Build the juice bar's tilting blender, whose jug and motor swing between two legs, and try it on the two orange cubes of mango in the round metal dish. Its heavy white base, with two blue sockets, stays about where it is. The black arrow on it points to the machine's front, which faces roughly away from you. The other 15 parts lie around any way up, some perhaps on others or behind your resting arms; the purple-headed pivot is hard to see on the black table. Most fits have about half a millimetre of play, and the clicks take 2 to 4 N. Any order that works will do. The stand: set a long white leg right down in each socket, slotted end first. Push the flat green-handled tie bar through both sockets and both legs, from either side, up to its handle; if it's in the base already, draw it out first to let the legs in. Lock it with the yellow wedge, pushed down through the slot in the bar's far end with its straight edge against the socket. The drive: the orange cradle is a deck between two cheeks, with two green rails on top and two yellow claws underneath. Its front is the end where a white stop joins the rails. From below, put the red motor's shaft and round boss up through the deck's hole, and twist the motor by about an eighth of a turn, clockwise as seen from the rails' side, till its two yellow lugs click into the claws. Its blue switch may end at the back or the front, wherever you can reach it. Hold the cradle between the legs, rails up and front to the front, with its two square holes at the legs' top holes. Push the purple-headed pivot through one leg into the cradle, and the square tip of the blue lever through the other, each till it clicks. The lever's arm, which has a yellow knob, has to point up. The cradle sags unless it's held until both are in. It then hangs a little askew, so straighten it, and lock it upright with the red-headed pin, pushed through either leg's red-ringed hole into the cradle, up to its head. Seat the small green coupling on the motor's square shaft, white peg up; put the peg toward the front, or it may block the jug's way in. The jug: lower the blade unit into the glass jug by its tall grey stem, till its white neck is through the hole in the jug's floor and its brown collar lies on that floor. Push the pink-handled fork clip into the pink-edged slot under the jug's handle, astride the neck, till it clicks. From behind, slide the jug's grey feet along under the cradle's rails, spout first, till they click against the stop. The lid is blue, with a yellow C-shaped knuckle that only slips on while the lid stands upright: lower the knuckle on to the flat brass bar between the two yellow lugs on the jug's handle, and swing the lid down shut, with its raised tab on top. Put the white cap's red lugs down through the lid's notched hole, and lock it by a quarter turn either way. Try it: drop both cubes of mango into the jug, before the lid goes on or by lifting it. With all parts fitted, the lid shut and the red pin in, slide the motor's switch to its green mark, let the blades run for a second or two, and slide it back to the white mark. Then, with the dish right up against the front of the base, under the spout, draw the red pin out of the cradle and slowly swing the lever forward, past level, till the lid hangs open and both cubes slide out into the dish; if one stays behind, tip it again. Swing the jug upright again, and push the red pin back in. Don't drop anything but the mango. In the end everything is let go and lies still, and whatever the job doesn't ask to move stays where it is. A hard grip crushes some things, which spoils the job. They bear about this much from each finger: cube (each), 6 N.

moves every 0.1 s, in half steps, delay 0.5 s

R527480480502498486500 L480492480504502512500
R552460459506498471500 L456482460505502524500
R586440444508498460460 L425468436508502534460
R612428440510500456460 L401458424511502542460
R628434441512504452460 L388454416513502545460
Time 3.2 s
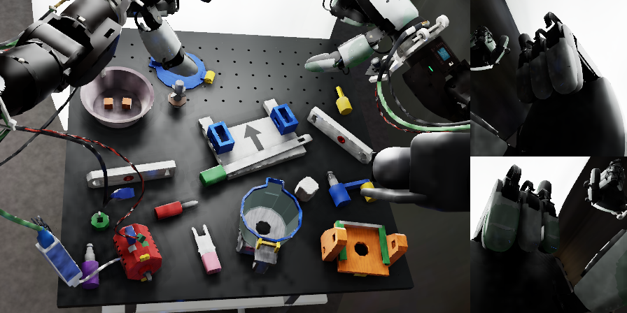C555 R554634404404527493520550416096 L511635393593537502510471595094

R629442442513506453471 L384454414512500543473
R613456454513506461483 L397458427510496537485
R597464466515506467493 L409462440511494532495
R581474472513506471500 L426466450511496524500
R568478475513504473500 L441470454510498520500
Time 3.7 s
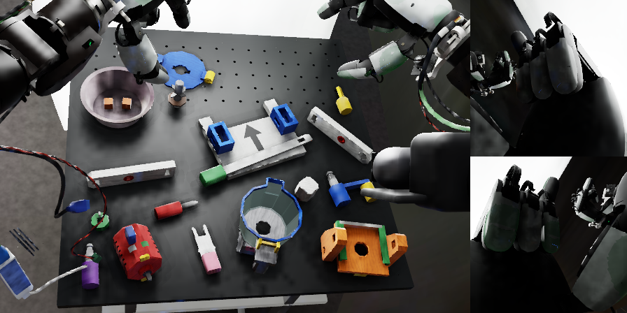C555 R564628390417554488541544420063 L501632379579561498526470592062

R563482471513500473500 L446474458510500520500
R561486468511498472500 L452476458507500520500
R566490461510500470500 L453476460506500518500
R568494460512500469500 L458474464509500516500
R542492476510500483500 L478482477506500505500
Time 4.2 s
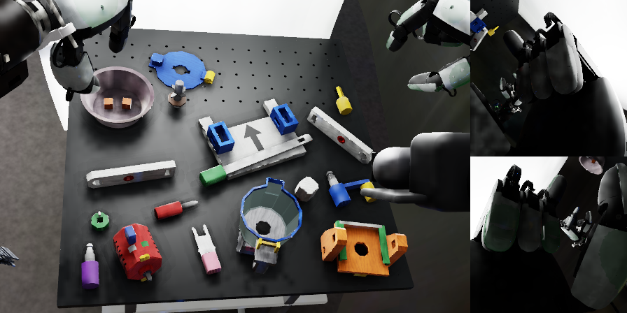C555 R584623378437577490553533422041 L483626364557582500537474589041

R518492491 L494490489
R504494499 L498498497
hold
hold
hold
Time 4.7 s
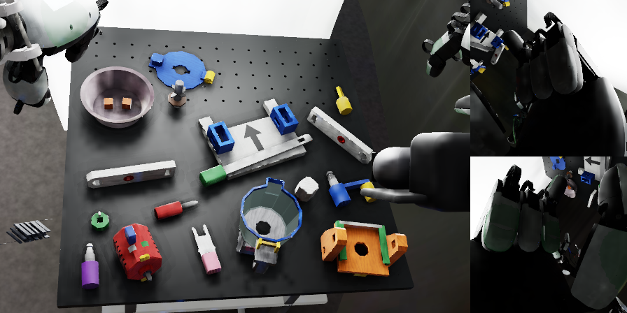C555 R597622369459591494562523425041 L472621355540591504543477587041

hold
hold
hold
L506528498488492497500
L515558497476482495500
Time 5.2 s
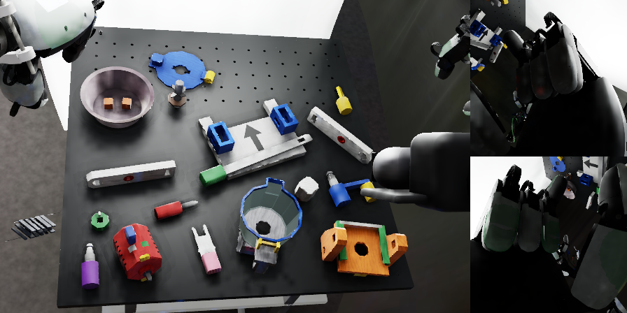C555 R599621368459591496562524425041 L472621354541591504543476587041

L518600494466468495482
L531622492464460489482
L532638489469454485488
L535642487477450482500
L535636484486452481500
L539630482490452480500
L537602485494466485500
L534578492499480488500
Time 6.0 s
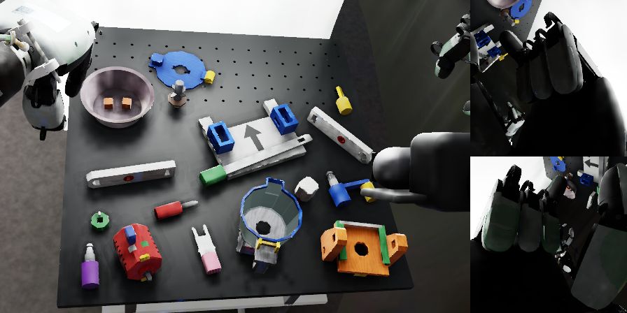C555 R599621368459591496561524425041 L475637353553585500515491598026

L528546497498492494500
L518528497
L513514501
L508508504
L507506502
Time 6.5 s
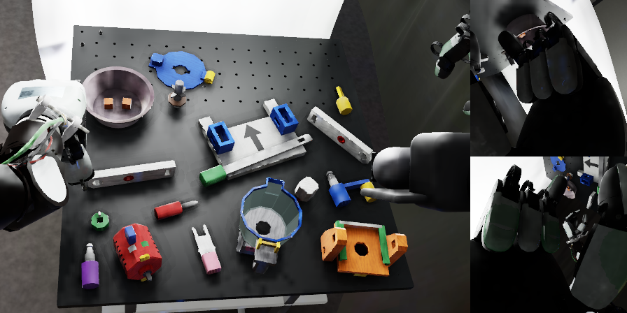C555 R599621368459591496561524425041 L479662351563576518474499597025

L506504501
L503502500
hold
hold
L514510505502502499500
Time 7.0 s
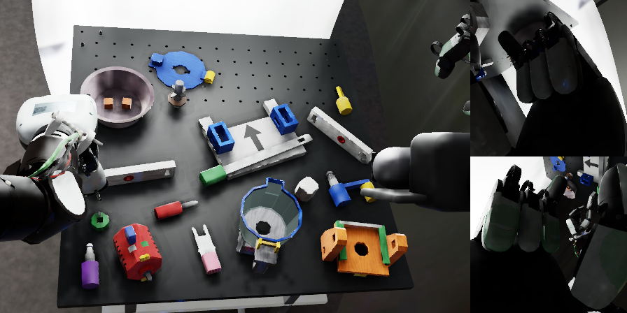C555 R599621368459591496561524425041 L482667351564575518472500596025

L522518509
L528522507
L528520507
L521514505
L516510505
L514510505
L514512505
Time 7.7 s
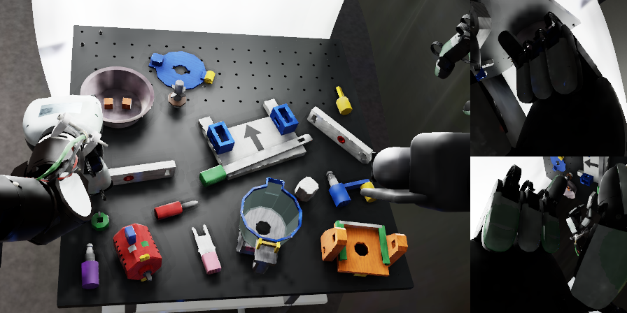C555 R599621368459591496561524425041 L484669352564575519472499596025

L514512502
L514512502
L508508501
L506504501
L501500502502500499477
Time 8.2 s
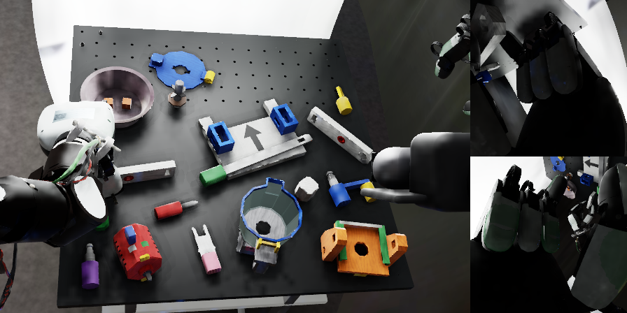C555 R599621368459591496561524425041 L488672353564575518473500596025

L500500500502500499477
L500500500500500500488
L500500500500500500493
L500500500500500500493
L500500500500500500493
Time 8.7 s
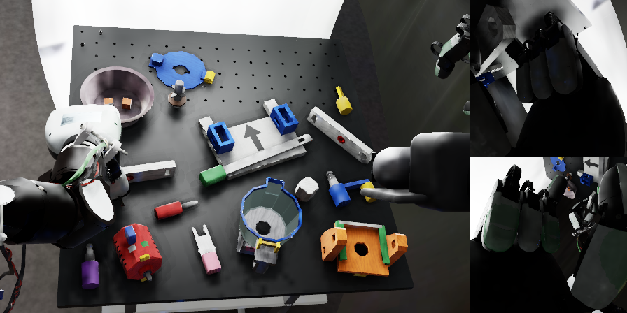C555 R599621368459591496561524425041 L490673354564574518473500596020

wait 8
L506466501504504505493
L514432502504508509493
L546412518513520525493
L569406536523530538493
L592412544528536539493
L606422539527538540493
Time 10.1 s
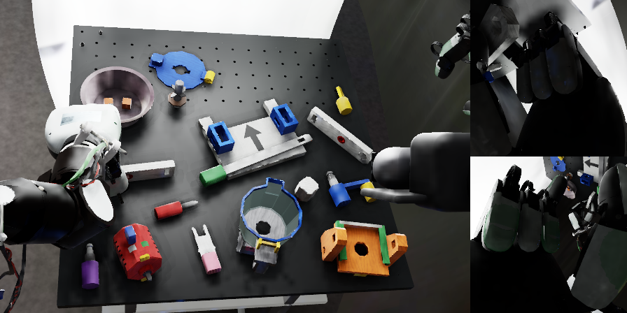C555 R599621368459591496561524425041 L490673354564575518473500596011

L606434539525538541493
L604442540522538541493
L604452537521540542493
L609458536521542542493
L606466536522542543493
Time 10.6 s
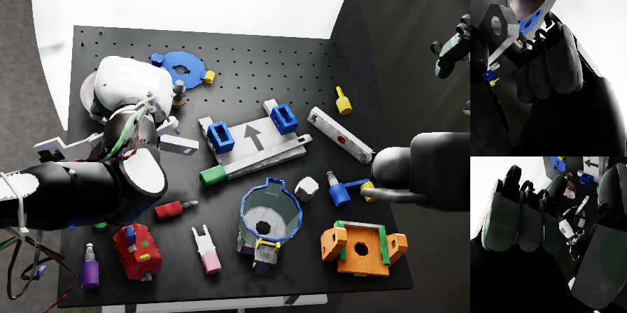C555 R599621368459591496561524425041 L498655361539590519498481598011

L605472534522542543493
L603482536522540546493
L601488535522540546493
L599500534519540546493
L595508532517540547493
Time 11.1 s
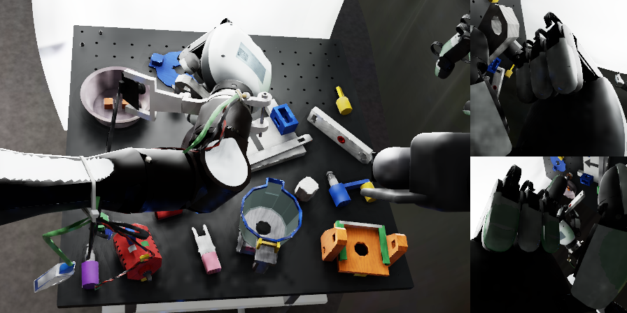C555 R599621368459591496561524425041 L518641370506595530539470587011

L594516533518540549493
L593518536520540547493
L569536523512528533493
L547550513506516518493
L524540505502506509493
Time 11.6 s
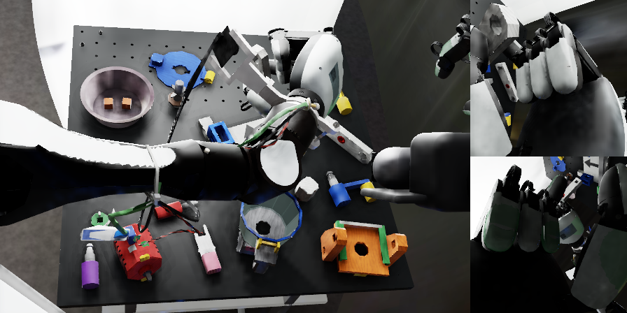C555 R599621368459591496561524425041 L537636380479583551576481563011

L508524501
L504512499
L503504500
hold
hold
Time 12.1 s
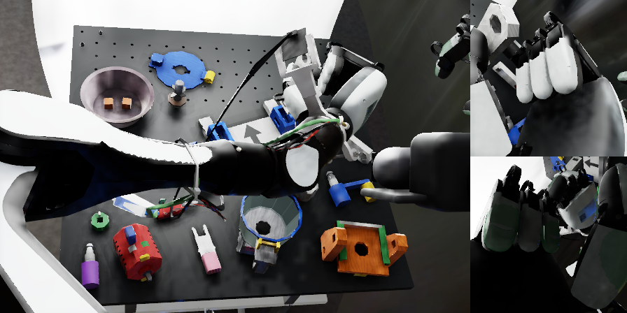C555 R599621368459591496561524425041 L552642386470568567591499542011

hold
hold
hold
L499502498502498499493
L499504498502498496493
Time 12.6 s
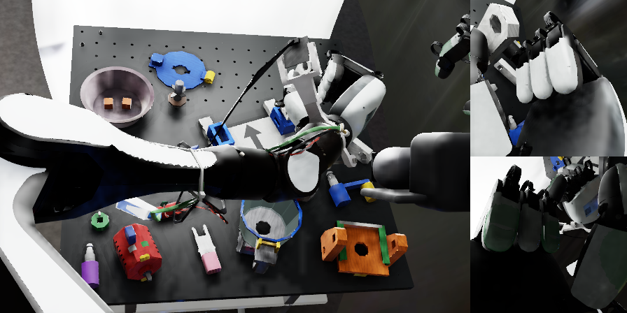C555 R599621368459591496561524425041 L553644386470568567591500541011

L499508498
L499508498503498498493
L499506498
L500506500
L497506500
L494506502498504501493
L496508501
L497508500500498500493
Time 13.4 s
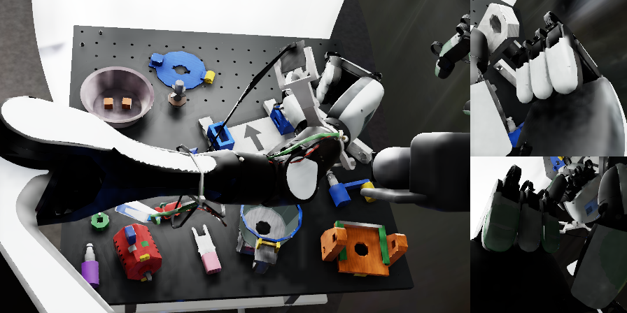C555 R599621368459591496561524425041 L553645386470567568591497542011

L497510500500494500493
L500510500500492500493
L500508497498498501493
L500504497497502500493
hold
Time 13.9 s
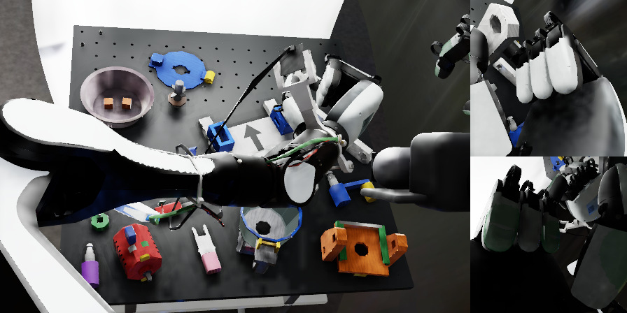C555 R599621368459591496561524425041 L553646386471567568591497541011

hold
hold
hold
L499506498
L499510498
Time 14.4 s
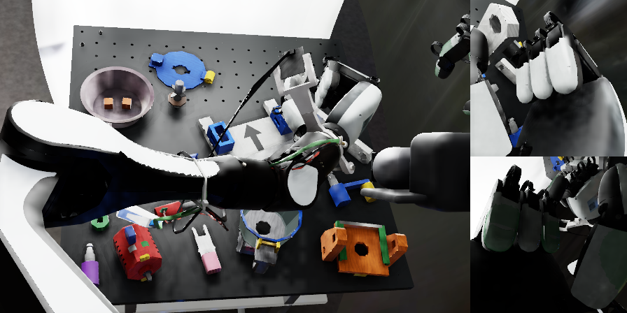C555 R599621368459591496561524425041 L553648386470567567590497543011

L499514498
L500520497
L499518498
L499518498
L502516499
L500518497
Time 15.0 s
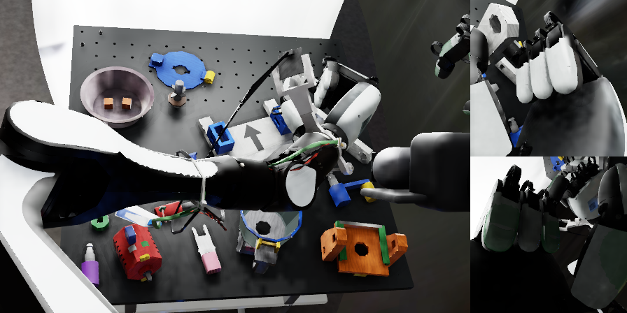C555 R599621368459591496561524425041 L553648386470567568590497543011

L500518497
L500516497
L499514496
L501510494
L500508497
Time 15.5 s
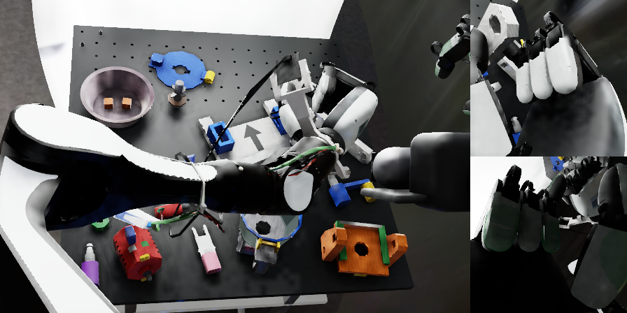C555 R599621368459591496561524425041 L553650386470567568590497543011

L500508497
L500510497
L500510497
L500508497
L500508497
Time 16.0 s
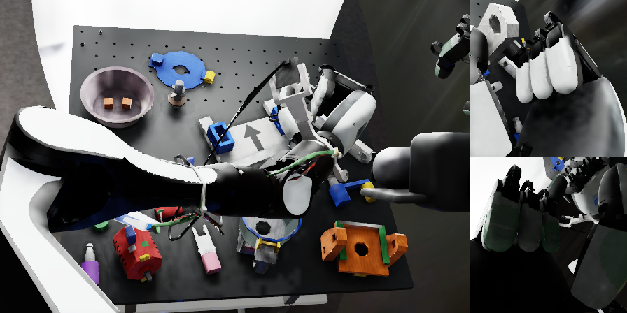C555 R599621368459591496561524425041 L553651386470567568590497543011

L500508497
L500506497
L500506497
L500506497
L500506497
L500506497
L499504498
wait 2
L500494503
L499486506
L501488504
L502490503
L503492500504504499493
L500492497504506499493
L496494501
L495494504504500502493
L498494504504496502493
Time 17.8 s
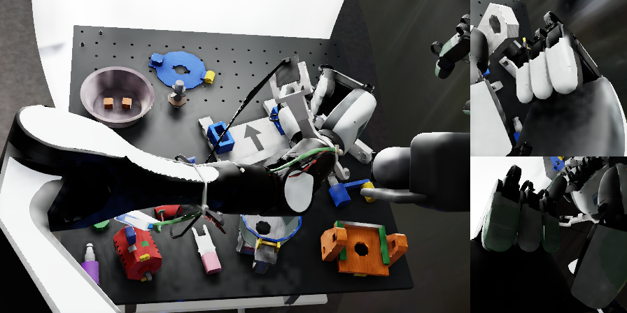C555 R599621368459591496561524425041 L553652386470568567590498543011

L499496506504494502493
L501496504503494500493
L504496502
L503498500
L501498502502504499493
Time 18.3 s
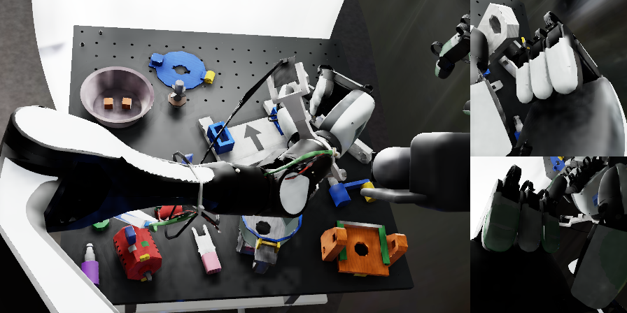C555 R599621368459591496561524425041 L553652386471568568591497542011

L500500500
L500504497
L502504496
L500506497
L500506497
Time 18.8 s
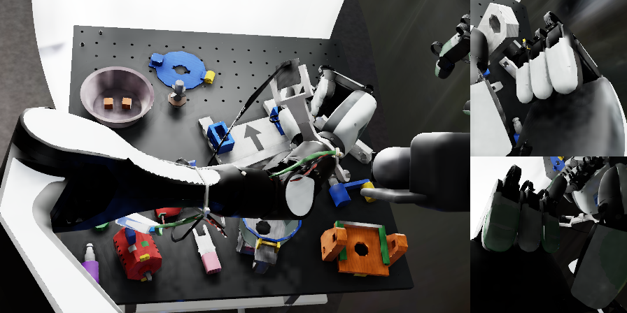C555 R599621368459591496561524425041 L553652386469567568590497544011

L500506497
L500506497
L500504497
L500504497
L500504497
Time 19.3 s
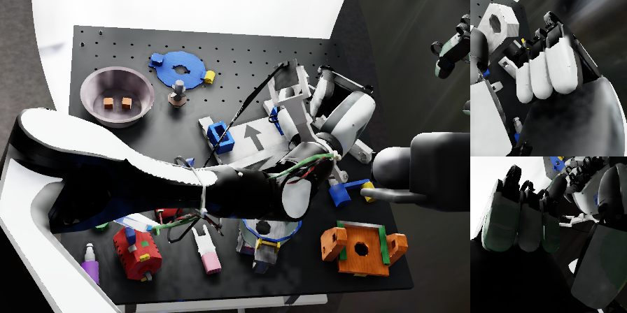C555 R599621368459591496561524425041 L553652386470566569590496543011

L500504497
L500504497
L500500500
L501494502
L501490502
L500486503
L504488502
L506490501
L503490498502502499493
L502490496502504499493
L499492498
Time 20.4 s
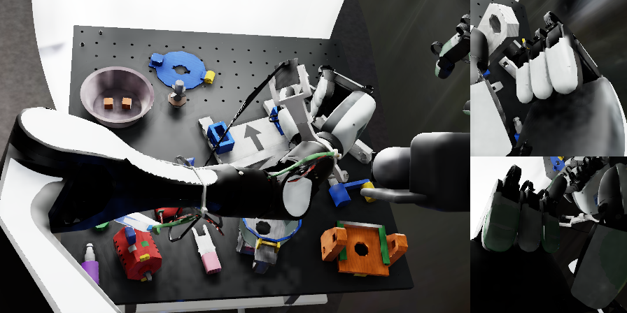C555 R599621368459591496561524425041 L553652386470567568590497543011

L496494501
L498494504503496500493
L501494504503494500493
L504496505503494500493
L507496502
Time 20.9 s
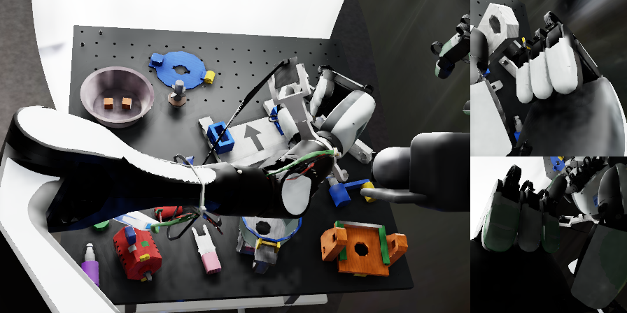C555 R599621368459591496561524425041 L553652386471568568591497542011

L504496499
L502496499500504497493
L502500499
L500504497
L500506497
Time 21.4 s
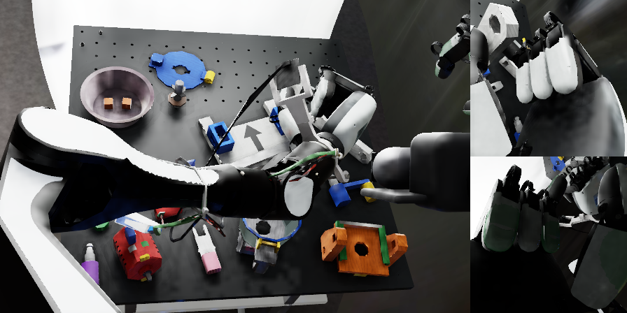C555 R599621368459591496561524425041 L553652386469567568590497544011

L501508494
L501508494
L501508494
L500508497
L500508497
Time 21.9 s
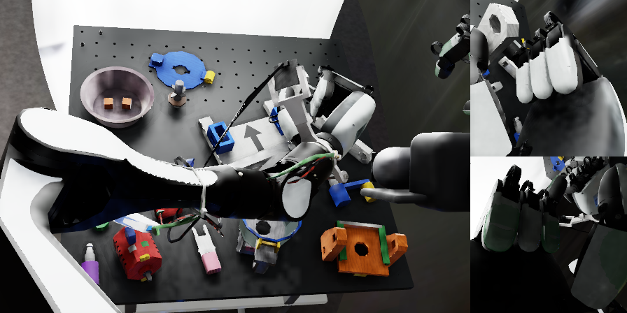C555 R599621368459591496561524425041 L553652386471567569590496543011

L500508497
L501508494
L501508494
L502508496
L500508497
L501496502
L500484507
L500484507498500501529
L501486504501500502529
L500488503503500500521
L501470512510500500513
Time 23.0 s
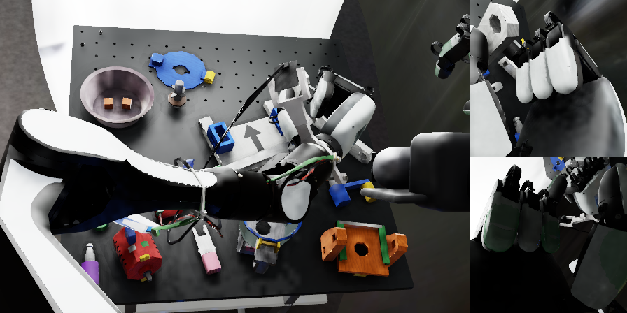C555 R599621368459591496561524425041 L553652386470566569590495543011

L502464513512500499509
L502462513513500501506
L500472510510500500505
L498484507504500499505
L498492504
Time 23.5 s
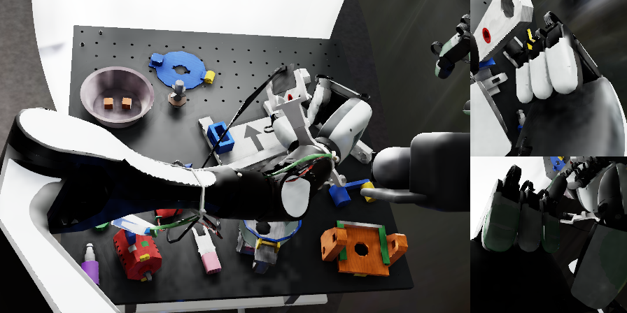C555 R599621368459591496561524425041 L553656384470571564590500543027

L500496503
hold
hold
hold
R492528503490516507500 L508470474
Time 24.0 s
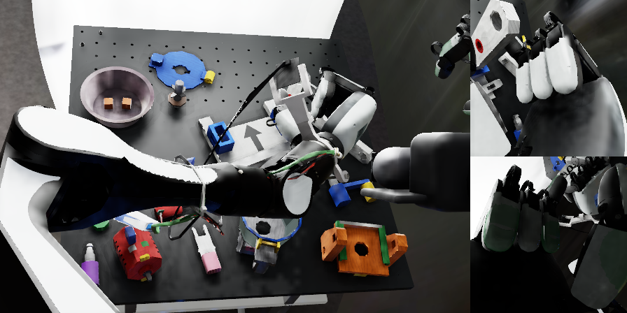C555 R599621368459591496561524425041 L553652386471568567591498542031

R486556505481530514500 L516440448500500497500
R488584504476544515482 L491424417490512483500
R487596502475552516482 L454426400478522474500
R487598499476556515488 L396432410472514479500
R487596499478556514500 L358434426473504483500
R482592496480558517500 L340434434471492484500
R478588497483558515500 L327432437469486485500
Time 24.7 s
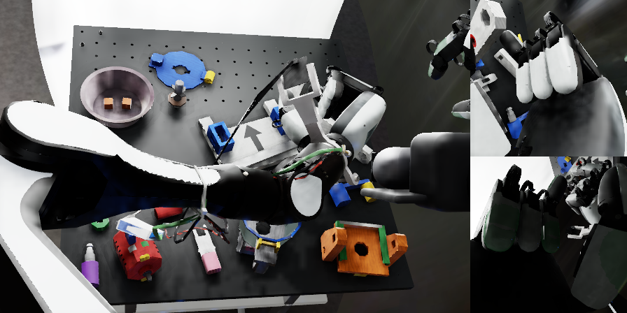C555 R597626370450586497547525415038 L555646379473570566591496542031

R476584498485558513500 L317436436467476482500
R473582500487560512500 L304438440465466479500
R466576501488560511500 L288444452464454472500
R456574500487560509500 L277446461463446463500
R452564503489546506500 L279456474464440452500
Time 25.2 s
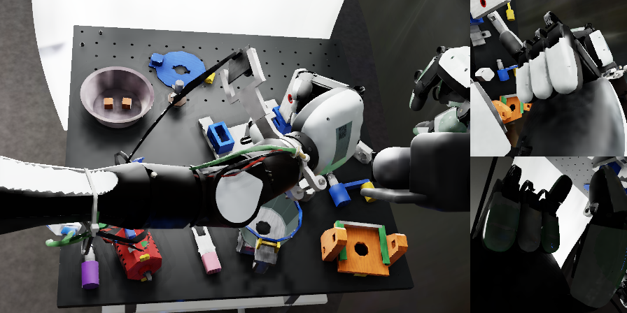C555 R596644372437577514495514401024 L539634360495587549593487534031

R451556504491534502500 L292464484467440445500
R460538502496516501500 L310474506474444447500
R472524499497502500500 L338486520476452451500
R482514499 L385500530478468464500
R491510502 L420506539482482476500
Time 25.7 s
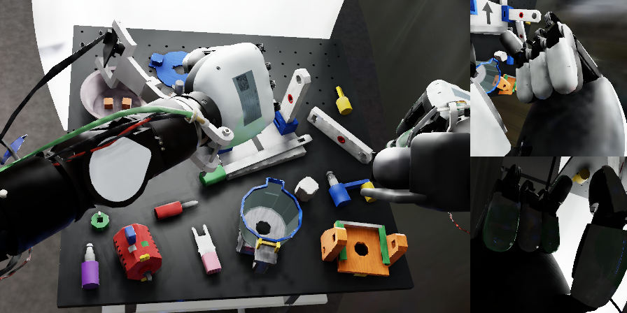C555 R595661373446574540443503418024 L509624350506597522581482556031

R496506501 L461504528489494488500
R497504500 L489500516
L506498505
L507498502
hold
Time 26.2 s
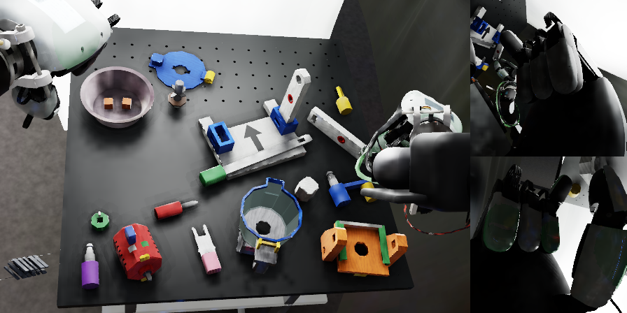C555 R589667374450575544434500424024 L474621352539592507545474586031

hold
hold
hold
hold
hold
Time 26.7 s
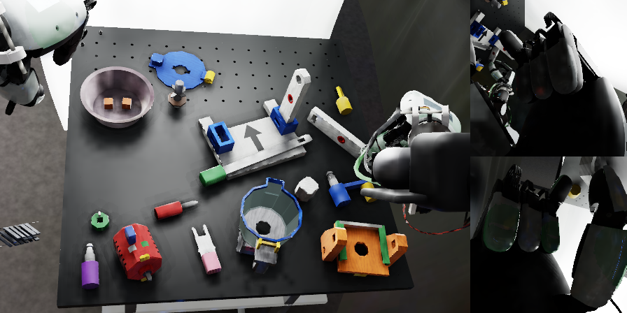C555 R589667374450575543435500424024 L470621354543590505542475587031

R492512506
R486522511
R482526509
R480522507
R484518505
R486516505
R489514506
R489514506
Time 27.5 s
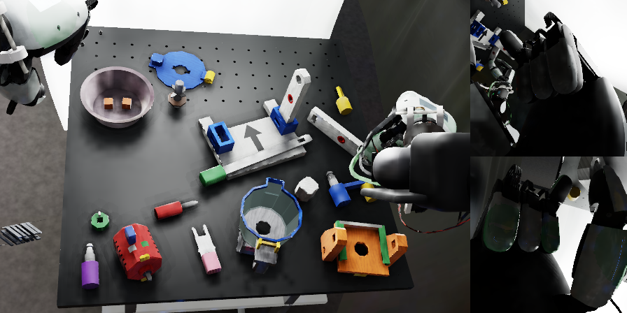C555 R588670376450575544434500425024 L471621354543590505543476587031

R491510504
R491508502
R491510502
R494510502
R494512502
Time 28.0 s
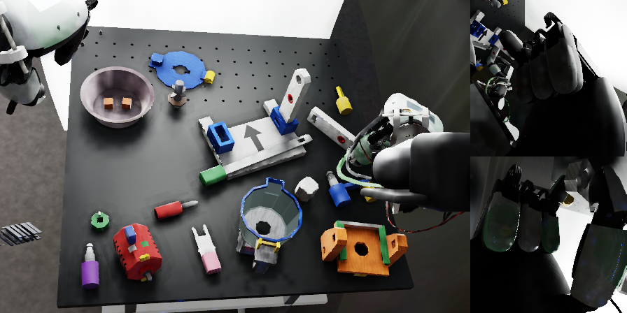C555 R586673377450575544434500425024 L471621354543590505543476587031

R493512500500498503477
R494512502500498503477
R497506500500498503487
R500502497498500501492
R501502494497500500492
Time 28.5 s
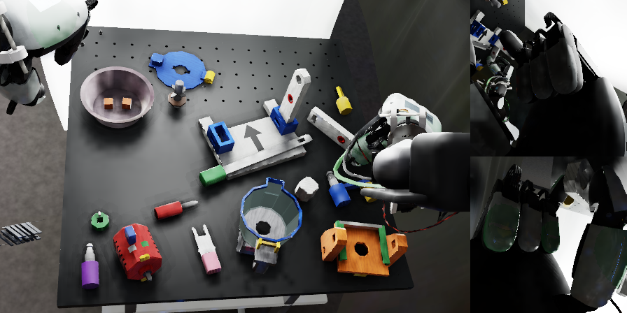C555 R585673377452575545434502425024 L471621354543590505543476587031

R502504496497500500492
R500504497
R500502497
R499502496
R500502497
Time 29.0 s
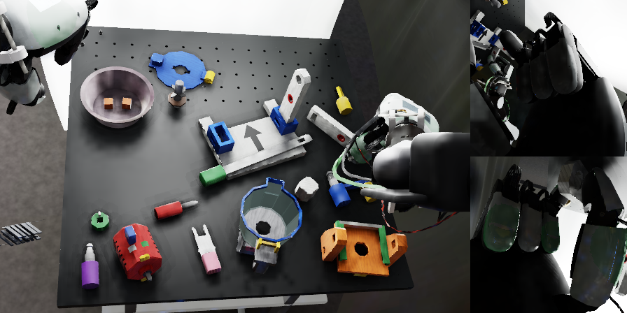C555 R584674378450574544435501424011 L471621354543590505543476587031

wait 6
R513468501499498498492
R524434502499496496492
R547412513498478484492
R566406529498460474492
R557414530501452474492
R542424526502452476492
R519436519504448475492
R499442516505446476492
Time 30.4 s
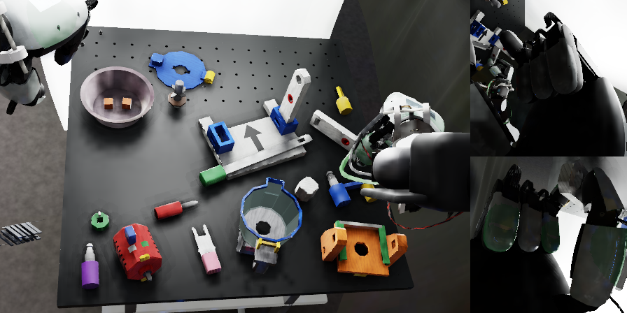C555 R586670375451580536440499420011 L471621354543590505543476587031

R486450511509444476492
R479452508511444477492
R475458506514442475492
R470460507515444477492
R465464503518444474492
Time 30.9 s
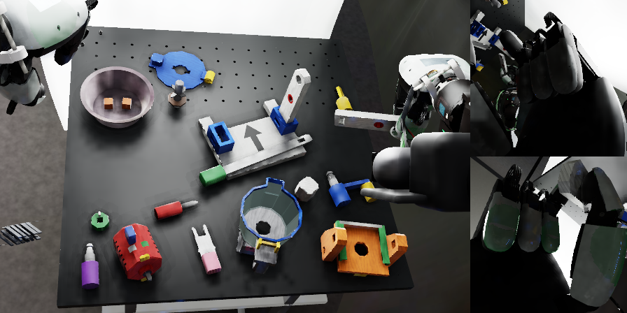C555 R595655378464593512482506402011 L471621354543590505543476587031

R461466501518444477492
R454470499521444477492
R453470500522444479492
R448476496525442477492
R442482493525444479492
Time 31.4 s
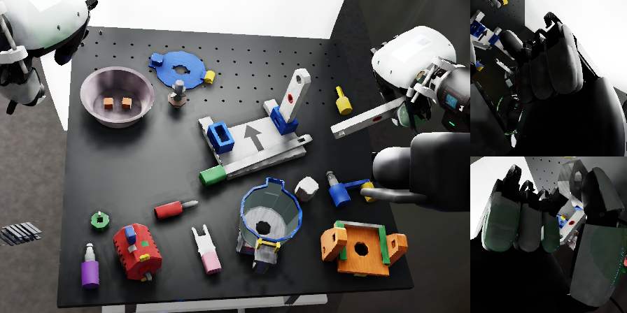C555 R589647379485599506535511407011 L471621354543590505543476587031

R440484492526444478492
R439484495527446480492
R429484495528444484492
R424484494529444486492
R416486495532442486492
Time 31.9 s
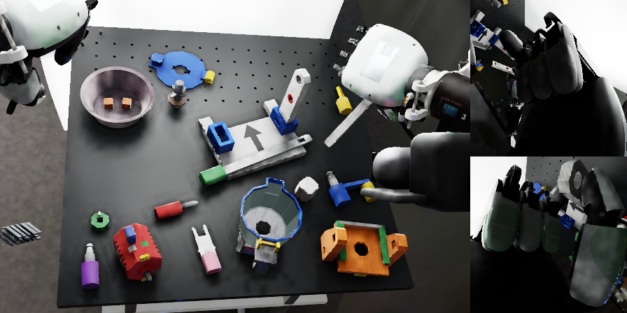C555 R578641378500598521578513438011 L471621354543590505543476587031

R410488492536442488492
R397492489535442494492
R387498484533444498492
R377504484531446502492
R367510481525450504492
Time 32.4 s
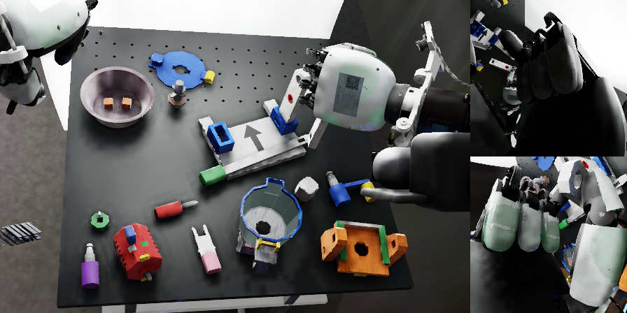C555 R562637377499589546598509485011 L471621354543590505543476587031

R395528483515466504492
R427542485507478502492
R462538488500490500492
R484524495
R494510499
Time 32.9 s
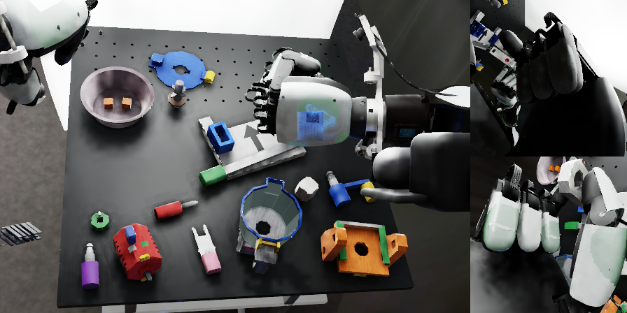C555 R539634375476571566595502532011 L471621354543590505543476587031

R497506502
R498504501
hold
hold
hold
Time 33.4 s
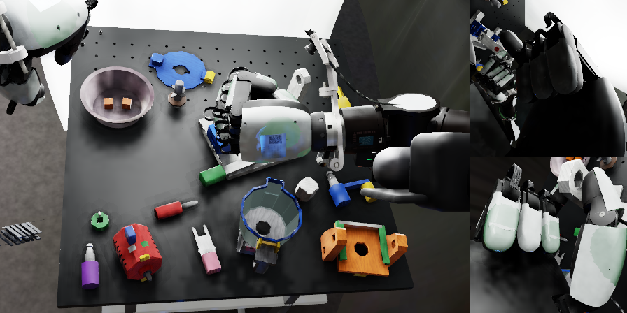C555 R527640373466567566590502544011 L471621354543590505543476587031

hold
hold
hold
hold
hold
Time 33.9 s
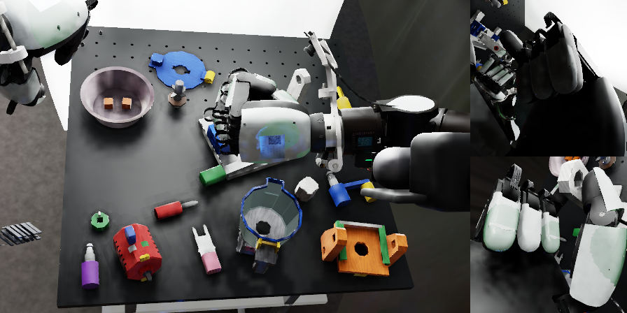C555 R527641373466567566590502544011 L471621354543590505543476587031

R500502503
R499504506503498500492
R499506506504496499492
R499506506
R500508503
R500506500
R499508496500502500492
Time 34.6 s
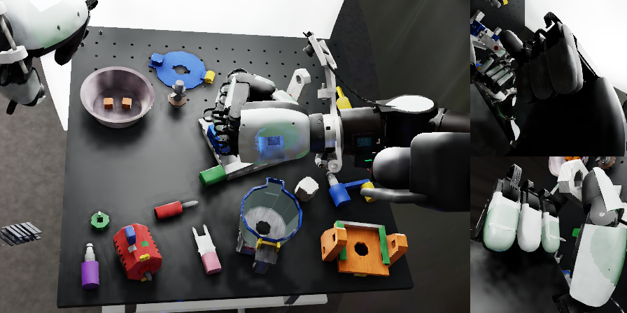C555 R527641373467567567590501544011 L471621354543590505543476587031

R498508494500504500492
R499510498
R500508500
R500508500500496500492
R500510500497492500492
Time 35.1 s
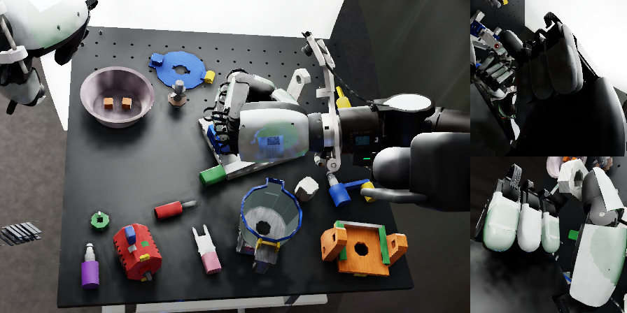C555 R527642374466565568589500545011 L471621354543590505543476587031

R503508500499496498492
R503504500500502500492
hold
R503504500
R503504500
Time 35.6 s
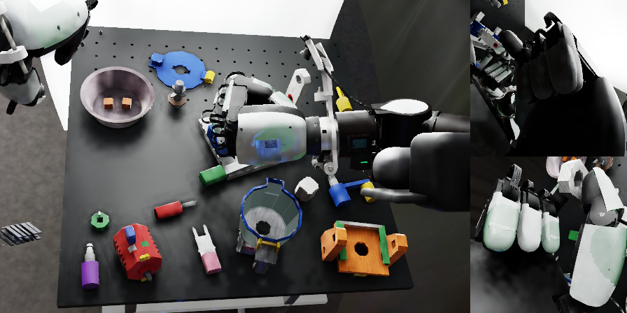C555 R527643374466565567589500545011 L471621354543590505543476587031

hold
hold
R503504500
R502506499
R500510500
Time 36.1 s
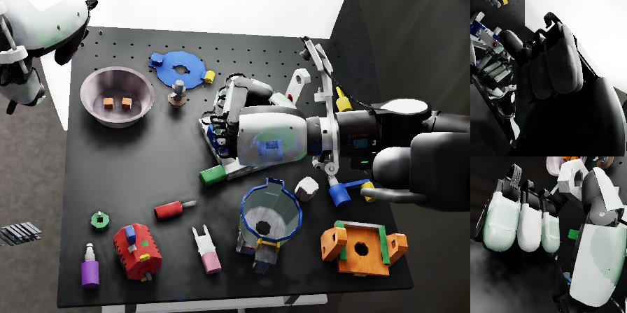C555 R527644374465566567589500546011 L471621354543590505543476587031

R500514500
R499512498
R500514500
R500514500
R500514500
R499514498
R500510497
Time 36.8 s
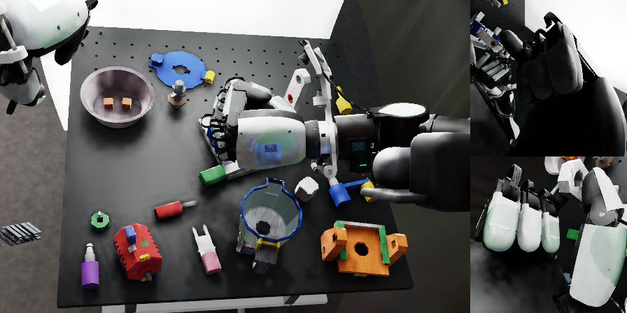C555 R527646374465565567589500546011 L471621354543590505543476587031

R502506499
hold
hold
hold
hold
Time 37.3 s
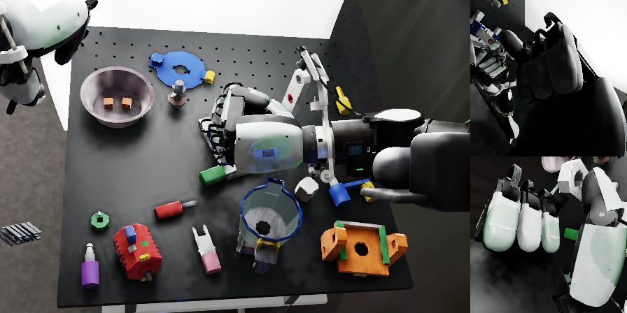C555 R527648374466565567589500546011 L471621354543590505543476587031

R498500501
R497496502
R498496501501500502528
R498496501501500502528
R497498500501500502520
R497496500500500500513
R497496500500500500509
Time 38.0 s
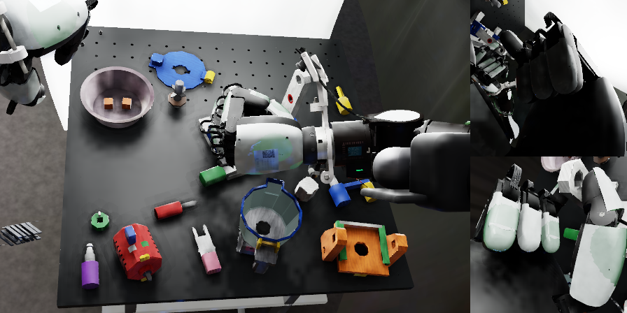C555 R527649374465566567589500546011 L471621354543590505543476587031

R498494501503500500506
R498496501501500502505
hold
hold
hold
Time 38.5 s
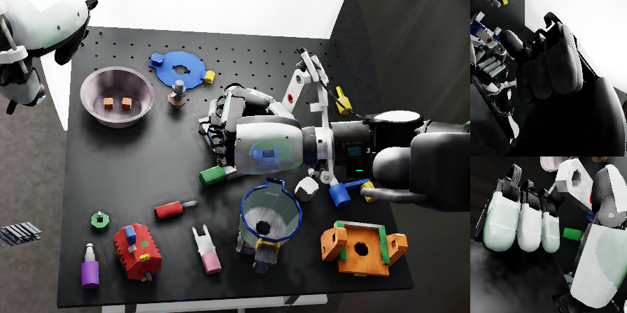C555 R527649374466566567589501545028 L471621354543590505543476587031

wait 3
R513470478 L524514499498496501500
R524442455 L549526499497492500500
R552410462486512508500 L571550495490484497496
R581396488472528513500 L585560494488478491500
R606404509465540516500 L594570496491472487500
R620416518463546517500 L601576495491470482500
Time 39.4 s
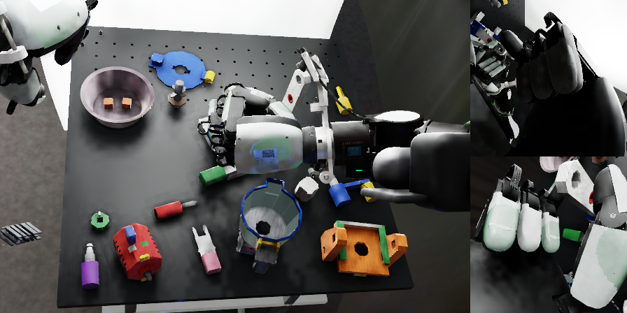C555 R527649374466566567590500545029 L471621355543590506542474587032

R622432517461546518500 L601584495489468481500
R622440517462546516500 L602588494485464479500
R621446515460544517500 L604588496483464480500
R617446518465544516500 L603590498483464483500
R613454521469544515500 L604588500482464489500
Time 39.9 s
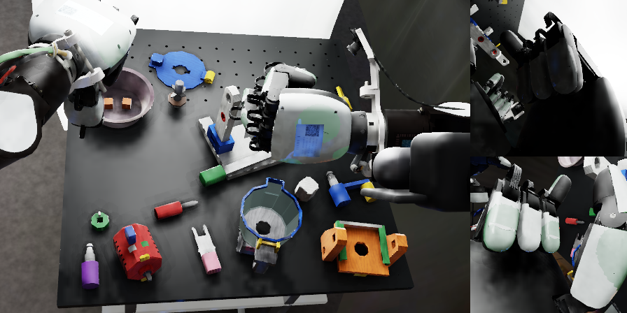C555 R538631366469578554594518528029 L487631355551585511519477595032

R605458524475540513500 L607584500481466491500
R593468518477536512500 L596570502485472496500
R583470515478530511500 L584560500486478501500
R580476511477530512500 L560542500491490502500
R581480512477530512500 L541528502
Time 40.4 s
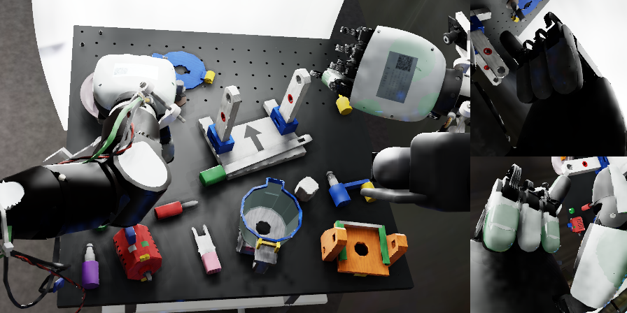C555 R562622366472592527593533484030 L504650355558579522479488597031

R586490511472534513500 L523516501
R593496511466536515500 L506512501
R580514511474530512500 L501508502
R563528508482524509500 L503506500
R538528502488514504500 L503504500
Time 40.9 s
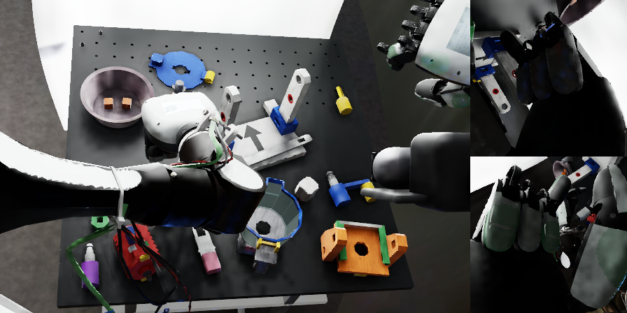C555 R581617367467594509580533450030 L519664355554581525459499591031

R519516499493504500500
R507504500
hold
hold
hold
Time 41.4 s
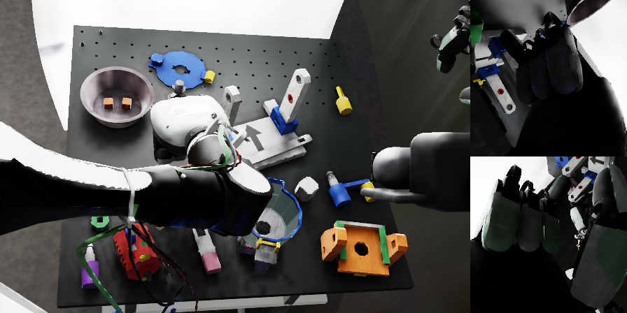C555 R597619369459591497562526426030 L520666356554581524460499592031

hold
hold
L507512502497498500500
L514520505496498498500
L518524504493500498500
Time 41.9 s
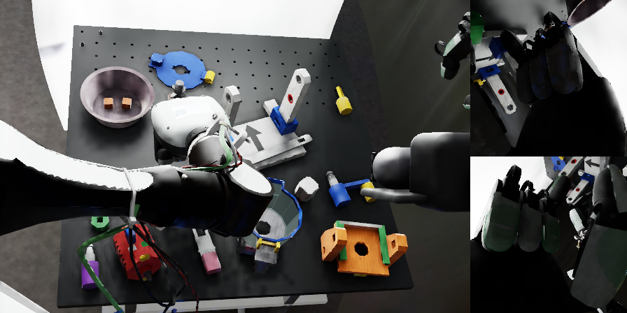C555 R599621369458591496561524425030 L521666356554581524460499592031

L518522501
L513514501
L510512500
L510512503
L511514504
L512514503
L511510502
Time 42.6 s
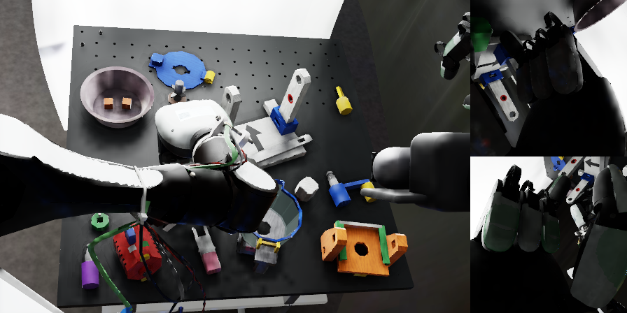C555 R599621369459591496562524425030 L522670357554581523458502591031

L508506501
L504502502
L503502500500500500470
L502500499500500500470
L502500499500502500482
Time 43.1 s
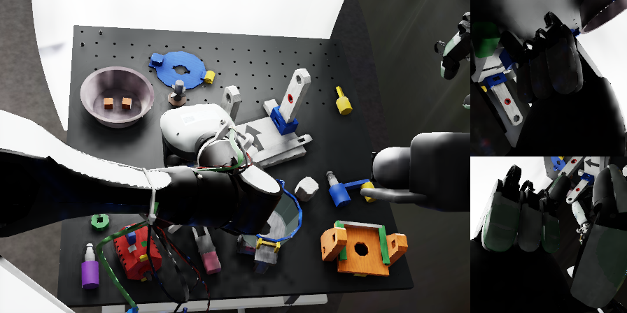C555 R599621369459591496562524425030 L524672357554581523458502591031

L502500499499502498485
L500500500500500500485
L500500500500500500485
hold
hold
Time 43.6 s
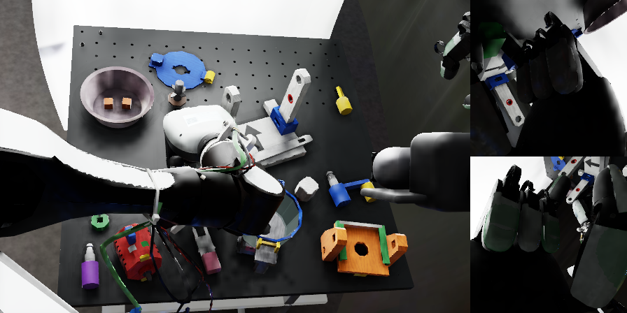C555 R599621369459591496562524425030 L525673358554581523459502591019

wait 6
L494462492500500497490
L489426486502502496490
L469398465511504487490
L448388449519506479490
L401412434515500484490
L365434435511492492490
L337470454507484502490
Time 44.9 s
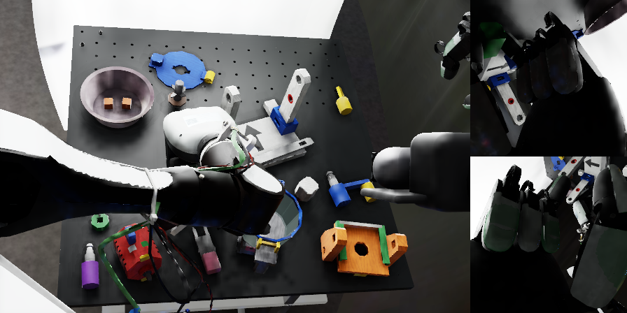C555 R599621369459591496562524425030 L525671356555581520460505592019

L320492469504482512490
L326530489494486519490
L346556510489492523490
L379582532487496519490
L408596543486498515490
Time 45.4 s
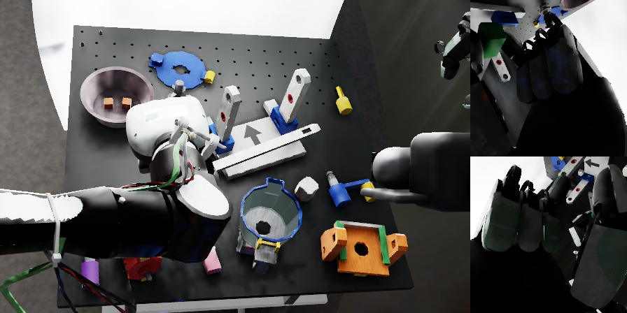C555 R599621369459591496562524425030 L514652344567569525465501594019

L464576546492500509490
L511550542495502504490
L532524526
L529510516
L518504507
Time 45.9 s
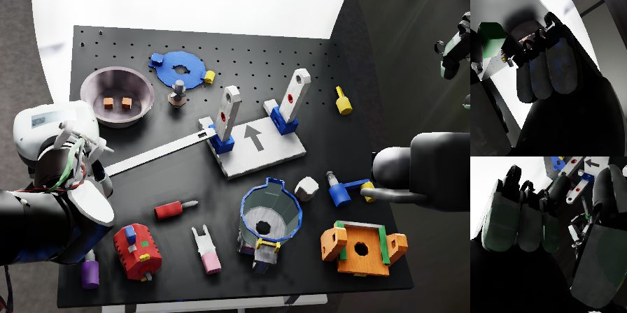C555 R599621369459591496562524425030 L481662345556578526458500591019

L510500507
L506500505
L504498505
hold
hold
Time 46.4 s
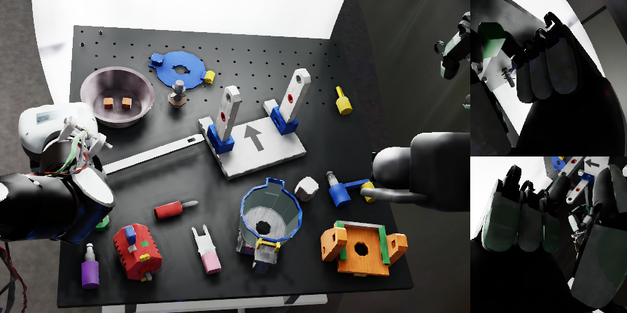C555 R599621369459591496562524425030 L481671351555581522459503591019

hold
L498496504500502500490
L498496504
L498496504500504500490
L498496504498506501490
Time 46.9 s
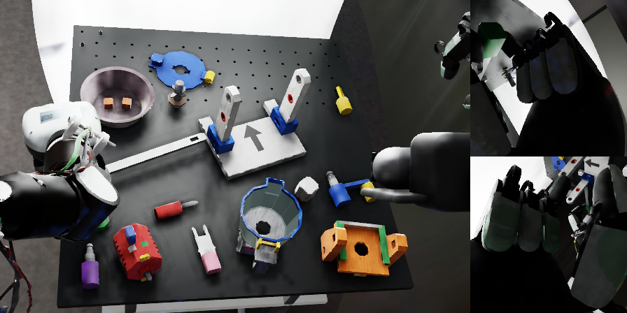C555 R599621369459591496562524425030 L481671351555581522459503591019

L497496502
L497496502499504498490
L497498502
L495496504499504498490
L495496504
L495496504
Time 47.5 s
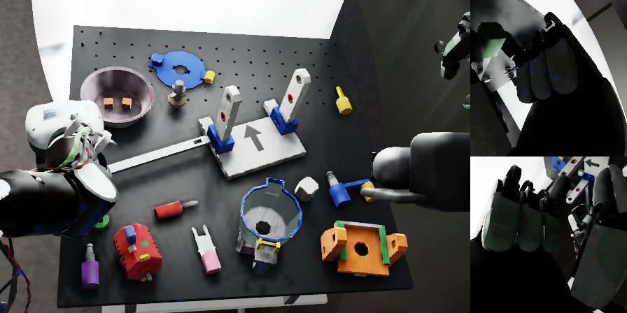C555 R599621369459591496562524425030 L482671352555581519462504592019

L497498502
L496498501
hold
hold
hold
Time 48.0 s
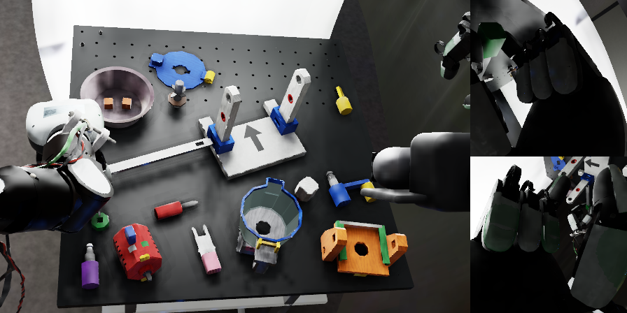C555 R599621369459591496562524425030 L482671352557581517465506593019

hold
hold
L502502499
L502502499497498500490
L506502498
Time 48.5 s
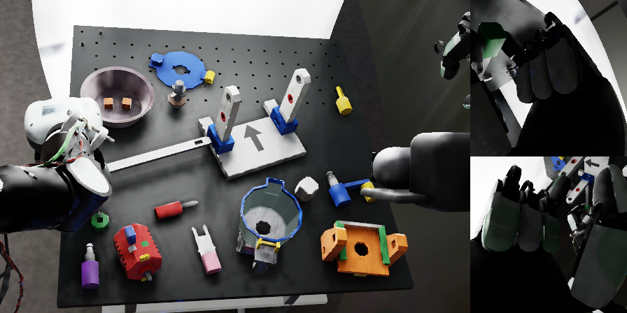C555 R599621369459591496562524425030 L482671352557581517465505593019

L511502502
L514504499502502499490
L516506495
L513506498
L510502503
L512502503496500498490
L512502503495500496490
L512500503495500496490
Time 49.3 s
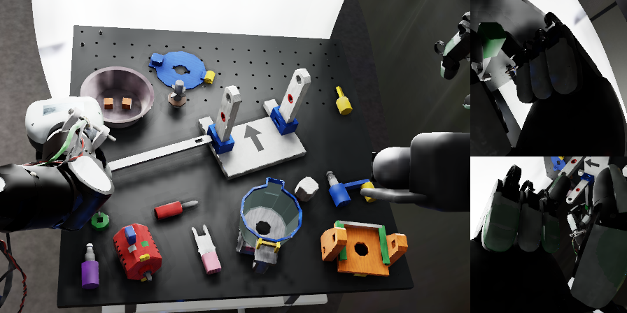C555 R599621369459591496562524425030 L482671353557580518464505593019

L514500505
L514500502502502499490
L516502498
L518504497
L514504499
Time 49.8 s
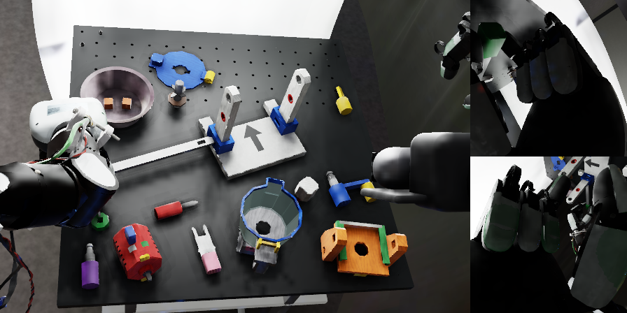C555 R599621369459591496562524425030 L483671352556581516464507593019

L514502499
L514502499
L514502499
L514502499
L513502501
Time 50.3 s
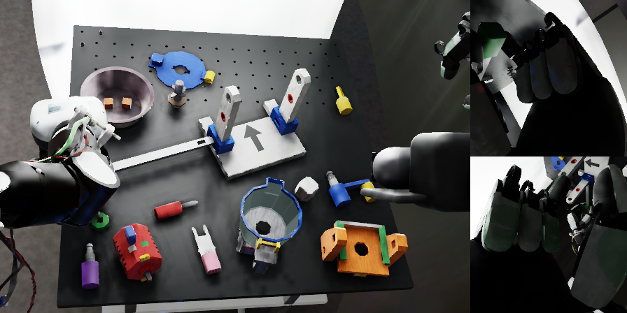C555 R599621369459591496562524425030 L483671353556582516464507593019

L510500500
L505500496
L499500496
L487500492
L477500489
L476500488
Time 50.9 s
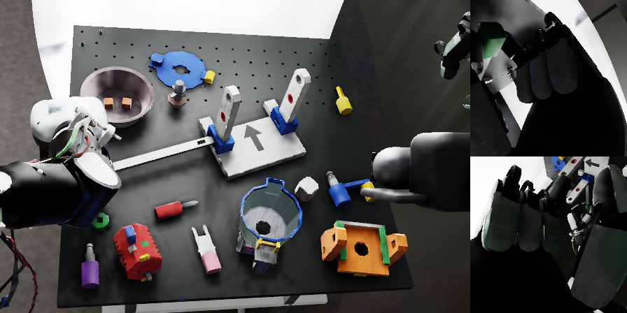C555 R599621369459591496562524425030 L483671353555582516463506593019

L477500489
L482498493
L484500495
L486500495
L486500495
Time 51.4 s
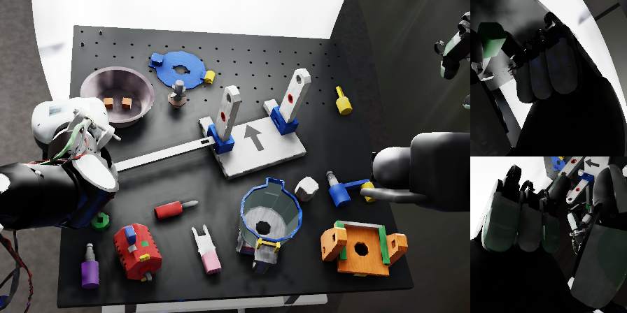C555 R599621369459591496562524425030 L484671353559579517464507593019

L486500495
L488500497
L490498500
L493498500
hold
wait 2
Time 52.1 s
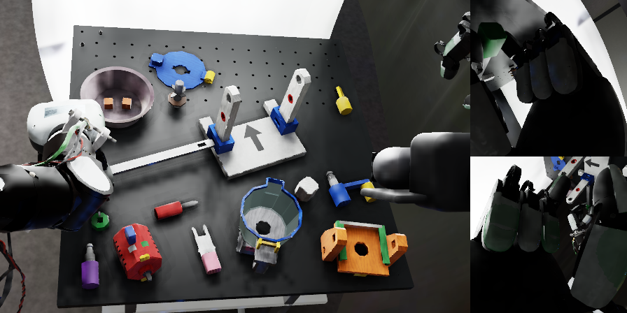C555 R599621369459591496562524425030 L483671352558580516465507593019

hold
L498500504502498499490
L493500508
L506500505
L518498504502500499490
L521500502506500501490
L520504500508502501490
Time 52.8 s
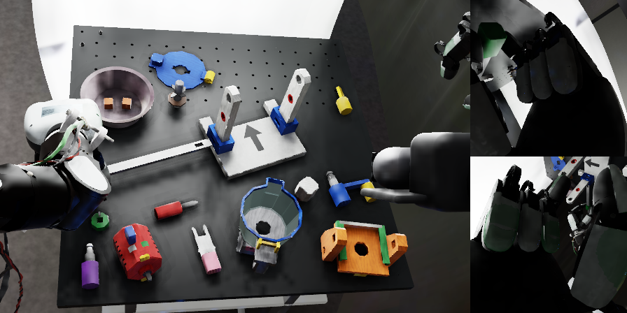C555 R599621369459591496562524425030 L482671351558580516464507593019

L520506500
L518508504498500497490
L512504506491500494490
L506500508490500493490
L506494511492502493490
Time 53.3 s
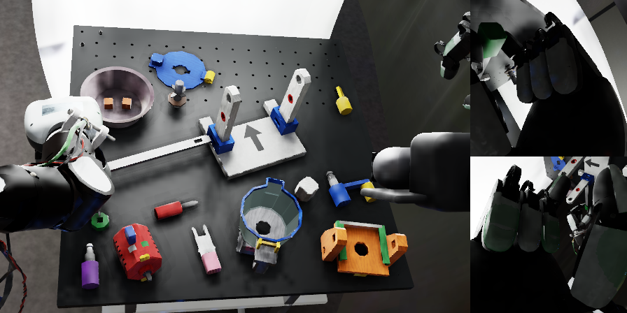C555 R599621369459591496562524425030 L482670353556580519463504593019

L506492511
L509494506506500498490
L512498499511500502490
L510502493510500503490
L508502491508500504490
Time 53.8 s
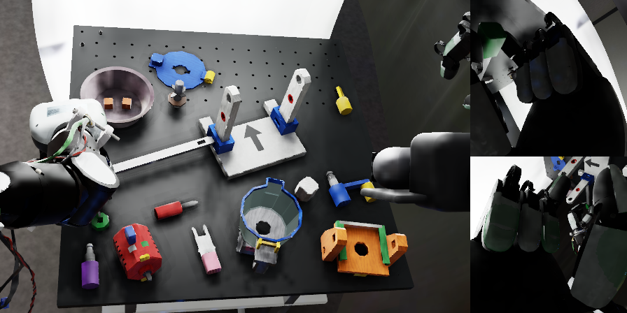C555 R599621369459591496562524425030 L483672352557581515463509592019

L505502496503500500490
L501502502496500498490
L501502504491500494490
L502502506490500493490
L503500508494502495490
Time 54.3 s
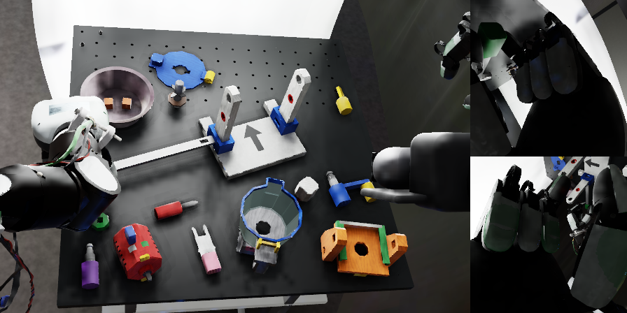C555 R599621369459591496562524425030 L484671353557580519464504593019

L502498509
L504500502504502502490
L509502498507500502490
L509504496
L505504496
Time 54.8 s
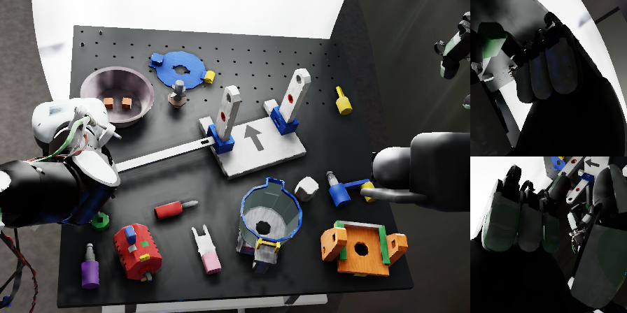C555 R599621369459591496562524425030 L485671353559580515463510593019

L504502499
L504500499
L506500501
L504502499
L504502499
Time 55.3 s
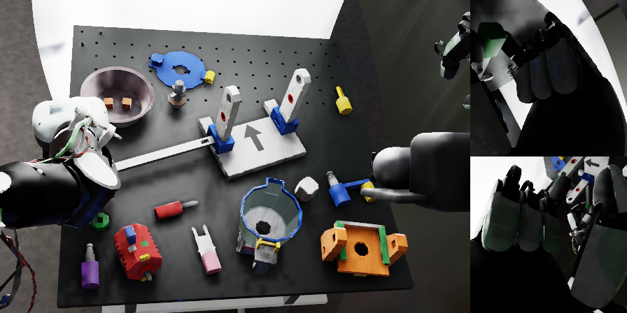C555 R599621369459591496562524425030 L484671353558580517464507593019

hold
L507500502
L512500506
L514500505
L518498507
L522498509
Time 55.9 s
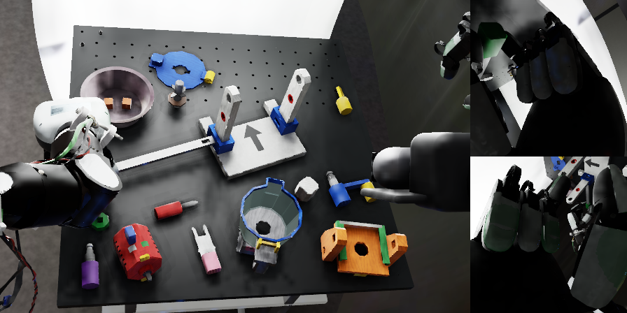C555 R599621369459591496562524425030 L485671353558580517464507593019

L526498511
L500500500500500500490
L500500500
hold
hold
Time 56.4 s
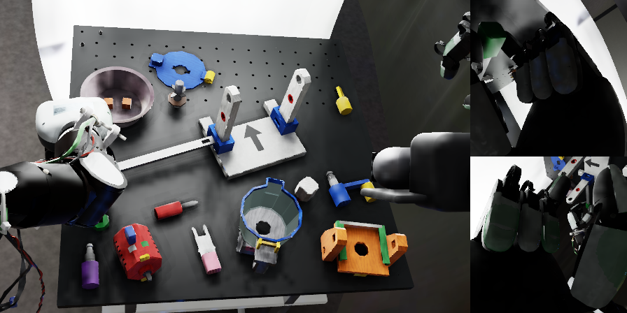C555 R599621369459591496562524425030 L485672353556581517463506593019

hold
L502498499
L499496498
L500498497499502498490
L502498496
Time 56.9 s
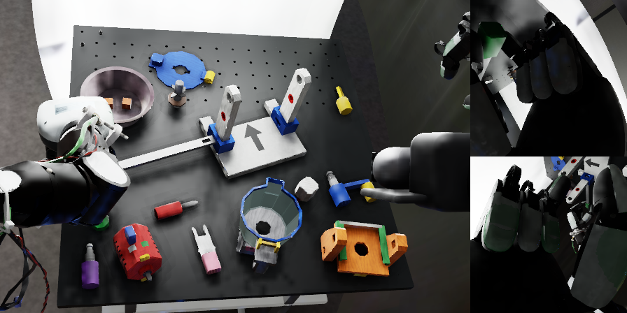C555 R599621369459591496562524425030 L485672354555582517462506592019

L506498498
L509496498
L510500497502502499490
L512504496504502499490
L509504498
L507504502
L504500505494502499490
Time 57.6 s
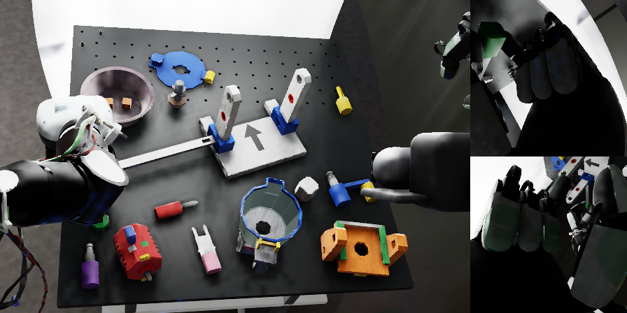C555 R599621369459591496562524425030 L485671354555582516463506593019

L502498506493500498490
L505500504
L510504497502500499490
L511504494
L509502496
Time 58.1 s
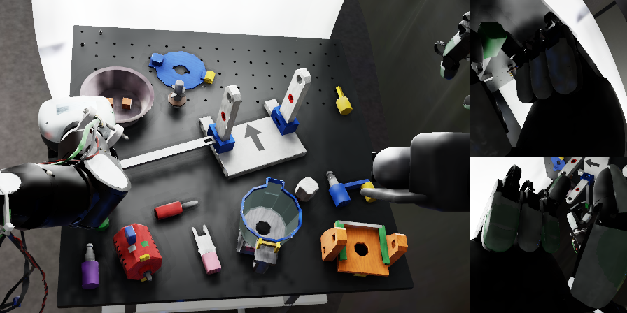C555 R599621369459591496562524425030 L485671354555581518463505593019

L508502497
L507502500
L506502498
L506502498
L506502498
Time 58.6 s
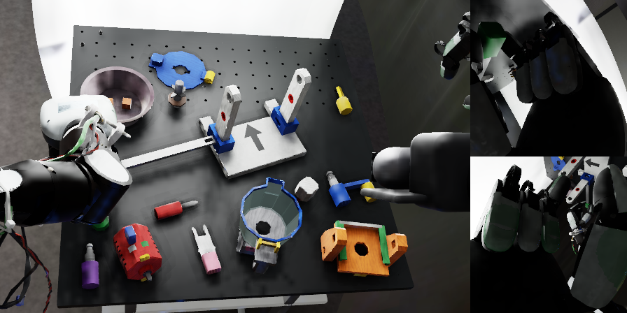C555 R599621369459591496562524425030 L486671354555582517463506593019

L506502498
L504502499
L503500498
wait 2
L507500500
L512500503
L516500505
L519500506
L519500509
L520500510
L522500509
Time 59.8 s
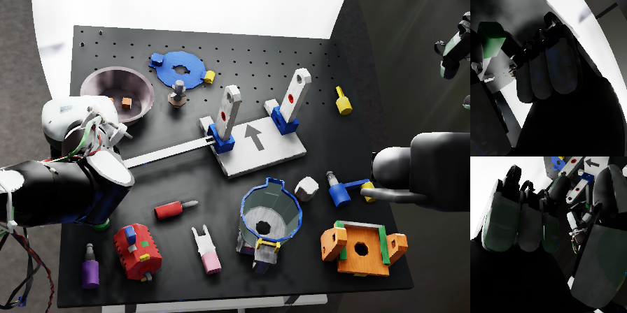C555 R599621369459591496562524425030 L486671354555582517463506593019

L522500509
L523500511
L500500500500500500490
L500500500
hold
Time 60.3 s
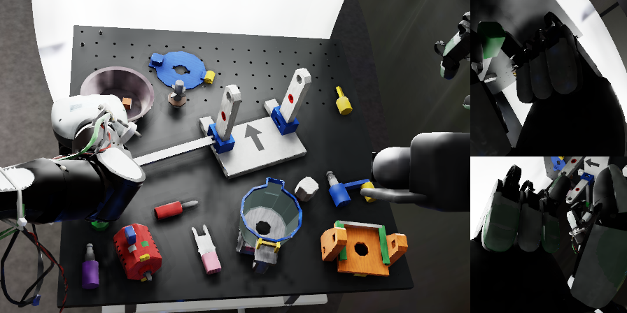C555 R599621369459591496562524425030 L489671355554583516464506593019

hold
hold
L505498504497502500490
L506496508
L512496509
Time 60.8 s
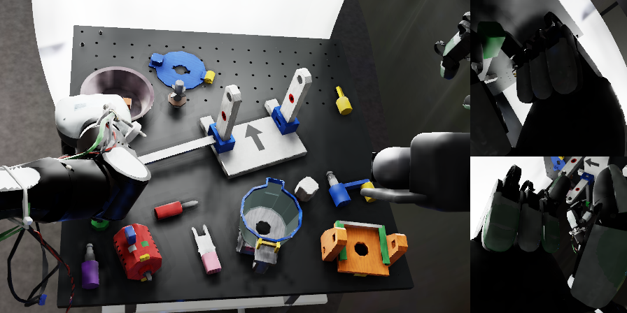C555 R599621369459591496562524425030 L489672355553583516464506593019

L517498510
L520498510
L525498514
L529498513
L529498513
L500500500500500500490
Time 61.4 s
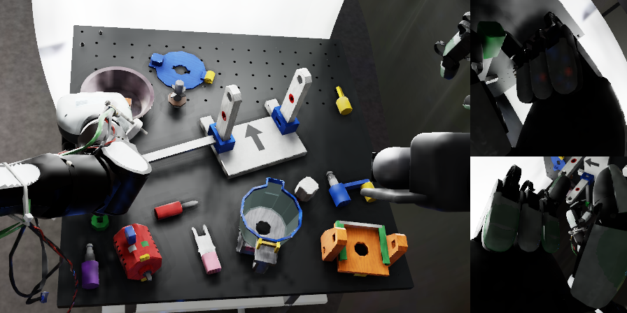C555 R599621369459591496562524425030 L489671355552584514464507593019

L500500500
hold
hold
hold
L504500505499502498490
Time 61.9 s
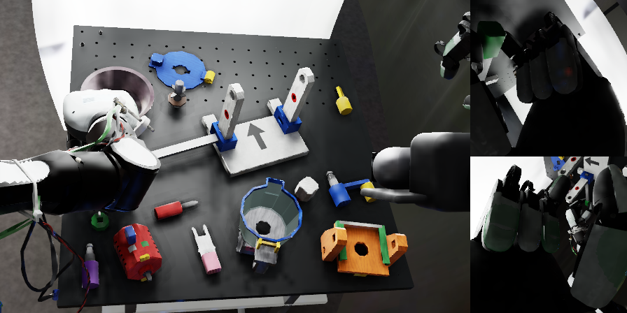C555 R599621369459591496562524425030 L491671357551585514464506593019

L506500508498504497490
L513500511
L517500510
L522500509
L500500500500500500490
L500500500
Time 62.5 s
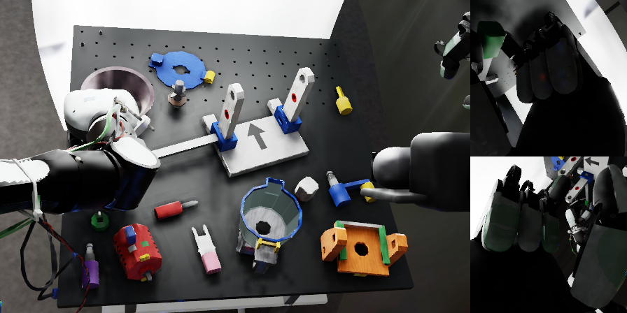C555 R599621369459591496562524425030 L491671357551585513465507593019

hold
hold
hold
L496500498
L490500497497498500490
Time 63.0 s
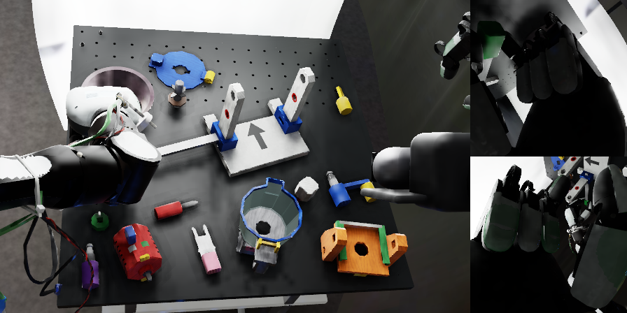C555 R599621369459591496562524425030 L491671358550586512466507594019

L489502496
L488502497497498500490
L488502497
L487500499499498498490
L493498500
L498498501500500500490
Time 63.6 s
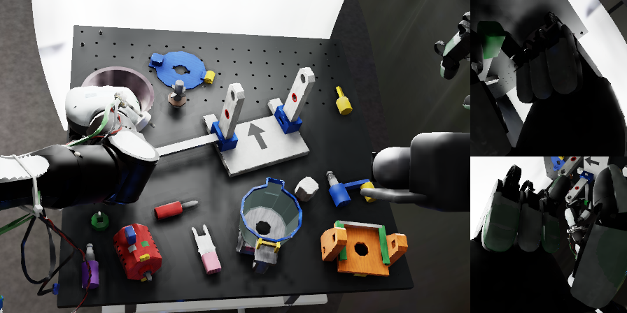C555 R599621369459591496562524425030 L491671358551585511466508594019

L499500498
L501504494502500503490
L502504499
L500504503498500501490
L499502506496500501490
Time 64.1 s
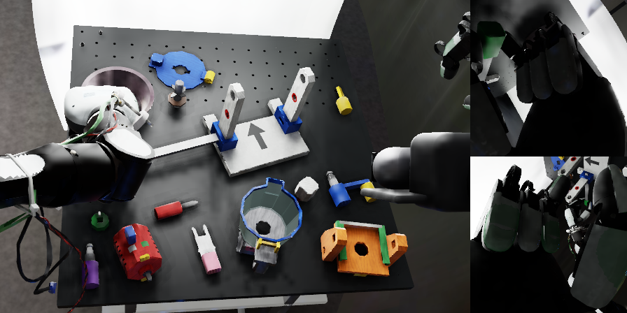C555 R599621369459591496562524425030 L491671358553584510467509594019

L500500507494500499490
L502502503
L504504499500498500490
L503504498
L503504498
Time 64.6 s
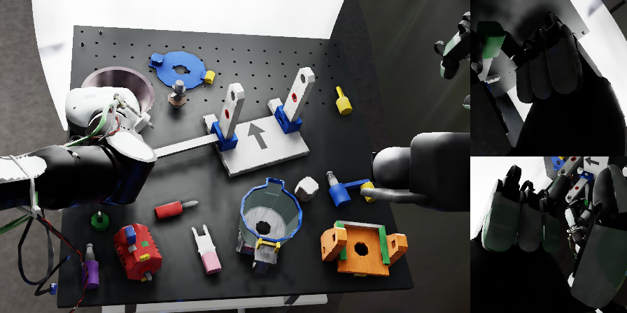C555 R599621369459591496562524425030 L491671358552585510467509594019

L504504499
L503504500
L503502500
hold
hold
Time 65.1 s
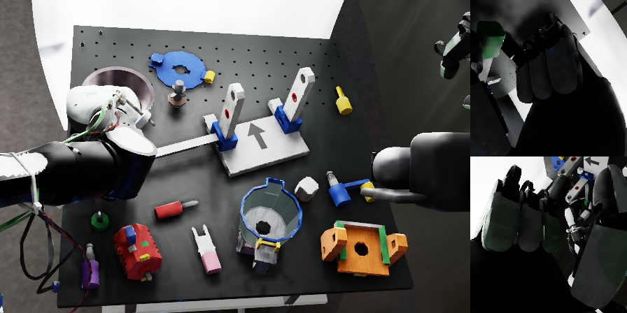C555 R599621369459591496562524425030 L491671358552585509467510594019

hold
L498502497
L491502494
L487502492
L488500494
L489500496
L489500496
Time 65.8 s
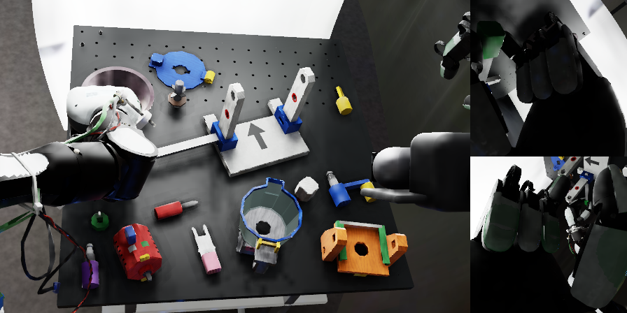C555 R599621369459591496562524425030 L491671358551585509467509594019

L489500496
L490500497
L490500497
L490500497
L492500499
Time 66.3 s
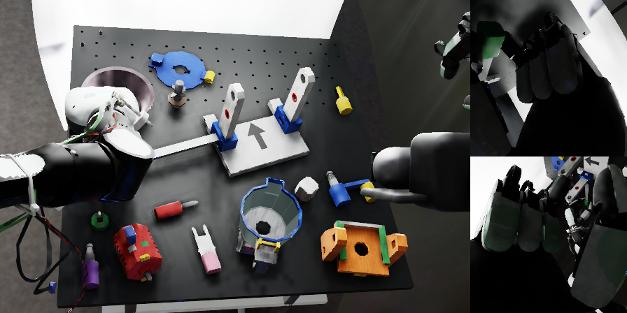C555 R599621369459591496562524425030 L491671357553584510467510594019

L493500498
L494502499
L494502499
L494502499
L494500499
L494500499
L496500501
L496500501
L496500501
L496500501
hold
L496500501
hold
L501500504
L505500506499502498490
L508500507
L507498510499502498490
L508496507
L504494505
L507498502507500500490
L510502500511500502490
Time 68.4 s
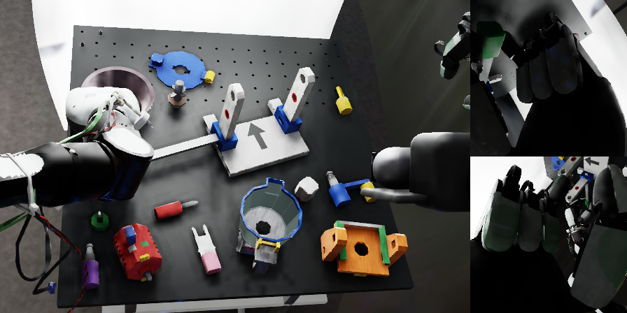C555 R599621369459591496562524425030 L491671357553584508469511594019

L507502502507500500490
L508500507500500497490
L506496511495500494490
L501496514491500492490
L501494514494498492490
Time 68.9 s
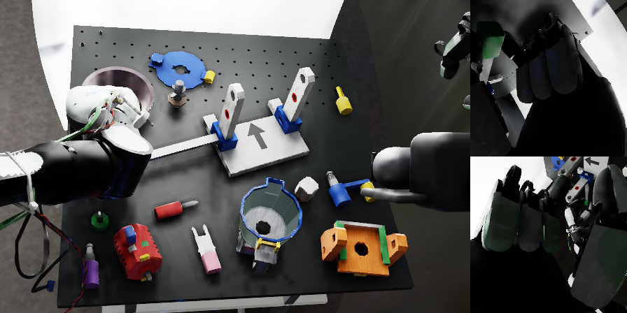C555 R599621369459591496562524425030 L491671357552585508469510595019

L502492513498498494490
L506492508506498498490
L506494505513498501490
L513496501514500502490
L517496500511500502490
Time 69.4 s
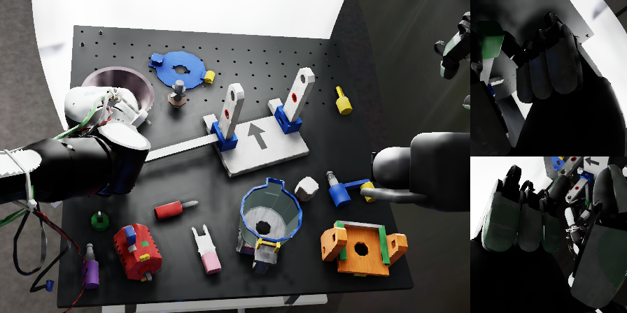C555 R599621369459591496562524425030 L490672357553585504470514594019

L515496504506500498490
L512496509499500496490
L511498512494502492490
L512498513493502490490
L511496514498502494490
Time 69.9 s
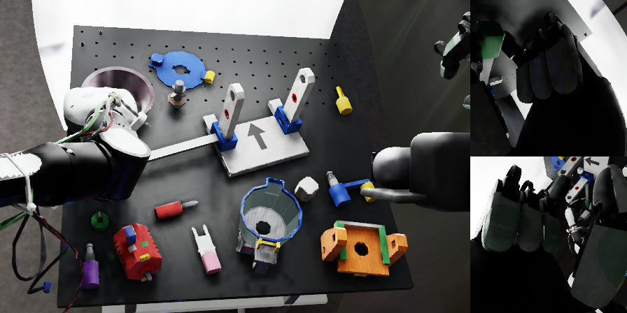C555 R599621369459591496562524425030 L490672357552585508469510595019

L511494514
L512494509505498496490
L512494506509498498490
L514496505509500498490
L514494505506500498490
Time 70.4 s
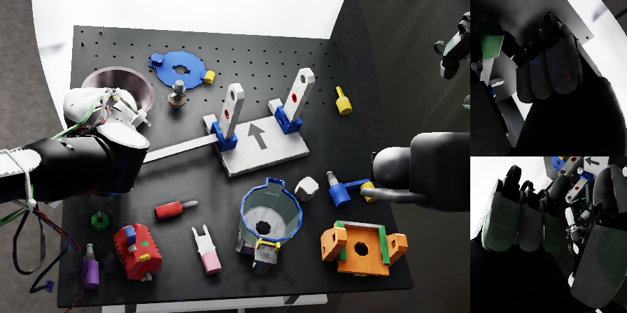C555 R599621369459591496562524425030 L490672357552585504470514594019

L510494507
L510494510
L510494510
L512494509
L510494507
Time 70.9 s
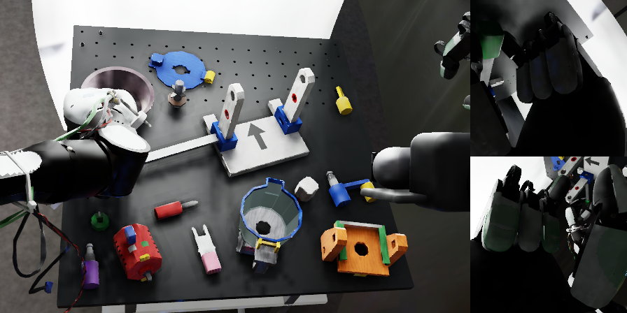C555 R599621369459591496562524425030 L490672357552585506469513594019

L506496505
L505496504
L505496504
L505498504
L504498502
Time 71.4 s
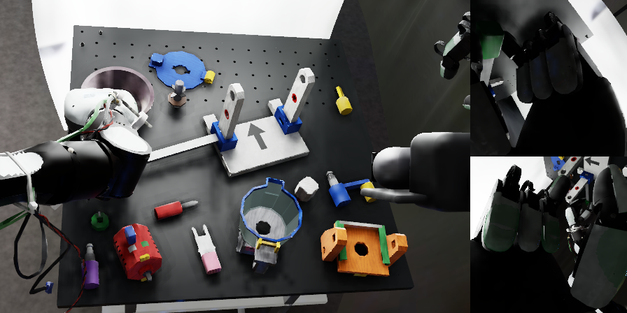C555 R599621369459591496562524425030 L490672357552585506469512594019

hold
hold
L504500502
L510500503
L515500507
L512502503
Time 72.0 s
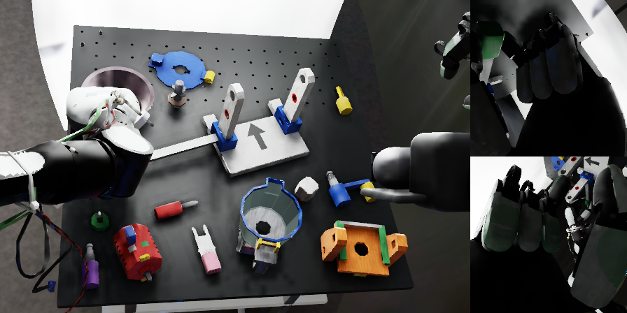C555 R599621369459591496562524425030 L491672357552585507469511594019

L512502503
L515502504
L515502504
L516502505
L518504504
L515504504
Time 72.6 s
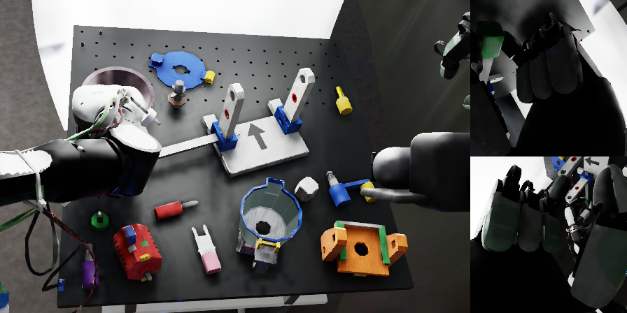C555 R599621369459591496562524425030 L493671358552585508469511594019

L515504504
L515502504
L515502504
L515502504
L518504504
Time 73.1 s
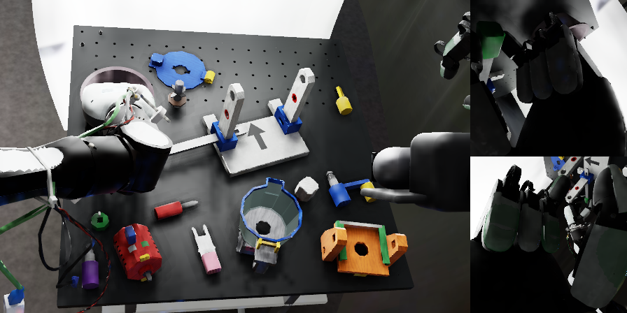C555 R599621369459591496562524425030 L496671360552585508469511594019

L517504503
L517504503
L517504503
L515504504
L518504504
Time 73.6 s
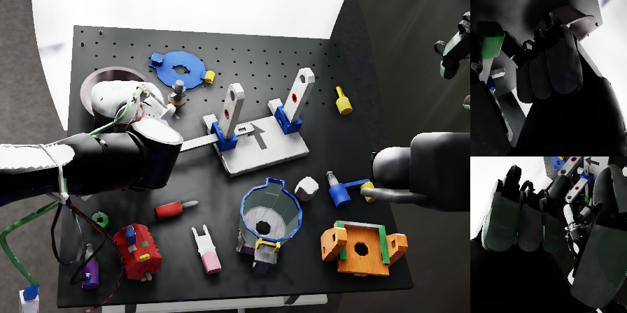C555 R599621369459591496562524425031 L499671361552585508469511594019

L518502504
L515502504
L517504503
L517504503
L515504504
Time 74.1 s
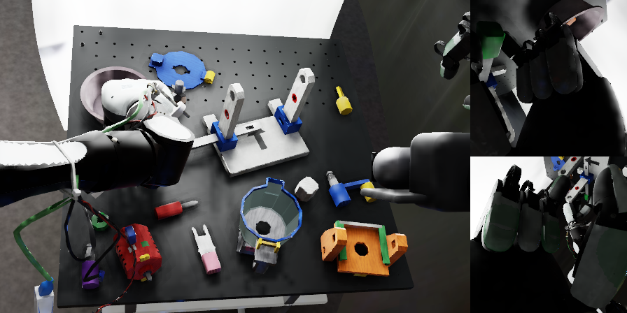C555 R599621369459591496562524425031 L502671362553585508469511594019

L517504503
L517504503
L517504503
L513504501
L510504500
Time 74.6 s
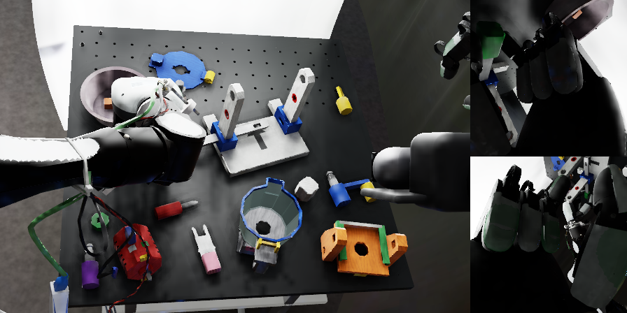C555 R599621369459591496562524425031 L505671364553585508469511594019

L506504498
L503504498
L502504496
L500504497
L500504497
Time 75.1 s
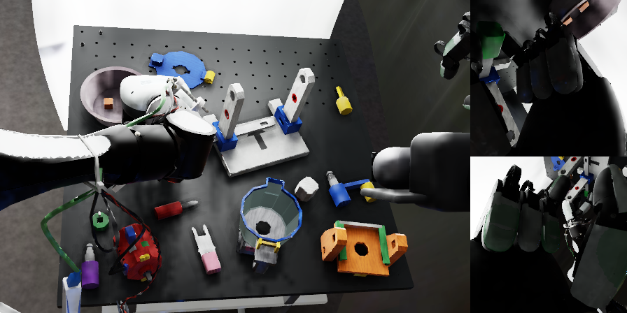C555 R599621369459591496562524425031 L508671365553585508469510594019

L500502497
hold
L507500502
L509498506501502502490
L510498507
L510498507
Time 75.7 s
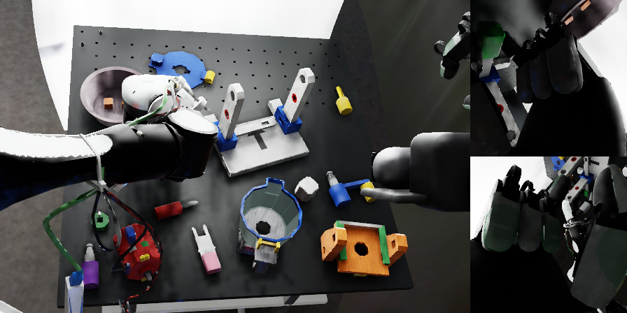C555 R599621369459591496562524425031 L508671365553585508469511594019

L512500506
L514500505
L514500505
L514500505
L514500505
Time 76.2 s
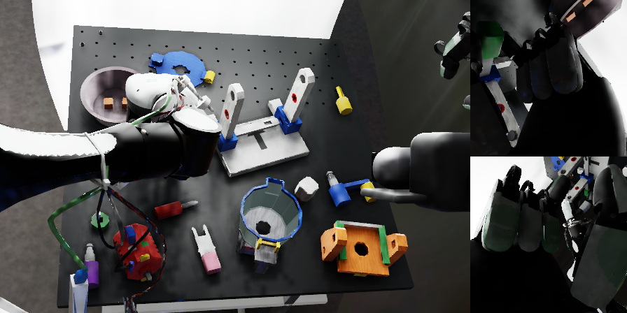C555 R599621369459591496562524425031 L509671366552585507470510595019

L516500505
L519500506
L519500506
L519500506
L519500506
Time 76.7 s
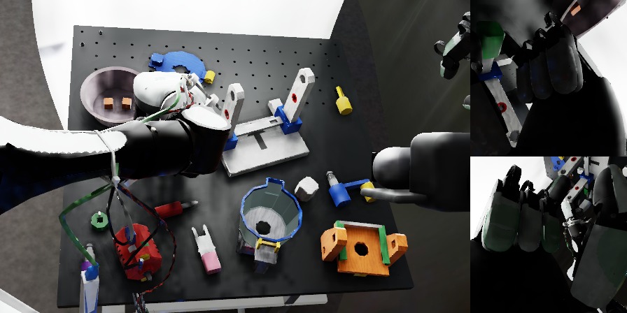C555 R599621369459591496562524425031 L512671367551586507470510595019

L519500506
L521500505
L522500506
L519500506
L519500506
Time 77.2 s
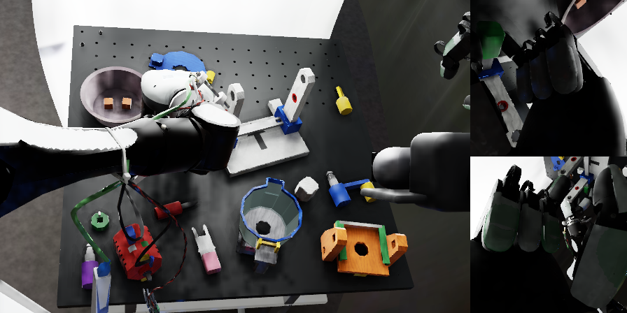C555 R599621369459591496562524425031 L514671368551586507470510595019

L519500506
L518500504
L512500503
L510500503
L506500501
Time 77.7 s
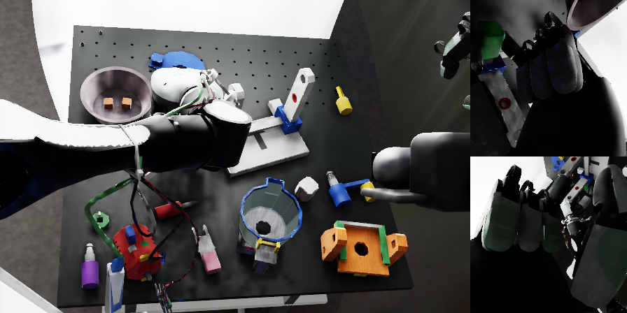C555 R599621369459591496562524425031 L518671370551586507470510595019

hold
hold
hold
L504500502
L508500504
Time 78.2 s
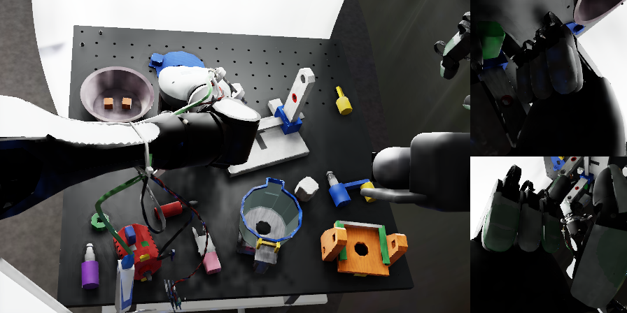C555 R599621369459591496562524425031 L520671371551585507470510595019

L512500503
L514500502
L510500500
L510500500
L509500498
L509500498
L509500498
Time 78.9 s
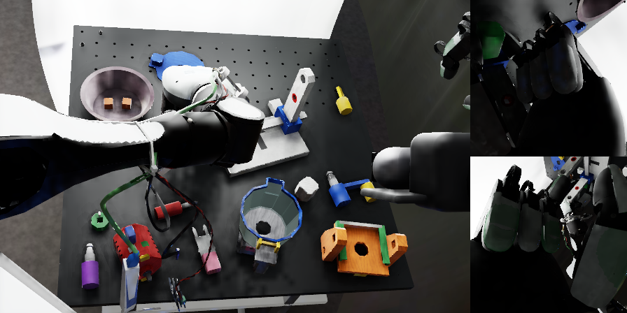C555 R599621369459591496562524425031 L521671371551586507470510595019

L507500500
L507500500
L507500500
L506500498
L506500498
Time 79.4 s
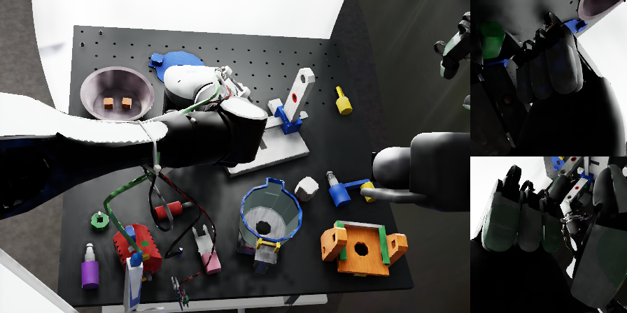C555 R599621369459591496562524425031 L522671372551586508469510595019

L500500500
L493502500
L494500499
L494500499
L496500501
L494500499
L494500499
L496500501
L496498501
L496498501
L496500501
hold
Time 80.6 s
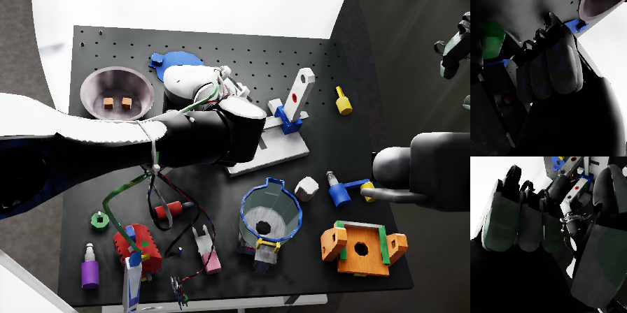C555 R599621369459591496562524425031 L522671372552585507469510595019

L500500500
L503502500
L501502502500500500529
L500502500500500500529
L500500500500500500522
L498500501500498500514
L498500501500498500509
L498500501500498500507
L498500501500500500505
L498500501500500500505
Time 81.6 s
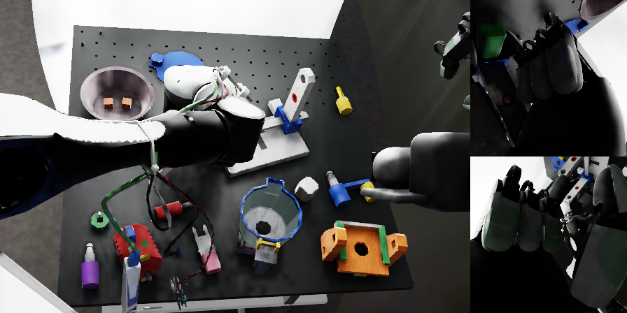C555 R599621369459591496562524425031 L522671372553585507470510595031

hold
hold
hold
hold
hold
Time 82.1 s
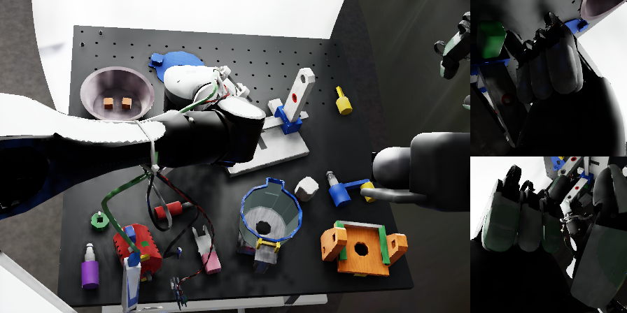C555 R599621369459591496562524425031 L522671372553585507470510595038

R490510510508490494500 L480468493
R483518520517480490500 L461438487
R480530520516478488496 L440402482510510503500
R483538517512478486500 L424384484516518505500
R483548520514474485500 L410380479518522504500
R479552525517470483500 L402380478518524504500
R473570527520466480500 L394386474521526505500
R468580531525460477500 L389390475522528503500
R464596529522456476500 L390406472522526503500
R462600533525454474500 L391418476523522501500
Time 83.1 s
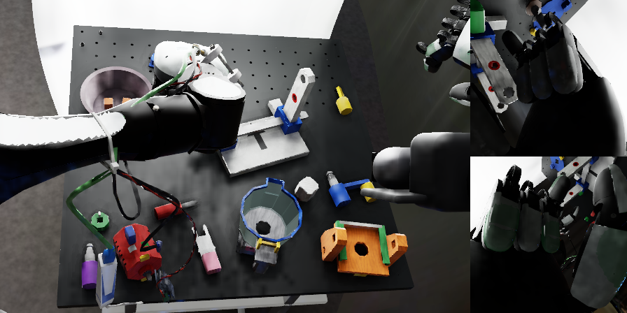C555 R596624375468594507577530443031 L515654367551586503483506598039

R459608532527454473500 L402442478519516499500
R457614532527452473500 L412454485518510497500
R455616530525454477500 L423470487514508499500
R455614530526456478500 L432478488512506499500
R460596520515470484500 L438488486508508501500
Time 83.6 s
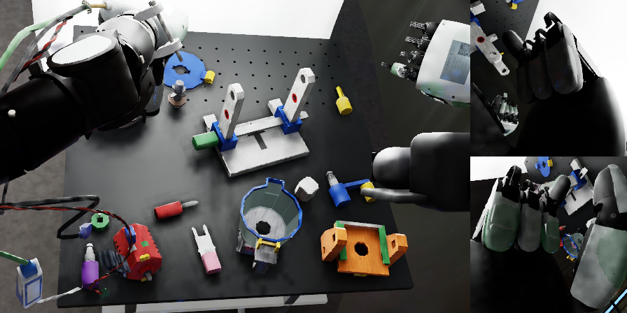C555 R592636385482594527595525479031 L496631361545589500516492598039

R466578511507480490500 L441492484506510501500
R472546503503488498500 L441498481506510501500
R484524502 L441504481507512502500
R490514500 L454506484
R497508502 L467508489
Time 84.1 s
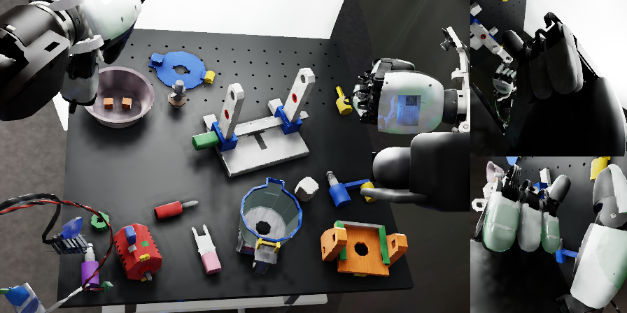C555 R587657395489587548599503517031 L482622357543590503534481592039

R498506501 L485504493
R497504500 L495502496
L498502497
L498502497
L498502497
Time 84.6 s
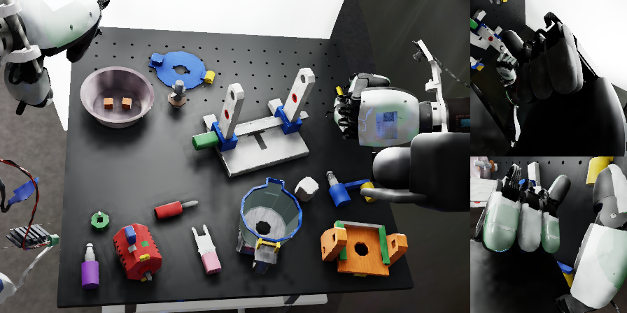C555 R583665396488586549597500524031 L472621355541591504543476587039

hold
hold
hold
hold
R500512507498502501500
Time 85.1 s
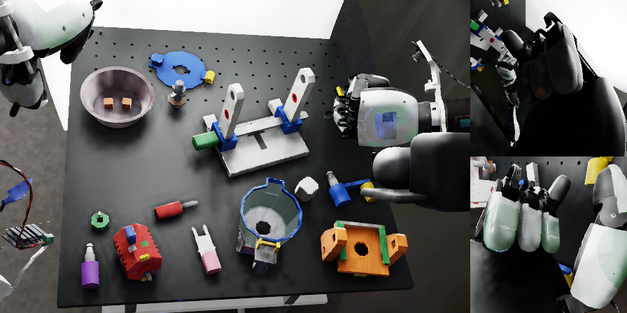C555 R583666396487586549597500524031 L472621354542591504543476587039

R497522512
R495528514499502498500
R492526509
R491522504
R492518506
R494518505
R495516506
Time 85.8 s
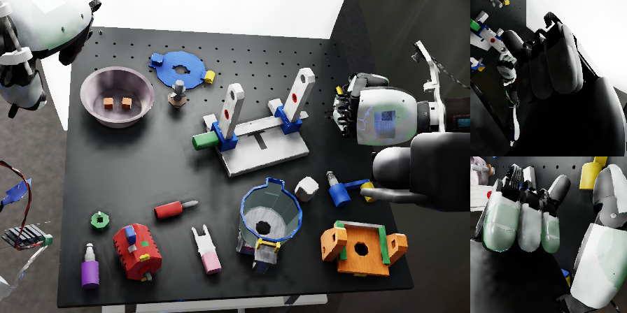C555 R583668398488586549597501523031 L471621354542591504543477587039

R495514504
R494510502
R494506499
R496504498
R499504498
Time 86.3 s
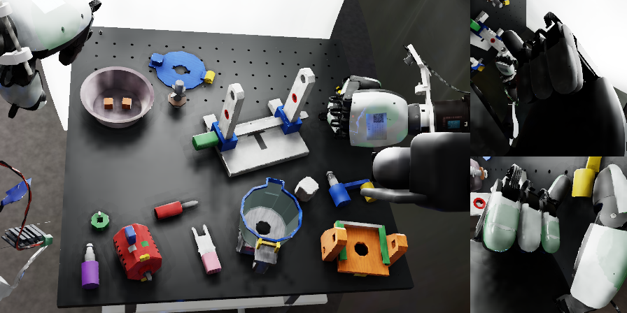C555 R583672400488586549597500522031 L471621354542591504543477587039

R499504498500500500470
R499504498500500500470
R499502498500500500483
R499502498499500498484
R500502500500500500484
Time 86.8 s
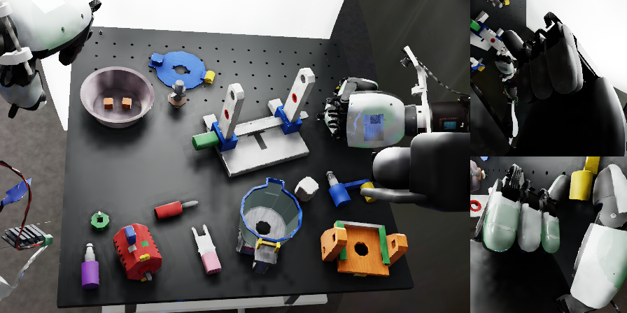C555 R582673401488586549597501522031 L471621354542591504543477587039

R500500500500502500484
hold
hold
hold
hold
hold
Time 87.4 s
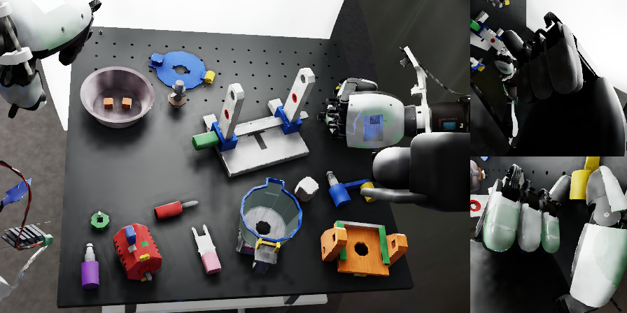C555 R582674401488586549597501522019 L471621354542591504543477587039

hold
R496460498500498503490
R491420494
R472382476505492514490
R462356466509488523490
R460358452506486525490
R459362448506486525490
R454366444507484527490
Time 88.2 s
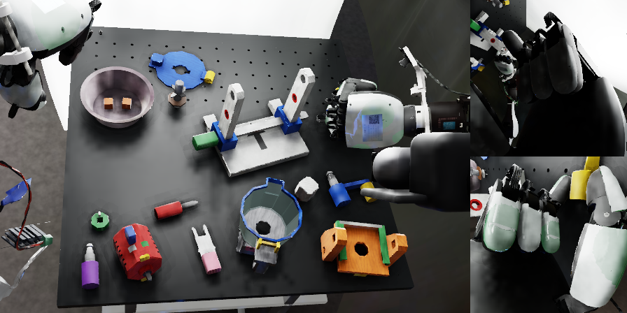C555 R581672399489588547597500523019 L471621354542591504543477587039

R449370441506484528490
R443376436505482531490
R436380433507480532490
R429392423506478535490
R423402420506478535490
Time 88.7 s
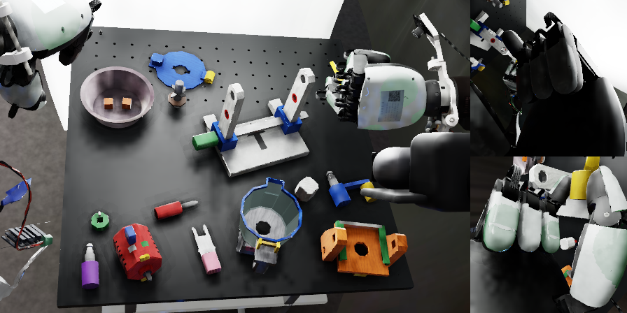C555 R569644388469583546593516534019 L471621354542591504543477587039

R422428418504478532490 L530486507498512494500
R423448420503478530490 L559472513494522489500
R441470437499482523490 L601450525491538482475
R456486453498486514490 L630436531489548476475
R478494477499492508490 L641432536488552477484
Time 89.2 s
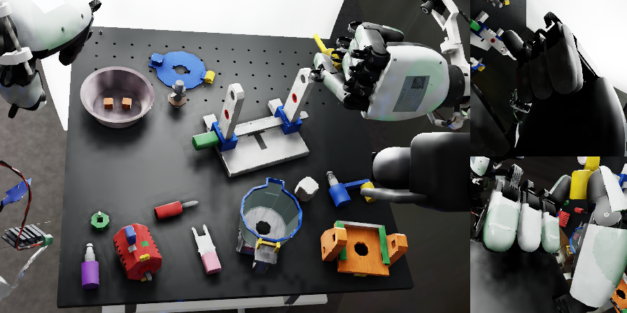C555 R553618371442570541579536550019 L471621354542591504543477587039

R491496492 L642436537486552481494
L642440537487552482500
L644438538486552481500
R500496503 L639444534486550481500
R500496503 L638446532487550482500
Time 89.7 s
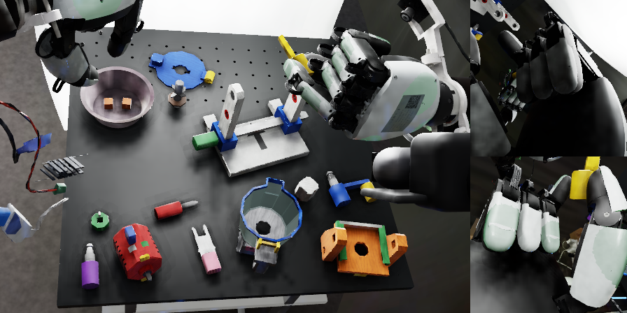C555 R539609356425557533563548560019 L488614356554583485558476578021

L611484523490534490500
L587516513495520496500
L547528500497510502500
L518518497
L506510501
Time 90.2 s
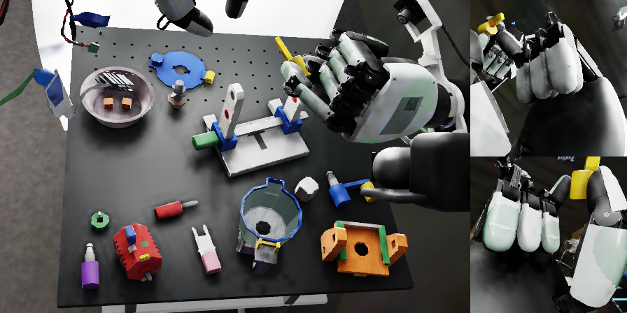C555 R539609356424556532562549561019 L518599363558567453579469553018

L506508501
L504504499
hold
hold
hold
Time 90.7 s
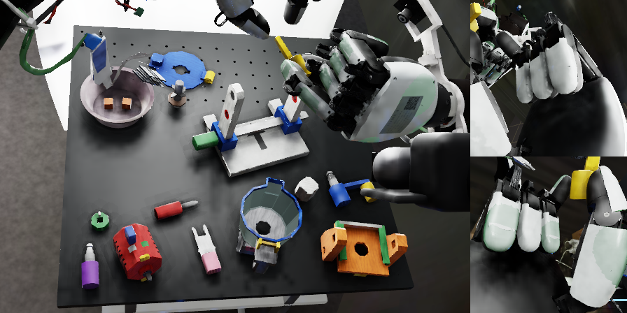C555 R539608356424556532562550561019 L531601364553563443584468544018

hold
L506512498
L511522494500498500500
L510528493
L508524494497496500500
L503516498
L503514498
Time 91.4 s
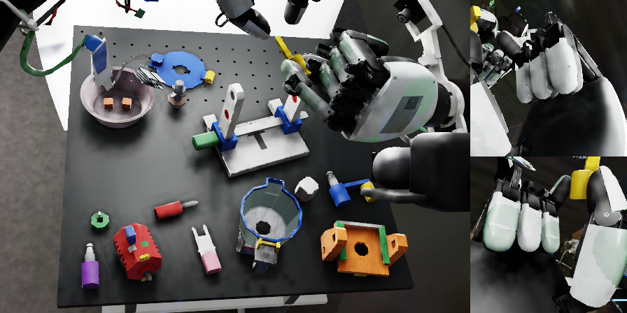C555 R539608356424556532562550561019 L532601365553563444584468544018

L503512498
L505514496
L505516496
L503512498
L502506499
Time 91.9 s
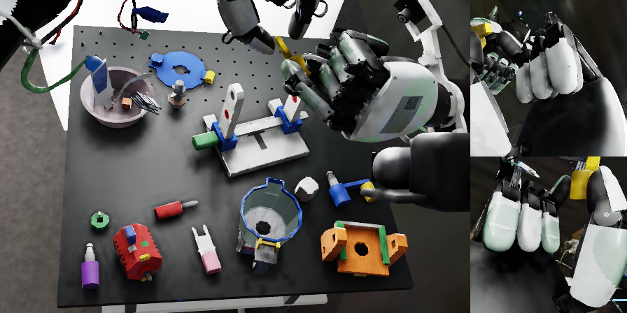C555 R539608356424556532562550561019 L534606364555563444583468546018

hold
L500500500502500499484
L500500500502500499484
L500502500500500500491
hold
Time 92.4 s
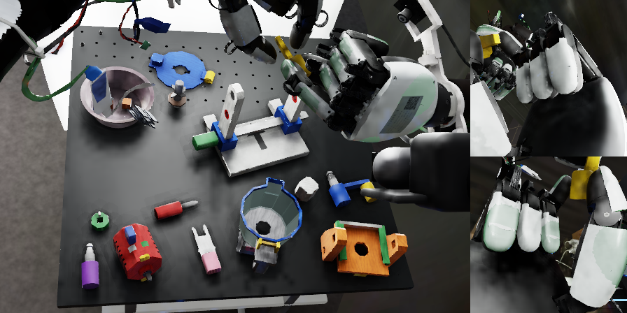C555 R539608356424556532562550561019 L535609363555563444583468546018

hold
hold
hold
hold
hold
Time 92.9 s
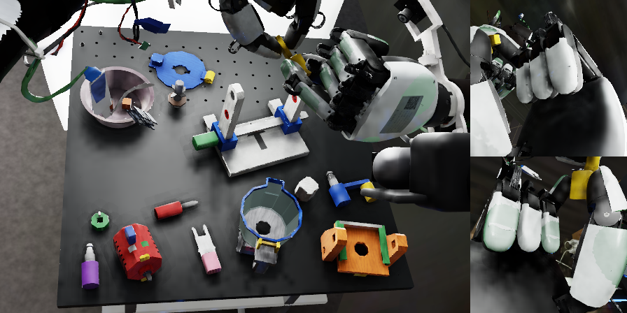C555 R539608356424556532562550561019 L535609363555563445583468546004

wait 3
R500500500500500500519
R500500500500500500519
R500500500500500500516
R500500500500500500509
R500500500500500500507
R500500500500500500505
R500500500500500500505
hold
R509492496
R518486491
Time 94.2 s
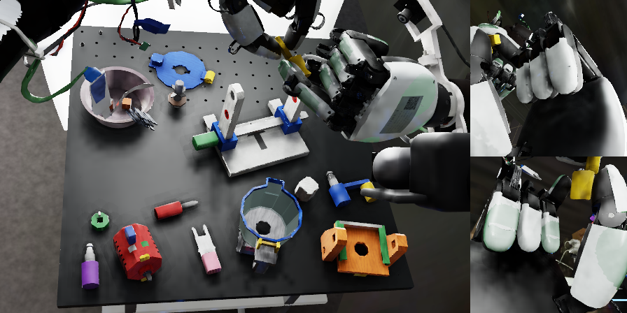C555 R539609356424556532562550561027 L535609363555563445583468546004

R528478491
R536474491
R536476491
R534478492
R523486498
R513492501
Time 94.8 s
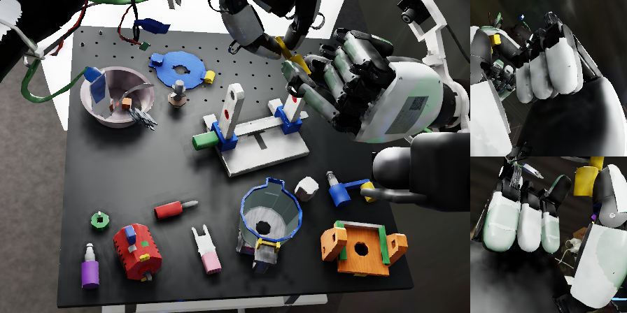C555 R540607355423556531562550561029 L535609363555563445583468546004

R506498501
R503500500
hold
hold
L513498481482498503500
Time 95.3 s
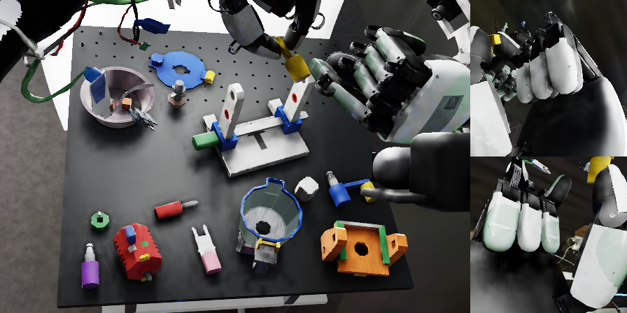C555 R546603353423556532561550561029 L535609363555563445583468546004

L527498463462496506500
R499496496503504488500 L529498466468498504500
R500494490507506480500 L527494475478500501500
R501476482518510467500 L515498487491500502500
R504468475523512453500 L506498495
R501452474531512455500 L504498499
R495438474533510461500
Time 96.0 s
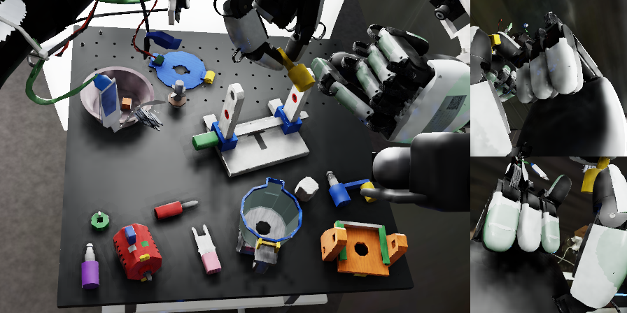C555 R546603353425557532563549560029 L537610359555554436582479553004

R492442469532506459500
R488446464534504455500
R480472483527498470500
R472498506519494486500
R481516511505496494500
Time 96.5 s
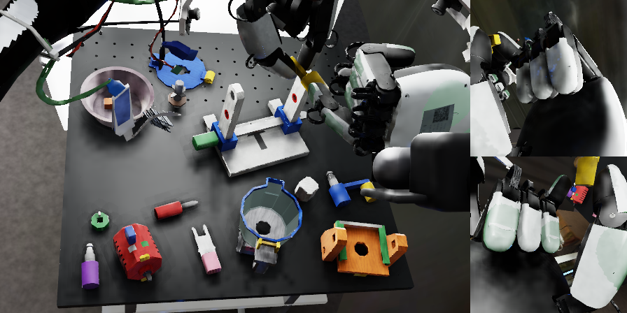C555 R547604347455579542580514558029 L539609357555550433582483554004

R492516506
R494510502
R496508501
R497504502
hold
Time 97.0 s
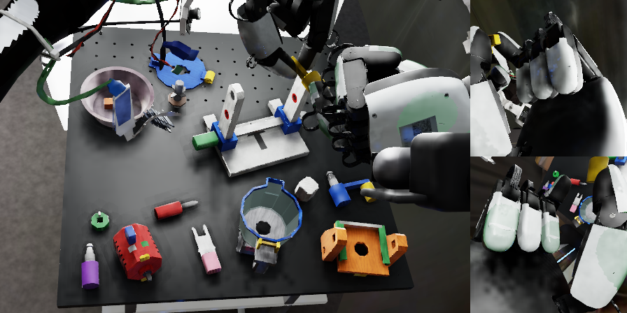C555 R546599345478579558582483554029 L540609357555550433582483554004

hold
hold
hold
hold
hold
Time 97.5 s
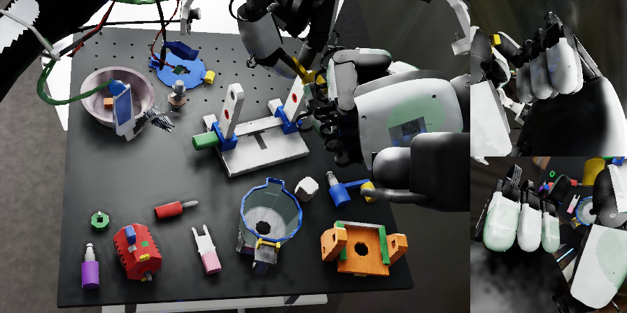C555 R545601346479579558582482554029 L540609357555550433582483554004

hold
R498512507
R497522512
R499526516
R499522513498502501500
R499516508
R500514507
R500514510
R500514510
R499514508
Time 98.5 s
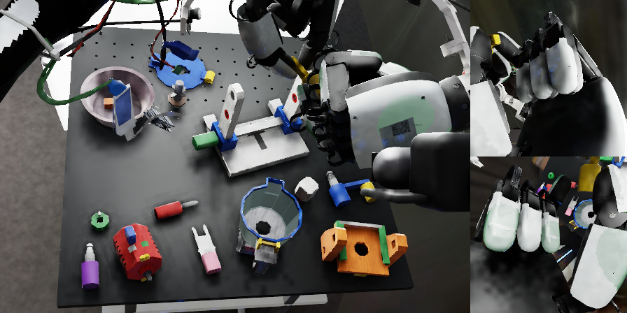C555 R544604348478578558582482555029 L540609357555550433582482554004

R498512504
R500506503
hold
R500500500500500500468
R500500500500500500468
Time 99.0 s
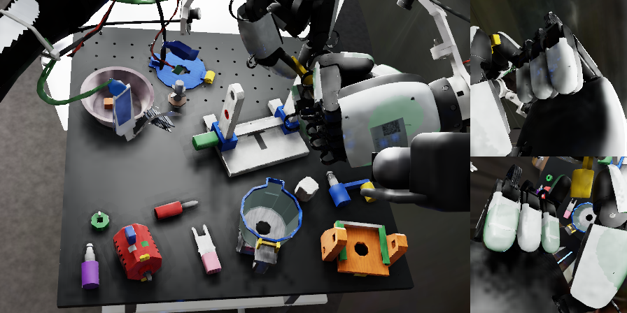C555 R544607350478578558582483554029 L540609357555550433582482554004

R500500500500500500481
R500502500500500500485
R500500500500500500485
R500500500500500500485
hold
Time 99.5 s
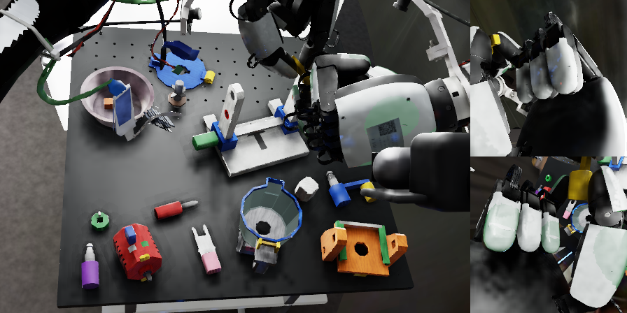C555 R543608350478579558582483554020 L540609357555550433582482554004

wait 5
L500500500500500500521
L500500500500500500521
L500500500500500500514
L500500500499500498509
L500500500500500500506
L500500500500500500505
L500498500500500500505
L499498498
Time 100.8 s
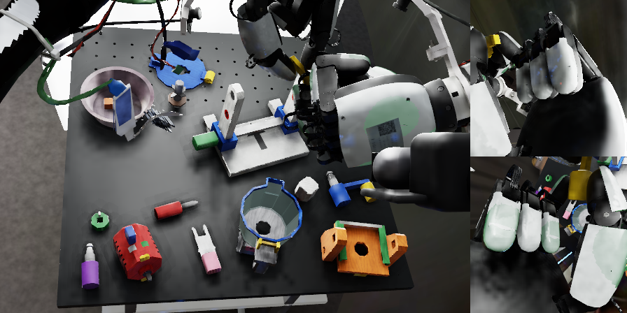C555 R543608350478579558582484554019 L540609357555550433582482554011

L495490504
L490480507
L487468512
L483462515
L486464515
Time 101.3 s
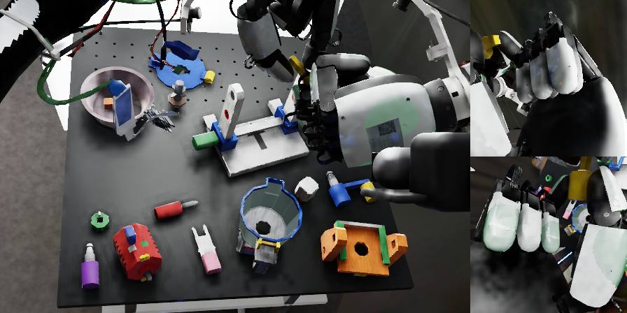C555 R543608350478579558582484554019 L540609357555550433582482554015

L489468513
L495482506
L500490503
hold
hold
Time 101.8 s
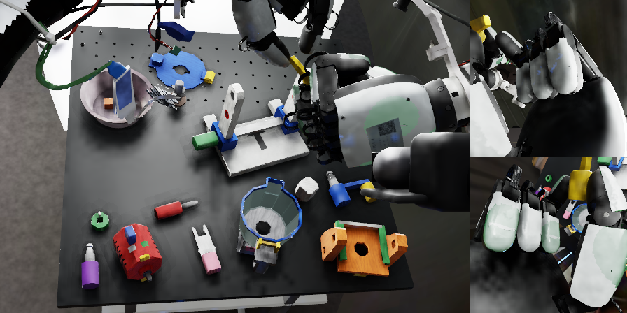C555 R543608350478579558582484554019 L537604358555550433582483554016

hold
hold
R529500513486512505490 L466508498506490505500
R559498526473522510490 L433516497514480512500
R575508544459536515490 L391528491522468516522
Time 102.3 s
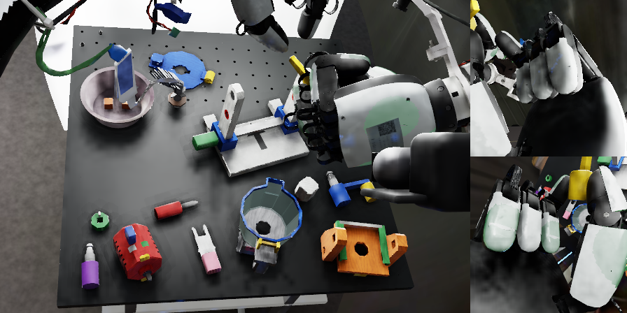C555 R543608350478579558582484554019 L536601360555550433582482554016

R579518556451544518490 L363536486527460520522
R570526558450546520490 L350542482528456521518
R563532555449546518490 L347544478528456521511
R552534554447544519490 L349544477528456521507
R542536551449542518490 L349546477528456521505
R536542548449542518490 L359546474527458520505
R533546548449542518490 L365546472523460518500
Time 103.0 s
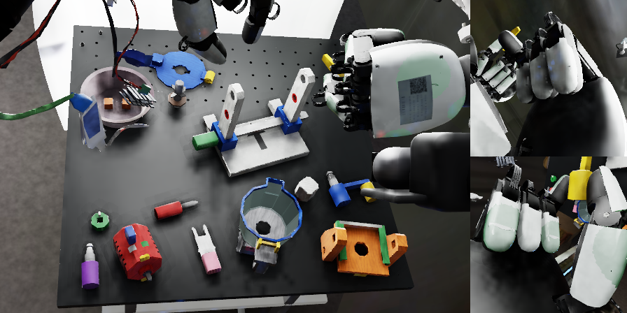C555 R555610357479591537593507536018 L517607359556569454573485566028

R527550547447542516490 L395538476515468514500
R523552548447542516490 L416532477510474510500
R513554545449542515490 L452520486505484506500
R509558543449540515490 L477514489498492504500
R502560540447540516490 L494504495
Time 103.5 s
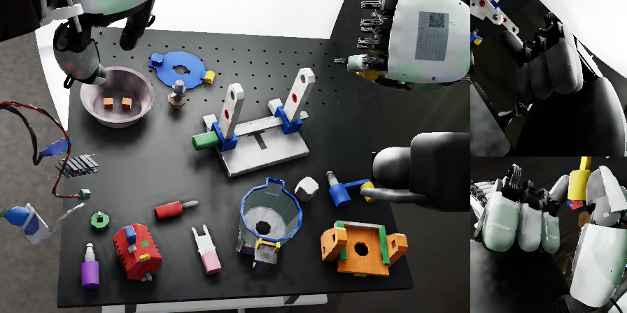C555 R565618368470595502595530493018 L485616357548587493553478582033

R498564541447540516490
R490568540449540515490
R483572537447540516490
R468578534447538516490
R457584532449536515490
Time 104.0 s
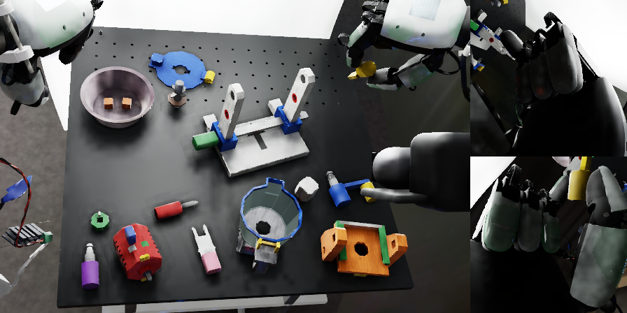C555 R569629378450583475578531446018 L472621354542591504543476587034

R454584519466522511490
R455582506481510504490
R465556493490502503490
R477530489
R487514492
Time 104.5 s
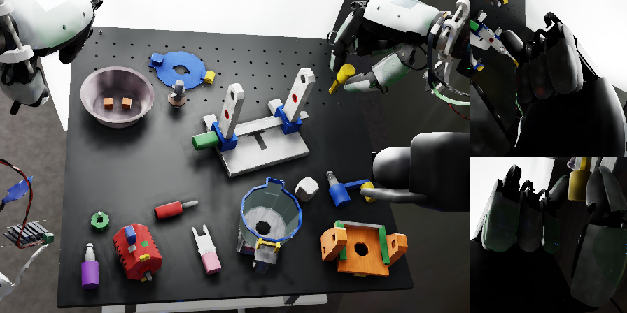C555 R568643387427559465549509413018 L472621354542591504543476587034

R496508498
R500504500
hold
hold
hold
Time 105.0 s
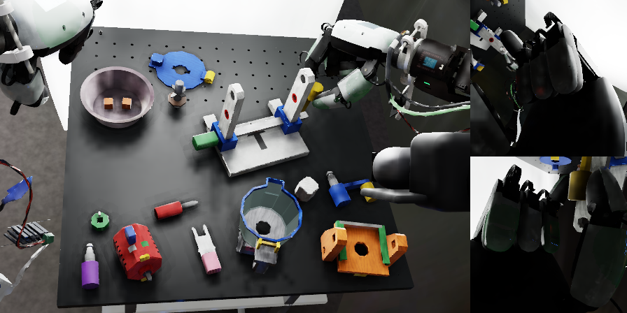C555 R561656389422552464542499409018 L472621354542591504543476587034

R499504498
R498508497
R496512498
R495512496
R496510498
R498508497
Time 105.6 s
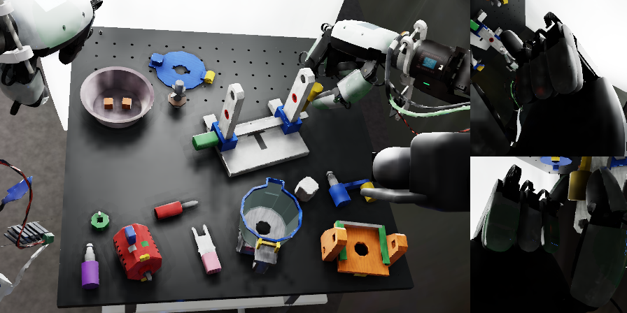C555 R561656389422551464541500409018 L472621354542591504543476587034

R502508499500502500490
R504508499500506500490
R500508497500502500490
R498508494
R500510497499494498490
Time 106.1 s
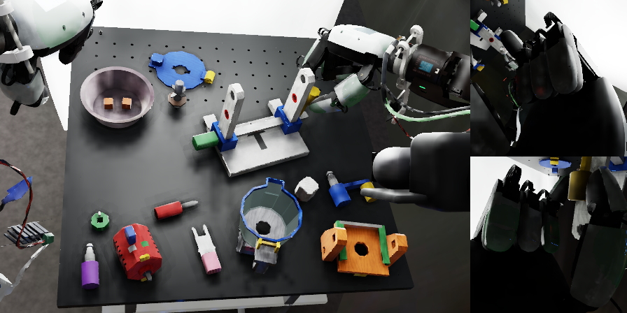C555 R560658389422551464542500409018 L472621354542591504543476587034

R500512497499492498490
R500514500500494497490
R498510501
R500506500500502500490
R503502500500506500490
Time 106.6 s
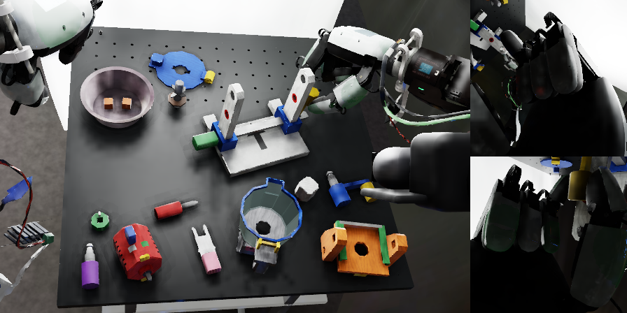C555 R560659388421551465541500409018 L472621354542591504543476587034

R504500499
R504500499
R504500499
hold
hold
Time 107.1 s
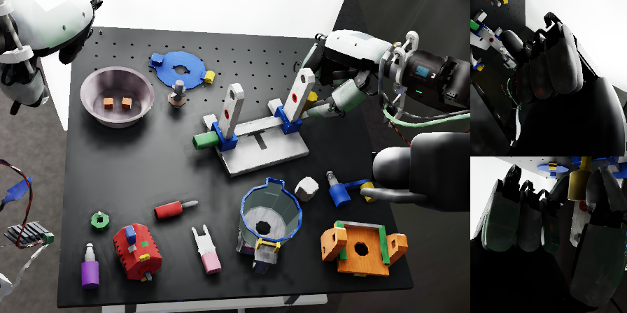C555 R560661388423552463543500410018 L472621354542591504543476587034

hold
R501504502
R500510500
R499514498
R499514498
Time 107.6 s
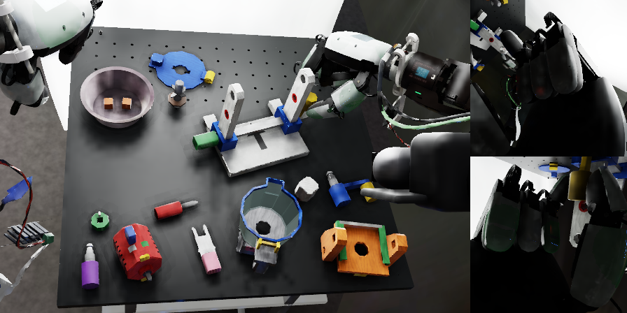C555 R560661388422552464541500409018 L472621354542591504543476587034

R502514499
R503516498
R504514499
R504512499
R504508499
R503508498
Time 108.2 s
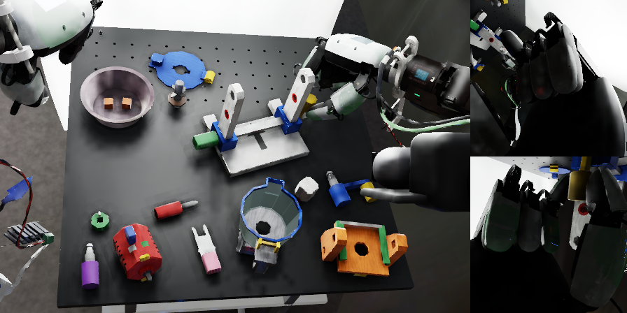C555 R560663388421551465541500409018 L472621354542591504543476587034

R503506498
R503506498
R503506498
R503506498
R504506499
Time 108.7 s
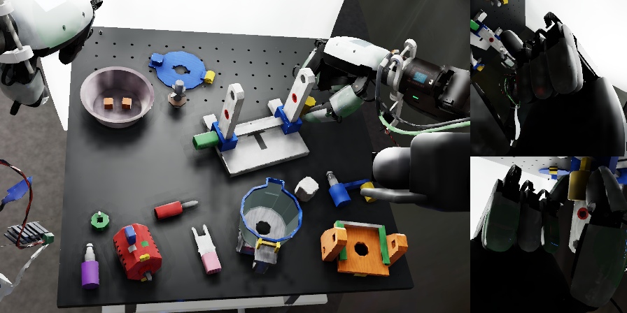C555 R560664388421550465541500409018 L472621354542591504543476587034

R504506499
R502506499
R502504499
R502504499
R504504499
R503504500
R503504500
hold
R502504499
R502502499
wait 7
R498496501
R494490502
R494490502500498500526
R494492502500498503526
R494492502500500503521
R487480502499500508512
R480472503501500512508
R478468504502498513506
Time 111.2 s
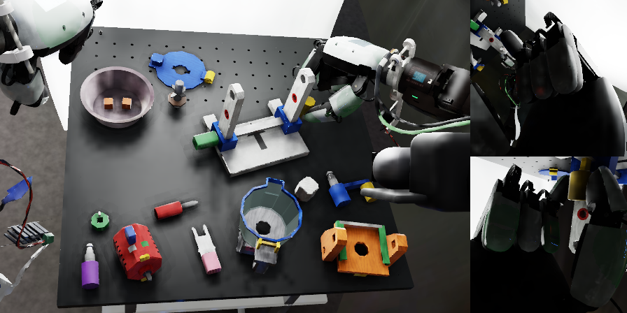C555 R560664388422551464541499409019 L472621354542591504543476587034

R482476503501500512505
R490486503502500506500
R496494501
hold
hold
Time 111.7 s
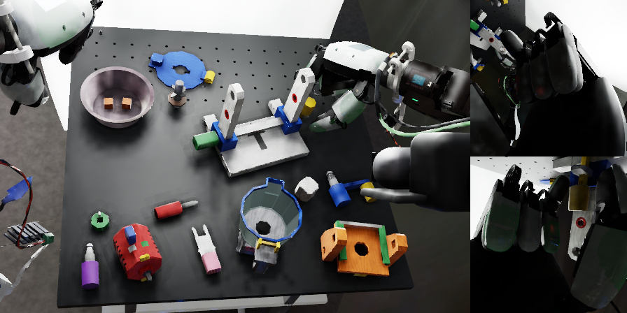C555 R562666388424554464541497409034 L472621354542591504543476587034

hold
hold
R532478513
R563456528
R566434491502510489500
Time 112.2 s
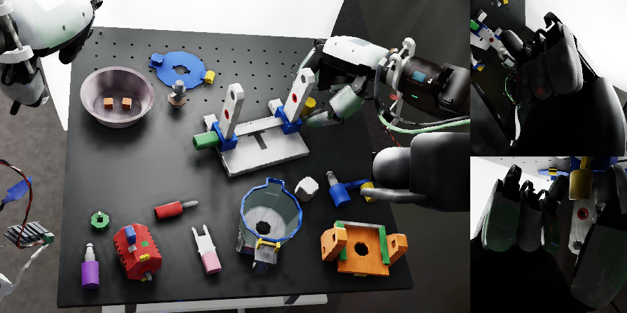C555 R560664388422551464542500409034 L472621354542591504543476587034

R554422445500522480500
R538432390500528473540
R539448372505534466540
R548472356509540458540
R553488349517540453530
R547502341520538453520
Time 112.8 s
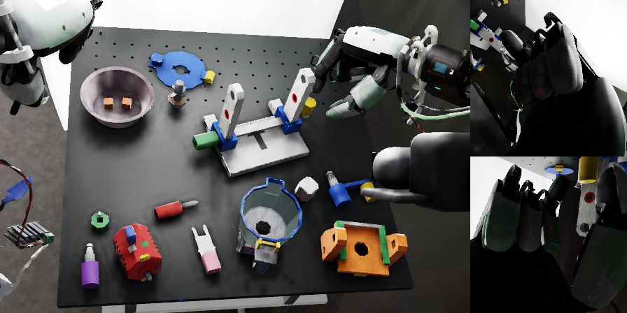C555 R568657387423554466538495408034 L472621354542591504543476587034

R538512336520532453512
R532534345515522457508
R525552355509514461506
R514564395499504471500
R499566434491498482500
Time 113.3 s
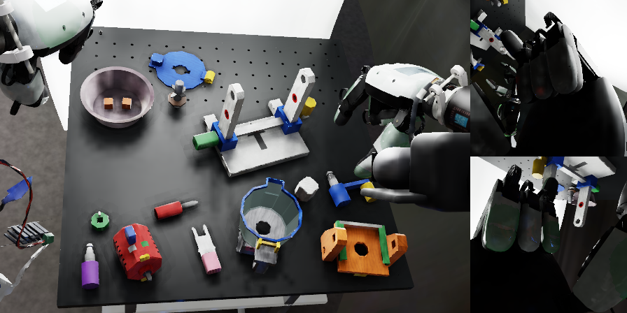C555 R574651360435575486513493401077 L472621354542591504543476587034

R491544472494496492500
R489526488
R491514494
R496510498
R497506500
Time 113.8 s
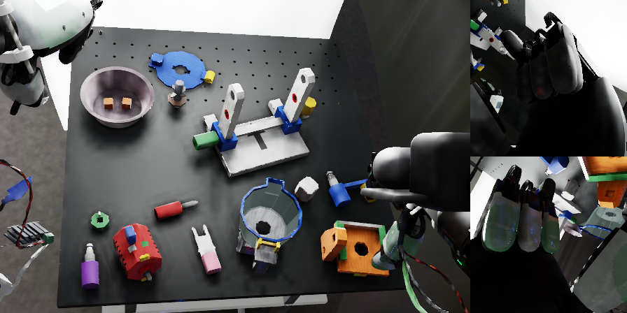C555 R581659333458591502496501400084 L472621354542591504543476587034

R498504497
hold
hold
hold
hold
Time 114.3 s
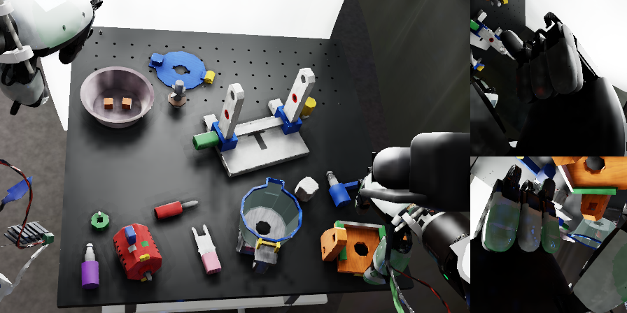C555 R579663331460592501498500400084 L472621354542591504543476587034

R493514500
R488524501
R486528498
R486526495499500498500
R489518496
R489516496
R490516497
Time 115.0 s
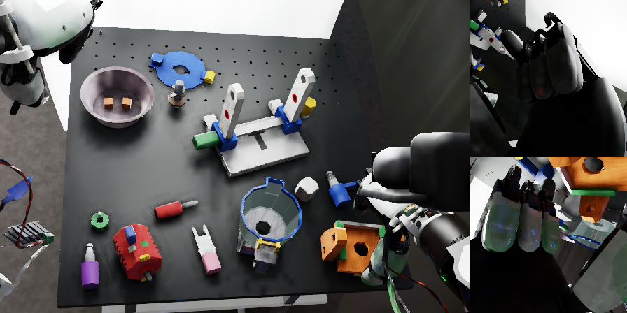C555 R579665331460592501497500400084 L472621354542591504543476587034

R492516499
R492516499
R492512499
R496508498
R499504498
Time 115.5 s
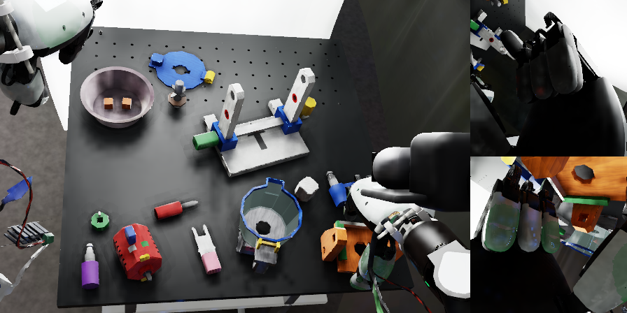C555 R577669331460592501497500400084 L472621354542591504543476587034

R500502500500500500460
R500500500500500500460
R500500500500500500460
R500500500500500500460
R500500500500500500460
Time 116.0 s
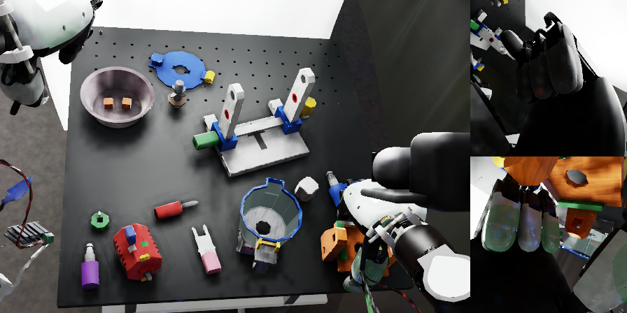C555 R576672331460592501497500400084 L472621354542591504543476587034

R500500500500500500460
hold
hold
hold
hold
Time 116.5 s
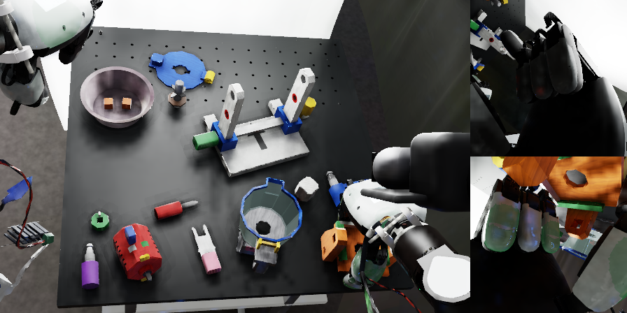C555 R576672331460592501497500400073 L472621354542591504543476587034

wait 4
R498464501501500502490
R497426502502500503490
R491384514514502512490
R488358531525504521490
R486354542528504524490
R482358550527504523490
R473364567524500522490
R461370581522496523490
R442382593516486518490
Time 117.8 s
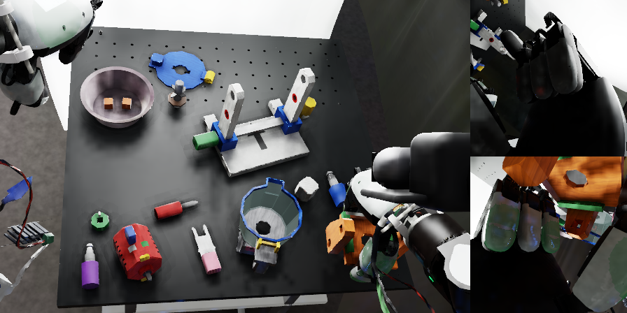C555 R574659330457590502499501400073 L472621354542591504543476587034

R429392599510478510490
R414414608500470503490
R403430611492462496490
R400466614484462489490
R395494614481462487490
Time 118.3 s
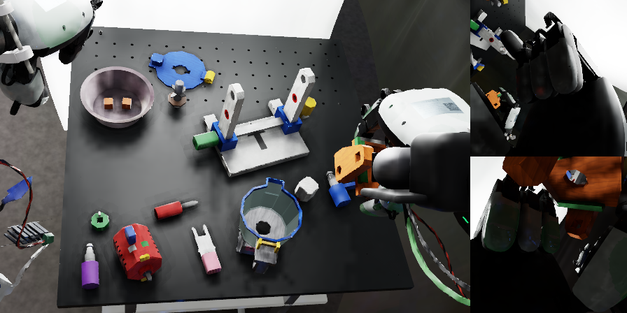C555 R567631342446583513502516401073 L472621354542591504543476587034

R397534603478468487490
R400560594477472489490
R416592575478482487490
R427610556478490487490
R446622535481496484490
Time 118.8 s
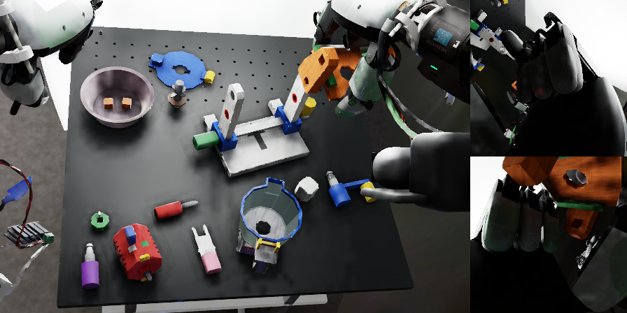C555 R553619367452588493528507404073 L472621354542591504543476587034

R454626519483500483490
R475594496488500487490
R485564476491500492490
R497530472495500496490
R502506489
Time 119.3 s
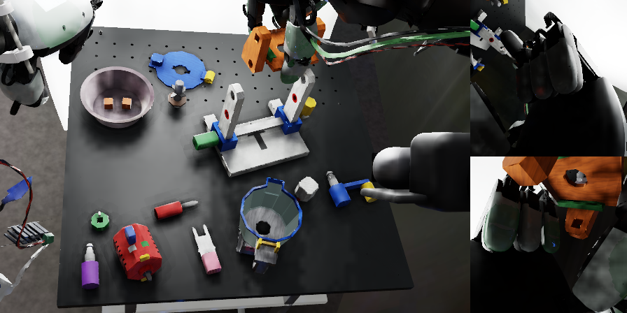C555 R539638388466589471541486410073 L472621354542591504543476587034

R503496498
R505496496
R503496498
R503496500
hold
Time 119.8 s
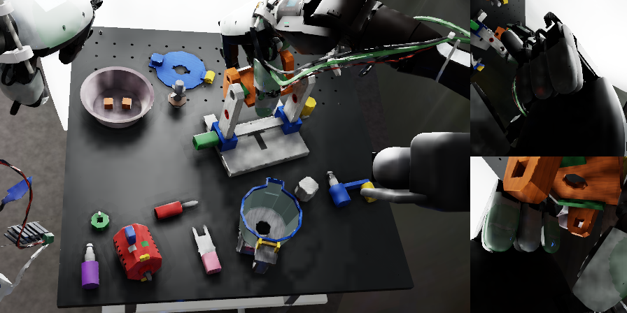C555 R536655386473589464538475411073 L472621354542591504543476587034

hold
hold
hold
hold
hold
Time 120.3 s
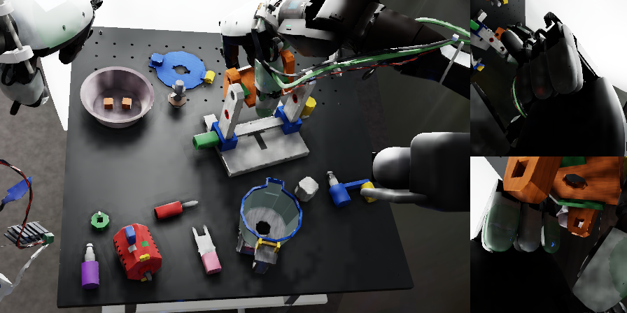C555 R536654386473590465539477411073 L472621354542591504543476587034

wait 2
R500500497498500501490
R498498494496502505490
R498496494496504508490
R500498493495504506490
R498498491495504506490
R497500490495504506490
R499502488495502504490
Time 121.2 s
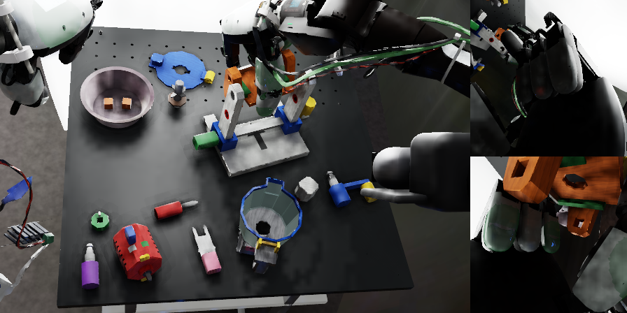C555 R536654386472589464539477411073 L472621354542591504543476587034

R501504487
R501504484
R501504484
R500504483
R500504483
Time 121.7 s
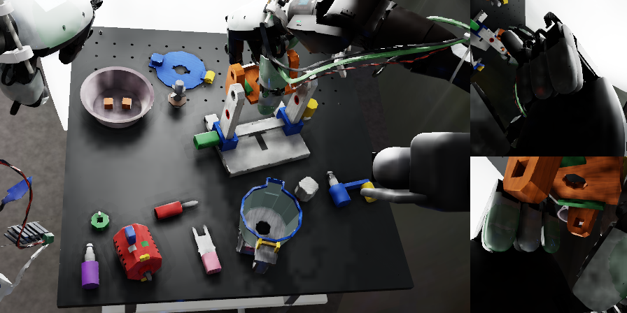C555 R537653386467587464537477410073 L472621354542591504543476587034

R498506484
R498506484
R497504485
R495504486
R495506486
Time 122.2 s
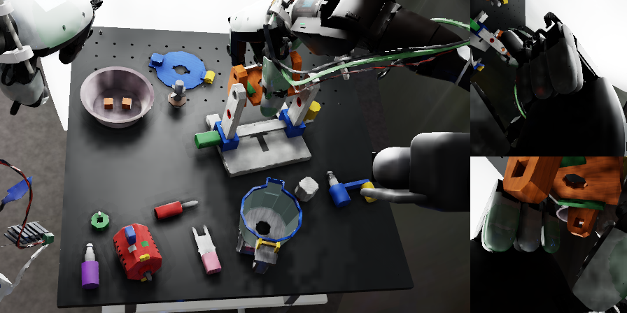C555 R537652384467587464537477410073 L472621354542591504543476587034

R494506489
R493504488
R494504489
R496504491
R497504492
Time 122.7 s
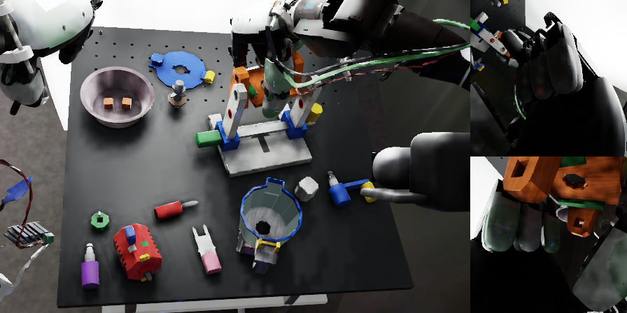C555 R538652384467587464537477410073 L472621354542591504543476587034

R497504492
R498504494
R496504495
R496502495
R493502500
R491500504
R487498509
R485492523508494501490
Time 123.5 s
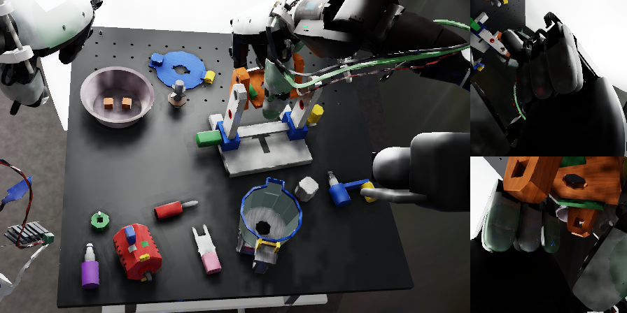C555 R538652383466587464537477410073 L472621354542591504543476587034

R481484531512494503490
R483482527512494503490
R484482522512494503490
R487482519512494503490
R487482519512494503490
R487482519511494504490
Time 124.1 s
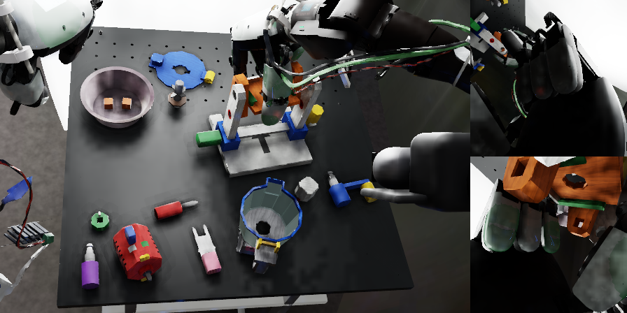C555 R538655382466585459534471411073 L472621354542591504543476587034

R487482519510494503490
R489484516507496502490
R492490509
R495494504
hold
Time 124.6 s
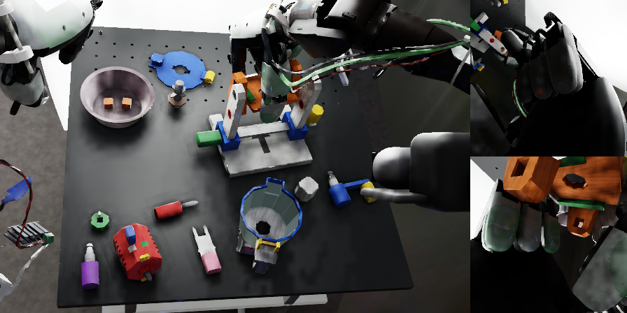C555 R538655383467586460535472411073 L472621354542591504543476587035

hold
hold
hold
hold
R503504500500504503490
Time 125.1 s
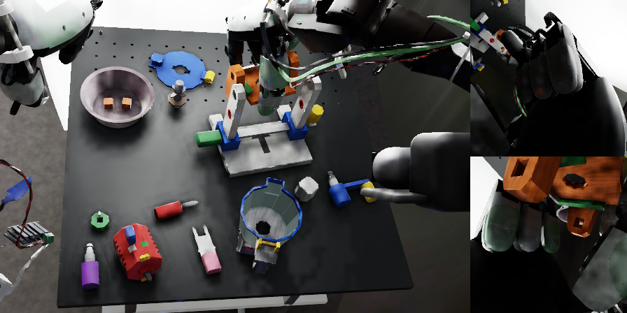C555 R536653385467587462537475410073 L472621354542591504543476587035

R507508500500506503490
R509508498500506503490
R509506498498506501490
R510506500497506502490
R510506500497506502490
R510506500497508502490
R510504503500508503490
R510504503500508503490
R510504503500506503490
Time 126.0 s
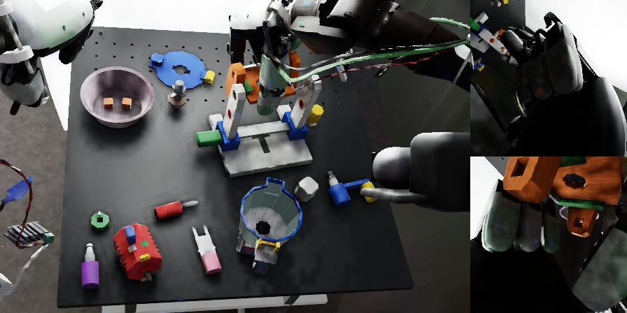C555 R537653385463585464534476409073 L472621354542591504543476587035

R512506496
R513506491499502498490
R514506485
R513506483
R514506482
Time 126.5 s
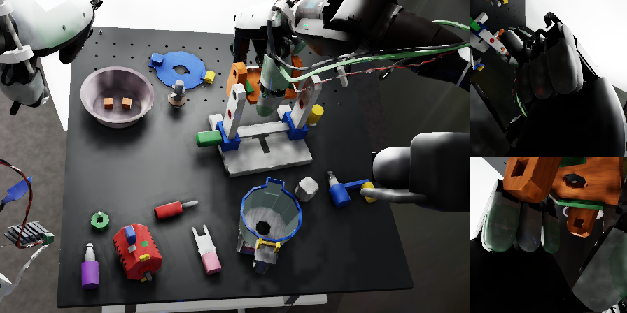C555 R537653385458583465529476408073 L472621354542591504543476587035

R517506483
R516504488
R515504494
R509506498
R507508500
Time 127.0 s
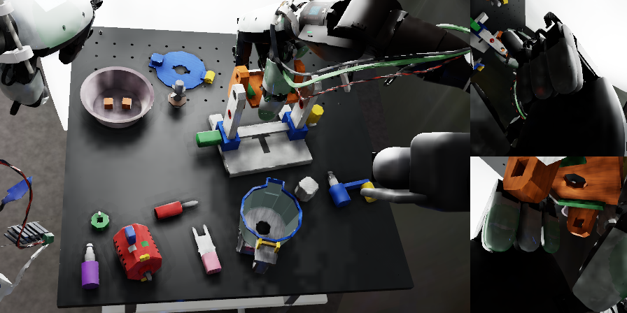C555 R538653383457583465529476407073 L472621354542591504543476587035

R506508501
R504510499
R503508500
R502506499
R504502499
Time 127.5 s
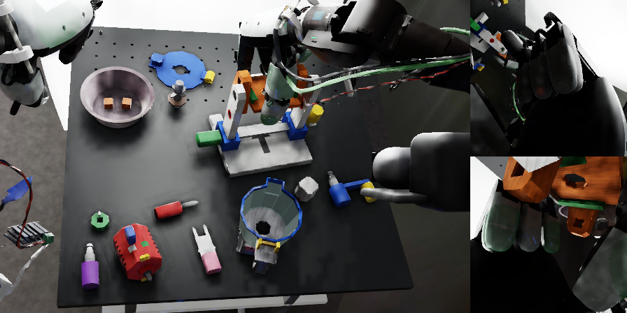C555 R538653381457583465529476407073 L472621354542591504543476587035

R507500500
R507498500
R508498501500500500490
R511502502
R513506501
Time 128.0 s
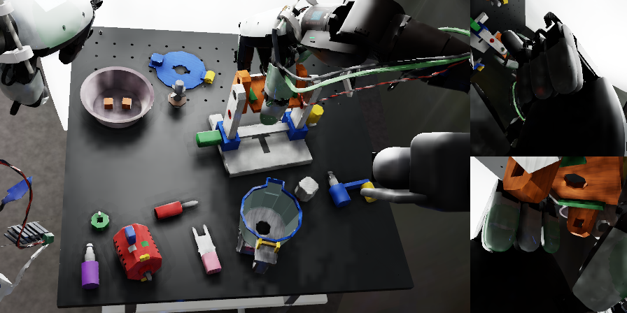C555 R538653381457583465529476407073 L472621354542591504543476587035

R507504500
R502502499
R503502498
R503504498
R503504498
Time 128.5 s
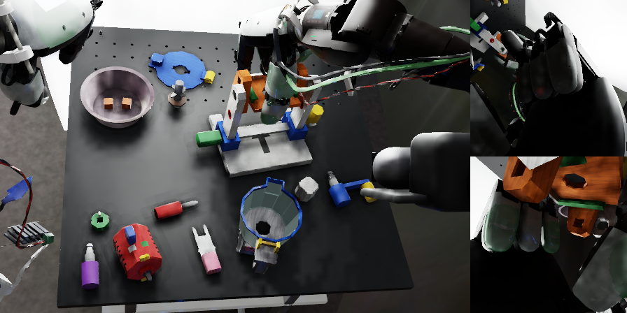C555 R538652381457583465529476408073 L472621354542591504543476587035

R504504499
R503504498
R503504498
R502504499
R502504499
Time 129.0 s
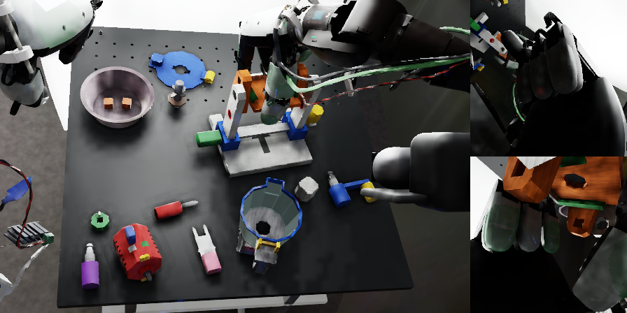C555 R538652381457583465529476407073 L472621354542591504543476587035

R502504499
R502502499
hold
R504502495
R506502488
R506502488
R508500487
R507498485
R508498487
R506500488
R504500489
R505498494
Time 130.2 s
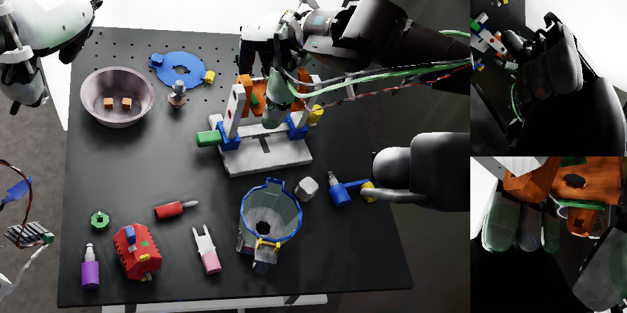C555 R539653379457583465529476407073 L472621354542591504543476587035

R503498498
hold
hold
hold
L504518482504498522500
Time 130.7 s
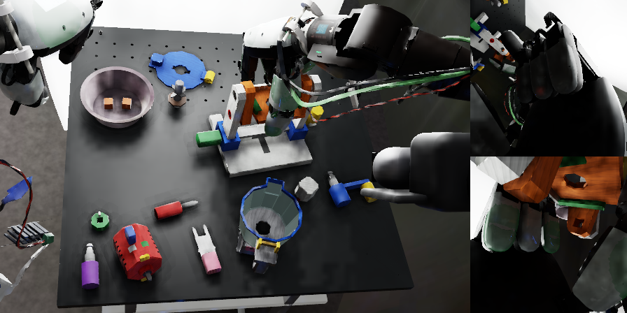C555 R540653376457583465529476407073 L472621354542591504543476587035

L509536466506498545500
L522556442502506560495
L530562433500514564495
L529568429499526563500
L530570426498534558500
L533576421497546547500
L534584415492558543500
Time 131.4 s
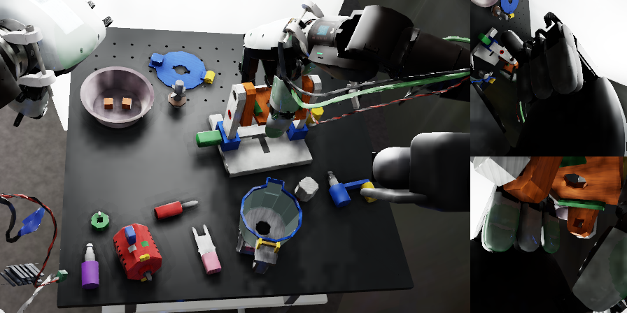C555 R540653376457583464529475407073 L472624351523597509546481587035

L536598404487568529500
L537608396481576514500
L538612390478578491500
L533614386474576472500
L520602403475558463500
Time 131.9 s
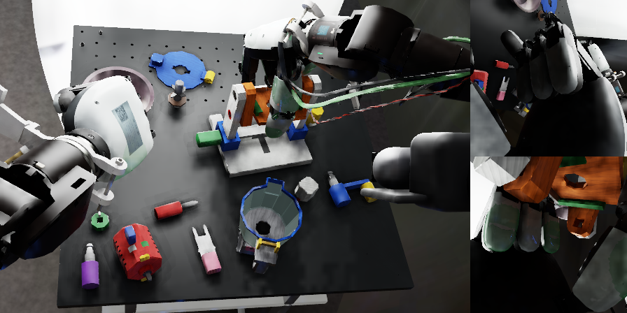C555 R540653376457583464529475408073 L477638338479597512568506573034

L509588424478536464500
L501556464490512480500
L503530490498502491500
L503516498
L503510500
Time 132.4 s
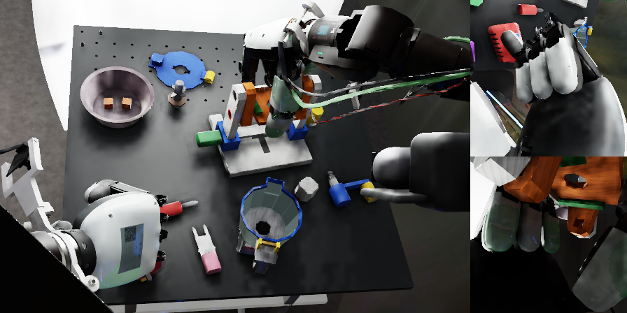C555 R540653376457583464529475407073 L486655320485598516596510526034

L501506502
L500504500
hold
hold
hold
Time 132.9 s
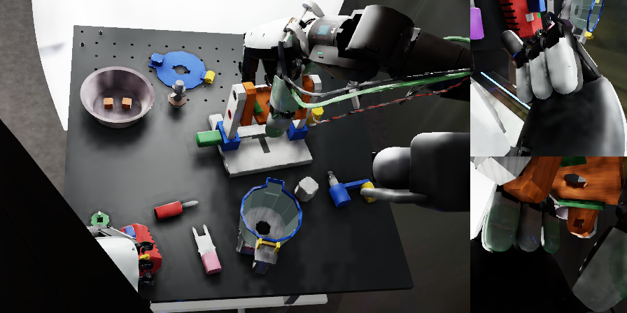C555 R540653376457583465529475407073 L486665314498599511599500516034

hold
L501514502
L501526502
L501530502
L503526500
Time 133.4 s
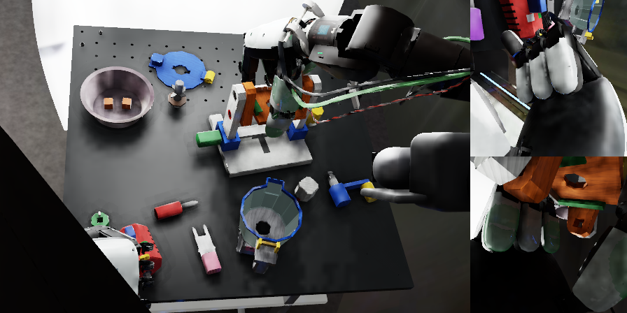C555 R540653376457583465529475407073 L486665314499599511599500516034

L503522500
L501520502
L501518502
L500518503
L501512502
L500508500
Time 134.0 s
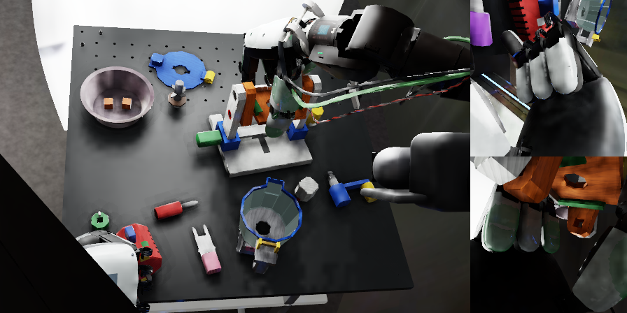C555 R540653376457583465529475407073 L486670314498599511599500516034

L500504500
L500506500
L500506500
L500506500498498501468
L500506500498498501468
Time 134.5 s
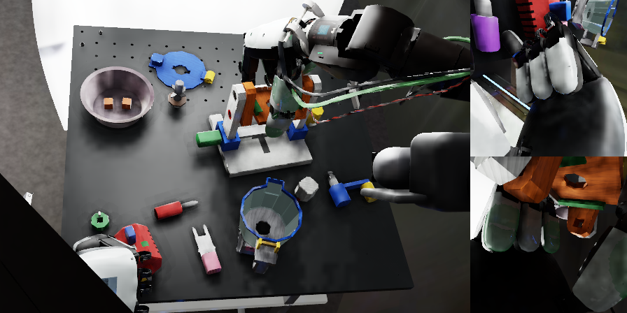C555 R540653376457583465529475407073 L486673315499599511599500516034

L504502499499500498480
L503502498499500498484
L502502499500500500484
L502502499498500501484
hold
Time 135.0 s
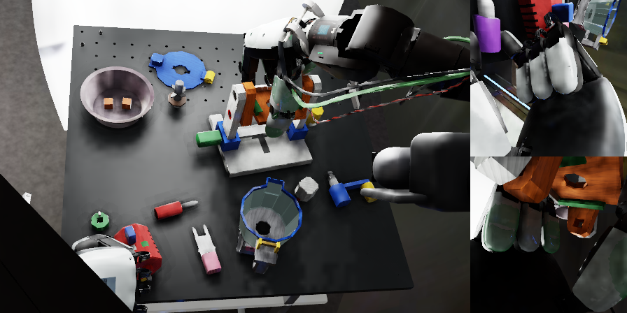C555 R540653376457583465529475407073 L486674315498599511599500516021

hold
L496502498
hold
hold
hold
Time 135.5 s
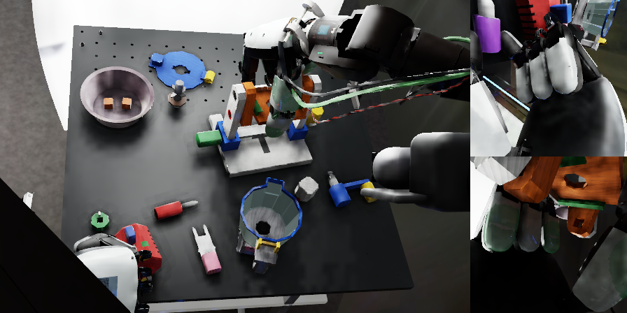C555 R540653376457583465529475407073 L486674315499599511599499516020

L501462502497496500490
L501426502497490500490
L507396520498472497490
L512384541496454491490
L517398547497446482490
L518414549499446476490
L516434543497448470490
L520444540497450465490
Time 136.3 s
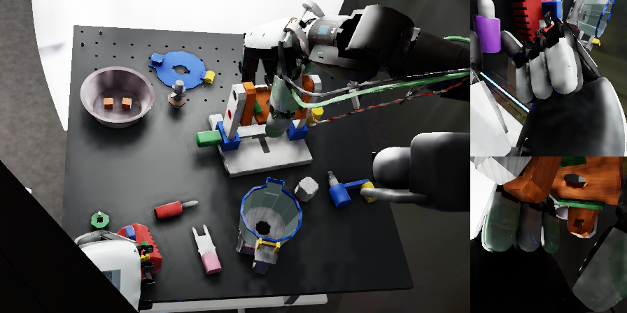C555 R540653376457583465529475407073 L486668314498600505597500523020

L520450540496452461490
L520454537496454458490
L518460539497456455490
L522466536496458451490
L517470537495462449490
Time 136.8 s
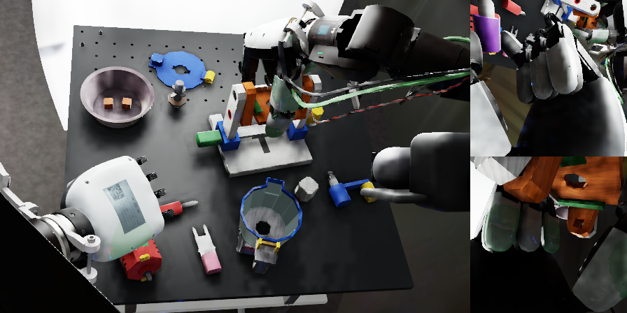C555 R540653376457583465529475407073 L489651323518598499574488566020

L515470537495462449490
L513474538493464450490
L515476537495464449490
L515478537494466448490
L515480534492468446490
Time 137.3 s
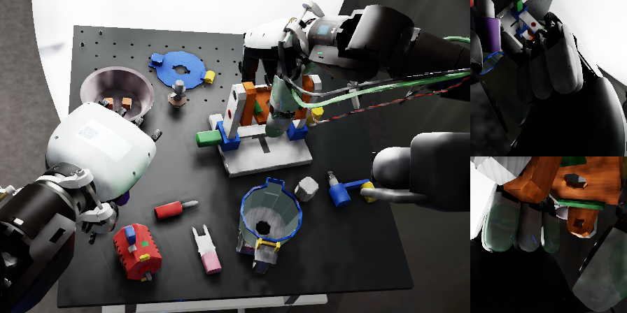C555 R540653376457583465529475407073 L493643331554584505532474591020

L515482534492470446490
L515484534492470446490
L515486534490470446490
L515486534490470446490
L517488533491472444490
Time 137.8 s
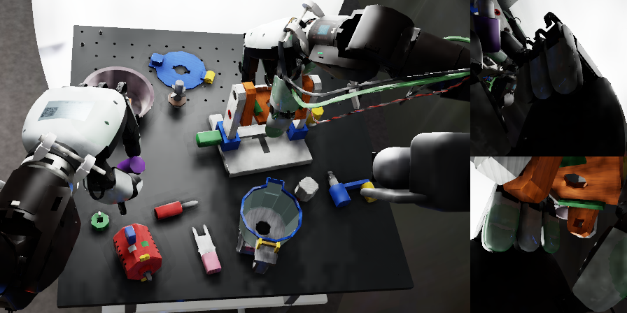C555 R540653376457583465529475407073 L497639338582553522488479597019

L515490531491472444490
L515494531490472446490
L517494530488474444490
L518496531490474443490
L517498530488474444490
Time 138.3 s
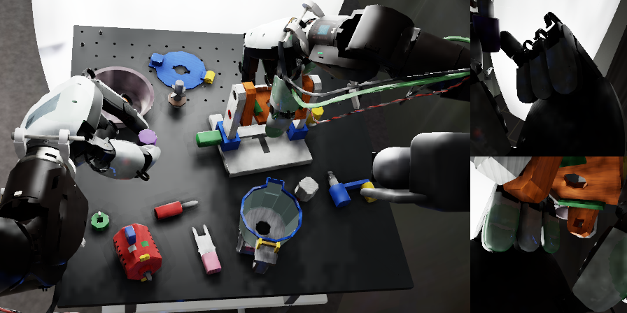C555 R540653376457583465529475407073 L500635345589513543456505590019

L517500530488474444490
L520500530488474444490
L520504530487474445490
L521504529487474445490
L521506529487474445490
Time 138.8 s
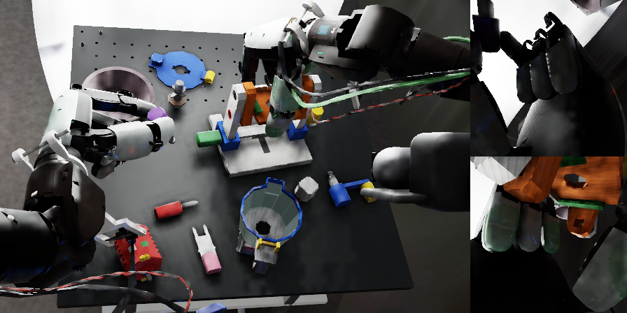C555 R540653376457583465529475407073 L502634352572476566446541574019

L521508529487474445490
L523512531485474446490
L523516531485472446490
L524532532482472449490
L525550531478472454490
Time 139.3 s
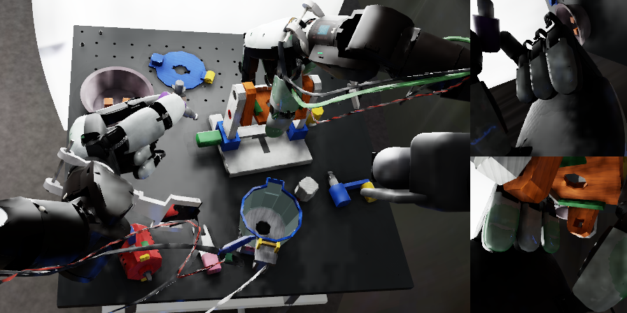C555 R540653376457583465529475407073 L505634359534458584459574553019

L537546527483480470490
L551534525491490484490
L542518516496498495490
L526508508
L512502503
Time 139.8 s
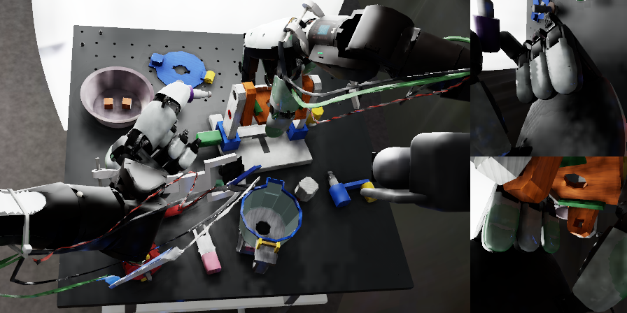C555 R540653376457583465529475407073 L507639366490467594489594532019

L504500505
L498500504
hold
L494498502
L494498502
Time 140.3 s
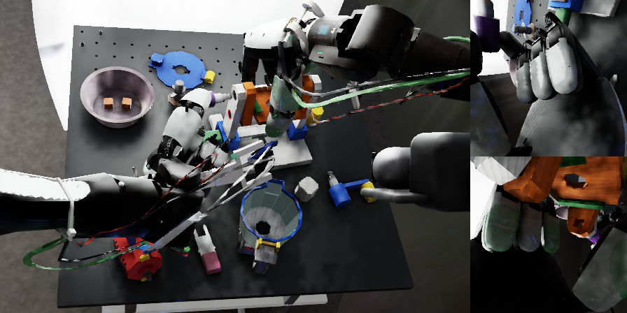C555 R540653376457583465529475407073 L516645370481475595499597525019

L494498502
L497500502
L498500501
hold
hold
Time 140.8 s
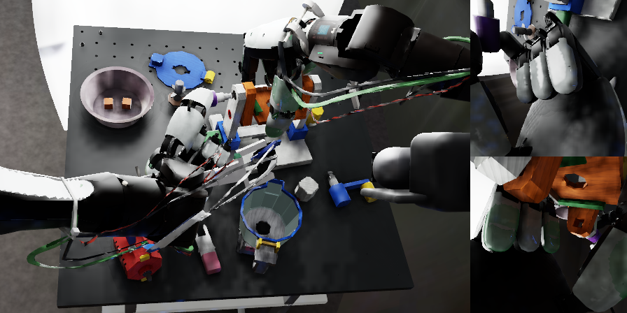C555 R540653376457583465529475407073 L516645370481475595499597525019

hold
L503500498
L508500494500502500490
L509500498
L507500502
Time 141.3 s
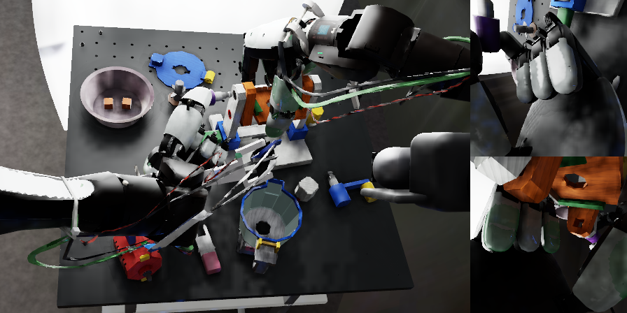C555 R540653376457583465529475407073 L516645370480474595497597526019

L507500502
L508500501
L507500502
L510500503
L508500504
L508500501
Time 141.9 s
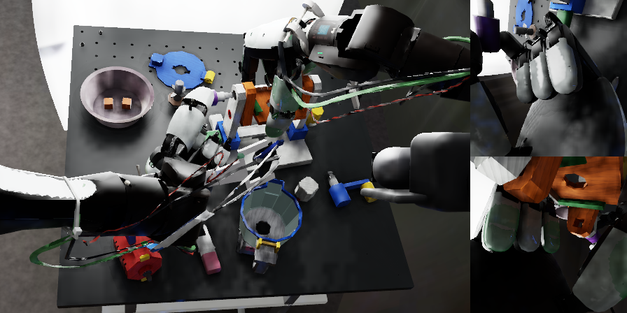C555 R540653376457583465529475407073 L517645370481474595497597526019

L506500501
hold
hold
hold
R497502500
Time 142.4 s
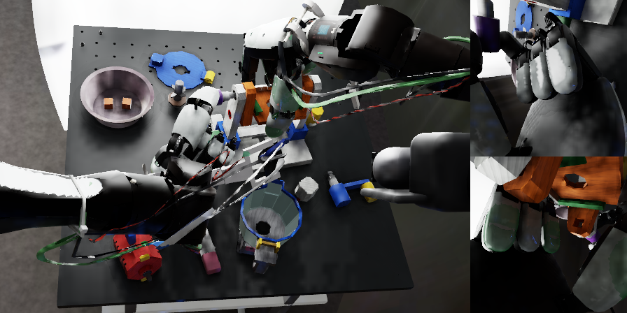C555 R540653376457583465529475407073 L518645371481474595498597526019

R496506501
R494506499
R495504496
R496502498
R498502497
R498502497
R498502497
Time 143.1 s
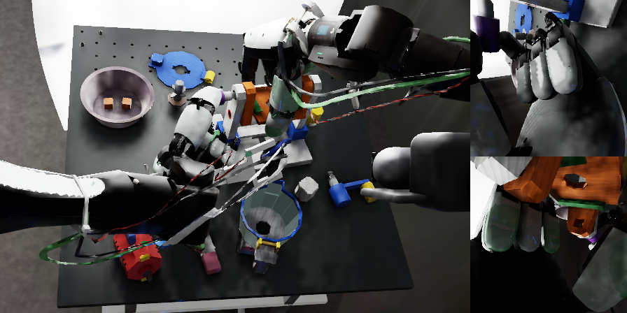C555 R540653376457583465529476407073 L519645371481474595498597526019

R498502497
hold
R498502497
L503500500
hold
L506500501
L507500502
L510500503
L510500503
L508500501
L511500502
L508500501
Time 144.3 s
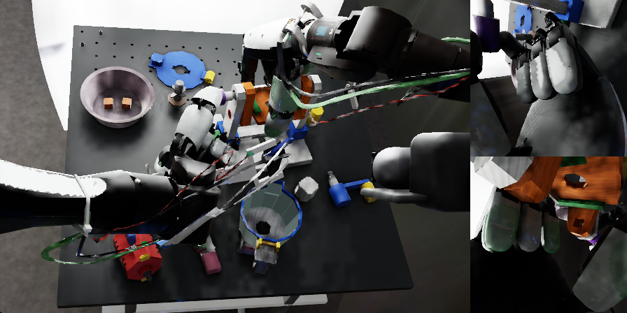C555 R540653376457583465529476407073 L519645371481474595498597526019

L506500501
L504500499
L504498499
L504498499
L504500499
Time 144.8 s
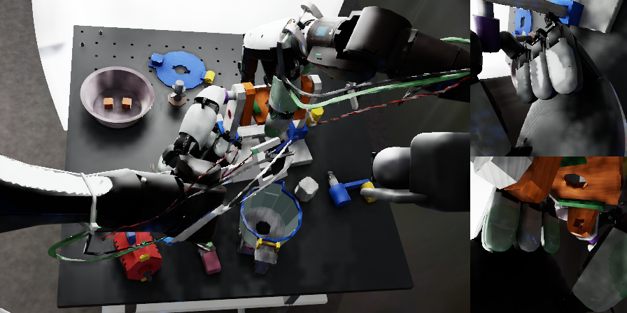C555 R540654376457583465529476407073 L520645372480474595497597525019

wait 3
L506498501
L511498502
R496498498 L517498503
R495498496 L521498502
R492498496 L524496499
R491498494 L529496496
R490498493 L529496496
R488498491 L532496496500506497490
R486498491 L536494495500506497490
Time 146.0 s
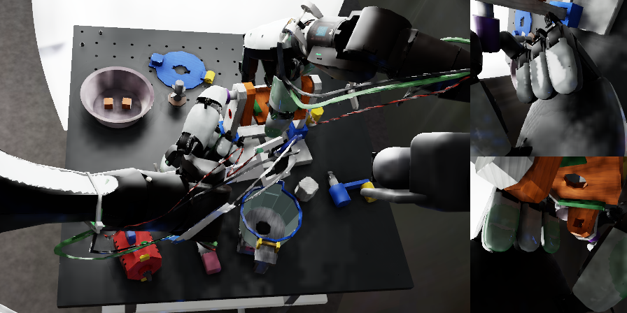C555 R540654376457583465528476407073 L521645372479474594496597525019

R486498491 L536494495500506497490
R486498491 L534496495499508496490
R486498491 L534496495501510494490
R484498489 L534496495501510494490
R486498491 L534496495501512494490
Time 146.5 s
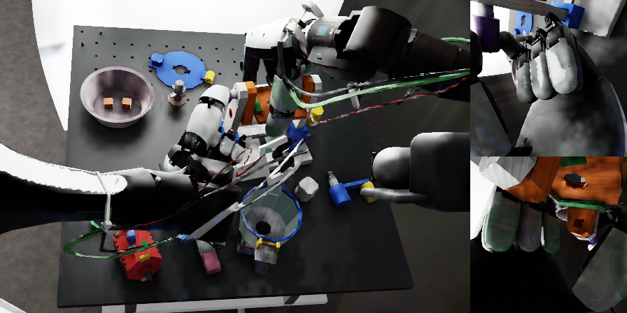C555 R540653377457584466527476407073 L521645372477474594493597525019

R486498491 L534496495501512494490
R486498491 L534496495501512494490
R486498491 L532496496502510496490
R487498492 L534496495502512496490
R491498494 L526496495500510497490
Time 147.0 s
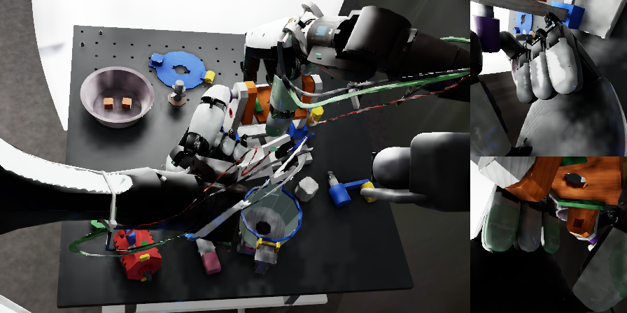C555 R540653377458584466527476407073 L522645372476474594493597525019

R491498494 L524496495500508497490
R489498496 L522496496500506497490
R489498496 L522496496500506497490
R489498496 L519496496500506497490
R490498497 L510498497500506497490
R490498497 L500500497500506497490
R490498497 L496500498500506497490
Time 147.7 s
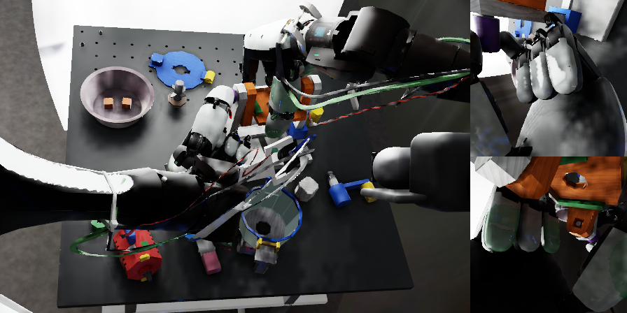C555 R540653376459584466527476407073 L523645372477474594494597525019

R492498499 L500498497
R492498499 L508496497
R493498498 L511496494
R493496498 L515496494
R494496499 L521496495
R494496499 L522496493
R493496500 L522496493
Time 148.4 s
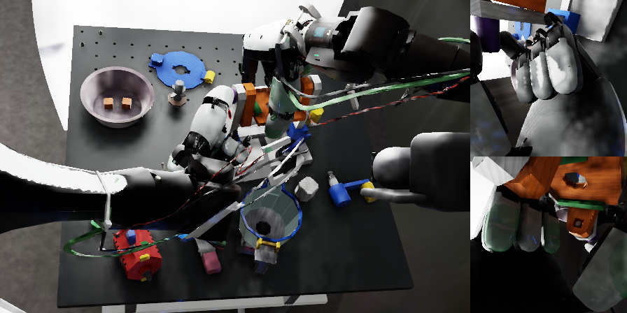C555 R540653376459584465528476407073 L523645372480475595496597525019

R493496500 L521496495
R493496500 L519496496500506497490
R492496499 L518496494500506497490
R493496500 L518496494500506497490
R492496499 L519496496500506497490
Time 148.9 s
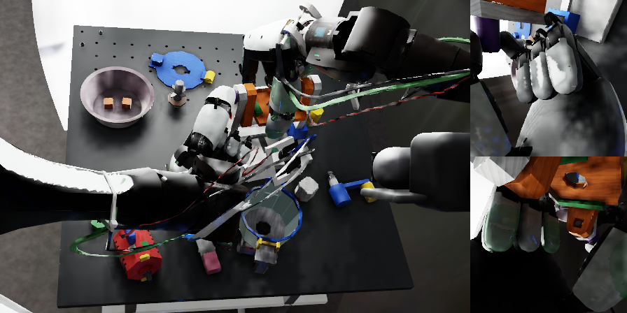C555 R540653376459584465528475407073 L524645372478474594494597525019

R493496500 L519496496500506497490
R493496500 L518496494500506497490
R493496498 L524496495500506497490
R494496495 L526496495500506497490
R492496496 L525496494500506497490
R490496497 L524496495500506497490
R490496497 L522496496500506497490
R490496497 L522496496499506496490
R490496497 L522496496500506497490
R490496497 L521496495502506496490
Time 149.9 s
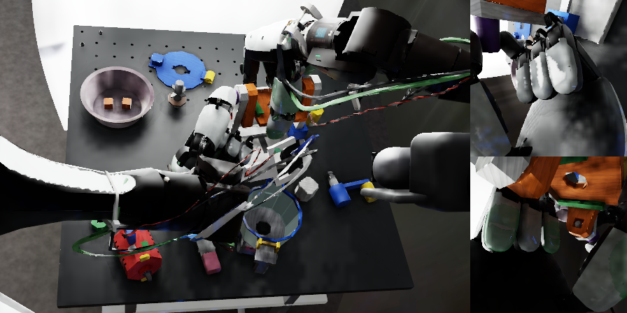C555 R541653376459584465528475407073 L524645372478474594494597525019

R490496497 L521496495502506496490
R490496497 L521496495500506497490
R490496497 L522496496500506497490
R490496497 L525496494500506497490
R492496499 L527498493500506497490
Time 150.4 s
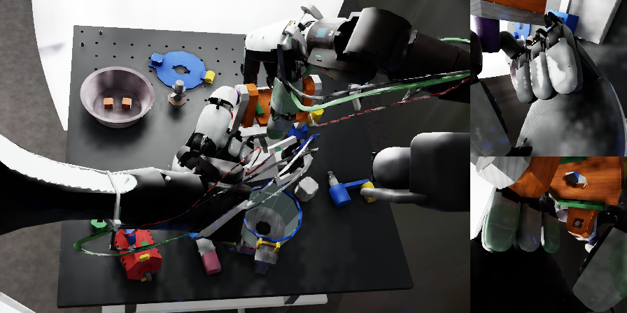C555 R541653376459584465528475407073 L524645372477475594494597525019

R492496499 L528498494500506497490
R490494497 L527498493500508497490
R492494499 L525498494500508497490
R490496497 L525498494500508497490
R490496497 L525498494500508497490
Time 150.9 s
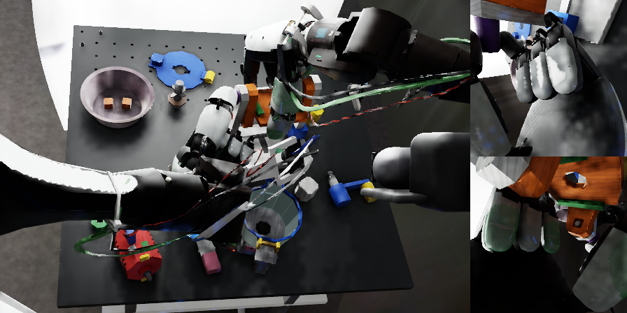C555 R541653375459584465528475407073 L524645372477475594494597525019

R490496497 L525496494500508497490
R490496497 L525496494500508497490
R490494497 L525498494500508497490
R502496503 L514500495500508497490
R513498508 L505500496500508497490
R518500511 L499502498500508497490
R516500511501502502524 L496502498
R516500511501504502524 L492500499
R516500511502502499521 L489500498
R527502517504504495512 L483500497
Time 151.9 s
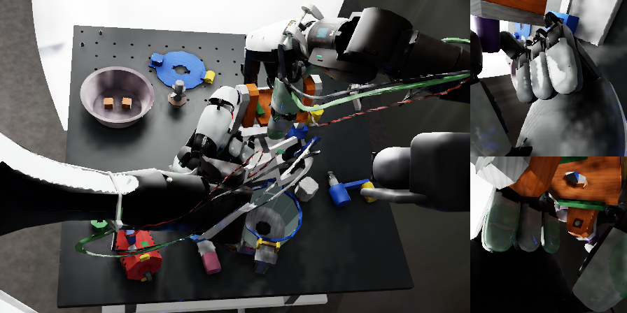C555 R541653375459584465528475407073 L524645372477474594494597525019

R537504523504506492508 L482500499
R538504524504506492505 L476500498
R530504517502506493500 L472500499
R520502510502504496500 L472500499
R509502506 L476500501500494503490
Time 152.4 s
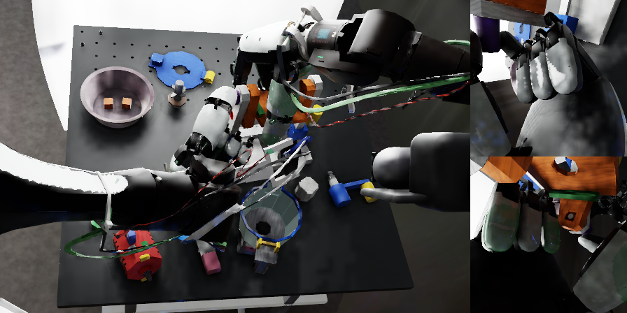C555 R537653373455581462533476409085 L524645372481474595497597526019

L478500501500492503490
L480502500500492503490
L480502500500494503490
L478500501500494503490
L483500500500494503490
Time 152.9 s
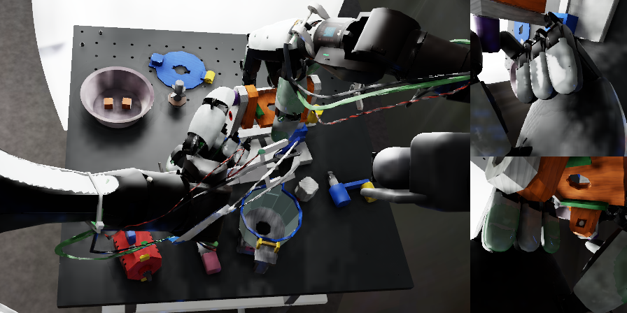C555 R541653376457583464530476408088 L524645372483475595499597526019

L486500501
L487502502
L490502503
L490500503
L490500503
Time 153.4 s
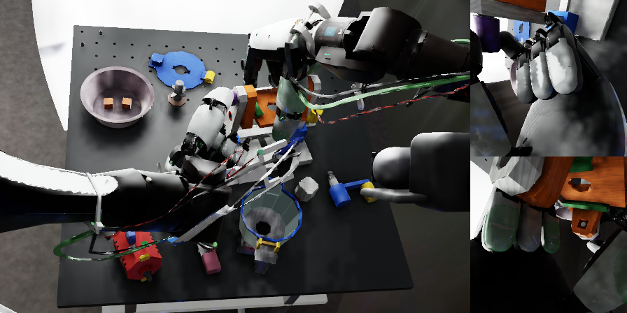C555 R542653376457583465530476408088 L523645371483475595498597526019

L491502502
L491500502
L494500502
L494500502
hold
L512502499
L513502498
L510502497
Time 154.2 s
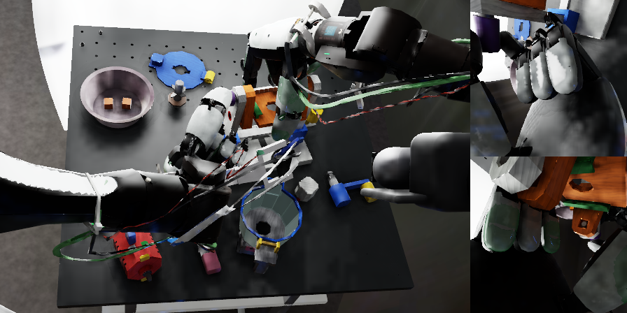C555 R541653376456583465530477408088 L522645371482475595498597525019

L506500498
L504500499
L504502499
hold
hold
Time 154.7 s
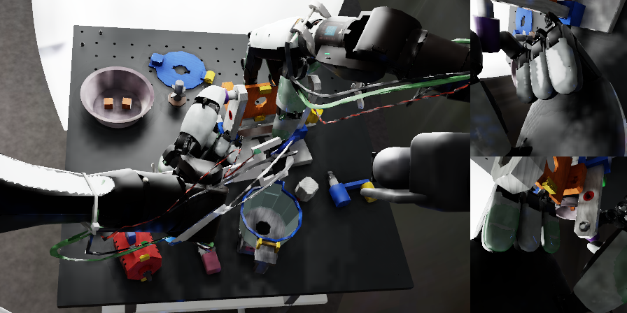C555 R542653376457583465530477408088 L520645372480474595496597526019

hold
hold
hold
hold
R498500504501502504489 L500502497500496500490
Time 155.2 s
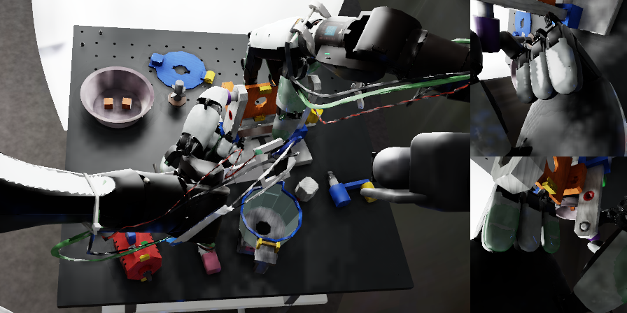C555 R542653376457583465530477408088 L521645371481474595497597525019

R494502509502502509489 L502502493500492500490
R493504510502502509484 L502502493
R494504512503502510487 L502500496
R494504512503500510483 L498500497
R494504512503500510488 L496500498
R494502512503500510484 L496498498
R494502512503500510488 L495498496
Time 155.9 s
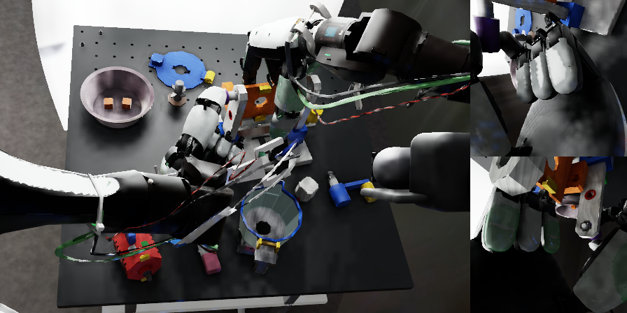C555 R541653377454582466530478407082 L521645371478474594496597526019

R494500512501502512483 L493498498
R494500512503502510488 L493498498
R494500512503500510483 L496500498
R494502512503500510488
R495502514503500510484
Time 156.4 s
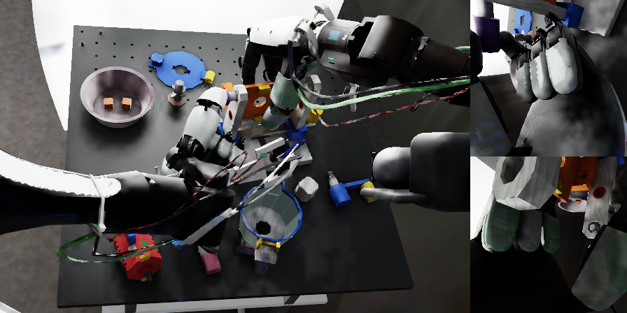C555 R539654379447578467531482407058 L521645371478474594496597526019

R497502512502500509488
R493502510502500509484
R489502508503500510488
R489502506502498506493
R492504506502498506483
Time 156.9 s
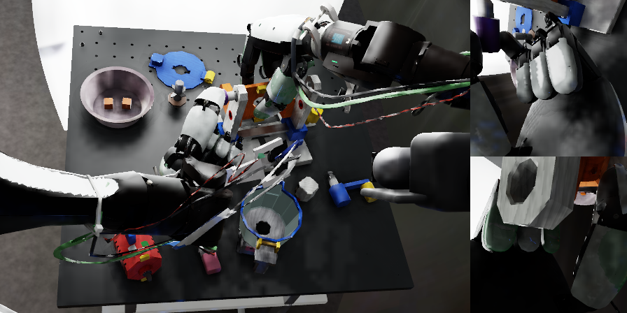C555 R537655382439573469531486406034 L520645371478474594496597526019

R490504507502500509484
R495504504502500506494
hold
hold
hold
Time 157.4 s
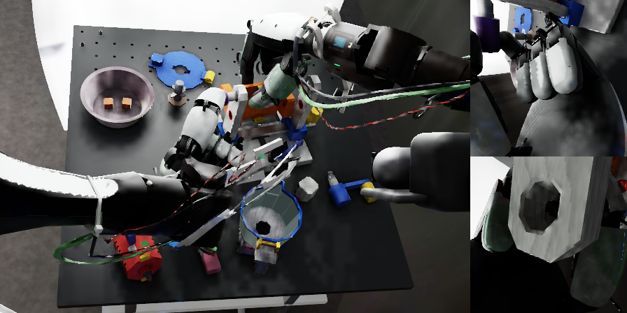C555 R536655384434569470532489406013 L520645371478474594496597526019

hold
hold
hold
hold
R501490504
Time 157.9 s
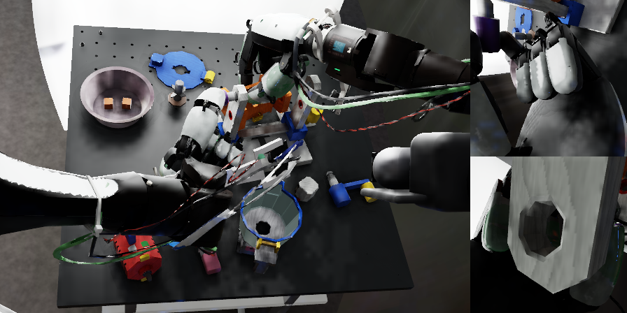C555 R535655385431567470532491406005 L520645371478474594496597526019

R504478509
R501468512
R495460514
R489454513
R484452512
R486452515
R489450518
R487452517
R486456515
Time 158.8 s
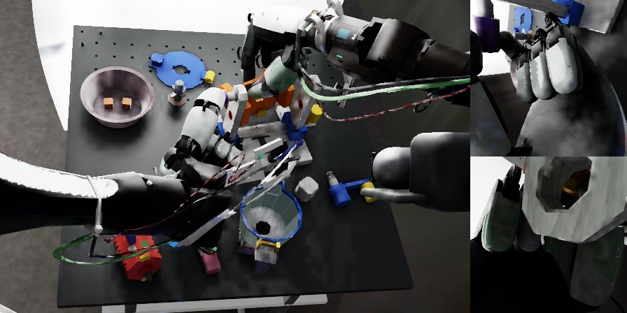C555 R535652386433568469533490406005 L520645371478474594496597526019

R488464511
R490470510
R492478506
R494484505
R494490502
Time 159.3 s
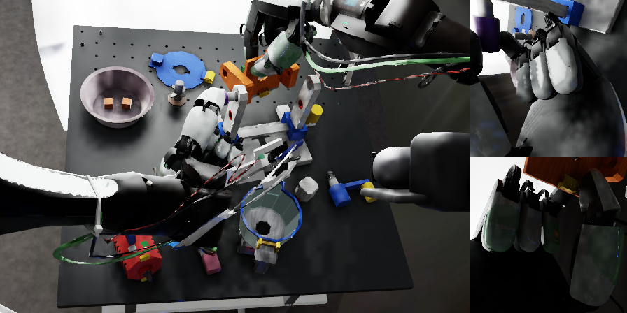C555 R534644389433568470532490406005 L520645371478474594496597526019

R494492502
R494492502
R494492502
R496492501
R497496500
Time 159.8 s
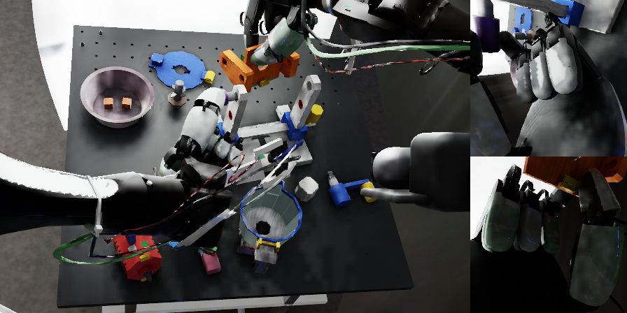C555 R534640390432567470532490406005 L520645371478474594496597526019

hold
hold
hold
R503502498506504501498 L498500501504500502490
R508504494510510500498 L498500501507498502490
R510508490513508498498 L500504500507500502490
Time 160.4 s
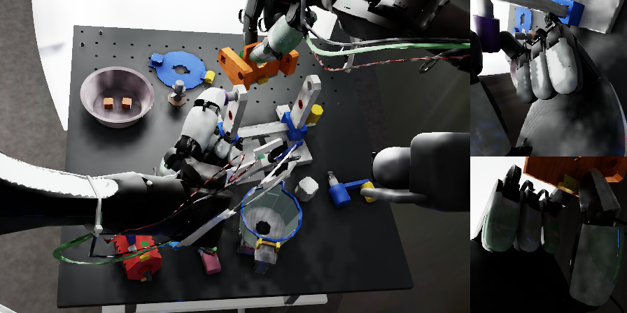C555 R533639390432567470532491406005 L520645371478474594496597526019

R513508491513510498498 L503504500508500504490
R514506492514512499498 L501502502508500504490
R514506492516510498498 L500502500508500504490
R513506491515510497498 L502502499508500504490
R513506491513512498498 L500502500508500504490
R511504492514512499498 L501504502507500502490
R511504492514512499498 L501502502507502502490
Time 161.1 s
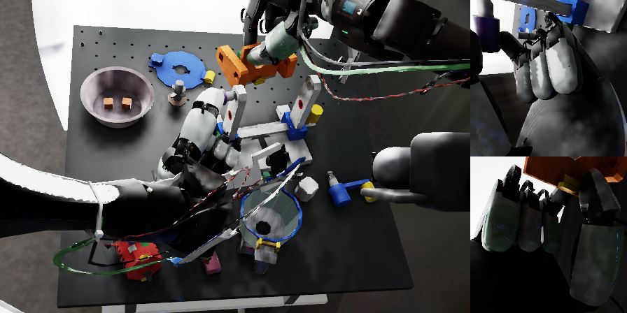C555 R532639389427566482523499403005 L520645371478469592494595531019

R509506496508508497498
R509506498
R506502501
R504502502
R505502504
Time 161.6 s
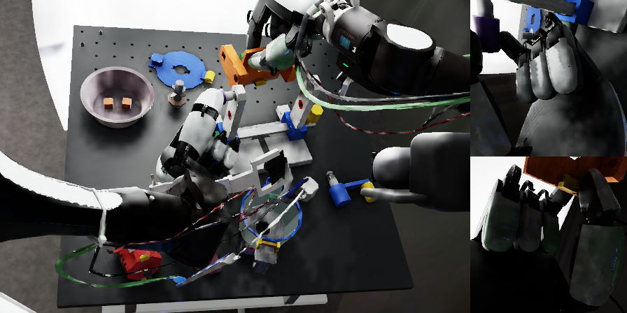C555 R533638387425566496514511402005 L519645371479462590492593537019

R505502504
R504502502
hold
hold
hold
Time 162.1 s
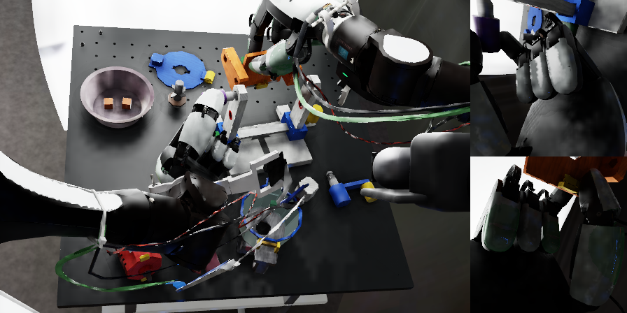C555 R533639386426567499513513402005 L520645371480461590492592538019

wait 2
R503500500
R507500502502502499498
R507500500
R505500494
R502500489
R503500488
R497500490
R491498492501498502498
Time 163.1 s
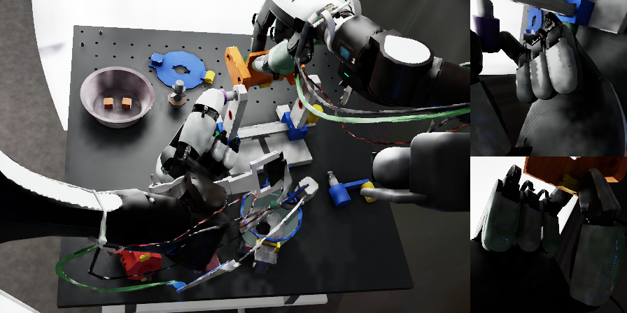C555 R535639387426568500512513402005 L520645371480461590492592538019

R489498496
R491498494
R497502492498504501498
R498502491498508501498
R503502488499508498498
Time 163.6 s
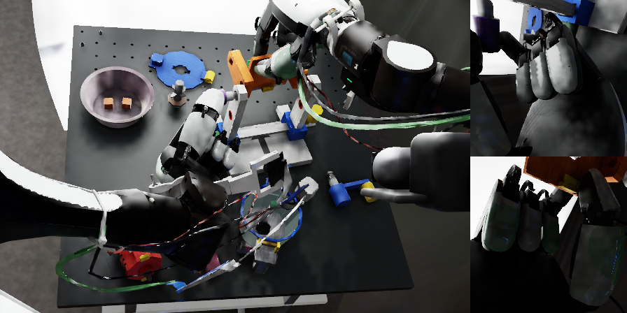C555 R535639385426568501511514402005 L520645371480461590492592538019

R506502488499508498498
R503502490
R500500500500500500498
R500500500
hold
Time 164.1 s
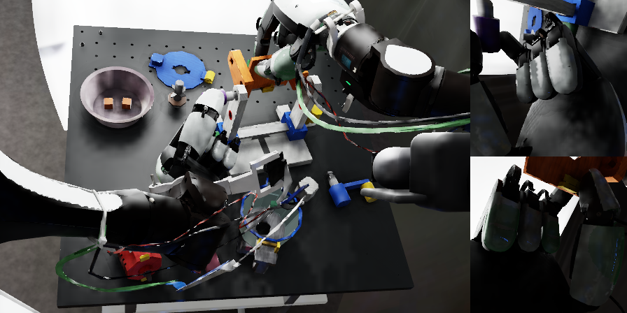C555 R536639385426567504508514401005 L520645371480461590492592538019

hold
hold
hold
R500500503497498500498
R498498507496496501498
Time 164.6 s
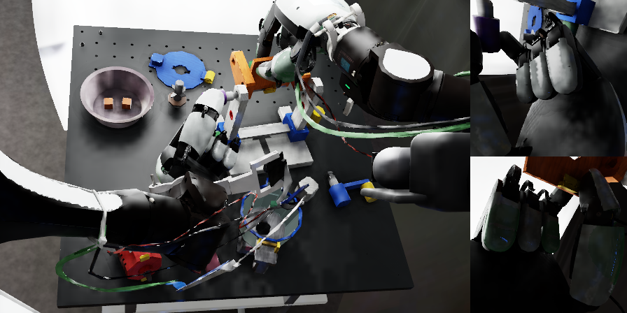C555 R536639384427568506506515401005 L520645371480461590492592538019

R491498504
R488496501
R489496498
R488498497
R490498497
R493498498
R494498499
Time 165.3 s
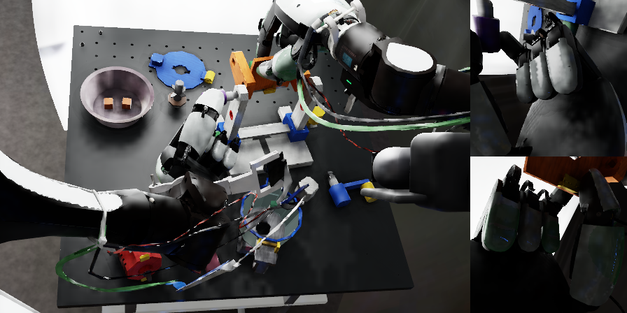C555 R536639385427568503507512401005 L520645371480461590492592538019

R494498499
R494498499
R496498498
hold
hold
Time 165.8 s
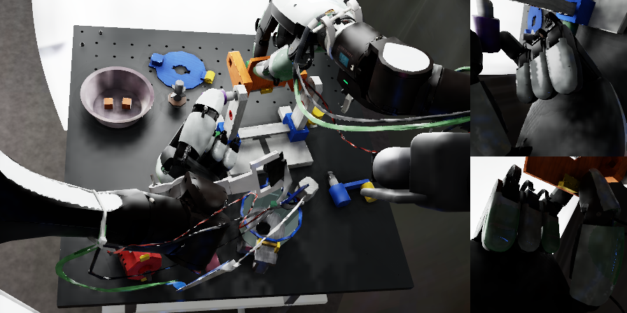C555 R535639384426568503508512401005 L520645371480461590492592538019

R498502497
R496504491
R496506491
R499506488500502500498
R500506490
R503506488499504498498
R508504487497506500498
R511504484
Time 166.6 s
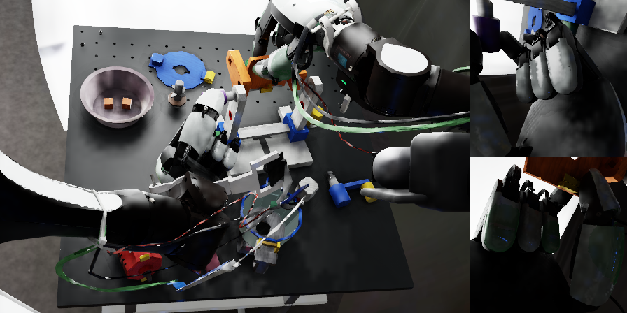C555 R535639384427568504507513401005 L520645371480461590492592538019

R511504484498504501498
R511504484
R511504484
R509502486
R508502484
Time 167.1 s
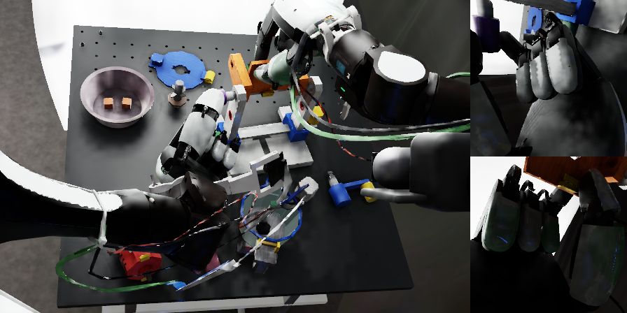C555 R536639383427568507503514401005 L520645371480461590492592538019

R509502488
R508504487
R509504486
R508504484
R508504487
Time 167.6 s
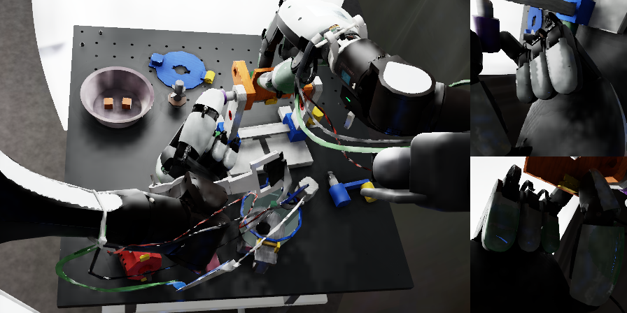C555 R537639379427568508502513401005 L520645371480461590492592538019

R508502487
R508502487
R508504484
R508504487
R508504487
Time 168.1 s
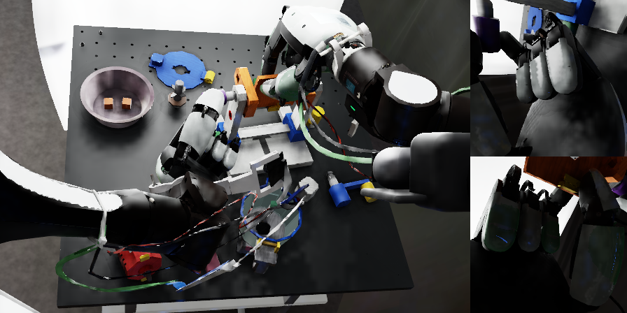C555 R538639376427568508502513401005 L520645371480461590492592538019

R508502487
R508502484
R507504490
R509504488
R508504487
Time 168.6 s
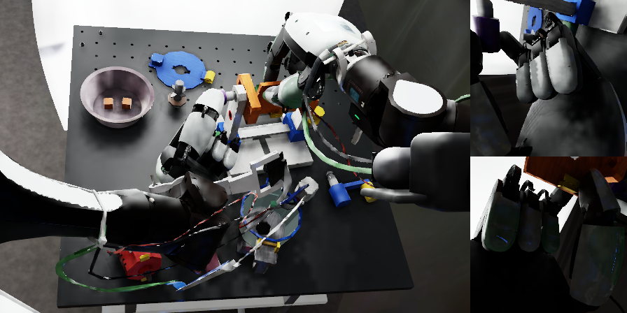C555 R538639373427568508502513401005 L520645371480461590492592538019

R508502487
R507502490
R506502495
R505502496
R504504499
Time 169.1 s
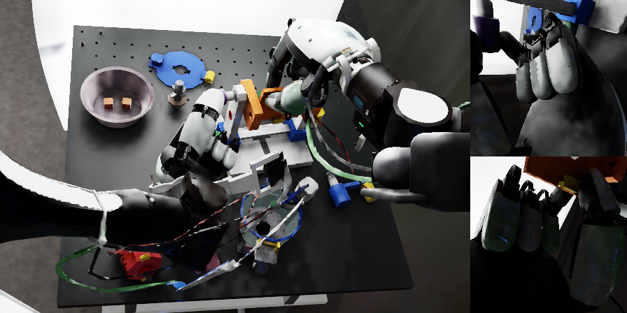C555 R539639371427567507502513401005 L520645371480461590492592538019

R504504499
R504504499
R504502499
hold
hold
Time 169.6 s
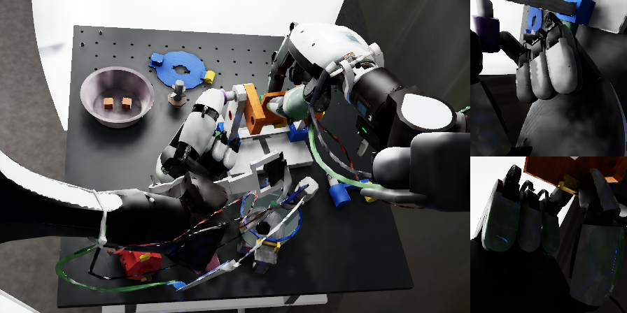C555 R540639369427568507502513401005 L520645371480461590492592538019

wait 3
R497500502 L502500499501500502490
R495498504 L503500500501500504490
R494498502 L506500501
R494496502 L507500502
R496498501 L507500502
L507500502
L507498502
L508500501
L508500501
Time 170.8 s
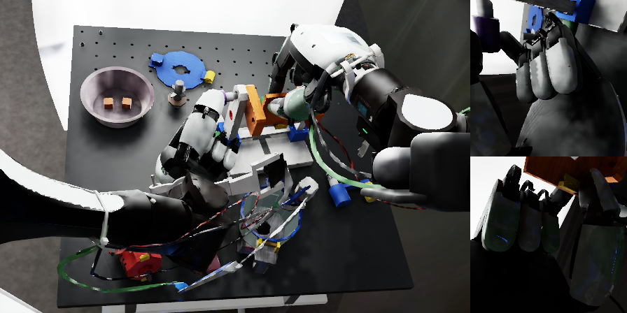C555 R540639369427568507502513401005 L520645371480460590490592538019

L507500502
L506500501
L503498500
L503498500
hold
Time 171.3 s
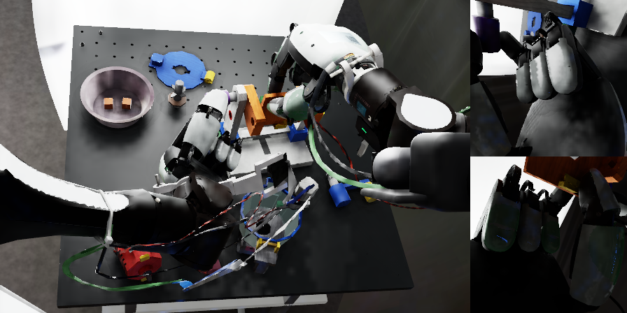C555 R540639369427568507502513401005 L521645371480460590490592538019

L504500499
L506500501
L508500501
L510500503
L508500501
L504500499
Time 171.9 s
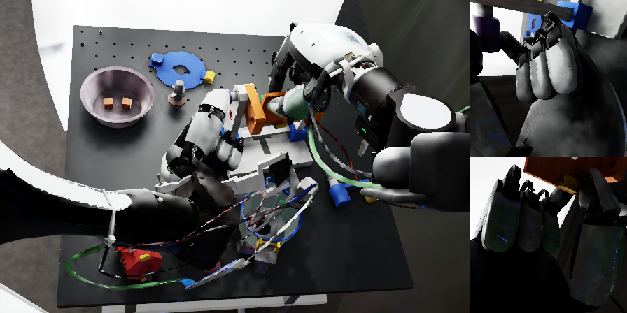C555 R540639369427568507502513401005 L521645371480460590490592538019

hold
hold
L506500501
L506500501
L510500500
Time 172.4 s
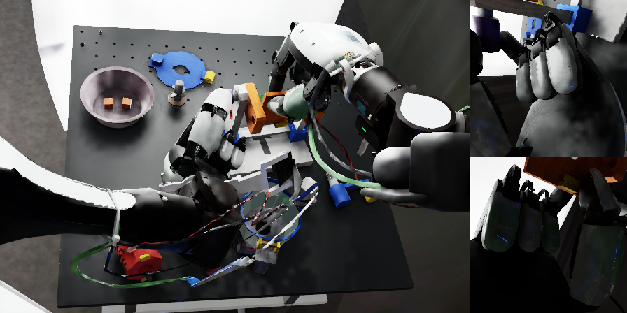C555 R540639369427568508502513401005 L522645372480460589489592538019

L512500499
L512500499
L510500500
L509500498
L509500498
L507500500
L504500499
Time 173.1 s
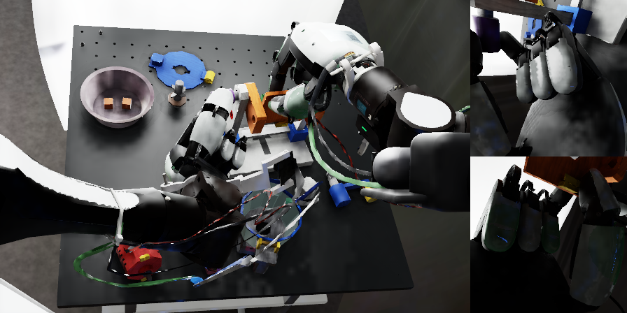C555 R540639370427568508501513401005 L523645372479460589488592538019

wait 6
L503500500
L502500503
L507500500
L512498496
L510498497
L510500497
L508500497
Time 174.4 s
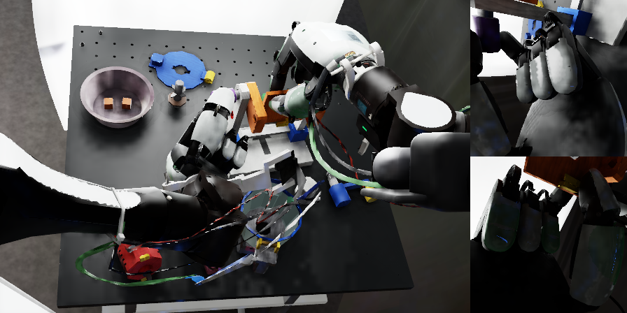C555 R541639370427568508501513401005 L523645372479460589488592538019

L508500497
L509498498
L509498498
L508500497
L508498497
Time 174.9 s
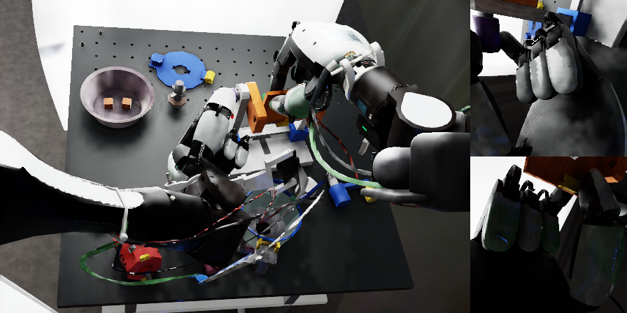C555 R541639370427568508501513401005 L523645372479460589488592538019

L508500497
L506500498
L506500498
L506500498
L506500498
L506500498
L504500499
L506498501
L506498501
L506498501
L506498501
L506498501
L506498501
L506498501
L506498501
L506498501
L506498501
L506498501
L506498501
L506498501
L508498501
L507498502
L507498502
L507498502
L507498502
L507498502
L507498502
L507498502
L507498502
L507498502
L507498502
L508498501
L511498502
L511498502
L510498503
L510498503
L510498503
L510498503
L510498503
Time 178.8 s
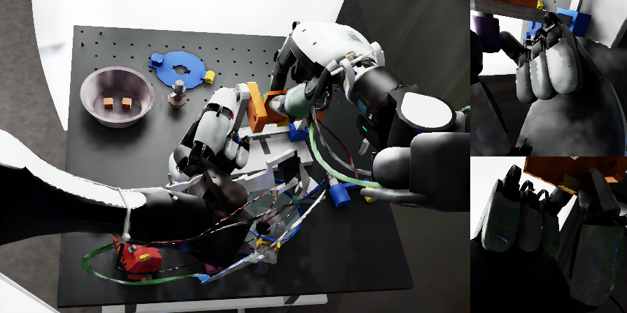C555 R541639370427568508501513401005 L524645372478460589487592538019

L510498503
L510498503
L510498503
L510498503
R497498500 L510498503
R496496498 L508498504
R496496498 L510496503490504497490
R496496498 L510496503480504493490
R496496498 L510496503487504492490
R496496498 L510496503496504495490
R496496498 L510498503510504500490
R496498498 L510498503518504504490
R496498498 L512500503523504508490
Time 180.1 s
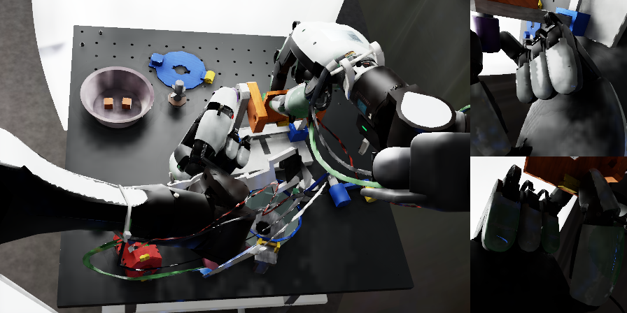C555 R541639370427568509501513401005 L524645372477464590487593534019

R496498498 L512500503526502508490
L512500503515502504490
L512500503506502501490
L512498503493504498490
L512496503484504495490
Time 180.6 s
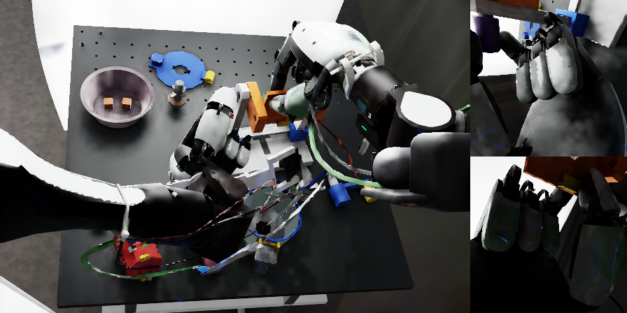C555 R541639370428568509501513401005 L524645372478461589488592537019

L512496503486506495490
L511496502495506496490
L511496502499506498490
L511496502
L511496502
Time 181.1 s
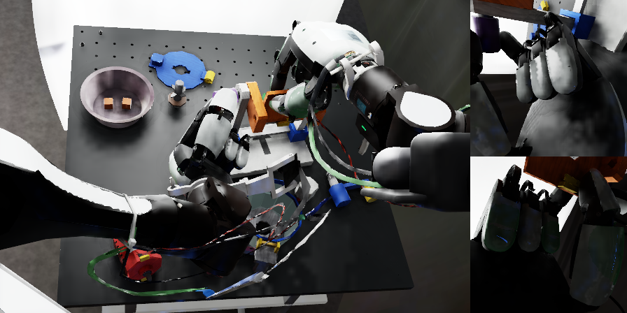C555 R541639370428568509500513401005 L524645372478456587485590542019

L511496502
L511496502
L511496502
L511496502
L511496502
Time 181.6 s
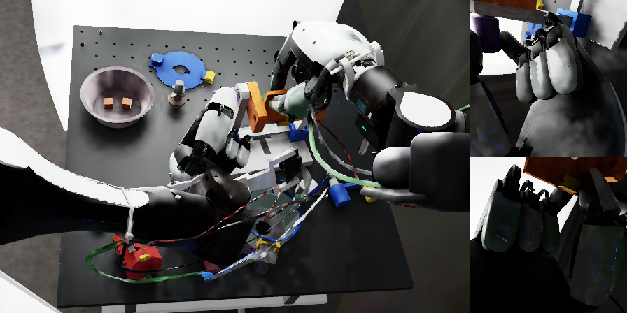C555 R541639370428568509500513401005 L524645372478460589486592538019

R495500496 L513496501
R492500493 L516496501
R492500493 L516496501491504494490
R494500495 L516494501481504491490
R494500495 L514494502487506492490
R494500495 L514494502496506495490
R494500495 L516496501510506500490
R494500495 L517496503520506503490
R494500495 L518498501525504507490
R494500495 L518498501525504507490
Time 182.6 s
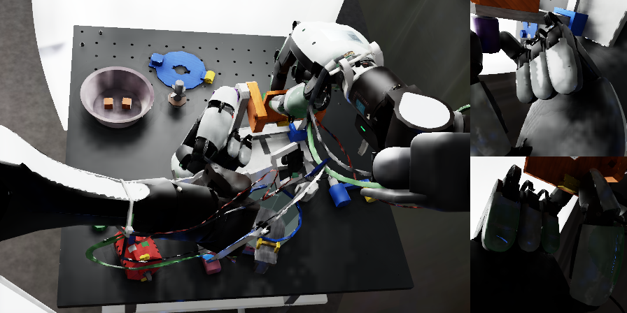C555 R541639370428568510500514401005 L524645372476467591488594531019

R494500495 L518498501515504504490
R494500495 L517498503507506502490
R494500495 L517496503493506498490
R494500495 L517494503482506493490
R494500495 L517494503487506492490
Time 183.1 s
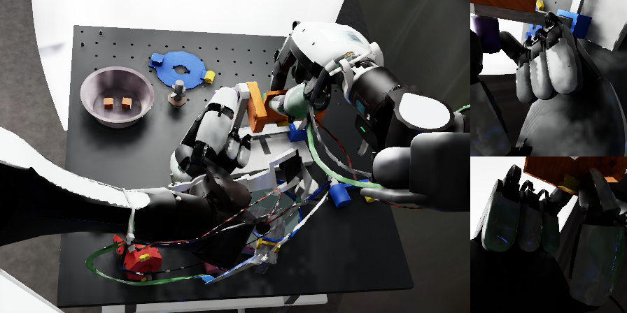C555 R541639370428569510500514401005 L524645372477457587486590541019

R494500495 L516492501496506495490
R494500495 L516494501500506497490
R494500495 L516494501502506499490
R494500495 L516496501502506499490
R494500495 L516496501502506499490
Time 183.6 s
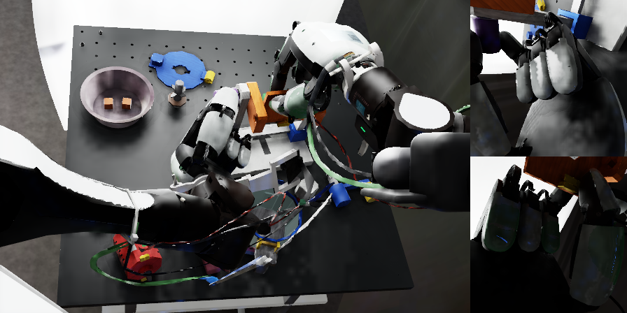C555 R541639370428569510500514401005 L524645373477459588485591539019

R495500496 L516496501502506499490
R495500496 L516494501500506497490
R495500496 L516496501500506497490
R494500495 L516496501502506499490
R492502493 L516494501502506499490
R490502490 L517494503502506499490
R488502491 L518494501491506494490
R490502493 L518494501481506491490
R491502492 L518492501487508492490
R490502490 L518492501496508495490
R491502492 L518496501520506503490
R491502492 L518496501539506509490
R490502493 L520500500529506509490
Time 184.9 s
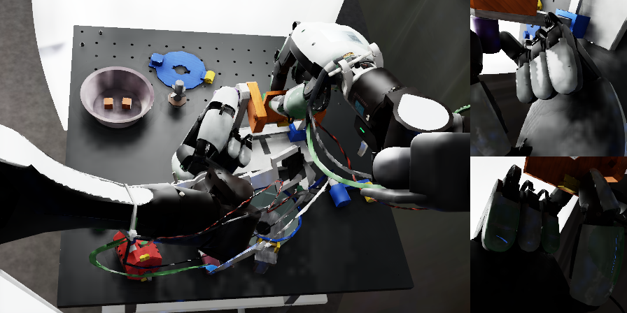C555 R540639370428569510499514401005 L524645373476464590487593534019

R491502494 L521500502511506504490
R494502495 L520496503492506496490
R492502493 L520494503484506492490
R492502493 L518494501487506492490
R492502493 L518494501495508494490
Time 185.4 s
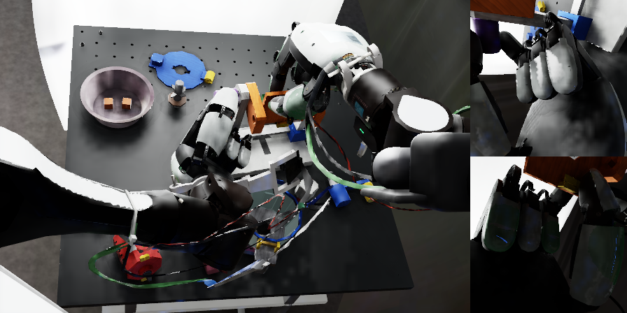C555 R540639369428568510499514401005 L524645373478455587485589542019

R491502492 L518494501499508496490
R491502492 L517496500500506497490
R491502492 L517494500500506497490
R491502492 L518494501500506497490
R492502493 L518496501500506497490
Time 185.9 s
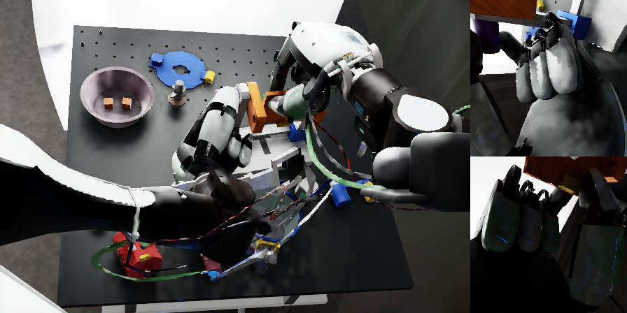C555 R540639369428569510499514401005 L524645373477460588485591538019

R492502493 L517496500500506497490
R498502497 L511496502500506497490
R501502502 L506496501500506497490
R505502504 L501496502500506497490
R509502506 L495498504
R514504509 L491498504
R518504514 L486498505
R517502513 L488498504
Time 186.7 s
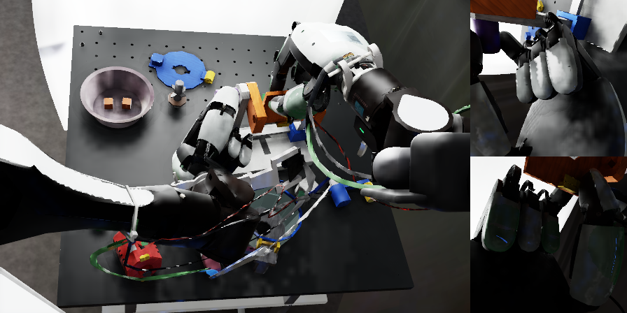C555 R540639369428568510500514401005 L524645373477460589486592537019

R517502513 L488498504
R517502513 L491498504
R517502513 L491498504
R517502513 L491498504
R516502511 L491498504
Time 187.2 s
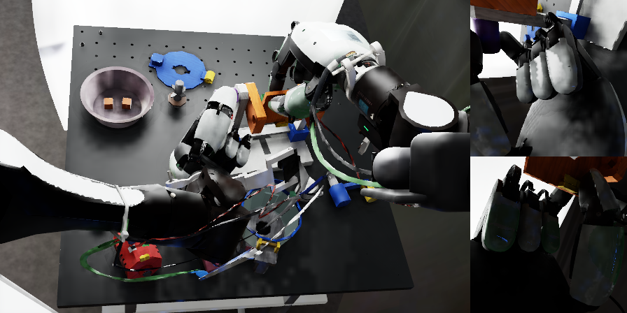C555 R540639369426567507503513401005 L524645373479461590489592538019

R516502511 L491498504
R514502509 L491498504
R513502508 L491498504
R510502507 L492498503
R509502506 L492498503
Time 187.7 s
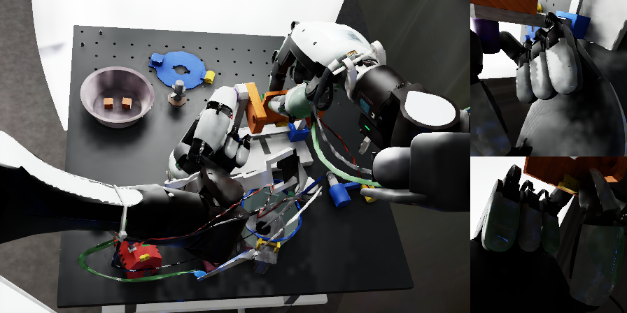C555 R540639370426567506503513401005 L524645373480461590489592538019

R508502504 L492498503
R507502502 L492498503
R507502502 L492498503
R505502504 L494498502
R504502502 L494498502
L494498502
L496498501
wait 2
R500500500 L496504501
L494506499
L494506499
L496506498
L496506498
L496506498
L496506498
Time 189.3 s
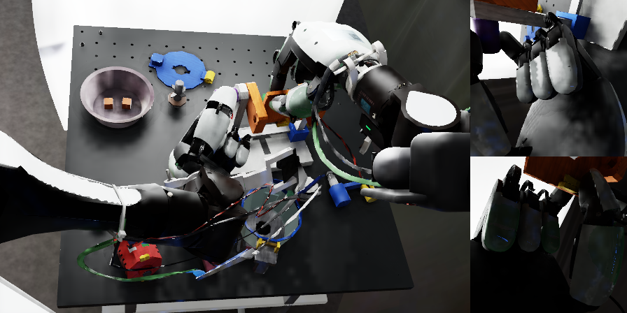C555 R540639370426567506503513401005 L524645373480461590489592538019

L496506498
L498506497
L498506497
L497504500
hold
R499498498
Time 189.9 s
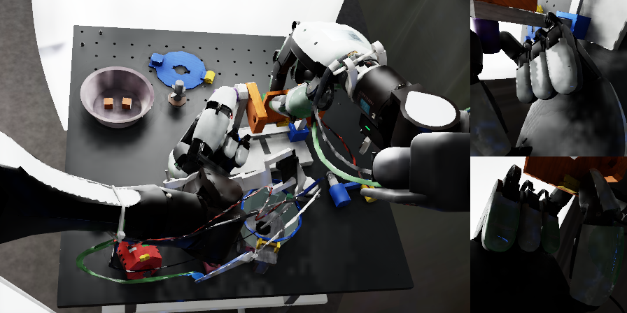C555 R540639370426567507503513401005 L524645373481460590490592539019

R496496498
R496498498500500500516
R496498498500500500516
R499498498500498500511
R494498495500496503507
R491498494500496503505
R491500494498498501505
R492500493
R494500495498498501512
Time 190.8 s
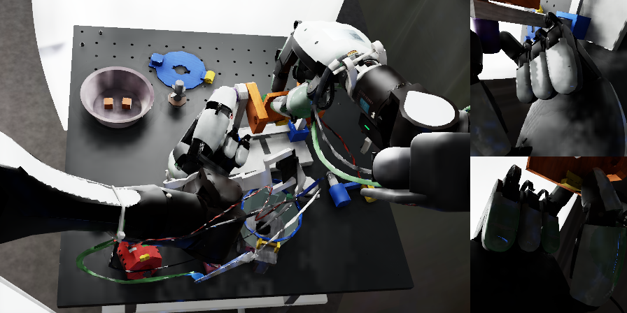C555 R541639370427568508502513401009 L524645373480460590490592538019

R495500496500498503512
R496500498500498500510
R499500498500498500507
R499500498500500500505
hold
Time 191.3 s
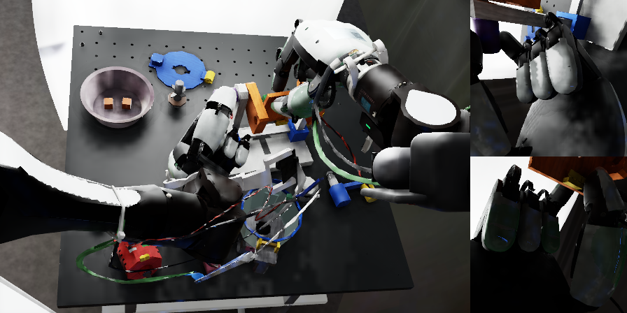C555 R541638370427568508502513401013 L524645373480460590490592538019

hold
R500500500500500500512
R500500500500500500512
R500500500500500500510
R500500500500500500507
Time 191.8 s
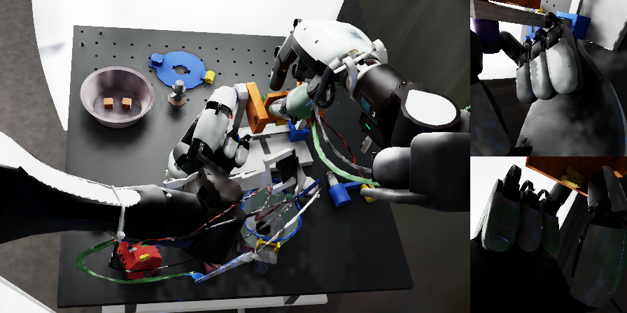C555 R541638370427568508502513401019 L524646373480460590490592538019

R500500500500500500506
R500500500500500500505
hold
hold
hold
hold
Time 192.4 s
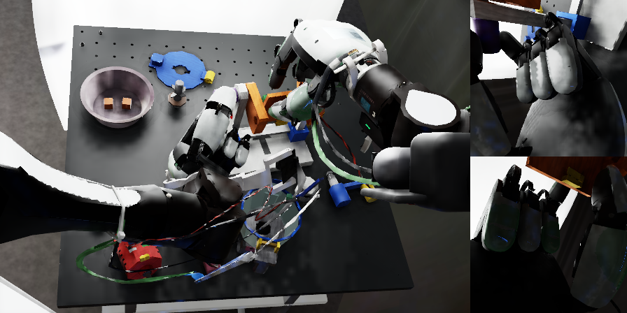C555 R541638370427568508502514401027 L524646373480460590490592538019

hold
R506502498
R510504497501498502500
R514504495503496500500
R521506495503496500500
R518504497
R520504497502498499500
R520504497503498500500
R519504496503496500500
R519504496
R519504499503498500500
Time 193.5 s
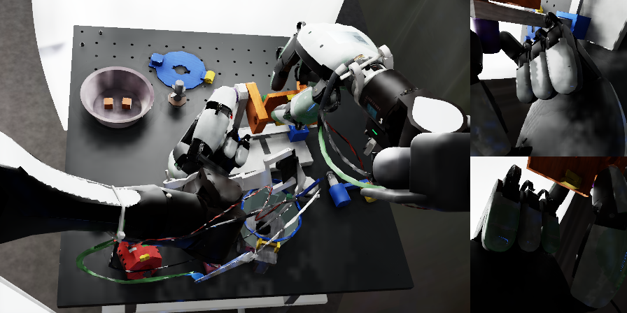C555 R542639369426567507505515401028 L524645373480460590490592538019

R519506499504496499500
R522510499504496499500
R523510501503496500500
R524512499504496499500
R526512501
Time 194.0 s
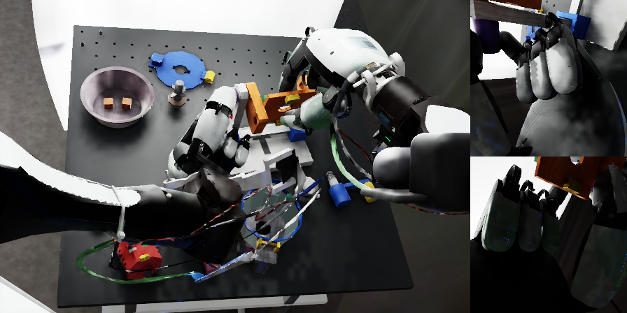C555 R545639368425566506507517402028 L524645373480460590490592538019

R524512502503498498500
R522512503504496499500
R520512503
R518514501503496498500
R514514499504494499500
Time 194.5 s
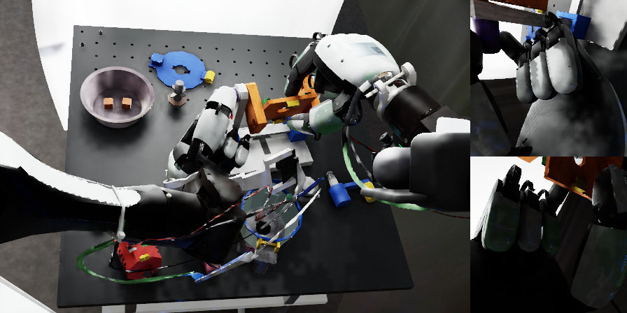C555 R548640368424564505512521403028 L524645373481460590490592539019

R513518498504494499500
R513520498504494499500
R510522497504492499500
R509524498504492499500
R509524498504492499500
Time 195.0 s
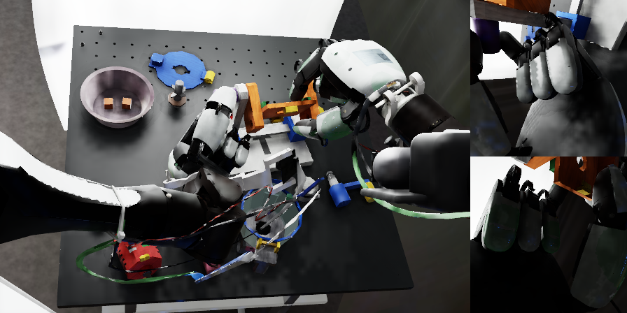C555 R550642367422563504515525404028 L524645373481460590490592539019

R509522498504494499500
R510524500504494499500
R508524501502492499500
R507522500
R506516498
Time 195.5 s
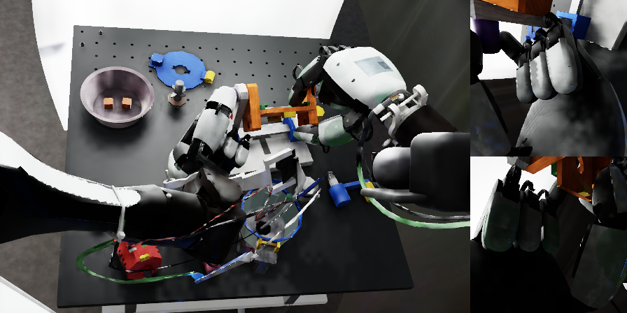C555 R550644367420560502521530407028 L524645373480460590490592539019

R504512495
R504512495
R504512495
R504512495
R504512495
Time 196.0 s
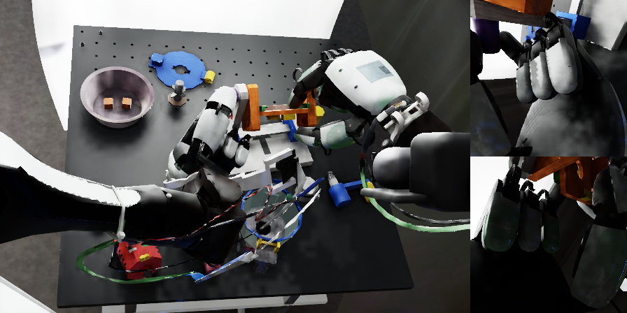C555 R551646368419559500524534409028 L524645373481460590490592539019

R500500500500500500500
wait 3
R496496505
R490490510
R489486513501500502507
R489480516502500503507
R488474507509490496511
R485470496515482487510
R484470495517480485512
R485470496513482491510
R488472501511486492508
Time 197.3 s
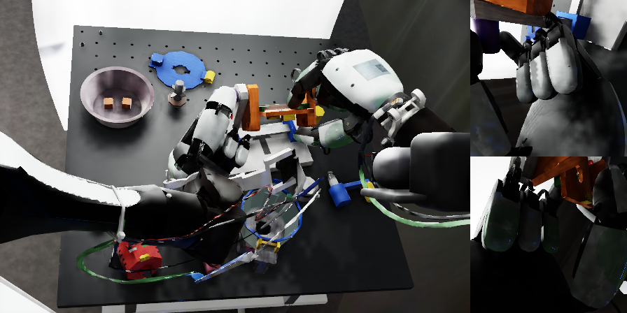C555 R551647369420561499526532409030 L524645373480460590490592538019

R491474502511488492511
R488474501514488492510
R487474499514486492508
R490476503510492497506
R495480506506498501505
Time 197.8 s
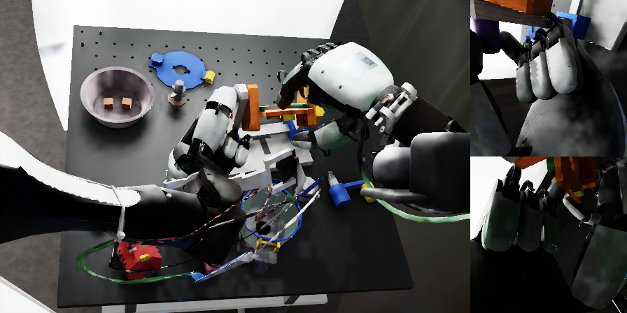C555 R548646366429570491543533416038 L524645373480460590490592538019

R496482508505500504505
R496482508505502504500
R497482510505502504500
R496482508504502505500
R498488507
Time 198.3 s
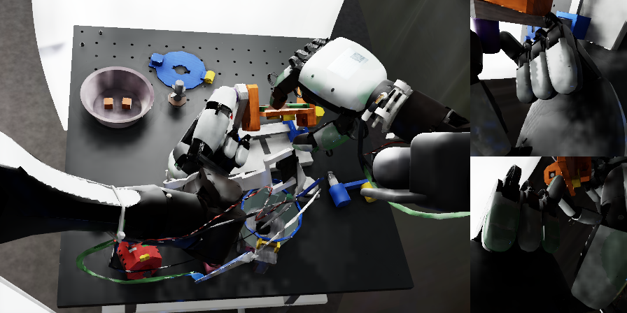C555 R547644364437577489555533423044 L524645373480460590490592538019

R499492506
R500496503
hold
hold
hold
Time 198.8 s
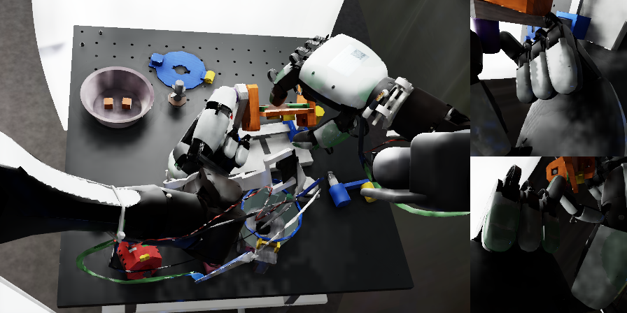C555 R547643365437577489554534423045 L524645373480460590490592538019

R502504496
R501508492
R504512489
R505514486
R504512489
R502510496
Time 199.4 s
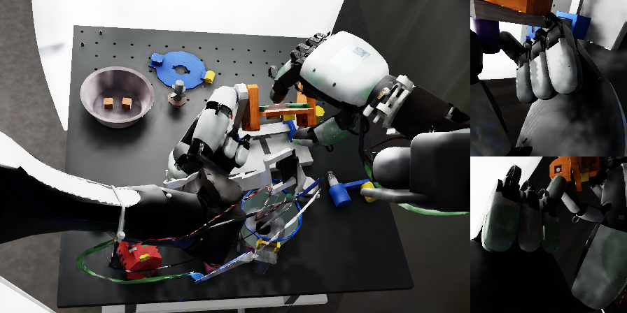C555 R546642365436576490554535423045 L524645373480460590490592538019

R500512497
R499512498
R499514496
R499514496
R499516496
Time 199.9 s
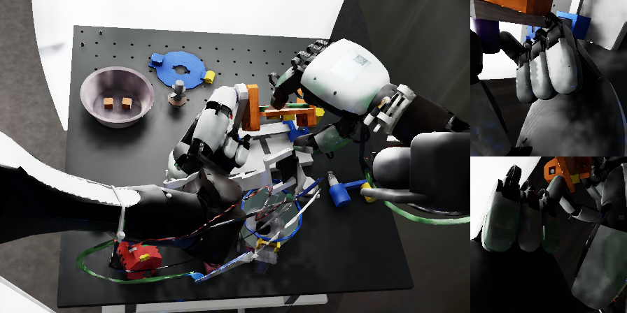C555 R547644364436576491554536424045 L524645373480460590490592538019

R499518496
R498518494
R498518494
R498518494
R499518496
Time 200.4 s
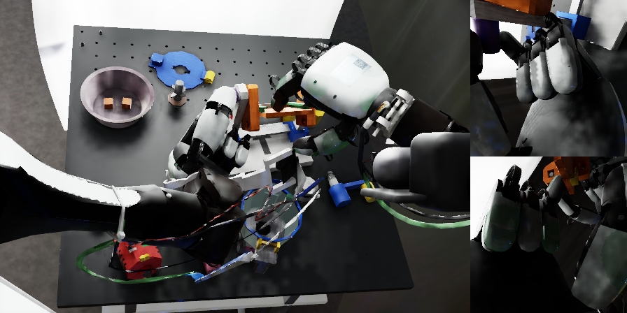C555 R547645364435576492553537424045 L524645373480460590490592539019

R498518494
R499520496
R496520495
R498518494
R498512494
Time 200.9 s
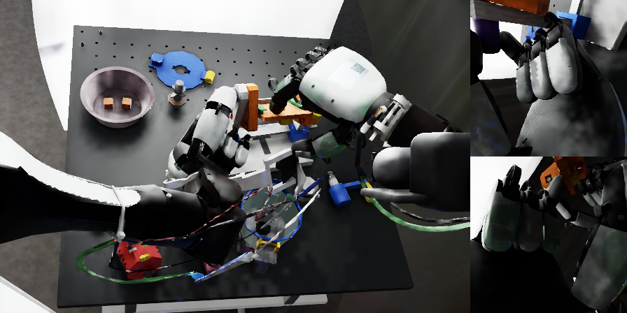C555 R547647364435576492553537424045 L524645373480460590490592539019

R498510491
R498510491
R500510493
R500510493
R500508493
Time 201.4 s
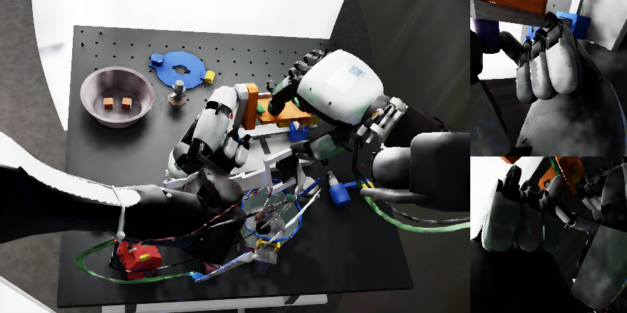C555 R547648365435576493553538424045 L524645373480460590490592539019

R501508494
R500500500500500500500
hold
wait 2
R524470502
R548442504
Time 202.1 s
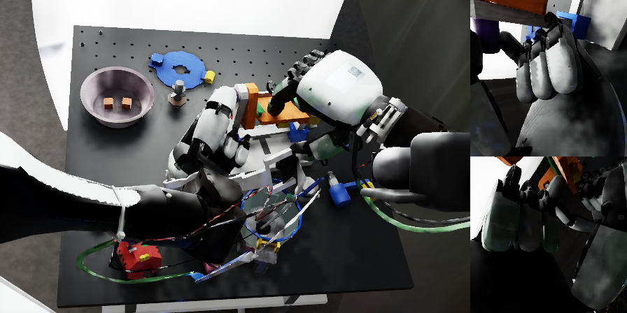C555 R547649365435576492553537424045 L524645373480460590490592539019

R593440508509502478500
R627448521519506459500
R625462517519496451483
R608476508513486451483
R586490506513472453488
R566496501510462460495
R539508489501454474500
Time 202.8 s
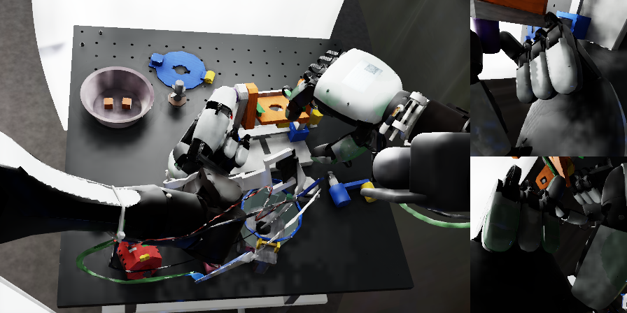C555 R556645362446583489560530426046 L524645373480460590490592539019

R529518486496450478500
R526526491500448483500
R519528496502444486500
R507536490498444494500
R500542490497442500500
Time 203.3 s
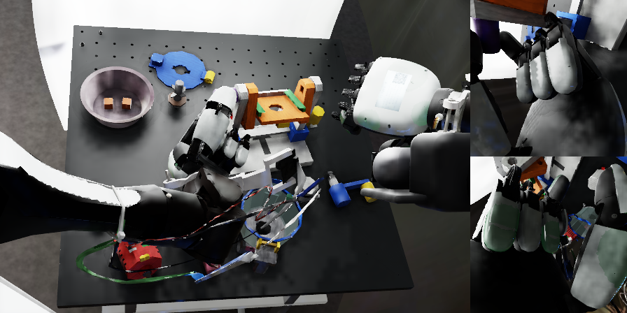C555 R577645360489599491586505449033 L524645373480460590490592539019

R483552487496444508500
R473558487495444514500
R467556489494462512500
R467552492495478506500
R478534501498490501500
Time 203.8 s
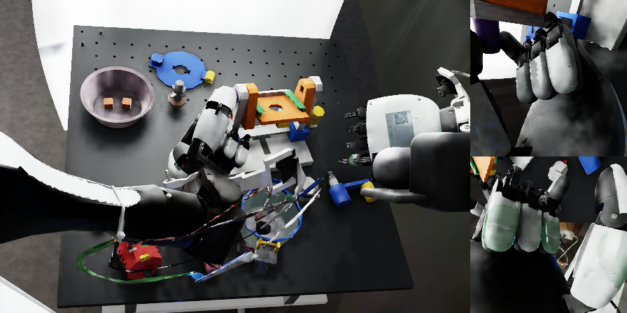C555 R581652356506599491600494498033 L524645373480460590490592539019

R488518504
R496508511
R501506514504506499500
R502504516504506499500
R503502515504504499500
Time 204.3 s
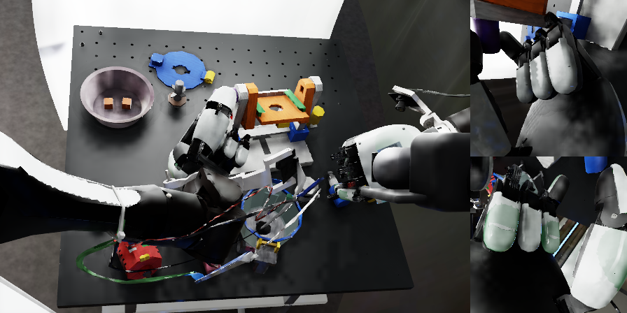C555 R576663352500599489594503533033 L524645373480460590490592539019

R501498514504504499500
R502498516504504499500
R501498514504504499500
R501498514504504499500
R501498512
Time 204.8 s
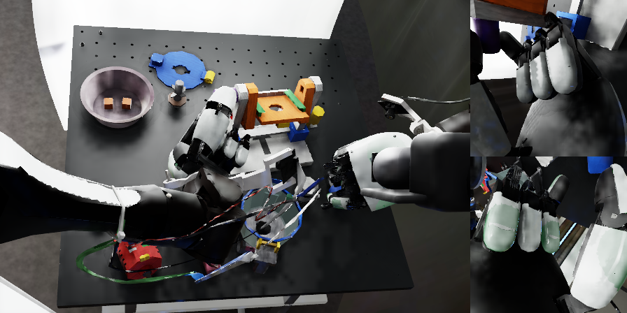C555 R575665351500599487593504535033 L524645373480460590490592539019

R500498507
R501498504
hold
hold
hold
R500514500
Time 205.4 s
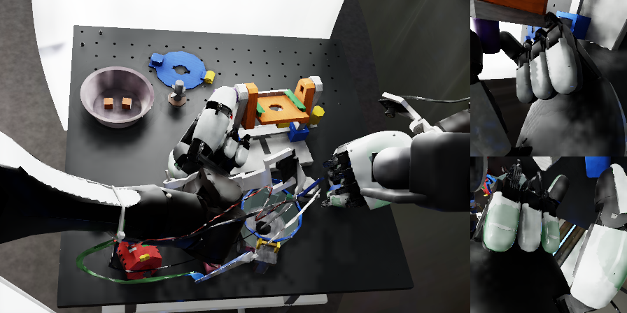C555 R575666352500599488594504534033 L524645373480460590490592539019

R500526500502502499500
R500532497
R498526494
R498522494
R499520496
R501520494
R501520494
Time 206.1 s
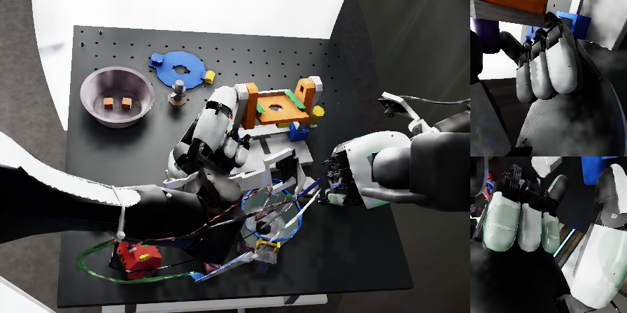C555 R575667353500600490594503533033 L524645373480460590490592539019

R499514496
R499508496
R500506497
R503506498
R504506499
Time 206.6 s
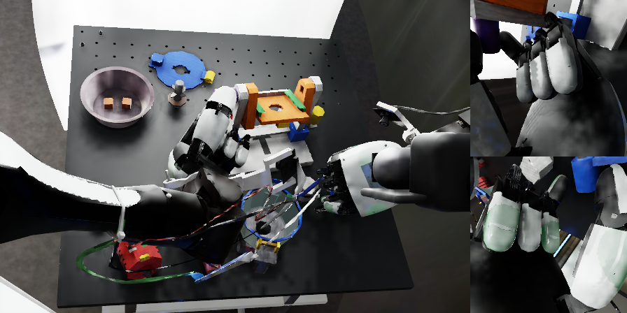C555 R575672353500600490594503533033 L524645373480460590490592539019

R503504498500500500468
R502504499500498500468
R500502497500500500482
R500502497500500500484
R502502499499500498484
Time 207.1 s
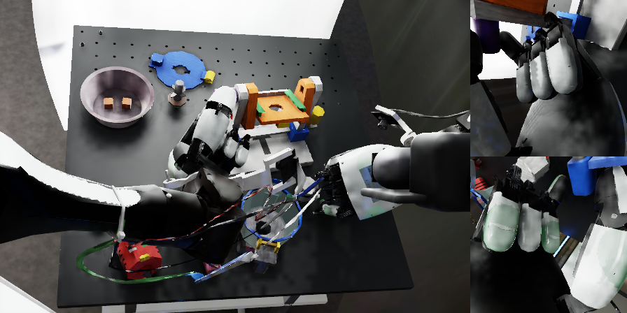C555 R575673352500599490594503533033 L524645373480460590490592539019

R503502500499500498484
hold
hold
hold
hold
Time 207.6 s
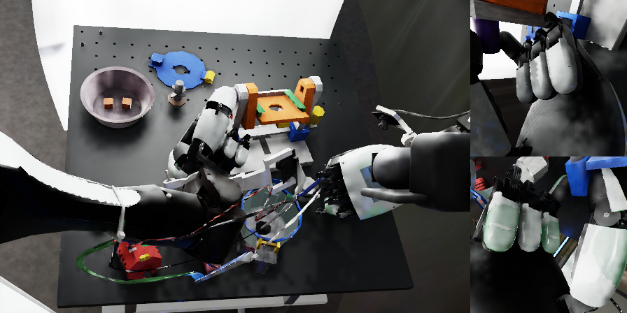C555 R575673353500600490594503533019 L524645373480460590490592539019

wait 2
R501472502497510500490
R502444506492520499490
R501444519487540502490
R499454533482558506490
R503472535478564504490
R507478532476562505490
R503478528473562507490
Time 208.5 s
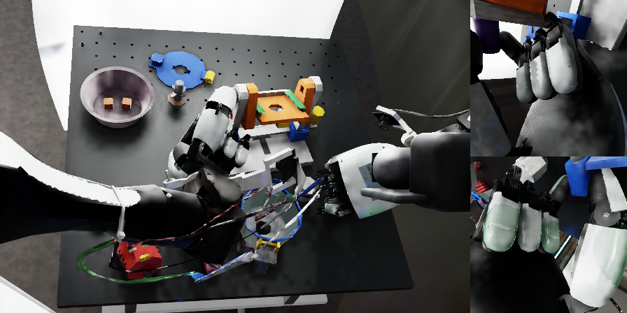C555 R576672351502599486596502529019 L524645373480460590490592539019

R505478526473562507490
R504480529473560507490
R504480529473560510490
R504480529471560511490
R506482525469560513490
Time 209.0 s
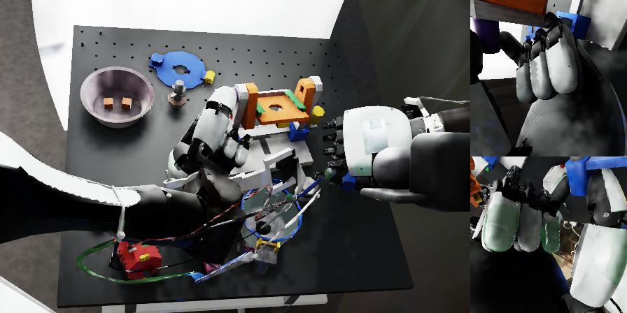C555 R576665356489594466598505482019 L524645373480460590490592539019

R507482527471558514490
R506482525471558514490
R506482525469558515490
R506482525469558515490
R506484525470558517490
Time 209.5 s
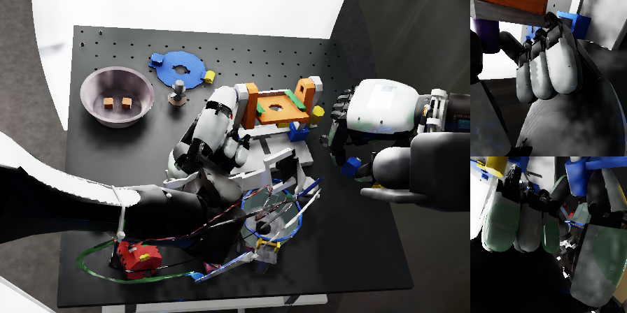C555 R576662361462580454576499435019 L524645373480460590490592539019

R506484525470558517490
R507484522469558518490
R507484522470556520490
R507484522471556521490
R507484522471556521490
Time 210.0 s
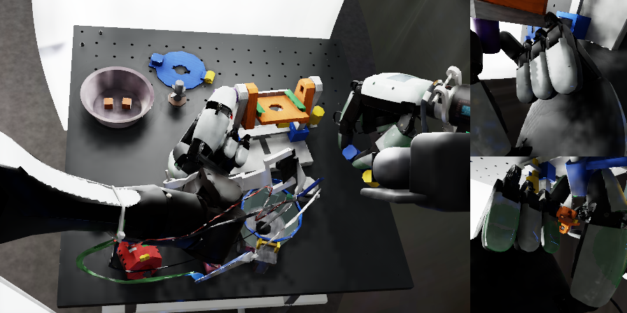C555 R576659365430560461537483409019 L524645373480460590490592539019

R509484518471554519490
R507482520468556521490
R505482521469558523490
R503482520471558524490
R500484517471554521490
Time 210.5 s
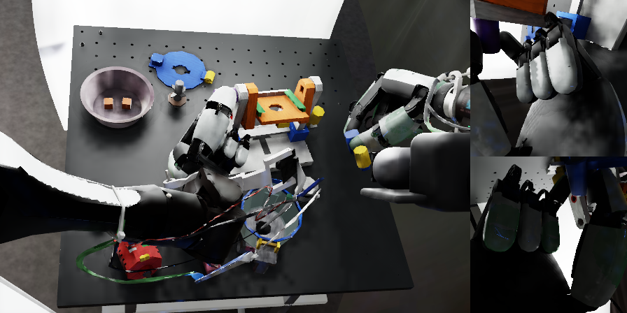C555 R576656370408537488495458409019 L524645373480460590490592539019

R499486516469554523490
R497484517471554524490
R497484517471554524490
R499482518471554524490
R498482521469554523490
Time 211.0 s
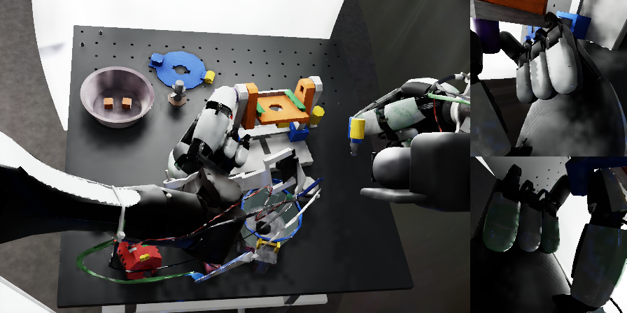C555 R577653375406521527466433434019 L524645373480460590490592539019

R498480521469554523490
R493480520469554523490
R493480520471552521490
R490478520468552521490
R490478520467552519490
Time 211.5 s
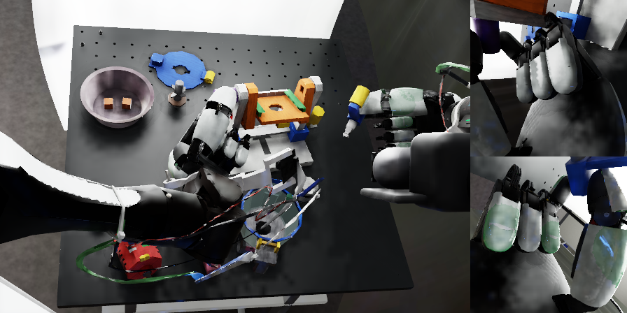C555 R578650380426516565458413475019 L524645373480460590490592539019

R488476521467552519490
R469480513473538515490
R452484503481526511490
R452488496492508506490
R462492493
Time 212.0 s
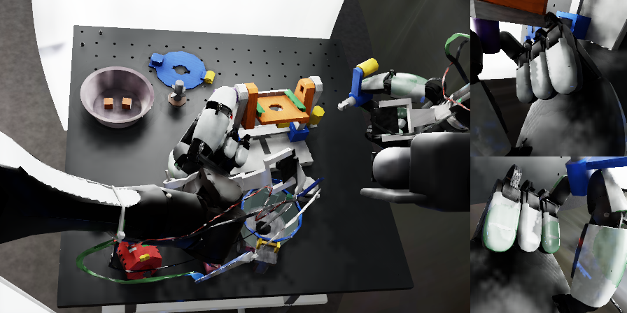C555 R579647385462528588473406518019 L524645373480460590490592539019

R478494494
R489496496
R493496498
R496496498
R496496498
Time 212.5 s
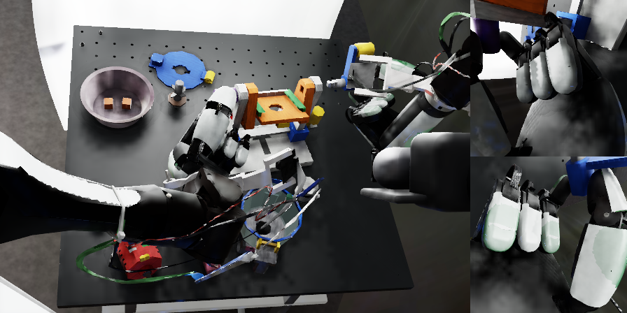C555 R574645388484540590488408538019 L524645373480460590490592539019

R496496498
R497496500
hold
hold
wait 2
R498500497499500498490
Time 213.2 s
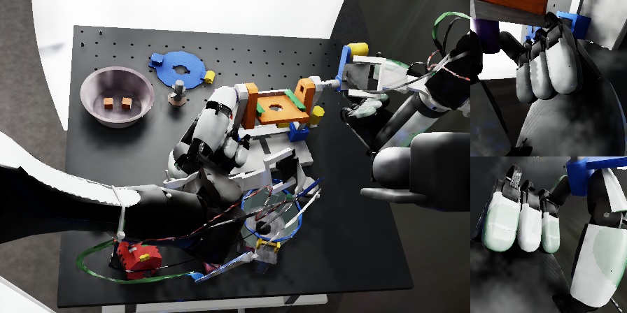C555 R573645387483540590488408538019 L524645373480460590490592539019

R495500496498500497490
R492500496
R486500495
R488500497
R490500497
R490500497
R490500497
R490500497
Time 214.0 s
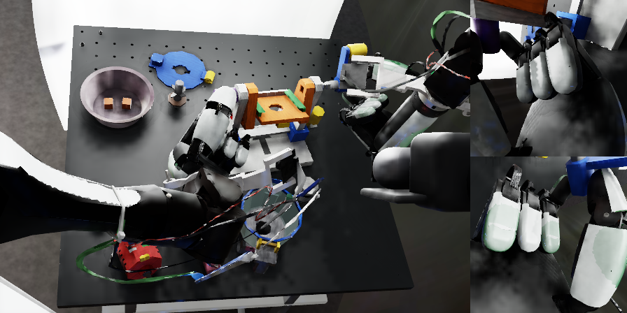C555 R572644386484541590487409540019 L524645373480460590490592539019

R492500499
R492500499
R492500499
R493500498
R496500498
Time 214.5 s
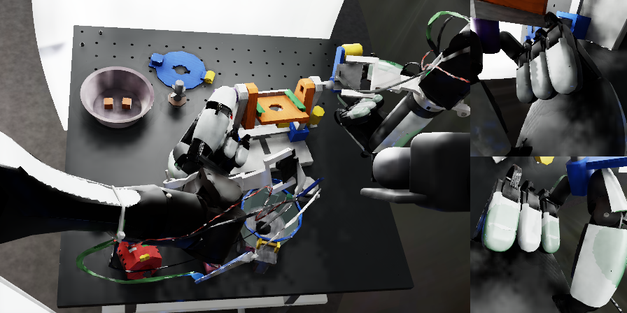C555 R570644386483541590487409540019 L524645373480460590490592539019

hold
hold
hold
hold
R497500500
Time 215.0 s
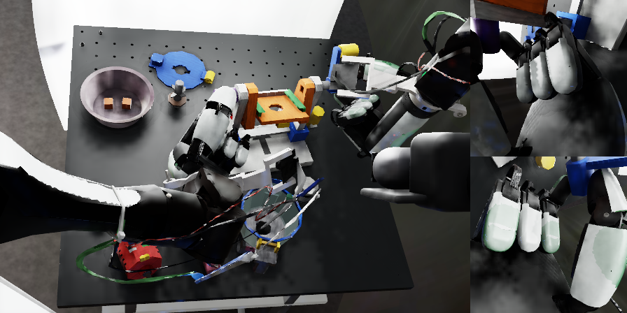C555 R569644385483541590487409540019 L524645373480460590490592539019

R496500498
R493500498
R493500498
R493500498
R493500498
R493500498
R490500497
R490500497
R490500497
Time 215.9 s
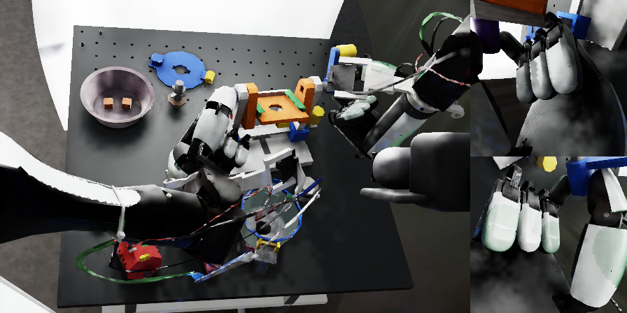C555 R568645385484541590487409540019 L524645373480460590490592539019

R494498499
R494498499
R494500499
R494500499
R494498499
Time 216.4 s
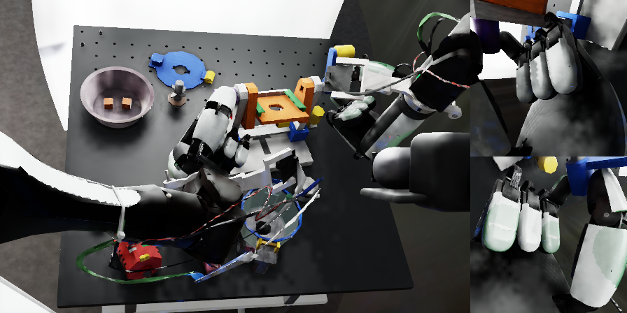C555 R567645385484541590487409540019 L524645373480460590490592538019

R494498499
R496500498
R496500498
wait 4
R494500499 L504498499
R488500497 L506498498
R481498494 L510500497
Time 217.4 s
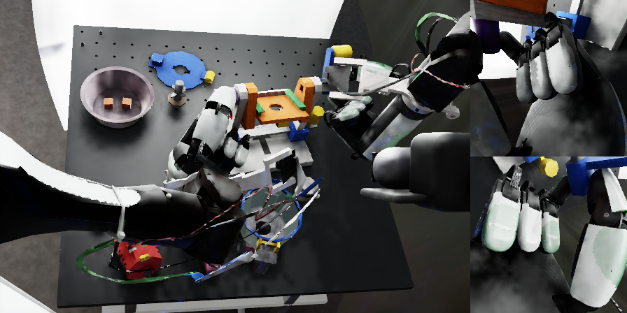C555 R566645385483541590487409539019 L524645373480460590490592538019

R477496492 L513500498
R478498491 L512500496
R474498489498494501490 L516500495
R474496489 L519500496
R478496491 L519500496
R474496489 L522500496
R469496488 L526500495
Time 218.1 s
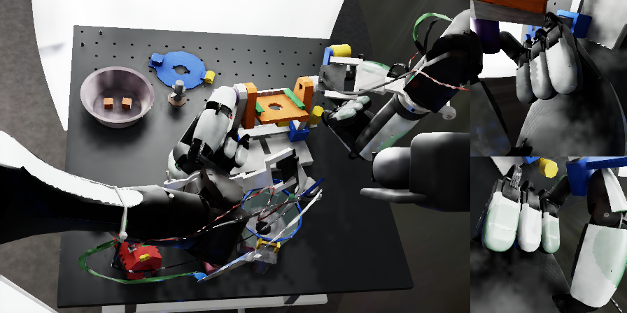C555 R566644384486541590487409539019 L524645373479460589488592538019

R468496487500494503490 L526500495
R468496487498494504490 L526500495500506497490
R471496487499492506490 L525500497500506497490
R469496488499492506490 L525500497500508497490
R471496487499492506490 L526500495499508496490
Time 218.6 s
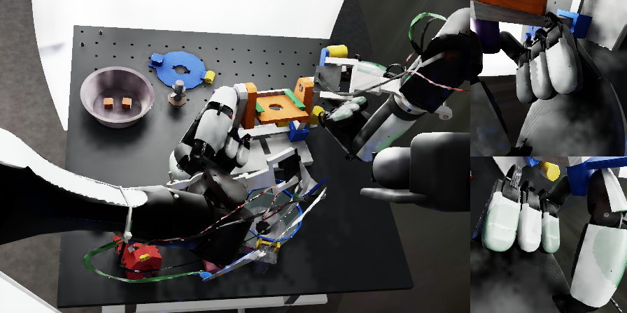C555 R565644384487542590486409540019 L524645373478460589487592538019

R471496487499492506490 L524500495499508496490
R471496487499492506490 L522500496500506497490
R471496487499492506490 L522500496499508498490
R471496487499492506490 L522500496499508498490
R471496487498492507490 L528498494500508497490
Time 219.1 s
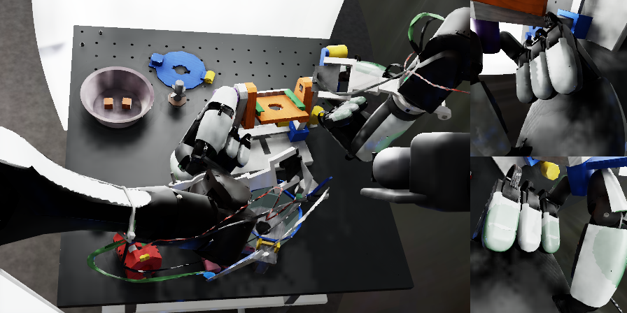C555 R565644384488541590485409540019 L524645373477459588486591538019

R469498485498494507490 L532496493500506497490
R469498485498494507490 L532496493498506497490
R469498485499492506490 L534496495499508496490
R471498487499492506490 L532496493500510497490
R469498485498492507490 L532498493500510497490
R469498485498492507490 L532498493500510497490
R469498485498492507490 L532496493500510497490
R469498485498492507490 L531498495500510497490
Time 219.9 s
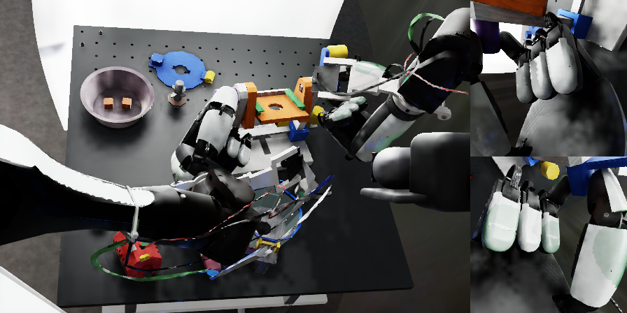C555 R565644384488541590485409539019 L524645373476460588485592537019

R469498485498492507490 L532498493500510497490
R469498485498492507490 L532496493500510497490
R474498489498492507490 L528496494499512496490
R480498490498492507490 L524498495499512496490
R485500493498492507490 L519496496500510497490
R491500494499494506490 L516496495500508497490
R495500496498496504490 L515498497500508497490
R494500495498498504529 L515496497500508497530
R492500496498498504529 L515496497502506499530
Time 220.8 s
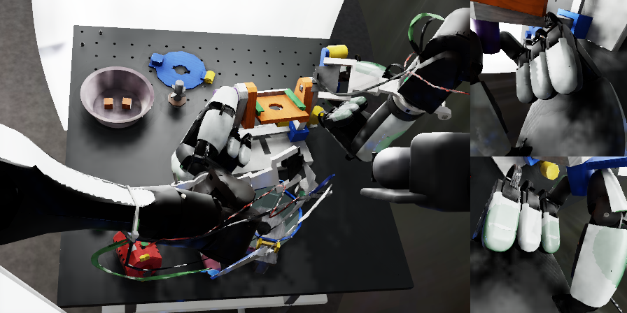C555 R565644384487541590485409539019 L524645373476460588485592537019

R492500496500498503524 L515496497502506499524
R498498501500498500514 L499500498500500500515
R497496502501500502509 L494500499500498500509
R498496504501500502507 L496498501500498500507
R498496504503500500506 L497498500500498500505
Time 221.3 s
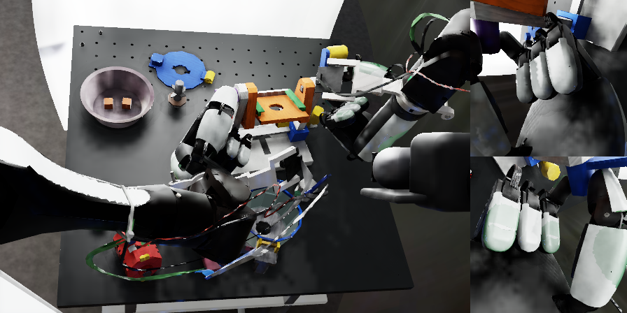C555 R564644383484542589486409540024 L525645373479460589488592538024

R498496501503500500505 L497500500500500500505
R498496501501500502505
R500498500500500500505
R500500500
hold
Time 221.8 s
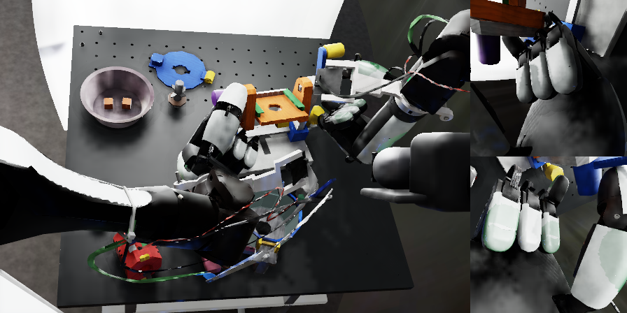C555 R564645383484542589486410540037 L527645372480460590489592538039

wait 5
R503488478 L483504467
R507474455 L467508435501498502500
R493462433501498514500 L439478438504512522500
R483460426501498529500 L419438461510524540500
R486468431500502537500 L395412486518524551500
R487476438499506543500 L385414493520522557500
R474482435494508546520 L389426495518520559500
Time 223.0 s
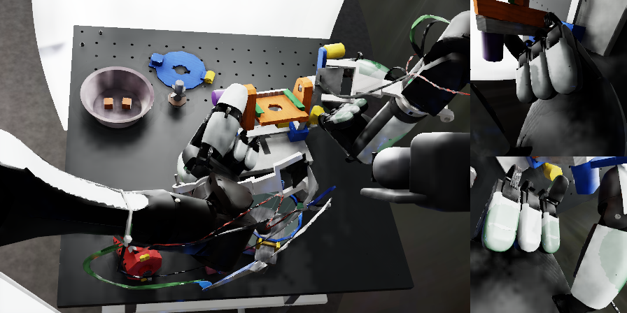C555 R564643381484541590487409539038 L526644369480459589491591540040

R470490433489508543520 L399432495517520560500
R463502430482508540515 L406436497515518561500
R454510424480506540510 L408436500517518560500
R450526422473506537507 L413438500518518559500
R449538421468506534506 L417444499517518560500
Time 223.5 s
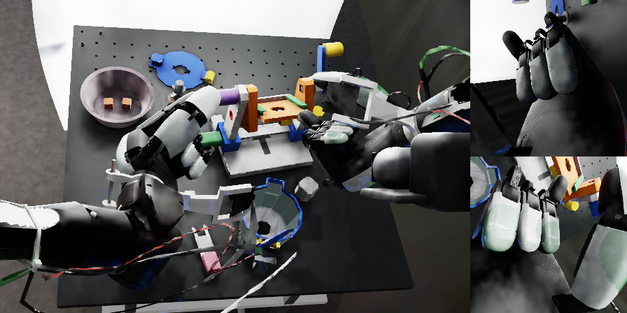C555 R551632364467531589516408537041 L513632361519450585471579553040

R447550422463508530505 L419448498517518560500
R443558420461508528500 L423448497517520557500
R443568423458508524500 L425456496517520557500
R443576423457508522500 L428458496518520554500
R443584423454512519500 L433464497519520553500
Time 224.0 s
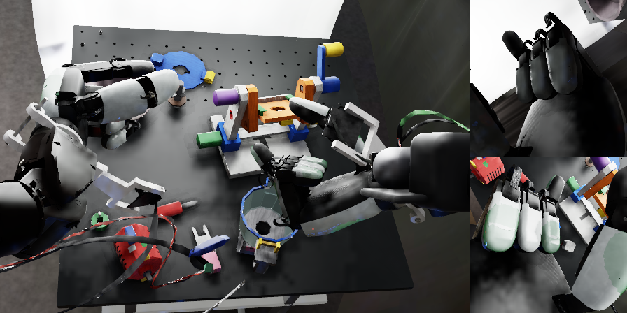C555 R537629347459529587551428548054 L499621358562463569452551571040

R441588420453514517500 L438464496521522552500
R441592420453514514500 L442474496521520552500
R439596418455516513500 L448476496523520548500
R443594420458516511500 L458482496524522549500
R446590420462516508500 L464486499526522548500
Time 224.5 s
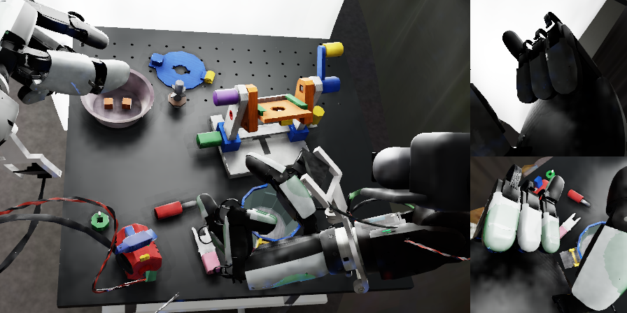C555 R523638332459543580572462558055 L485613356588495547454514588040

R454576434469512505500 L474494499524522547500
R461566447474510502500 L483500497522524546500
R473540467486504501500 L493510498518526549500
R482520486494498499500 L502516499514526549500
R492510496 L509528498508528551500
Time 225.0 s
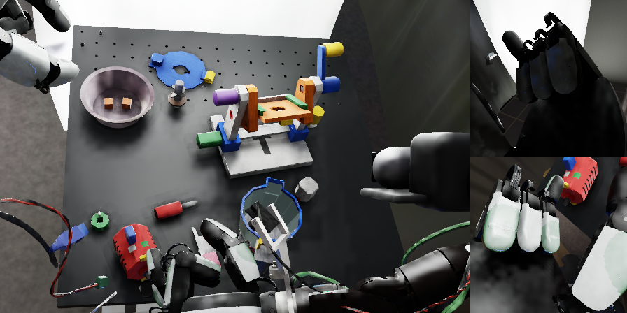C555 R512656319465562570586492551055 L474610355589536529477479595040

R500512503 L516534498502530553500
R502512506 L522542499494530549500
R502514506 L523542501489528546500
R504514505 L520526503492518526500
R506512501 L518506504498510507500
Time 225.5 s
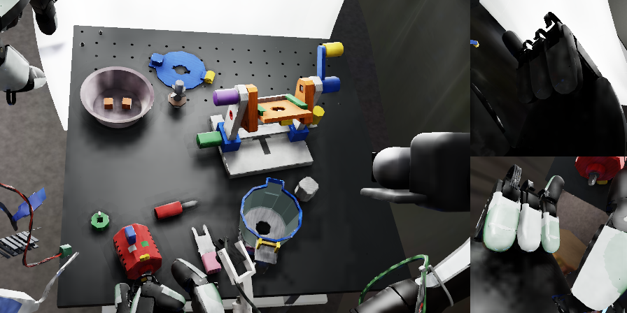C555 R505664311467570563589501545055 L469613354568571520512462592040

R504512499 L508500504
R504512499 L502500503
R506512501
R506510501
R503506500
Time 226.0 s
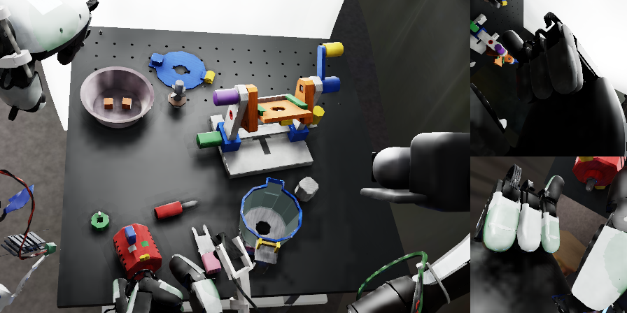C555 R504664313467570564589501545055 L472621353542590506541475588040

R503504500
hold
hold
hold
hold
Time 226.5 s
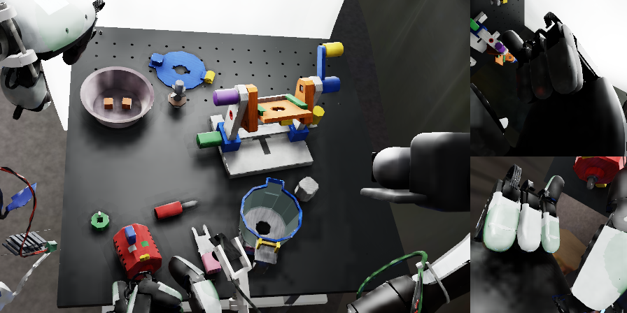C555 R504665313467570563589501546055 L472621354542591505542475587040

hold
R495504514
R491506522
R490506527
R488502524
R491500514
R491500512
R491500512
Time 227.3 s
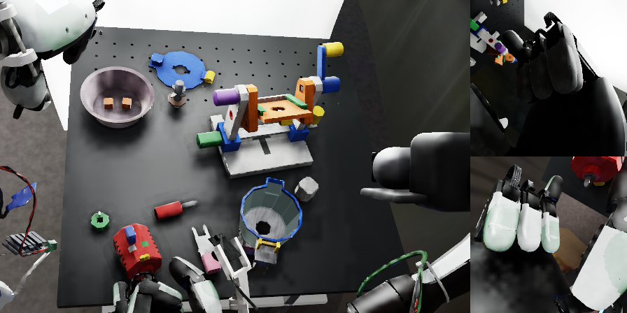C555 R504667313467571562589501546055 L472621354542591505542475587040

R489502513
R488500514
R490500510
R492498503
R494498499
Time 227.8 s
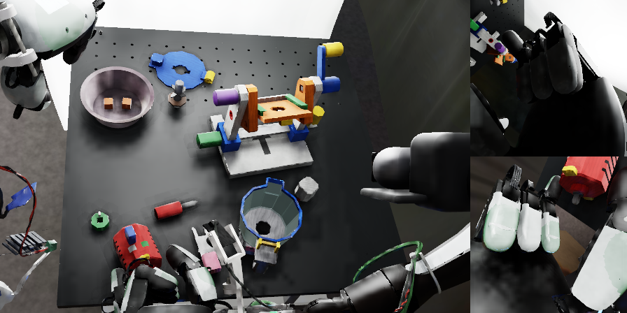C555 R503668318468571563589500546055 L472621354542591505542475587040

R496496498501500502460
R496496498501500502460
R498498497500500500460
R499498498500500500460
R499498498500500500460
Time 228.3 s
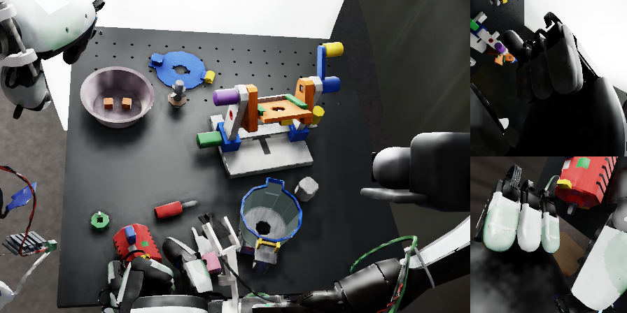C555 R502669320468571563589500545055 L472621354542591505542475587040

R498498501500500500460
hold
hold
hold
hold
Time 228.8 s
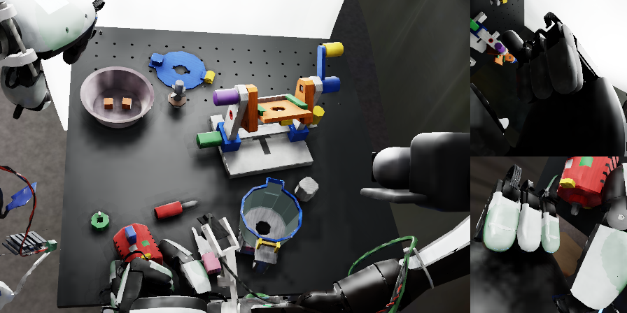C555 R501669320468570563589500546045 L472621354542591505542475587040

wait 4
R505464504507496500490
R509428506513492501490
R519400519534480502490
R528392534556472501490
R538404544565472497490
R544412550564476495490
R544418550564478493490
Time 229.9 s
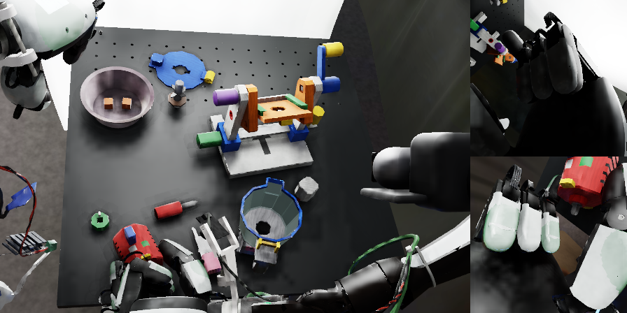C555 R502666319467570564588498548045 L472621354542591505542475587040

R543418548566478491490
R543424548564482490490
R541426549567482490490
R540432548569484489490
R539434546568484487490
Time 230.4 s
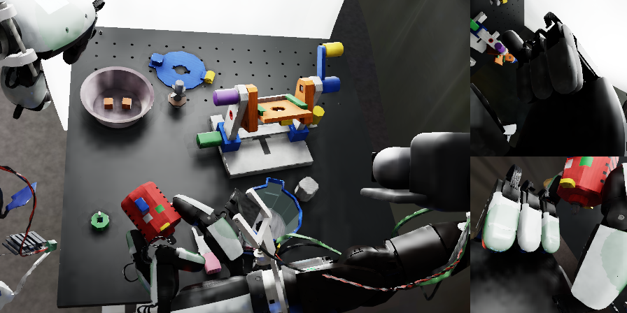C555 R506644323449538577573472562045 L472621354542591505542475587040

R540436548567486486490
R541438552565488484490
R541442552565488484490
R540444550564488483490
R540448550562490479490
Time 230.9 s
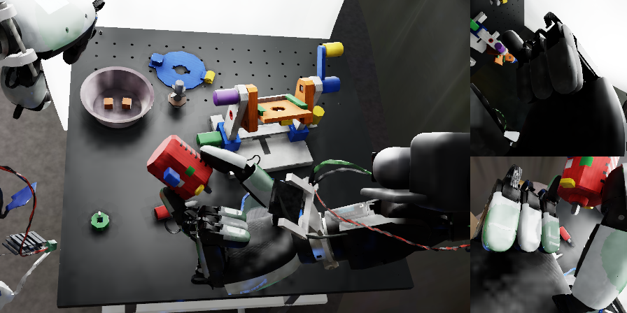C555 R513628330433499574556434550045 L472621354542591505542475587040

R541448549562492479490
R540452548561490478490
R539456546559490476490
R538462549557492473490
R536464545555490470490
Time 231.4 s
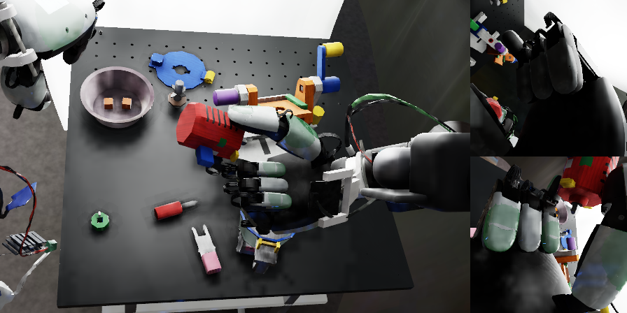C555 R520617336419475552537408512045 L472621354542591505542475587040

R534472542552490466490
R531474539549490466490
R530484537548488460490
R530490537544488455490
R520492530533490461490 L506500498502504506500
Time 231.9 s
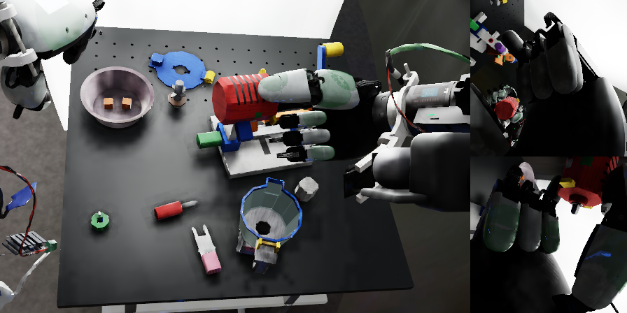C555 R528610345406476526514407466045 L472621354542591505542475587040

R512494523525492469490 L515500497502508513500
R500494510512496486490 L526502495506518535500
R492492503 L544498495511530552500
R492494499 L552496494512534556500
R494494499 L555496494511534559500
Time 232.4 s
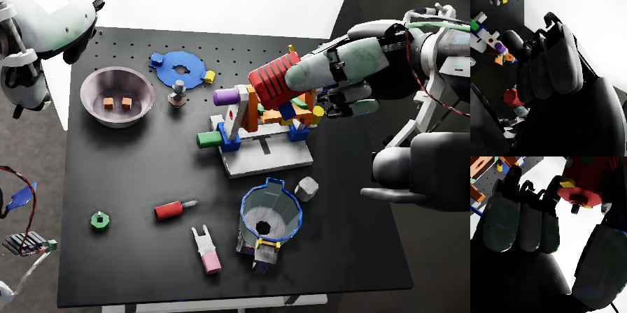C555 R538610354401507510488429431045 L472621354542591505542475587040

R496494501 L550500493510532560520
R496494501 L550502493508534561520
R497496500 L548504492506534562516
L548504492506532562510
L551504492505534561507
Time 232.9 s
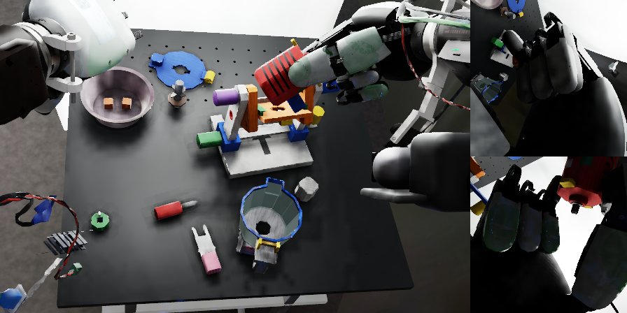C555 R540610356402517508483436425045 L476621354505600508562490578040

L553504491505534561505
L551504492508534561500
L550506490507536560500
L552510489507536560500
L547510490510534560500
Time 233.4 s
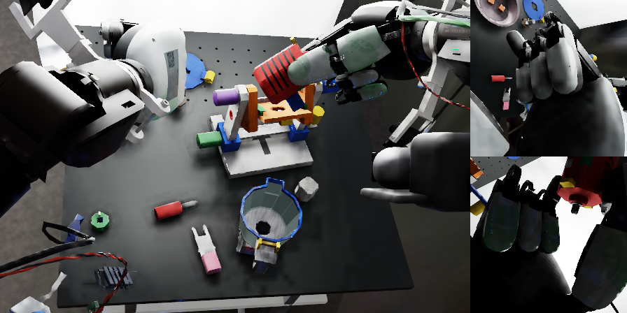C555 R539609356402516508483436425045 L483621353456588521576523561055

L552512489510534560500
L553514488510534557500
L555514487512536556500
L555516487513536558500
L552518486516534555500
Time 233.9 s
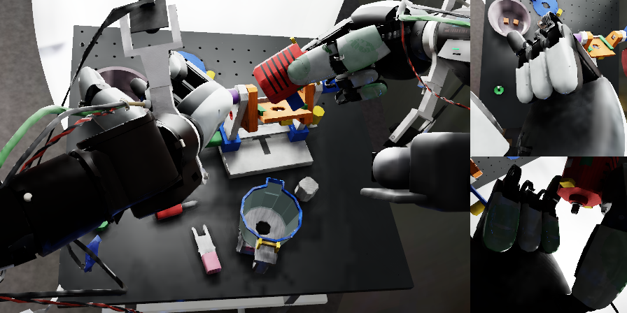C555 R539609356402516508483436425045 L491620353426551543567558546055

L552518489518534554500
L553520488521534552500
L552520489525534551500
L552524489530532547500
L547524490534530542500
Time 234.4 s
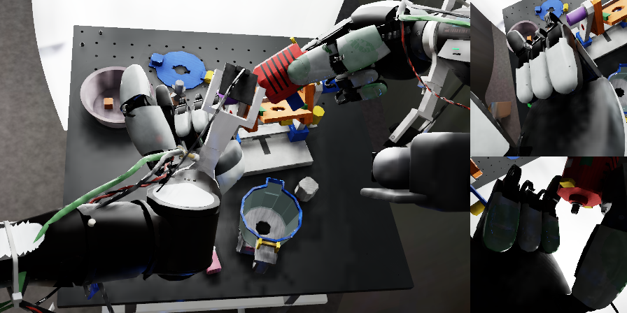C555 R539609356402516508483436425045 L501619352427503568543580542055

L547524490538530539500
L544524492543528535500
L545510504532518523500
L546496516519510513500
L537488510511506502500
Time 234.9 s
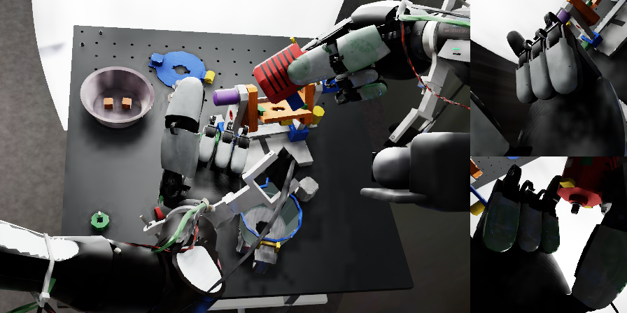C555 R539609356402516508483436425045 L514619350458455579521580556055

L524490502503504498500
L513496501
L507496502
L506494501
L504496499
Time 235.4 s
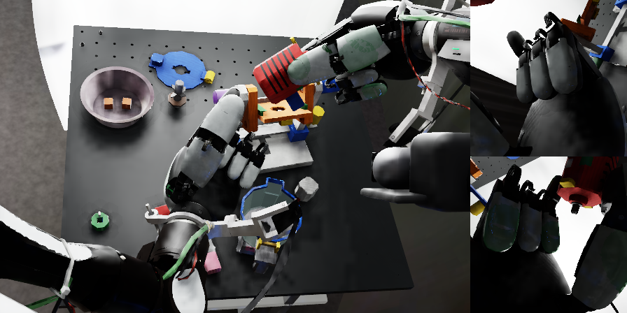C555 R539609356402516508483436425045 L524620351484428568515566573056

hold
hold
hold
L516486508503498498500
L532476516505496494500
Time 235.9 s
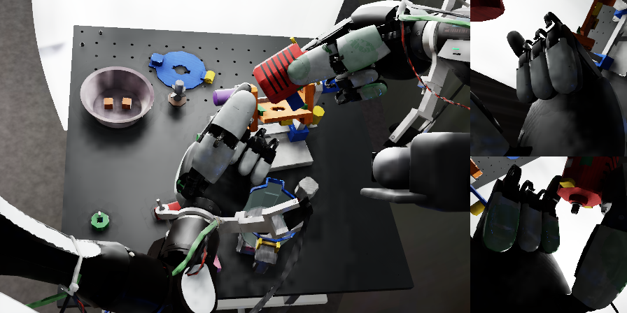C555 R539609356402516508483436425045 L527619351485428567516566574056

L541470515504498492500
L540474510502502493500
L524484505
L510492500
L501500502500500500460
L498502501500500500460
L500500500500500500460
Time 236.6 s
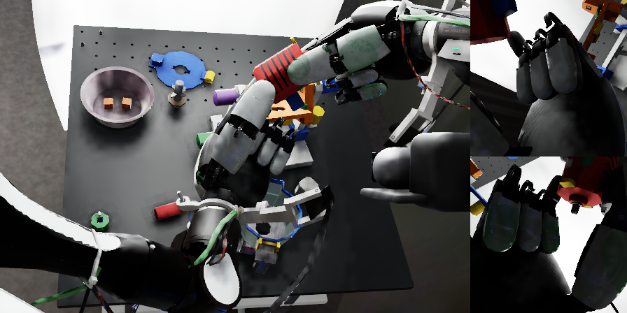C555 R539609356402516508483436425045 L532615353482427566516564575056

L500500500501500502460
L500500500501500502460
L500500500500500500460
hold
hold
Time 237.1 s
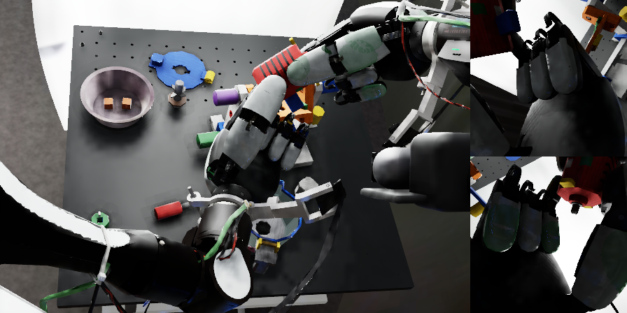C555 R539609356402516508484435426045 L534614354481427566518564575045

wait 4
R501500502500500500519
R501500502500500500519
R501500502500500500516
R499502498499500498510
R499504496499498498507 L498496501
R500502497497498500506 L500496500
R500502497498500501505 L500496500
hold
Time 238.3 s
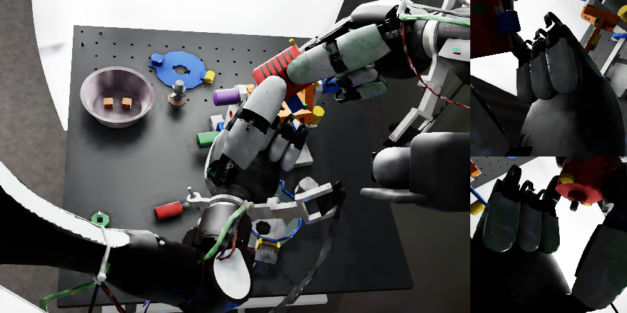C555 R539609356402515508484436425050 L534615354482428567518564574045

hold
R511504494
R521504492
R530506490
R530506493
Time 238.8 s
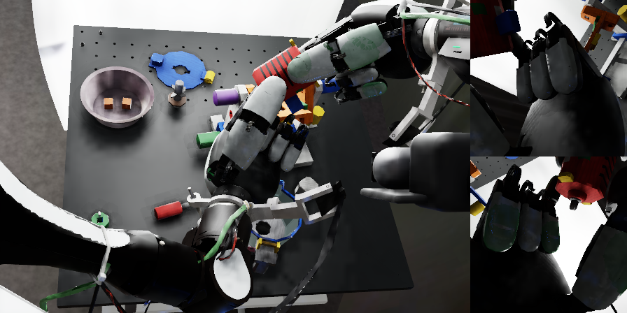C555 R539609356401515508484435425054 L534614354482428567518564575045

R528504494
R522502496
R518502497
R516502495
R516502495
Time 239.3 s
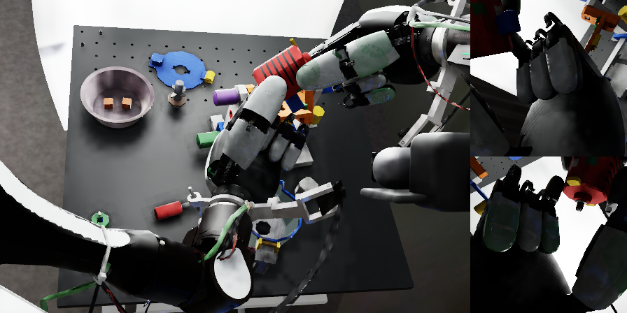C555 R542610355402516508484436425055 L534614354481428566518564575045

R516500495
R510500497
R506500498
hold
hold
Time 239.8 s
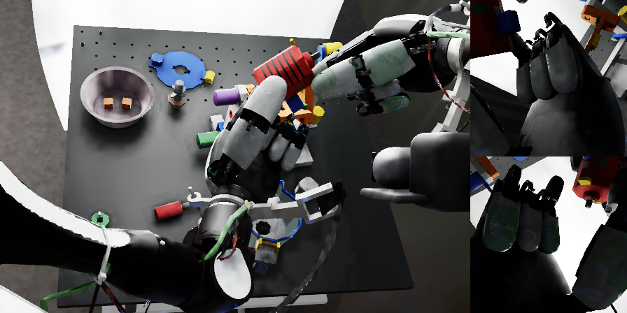C555 R546611354402516508484436425055 L534614354482428566518564575045

hold
hold
R531496515504510509500
R559494529511522519500
R601504560520532527473
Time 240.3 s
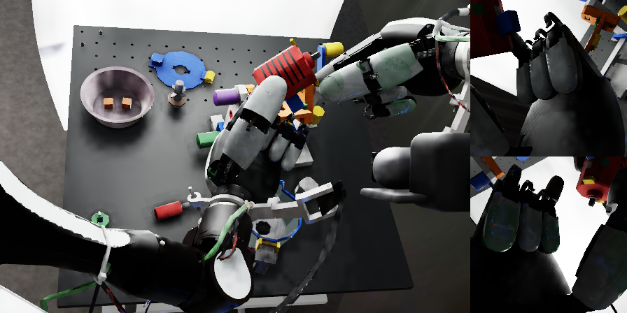C555 R548611353402515508484436425055 L534614354482428566518564575045

R631518580526536528473
R634540595525520521482
R628562599527504510493
R597580605519480506500
R564600594513454501500
R520608592501444504500
R485628581491432502500
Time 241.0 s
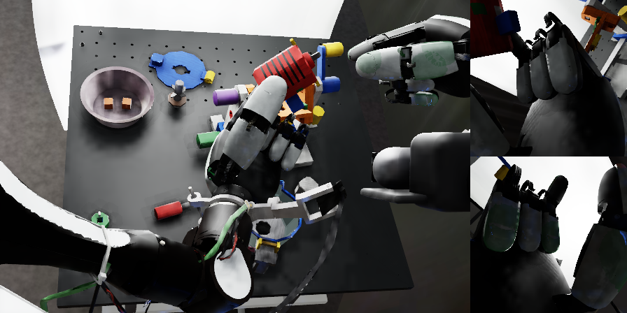C555 R562609364403491523485445418035 L534614354482428566518564575045

R447618556486440501500
R420604537482448503500
R422578515487464502500
R433548500491478502500
R454522492496490501500
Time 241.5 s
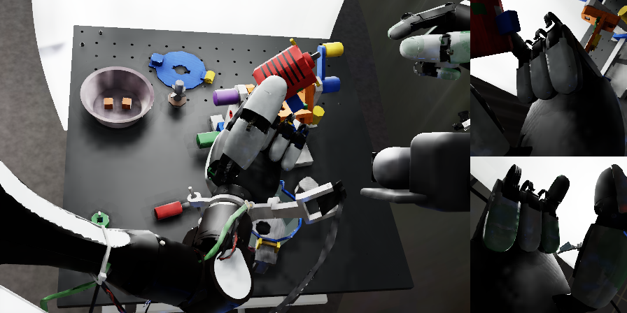C555 R581620386402480508502456410032 L534614354482428566518564575045

R476506495
R493500500
hold
hold
hold
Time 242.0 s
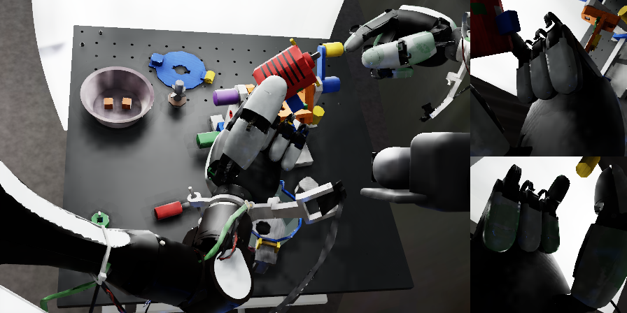C555 R571634392404479484525450417032 L534614354482428566518564575045

hold
R488502507
R477504509
R470504510
R469504505
R480504503
R483502500
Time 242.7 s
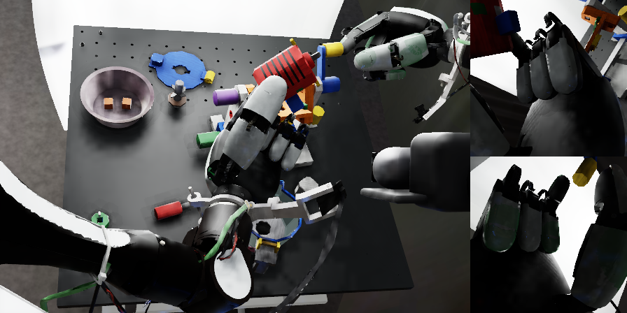C555 R570634391404479484525450417032 L534614354482428566518564575045

R483500497
R482498496
R481496494
R484496495
R490498497
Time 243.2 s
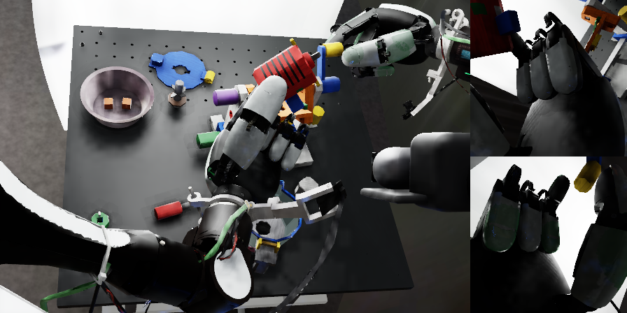C555 R565635393404479484525450417032 L534614354482428566518564575045

R494500499
R498500501501498502477
R498500501501498502477
R500502500498500501484
R497502500498500501494
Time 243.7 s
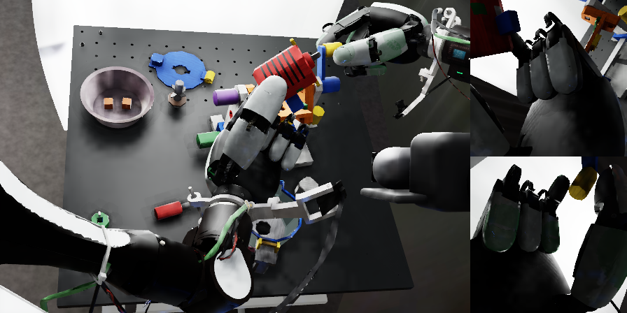C555 R562635392404479484525450417032 L534614354482428566518564575045

R499502498500500500494
R499500498500500500494
hold
hold
hold
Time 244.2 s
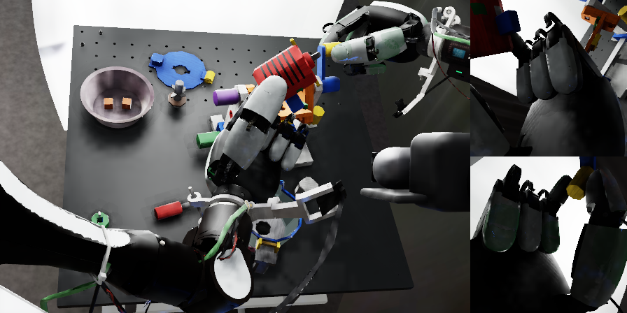C555 R562634393404479483525450417017 L534614354482428566518564575045

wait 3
R499510508 L506474498492494489490
R499522518 L513446498482486479490
R495530521 L529422489477482462490
R491534519 L543414484473480450490
R492538516 L551436482472480449490
R494540512 L558450484473482450490
R495532506 L561486485472482451490
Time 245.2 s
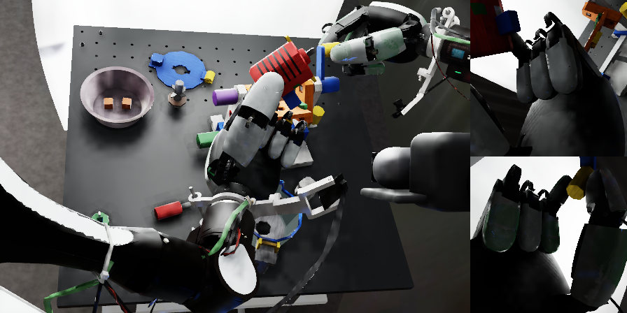C555 R562635393404478483526450417017 L533613355476432569516568572045

R495524504 L562506489472482451490
R496514501 L563542491471482454490
R497508500 L561566492470482455490
R499504498 L558598492468482459490
R500504500 L551620492466482461490
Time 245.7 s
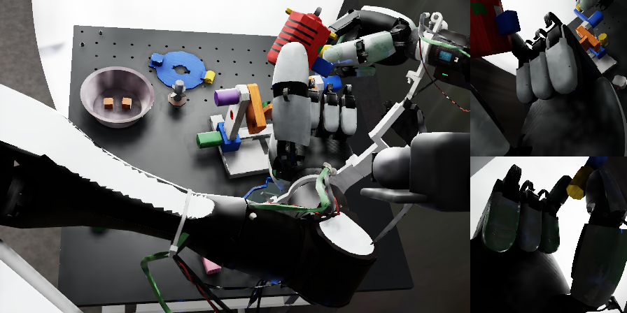C555 R561641397404477483526451417017 L537603353438470573528577556045

R501504502 L544630495469484465490
R501504502 L536634495472486469490
L528628497475488473490
L523622498478488477490
L509576518488492487490
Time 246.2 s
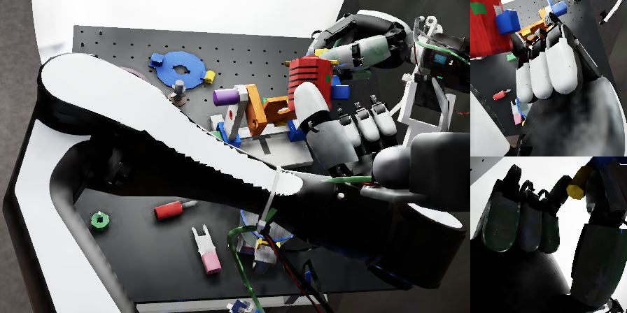C555 R560643397404478483526450417017 L547618351421518559550575544045

L496536535494496495490
L494506532
L493500520
L494498512
L496500508
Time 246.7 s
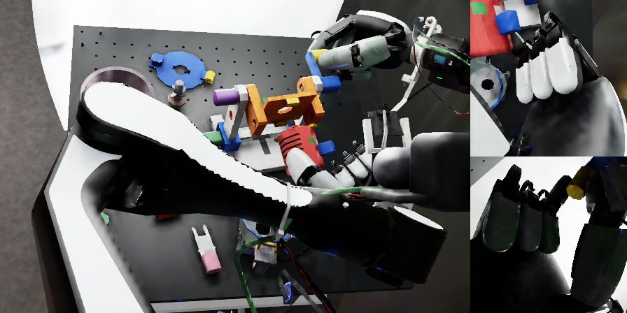C555 R560643397404478483526450417017 L553648350423549541563569537045

L496500505
L496500505
L498500504
hold
hold
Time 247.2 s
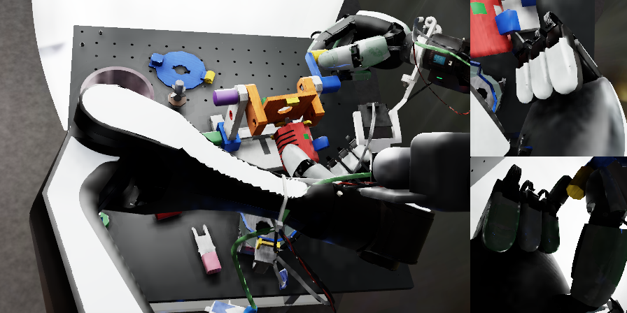C555 R560643397404478483526450417017 L553650355423550540563568536045

hold
hold
L498498504499502498490
L497494510496502498490
L494490512
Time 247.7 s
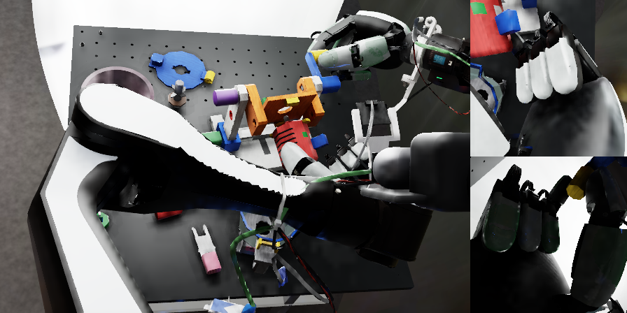C555 R560643397404478483526450417017 L552650355423550540563568536045

L495488514496500498490
L495490514
L495490516498500497490
L495492514
L496496511
L496498508
L496500505
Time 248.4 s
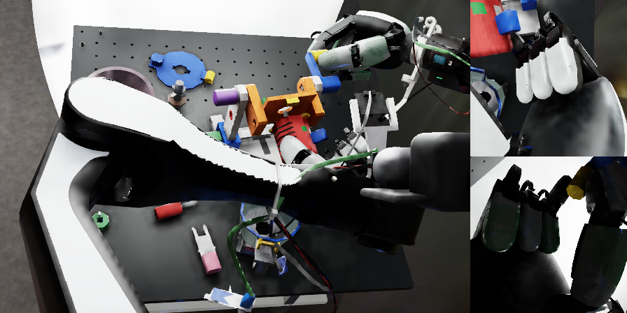C555 R560643397404478483526450417017 L552649357424552539565569533045

L498500507
L498500507
L498500504
hold
hold
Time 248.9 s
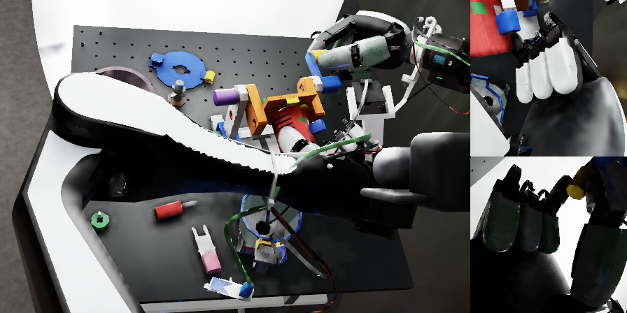C555 R560643397404478483526450417017 L551647360425554539565568532045

hold
L498496504
L496494508
L496496508
L498496507
L498496504
L498496504
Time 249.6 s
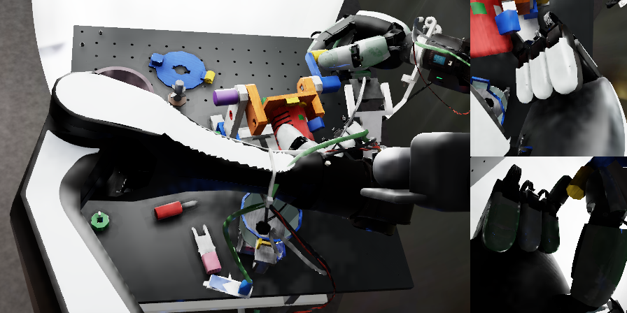C555 R560643397404478483526450417017 L551647361425554538565568532045

L498496504
L498496504
L498496504
L498498504
L500498503
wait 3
L498498501505502486490
L500498500510504473490
L494498499511506467490
L492500499511508467490
L490500500511508467490
L490500500509508468490
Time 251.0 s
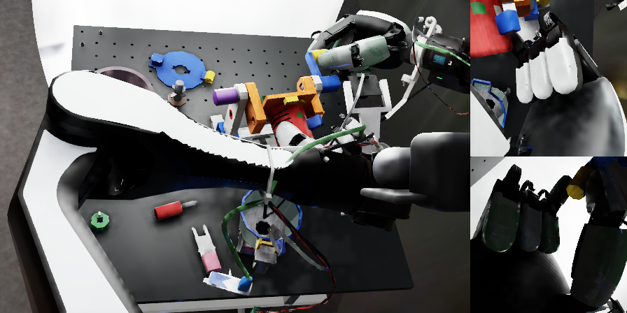C555 R561643398404478484525450417017 L551647361426555538567567532045

L490500497510508470490
L489502498510508470490
L489502498510508470490
L489502498511506472490
L489502498511506472490
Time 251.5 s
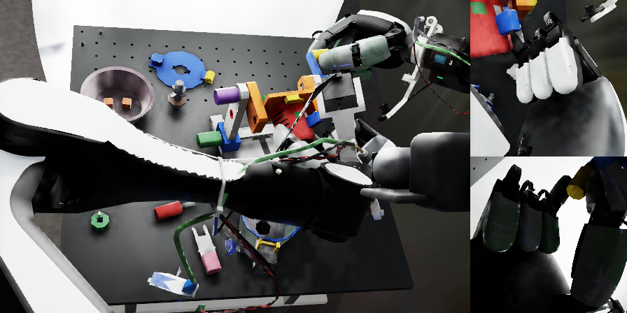C555 R561643398404478484525450417017 L551647361445570546584542535045

L489502498511506472490
L489504498511506474490
L487504499511506474490
L490504500507502485490
L500500500500500500490
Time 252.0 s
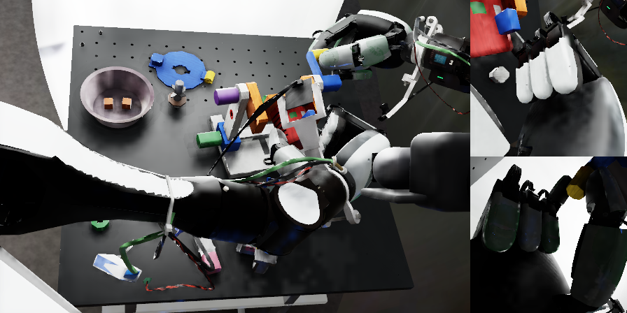C555 R561643398404478484525450417017 L551647361471578555594512533045

L500500500500500500490
hold
hold
hold
hold
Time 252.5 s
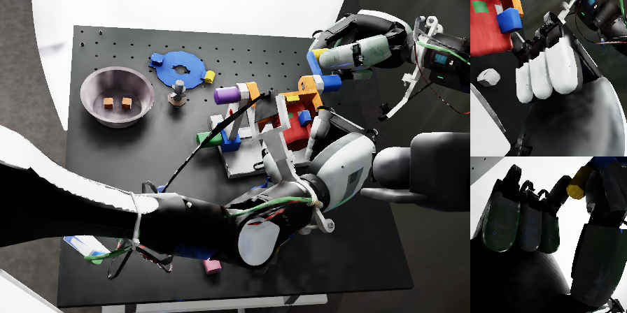C555 R561643398404478484525450417017 L550647361489577562596492528046

L502502496
L502504493
L504504495499500498529
L504502495499500498529
L502502496499500498525
R501502502 L503514490493500500514
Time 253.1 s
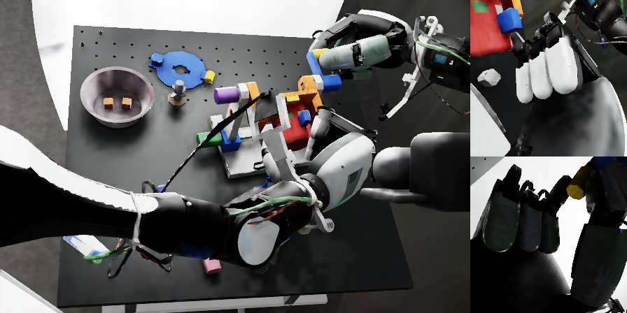C555 R561643398404478484525450417017 L550647361489577562596492527046

R502502503 L503518490491502502509
R504502502 L504512492496502501506
L502508496497500500505
L499504498497500500505
hold
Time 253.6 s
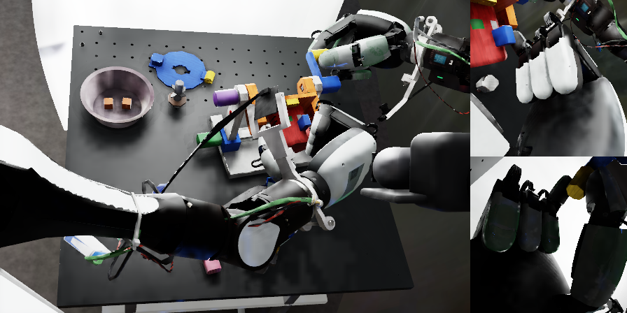C555 R560643397404477483526450417017 L550645362489575565595490529061

hold
hold
hold
hold
L501472477
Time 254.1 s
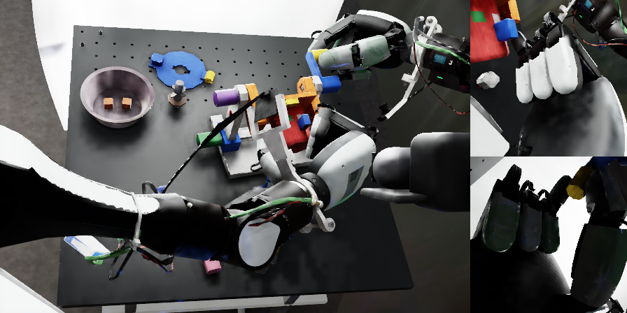C555 R560643397404478483526450417017 L550646361489576564595490528065

L502442456502498499500
L490444426494484482500
L471466407485470466500
L455490412479462458460
L450502425478462457460
L444508442479460458472
L442514451478458459489
L442518458478458459500
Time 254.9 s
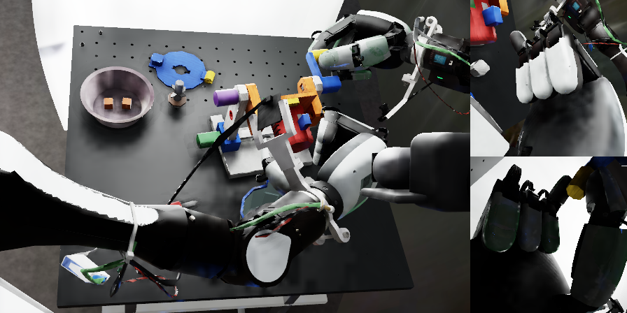C555 R561643397404478483526450417017 L548639352489579560592485536065

L441518464478458459500
L438520473479458461500
L435520479480458460500
L432524485480456460500
L428526491480456463500
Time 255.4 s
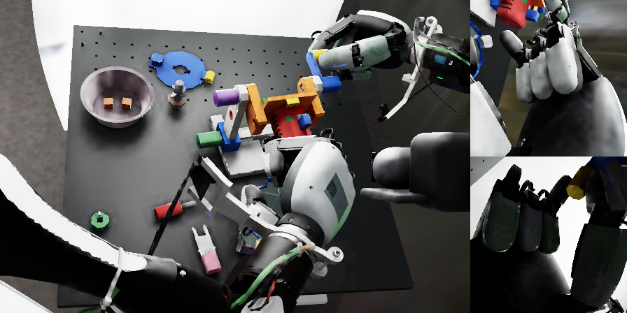C555 R561643397404478483526450417017 L537641337506591541564465569029

L427528502479458465500
L424530509479458465500
L419534518482456466500
L415536526482456466500
L415542536482458469500
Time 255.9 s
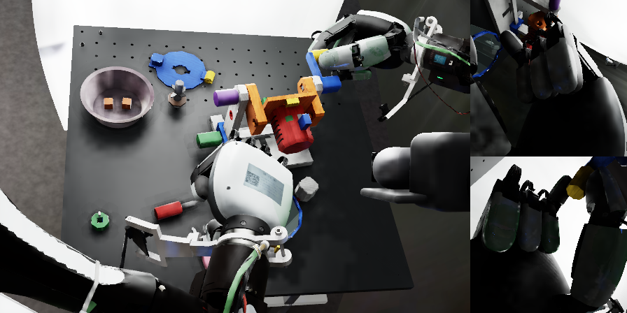C555 R561643397404478483526450417017 L524648330531591527520466592029

L414544546483460470500
L440536550489472478500
L463530545494484489500
L486518528499494496500
L497512512
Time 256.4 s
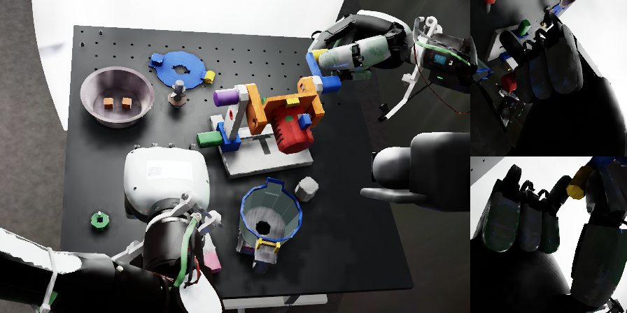C555 R561643397404478483526450417017 L511658331555580524477488596029

L504508505
L507508502
L504504502
hold
hold
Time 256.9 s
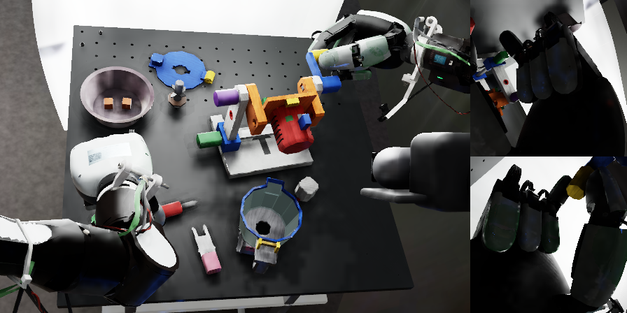C555 R561643397404478483526450417017 L500666339561574528459499591029

hold
L510512503498500501500
L518524504
L524528502
L523526501
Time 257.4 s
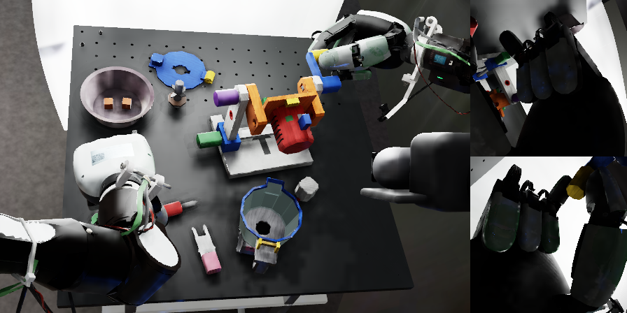C555 R561643397404478483526450417017 L501667339562574528459500591029

L520520500
L517516503
L514514502
L512514503
L510512503
L507508502
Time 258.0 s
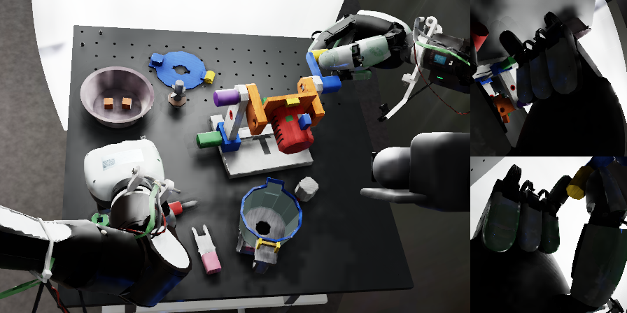C555 R561643397404478483526450417017 L505671340561574527459500591029

L504504502
L504506502
L502506503
L502506503499502498473
L502506503499502498473
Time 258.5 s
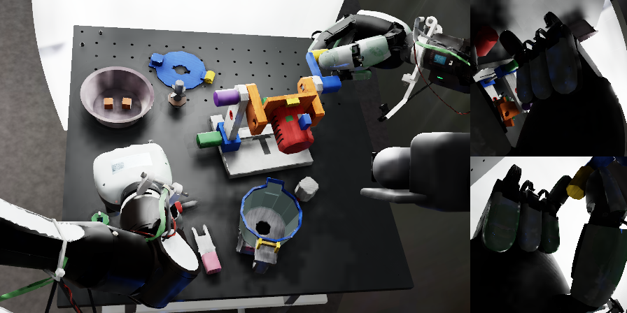C555 R561643397404478483526450417017 L507673341561574528459500591029

L499504506500500500484
L496504505501500502489
L495504506501500502489
L495502506501500502489
L495502506
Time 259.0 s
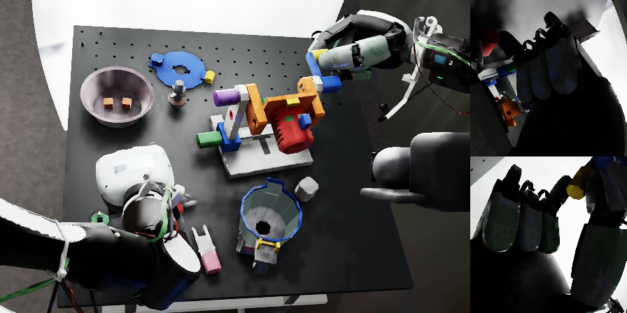C555 R561643397404478483526450417017 L508674340562574527460501591017

L495504506
L495504506
L495502506
L495502506
L495504506
L495504506
L495502506
L495502506
L495504506
R500486497 L497472517
R502470496 L500440527500502500490
R504460492 L503424572503506498490
R506458488 L501422613506510498490
R508462484 L503430629508510497490
R510464480 L507432631508510497490
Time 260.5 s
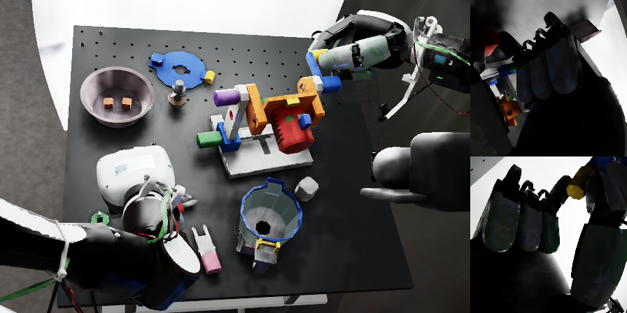C555 R561643397404478484526450417017 L508674340562574526460501592015

R512468476 L523454592505506496490
R514472475503500500490 L541472559504502495490
R516478471 L538490524
R516482468 L529498509
R515488464 L516500505
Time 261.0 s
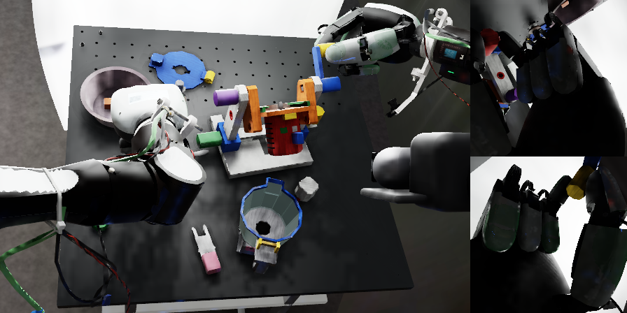C555 R561637395404478484525450417017 L509660358562576520468502595015

R518492464 L508500504
R514496475 L505498504
R509500488
R505500496
hold
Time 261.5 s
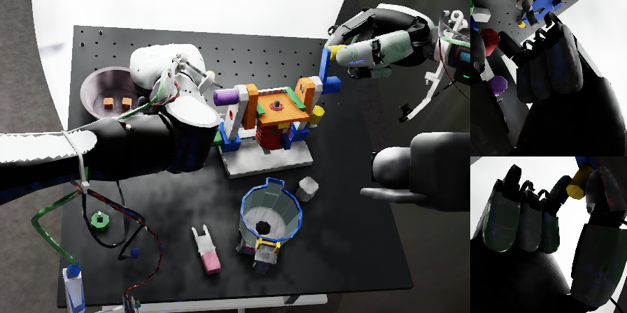C555 R563632389404478484525451417017 L514656369564574520470501595015

hold
hold
L503500500501502502490
L503498500502506503490
L503498500502506503490
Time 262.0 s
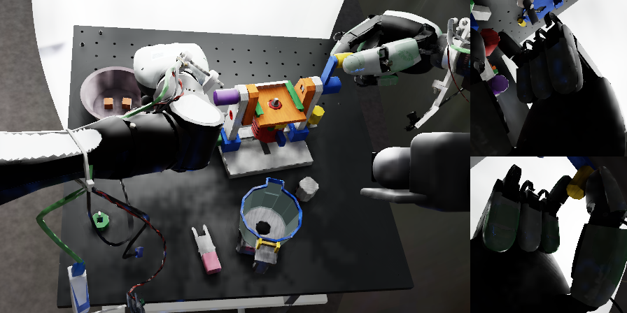C555 R564631385404478484525451417017 L515656369564574520470501595015

L503500500501506502490
L503500500
L503502500
L506502501
L506500501
L508500501
L510500500
L511500502
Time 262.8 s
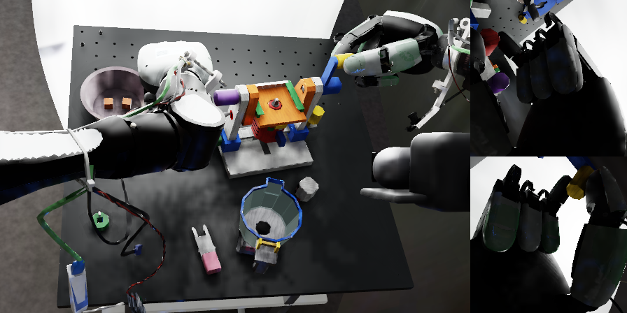C555 R565631385404478483526451417017 L516655369564575518473499596015

L514500502
L513500501
L513498501
L512498499
L513498498
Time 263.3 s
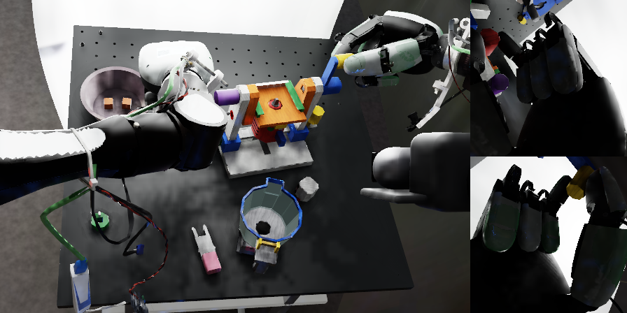C555 R565631385404478483526451417017 L516655370563576519473499596015

L513498498
L512498499
L510498500
L510498500
L508498501
L507500500
L507500500
L507498500
L500500497
L496500495
L490500493
L486500491
L482504489
L481504491
L482506493
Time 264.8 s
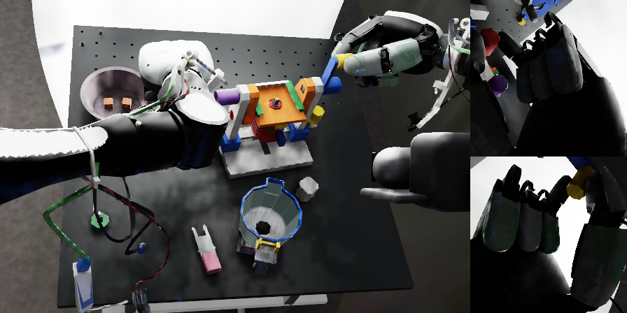C555 R565631385404478483525451417017 L516656370562576519472499596015

L479506495498496504490
L474504499499494506490
L473504500499494506490
L474506499498494507490
L480504500499496506490
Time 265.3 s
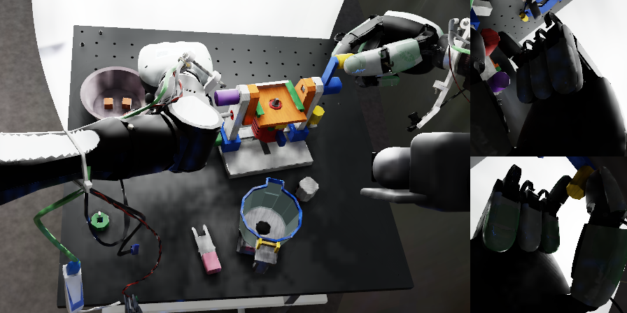C555 R565631385404478483525451417017 L517655369565574518475499597015

L486500501
L491500502
L494502499
hold
hold
hold
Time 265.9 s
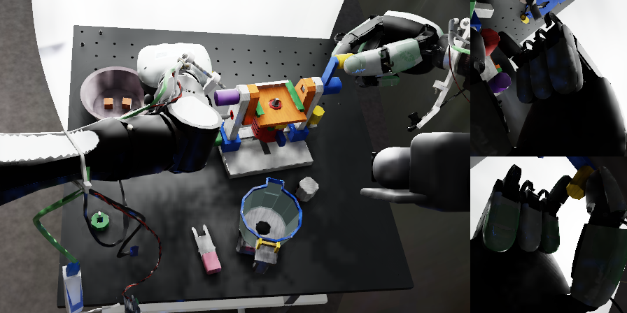C555 R565631385404478483525451417017 L516655369564574518474499597015

hold
L497500502
L495502504497500500490
L502498503
L512494506500500497490
L518496504506500498490
L520500500511502502490
L520504497504502502490
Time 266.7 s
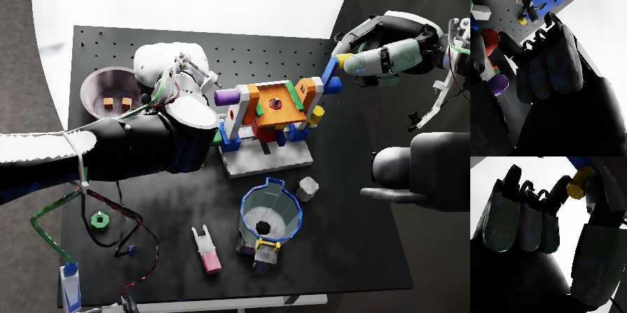C555 R565631385404478483525451417017 L515656369564575518474499597015

L522508496494502499490
L515502504489502496490
L513500508488502494490
L510494510492502493490
L507492510
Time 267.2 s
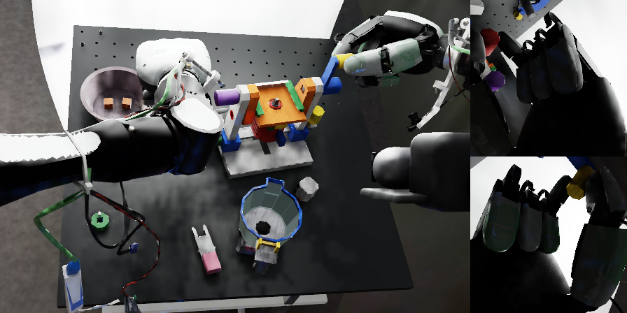C555 R565631385404478483525451417017 L516655370563575521473495596015

L508492504506502498490
L507492500511502502490
L508498494511502502490
L511502487508502501490
L511504492502502499490
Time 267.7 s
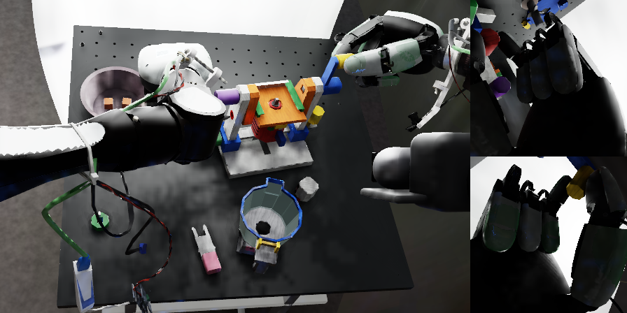C555 R565631385404478483525451417017 L516656369564576515473504596015

L511504494495502496490
L513502501489504496490
L512502503488504494490
L512496509494502495490
L510494510
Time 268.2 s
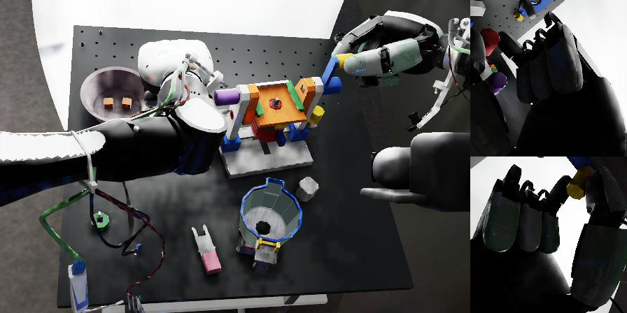C555 R565631385404478483525451417017 L516655370562575522472495596015

L514496505504502499490
L514498499507502500490
L514502495504502499490
L512502493
L514502495
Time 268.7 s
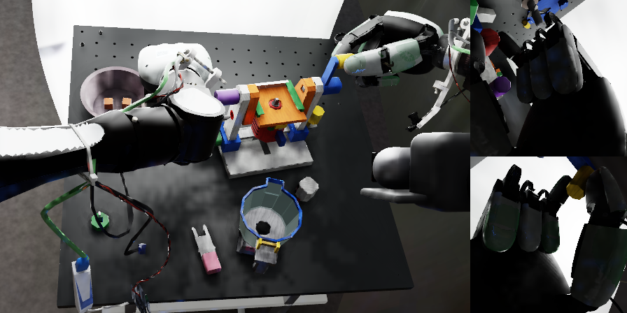C555 R565631385404478483525451417017 L516656369564576515473504596015

L514500495
L513500498
L513500498
L510502497
L510502497
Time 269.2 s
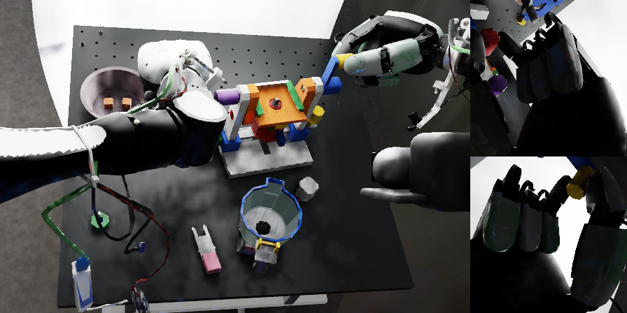C555 R565631385404478483525451417017 L516656370563575519472500596015

L510500497
L509500498
L508500497
L508500497
L508500497
L506500498
L506500498
L506500498
L506500498
L506500498
L500500497
L494500495
L488500494
L484498495
L476498498
L476498501
L475498503
L476498505504496505490
L475498506504496505490
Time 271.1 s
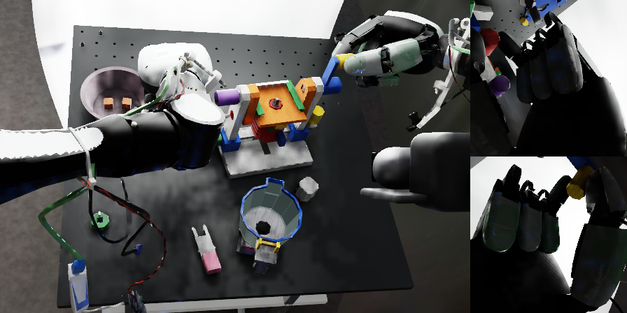C555 R565631385404478484525451417017 L516656369564575517474501596015

L476498505502494503490
L479498505502494503490
L482498506
L486500505
L491500504
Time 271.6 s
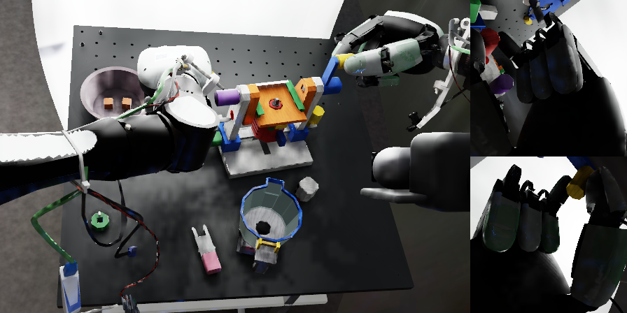C555 R565631385404478484525451417017 L516656368566574515476501597015

L494500502
hold
hold
hold
hold
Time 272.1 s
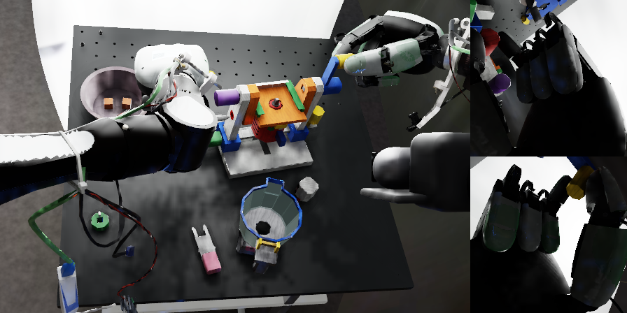C555 R565631385404478484525451417017 L515656369565574517475500597015

L501496502500502500490
L501490502
L507492502
L514492502
L517500500504502499490
L519504499508502501490
L519506499503502500490
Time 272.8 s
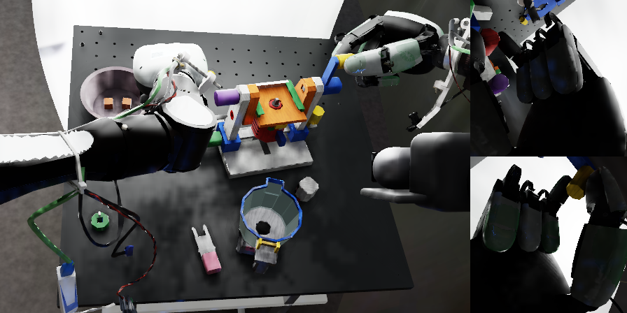C555 R565631385404478484525451417017 L515655369564575517475500597015

L520508497494502499490
L515504504490502497490
L510502507488502494490
L504498509492502496490
L500494510
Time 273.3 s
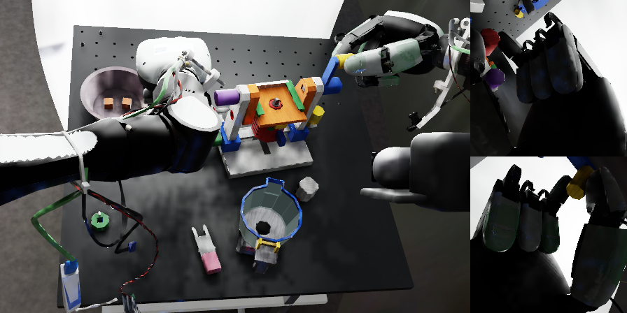C555 R565631385404478484525451417017 L516654370564574520474495597015

L501494504504500499490
L499496498510498503490
L500498493511498504490
L501500492510500503490
L505502494503502500490
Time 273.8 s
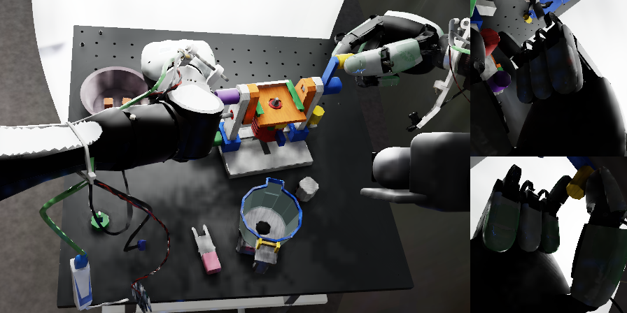C555 R565631385404478484525451417017 L517655370566574514476503597015

L508504497494502499490
L506504501489502496490
L506502505488502494490
L505500506492500496490
L504498509
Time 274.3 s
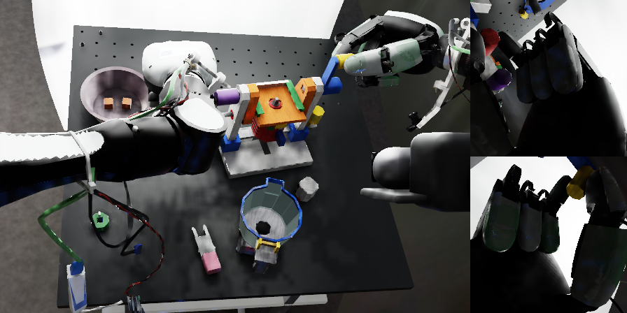C555 R565631385404478484525451417017 L517655370564574519475496597015

L501498504507500502490
L497498502512500503490
L499498496511500504490
L500498493508500504490
L505500496499500498490
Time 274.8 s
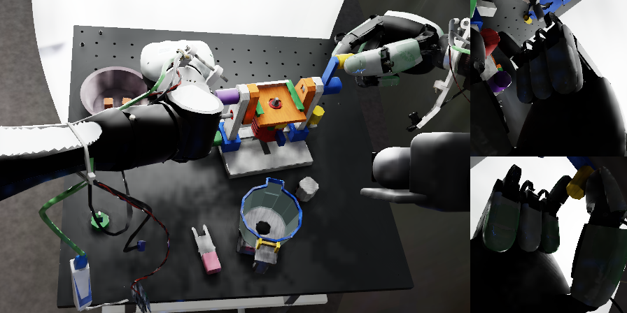C555 R565631385404478484525451417017 L517655370566574514475504597015

L507502502492500496490
L505500506493502498490
L505498506
L507498502
L506500501
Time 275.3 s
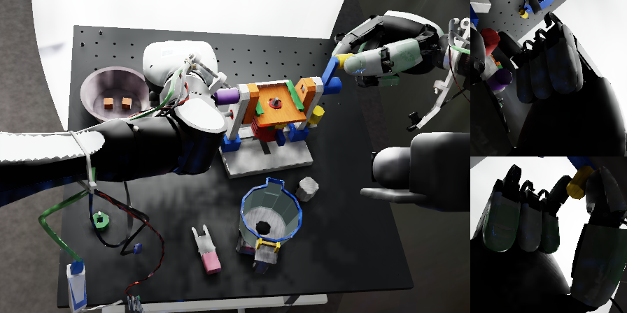C555 R565631385404478484525451417017 L518655370564574519475497597015

L506500501
L503500500
hold
L496502501500498500490
L486504501
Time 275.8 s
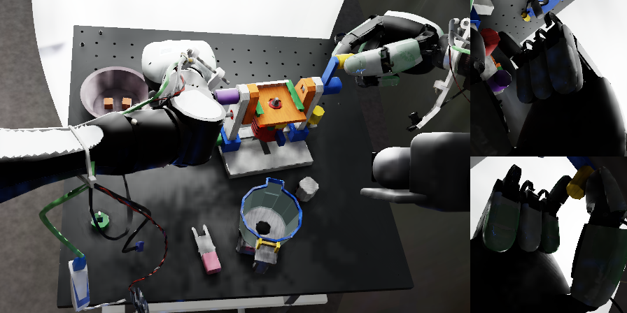C555 R565631385404478484525451417017 L518655370565574516476500597015

L494502499
L504496499
L508498497506500501490
L505504494510500503490
L505506496504500502490
L507506500497500500490
L505504504490500497490
L500504507488500497490
L496498508492500496490
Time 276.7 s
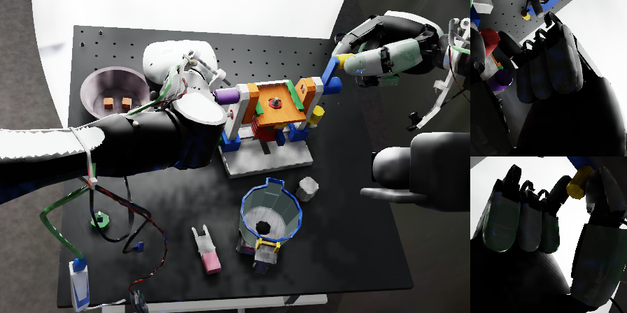C555 R565631385404478484525451417016 L518655370565574518476498597015

L490496510
L489496506504498502490
L489496498509496506490
L492498493512496506490
L496500491511498504490
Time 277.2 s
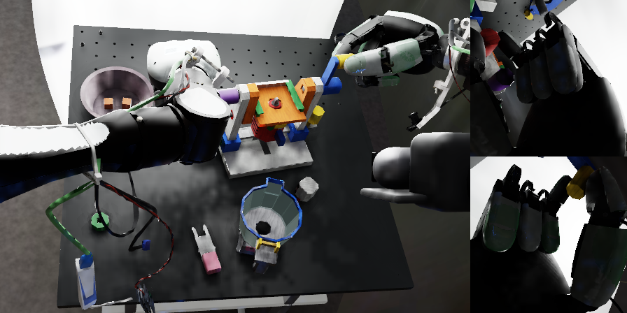C555 R565631385404478484525451417016 L519655370566574515476502597015

L500502493501500502490
L502504496494500499490
L501504502490500497490
L500506503486500495490
L498502507492500496490
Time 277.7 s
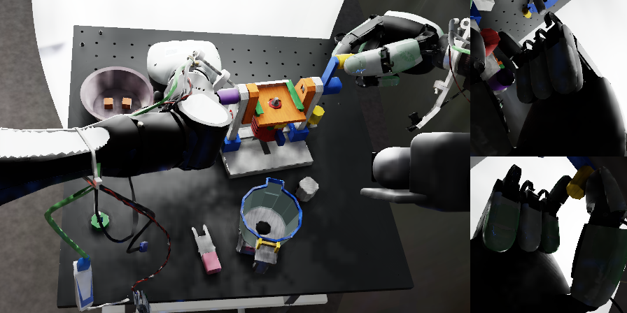C555 R565631385404478483525451417016 L519655370565574518476497597015

L496498511
L492498506507500502490
L488496501512498506490
L490496497512498506490
L492498493508498504490
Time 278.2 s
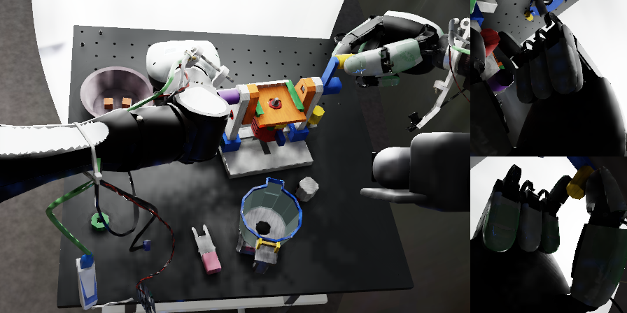C555 R565631385404478483525451417016 L519655370566574515475503597015

L499502496498498501490
L500504500492498499490
L501500504495500496490
L498500504
hold
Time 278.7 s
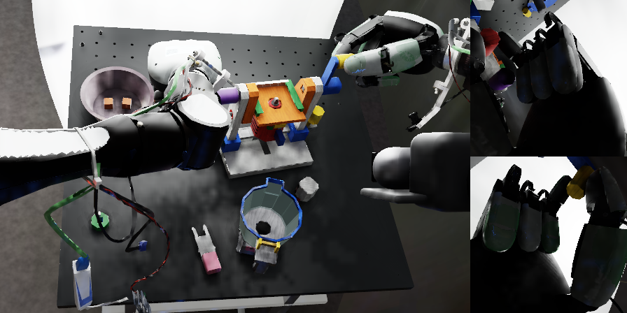C555 R565631385404478484525451417016 L519655371565574518476497597015

hold
hold
hold
R500500497
R502500496
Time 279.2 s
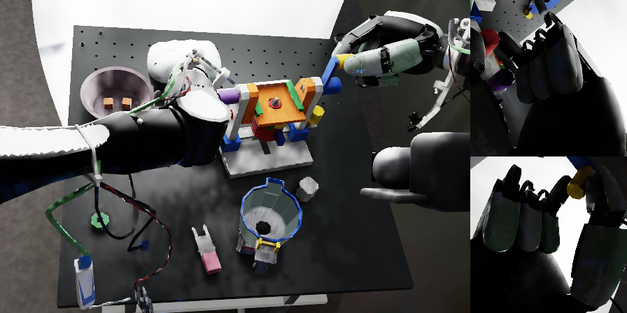C555 R565631385404478483525451417016 L519655371566574516476500597015

hold
hold
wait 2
R500502497
R502502496
R502502496
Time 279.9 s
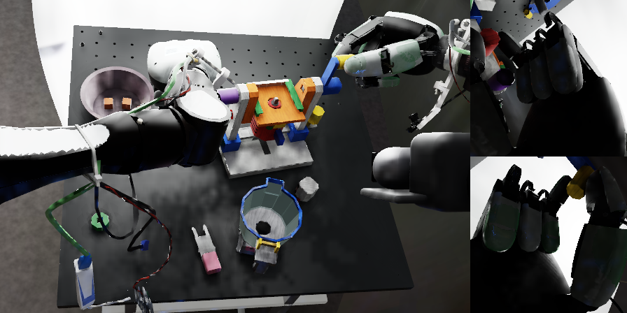C555 R565631384404478484525451417016 L519655371566574516476500597015

hold
hold
hold
hold
L499502498
L496502495
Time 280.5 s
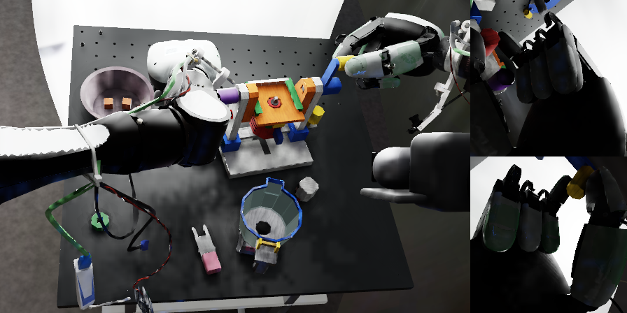C555 R565631384404478484526451417016 L519655371566574516476500597015

L502500499
L505498504
L508498504
L510500503
L510502503
L511502502
L508502501
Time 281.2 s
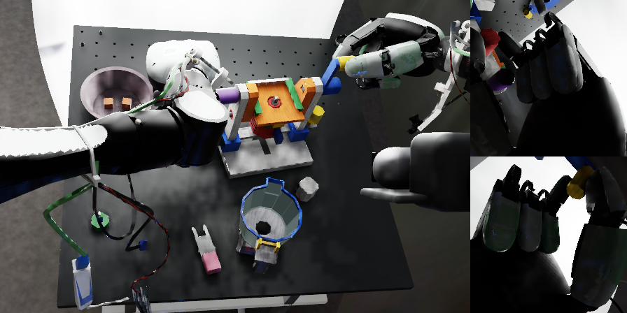C555 R565632384404478484526451417016 L519655371566573516476500597015

L506502501
L506502501
L506502501
L503502500
hold
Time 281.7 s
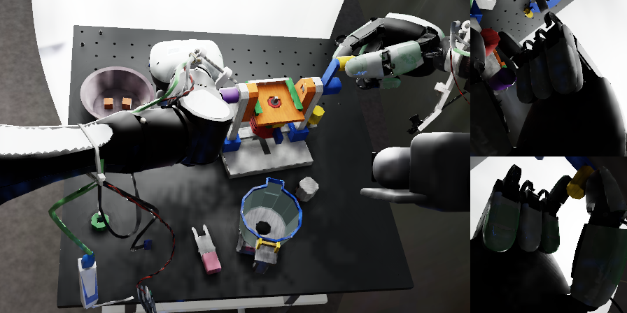C555 R565632384404478484526451417016 L520655371566574517476500597015

L496500498
L490500497
L490500497
L493498498
L496498498
L496498498
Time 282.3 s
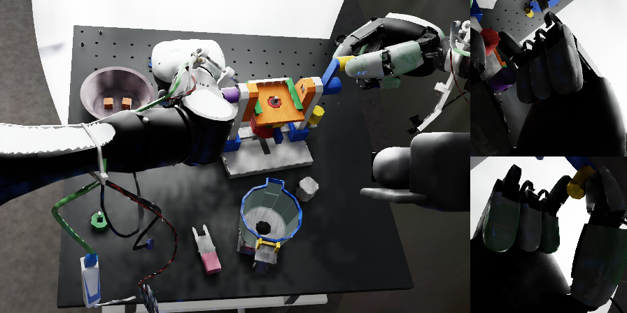C555 R565632384404478484526451417016 L521655371566574516476500597015

L494498499
L494498499
L494498499
L494500499
L496500501
L496500501
L496498501
hold
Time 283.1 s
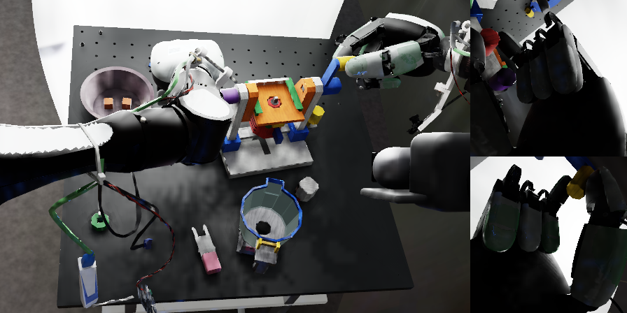C555 R565632384404478484526451417016 L520655371566573516476500597015

L496500501
L496502501
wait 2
L504498505
L508496507501498502490
L506498505
L504498502
L506500498506500501490
L509504496510502503490
L509504498504502502490
L508504501496502498490
L508502504491502494490
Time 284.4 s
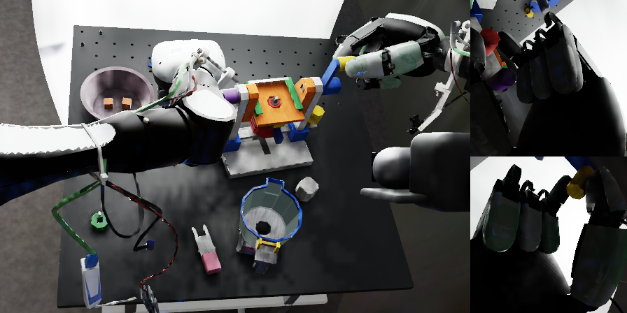C555 R565632384404478483526451417016 L521655371565574516476500597015

L506502505488502494490
L505498506491500494490
L504496509
L502496503504500499490
L500500500510500503490
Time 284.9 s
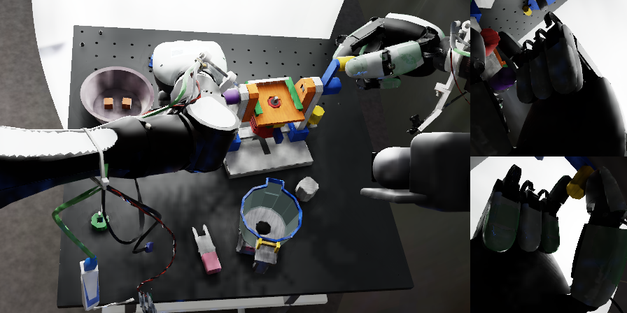C555 R565632384404478483526451417016 L521655371564574518476498597015

L502500496511500504490
L504500495510500503490
L506502498503500500490
L506502501495500496490
L507502502489502496490
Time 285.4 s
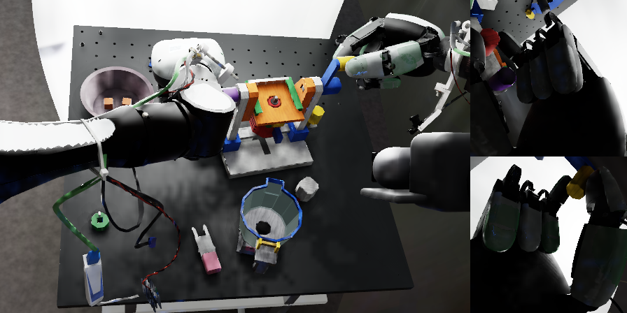C555 R565632384404478484526451417016 L521655371565574515476501597015

L508504504488502494490
L508500507494502495490
L507498510
L507500502503502500490
L503502498507500502490
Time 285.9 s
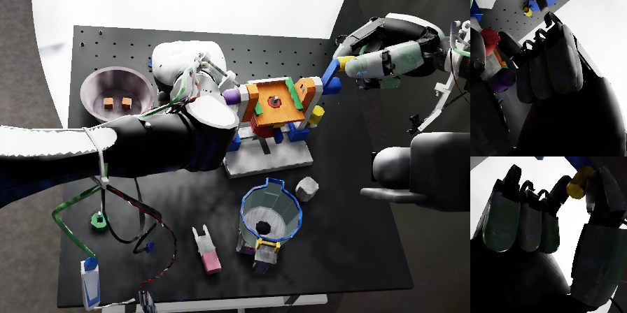C555 R565632384404478484526451417016 L521655371565574518475499597015

L505502496506500501490
L505504496
L504502499
L506500501
L506500501
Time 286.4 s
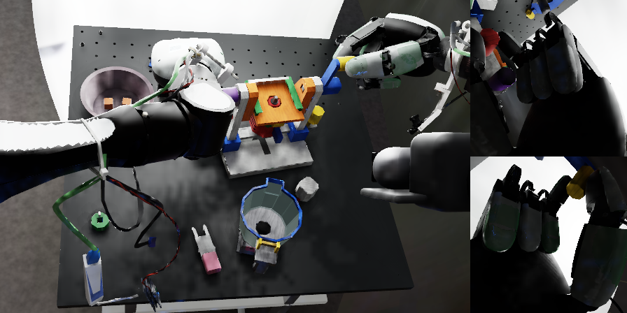C555 R565632384404478484525451417016 L521655371565574515476502597015

L506500501
L504500499
L504500499
L504500499
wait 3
R498494501
R497490502
R497492502500500500530
R497492502498500501530
R498492501500502503523
R492478503497502510513
R492476503497502510509
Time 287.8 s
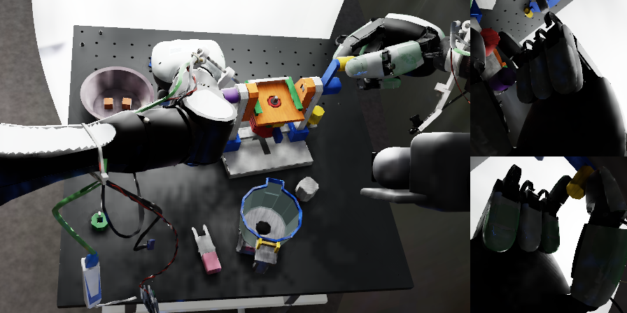C555 R565632384404478483525450417016 L520655371565574517475500597015

R492478503497502510506
R494482502499502508505
R497488502499500506505
R498494501500500503505
hold
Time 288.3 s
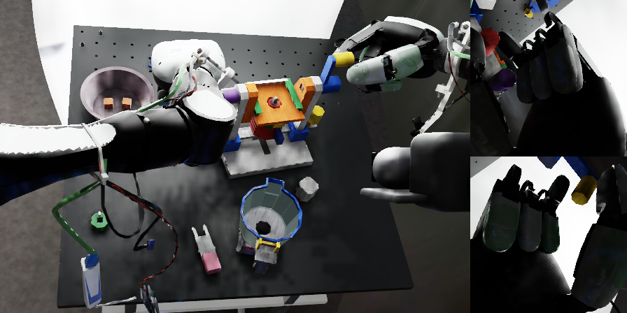C555 R566634384403483483523450417034 L520655371565574517475500597015

hold
hold
hold
L504500502
L507502502
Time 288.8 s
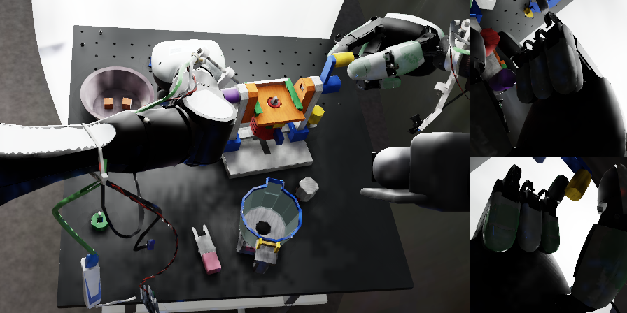C555 R565631384404479483525450417036 L520655371565574517475500597015

L511500502
L514500499
L512500499
L512500499
L509500498
L509500498
L509500498
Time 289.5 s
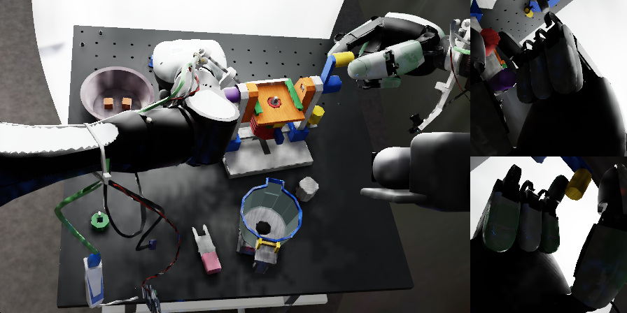C555 R565631384404479484525450417037 L521655371565574517475500597015

L509502498
L509502498
L500500500500500500490
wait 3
L499500498
L497502500
L497502500500500500530
L497500500500500500530
L497498500500500500522
L496500501500498500514
L493500500500498500509
L494500499500500500506
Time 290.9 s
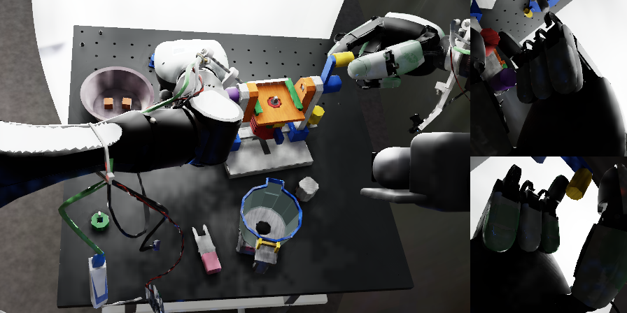C555 R565631384404479484525450417037 L521655371564575518474499597015

L497500500500500500505
L497500502501500502505
hold
hold
hold
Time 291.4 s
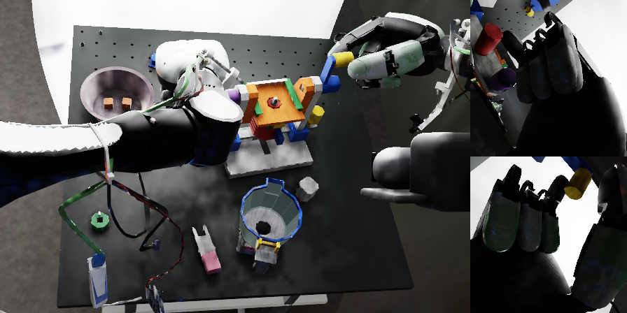C555 R565631384404479484525450417037 L522655371565574517475500597034

hold
hold
R541508505503498498500 L480474490
R580518511505498494500 L460448482
R580508501523492478500 L428468456498500507496
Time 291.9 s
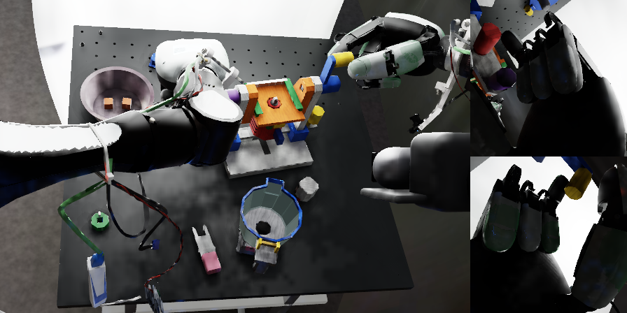C555 R565631384404479484525450417037 L522655371565574518475499597036

R561494488543486464500 L404500434498500514500
R541470478552482462500 L393532412493500520500
R537462475553482464500 L394538407492500523500
R541462478553482464500 L396538406493500525500
R545464480553482464500 L396540403493502525500
R545464480554482462500 L400538408491500524500
R542464476554482462500 L402534414491500524500
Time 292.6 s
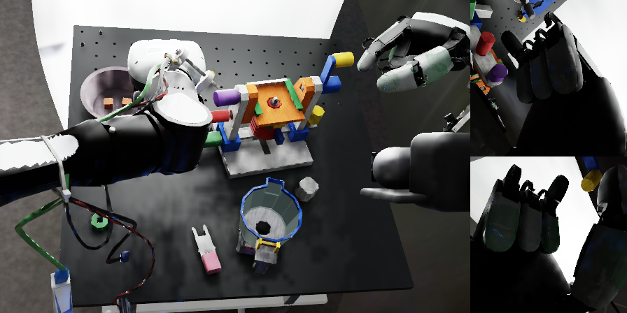C555 R578634383404502473525463411037 L510652362560579515478499597036

R540466473554482462500 L432528438493500518500
R540468473554480462500 L458526456495500514500
R539470472554480462500 L481518481498500507500
R537470470553480464500 L492512493
R537474470548482464500 L500510500
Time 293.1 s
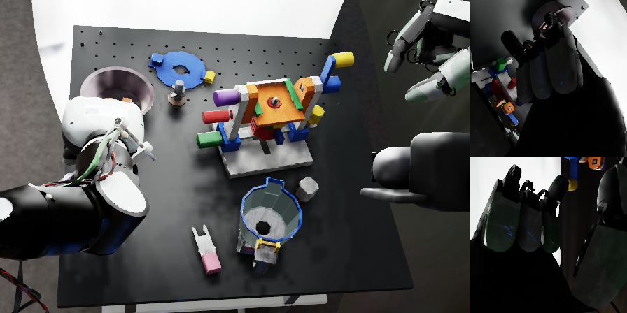C555 R586629377419548465536493407037 L489661342546588510481499598036

R537478470547484466500 L504508499
R525486479529492481500 L503506500
R511494484508498497500 L503504500
R506500495
hold
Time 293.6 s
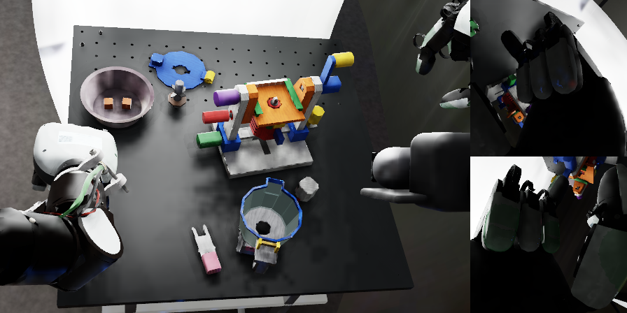C555 R594624372449584484556519419037 L482665335540592507481501598036

hold
hold
L506514501500496500500
L513524501
L519530499498496501500
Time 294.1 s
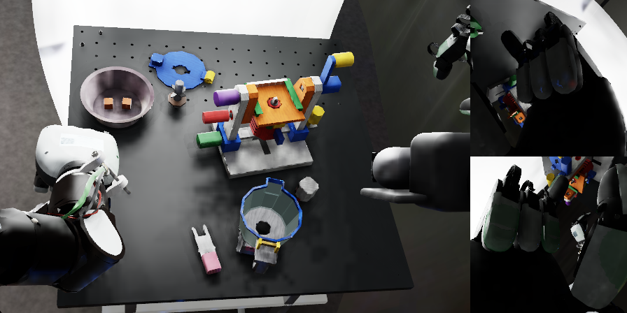C555 R598621368460591496563524426037 L482666335540591507481501598036

L519526496
L519522499
L513518501
L511518502
L510516500
L510514500
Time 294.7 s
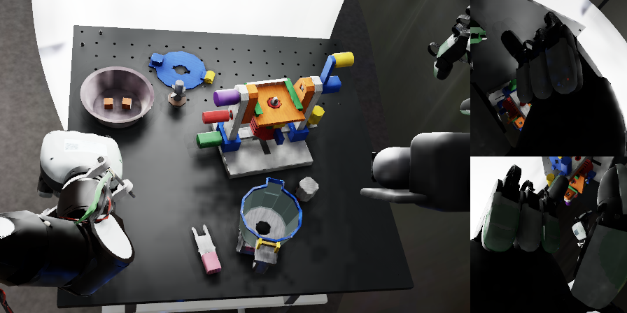C555 R598621368460591496563524426037 L484669335539592508478500597036

L507510500
L503506500
L501506502
L501506502
L501506502502500499478
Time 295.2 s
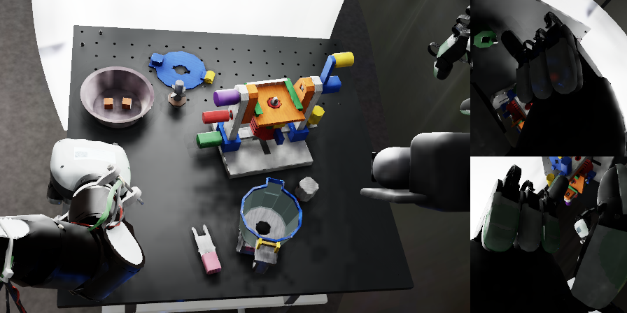C555 R598621368460591496563524426037 L486673336539592508478501597036

L500506500502500499478
L498504501500500500486
L495500506501500502495
L495498506501500502495
L495500506501500502495
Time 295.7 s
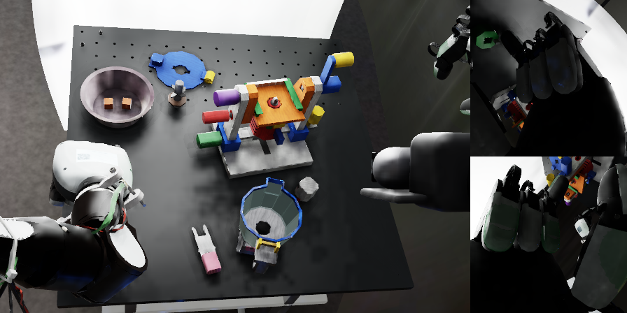C555 R598621368460591496563524426037 L486674336539592509478500597033

L495500506500498500505
L495500506
L495500506
L495500506
L494500505
L494500505
L494500505
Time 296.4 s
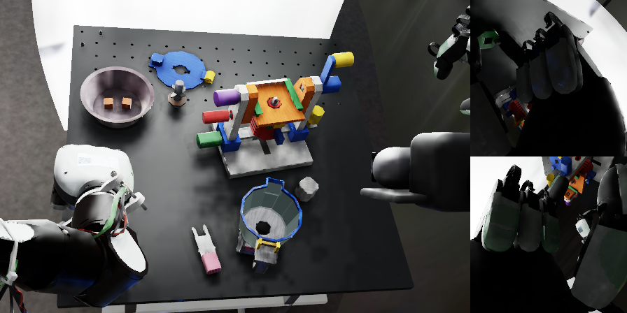C555 R598621368460591496563524426037 L487674335539592508478501597021

L494500505
L494500505
L495500506
L503462510
L509424513
L538388534
L560376550506498495500
L581374567510498490500
L589378574511498492500
L601390577510498493500
L614398580507498492500
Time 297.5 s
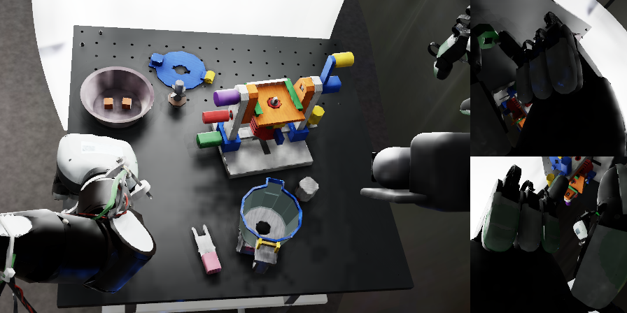C555 R598621368460591496563524426037 L488667335537593505477504597021

L625418582505500494500
L633432586505502496500
L638464587
L644490588502502499500
L642520582
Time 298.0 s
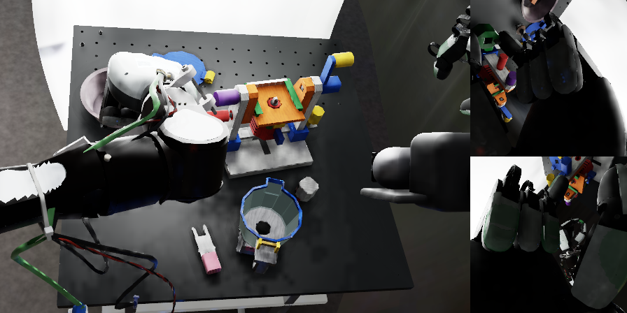C555 R598621368460591496563524426037 L503641349537593508473502596021

L639544577
L603558548
L572564527500504500500
L535544507
L514526499
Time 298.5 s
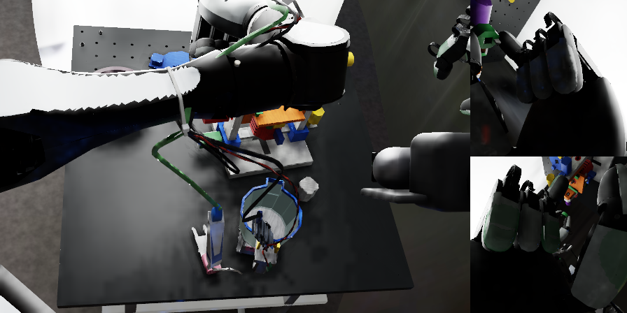C555 R598621368460591496563524426037 L528632369539591512469500595021

L504510499
L501504502
hold
hold
hold
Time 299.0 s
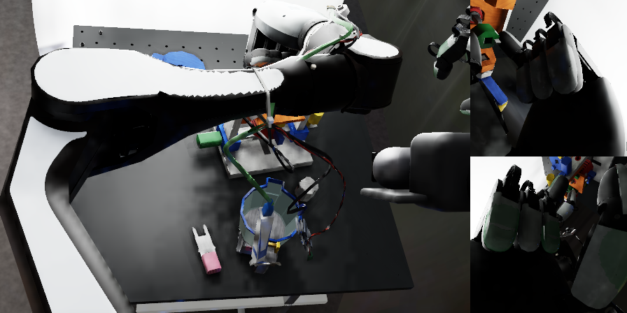C555 R598621368460591496563524426037 L545643378539591511471501596021

hold
L501504502497500500500
L498510501494500499500
L500510503493500498500
L500510503494500499500
L500508503
L501506502
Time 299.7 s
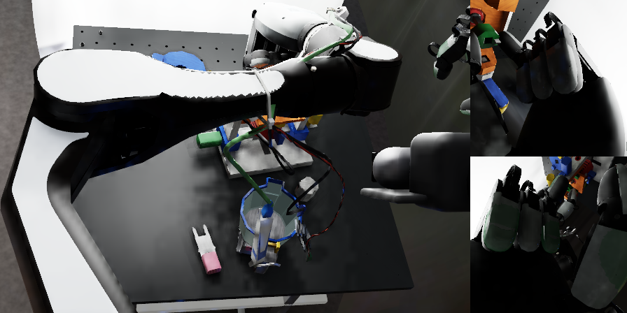C555 R598621368460591496563524426037 L545644378539591512470500596021

L500506500500502500500
L497508500500506500500
L496508498500502500500
L497508500
L497508500500494500500
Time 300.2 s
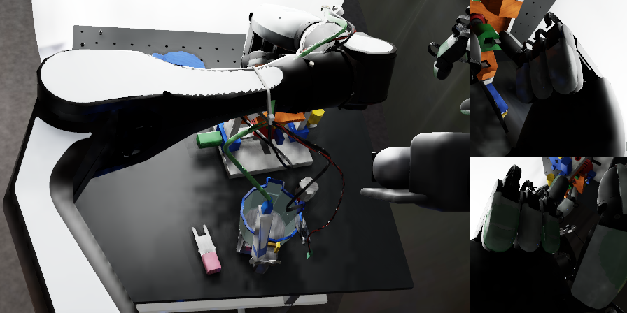C555 R598621368460591496563524426037 L544646379540591509470504595021

L499508498500492500500
L499506498498498501500
L499504498498504501500
hold
hold
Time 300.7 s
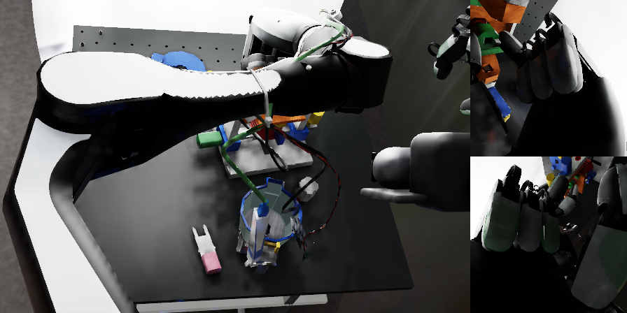C555 R598621368460591496563524426037 L545647379540591509471504596021

hold
hold
L500502500
L503502500
L504504499
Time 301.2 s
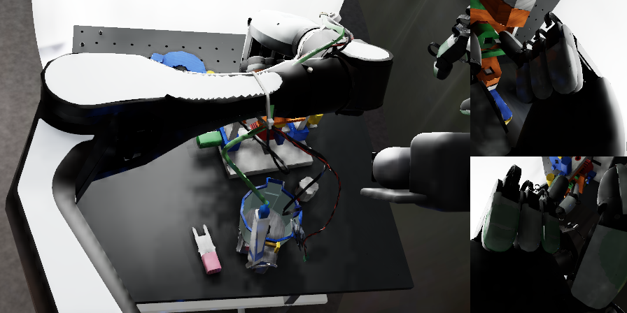C555 R598621368460591496563524426037 L544648379540591509470504595021

L504504499
L503504500
L503504500
L503506500
L502506499
L500500500
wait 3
L503500500500500500517
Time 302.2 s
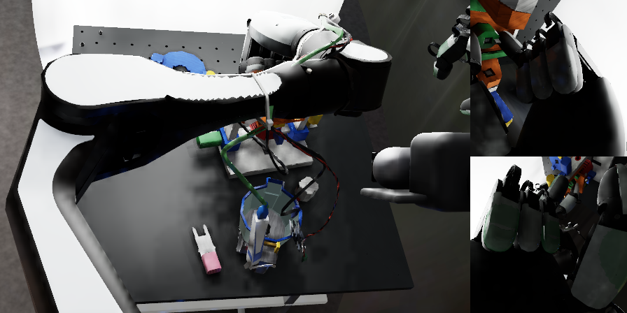C555 R598621368460591496563524426037 L544649379539592509470504595021

L502500499500500500517
L500500500500500500511
L500500500500500500508
L500500500500500500506
L500500500500500500505
L500500500500500500505
hold
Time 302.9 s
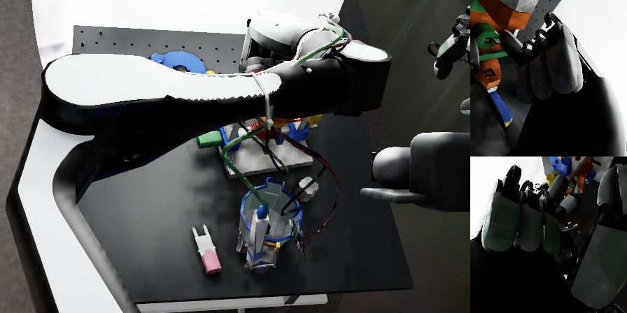C555 R598621368460591496563524426037 L544649379539591509470504595025

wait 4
R491500467510498497500 L484462495502500499500
R479498434520496493500 L464424489503502498500
R459512391526490481500 L443400487525518487500
R449524371532486466500 L426396487544532475500
R438538362529480459489 L389420467545540477500
R430548361522476456489 L356438452546540481500
R421558369516470458492 L328440445547542493500
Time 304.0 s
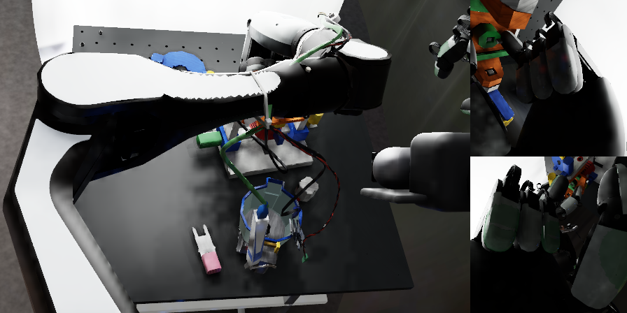C555 R596620366461592501564528428037 L544646378540592507472505596029

R411564376513462461500 L306440432545546504500
R402574384506458468500 L284440423539548516500
R393584382496458478500 L264444413531548529500
R381596389487460489500 L247460403518544539500
R371600399492460493500 L234476393506538545500
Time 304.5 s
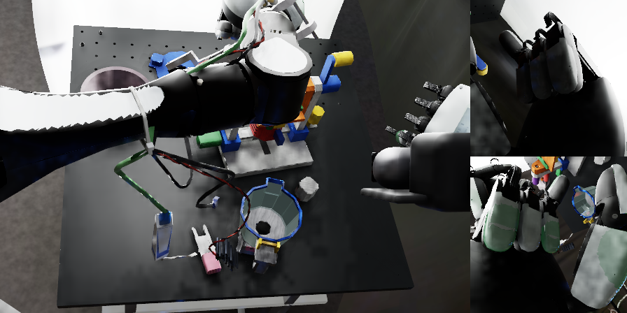C555 R581626339487597522582523448033 L532627375556580520496478598029

R359616410500466490500 L245500397493526538500
R345638411508470487500 L262520407481514529500
R352642430511478484500 L319536430475502521500
R358644443514484482500 L384542454475498513500
R379626447511488484500 L450524480488498504500
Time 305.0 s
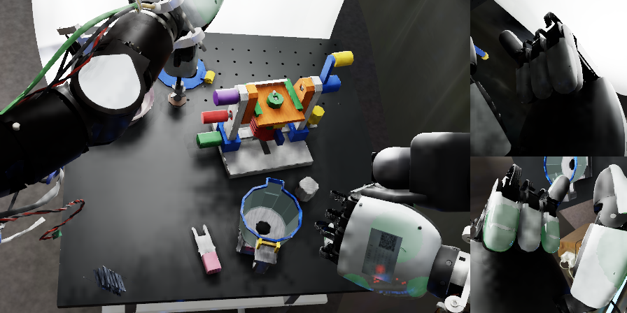C555 R564638321502595532596507473031 L507617368557580520527459587029

R398604449506490488500 L492506496
R419582451501492492500
R444566454494494495500
R469544461489496498500
R490520480493500500500
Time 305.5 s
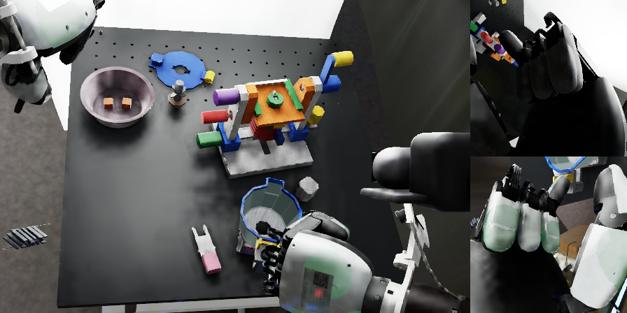C555 R551650319503592539598504482031 L472621355542590505543475587029

R496504495
hold
hold
hold
R502496503
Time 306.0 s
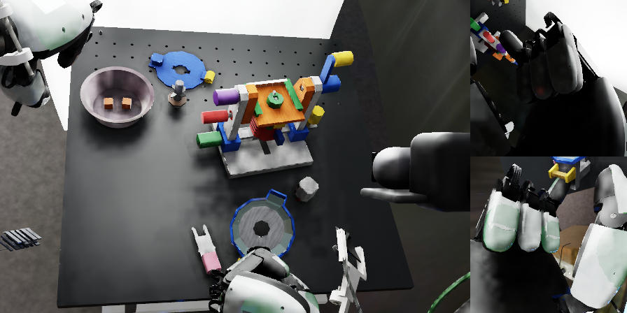C555 R540662313506591541599500487030 L472622354543590504543476587029

R505490506500504500500
R505488506
R506486511500506500500
R506486511500506500500
R504486512
R504488512502506499500
R505488514502506499500
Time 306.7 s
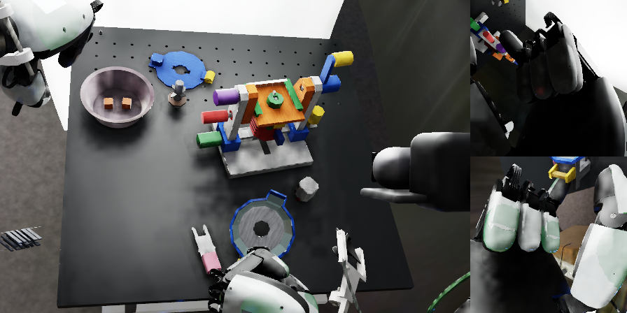C555 R540661313506591540599500485030 L472622354543590504543476587029

R504490509
R504490509501504502500
R507492512500506500500
R507492512500506500500
R505492514500506500500
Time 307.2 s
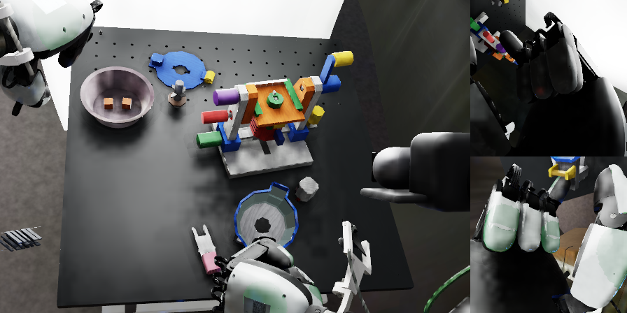C555 R542659315508591540598499481030 L472622354543590504543476587029

R506492515500506500500
R506494511
R507494512500506500500
R508496514500506500500
R508496514500506500500
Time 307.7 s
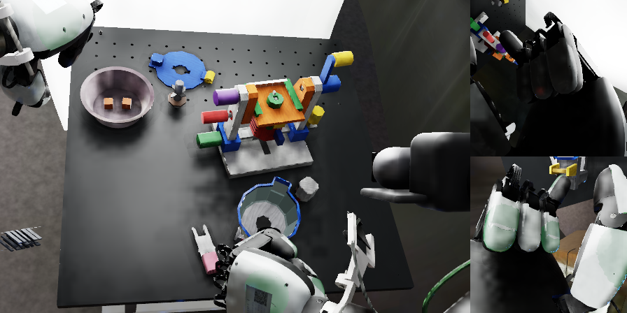C555 R542657317509591540597500477030 L472622354543590504543476587029

R506498511
R504500505
R502498499
R498496494
R497494492
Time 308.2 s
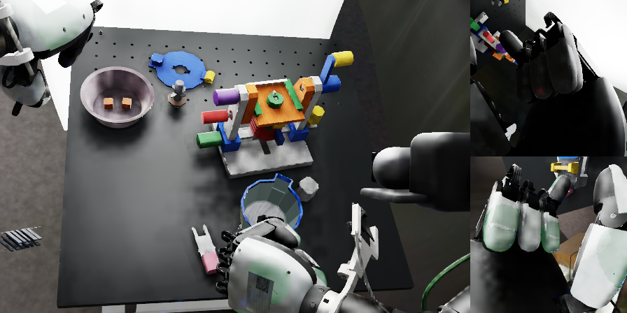C555 R543655320510591540597500474030 L472622354543590504543476587029

R492494486
R493496483500498500500
R491498482
R493498480
R494500485
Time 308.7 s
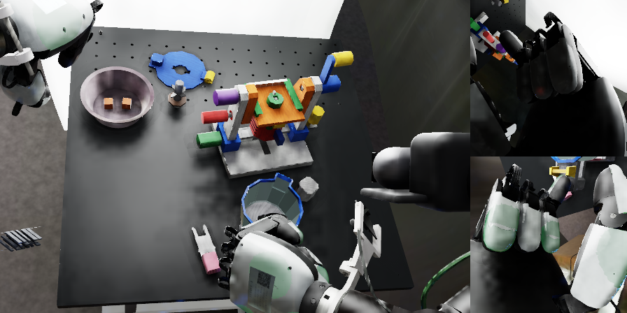C555 R544655321512591539596500472030 L472622354543590504543476587029

R494500485
R493502483
R491502482
R489502481
R491502487
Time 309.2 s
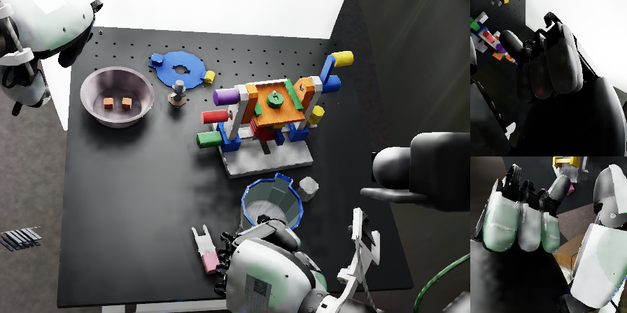C555 R543654318512591540596500472030 L472622354543590504543476587029

R494500492
R496500495
hold
hold
hold
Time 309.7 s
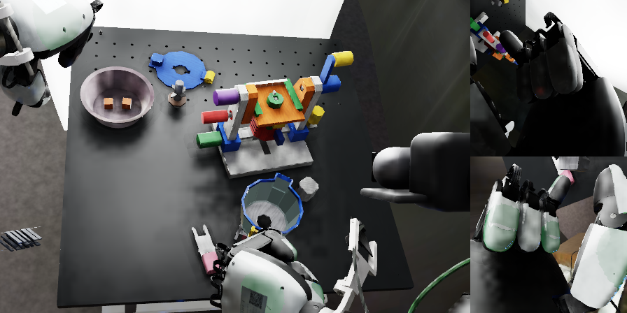C555 R541654315512591540596500472030 L472622354543590504543476587029

hold
R494508505500504500500
R486518508500508500500
R480524510498508501500
R478522507498506501500
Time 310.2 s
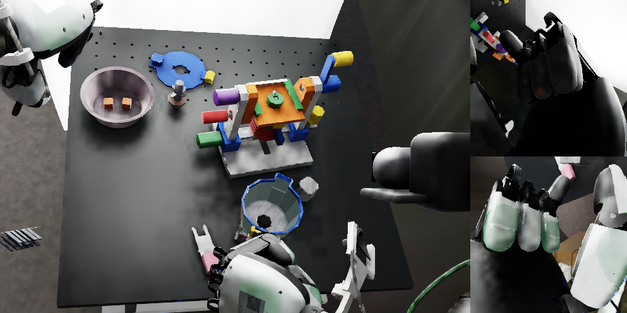C555 R541654314512591539596500472030 L472622354543590504543476587029

R484516505
R485512503500504500500
R487512502498506501500
R488512504
R490508503
R491508504501502502500
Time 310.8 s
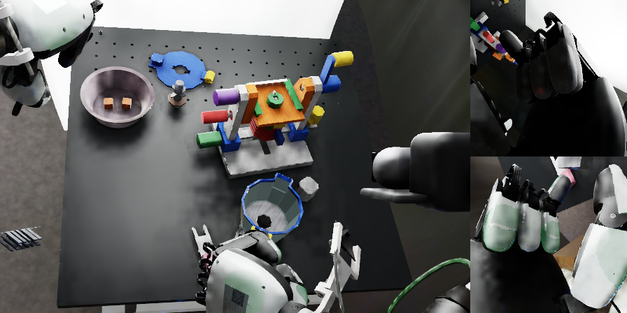C555 R538659316514591539595499467030 L472622354543590504543476587029

R491510504500504500500
R491508502
R494504499
R496500498
hold
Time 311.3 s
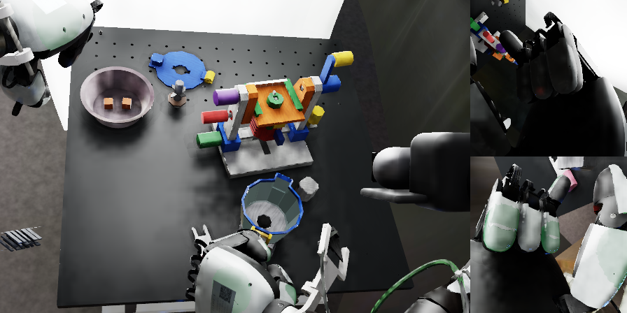C555 R537661317515591538593499464030 L472622354543590504543476587029

hold
hold
R503506510
R507512517
R511514522
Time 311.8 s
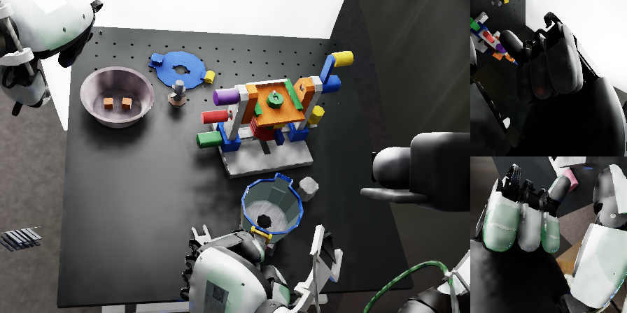C555 R535663317516591537593499463030 L472622354543590504543476587029

R514514522
R512510516
R509510513
R509510513
R509512513
R509510513
R507508510
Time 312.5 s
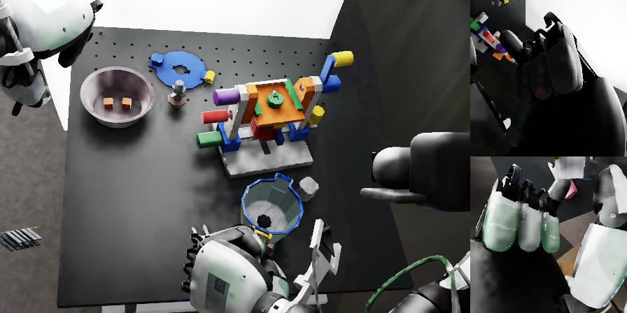C555 R536665321515592537593500463030 L472622354543590504543476587029

R505504506
R504502502502502499471
R503500500502500499471
R502502499500500500484
R502502499500500500487
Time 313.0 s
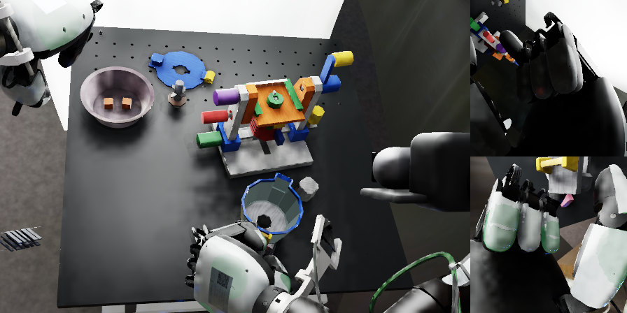C555 R537667323515591537593500463030 L472622354543590504543476587029

R500500500500500500487
R500500500500500500487
hold
hold
hold
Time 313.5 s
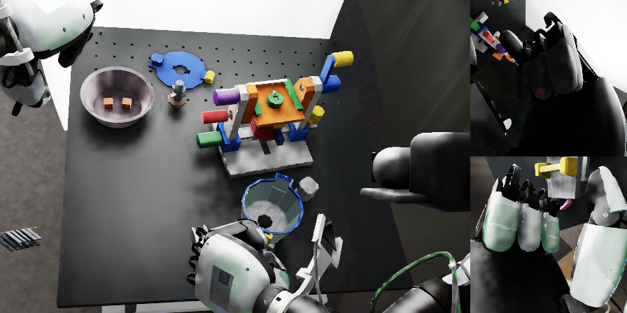C555 R538667324516591538593500462017 L472622354543590504543476587029

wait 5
R502468503500494500490
R505436506498488501490
R522420526500472503490
R535414551505458506490
R561422569507458502490
R575422579508458497490
R583416585511456494490
R588408589512454496490
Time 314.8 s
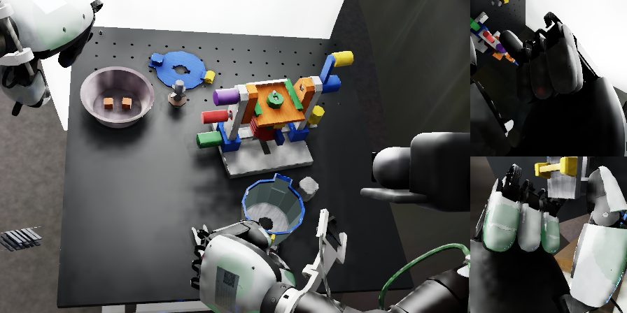C555 R537662322513593535595498470017 L472622354543590504543476587029

R591406590509454498490
R592406588507454500490
R573438585506470498490
R549474576504484499490
R524494552
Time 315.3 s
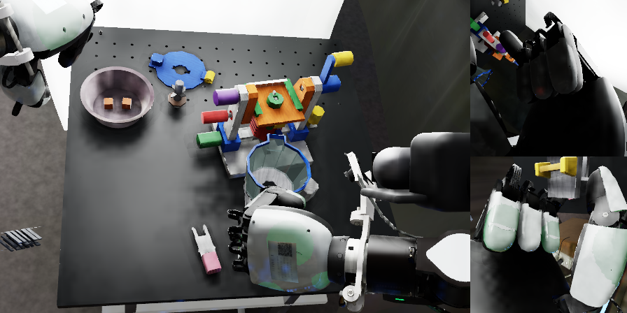C555 R543649329498593536600500505017 L472622354543590504543476587029

R505502524
R492502503
R492502503
R495500504
R498500504
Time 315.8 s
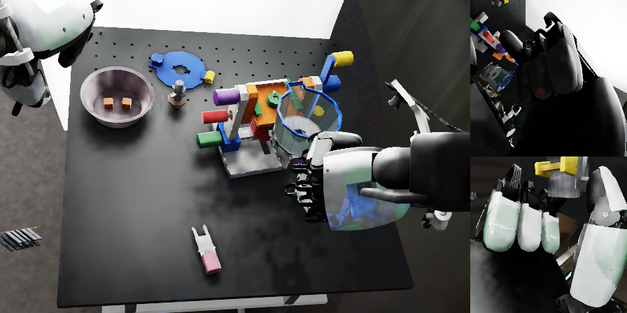C555 R555639344489592537596499529017 L472622354543590504543476587029

R498498504
hold
hold
hold
hold
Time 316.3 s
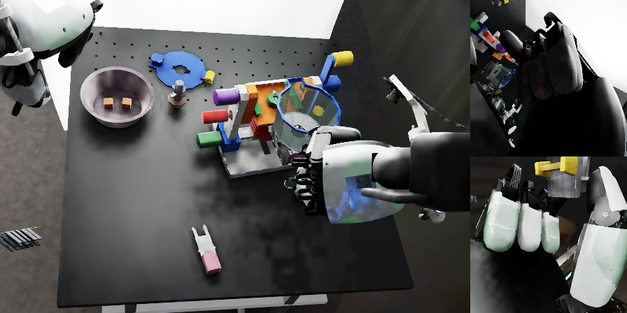C555 R554639345489593536595500530017 L472622354543590504543476587029

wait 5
R498500504500502500490
R496502511
R497502510
R494502509499502498490
R494502509
R494500509
R495500504
hold
hold
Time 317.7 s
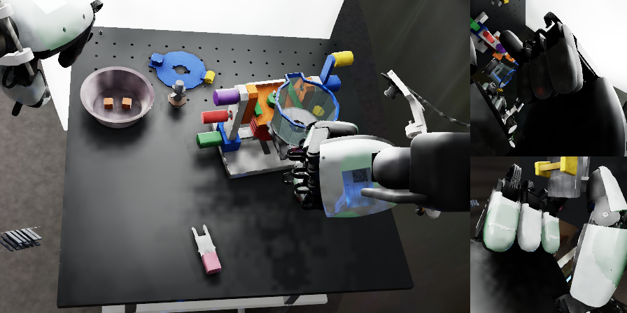C555 R554640347489593536596500529017 L472622354543590504543476587030

hold
hold
hold
R500502500
R500506503499500498490
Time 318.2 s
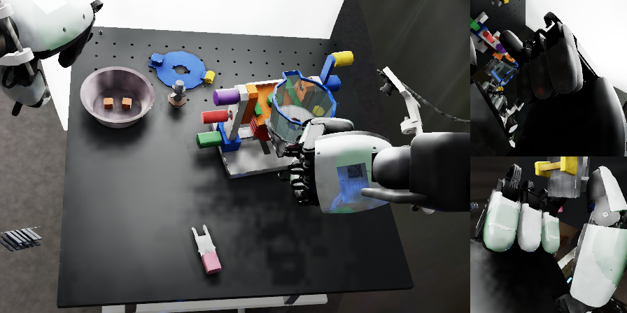C555 R553640348490593536596499529017 L472622354543590504543476587030

R501508504
R499508506
R499508506
R498506507
R498502507
R496502505
R496500505
R498502507
R498502507
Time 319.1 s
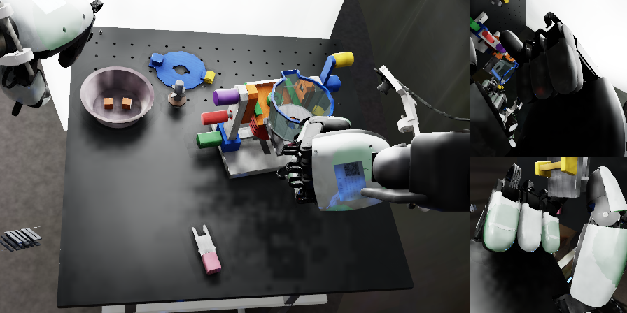C555 R553641349490593536596499529017 L472622354543590504543476587030

R498502507
R498500507
R498500504
hold
hold
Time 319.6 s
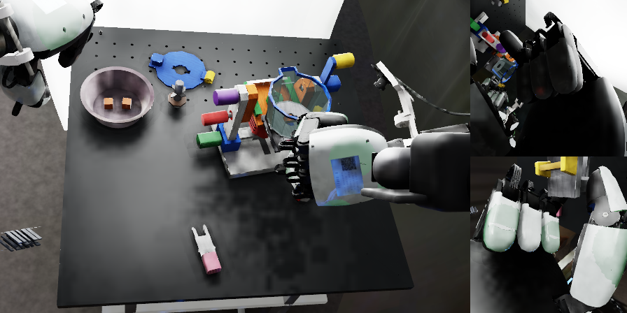C555 R552641351491593536596499528017 L472622354543590504543476587030

hold
R499502506
R498502511
R497502512
R498502514
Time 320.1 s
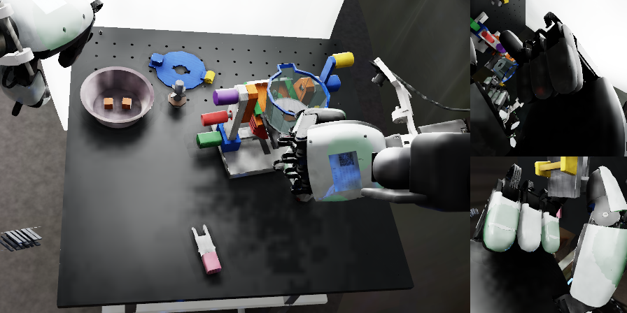C555 R552641352491593536596499528017 L472622354543590504543476587030

R496502515
R496502515
R497502517
R500500500
R500500500
hold
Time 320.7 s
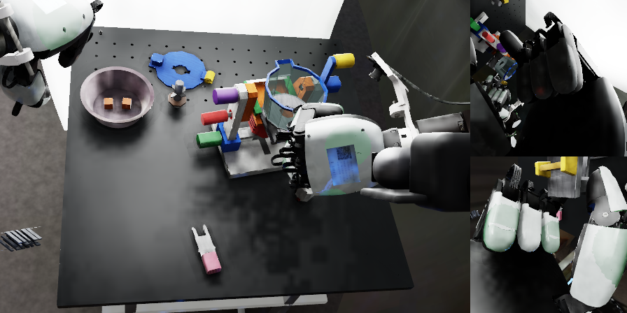C555 R551641354490593536596499529017 L472622354543590504543476587030

hold
hold
R500500507
R499502513
R496502515
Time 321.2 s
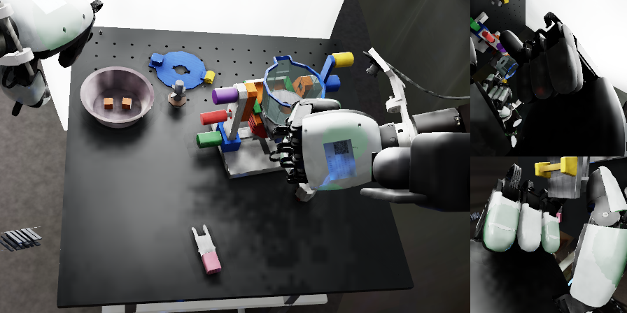C555 R550641356490593535596499529017 L472622354543590504543476587030

R500500500
R500500500500500500490
hold
hold
hold
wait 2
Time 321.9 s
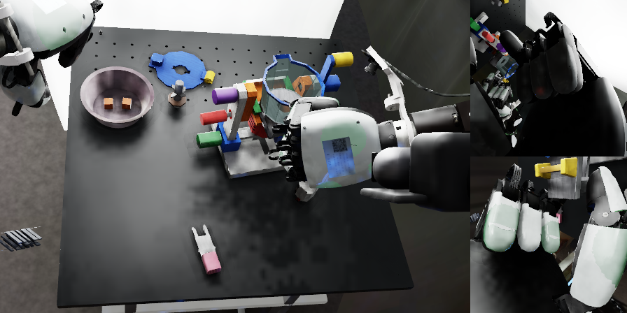C555 R550641356490593535596499529017 L472622354543590504543476587030

R499498506
R496498511
R495500514
R493500515
R493500515
R493500515
R496500511
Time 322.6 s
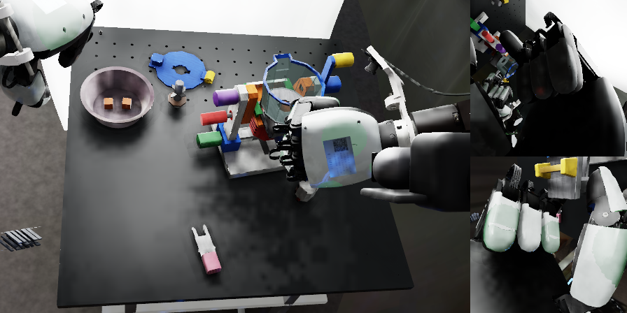C555 R550641357490593535596499529017 L472622354543590504543476587030

R496500508
R498500504
hold
hold
hold
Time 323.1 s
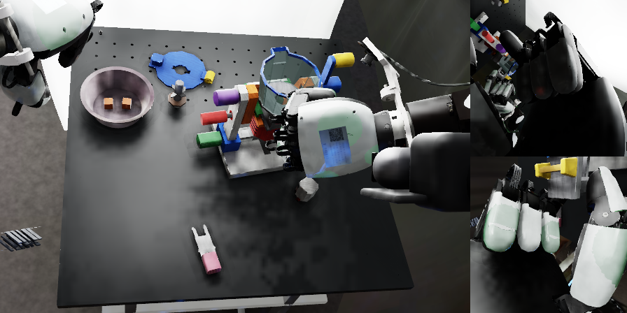C555 R549641360490593535596499529017 L472622354543590504543476587030

R498500507
R497500512
R495500516
R495500516
R496500515
R499500516
R501500514
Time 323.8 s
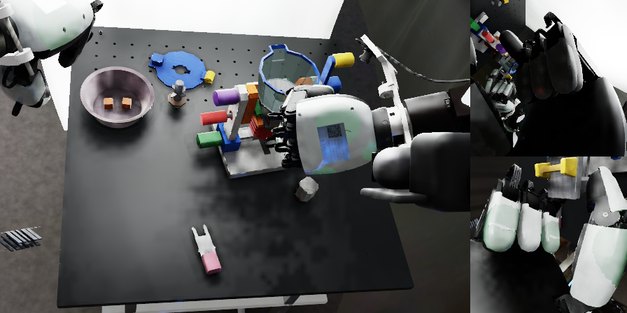C555 R549641361490593535596499529017 L472622354543590504543476587030

R502500513
R502498513
R503498510
R503500510
R503500510
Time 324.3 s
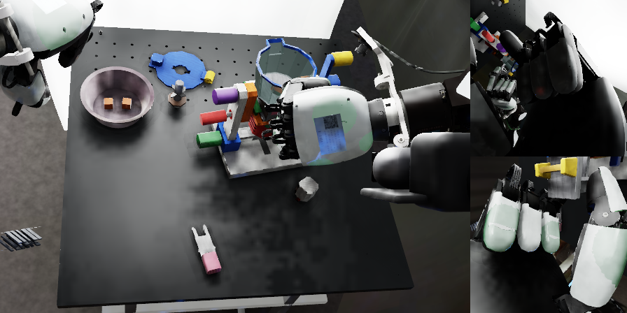C555 R548641364490593534595499530017 L472622354543590504543476587030

R503500510
R503500510
R500500500500500500490
hold
hold
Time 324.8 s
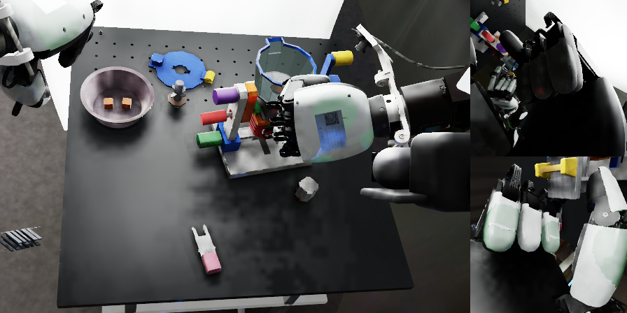C555 R548641364490594533595500530017 L472622354543590504543476587030

hold
R502500506
R504500509
R503500510
R502500509
R503500508
R503500508
R503500508
R503500508
R503500508
R503500508
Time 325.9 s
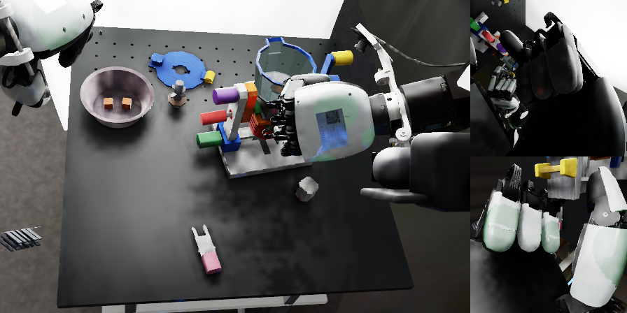C555 R548641364489594532595500531017 L472622354543590504543476587030

R503500508
R503500508
R501500502
R499500496
R500500493
R500498493500500500529
R500498493500500500529
R501498494498500501523
R500502490496498501514
R501504487496498501509
R501504487494498499507
R501504492497498500505
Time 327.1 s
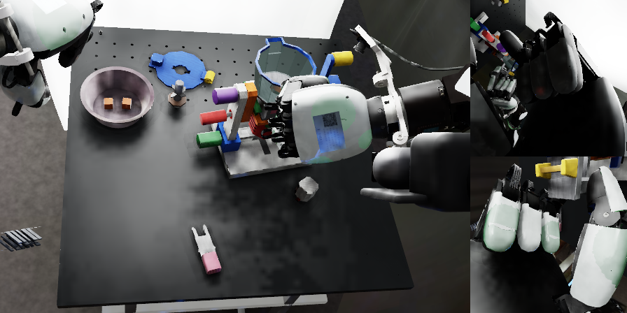C555 R548641365490593535595499530022 L472622354543590504543476587030

R499502496
R499502496
R499502496
hold
hold
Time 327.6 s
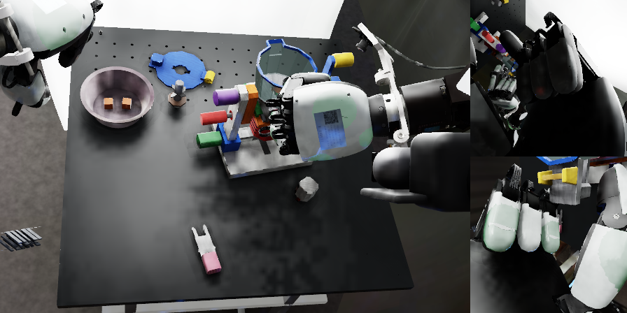C555 R548640365490593535596499529035 L472622354543590504543476587030

hold
hold
R513474473498502501500 L520514507487492485500
R522450446 L541530512475484469500
R567432466493512508500 L556546518467478462492
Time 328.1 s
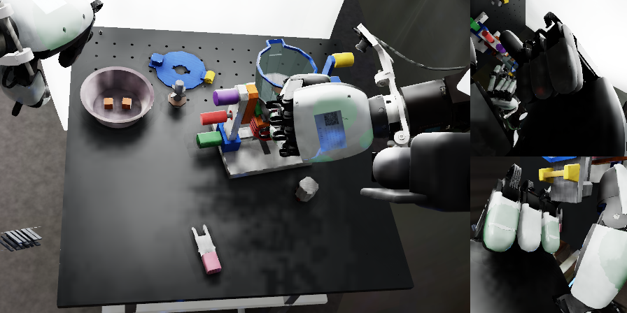C555 R548640365490593535595500530036 L472622354543590504543476587030

R610430501488526514500 L557558520464474462492
R648436535481546519500 L560560520464470462495
R660440546477556522500 L563560518466468461500
R652448542472560523500 L562558514469466461500
R643452539472562523500 L561556512470464463500
R621458535473560525500 L558556512468460464500
R604462533476558528500 L562554509467460462500
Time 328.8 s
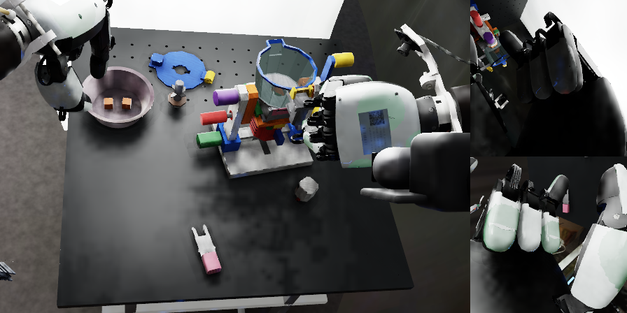C555 R559630357488596525597507522036 L483629357569572496519487597027

R581472529476558528500 L564552510468460464500
R566478526475558526500 L564552510469460465500
R533494521477552522500 L563550511468458467500
R504504519478546521500 L563552511466458468500
R492512509484528512500 L565538514474468475500
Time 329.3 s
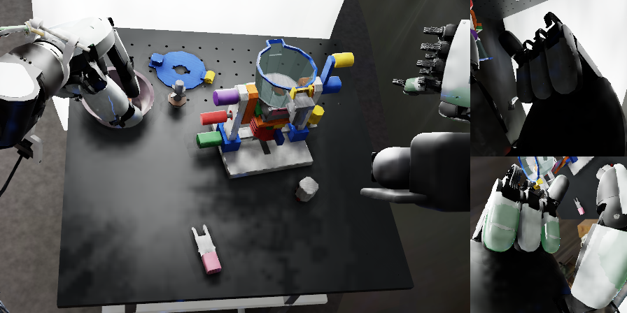C555 R590621364478597505593522470036 L495640361590542511482513598026

R488510504494512502500 L568526515483480483500
R488504501 L547514510491490492500
R494502502 L531506505
L517502503
L510500503
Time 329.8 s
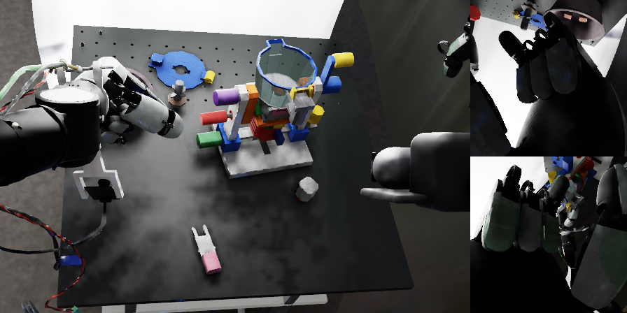C555 R600620368459591496564526427036 L507650364590520538457547577026

L505500504
L504500502
hold
hold
hold
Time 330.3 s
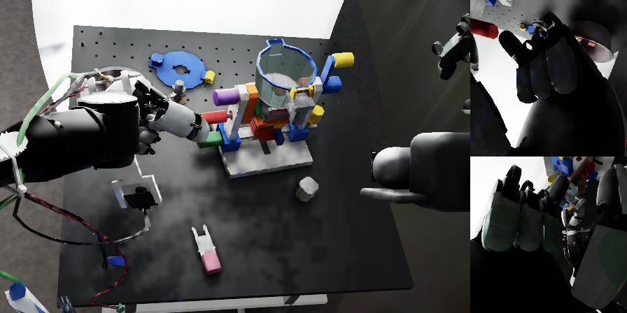C555 R599621368458591496561524425036 L515653365588518543454554571026

hold
L502504503
L505508504
L510506503
L512502503
L512500503
L511500502
L511500502
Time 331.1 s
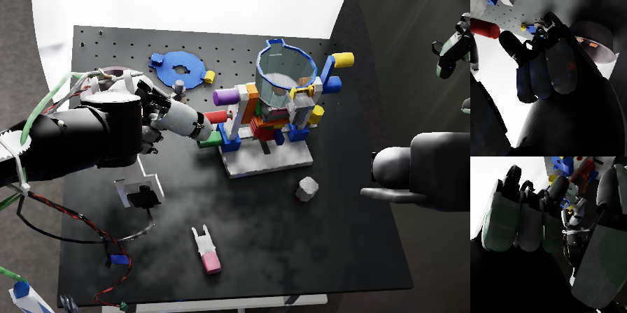C555 R598621368458591496561525425036 L516653366588517544454554571026

L511500502
L513500501
L513500501
L516500501
L517500500
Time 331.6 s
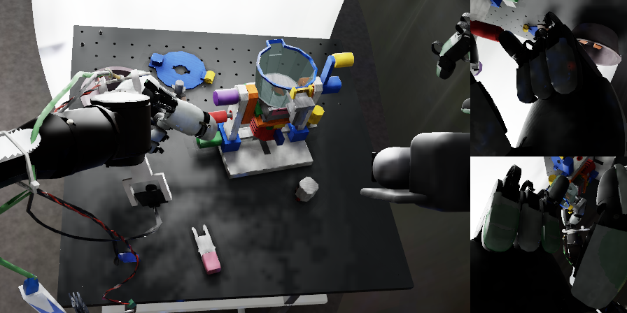C555 R598621368458591496561525425036 L518653366588517544454554571026

L522500499
L500500500500500500500
L500500500
hold
hold
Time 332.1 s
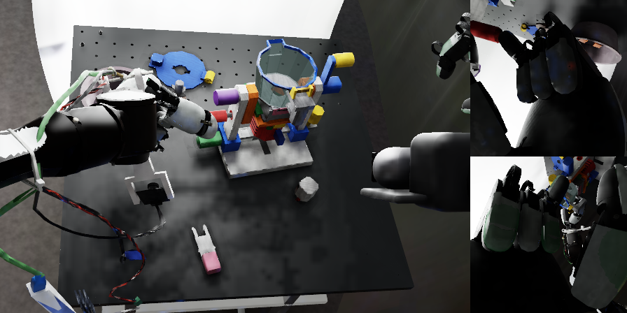C555 R598621368458591496561525425036 L518654367587519545452553570026

R487508512481508511500
R475514523461516524500
R465516536453518530492
R457516539451518531492
R451518538449518532495
R454520539450516530500
R453522537448518531500
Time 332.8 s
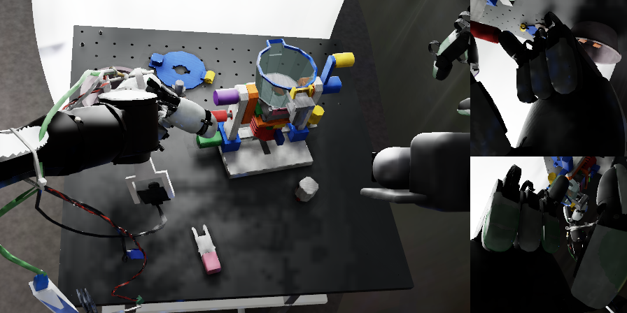C555 R597622369452587489556521420036 L518654368587519546452553570026

R453524537450518530500
R452526536448516531500
R453528534448516531500
R452530533447518529500
R452530533445518530500
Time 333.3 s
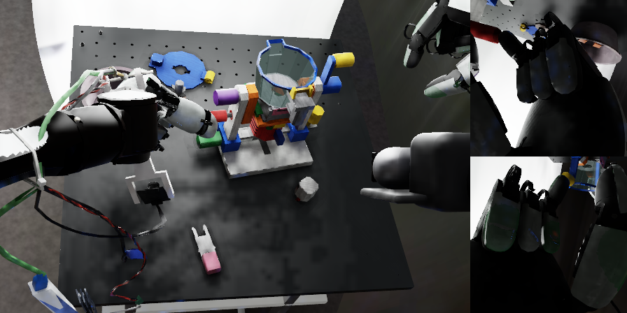C555 R588625376425558468537497407033 L518654368587519546452553570026

R451528524456512525500
R452526516466508518500
R462516503482502509500
R475508496
R488500497
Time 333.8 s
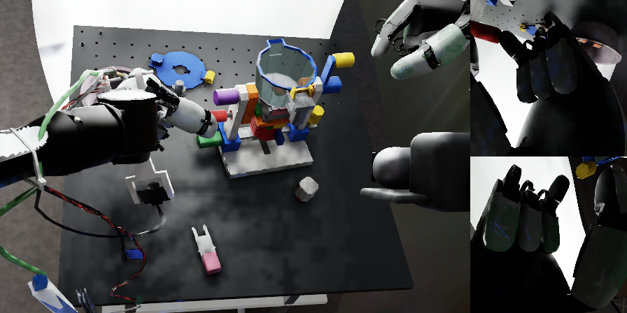C555 R579628385407517467525464410033 L518654368587519546452553570026

R494498499501500502500
hold
hold
hold
hold
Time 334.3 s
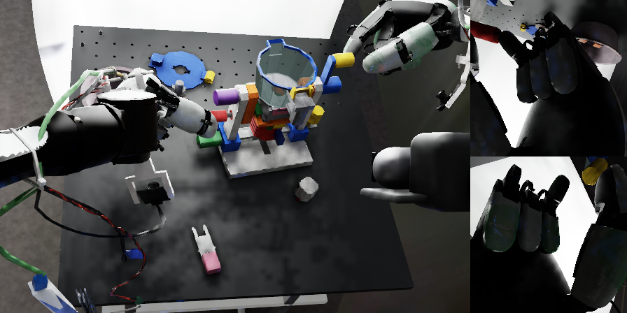C555 R571631387405501470526450417033 L518654368587519546452553570026

R489500496
R477500492
R473500490
R477500492502500499500
R481498494
R482498493
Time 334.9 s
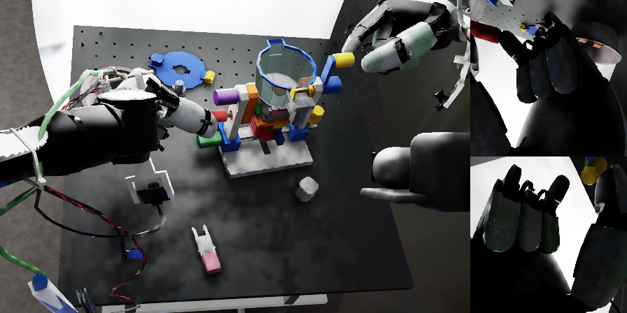C555 R570631387404500471526451417033 L518654368587519546452553570026

R484498495
R485498496
R485498496500498500500
R489498498
R494498499
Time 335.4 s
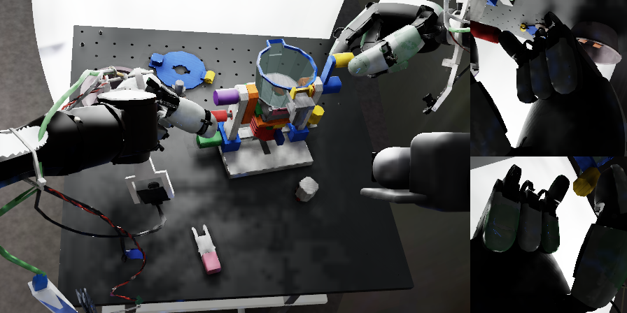C555 R565632385404501471525451417033 L518654368587519546452553570026

R494498499
R497498500498500501476
R497498500498500501476
R497498500500500500484
R497498500500500500493
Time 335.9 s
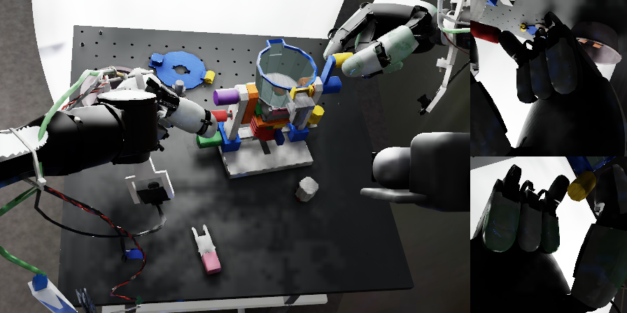C555 R563632385404502471525451417033 L518654368587519546452553570026

R497498500500500500494
R498498501500500500494
R500500500
hold
hold
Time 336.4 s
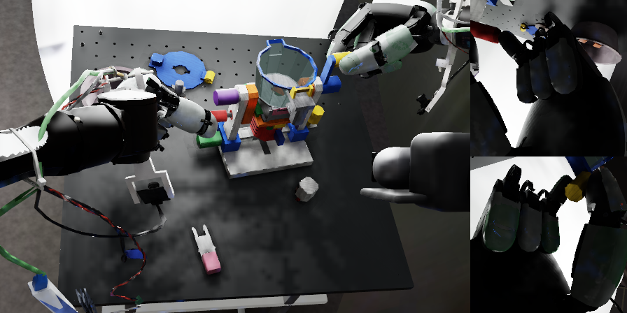C555 R563632385404501471525450417017 L518654368587519546452553570026

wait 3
R503500498 L503500500
R506502498
R508502497 L506500501
R505502496 L508500501
R505502496 L508500501
R505500496 L511500502
R503500498 L513500501
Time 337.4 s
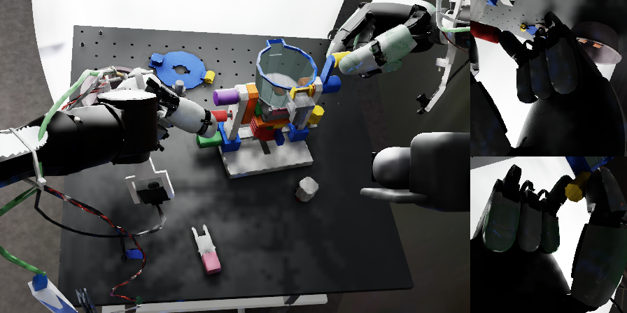C555 R563632385404502470525451417017 L518654368587519546452553570026

R503502498 L516500501
R503502498 L516500501
L517498500
L519498499
L519498499
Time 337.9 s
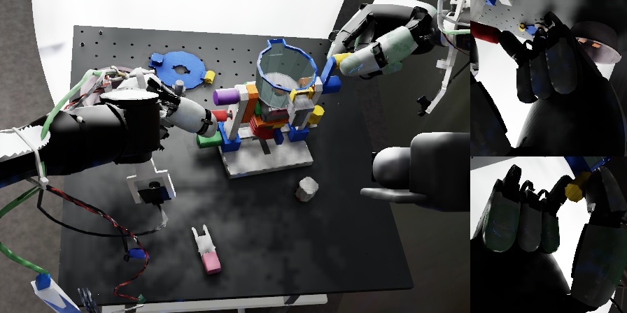C555 R563632384404501471525451417017 L518654368586520546451553569026

L520498500
L522498499
L520496497
L520496497
L519496496
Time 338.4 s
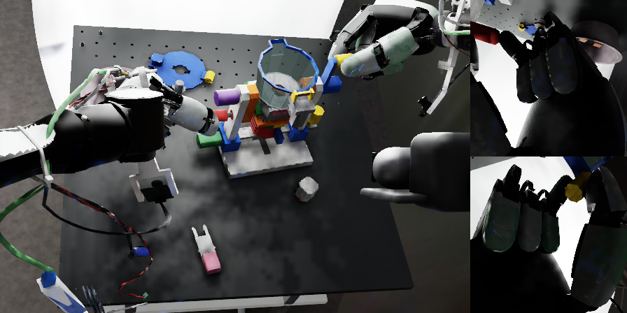C555 R564632384404501471525451417017 L518654369586520547450552569026

L519496496
L519496496
L519496496
L518496497
L518496497
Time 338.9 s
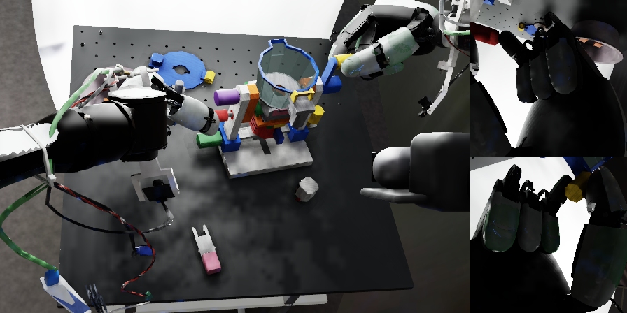C555 R564632384404501471525451417017 L519655369585521548449552569026

L502500496
L488506497499504498500
L485504493499504498510
L483502490499502498510
L479504495508506504506
L474506502516512508505
L472510503518516511505
L474510502517516510500
L477510502517516510500
L477510502518514511500
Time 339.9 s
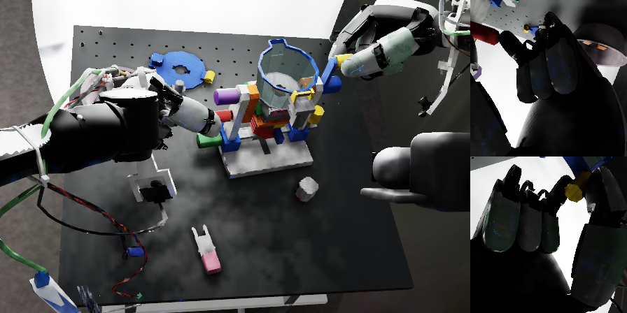C555 R564632384404501471525451417017 L520654369588517543455552572028

L480512503518516511500
L481512501517516510500
L492508506510508507500
L498506511504498505500
L501500514
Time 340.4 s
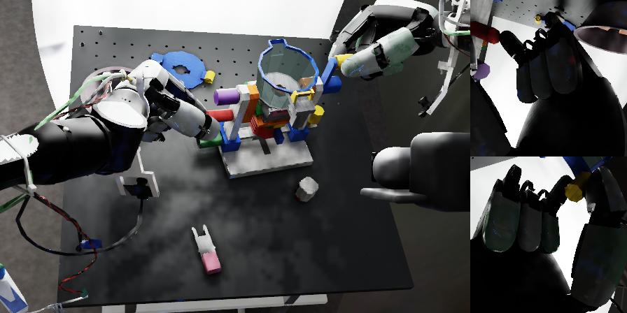C555 R564632384404501471525451417017 L519654369594515530466537587029

L502498513
L504498512
L506500508
L502502509
L497500510
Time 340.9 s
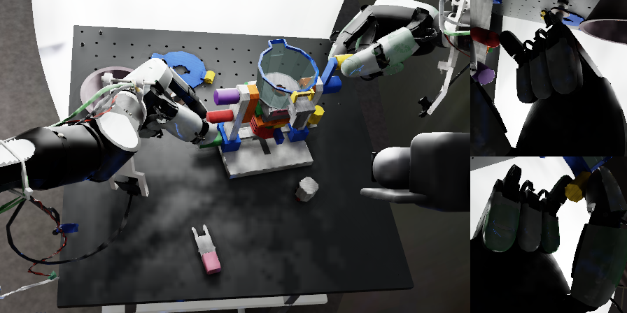C555 R564632384404501471525451417017 L519656369596517523473528592029

L494500509
L494500509
L490502507
L489500506
L486502505
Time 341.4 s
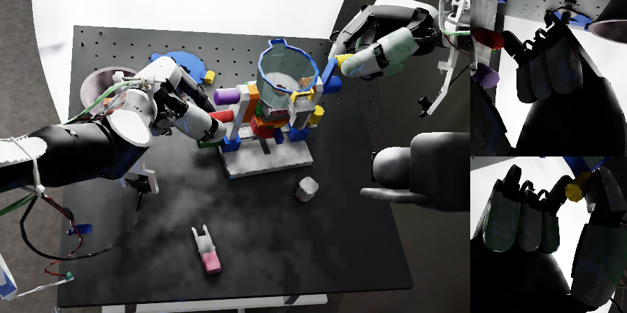C555 R564632384404501471525451417017 L523655370596516523473528592029

L486502505
L486502505
L486502505
L488500507
L489500506
L492500503
L496500501
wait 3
L493502500
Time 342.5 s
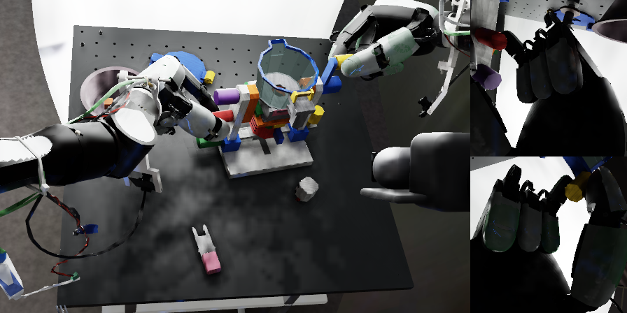C555 R564632384404501471525451417017 L524655371596516523473527592029

L489504498
L490504497500500503469
L496504498500500503469
L500500500500500500481
L500500500500502500488
L500500500500502500488
L503500498499500498488
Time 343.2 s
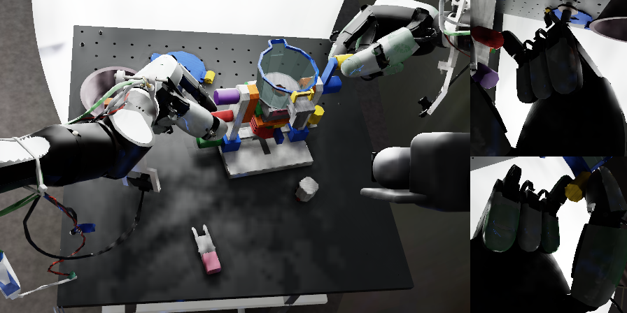C555 R564632384404501471525451417017 L522655371596517524472527592025

hold
hold
hold
hold
hold
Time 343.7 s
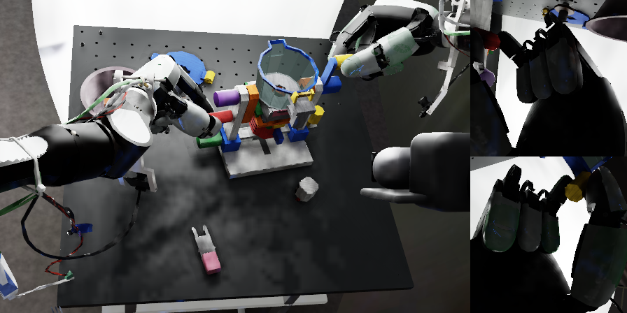C555 R564632384404501471525451417017 L522656371595517524472526592016

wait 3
L506502498506502501490
L514502495511502502490
L514504495511502504490
L516504495508502504490
L514500499496500498490
L514498502482500493490
L518498501477504492490
L523496498477506489490
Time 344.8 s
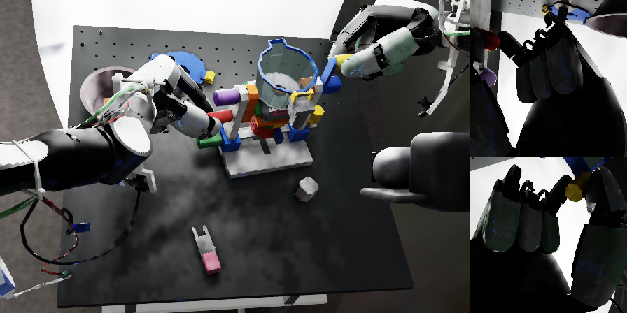C555 R564632384404501471525451417017 L522656371595517525472522593016

L524498495496504495490
L522502493514504502490
L527502490517502503490
L529502489514502502490
L525500494500502497490
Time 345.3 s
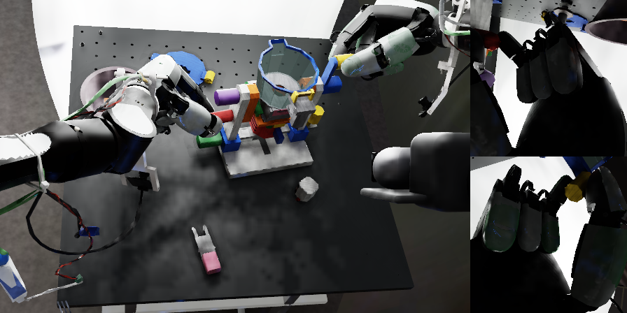C555 R564632384404501471525451417017 L522656371595518525471531590016

L522496496490502493490
L522496496492504493490
L522496496498506494490
L522496496498504494490
L522496496499504496490
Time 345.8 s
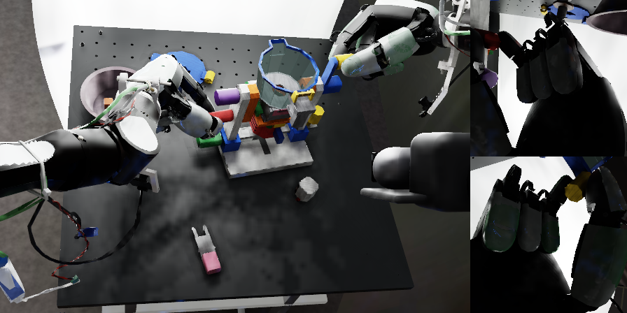C555 R564632384404501471525451417017 L522656371594520527469522593016

L522496496
L522496496
L522496496499504496490
L522496496499504496490
R501500502 L519496496
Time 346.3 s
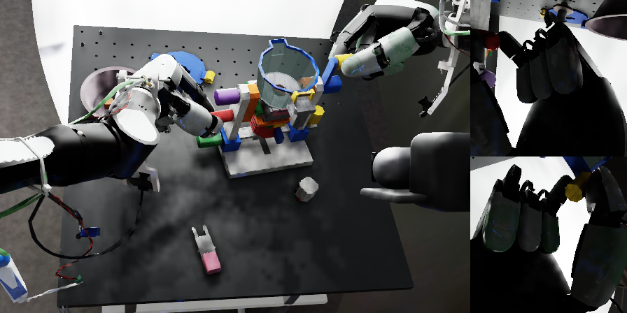C555 R564632384404501471525451417017 L522656372595520526470525592016

L515496497
R501500502500500500529 L515496497499504496522
R500500500500500500529 L516496495499502496522
R500500500500500500520 L516496495499502496518
R501500502500502500513 L510500497499502498510
R501500502500502500509 L506500498500502500507
R501500502500500500506 L504500499500502500506
R500500503500500500505 L503500500500502500505
R500500503500500500505
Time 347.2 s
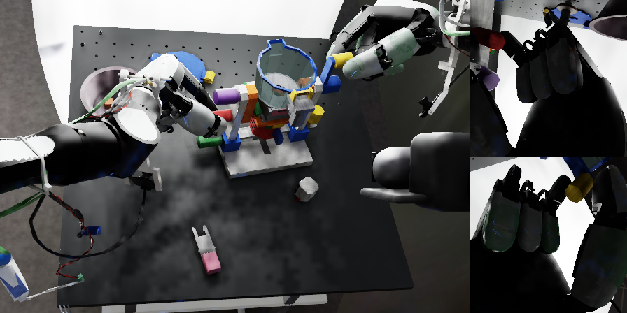C555 R564632383404501470525450417030 L523656371595518525471526592024

R500500500
hold
hold
hold
hold
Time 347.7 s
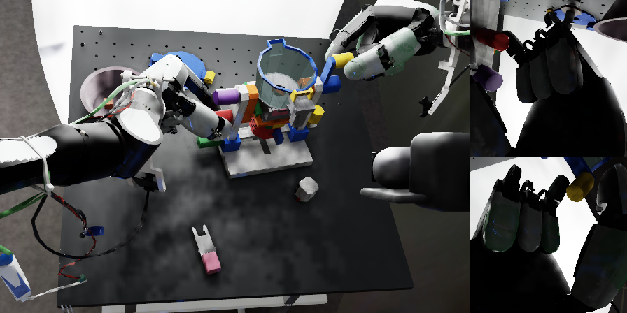C555 R564632384404501471525450417036 L524655371595517524472527592029

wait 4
R537498510 L463502490
R573498521503500498500 L425502483500500503500
R577490510524494485500 L427490499501506522500
R567484493541488472500 L443472520506512538500
R549470476550482470500 L477456539510516537493
R541466472553482471500 L492462540510518537493
R546468471551482472500 L493472545511520542500
R550470470553482471500 L496476545510522544500
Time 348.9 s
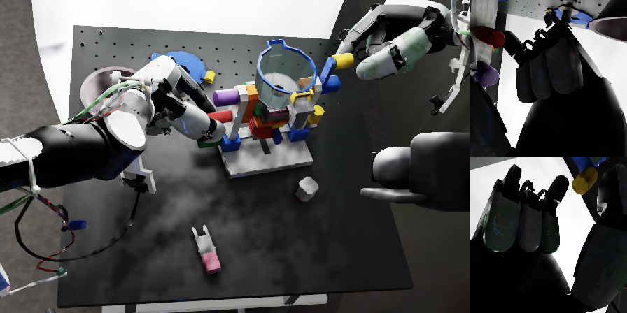C555 R571632385406505468526453416037 L520656369596520520475526593029

R550470470553484471500 L496480548510524547500
R547470470553484471500 L497484547510524550500
R546472468552482469500 L500490547510526550500
R548474467550482470500 L503494545510526550500
R545476464550482473500 L504502542508526551500
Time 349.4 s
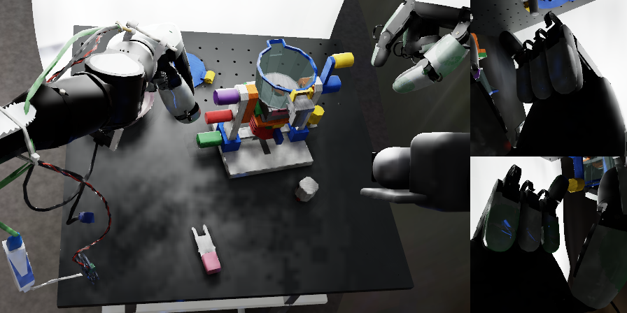C555 R581629379419546462534483407037 L513651375583556505486512598027

R544478462550484473500 L504508542509526553500
R538484467539488479500 L508524531505522541500
R533488473528492484500 L511540519503518530500
R521494485512498493500 L509536506499508516500
R511498492 L506524498
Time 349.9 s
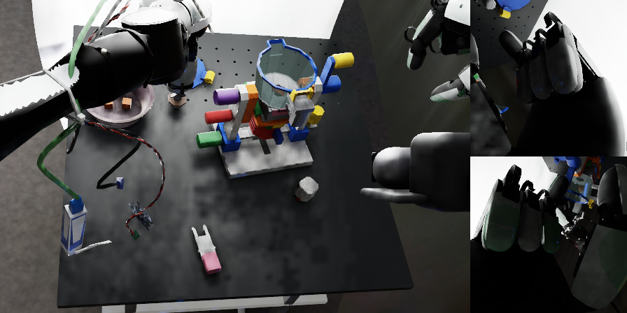C555 R591624374444580479551513415037 L508649386547588495508501600027

R506500498 L502512499
L496510501
L494506499
L493506498
L494504499
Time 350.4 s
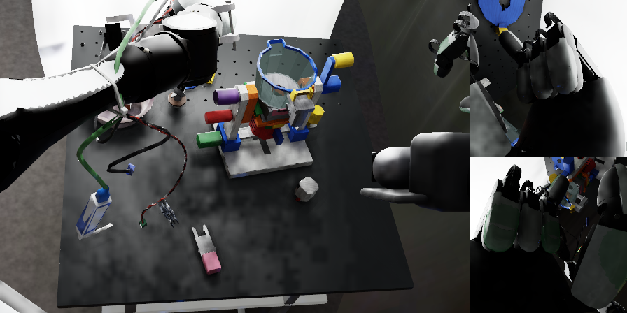C555 R598620368459591496561525425037 L510654391520598494522501597027

L494502499
L494502499
L494502499
L494502499
L494502499
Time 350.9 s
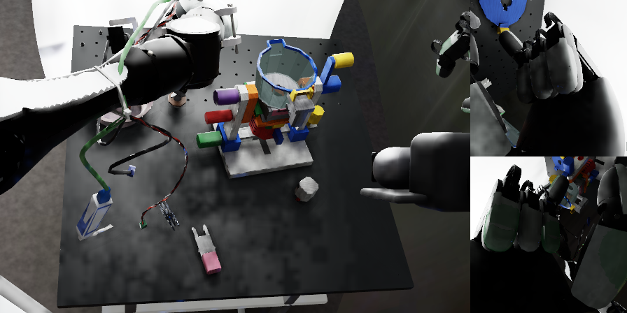C555 R598620368458591497561525425037 L510655392520598494522501597027

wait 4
L500514500499496498500
L498524501499492498500
L496528501500492500500
L502524499500494500500
L505514496
L506512498
L507512500
L509516498
L509518498
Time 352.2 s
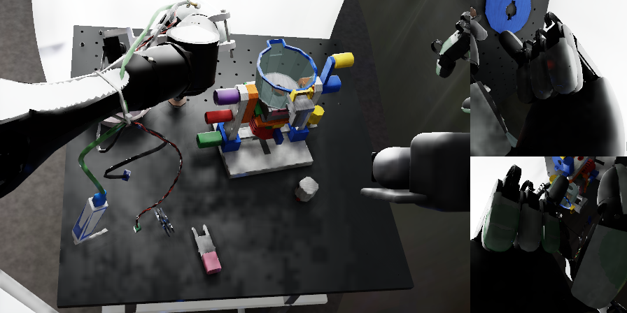C555 R598620368458591497561525425037 L509659392522597496517501599027

L509516498
L507510500
L506502501
L504500499500502500475
L504500499500502500475
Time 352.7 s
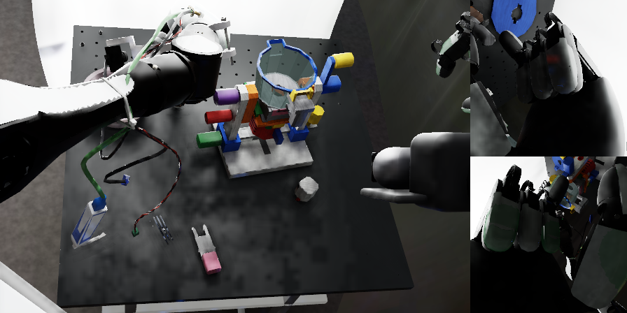C555 R598620368458591497561525425037 L509662391522598496515501599027

L503500500500502500486
L503500500500502500493
L502500499500500500493
L502500499500500500493
hold
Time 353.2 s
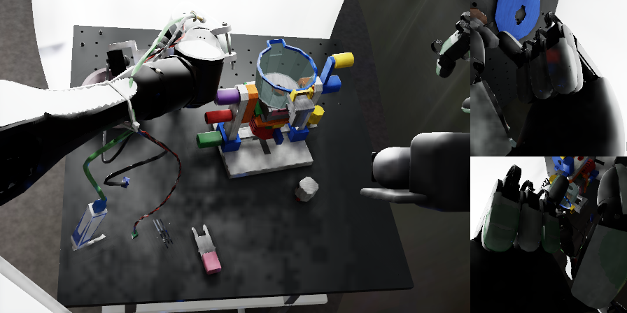C555 R598620368458591497561525425037 L510664391521598495515501599014

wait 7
L502460499503504498493
L504422499506508495493
L519382496521522482493
L524364492534534472493
L525360479535544474493
L521364475532546476493
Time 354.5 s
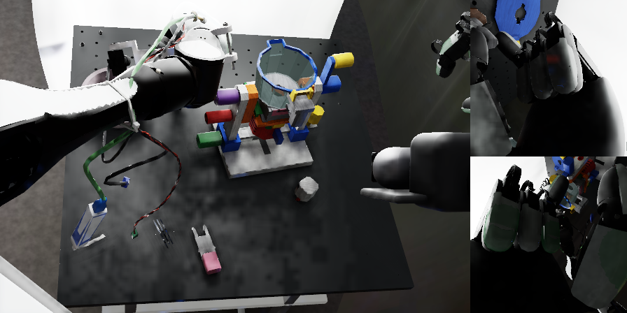C555 R598620368458591497561525425037 L510663391521598495516502599011

L528372474529550481493
L533380473526554488493
L548402474517560500493
L563422474510564510493
L564460475496558525493
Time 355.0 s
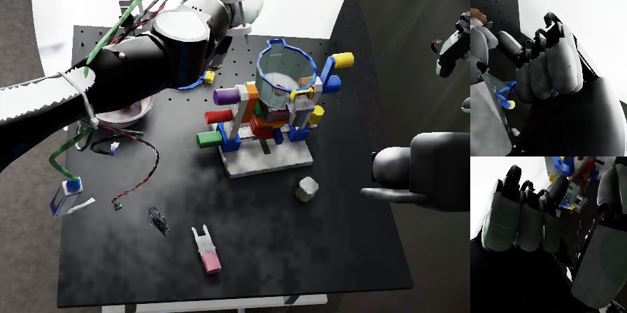C555 R598620368458591497561525425037 L520636389537593507541477588011

L572482477489556536493
L573512478484548542493
L576532479479542545493
L557556486487526529493
L538568492494512509493
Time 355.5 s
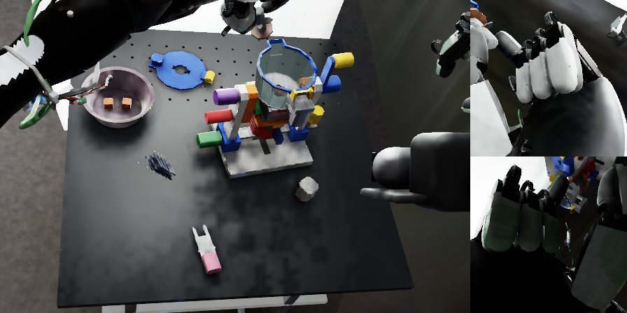C555 R598620368458591497561525425037 L531614383539592499577467554011

L514554495
L498530497
L497510502
L497506502
L498504501
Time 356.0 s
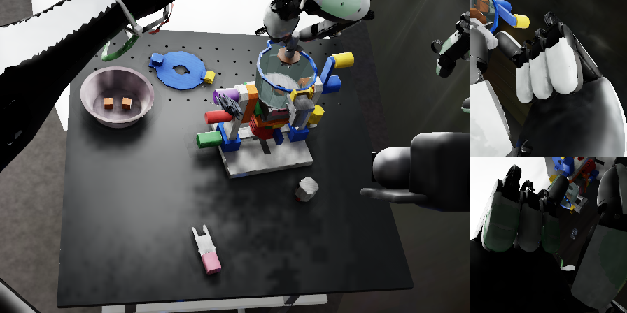C555 R598620368458591497561525425037 L544620379509598480595497530011

hold
hold
hold
L498506501501500502493
L501512502504500505493
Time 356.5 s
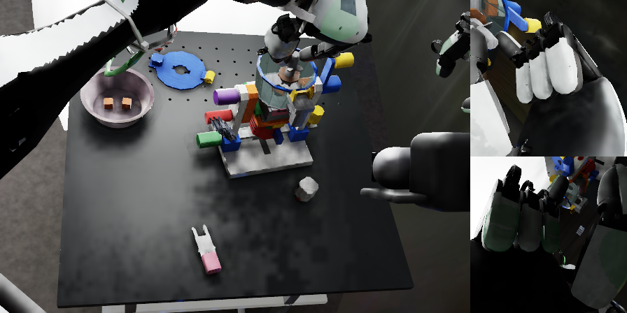C555 R598620368458591497561525425037 L545626378508597479596499529011

L501516502505498506493
L503516500504500505493
L503516498502500503493
L500516500504500505493
L502512499
L503510498
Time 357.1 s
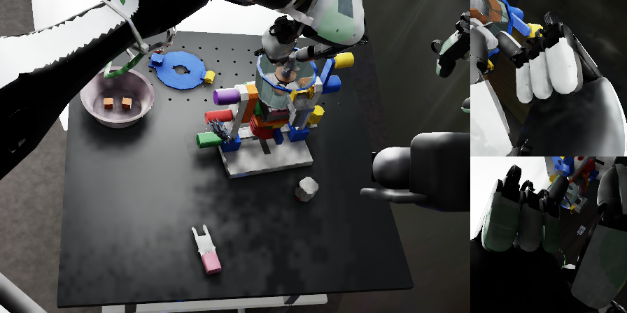C555 R598620368458591497561525425037 L544628379506598481595500530011

L503508498
L502508499
L503508500
L501506502
L502508499
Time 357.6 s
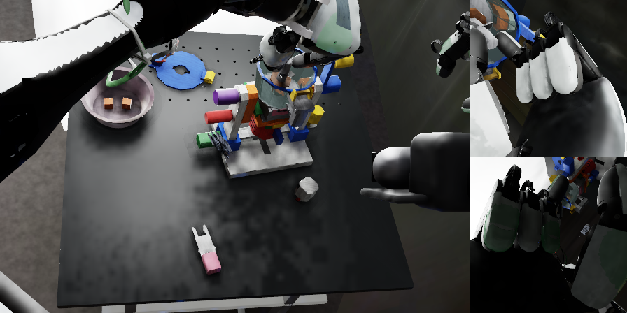C555 R598620368458591497561525425037 L543631379503598483595503530011

L501510494498506501493
L498512497498504501493
L493510498497498502493
L496512498497494502493
L496514498498494501493
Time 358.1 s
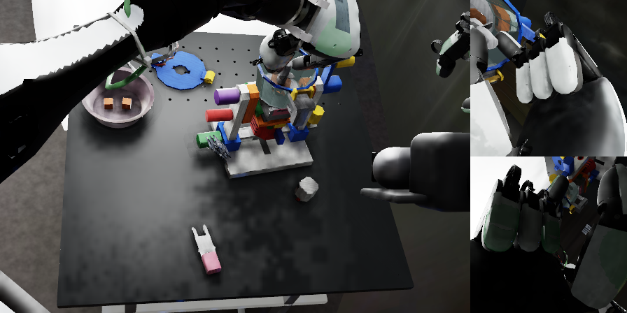C555 R598620368458591497561525425037 L544632379503599483595502530011

L498514497
L496516495
L496518495498502504493
L498518494498506504493
L498518494498506504493
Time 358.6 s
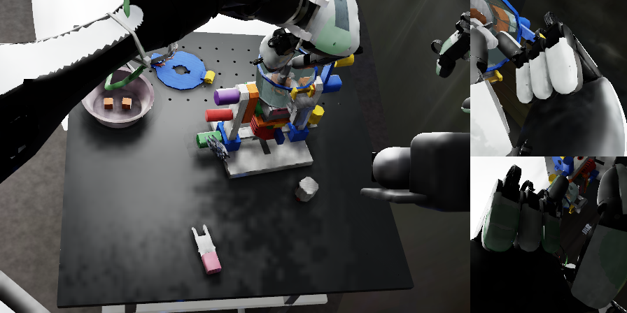C555 R598620368458591497561525425037 L544632380505598483595501532011

L500518493495502504493
L500518493
L500516493
L500518493498504504493
L500518493498504504493
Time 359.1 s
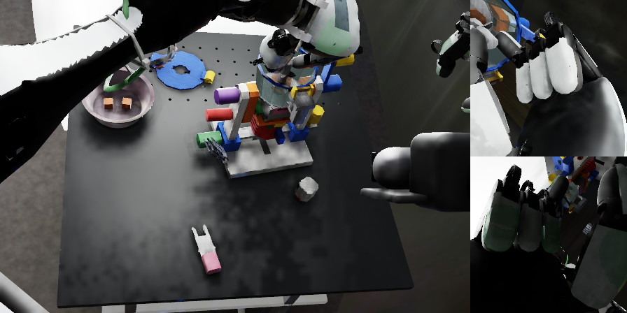C555 R598620368458591497561525425037 L544632380505599484595500531011

L500518493
L498518491
L500518493
L501508494496502505493
L501500494498500507493
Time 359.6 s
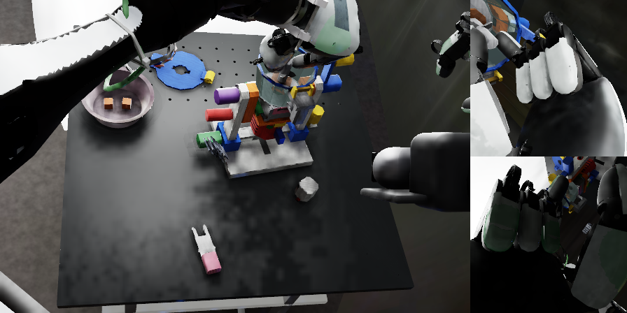C555 R598620368458591497561525425037 L544632380505599484595500531011

L502494496498502507493
L502490499499502506493
L504496499
L504504499
L503508498498504501493
L502510496498506501493
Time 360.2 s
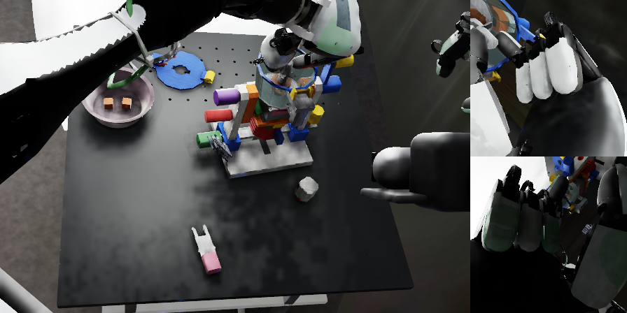C555 R598620368458591497561525425037 L544632380503599483595503531011

L499510498498502501493
L494510499500498500493
L494512499498494501493
L494514499498492501493
L499516498
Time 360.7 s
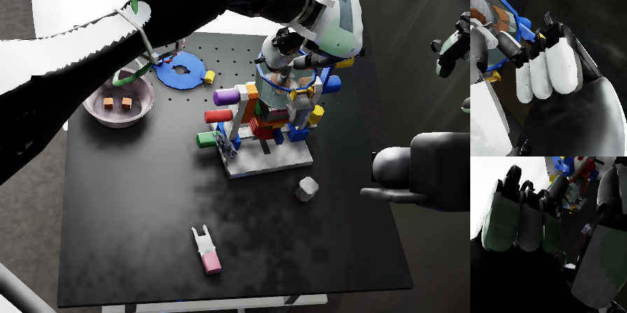C555 R598620368458591497561525425037 L544632380501598483595505530011

L499518496
L498518497498504504493
L496520495498506504493
L498518494497504502493
L498518494
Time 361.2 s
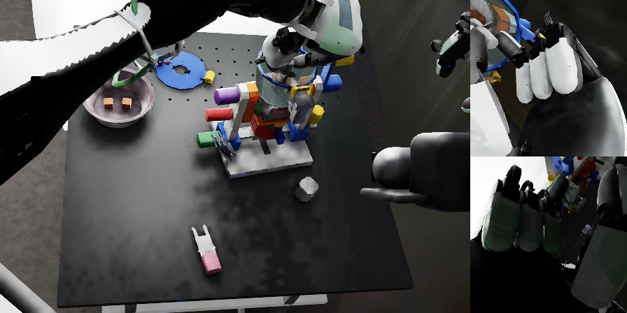C555 R598620368458591497561525425037 L544632380503598483594503533011

L498518494
L500518493
L498518494
L498518494
L498518494
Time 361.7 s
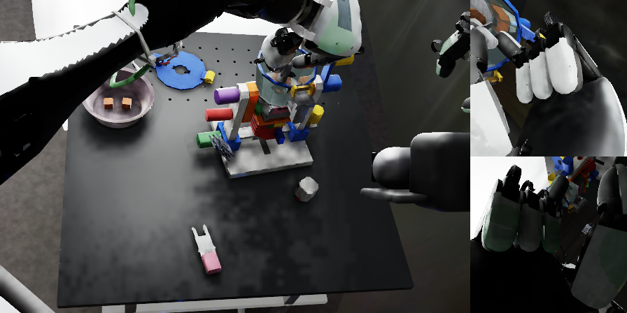C555 R598620368458591497561525425037 L544632380503599483595503532011

L500518493
L501498494
L502478493
L502480493
L504488499
L503496500
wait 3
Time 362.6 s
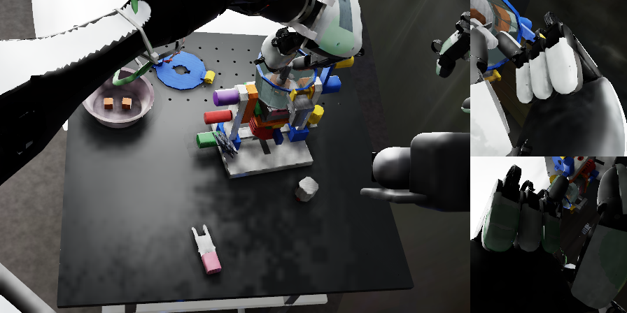C555 R598620368458591497561525425037 L544631379501598481595505531011

L503496500503504500493
L504494502502506503493
L502502499
L500514497
L499520496500504500493
L499520496498510501493
L495518496498504501493
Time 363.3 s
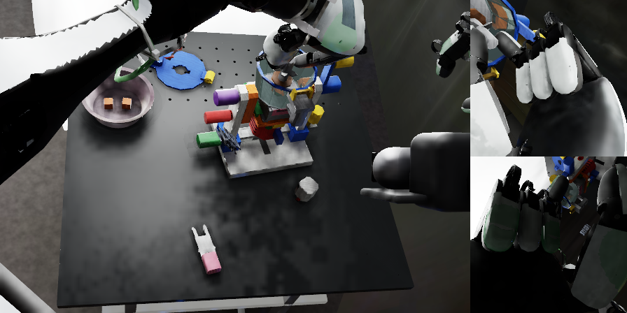C555 R598620368458591497561525425037 L544630379500598482595505530011

L490516500500496500493
L488516501501490502493
L487514502501486504493
L492514503501492504493
L498514504
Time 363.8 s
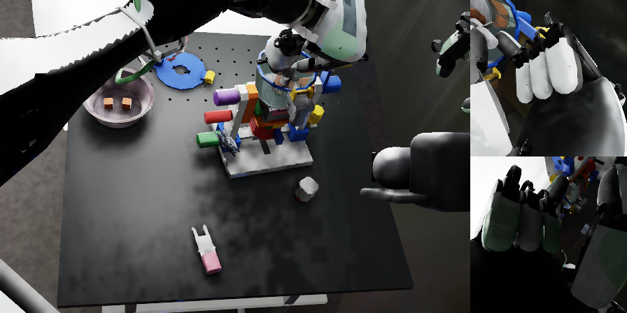C555 R598620368458591497561525425037 L545632379499598483597505525011

L498514501500506503493
L497514500498512504493
L498514494498512504493
L497514492498510504493
L493514490498502504493
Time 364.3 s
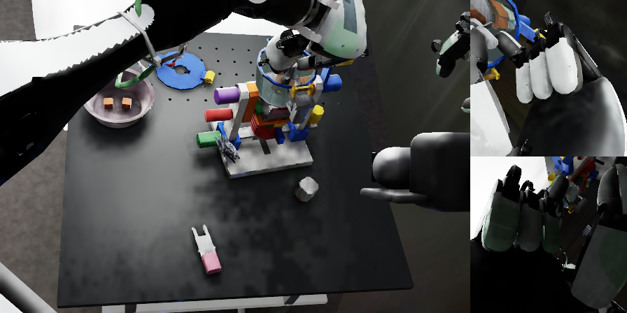C555 R598620368458591497561525425037 L545632379502599483595504532011

L488514494498494504493
L486514495501490504493
L488514497500488503493
L489514498498494504493
L493514500498502504493
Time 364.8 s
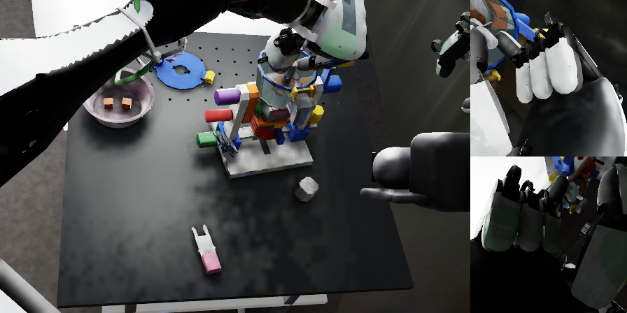C555 R598620368458591497561525425037 L546632379501599483596504526011

L496514498498508504493
L496516498498508504493
L496516498498506504493
L495516496498504504493
L495516496
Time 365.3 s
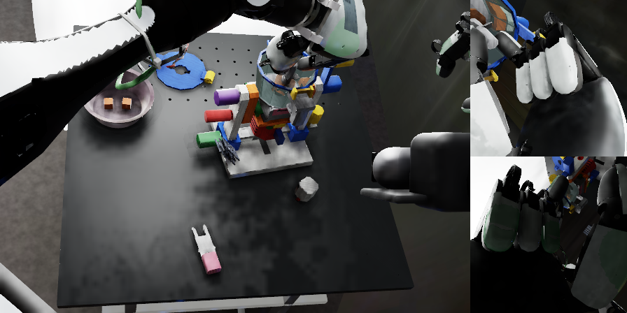C555 R598620368458591497561525425037 L545632379502599484594503533011

L495516496
L495516496
L494516495
L495516494
L495516494
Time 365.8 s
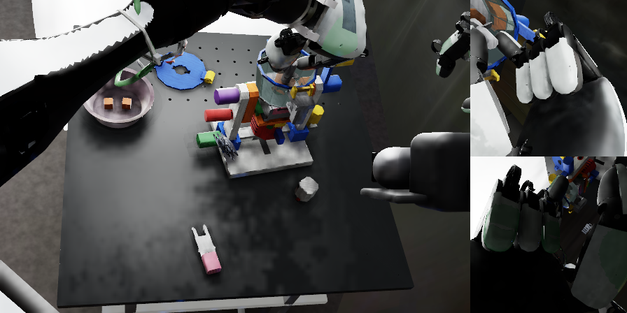C555 R598620368458591497561525425037 L546632380502599483596503529011

L494498495
L492478496
L493480498
L498486501
L501490504
L501494502
L501494502
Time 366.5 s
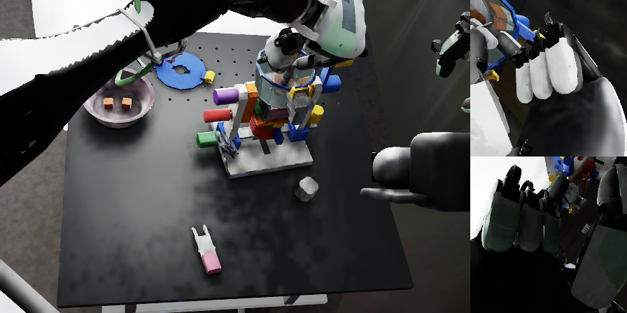C555 R598620368458591497561525425037 L545632379500598482596505529011

L501494502
L501496502
hold
hold
hold
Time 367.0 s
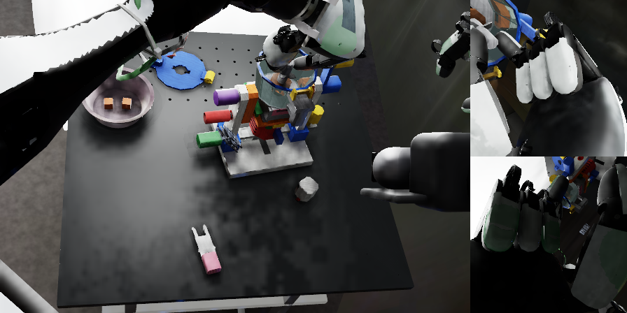C555 R598620368458591497561525425037 L544631379498598482596507528011

hold
L501500502
hold
L501502502503502500493
L501506502
L498512501
L499516498500504500493
L499518496498510501493
L495518496498504501493
L488518501501494502493
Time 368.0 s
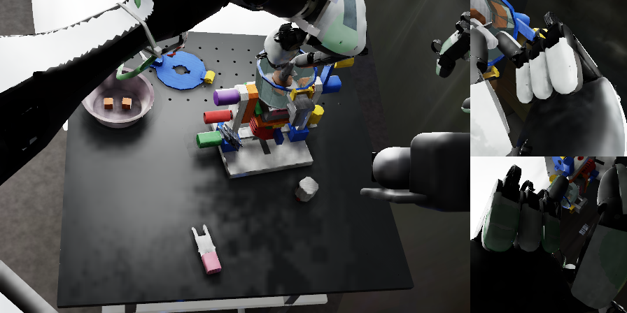C555 R598620368458591497561525425037 L544630379499599483596506528011

L491512502501490502493
L492506503501488502493
L498502507501490502493
L502500509
L505500506503506500493
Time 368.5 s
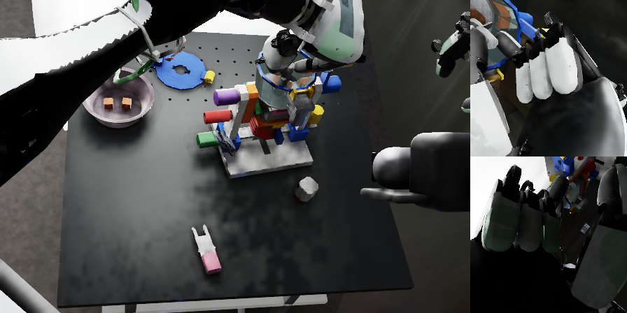C555 R598620368458591497561525425037 L545633379499599483597505525011

L505502504501512502493
L502502499500512500493
L500502497500510500493
L495502496500502500493
L492502496501494502493
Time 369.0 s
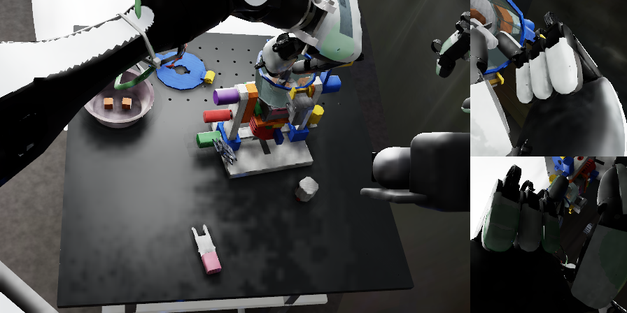C555 R598620368458591497561525425037 L544634379500598483595506531011

L492502499501488502493
L491502502501488502493
L496502505502494499493
L499502506
L500500507501506502493
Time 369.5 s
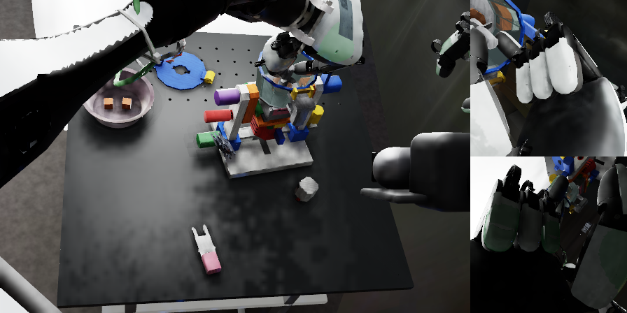C555 R598620368458591497561525425037 L545634379499599483597506525011

L504500505501512502493
L504502505501512502493
L504502499500508500493
L498502501501498502493
L494502502501490502493
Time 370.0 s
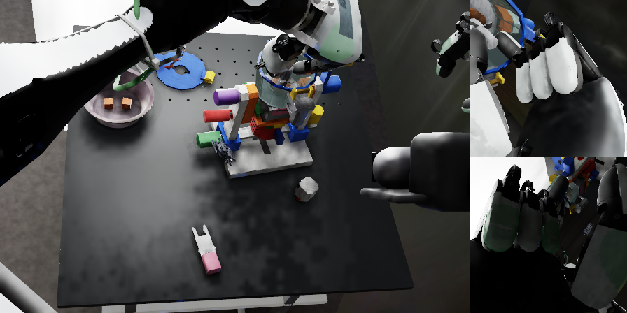C555 R598620368458591497561525425037 L544634379500599483595505530011

L495502504503494500493
hold
L497502502
L497502502
L497502502
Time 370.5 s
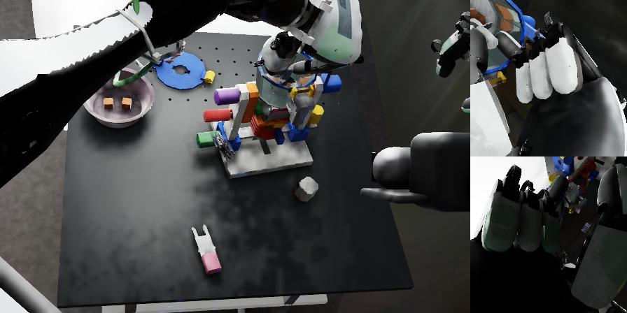C555 R598620368458591497561525425037 L545634379499598482596505527011

hold
hold
L499502498
L499504496
L499506498
L499508498
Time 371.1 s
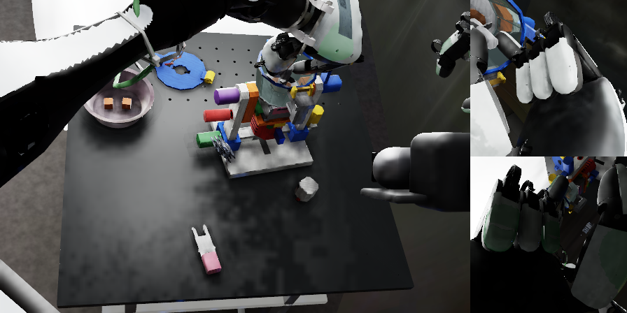C555 R598620368458591497561525425037 L545634379500599483596505528011

L500500500
hold
hold
hold
L499500498500516500493
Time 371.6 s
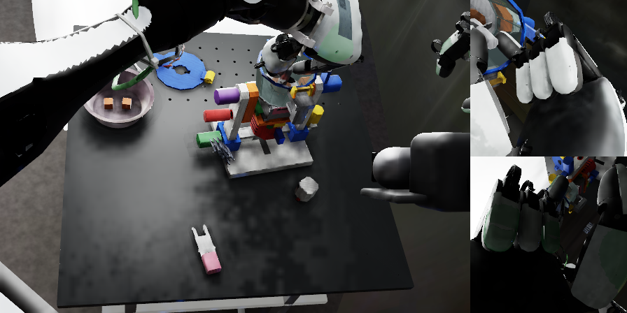C555 R598620368458591497561525425037 L545634379500599484596505528011

L499500498498532501493
L497502500496534501493
L500500503497534500493
L500500500497542500493
L500500500497546500493
L501508502496528501493
L504514502497508502493
L504512499
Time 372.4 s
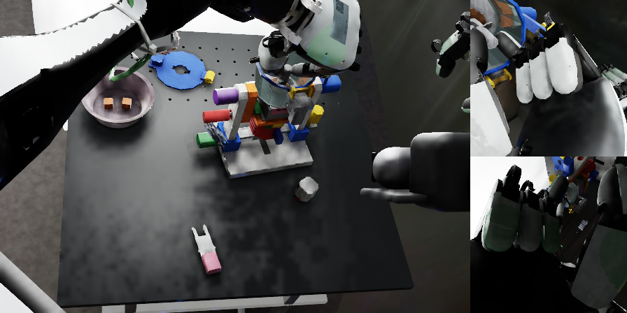C555 R598620368458591497561525425037 L544634379496599485600505508011

L502512499
L500512500
L500512500
L500506497
L500506497
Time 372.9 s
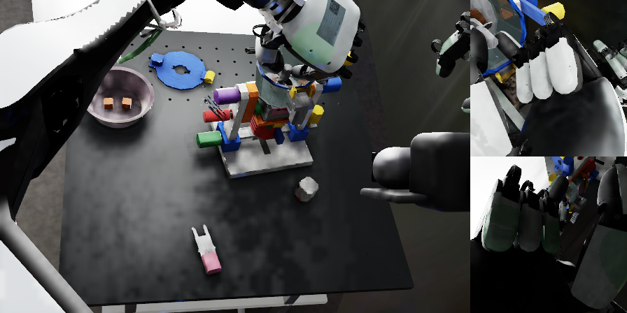C555 R598620368458591497561525425037 L544634379494599485599504485011

L500506497
L500504497
L500504497
L499504498
L500500497
L503498498
L502498499500502500515
L502498499500502500515
L502498499500500500511
L503494498500500497506
L502494499500500497506
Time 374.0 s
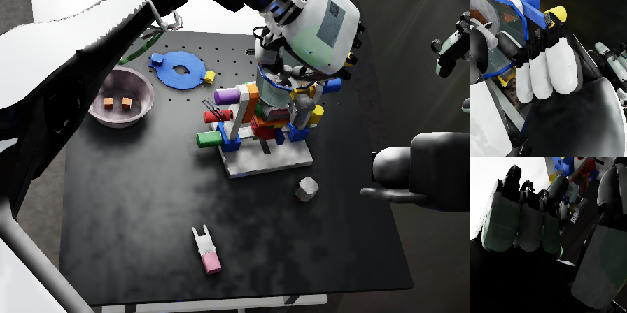C555 R598620368458591497561525425037 L544635380493599485599505485011

L502494499499500498506
L503492498499500498506
L503490500502500499506
L500490500502500499505
L503490500499500498505
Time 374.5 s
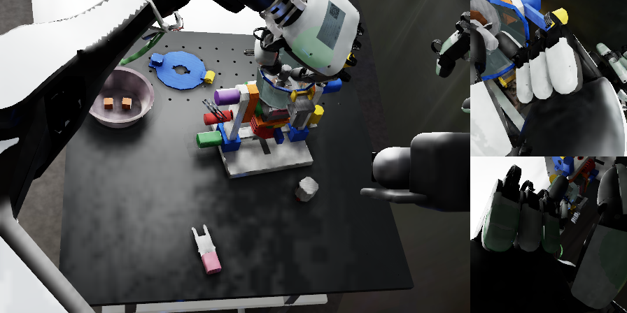C555 R598620368458591497561525425037 L544635380492599485599505485014

L502492499499500498505
L502492499499500498505
L503492500
L503494500
L502496499
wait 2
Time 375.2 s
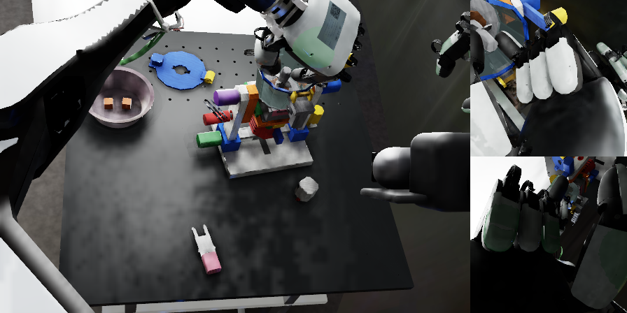C555 R598620368458591497561525425037 L544635379492599485599506485016

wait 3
R481516484508490484500 L493464508
R465530469516478468500 L486428515500498500500
R437548445519466459500 L440436500503472490500
R421554434522460456500 L396464477503448483500
R411562424521454457490 L352494455500436483520
R407566422520450460490 L330504451500430483520
R403572415518446464493 L322500450501424482517
R396576410517444470500 L321498443499424481511
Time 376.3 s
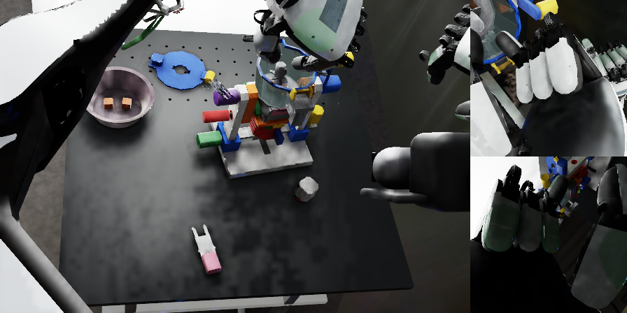C555 R595623366471596502570523432037 L543627380494598483599504488017

R392580404515444477500 L322496440500422480507
R390582402514446482500 L323494442500422480505
R390582402513448488500 L328494443500424480505
R390584402511450494500 L336490447501428482500
R388584399507456500500 L365492455502442486500
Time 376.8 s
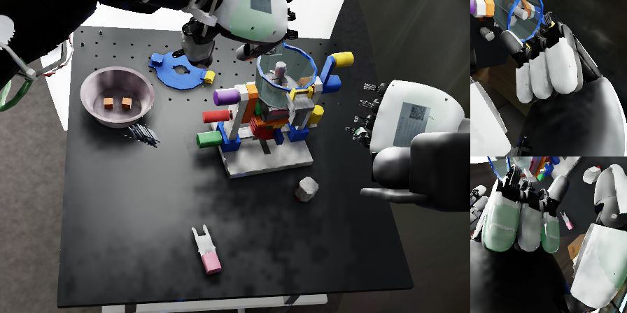C555 R576636351501598520595506469033 L518623370516597484594490533031

R386586393506460505500 L392494461503454488500
R389584393504466509500 L431498474501470492500
R389580393508468511500 L458498484500482497500
R409564413503478510500 L480498493502492499500
R429552431499486508500 L496498498
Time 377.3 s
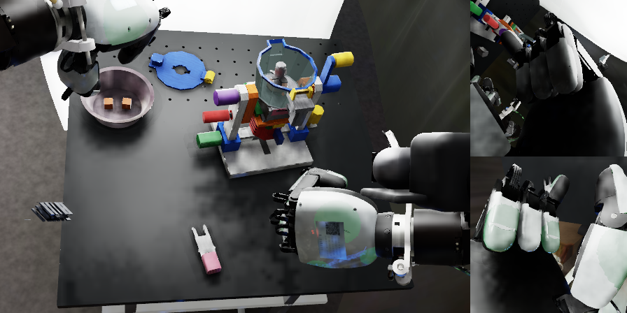C555 R553651334501592540599495509032 L484622359537593497559479578034

R454528462498492507500
R474512485496496505500 L494502499
R489504498 L496500501
R495504504
R498504504
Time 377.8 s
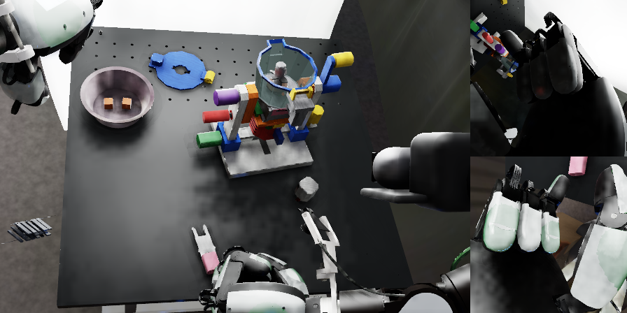C555 R532667317486586548595498531032 L472621354542590505542476587034

hold
hold
hold
hold
R494508512
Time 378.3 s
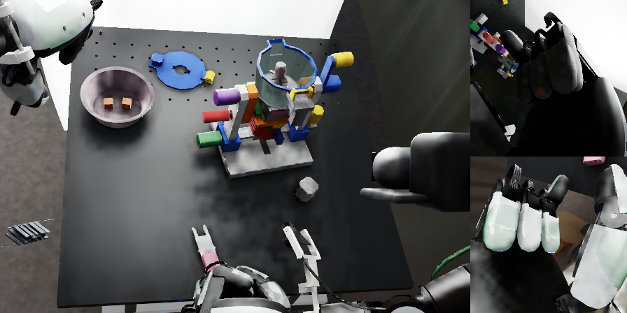C555 R528669315483587547594500533032 L472621354542591505542476587034

R491512522
R491514529
R494510522
R495508516
R495508514
R493508515
R493508515
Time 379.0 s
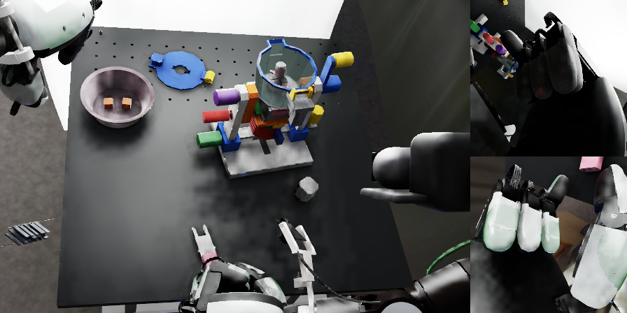C555 R527671317483587547594501533032 L472621354542591505542476587034

R496504508
R500504503
R502506499
R502508499
R502508499
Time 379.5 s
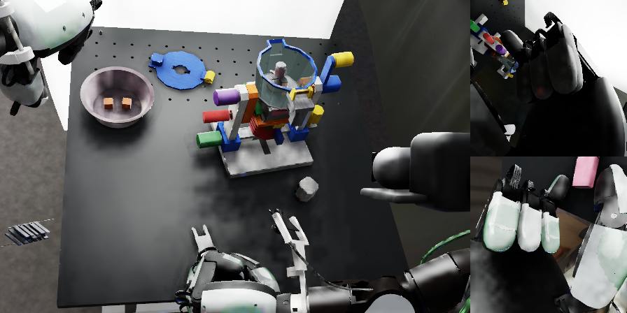C555 R526673321483587547594500533032 L472621354542591505542476587034

R503506500499502498478
R504506499499502498478
R503506498499500498485
R500504497499500498494
R500504497499500498494
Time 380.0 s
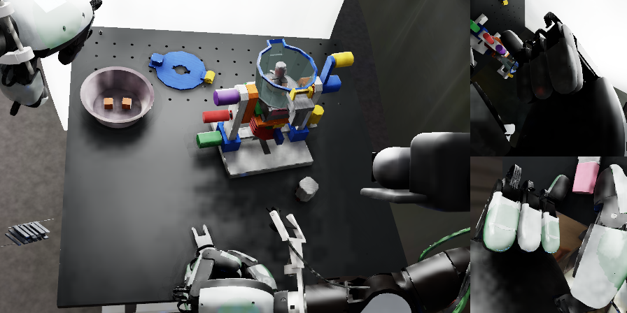C555 R525674322482586548594501534032 L472621354542591505542476587034

R500504497497500500494
R502502499
R502502499
hold
hold
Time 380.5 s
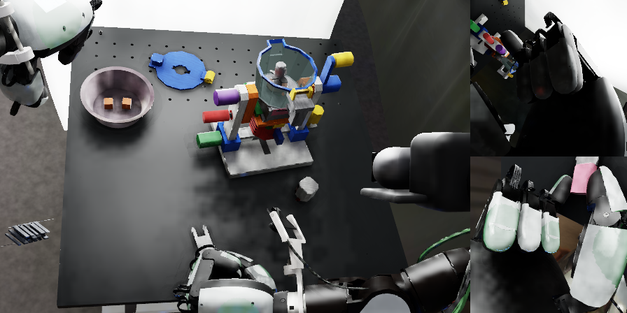C555 R525674322483586549594500533018 L472621354542591505542476587034

hold
hold
hold
hold
hold
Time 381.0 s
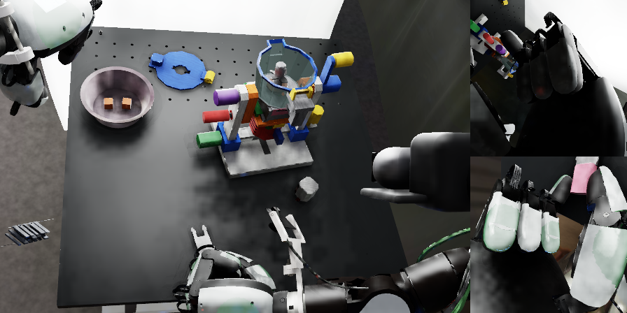C555 R525674322483586548594501533018 L472621354542591505542476587034

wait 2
R510466507504498495490
R519432516507498490490
R543414548513494483490
R563408583519492481490
R587410608518500491490
R600410622516508501490
R599418614515512514490
R577442585507518520490
R586436586506522528490
R573442595506524528490
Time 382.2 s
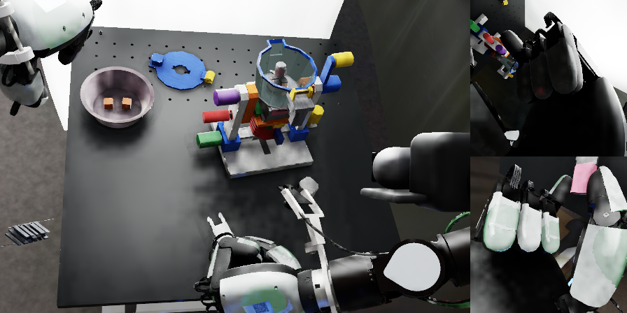C555 R533663325490587548590487542018 L472621354542591505542476587034

R560452605508526521490
R537478574509516506490
R513494535509506498490
R498494514506500498490
R497498510
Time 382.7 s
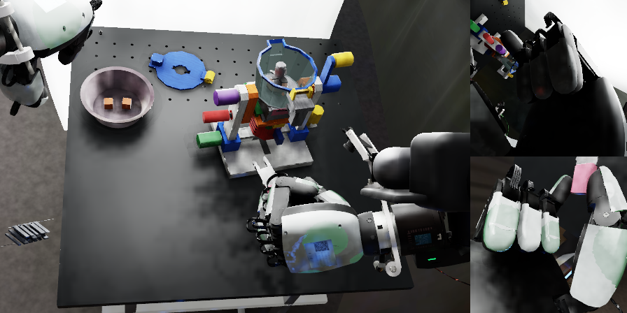C555 R545649340481583553592496539018 L472621354542591505542476587034

R498494511506498498490
R500496510506500498490
R499496508508500497490
R500498507506500498490
R500498507506500498490
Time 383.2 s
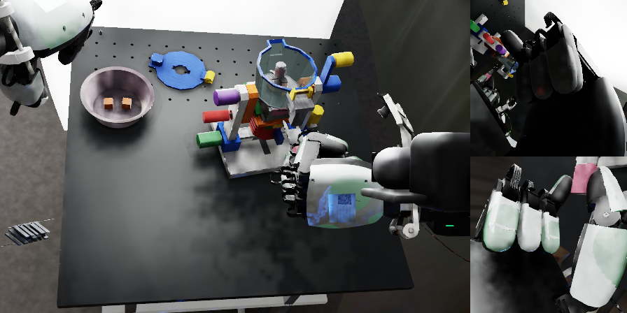C555 R552646352482581555596502529018 L472621354542591505542476587034

R501498504
hold
hold
hold
hold
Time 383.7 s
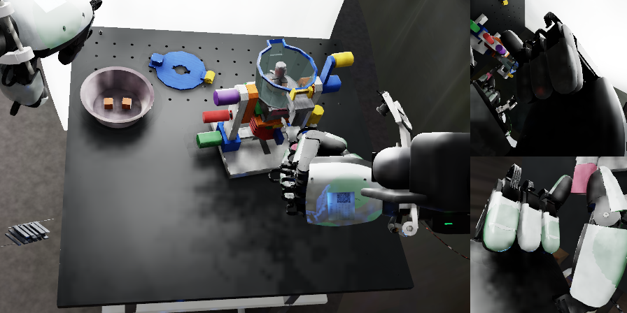C555 R551645352481580557595501530018 L472621354542591505542476587034

hold
R500498503499500498490
R500498507498498497490
R498492511499498498490
R497492512497498500490
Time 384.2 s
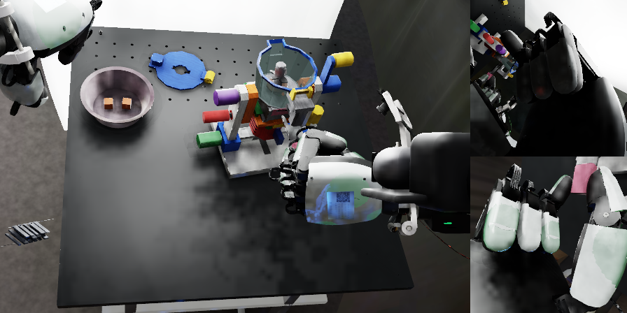C555 R552645353482580558595500530018 L472621354542591505542476587034

R497494510
R496494508
R499500506
R498504504
R498504507
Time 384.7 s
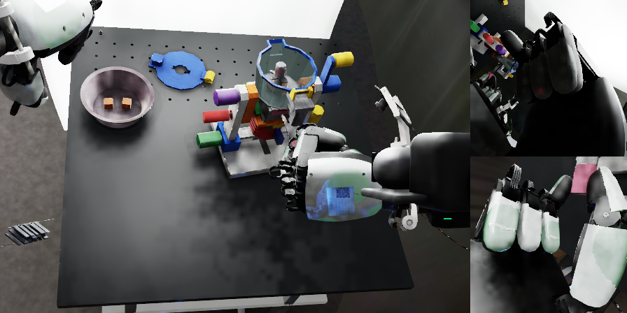C555 R552645354483581556595499530018 L472621354542591505542476587034

R498502507
R496502508499502498490
R496500508
R498500504
R500502500
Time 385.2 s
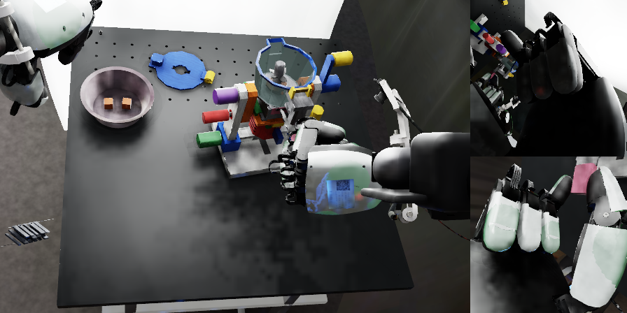C555 R551644355482581556595500531018 L472621354542591505542476587034

hold
hold
hold
hold
R499500506
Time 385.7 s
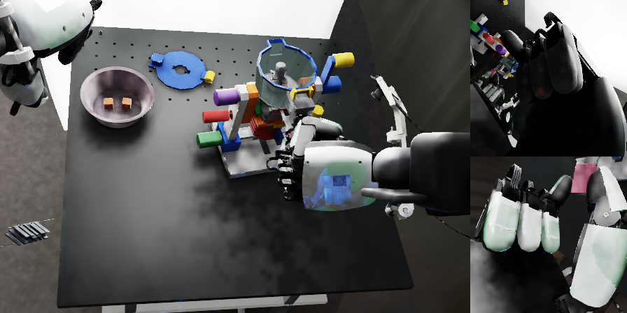C555 R551645357483581555595499530018 L472621354542591505542476587034

R497500512502500499490
R496498511
R496498511
R494498512
R496498511
R496500511
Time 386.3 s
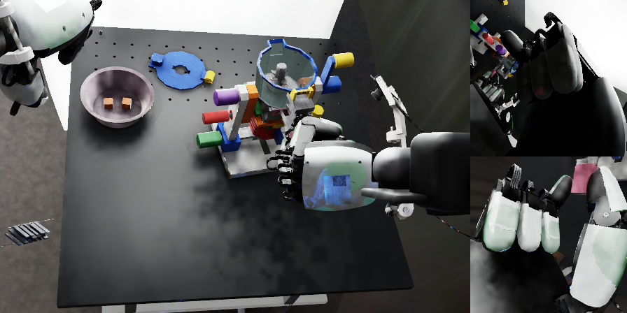C555 R551645357483581556595499530018 L472621354542591505542476587034

R494500512
R493500515
R492498516
R496498511
R496498511
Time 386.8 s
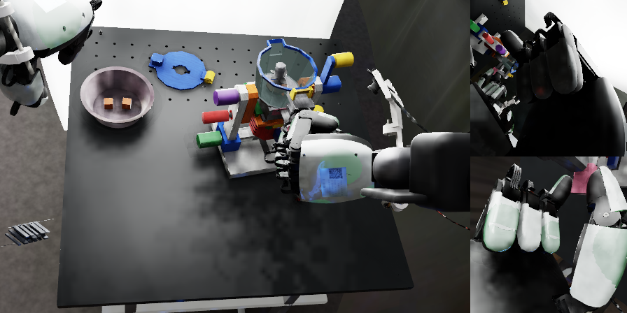C555 R550645360483581556595499530018 L472621354542591505542476587034

R495500514
R496498511
R498498507
hold
hold
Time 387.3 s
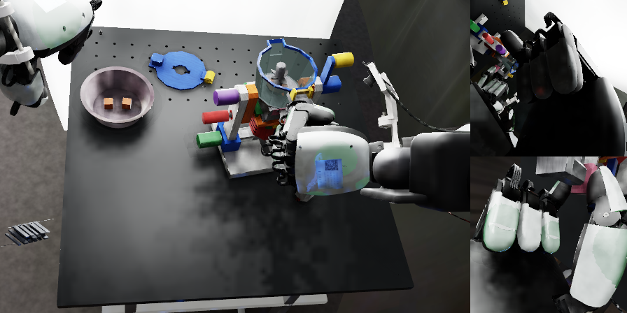C555 R549645362483581556595499530018 L472621354542591505542476587034

hold
R499498508
R498498514
R498498514
R500500500500500500490
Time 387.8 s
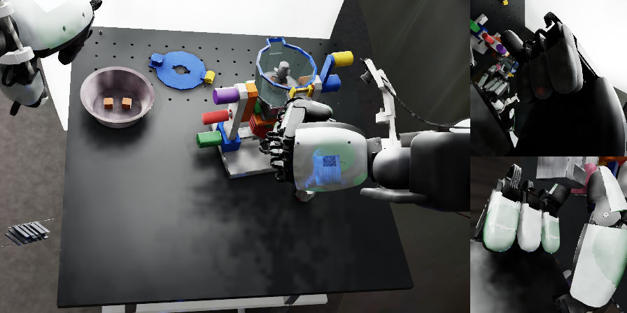C555 R548645363483581556595499531018 L472621354542591505542476587034

R500500500
hold
hold
R503500508
R507500512
R506500511
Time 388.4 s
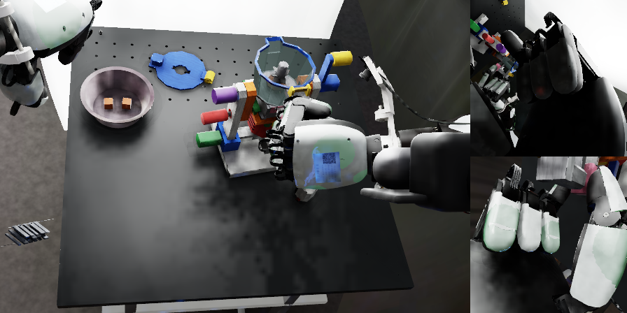C555 R548645364482582555595500531018 L472621354542591505542476587034

R504500509
R504500509
R504500509
R504500509
R504500509
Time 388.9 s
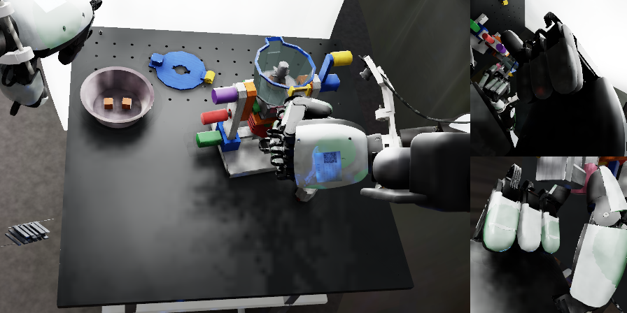C555 R548645364482582554595500532018 L472621354542591505542476587034

R504500509
R504500509
R504500509
R504500509
R505500504
R504500499
R504502499
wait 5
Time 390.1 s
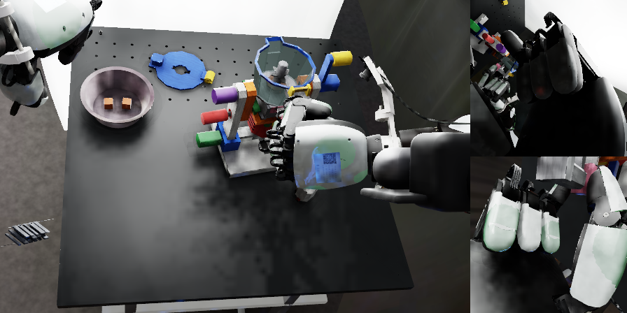C555 R548645364482582555595499532018 L472621354542591505542476587034

R502500506
R498500511501502502490
R499500516
R501500522
R500500500500500500490
R500500500
hold
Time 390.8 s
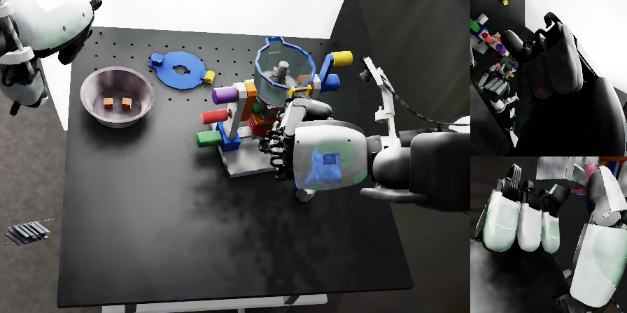C555 R548645364482582555595500532018 L472621354542591505542476587034

hold
R502500506
R504500512
R505500514
R505500514
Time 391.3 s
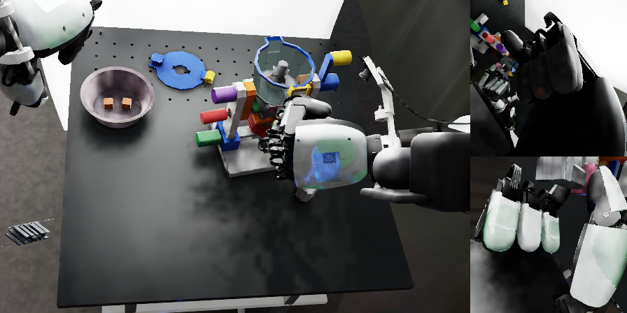C555 R548645364481582554595501532018 L472621354542591505542476587034

R505500514
R504500512
R504500512
R505500514
R505500514
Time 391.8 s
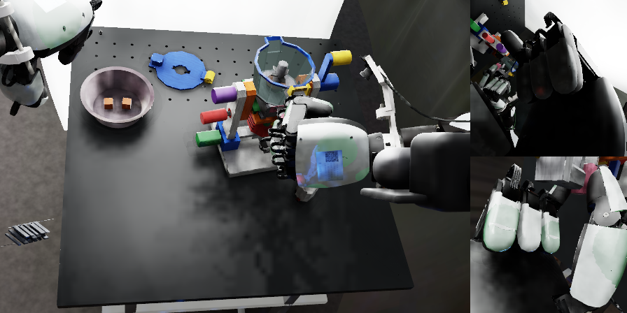C555 R548645364480582553594502533018 L472621354542591505542476587034

R504500512
R505500514
R505500514
R505500514
R503500508
R503500500
R502500499
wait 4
R501500504
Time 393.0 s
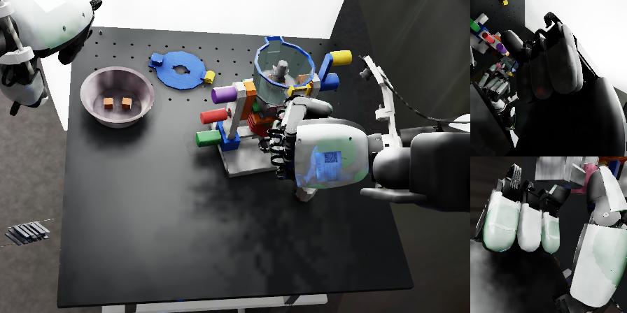C555 R548645364481582554595501532018 L472621354542591505542476587034

R499500508502502499490
R498500514
R500500520
R501500519
R500500500500500500490
R500500500
hold
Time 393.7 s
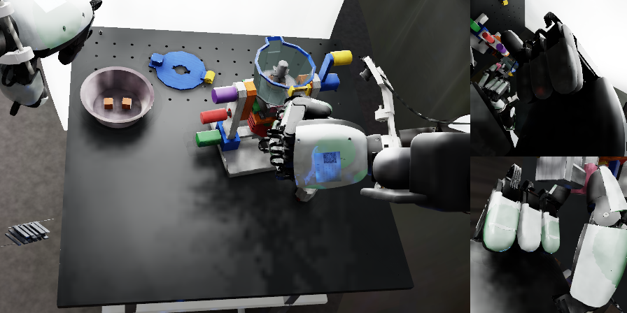C555 R548645364481582554595501532018 L472621354542591505542476587034

hold
R500500507
R502500513
R505500516
R505500516
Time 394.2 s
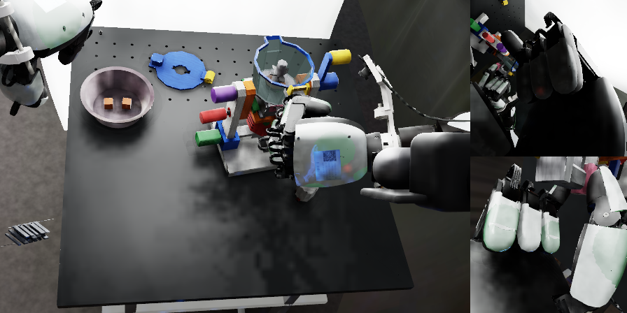C555 R548645364481582553595501533018 L472621354542591505542476587034

R505500516
R503500515
R503500515
R503500515
R503500515
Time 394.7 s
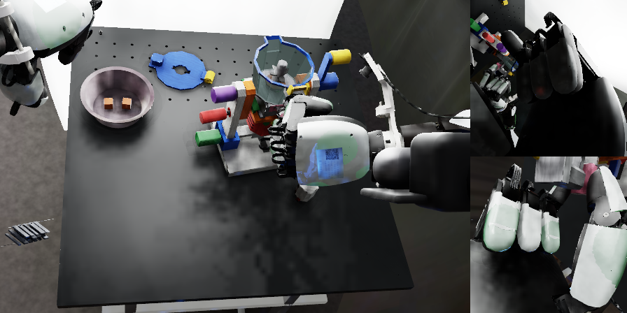C555 R548645364479583552594502534018 L472621354542591505542476587034

R503500515
R505500516
R503500515
R503500515
R504500509
R502500503
R502500499
R499500496
R499498496
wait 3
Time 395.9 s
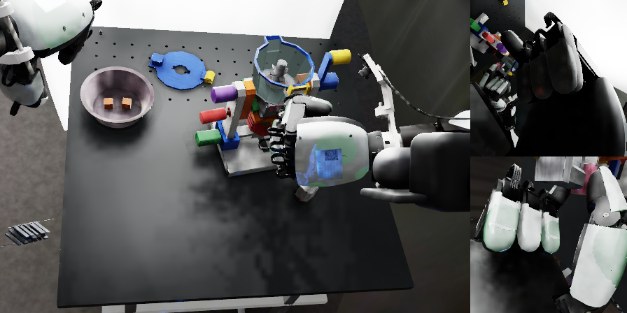C555 R548645364480583553594501533018 L472621354542591505542476587035

hold
R497498502
R495496506
R494496505
R496496508
R497496510
R497496510
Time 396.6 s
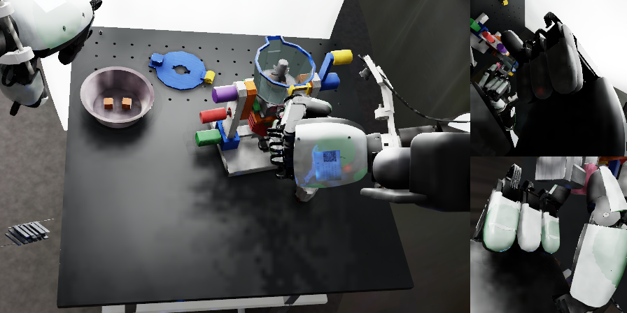C555 R548645364481582554595501532018 L472621354542591505542476587035

R498496511
R498496511
R498496511
R498496511
R498496511
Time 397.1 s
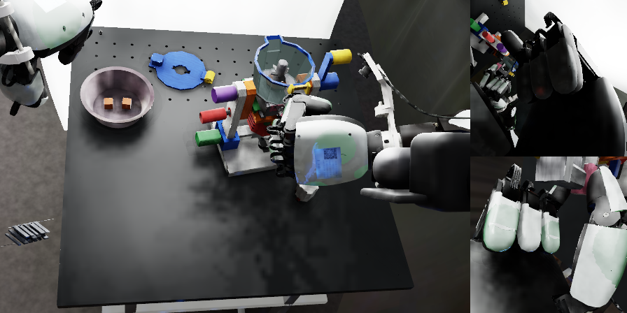C555 R548645364481583552595501532018 L472621354542591505542476587035

R498496511
R498496511
R498496511
R498496511
R498496511
R502496513
R505496516
R505496516
R505496516
R505496516
R503496515
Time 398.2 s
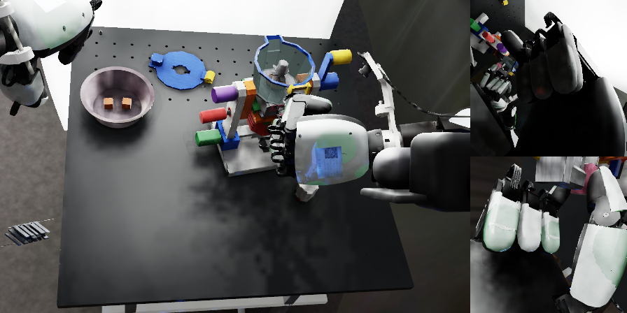C555 R548645365480583552594502533018 L472621354542591505542476587035

R503496515
R505496516
R503496515
R503496515
R505496516
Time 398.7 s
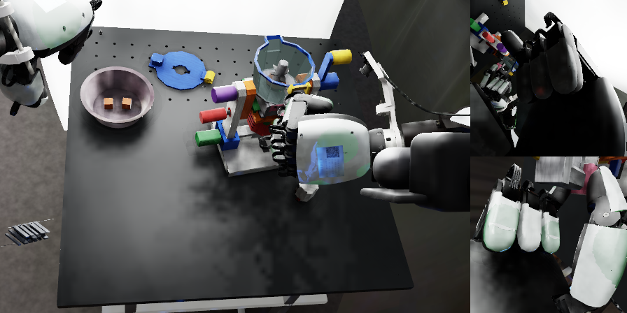C555 R548645365480583551594502534018 L472621354542591505542476587035

R503496515
R503498508
R501502502
R500500500
R502500496
R503500490
R506500491
R506500488
R505500486
R503500488
R502500493
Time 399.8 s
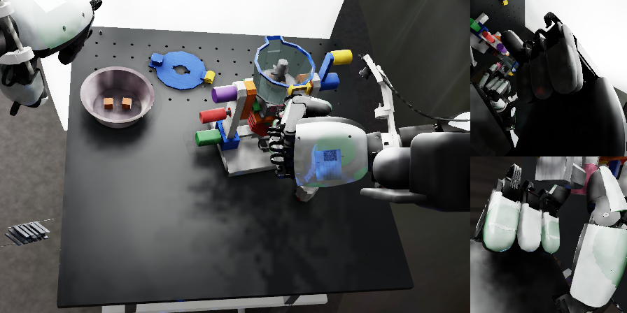C555 R548645364481582553595501532018 L472621354542591505542476587035

R501500494
R500500497
hold
hold
L531504512494506502500
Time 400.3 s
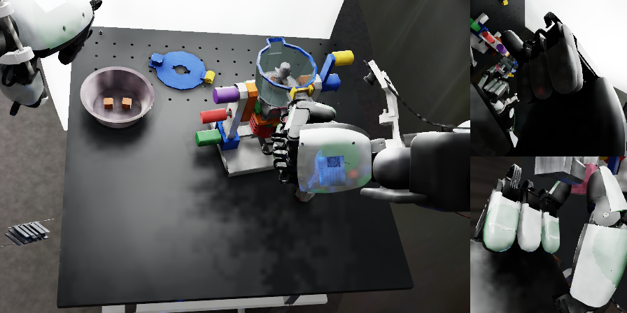C555 R549645363482582554595500531018 L472621354542591505542476587035

L562508524490514503500
L605504542489524506485
L631506550486530505485
L649502557488534504490
L652504557486536505500
L656504556486536505500
L658504555486534505500
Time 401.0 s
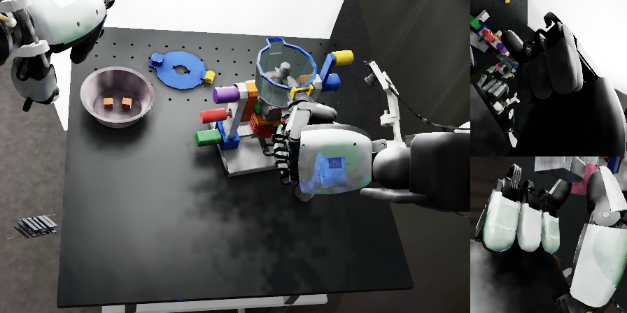C555 R550645362482582554595501532018 L477622357542591500544480587034

L658504555486534505500
L658504555486536505500
L652504552486534505500
L648506550486530505500
L618514532491524504500
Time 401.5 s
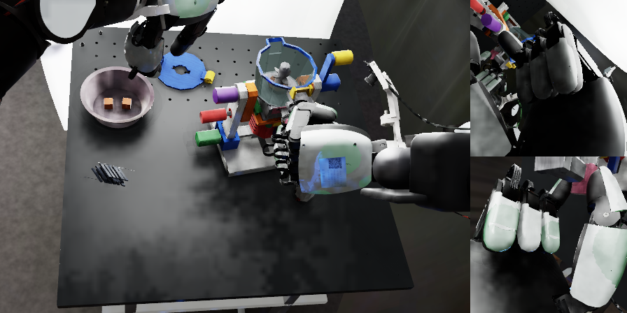C555 R549645362482582554595501532018 L506623368538591480563491577024

L589520516494516502500
L547520503496508501500
L518514501
L504510502
L501508502
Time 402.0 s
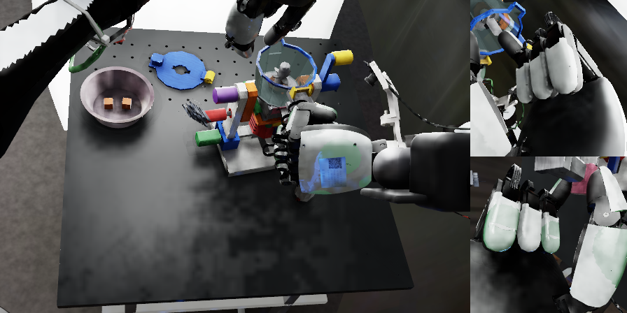C555 R549645362481582554595501532018 L534625381529588463578500562024

L502506499
hold
hold
hold
R499498498 L500508500
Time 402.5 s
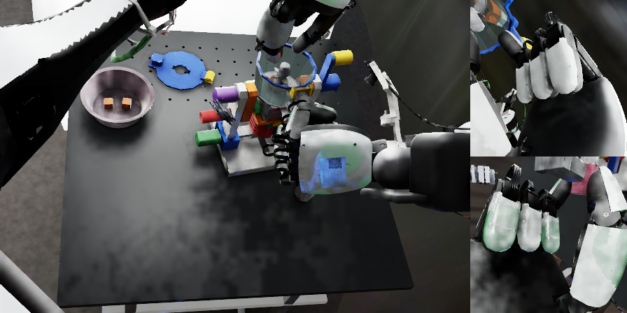C555 R549645362481582554595501532018 L542628382526588460582502558024

R498498497502498499490 L500514500
R496498498 L499516498500502500500
R497498500 L500514497
R499498496 L500514497499504498500
R501500494 L503514498
R501502494 L500514497
R501502494 L502514499500502500500
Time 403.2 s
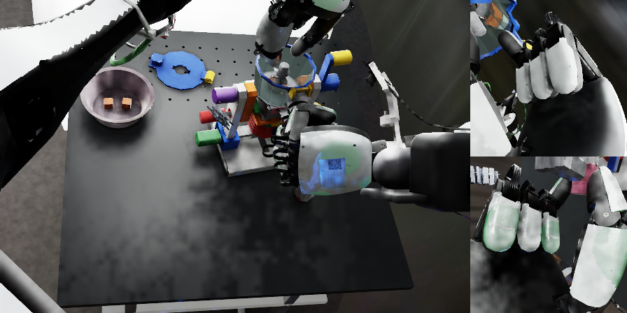C555 R549645362482582554595500532018 L543629382526588460582502557024

R501500494 L505514496500504500500
R501498494 L505514496
R502498496 L503510498500502500500
L503506498
L502504499
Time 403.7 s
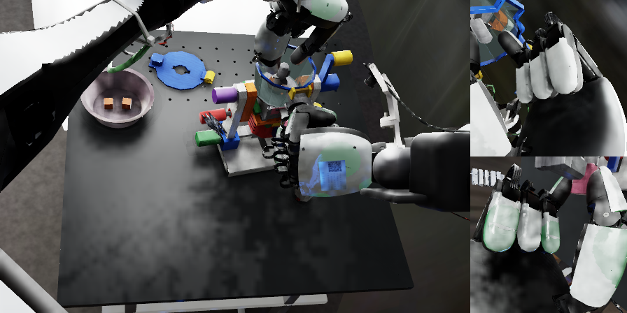C555 R549645361482582555595500532018 L543632381526587459583501555024

hold
hold
L502502499500502500478
L502502496500502500478
L502500499500500500487
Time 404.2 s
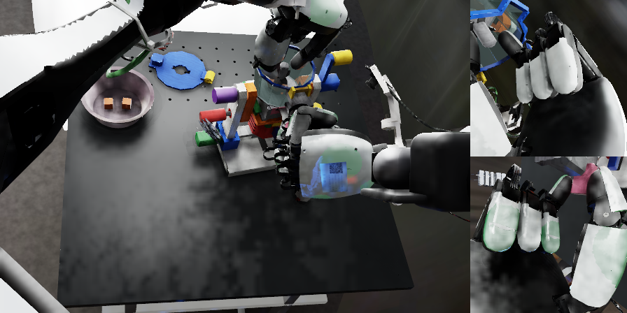C555 R550645361481582554595500532018 L544634381526587459584501554024

L502500499500500500492
L502500499500500500492
L500500500500500500492
hold
hold
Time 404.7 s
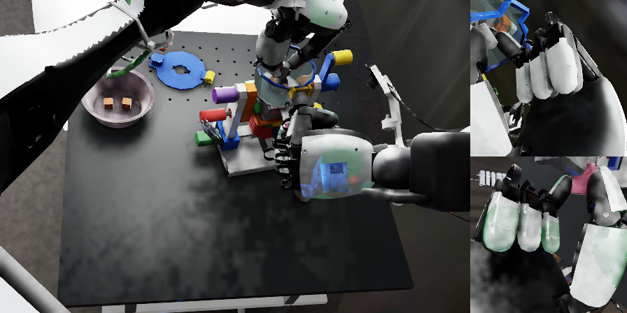C555 R550645361481582555595500532018 L544635381525588459584501554012

hold
L500500497500510500493
L499500496500518500493
L500500497497520500493
L500500500499520498493
L502500499499520498493
L500500497499520498493
L503500500500512500493
hold
L502500503
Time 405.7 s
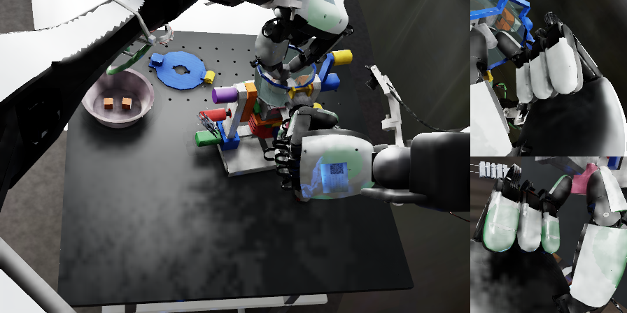C555 R550645361481582554595500533018 L544635380521588456590500543012

L501502502
hold
hold
hold
hold
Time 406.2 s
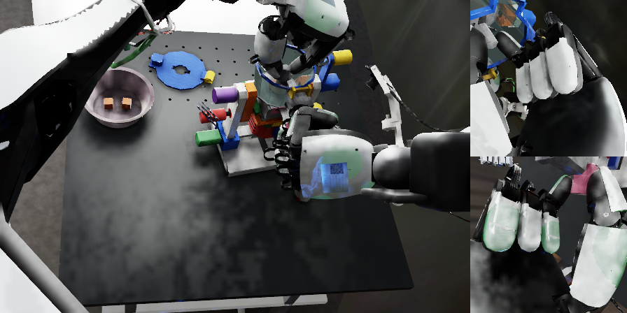C555 R550645361481582554595500533018 L544635380517587454594500534011

L501500502
L500502503
L500504500
L500504500
L499504498
L499506498
L500504500
L498504501
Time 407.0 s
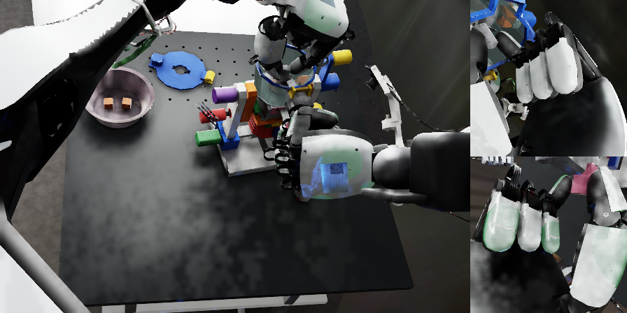C555 R550645361481582554595500533018 L544635380516587454594500533011

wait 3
L499502498
L499500498500498500516
L499502498500498500516
L498502501500500500512
L500498500500500500507
L500498500500500500505
L500498500500500500505
L498498501500500500505
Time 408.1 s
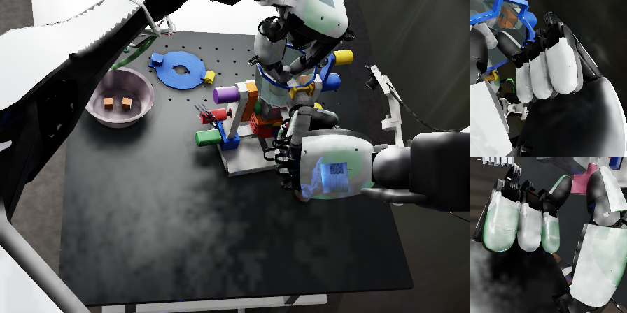C555 R550645361481582554595500533018 L544636380517587454594500534013

L500498500500500500505
L500498500500500500505
L500498500500500500505
L500500500500500500505
L500500500500500500505
L500500500500500500505
R495500504499500498490 L500500500500500500505
R492500509 L500500500500500500505
R491500512 L500500500500500500505
R491500512 L500500500500500500505
R493500510 L500500500500500500505
R493500510 L500500500500500500505
R496500511 L500500500500500500505
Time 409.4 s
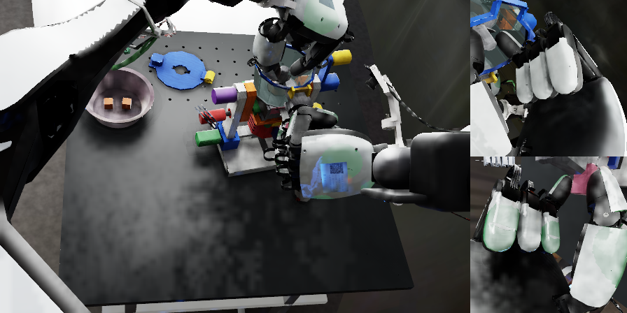C555 R549645361482582554594500533018 L544636380517587454594500534016

R496500511 L500500500500500500505
R496500511 L500500500500500500505
R494500509 L500500500500500500505
R496500505 L500500500500500500505
L500500500500500500505
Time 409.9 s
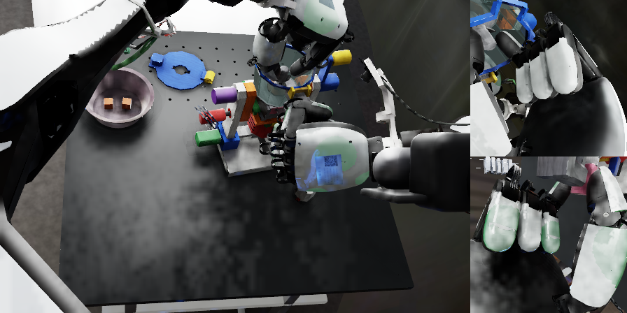C555 R548645363482582554594499533018 L544636380517587454594500534016

L500500500500500500505
L500500500500500500505
R496500505 L500500500500500500505
R494500509 L500500500500500500505
R494498512 L500500500500500500505
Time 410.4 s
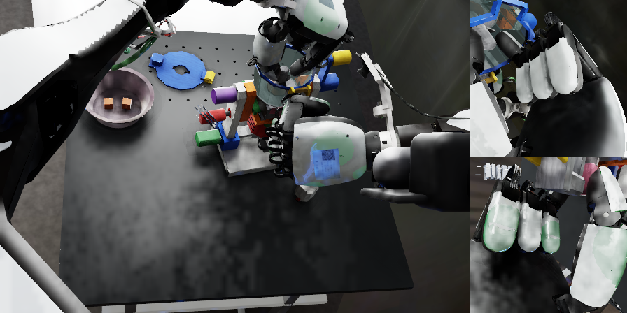C555 R548645365482582554595499533018 L544636380516587454594500534016

R493498515 L500500500500500500505
R498498514 L502500499500500500505
R499498513 L502500499499500498505
R502498513
R502498516
R503500515
R500500500500500500490
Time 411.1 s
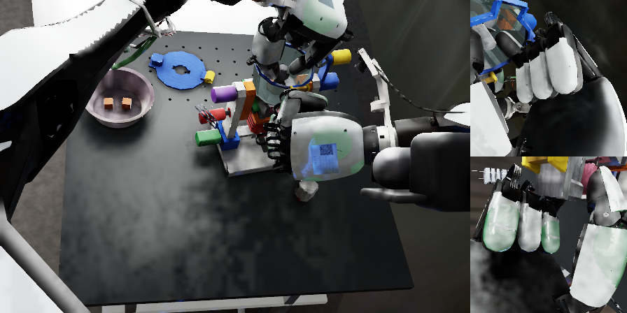C555 R547645367481582554594499534018 L544636381516588455594500534017

hold
hold
hold
R503500508
R507500512
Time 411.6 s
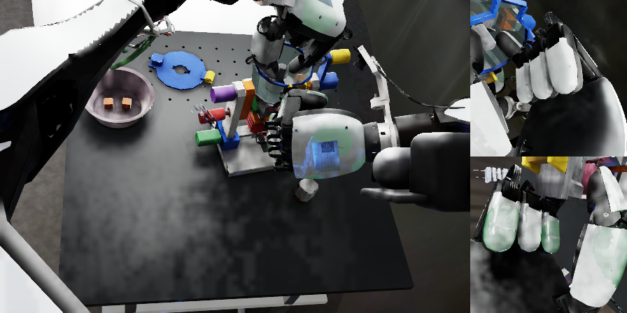C555 R547645367480583553594500535018 L544636381517588455594500535017

R507498512
R506498511
R506500511
R506500511
R506500511
R506500511
R506500511
R506500511
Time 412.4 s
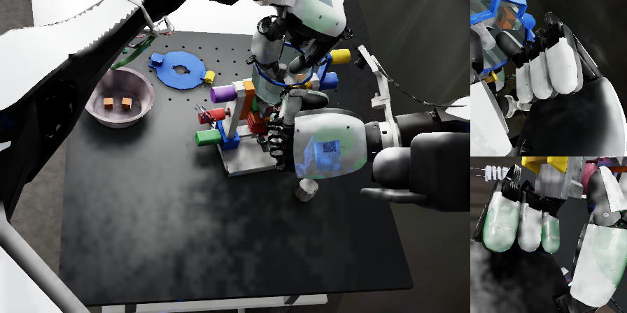C555 R547645367479583552593500537018 L544636381517587455594499535017

R506500511
R506500511
R506500511
R504500505
R502500499
R502500496
R502500496
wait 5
R502500496
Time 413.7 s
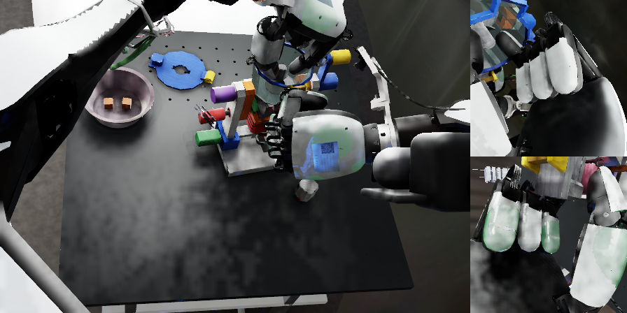C555 R547645367481583553594500535018 L544636380517587454594499534017

R501500492
R501500492
R501500494
L498500504
L497500502
L497500502
hold
L493458508
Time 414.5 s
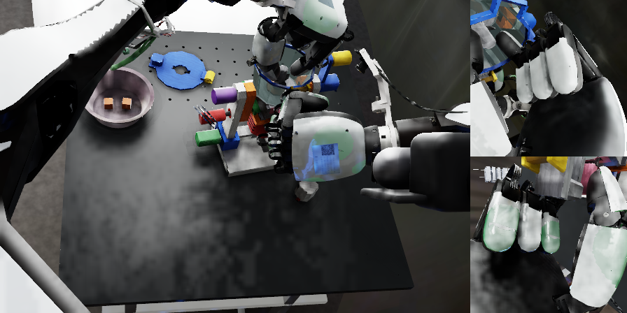C555 R547645366481583553594500534018 L544636380517587454594500534017

L489416513502498499500
L483390507500480480500
L477388502500462463500
L455432493489452461513
L440474490481446464513
L436500490475444466511
L438508486472444466508
L441516487471446467506
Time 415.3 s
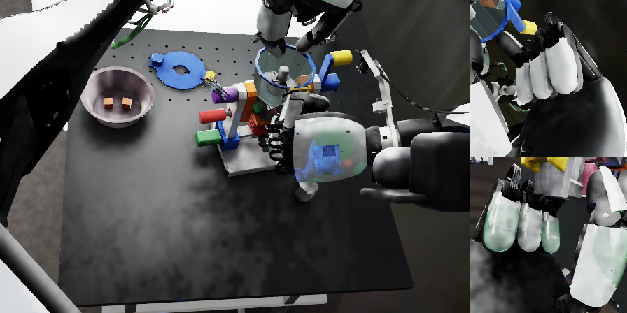C555 R548645366481583553594500534018 L543622381526585454591495541018

L441522487471446467505
L439534485470446470500
L439540485471444471500
L440550482470444473500
L441556481471444474500
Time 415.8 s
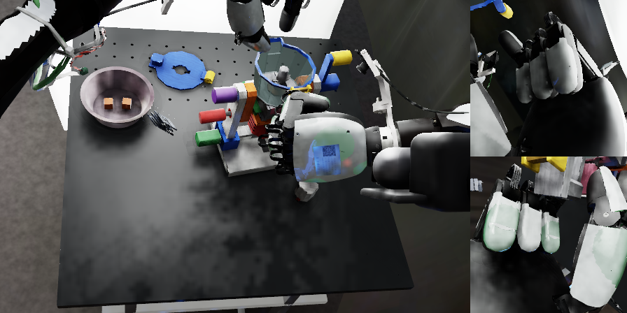C555 R548645366481583553594500534018 L535617377568561460561484578027

L440572480471442477500
L440582480472444479500
L449606478472450486500
L457622479472456489500
L478608487478470497500
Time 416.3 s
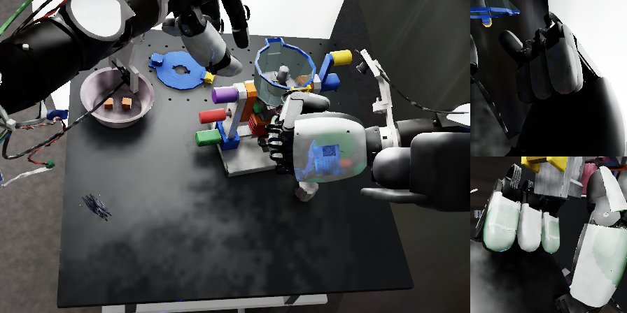C555 R548645366481583553594500534018 L524626374594530485516497599028

L497588492484486502500
L514542499493496500500
L515512507
L515498507
L513494508
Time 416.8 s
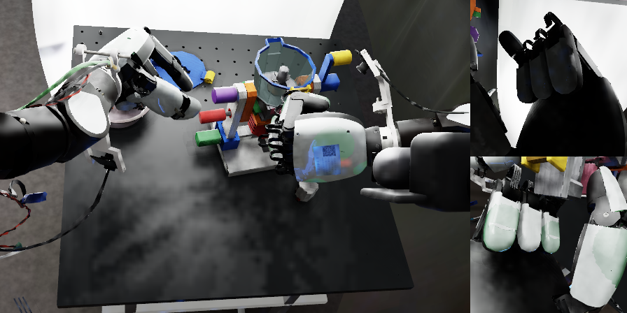C555 R548645366481583553594500534018 L511648371596515523474521594028

L508496507
L504496505
L502496503
L502496503
L502496503
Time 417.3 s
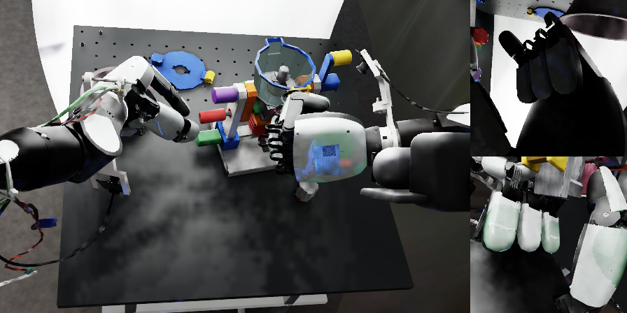C555 R548645366481583553594500534018 L513656370595518525471526592028

L502496503
hold
hold
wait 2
L511502502502500496500
L519506506504498495500
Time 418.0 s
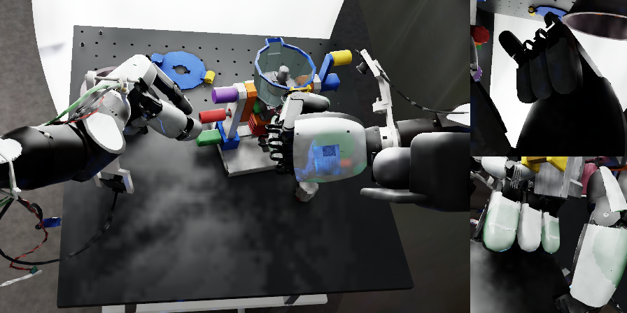C555 R548645366481583553594500534018 L514656370595517525471526592028

L524510505502498496500
L520510500
L518504501500500497500
L515500504
L516500505
L516500505
L515498504
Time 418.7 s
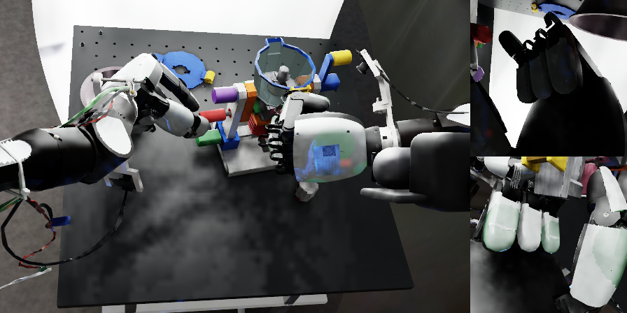C555 R548645366481583553594500534018 L517656372595514527470524592028

L508498501
L503498500
L500500500502500499470
L500500500502500499470
L500502500500500500482
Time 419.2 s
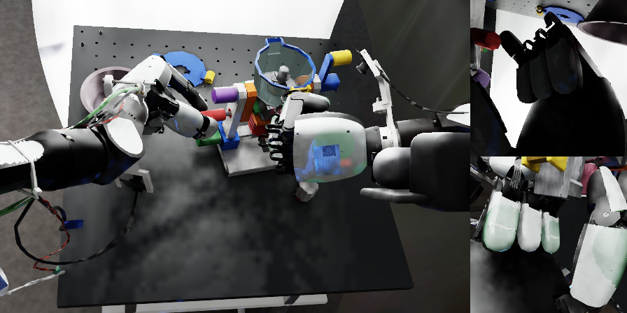C555 R548645366481583553594500534018 L520657372595513527470525592028

L500500500500500500489
L500500500500500500489
L500500500500500500489
hold
hold
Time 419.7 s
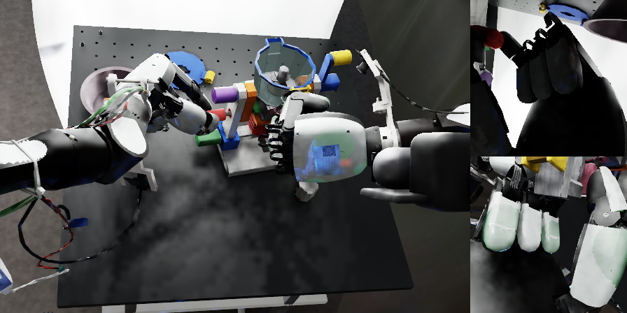C555 R548645366481583553594500534018 L521656373595512527470524592015

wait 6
R498502501
R498504501
R500504503 L502498499
R500504503 L503498500
L506500501506500501490
L507500502511500504490
L508500501499500498490
L511500502484500495490
L511500502493500498490
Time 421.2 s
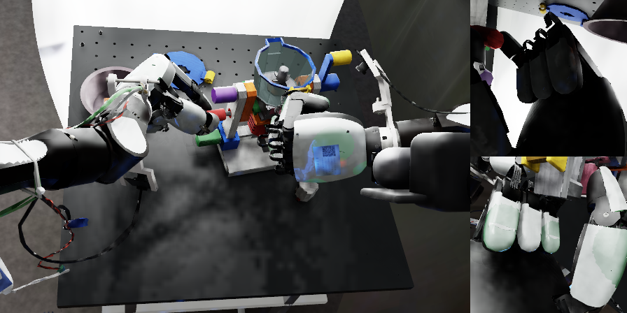C555 R547645366481582553594500534018 L521656373595512528470525592015

R500500500 L500500500500500500490
L500500500
hold
hold
hold
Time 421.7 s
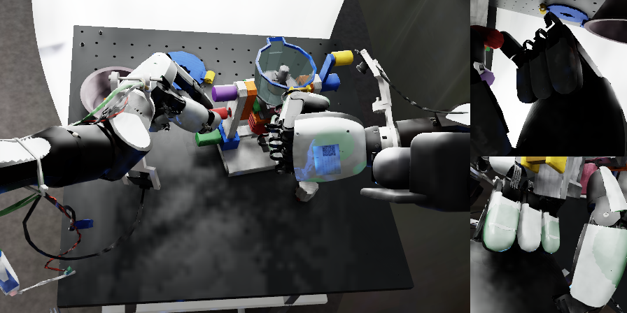C555 R547645366481582554594500534018 L521656373595513528470526592015

L503500498
L508498497
L508498497507502502490
L508500497512502503490
L507500500496498498490
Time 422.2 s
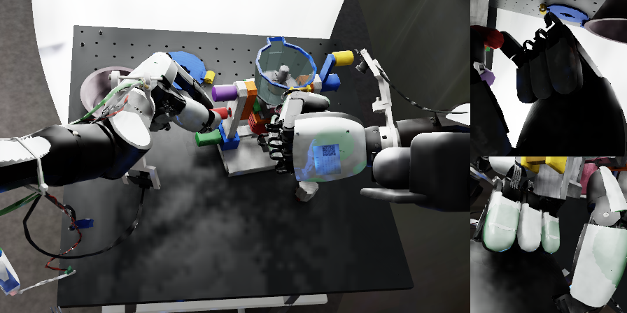C555 R547645366481582553594500534018 L521656373595513528469526592015

L507500500480498493490
L510498500495502496490
L511496502517504503490
L513502498508502501490
L513502498495500496490
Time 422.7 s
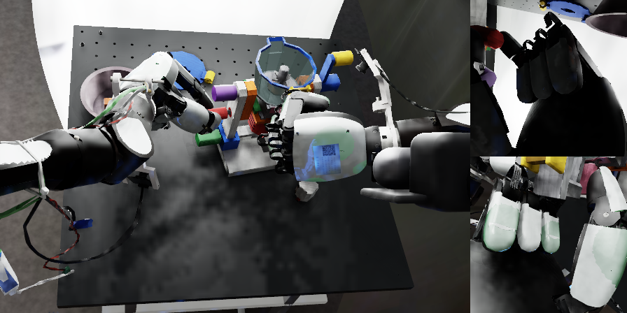C555 R547645366481582553594500534018 L521656373595514529469523592015

L513500498495502496490
L500500500500500500490
hold
hold
hold
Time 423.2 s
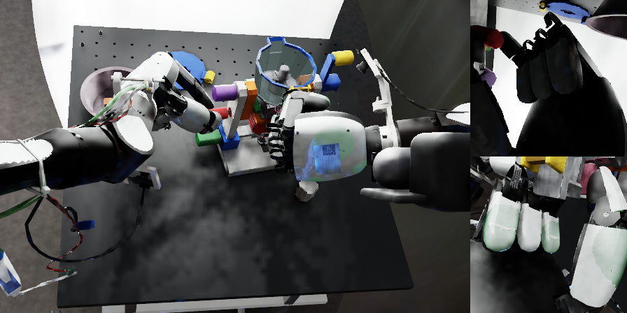C555 R548645366481582553594500534018 L522655373595514529469524592015

R501500502 L508498494
R502500503 L511498492
L510498493
L510500493504502499490
L508500494510502503490
L510500493495502496490
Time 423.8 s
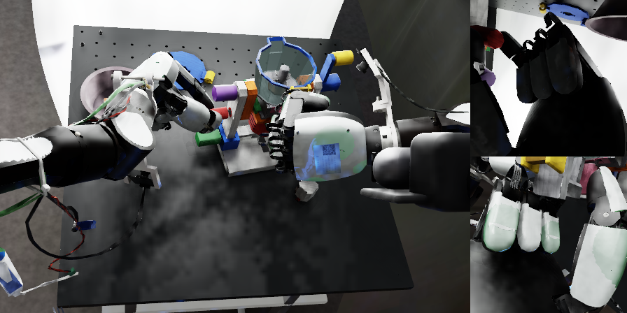C555 R548645366481582553594500534018 L522655373595514528469525592015

L511498494478502491490
L511498494490504497490
L513494498511504502490
L512500493508502501490
L510500493
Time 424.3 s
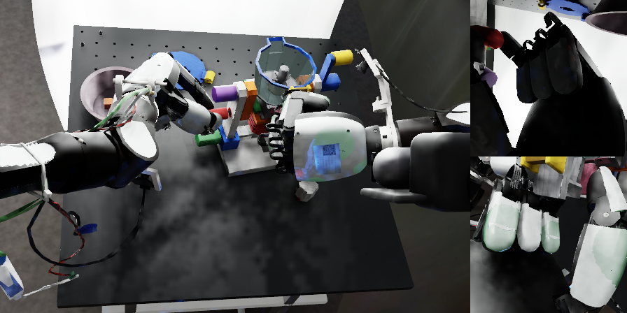C555 R548645366481582553594500534018 L522655373594515530467521592015

L511500494
L511500494
L511500494
L511500494
L511500494
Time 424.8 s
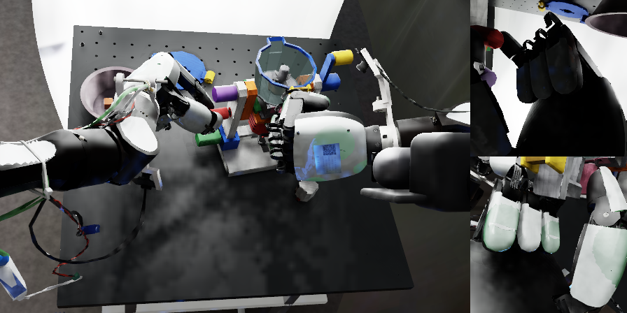C555 R548645366481582553594500534018 L522655373594515530467522592015

L511500494
L508500494
L508500494
L506500495
L506500495
L506500495
L506500495
L505500496
L505500496
L505500496
L505500496
L506500498
R503498498 L504500499496500498490
R506496498 L504500499492500496490
R506496501 L504500502506502501490
R506498501 L502500503516502505490
R503498500 L502502503500498500490
L502502503481498494490
L501498504490500497490
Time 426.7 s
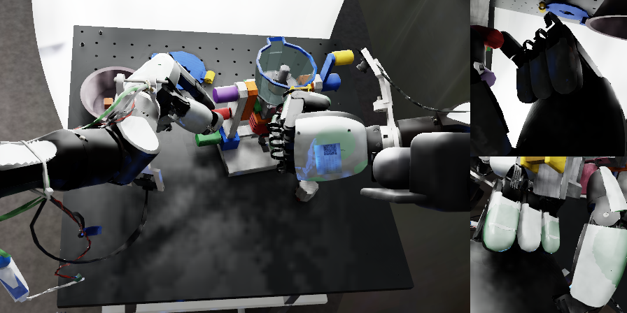C555 R548645366481582553594500535018 L522655373594515530467524591015

L502498503506500501490
L501502502506498501490
hold
hold
hold
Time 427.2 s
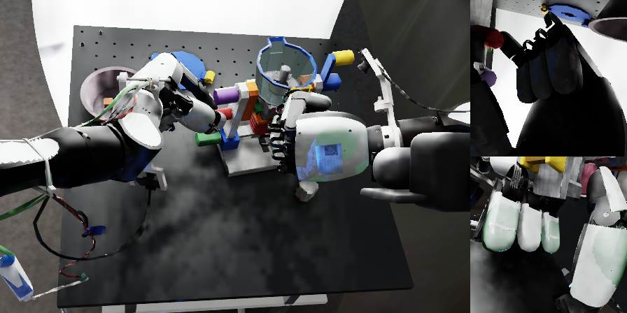C555 R548645366481583553594500535018 L523655373594515529468525591015

R502500503 L494500505
R502500506 L490500507
R503500508 L484500509
R501500504 L484500509
R500498507 L484500509
R501498512500496500490 L484500509
R499498513503500500490 L487500509
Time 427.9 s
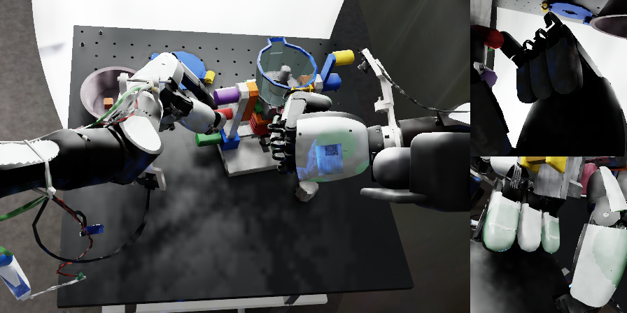C555 R548645366481583553594500535018 L523655373595515529468523592015

R499498513503508500490 L487500509
R499500508502504499490 L486500508
R502500509502498499490 L486500508
R502500509 L489500508
R502500509503502500490 L488500507
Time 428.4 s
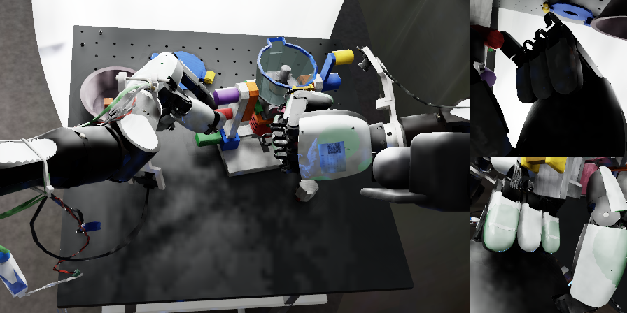C555 R548645367479583552593501536018 L523655373595514528469524592015

R500500507 L488500507
R500500507 L489500506
R500500507 L492500506
R500500507 L492500506
R501498504 L494500505
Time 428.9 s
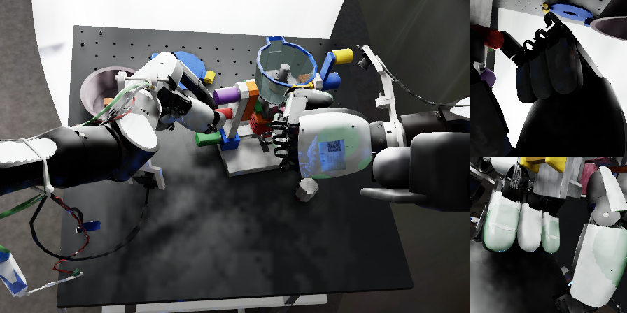C555 R548645367479583552593501536018 L523655373595514528469524592015

R501498504 L496500501
R502500503
R502500503
hold
R502500503
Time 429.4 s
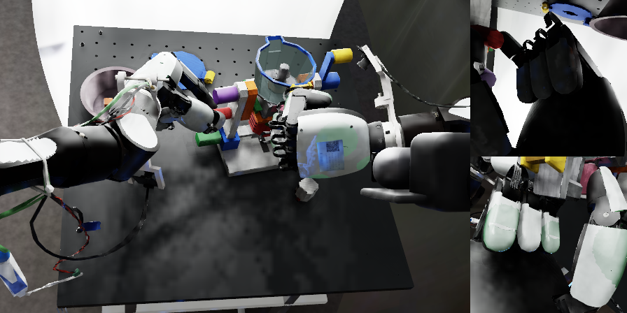C555 R548645367479583552593501536018 L523655374595514528469524592015

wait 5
R504500505 L503500500
R502500506 L506500498
R503500508 L506500495
R503500510500498500490 L505500496
R503500510500502500490 L505500496
R503500510500508500490 L505502496
R504500509500506497490 L505502496
R504500509500500497490 L503500498
R504500509 L503500498
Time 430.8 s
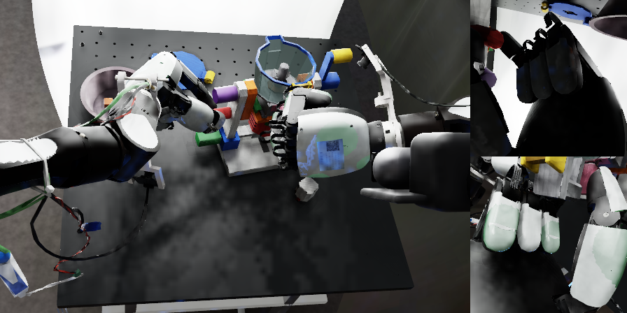C555 R548645367479583552593501537018 L523655374595514529468524592015

R504502509500504500490 L503500498
R504502509
R504502509
R504502509
R504502509
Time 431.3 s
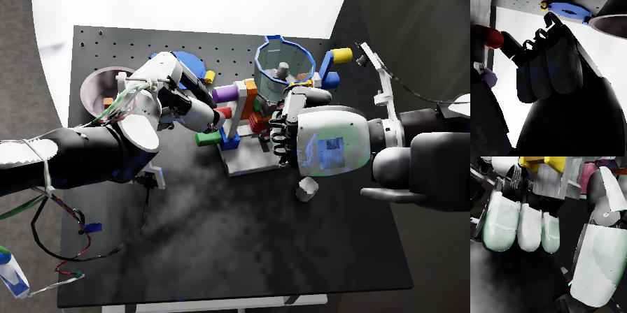C555 R548644368479583552593501537018 L523655374595514529468523592015

R504502509
R504502509
R504502509
R504502509
R502502503 L503500498
R500502497 L503500498
R499502496 L503502498
R498502491 L503500498
R499500488
R499500488 L503500498
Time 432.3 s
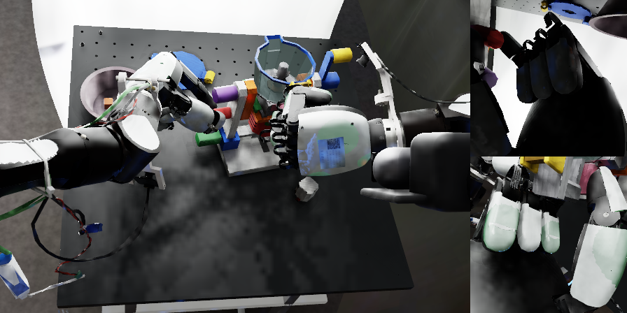C555 R548644368478583552593501537018 L523655374594514529468523592015

R498500491
R500500493
R498500494
R497500492
R497500492
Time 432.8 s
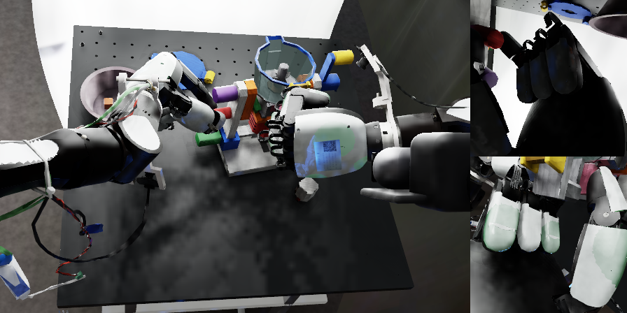C555 R547644367480582553594500535018 L523655373594514530468523592015

R498500494
R498502494
R498500494
R496502495
R496500495
R498500497
R498500497
R498500497
R498500497
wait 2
L498500501
L495500504
R499502498500500500526 L495500504500500500529
R499502498500500500526 L497500502501500502529
R497500500500500500519 L497500502501500502522
R498500501500500500512 L492500506503498500514
R500500500500500500508 L489498508503498500509
R500500500500500500506 L490500507501498502506
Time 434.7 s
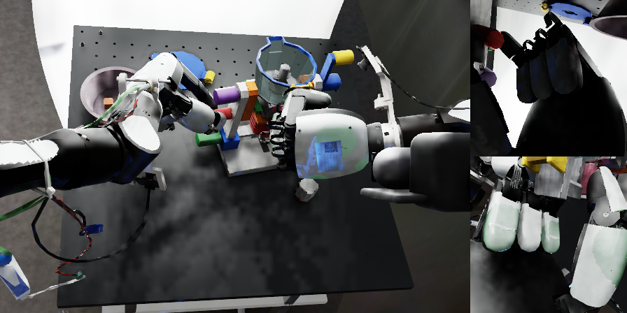C555 R548644367481583553594500535018 L523655373595514529468524592015

R500500500500500500505 L492500503501498502505
R500500500500500500505 L495498504501498502505
R500500500500500500505
hold
hold
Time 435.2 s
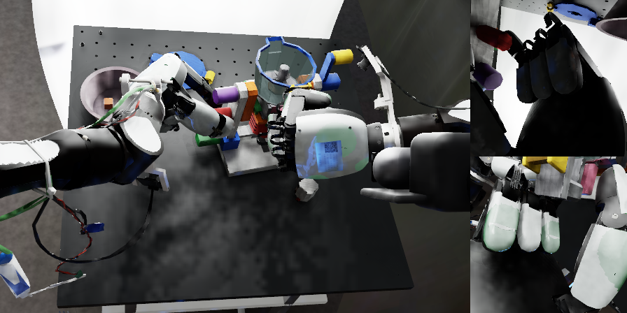C555 R548644367480583553594500535033 L525655373595513528470524592034

hold
hold
R510486470 L469500488
R521472437 L439500478
R547446418486514508500 L408508496498504524500
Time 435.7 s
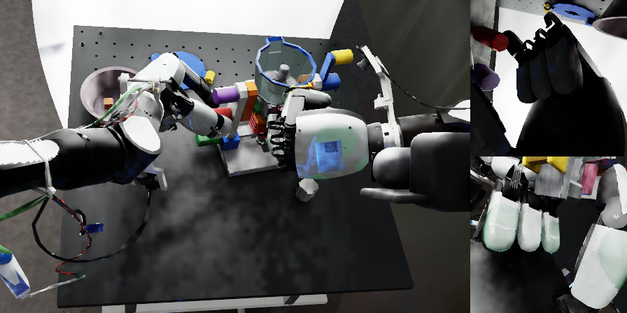C555 R548644367480583553594500535035 L524655373595514528469523592035

R571428421475532516500 L397510519499508546500
R592424447470544520500 L411502538502510550487
R603430468465550521500 L425502543502512550487
R608438492467552519500 L432506540501514552491
R606440506469552518500 L435506540501514552500
R600448521471552519500 L440508540500514550500
R595448534477550519500 L441510541500512550500
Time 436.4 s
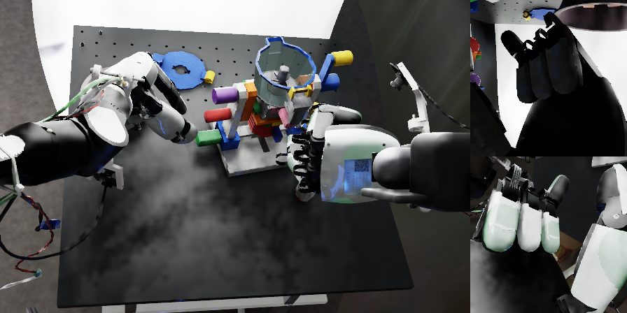C555 R554635351479588543596511524035 L509658372592534521471519594035

R582458537479544518500 L442512540501512549500
R572462541483538517500 L446512538501512549500
R560468545483534517500 L466518525499510536500
R554474547480532517500 L486522515497506520500
R555482561477534517500 L502518506499504508500
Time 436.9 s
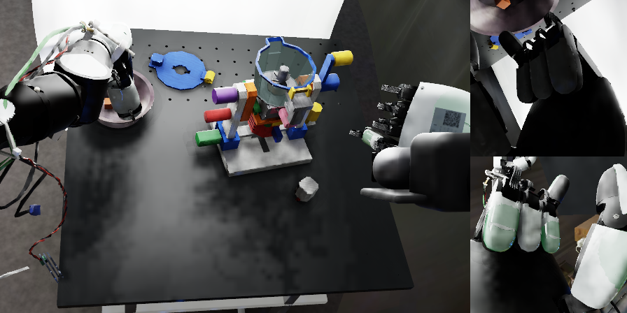C555 R574625347477596516594526477035 L490661380566574510478506597026

R557488574476536518500 L507514502
R543498575479528513500 L507510500
R525506568484520509500 L504508499
R507506540491508504500 L503506500
R496504515
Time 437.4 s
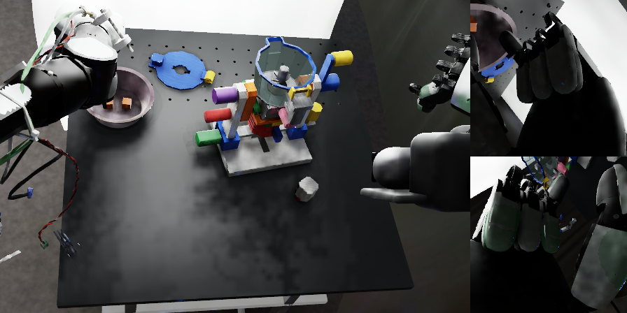C555 R590620355467594502576528441035 L479664386541591506485500599026

R494500502
R496500498
hold
hold
hold
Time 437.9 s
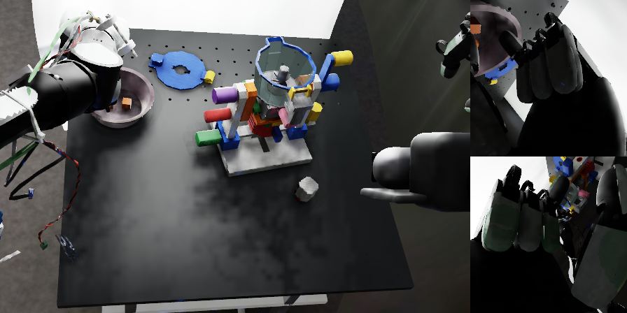C555 R599620369458591497560525424035 L480666386541591506486500599026

L506512501
L511522502
L514528499499500498500
L514524499
L510520500
L508516501
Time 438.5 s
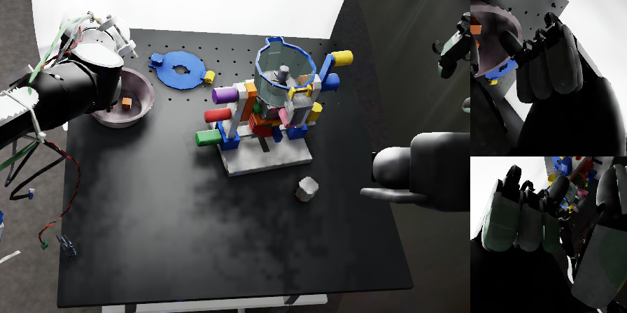C555 R598621368458591496561525425035 L480666386541591506486500599026

L507516500
L509516498
L508512497
L505510496
L503508498
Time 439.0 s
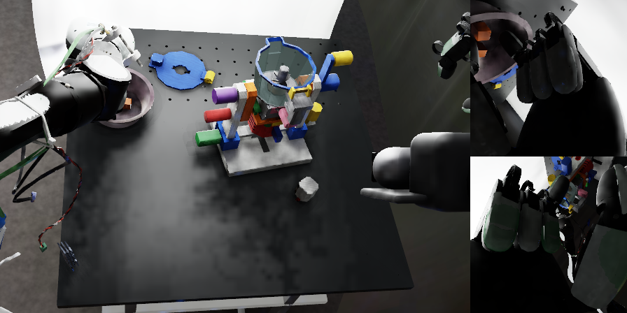C555 R599621368458591496561525425035 L482671387542591506486500599026

L505508496
L505508496
L504508495497500500485
L504506495497500500485
L505504496498502501490
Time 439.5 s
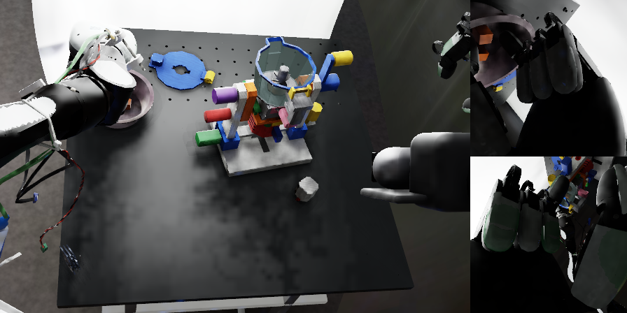C555 R599621368458591496561525425035 L483672387541591507485499599026

hold
hold
hold
hold
hold
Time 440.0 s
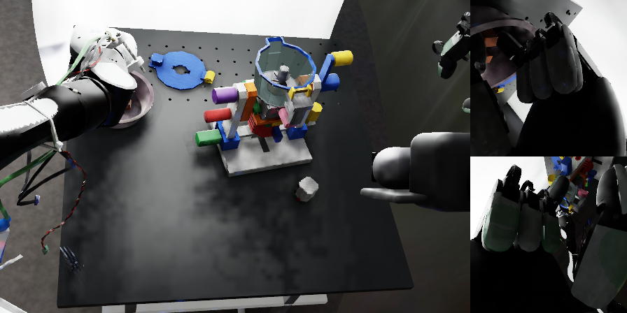C555 R599621368458591496561525425035 L483674387541591506485501599013

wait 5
L498462501
L498422501502500499500
L526392505511520487500
L546382506519538481500
L560390498520552480500
L565396494521556482500
L571406495519558486500
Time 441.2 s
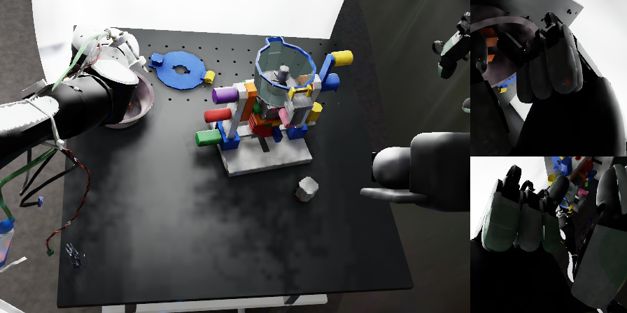C555 R599621368458591496561525425035 L484671386540592503486502599012

L576414496518560487500
L583424498516562491500
L583430501514562495500
L588440502510562500500
L597446500508564501500
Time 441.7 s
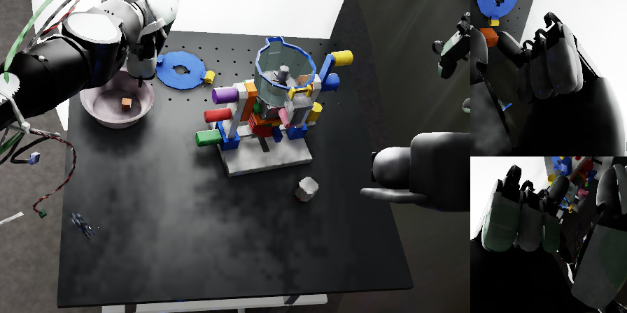C555 R599621368458591496561525425035 L499647387551586498524488596012

L604458500505566506500
L607466500502566513500
L612476500496564518500
L616482499491562522500
L599498499491546519500
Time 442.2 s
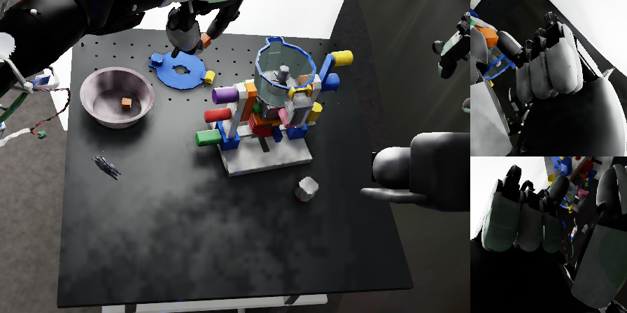C555 R599621368458591496561525425035 L517631386548585480568478570012

L580512498493530515500
L550514498496516508500
L524508499498506501500
L506508501
L498508501
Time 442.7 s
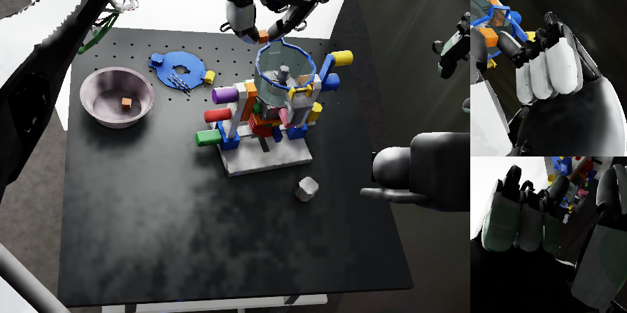C555 R599621368458591496561525425035 L536626386521589460595491529012

L496506501
L496504501
hold
hold
hold
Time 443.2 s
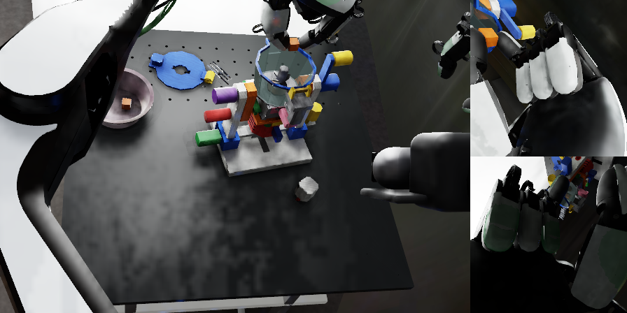C555 R599621368458591496561525425035 L545628385512589457598495518012

hold
L498506501
L500512500
L502516499
L502512499
L502506499500500500515
L503502500500500500515
L500500500500500500510
L500500500500500500507
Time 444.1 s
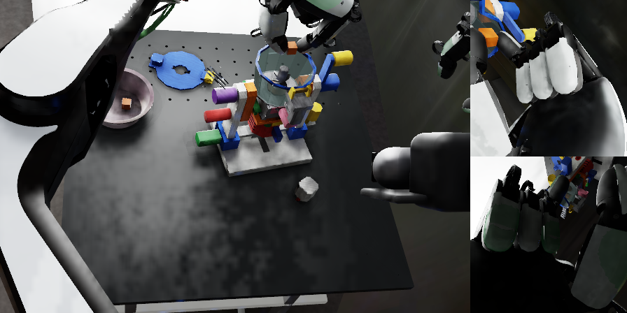C555 R599621368458591496561525425035 L545630385512589457598495518012

L502500499500500500506
L503500500500500500505
hold
hold
hold
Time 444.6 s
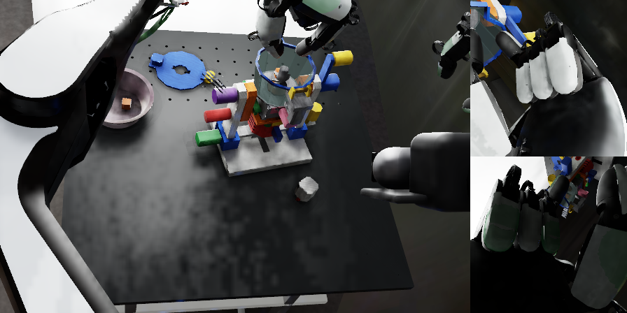C555 R599621368458591496561525425035 L545631385512589457598495519018

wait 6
L490466500500494497500
L480432503501488494500
L449448505503466480508
L419482508504446472508
L384526504496434478507
L368540503491428482506
L372546505488426484505
L380552502486428488500
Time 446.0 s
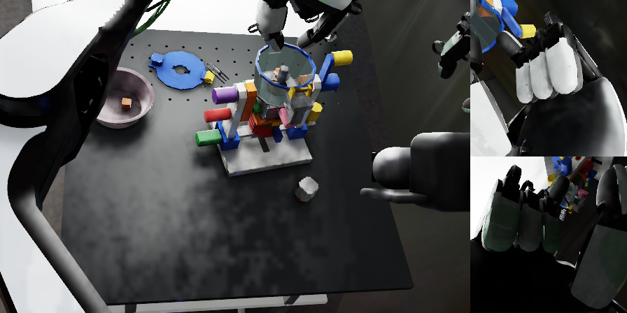C555 R599621368458591496561525425035 L544624385518588457596492525020

L384566501484430495500
L388574500482430499500
L394586498480432503500
L400594499480434507500
L410602499480436510500
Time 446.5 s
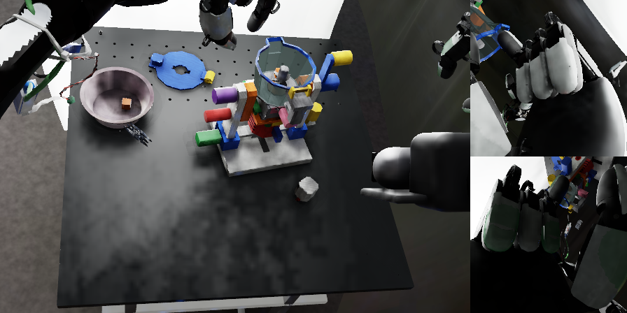C555 R599621368458591496561525425035 L525629387554580473568478570024

L421604501481440511500
L444590502486456511500
L470572500490472510500
L490544500495488506500
L503522500
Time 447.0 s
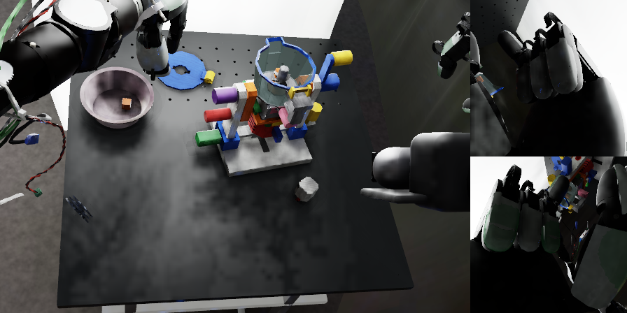C555 R599621368458591496561525425035 L501647388565576496517491598024

L504512502
L503508500
L500506500
hold
hold
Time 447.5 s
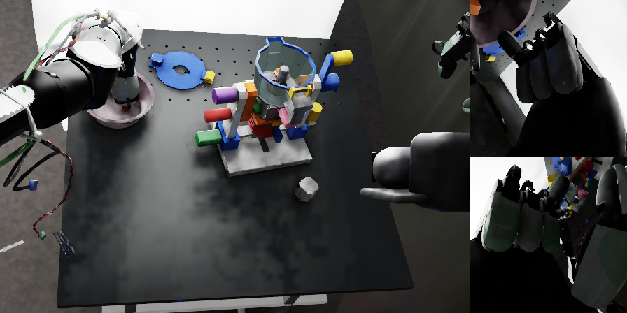C555 R599621368458591496561525425035 L490664387559581506489501599024

hold
hold
L501514502
L501524502
L500530497
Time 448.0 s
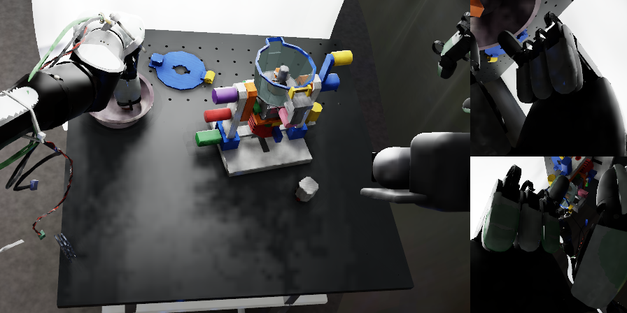C555 R599621368458591496561525425035 L491665388559581506489501599024

L500526497
L502522499
L502518499
L502518499
L500518500
L500512500
L502508499
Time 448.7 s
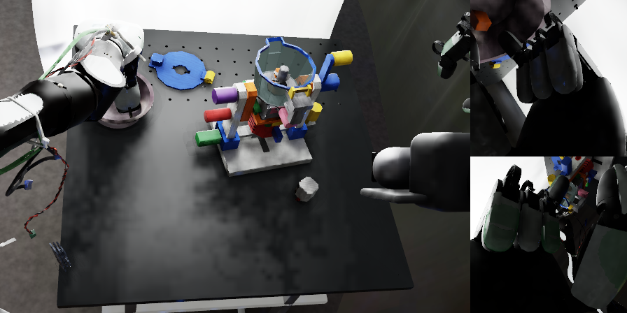C555 R599621368458591496561525425035 L491670388559580506489500599024

L503506498
L502506499
L503506498
L503506498500500500483
L503504498500500500483
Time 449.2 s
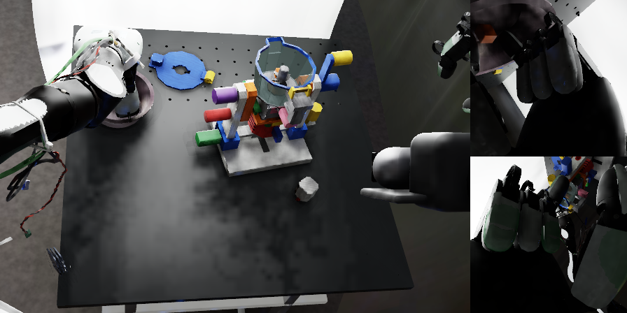C555 R599621368458591496561525425035 L490673388559581507488500599024

L505504496500502500490
hold
hold
hold
hold
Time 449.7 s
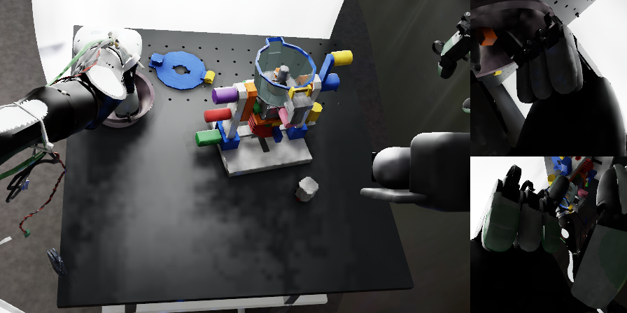C555 R599621368458591496561525425035 L490673388559581508488500599018

hold
hold
hold
hold
hold
hold
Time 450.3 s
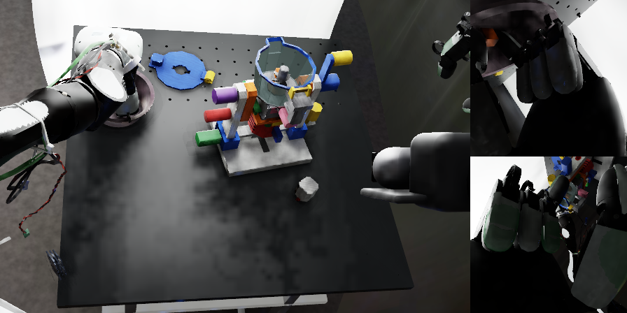C555 R599621368458591496561525425035 L490673388559581507488499599012

L500460500
L501418502
L530382503511518487500
L551366505520532480500
L562372494520542480500
L571378492520548483500
L584388493517552485500
L595394494515556487500
L610406494509562496500
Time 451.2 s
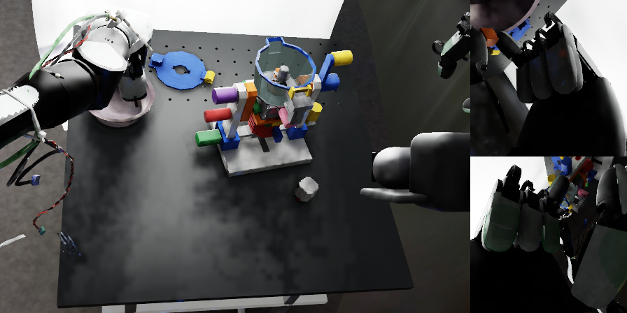C555 R599621368458591496561525425035 L495660388561579504497498600012

L619418497504564502500
L626440496497564512500
L634458496491562519500
L612482497493546518500
L591498495493532515500
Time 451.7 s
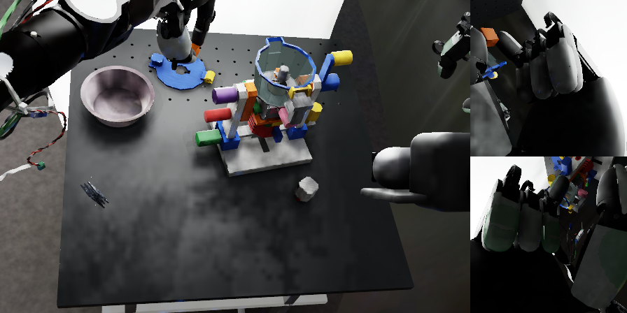C555 R599621368458591496561525425035 L514635386567572484538484591012

L555508494496518508500
L526512498498508504500
L508510501
L500508503
hold
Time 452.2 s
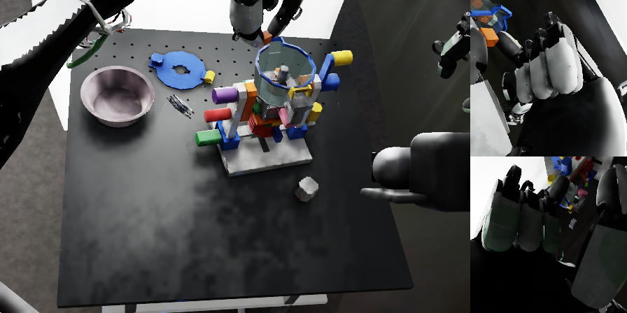C555 R599621368458591496561525425035 L537626385545578456574494567012

hold
hold
hold
L500504500
L500510500
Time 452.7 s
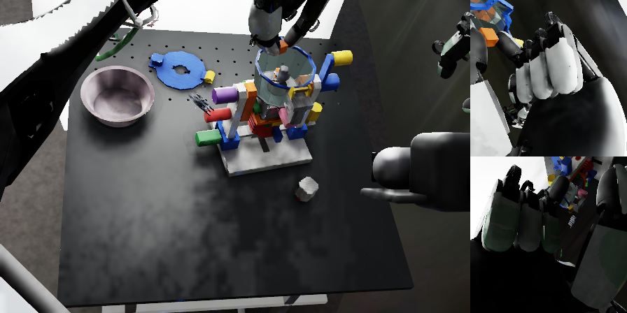C555 R599621368458591496561525425035 L541628384540578452578498563012

L500516500
L500512500
L500506500500498500515
L500502500500498500515
L500500500500500500510
L499502498500500500507
L499500498500500500506
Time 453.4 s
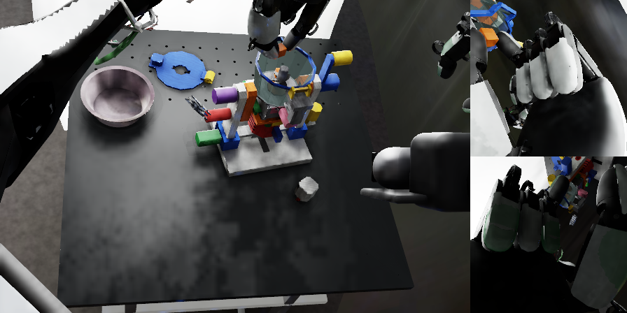C555 R599621368458591496561525425035 L541630384540578452578498562012

L499500498500500500505
hold
hold
hold
hold
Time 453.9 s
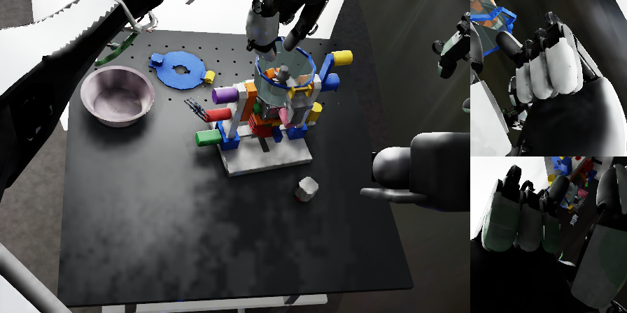C555 R599621368458591496561525425035 L541630384541578453578498563019

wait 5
L495468504504498499500
L490436507508498497500
L462454533530486490512
L432494555548474487512
L399548562541458502510
L383578564531448515507
L396594562520448527505
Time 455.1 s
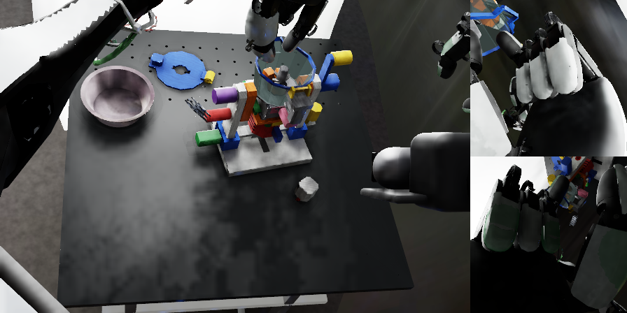C555 R599621368458591496561525425035 L540628384540579453577498563020

L415606550507450532500
L437610546500458540500
L454614546494460542500
L472614536486462538500
L481606534483466537500
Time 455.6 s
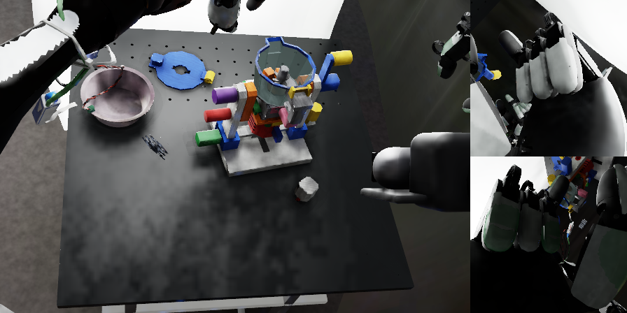C555 R599621368458591496561525425035 L524630399546589494560474576027

L496584525487476527500
L510562517492486516500
L516538508496496508500
L516520505
L510510503
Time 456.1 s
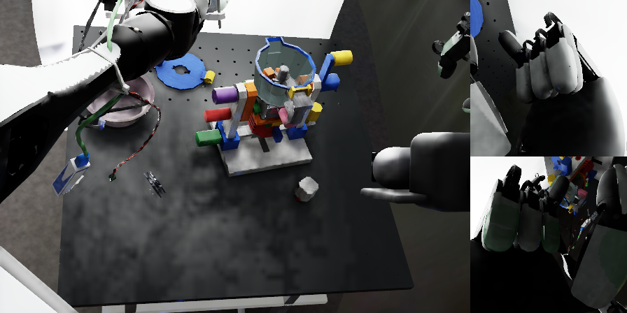C555 R599621368458591496561525425035 L505655410513599504534492594028

L501508502
L500506500
L503504500
L504502499
L503502500
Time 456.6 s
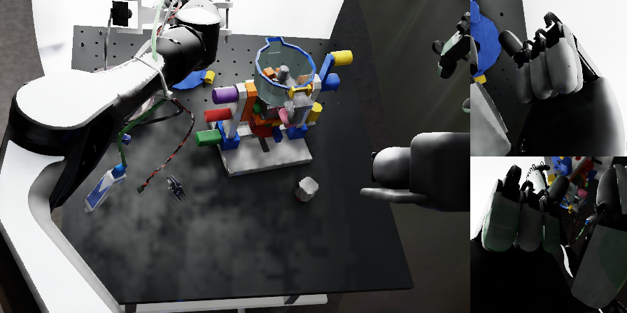C555 R599621368458591496561525425035 L504665413502600500525500597028

hold
hold
hold
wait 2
L494512502
L490522503
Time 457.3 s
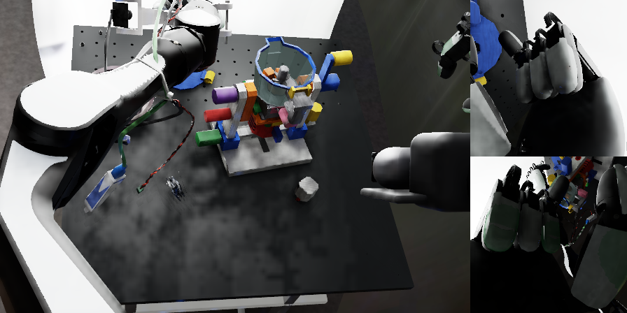C555 R599621368458591496561525425035 L504666413502600500525500597028

L486528501
L488524501
L491518502
L494514502
L494514502
L494514502
L496512501
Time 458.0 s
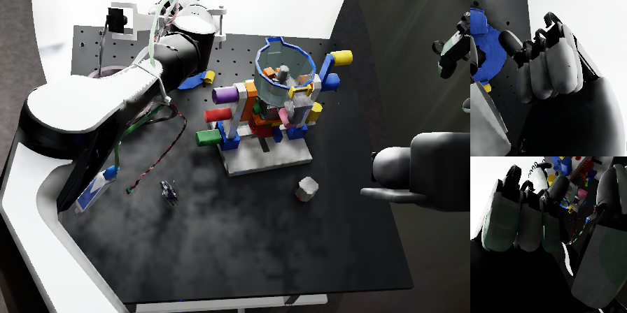C555 R599621368458591496561525425036 L503670413502600500525500597028

L499508498
L500506497
L500508497
L500508497
L499508496497502500471
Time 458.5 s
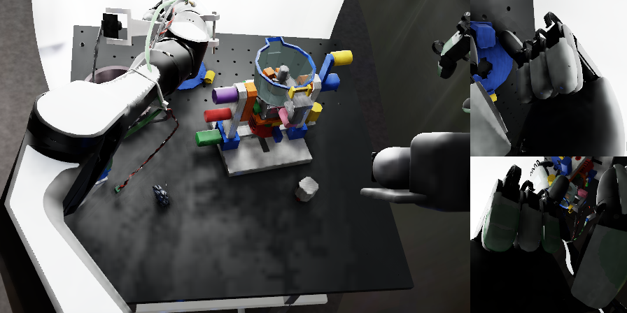C555 R599621368458591496561525425036 L501673414502600500525500597028

L499508496497502500471
L500506497499500498483
L500506497499500498488
L500506497499500498488
L500506497499500498488
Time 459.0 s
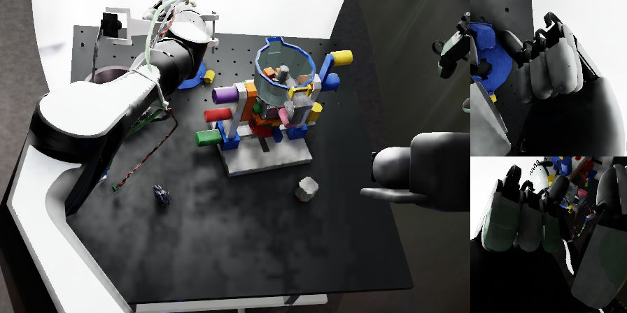C555 R599621368458591496561525425036 L501673414502600500525499597024

L500506497
L500506497
L500504497
L500506497
L500506497
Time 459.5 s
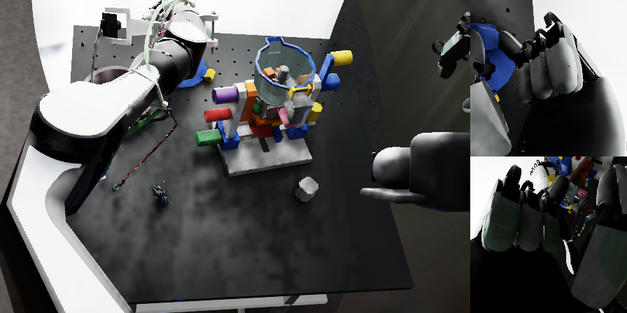C555 R599621368458591496561525425036 L501673414502600500526500597017

L500504497
L500504497
L500504497
L500504497
L500504497
L495466496501500502490
L491426494502500503490
L482380486514506512490
L470348483526510518490
L469344468531514525490
L474348457533516528490
L490352450535520531490
L502354446538522532490
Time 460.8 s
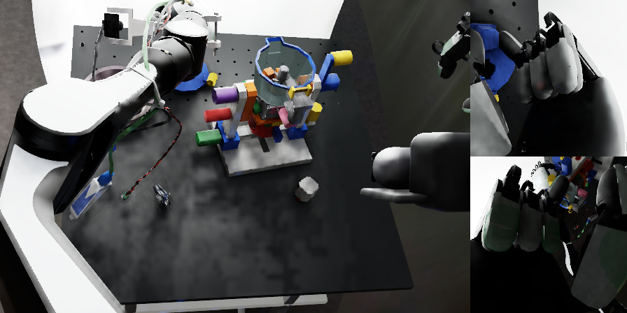C555 R599621368458591496561525425036 L502669411500600498528502596016

L516360441541524535490
L524364438542524536490
L535374437542526536490
L544380435545526537490
L554396435543528538490
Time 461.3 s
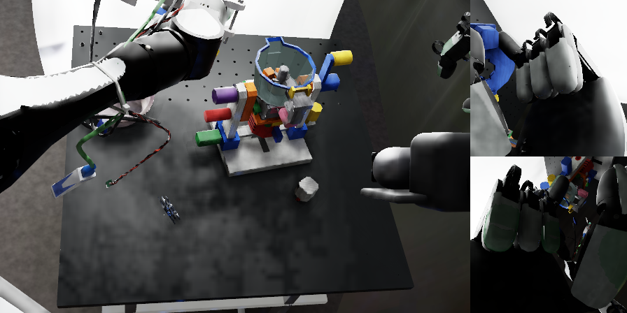C555 R599621368458591496561525425036 L501637403478595524545488588016

L561408435542528541490
L575424437541530539490
L588432438541530539490
L598448440541530539490
L606458442543532538490
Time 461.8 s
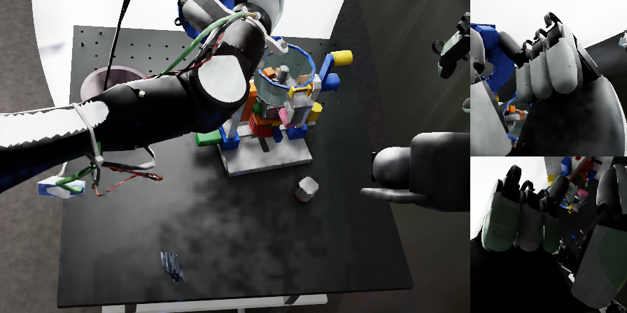C555 R599621368458591496561525425036 L511609389460569560570480568016

L610488451537528533490
L608510460530522527490
L577532476519514516490
L546540488511508504490
L520524497
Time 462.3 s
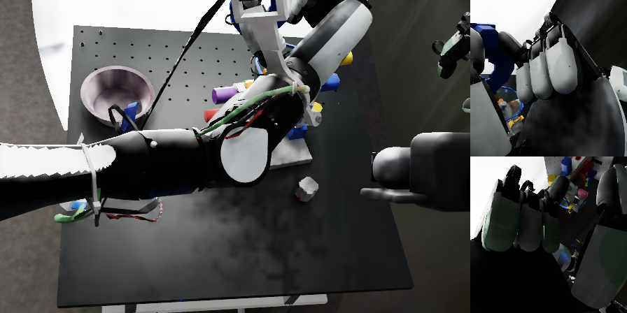C555 R599621368458591496561525425036 L530594375461527588590490542016

L507504500
L503490500506498498490
L502486499506498498490
L500482500506500498490
L500480500506500498490
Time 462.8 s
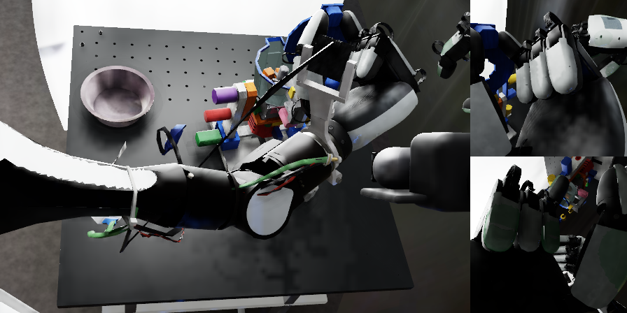C555 R599621368458591496561525425036 L548601368472507596596501528016

L500480500507500500490
L498480501507500500490
L498480501506498498490
L498486501
L500490500
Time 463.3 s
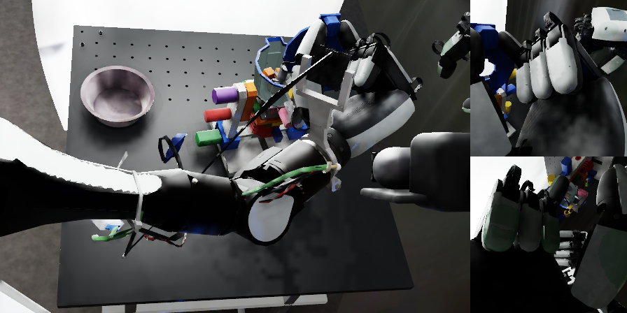C555 R599621368458591496561525425036 L548603368472508596596501528016

L500492500
L500496500
hold
hold
hold
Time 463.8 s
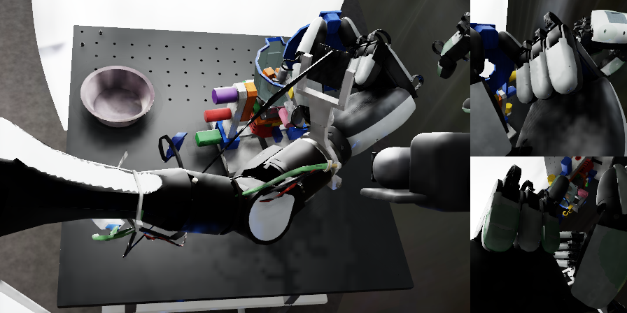C555 R599621368458591496561525425036 L548602368471506596596501529016

L500504497503500500490
L498508494506498501490
L497512492506496501490
L497518492504496502490
L499512496
L502508499
hold
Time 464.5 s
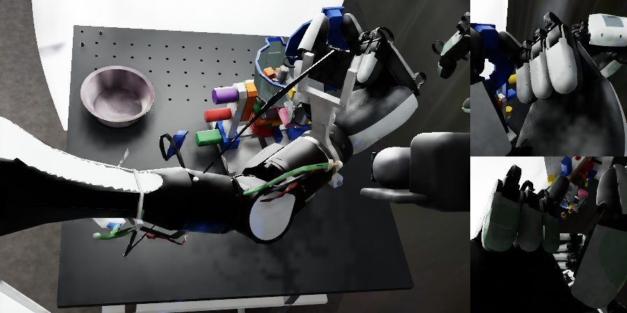C555 R599621368458591496561525425036 L548601368471504596596499529016

hold
hold
hold
L498504501
L498506501
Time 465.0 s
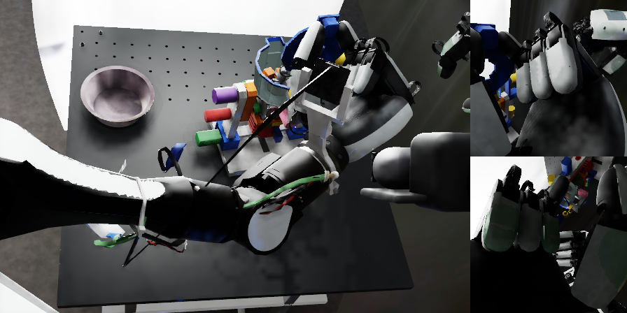C555 R599621368458591496561525425036 L548603367469501595595499531016

L498508501
L500508500
L503508500
L503508500
L502508499
L500506497
L499506498
L498506501
L500506503
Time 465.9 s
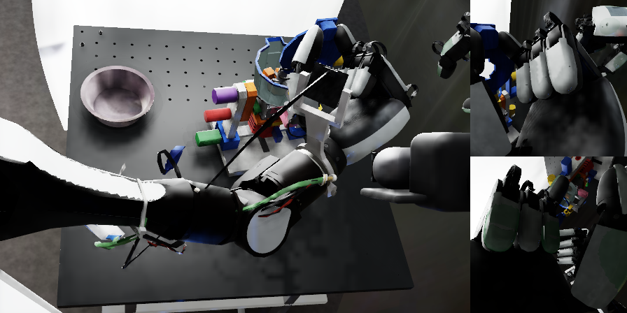C555 R599621368458591496561525425036 L548604367469500595595500531016

L500508503
L501508502
L501510502
L497508502
L494508502
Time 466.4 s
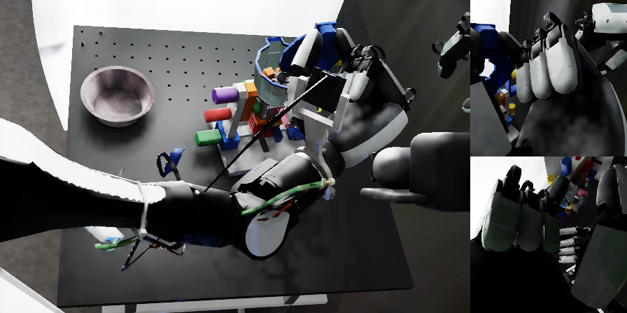C555 R599621368458591496561525425036 L548605366469500595595499531016

L494508502
L497508502
L497508502
L495508504
L497506502
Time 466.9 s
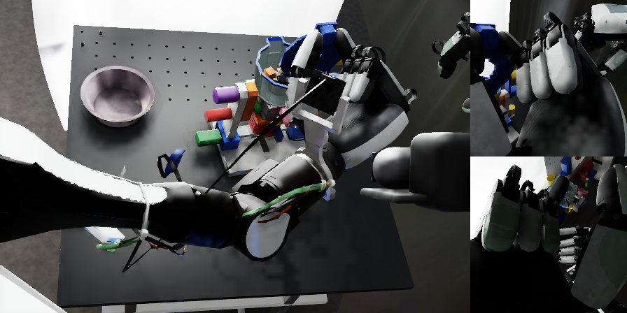C555 R599621368458591496561525425036 L548605366469499595595498531016

L497506502
hold
L500494500
L500494500
L500494500
hold
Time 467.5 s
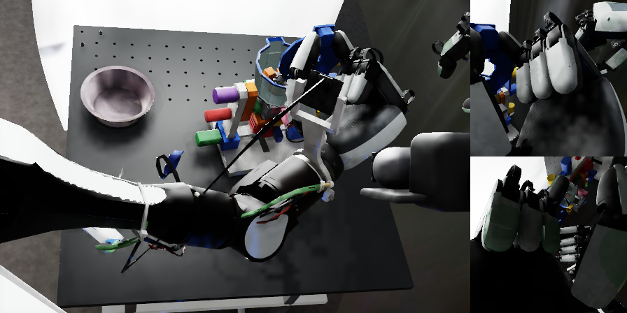C555 R599621368458591496561525425036 L547607366469501595595499531016

hold
L500500503497500500490
L499502506494500499490
L497500512486500495490
L493500518478500494490
L492500523471500491490
L490500527468502491490
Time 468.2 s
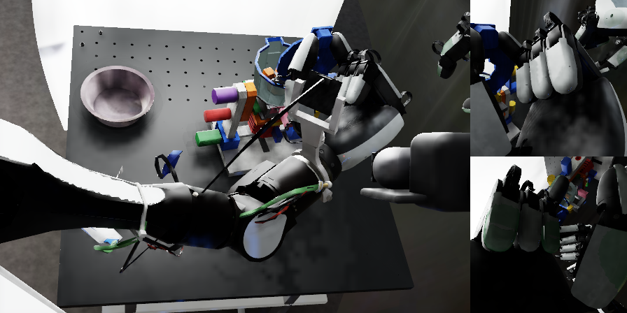C555 R599621368458591496561525425036 L547607367469501595595500531016

L490500527467502489490
L489498528468500491490
L489500528467500489490
L490502530466500488490
L488504531464500489490
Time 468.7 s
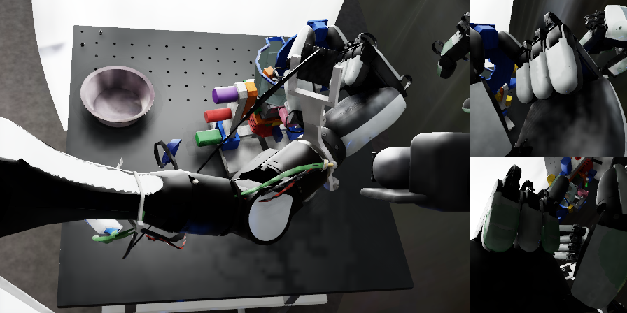C555 R599621368458591496561525425036 L546608371470519593595500531016

L487506532464500489490
L488508531466500488490
L488510531465500486490
L490514530463500487490
L490514530465498486490
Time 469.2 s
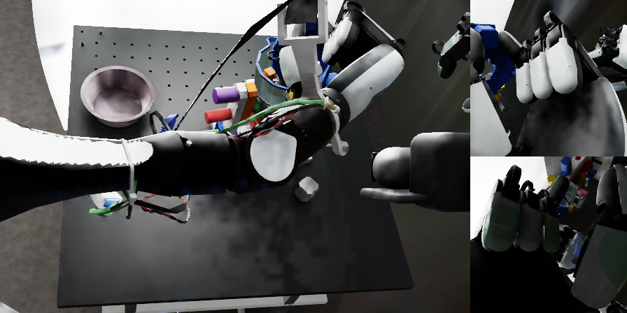C555 R599621368458591496561525425036 L544610377473549583595500531016

L490516530464498485490
L490516530463498487490
L491520529463498487490
L492524526462496488490
L492524523464496489490
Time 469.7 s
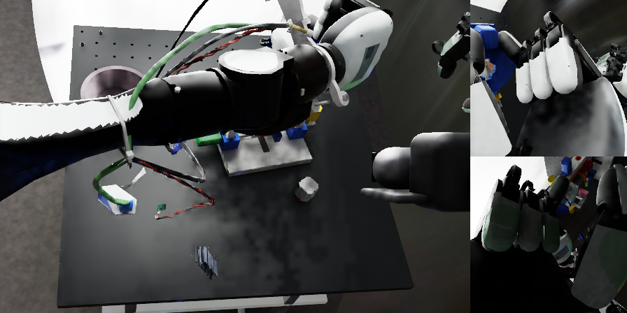C555 R599621368458591496561525425036 L543615383480576562596502529016

L494522519470500493490
L496516515478500494490
L497514512482498496490
L500514510483500497490
L500514510483500497490
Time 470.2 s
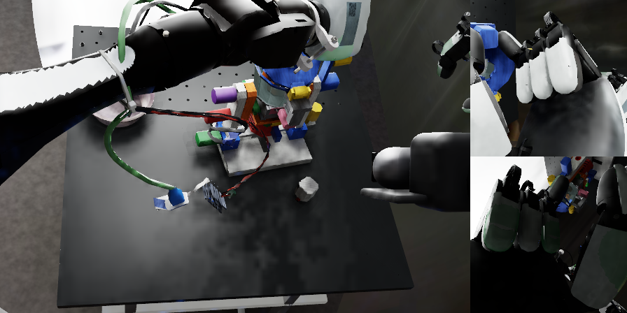C555 R599621368458591496561525425036 L541622387489594533595501530016

L500508507490500497490
L500508507490500497490
L499512506488500497490
L500510507488500497490
L502506506494500499490
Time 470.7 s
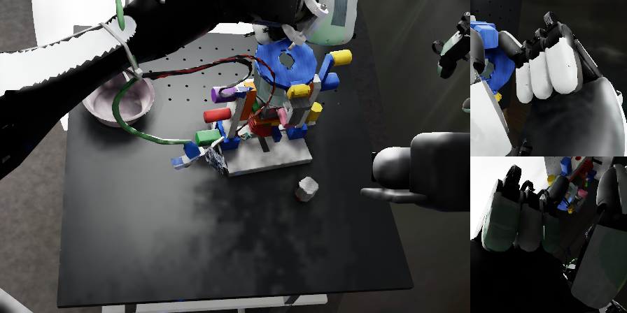C555 R599621368458591496561525425036 L540626389495599513595501530016

L502500503
L502498503
hold
hold
hold
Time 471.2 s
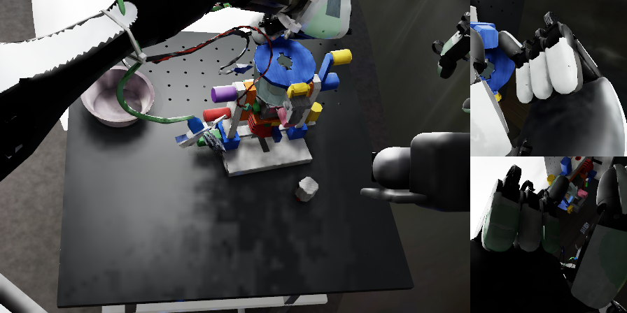C555 R599621368458591496561525425036 L540628390498600503595501530016

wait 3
L500500500500500500526
L500500500500500500526
L500500500500500500519
L503500498499500498512
L503500498499500498508
L502502496499500498506
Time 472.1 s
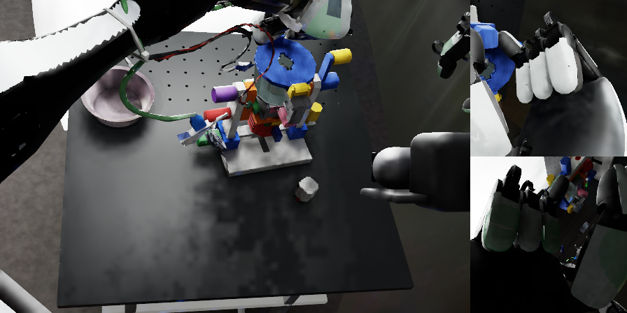C555 R599621368458591496561525425036 L540628390497600503596502530017

L502500499500500500505
hold
hold
hold
hold
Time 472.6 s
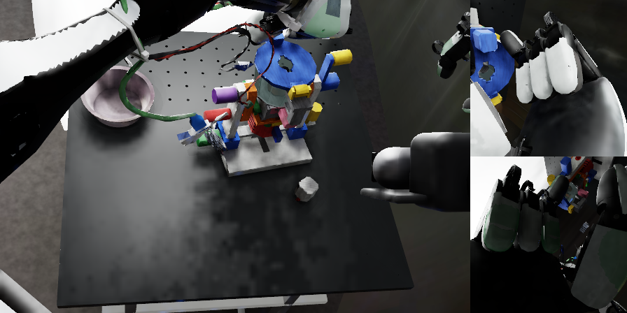C555 R599621368458591496561525425036 L540628390497600504595502530032

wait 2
L499462498
L500424497
L521392472496492495508
L541382445494482492508
L564414418493482490507
L573446407494482489505
L567520406491480492505
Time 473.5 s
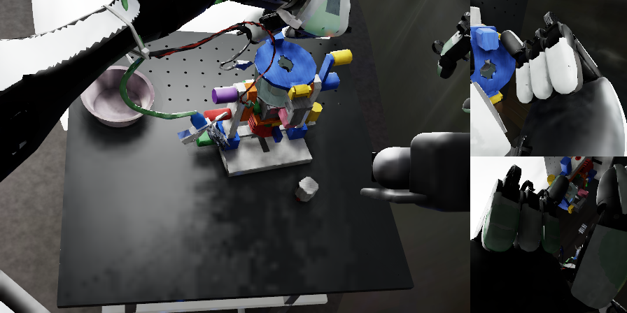C555 R599621368458591496561525425036 L539625390496600502595503531033

L558574407491482494500
L553616414490488497500
L549630419489492498500
L539638432490492500500
L534640438490494500500
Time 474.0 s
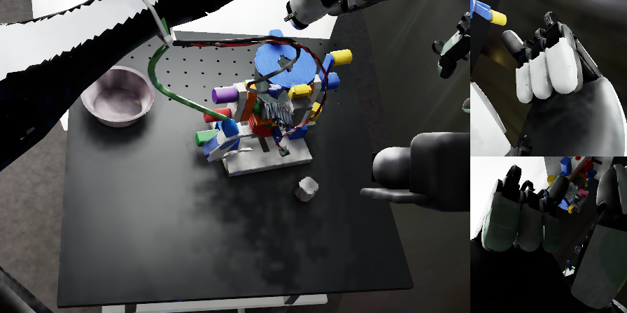C555 R599621368458591496561525425036 L548607377506600494585498552036

L528644444490494500500
L523642451491492502500
L518620460492494503500
L515596467492498503500
L510556483
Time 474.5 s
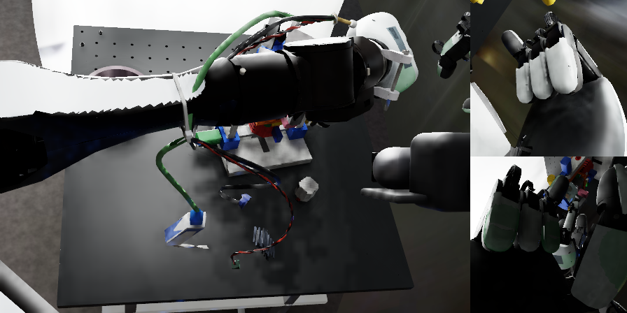C555 R599621368458591496561525425036 L558632361513599490575497566037

L505526494
L503510500
L501508502
L498506501
L500504500
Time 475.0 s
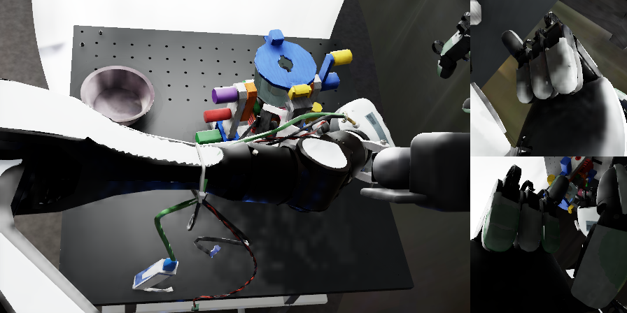C555 R599621368458591496561525425036 L562659352515598485572500570037

hold
hold
hold
L495514504
L493524508
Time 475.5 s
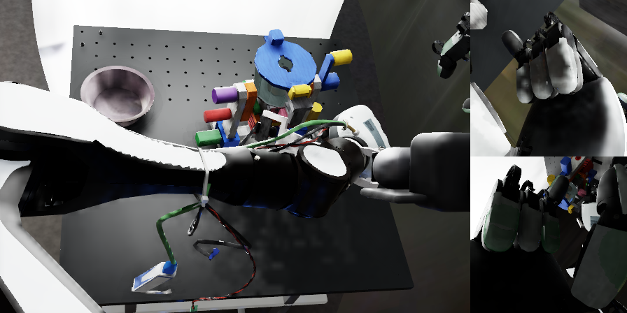C555 R599621368458591496561525425036 L562661353515598485571500570037

L490528507
L492524506
L497516502
L498514501
L498514501
L497516502
L496518501
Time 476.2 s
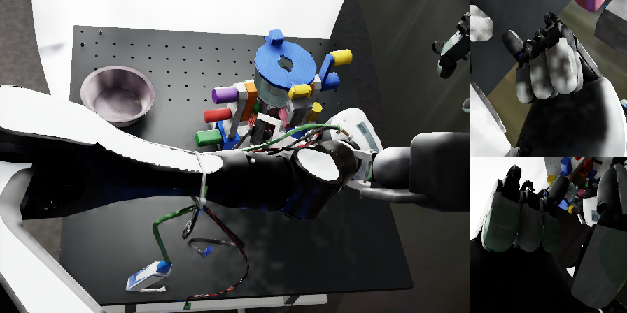C555 R599621368458591496561525425036 L561665354515598486571499570037

L497514502
L497508500
hold
L502500499500500500461
L500500500500500500461
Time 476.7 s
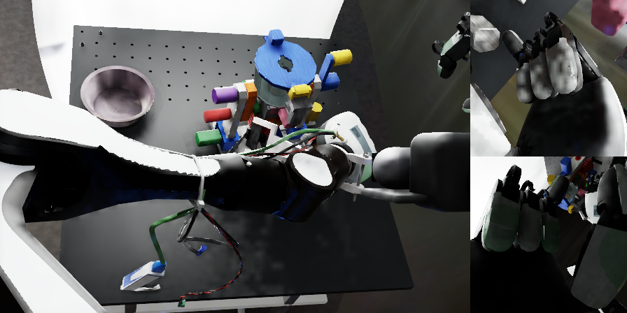C555 R599621368458591496561525425036 L561668355515598486571499570037

L500500500500500500477
L500500500500500500480
L500500500500500500480
L500500500500500500480
hold
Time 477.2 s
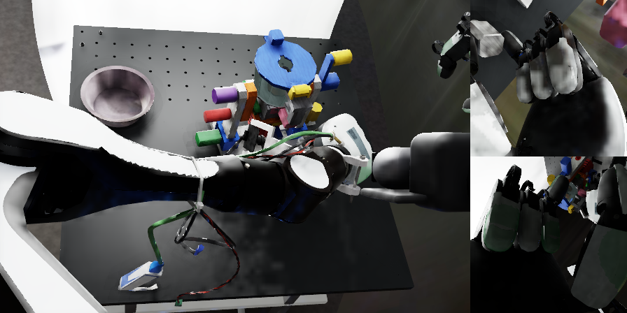C555 R599621368458591496561525425036 L560669355515598486571500570026

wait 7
L497462502502498499490
L495422504505498496490
L494382509513496488490
L489360516520494483490
L482356516523492483490
L479356518524488482490
L474358522523482481490
L472358523521478482490
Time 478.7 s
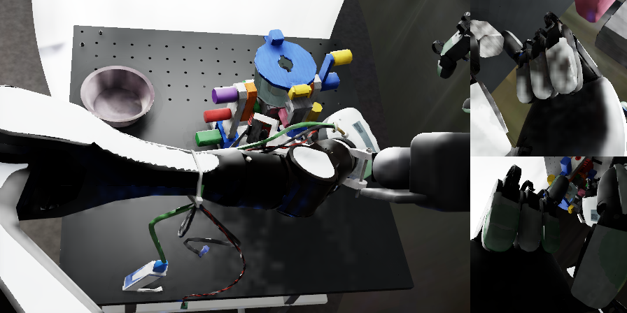C555 R599621368458591496561525425036 L561662354516598486571498570024

L473360527519474481490
L475360531517470480490
L470364540513460481490
L466366548509454481490
L468390554498446484490
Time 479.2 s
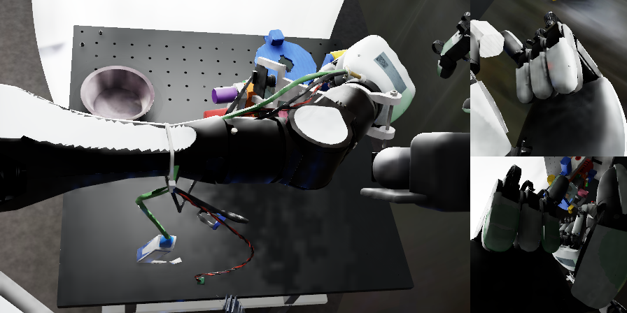C555 R599621368458591496561525425036 L558629358530595504563476574024

L469412555489442488490
L476458548476442495490
L486492542470446500490
L495544534464452509490
L497582527461456514490
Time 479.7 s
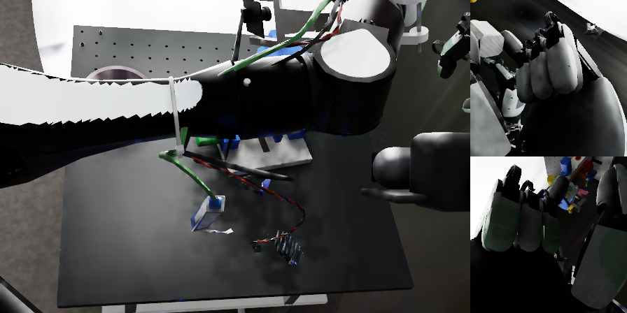C555 R599621368458591496561525425036 L550600367540589523532463587024

L505610516461464518490
L506618511464468519490
L510594507479482513490
L511572504490492507490
L507540502
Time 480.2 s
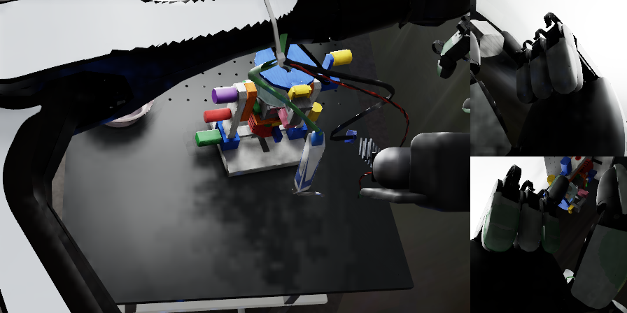C555 R599621368458591496561525425036 L542597377529594520487484598024

L503518500
L498506501
L497504502
hold
hold
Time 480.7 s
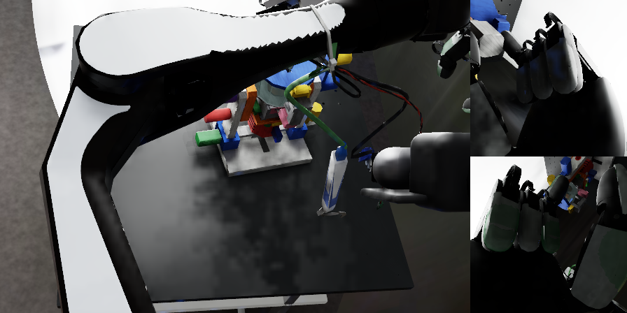C555 R599621368458591496561525425036 L542620379517598504469501595024

hold
hold
L500506500
L502510499502500499490
L502512499
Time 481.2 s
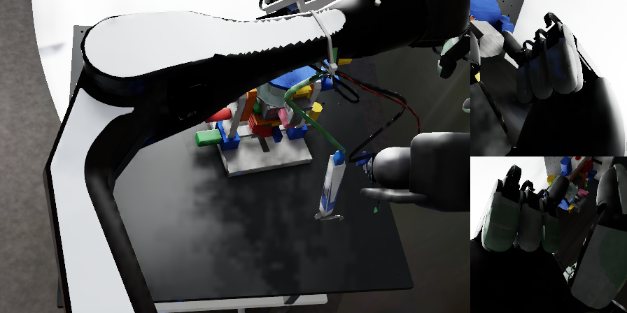C555 R599621368458591496561525425036 L542621379517598504469501595024

L500512500
L500510500
L500508500
L500506500500502500490
L499506498500504500490
L499506498
L497506500500498500490
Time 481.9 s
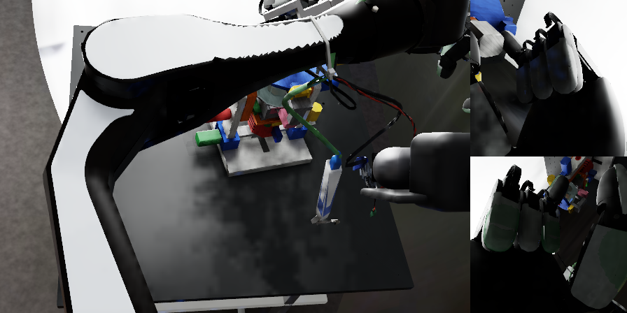C555 R599621368458591496561525425036 L543623380517598505469500595024

L498506501500494500490
L500506500500492500490
L500504500500498500490
L500504500
hold
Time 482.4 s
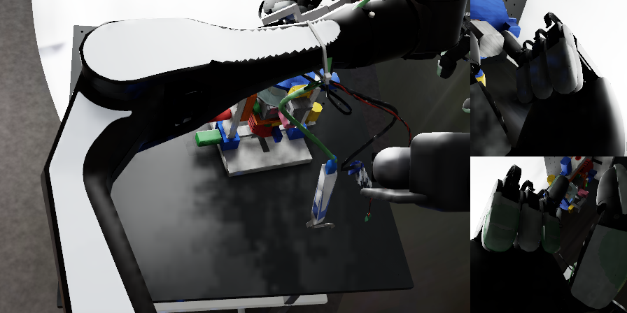C555 R599621368458591496561525425036 L543625379518598505471500596024

hold
hold
hold
hold
L500502500500500497490
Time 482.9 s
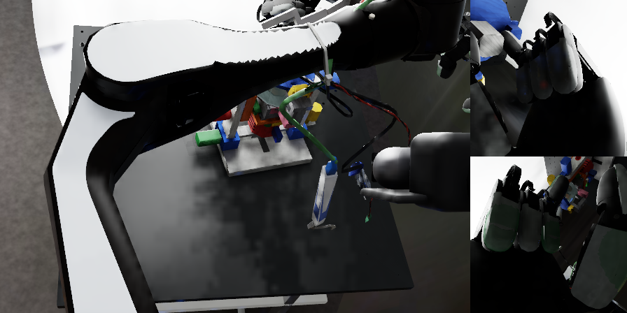C555 R599621368458591496561525425036 L543626380518598506468500595024

L500504500
L498506501
L500506500
L500506500
L499506498
L500500500
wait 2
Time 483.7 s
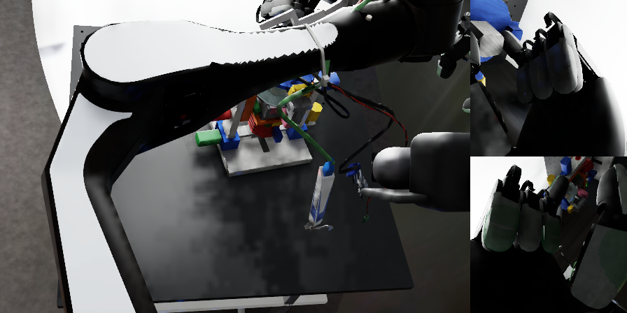C555 R599621368458591496561525425036 L543626380519598506469500595024

hold
L503502498500520500490
L505502496498540501490
L498502497500550500490
L493502498500550497490
L490504500500550497490
L488504501498548497490
L488502501498548497490
L488502501499546496490
L490502500499546496490
L488502501498546497490
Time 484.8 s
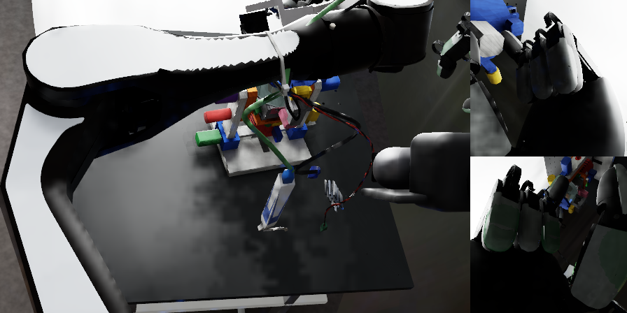C555 R599621368458591496561525425036 L544626380518598499504500600024

L488502501499546496490
L490502503499544496490
L488502504499544496490
L488502507498542497490
L488502507496540495490
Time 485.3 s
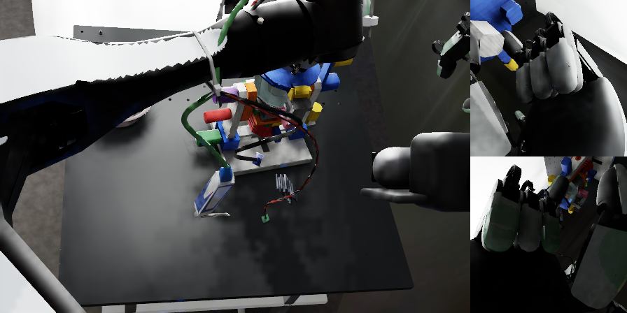C555 R599621368458591496561525425036 L544626380515598491547501588024

L488502507498540497490
L489502506496540498490
L489504506496542501490
L489504506496524501490
L494504505496504501490
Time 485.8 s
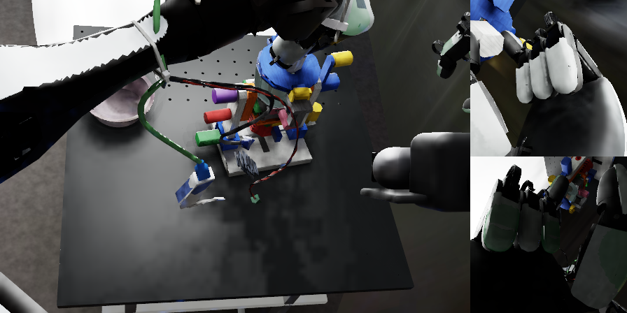C555 R599621368458591496561525425036 L545626380510598485581501558024

hold
hold
hold
L500502500
L502500499
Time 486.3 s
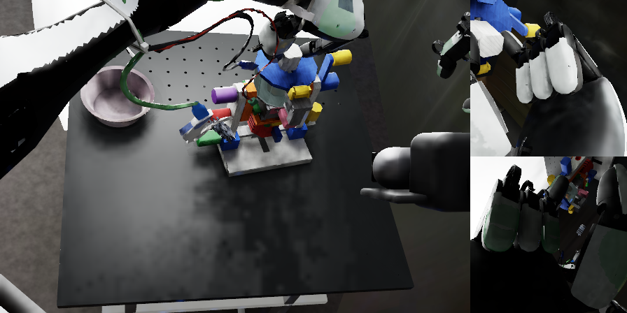C555 R599621368458591496561525425036 L543626380507598481595500531024

L502500499501502502530
L502502499501502502530
L500502497500500500524
L503500498499500498515
L502498499500500500509
L502498499500500500507
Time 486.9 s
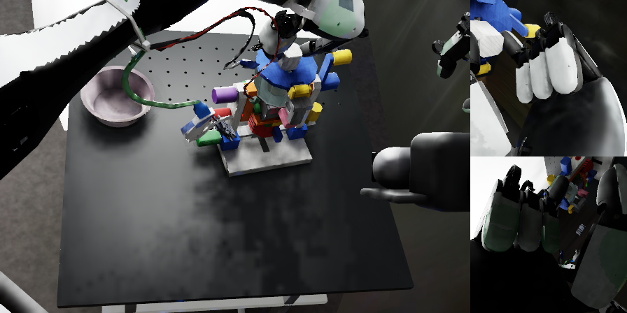C555 R599621368458591496561525425036 L543626380506598481595500532024

L502498499500500500505
L502500499499500498505
hold
hold
hold
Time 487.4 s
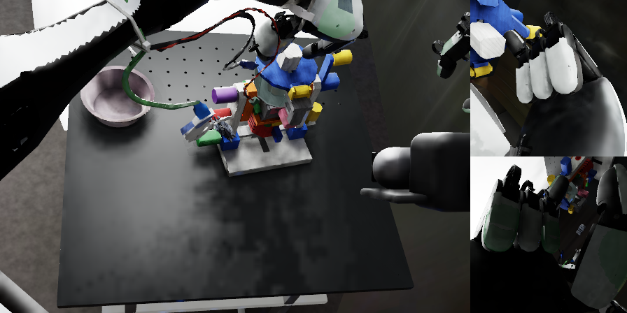C555 R599621368458591496561525425036 L543627380505598481595501531043

hold
hold
R486512498509482486500 L494462509502498499500
R471522494519464471500 L489426516500496497500
R456532488516456468500 L464446519495478476500
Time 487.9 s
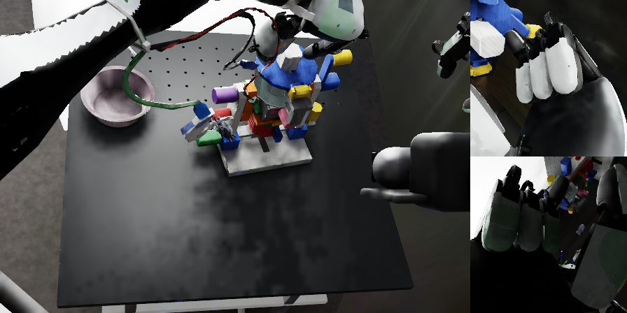C555 R599621368458591496561525425036 L543627380506598480595501531045

R451536487517454470500 L440486520490462460500
R451538487520452473478 L406532517483448460465
R449542485521452475478 L389548517481442464465
R452546486521454477486 L387550519481440467477
R451550487523454481500 L391552514480438470491
R448554484524456485500 L392556512479438475500
R447558482523458488500 L394556511479438478500
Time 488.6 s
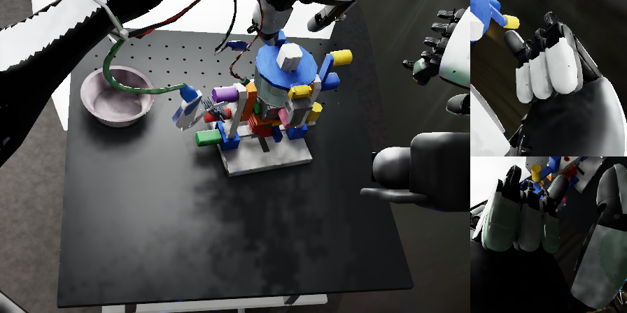C555 R592625369480598506586520452035 L540618382527594477588486545041

R449558481523462491500 L396556510479436481500
R447560479525466494500 L397558509478436484500
R447560479526470498500 L400560509478436487500
R448564476523474501500 L404558511479436488500
R446566478524480502500 L410560509477438489500
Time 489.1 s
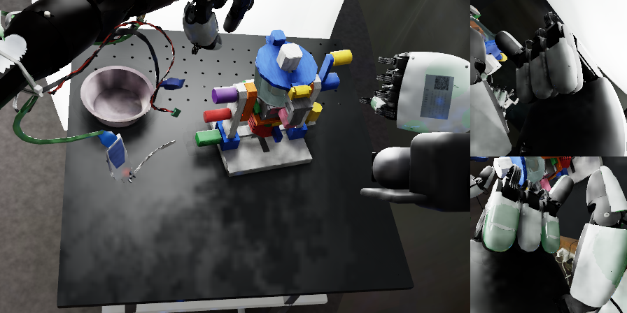C555 R580632368490595529599512495019 L519629386562577484550477583014

R443566477526482505500 L417560509477438489500
R442566476526486505500 L420562509477438492500
R441568474528490507500 L421562511476438495500
R438568473530496507500 L428564511476440495500
R436570470530500507500 L431564514476440495500
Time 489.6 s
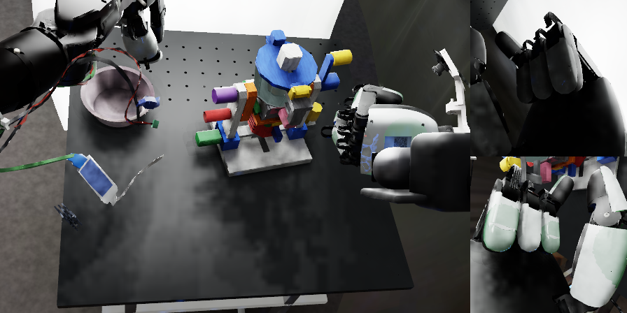C555 R568641367481582554597506524019 L497642389576565508496491600014

R444564474518500504500 L452558513480454497500
R452554478508500504500 L473552515486466501500
R466530488 L498534511493484500500
R479516495 L512520509
R490506500 L512510506
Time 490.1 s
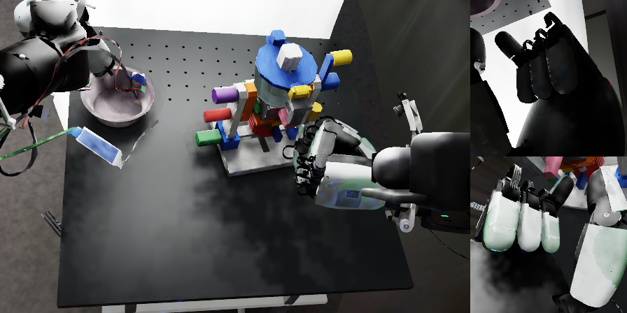C555 R557650366474556579595500531019 L478656390569563536446513583014

R496504505 L508508504
R498502504 L504504502
hold
hold
hold
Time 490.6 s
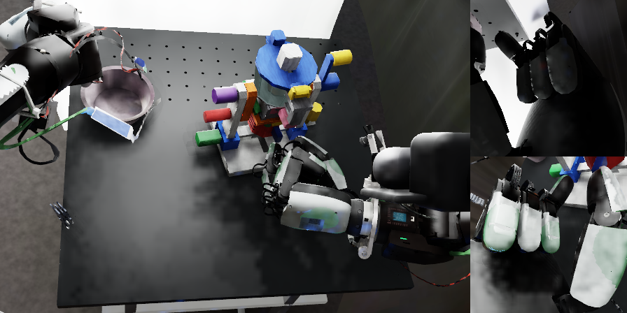C555 R550658363473550583595500531019 L472664392562566544430519569014

hold
R496506511
R494514522
R493514525
R491512519
R493508510
R493506508
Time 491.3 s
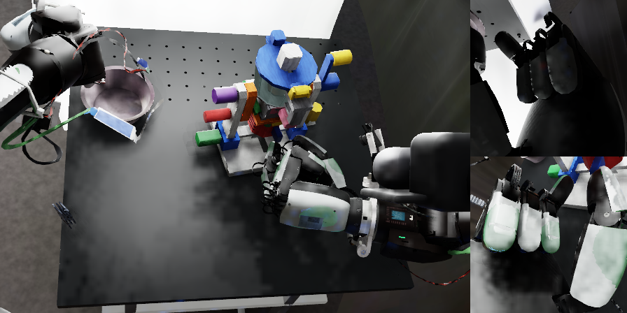C555 R550658364473550583595500531019 L473665393562566544430520569014

R494508509
R496508511
R495508514
R496506511
R496504505501498502482
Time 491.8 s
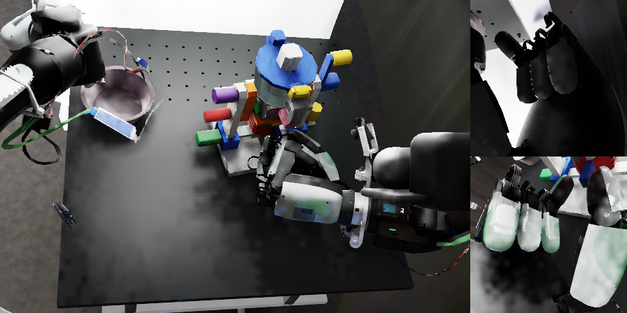C555 R549661368474550583595499530019 L473665393562566544430520569014

R498502501500498503482
R500502500498500501491
R500500500500500500495
R500500500500500500495
R500500500500500500495
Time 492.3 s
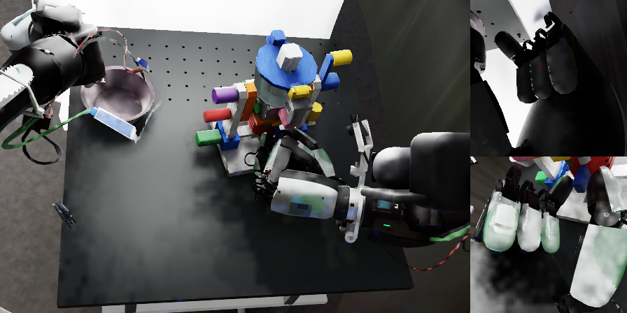C555 R548662371474550583595499531015 L473665393562566544430520569014

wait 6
R495500496
R490500493
R491500494
R488500494
R484500492
R484500492
R484500492
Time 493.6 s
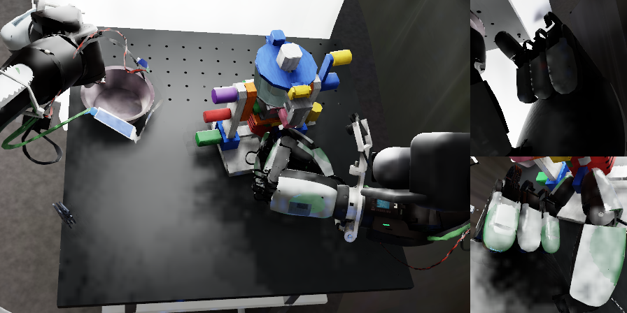C555 R548662371473549583595500531009 L473665393562566544430520569014

R484500492
R484500492
R487500492
R491500494
R492500496
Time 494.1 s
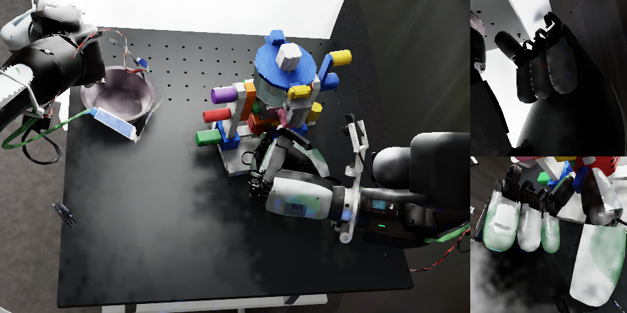C555 R546662371474549583595500530009 L473665393562566544430520569014

R492500496
R494500495
R498500497
hold
hold
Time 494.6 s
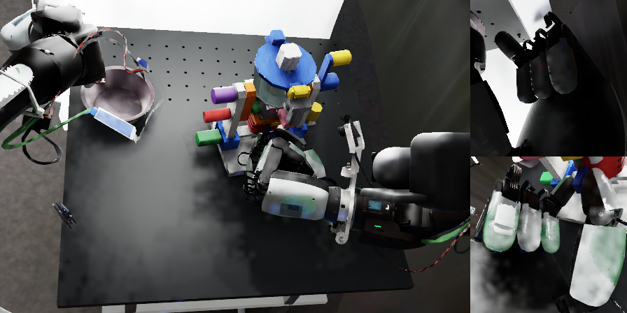C555 R545662370474549583595500530009 L473665393562566544430520569014

hold
R495500496
R491500494
R492500496
R492500496
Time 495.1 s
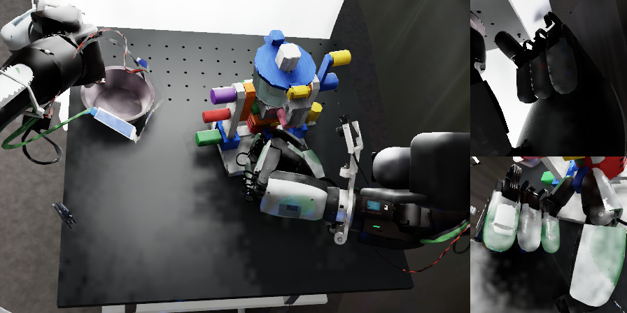C555 R544662370473550583595500530009 L473665393562566544430520569014

R492500496
R492500496
R492500496
R492500496
R494500495
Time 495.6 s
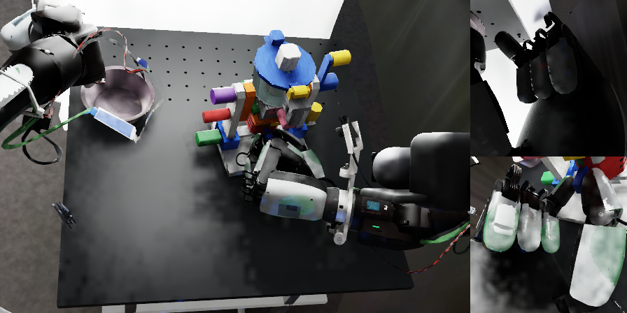C555 R544662370474549583595500530009 L473665393562566544430520569014

R492500496
R494500495
R495500496
R495500496
R495500496
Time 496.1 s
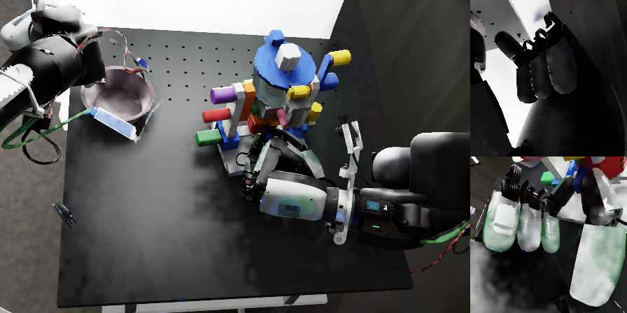C555 R544662370474550583595500530009 L473665393562566544430520569014

R506500501
R514502505
R518502507
R522502509
R526500511
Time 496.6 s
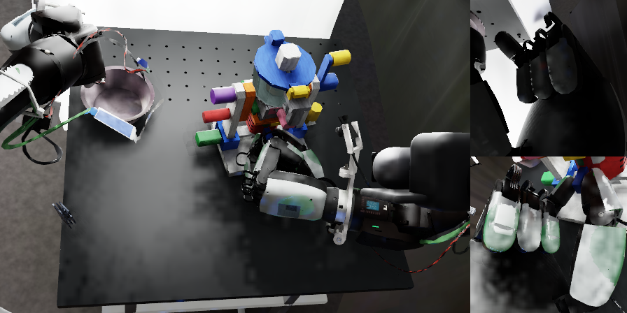C555 R544662370474550583595500530009 L473665393562566544430520569014

R529500513
R533500515
R535500517
R535502517
R532502516
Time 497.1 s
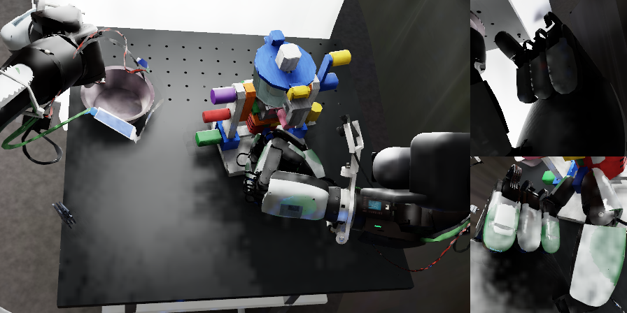C555 R544662370472549582595501532009 L473665393562566544430520569014

R529500516
R527502513500506497495
R525500514500506497495
R525502514
R525502514
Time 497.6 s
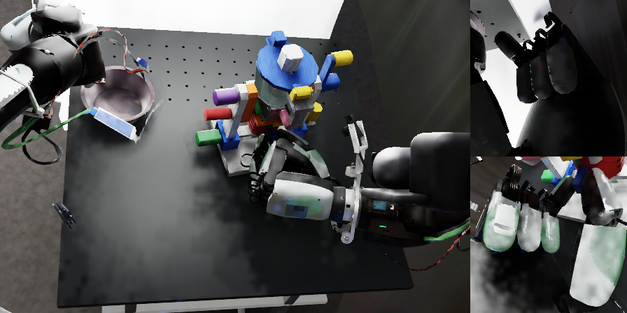C555 R546662370471549582594501533009 L473665393562566544430520569014

R521500512
R513500508
R508500507
R504500505
R504500505
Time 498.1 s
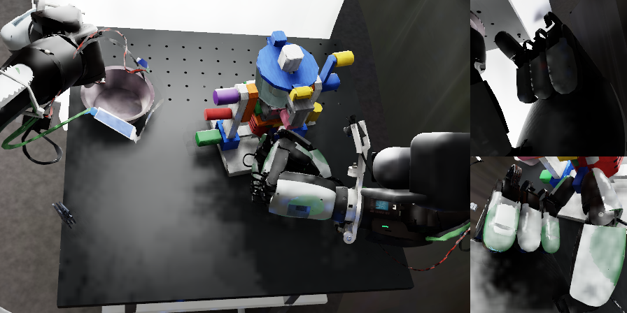C555 R547662370471549582594501533009 L473665393562566544430520569014

R502500503
R502500503
R502500503
hold
hold
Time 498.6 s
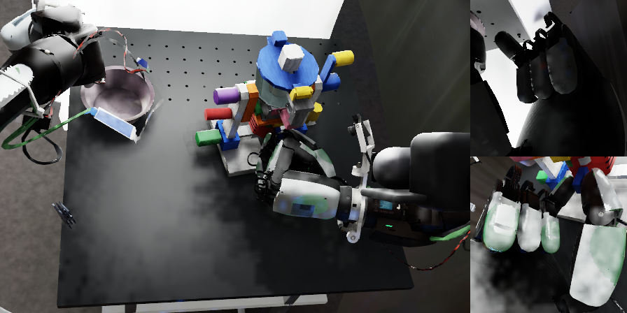C555 R548662371472549582595500532009 L473665393562566544430520569014

R500500500
R499500498
R496502498499500498517
R495502496499500498517
R495500496500500500512
R492500493500498500507
R495490479500498500505
R497480465502496499505
R501476457
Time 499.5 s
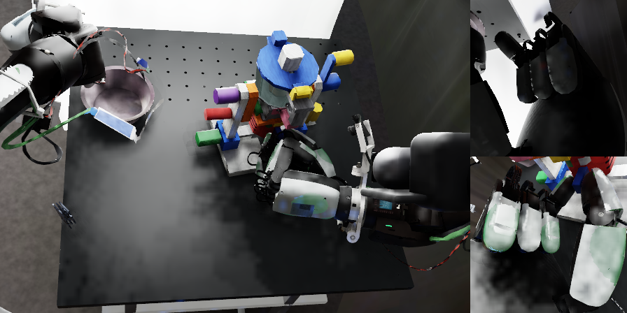C555 R549662371473550583595500531010 L473665393562566544430520569014

R501474454
R499484468
R496492481
R493498490
R493498490
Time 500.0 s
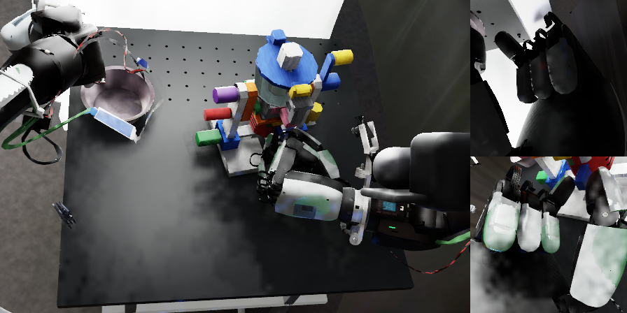C555 R550661369475550583596499530016 L473665393562566544430520569014

R490500490
R489500488
R491500492
R492500493
R495500496
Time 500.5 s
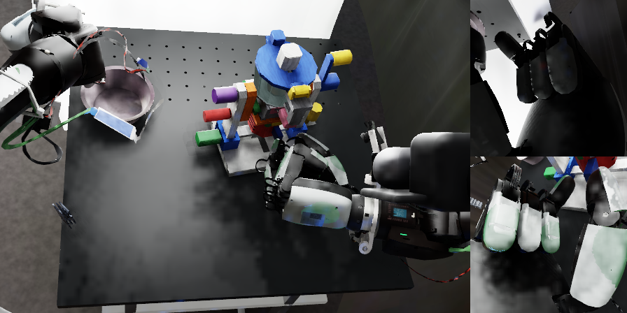C555 R551658365475550583596499530016 L473665393562566544430520569014

R498500497
hold
hold
hold
hold
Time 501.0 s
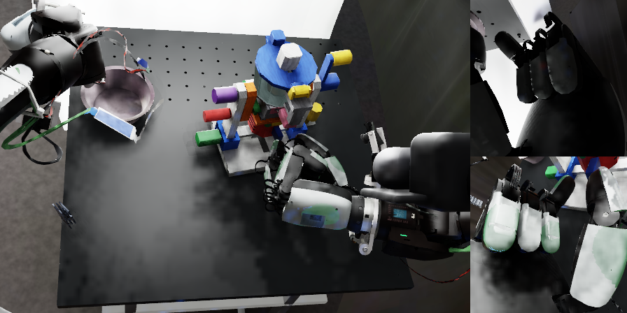C555 R550658365474549583595499531016 L473665393562566544430520569014

L509510506
L516516511
L521520512
L521518512
L516512508
L512508506
L512508506
L512510506501502502500
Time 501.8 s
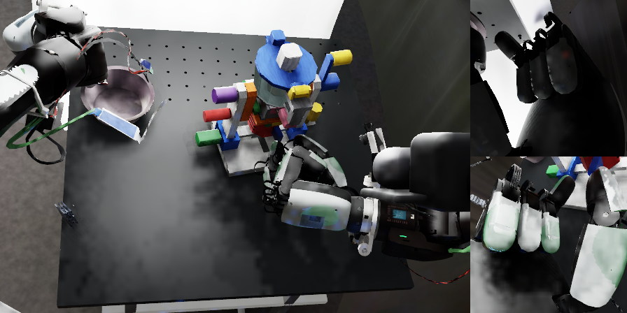C555 R550658364474550583595499531016 L474666394561565544430520569014

L515512507
L514512505
L510506503
L503502500
L500500500500500500488
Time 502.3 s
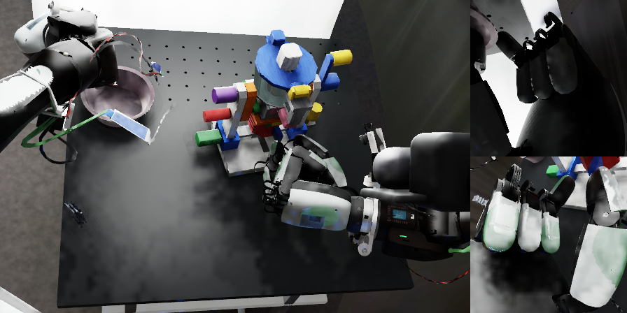C555 R550658364474550583595499531016 L477669396562565544430519569014

L500500500500500500488
L500500500500500500494
hold
hold
hold
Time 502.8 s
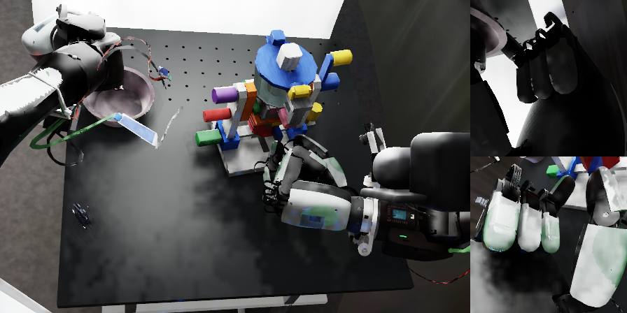C555 R550658364474550583595499531016 L479670397562566544431519569011

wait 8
R521486495492506503500 L498484501
R541470492485512503500 L497470500
R569470513469522508500 L504460505
R591480542454530512500 L509456508502500496498
R598490555452532513500 L529464519504506495499
R592492554455532513500 L547474527505510494499
R579496543456532515516 L560482530505510494499
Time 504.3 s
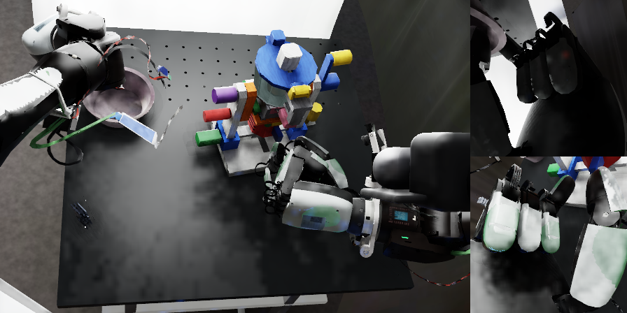C555 R551657363474553581596501529016 L479670396562566542431519570006

R568498535454530519516 L569486529502512493499
R559500526455528523513 L570488528502512493499
R552500524455528523509 L569488529504512495499
R543498518453528527507 L569488526502512496499
R536496515454526529505 L571490525502512496499
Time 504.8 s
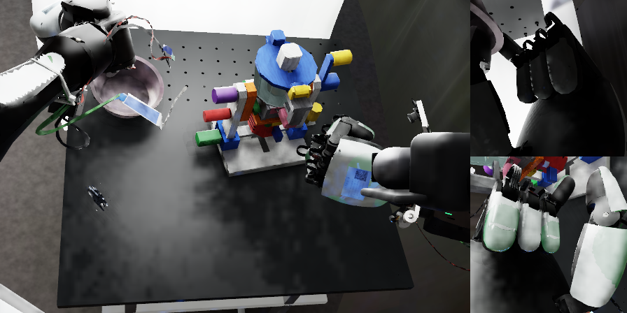C555 R568658368482582555598521501018 L483664399564566540434520572005

R529492513455524530505 L572490527502512496499
R524490512455524530500 L572492524502512496499
R516486511457522532500 L574492523502512496499
R507484510456522535500 L574494520500512497499
R503480510457520536500 L576496519502512499499
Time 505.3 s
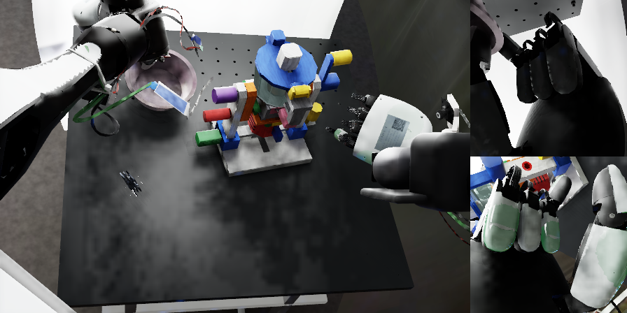C555 R579661371471594518588534466028 L497662404568565534441521578005

R501476512457518536500 L576496519503512498499
R496472515458518538500 L577496517502512499499
R493470518457518539500 L576498516502512499499
R489468518458516541500 L573498515500510497499
R488466521458514541500 L571498512500510497499
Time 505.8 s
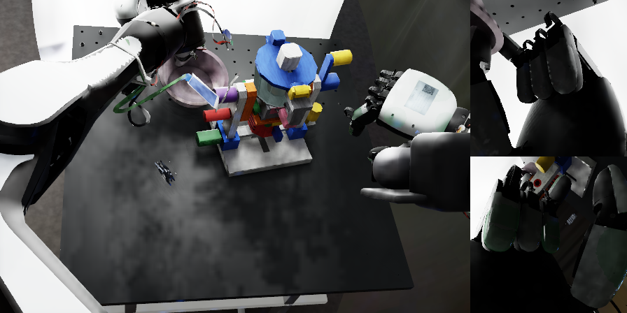C555 R582659371444582486567535434029 L510663407571565528448521583005

R486464525459514542500 L564498513502508499499
R486464528459512542500 L558498512502506499499
R486462528459512545500 L542508506
R485464531460510544500 L528516504502504499499
R485466533460508544500 L514512502
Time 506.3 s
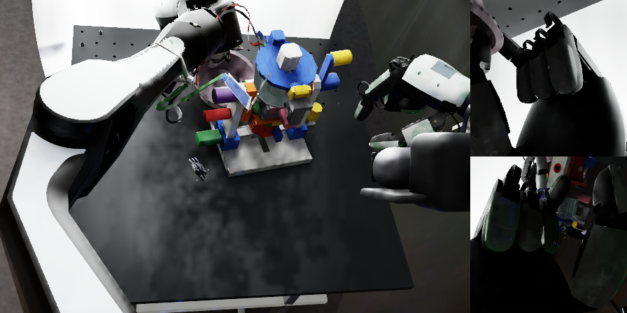C555 R580651372417546469544522413029 L524664410572566521455521587005

R485470536459508545500 L505504504
R485478536458506544500 L501502502
R483488535458506544500
R471502529466504535500 L501502502
R460510520473500527500
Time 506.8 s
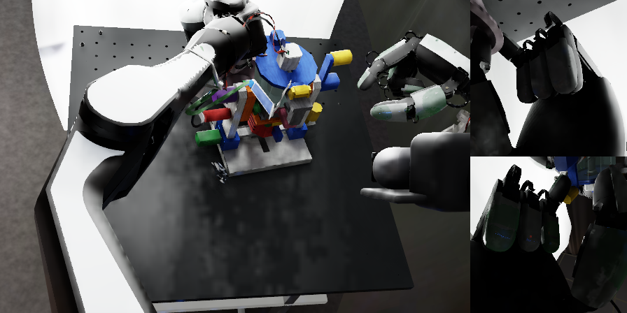C555 R578640378405497470530500404029 L533667411573566518459521589005

R465510506485498513500 L501502502
R476508498
R486498498 L501504502
R494492502 L500504500
R497494502 L502504499
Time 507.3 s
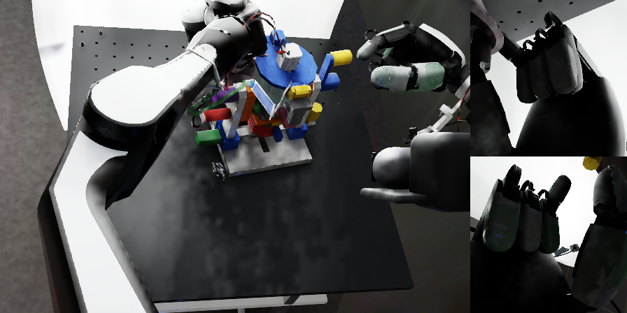C555 R575633387412455485527478407029 L533667412573566519459521589005

R500496503 L502504499
hold
hold
hold
hold
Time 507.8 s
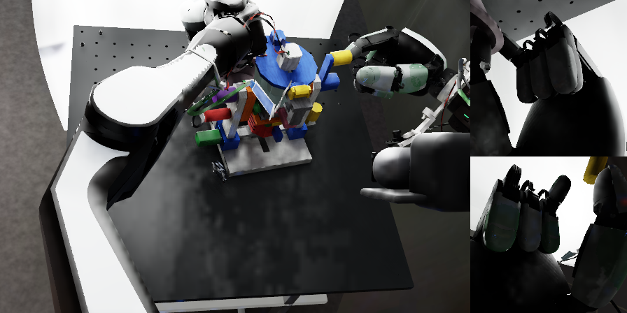C555 R571635387414452486530474408029 L533667412573565519459520589005

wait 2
L499510496493506498499
L498514494488512497499
L496510501493508498499
L494504505
L494506502
L495504496
L496504491
L496502488
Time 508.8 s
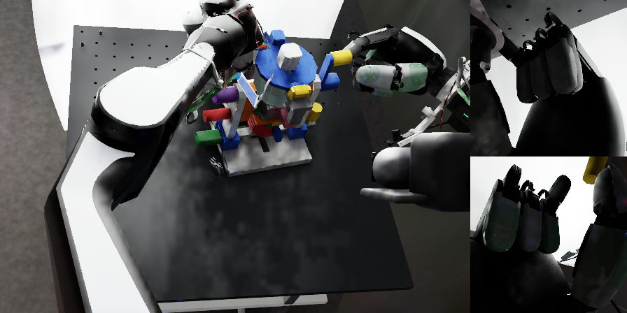C555 R570634387414452486530474408029 L534669411576564511465526590005

L497502485
L494504489
L494504495
L493504498
L493504498
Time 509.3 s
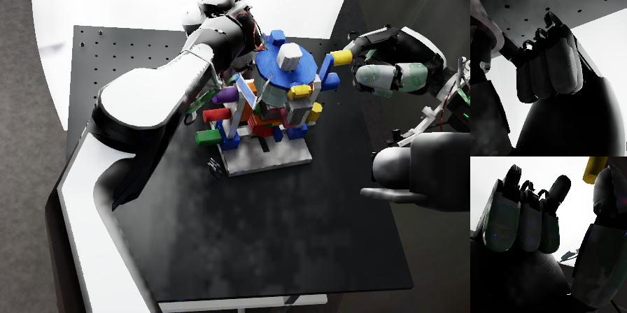C555 R570634387414452486530474408029 L534670411576564512465525590005

L493504498
L493504498
L493502498
L496502498
L496502498
L497502500
L497502500
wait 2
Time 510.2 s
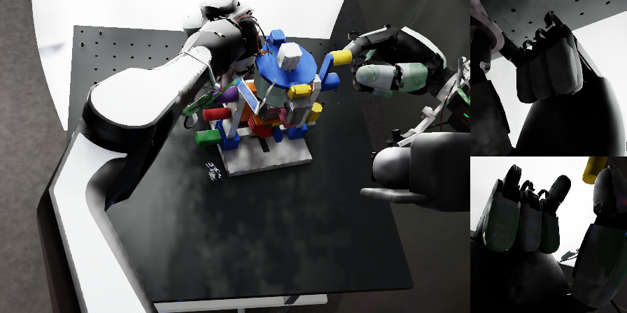C555 R570634387414452486530474408029 L534670410576564512465525590005

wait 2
L499502498498500501521
L499502498498500501521
L500500500499500498513
L510488507502500493510
L510486507504500495507
L506490505503500498505
L504494502
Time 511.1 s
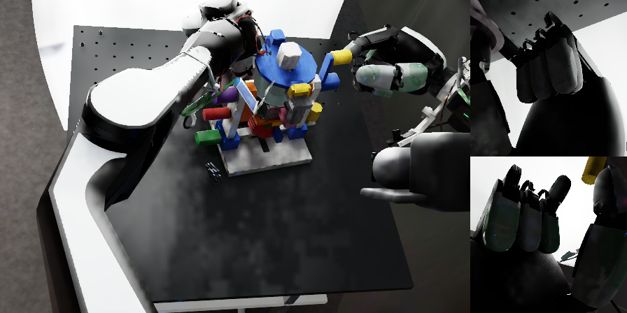C555 R570634387414452486530474408029 L533671409575566510465526590009

L503498500
hold
hold
hold
hold
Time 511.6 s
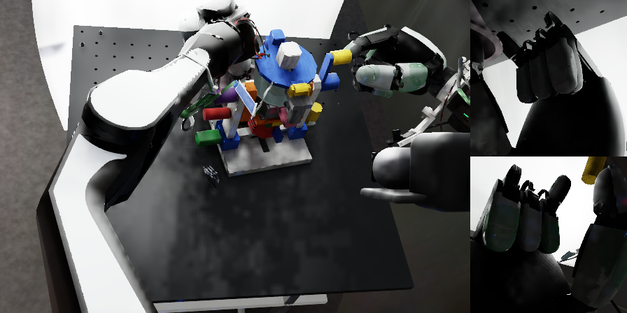C555 R570634387414452486530474408029 L533672409575565511464526590017

hold
R476486498 L488464501
R450472497500502500500 L476426505
R456470495 L437416489512496496514
R474478495 L401426474524490492514
R492490499 L374456434527488493511
R500496503 L356476410529484496507
L383476382530492493506
L415470361529502489505
L457478358521510487500
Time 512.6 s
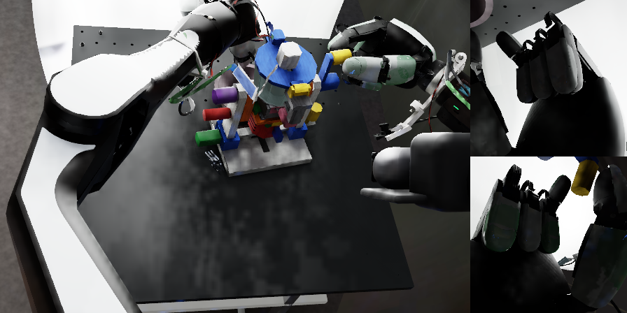C555 R564631386414451486529475408029 L531659408578561515466521592021

L481490363513512491500
L496510406504510495500
L506528441496508501500
L505524476
L502510496500500503500
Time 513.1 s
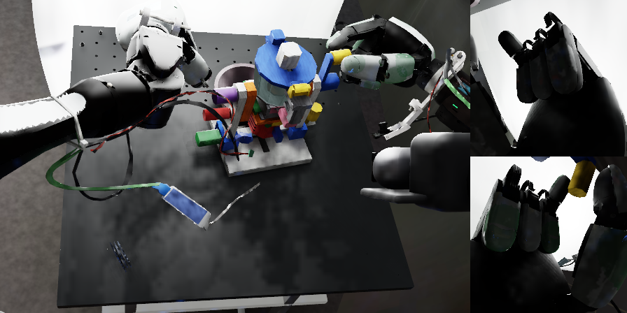C555 R563630386414452487529474408029 L515650387583545532464501593027

L504502505
L506502505
L507502502
L504500502
hold
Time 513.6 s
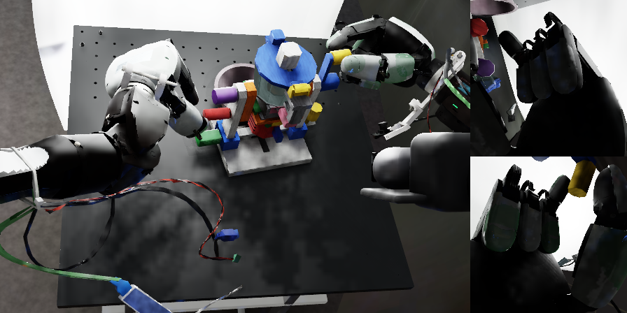C555 R563630386414452487529474408029 L515652371587541527471500596027

hold
hold
hold
R499502498 L511506504
R497502500 L520510507
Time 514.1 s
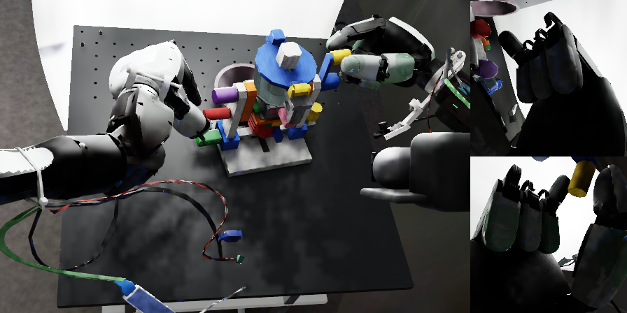C555 R563630386414452487529474408029 L517653371587541527471500596027

L523510508
L524510505
L519508506
L516508505
L516506505
R500502500500498500476 L515506504499502498500
R500502500500498500476 L516506505
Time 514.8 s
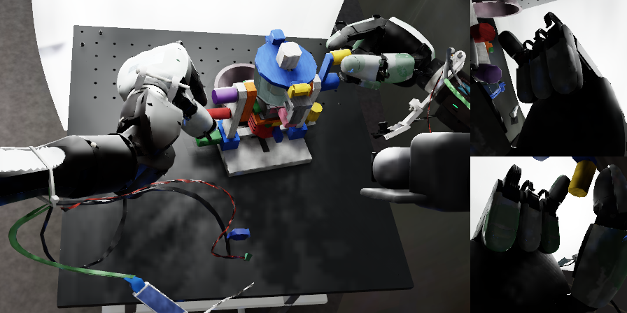C555 R563630387413452487529475408029 L519654372587541527471499596027

R498500501500500500485 L509506506
R497500500500500500494 L507502502
R499500498500500500494
R500500500500500500494 L500500500500500500472
L500500500500500500472
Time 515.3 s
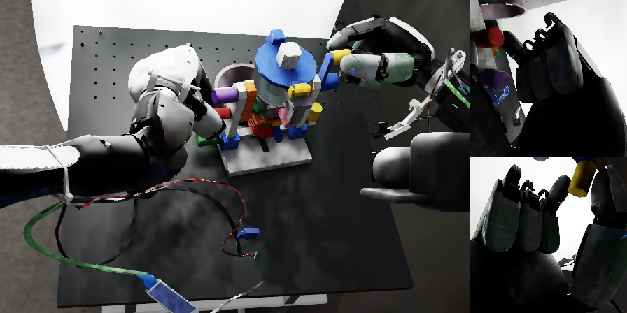C555 R563630387414452486529474408021 L523656373587541527471500596027

L500500500500500500484
L500500500500500500488
L500500500500500500489
L500500500500500500489
hold
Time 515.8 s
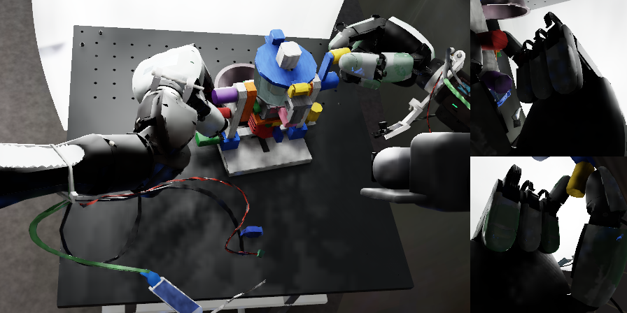C555 R563630387413452486529475408017 L524656374587541526471500596018

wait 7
L499504498504500502490
L496506495507502502490
L493504498499500498490
L487500499490498497490
L485496503489500498490
L484498499498500501490
L482502496507498502490
L482504496
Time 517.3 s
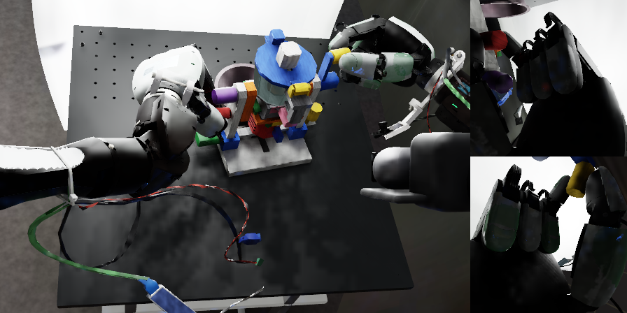C555 R563630387413452486529475408017 L524656374587540527472498596015

L482502493
L481502491500500503490
L485502493
L490502497
L493502498
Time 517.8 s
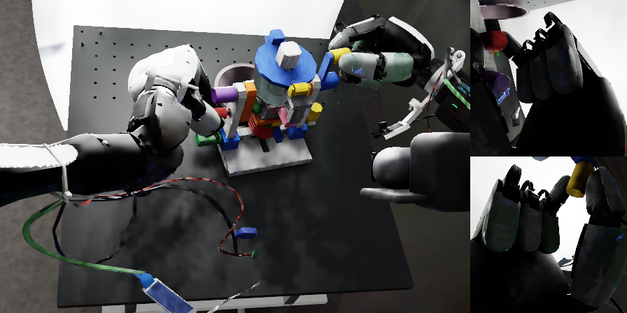C555 R563630387413452486529475408017 L522656374588540526472500596015

L494502499
L494502499
L496502498
L496502498
L496502498
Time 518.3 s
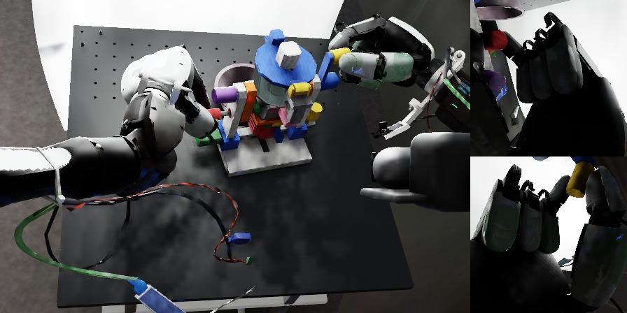C555 R563630387413452486529475408017 L520656373588540527471500596015

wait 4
R499500506496500498490
R496500511490500497490
R495502514489500496490
R493502515489500496490
R493504515490500497490
R495504516490500497490
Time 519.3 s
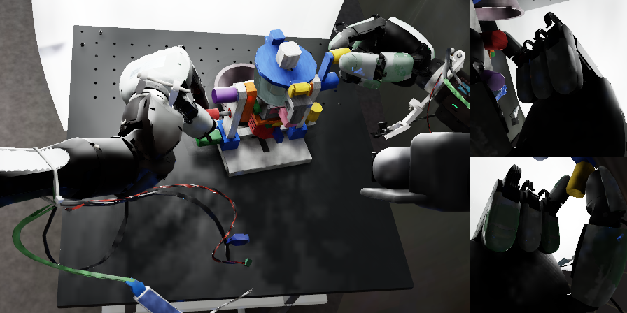C555 R563630387413452487529474408017 L520656373587541527471499596015

R493506515489500496490
R493508515489500496490
R493508515491500494490
R493510515491500494490
R493510515488500494490
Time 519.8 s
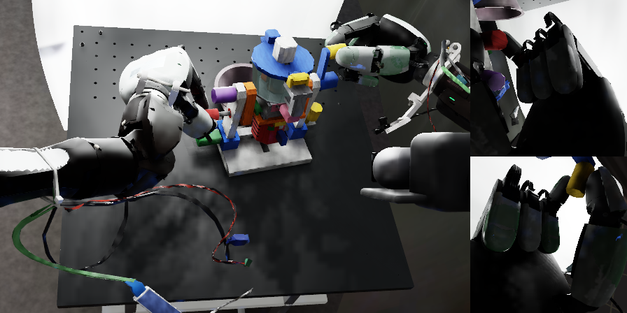C555 R562631390412453491528465411017 L520656373587541527471499596015

R493512515488500494490
R495512514491500494490
R494514512491500494490
R494516512491500494490
R494516512490500493490
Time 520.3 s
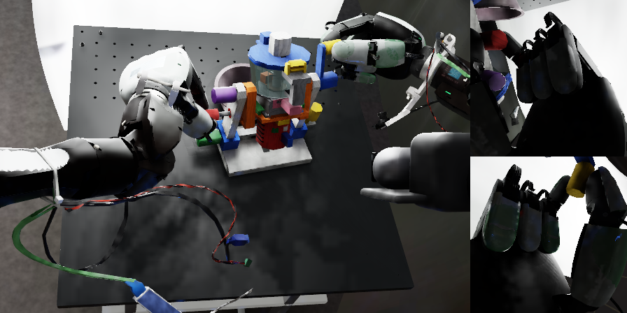C555 R561632393411454495528455415017 L520656373587541527471499596015

R496516511491500494490
R494516509491500494490
R494518509488502494490
R494520509490500493490
R496518508491500494490
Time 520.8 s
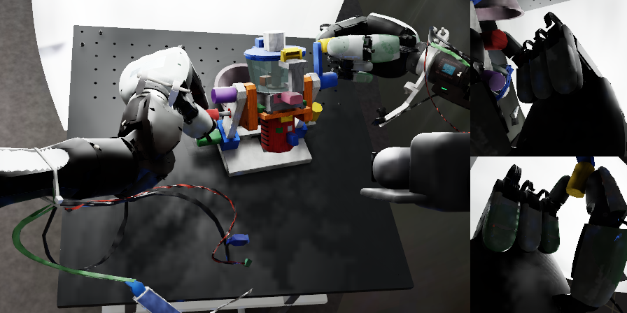C555 R560634395410457499527446420016 L520656373587541527471499596015

R495518506491500494490
R495520504490498493490
R495522504490498493490
R495520504491498494490
R494520502491498494490
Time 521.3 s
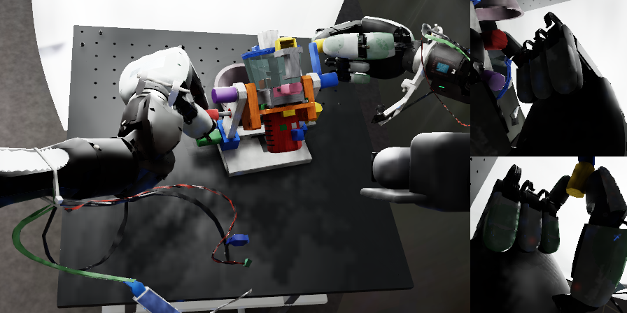C555 R560637397409460504524437426016 L520656373587541527471499596015

R496522501490498493490
R496524501490498493490
R496524498490498493490
R496524498490498493490
R496522495491498494490
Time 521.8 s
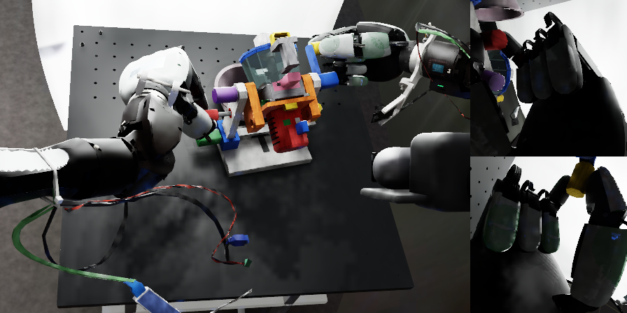C555 R559640399407463508522429433016 L519656373587541527471499596015

R496520495492498493490
R498520494492498493490
R497520492492496493490
R497520492491496494490
R498522491491496494490
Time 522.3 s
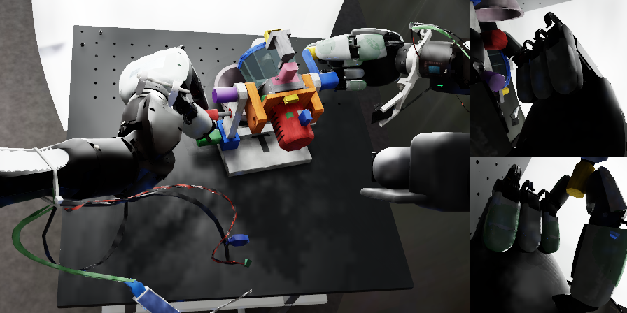C555 R559643400406467512520422440016 L520656372587541527471499596015

R498522491492496493490
R498522491492496493490
R500522490492496493490
R499522488491496494490
R499520488494496495490
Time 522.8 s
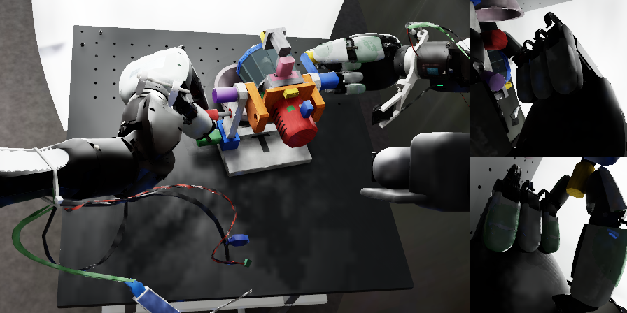C555 R559645400406470515518418446016 L520656372587541527471499596015

R499518488494496495490
R500516490496496495490
R498514491
R498512491
R498512491
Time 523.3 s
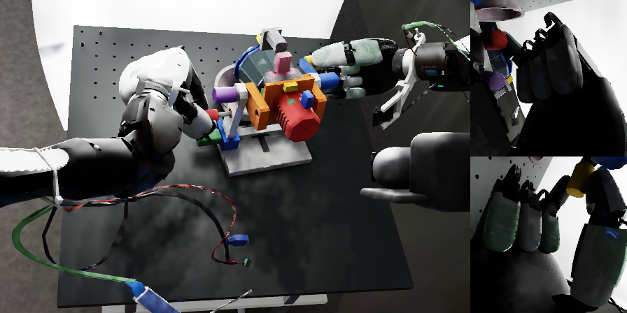C555 R559648399405473516516414452016 L520656372587541527471499596015

R498512491
R500510493
R501510494
R501506494
hold
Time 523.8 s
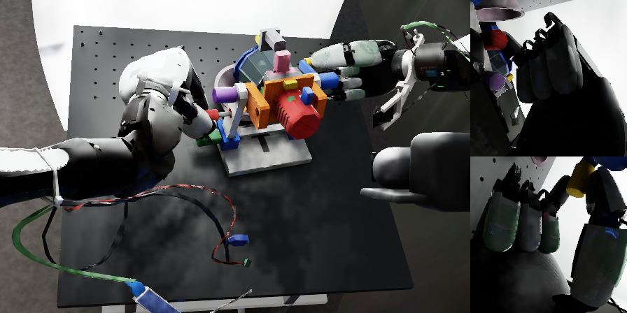C555 R559648399405474517515413453016 L520656372587541527471499596015

hold
hold
hold
hold
hold
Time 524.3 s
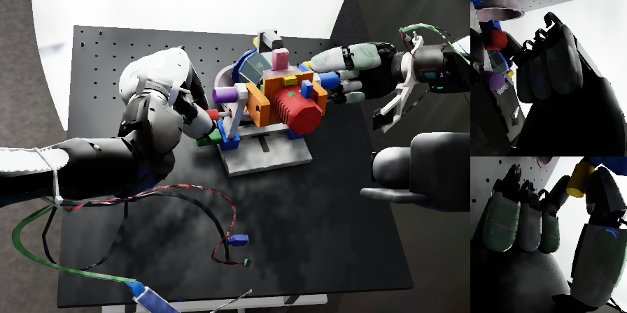C555 R560650398404476516514413453016 L520656372587541526471499596015

R498492501504500502490
R498486504510500503490
R498480507515502507490
R499474508517502510490
R499470506520502510490
R501468504522502509490
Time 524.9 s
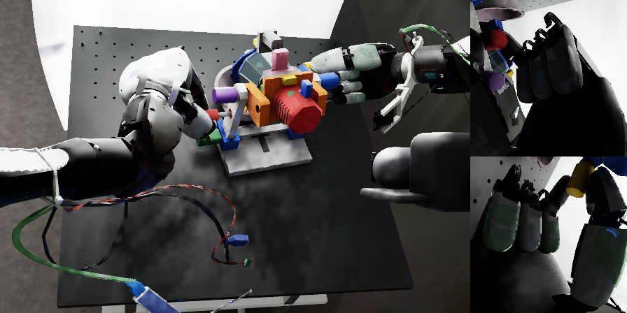C555 R560650398404476515514413453016 L520656372587541526471499596015

R504464502523504511490
R504464499523504511490
R508464494523504511490
R510464490526504511490
R512466486524504512490
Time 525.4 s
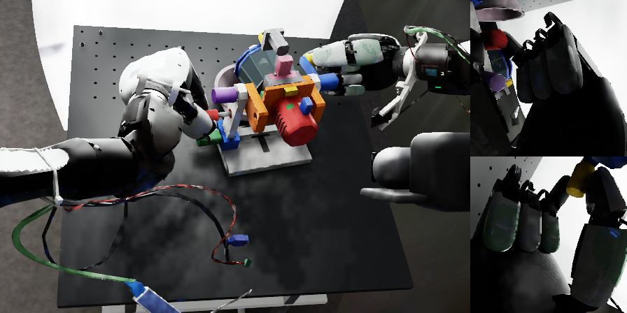C555 R559645399405470510519422440016 L520656372587541526471499596015

R514470482522504513490
R515474479523502511490
R515478477521502512490
R515484477520502510490
R513490478516504508490
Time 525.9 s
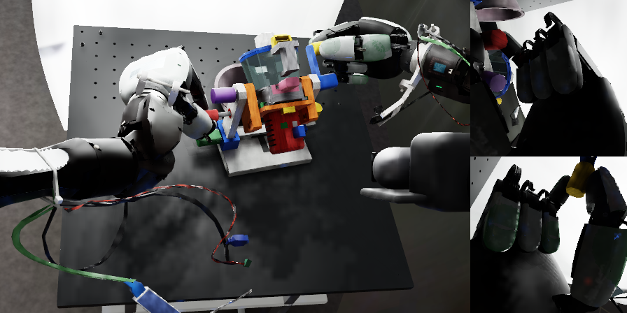C555 R559637397408461501524441423016 L520656372587541526471499596015

R509494486509504506490
R509496488506502505490
R507498490509502506490
R507498490509502506490
R505500494
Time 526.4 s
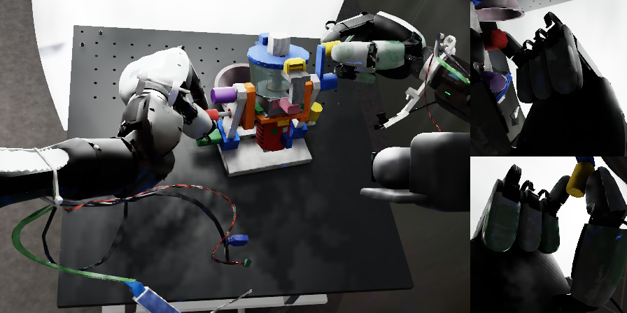C555 R561632391411455491528462412016 L520656372587541526471499596015

R505502494504502502490
R506500491508502504490
R504500495
hold
R502502503
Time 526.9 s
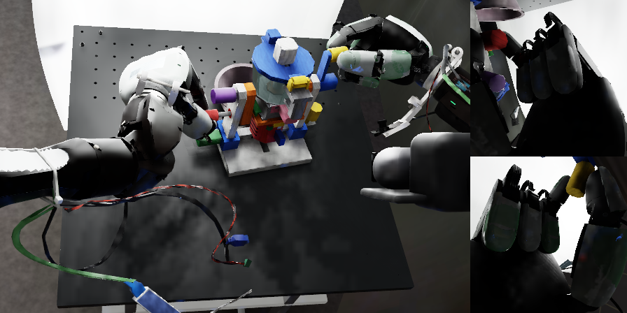C555 R563631388413452487529472408016 L520656372587541526471499596015

R501502504
R501502504
hold
hold
L507498502
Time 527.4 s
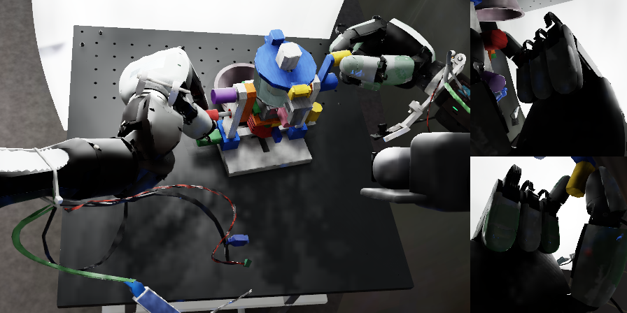C555 R564631386414451485529477407016 L520656372587541526471499596015

L511496504
L510498503
L513502501504500499490
L513504498506502501490
L513502501496500498490
L511498504486500495490
L512498503499502498490
L516500501514502502490
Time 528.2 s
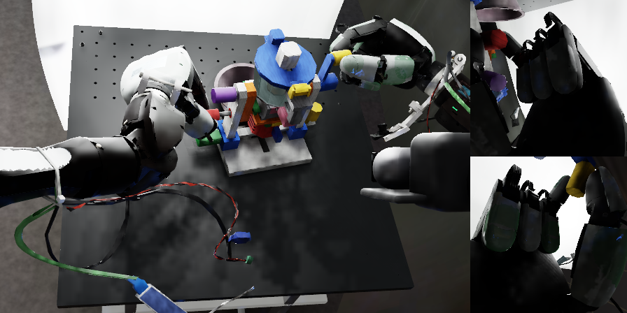C555 R564631386414451486529476407016 L520656373587541527471499596015

L513502501503500500490
L510502503488500497490
L513500501493502498490
L514500499504502499490
L513502498
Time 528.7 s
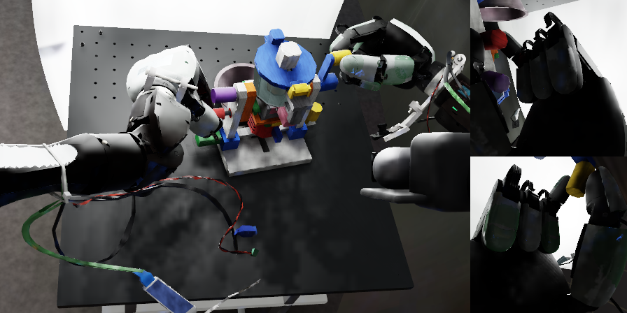C555 R564631386414451486529476407016 L522656373587541526471499596015

L500500500
L500500500500500500490
hold
hold
hold
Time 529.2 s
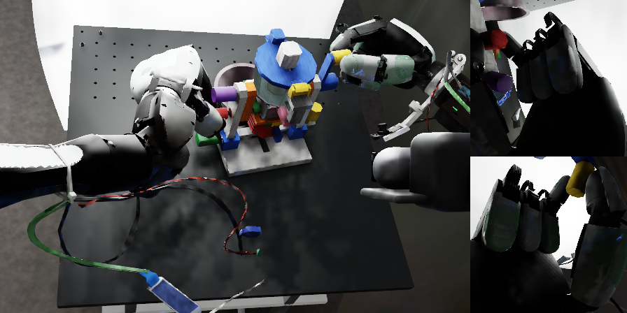C555 R564631386414451486529476407016 L523656374587541527471500596015

R500496500 L504500499
R500494500 L506500498
R501494502500500500530 L509500498506500501490
R503494500500500500530 L510500497510500503490
R501494502501500502523 L514502495496500498490
R504490505500502503514 L514502495482502493490
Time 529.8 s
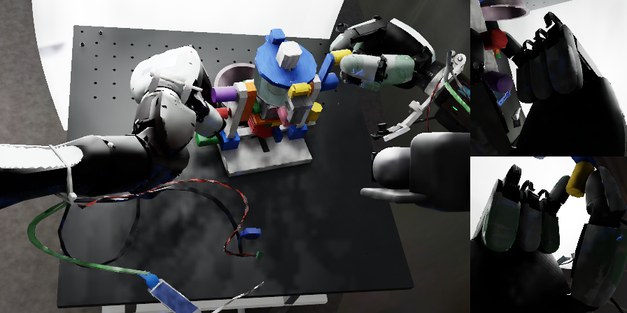C555 R564631386414451486529476407016 L523656374587541527471500596015

R506490505500502503509 L515500497495504496490
R508490507501502504506 L514498499511504502490
R506492505501502502505 L512500499507502502490
R502496503501502502505 L512504496496500498490
L510502497495502496490
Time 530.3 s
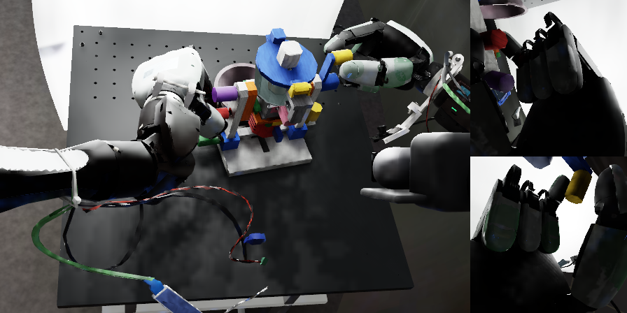C555 R563632385413452485530475408033 L523656374586542529469499595015

L510500497
L509502496
L508502497
L508502497
L508502497
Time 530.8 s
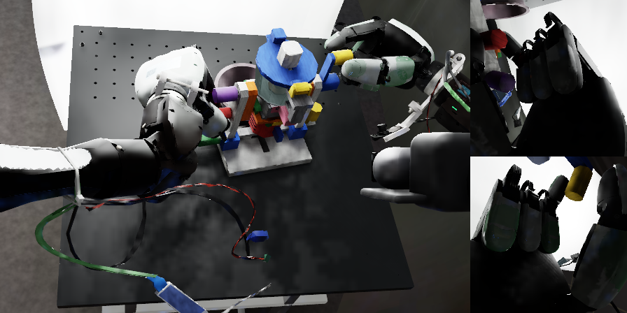C555 R563631386414451486529476407036 L524656374586542529469498595015

L506502495
L505502496
L506500498
L502498499
L500498500
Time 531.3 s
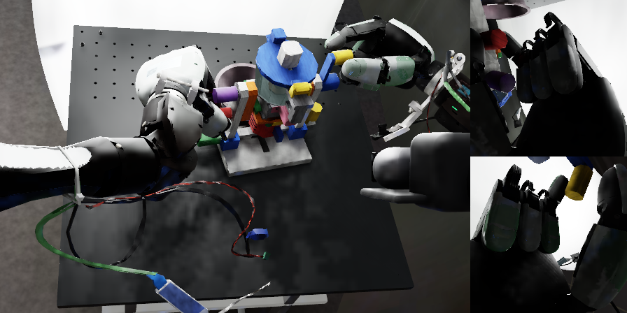C555 R563631386414451486529476407037 L524656374586542528469498595015

L502498499500500500529
L502498499500500500529
L502498499500500500522
L497498502500498500513
L492498503500498500509
L492498503501498502507
L492498503501498502505
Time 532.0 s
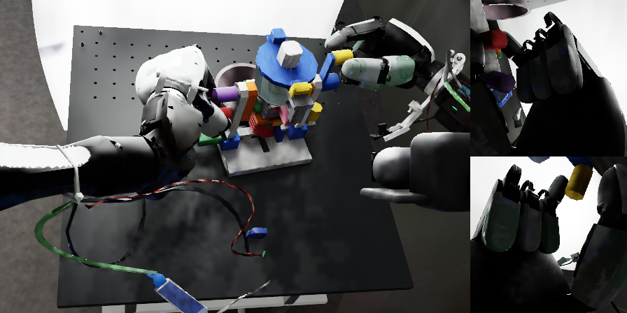C555 R563631386414451486529476407037 L525656374587542527470499595021

hold
hold
hold
hold
hold
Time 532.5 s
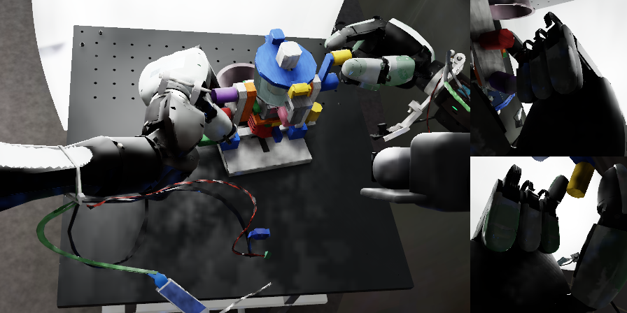C555 R563631386414451486529476407037 L526656373587541527471500596034

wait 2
R525516504 L471486487
R548532507 L439474475498502501500
R582522514 L410442472500500500508
R602502517 L391414476501496502508
R605478517 L397414482504494502507
R604468520502502493500 L412422485504494499506
R566478511504502495500 L446456490503496500505
R529492506504502495500 L473478497502496499505
R506500501 L492496499
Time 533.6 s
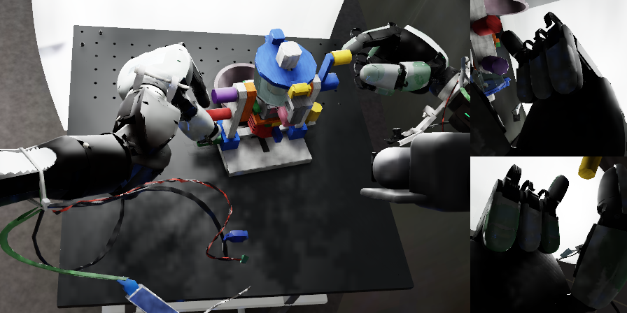C555 R573633387415449486530475408037 L517650369588541523474502596036

R498504497
hold
hold
hold
hold
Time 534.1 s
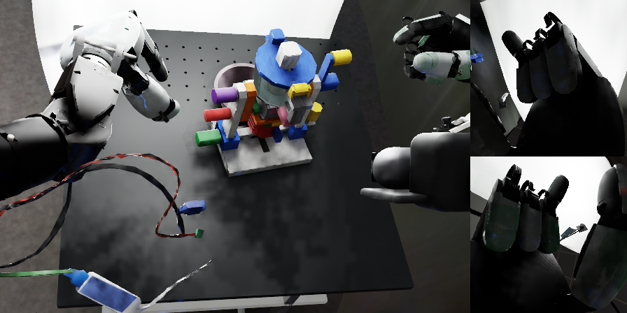C555 R589628390414452486528476407037 L503638367587541528470499595039

hold
hold
hold
hold
hold
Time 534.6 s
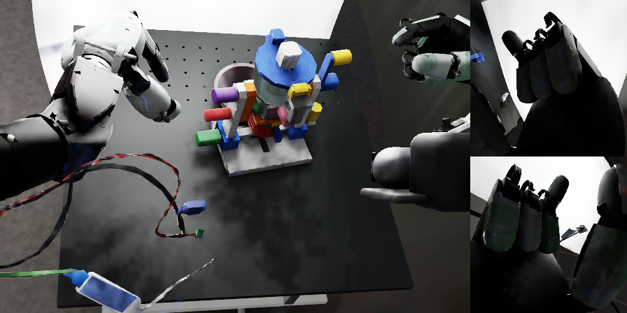C555 R589628390414452486529476407037 L504638366587541527470500595039

hold
hold
hold
hold
hold
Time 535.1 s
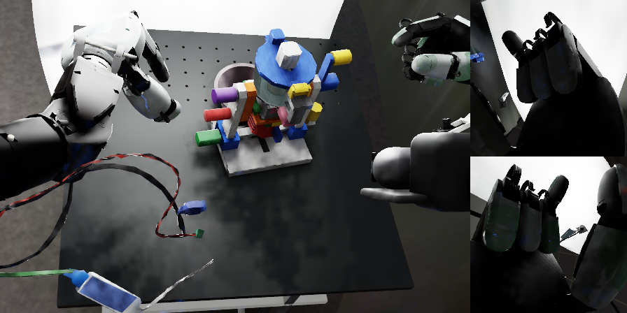C555 R589628390414452486529476407037 L504638366587541527470500595039

done
